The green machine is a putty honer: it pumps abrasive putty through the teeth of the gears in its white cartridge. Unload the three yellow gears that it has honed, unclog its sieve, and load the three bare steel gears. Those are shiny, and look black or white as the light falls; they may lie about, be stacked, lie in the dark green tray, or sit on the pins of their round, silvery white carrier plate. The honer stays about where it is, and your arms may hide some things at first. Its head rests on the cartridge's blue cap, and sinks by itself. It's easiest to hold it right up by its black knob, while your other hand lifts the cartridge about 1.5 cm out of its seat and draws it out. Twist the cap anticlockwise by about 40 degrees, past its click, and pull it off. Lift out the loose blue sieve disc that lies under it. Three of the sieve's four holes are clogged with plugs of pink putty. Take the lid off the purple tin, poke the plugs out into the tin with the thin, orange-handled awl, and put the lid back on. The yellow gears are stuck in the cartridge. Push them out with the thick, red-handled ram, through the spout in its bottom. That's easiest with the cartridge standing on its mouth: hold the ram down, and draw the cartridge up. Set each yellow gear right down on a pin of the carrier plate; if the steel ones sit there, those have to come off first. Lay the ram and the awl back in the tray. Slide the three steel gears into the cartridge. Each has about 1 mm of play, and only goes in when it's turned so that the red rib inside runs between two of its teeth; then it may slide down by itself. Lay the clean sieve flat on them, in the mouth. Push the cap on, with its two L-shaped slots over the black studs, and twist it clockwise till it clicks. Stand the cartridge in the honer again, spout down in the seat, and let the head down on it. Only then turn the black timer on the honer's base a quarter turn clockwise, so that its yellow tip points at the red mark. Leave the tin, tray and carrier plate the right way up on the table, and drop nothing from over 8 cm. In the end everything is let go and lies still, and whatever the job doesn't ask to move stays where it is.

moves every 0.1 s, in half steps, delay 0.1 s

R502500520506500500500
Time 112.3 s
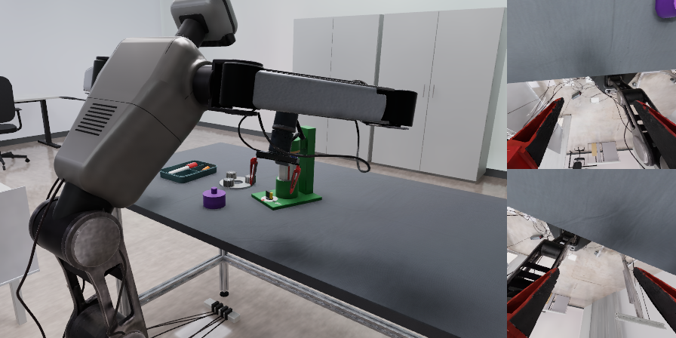C516 R510584498480595475594512469098 L412589578490597480570493429099

R510500575522496500500
R524494649542492501500
R536476712558488498500
R549448747569482491500
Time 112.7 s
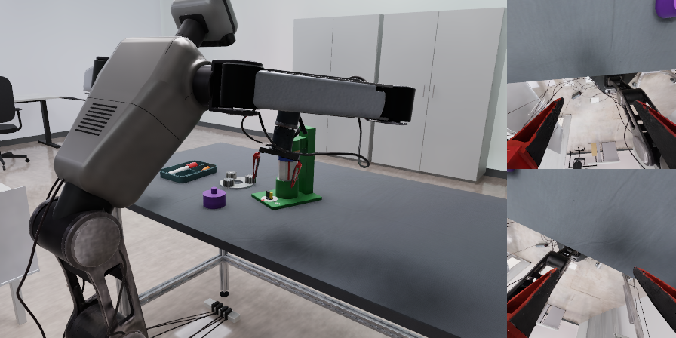C516 R513584519480598494596518476098 L412589578490597480570493429099

R556420756575478482500
R559396744572476476500
R554386710564476473500
R543394661550482476500
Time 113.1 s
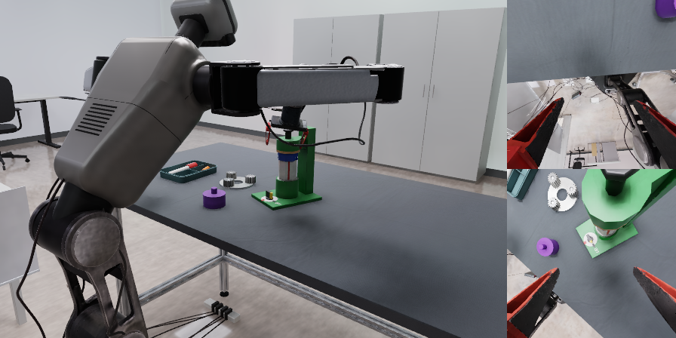C516 R525568568489591541599511501098 L412589578490597480570493429099

R524428596531490484500
R507468540512496493500
R499490510
R498496502
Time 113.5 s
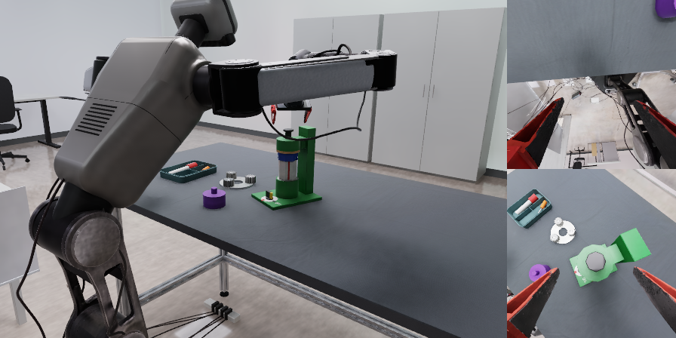C516 R530556585495582557600500509098 L412589578490597480570493429099

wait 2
L502500500
L506502500500504494500
L514502501497508488500
L520502500497508482500
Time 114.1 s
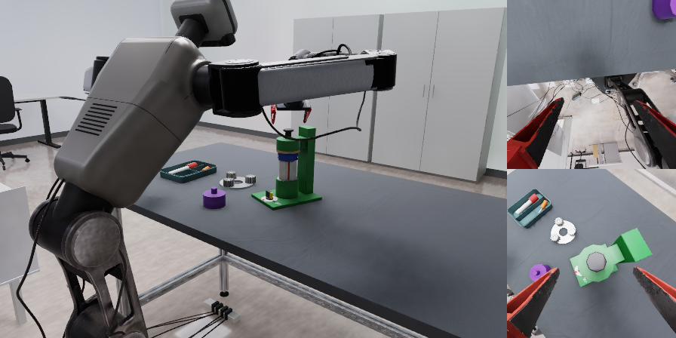C516 R530556585495582557600500509098 L414589578492598480568491427099

L524502504498510478500
L529502506500514474500
L533500509502516470500
L535496513503520466500
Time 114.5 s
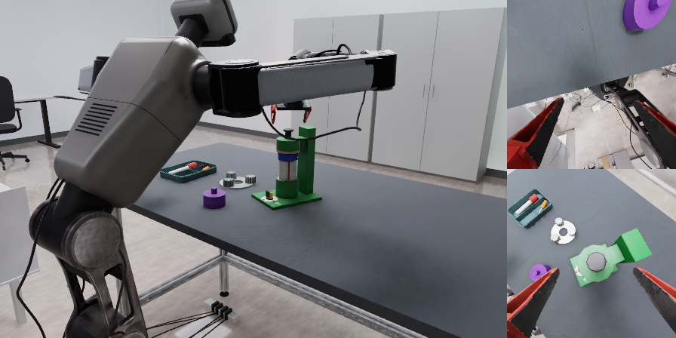C516 R530556585495582557600500509098 L420589579507598479556479420099

L535492517505522463500
L538488521511522461500
L538484527517524459500
L536478529521528458500
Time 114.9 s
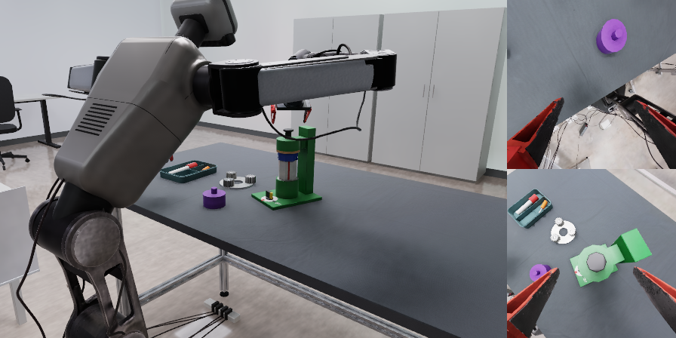C516 R530556585495582557600500509098 L429587583531593482531472409099

L533472532525528458500
L529468536529528460500
L525464536533528461500
L523460536539528461500
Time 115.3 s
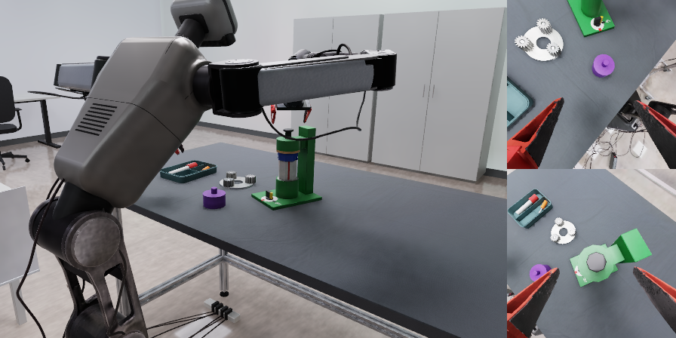C516 R530556585495582557600500509098 L438581588556582488499486401099

L517456537541528463500
L511456533544528467500
L504454532546524470500
L502454528546522472500
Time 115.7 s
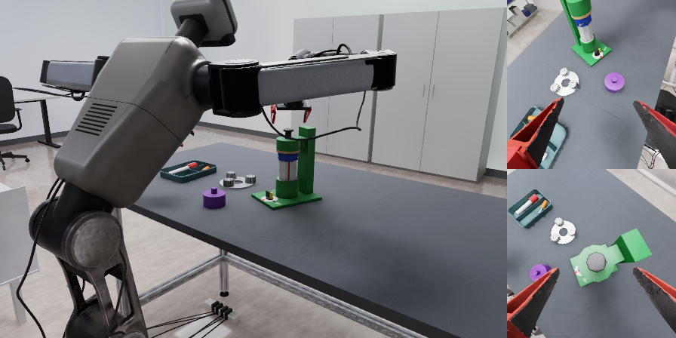C516 R530556585495582557600500509098 L443571594575566496476521405099

L500456522544520475500
L495460518542520479500
L493464515541518483500
L493466513537514485500
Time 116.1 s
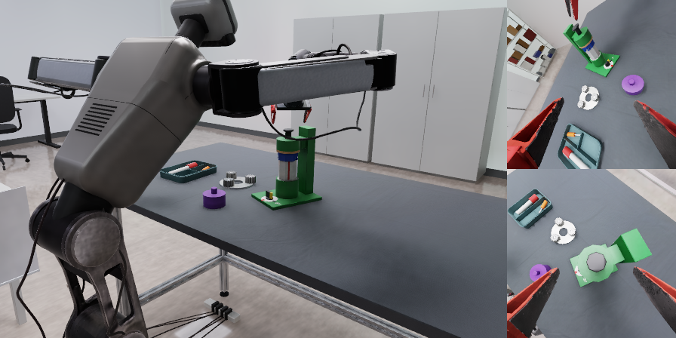C516 R530556585495582557600500509098 L444562597585552501467555423099

L493472509531510488500
L492478507523508490500
L492484503517506493500
L494490502510502495500
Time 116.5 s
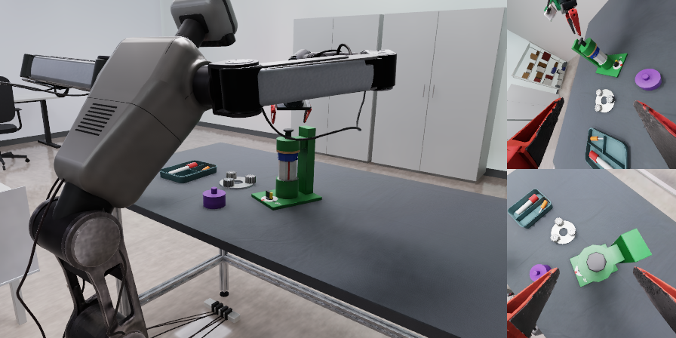C516 R530556585495582557600500509098 L444556599590544504467573440099

L496498502
hold
hold
hold
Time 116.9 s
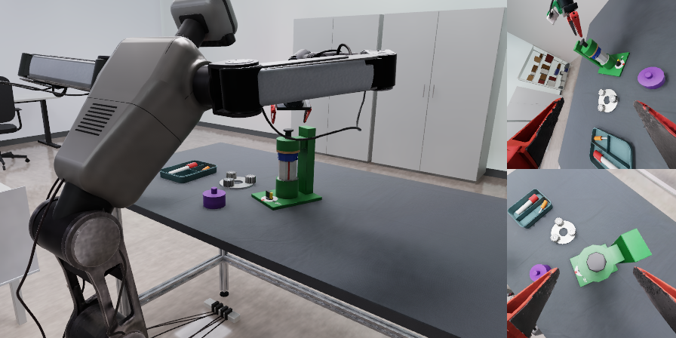C516 R530556585495582557600500509098 L443555599590542504468575442099

hold
L500500502502502500500
L505500508506504500500
L513502515510506497500
L522504522516512495500
L532508526522518494500
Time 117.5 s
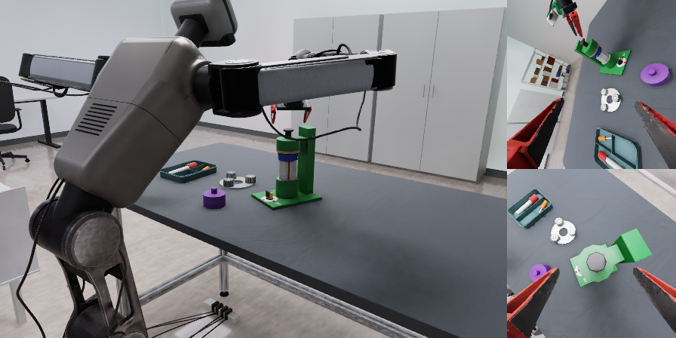C516 R530556585495582557600500509098 L444555601591541504467579448099

L539512531523520492500
L546514530527522490500
L555518532531524490500
L562522529537528487500
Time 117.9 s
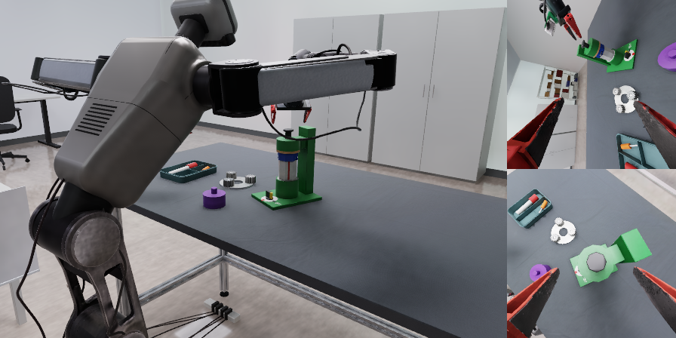C516 R530556585495582557600500509098 L451557609594535500466590471099

L568524529539528485500
L574530524541528483500
L580532520543530481500
L583536514547530480500
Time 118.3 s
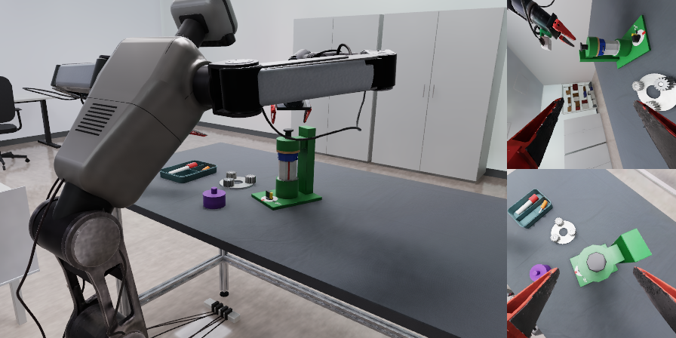C516 R530556585495582557600500509098 L462561617596526493475597506099

L587540507548530478500
L590542499546528476500
L593546489544528477500
L593546479546528474500
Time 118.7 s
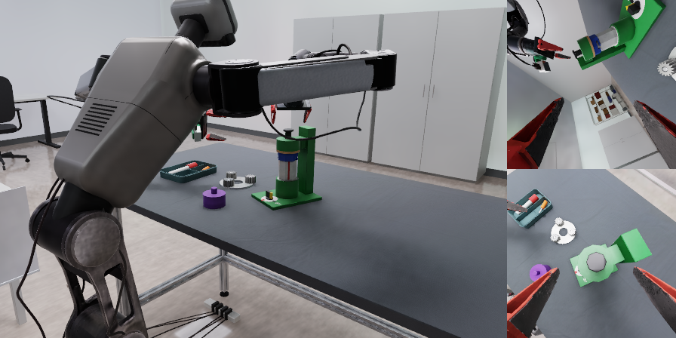C516 R530556585495582557600500509098 L477568621597516482494589546099

L592546473548526472500
L590546465544524473500
L587546457542524473500
L584544449542522471500
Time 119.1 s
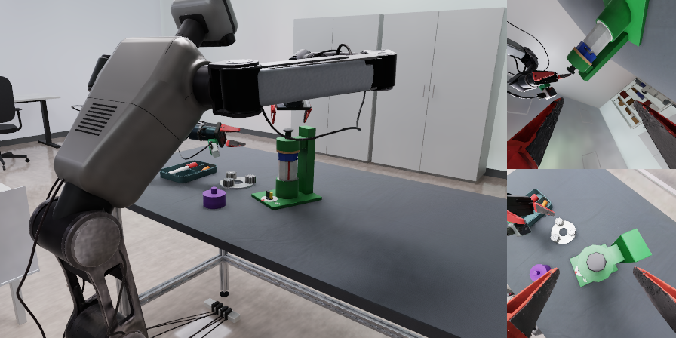C516 R530556585495582557600500509098 L492577619595506471518565574099

L580542446540520471500
L574540440536518471500
L568536441532516471500
L561532439528516474500
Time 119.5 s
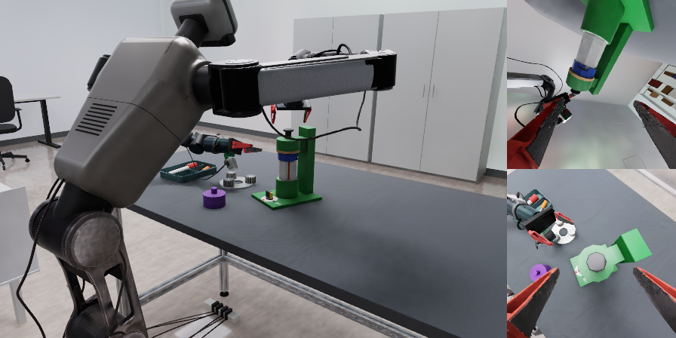C516 R530556585495582557600500509098 L504585612592498460538534586099

L554528442526514476500
L548522446524510478500
L540518453519508483500
L531514459513508485500
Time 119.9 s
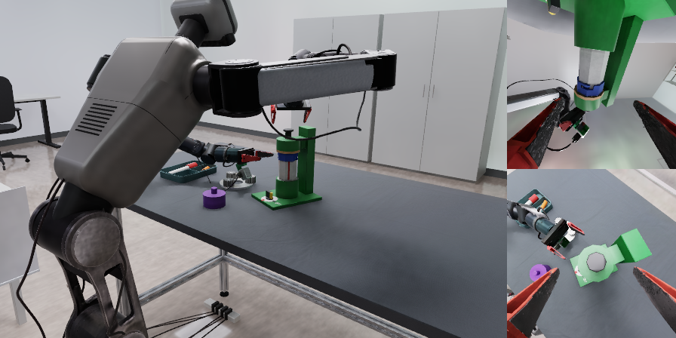C516 R530556585495582557600500509098 L513590603588492453548510587099

L524510468511506487500
L516506479506502494500
L511500487
L506500494
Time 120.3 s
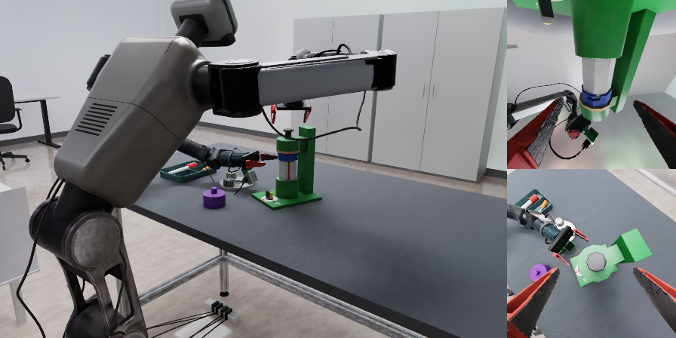C516 R530556585495582557600500509098 L516592599586490450551501586099

L504498496
L504498496
L506498496
L504498498
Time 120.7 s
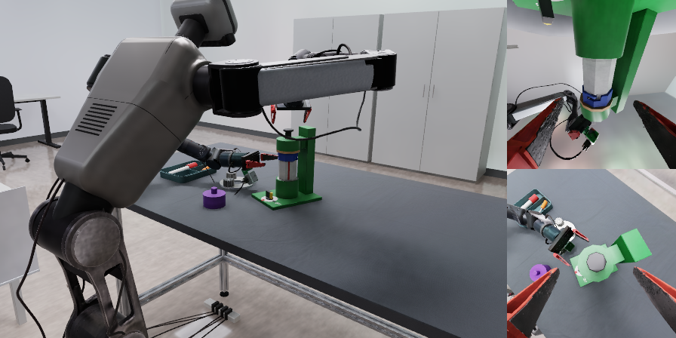C516 R530556585495582557600500509098 L516592599586490450551501586099

hold
hold
hold
L504500502500504498500
L511500507502510496500
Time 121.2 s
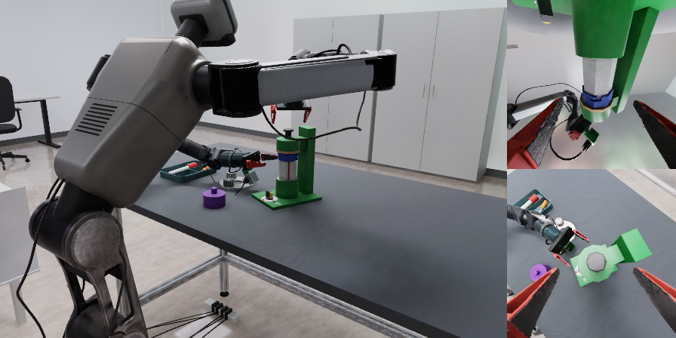C516 R530556585495582557600500509098 L516592598586489449551501586099

L517498509502518494500
L521494506502524496500
L522496498502528500500
L518496495502526502500
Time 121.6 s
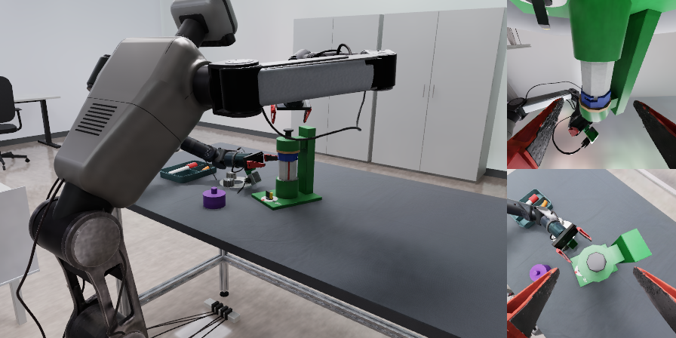C516 R530556585495582557600500509098 L517594601578488439562500579099

L515494491502518502500
L511494491500508500500
L504494496
L500498498
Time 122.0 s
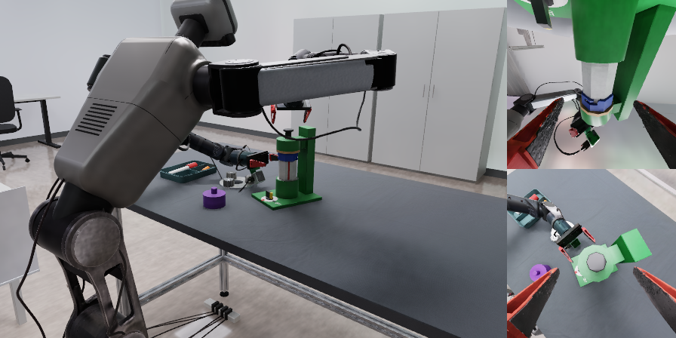C516 R530556585495582557600500509098 L520593600572490432569500573099

hold
hold
R500512506500500500462 L506498494500500500490
R501522510500500500462 L513498487500498500490
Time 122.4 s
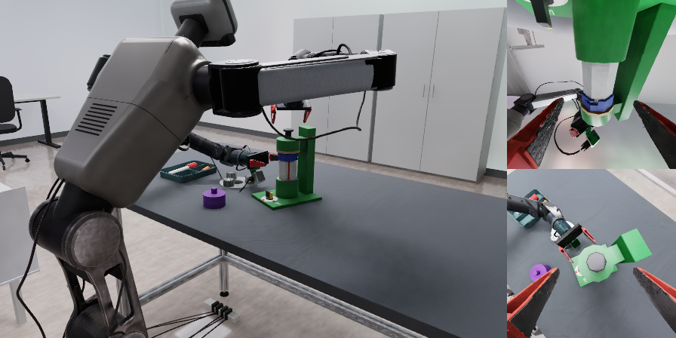C516 R530556585495582557600500509091 L520593600572489431569500572097

R499530512500500500477 L519498481500498500495
R499532510500498500494 L520498478
R498520506 L513498485
R498516506500500502494 L515498483500500498491
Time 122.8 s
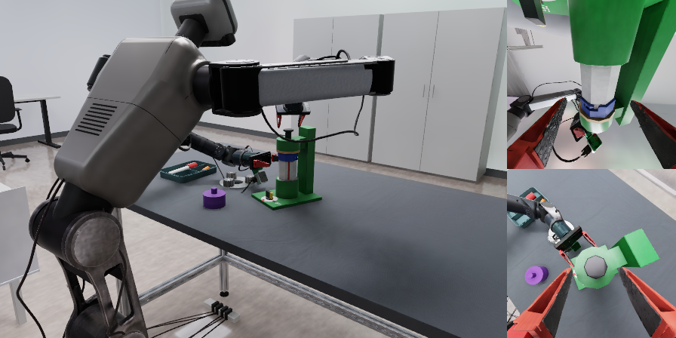C516 R530561587495582557600500510061 L522593597572490432569501573090

R499516510500500500495 L521500480500498500491
R499520510 L524500476500498500495
R497520510 L524498472
R499520510 L524500474
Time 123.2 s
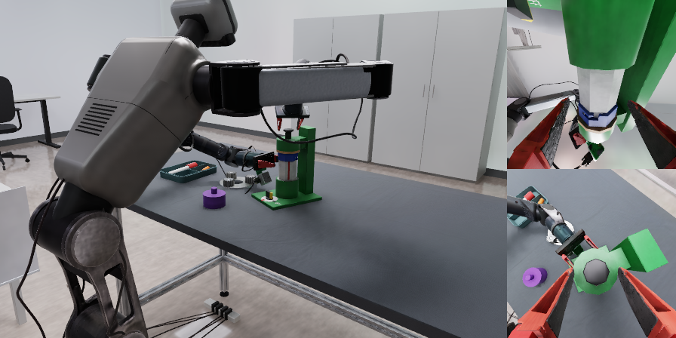C516 R530563589495582557600500510057 L526593594573490433568500574081

R499516508 L518500479
R498508504 L516500479
L519502481
L519502481
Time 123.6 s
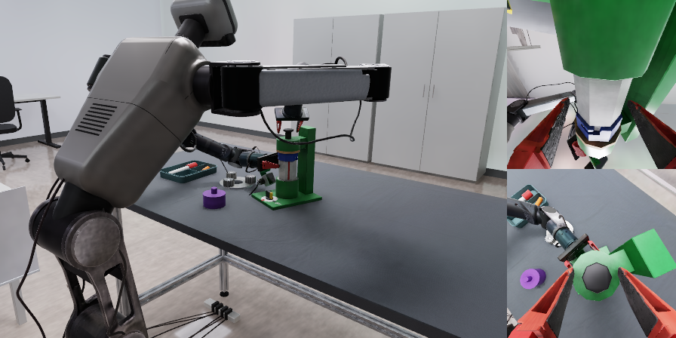C516 R530565590495582557600500510057 L529592591573490432568500573081

L517500481
R500502500500500500460 L509502491500500500460
R500502500500500500460 L504502496500500500460
R500502500500500500460 L502504500500498500460
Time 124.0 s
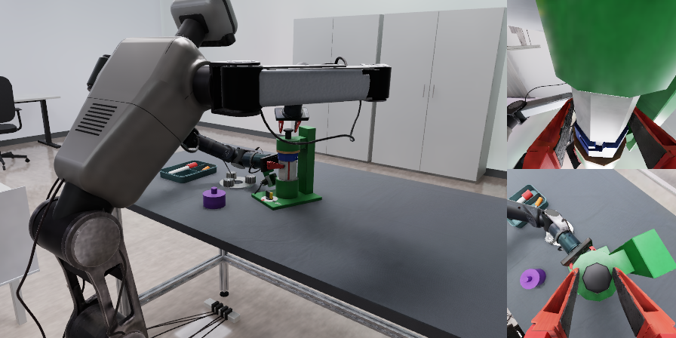C516 R530565590495582557600500510039 L532592588573489432568500573063

R498500500500500502464 L500502498500500500460
R498500500500500502464 L500502498500500500460
R498500500500500502464 L500504498500500500460
R500494500
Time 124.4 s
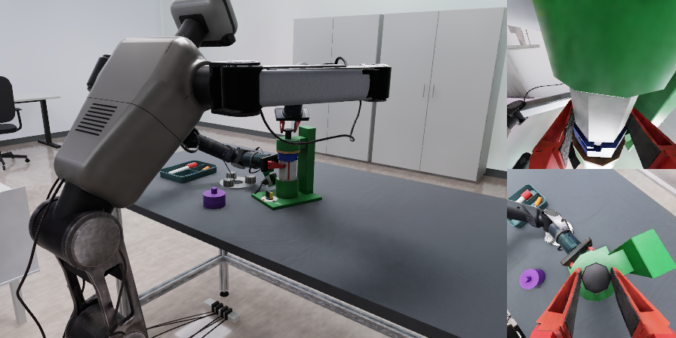C516 R530565590495582557600499510036 L532592588573489433568500573060

R498488500
R498482500
R498486500
R498482498
R498480498
R498480500
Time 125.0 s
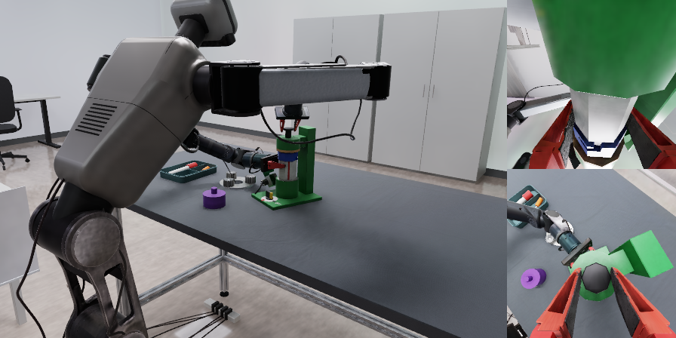C516 R530564590495582557600500510036 L532592588573489433568501573060

R498480500
R498482500
R498486498 L500498498
R498490498 L500496498
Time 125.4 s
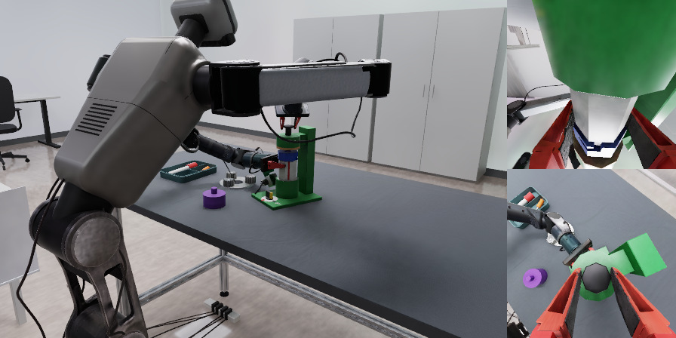C516 R530562590495582556600500510036 L532592588573489433568500573060

R498492500 L500494500
R498492500 L500492500
R498492500 L498490502
R498494500 L498488502
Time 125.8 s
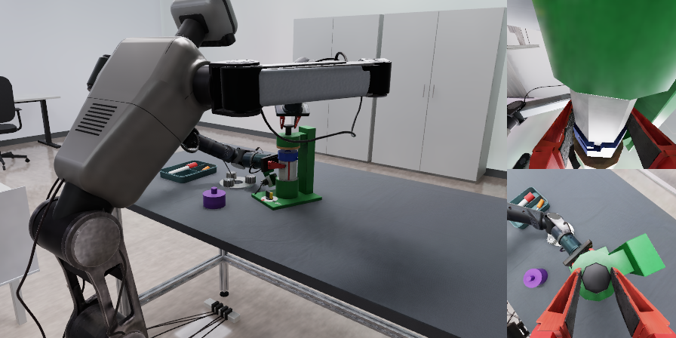C516 R530562590495582556600500510036 L532592588573489433568501574060

R498496500 L498488502
L500488504
L500486504
L500484502
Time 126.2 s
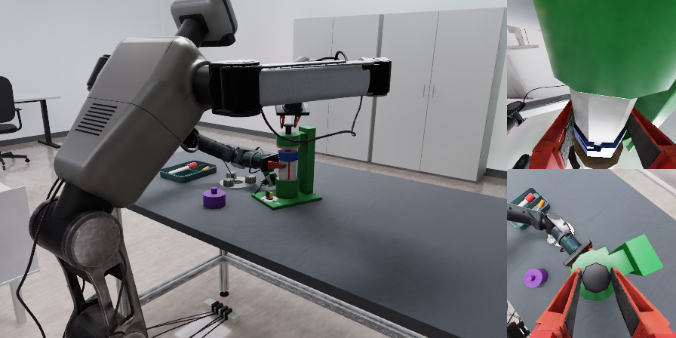C516 R530561590495582557600500510036 L532592588574490433567501574060

L498482502
L498482502
L498480502
L498478502
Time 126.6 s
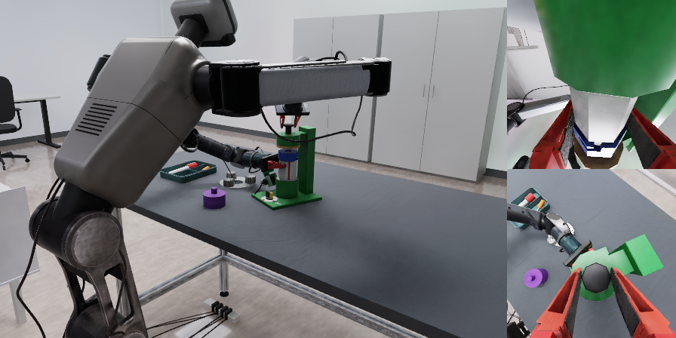C516 R530561590495582557600500510036 L532592588574491434567501574060

L498476502
L498478502
L498478502
L498478502
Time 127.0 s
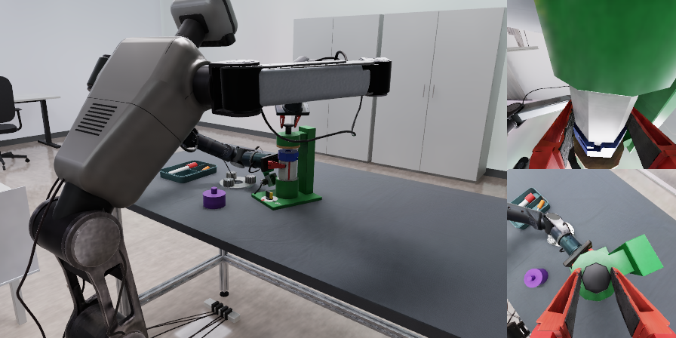C516 R530561590495582557600500510036 L532592588574491434567500575060

L498478502
L498480502
L498482502
L500486502
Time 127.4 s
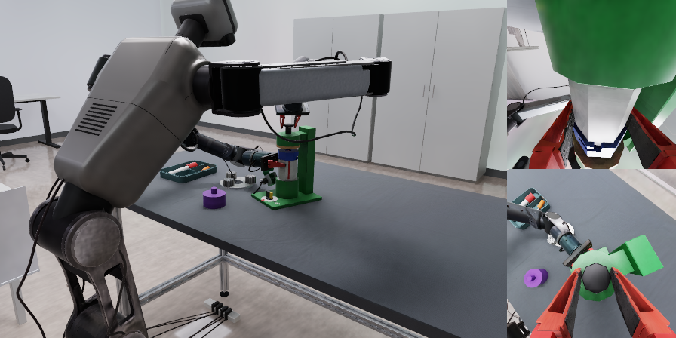C516 R530561590495582557600500510036 L532591588574491433567500574060

L500492502
L504498506
L504500506
L504500504
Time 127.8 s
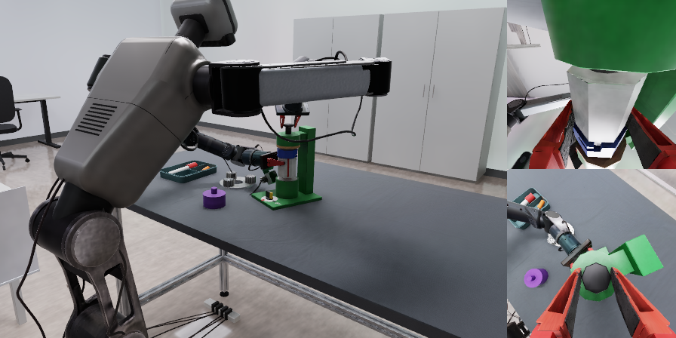C516 R530561590495582557600500510036 L531590588573490432568500573060

hold
hold
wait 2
L500498500
L500496500
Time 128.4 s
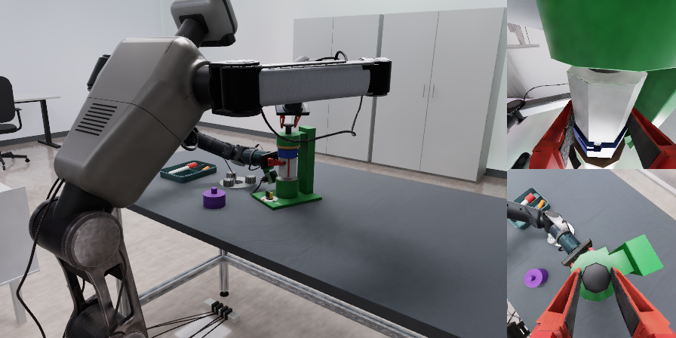C516 R530561590495582557600500510036 L532590588573490433568500574060

L490494507
L481496517
L481498517
L477500520
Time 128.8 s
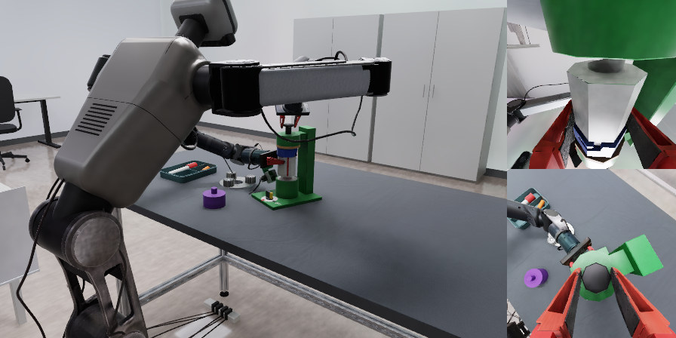C516 R530561590495582557600500510036 L531589589573490433568500574060

L475500520
L479498514
L479500516
L475498518
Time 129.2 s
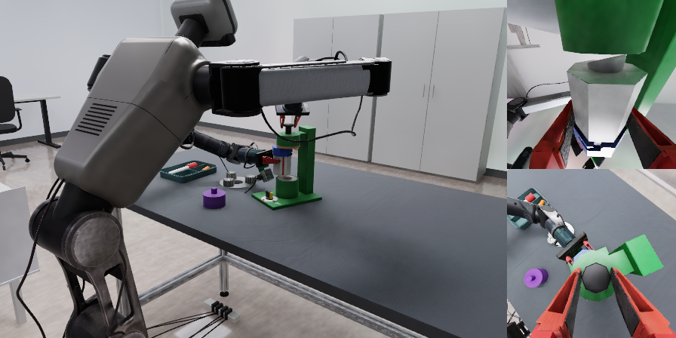C516 R530561590495582557600500510036 L527589593574490433567500574060

L477498516
L477498518
L475496518
L473496520
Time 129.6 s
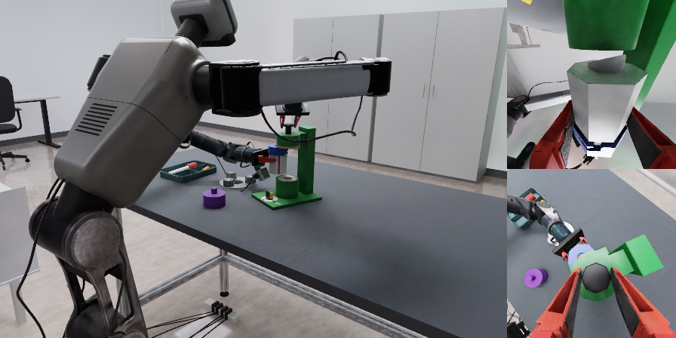C516 R530561590495582557600500510036 L524589596574490433567500574060

L472496522
L477498518
L477498518
L475498518
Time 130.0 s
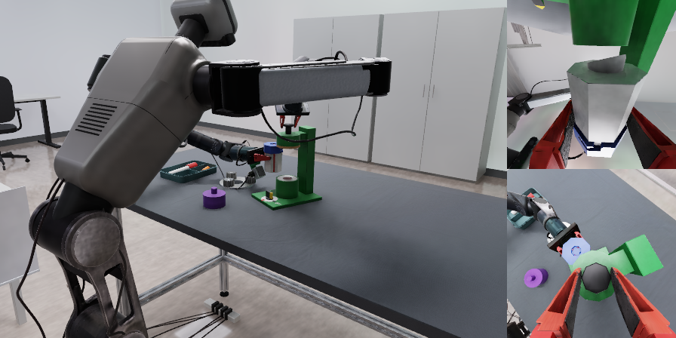C516 R530561590495582557600500510036 L520588600574490433567500574060

L471498520
L473498520
R500510500 L483500513
R500518500 L490500507
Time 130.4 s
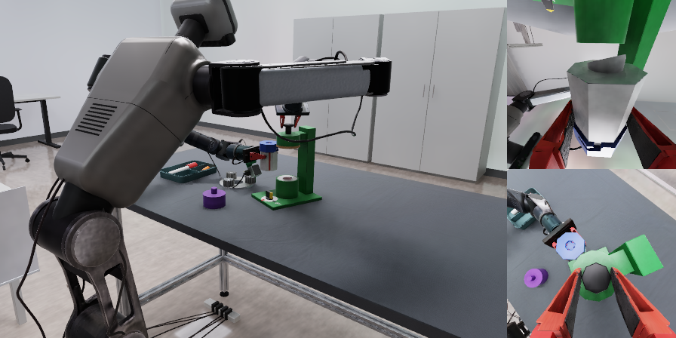C516 R530561590495582557600500510036 L516588603573490433567500574060

R500524500 L496500500
R502524500
R500524500
R502516500
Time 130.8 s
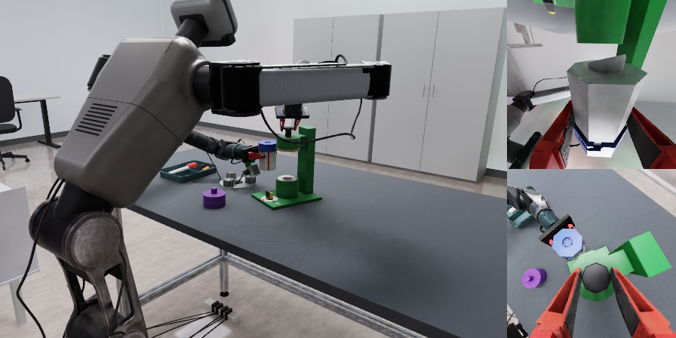C516 R530564590494582557600500510036 L515588603573490433567500574060

R502510500502500500524
R500506498500500500524
R502504496500500498520
R508508493
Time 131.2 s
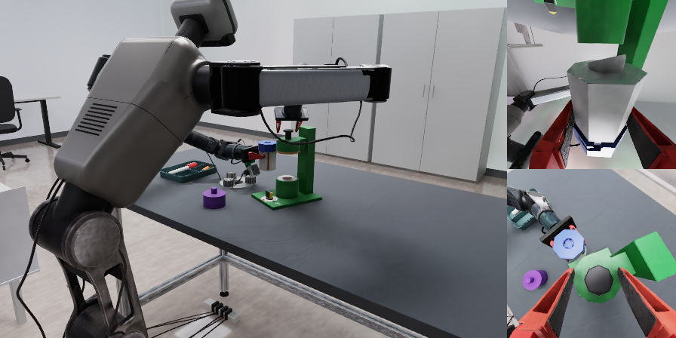C516 R529565591493581558599502510057 L515588603573490433568500574060

R508508493
R508506495
R504504498
R504498496
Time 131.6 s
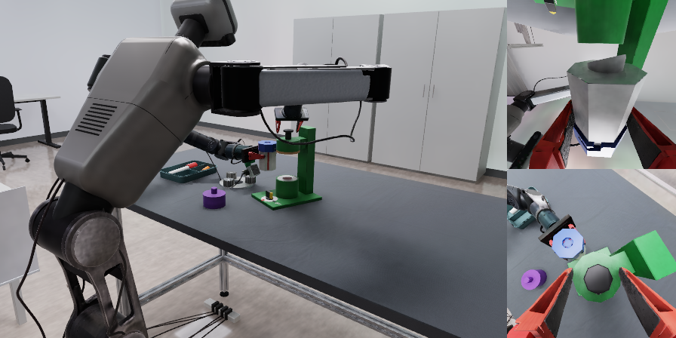C516 R530565591494581558599500510059 L515588603573490433568500574060

R503492492
R501490492
R504488494
R504490494
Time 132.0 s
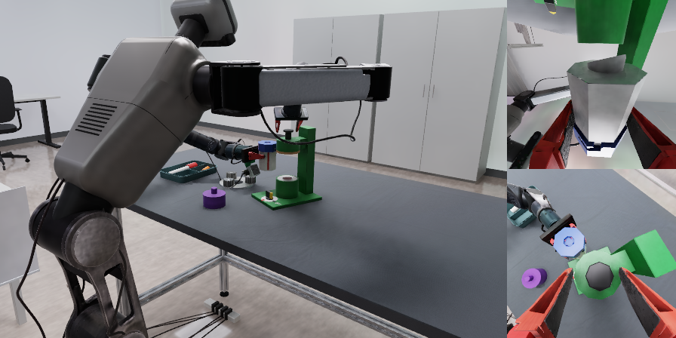C516 R529565590494582558599500511059 L515588603573490433568500574060

R504490494
R504492494
R504492494
R504494494
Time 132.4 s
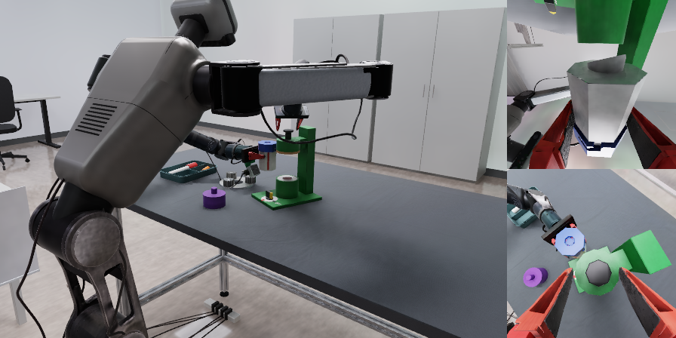C516 R529563589494581558599500511059 L515588603573490433568500574060

R502494496
R504494496
R502494496
R504494496
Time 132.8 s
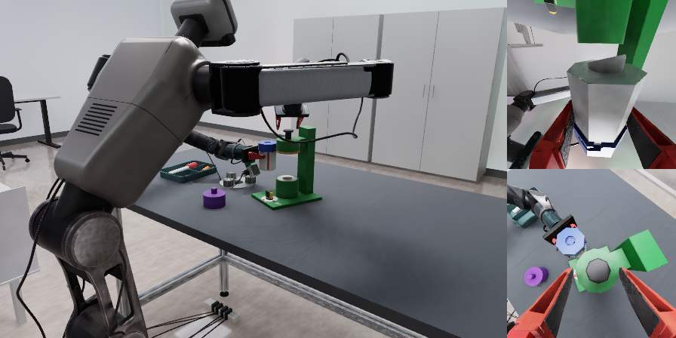C516 R529562588494582558599500511059 L515588603573490433568500574060

R502494496
R502494496
R502496494
R504494494
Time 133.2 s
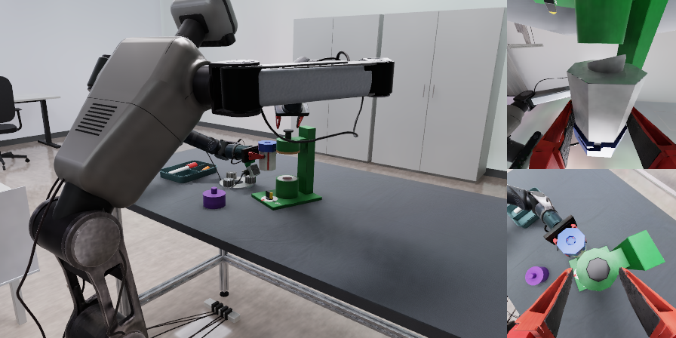C516 R529561588494581558599500511059 L515588603573490433568500574060

R504494496
R504494496
R502496496
R502496496
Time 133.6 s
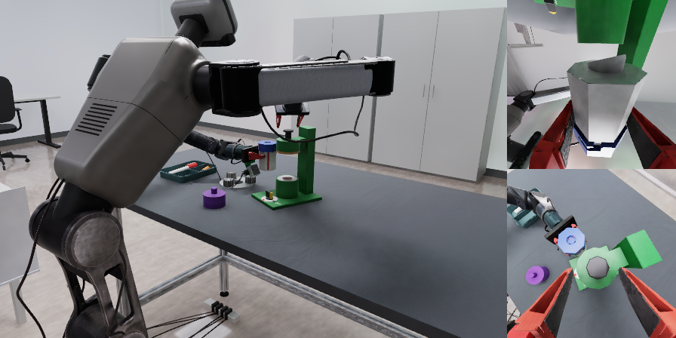C516 R529560587494581558599500511059 L515588603573490433568500574060

R502498498
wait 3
L477470494
L455440485
L458450495
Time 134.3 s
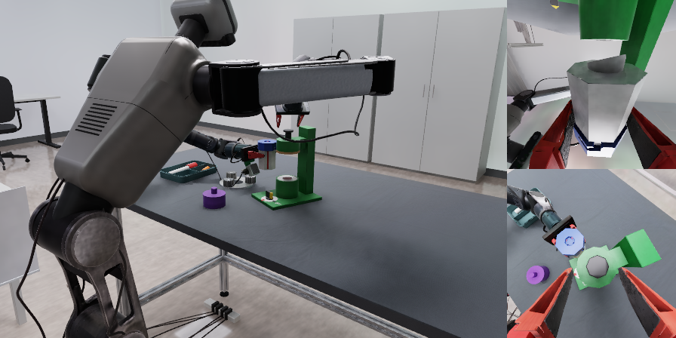C516 R530560587494582557599500511059 L513584600572490432569501573060

L477484518
L495504516502494502490
hold
L504500496
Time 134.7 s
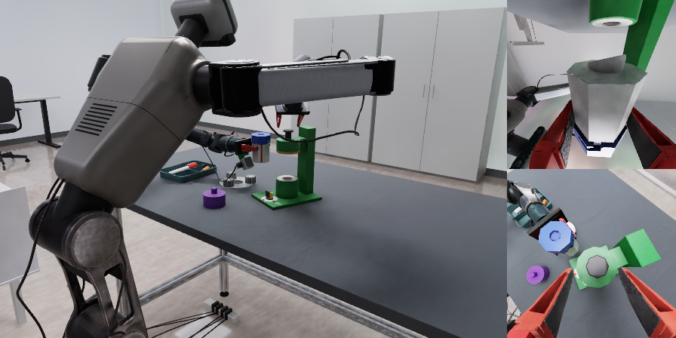C516 R530560587494582557599500511059 L509580602573490433568500574060

L502500496
hold
hold
L496504500500496500490
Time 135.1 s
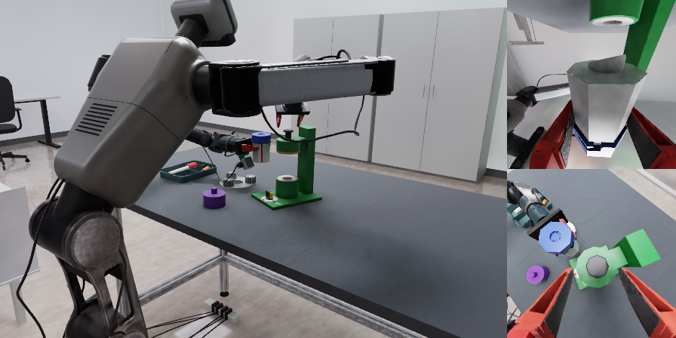C516 R530560587494582557599500511059 L509580602573490433568500574060

L484508499498490496490
L466512497496484494490
L446524498496478498490
L432532497496474500490
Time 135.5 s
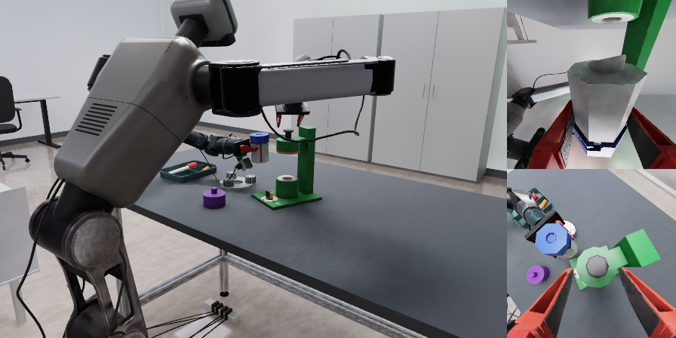C516 R530560587494582557599500511059 L507580600578486439561498579060

L423536494496472504490
L425536490497476510490
L433530487499484510490
L453520490500490506490
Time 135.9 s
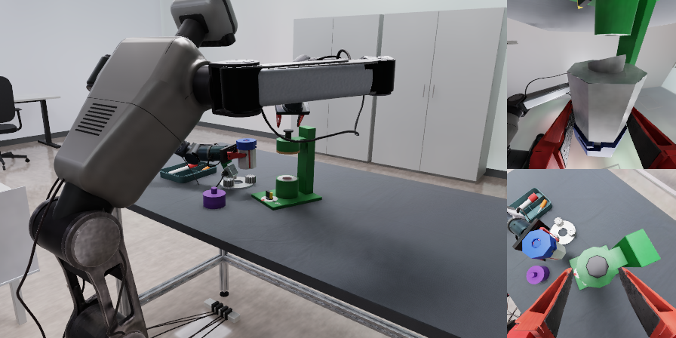C516 R530560587494582557599500511059 L495585599588488454546500589060

L474510496
L490502495
L496498494
L496498494
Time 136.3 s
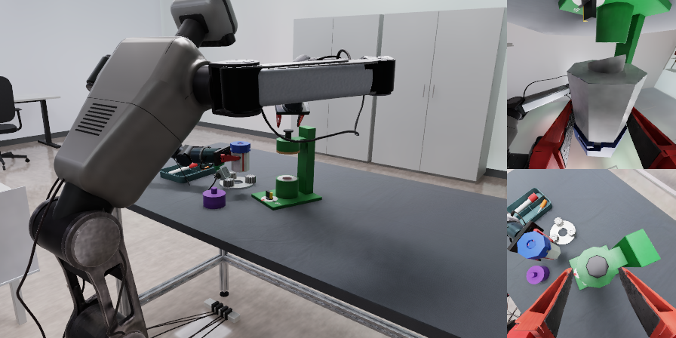C516 R530560587494582557599500511059 L491587599590490458543501591060

L498498494
L498498494
L498498494
L498498496
L498498496
hold
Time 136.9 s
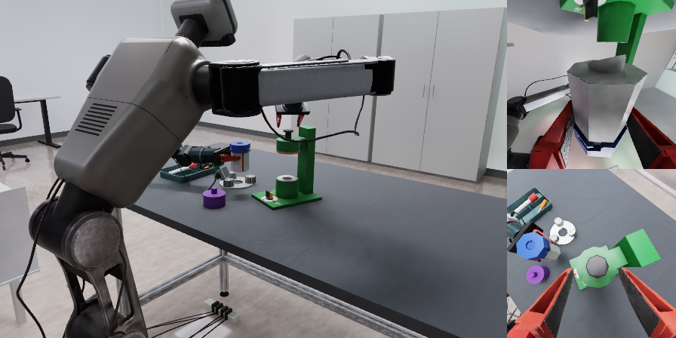C516 R530560587494582557599500510059 L491587598590490457543501590060

hold
R476484504
R452470508
R435460511500496498528
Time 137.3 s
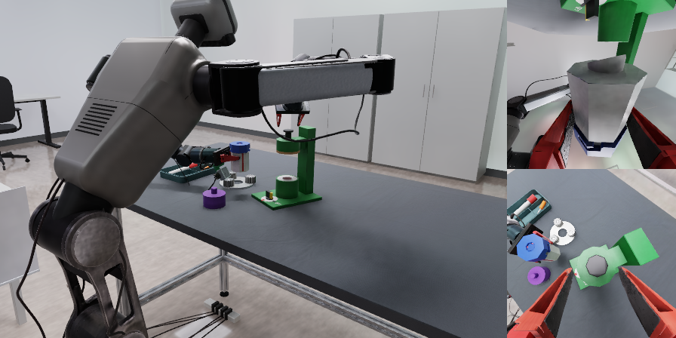C516 R529558587495582557600501508059 L491587598590489457543501590060

R429460512500494498528
R455476510500496498515
R478490504
R492500501
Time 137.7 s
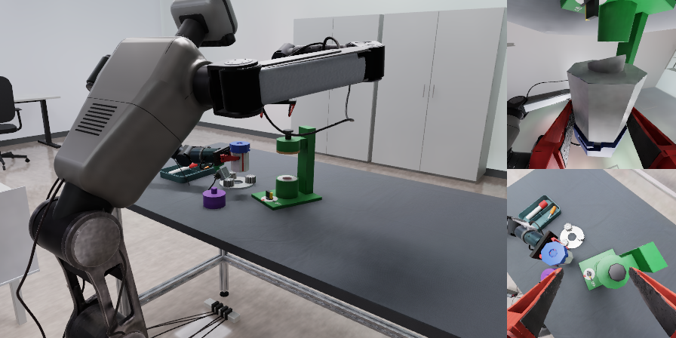C516 R518552589494582557600500510086 L491587598590489457543501590060

hold
hold
R469526508496490498500
R396578524490472497500
R324616530486456497500
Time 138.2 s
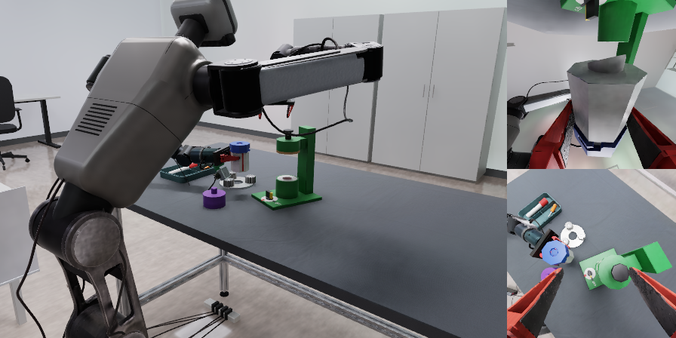C516 R515555590494583556599499513086 L491587598590489457543501590060

R323604518486458501500
R398552504492478503500
R472512504
R504498506
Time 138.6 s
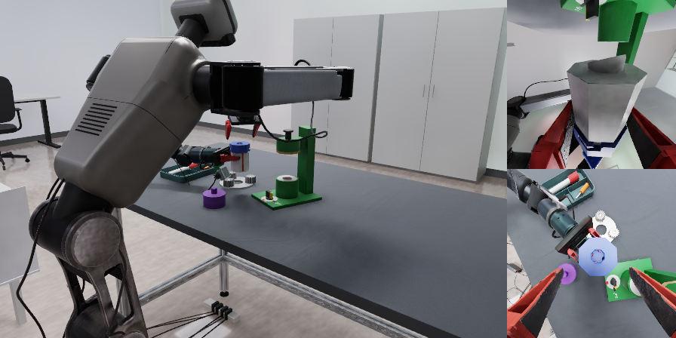C516 R490570592482587546594501534086 L491587598590489457543501590060

R504498506
R502498506
R502498504
hold
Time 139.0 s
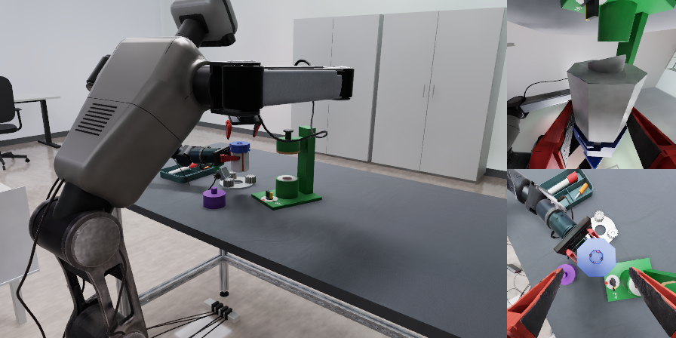C516 R490570592483587547594501534086 L491587598590489457543501590060

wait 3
R498510506
R497522512
R495530512
R490524505
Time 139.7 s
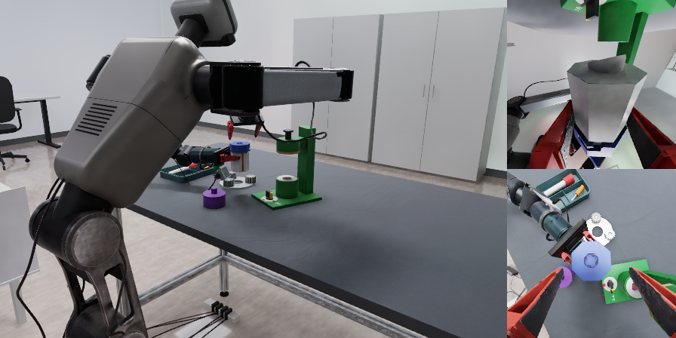C516 R491572595484586548595499533086 L491587598590489457543501590060

R490522507
R493524511
R492524507
R490520505
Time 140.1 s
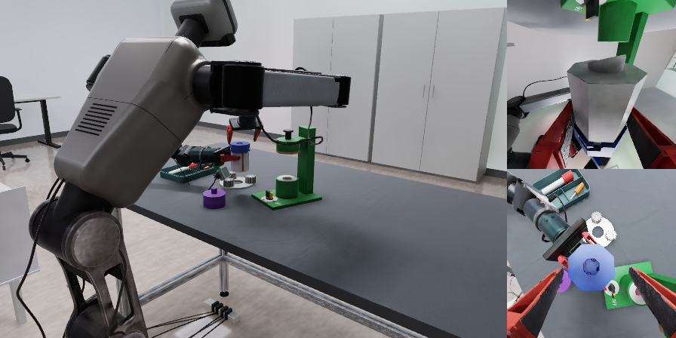C516 R490576596484586548595500533086 L491587598590489457543501590060

R492518507
R492520507
R492520507
R492514503
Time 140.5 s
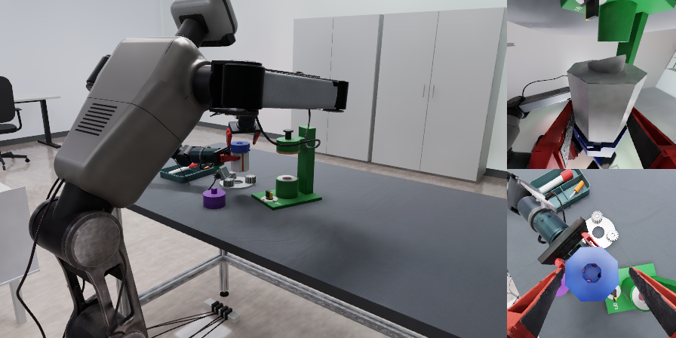C516 R490579598484586548595500533086 L491587598590489457543501590060

R494508500
R496504498500498500460
R496504498500498500460
R498504498500500500460
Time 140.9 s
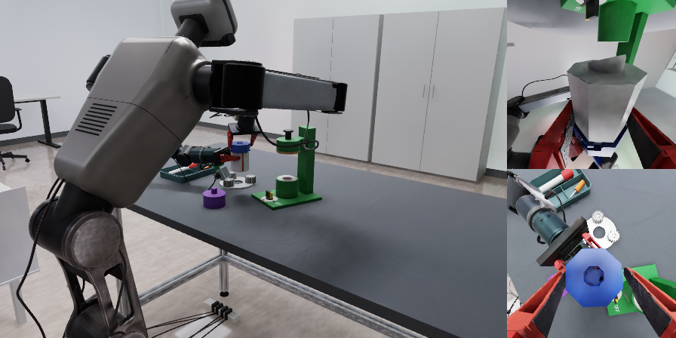C516 R489580598483586548594500533070 L491587598590489457543501590060

R500502498500500500460
R500502498500500500460
R502502500500500500460
R502502500500484500490
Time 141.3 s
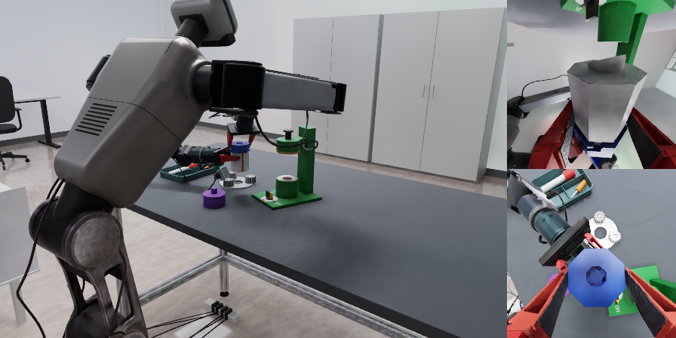C516 R488580598483586548594500534067 L491587598590489457543501590060

R500502498500468500490
R504502500498466502490
R504500502498466502490
R504500502498466502490
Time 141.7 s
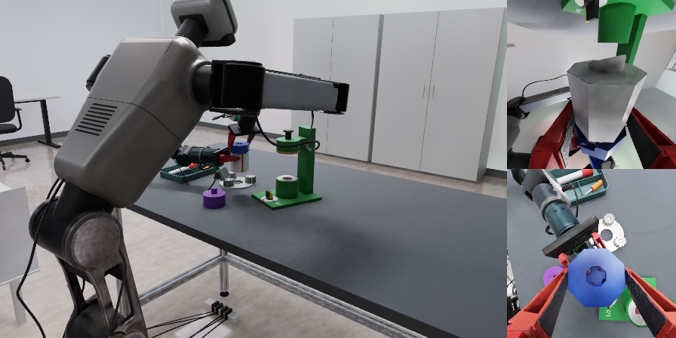C516 R488580598473586543584499555067 L490588598590490457543500590060

R504500500498466502490
R504500502498466500490
R504500502498466500490
R504500502498466500490
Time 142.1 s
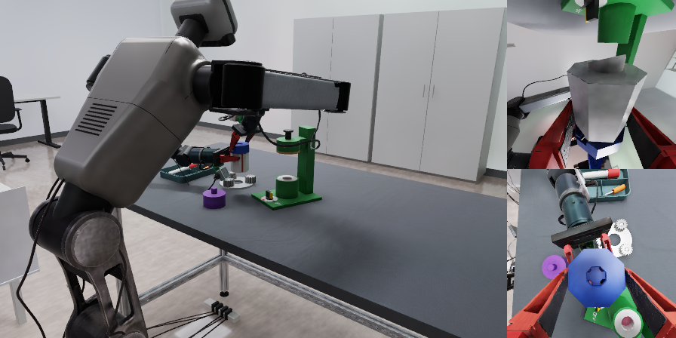C516 R488580598462586534565498576067 L490588598590490457543500590060

R504500502498466500490
R504494502498482500490
R502488502
R502484500
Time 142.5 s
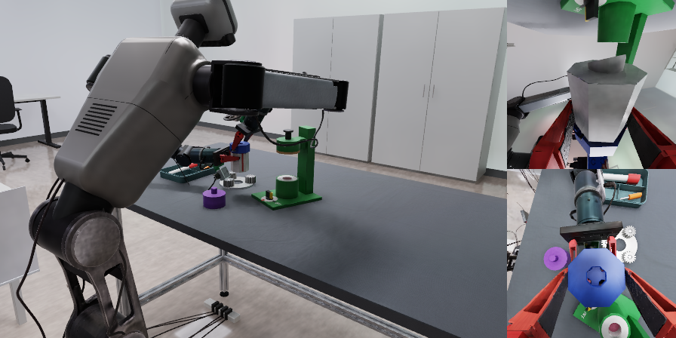C516 R488580598456586526550499587067 L491587598590490457543500590060

R502484500
R502462500 L500506500
R500438500 L498508502
R500448504 L498514504
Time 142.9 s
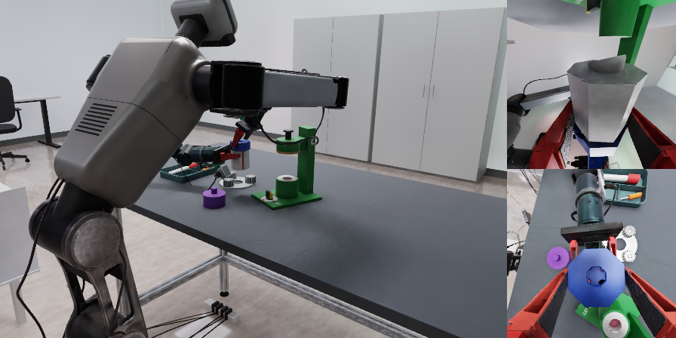C516 R489577598457587524551501586066 L491584597589486456545500590060

R500466506 L496524506503498508490
R498484504 L494518504
R496494502 L500492498
R494496500 L502488498
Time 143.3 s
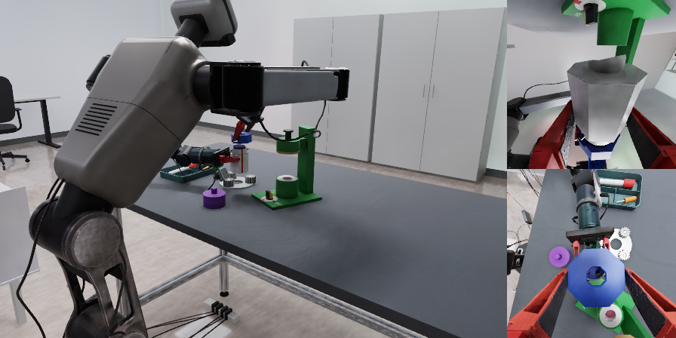C516 R490572598458587525551500586066 L490588598590491457543501590060

R494496500 L504492498
R494496500 L504494498
R496498500 L502496498
R496498498 L502496498
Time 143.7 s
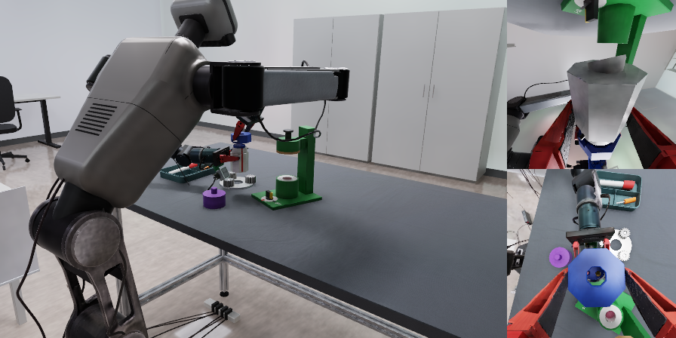C516 R489572598457587526551499586066 L490588598590490457543501590060

hold
hold
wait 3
R504480470
R509460439
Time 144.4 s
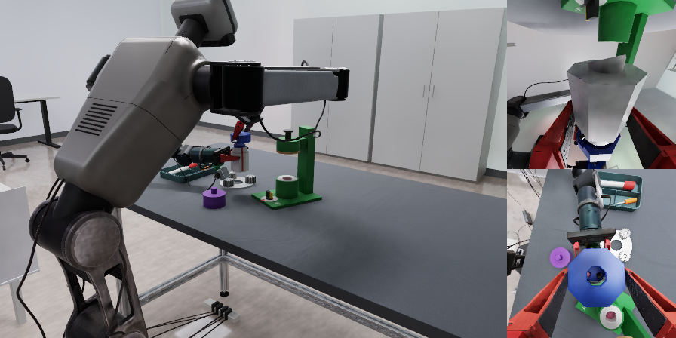C516 R488571597457587525550500587066 L491587598589490457544501590060

R520448426
R526446426
R524448426
R522446426
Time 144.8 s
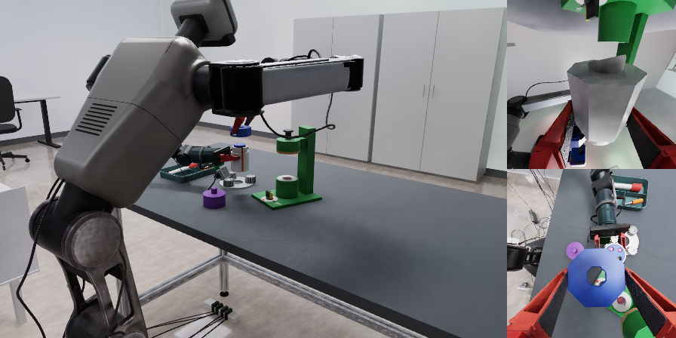C516 R490562582456587524549500587066 L491587598589490457544501590060

R519466458
R513486489
R506500502
hold
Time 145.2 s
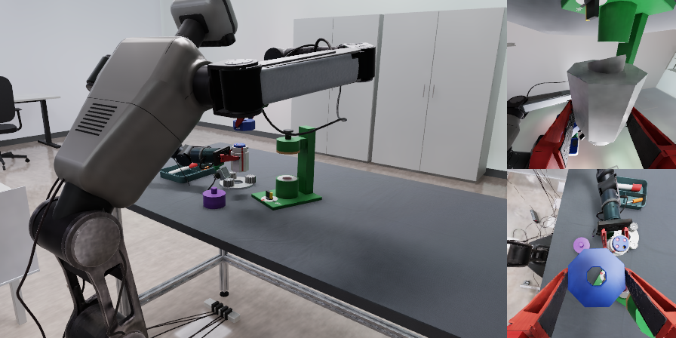C516 R492556575457587525550499587066 L491587598589490457544501590060

R502512504
R507546512500500502490
R513592515500498504490
R515636511500496504490
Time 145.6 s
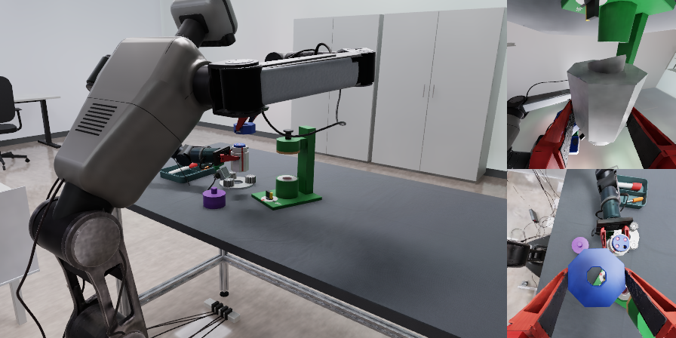C516 R493561576457586526549498587066 L491587598589490457544501590060

R510668499498496504490
R505686484496498504490
R497686466492498503490
R492670454492498501490
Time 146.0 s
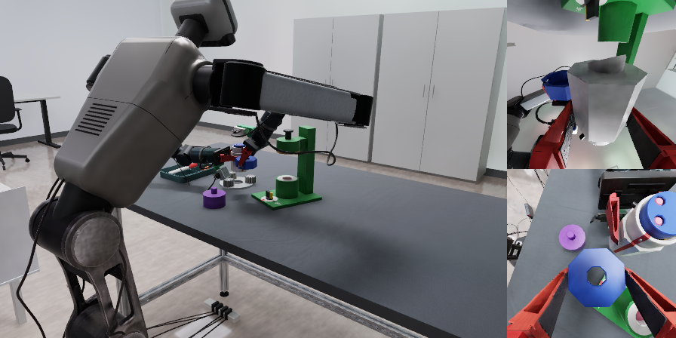C516 R494593576454585526545498589066 L491587598589490457544501590060

R490636455494498498490
R493588464494498498490
R499538482
R506512498
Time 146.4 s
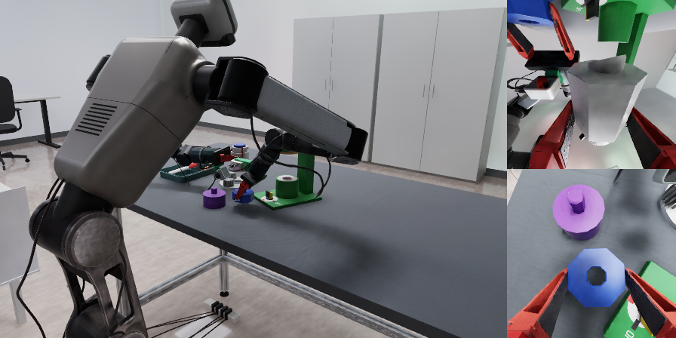C516 R491615569453585522543501590066 L491587598589490457544501590060

R508504501
R506504502
R506504502
R506504502
R504502500
hold
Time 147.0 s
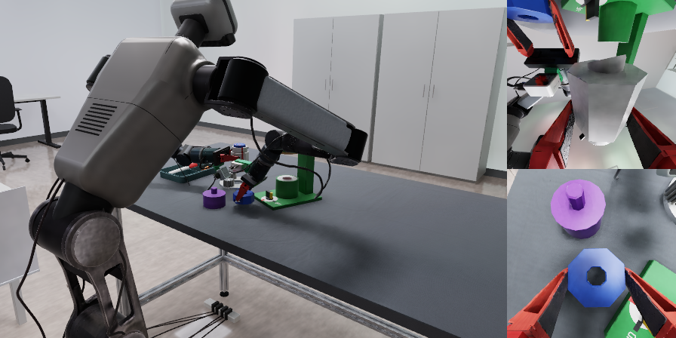C516 R492616569453586522543501590066 L491587598589490457544501590060

hold
R502512500
R500522500
R498528500
R496526498
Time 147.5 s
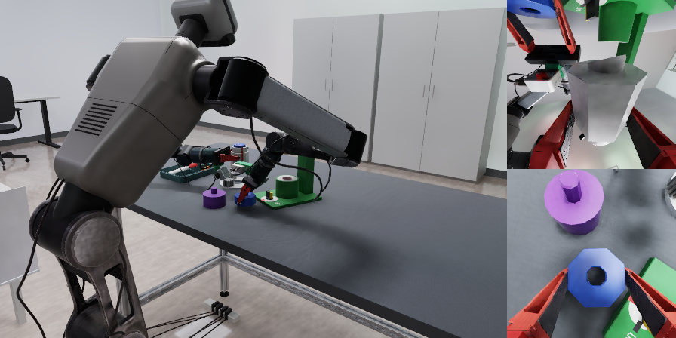C516 R493619569455586522544500590066 L491587598589490457544501590060

R496522498
R494512500
R496506500
R496504500
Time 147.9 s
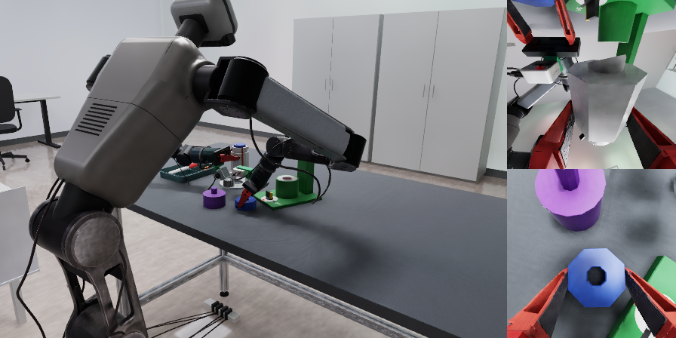C516 R493622569455586522544500590066 L491587598589490457544501590060

R496504498500502500520
R496504498500502500520
R496504498500500502516
hold
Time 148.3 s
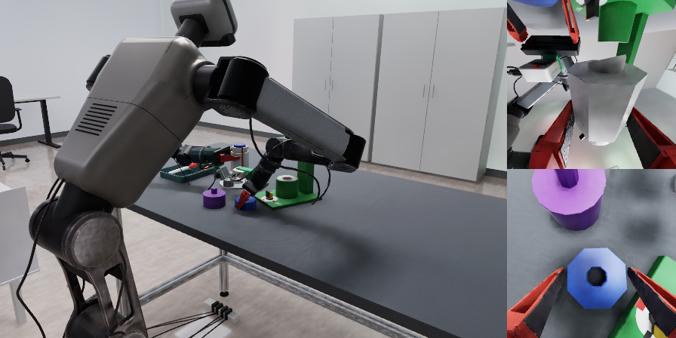C516 R493623569455586522544500590084 L491587598589490457544501590060

hold
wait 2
R500472500
R500444500
R502446502502498498464
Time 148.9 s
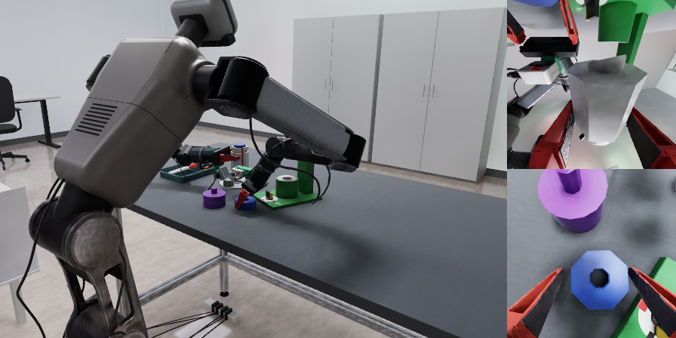C516 R492620569453586522544501590085 L491587598589490457544501590060

R506466502502498496464
R506488498500500498478
R502496498500500500495
hold
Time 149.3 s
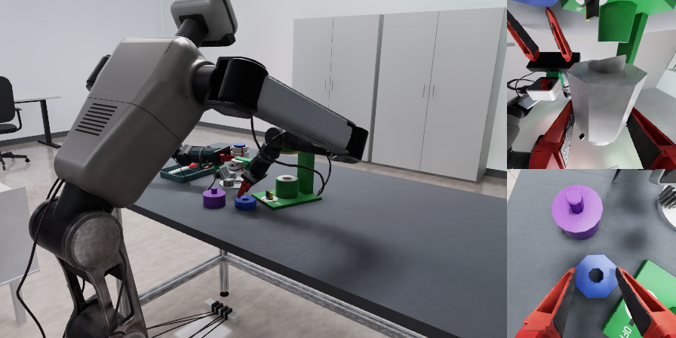C516 R492614569454586523544500590050 L491587598589490457544501590060

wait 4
R502498500
R502496506502504498500
R505492514506510498500
R508490519508516497500
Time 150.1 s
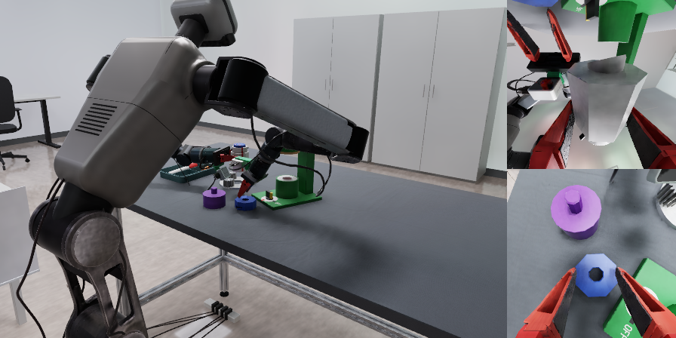C516 R492614570455586524546500589050 L491587598589490456544501590060

R510486525510520497500
R508478529514524497500
R507470534518526499500
R505464536520526502500
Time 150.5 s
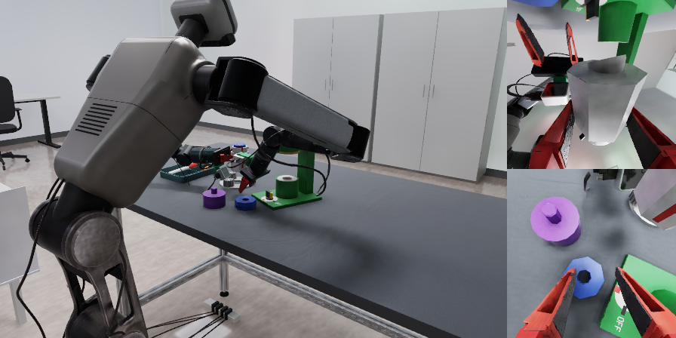C516 R494611575462584537561493579050 L491587598589490456544501590060

R505458538523528506500
R503452538525530510500
R501444534525528512500
R498440530525526516500
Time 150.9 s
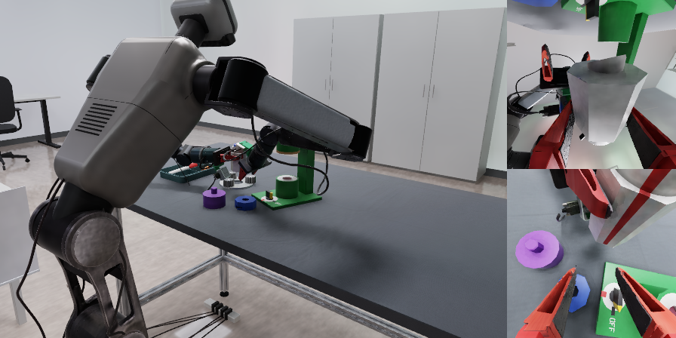C516 R495602583468575558578486561050 L491587598589490456544501590060

R496434530527524518500
R494432525526522520500
R489430519526518520500
R489432515524514520500
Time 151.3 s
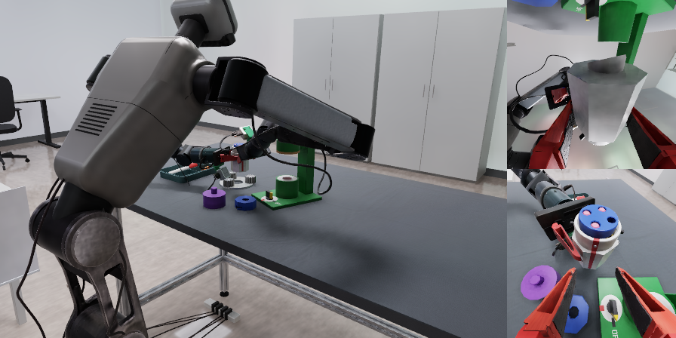C516 R494588588471558576590489543050 L491587598589490456544501590060

R489438511522512520500
R491444509519510519500
R490454505515506515500
R494466500511502511500
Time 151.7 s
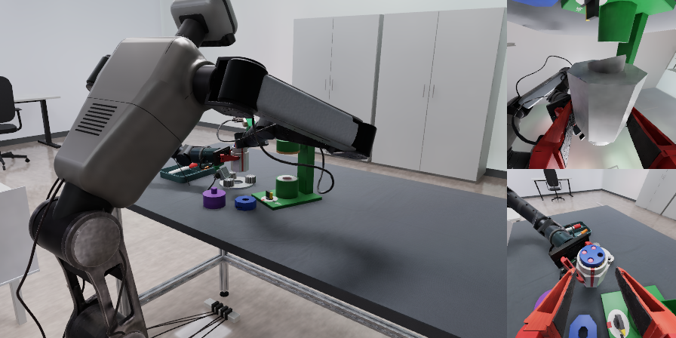C516 R492577591471543586594498533050 L491587598589490456544501590060

R496478500508502505500
R500490500
R498498500
hold
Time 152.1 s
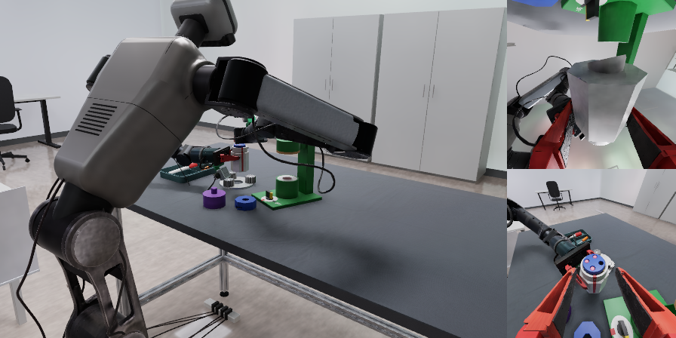C516 R491573591470537588595500532050 L491587598589490456544501590060

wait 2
R497504512
R492510521
R488514527
R484514527
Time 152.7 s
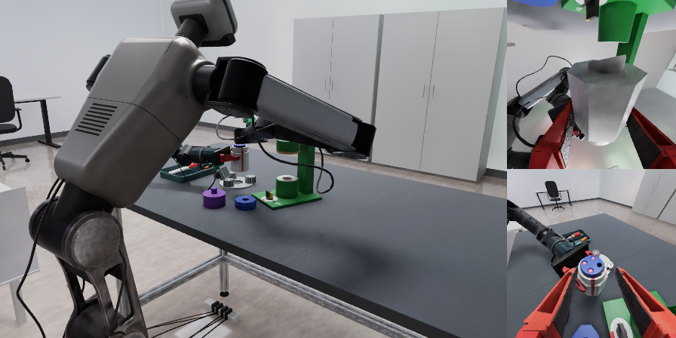C516 R491574593471537588595499531050 L491587598589490456544501590060

R487510519
R489510517
R489512519
R489512519
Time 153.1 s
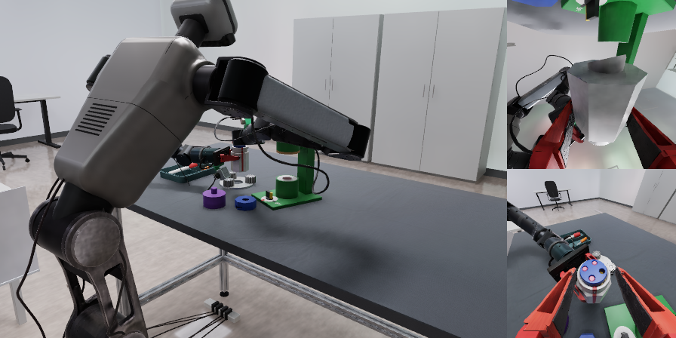C516 R490576597471537588595500531050 L491587598589490456544501590060

R489510513
R493508509
R496512504
R498516504
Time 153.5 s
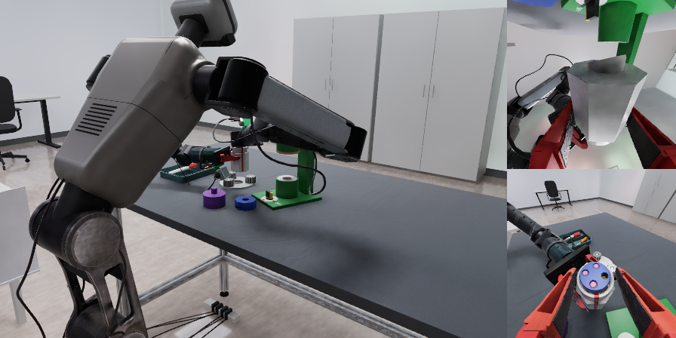C516 R488577599471537588595500531050 L491587598589490456544501590060

R498514502
R500510502
R500508502
R500508500498500500460
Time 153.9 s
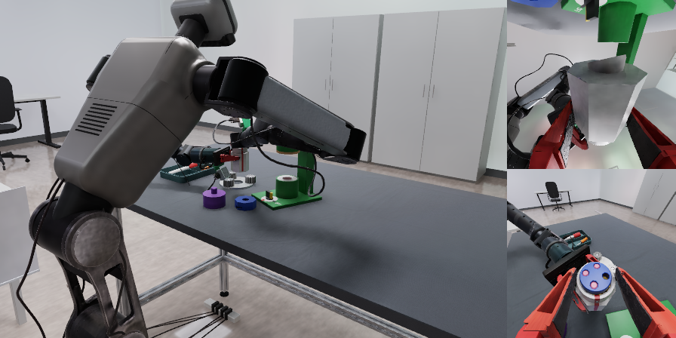C516 R488578599471536588595499532050 L491587598589490457544501590060

R500508500498500500460
R500508500498500500460
R500508500498500500460
R500506500498500500460
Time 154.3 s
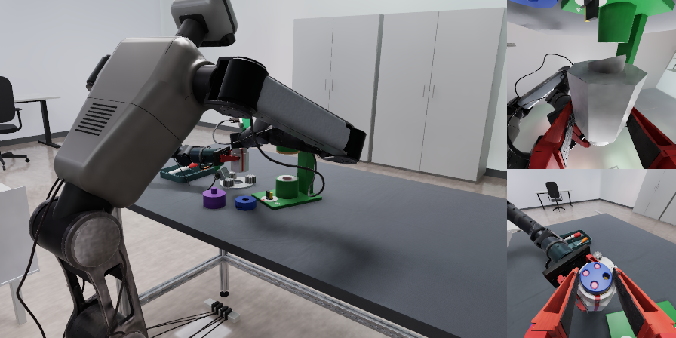C516 R488578599470536588595499532042 L491587598590490457544501590060

R500478500
R500448500
R500454500
R498466502506498498490
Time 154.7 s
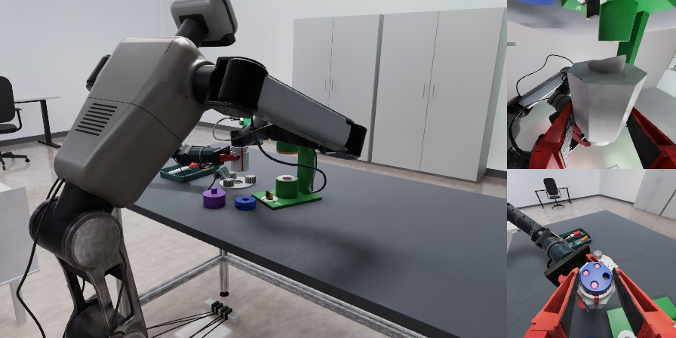C516 R488576599471539587595501531042 L491587598589489456544501590060

R498484500 L500506502
R496488498 L500506500
R496488498 L500506500
R496488500 L500506500
R498492500
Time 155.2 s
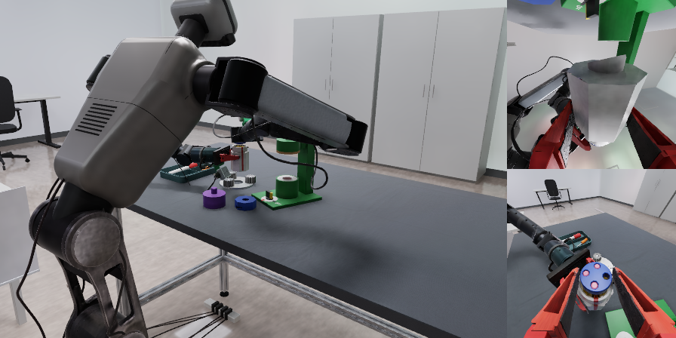C516 R488574599471538588595500532042 L491587598589489456544501590060

R500492500
R500494500
hold
hold
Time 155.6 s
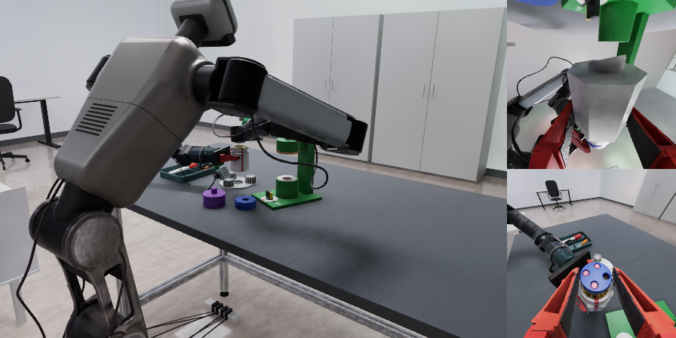C516 R488573599470538588595500532042 L491587598589489456544501590060

hold
R500478502
R500440502
R500428500
R498454500
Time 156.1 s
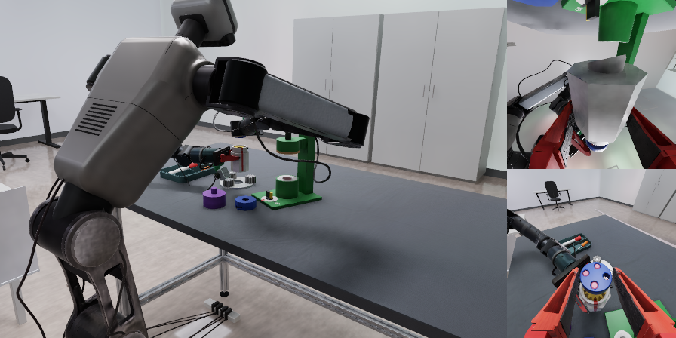C516 R488566599471538588595500531042 L491587598589490456544501590060

R498488500
R498504498
R498504498
R498504498
R498504498
hold
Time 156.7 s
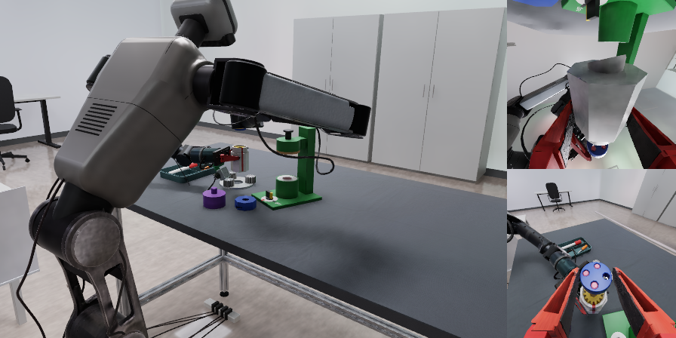C516 R488562599471537588595499532042 L491587598589490456544501590060

hold
L500498500498500500490
L504494498490498501490
L506490494480498504490
L507484483470500504490
L510480479460500505490
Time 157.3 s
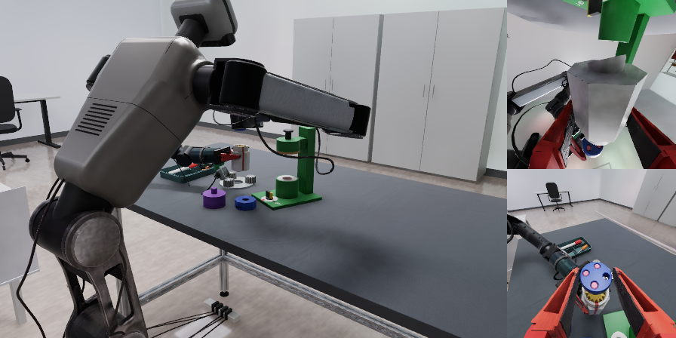C516 R488562599471537588595499532042 L491586598590487459542510590060

L512478477450500508490
L512480475445502510490
L512480473439502511490
L514482473433502513490
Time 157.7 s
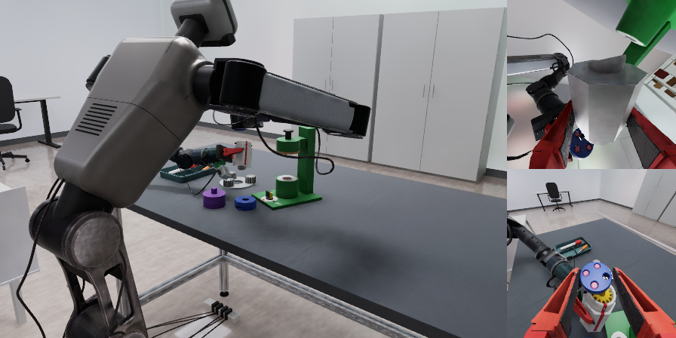C516 R488562599471537588595499532042 L494582595592480467539545580060

L514486469427504514490
L514490469425506516490
L513496467421506516490
L511500463419508518490
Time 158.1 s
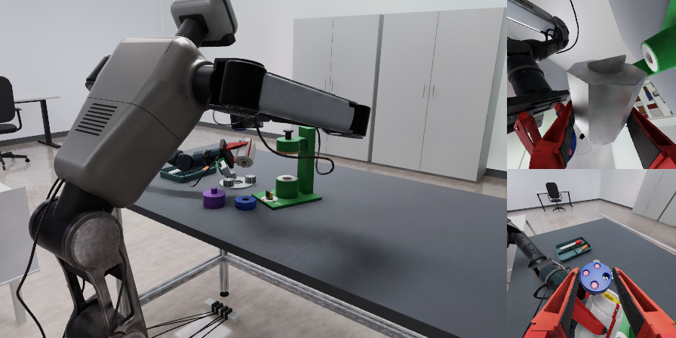C516 R488562599471537588595499532042 L497580592595476478531584544060

L511504457417508518490
L509508455419510520490
L506514449419510520490
L504516446423510520490
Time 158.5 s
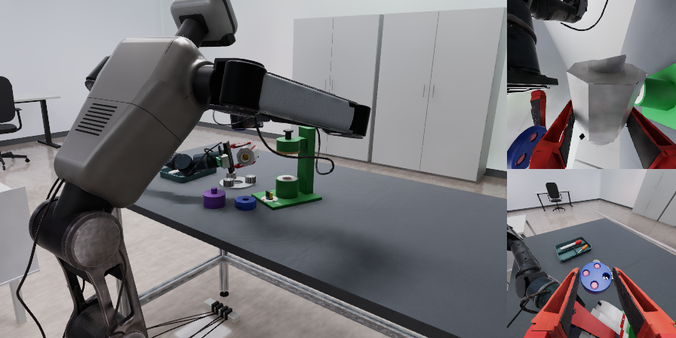C516 R488562599471537588595499532042 L500583586597481488517597486060

L503516440423512520490
L501514438427512520490
L499512436433512519490
L495510434439514517490
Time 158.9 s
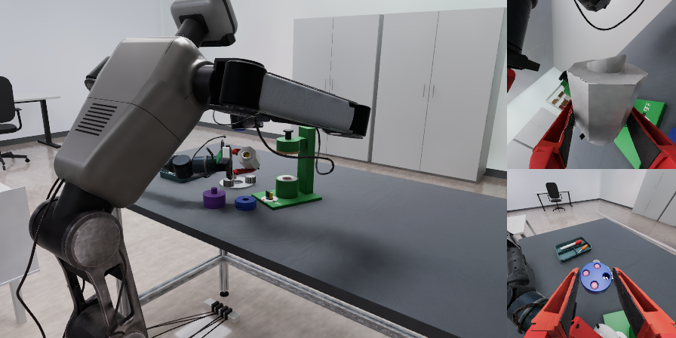C516 R488562599471537588595499532042 L500587577599491491501577436060

L493508436443514516490
L493506440451512516490
L494500444459510511490
L494496450467510509490
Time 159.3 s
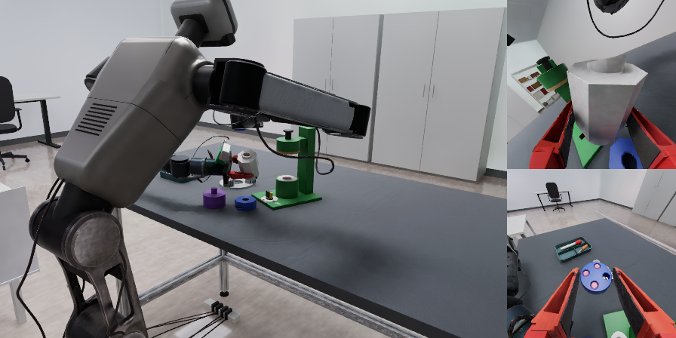C516 R488562599471537588595499532042 L499591568599500487489546412060

L495496460476508506490
L496494472486506501490
L496492480496506498490
L497490486
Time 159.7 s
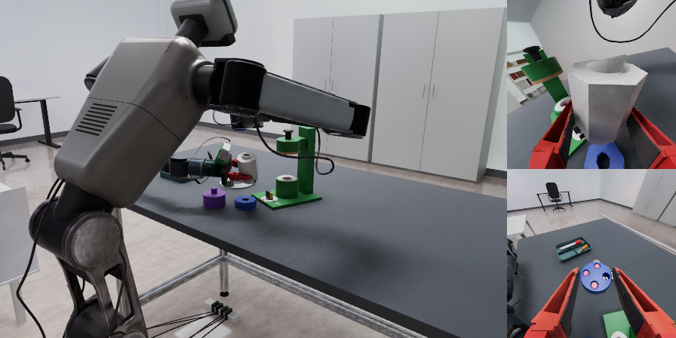C516 R488562599471537588595499532042 L499592563599503485485531406060

L499488488
L499490488
L499490490
L499490490
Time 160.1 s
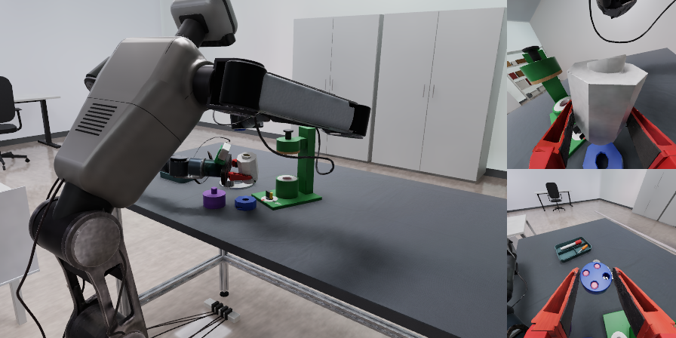C516 R488562599471537588595499532042 L499592562599503484484531406060

L500494494
L500496496
hold
L495550456483508509490
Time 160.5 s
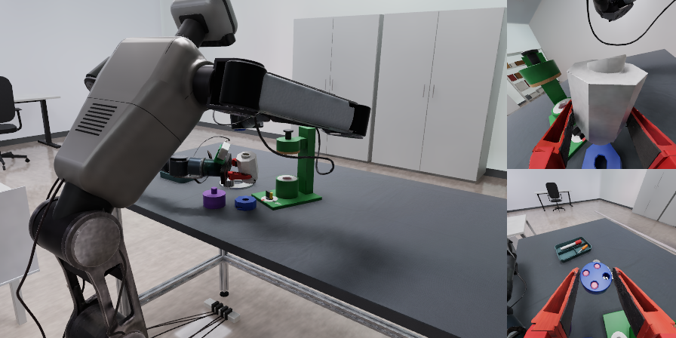C516 R488562599471537588595499532042 L498591562599502483483531407060

L478640371450520530490
L465666336441524539490
L471596386464514523490
L490524453487504507490
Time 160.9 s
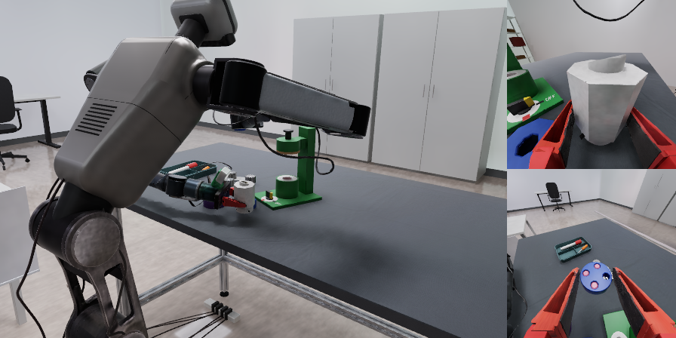C516 R488562599471537588595499532042 L495612542595512470470503405060

L499504492
L500504500
hold
hold
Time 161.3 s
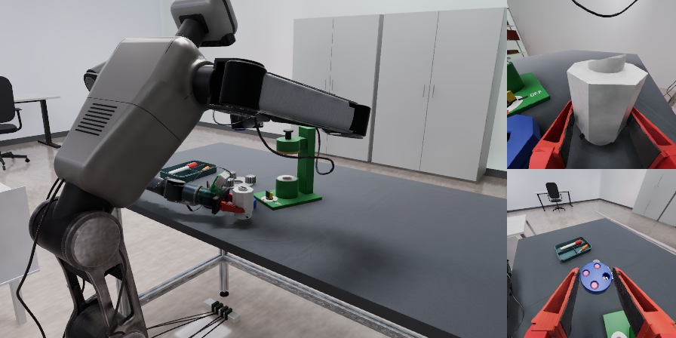C516 R488562599471537588595499532042 L494613539594512469469500405060

hold
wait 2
L500514500
L498526500
L498532496
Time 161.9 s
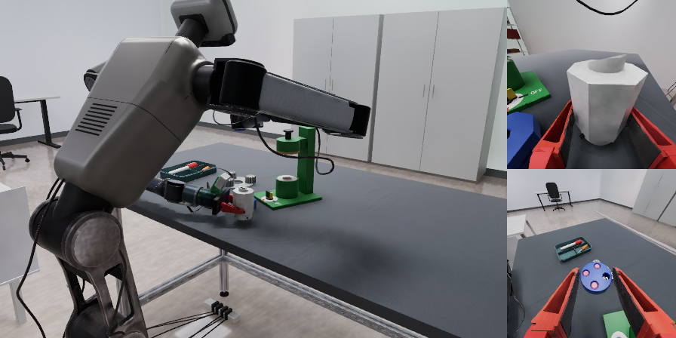C516 R488562599471537588595499532042 L494615540594512470469499405060

L498530494
L500516494
L498512498
L496510500500500502526
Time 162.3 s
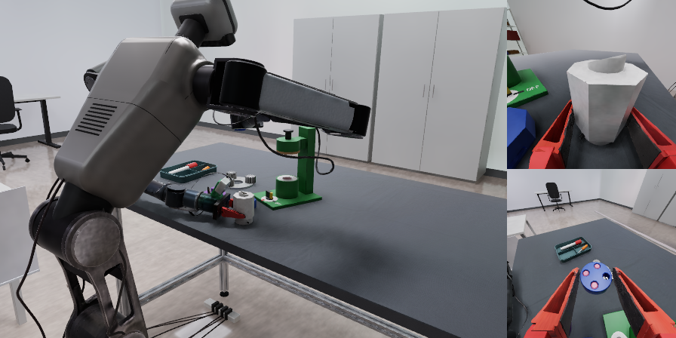C516 R488562599471537588595499532042 L495618539594511469469500405060

L494510500500500502526
L494510502500500502521
L494512502
L494512504
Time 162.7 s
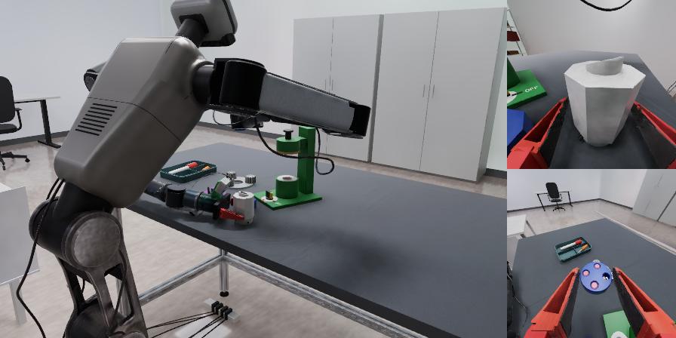C516 R488562599471537588595499532042 L495617538594511469468500405084

L496508504
L498504502
L473480510
L445458520
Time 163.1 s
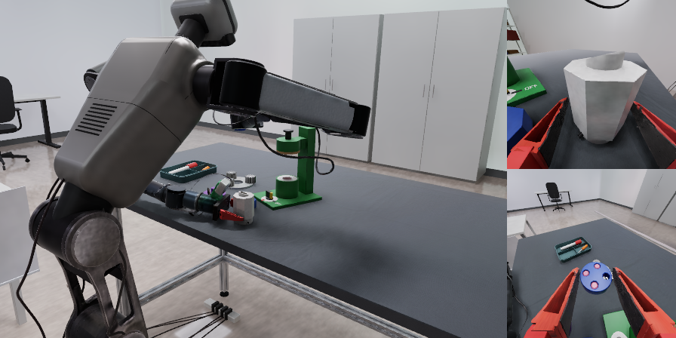C516 R488562599471537588595499532042 L494618538594511468468500405084

L430448529
L426452534
L454474526
L479498518
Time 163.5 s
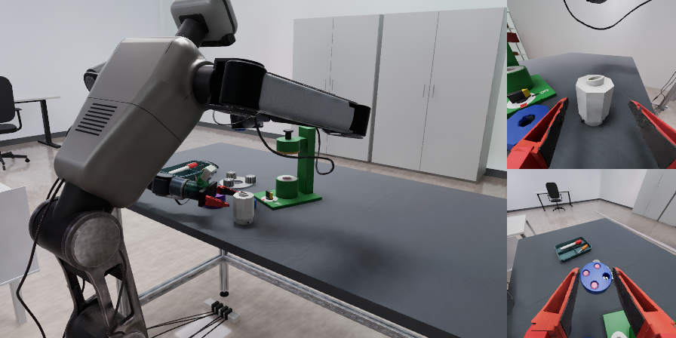C516 R488562599471537588595499532042 L483607541594510467467499406084

L495502508
hold
hold
L492484527
L484470547
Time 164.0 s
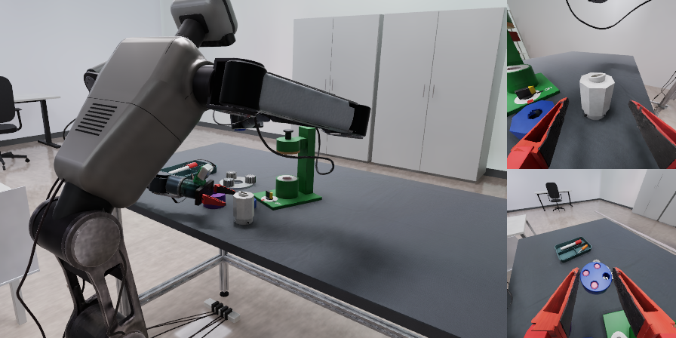C516 R488562599471537588595499532042 L481607543594511468468499405084

L479464564504500500460
L477462566506500500460
L487476545504500500470
L496490522504500500489
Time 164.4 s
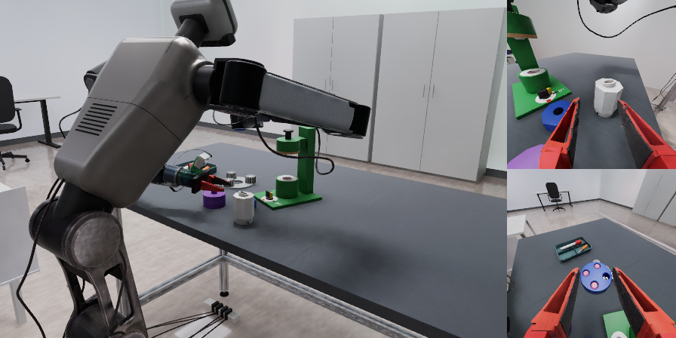C516 R488562599471537588595499532042 L477601553594512469469498405047

L498496504
L500496498
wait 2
L502494498
L503488492500506498500
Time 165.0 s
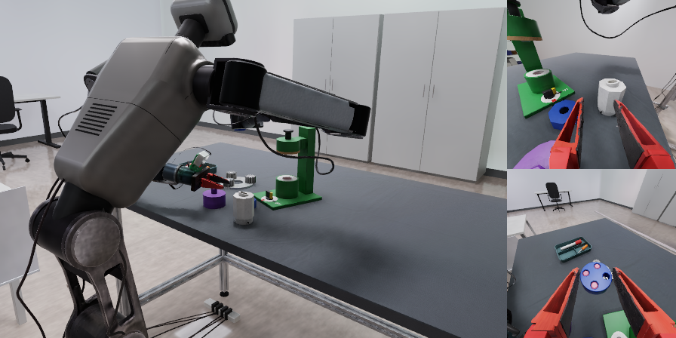C516 R488562599471537588595499532042 L477600554594512469469499405040

L507478485500514494500
L510468477499522492500
L510464473503530492500
L510460469505536492500
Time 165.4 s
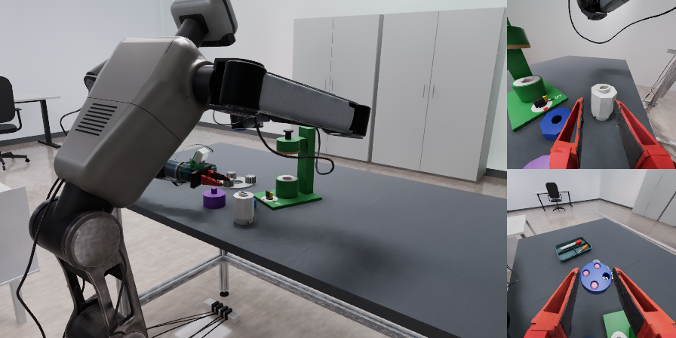C516 R488562599471537588595499532042 L477596550590509457457500410040

L506462467507540491500
L500466468510542495500
L494478472516544501500
L488490481524546504500
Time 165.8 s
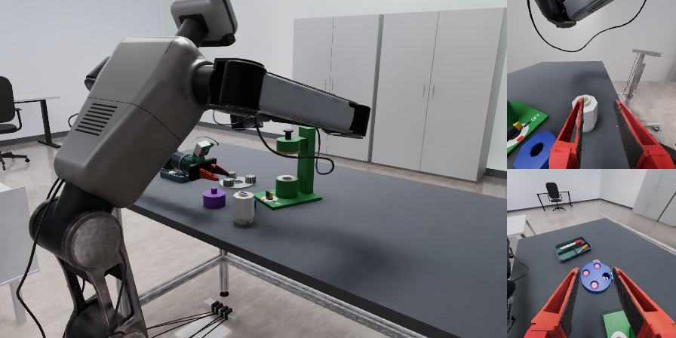C516 R488562599471537588595499532042 L475590542573510433432504426040

L486500495531544508500
L483510511535540515500
L482520527541536517500
L485524545546532519500
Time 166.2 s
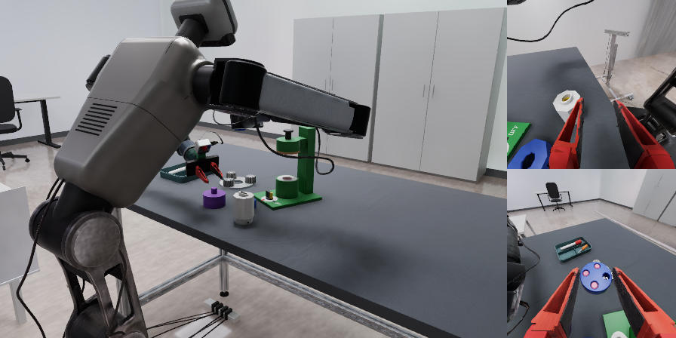C516 R488562599471537588595499532042 L469592541547532418412507452040

L489526563548526522500
L494524579552518522500
L499518588554512520500
L501510594552506518500
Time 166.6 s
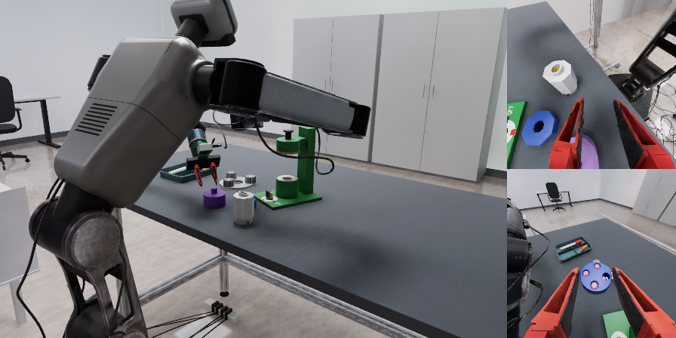C516 R488562599471537588595499532042 L464599553524565428405502470040

L505502596549500516500
L509496594545496515500
L510490583539496511500
L511488569533496507500
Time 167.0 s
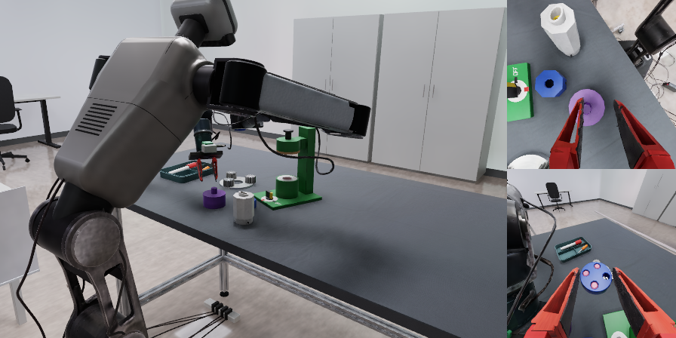C516 R488562599471537588595499532042 L463601571513587453405498470040

L510488553524496504500
L510490531514498501500
L507494513506498500500
L506498504
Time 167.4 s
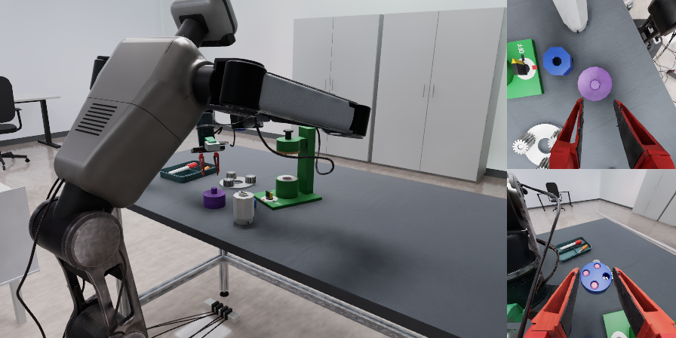C516 R488562599471537588595499532042 L463599580511593466405500468040

L504500500
hold
hold
hold
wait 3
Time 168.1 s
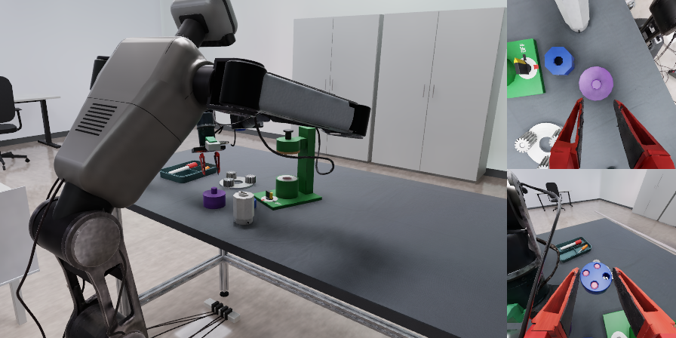C516 R488562599471537588595499532042 L464599580512594467405500467040

hold
L504510498
L505522492
L505528484
L503532482
L503524484
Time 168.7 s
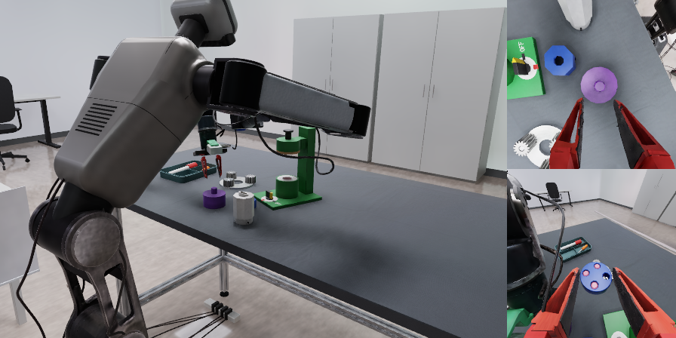C516 R488562599471537588595499532042 L465602580512594468406501467040

L501524484
L503528486
L501526486
L499524486
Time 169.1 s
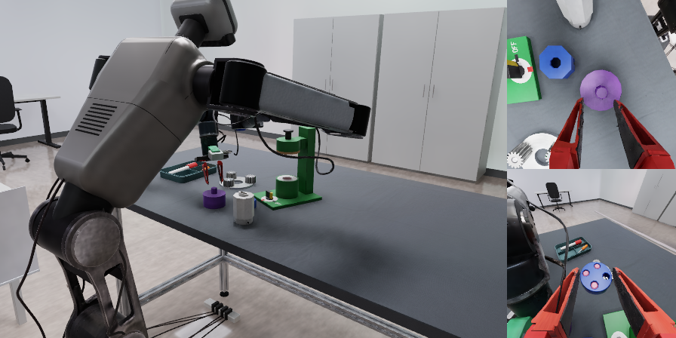C516 R488562599471537588595499532042 L466607578512594468406501467040

L499524486
L499526486
L499526486
L499518490
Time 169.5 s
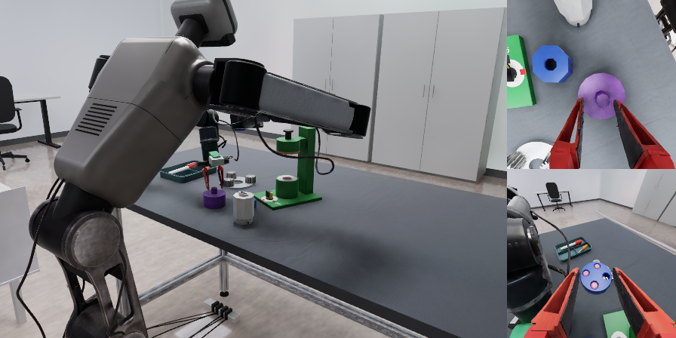C516 R488562599471537588595499532042 L467611576512594468406501467040

L497508492
L498502496500500502460
L498502496500500502460
L500502496500502500475
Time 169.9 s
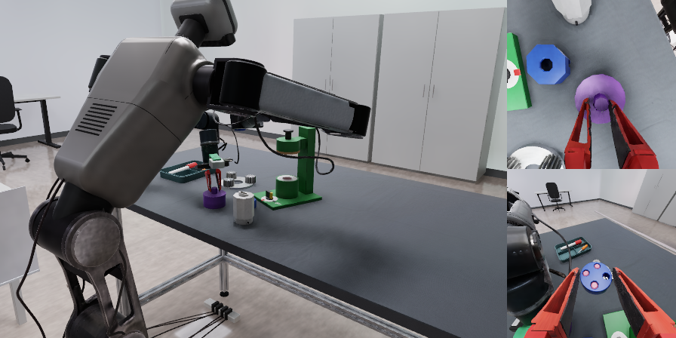C516 R488562599471537588595499532042 L467613576511594468406500467022

L500502496498502500480
L500502496498500500480
L498502498500500500480
L498466498
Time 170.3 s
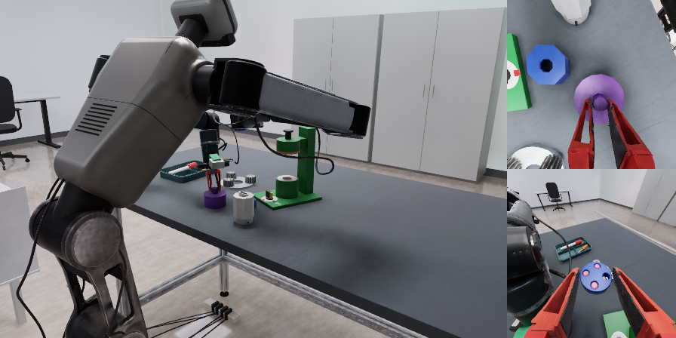C516 R488562599471537588595499532042 L467613576511594468406500467021

L498432498
L492412527
L486412555
L490444551504496498490
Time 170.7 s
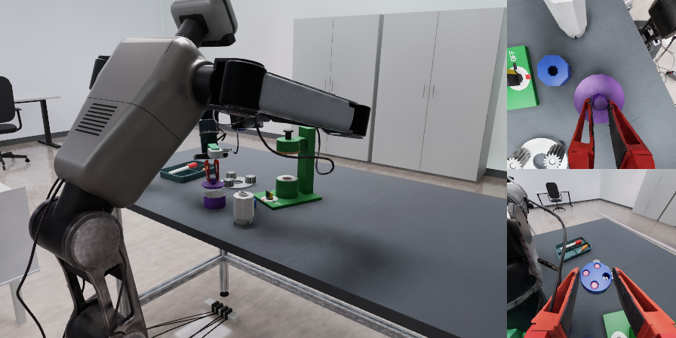C516 R488562599471537588595499532042 L465602576509593466405498469021

L498474530504496496490
L499492510
L500496502
L500496502
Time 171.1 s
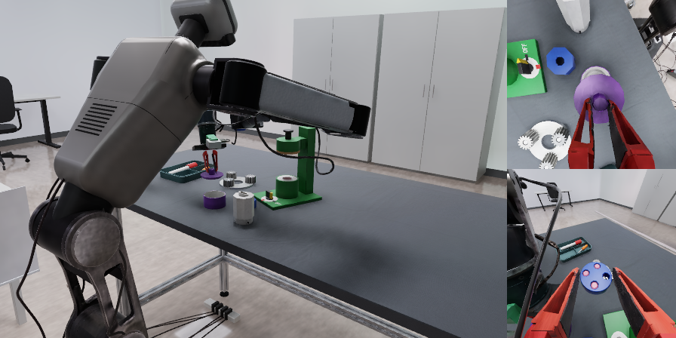C516 R488562599471537588595499532042 L464597581511594467406500467021

L500496500
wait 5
L493520533498490500490
L466570607498470500490
L415618675500450506490
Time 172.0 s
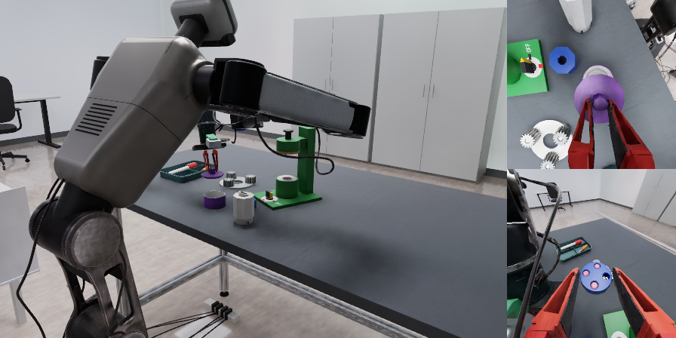C516 R488562599471537588595499532042 L464599585514593467406502465021

L390612661503452510490
L416564585501472510490
L464522521498490506490
L494506498
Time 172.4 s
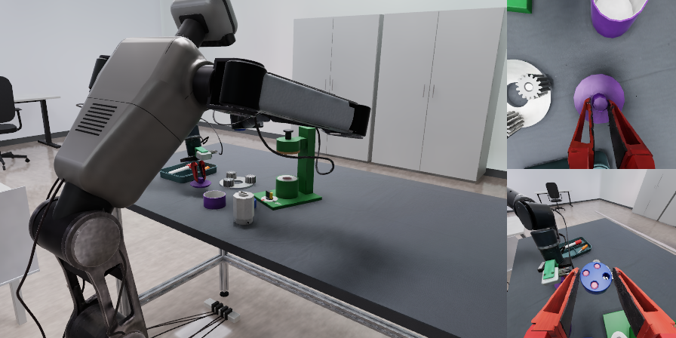C516 R488562599471537588595499532042 L451615609518594472417500445020

L500504498
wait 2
L500514498
L502526498
L500532498
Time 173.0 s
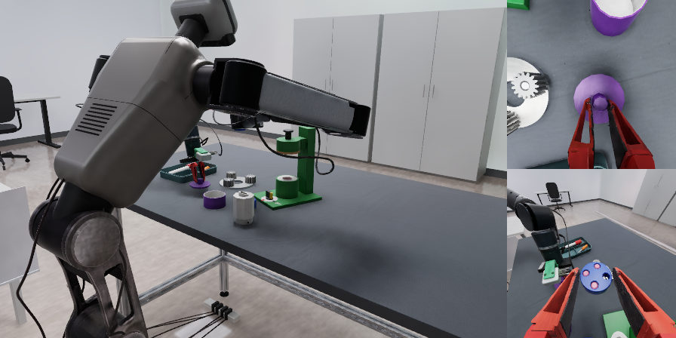C516 R488562599471537588595499532042 L450616609518594472417499444020

L500534496
L500524496
L502512496
L502504498
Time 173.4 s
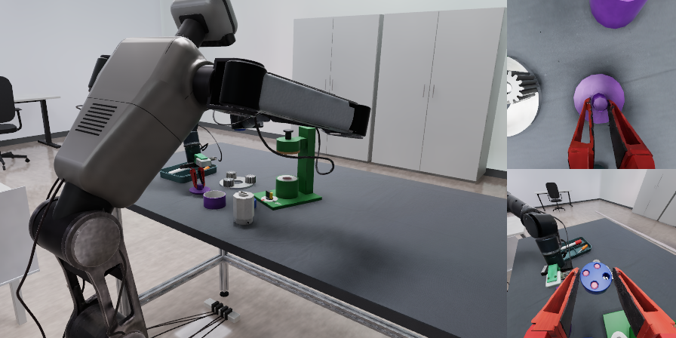C516 R488562599471537588595499532042 L450621608518594472417499444020

L502502500500500500520
L502500502500500500520
L502500502500500500516
hold
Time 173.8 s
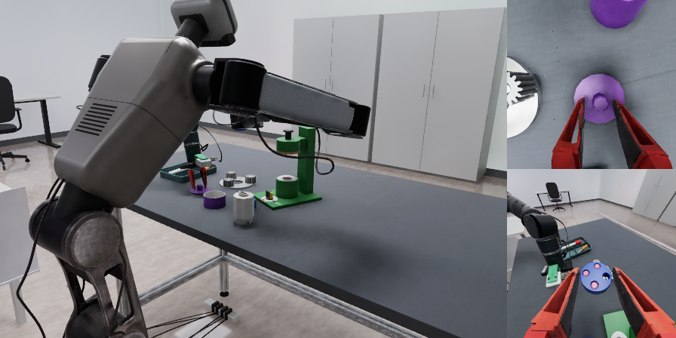C516 R488562599471537588595499532042 L450621608518594472417498444038

hold
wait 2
L500470500
L500440500
L500422528502500498490
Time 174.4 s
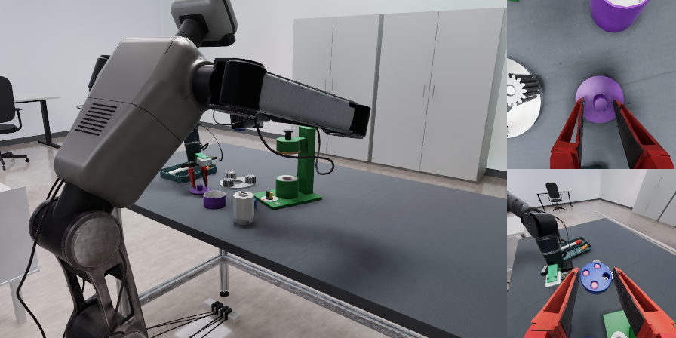C516 R488562599471537588595499532042 L451618607518594471417498444039

L498418558504500498490
L496446550504498500494
L498476528
L495494508
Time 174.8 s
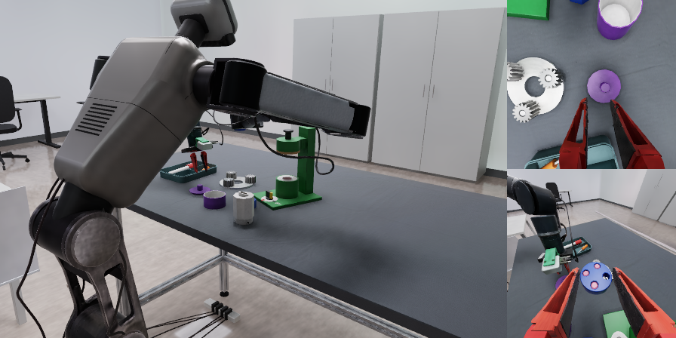C516 R488562599471537588595499532042 L451607614519594471417500445030

L494500502
L494500502
L494500502
L494500502
hold
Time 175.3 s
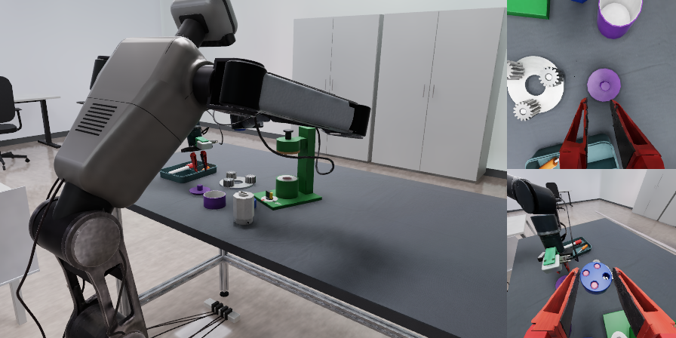C516 R488562599471537588595499532042 L451606614518594471417500445030

hold
L500500502
L503502512502504500500
L506506526506508500500
L509508537508512499500
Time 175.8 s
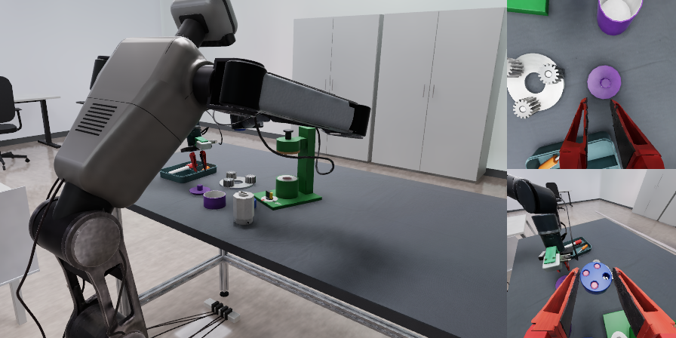C516 R488562599471537588595499532042 L450607616518594472416500446030

L514510547508516499500
L516510555508518499500
L519510561510522501500
L519510567510524501500
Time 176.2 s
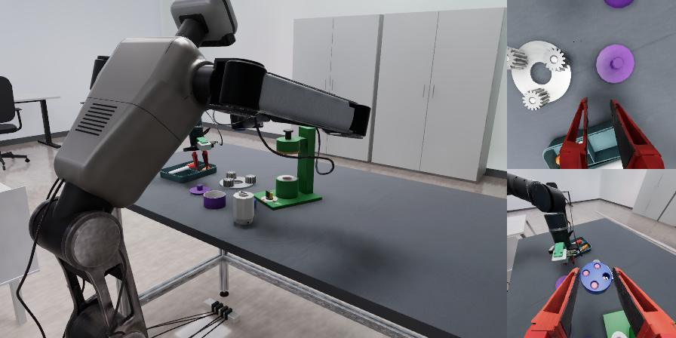C516 R488562599471537588595499532042 L451609627514596476410503456030

L519508569510526501500
L518506571510528501500
L516504571508530501500
L516502571506528504500
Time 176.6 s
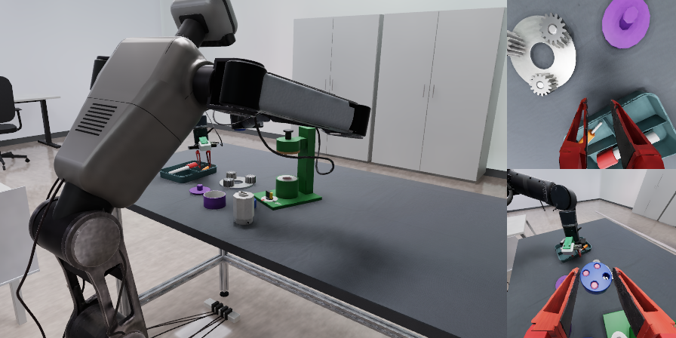C516 R488562599471537588595499532042 L452611642509598481403504476030

L513500567506528504500
L513498563506530502500
L510496557504530502500
L508494554502530502500
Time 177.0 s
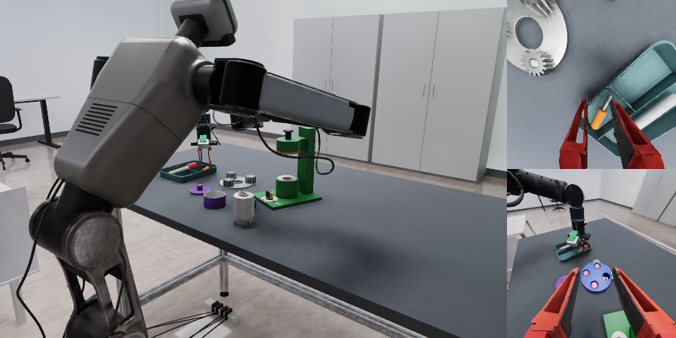C516 R488562599471537588595499532042 L451611657503599484400502497030

L508492548500528502500
L507490542500526502500
L509490535500524502500
L508490529498522500500
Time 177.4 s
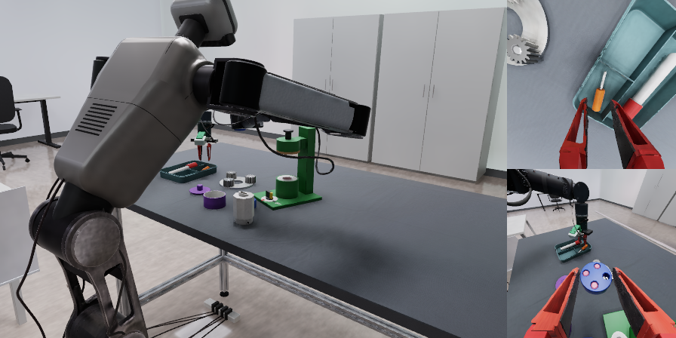C516 R488562599471537588595499532042 L449610667497599485402500517030

L508490521498520500500
L507490517498516500500
L507492513498514500500
L509494507500510500500
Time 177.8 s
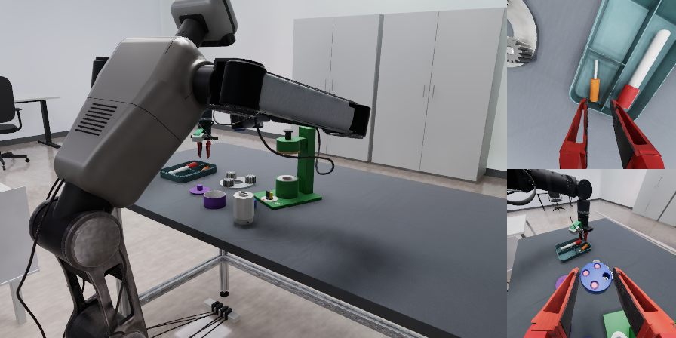C516 R488562599471537588595499532042 L448609672495599484405500530030

L510496501500506500500
L508498499
L506498500
L506500500
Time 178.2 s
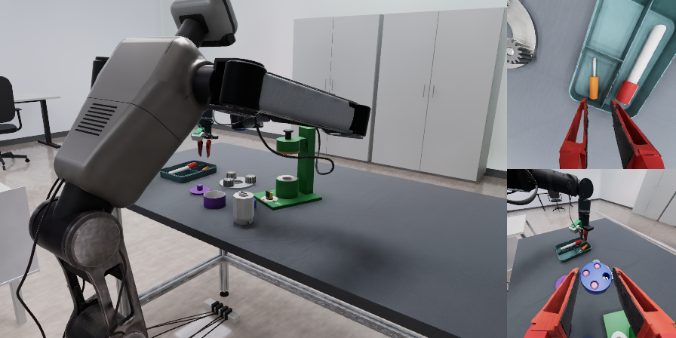C516 R488562599471537588595499532042 L448608673494598484406500533030

L506500500
L506500498
hold
hold
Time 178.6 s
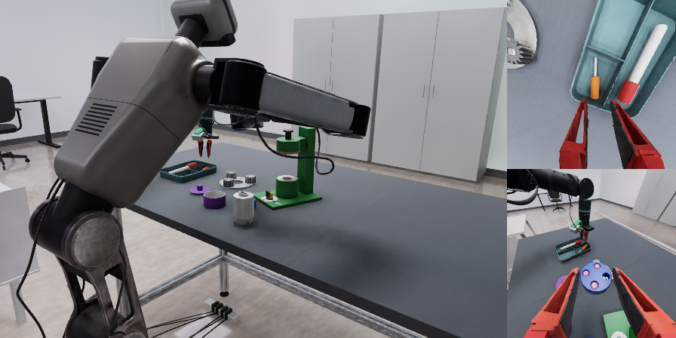C516 R488562599471537588595499532042 L449608673494598484406500533030

hold
R498498502500500502490
R494496506504498504490
R491492513509496507490
R487490519511494511490
R486488525513492511490
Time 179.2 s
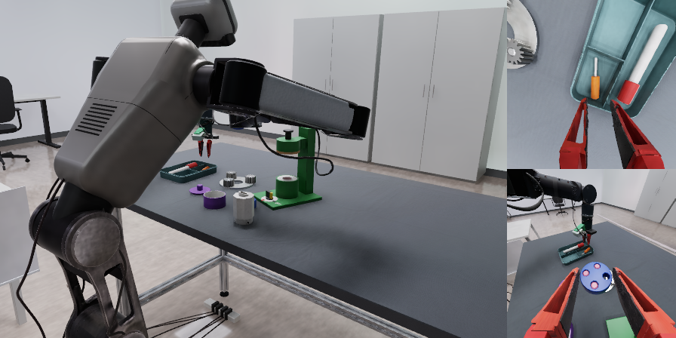C516 R486561600467533589594502534042 L449608673494598484406500534030

R482486525517488513490
R480486524519486513490
R479490520519484513490
R475494516521482510490
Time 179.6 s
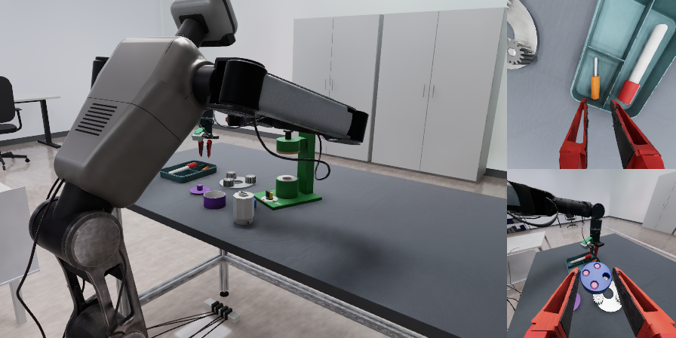C516 R482557605456518588590505544042 L449608673494598484406500534030

R473502510521478508490
R470510502519474507490
R469522494516472503490
R469534486514470499490
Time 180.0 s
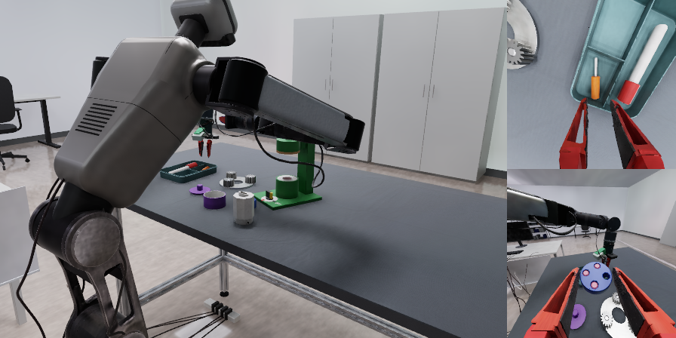C516 R475557605440502580580502560042 L449608673494598484406500534030

R470548478510470495490
R472562472505468492490
R473574466503466490490
R477584460499468486490
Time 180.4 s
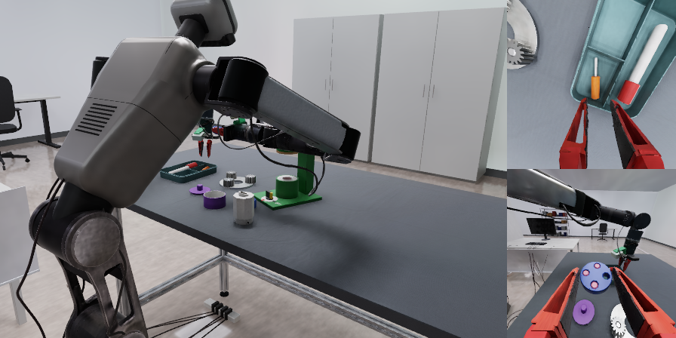C516 R468566600422500563563495578042 L449608673494598484406500534030

R482594455497470482490
R488600453494470480490
R494602452490472481490
R500600452488474479490
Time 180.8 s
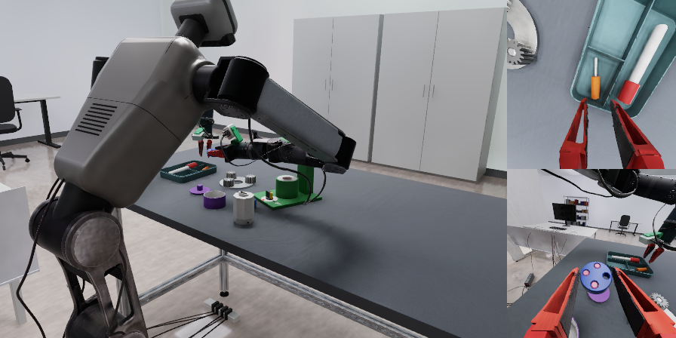C516 R465585590410512543542490590042 L449608673494598484406500534030

R504594452486476479490
R509584455486480481490
R509574461487484485490
R510562469489486487490
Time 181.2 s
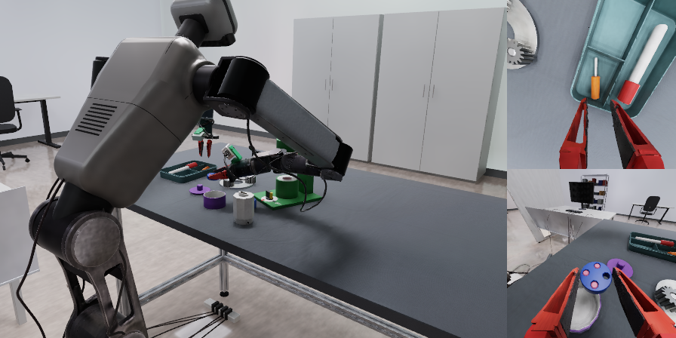C516 R465603580407528526525494597042 L449608673494598484406500534030

R508546477491490491490
R505526488496496494490
R504512496
R502504498
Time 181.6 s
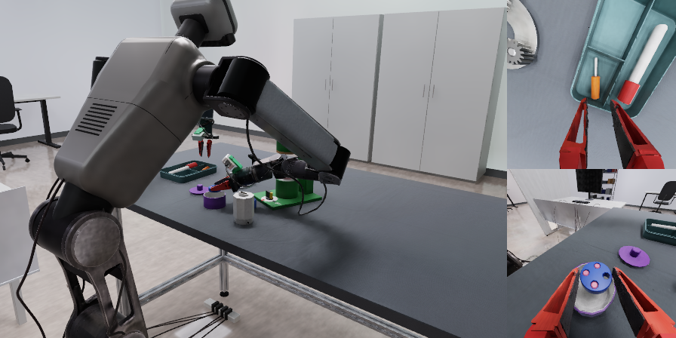C516 R467610575408534519519497598042 L449608673494598484406500534030

hold
R502504500
R504504500
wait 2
L502512500
L504524498
L506532494
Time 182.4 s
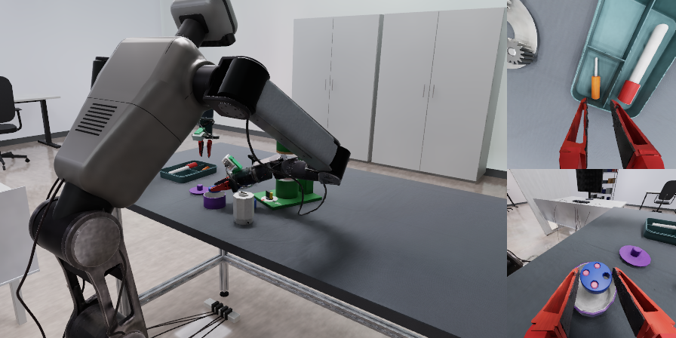C516 R466610575408534519519497598042 L449608673494598484406500533030

L504532494
L502532494
L502534496
L502536496
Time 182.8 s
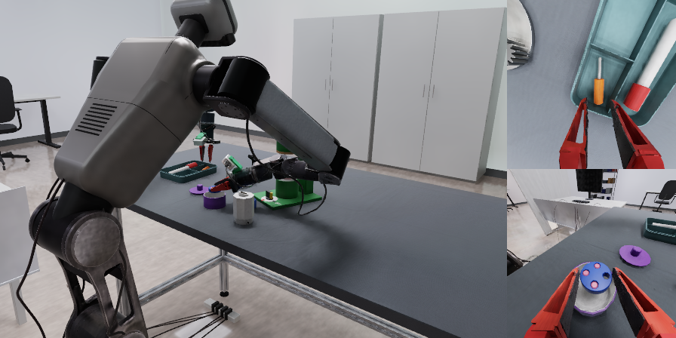C516 R467610575408535519519497598042 L450613672494598484406500533030

L502532496
L502530496
L500526498
L498526498
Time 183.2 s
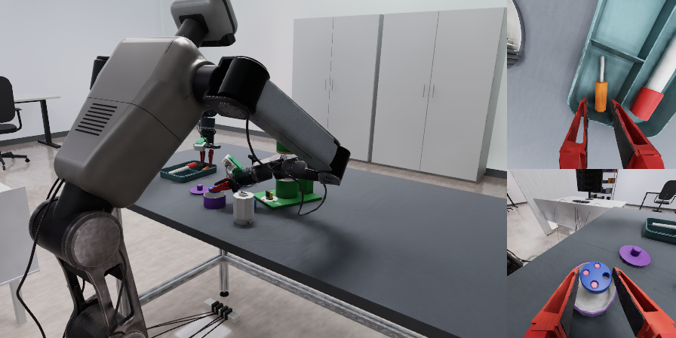C516 R467610575408535519519497598042 L450619672494598483406500533030

L498526498
L498526498
L500518498
L500510498
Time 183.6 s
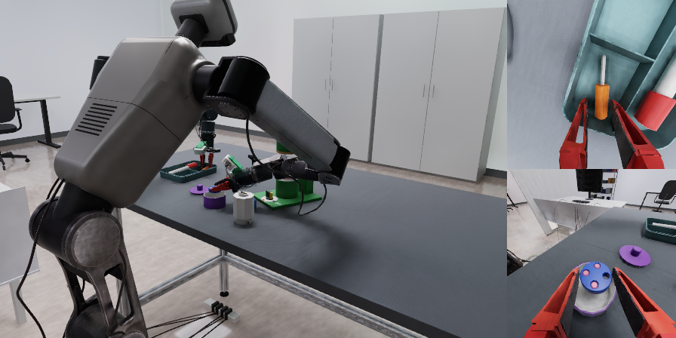C516 R467610575408535519519497598042 L450623672494598483406500533030

L500504500500500500470
L498504502500500500470
L498504502500500500482
L498504500500498500483
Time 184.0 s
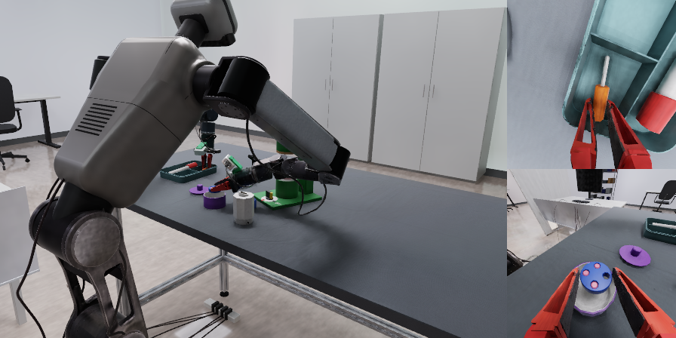C516 R467610575408535519519497598042 L450623672494598483406500534018

L498502500502500500483
L498458500
L500412500
L493424511
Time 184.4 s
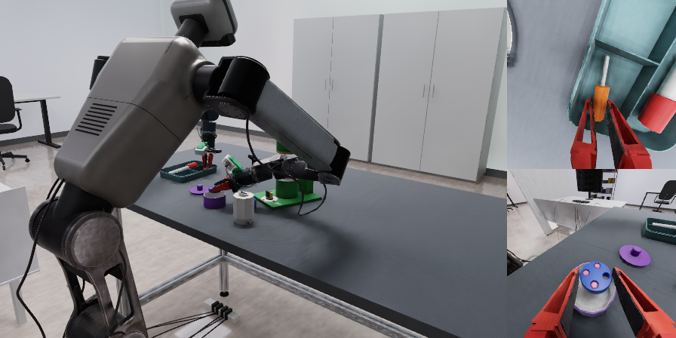C516 R467610575408535519519497598042 L452620670494598483406500534018

L489458519
L490488507
L494494500
L496496498
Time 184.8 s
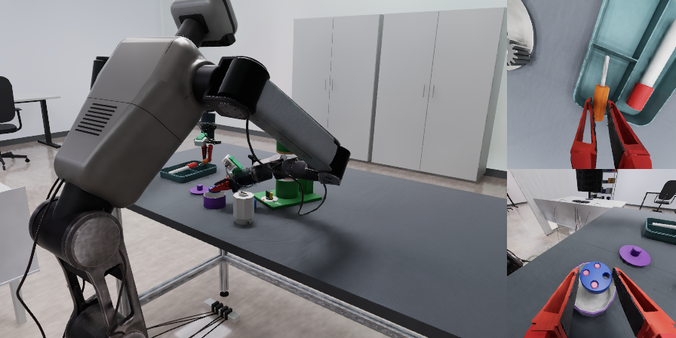C516 R467610575408535519519497598042 L451613672495599485406500534018

L496496498
L496496500
L496498500
hold
hold
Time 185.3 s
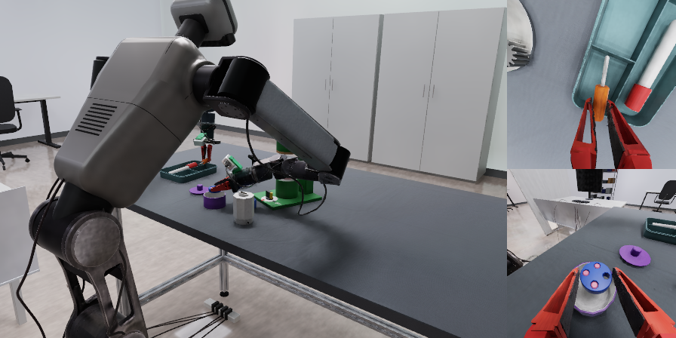C516 R467610575408535519519497598042 L450613672494599484406500534018

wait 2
L500498500
L498498502502502500490
L492498505506506500490
L489496509510508499490
L483494511514510501490
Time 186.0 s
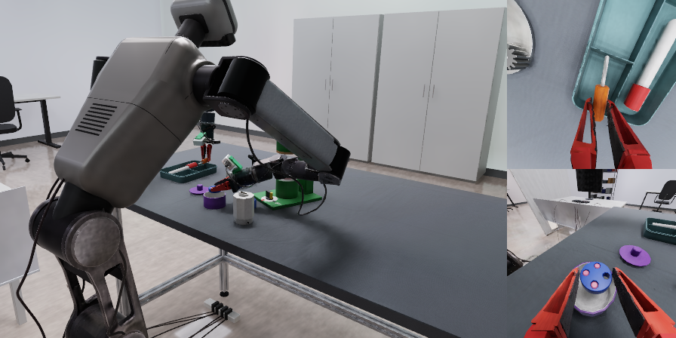C516 R467611575408535519519497598042 L450612671493599486407499537018

L479492514518512499490
L479488512520514496490
L477486508522516496490
L476482504524518494490
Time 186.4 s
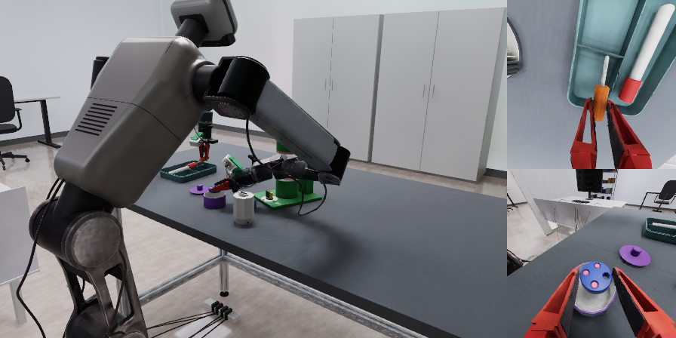C516 R467611575408535519519497598042 L448611672493600499411495545018

L480476498523520492490
L479470492523520490490
L483466485525520486490
L484462475525522484490
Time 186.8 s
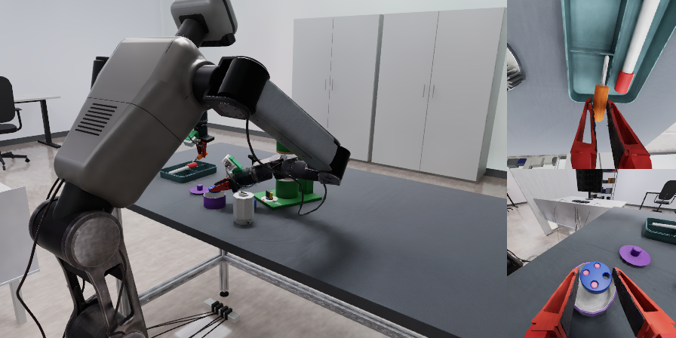C516 R467611575408535519519497598042 L446606670501599516419491557018

L485458465525522482490
L489454457523522480490
L490452449521522480490
L492450442519520481490
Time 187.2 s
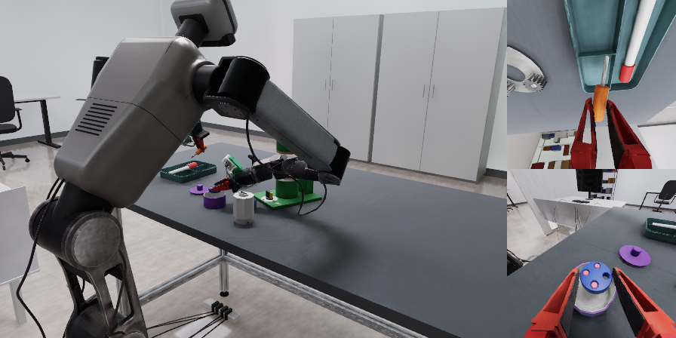C516 R467611575408535519519497598042 L447597661517594531428491569018

L493450438517520481490
L495450434516520479490
L495452434515518481490
L493456436511516483490
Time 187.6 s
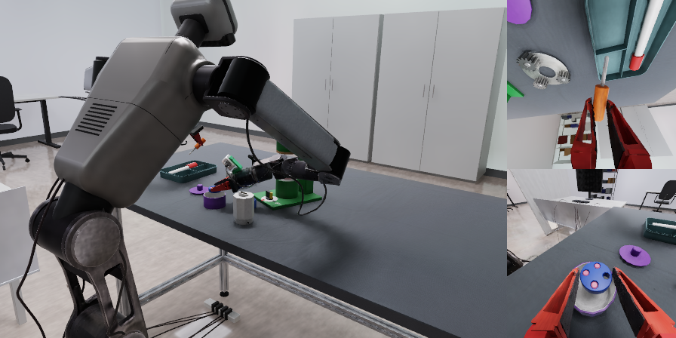C516 R467611575408535519519497598042 L447587648535586537438491578018

L496460444509514483490
L496466454507510487490
L495476466505508492490
L498486480504506494490
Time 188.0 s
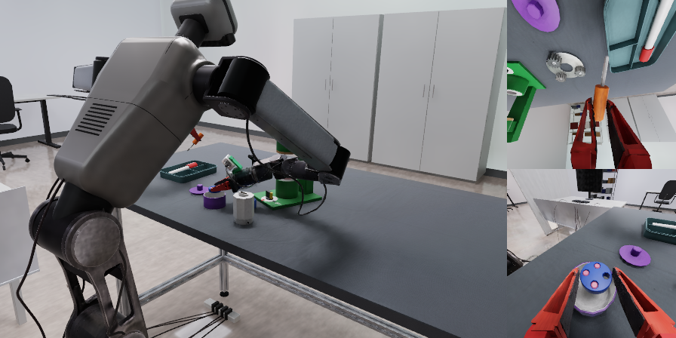C516 R467611575408535519519497598042 L447580636547580538445493583018

L499494492
hold
hold
hold
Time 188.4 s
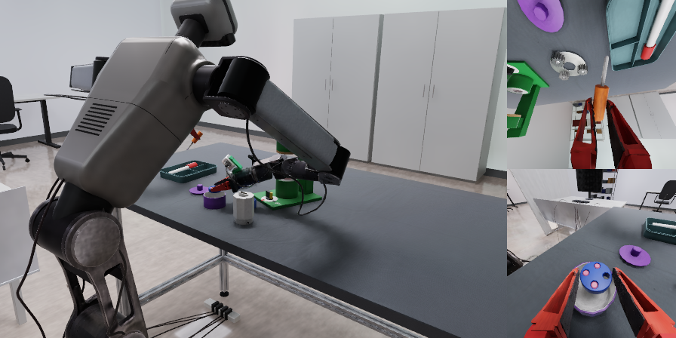C516 R467611575408535519519497598042 L447579635549579538446493584018

hold
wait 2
L504504500502500498490
L510508499504502496490
L515516493504504494490
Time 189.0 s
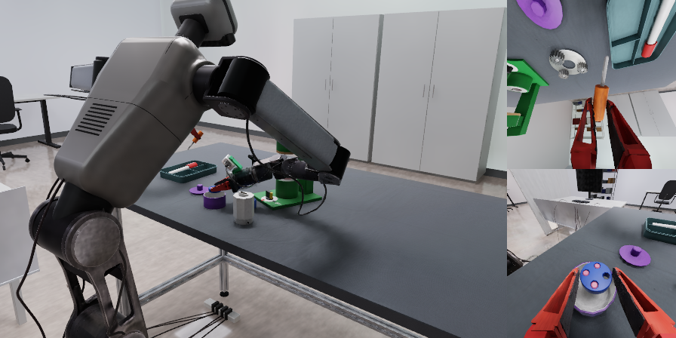C516 R467611575408535519519497598042 L447579635550577539446492584018

L519522488506506494490
L523528484505508492490
L528530476505510490490
L530534470507512489490
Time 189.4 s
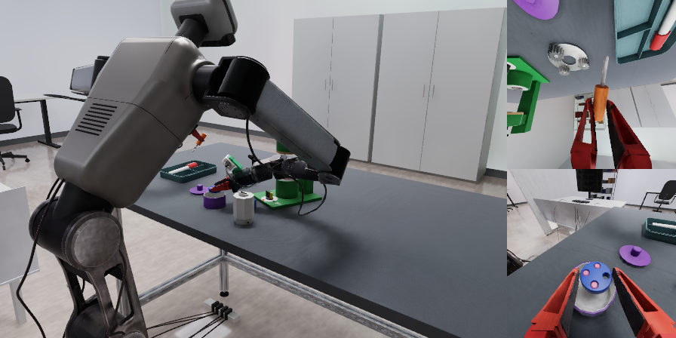C516 R467611575408535519519497598042 L451581635556571542448491585018

L533536461505514488490
L532538451503514486490
L532538445505516484490
L531538433503518482490
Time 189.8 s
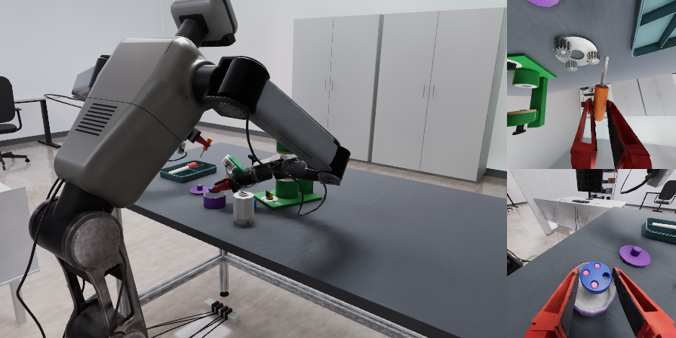C516 R467611575408535519519497598042 L458585629568560542454490588017

L526536426501520482490
L524534418501520482490
L519530414499520482490
L517526406497520482490
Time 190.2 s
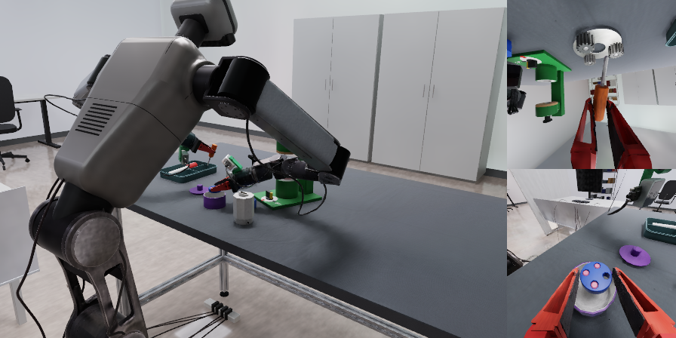C516 R467611575408535519519497598042 L463589617581547535464492593017

L511522405499520482490
L509518403497520482490
L503514404495520482490
L499508408495518482490
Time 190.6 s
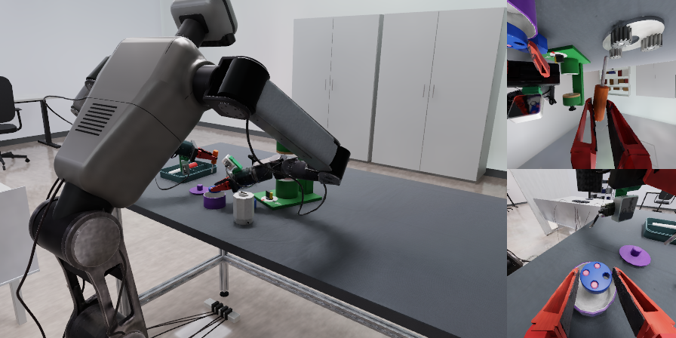C516 R467611575408535519519497598042 L466590601591534524477495597017

L495508414495516484490
L496506418495514486490
L494502426495514488490
L495500436495512490490
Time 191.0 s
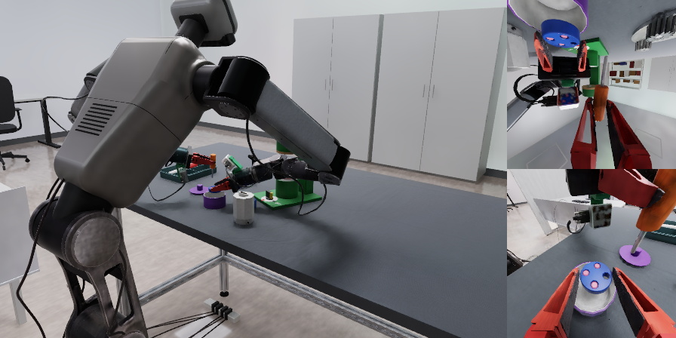C516 R467611575408535519519497598042 L465589585596523513487498599017

L494498450497508492490
L495500460498506494490
L498500474496504496490
L501502486
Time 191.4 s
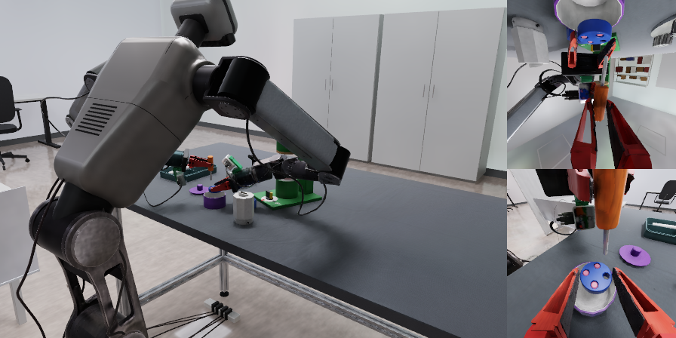C516 R467611575408535519519497598042 L464589577598518508492499600017

L502500494
L502500496
L502500496
L502500498
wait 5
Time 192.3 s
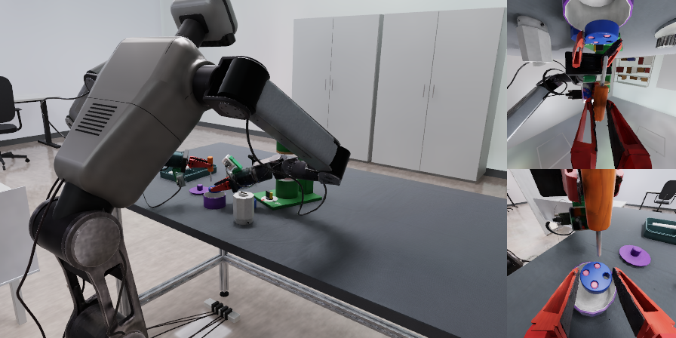C516 R467611575408535519519497598042 L464589576598518507493500600017

L504508504
L507522508
L509526509
L505516508
L502504502
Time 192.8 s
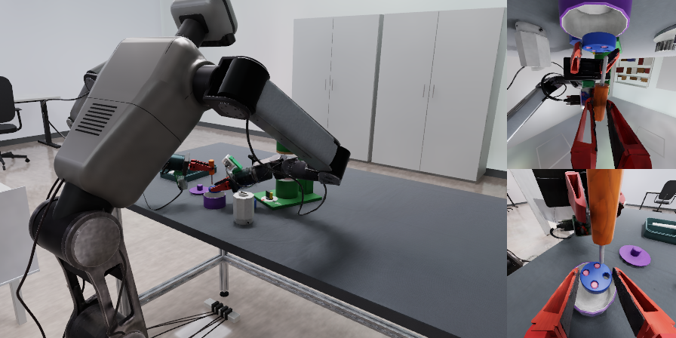C516 R467611575408535519519497598042 L465592577598518507493501600017

hold
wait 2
L502500504502500502490
L504500504
L504498504
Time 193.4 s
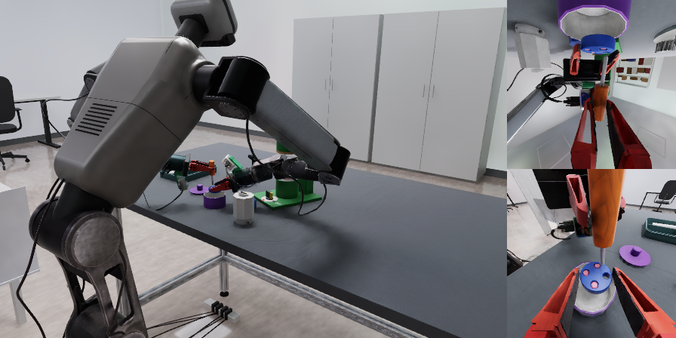C516 R467611575408535519519497598042 L465593577598518507493500600017

hold
L502506502
L500512500
L500516500
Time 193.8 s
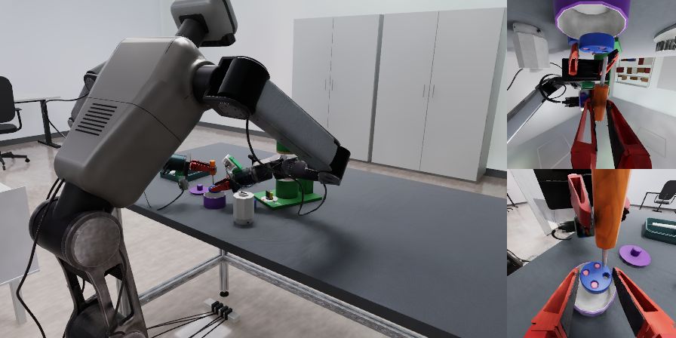C516 R467611575408535519519497598042 L466593578598518507493500600017

L500518498
L500518498
L500518498
L498522498
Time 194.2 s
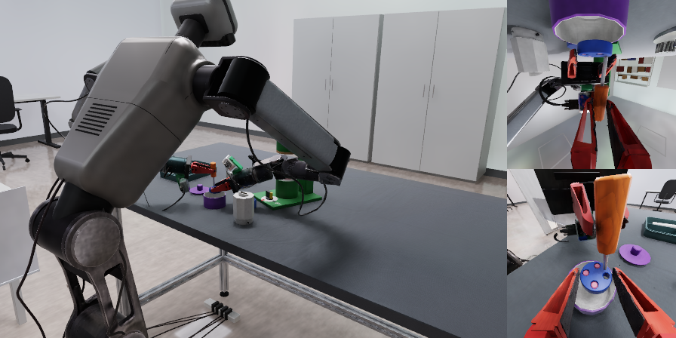C516 R467611575408535519519497598042 L466595578598517507493499600017

L496524498
R496494500 L496520498
R496494500 L496518500
R494494500 L494518500
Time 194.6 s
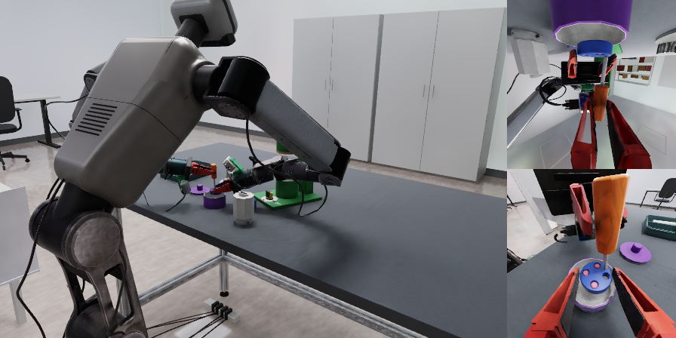C516 R468612575408535519519498598042 L467596577599516507494499600017

R494494500 L494516502
R496494500 L494516502
R494494500 L494516502
R496494500 L494492500
R496494500 L494470500
R496496502 L498472498
R504504504 L502482498
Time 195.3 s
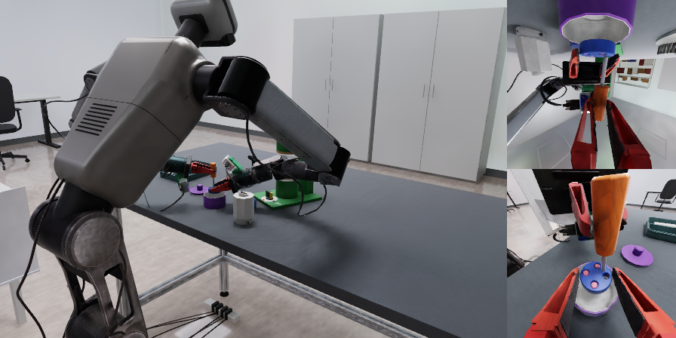C516 R466610575408534518518498598042 L466594576598518506494501600017

R508510499 L504488496
R510510499 L504488496
R508508499 L504488494
R506508500 L505488492
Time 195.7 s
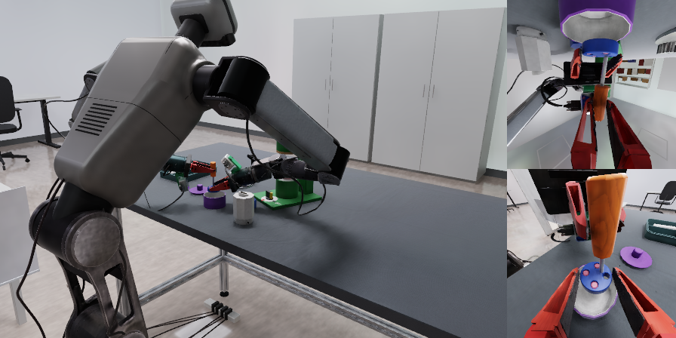C516 R466610575408534518518498598042 L466594576598519506494500600017

R504504500 L506488494
R502504500 L506488494
L504488494
L503486492
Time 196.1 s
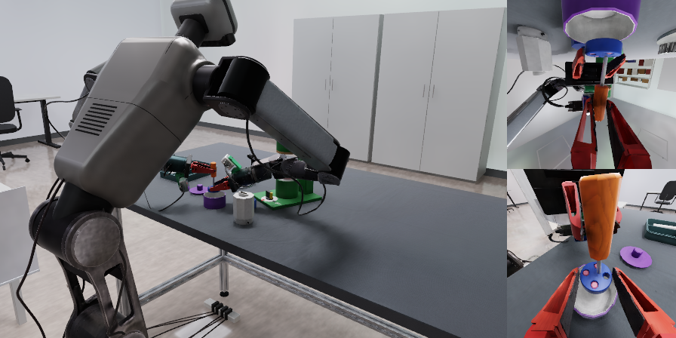C516 R466610575408534518518498598042 L466594575598519506493500600017

L505486492
L506486494
L506486494
L506488494
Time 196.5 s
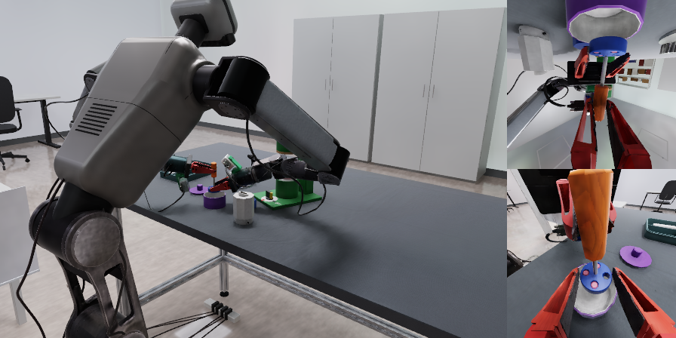C516 R466610575408534518518498598042 L467594574598520506494500600017

L505488492
L503486492
L504486494
L504488496
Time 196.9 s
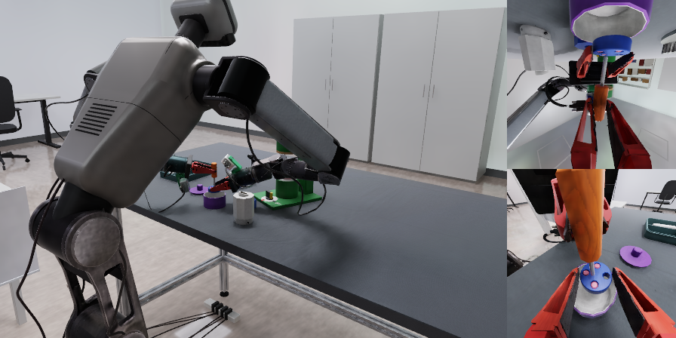C516 R466610575408534518518497598042 L467593573598519506494500600017

L504488498
L502488498
L502488498
L502490500
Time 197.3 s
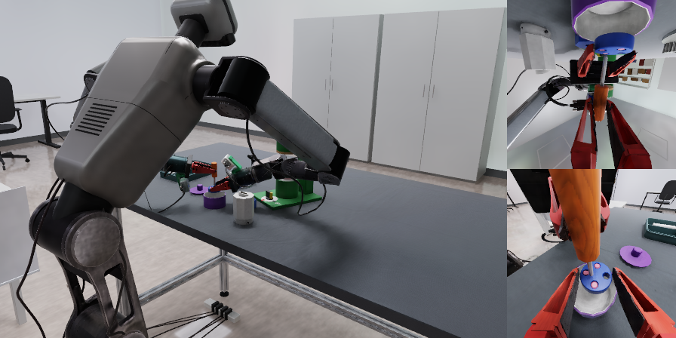C516 R466610575408534518518497598042 L467593573598519506493500600017

L502494500
hold
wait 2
L496498498
L488498495
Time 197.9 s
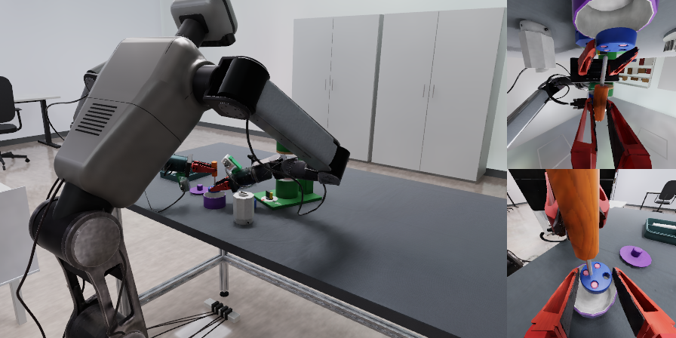C516 R466610575408534518518497598042 L468592573598518506493500600017

L484500495
L488504497
L492504501
L496502500
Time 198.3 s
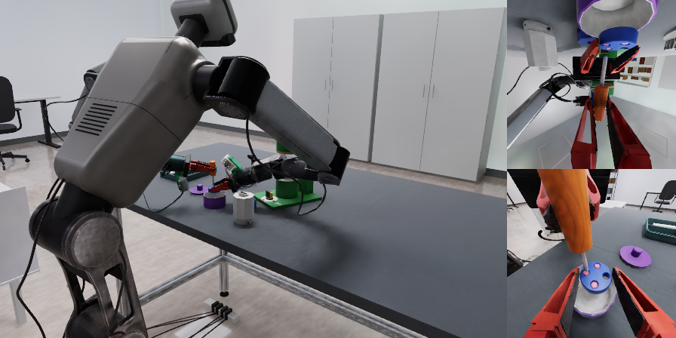C516 R466610575408534518518497598042 L466591572598518506494500600017

L496502502
L496502502
L496502500
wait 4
L500506500
L500512500
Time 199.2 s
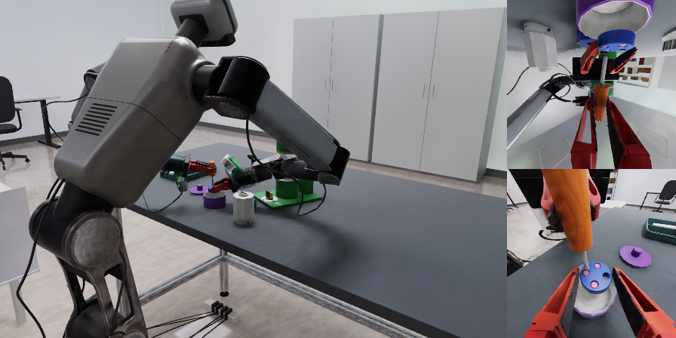C516 R466610575408534518518497598042 L466592572598518507493500600017

L500518500
L502520498
L504518498
L504518496
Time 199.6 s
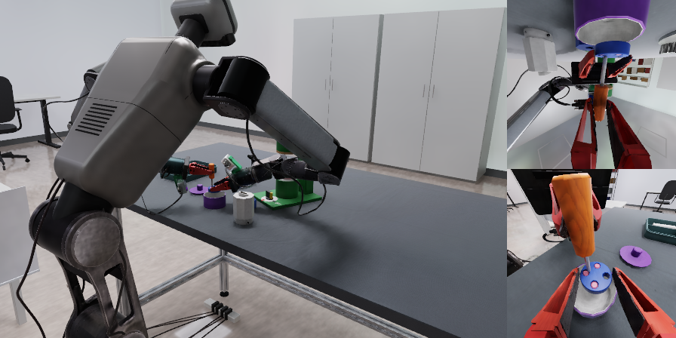C516 R466611575408535518518497598042 L465594572598518507493499600017

L502520496
L502522496
L502520498
L500516500
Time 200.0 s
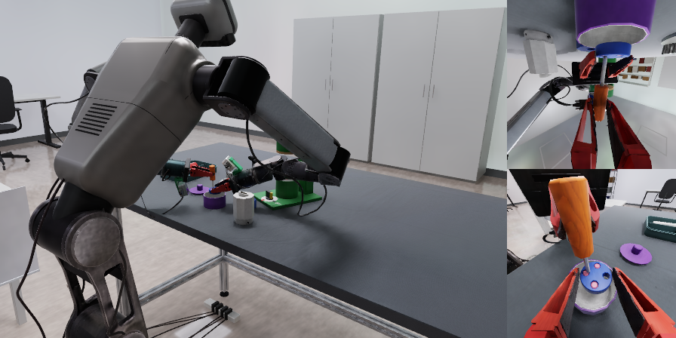C516 R467612575408535519519498598042 L466595572598517507493499600017

R498494500 L498514500
R498494500 L498514500
R498496500 L498514500
R498496500 L498514500
R498496500 L498488500
L500456500
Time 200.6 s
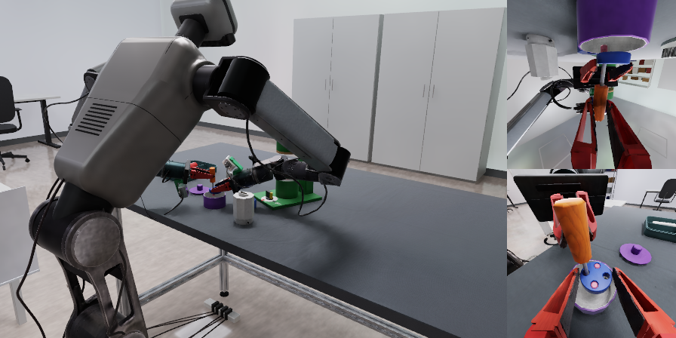C516 R467611575408535518519498598042 L466597572598519507493500600017

R502504500 L504456502
R504506500 L508474505
R502504500 L511486507
R502504500 L511486507
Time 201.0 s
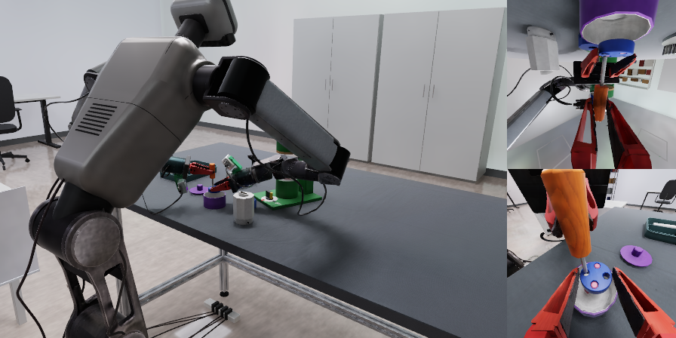C516 R466611575408534518518498598042 L466594572598520506494501600017

L510486505
L510488505
L510488503
L510488501
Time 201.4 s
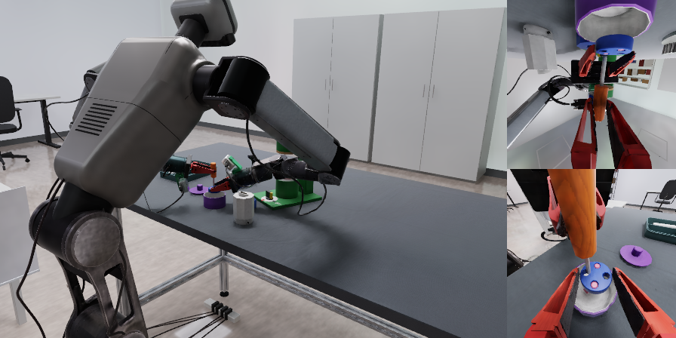C516 R466611575408535518518498598042 L467593572598520506493501600017

L510488501
L510488503
L510488503
L510488503
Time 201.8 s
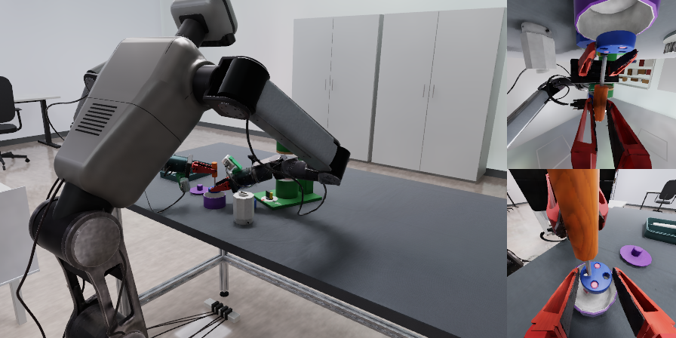C516 R466611575408535518519498598042 L468593573598519506494501600017

L510490503
L510490503
L510490503
L510490505
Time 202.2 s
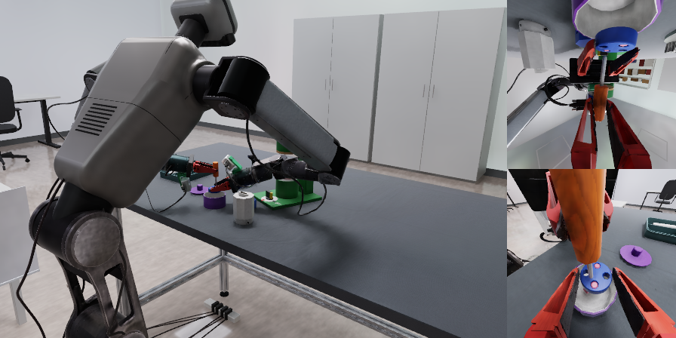C516 R466611575408535518519498598042 L469593573598519506494501600017

L510490505
L508490503
L506490502
L504490502
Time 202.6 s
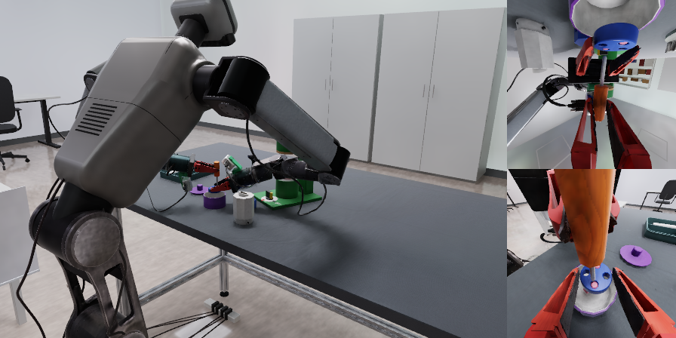C516 R466611575408535518519498598042 L469592573598519506494501600017

L504490502
L504492500
L502496500
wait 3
L502500500
L504500500
L506500500
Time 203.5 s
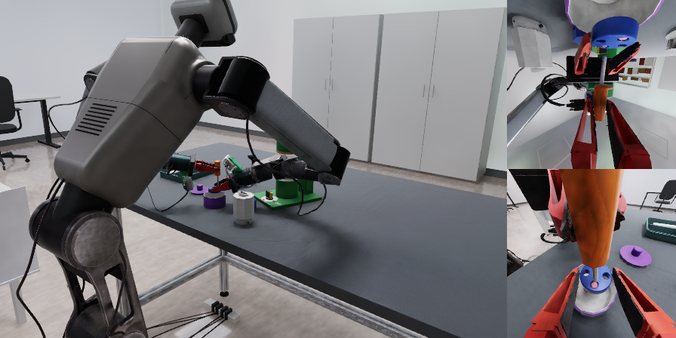C516 R466611575408535518519498598042 L470592574598518506493500600017

L506502500
L506504500
L506504500
L504504500
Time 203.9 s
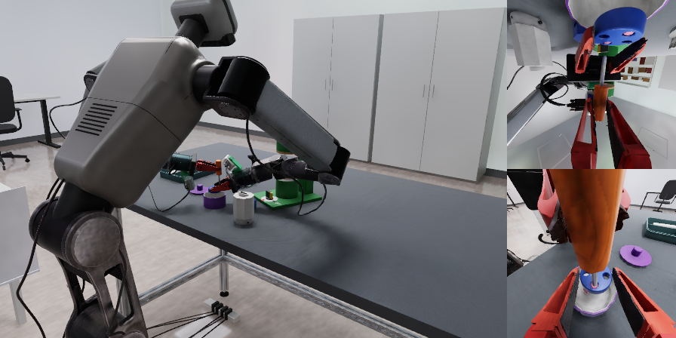C516 R466611575408535518519498598042 L471591573598518506494500600017

L502504500
L500504502
L500504502
L500504502
hold
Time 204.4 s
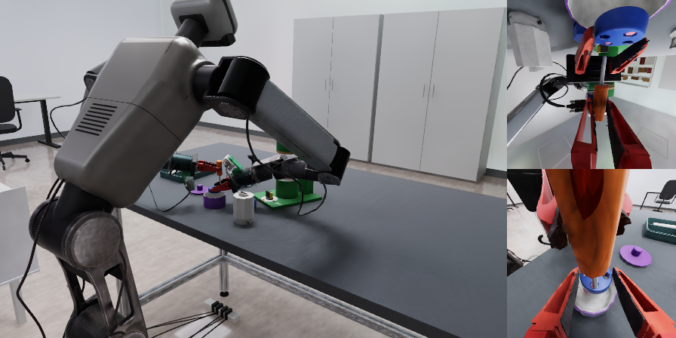C516 R466611575408535518519498598042 L472592573598518506494500600017

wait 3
L498500500
L496502500
L494502500
L492502501
L492504501
L490504501
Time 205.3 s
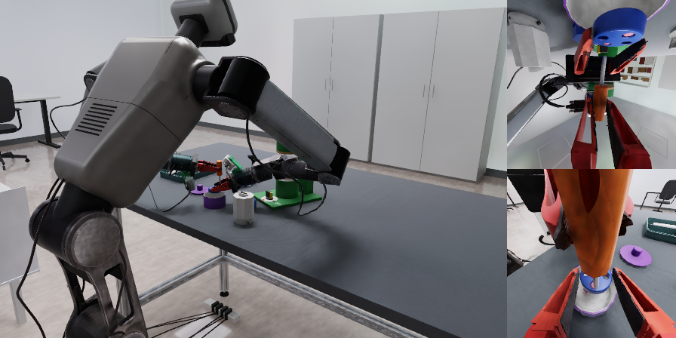C516 R466611575408535518519498598042 L471592574598518507493500600017

L490504501
L492504499
L494502498
L494502498
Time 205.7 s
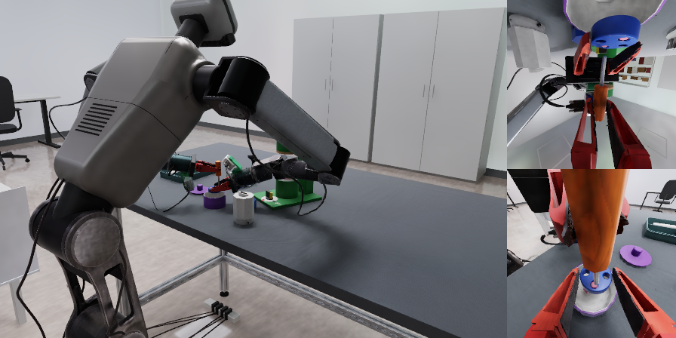C516 R466611575408535518519498598042 L471592574598518507493500600017

L496502498
L496502498
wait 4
L502500500
L504500498
L504500498
hold
L502504500
L504510500
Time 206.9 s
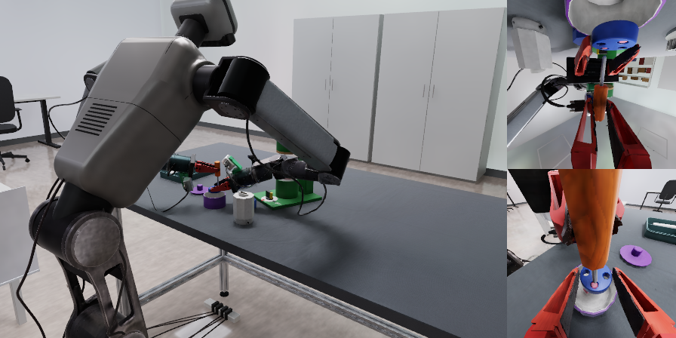C516 R466611575408535518519498598042 L470593574598518507493500600017

L502514498
L504512496
L502512496
L502514496
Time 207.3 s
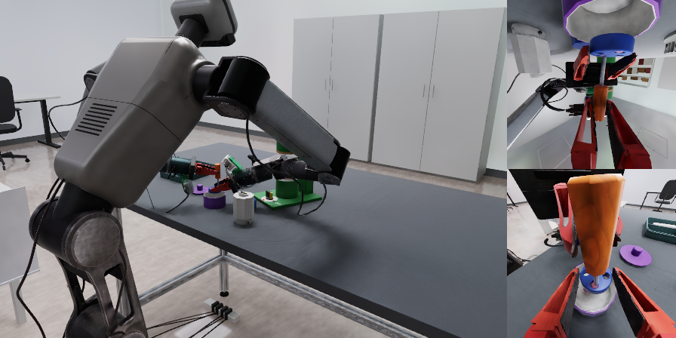C516 R467611575408535518519497598042 L470595574598518507493499600017

L502518496
L500520498
L500516498
R498496502 L500512500
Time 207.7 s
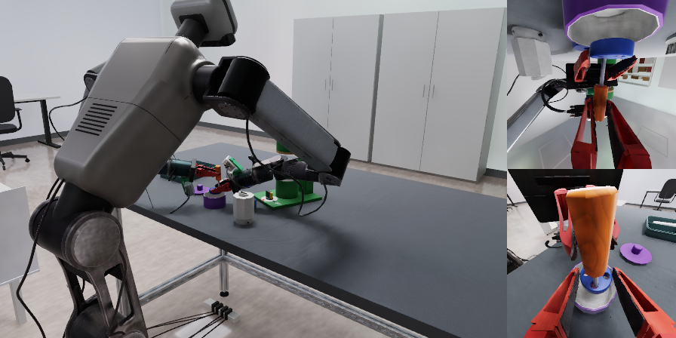C516 R467612575408535519519498598042 L470596574598517507493499600017

R498496500 L500508500
hold
hold
hold
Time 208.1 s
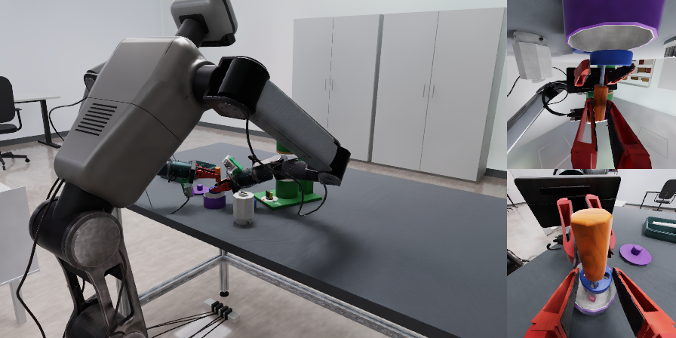C516 R467611575408535519519498598042 L470598574598518507493499600017

L500478498
L500454498
L500442500
L498448506
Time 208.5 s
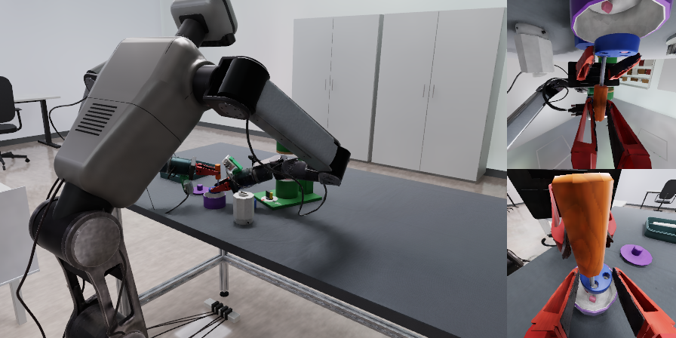C516 R467611575408535518519498598042 L470593572598519506494501600017

L499470510
L499486508
L498496506
L498496504
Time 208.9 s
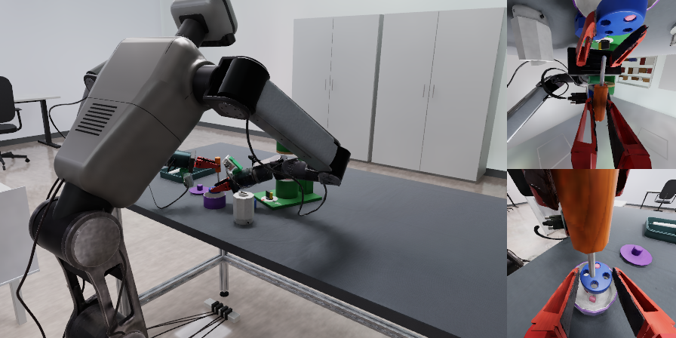C516 R467611575408535518519498598042 L470588573598518506494501600017

L498496504
L498496504
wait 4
L488510507502498498490
L463532517
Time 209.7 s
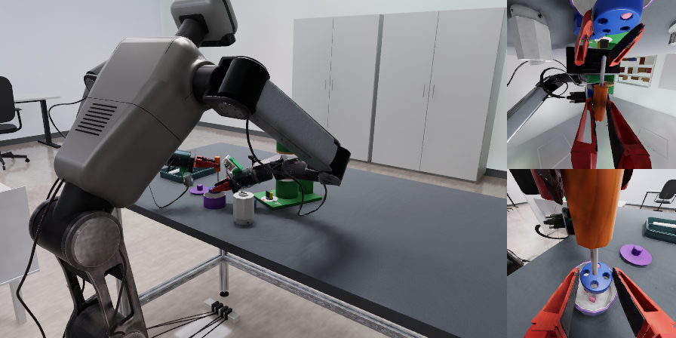C516 R467611575408535518519498598042 L470588574598517507493500600017

L451548518500500504490
L463538511501500508490
L484518503
L496506498
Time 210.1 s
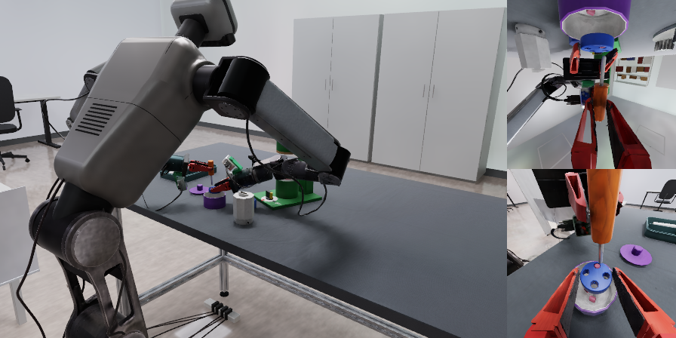C516 R467611575408535518519498598042 L464592577598517508492499600017

L498504496
L498504496
L498504496
hold
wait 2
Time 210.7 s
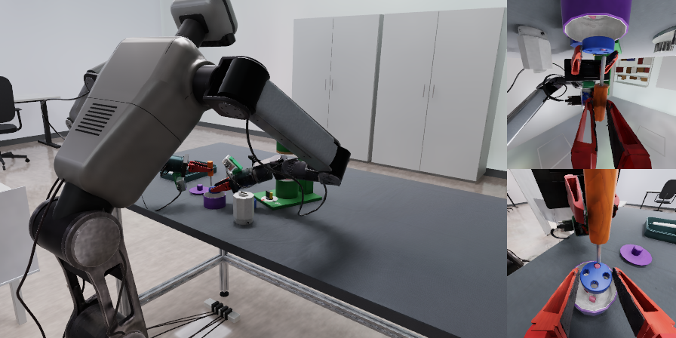C516 R467611575408535518519498598042 L464593576598518507493500600017

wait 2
L500506500
L502512500
L502514500
L504512498
L504514498
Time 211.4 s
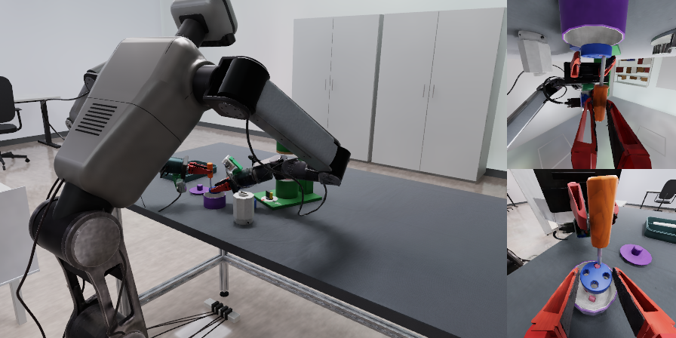C516 R467611575408535518519497598042 L464595577598518507493499600017

L502518498
L500522498
R496498500 L500524498
L500516500
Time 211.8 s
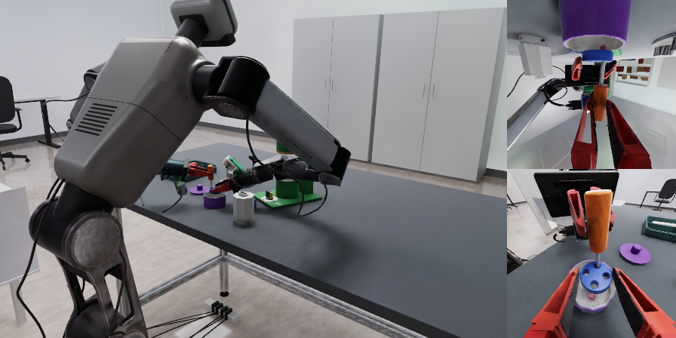C516 R467611575408535519519498598042 L464597576598518507493499600017

L502504498
L504498498
L504498498
L504498498
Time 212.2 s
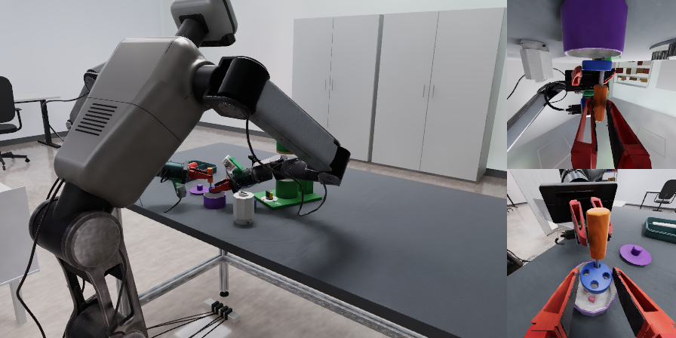C516 R467611575408535519519498598042 L463599577598518508492499600017

L504498498
L502476498
L502452500
L500444500
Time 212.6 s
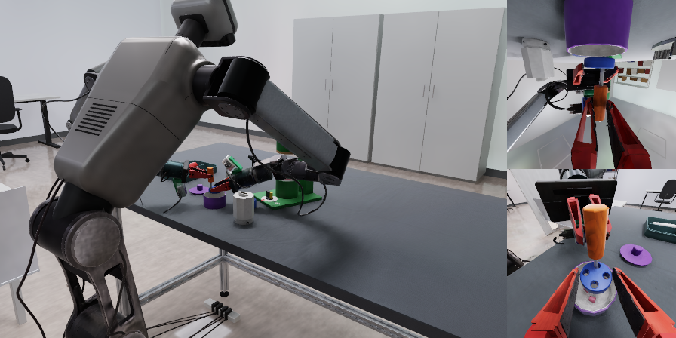C516 R467611575408535518519498598042 L464597576598519507493500600017

L498450504
L498472506
L499488508
L498496506
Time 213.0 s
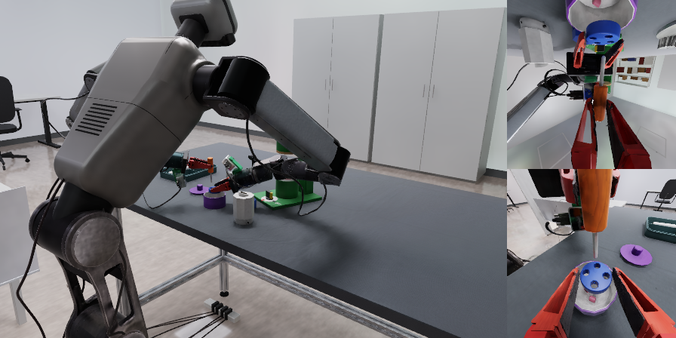C516 R467611575408535518519498598042 L464589575598518506493500600017

L498496504
L498496504
L498498504
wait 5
L500500504
L501502512502498504490
L500508526502496506490
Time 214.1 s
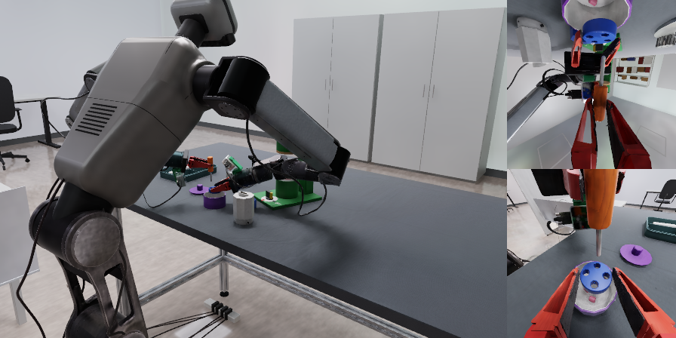C516 R467611575408535518519498598042 L464589576598519507493499600017

L501510542503492508490
L500514558505490512490
L500514574509488515490
L497512589509484515490
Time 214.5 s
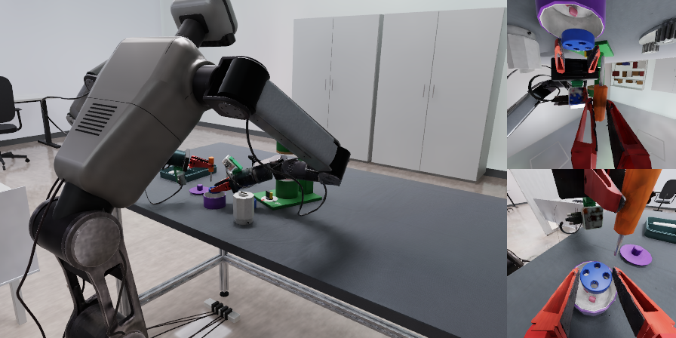C516 R467611575408535518519498598042 L464592584596525513488497599017

L494508599509482517490
L488506607510480519490
L483498618510476519490
L478492624510474521490
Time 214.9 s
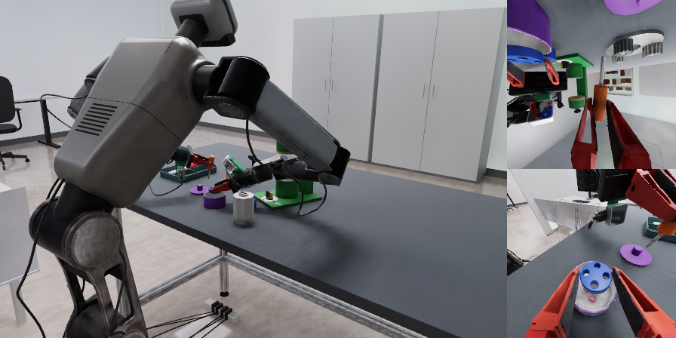C516 R467611575408535518519498598042 L462595602589538525476491597017

L472484627510472521490
L464476629510472519490
L458470628508470519490
L450462626506468520490
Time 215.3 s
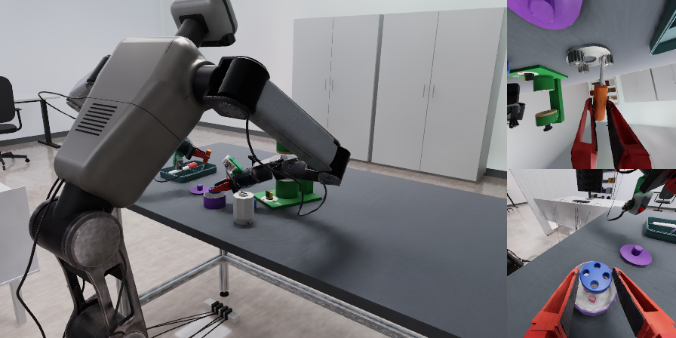C516 R467611575408535518519498598042 L455594625575550542461483590017

L447454616503468516490
L440448609501468514490
L435446599499470514490
L435442589497470512490
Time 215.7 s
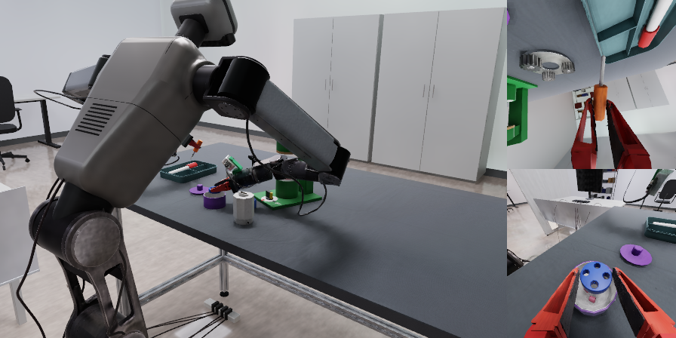C516 R467611575408535518519498598042 L444588645557561555446478581017

L436440577495470508490
L437440563492472507490
L440442551492474505490
L443444541490478503490
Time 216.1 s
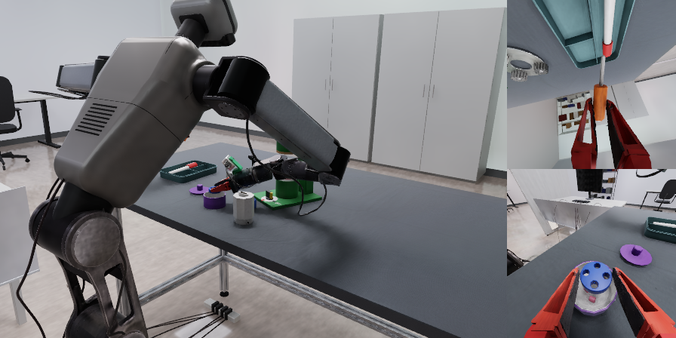C516 R467611575408535518519498598042 L432580656541569559433479571017

L448448530490480501490
L452450524490482499490
L461456515490486499490
L465462513492486499490
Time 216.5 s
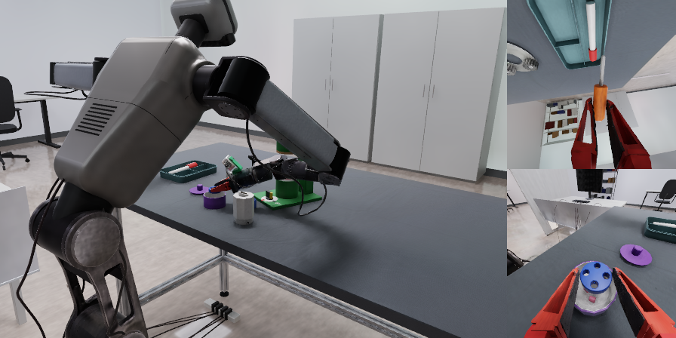C516 R467611575408535518519498598042 L422572660533576556426484565017

L473468508492490497490
L478474506494492496490
L482480505496494498490
L490486505
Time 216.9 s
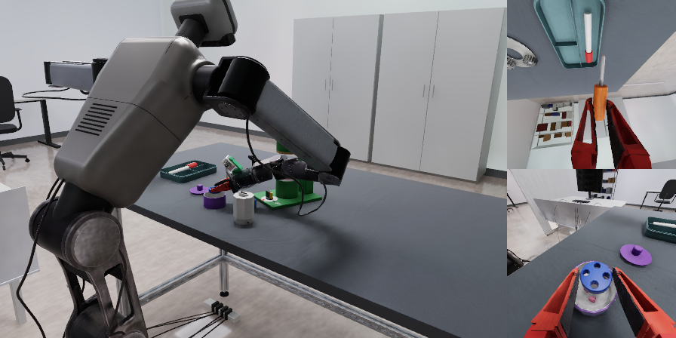C516 R467611575408535518519498598042 L417567660530579553422488562017

L494492504
L498498504
hold
hold
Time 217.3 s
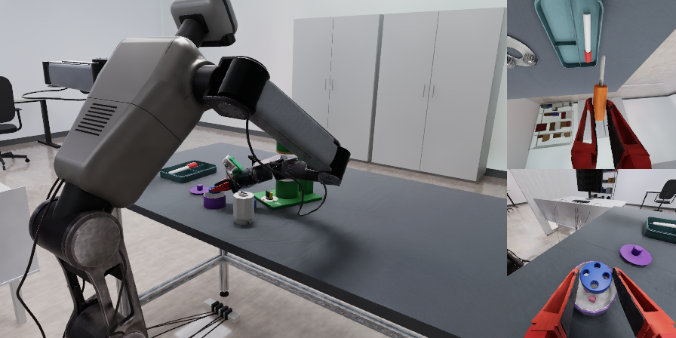C516 R467611575408535518519498598042 L416566660530579553422489561017

hold
L498502506498498500490
L501508514496496502490
L506518526492494505490
L515530533486494505490
L521540540483494507490
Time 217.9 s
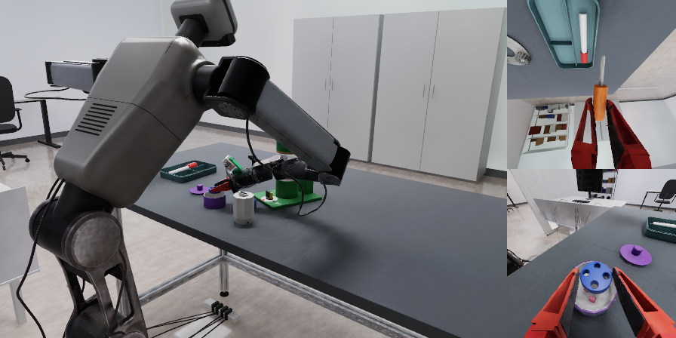C516 R467611575408535518519498598042 L415568665526582551419490557017

L527546544481492512490
L536554545477490512490
L547560542475492512490
L553564538473492512490
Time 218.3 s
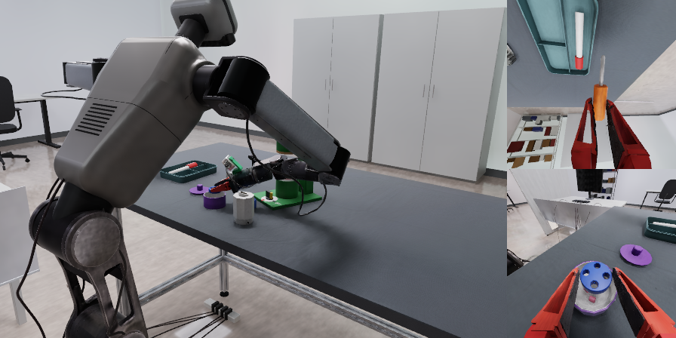C516 R467611575408535518519498598042 L417577674516590541414492551017

L560568527471490512490
L568568519471490512490
L575570508471492510490
L580570496469492510490
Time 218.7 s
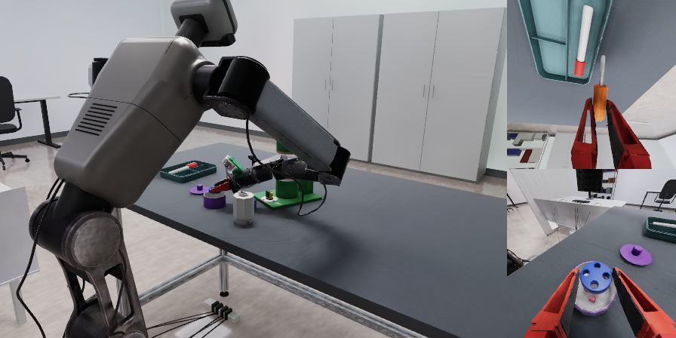C516 R467611575408535518519498598042 L424589682505597523410494543017

L579568486469492510490
L583562478470492506490
L582558470472492506490
L575554464476494506490
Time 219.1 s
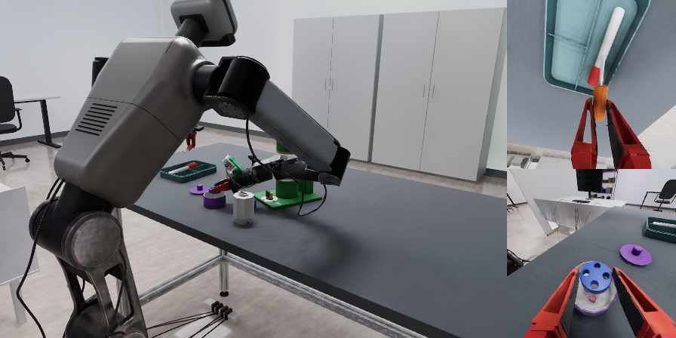C516 R467611575408535518519498598042 L435600681498600503406497535017

L573548462478496504490
L563540461480496504490
L554532466484496503490
L544524471488500501490
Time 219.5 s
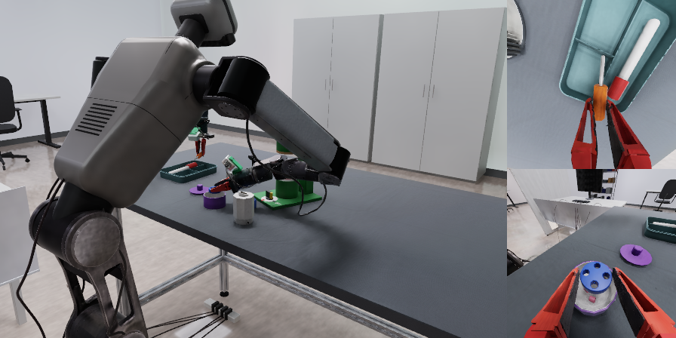C516 R467611575408535518519498598042 L445608676496599489404499529017

L529518480492500501490
L515510487
L507506491
L506504494
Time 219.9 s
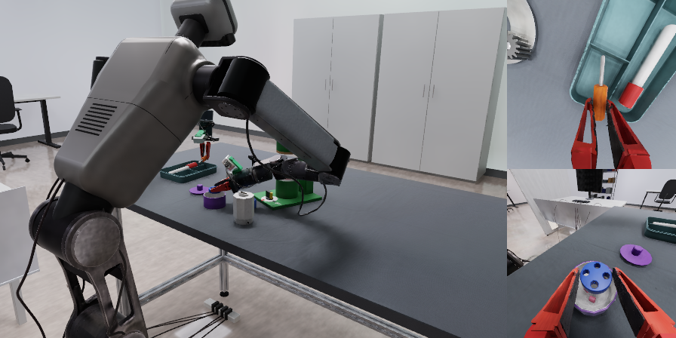C516 R467611575408535518519498598042 L449610673495599485404500528017

L504502496
L504502496
L506502496
L504502496
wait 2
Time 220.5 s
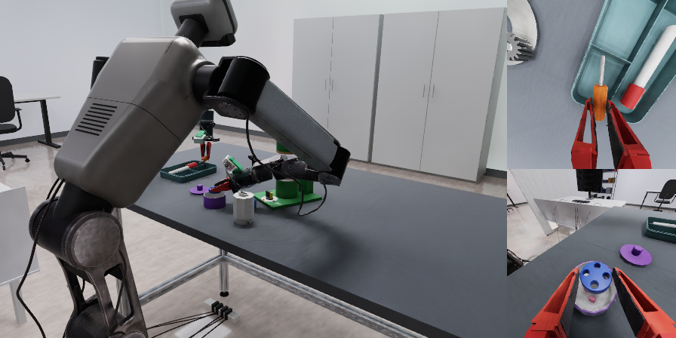C516 R467611575408535518519498598042 L450610672495599484404500529017

hold
L500512500
L500524500500502500490
L502532498
L504534498502504500490
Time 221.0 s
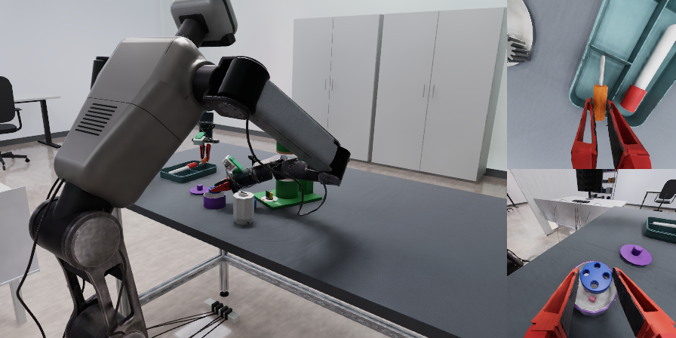C516 R467611575408535518519498598042 L449613672495598483404500529017

L504534498
L502532498
L502522500
L502522502
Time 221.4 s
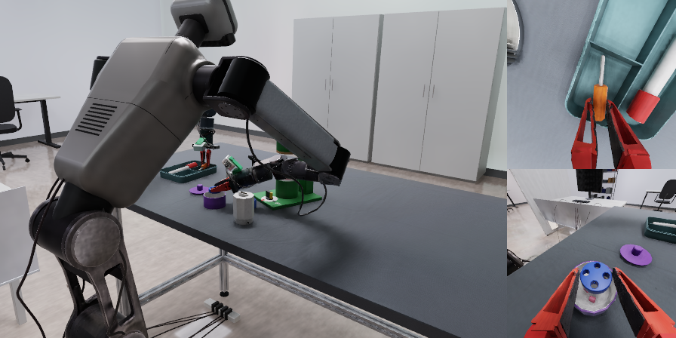C516 R467611575408535518519498598042 L449619671494598484405500531017

L502526504
L502520500
L504510498
L502502502
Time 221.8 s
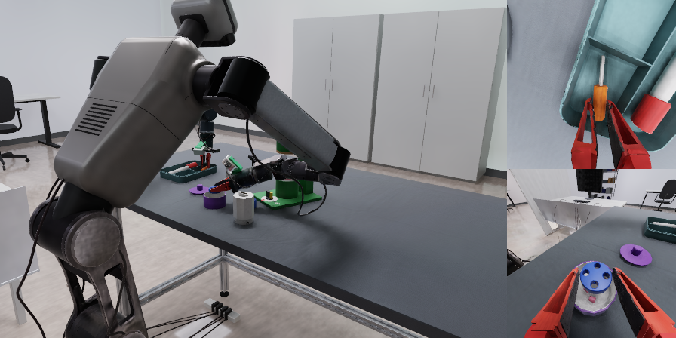C516 R467611575408535518519498598042 L449622671494598484405499531017

L502500504502500498514
L502500504500500498512
L500500502500500500509
hold
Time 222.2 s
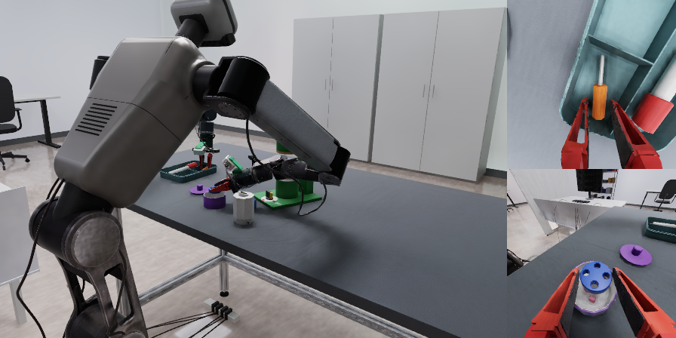C516 R467611575408535518519498598042 L449622672495599484405500531028

hold
hold
L502474500
L502450500
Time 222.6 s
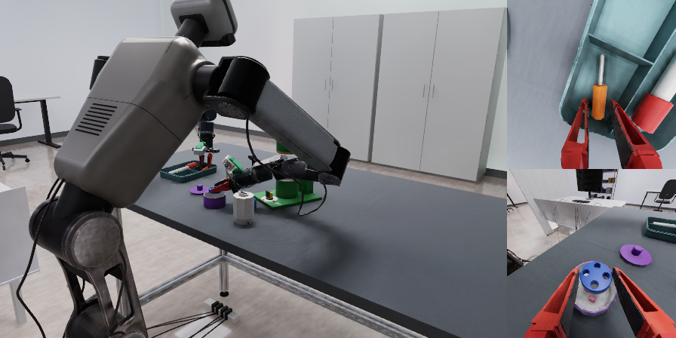C516 R467611575408535518519498598042 L450622671495599484405500531028

L498442506
L489448513
L489460511502498500511
L492466507500498500511
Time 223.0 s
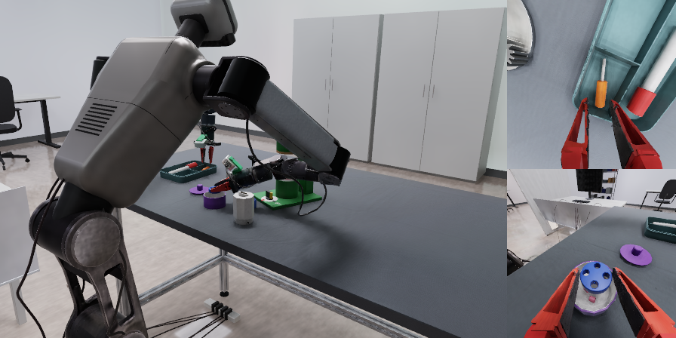C516 R467611575408535518519498598042 L451614671494599484405500532030

L492478505500498500506
L494490504
L492496505
L492498505
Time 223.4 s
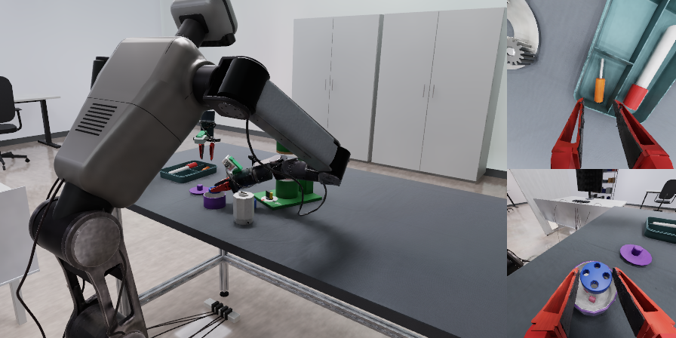C516 R467611575408535518519498598042 L451611671495599484405500531038

L494498502
L494498502
L494498502
hold
hold
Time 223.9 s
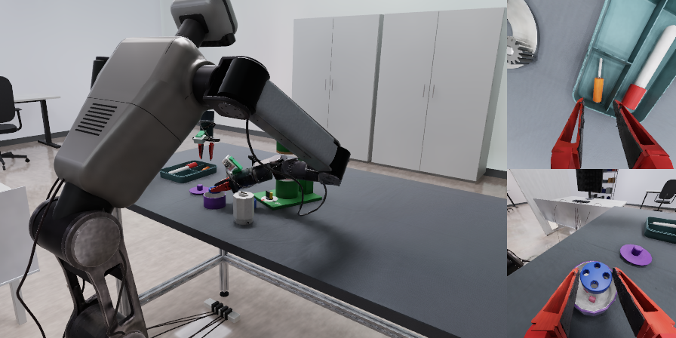C516 R467611575408535518519498598042 L450610672495599484405500531039

hold
L490498507502506498500
L466496523508520493500
L435490539515534491500
L410484549521540490500
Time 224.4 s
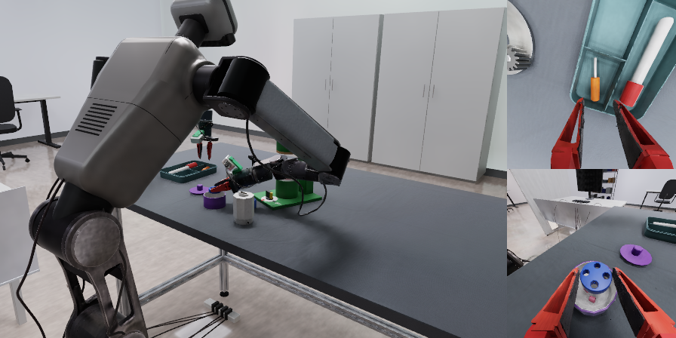C516 R467611575408535518519498598042 L447610673496599487409502542039

L407482543521536490500
L428484532513522493500
L459492517506506498500
L487498509
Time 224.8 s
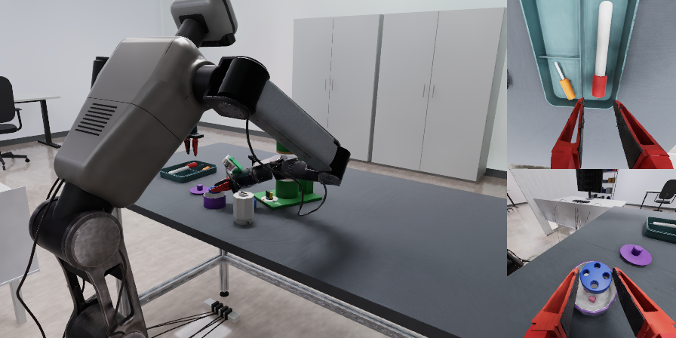C516 R467611575408535518519498598042 L433607680500600498421501561039

hold
L504500502
L506500502
L506500500
L504500500
hold
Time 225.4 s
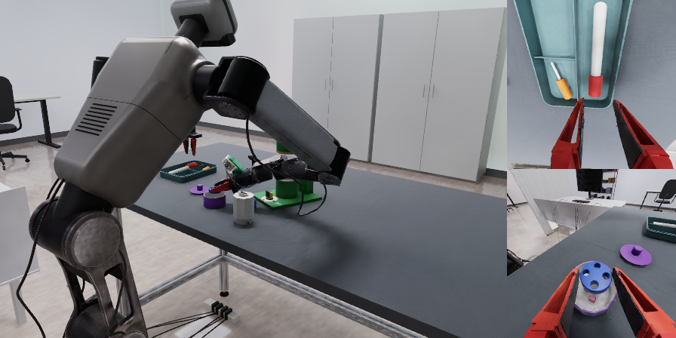C516 R467611575408535518519498598042 L433607680500600499421500561039

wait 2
R529480484
R556460468
R579450462
R587454459
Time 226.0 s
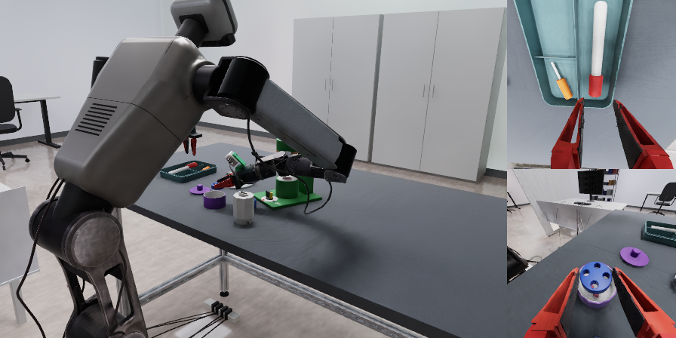C516 R471606572408534518518498598042 L433607680500600499421500561039

R583452457
R581452458
R552470474
R523490490
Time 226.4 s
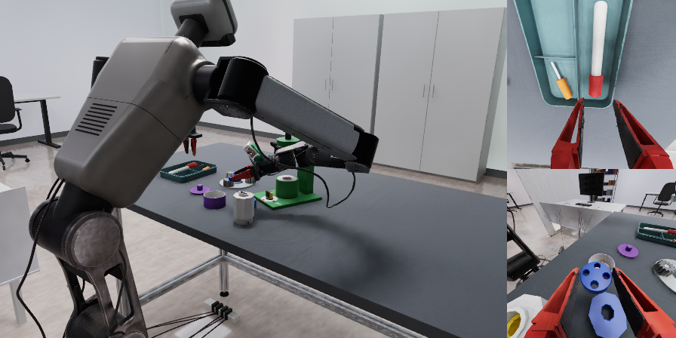C516 R486597564408534519519498598042 L433607680500600499421500561039

R502498496
R496498496
R496498496
R496498496
R498498496
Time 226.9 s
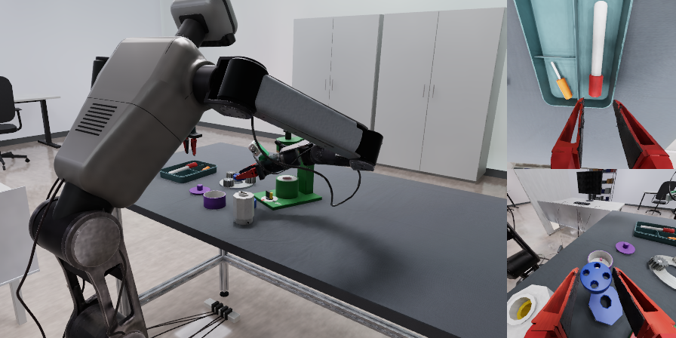C516 R488596564408535519520498598042 L433607680500600499421500561039

hold
R508506497500506502490
R529526492503522508490
R561556483503544512490
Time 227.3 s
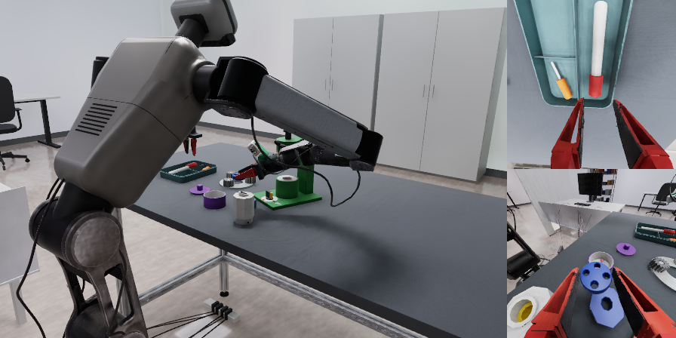C516 R488596564408533521522497598042 L433607680500600499421500561039

R595588463497560508490
R612602443490564501490
R605596434487556493490
R574568446489538493490
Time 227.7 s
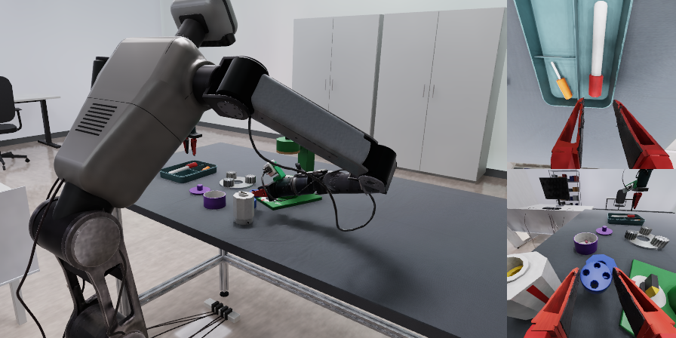C516 R504611558421530554556497583042 L433607680500600499421500561039

R536532469494516496490
R509508491
hold
hold
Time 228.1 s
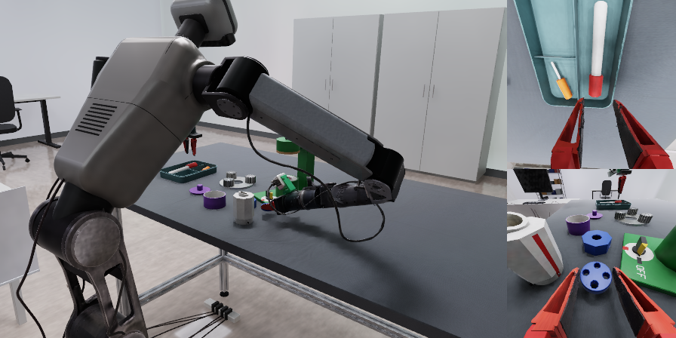C516 R511617552429534562565499576042 L433607680500600499421500561039

hold
R502512500
R502524502
R502532502
R500534500
R498524498
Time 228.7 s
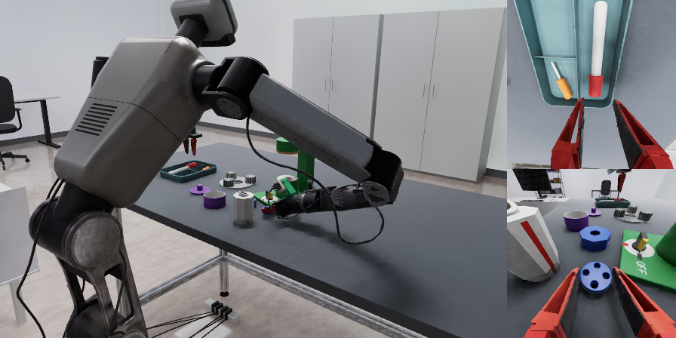C516 R511621553429534562566498575042 L433607680500600499421500561039

R498512498
R500504500
R502504500500500500518
R502504500500500500518
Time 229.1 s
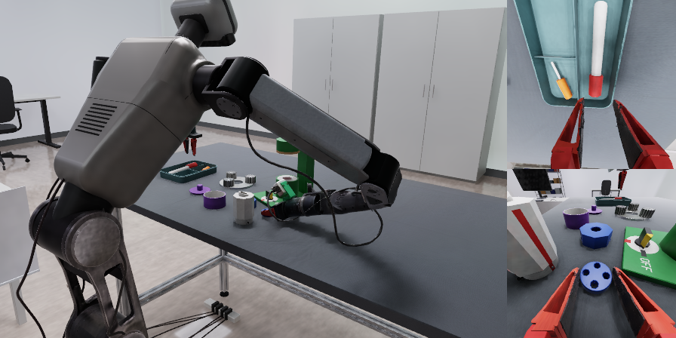C516 R511623553429533562566498576043 L433607680500600499421500561039

R500506498498500500515
R500504498
hold
hold
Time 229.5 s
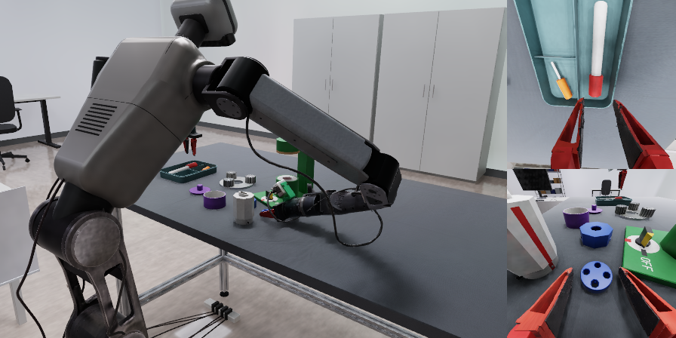C516 R511623552429534562565498576058 L433607680500600499421500561039

hold
R500466500
R500430500
R504396504
R514388503
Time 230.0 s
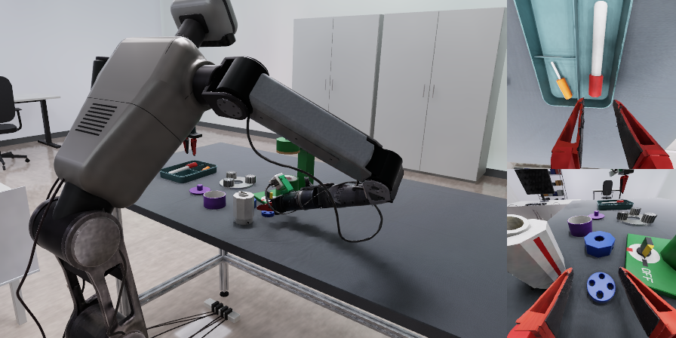C516 R509615552428533561565501576058 L433607680500600499421500561039

R512382501504502496525
R510382501504502496525
R508426501506500496513
R508470501506500498500
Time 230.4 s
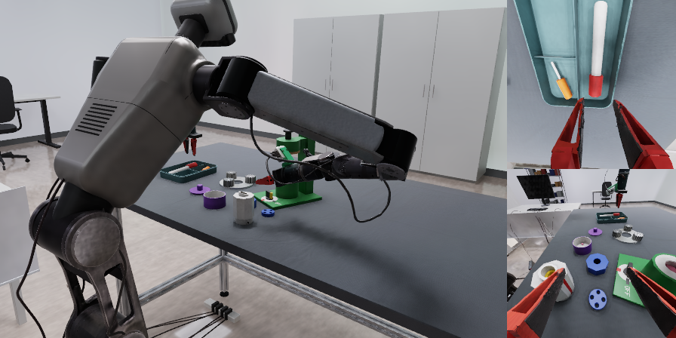C516 R510594552428534561565500576082 L433607680500600499421500561039

R504494500
hold
hold
R502498500
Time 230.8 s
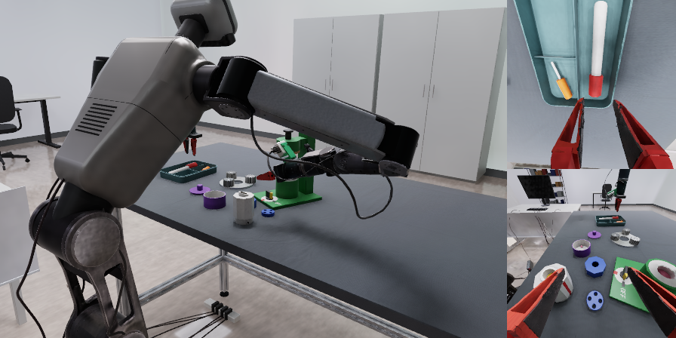C516 R510592553428533561565499576083 L433607680500600499421500561039

R498500498
R496500494502500502500
R489502491502498504500
R485504487500496506500
R483504485502496506500
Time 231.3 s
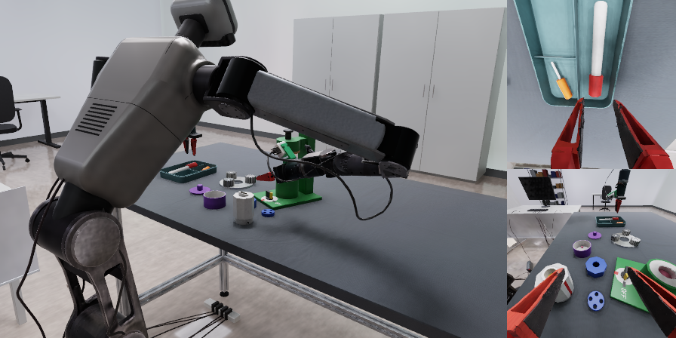C516 R510592552428532562565499576083 L433607680500600499421500561039

R481506483502496506500
R478508480501496508500
R476506478503496510500
R474504478503496510500
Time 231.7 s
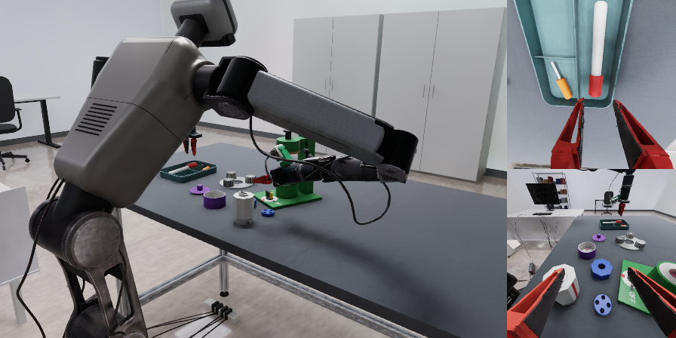C516 R506593549425527561563499578083 L433607680500600499421500561039

R474504478503498512500
R474502476505498512500
R474504476505500512500
R476502478505500512500
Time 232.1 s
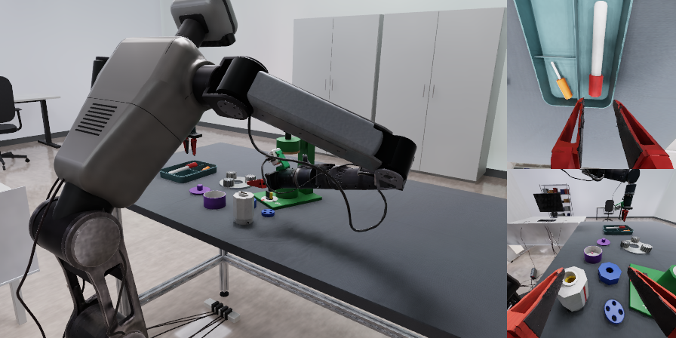C516 R502594545423519561562499578083 L433607680500600499421500561039

R478502478505502514500
R480502479507504513500
R480506479505506512500
R484506481503506512500
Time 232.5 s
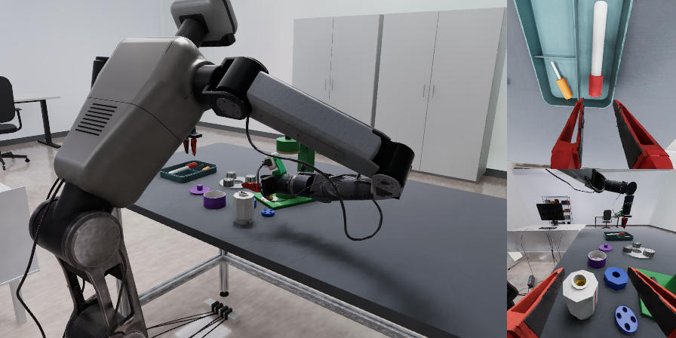C516 R498594542424510564564499577083 L433607680500600499421500561039

R487506483505508512500
R489508485505510510500
R491510485503512510500
R493512485503512508500
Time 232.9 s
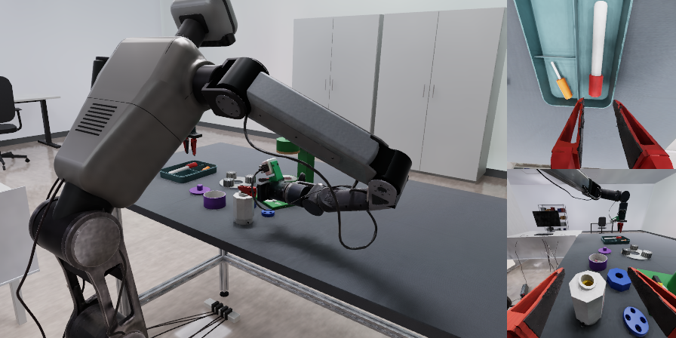C516 R496596539428502569569499572083 L433607680500600499421500561039

R495514484500514506500
R497516486498514506500
R497518486498514504500
R497518488498514502500
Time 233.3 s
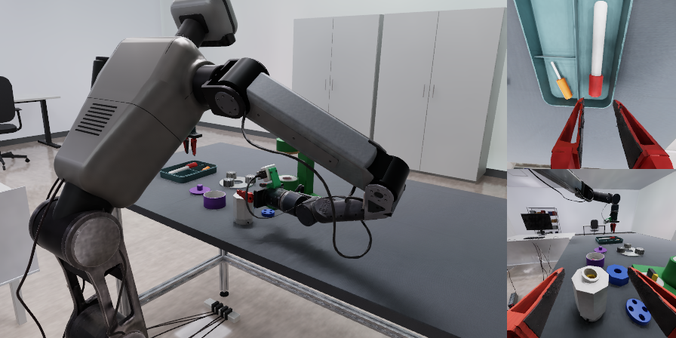C516 R496599537435500576576500565083 L433607680500600499421500561039

R497520486496514502500
R499522486496514502500
R499524484496512502500
R499524484494512500500
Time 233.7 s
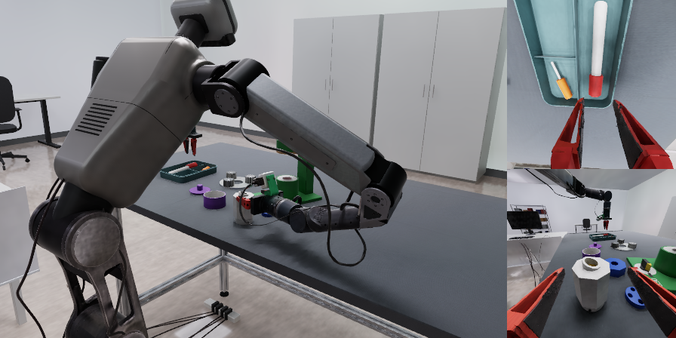C516 R496603535443501582582500557083 L433607680500600499421500561039

R501526486494512498500
R501526486494510498500
R499522486494510498500
R499520486494508498500
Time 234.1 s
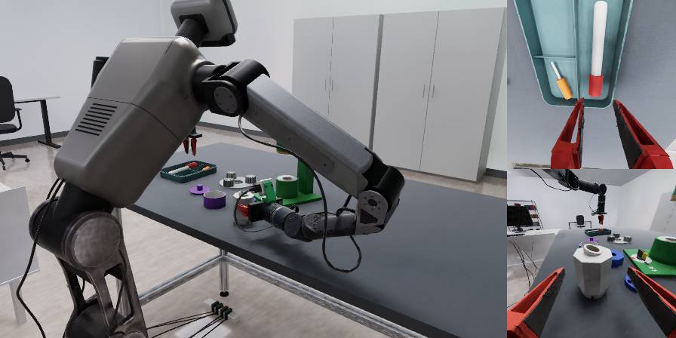C516 R497608533450505586586500550083 L433607680500600499421500561039

R499518486494506498500
R499514490496506498500
R499510492496504498500
R498506494
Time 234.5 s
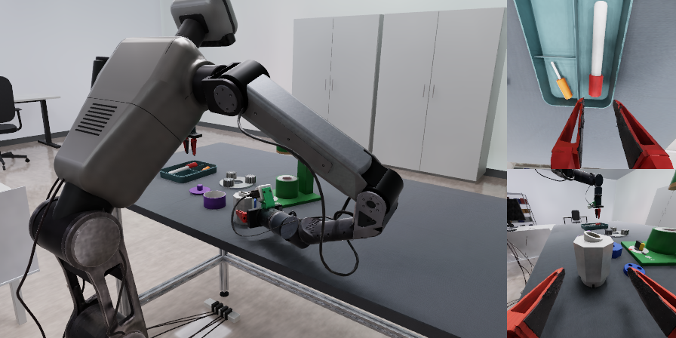C516 R497612530454510588589500546083 L433607680500600499421500561039

R498504496
hold
hold
hold
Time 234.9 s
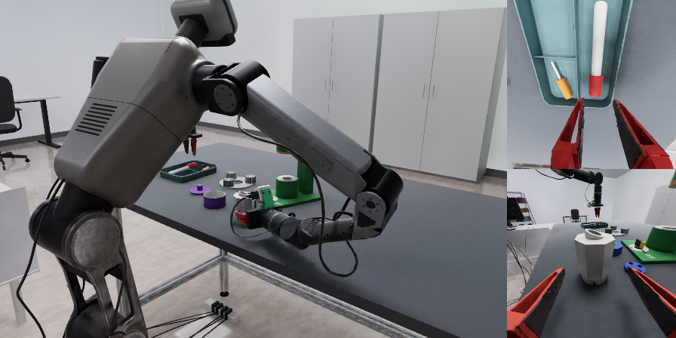C516 R497613530454510588589500546083 L433607680500600499421500561039

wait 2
R495506508500502500500
R491510517
R486510521
R486510521
R488510521
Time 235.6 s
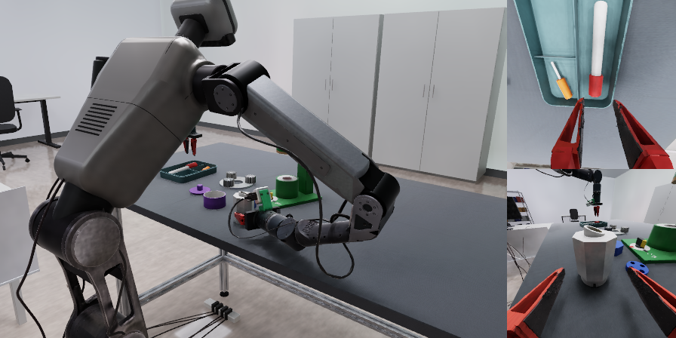C516 R496615532456511589589500545083 L433607680500600499421500561039

R491508515
R491504515
R493504515
R493504517
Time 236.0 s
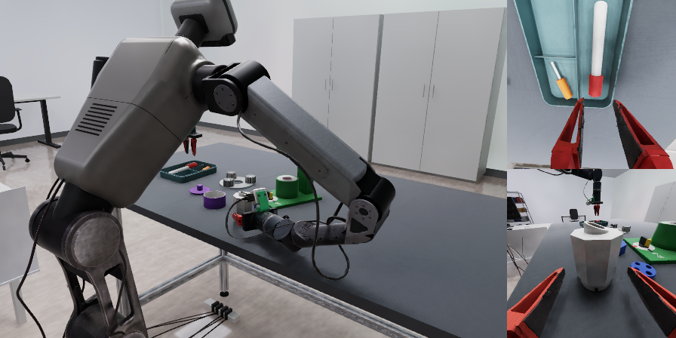C516 R494616534456511589589500545083 L433607680500600499421500561039

R493504515
R493502515
R493502513
R495502510
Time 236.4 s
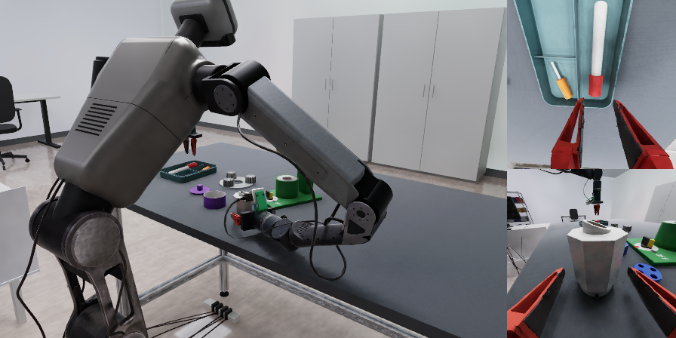C516 R493617537456510589589500545083 L433607680500600499421500561039

R495502510
R497500510
R497500510
R497500508
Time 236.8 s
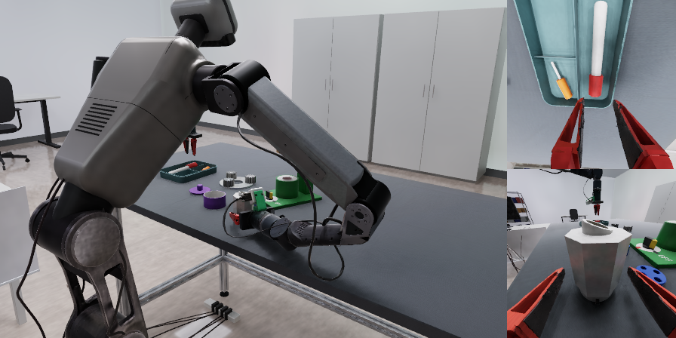C516 R492617538456510589589500545083 L433607680500600499421500561039

R495500508
R495500508
R497498508
R499498508
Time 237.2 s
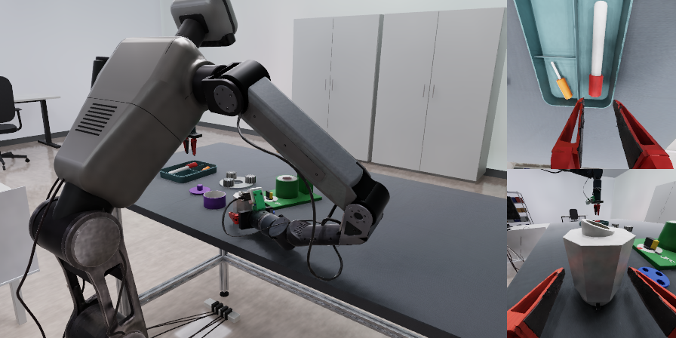C516 R492617539456510589590500545083 L433607680500600499421500561039

R499500508
R497500508
R496500506
R496500506
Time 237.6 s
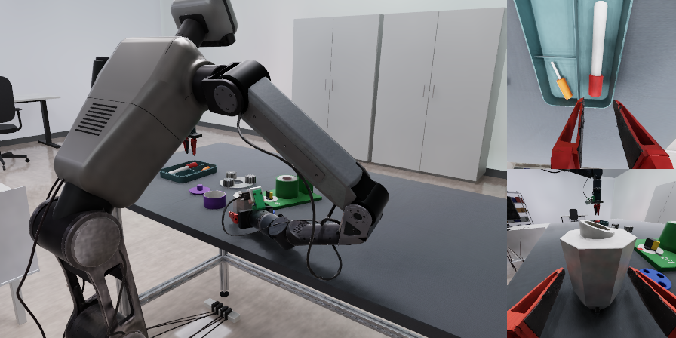C516 R491617540456510589590500545083 L433607680500600499421500561039

R497500508
R497500508
R497498508
R496500506
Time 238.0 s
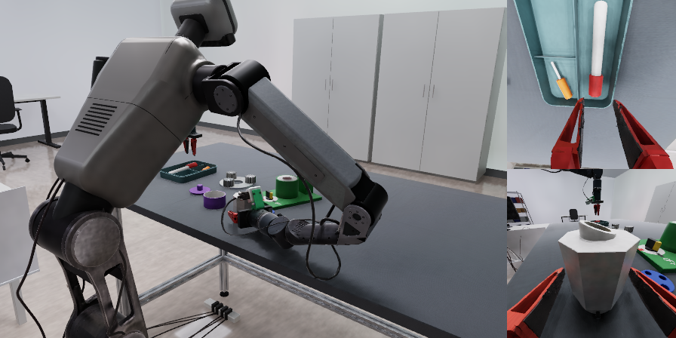C516 R491617541456510589590500545083 L433607680500600499421500561039

R496498506
R498498504
R498498502500500500460
R498500502500500500460
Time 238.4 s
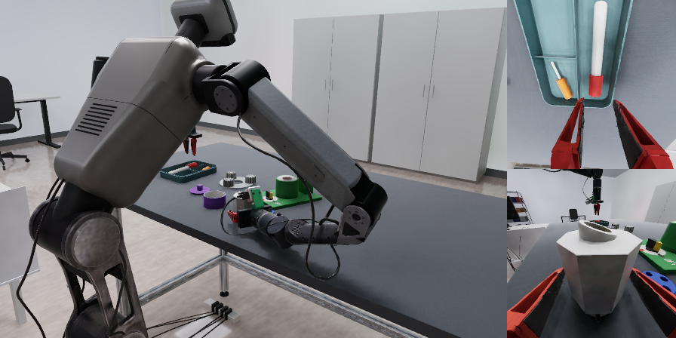C516 R491617542456511589590500544076 L433607680500600499421500561039

R498498502500500500460
R498498502500500500460
R498498502500500500460
R498500500500500500460
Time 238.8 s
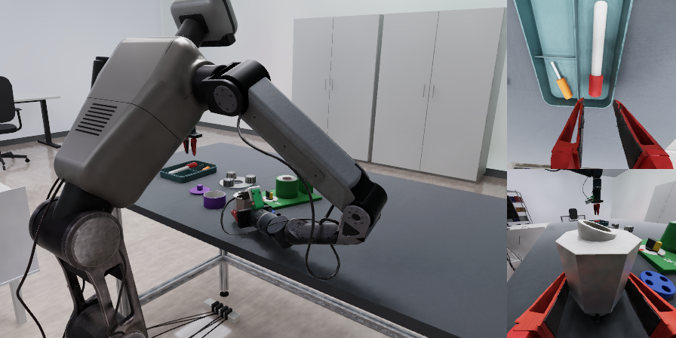C516 R491618542456511589590500544060 L433607680500600499421500561039

hold
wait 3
L504512502
L508522503500502500500
L514530503
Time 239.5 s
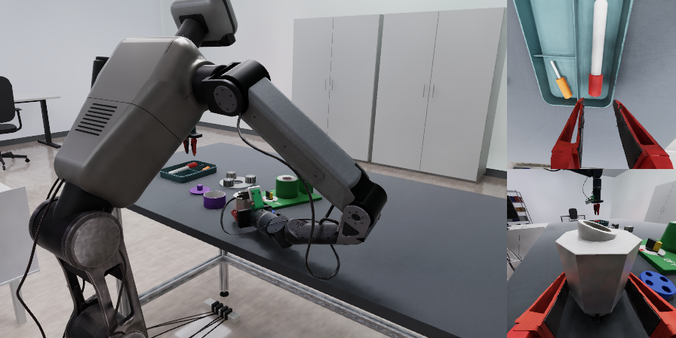C516 R491618542456511589590500544060 L433607681500600500421500561039

L516532501500504500500
L514534499
L512534499500504502500
L510534499
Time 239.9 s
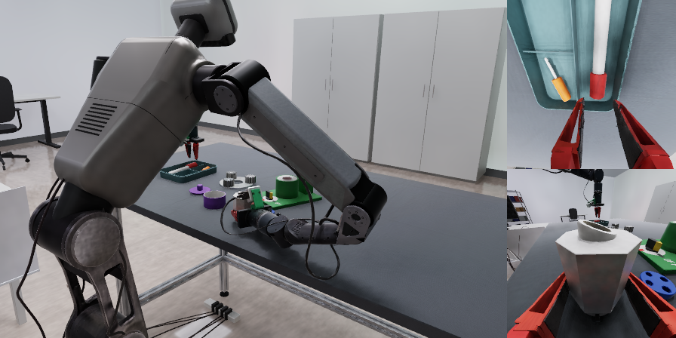C516 R491618542456511589590500544060 L435613682500600500422500562039

L512524499
L508522497
L506524498
L504528498
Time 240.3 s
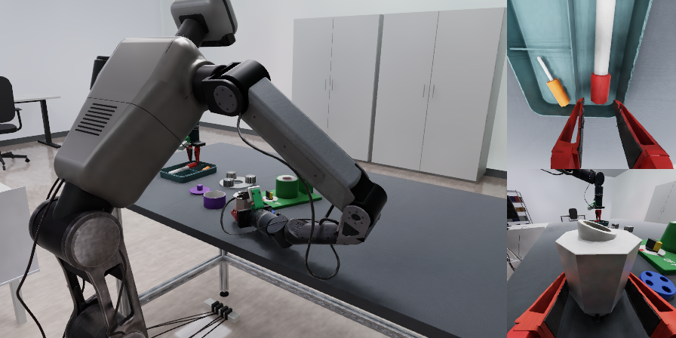C516 R491618542456511589590500544060 L436617682500600500422500563039

L504526498
L502526498
L502526498
L502518496
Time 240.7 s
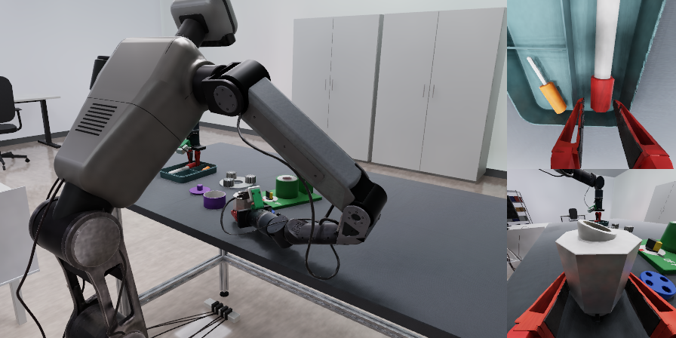C516 R491618542456511589590500544060 L436621682500600500422500563039

L504510496
L504504498500502500461
L502502500500502500461
L502502500500502500472
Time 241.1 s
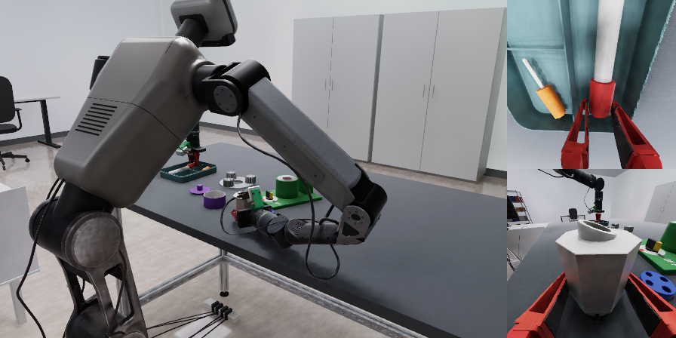C516 R491618542456511589590500544060 L436623682500600500422500563028

L502502500500502500472
L502502500500502500473
L500458500
L500412500
L499422508
L493456517
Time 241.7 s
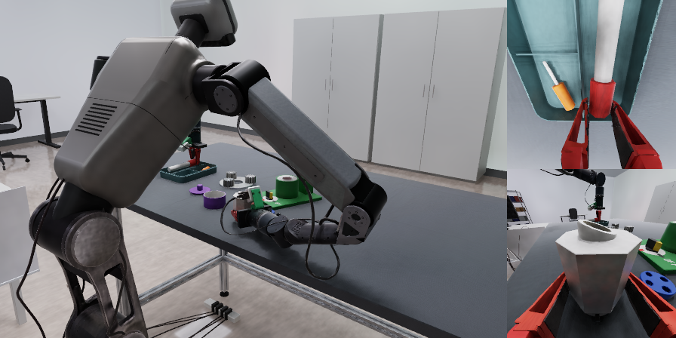C516 R491618542456511589590500544060 L438615680499600500424500565028

L490488507
L492496501
L492496499
L494496500
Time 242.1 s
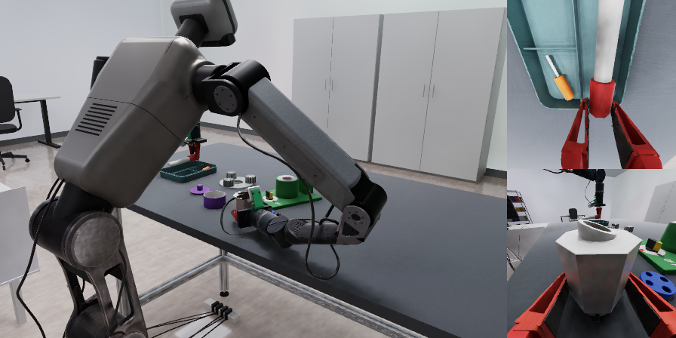C516 R491618542456511589590500544060 L437612682500600501424500564028

hold
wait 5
L500498498
L502494498502502498490
L506488498506506496490
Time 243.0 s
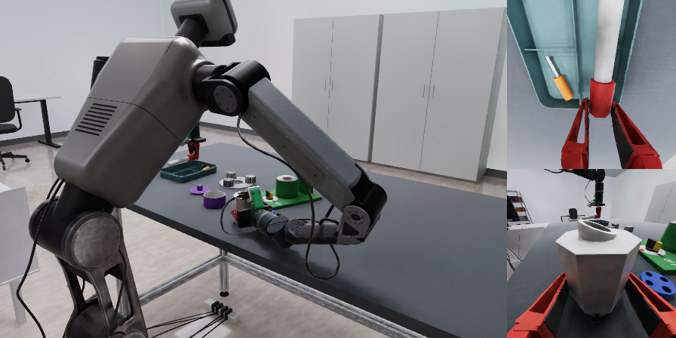C516 R491618542456511589590500544060 L437612682500600500423500564028

L508480497512510495490
L508472495515514493490
L507466491515516491490
L507460485517518489490
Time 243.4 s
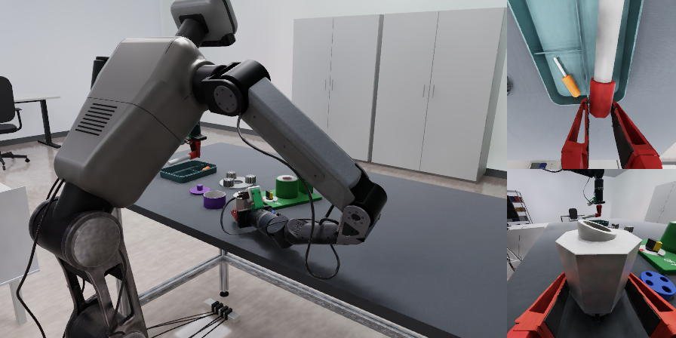C516 R491618542456511589590500544060 L439608679504600507429498570028

L510452479521520486490
L512448469521520484490
L511442459521522482490
L510438447521524482490
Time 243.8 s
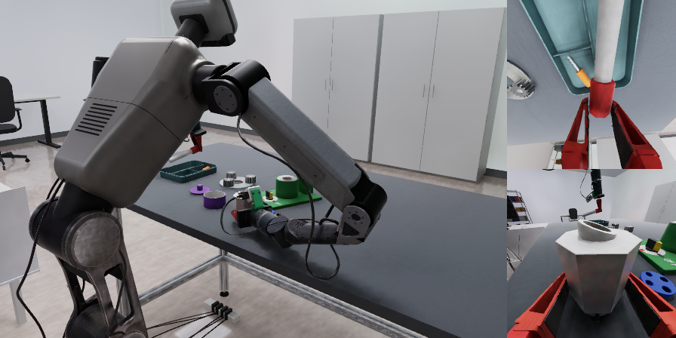C516 R491618542456511589590500544060 L443599673515597518440494580028

L509436437521524480490
L511434429520524478490
L508434421518524477490
L505436415516524477490
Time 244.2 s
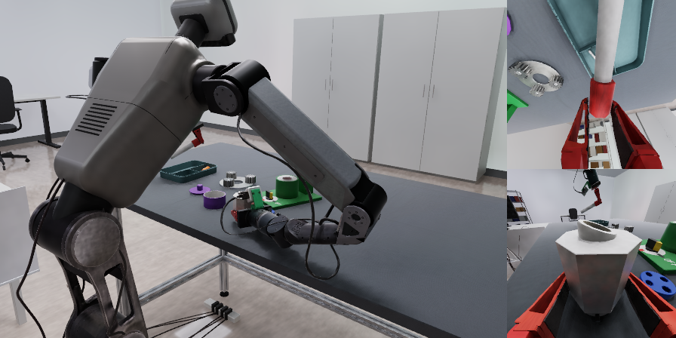C516 R491618542456511589590500544060 L447587658532591527454490588028

L501440412514522479490
L501444412513520481490
L499448416513518481490
L500454424511518483490
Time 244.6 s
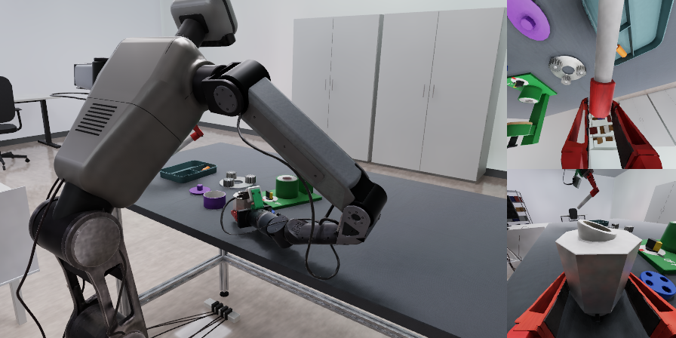C516 R491618542456511589590500544060 L449576640549583528467487594028

L497464436507514485490
L498472452505510490490
L498482470504506494490
L501490488
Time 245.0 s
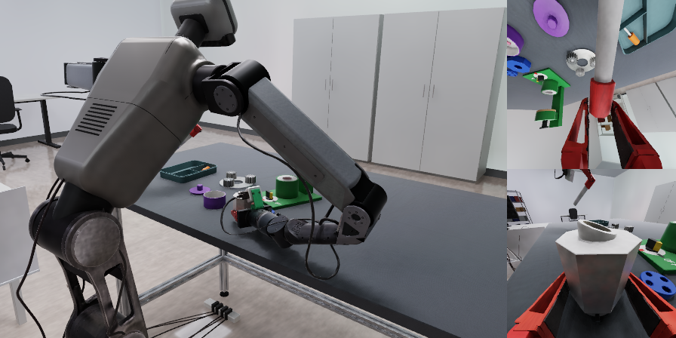C516 R491618542456511589590500544060 L449570628557577527475485596028

L502496498
L504498500
L504498498
L504498498
L504498498
hold
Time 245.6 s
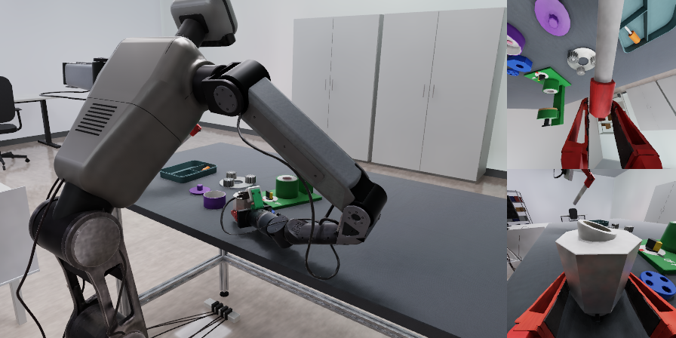C516 R491618542456511589590500544060 L449569628558576527475485596028

hold
L506502496500502498490
L519506490502506496490
L538514477502512494490
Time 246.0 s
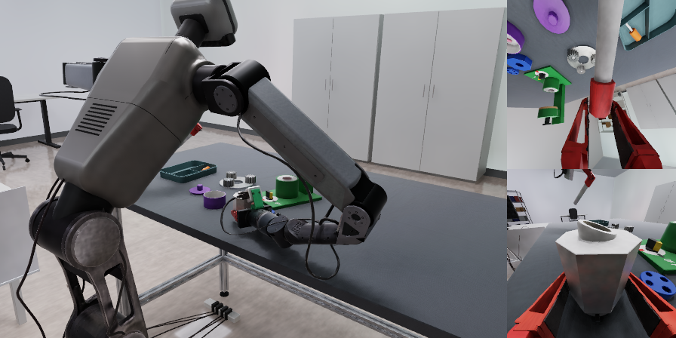C516 R491618542456511589590500544060 L450568628560575528475484596028

L561524457501518492490
L579530438501526488490
L592534415499532484490
L598538392494534480490
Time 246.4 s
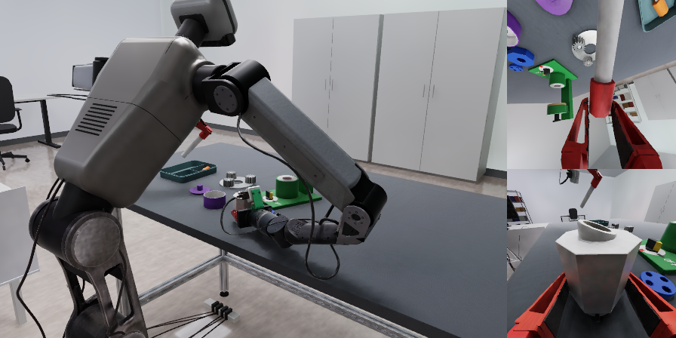C516 R491618542456511589590500544060 L461571621569569523485483597028

L600536366490538475490
L596530344488542471490
L587522329484544471490
L576510318480542469490
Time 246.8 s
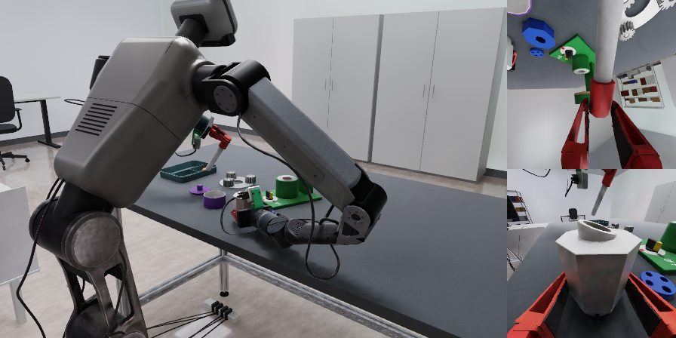C516 R491618542456511589590500544060 L480575599584553503505486599028

L562496313475540466490
L546484314473538466490
L531474327473534468490
L518464342474530470490
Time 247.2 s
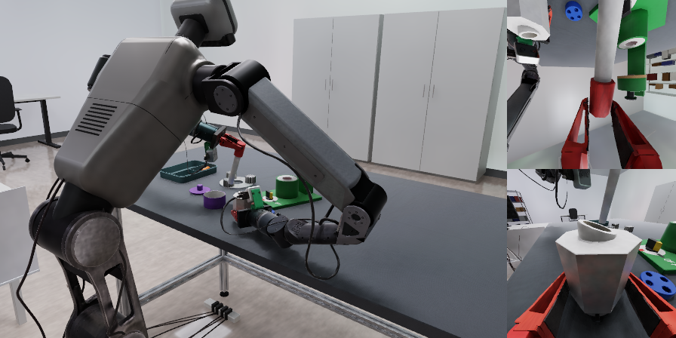C516 R491618542456511589590500544060 L491572567592530476527495596028

L509460363476526472490
L501462388478520476490
L498470418483516483490
L498480446489510491490
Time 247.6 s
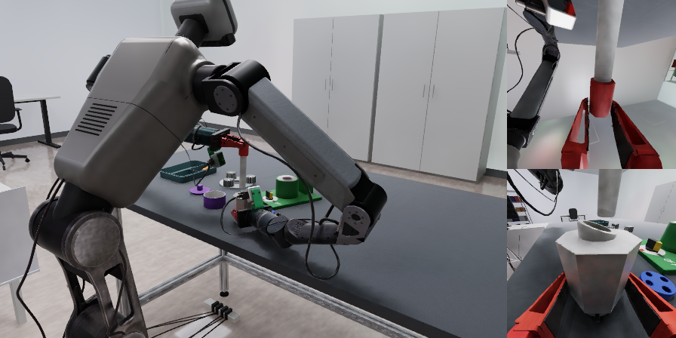C516 R491618542456511589590500544060 L493564544591508459541501591028

L500490474496504496490
L499496488
L500498496
hold
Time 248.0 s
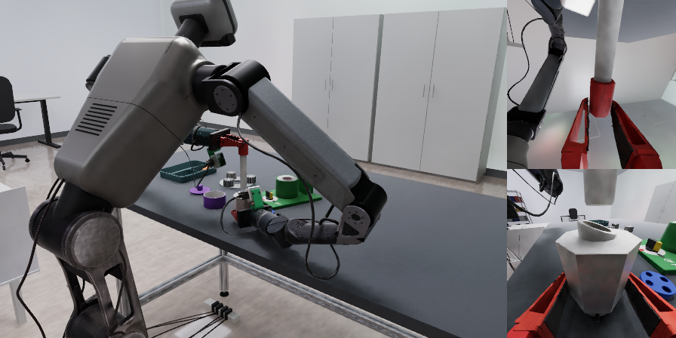C516 R491618542456511589590500544060 L493562540590504456544503590028

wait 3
L502502498
L502504498
L502506500
L502508502
L502508502
L502508502
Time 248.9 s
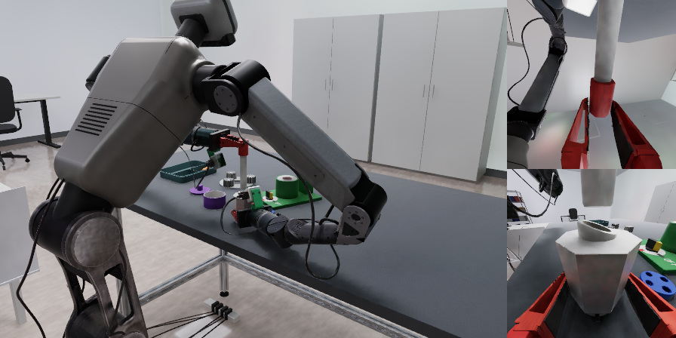C516 R491618542456511589590500544060 L493563539590504456544503590028

L502508502
L502508502
L500506502
L500504502
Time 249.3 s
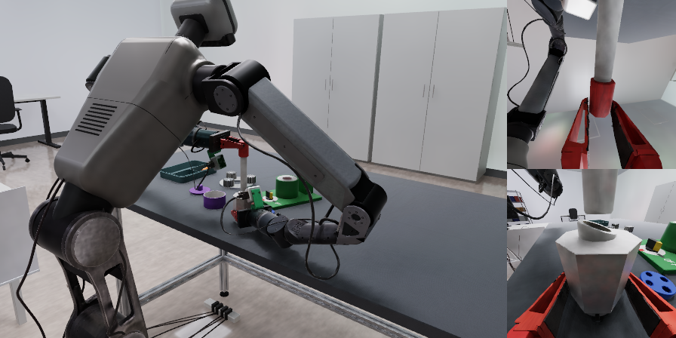C516 R491618542456511589590500544060 L493564539590504456544504590028

L500504502
L500504502
L502504502
L500502502
L500502502
hold
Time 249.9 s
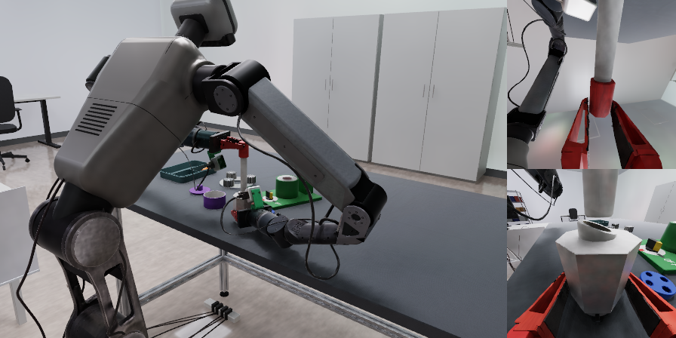C516 R491618542456511589590500544060 L493564539590504456544503590028

hold
hold
L498502502
L498504502
L498510502
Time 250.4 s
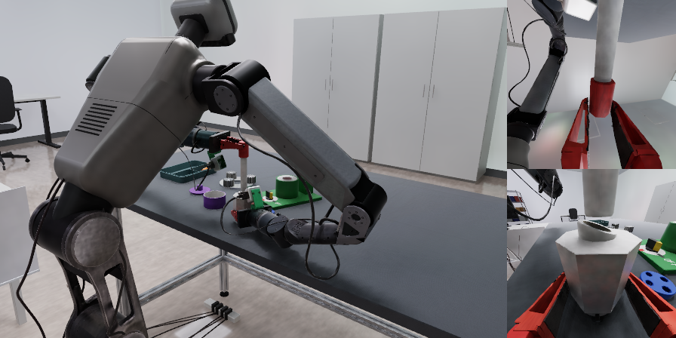C516 R491618542456511589590500544060 L493564539590504456544503590028

L498514502
L500512502
L500510502
L500510500
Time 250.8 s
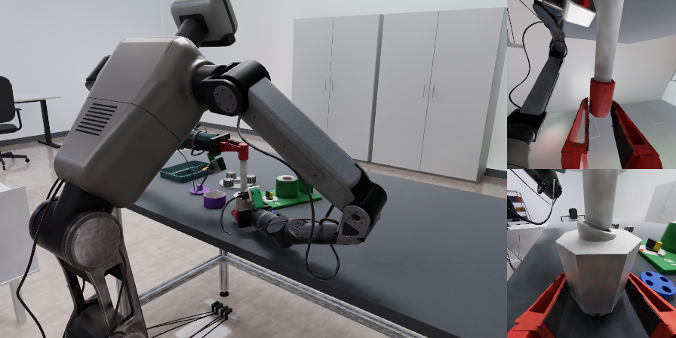C516 R491618542456511589590500544060 L493566540590504456544503590028

L498512500
L498510500
L500510502
L500508502
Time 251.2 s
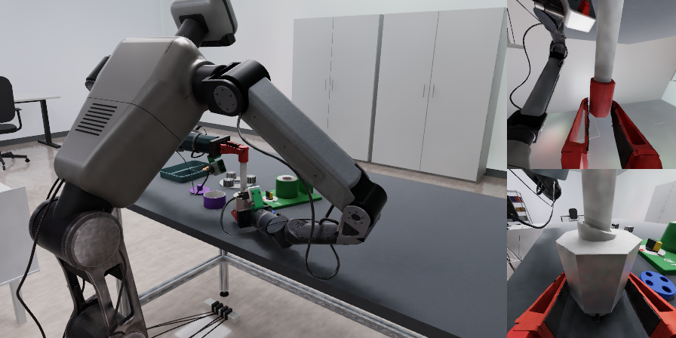C516 R491618542456511589590500544060 L493568539590504456544503590028

L500508502
L498508500
L498508500
L500508500
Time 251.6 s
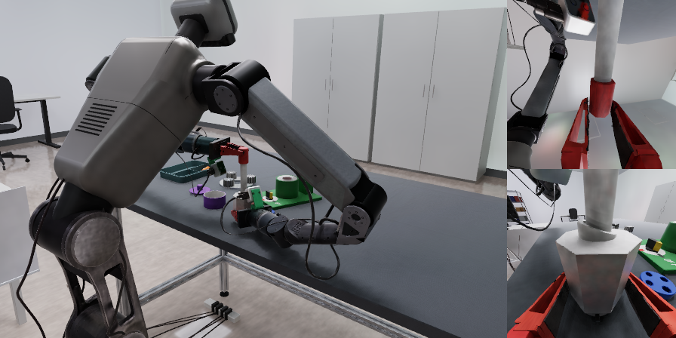C516 R491618542456511589590500544060 L493569540590504456544503590028

L500508502
L500510502
L500512502
L500514502
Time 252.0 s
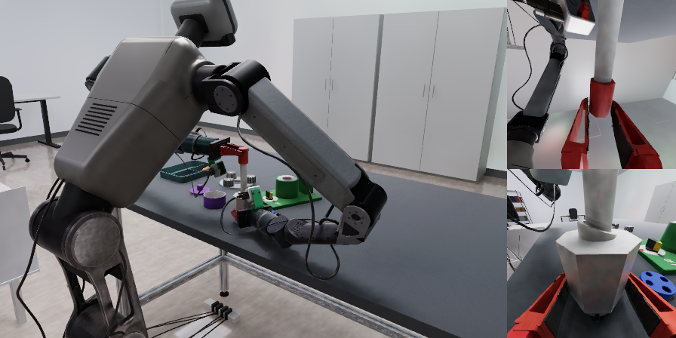C516 R491618542456511589590500544060 L493569539590503456544502590028

L502516504
L502516504
L500518504
L500516504
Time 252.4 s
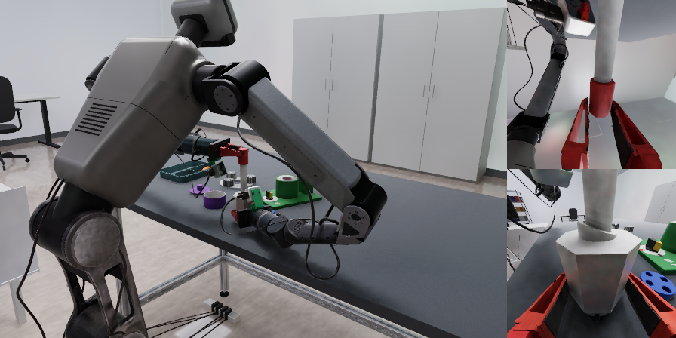C516 R491618542456511589590500544060 L493569539589502455545501589028

L500518504498498506490
L500516504498498504490
L500514504498498504490
L500514504498498506490
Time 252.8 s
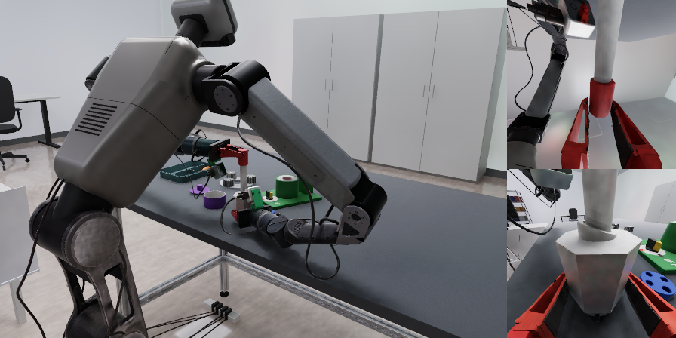C516 R491618542456511589590500544060 L493570539589502455545500589028

L500512504496498506490
L502512506496496506490
L502512506496496506490
L500512504498498506490
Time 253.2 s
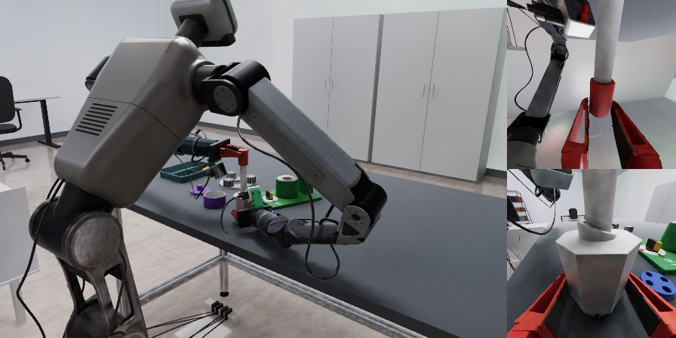C516 R491618542456511589590500544060 L493570539589502455545500589028

L500512504
L500512504496498504490
L500512504496498504490
L500512504
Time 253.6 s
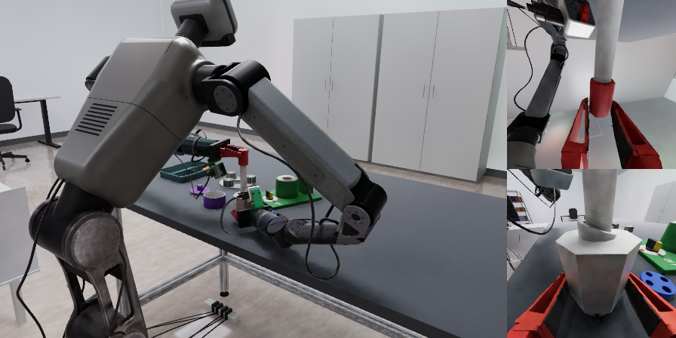C516 R491618542456511589590500544060 L493570539589502455545501589028

L500512504
R500488502 L500512504
R500476500 L500512504
R500474500 L500512502
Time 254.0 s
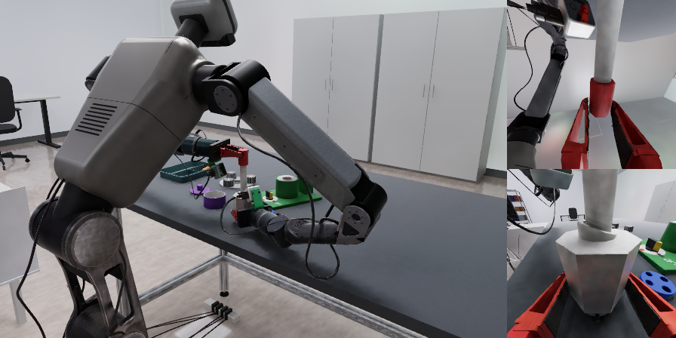C516 R491617542456512589590500544060 L493570539589502455545501589028

R500464504 L500512504
R503454508 L502512506
R503452510506502502490 L503512508
R503450512508502501490 L503512508500496504490
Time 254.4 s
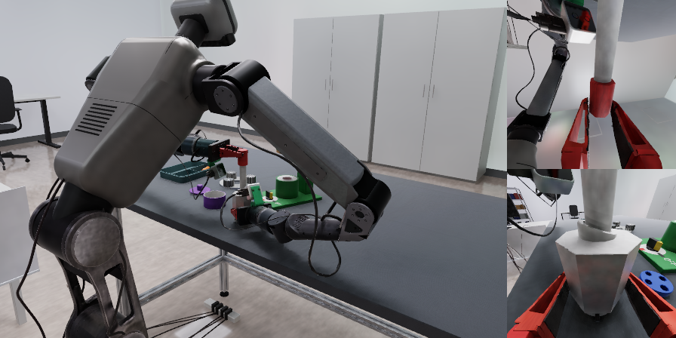C516 R490615540455515588589501545060 L492570538589502454546502589028

R501446512508502501490 L503512508500496504490
R501456512506502502490 L503512508500496504490
R503456510506502502490 L503512508
R503452510506500502490 L503512508
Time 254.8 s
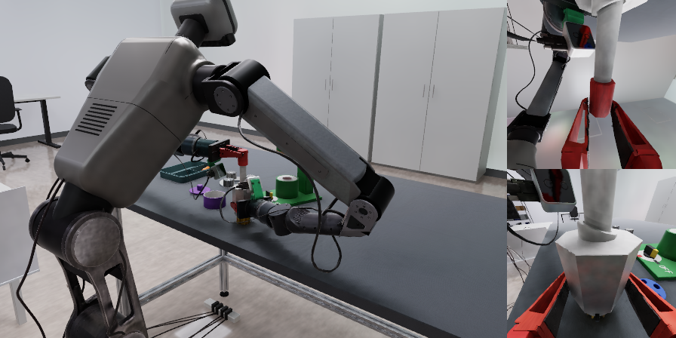C516 R490610540456514588589501545060 L492570538589502455545502589028

R503456510506500502490 L503512508
R503456510506502500490 L503512508
R503456508 L503512508
R503460508 L503512508
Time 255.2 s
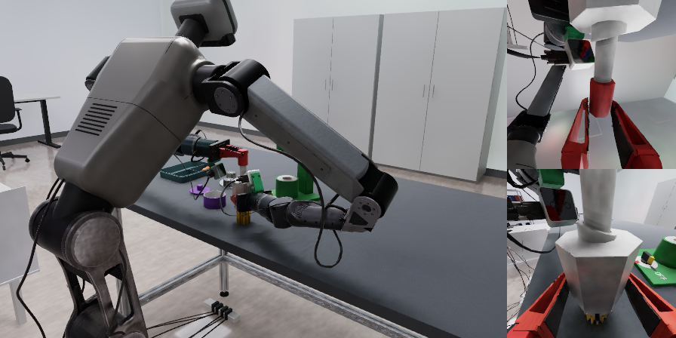C516 R490605541456513589589501545060 L492570538589502455545502589028

R503466508 L503510508
R503466508 L503510508
R503464508 L503512508
R500468506 L503512508
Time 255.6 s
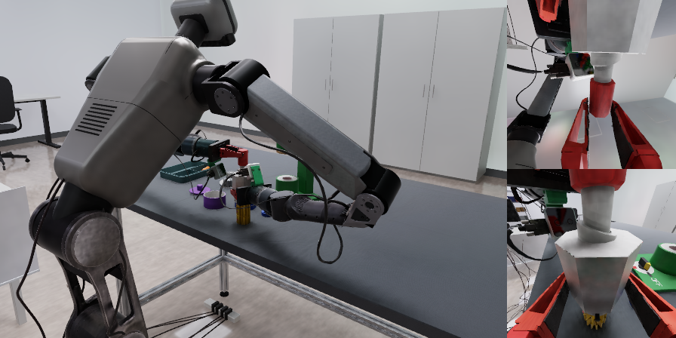C516 R490600541456513589590501544060 L492570538589502455545502589028

R502476506 L502512506
R502484506 L502512506
R502490506 L502500506
R502492506 L502486506
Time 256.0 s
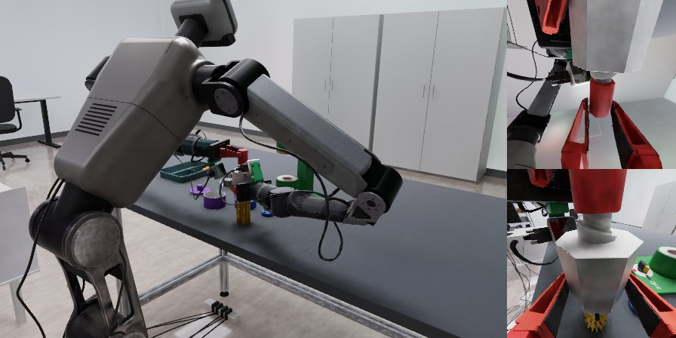C516 R490598541456512589590501544060 L493570539589502455545502589028

R502492504 L500488506
R502494502 L500476502
R502496502 L500466502
L500468500
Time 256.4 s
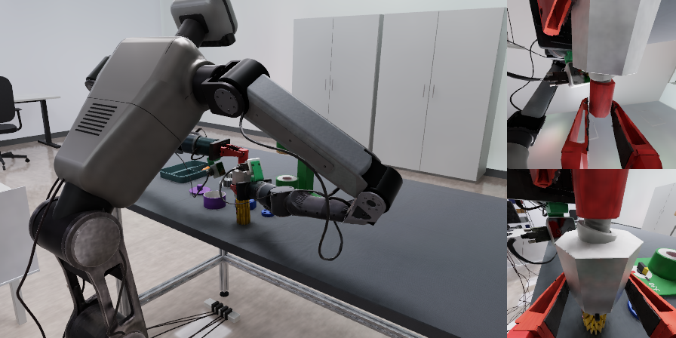C516 R490597542456511589590500544060 L493570540590506457543506590028

R502480500 L500444498504502494490
R502462500 L500422498504502494490
R502470498 L500420496505502492490
R504492498 L502436494505504492490
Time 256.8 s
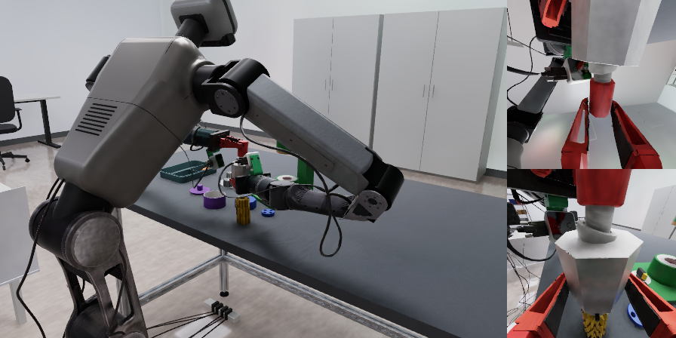C516 R490591543456510589590500544060 L493563540590507457542506590028

R504502498 L500446494503504492490
L500448496503502492490
L500448494503502492490
L500448494503502492490
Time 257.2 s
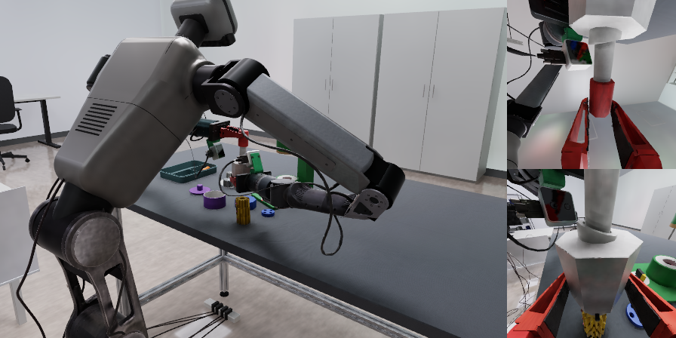C516 R490591542456511589590500544060 L493556541590507458542506591028

L497448492503504492490
L497450492503504492490
L497454492504504494490
L497456490504504494490
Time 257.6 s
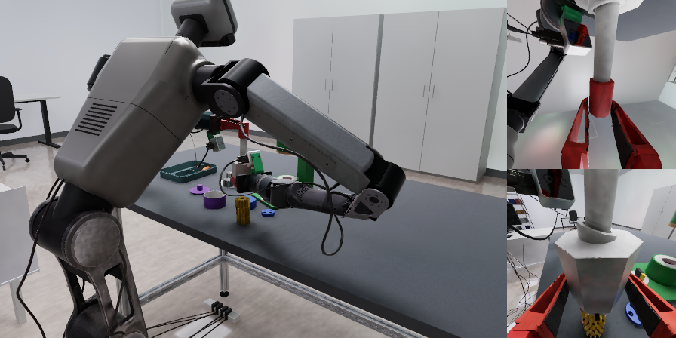C516 R491591542456511589590500544060 L493550541590506458542506591028

L497458490503504492490
L495460490503504492490
L495464490502502494490
L495466490502504494490
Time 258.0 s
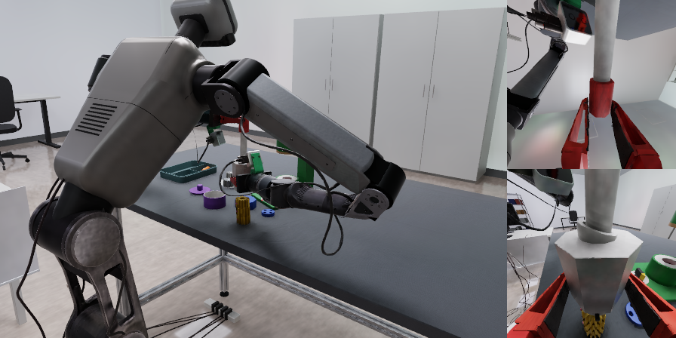C516 R490591542456511589590500544060 L493545541590507458542505591028

L495468488504504494490
L495470490504504494490
L495470488501504492490
L495472490502504494490
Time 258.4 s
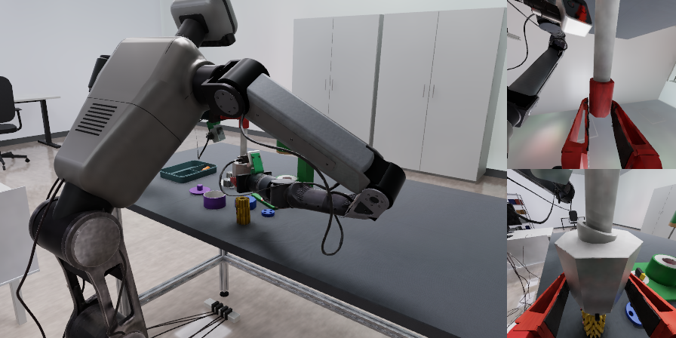C516 R491591542456511589590500544060 L494543541591506458542505591028

L495474488502504494490
L495474488504504494490
L495476488504504494490
L495476488502504494490
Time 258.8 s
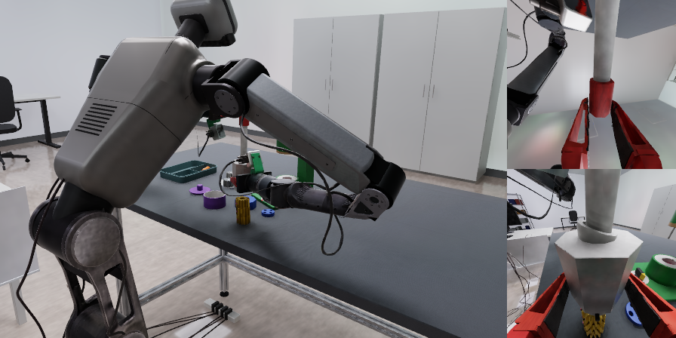C516 R491591542456511589590500544060 L494541541591506458542505591028

L493478490502504494490
L493478488502504494490
L493478490502504494490
L495478490502504494490
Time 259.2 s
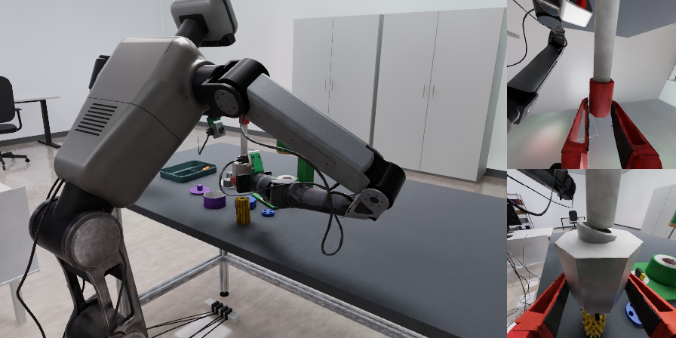C516 R491591542456511589590500544060 L494539541591506458542505591028

L495480488502504496490
L493480488502504496490
L493478488502504494490
L493480488504504494490
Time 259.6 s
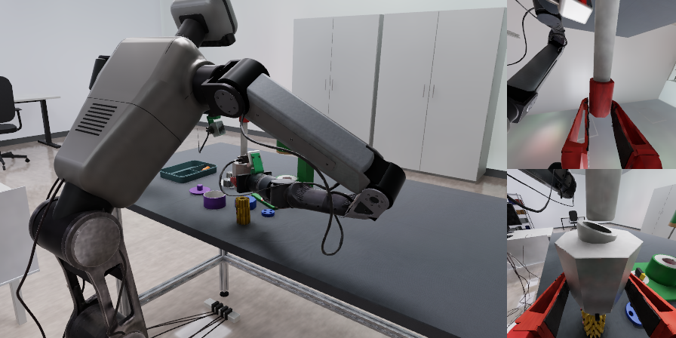C516 R491591542456511589590500544060 L494538541591506458542505591028

L493480488502504494490
L493478488502504494490
L495480488502504496490
L495482488502504496490
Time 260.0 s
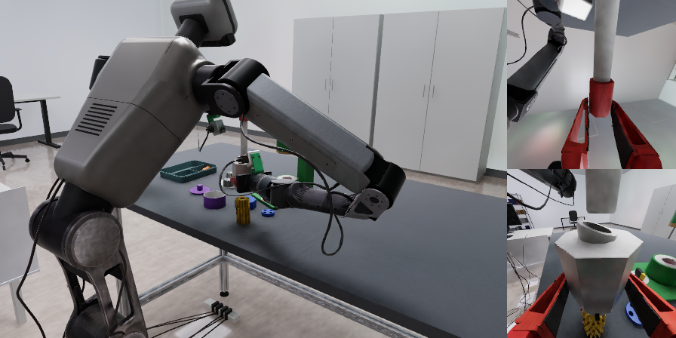C516 R491591542456511589590500544060 L494537541591506458542505591028

L493484488504504494490
L493486488502504494490
L493486488502504494490
L495490492
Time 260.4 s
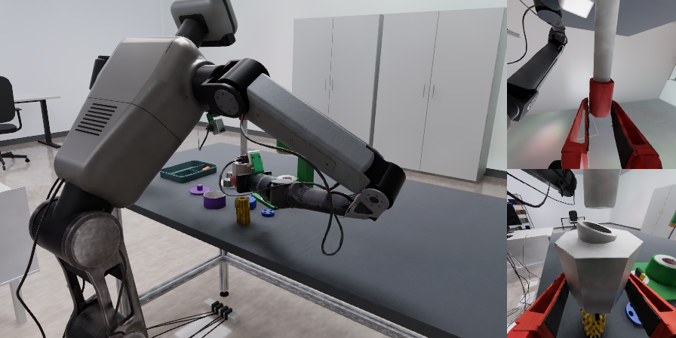C516 R491591542456511589590500544060 L493536541590506458542504591028

L498494496
L498496498
hold
hold
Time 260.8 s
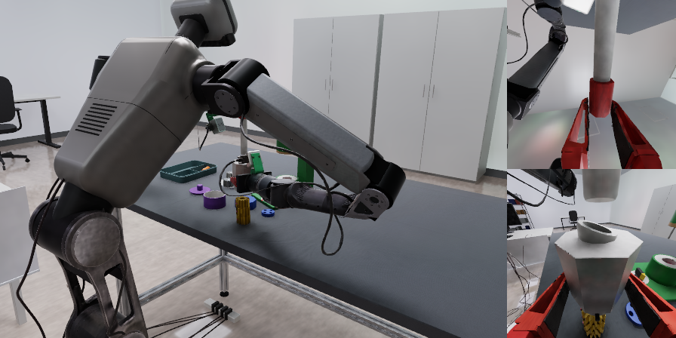C516 R491591542456511589590500544060 L493536540590505457543503590028

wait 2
L503506508500498502490
L510522529505492510490
L519544565511484517490
L524562606516472525490
L521576643517464533490
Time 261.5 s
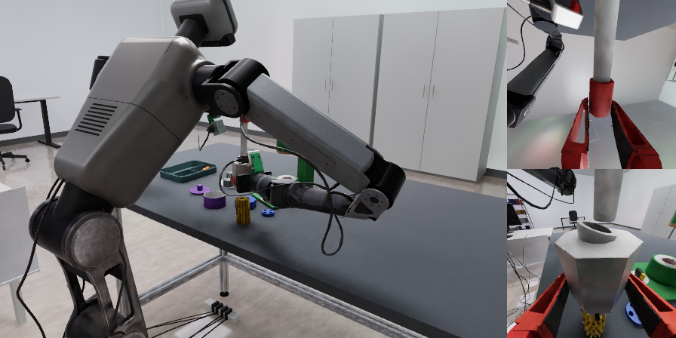C516 R491591542456511589590501544060 L495540546591513462539502592028

L509588674517456539490
L490588703517450541490
L463580716513448543490
L437572724509446543490
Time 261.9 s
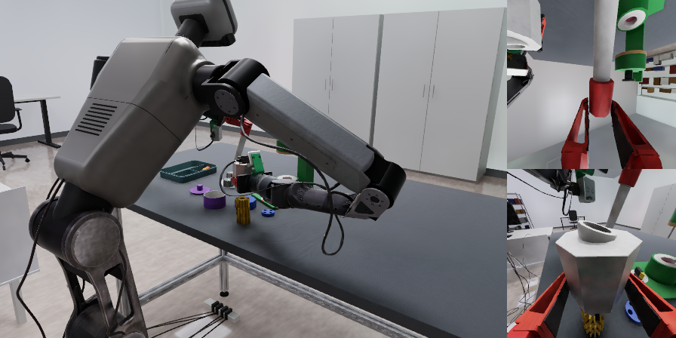C516 R491591542457511589590500544060 L495558576591541487514498599028

L413560721505444542490
L390546711499444538490
L376532690495448535490
L367522669490450529490
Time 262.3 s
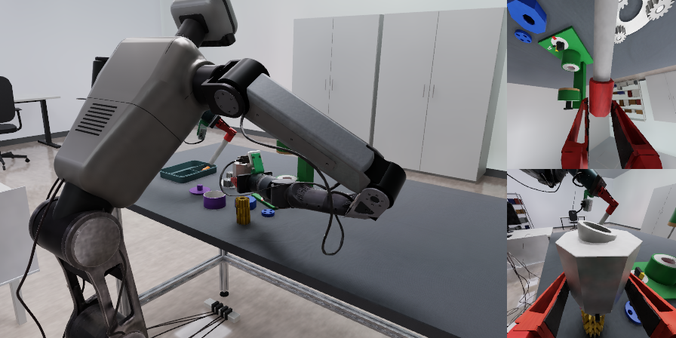C516 R491591542457511589590500544060 L479570614574565515483497599028

L368512641490454523490
L374506614489458519490
L392502587489466513490
L417498563491474509490
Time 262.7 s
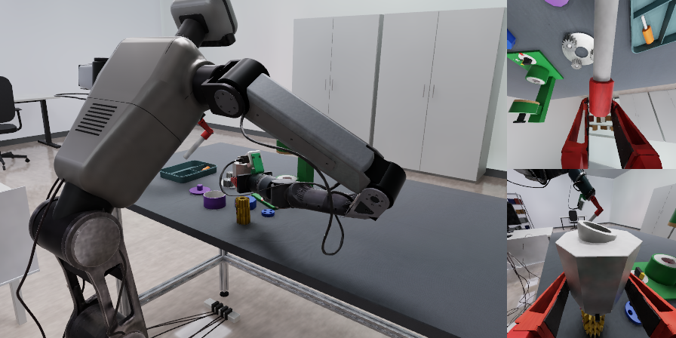C516 R491591542456511589590500544060 L457573637557578526459500591028

L445498540494482504490
L471498520498490502490
L487500509
L492500507
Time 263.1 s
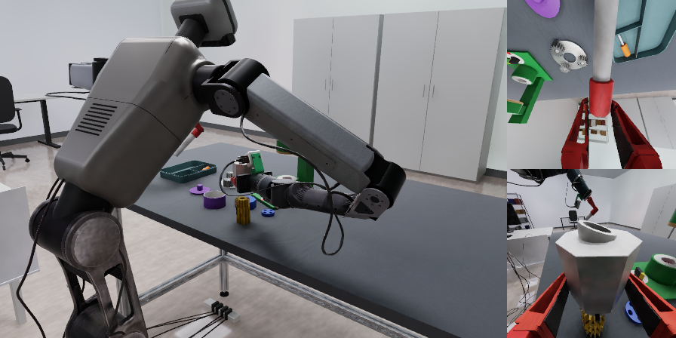C516 R491591542456511589590500544060 L449573643553580529451501587028

L492502505
L492502507
L492502505
L492502505
L496500502
hold
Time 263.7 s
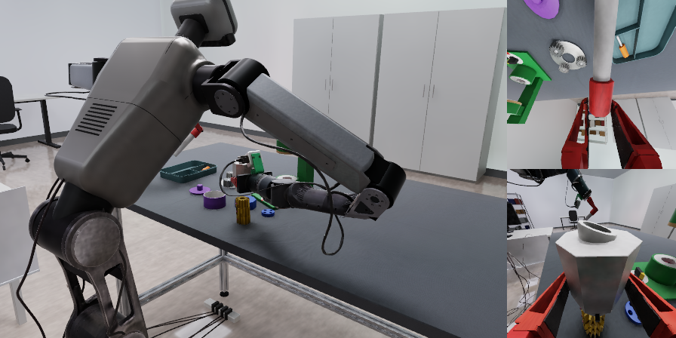C516 R491591542456511589590500544060 L448573643552580529450501587028

hold
hold
L498502506
L498510520498496504490
L497522538497492508490
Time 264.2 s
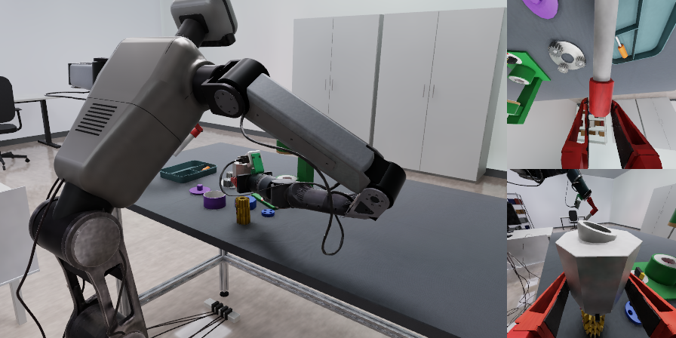C516 R491591542456511589590500544060 L447573645551581529449501586028

L498534552493490513490
L499544560491490517490
L499552568489488519490
L499558568488488521490
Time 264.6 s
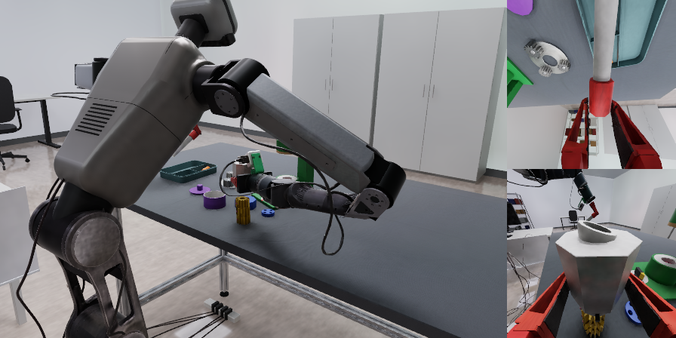C516 R491591542456511589590500544060 L444579657541586530441500581028

L497564566486488521490
L497566562484486521490
L496566554480486522490
L499564544480488522490
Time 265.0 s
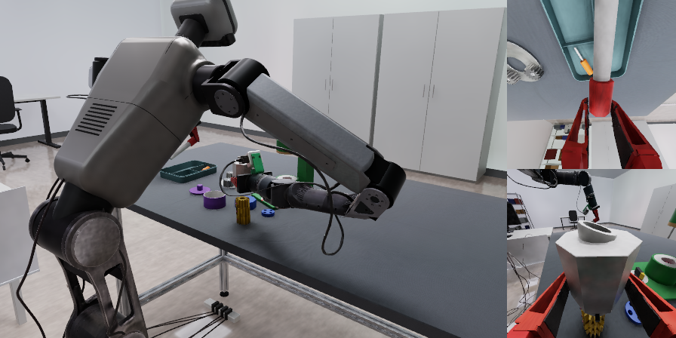C516 R491591542456511589590500544060 L440591673524594525432498573028

L503562534479488520490
L504558524479490518490
L505554516481490514490
L506548506481490512490
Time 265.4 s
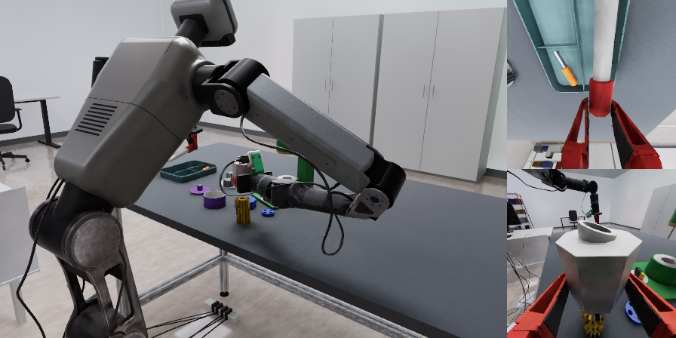C516 R491591542456511589590500544060 L436601682509599513425498566028

L508542499483494509490
L510534497487496507490
L510526493488496507490
L509518491492498505490
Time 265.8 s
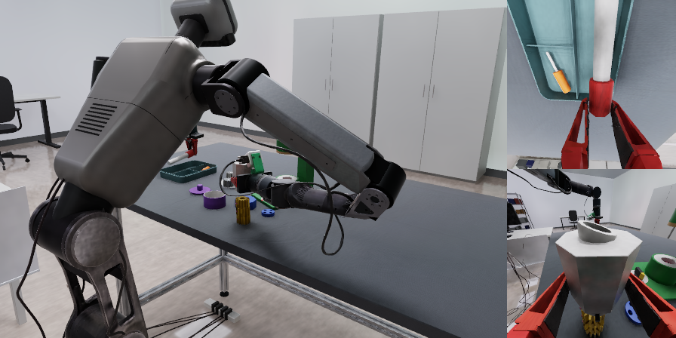C516 R491591542456511589590500544060 L435608683502600503421500561028

L512510493
L510506493
L506504494
L506504494
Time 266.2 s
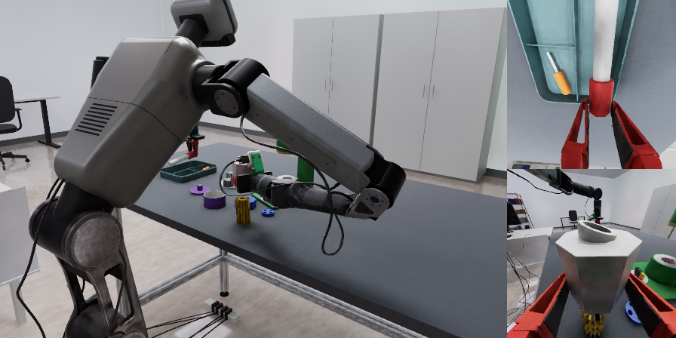C516 R491591542456511589590500544060 L435609683501600501420500560028

L506504496
L504504496
L502502498
hold
hold
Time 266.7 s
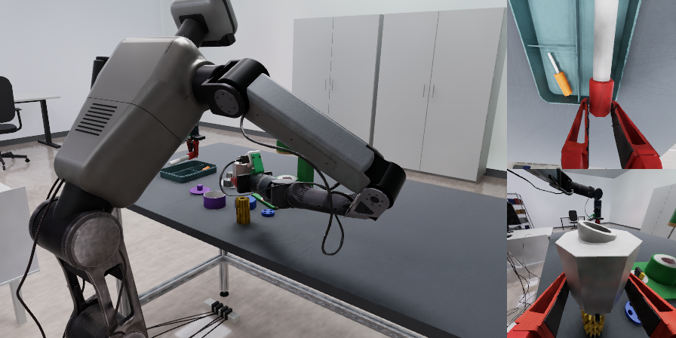C516 R491591542456511589590500544060 L436610682501600501420500561028

hold
L500512498500502500490
L500524498
L498532500500504502490
L500532500
L502532500
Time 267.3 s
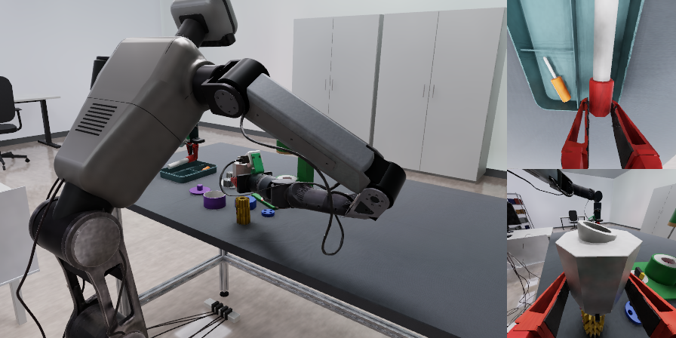C516 R491591542456511589590500544060 L435614682500600500422500562028

L502532500
L500522500
L500522502
L500526504
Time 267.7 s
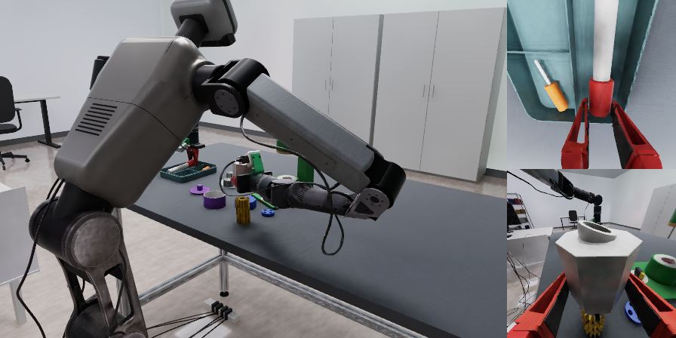C516 R491591542456511589590500544060 L435619681500600500422500562028

L502518502
L502510500
hold
L502500504500500500514
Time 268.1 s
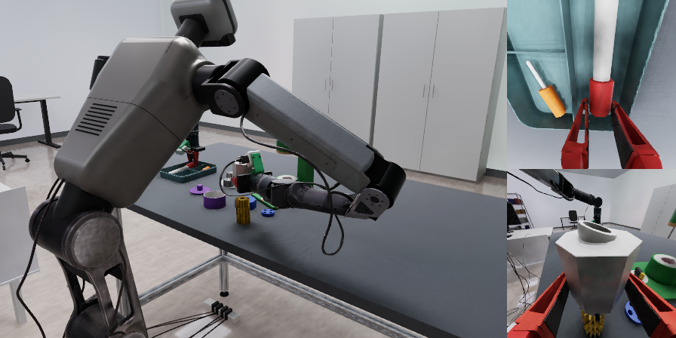C516 R491591542456511589590500544060 L435621681500600499422500562028

L502500504500500500511
L502500504502500498509
hold
hold
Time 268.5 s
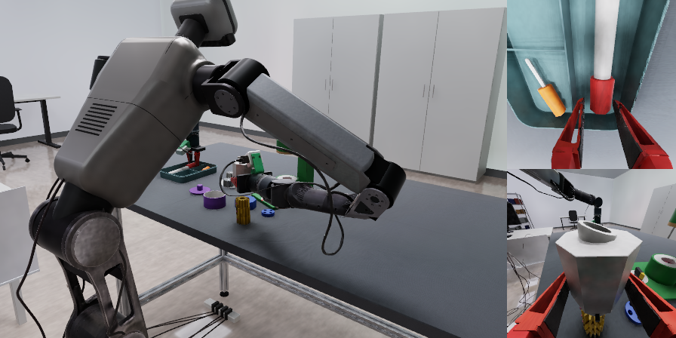C516 R491591542456511589590500544060 L436622682500600500422500563038

L496498502
L496474502
L496450500
L496432504
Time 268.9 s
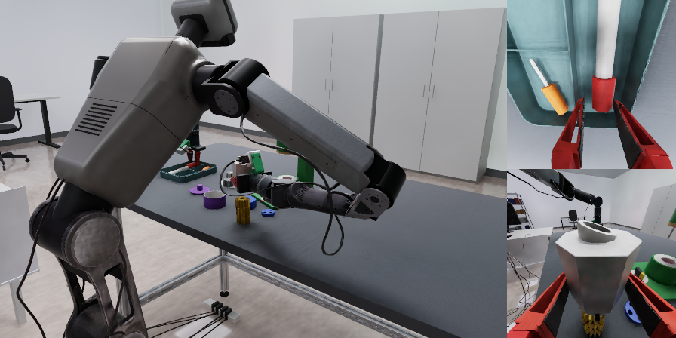C516 R491591542456511589590500544060 L436620681500600500422501563038

L497428508
L496452506
L498478504
L498496500
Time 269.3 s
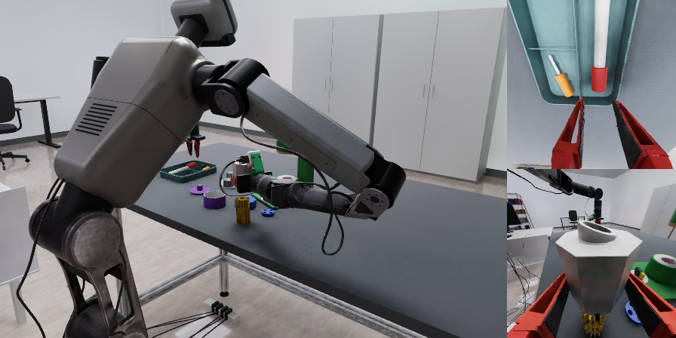C516 R491591542456511589590500544060 L436609682501600501422500563038

hold
L500500496
L507500487498496500500
L514502477496492500500
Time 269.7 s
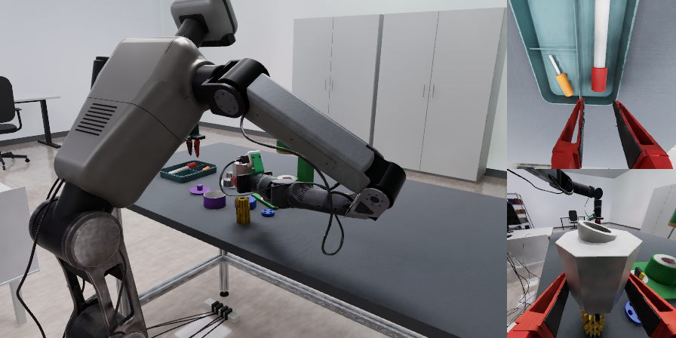C516 R491591542456511589590500544060 L436609682501600501422500562038

L521506466494490498500
L527506456492486497500
L530508446492482497500
L531508437490480499500
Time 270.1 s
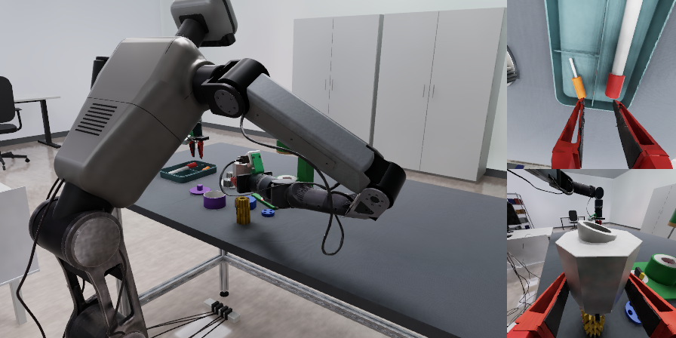C516 R491591542456511589590500544060 L441609674502600496416504553038

L530508427488480499500
L530508419488478499500
L525506412486478499500
L523506408486478501500
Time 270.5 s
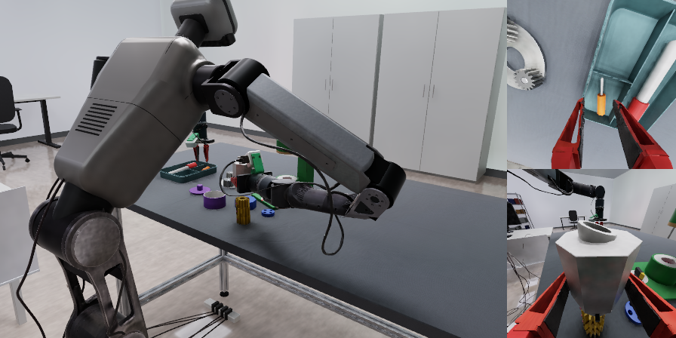C516 R491591542456511589590500544060 L448610659505599488407509537038

L517504406486476503500
L515500405484476503500
L509498405484476505500
L505496409486478505500
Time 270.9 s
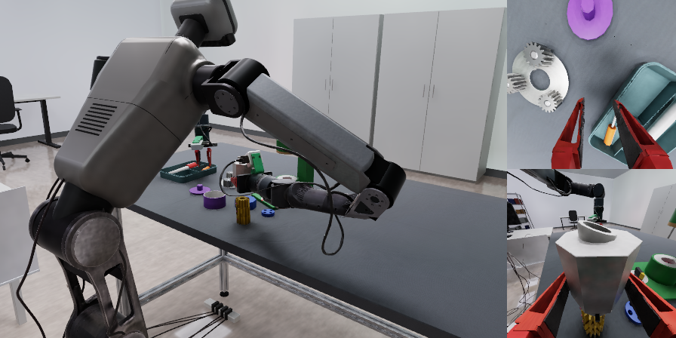C516 R491591542456511589590500544060 L452610640505598479402509517038

L501494412486480505500
L498494420487482507500
L496494428488484507500
L495494436490486507500
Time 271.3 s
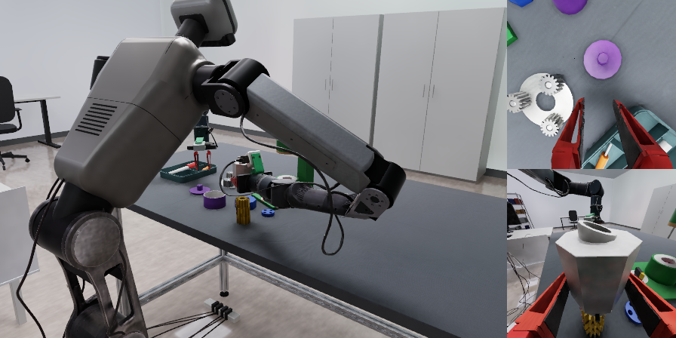C516 R491591542456511589590500544060 L452609623504596471400504501038

L494496448492490505500
L493498462494494504500
L496498476496496502500
L499500490
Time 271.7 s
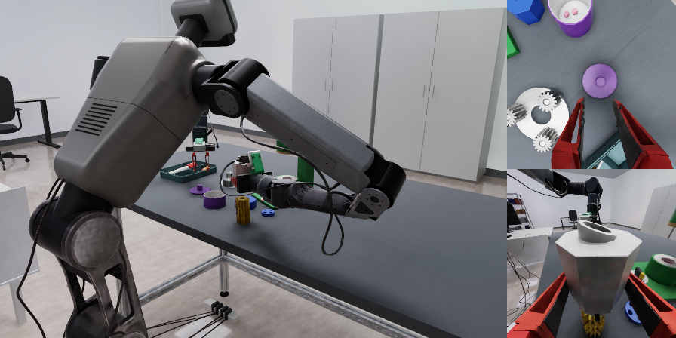C516 R491591542456511589590500544060 L451607614502594467400500494038

hold
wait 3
L500512494
L499522488
L497528486
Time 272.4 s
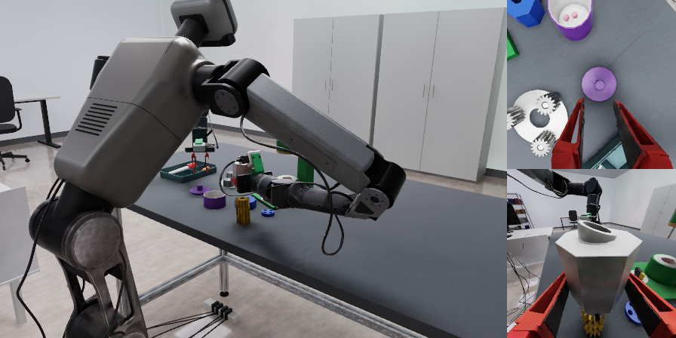C516 R491591542456511589590500544060 L451608613502594466400500493038

L499530484
L499524486
L501524486
L503526486
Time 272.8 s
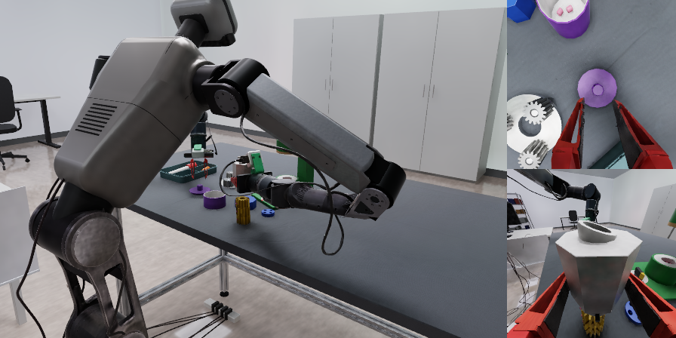C516 R491591542456511589590500544060 L450613611502594466400500492038

L503524486
L503524486
L505524488
L505524488
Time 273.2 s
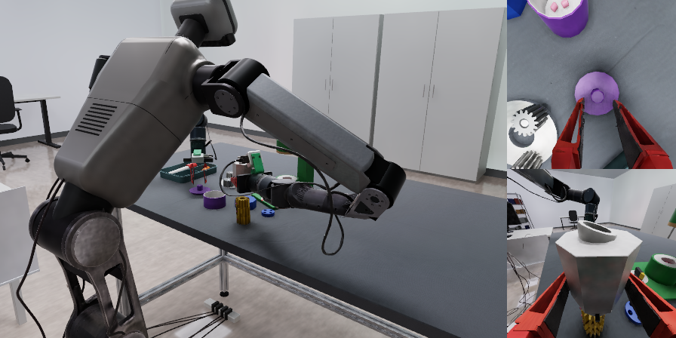C516 R491591542456511589590500544060 L449618609502594466400500493038

L505526488
L505518492
L506508494
L506502500500500500461
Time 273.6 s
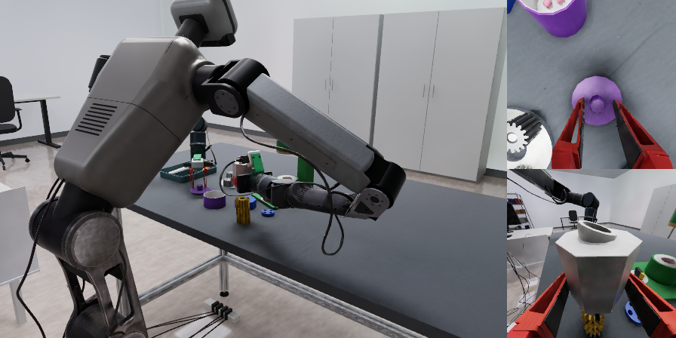C516 R491591542456511589590500544060 L449621607502594465400500493038

L506500500500500500461
L506500500500500500477
L504502500502500498479
L504500500502500498479
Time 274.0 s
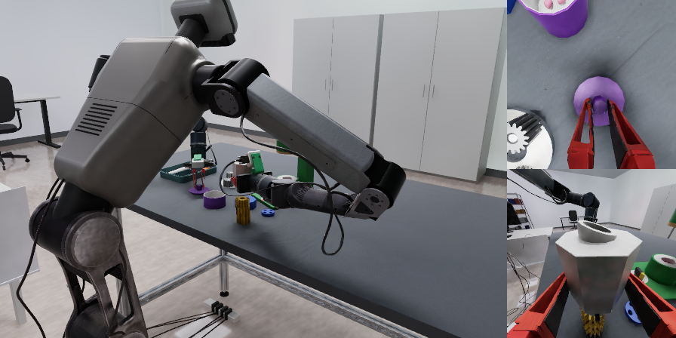C516 R491591542456511589590500544060 L450621607502594465400500493021

L502502502500500500479
L502466502
L502430500
L517410485
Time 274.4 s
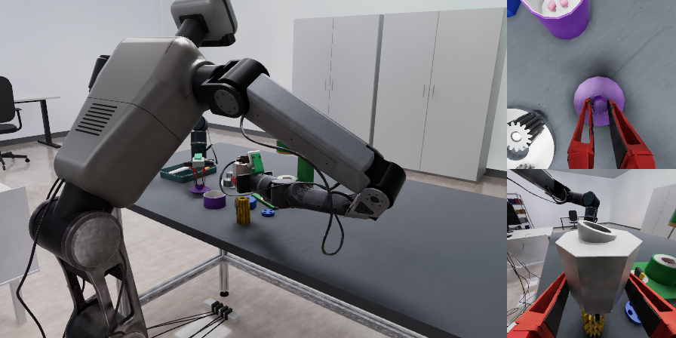C516 R491591542456511589590500544060 L451618606502594465400499492021

L528412474
L520446478
L510476493
L500492500
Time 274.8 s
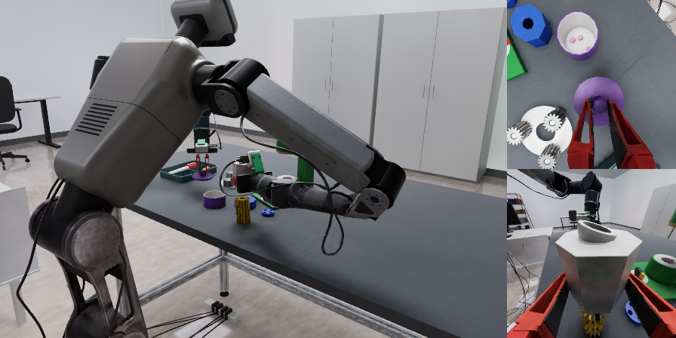C516 R491591542456511589590500544060 L454606603503594465400500492021

L498496498
L498496498
L498496498
L498496500
hold
L518502477500510500490
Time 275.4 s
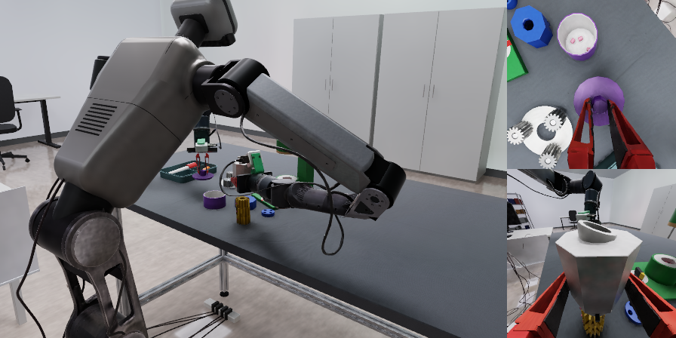C516 R491591542456511589590500544060 L454606603503594465400500492021

L560506423500530500490
L594508372500548498490
L588504371498546496490
L550502420498528498490
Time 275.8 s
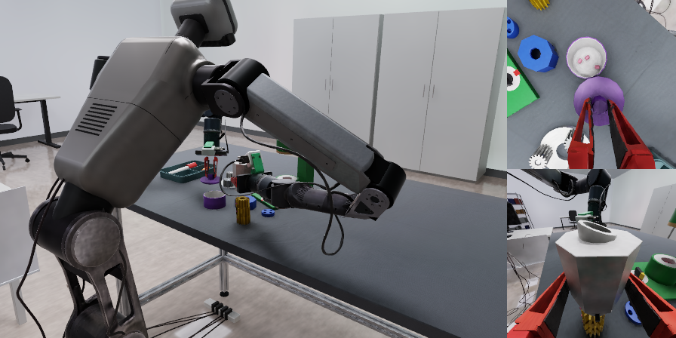C516 R491591542456511589590500544060 L464606589496594466401500511021

L516502471500510500490
L502504496
hold
hold
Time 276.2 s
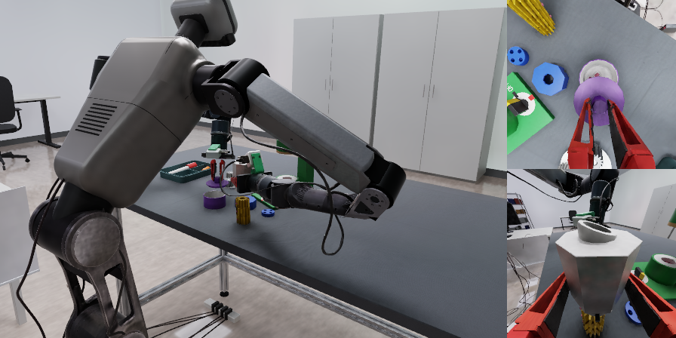C516 R491591542456511589590500544060 L468606582494594466402500519021

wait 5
L497506482
L490514451
L487516437
L492510454
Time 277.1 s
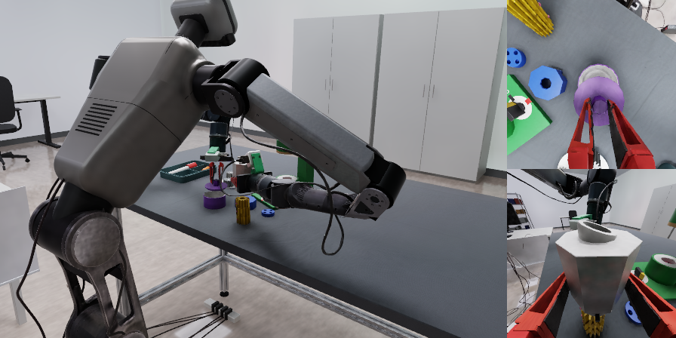C516 R491591542456511589590500544060 L467608578494594467401500517021

L497504482
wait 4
L502502498
L502504498
L500506498
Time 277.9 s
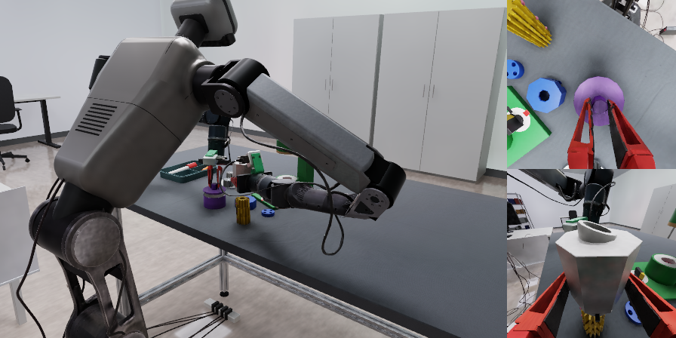C516 R491591542457511589590500544060 L467609574494594466402500519021

L500508500
L500508500
L500506500
L502506500
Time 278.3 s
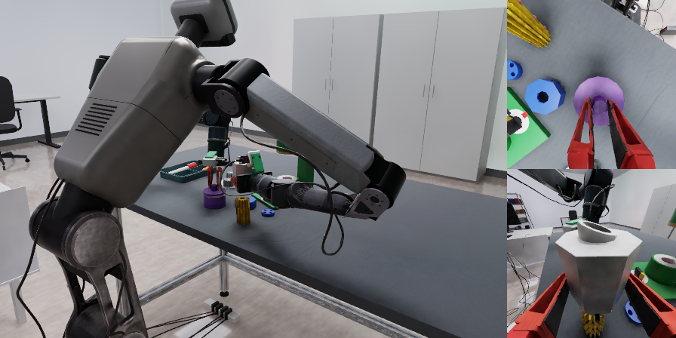C516 R491591542456511589590500544060 L466610574494594466402500519021

L502506500
L502508500
L502508500
L502506502
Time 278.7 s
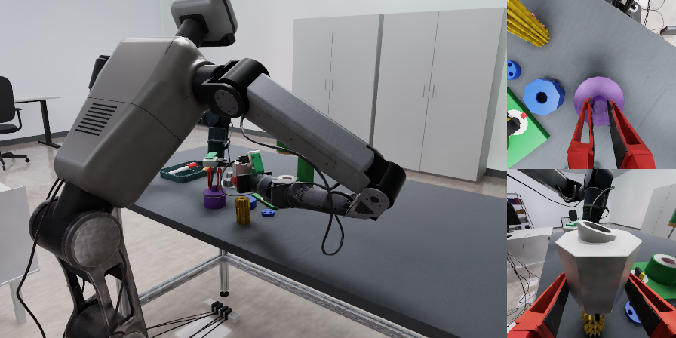C516 R491591542456511589590500544060 L466611574494594466402500519021

L502506502
L500506500
L500508500
L502506500
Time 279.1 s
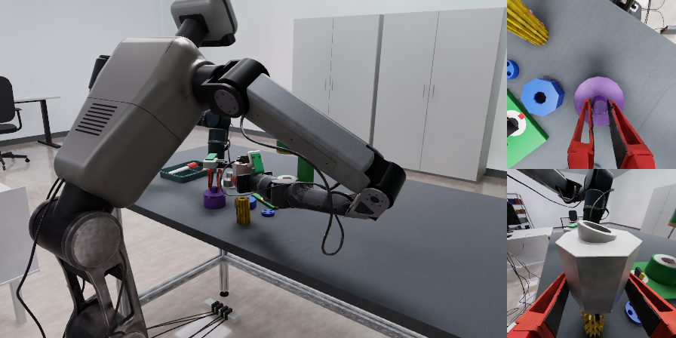C516 R491591542456511589590500544060 L467612574494594466402500519021

hold
hold
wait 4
L500500500500500500519
L500500500500500500519
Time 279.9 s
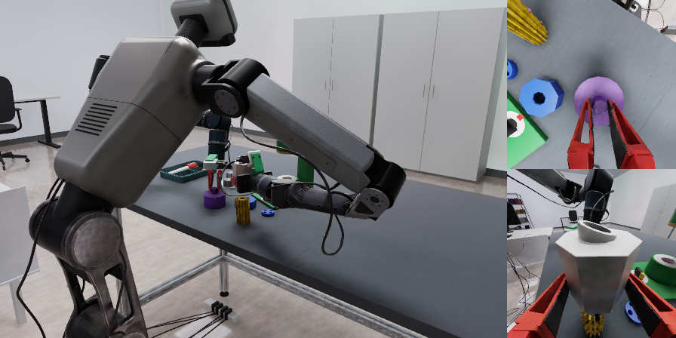C516 R491591542457511589590500544060 L467613574494594466402500519022

L500500500500500500515
hold
hold
hold
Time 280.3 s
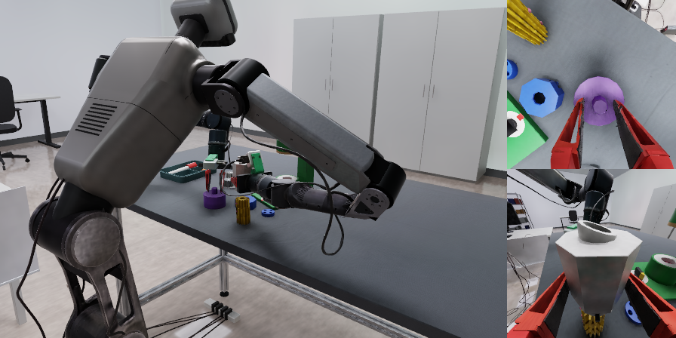C516 R491591542457511589590500544060 L467613574494594466402500519039

hold
L500476500
L500452500
L502444504502500500523
L502450506502500500523
L500470506502500500511
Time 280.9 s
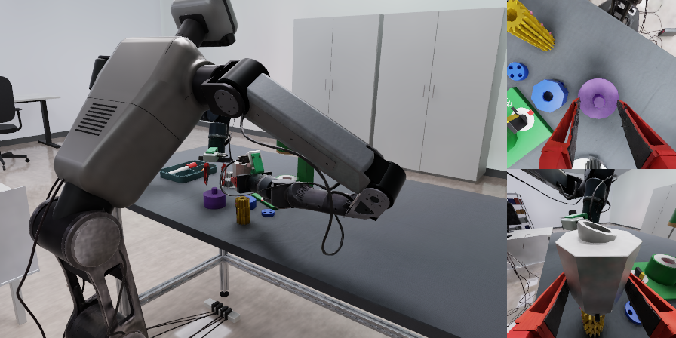C516 R491591542457511589590500544060 L467606574493594466402500519055

L500488504
L498496502
L496498500
L496498500
L496498500
hold
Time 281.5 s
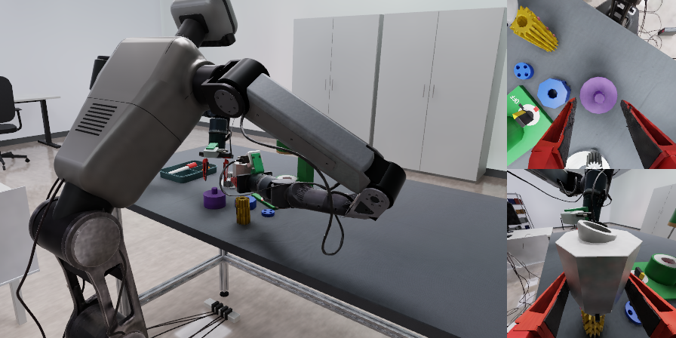C516 R491591542457511589590500544060 L467603574493594467402500519061

L508502525504486500500
L531510594510454503500
L548518677518418505500
L540514734524396502500
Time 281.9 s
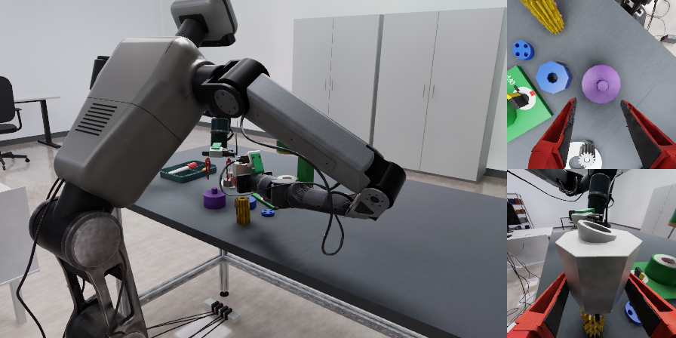C516 R491591542457511589590500544060 L471604585497595470400497498061

L514502734524402500500
L495494671518434501500
L492494581508472499500
L500498522502492498500
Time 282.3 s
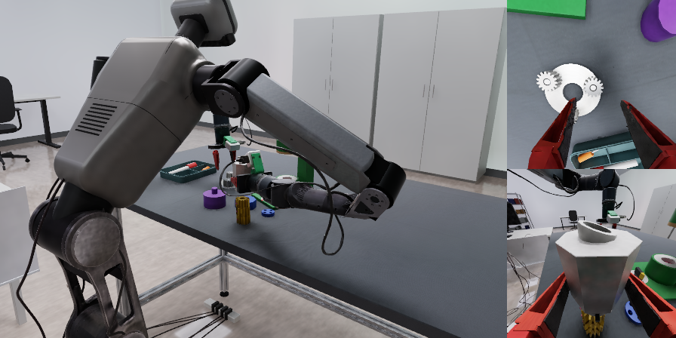C516 R491591542457511589590500544060 L474606622508598485416499445061

L502500504
hold
hold
hold
hold
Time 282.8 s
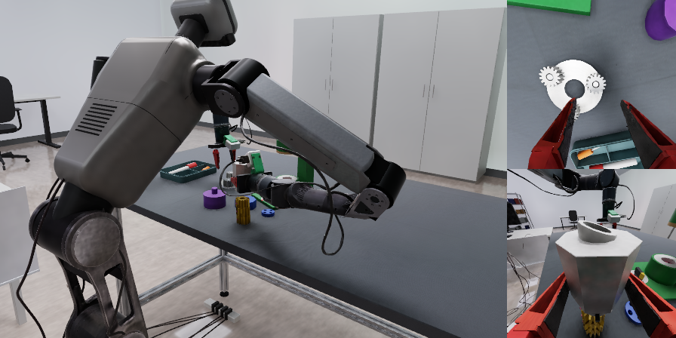C516 R491591542457511589590500544060 L474605623509598485417499444061

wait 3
R474478522
R447454546
R422428560503496508490
R419424562505494508490
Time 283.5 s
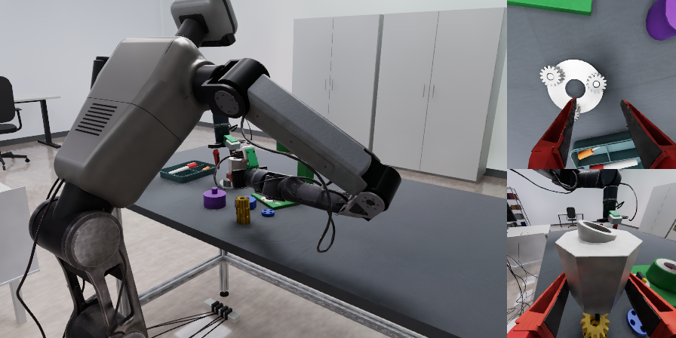C516 R486588548458514590591499542060 L474605623510598485417500444061

R420424560504496506490
R420424560506496504490
R442446535485500545490
R469468510467506587490
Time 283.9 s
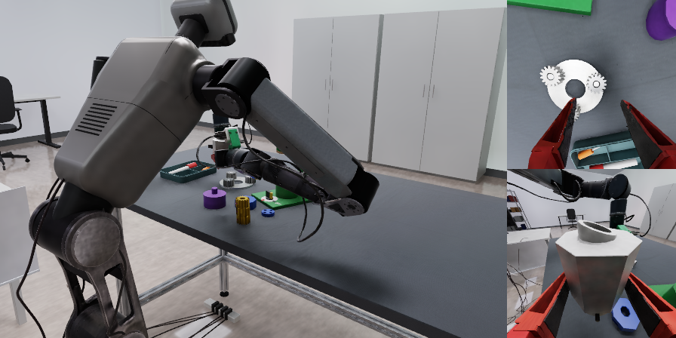C516 R473576559457513590591507542060 L474605623510598485417500444061

R494492498457510594490
R500498500455510592490
R500502500455510590490
R500502500457510590490
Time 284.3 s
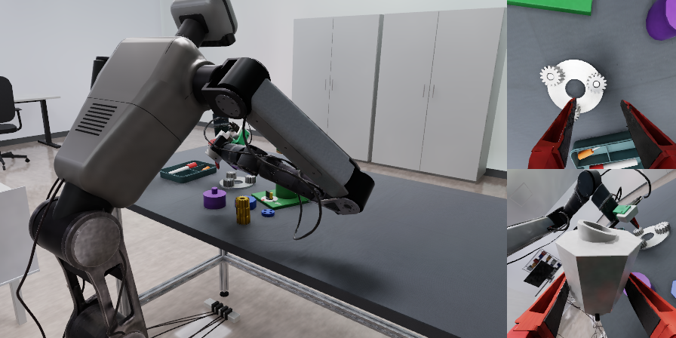C516 R471573560456511589562575522060 L474605623510598485417500444061

R500502498457510592490
R500502498455510590490
R500502498455510590490
R500502498455510592490
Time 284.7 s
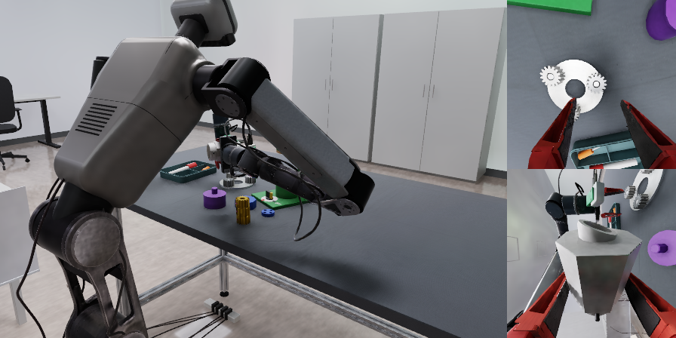C516 R471574560456511589498599487060 L474605623510598485417500444061

R500502498455510592490
R498502498455510592490
R498500498455510592490
R498500498457510590490
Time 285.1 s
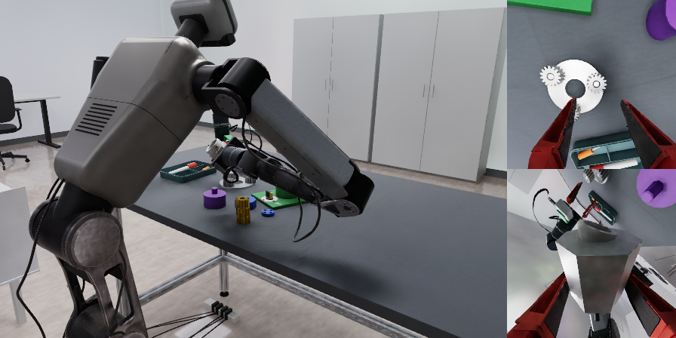C516 R472574560456511589434563460060 L474605623510598485417500444061

R498500498476506550490
R496498498497500510490
R496498498
R496496498
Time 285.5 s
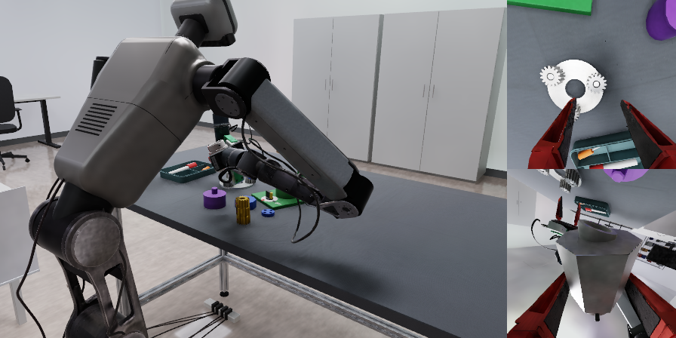C516 R472574560457511589417533455060 L474605623510598485417500444061

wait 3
R498498502500500502490
R501498508502502506490
R501500514505504512490
R502502520505504518490
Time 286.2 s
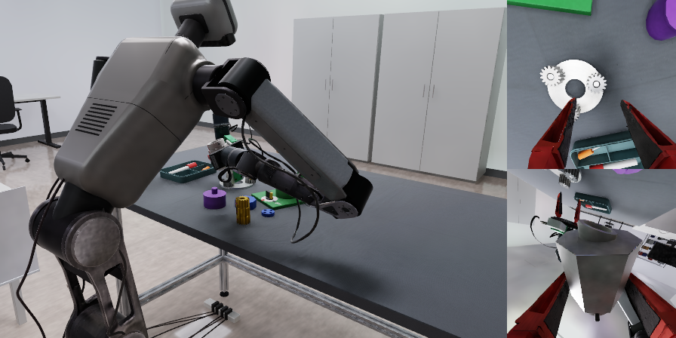C516 R472573561457508590416532457060 L474605623510598485417500444061

R498504522506502522490
R494508523508500521490
R492512521508498521490
R487516519506494522490
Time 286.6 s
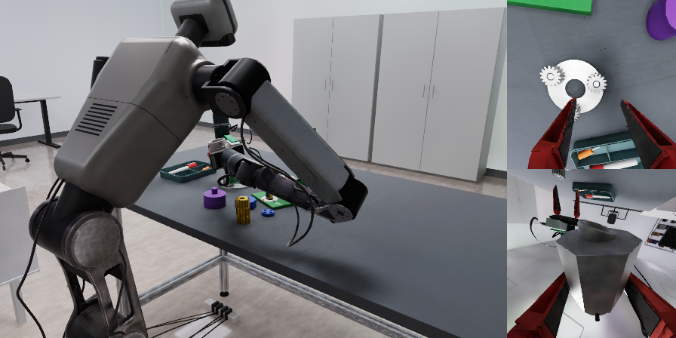C516 R471573565457496590411520459060 L474605623510598485417500444061

R481522516504492520490
R479526512503490518490
R477530508501488516490
R474534506499488510490
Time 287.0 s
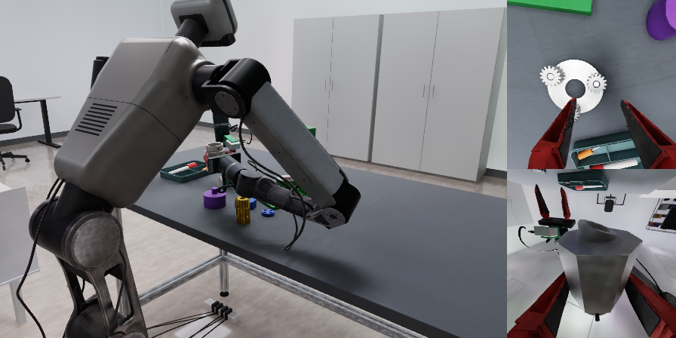C516 R467577567452487587412508453060 L474605623510598485417500444061

R476534504497490508490
R480530504496490506490
R484524501496492504490
R492516503
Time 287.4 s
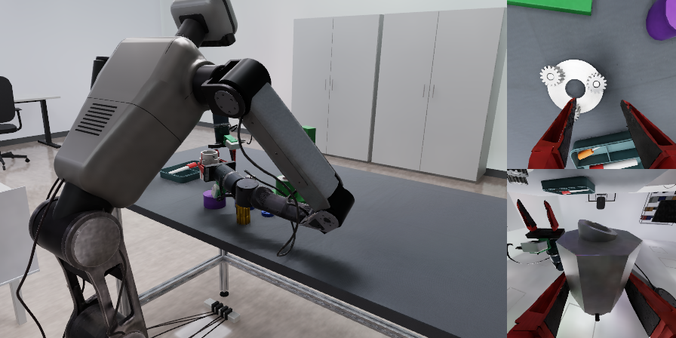C516 R463584567446485583416502445060 L474605623510598485417500444061

R498506502
hold
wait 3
L504512498
L506524496500502500500
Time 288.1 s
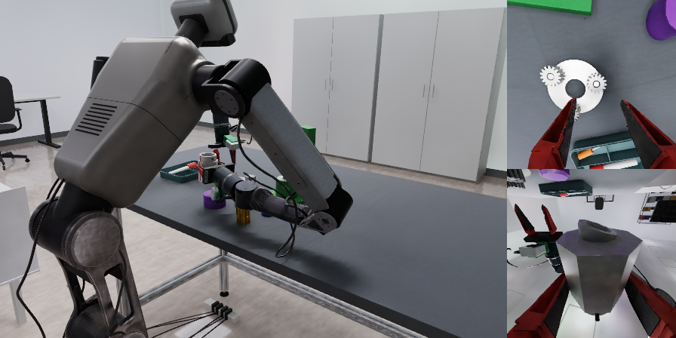C516 R462585567445486582417501444060 L474605623510598486417500444061

L507530491
L509532487
L509528489498504500500
L509528489
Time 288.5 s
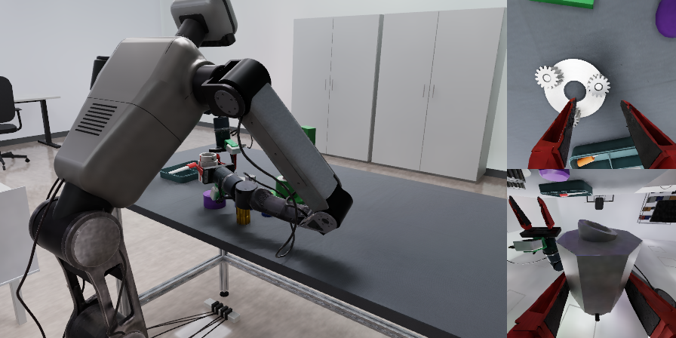C516 R462585567445486582417501444060 L475610623510598486417500444061

L509530489
L509528487
L507528487
L505528490
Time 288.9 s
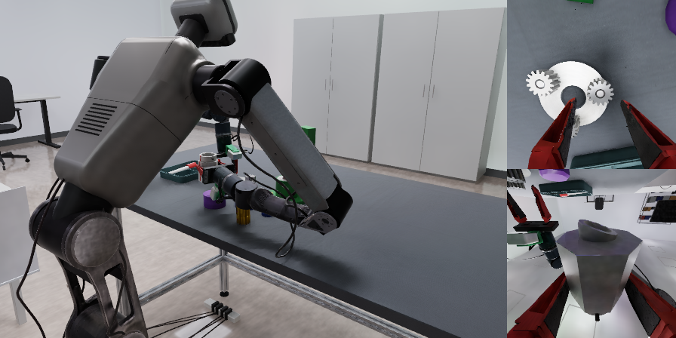C516 R462585567445486582417501444060 L476615622510598486417500444061

L505528490
L505528490
L503518490
L503508492
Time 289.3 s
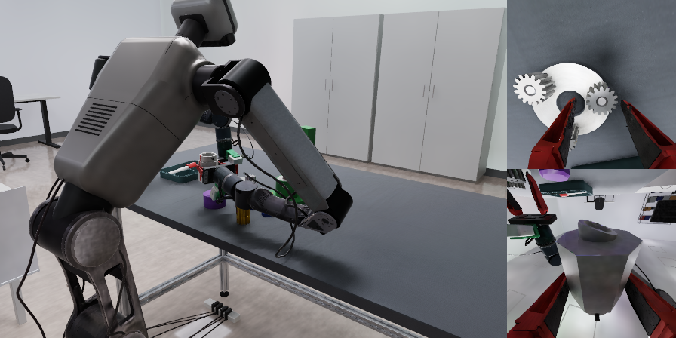C516 R462585568445486582417501444060 L476620621510598485417500444061

L504502496500504500460
L504502496500504500460
L504502496500502500460
L504502496500502500460
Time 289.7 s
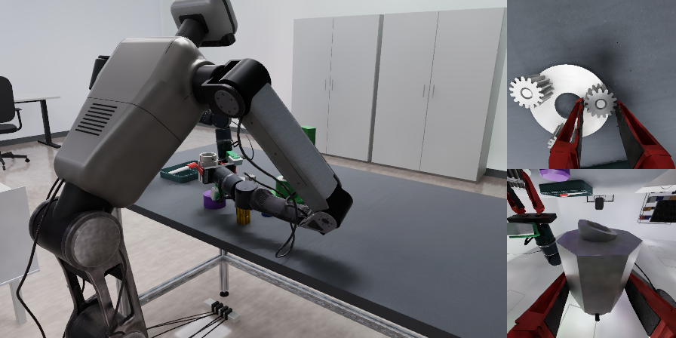C516 R462585568445486582417501444060 L476620621509598485417500445040

L504502496500500500460
L504502496500500500460
L502464496
L502428498
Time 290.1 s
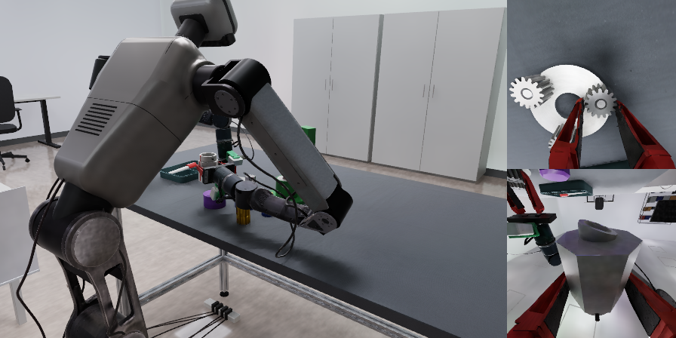C516 R462585568445486582417501444060 L476620621509599485416500445040

L499410486500508498490
L494412476502514498490
L487408463502518498490
L483400457502520500490
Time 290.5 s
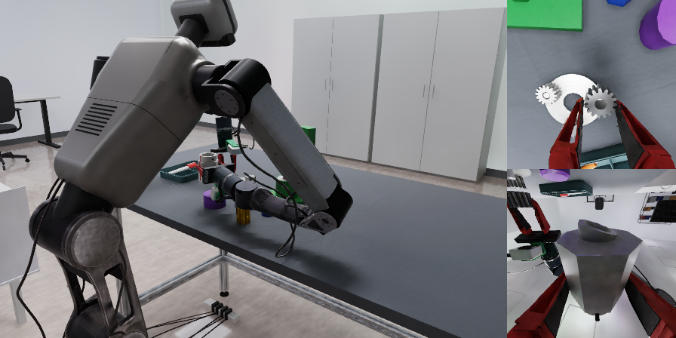C516 R462585568445486582417501444060 L476606614508598483412499452040

L482396451504522498490
L484398449504524498490
L482402445504524498490
L482406443504522498490
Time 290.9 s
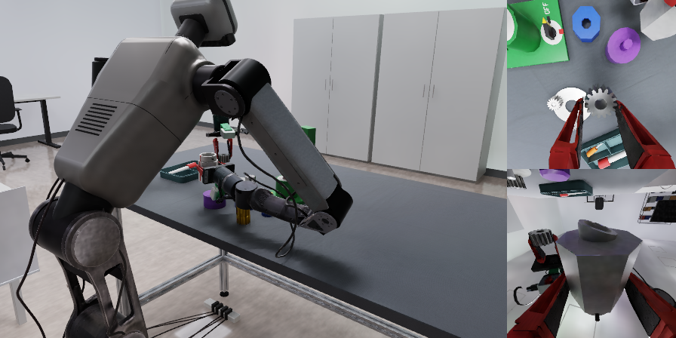C516 R462585568445486582417501444060 L473589602505598481406499467040

L481412433504524498490
L480416427504524498490
L480422421504526498490
L480428419506526498490
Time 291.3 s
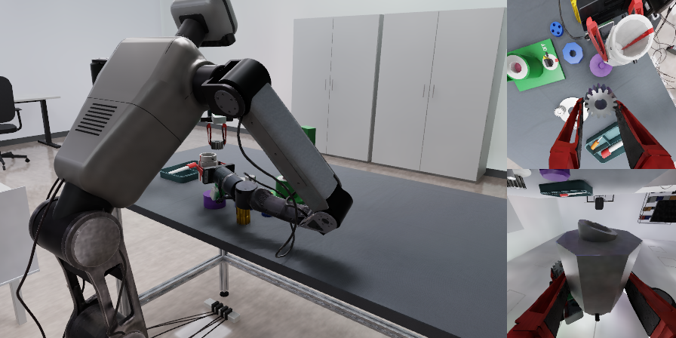C516 R462585568445486582417501444060 L468574587502598481402499482040

L481430413504526498490
L479432411504526498490
L485446435504520498490
L491460459506516498490
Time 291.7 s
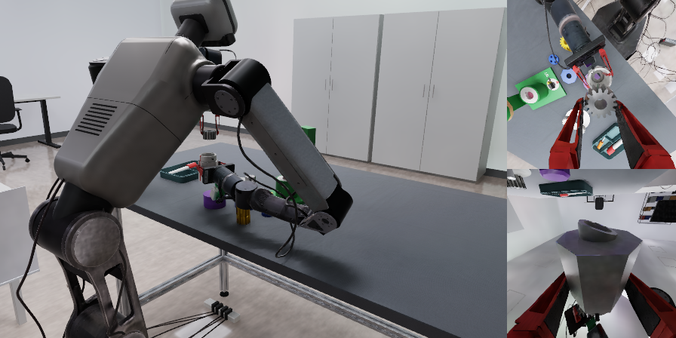C516 R462585568445486582417501444060 L464562570499598480400499499040

L497478482504508498490
L498490494
L496496500
L496496500
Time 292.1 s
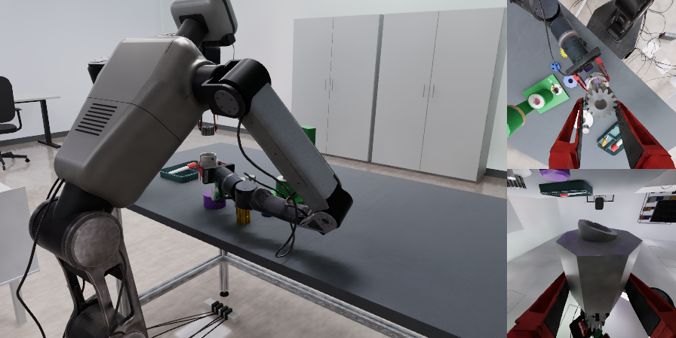C516 R462585568445486582417501444060 L463559566499598482400500504040

L496496502
L496496502
hold
hold
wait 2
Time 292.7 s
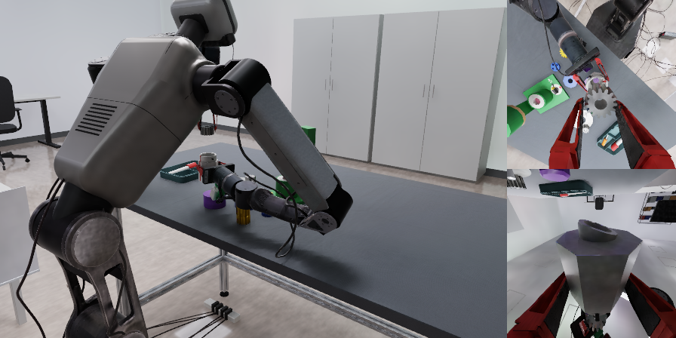C516 R462585568445486582417501444060 L463558566499598482400500504040

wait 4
L502520502
L502564506502500502490
L498600504504498504490
L491592493500500506490
L491552485496502506490
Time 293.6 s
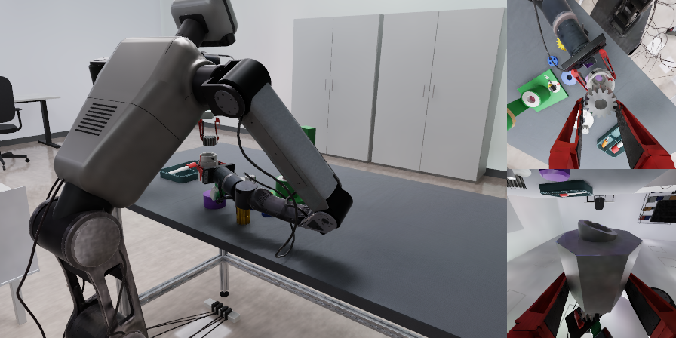C516 R462585568445486582417501444060 L464569569501599486400501502040

L495520490
L500506496
hold
hold
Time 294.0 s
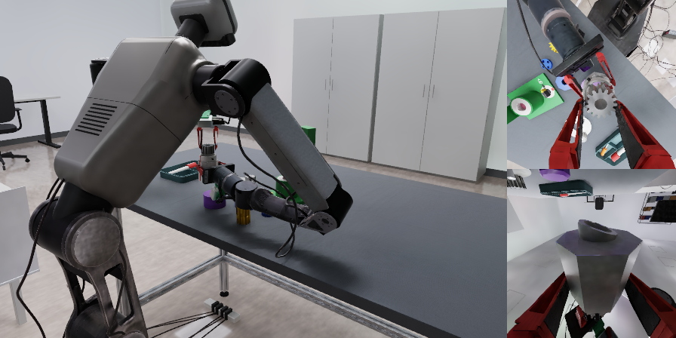C516 R462585568445486582417501444060 L463574567499599484400499502040

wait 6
L500500502
L500502502
hold
hold
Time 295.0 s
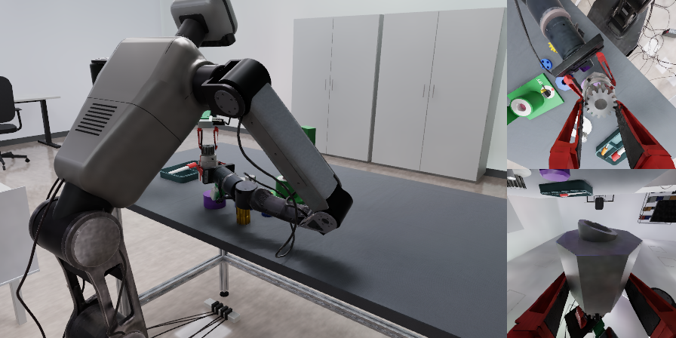C516 R462585568445486582417501444060 L463574567498599484400499503040

L498502502
L498506502
L500506500
L500506500
L500506500
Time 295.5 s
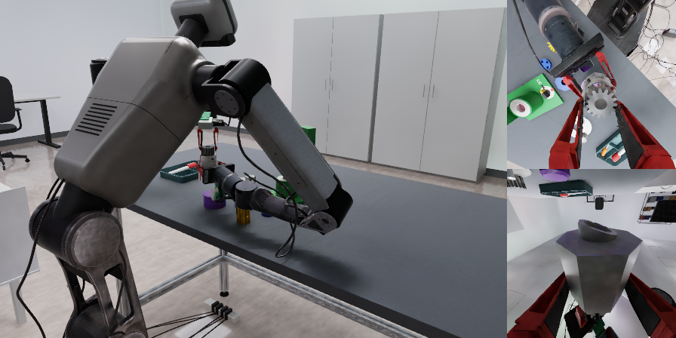C516 R462585568445486582417501444060 L463575567498599484400499503040

L500506500
L498506500
L498506500
L500506500
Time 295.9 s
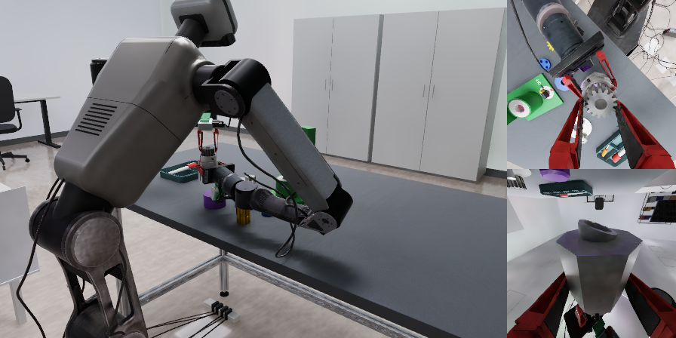C516 R462585568445486582417501444060 L463576567498599484400499503040

L500506500
L500506500
L500506500
L498506498
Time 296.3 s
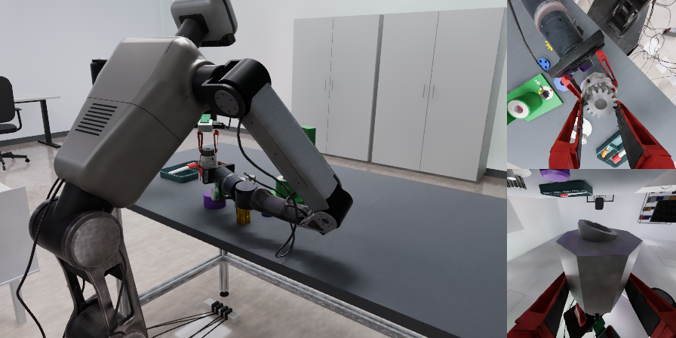C516 R462585568445486582417501444060 L463577567498599485400499503040

L498504498
hold
hold
hold
L500500500500500500520
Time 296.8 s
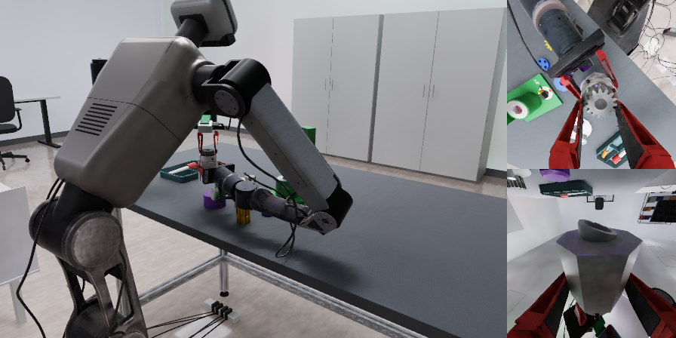C516 R462585568445486582417501444060 L463578567498599485400499503040

L500500500500500500520
L500500500500500500516
hold
R496490498
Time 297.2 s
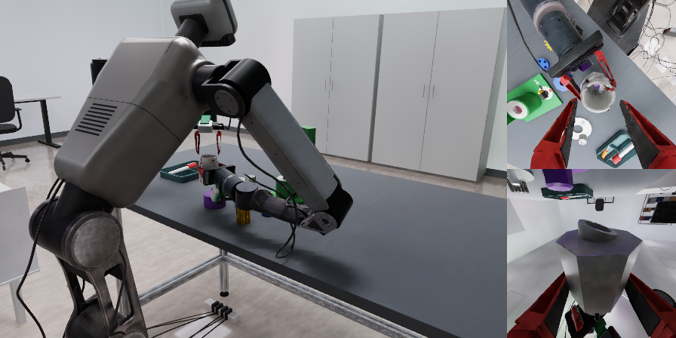C516 R462587568445487583417500445060 L463578567498599485400499503059

R496490498
R496492500
R498496500 L500470500
L500440500
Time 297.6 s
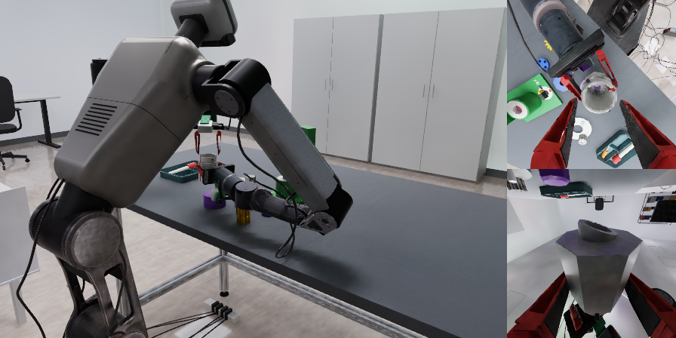C516 R462586567445486582417500444060 L463577567498599484400498503059

L504422506
L507418508
L509448509
L511476509
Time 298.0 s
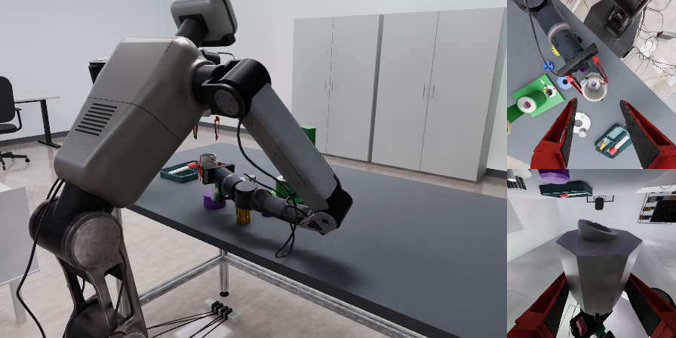C516 R462585567445486582417500444060 L462564567497599484400498503059

L504494502
hold
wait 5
L510502505500494500500
L539508517496480496500
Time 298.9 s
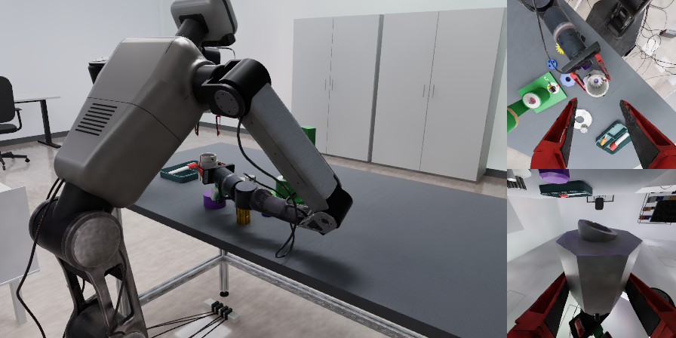C516 R462585567445486582417501444060 L463563567499599485400499502059

L573518536492460495500
L597534559489442493500
L609552586487428493500
L605574612488418497500
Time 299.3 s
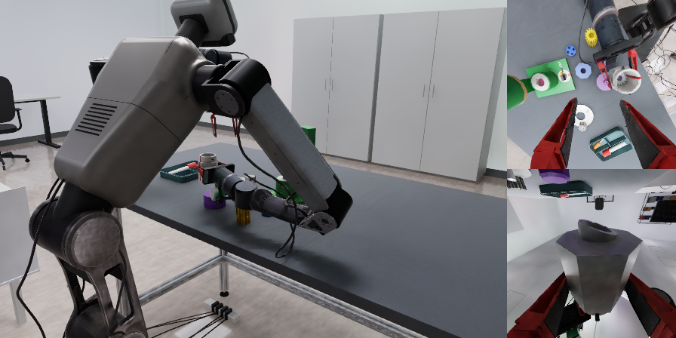C516 R462585567445486582417501444060 L480566577510598482405504471059

L587596638488410501500
L560616652490410505500
L528628656495414510500
L499632646497422512500
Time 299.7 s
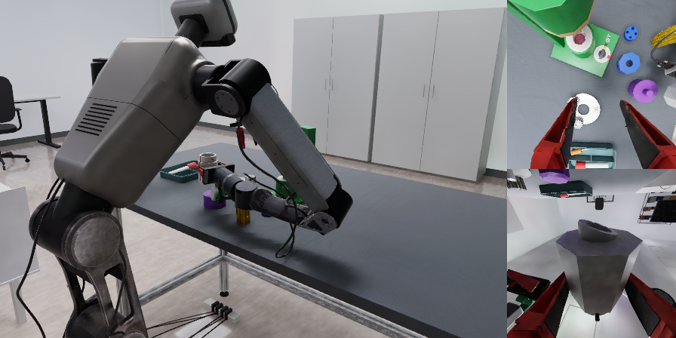C516 R462585567445486582417501444060 L497583606521597487440502420059

L477622622499436512500
L467600591501452512500
L472566554501470508500
L487532517500488504500
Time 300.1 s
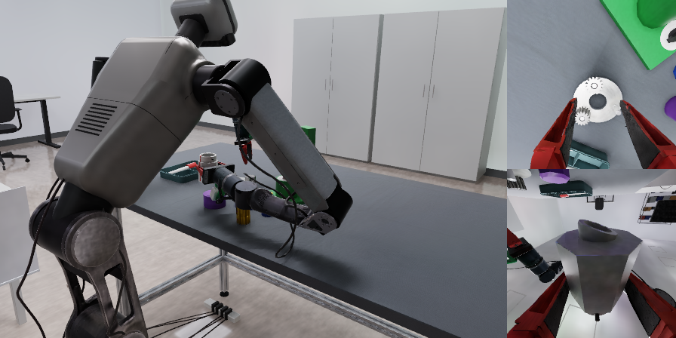C516 R462585567445486582417501444060 L495603629518598496477500403059

L496512502
L498504498
hold
hold
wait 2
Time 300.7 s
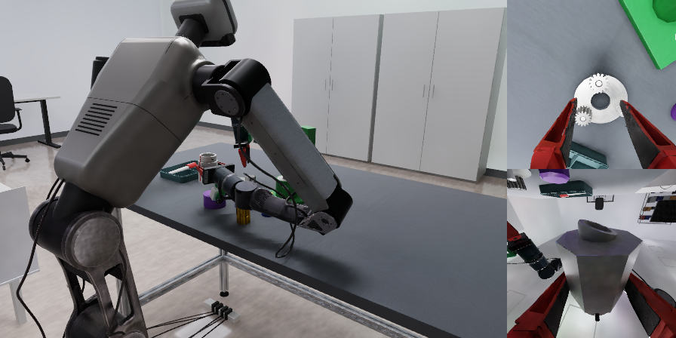C516 R462585567445486582417501444060 L494605631517598497481500402059

hold
L504514498
L508526497
L510532495
L513532491
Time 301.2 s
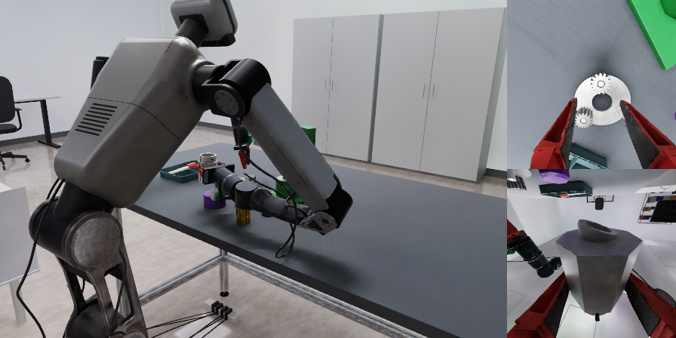C516 R462585567445486582417501444060 L494608632517599497482501402059

L511526489498504500500
L511526491
L512528493
L510528493
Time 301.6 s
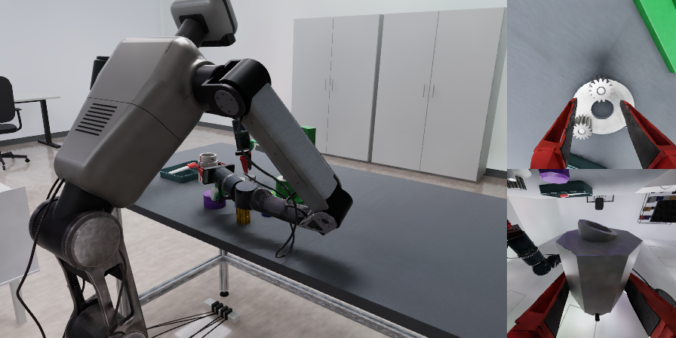C516 R462585567445486582417501444060 L495613631517599497481500402059

L509526491
L510526493
L510526493
L508526493
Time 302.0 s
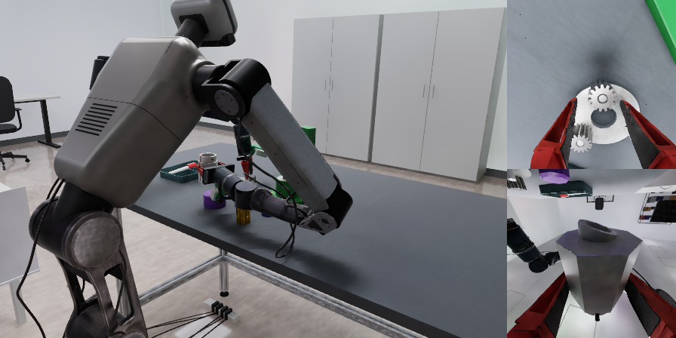C516 R462585567445486582417501444060 L496618631517599497481500402059

L506516494
L506508494
L506502496500502498460
L504500498500502498460
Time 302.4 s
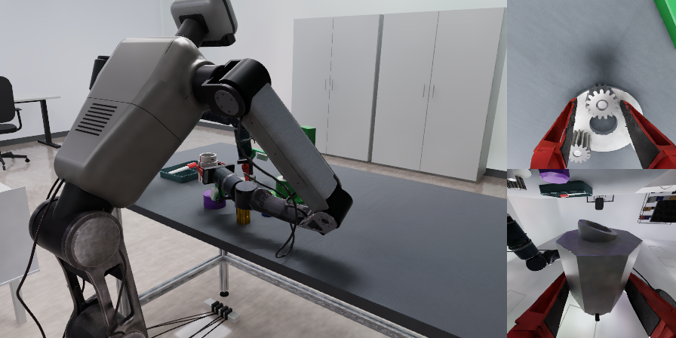C516 R462585567445486582417501444060 L497620630517599496481500402052

L502500498500502500460
L502500500500500500460
L502500500500500500460
L502500500500500500460
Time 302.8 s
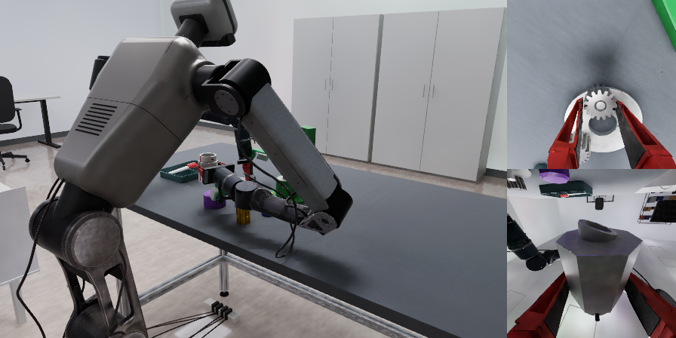C516 R462585567445486582417501444060 L497620630517599496480500402042

L502462500
L502426500
L495412482502510498490
L484420471504520496490
L468426450502528498490
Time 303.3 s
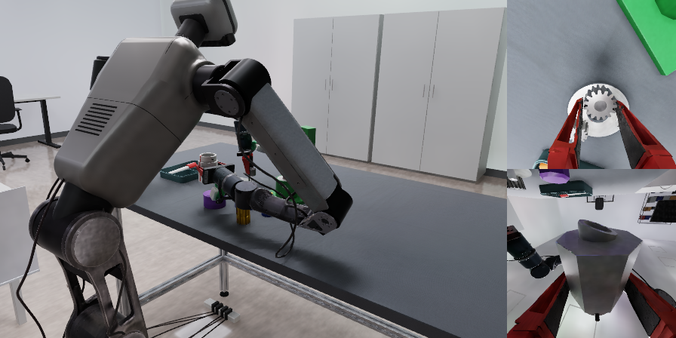C516 R462585567445486582417501444060 L497610626517598495475499403042

L456422445502530500490
L455418441502532500490
L457418441502532500490
L457420439502532498490
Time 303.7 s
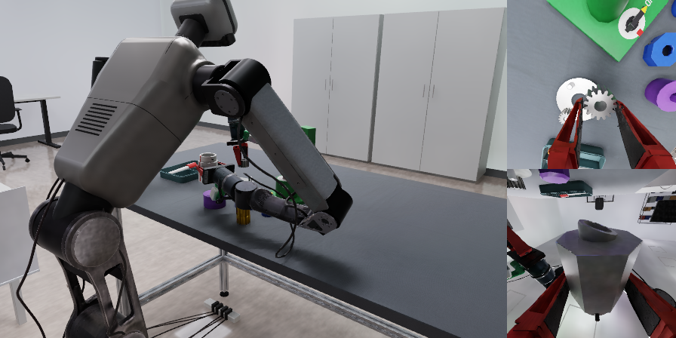C516 R462585567445486582417501444060 L489597612515598491454499411042

L457422435502534498490
L455424435504534498490
L455426433504532498490
L455428431502534498490
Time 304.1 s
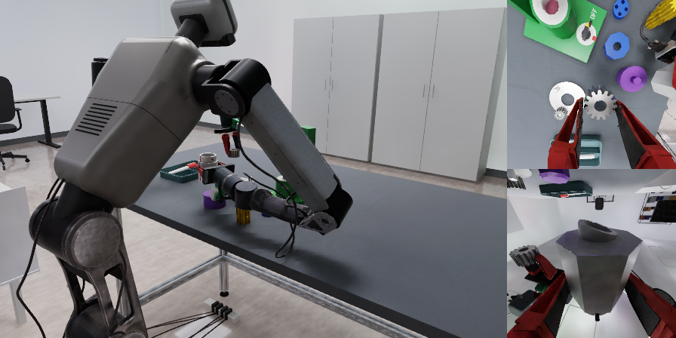C516 R462585567445486582417501444060 L481584596513598487434499425042

L455432431504534500490
L456432429504532500490
L458432425504534498490
L458432423504536496490
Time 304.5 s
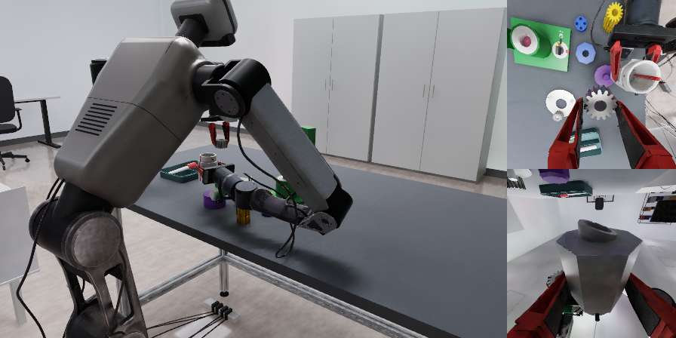C516 R462585567445486582417501444060 L471572582509598484418498442042

L458434423504536498490
L469448442504528498490
L481462461504520498490
L491478483504510498490
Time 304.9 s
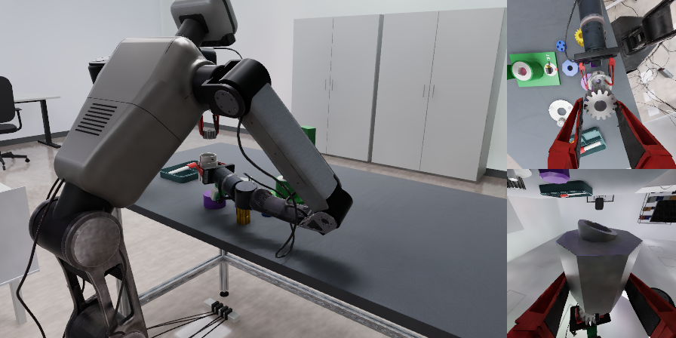C516 R462585567445486582417501444060 L464562568506598483408499460042

L496490494
L498496500
hold
hold
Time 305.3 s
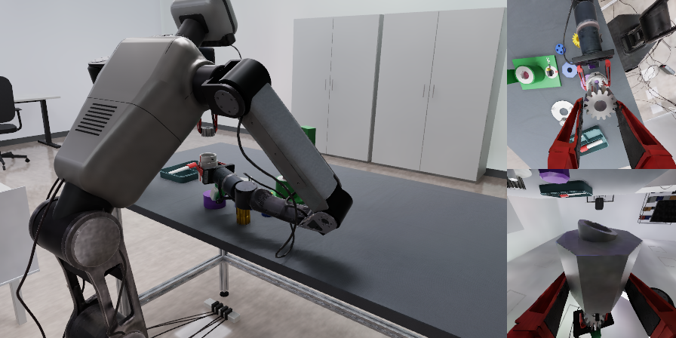C516 R462585567445486582417501444060 L463560566507598484407500463042

L498516500
L500558504502500504490
L496594500500498506490
L489588489497500508490
L487548485494502506490
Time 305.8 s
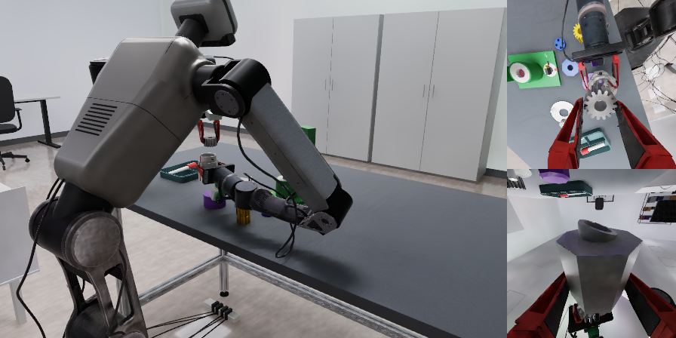C516 R462585567445486582417501444060 L464570568507599486407501462042

L491516491
L496504498
hold
hold
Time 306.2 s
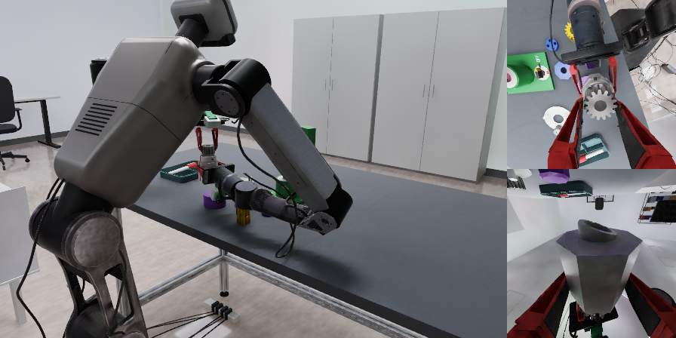C516 R462585567445486582417501444060 L463575566505599484407499463042

hold
L498502502
L498502504502498502490
L498500504
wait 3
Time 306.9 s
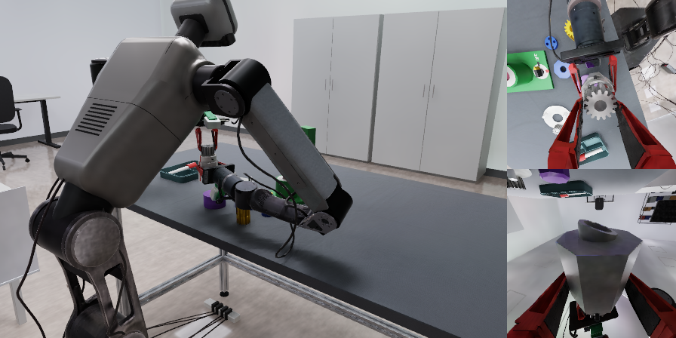C516 R462585567445486582417501444060 L463575567504599485407498462042

L502502500
L502506500
L500508500
L500508500
L500506500
L500506500
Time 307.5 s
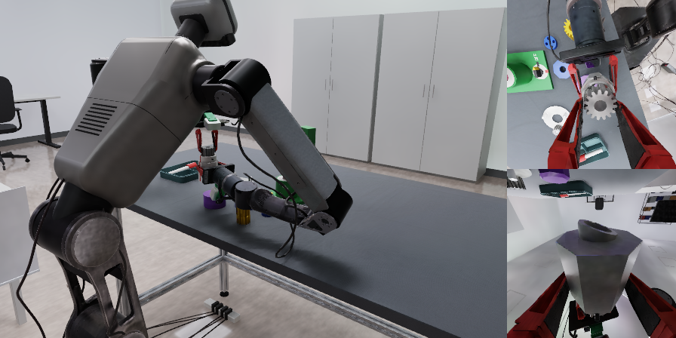C516 R462585567445486582417501444060 L463576567504599485407498462042

L500506500
L500506500
L500506500
L500506502
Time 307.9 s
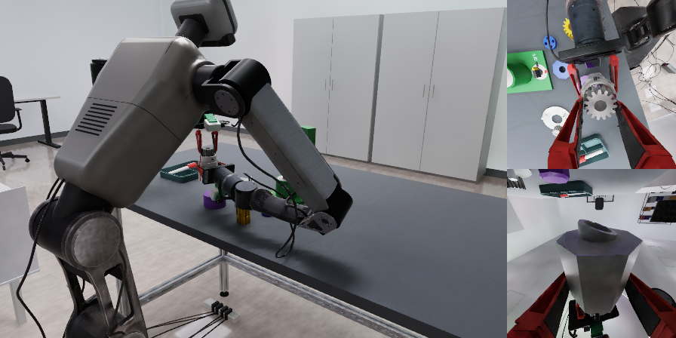C516 R462585567445486582417501444060 L463577567504599485407498462042

L500508500
L500508502
L500506500
L500506500
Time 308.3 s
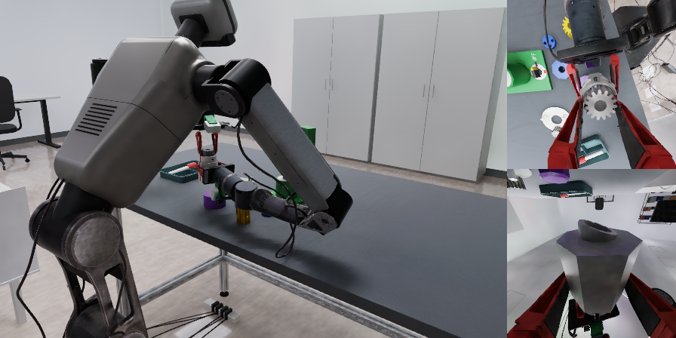C516 R462585567445486582417501444060 L463578567504599485407498462042

L500504500
hold
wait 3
L500502502500500502519
L500502502500500502519
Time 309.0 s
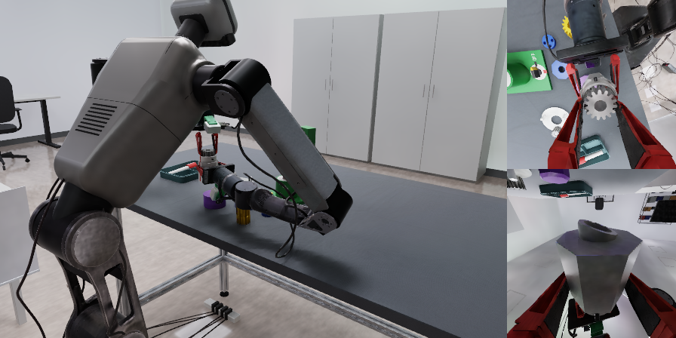C516 R462585567445486582417501444060 L463578567504599485407498462043

L500500500500500500515
hold
R498494500
R498494500
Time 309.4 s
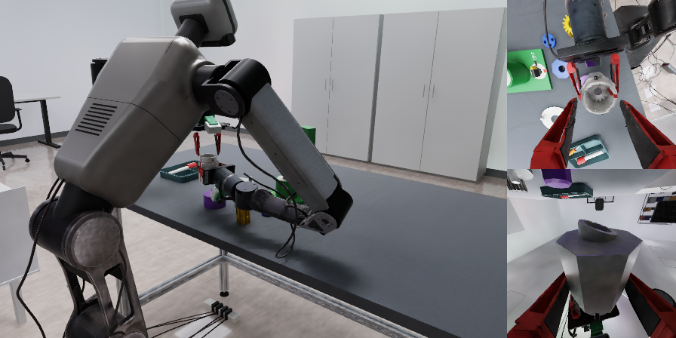C516 R462586568445486583417500445060 L463578567504599486408498462059

R498496500
R498496500 L500470500
R498496500 L500440500
L506422506
L509418509
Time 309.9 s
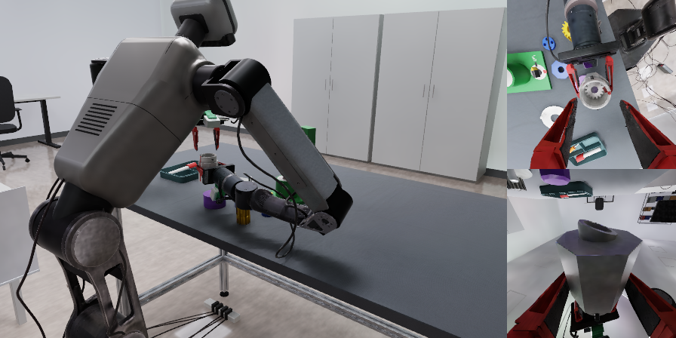C516 R462586567445486582417500445060 L462572566502599484407496463059

L509446509
L509476509504498496500
L502494504
hold
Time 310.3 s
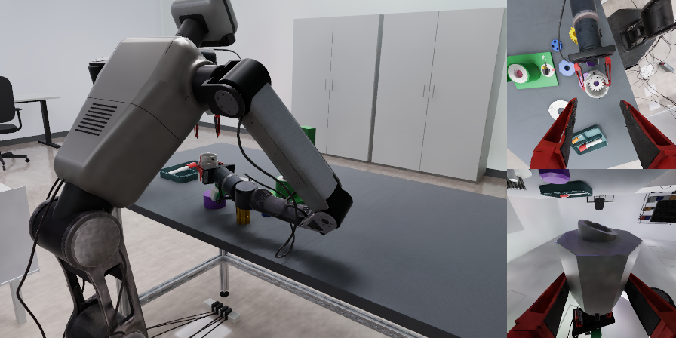C516 R462585567445486582417500444060 L463564567504599486407498463059

hold
L510500505498494498500
L536504521496480496500
L564514547491464493500
L584530578487446491500
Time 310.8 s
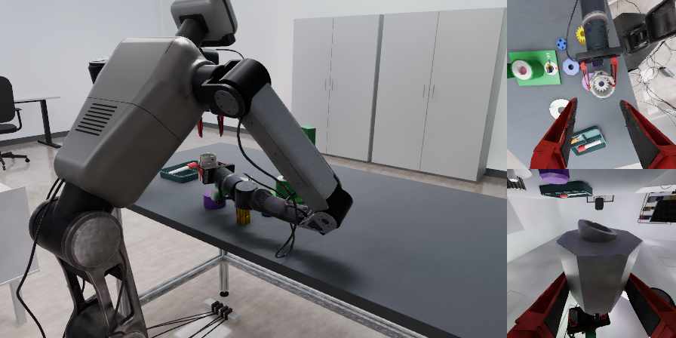C516 R462585567445486582417500444060 L468564570507599485411500455059

L589550611483432493500
L577572644486424495500
L551594673490418499500
L515614687492416505500
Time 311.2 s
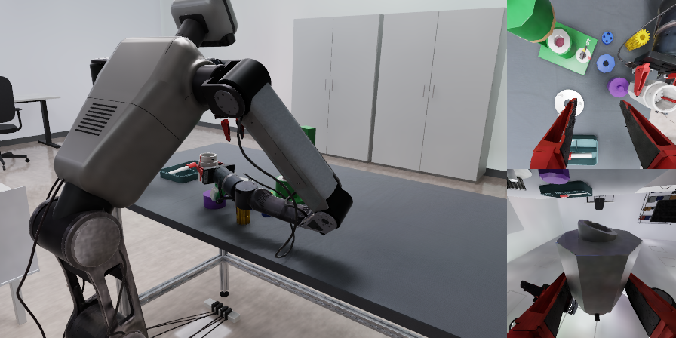C516 R462585567445486582417500444060 L486573594522596485441500420059

L479626692497418510500
L446630679499426514500
L427620650501440514500
L426596612503454512500
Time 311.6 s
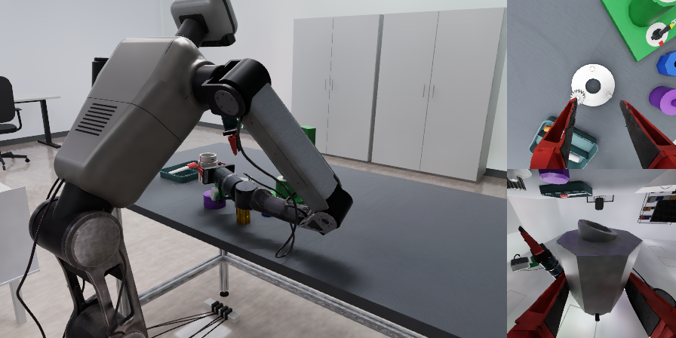C516 R462585567445486582417500444060 L483595631522597497489499401059

L445564566501470510500
L472530524498488504500
L492510505
hold
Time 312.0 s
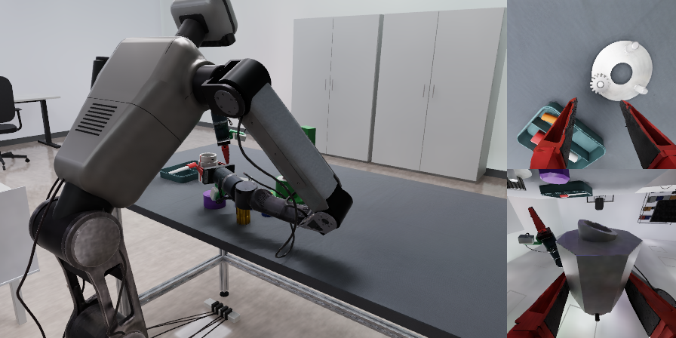C516 R462585568445486582417500444060 L474605643517598500507499400059

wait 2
L502512500500496500500
L506524498500494500500
L508532493500494502500
L511534489500494502500
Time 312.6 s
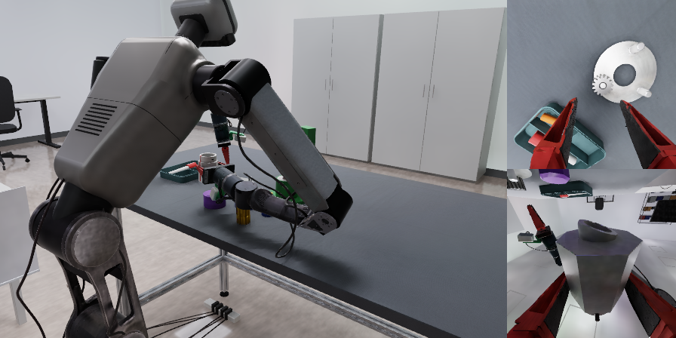C516 R462585568445486582417500444060 L475607644517598502510500401059

L511528489
L511530489498498500500
L510532493
L509530491500498500500
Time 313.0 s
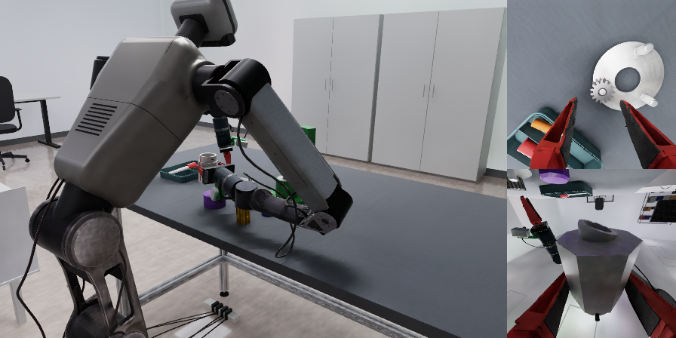C516 R462585568445486582417500444060 L476612643517598502513500401059

L507528491
L508528493
L508528495
L508528493
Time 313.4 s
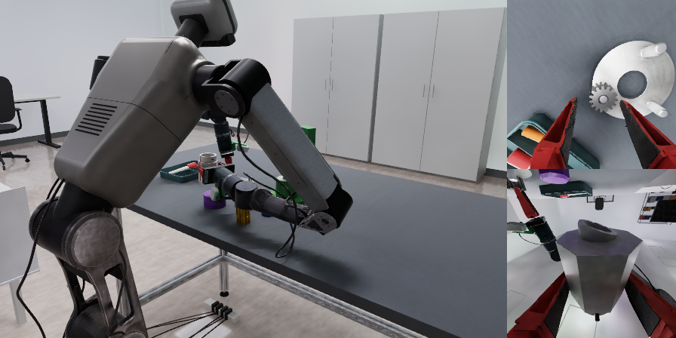C516 R462585568445486582417500444060 L477617643517598503515500401059

L506520494
L504510494
L504504496500500500460
L504502496500500500460
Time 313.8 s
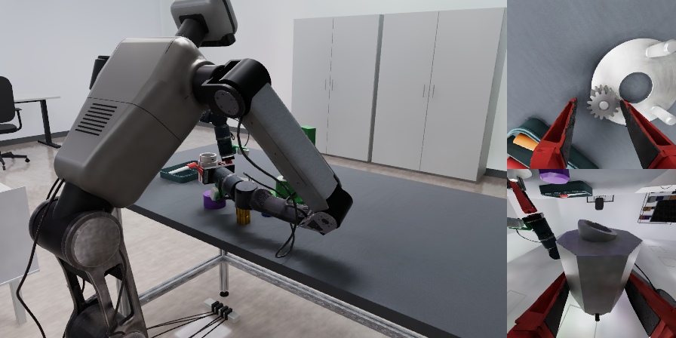C516 R462585568445486582417500444060 L477620643517598502515500401052

L504502498500502500460
L502500500500500500460
L502500500500500500460
L502500500500500500460
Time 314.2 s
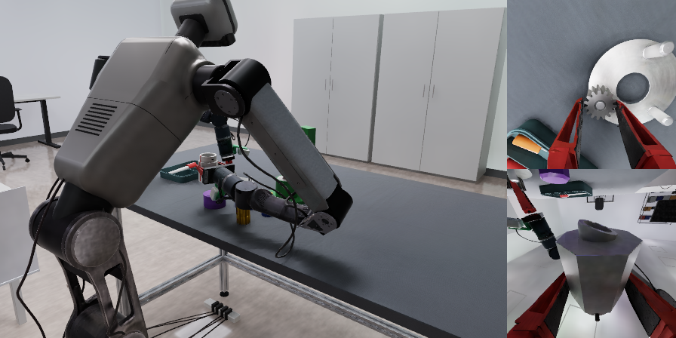C516 R462585568445486582417500444060 L478620642517598502515500401042

L502464500
L502426500
L501418482502512498490
L498430470504522496490
L488440449500530498490
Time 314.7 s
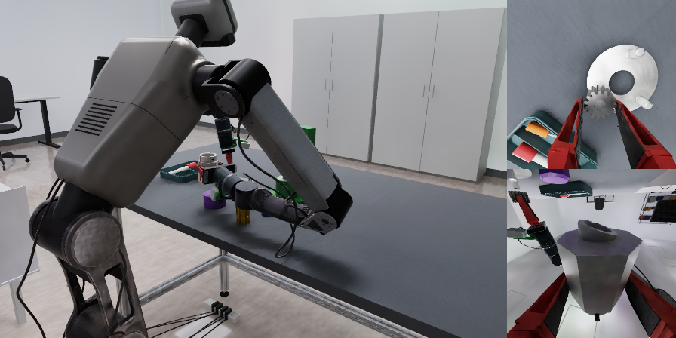C516 R462585568445486582417500444060 L478611639517598501509500400042

L481438441500534500490
L483434439502534500490
L483434437502536498490
L483434435502536498490
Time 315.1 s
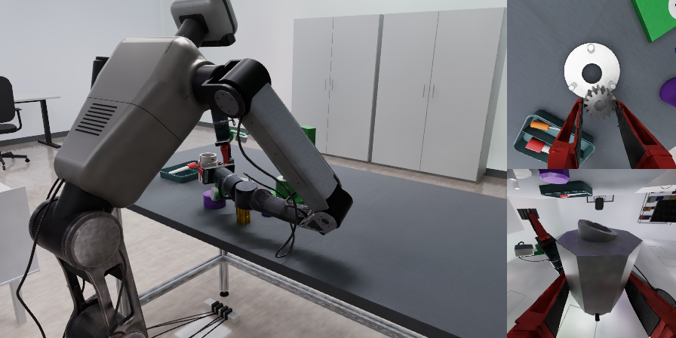C516 R462585568445486582417500444060 L475601625517599496485499401042

L483436437502536500490
L485436435502536498490
L485438433502536498490
L483438431502536498490
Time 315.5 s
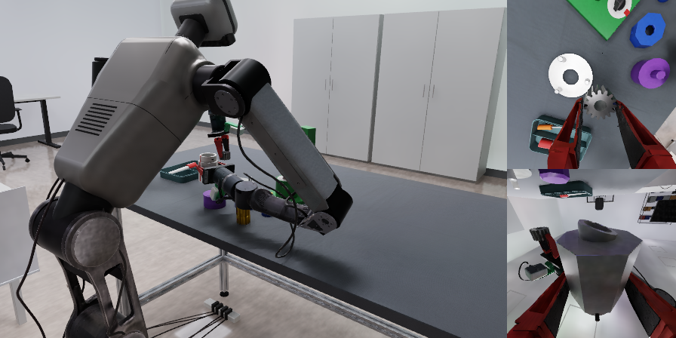C516 R462585568445486582417500444060 L472590610516598492460499408042

L485440433502536498490
L487440431502538500490
L486442427504538500490
L488442425504540498490
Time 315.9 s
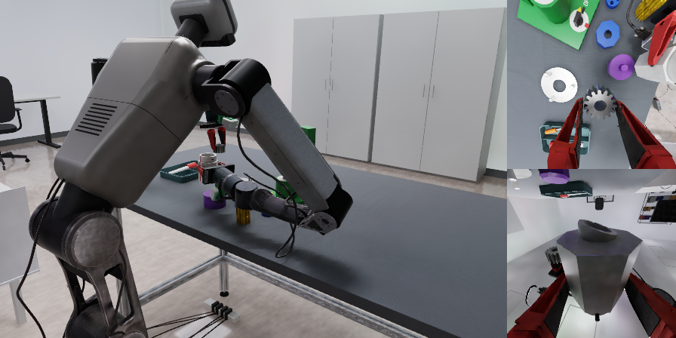C516 R462585568445486582417500444060 L469580596513598488439498421042

L488442425502540498490
L488442425502540498490
L488442423504540498490
L488444423504540498490
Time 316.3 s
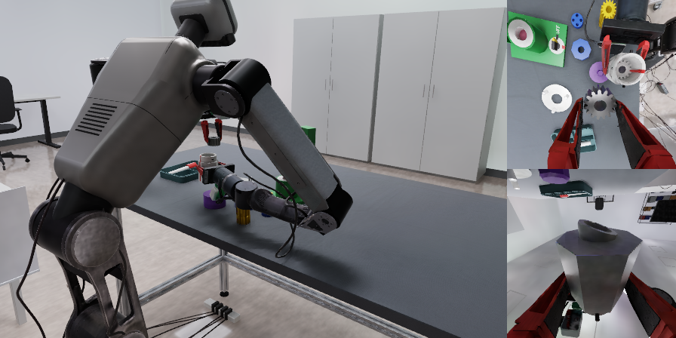C516 R462585568445486582417500444060 L466570581509598485420498440042

L488444423504540498490
L492456442502530498490
L495468460504522498490
L497482482502512498490
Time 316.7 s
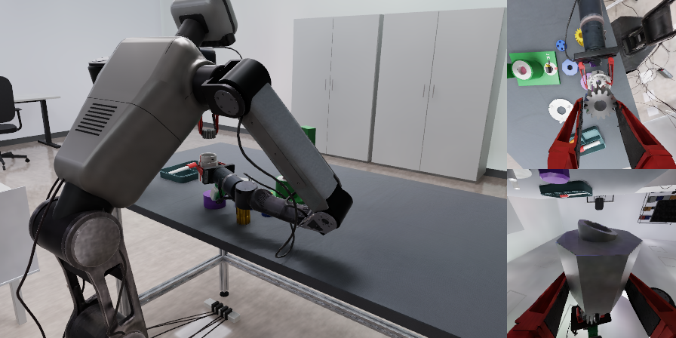C516 R462585568445486582417500444060 L464561568507598483409499459042

L497492492502506500490
L498498498
L496498498
L496498500
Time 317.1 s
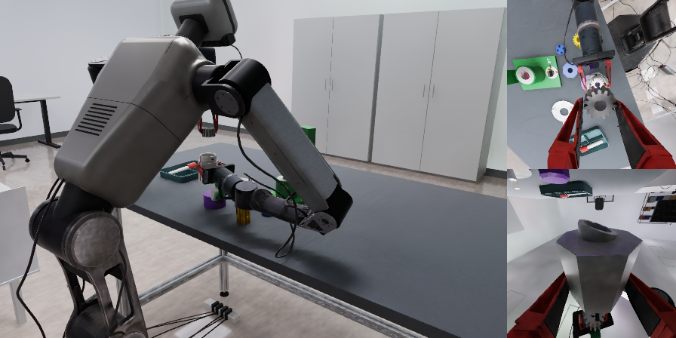C516 R462585568445486582417500444060 L464560566507598483407500463042

L496498500
hold
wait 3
L500518502
L500560506500500502490
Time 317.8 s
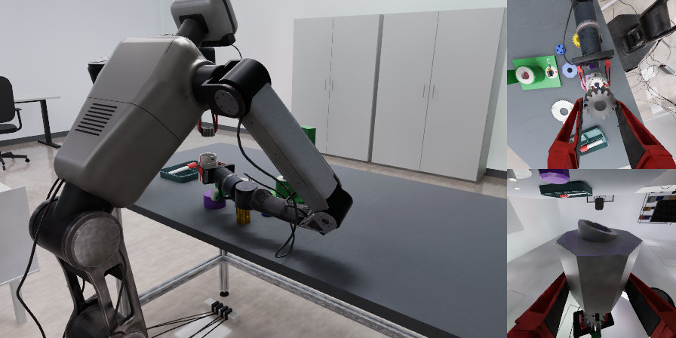C516 R462585568445486582417500444060 L463560566507598484407500463042

L496594502500498504490
L489588489496498506490
L489550483494502506490
L495518488
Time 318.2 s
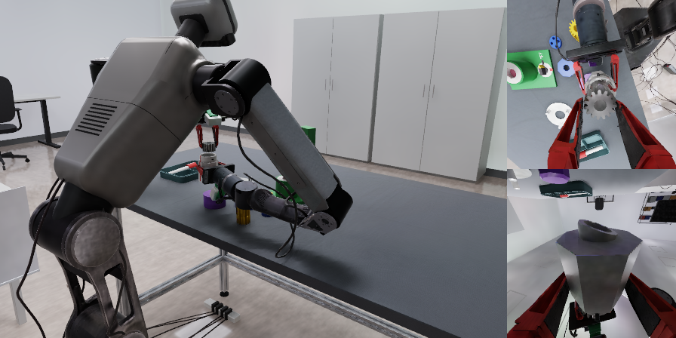C516 R462585568445486582417500444060 L463573567505599485408499461042

L500504496
hold
hold
L502504500
L500506500
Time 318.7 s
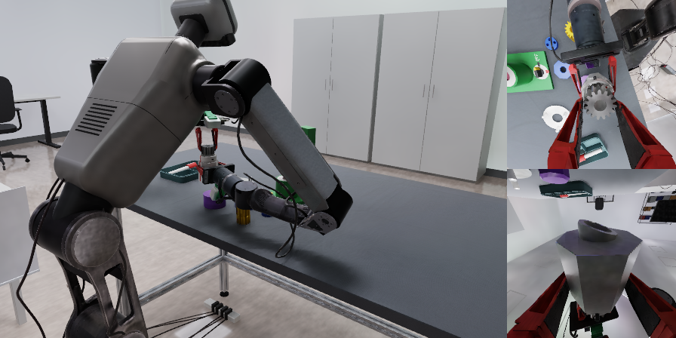C516 R462585568445486582417500444060 L463575566504599484408498462042

L500508500
L500508500
L500506500
L500506500
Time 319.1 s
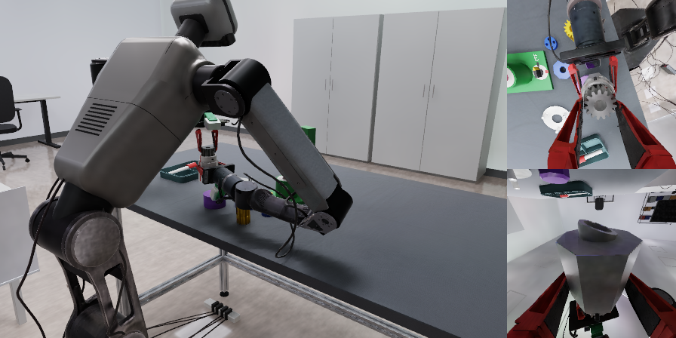C516 R462585568445486582417500444060 L463576566504599484408498462042

L500506500
L500506500
L500506500
L500506500
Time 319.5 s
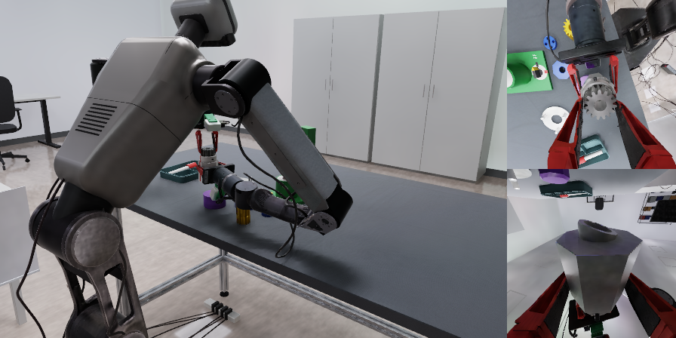C516 R462585568445486582417500444060 L463577567504599484407498462042

L500506500
L500504500
L500504500
L500506500
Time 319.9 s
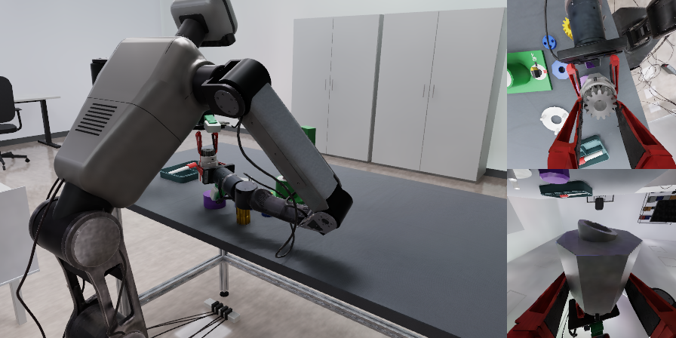C516 R462585568445486582417500444060 L463578567504599485407498462042

L500504500
hold
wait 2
L500500500500500500518
L500500500500500500518
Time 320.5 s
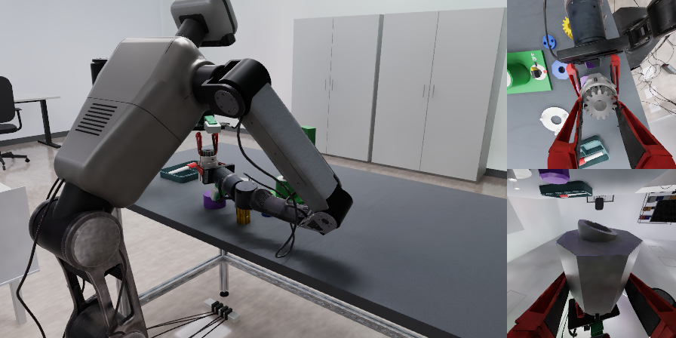C516 R462585568445486582417500444060 L463578567504599485407498462043

L500500500500500500515
hold
hold
hold
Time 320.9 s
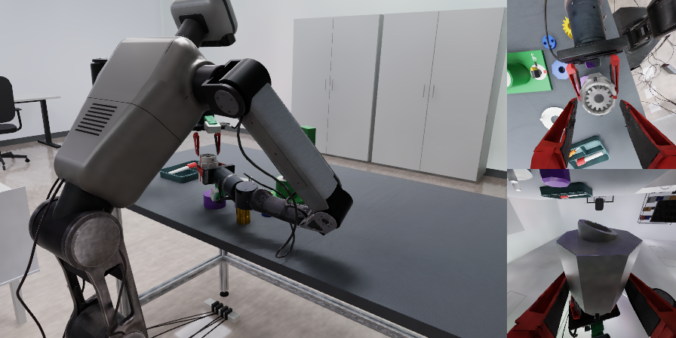C516 R462586568445486582417500445060 L463578567504599485407498462059

hold
L500470500
L500440500
L504422506
L507418508
L509446509
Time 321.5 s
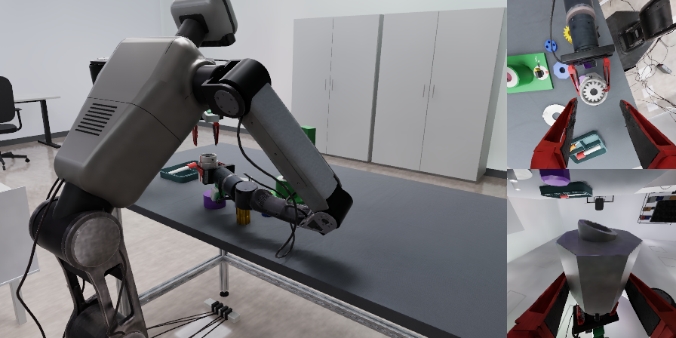C516 R462586567445486582417500444060 L461568566503599483407496463059

L509476509
L502494504
hold
hold
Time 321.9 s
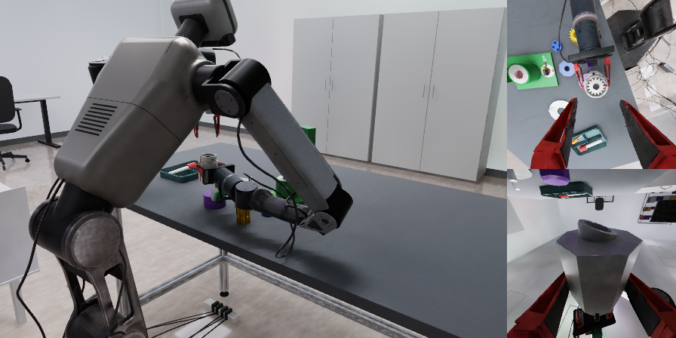C516 R462586567445486582417500444060 L462563567504599485407499463059

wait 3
L532480494
L563460489
L583450484
L583450482
L583450480
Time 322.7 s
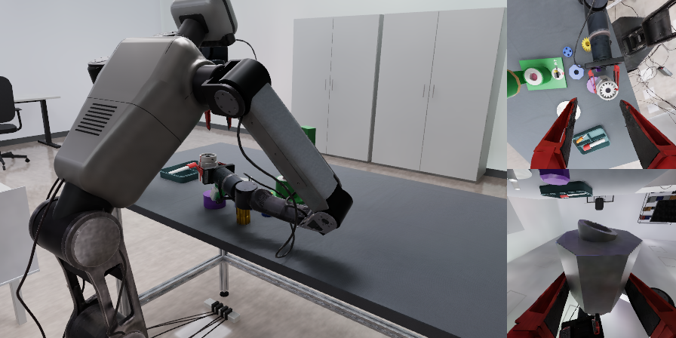C516 R462586568445486582417500444060 L474556566505599484408498461059

L581450478
L549470482
L517490489
L500500494
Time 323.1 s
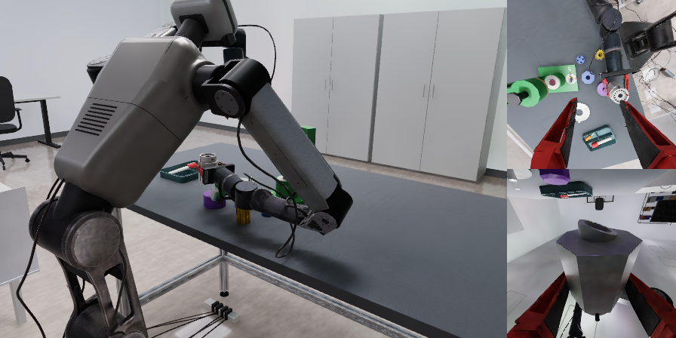C516 R462586568445486582417500444060 L486548564505599485408499461059

hold
L500502496
hold
L506508498
L524528502496504498500
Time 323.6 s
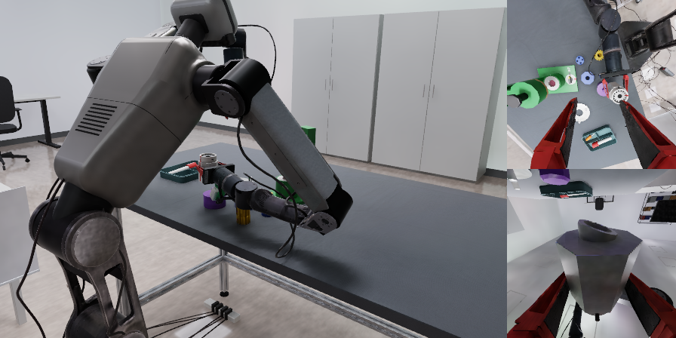C516 R462586568445486582417500445060 L487548563505599485407499462059

L546558502490508497500
L562592499486510497500
L568624495482512497500
L565650487482512499500
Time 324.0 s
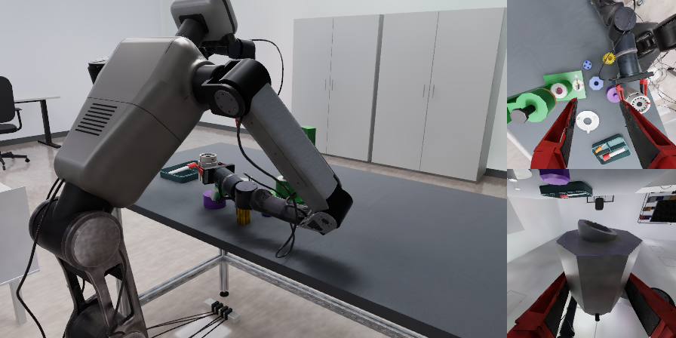C516 R462586568445486582417500445060 L498559565509597480405502468059

L552668478482510501500
L538676467482512503500
L521672460484510503500
L507656455488508505500
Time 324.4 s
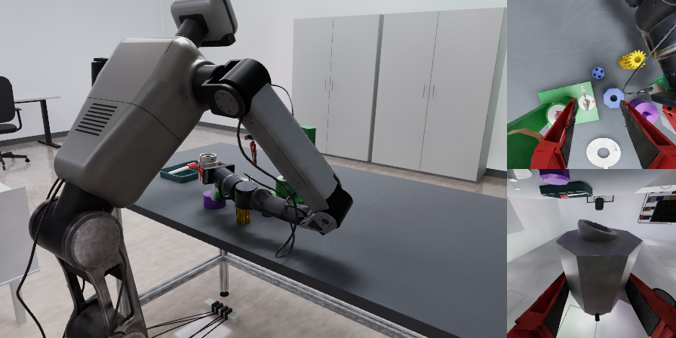C516 R462586568445486582417500445060 L510589564510595471403503476059

L495624456490506505500
L491580465492504505500
L492538481
L497512492
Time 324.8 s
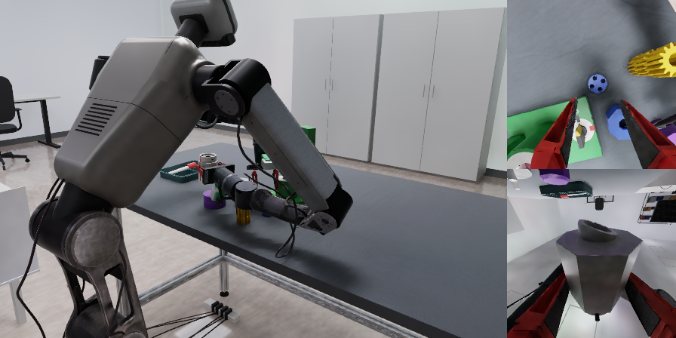C516 R462586568445486582417500445060 L510609558507594466402500480059

hold
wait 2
L502512496
L503524492
L501530488
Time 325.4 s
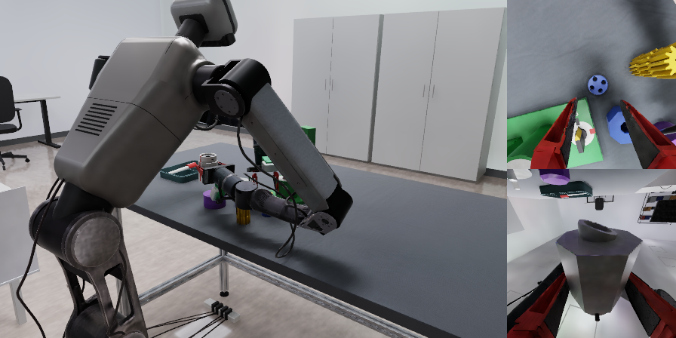C516 R462586568445486582417500445060 L510611558507594466402500480059

L501532486
L501526488
L499526486
L501528488
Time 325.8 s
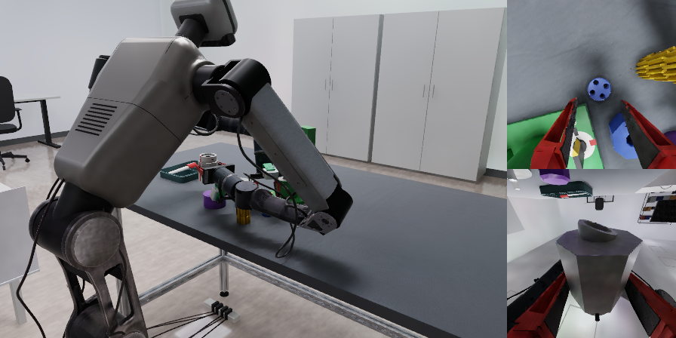C516 R462586568445486582417500445060 L511616557507594466402500480059

L499526488
L499524486
L499524488
L499524488
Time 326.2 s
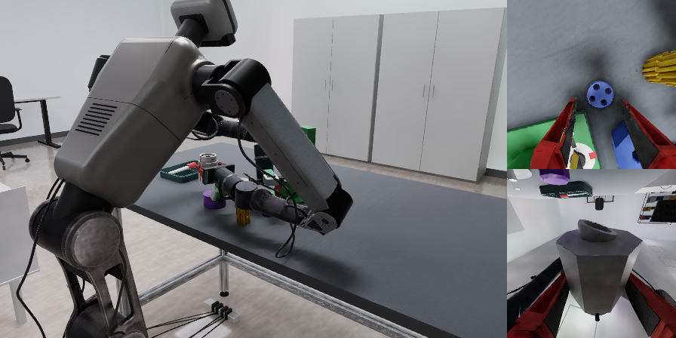C516 R462586568445486582417500445060 L511621555507594466402500480059

L499524488
L499516490
L499508492
L500502496500500500460
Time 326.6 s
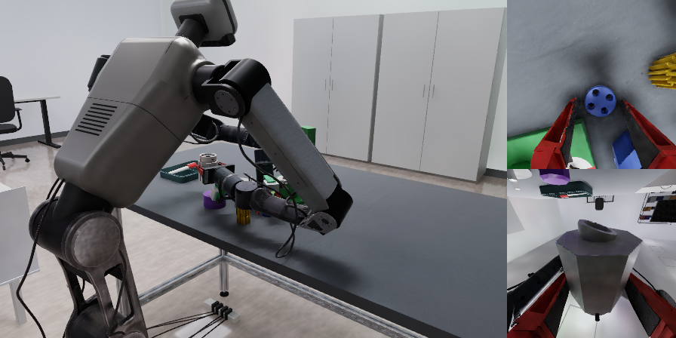C516 R462586568445486582417500445060 L511624554507594466402500480059

L500500498500500500460
L500500498500500500460
L500500498500500500460
L500500498500500500460
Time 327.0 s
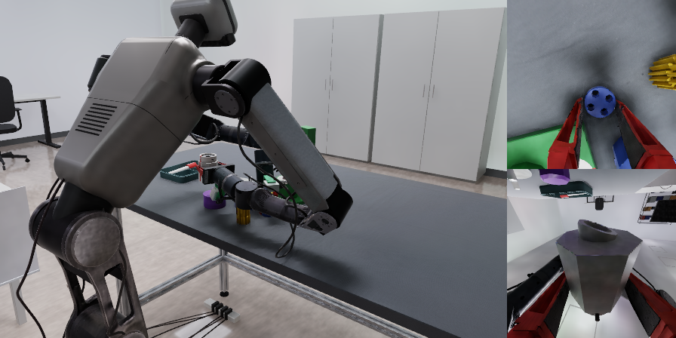C516 R462586568445486582417500445060 L511624554507594466402500480042

L500500498500500500460
L500466498
L500430500
L502398506
L505384516
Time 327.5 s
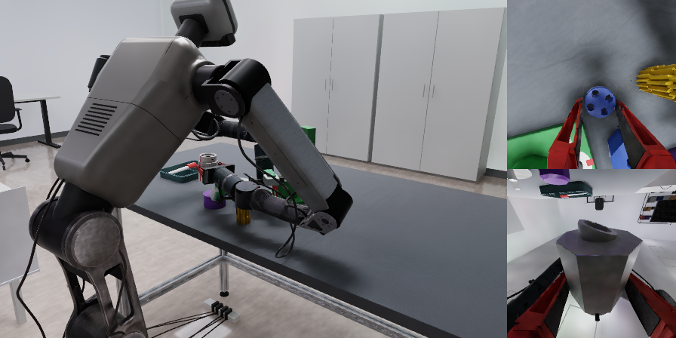C516 R462586568445486582417500445060 L511617551506593464402499480042

L506378520
L508378519
L507422517506500496490
L507466515
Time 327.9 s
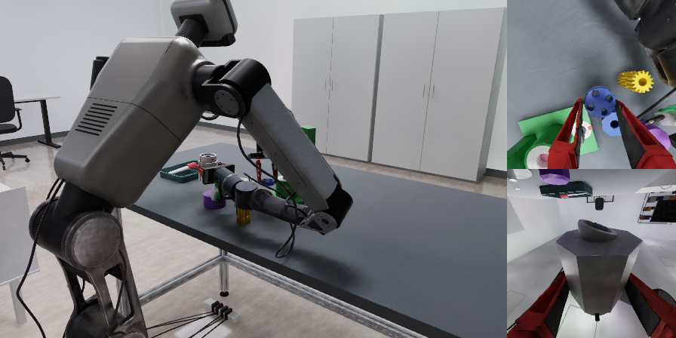C516 R462586568445486582417500445060 L511596552506594465402499481042

L501494508
L500498506
L500498504
hold
L491482511500504498490
L468440527505518492490
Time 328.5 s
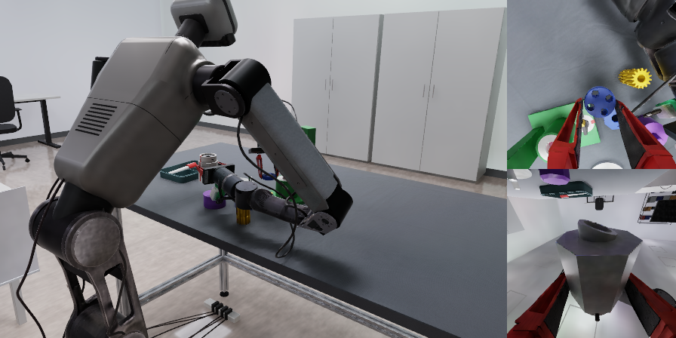C516 R462586568445486582417500445060 L511593553507594466402500481042

L438394549513536485490
L411364565521544480490
L395360568523542480490
L398382556523536482490
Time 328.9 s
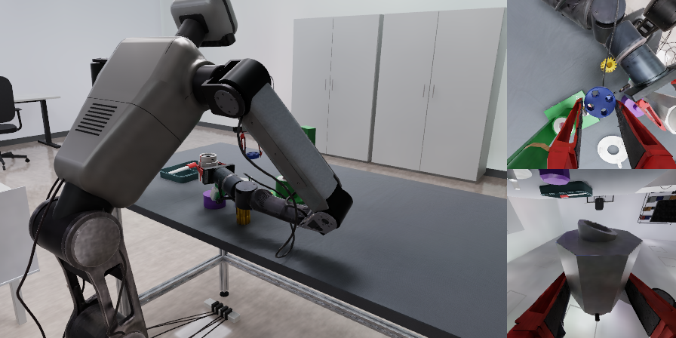C516 R462586568445486582417500445060 L496574558506595470401509509042

L431422541517522487490
L472462524510508493490
L497488512
hold
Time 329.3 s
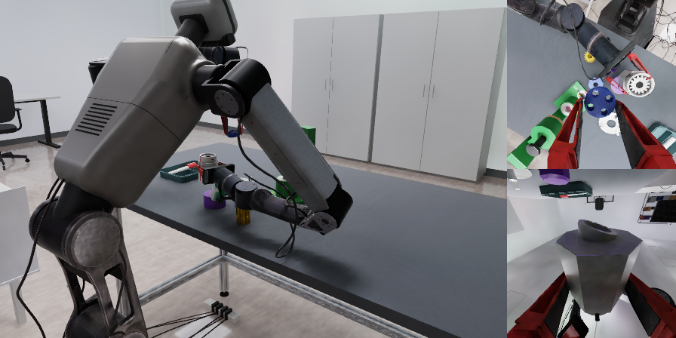C516 R462586568445486582417500445060 L484561564509597478404514524042

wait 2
L458518507493498511490
L379550515478492530490
L355558517475490534490
L413538515483490519490
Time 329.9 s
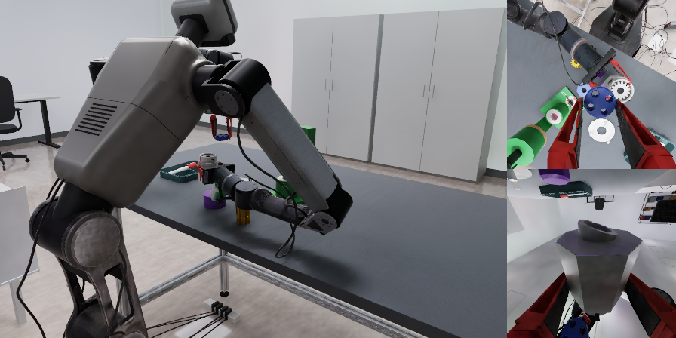C516 R462586568445486582417500445060 L471566565498596471403505522042

L473514508494494506490
L496504502
hold
hold
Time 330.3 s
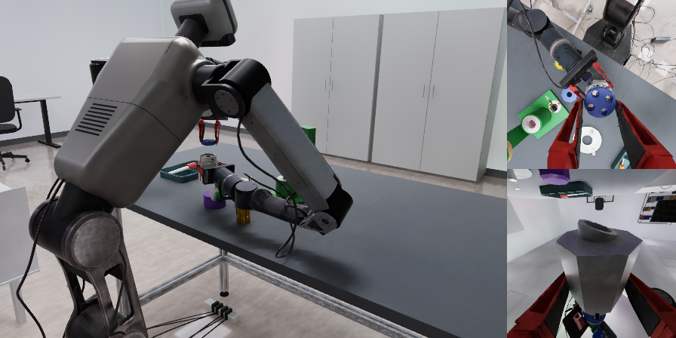C516 R462586568445486582417500445060 L464569566494594466402501518042

L498516500
L496544500502500502490
L494552498
L491532493
L496512494
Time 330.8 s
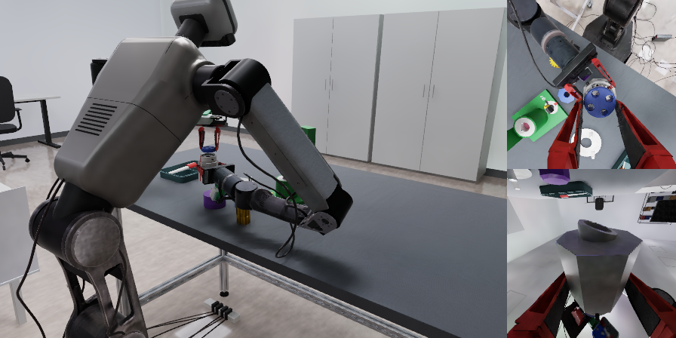C516 R462586568445486582417500445060 L463575567494594467402500518042

hold
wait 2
L500502500
L500504498
L500506498
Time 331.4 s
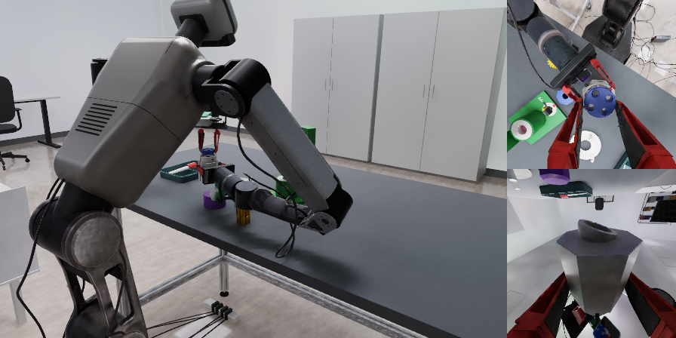C516 R462586568445486582417500445060 L463576566494594467402500518042

L500506498
L500506498
L500506498
L500506498
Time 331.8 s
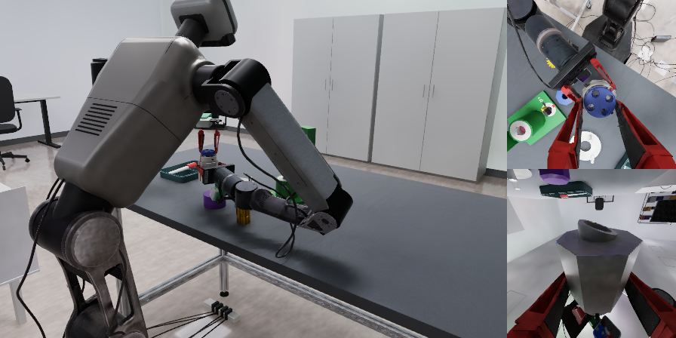C516 R462586568445486582417500445060 L463577566494594467402500518042

L500506498
L500506498
L500506498
L500504498
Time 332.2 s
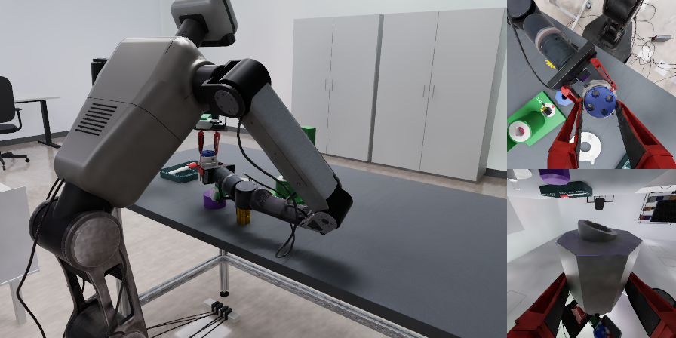C516 R462586568445486582417500445060 L463578566494594467402500518042

L500504498
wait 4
L500502500500500502514
L500500500500500502514
L498500498500500500512
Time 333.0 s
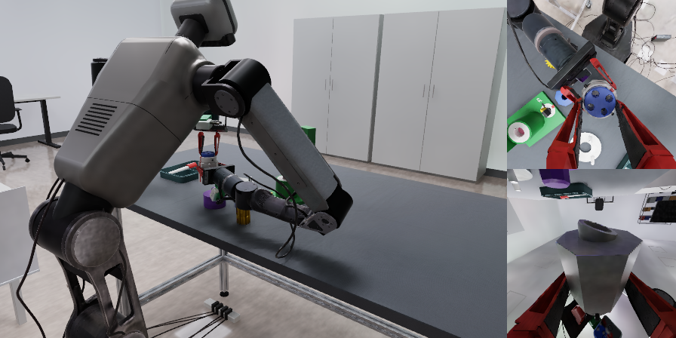C516 R462586567445486582417500444060 L463579566493594467402499519048

hold
hold
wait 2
L502450502
L500400502
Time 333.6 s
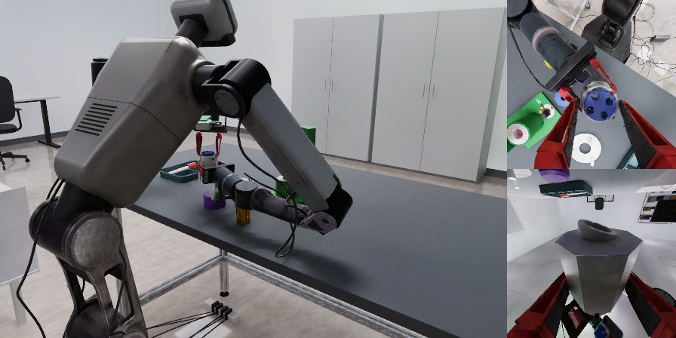C516 R462585568445486582417500445060 L463578566492594466402498519055

L507422508
L511466511506500494500
L504494504
hold
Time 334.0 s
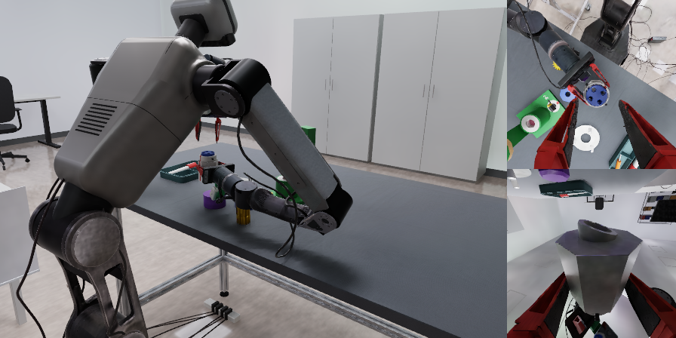C516 R462585568445486582417500445060 L463567566493594468402499519055

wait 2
L507506513502504500500
L516528547508512501500
L521554585516520505500
L514572599517524511500
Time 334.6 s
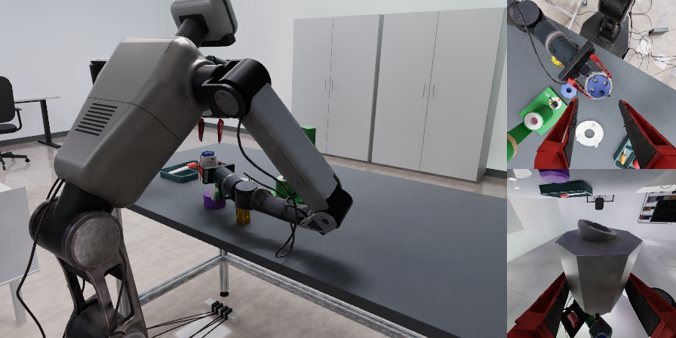C516 R462585568445486582417500445060 L465570573491596473403499526055

L501572590513522515500
L494554557507514513500
L495526518503504508500
L498510500
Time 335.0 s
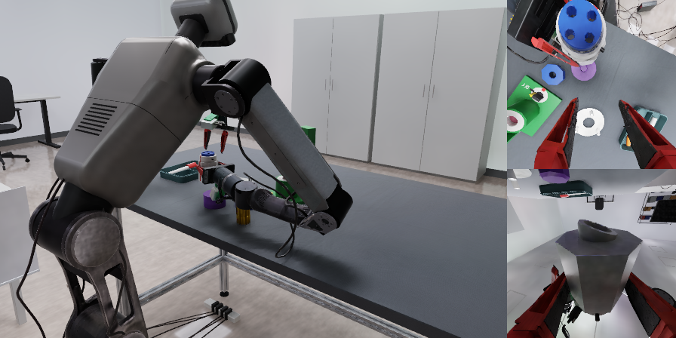C516 R462585568445486582417500444060 L466581589482597482408490538055

hold
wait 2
L506504500498502502500
L520514496492502503500
L538526493486502505500
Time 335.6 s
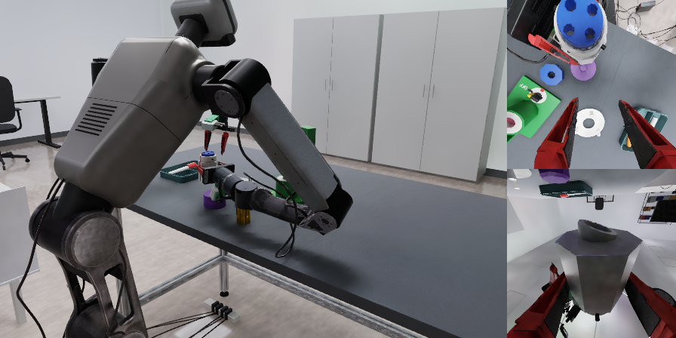C516 R462585568445486582417500444060 L467582589481597482408489538055

L553540484481502508500
L566552475475502508500
L572562466470502506500
L573570460470502506500
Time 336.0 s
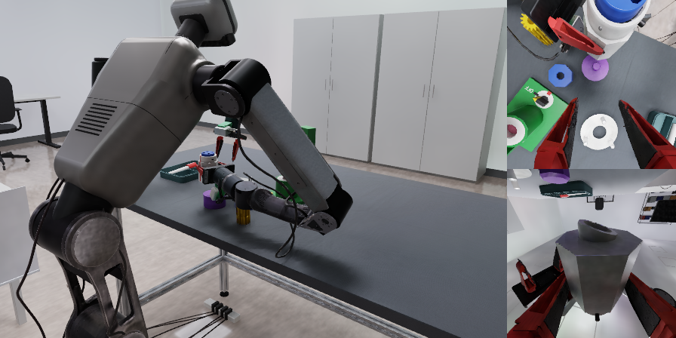C516 R462585568445486582417500445060 L477589589477593470409491541055

L569574457470502506500
L564574451470502504500
L556570448472500504500
L546560450476498502500
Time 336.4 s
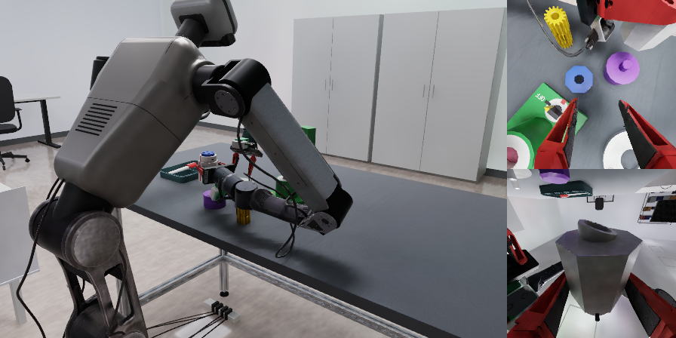C516 R462585568445486582417500445060 L490603584474585453410496542055

L535546457482500501500
L520528470490500501500
L509512481
L503504492
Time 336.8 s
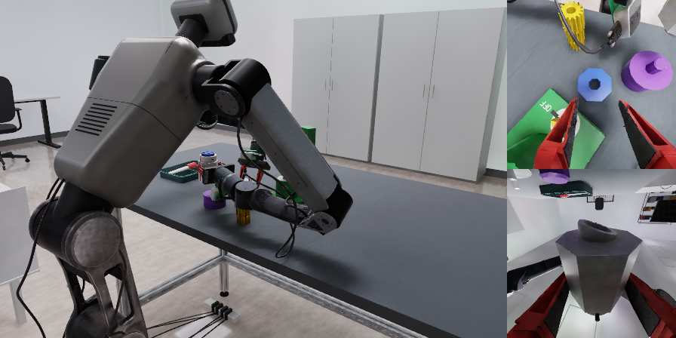C516 R462585568445486582417500445060 L495611578474579445409499542055

L504500496
L504500498
hold
hold
hold
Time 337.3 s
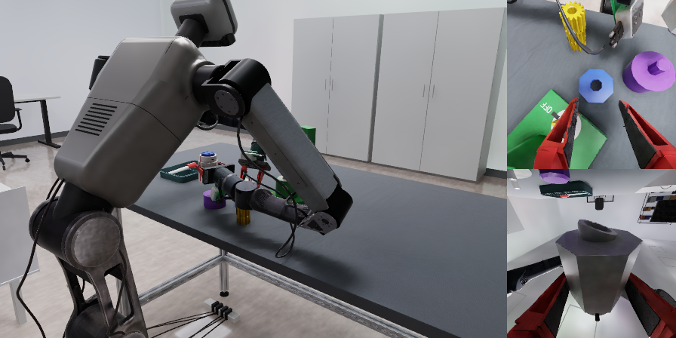C516 R462585568445486582417500445060 L496611578474579445409500542055

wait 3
L497510492498500500525
L495520486498500500525
L495526482500500500512
L495528482
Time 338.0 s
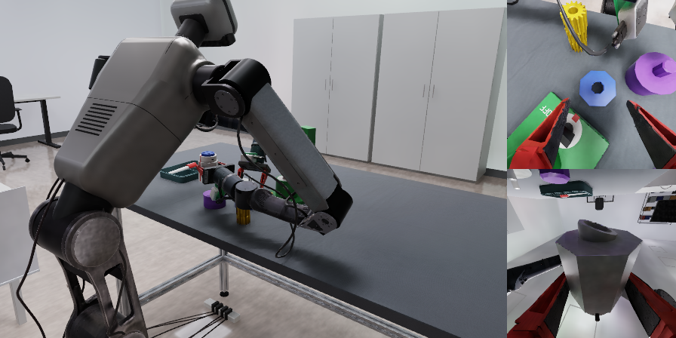C516 R462585568445486582417500445060 L496613576474579444409500542079

L495518486
L493518485500502502508
L493522485500502502508
L495522482
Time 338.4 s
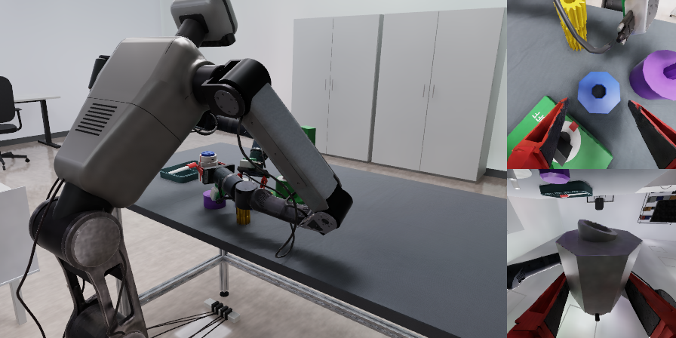C516 R462585568445486582417500445060 L495617574474579444409500542085

L495520484
L495518486
L493520487
L493518485
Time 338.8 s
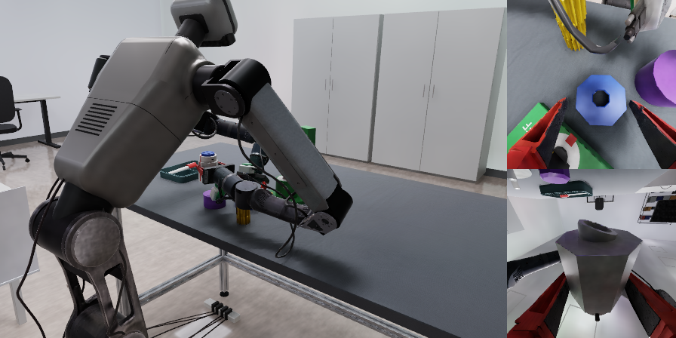C516 R462585568445486582417500445060 L494621571474578444409500542087

L493512488
L496506494
hold
L500500500502500500460
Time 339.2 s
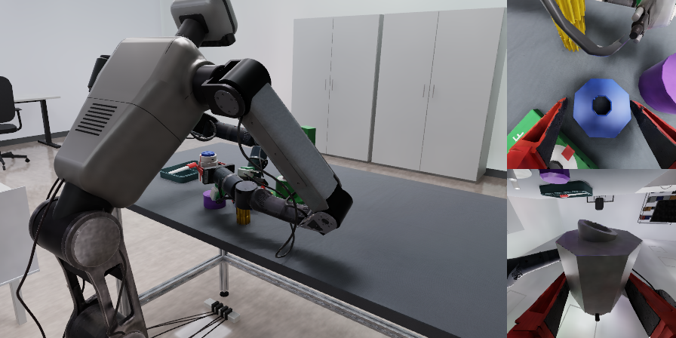C516 R462585568445486582417500445060 L493623569473578444410500543087

L500500502502500500460
L500500502500500498460
L500500502500500500460
L500500502500500500460
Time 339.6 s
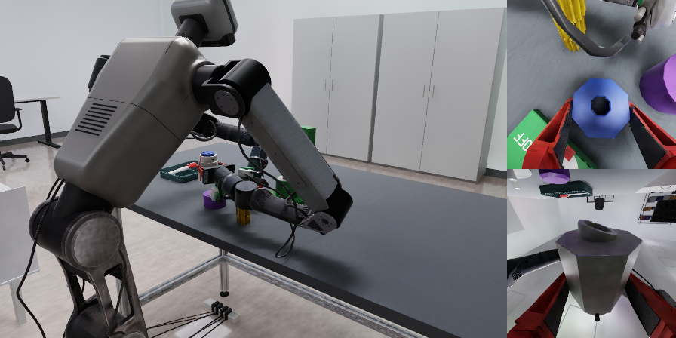C516 R462585568445486582417500445060 L493623569474578444409500542067

L498500502500500500460
L507464512
L518430523
L518442523
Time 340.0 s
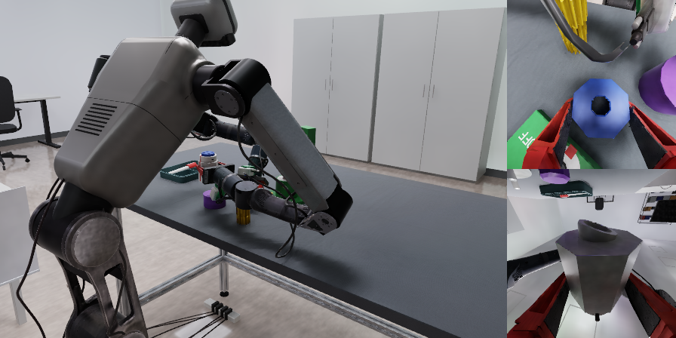C516 R462585568445486582417500445060 L494620569474578443409500542067

L509474517
L500494504
hold
hold
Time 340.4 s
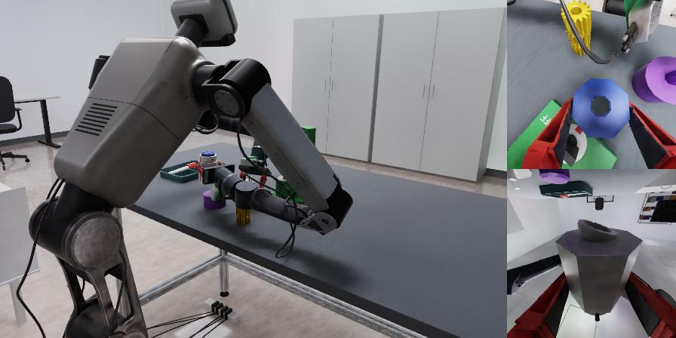C516 R462585568445486582417500445060 L496614572474579444410501543067

hold
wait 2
L498500502502498500490
L498496506504496500490
L499492512508494499490
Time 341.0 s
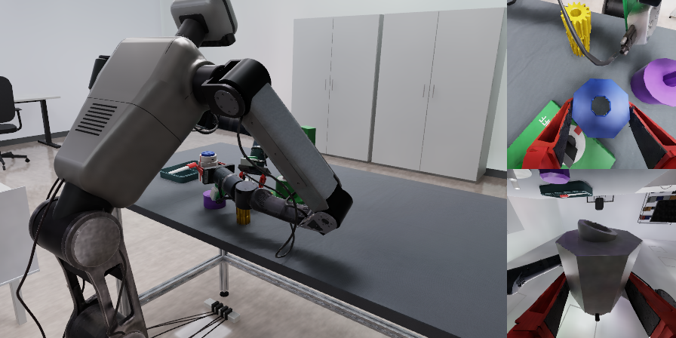C516 R462585568445486582417500445060 L495614571474579444409500542067

L501486518512490499490
L502480524516488497490
L500476530518486497490
L501470534520482494490
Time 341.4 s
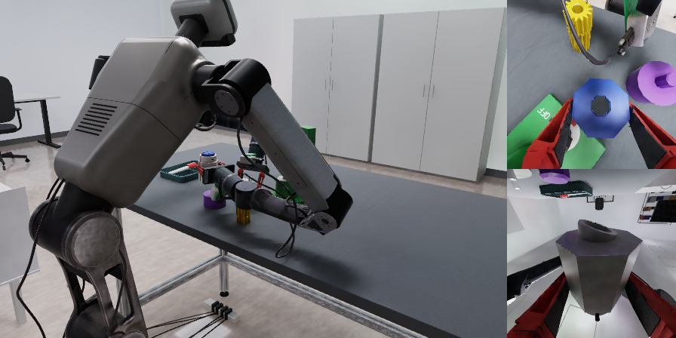C516 R462585568445486582417500445060 L495611574477583449407496535067

L501466536521478492490
L497460536523476492490
L495456537523476490490
L493450537523474486490
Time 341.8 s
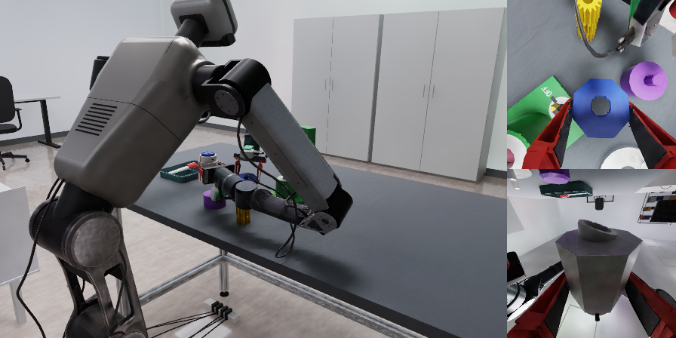C516 R462585568445486582417500445060 L494605579486590459402494519067

L491446535521470486490
L488442531519470484490
L488438527519470481490
L484436521516470479490
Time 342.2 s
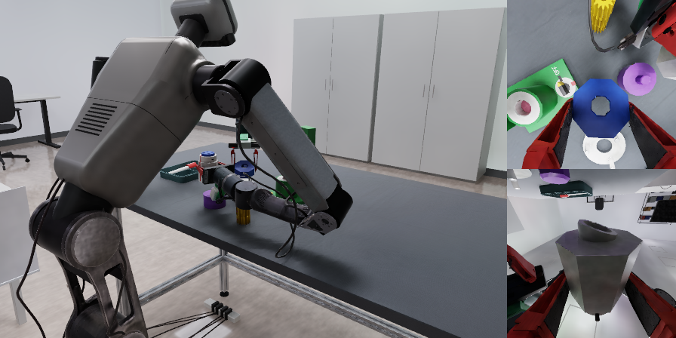C516 R462585568445486582417500445060 L492596583502596470400501497067

L479434518512470479490
L477434512508470479490
L474434506506470477490
L472436500504472476490
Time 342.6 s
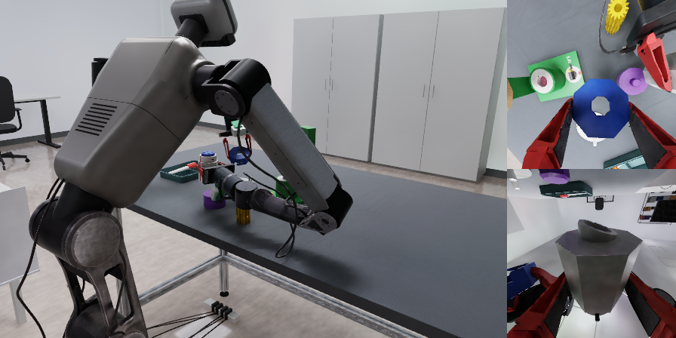C516 R462585568445486582417500445060 L487584584519596480404514475067

L469438494502476476490
L467442491500476478490
L465446487498478480490
L467450483496482480490
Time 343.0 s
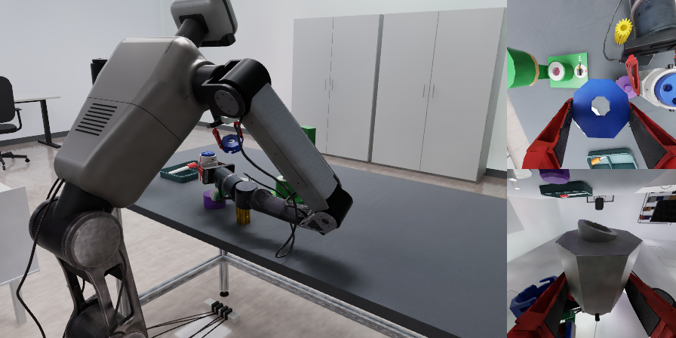C516 R462585568445486582417500445060 L481573581536592485414526457067

L468454480496484480490
L468460480495488482490
L470466480495490484490
L475472484495490486490
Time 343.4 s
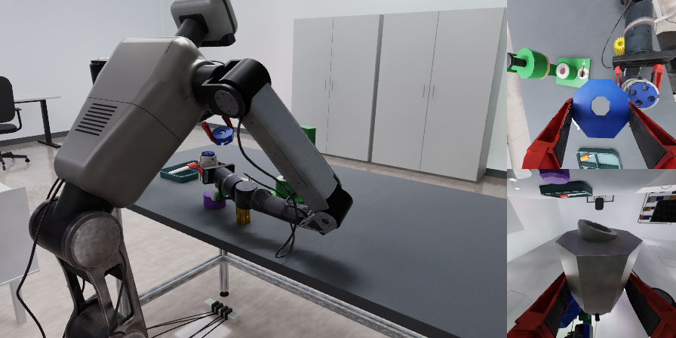C516 R462585568445486582417500445060 L474566576547587486422533447067

L479476486495494490490
L485482489497496492490
L493488492500498494490
L500492496
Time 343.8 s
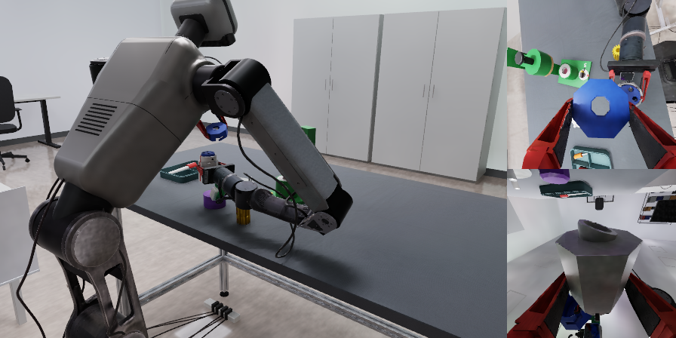C516 R462585568445486582417500445060 L470562573552584486427536442067

L502494498
L502496498
L502496498
L502496498
hold
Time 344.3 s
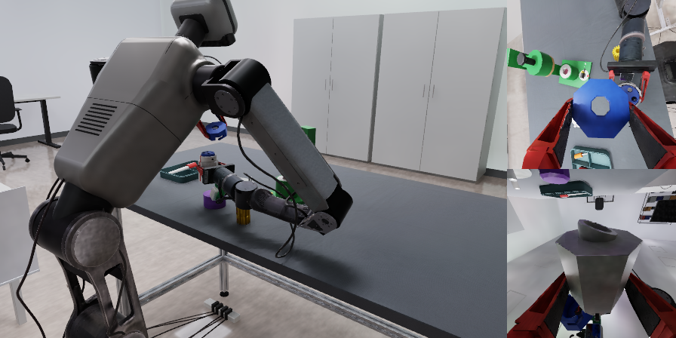C516 R462585568445486582417500445060 L470562573553584486427536442067

hold
hold
L496504500496494500490
L480512500486484501490
L460522499476470502490
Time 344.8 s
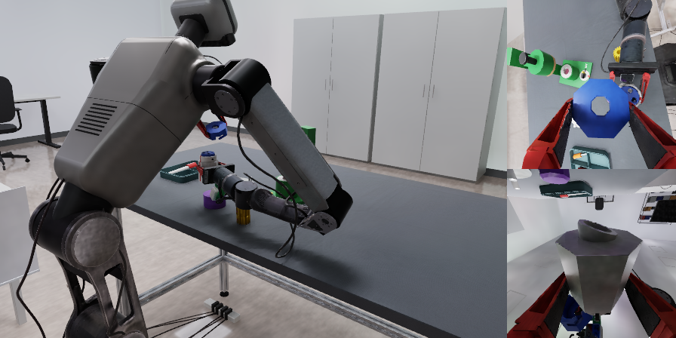C516 R462585568445486582417500445060 L470561573554583485429535439067

L442532498466458503490
L431536495462452505490
L427536494460450507490
L431530489464454507490
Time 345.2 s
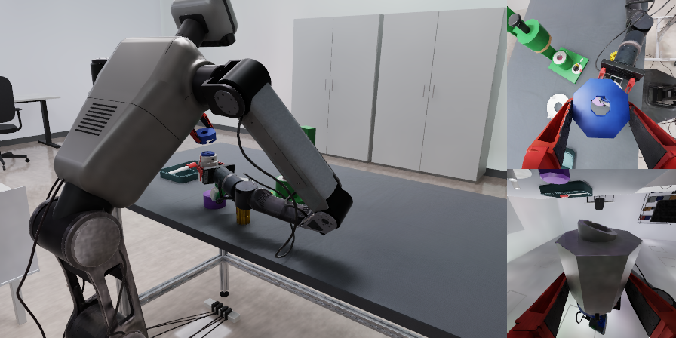C516 R462585568445486582417500445060 L460566572558580483450518415067

L441524489471462508490
L461516493480478506490
L482510497492490503490
L492506501
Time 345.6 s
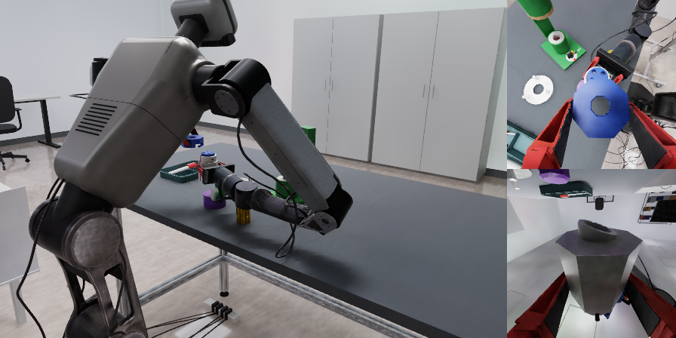C516 R462585568445486582417500445060 L451569570559579482470501405067

L496504498
hold
hold
hold
hold
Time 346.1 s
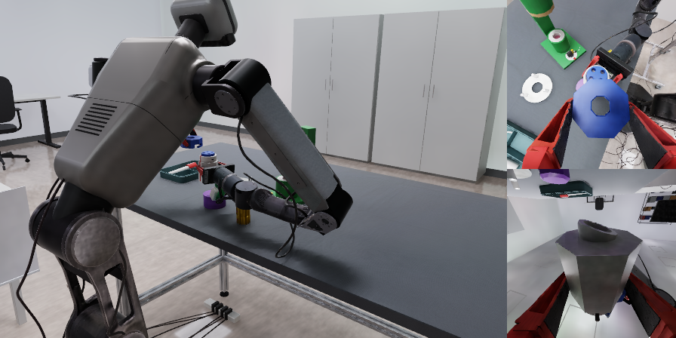C516 R462585568445486582417500445060 L450570569559579482470500404067

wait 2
L518504499
L556512492500504502490
L590518475500510502490
L585514463500514500490
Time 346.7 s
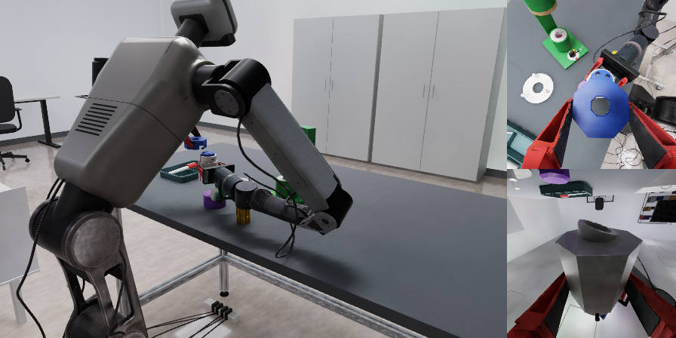C516 R462585568445486582417500445060 L456571570558580483473500404067

L547506464500514500490
L515502481500508500490
L506500496
hold
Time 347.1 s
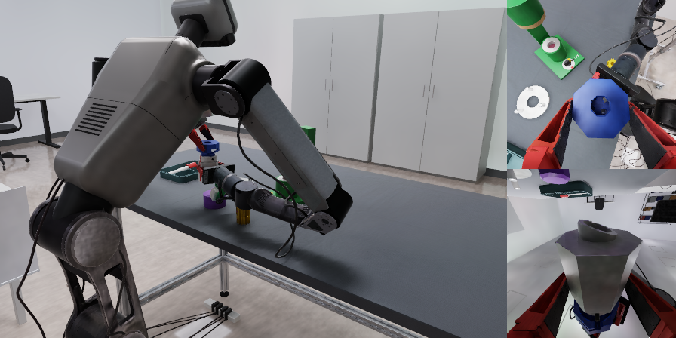C516 R462585568445486582417500445060 L464573566557580480467500406067

hold
hold
hold
L500508500
L500514500
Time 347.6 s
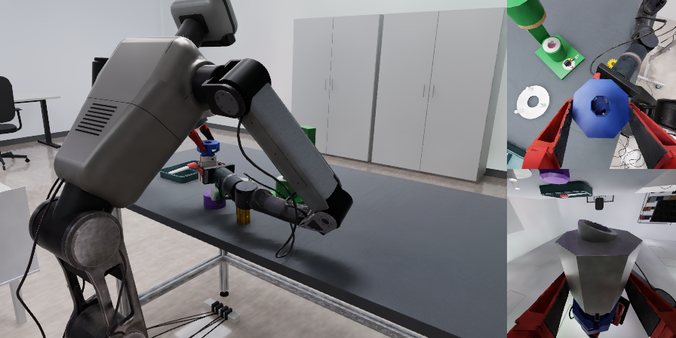C516 R462585568445486582417500445060 L464573566557579480467500406067

L498516498
L496516500
L496516498
L498514500
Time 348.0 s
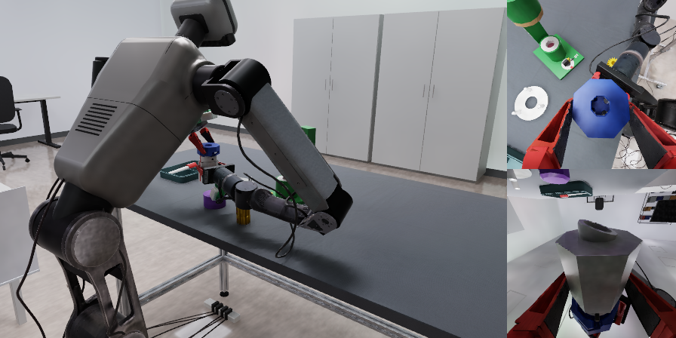C516 R462585568445486582417500445060 L464575566558579480466500406067

L498512500
L498510502
L496510502
L498508500
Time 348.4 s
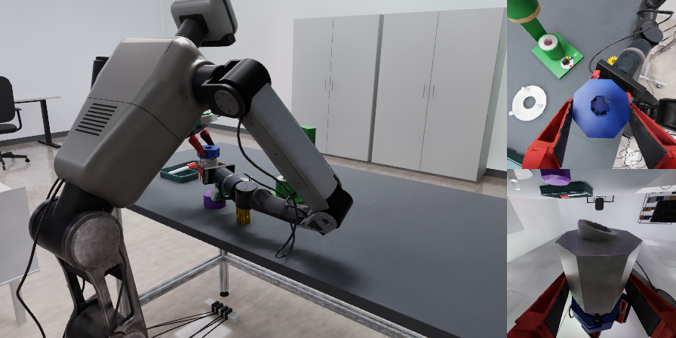C516 R462586568445486582417500445060 L464577566557579480466500406067

L498508500
L498508500
L498508500
L498508500
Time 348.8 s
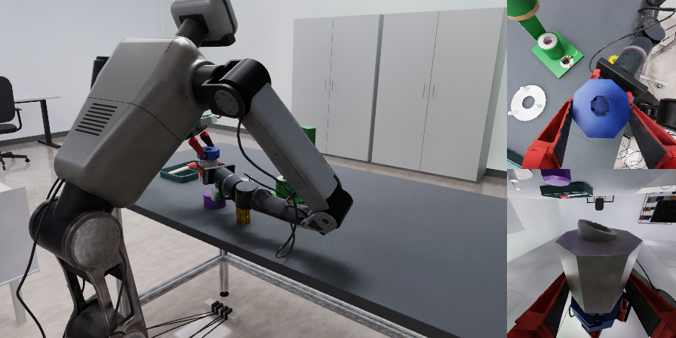C516 R462586567445486582417500445060 L464578566557579480466501406067

L498508502
R498496500 L498508500
R498494500 L498508500
R496494500 L496510500
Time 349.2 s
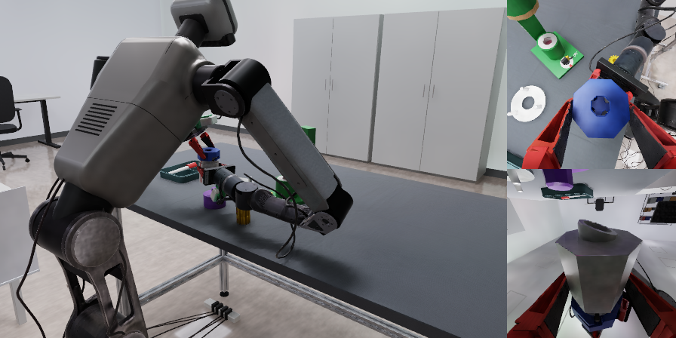C516 R462586568445487583417500445060 L464579566558579480466501406067

R496494500 L496510500
R496494500 L496510500
R496492500 L496512502
R496492500 L496514500
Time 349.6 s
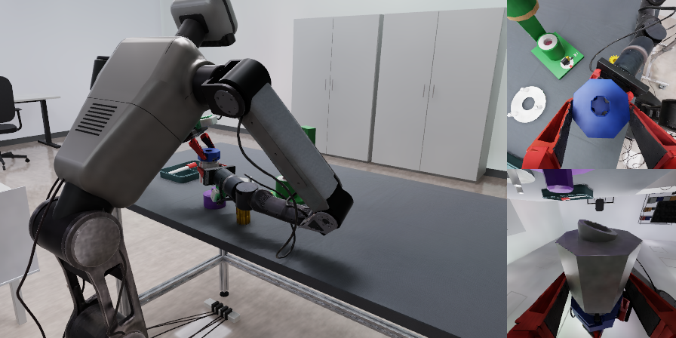C516 R463587568445487583417499445060 L464580566559579480466502406067

R496494500 L496512500
R496492500 L494510500
R496492500 L494508500
R496492500 L494508500
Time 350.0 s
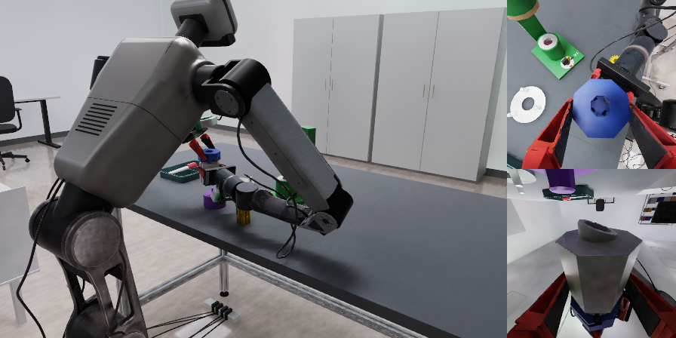C516 R463587568446487583416500445060 L465580566559579480466501406067

R498496500 L496506500
L498504500
L498504500
L498504500
L498504502
L498504500
L498504500
L498504500498514502490
L498504500498528502490
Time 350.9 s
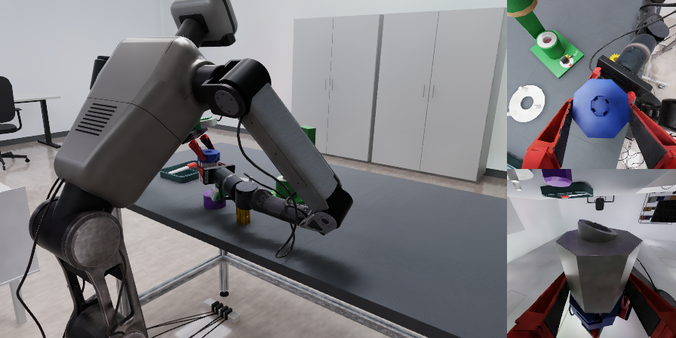C516 R462586568445486583417500445060 L464581566558579479464501407067

L496502504498532502490
L496502504498532502490
L498502504498530502490
L498500504500532502490
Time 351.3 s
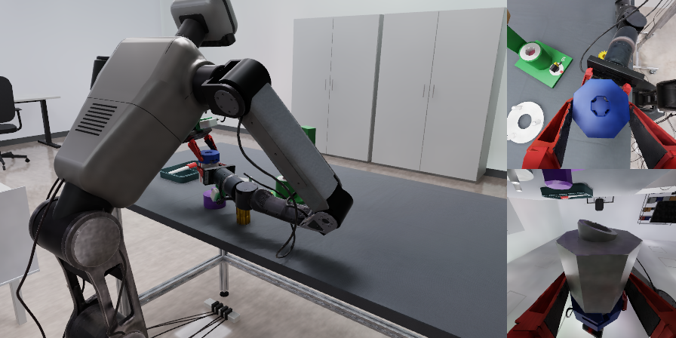C516 R462586568445487582417500445060 L464581565551579465442501418067

L498500504500532502490
L500502504500532502490
L500502504500534502490
L502502504500534502490
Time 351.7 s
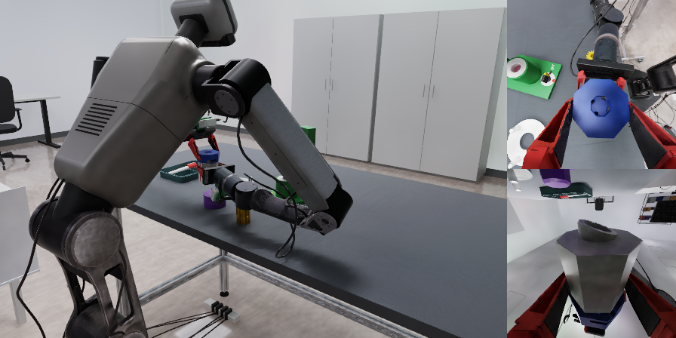C516 R462586568445486582417500444060 L464581565540578453423500436067

L502502504502518504490
L502504504
hold
L500504502
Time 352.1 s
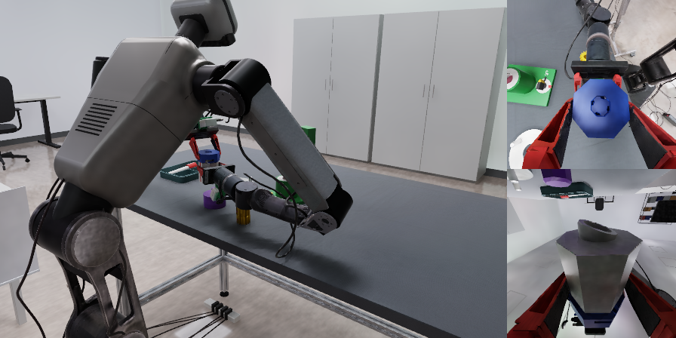C516 R462586568445486582417500445060 L464581565534579448417499445067

L500504502
L500504502
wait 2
L500502502502500500521
L498502502502500500521
L500502502502500500517
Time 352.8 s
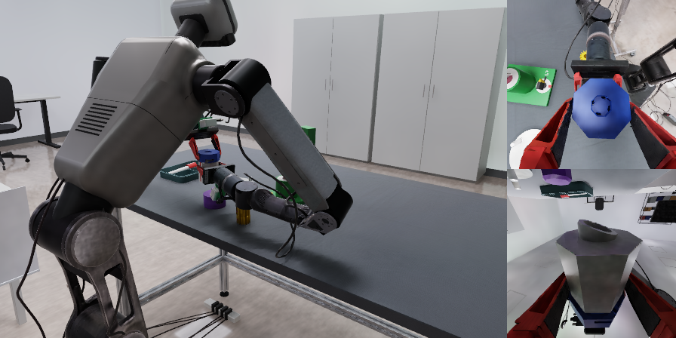C516 R462584568445485582417501444060 L464581566533579449417499445077

R506520500
R510524499494502498490
R510520499494502500490
R506514500
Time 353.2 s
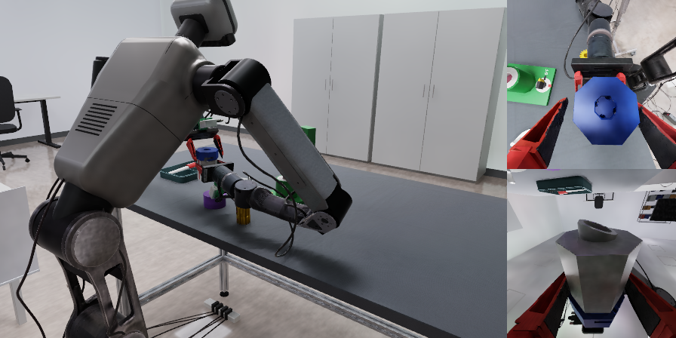C516 R461584568445485582417501444060 L464581566533579449417499445086

R502506500 L500468500
L500440500
L502422504502502498471
L504418506502500498471
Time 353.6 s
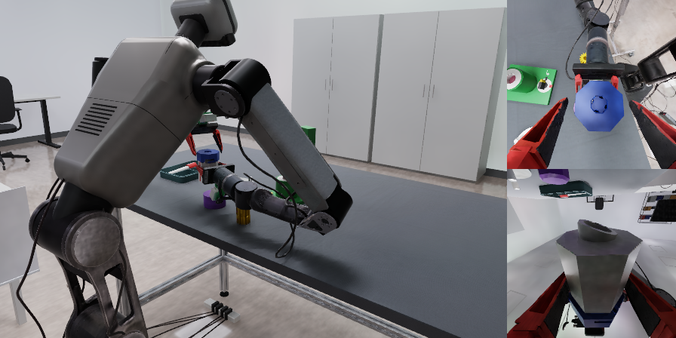C516 R462586568445486582417500444060 L463575566532579448417498445080

L504446504502500496484
L504476504
L500494500
hold
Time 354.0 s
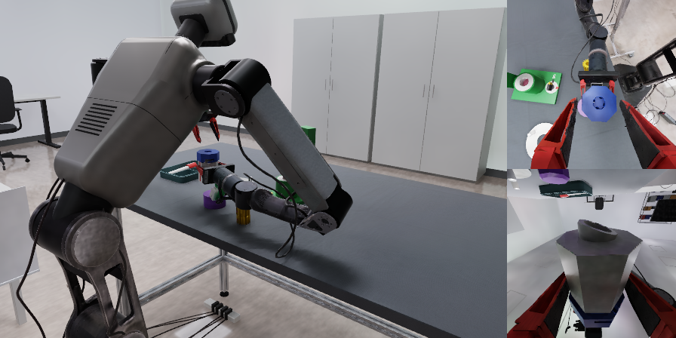C516 R462585568445486582417500444060 L464567566533580449417499445058

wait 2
L506496504
L525496514502496500500
L553496532502492502500
L579494542502490502500
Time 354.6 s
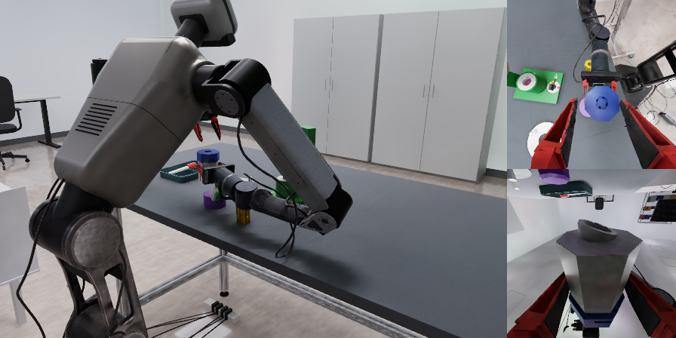C516 R462586568445486582417500444060 L467566568534579450418499443058

L600490548504490502500
L612486551504490502500
L622482553504488502500
L626480548504486502500
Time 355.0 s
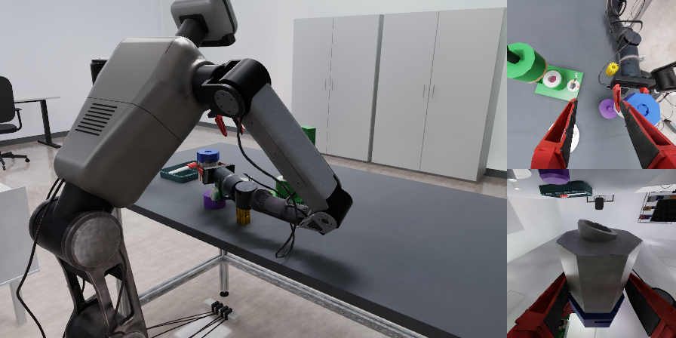C516 R462586568445486582417500444060 L486564580538580455424499435058

L626476542502488502500
L619474533502490502500
L610474528502488502500
L596474517502490500500
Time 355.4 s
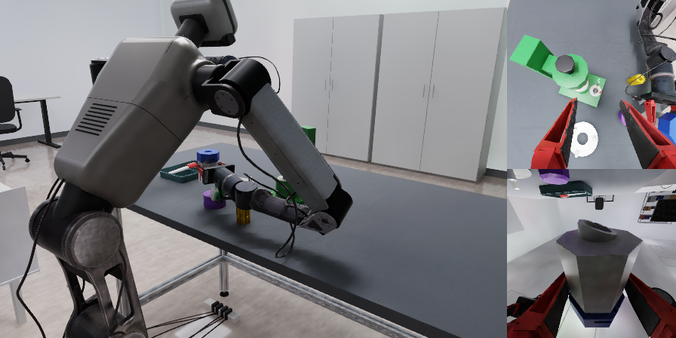C516 R462586568445486582417500444060 L509559591543581460433499426058

L579478510502494500500
L561484505502496502500
L538490499
L517496493
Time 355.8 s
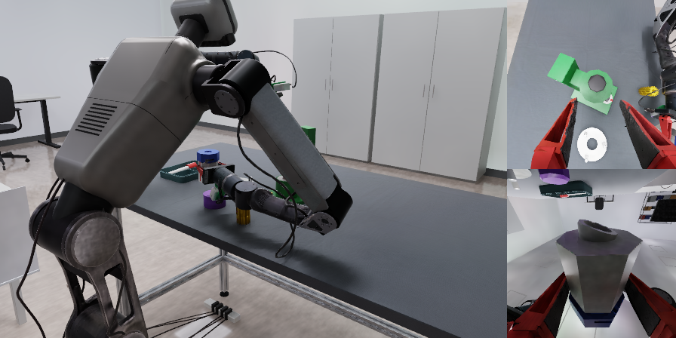C516 R462586568445486582417500444060 L523555595545581463437500422058

L506500494
hold
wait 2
R524470500
R548440500
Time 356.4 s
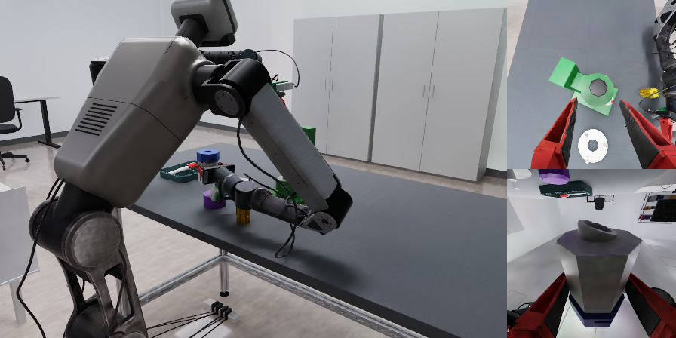C516 R462585568445486582417499444060 L525555595545582463437500423058

R564416501
R566416501
R540450499
R516482499
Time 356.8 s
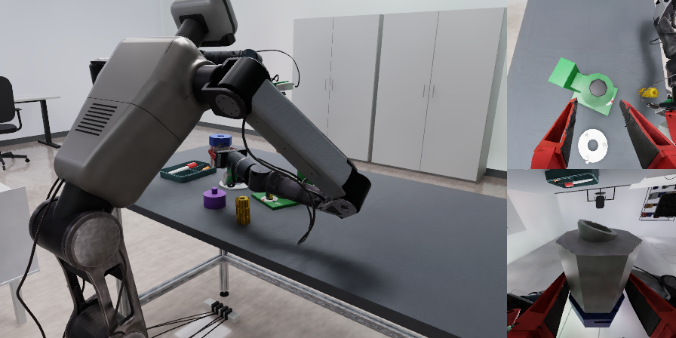C516 R473572568446485583417498445060 L525555595544582463437500423058

hold
R498498496
R498498498
R498498498
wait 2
R523510508498508498490
R584540526494530498490
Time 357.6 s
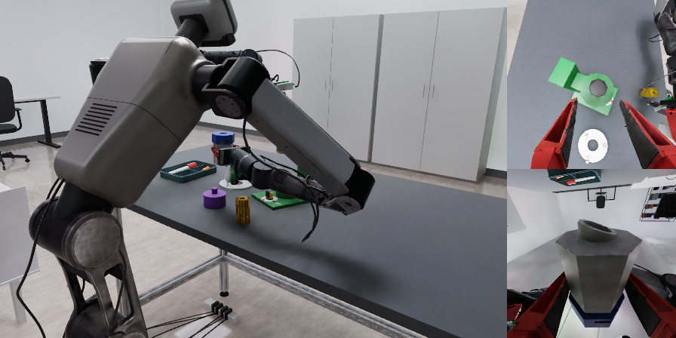C516 R474571568446486583416499445060 L525555595544582463437500423058

R663574537490556497490
R727596527489576493490
R742586495497576492490
R710558470503562492490
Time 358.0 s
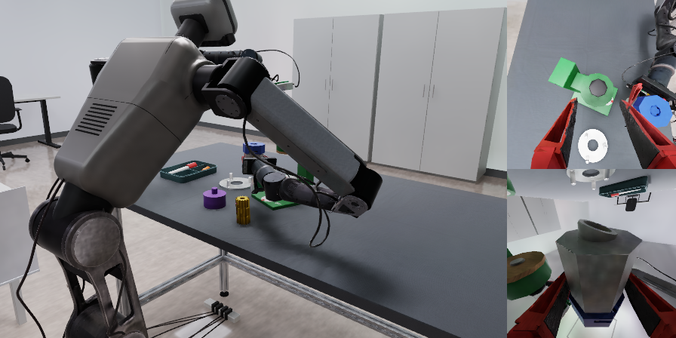C516 R506583573480490598402497480060 L525555595544582463437500423058

R634528470505538490490
R559506483505518492490
R518498497504506496490
R508494499
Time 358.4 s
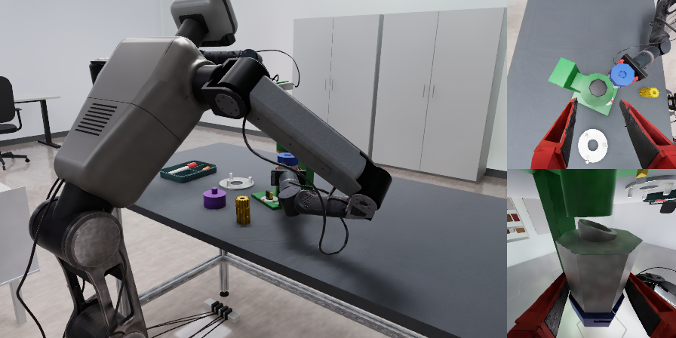C516 R528589569502489599400500502060 L525555595544582463437500423058

R512494499
R512494499
R512494499
R512496499
R510498499
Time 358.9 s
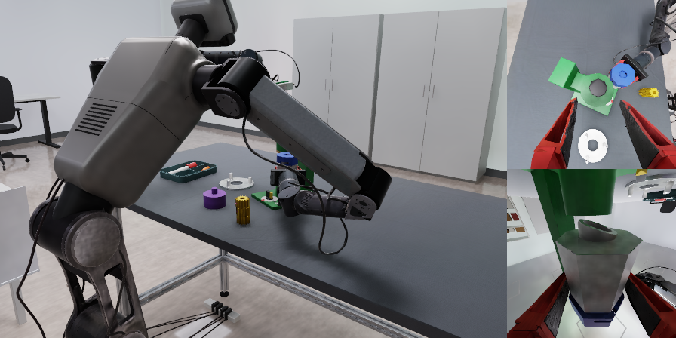C516 R527589569502488599400500502060 L525555595544582463437500423058

R508500501
R504498502
R502498500
hold
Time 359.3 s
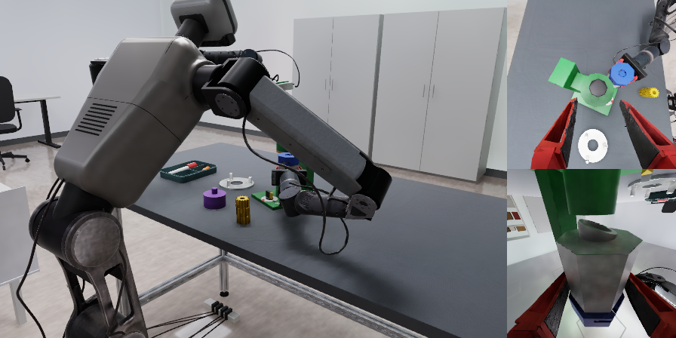C516 R528589569503488599400501503060 L525555595544582463437500423058

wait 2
R502498502 L504510496
R502496506 L509520491
R503496508 L513528489
R503498508 L515530487
R503498508 L515530485
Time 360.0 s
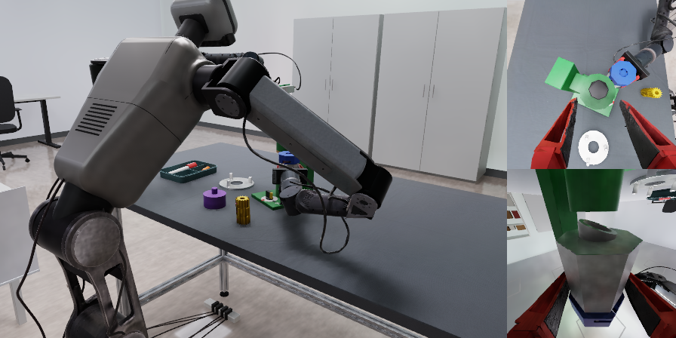C516 R529588569503488599400501503060 L526558594544582464436500423058

R500500506 L509520489
R498502504 L509518489
R498504504 L511518491
R498502504 L511520489
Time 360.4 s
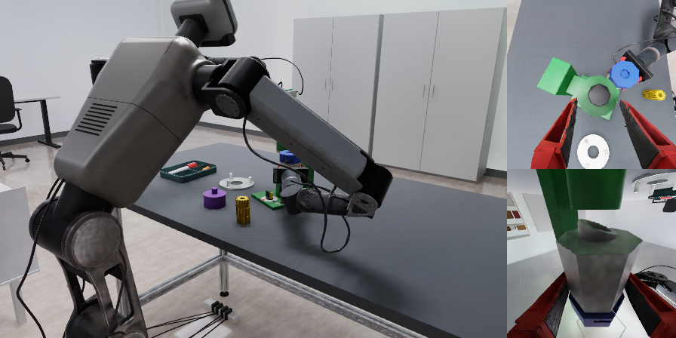C516 R530587570504487599400501504060 L528562592544582464436500423058

R496502502 L511520489
R496502502 L511518491
R496502502 L509518491
L508514493
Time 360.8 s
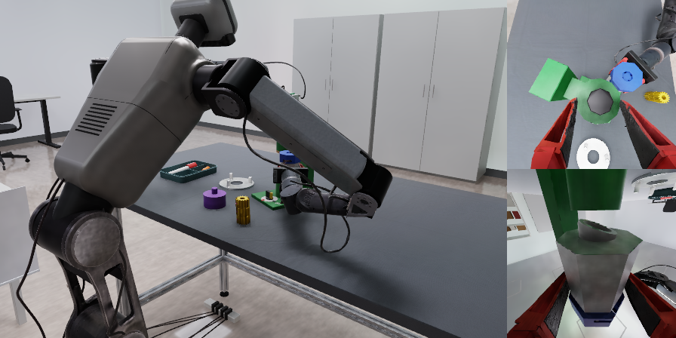C516 R530587570504488599400501504060 L529565591544582464436500423058

L506508496498498498460
L504504498498498498460
L502502498500498500460
L502502500500500500464
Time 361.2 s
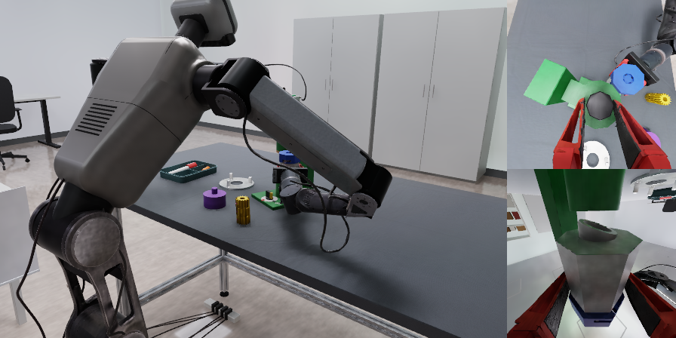C516 R529587570503488599400501503060 L530566590544582463436500423036

L502502500500500498464
L502502500500500498464
L502498500
L502492500
L502490500
L502488500
L502486500
L502482500
L502480500
L502480500
L502480502
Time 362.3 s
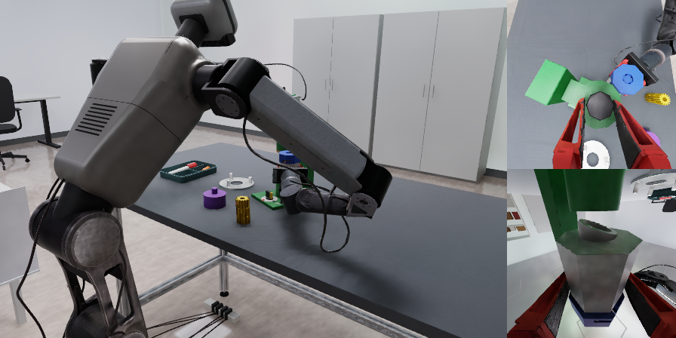C516 R529587570503488599400501503060 L530566590544582463436500423036

L502480502
L502480502
L502480500
L502480500
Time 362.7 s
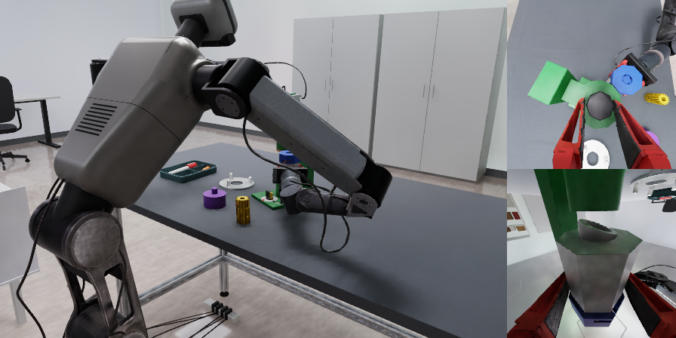C516 R529587570503488599400501503060 L530565590544582463436500423036

L502480500
L502480500
L502480500
L502480500
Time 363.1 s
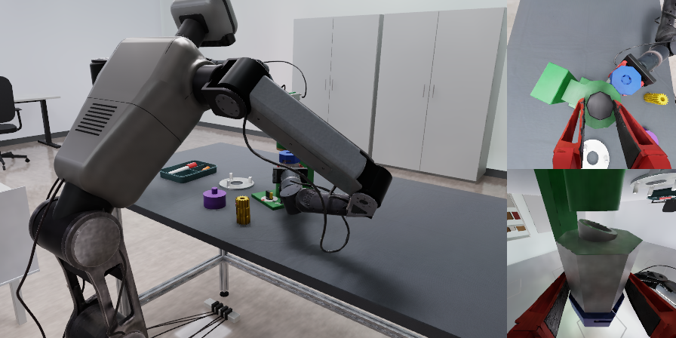C516 R529587570503488599400501503060 L530564590544582463436500423036

L502480500
L502480500
L502482500
L502484500
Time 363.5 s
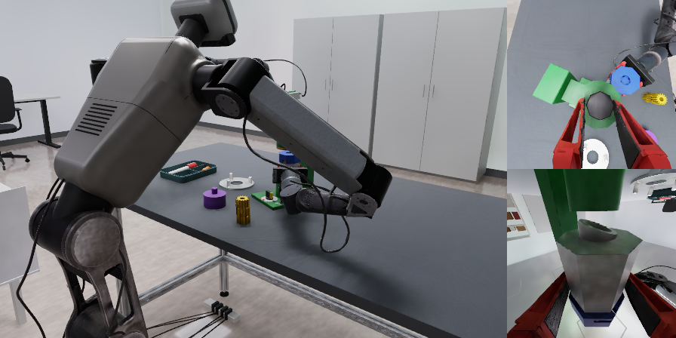C516 R529587570503488599400501503060 L530563590544582463436500423036

L502486500
L502486500
L502488500
L502492500
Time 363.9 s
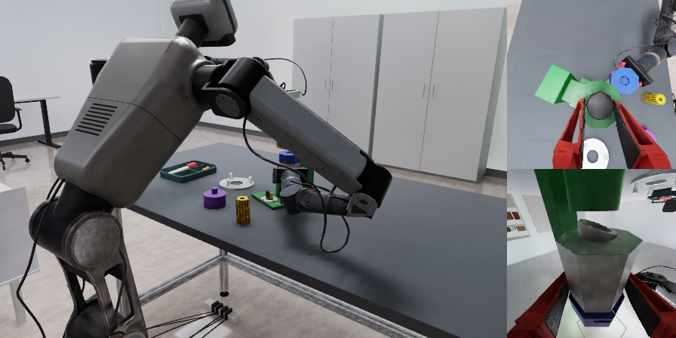C516 R529587570503488599400501503060 L530561590544582463436500423036

L500496500
hold
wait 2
R501500512
R502500524
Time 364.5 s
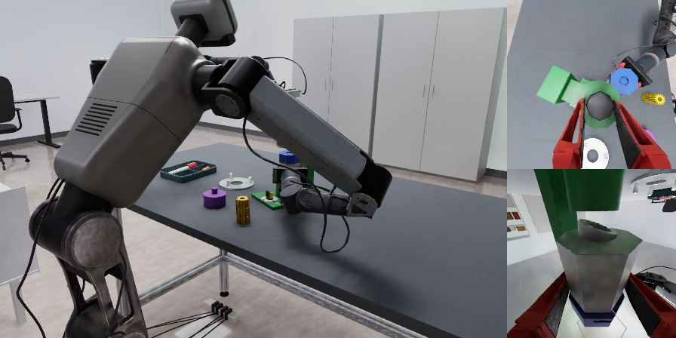C516 R530588571503488599400500503060 L530561590544582463436500423036

R502498532
R500496532
R498498524
R498498522
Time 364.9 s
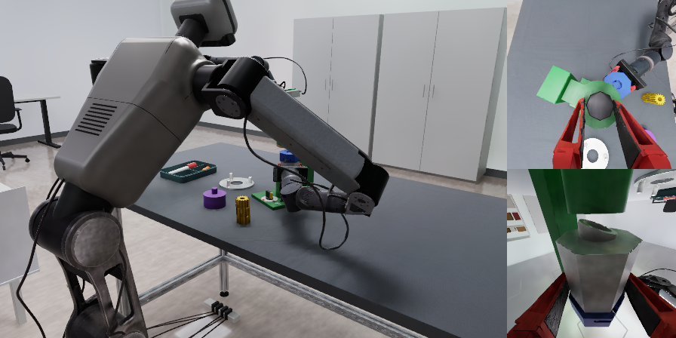C516 R530588576503488599400500504060 L530561590544582463436500423036

R500500526
R500498530
R500496528
R498496524
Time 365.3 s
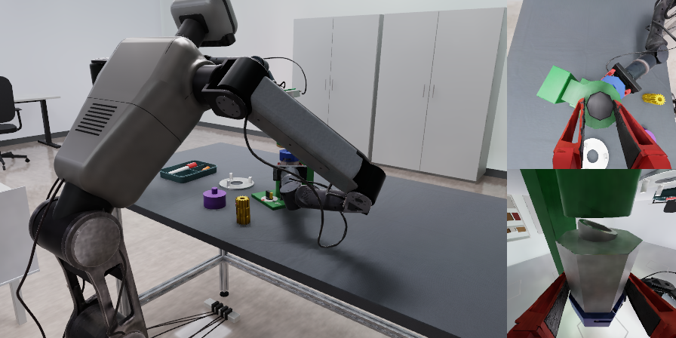C516 R530588580504488599400500504060 L530561590544582463437500423036

R498498522
R500498520
R500498520
R499498518
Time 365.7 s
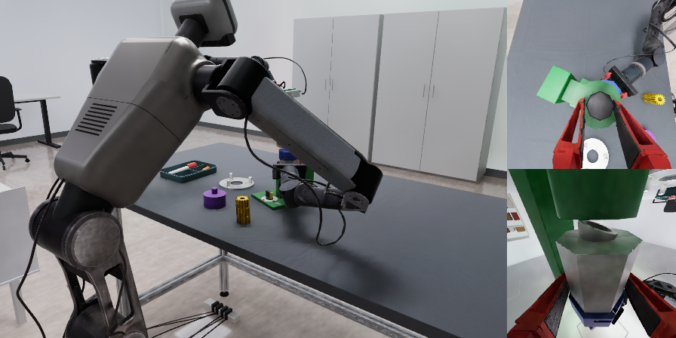C516 R530588584503488599400500503060 L530561590544582463437500423036

R501498516
R501498510
R501498510
R501498510
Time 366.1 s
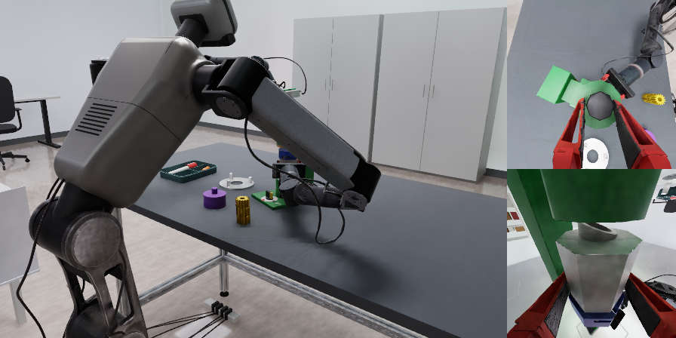C516 R530588587503488599400501503060 L530561590544582463437500423036

R501498512
R501498512
R501498510
R501498510
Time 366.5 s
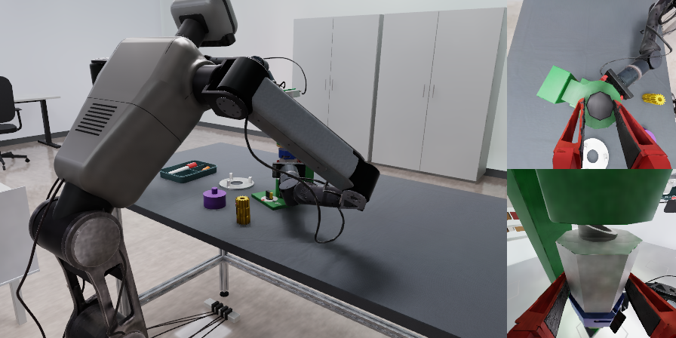C516 R530588588503488599400501503060 L530561590544582463437500423036

R501498510
R501498508
R501498508
R501498508
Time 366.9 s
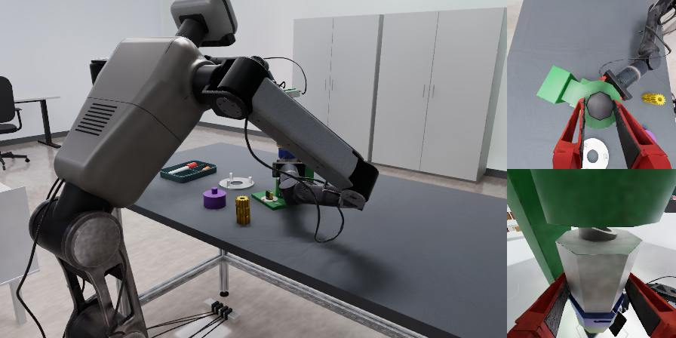C516 R530588589503488599400501503060 L530561590544582463437500423036

R501498508
R501498508
R501498508
R501498508
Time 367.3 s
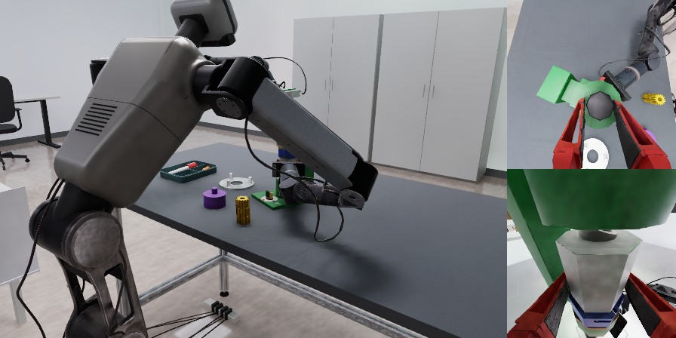C516 R530588590503488599400501504060 L530561590544582463437500423036

R501498508
R501498508
R501496508
R500496506
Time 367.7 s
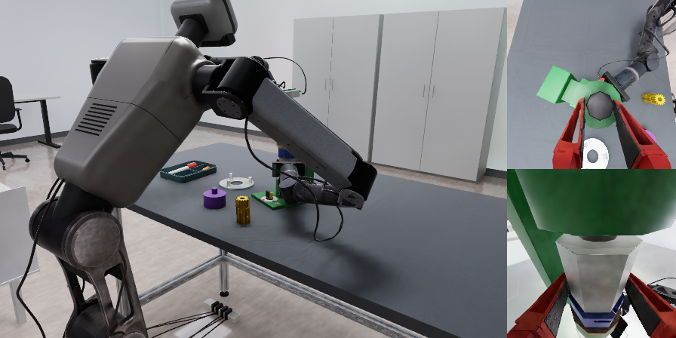C516 R530589591503488599400501504060 L530561590544582463437500423036

R500496504
R502496504
R502498504
hold
hold
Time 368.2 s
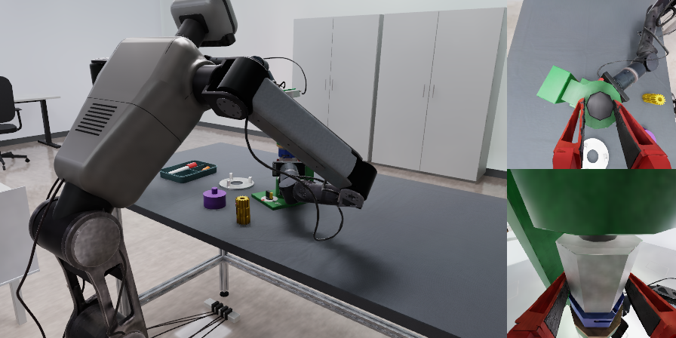C516 R531588592503488599400501503060 L530561590544582463437500423036

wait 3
R500498498
R500498494
R498498494
R500498496
R500504496
R500508496
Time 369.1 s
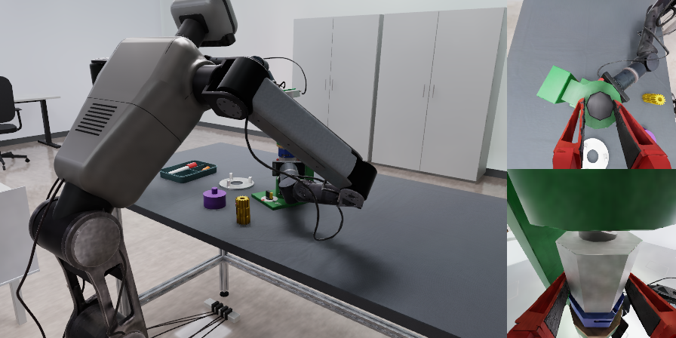C516 R530588592503488599400501503060 L530561590544582463437500423036

R500510496
R500512496
R498512496
R498512498
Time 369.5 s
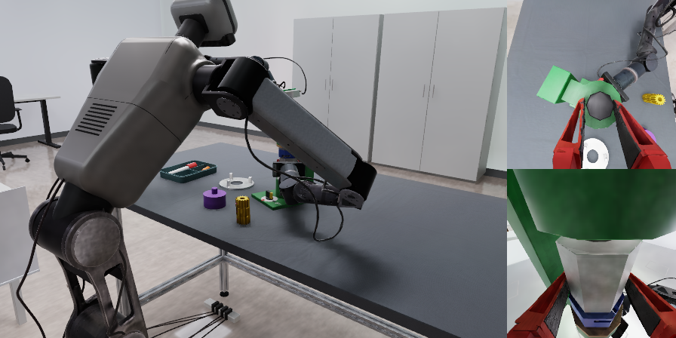C516 R531589592503488599400501503060 L530561590544582463437500423036

R498512498
R498512496
R500512496
R500512496
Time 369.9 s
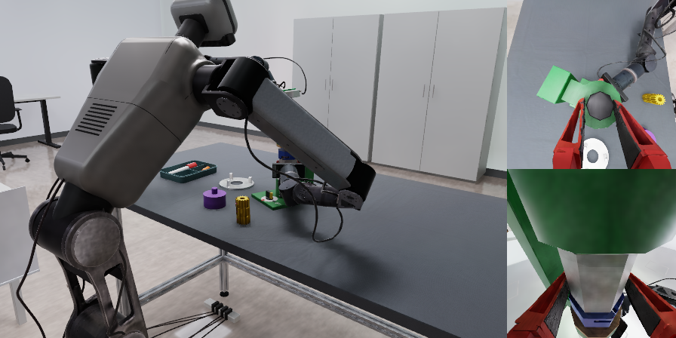C516 R530590592503488599400501503060 L530561590544582463437500423036

R500510496
R500510496
R500512498
R500512498
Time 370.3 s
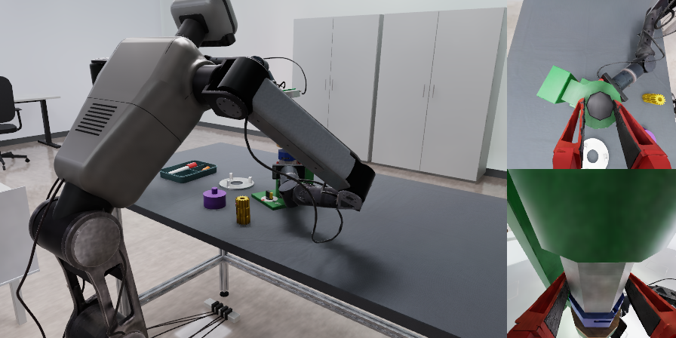C516 R530591592503488599400501503060 L530561590544582463437500423036

R500512496
R500512496
R500512496
R500512496
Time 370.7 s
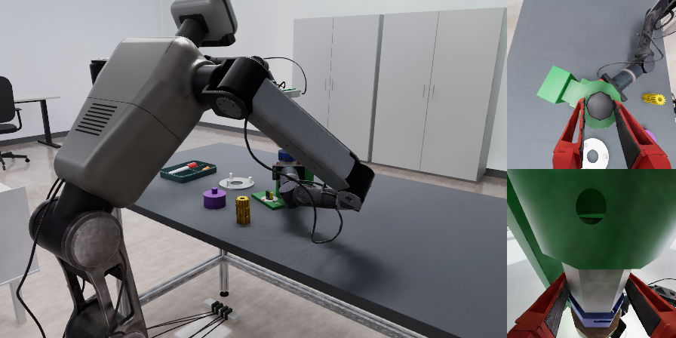C516 R530591592503487599400501503060 L530561590544582463437500423036

R500512496
R500512496
R500512496
R500510496
R500510496
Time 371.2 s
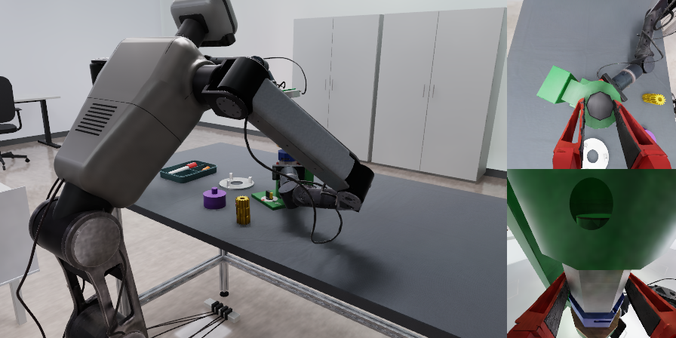C516 R530591592503486599400501503060 L530561590544582463437500423036

R500510496
R500510498
R500510498
R500508498
R500506498
R500506498
R502506498
R502504500
R502504500
hold
L500512500
L500524500
L500534500
L500536500
R500502498500500500526 L500526500500500502524
R500502498500500500526 L500518500500500502524
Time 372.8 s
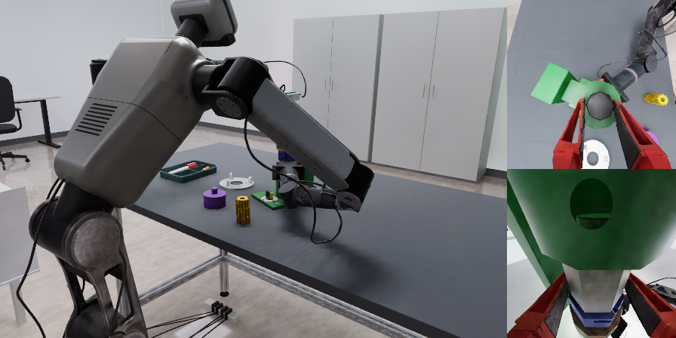C516 R530591592503486599400501503062 L530564590545581463437500423038

R500502500500500500521 L498514498500500502519
L492520499
L490520497498500506500
L492516497
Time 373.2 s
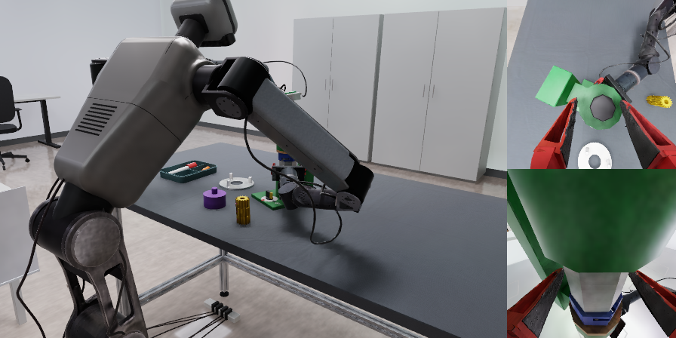C516 R530592592503487599400501504084 L531563590547581464437502422059

L494512498
R499494492 L490498505
R499490484 L485486509
R498486480 L481478516
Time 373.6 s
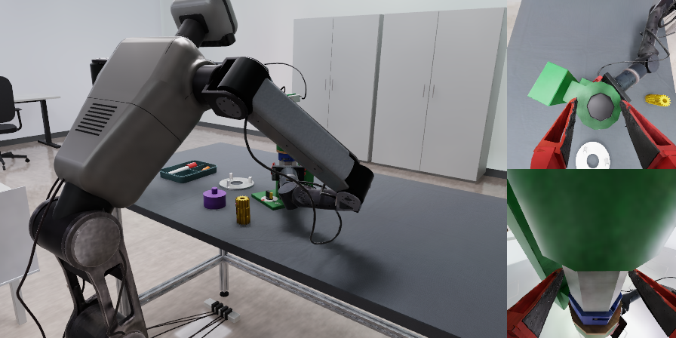C516 R530591591503486599400501503084 L530565590545581463437500423059

R504488478 L480474522
R504490478 L482476521
R502492480 L483478519
R503492482 L485480517
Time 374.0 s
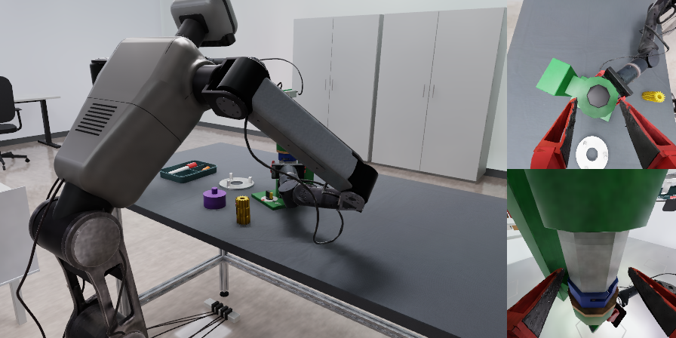C516 R529589588502486599400501502084 L527561592545581463437499423059

R503494484 L485480517
R503496488 L489486513
R503494486 L493490509
R501492486 L494496504
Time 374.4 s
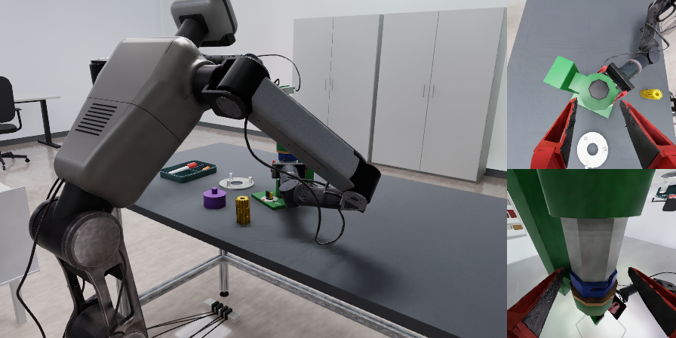C516 R529588586502486599400501502084 L526558594545581463437500422059

R503492484 L496496504
R503494486 L496498504
R501494486 L496498504
R501494488 L496498504
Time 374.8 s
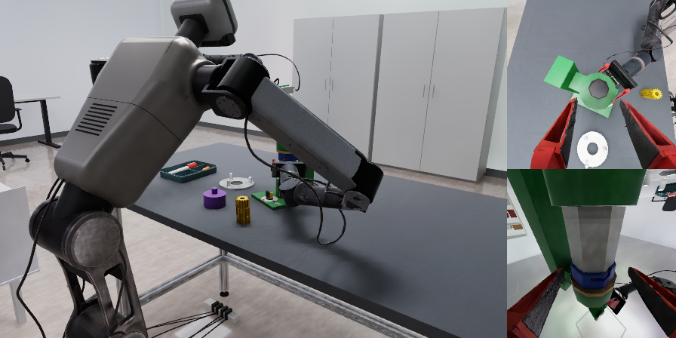C516 R529586583502486599400501502084 L525558594545581463437500422059

R501496488
R503496490
R501496490
R501496492
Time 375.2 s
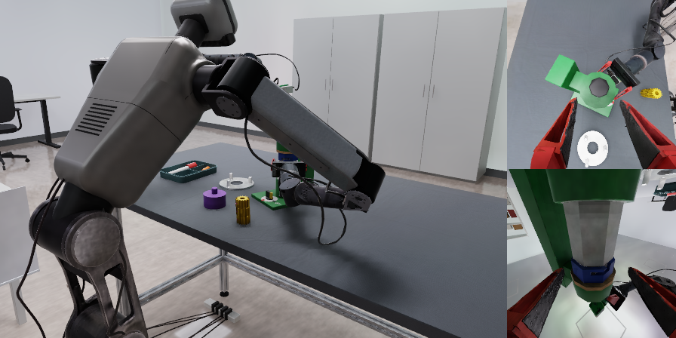C516 R529585582502486599400501502084 L525558595545581463437500422059

R501496492
R501496492
R501498492
R501498492
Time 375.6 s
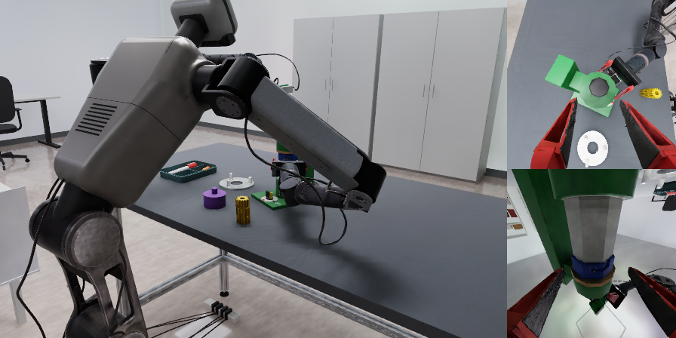C516 R529585581502486599400501502084 L525558595545581463437500422059

R501496492
R501496492
R502498494
R502498494
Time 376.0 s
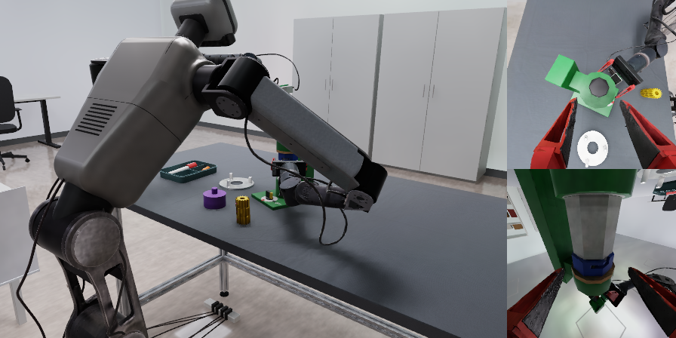C516 R529584580502486599400501502084 L525558595545581463437500422059

R501496492
R501496492
R501496492
R502498494
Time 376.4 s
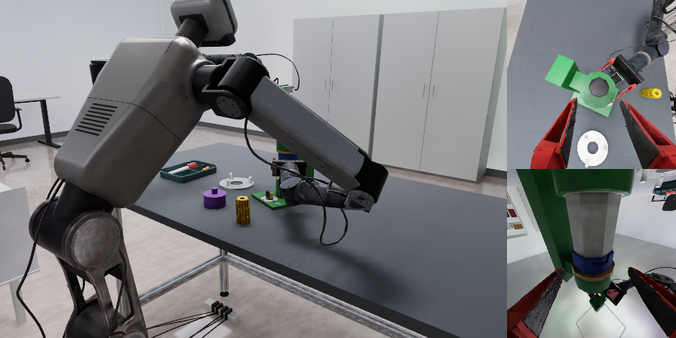C516 R529584579502486599400501502084 L525558595545581463437500422059

R502500496
hold
hold
hold
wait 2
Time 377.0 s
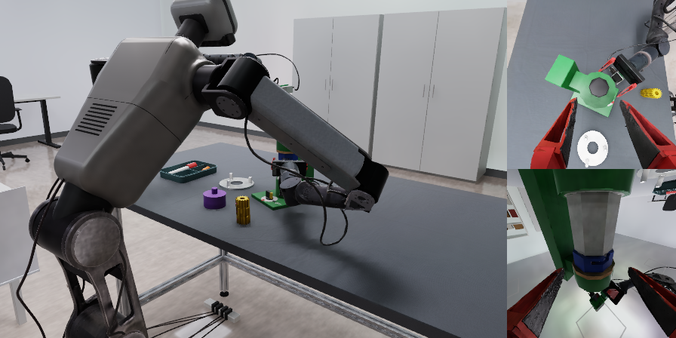C516 R529584578503486599400501503084 L525558595545581463437500422059

hold
L482480473
L464460447
L457446437
L459442443
L459442443
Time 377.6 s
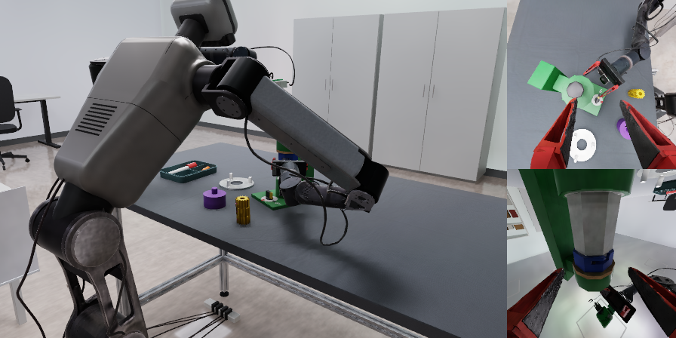C516 R529584578503486599400501503084 L517552583543582462437498422059

L459442443
L477462468
L493482492
L502494500
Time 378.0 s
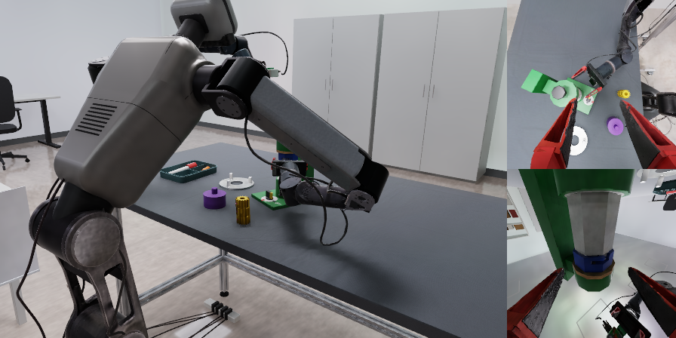C516 R529584578503486599400501503084 L511543574544582463436499423059

hold
hold
hold
L497520492502504502500
L482572477509516509500
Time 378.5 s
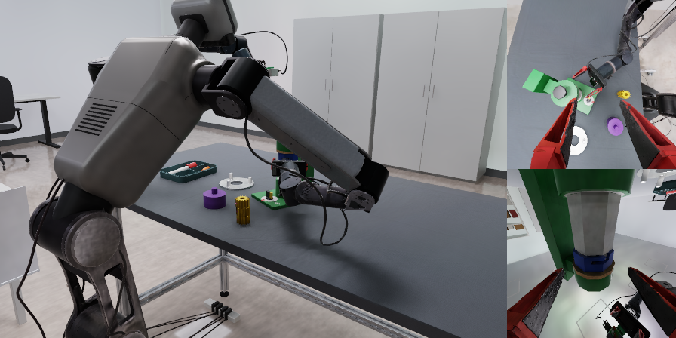C516 R529584578503486599400501503084 L511543575544582463437500423059

L462636451516532519500
L442682418518546525500
L428692393516552525500
L422678378512554519500
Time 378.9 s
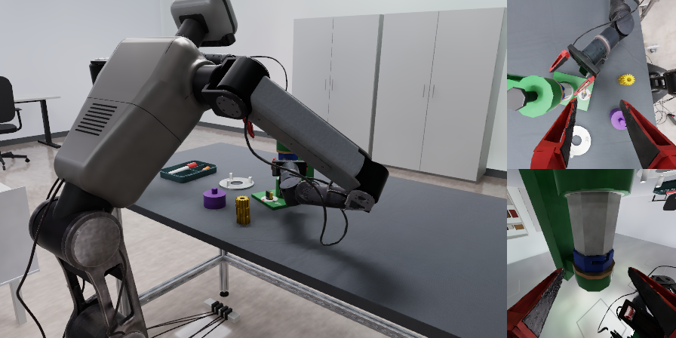C516 R529584578503486599400501503084 L503568568529590468422503438059

L426646375505550514500
L437608389501540508500
L458564419498526504500
L479528456496512502500
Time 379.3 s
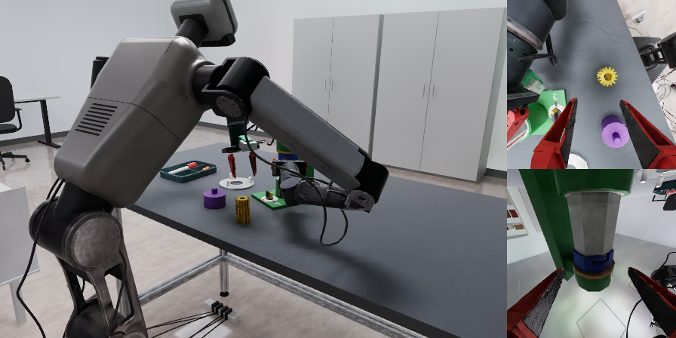C516 R529584578503486599400501503084 L491593549513594469407501463059

L495510482
L500504496
hold
hold
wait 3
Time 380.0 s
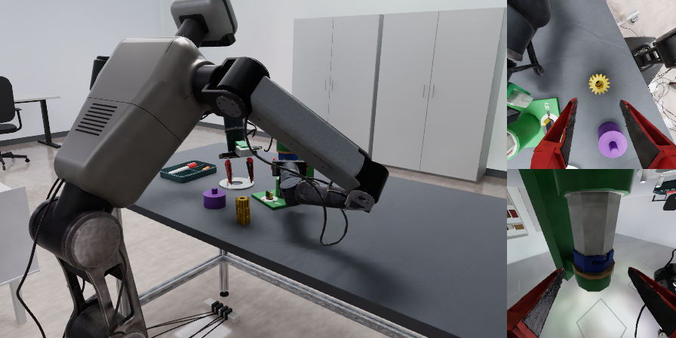C516 R529584578503486599400501503084 L490595545512594467406500466059

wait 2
L500510496500502500500
L501522492
L501528486500502502500
L501530484
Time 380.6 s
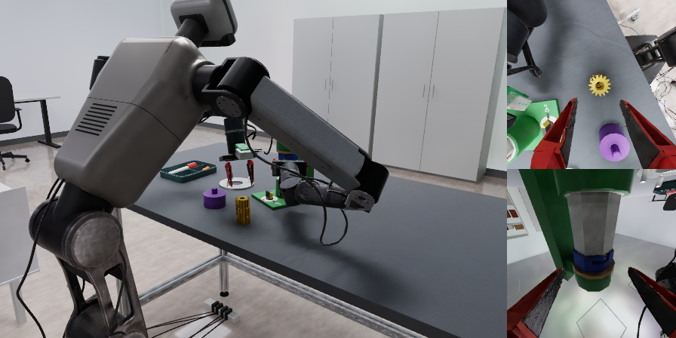C516 R529584578503486599400501503084 L490598545511594468405501468059

L503526486498502500500
L501526488
L501528490498502502500
L501526488
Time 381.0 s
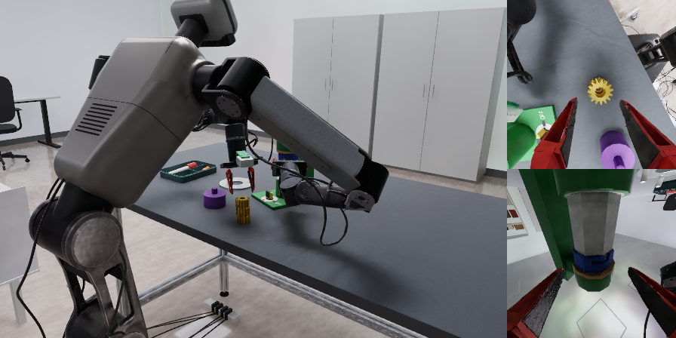C516 R529584578503486599400501503084 L490603543511594467405501470059

L501524488
L501524490
L501524490
L501524490
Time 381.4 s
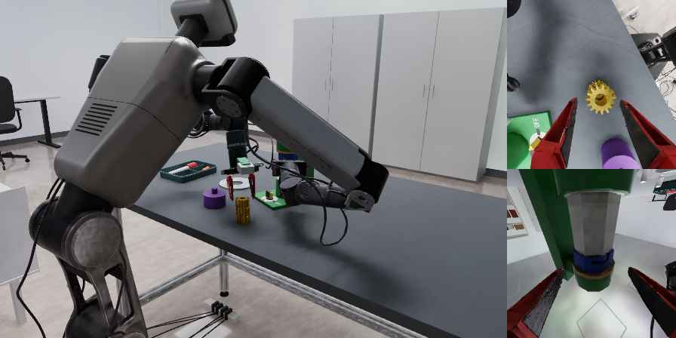C516 R529584578503486599400501503084 L491607541510594467405500470059

L499516492
L498508496
L500502500500500500460
L500500502500500500460
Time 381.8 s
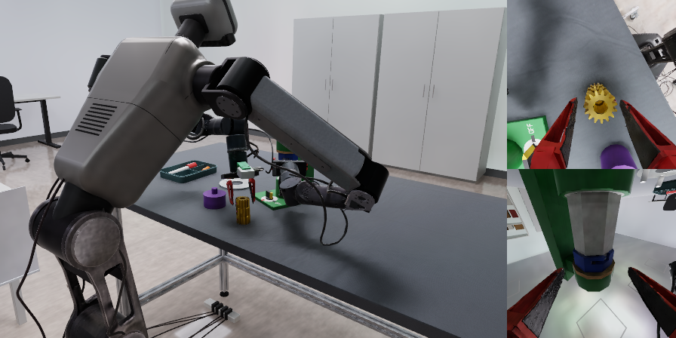C516 R529584578503486599400501503084 L491610540510594466404500470051

L500500502500500500460
L500500502500498500460
L500500502500498500460
L500500502500500500460
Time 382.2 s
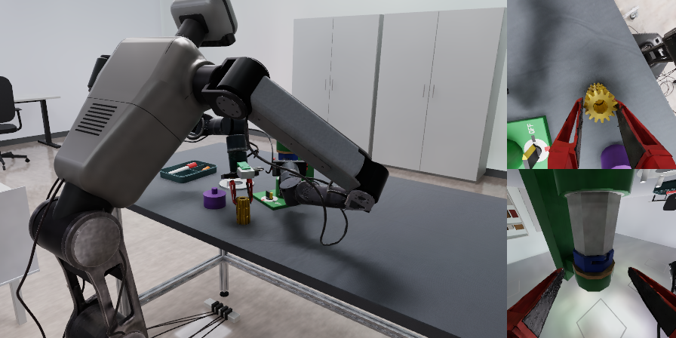C516 R529584578503486599400501503084 L491610540510594467404500471042

L500464500
L500426500
L506408504
L510412505504502496490
L508446503
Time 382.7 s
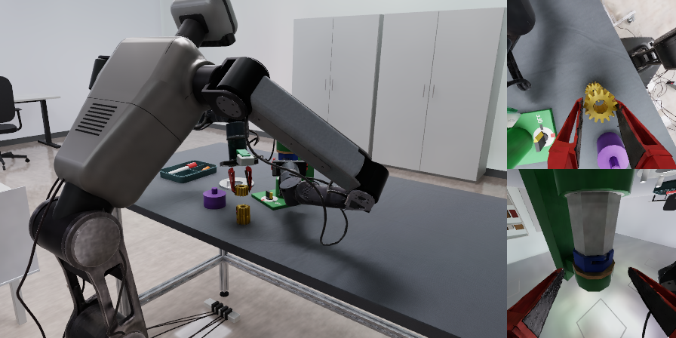C516 R529584578503486599400501503084 L490598540509594466405498469042

L508476503
L502494498
L500496494
L500496494
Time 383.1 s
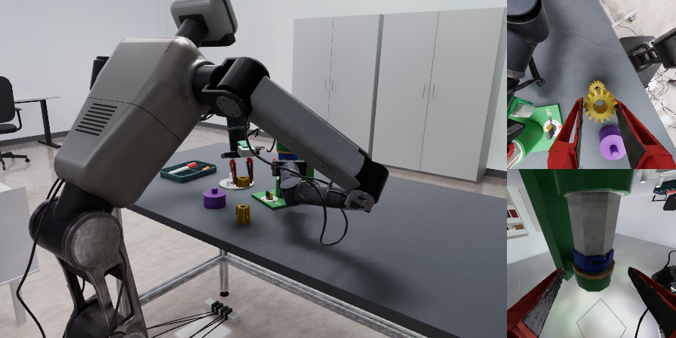C516 R529584578503486599400501503084 L491594541510594468405500470042

L500496494
hold
hold
L503504514500496500490
L510516555498480500490
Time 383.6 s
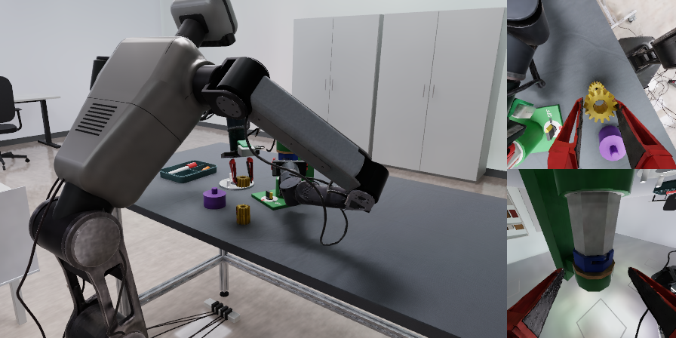C516 R529584578503486599400501503084 L491593540510594467405500470042

L517532617496460502490
L512548686496442504490
L492558733498430504490
L460564762502424504490
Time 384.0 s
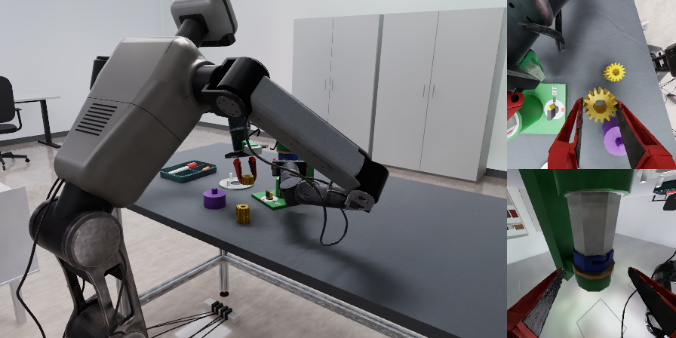C516 R529584578503486599400501503084 L495598561518593467415498447042

L426562766504426504490
L403554744506432504490
L399542700506444504490
L422526630504464504490
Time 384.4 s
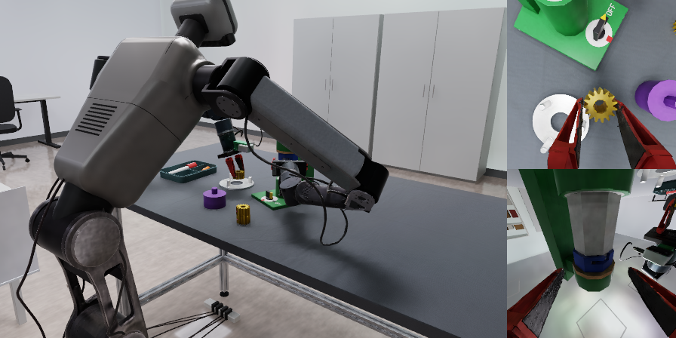C516 R529584578503486599400501503084 L484608606530593480446499416042

L455514564504482504490
L483506519
L494504504
L494502502
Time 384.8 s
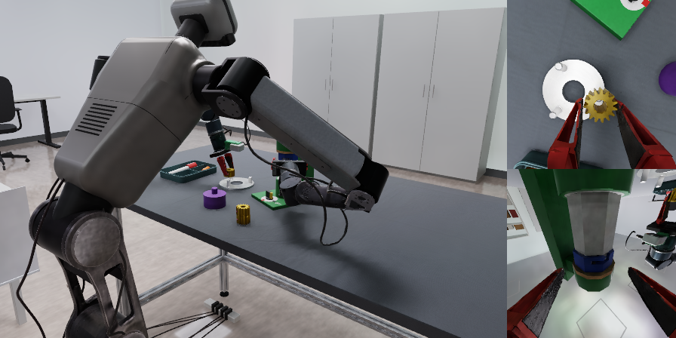C516 R529584578503486599400501503084 L477610618531594485456500410042

L496504502
L496504502
L496502502
L496502502
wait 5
L500504500
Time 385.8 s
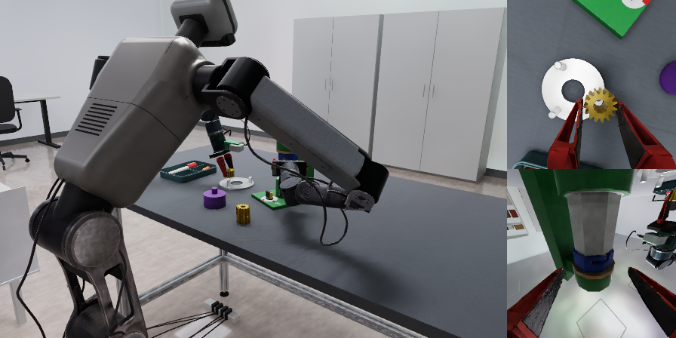C516 R529584578503486599400501503084 L477611618531594485457500410042

L502514498
L502518498
L504512496
L504504498
L506500498
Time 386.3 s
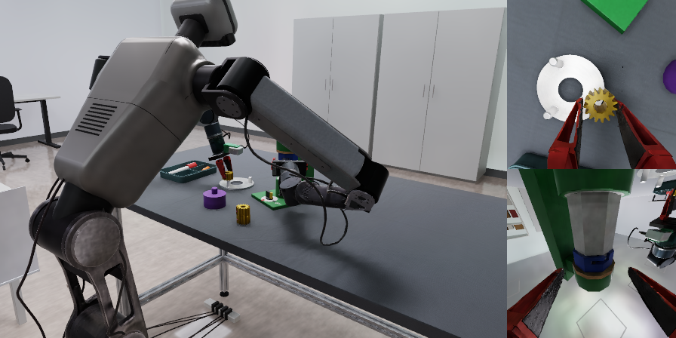C516 R529584578503486599400501503084 L476613618530594485457500410042

L506500498
L506500500
L506500500
L504500498
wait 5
L502502502
L502502502
hold
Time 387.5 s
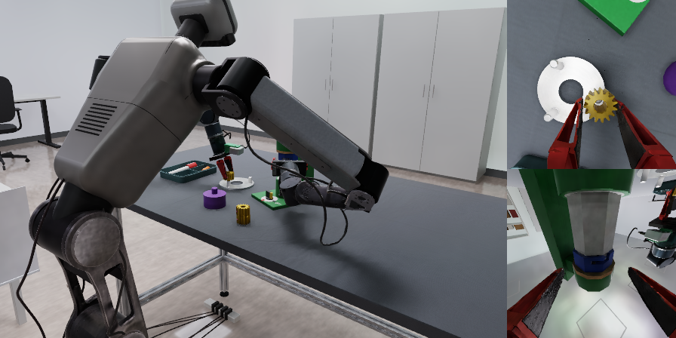C516 R529584578503486599400501503084 L477613618530594485457500410042

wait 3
L500504502
L500506500
L500506500
L500506498
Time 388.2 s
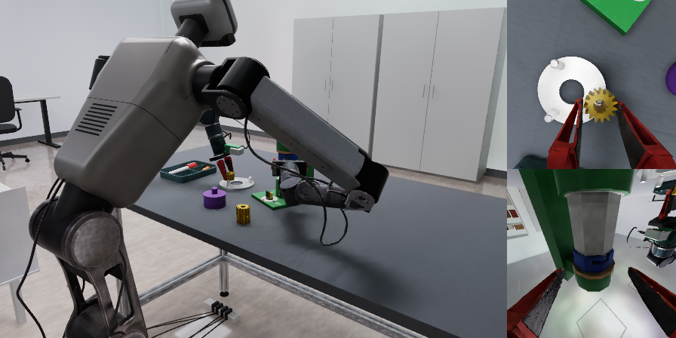C516 R529584578503486599400501503084 L477614618530594485457500410042

L500506500
L500506500
L500506500
L500506500
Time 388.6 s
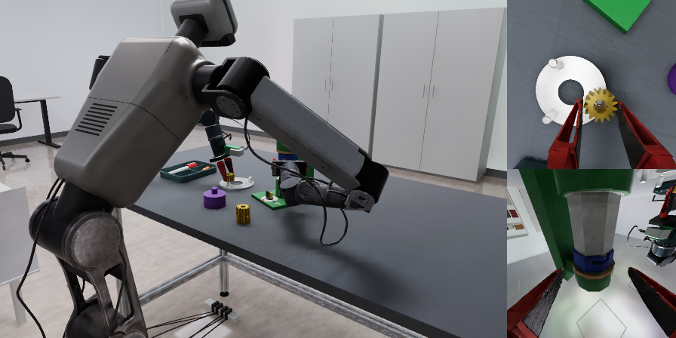C516 R529584578503486599400501503084 L477615618530594485457500410042

L500506500
L500508500
L500510500
L500510500
L498512500
L498512500
L498510498
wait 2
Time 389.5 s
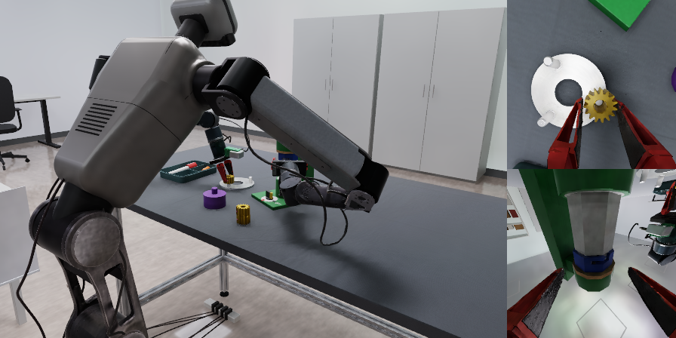C516 R529584578503486599400501503084 L477617618530594485457500410042

hold
L500512500
L500522500
L500528498
L500522498
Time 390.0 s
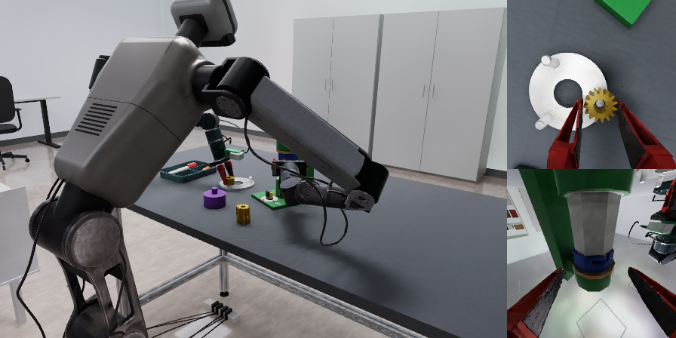C516 R529584578503486599400501503084 L477619618530594486457500410042

L500510498
hold
L500502500500500498516
L500502500500500498516
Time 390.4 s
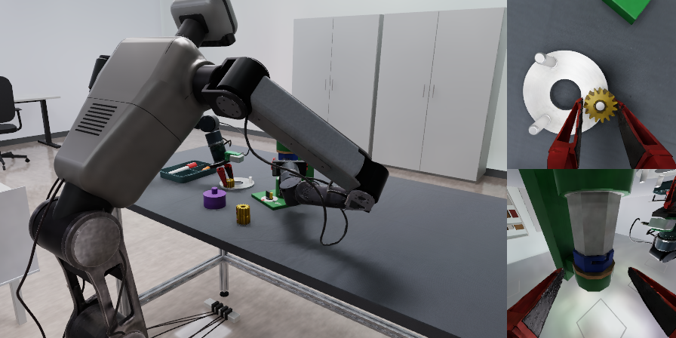C516 R529584578503486599400501503084 L477621618531594485457500410043

L498502500500500500514
hold
hold
hold
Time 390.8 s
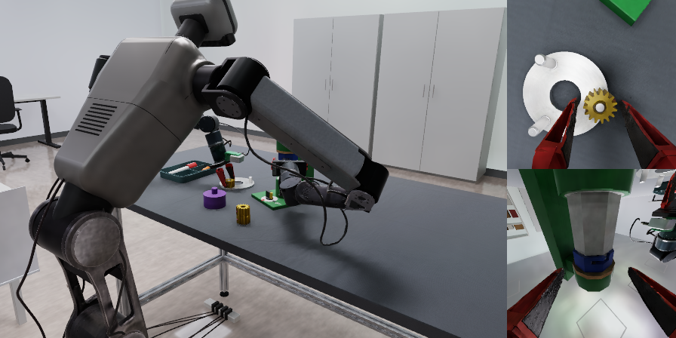C516 R529584578503486599400501503084 L477621618531594485457500410057

hold
L500476500
L500452500
L500442504
L501446510
L501468508
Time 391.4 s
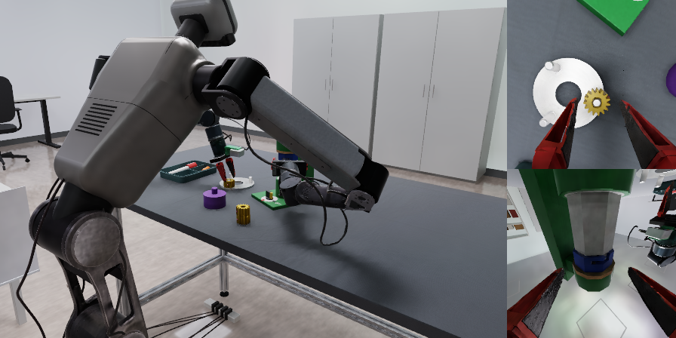C516 R529584578503486599400501503084 L477614617531594485456500410057

L500486506
L498496502
L496498500
L496498500
hold
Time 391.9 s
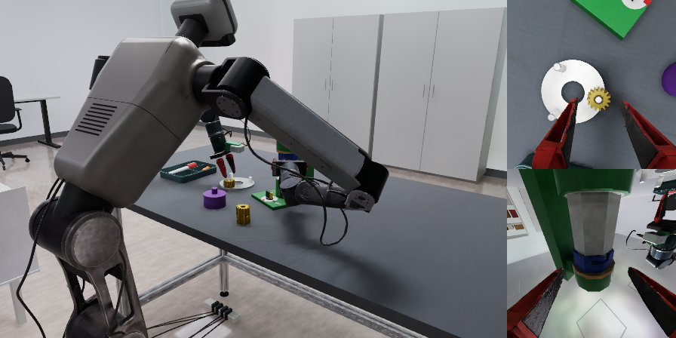C516 R529584578503486599400501503084 L477611618531594486456501410057

hold
L508498479498506500500
L534496423496524502500
L561492349496546502500
L579482279496566500500
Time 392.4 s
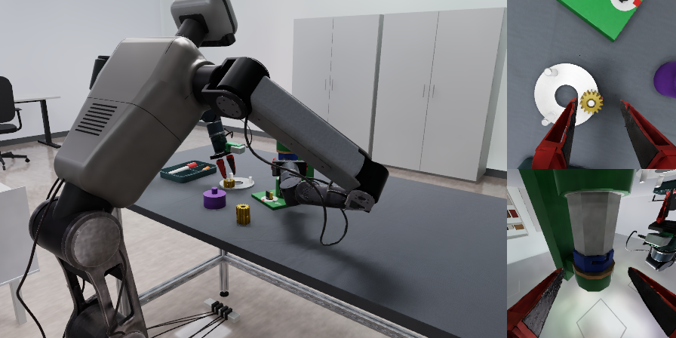C516 R529584578503486599400501503084 L479611610528594482449498414057

L572474242496576498500
L552466237496578496500
L527462257498574494500
L511464305499562492500
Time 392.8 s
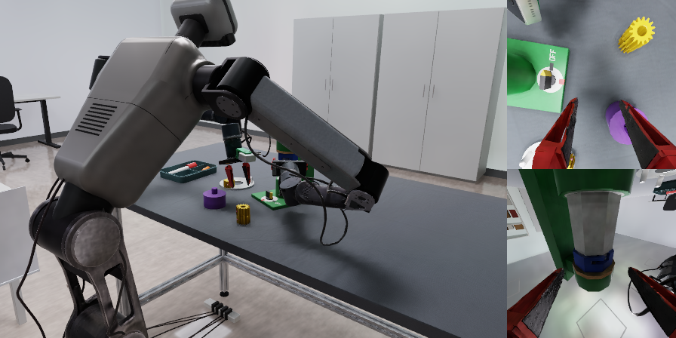C516 R529584578503486599400501503084 L489606567516594471416497446057

L504474369498540494500
L503488436498520496500
L502496478500506498500
L499500492
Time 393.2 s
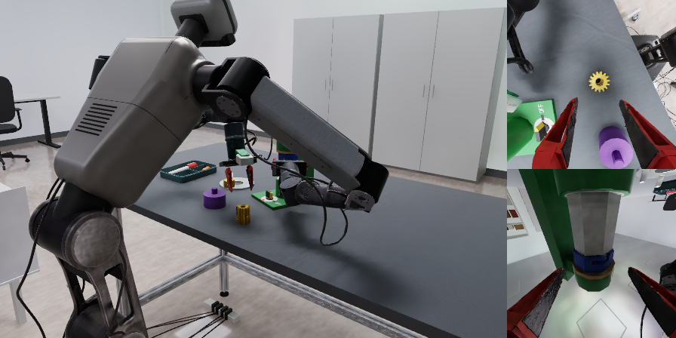C516 R529584578503486599400501503084 L490602546511594467406500466057

L502500496
L502502496
L502502496
L502500496
hold
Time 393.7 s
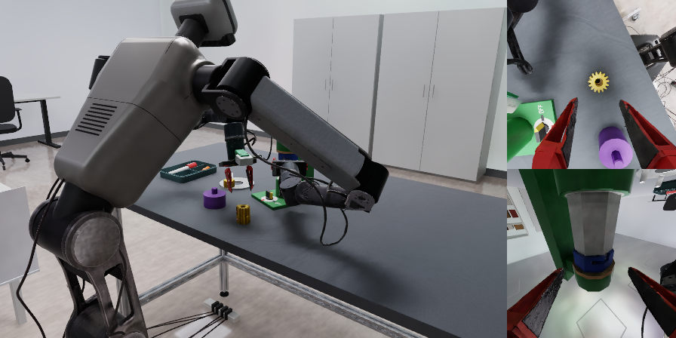C516 R529584578503486599400501503084 L489602546511594467406500467057

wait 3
L502512494500502500500
L503522490500504500500
L503528484498504502500
L503528484498504502500
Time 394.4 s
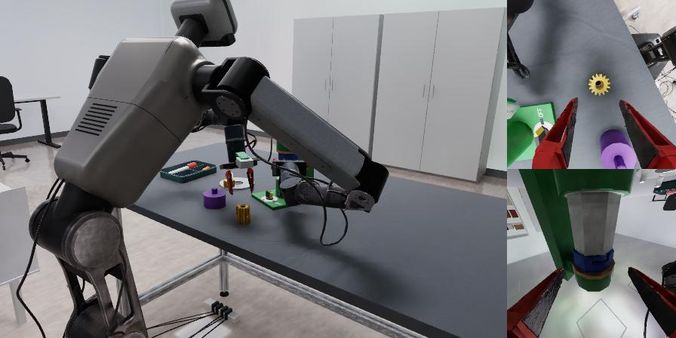C516 R529584578503486599400501503084 L490604544511594467405501469057

L501524486
L501526486500504502500
L501528486
L501526486
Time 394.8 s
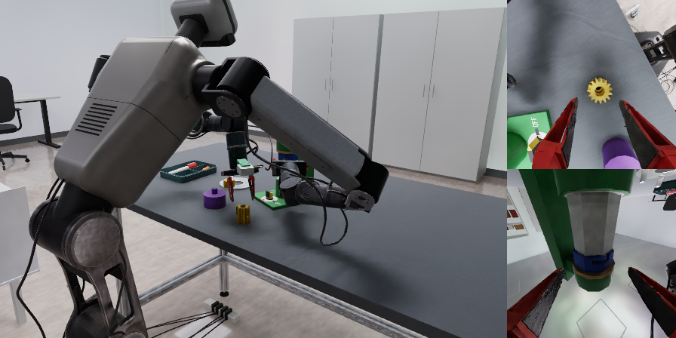C516 R529584578503486599400501503084 L491609542510594467404500471057

L501524488
L501524490
L501524490
L499524490
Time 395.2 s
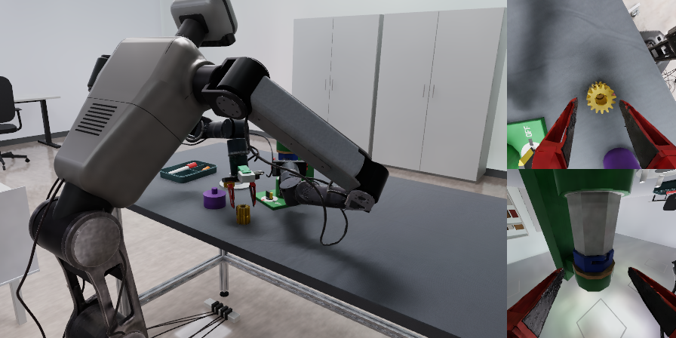C516 R529584578503486599400501503084 L491613540510594467404500471057

L499518492
L498508496
hold
L500502500500500500460
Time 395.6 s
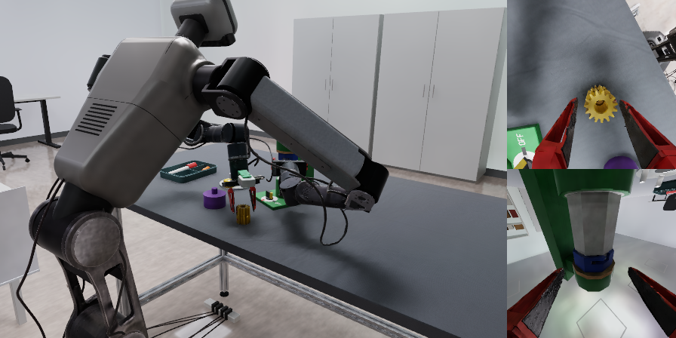C516 R529584578503486599400501503084 L491616539510594467404500471057

L500502502500500500460
L500502502500500500460
L500502500500500500460
L500502500500500500460
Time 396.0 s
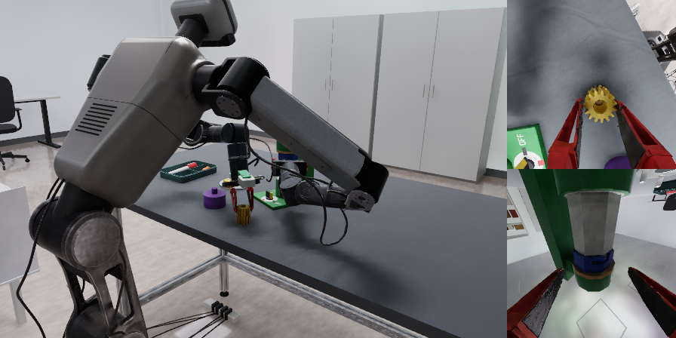C516 R529584578503486599400501503084 L491616539510594467404500471042

L500500500500500500460
L500464500
L500428502
L504438504
L510468505504504494490
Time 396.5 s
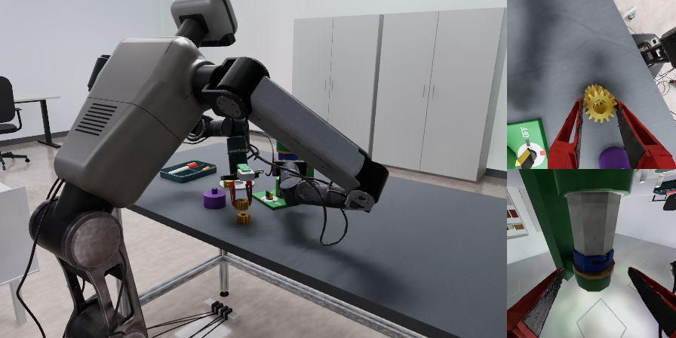C516 R529584578503486599400501503084 L491610539508594467404498471042

L504490500
L500494496
L500494496
L500494496
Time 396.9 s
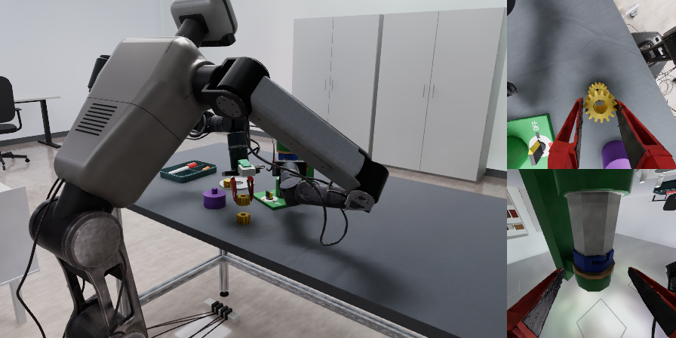C516 R529584578503486599400501503084 L491608540509594468404500471042

L502496496
L502496498
L500498498
hold
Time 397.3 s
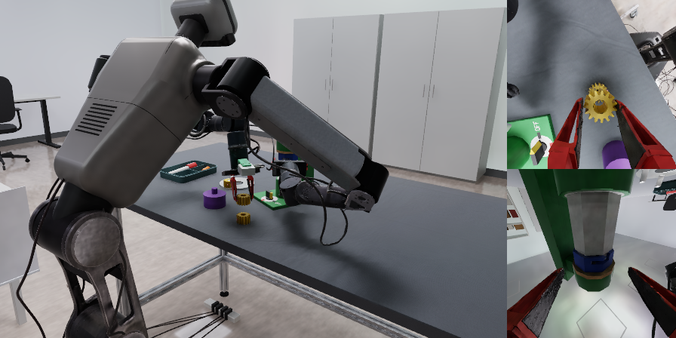C516 R529584578503486599400501503084 L492607540510594468404500472042

hold
L499502514498494502490
L496502552498482502490
L492502607500466500490
L482500658500454500490
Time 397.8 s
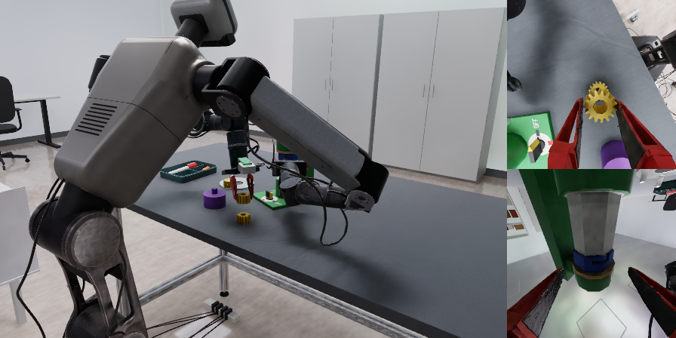C516 R529584578503486599400501503084 L491607543512593466406500466042

L472492687500446498490
L461484696502442496490
L454476682502444494490
L455474650502454494490
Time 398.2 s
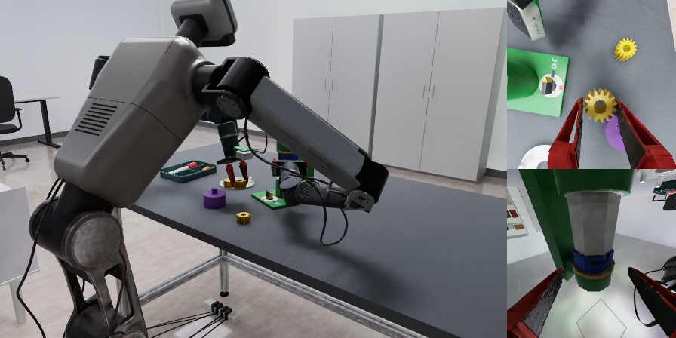C516 R529584578503486599400501503084 L487604573525592470422501437042

L466480603502470496490
L480492552502484498490
L491498519500494500490
L496500504
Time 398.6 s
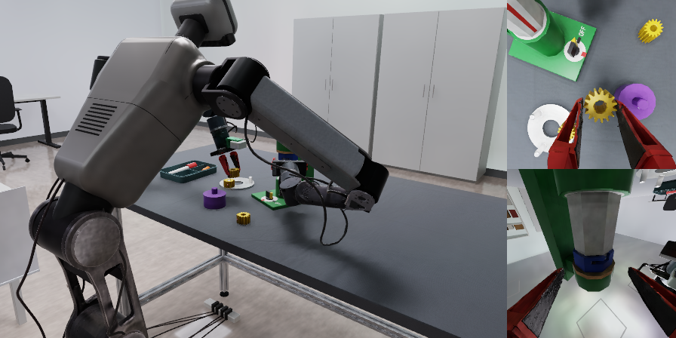C516 R529584578503486599400501503084 L482601589532591475434503425042

L498500504
L500500504
L500500504
L498500504
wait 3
L507504512500496500490
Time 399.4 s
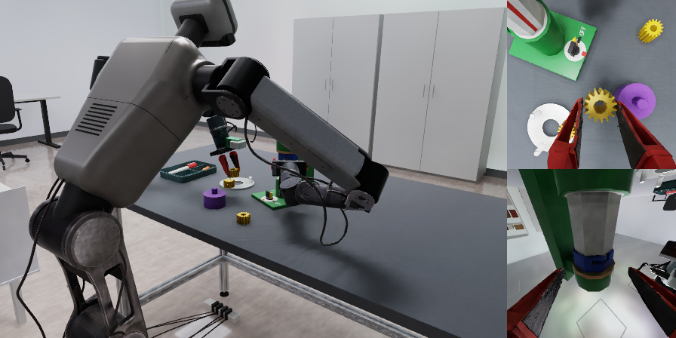C516 R529584578503486599400501503084 L482601589533591475434503425042

L523512538500484504490
L542522573500470506490
L556528600500462506490
L559530614501456508490
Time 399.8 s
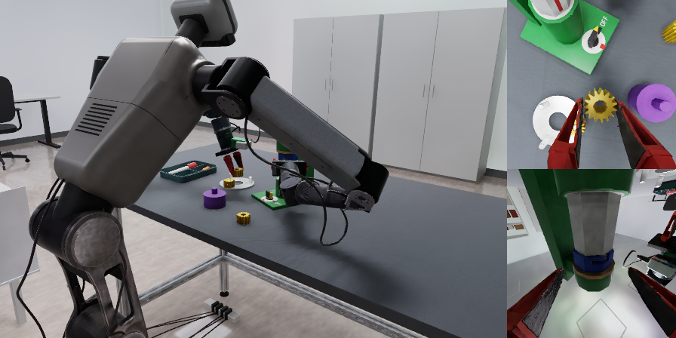C516 R529584578503486599400501503084 L487604600533592480446501416042

L553528618501454508490
L546522605500458504490
L535518584500466504490
L522510548500480502490
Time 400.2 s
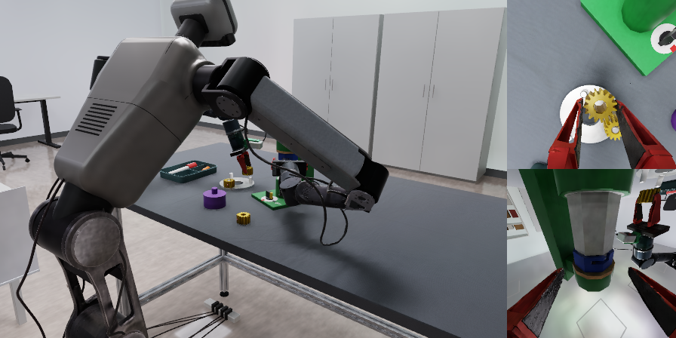C516 R529584578503486599400501503084 L495610624534594491475500403042

L513504515500494500490
L508500497
L506500496
L504500496
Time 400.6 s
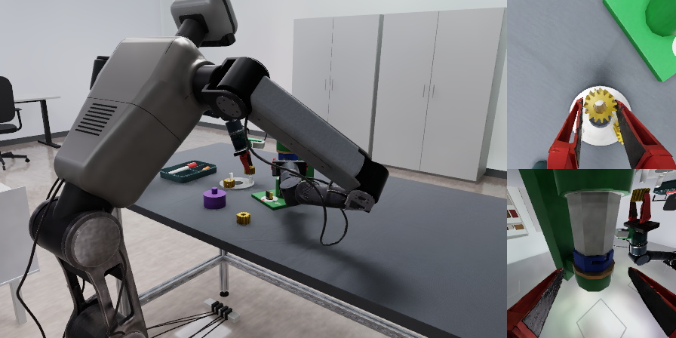C516 R529584578503486599400501503084 L497611629534594493481500402042

L504500496
L504500498
hold
hold
hold
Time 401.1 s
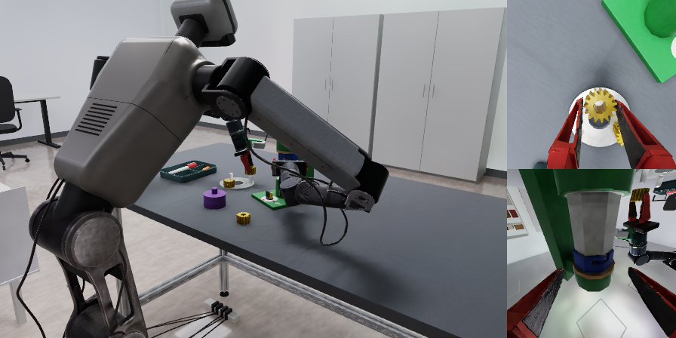C516 R529584578503486599400501503084 L498611628534594493481500402042

hold
L500506500
L502514502
L502518500
L500514496
L500508496
L498506500
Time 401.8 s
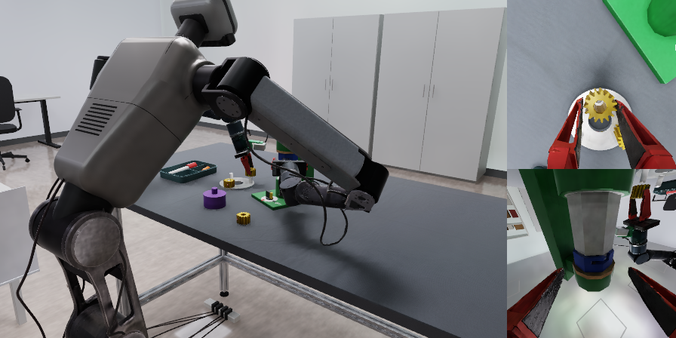C516 R529584578503486599400501503084 L498613628533594493481499402042

L500504500
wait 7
L500502500
L500504500
L500506500
L500506500
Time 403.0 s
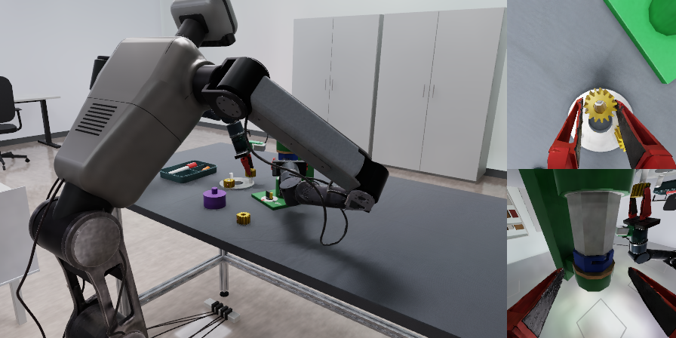C516 R529584578503486599400501503084 L498613628534594493481500402042

L500506500
L500506500
L500506498
L500506500
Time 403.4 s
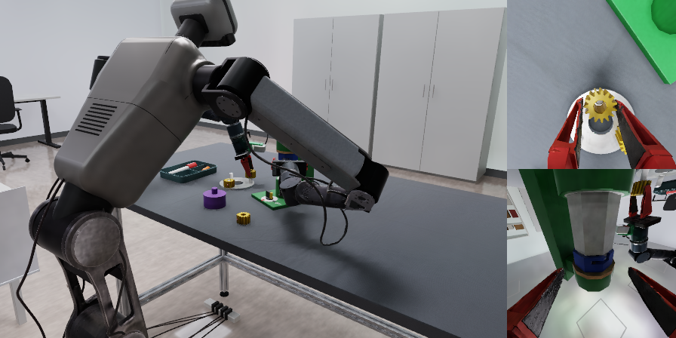C516 R529584578503486599400501503084 L498614628534594493481500402042

L500506500
L500506500
L500506500
L500504500
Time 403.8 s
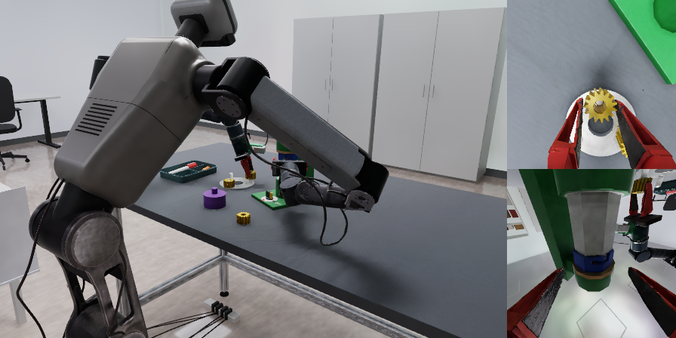C516 R529584578503486599400501503084 L498616628534594493481500402042

L500504498
hold
hold
hold
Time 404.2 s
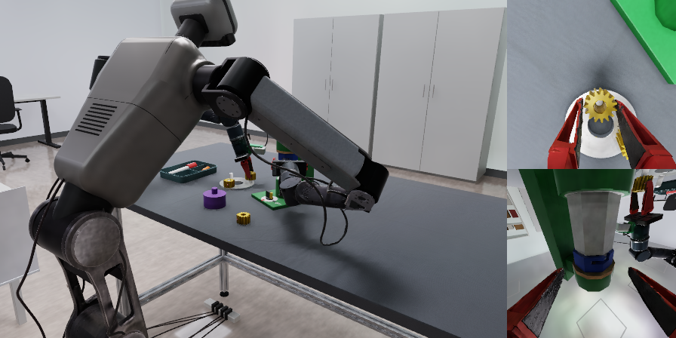C516 R529584578503486599400501503084 L498616628533594493481500402042

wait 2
L500512500
L500524500
L498532500
L498522498
L498508498
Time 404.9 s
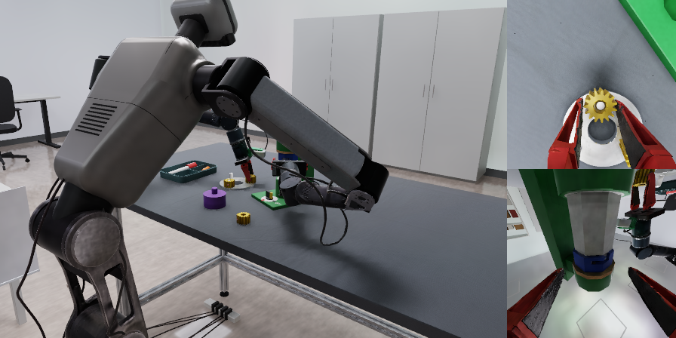C516 R529584578503486599400501503084 L498620629534594493481500402042

L500502500500500500516
L500502500500500500516
L500502500500500500513
hold
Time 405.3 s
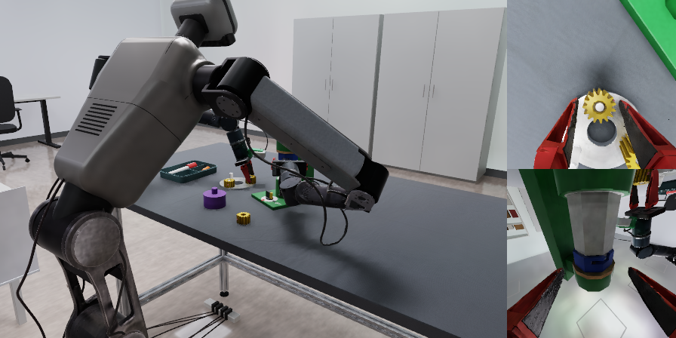C516 R529584578503486599400501503084 L498620628534594493481500402056

hold
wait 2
L498462498
L498420498
L498408470
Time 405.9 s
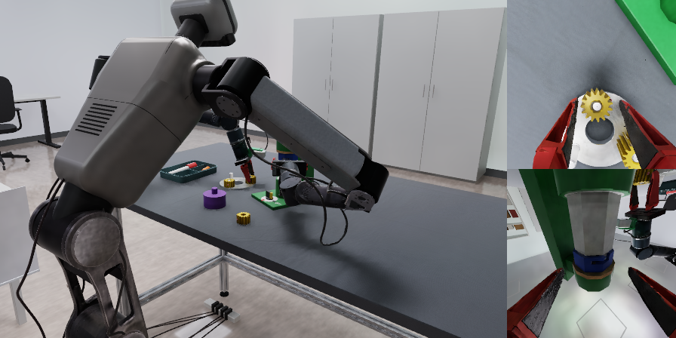C516 R529584578503486599400501503084 L498617627534594492480499402056

L494420444
L490434421
L488438419
L488436421
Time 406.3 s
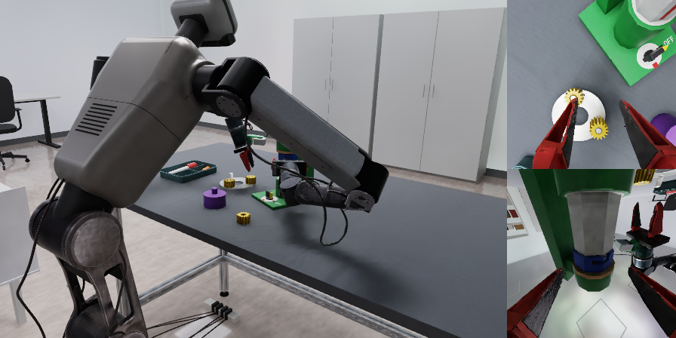C516 R529584578503486599400501503084 L497603613534594492481498402056

L490436419
L492436416502502500505
L493436414502502500505
L500458446
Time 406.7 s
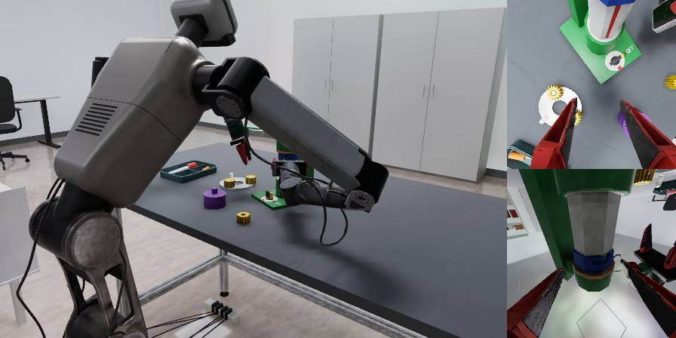C516 R529584578503486599400501503084 L495592597533594493483498401060

L502482480504506498500
L500496498
L496498500
L496498500
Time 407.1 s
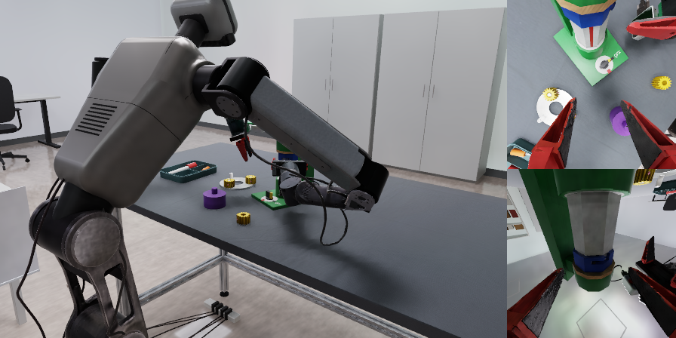C516 R529584578503486599400501503084 L495588592534594493481499402061

L496498502
hold
L498504494500504502500
L498514478500514502500
L499528456502530504500
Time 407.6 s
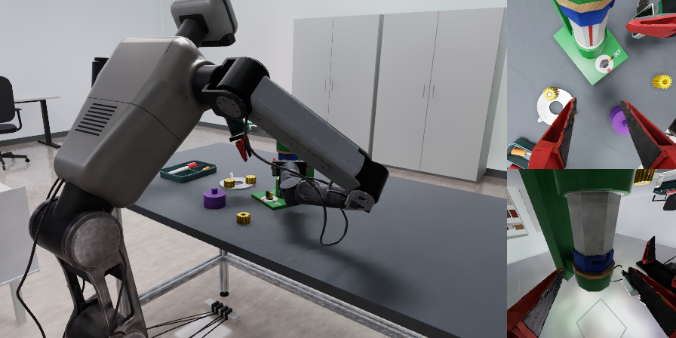C516 R529584578503486599400501503084 L495589592534594493479500402061

L498544428500544506500
L499552404498554506500
L495556390498562506500
L491554380496566504500
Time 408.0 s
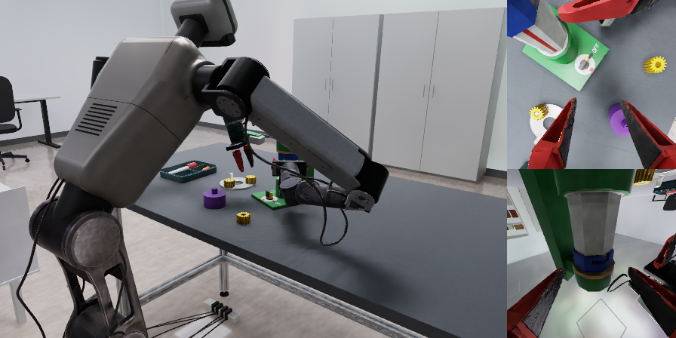C516 R529584578503486599400501503084 L494596580527595485449501414061

L488550375494566502500
L486544377494564500500
L487536385494558500500
L486528399492550499500
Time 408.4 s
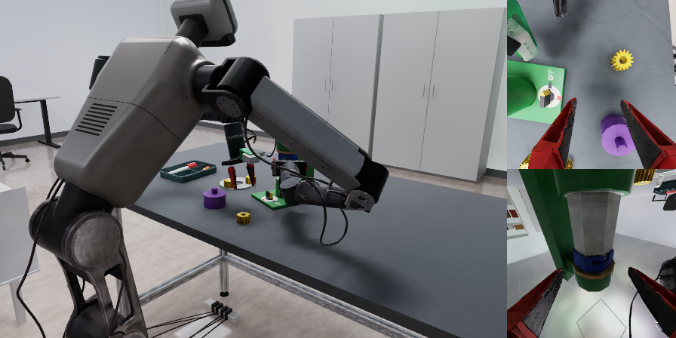C516 R529584578503486599400501503084 L491605559517595474416500446061

L490518419492538499500
L492512450494522500500
L498506476498510500500
L499502492
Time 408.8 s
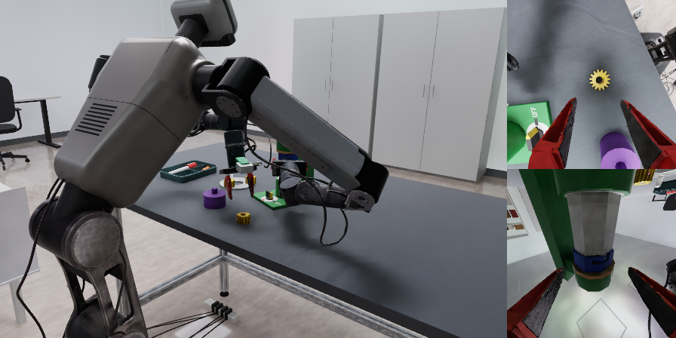C516 R529584578503486599400501503084 L490608546512594468406500467061

L500502496
hold
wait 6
L504510494500502500500
L505520490500506500500
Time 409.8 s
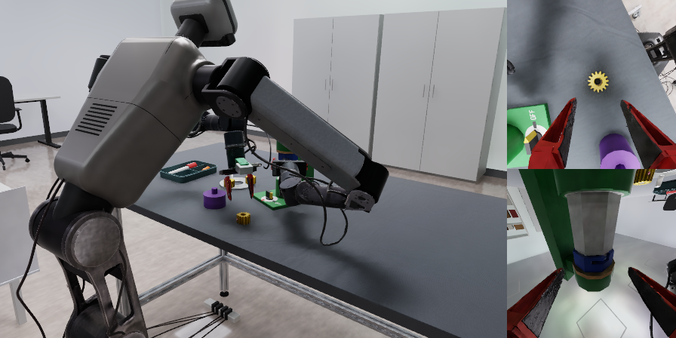C516 R529584578503486599400501503084 L489608545511594468405500468061

L505526484498508500500
L505526482498506500500
L503524482498504500500
L503524482500504500500
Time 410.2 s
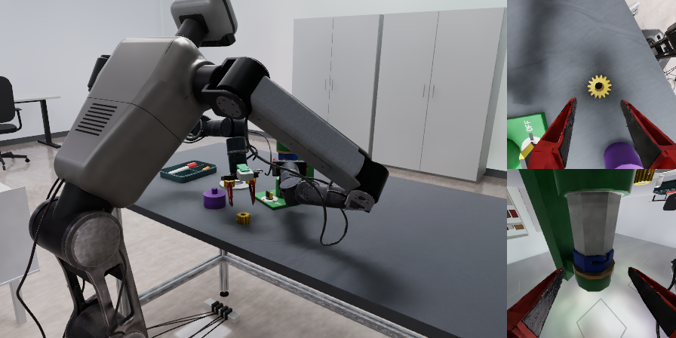C516 R529584578503486599400501503084 L491613543510594467404500472061

L503526484500504500500
L503524484
L501524488
L501524488
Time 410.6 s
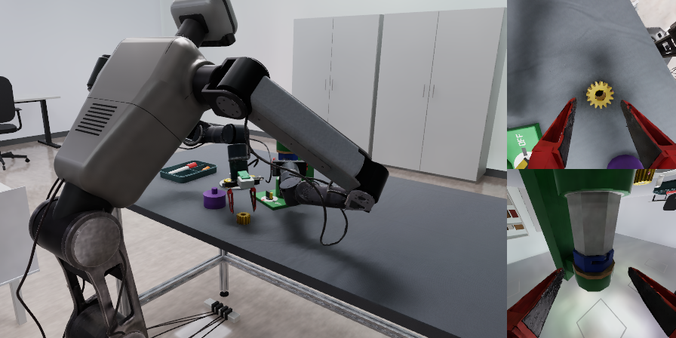C516 R529584578503486599400501503084 L491618541509594467403500474061

L501524488
L501524488
L499516492
L500506496
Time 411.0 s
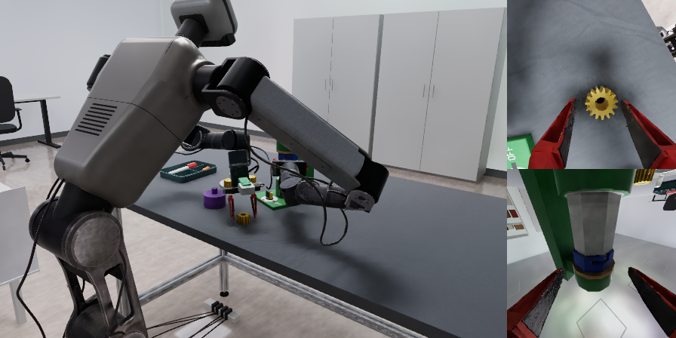C516 R529584578503486599400501503084 L492622539509594467403500474061

L500500500500502500460
L502500500500502500460
L502500502500500500460
L502500502500500500460
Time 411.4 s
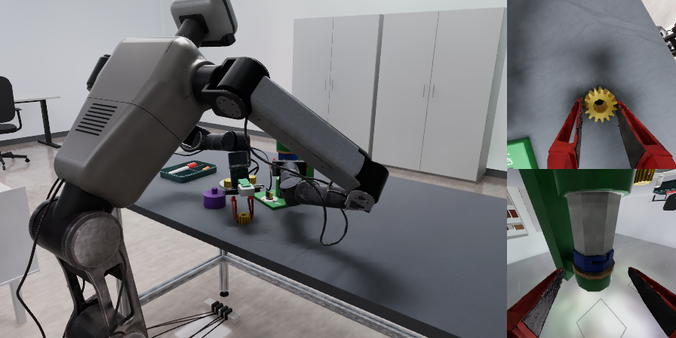C516 R529584578503486599400501503084 L492622538509594466403500475042

L500500502500500500460
L500500502500500500460
L500464500
L500426500
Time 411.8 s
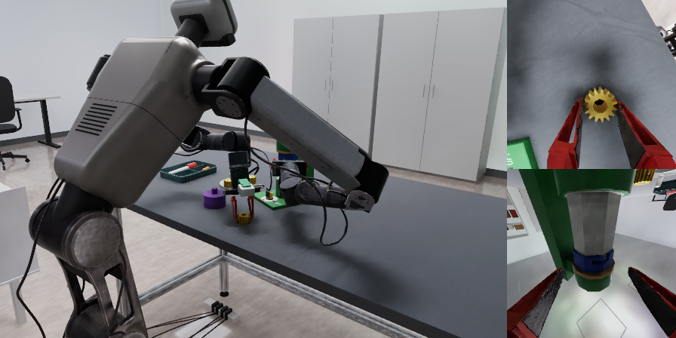C516 R529584578503486599400501503084 L491622538508594466403499475042

L502410528
L502412554504502496490
L499416570
L498418576
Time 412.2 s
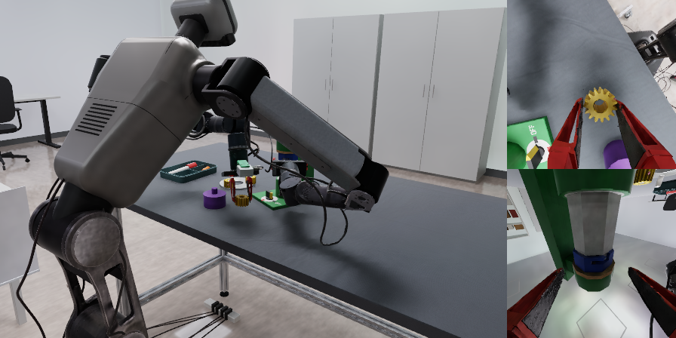C516 R529584578503486599400501503084 L490607542507594465403498476042

L500418576
L498418576
L500448552
L504478528
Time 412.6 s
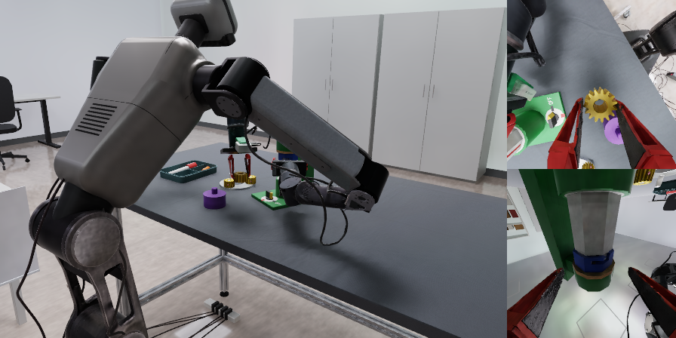C516 R529584578503486599400501503084 L489593555507594466403499475042

L498494504
L498496498
L498498496
L498498496
hold
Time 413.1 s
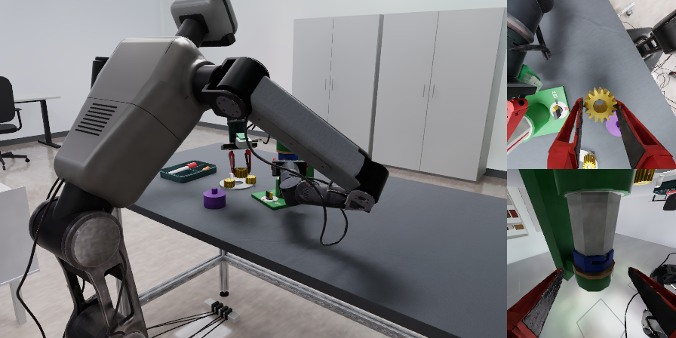C516 R529584578503486599400501503084 L490591557508594467403500474042

hold
hold
L508504519498492500490
L526516570496468500490
L537538646496434502490
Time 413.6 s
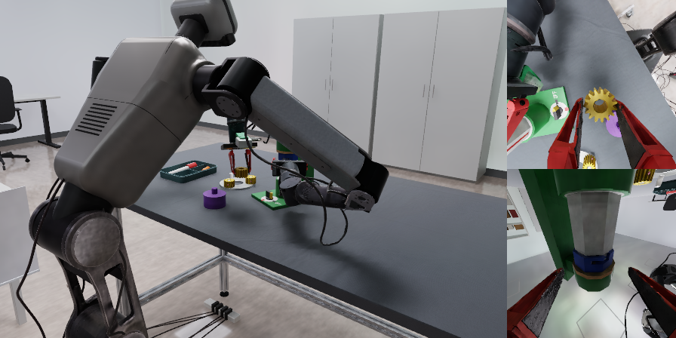C516 R529584578503486599400501503084 L491591558510594466404500471042

L527558723496408504490
L494572779498396504490
L446576807500392504490
L441550695502434506490
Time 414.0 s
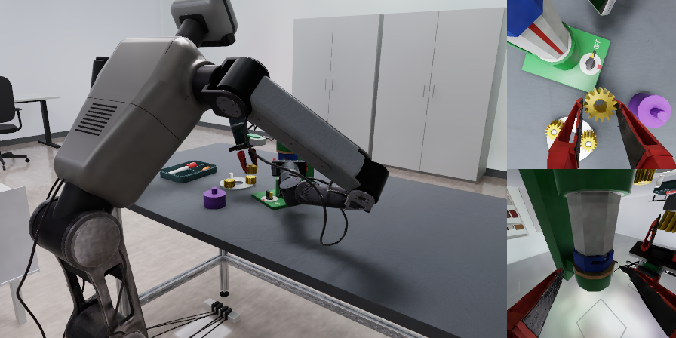C516 R529584578503486599400501503084 L496601600528593475437498422042

L419544677504440506490
L417540669502440502490
L414536653504450504490
L444520577502474504490
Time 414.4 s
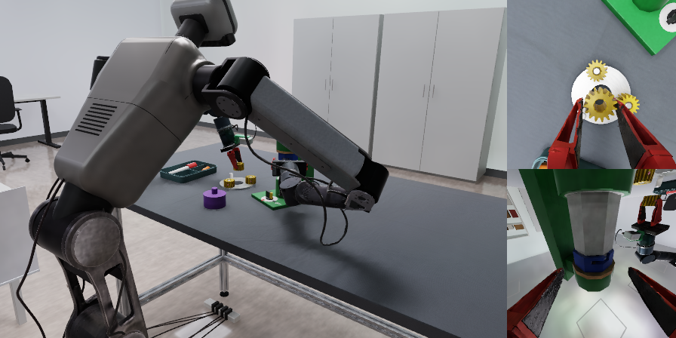C516 R529584578503486599400501503084 L483609636534593490474499403042

L483508517500494502490
hold
hold
hold
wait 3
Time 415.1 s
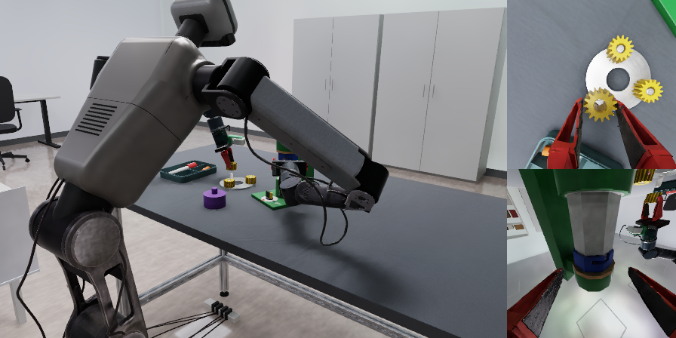C516 R529584578503486599400501503084 L478610642534594493481500402042

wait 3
L498506500
L498514500
L498518500
L500512498
L500504498
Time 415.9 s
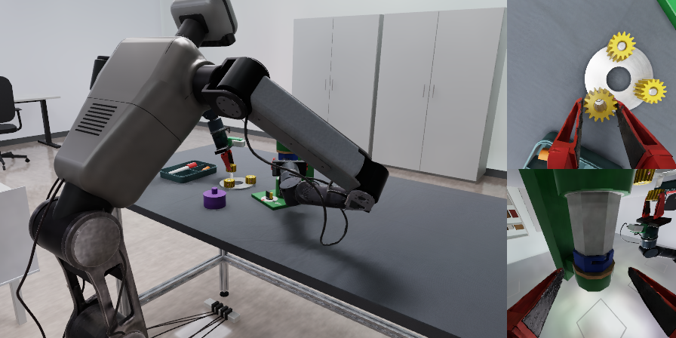C516 R529584578503486599400501503084 L478613641533594492481499402042

L502500502
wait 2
L502500502502500498490
L504502504
hold
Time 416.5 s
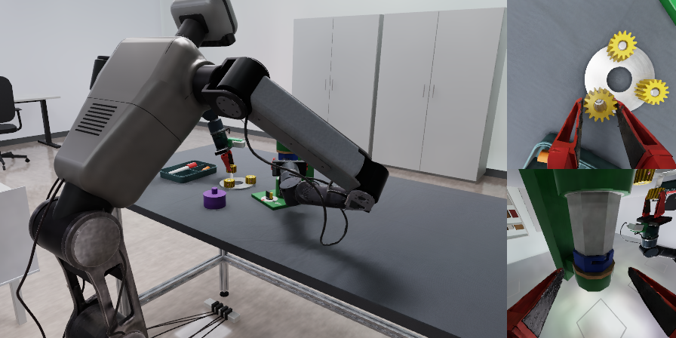C516 R529584578503486599400501503084 L478613641533594493481500402042

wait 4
L500504500
L500506500
L500506500
L500506500
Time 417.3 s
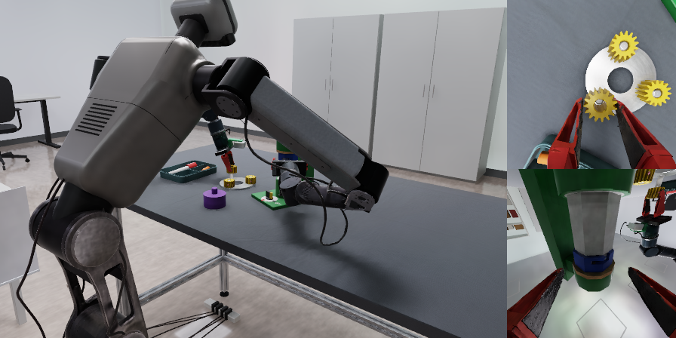C516 R529584578503486599400501503084 L478614642534594493481500402042

L500506500
L500506500
L500504500
L500506500
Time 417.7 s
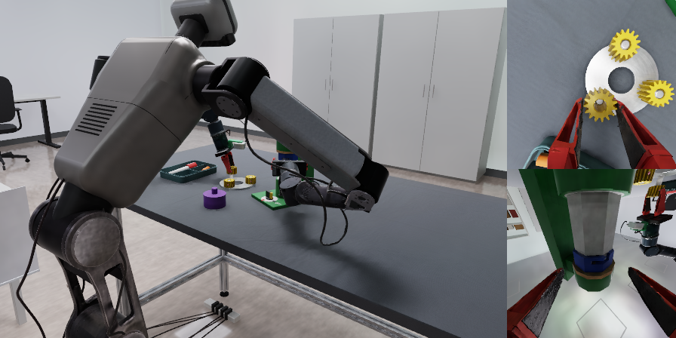C516 R529584578503486599400501503084 L479615642534594493481500402042

L500508500
L500508498
L500510498
L500512498
L500514500
L500514498
L498514498
L498514496
L498514498
L498512498
L498512496
L498514496
L498514498
L498496496
L498480496
L498482498
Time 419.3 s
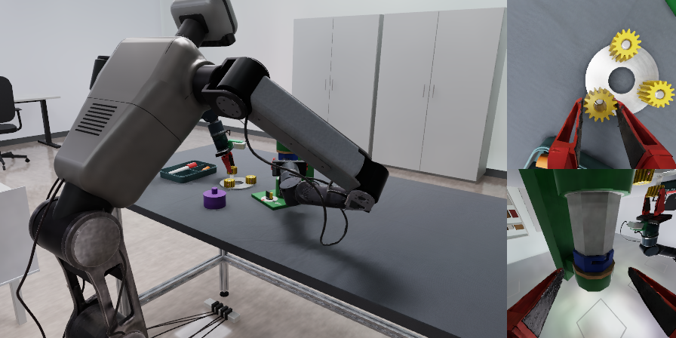C516 R529584578503486599400501503084 L479615641534594493481500402042

L498488502
L494496502
L494496502
L496498502
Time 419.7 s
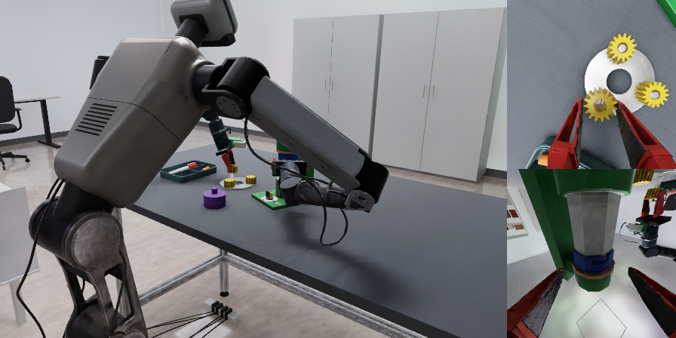C516 R529584578503486599400501503084 L479613641534594493480500402042

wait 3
L500502500
L500506500
L500508500
L500508500
L500508498
L500508500
L500510500
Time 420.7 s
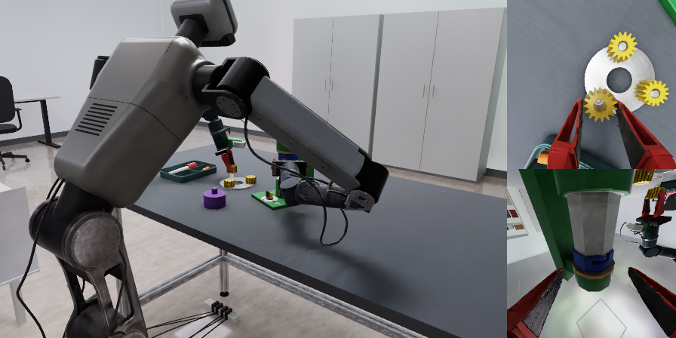C516 R529584578503486599400501503084 L479613641534594493481500402042

L502510500
L502510500
L502510500
L504510500
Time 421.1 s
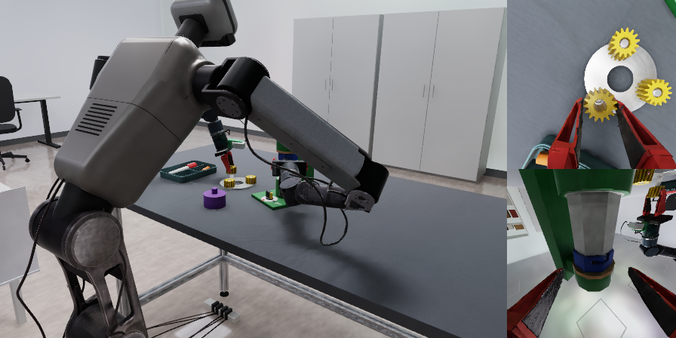C516 R529584578503486599400501503084 L478614641533594493481499402042

L504510500
L504510500
L504510500
L502512500
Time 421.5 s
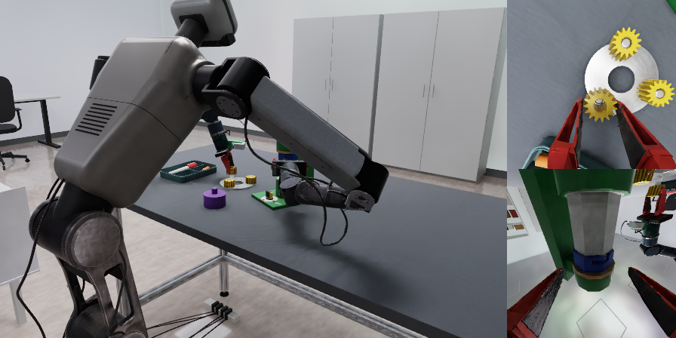C516 R529584578503486599400501503084 L478615642534594493481500402042

L502510498
L502508498
L502506500
L502506500
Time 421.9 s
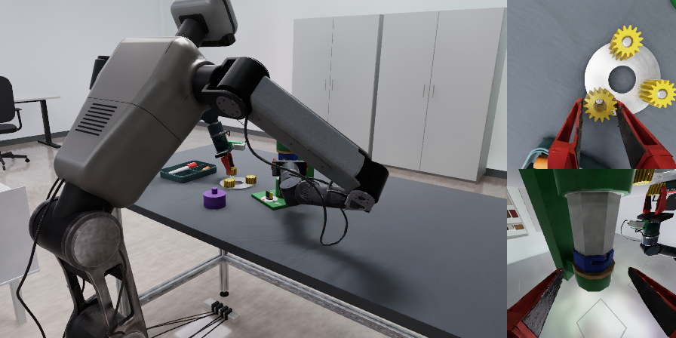C516 R529584578503486599400501503084 L478616642534594493481500402042

L502506500
hold
hold
hold
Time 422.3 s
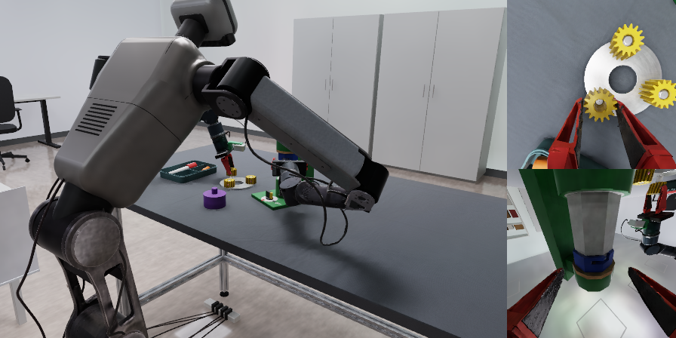C516 R529584578503486599400501503084 L478617642534594493481500402042

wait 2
L502510500
L500522500
L500530498
L500520498
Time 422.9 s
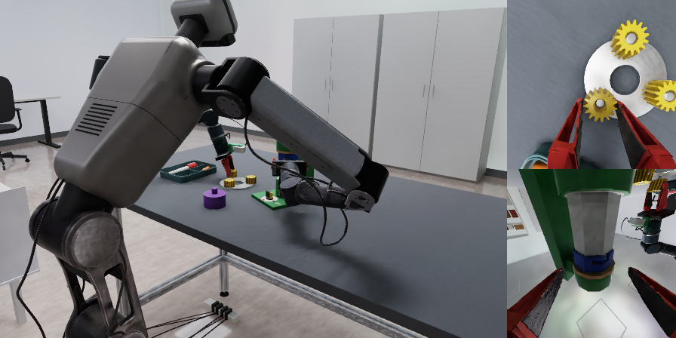C516 R529584578503486599400501503084 L479619642534594493481500402042

L500508498
L500502498500500498516
L500502498500500498516
L498502498500500500514
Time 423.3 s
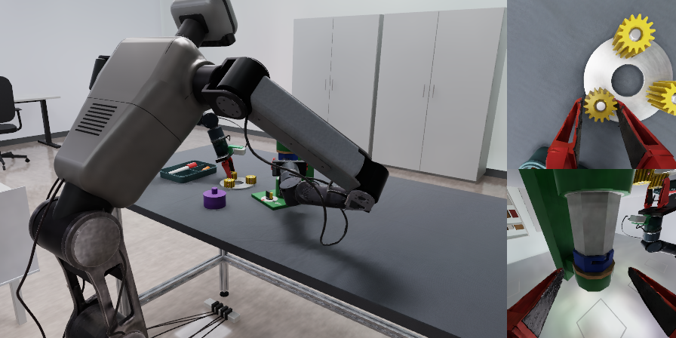C516 R529584578503486599400501503084 L479621642535594493481500402049

L496502500
hold
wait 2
L498460500
L500420500
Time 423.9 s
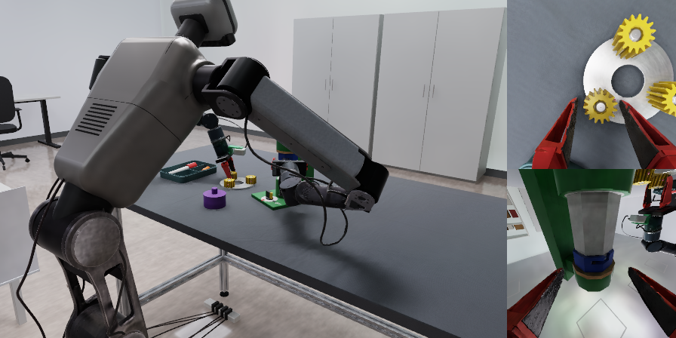C516 R529584578503486599400501503084 L479620641534594493481500402057

L503386508
L501374514
L501416514
L501462514
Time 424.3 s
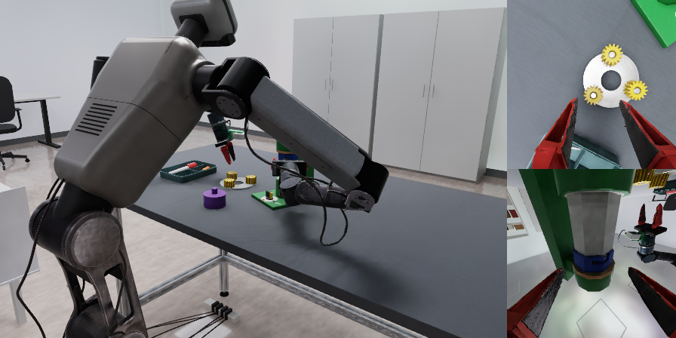C516 R529584578503486599400501503085 L479603640534594493480500402057

L496492506
L496498500
hold
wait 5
R498492498502498494500
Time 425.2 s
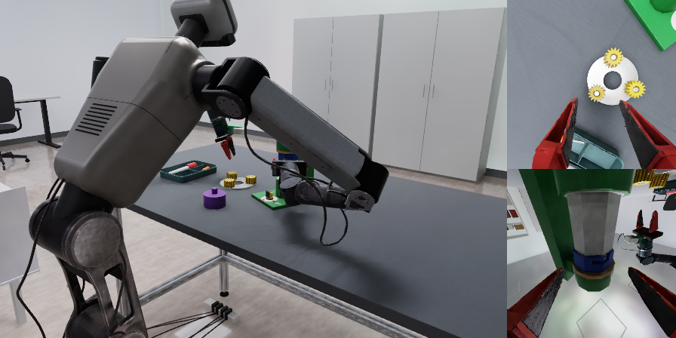C516 R529584578503486599400501503085 L479600642535594494481500402057

R493474492504492480500
R489452483511484459500
R488436473515480439500
R485434463518478420500
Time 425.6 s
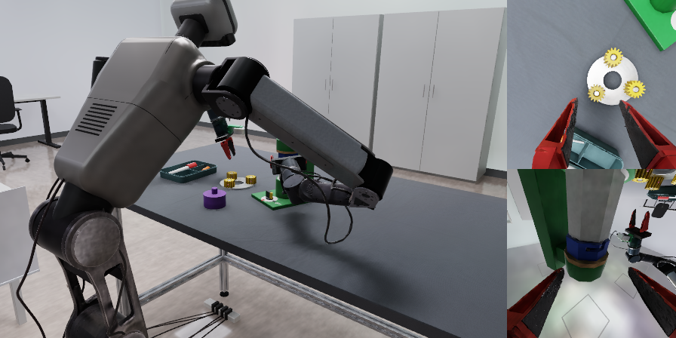C516 R526578576491482598402521495085 L479600642535594494481500402057

R482442453519476410500
R488460445517478402500
R496478442514482401500
R508492445513486403500
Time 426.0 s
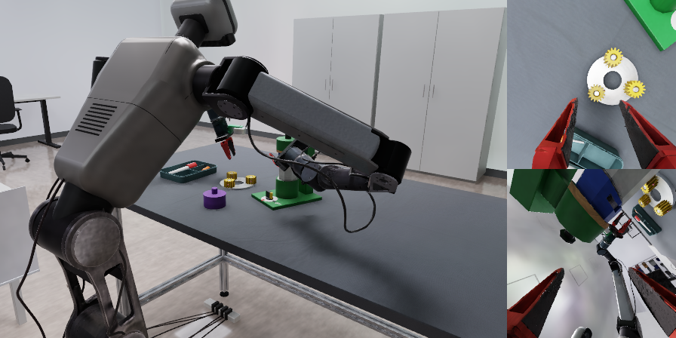C516 R520568567462485591438577487085 L479600642535594494481500402057

R518504450511490409500
R525508460510494423500
R528508470505498441500
R521504480503498466500
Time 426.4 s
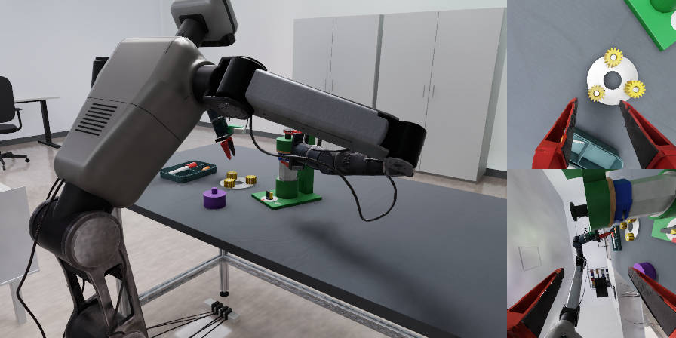C516 R523570558452505588494599491085 L479600642535594494481500402057

R509500491501500488500
R504500498
hold
hold
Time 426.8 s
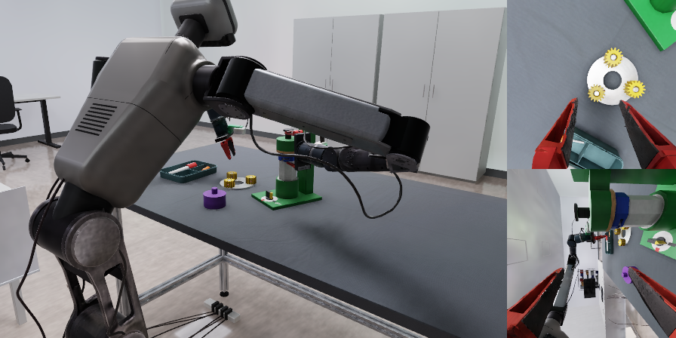C516 R525570556453509588505600493085 L479600642535594494481500402057

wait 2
R496504500500498496500
R486520501497494488500
R470540500496488478500
R458558501498484468500
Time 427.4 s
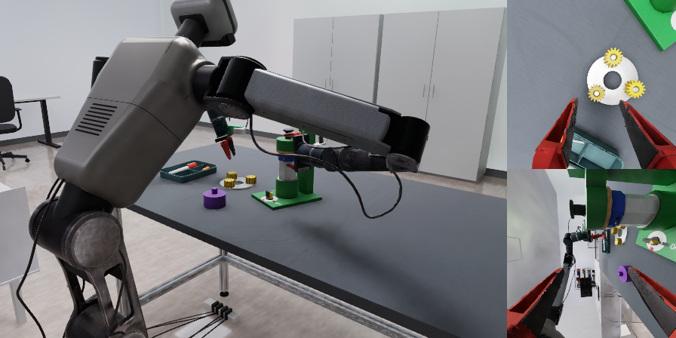C516 R523573556451514586512599491085 L479600642535594494481500402057

R450574502497480458500
R448588502496478452500
R450592506498478446500
R459594511502480442500
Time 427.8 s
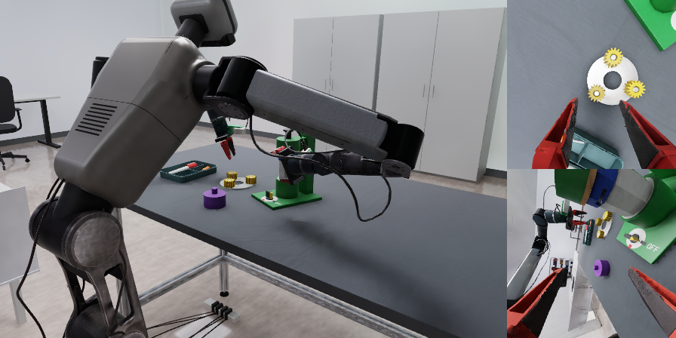C516 R515589555448533579545589493085 L479600642535594494481500402057

R467590519505482439500
R476584524507484437500
R486572531509488437500
R495556537511492441500
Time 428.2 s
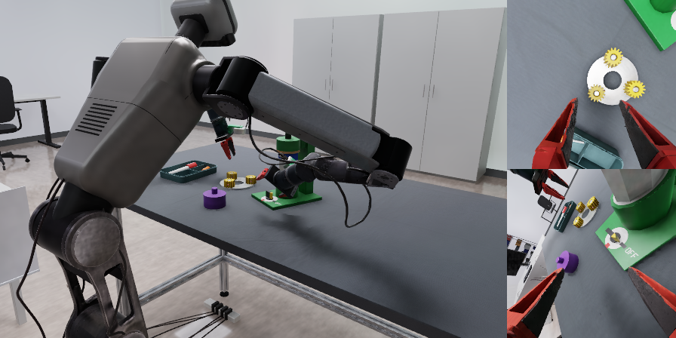C516 R511606559460553575581559502085 L479600642535594494481500402057

R499542542514496445500
R503528542514500449500
R503516540515504455500
R503504536513504463500
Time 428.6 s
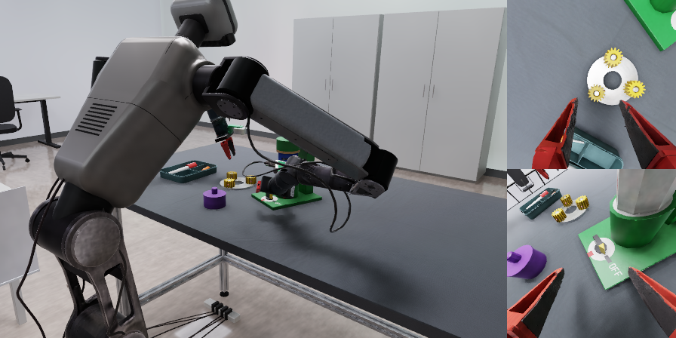C516 R514614567483557580598521506085 L479600642535594494481500402057

R500500530512504471500
R502496524510504479500
R499500512505504490500
R498504506
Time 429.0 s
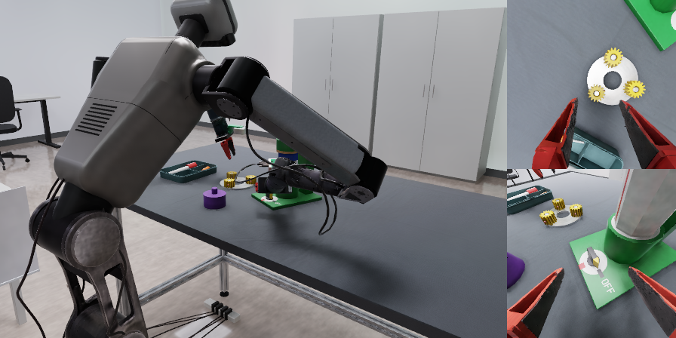C516 R515613572496553585600501504085 L479600642535594494481500402057

R498504502
hold
hold
hold
hold
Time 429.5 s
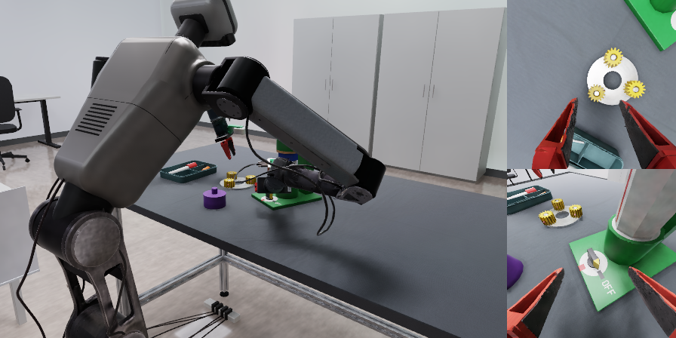C516 R515613572497553585600500503085 L479600642535594494481500402057

hold
hold
hold
R499506508500498500460
R497510516500498500460
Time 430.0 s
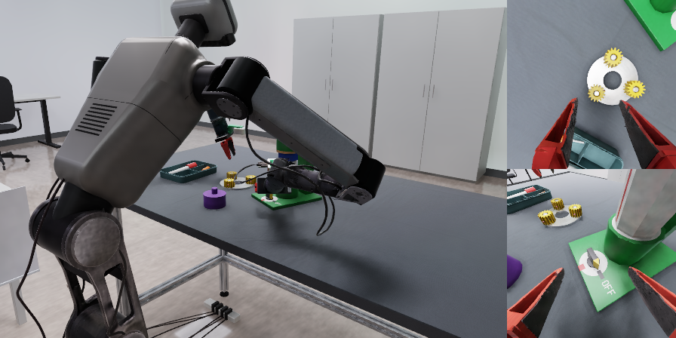C516 R516614572497553585600500503077 L479600642535594494481500402057

R494510521500498500468
R492508523500498500487
R493508519500498500495
R493506515
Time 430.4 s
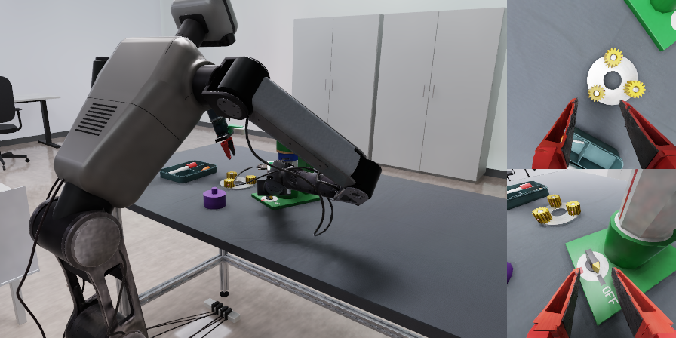C516 R515616576498554584600499503039 L479600642535594494481500402057

R495504514502498502492
R495504514502498502492
R497504512
R497502512
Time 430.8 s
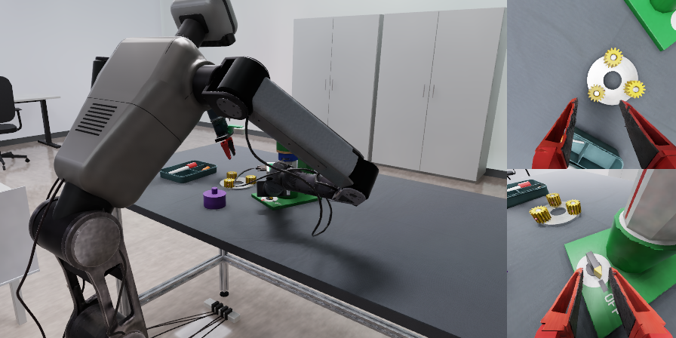C516 R515618578497553584600499504032 L479600642535594494481500402057

R497502512
R497502510
R497500510
R497500510
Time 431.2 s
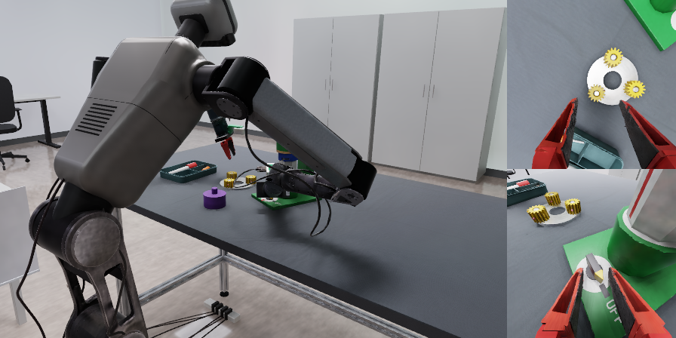C516 R515619579497553584600499504031 L479600642535594494481500402057

R497500508
R497498508
R499498508
R499498508
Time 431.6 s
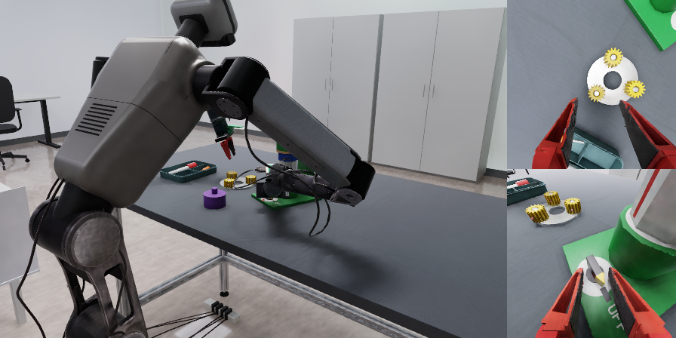C516 R515620581497553584600499504031 L479600642535594494481500402057

R498496506500498500468
R498496504500498500468
R502496504500500500479
R502496504502500500479
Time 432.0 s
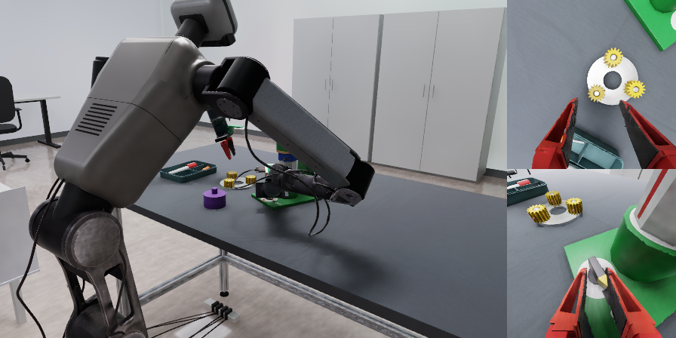C516 R514620581496553584600500505022 L479600642535594494481500402057

R502496504502500500478
R502496502497510512490
R502496502496522522490
R500494502494524525480
R496496502494524527490
R496496502492526529490
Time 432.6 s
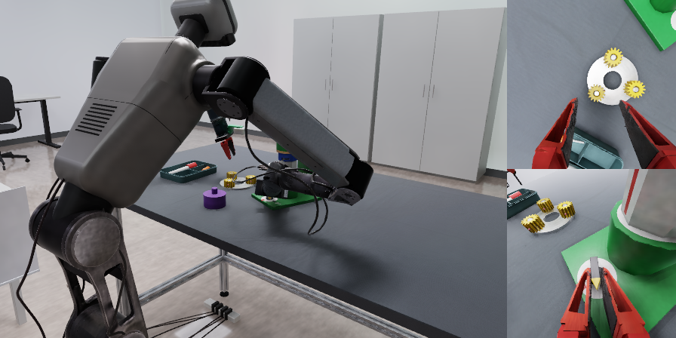C516 R514620581500556583599513491011 L479600642535594494481500402057

R496496500492528531489
R496496500492528531490
R496498500494528529490
R496498500494528529490
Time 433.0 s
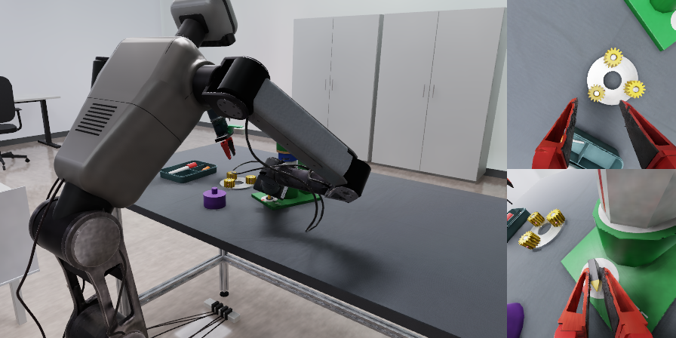C516 R514619581505560580591530472014 L479600642535594494481500402057

R496498498492528529490
R496500498492530529490
R492500501494530529490
R492500499494528527490
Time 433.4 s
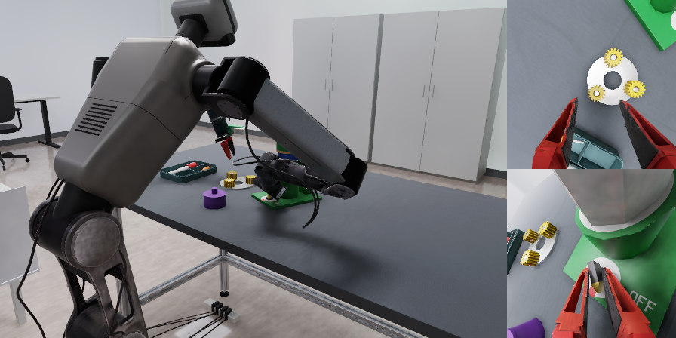C516 R514619582511564576576544452016 L479600642535594494481500402057

R492500499492528527490
R492502499492530527490
R490502499494530525490
R492502501494530523490
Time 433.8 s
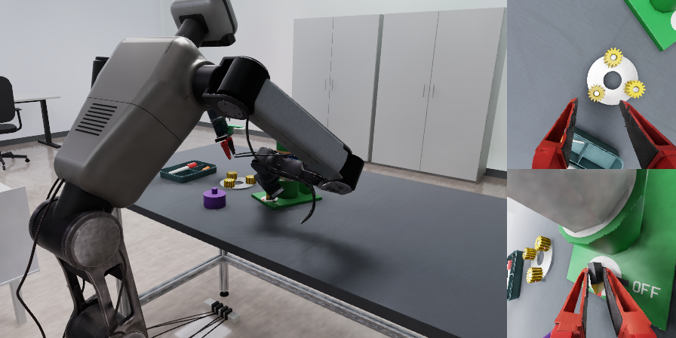C516 R515618582515570570555552435017 L479600642535594494481500402057

R494502500494530523490
R494502500494528521490
R494502500495528518490
R492504501497516512490
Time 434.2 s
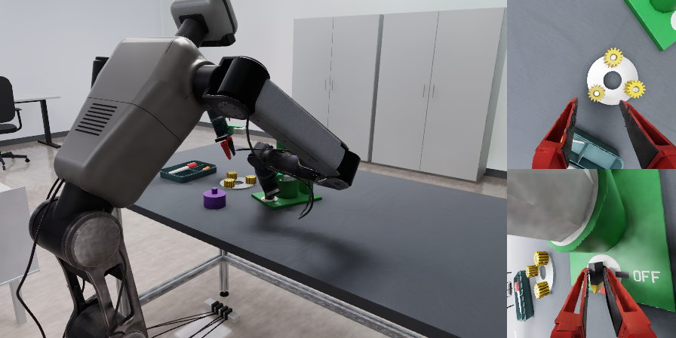C516 R515618582520575563531556423017 L479600642535594494481500402057

R492502501
R494504500
R492504501
R492504501
R492504501
R494504500
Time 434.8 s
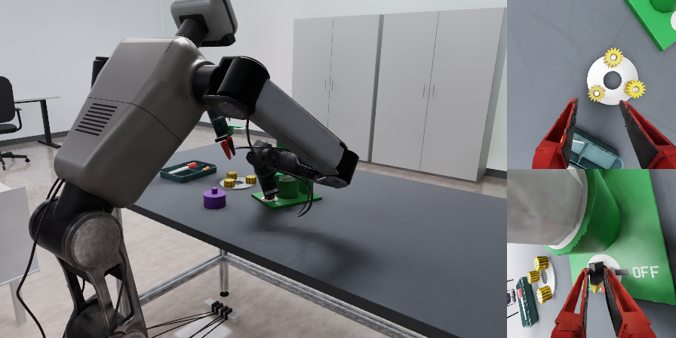C516 R515618582521576561526556421017 L479600642535594494481500402057

R494502502
R494502502500498502514
R494502502500498502511
R494502500500500502508
R498506496
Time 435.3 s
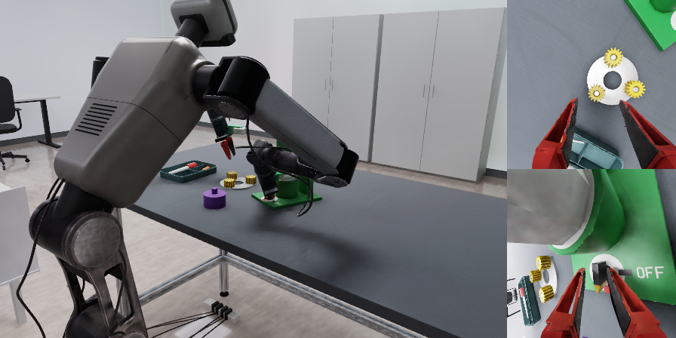C516 R515617582520576562526557422026 L479600642535594494481500402057

R498506496
R496506496
R495490482
R492474469
R506458451
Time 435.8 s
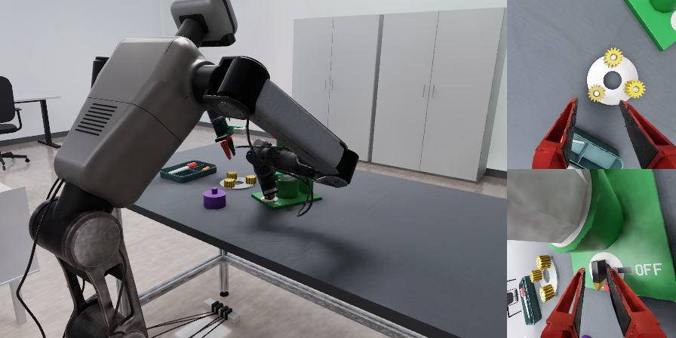C516 R513616581519576562525557422026 L479600642535594494481500402057

R526452444
R538458449
R533466457
R520482474
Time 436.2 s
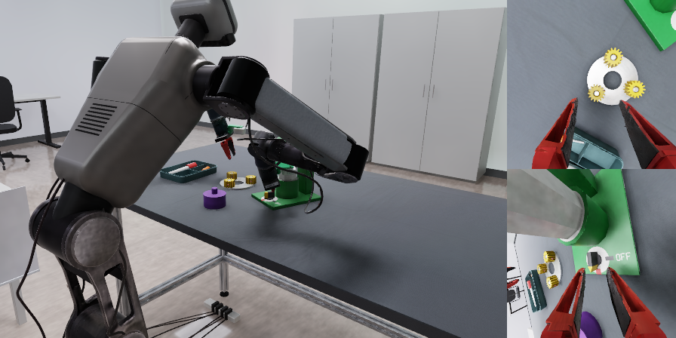C516 R515609572518577562525557422026 L479600642535594494481500402057

R513492487
R506498494
R504496494
R504496494
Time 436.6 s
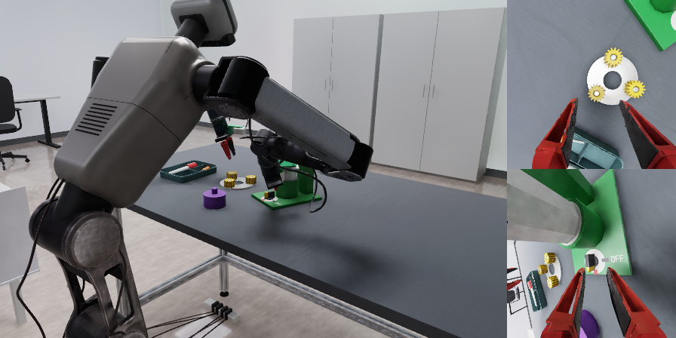C516 R516607571518577562525557422026 L479600642535594494481500402057

R504498494
R504498496
R504498498
hold
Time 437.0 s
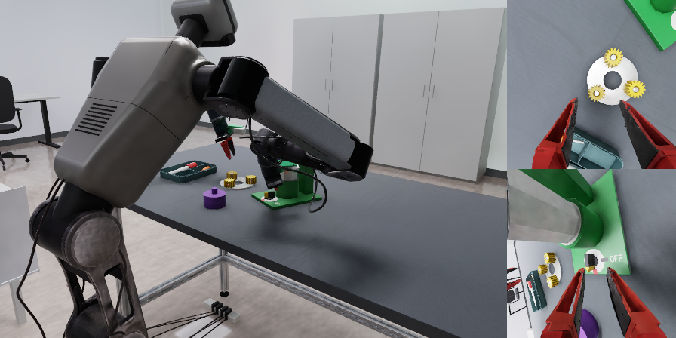C516 R516607570519577561525557422026 L479600642535594494481500402057

hold
hold
hold
hold
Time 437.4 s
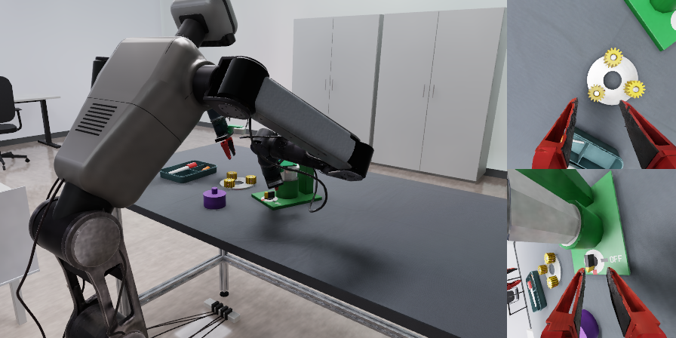C516 R517607570519577561525557422026 L479600642535594494481500402057

hold
hold
hold
hold
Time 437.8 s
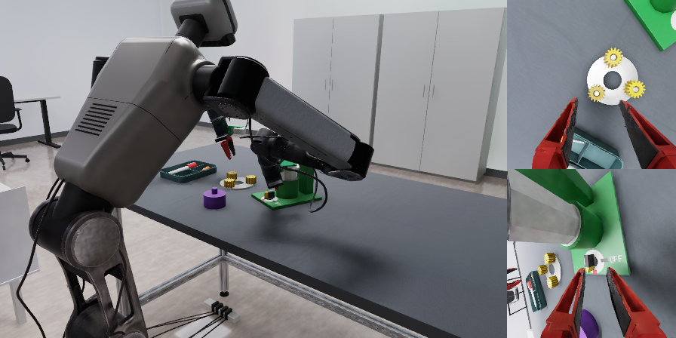C516 R517607570519577561525557422026 L479600642535594494481500402057

hold
hold
hold
hold
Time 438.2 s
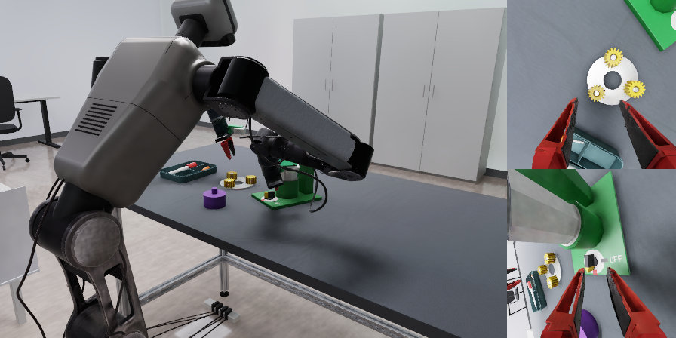C516 R517607570519577561525557422026 L479600642535594494481500402057

done
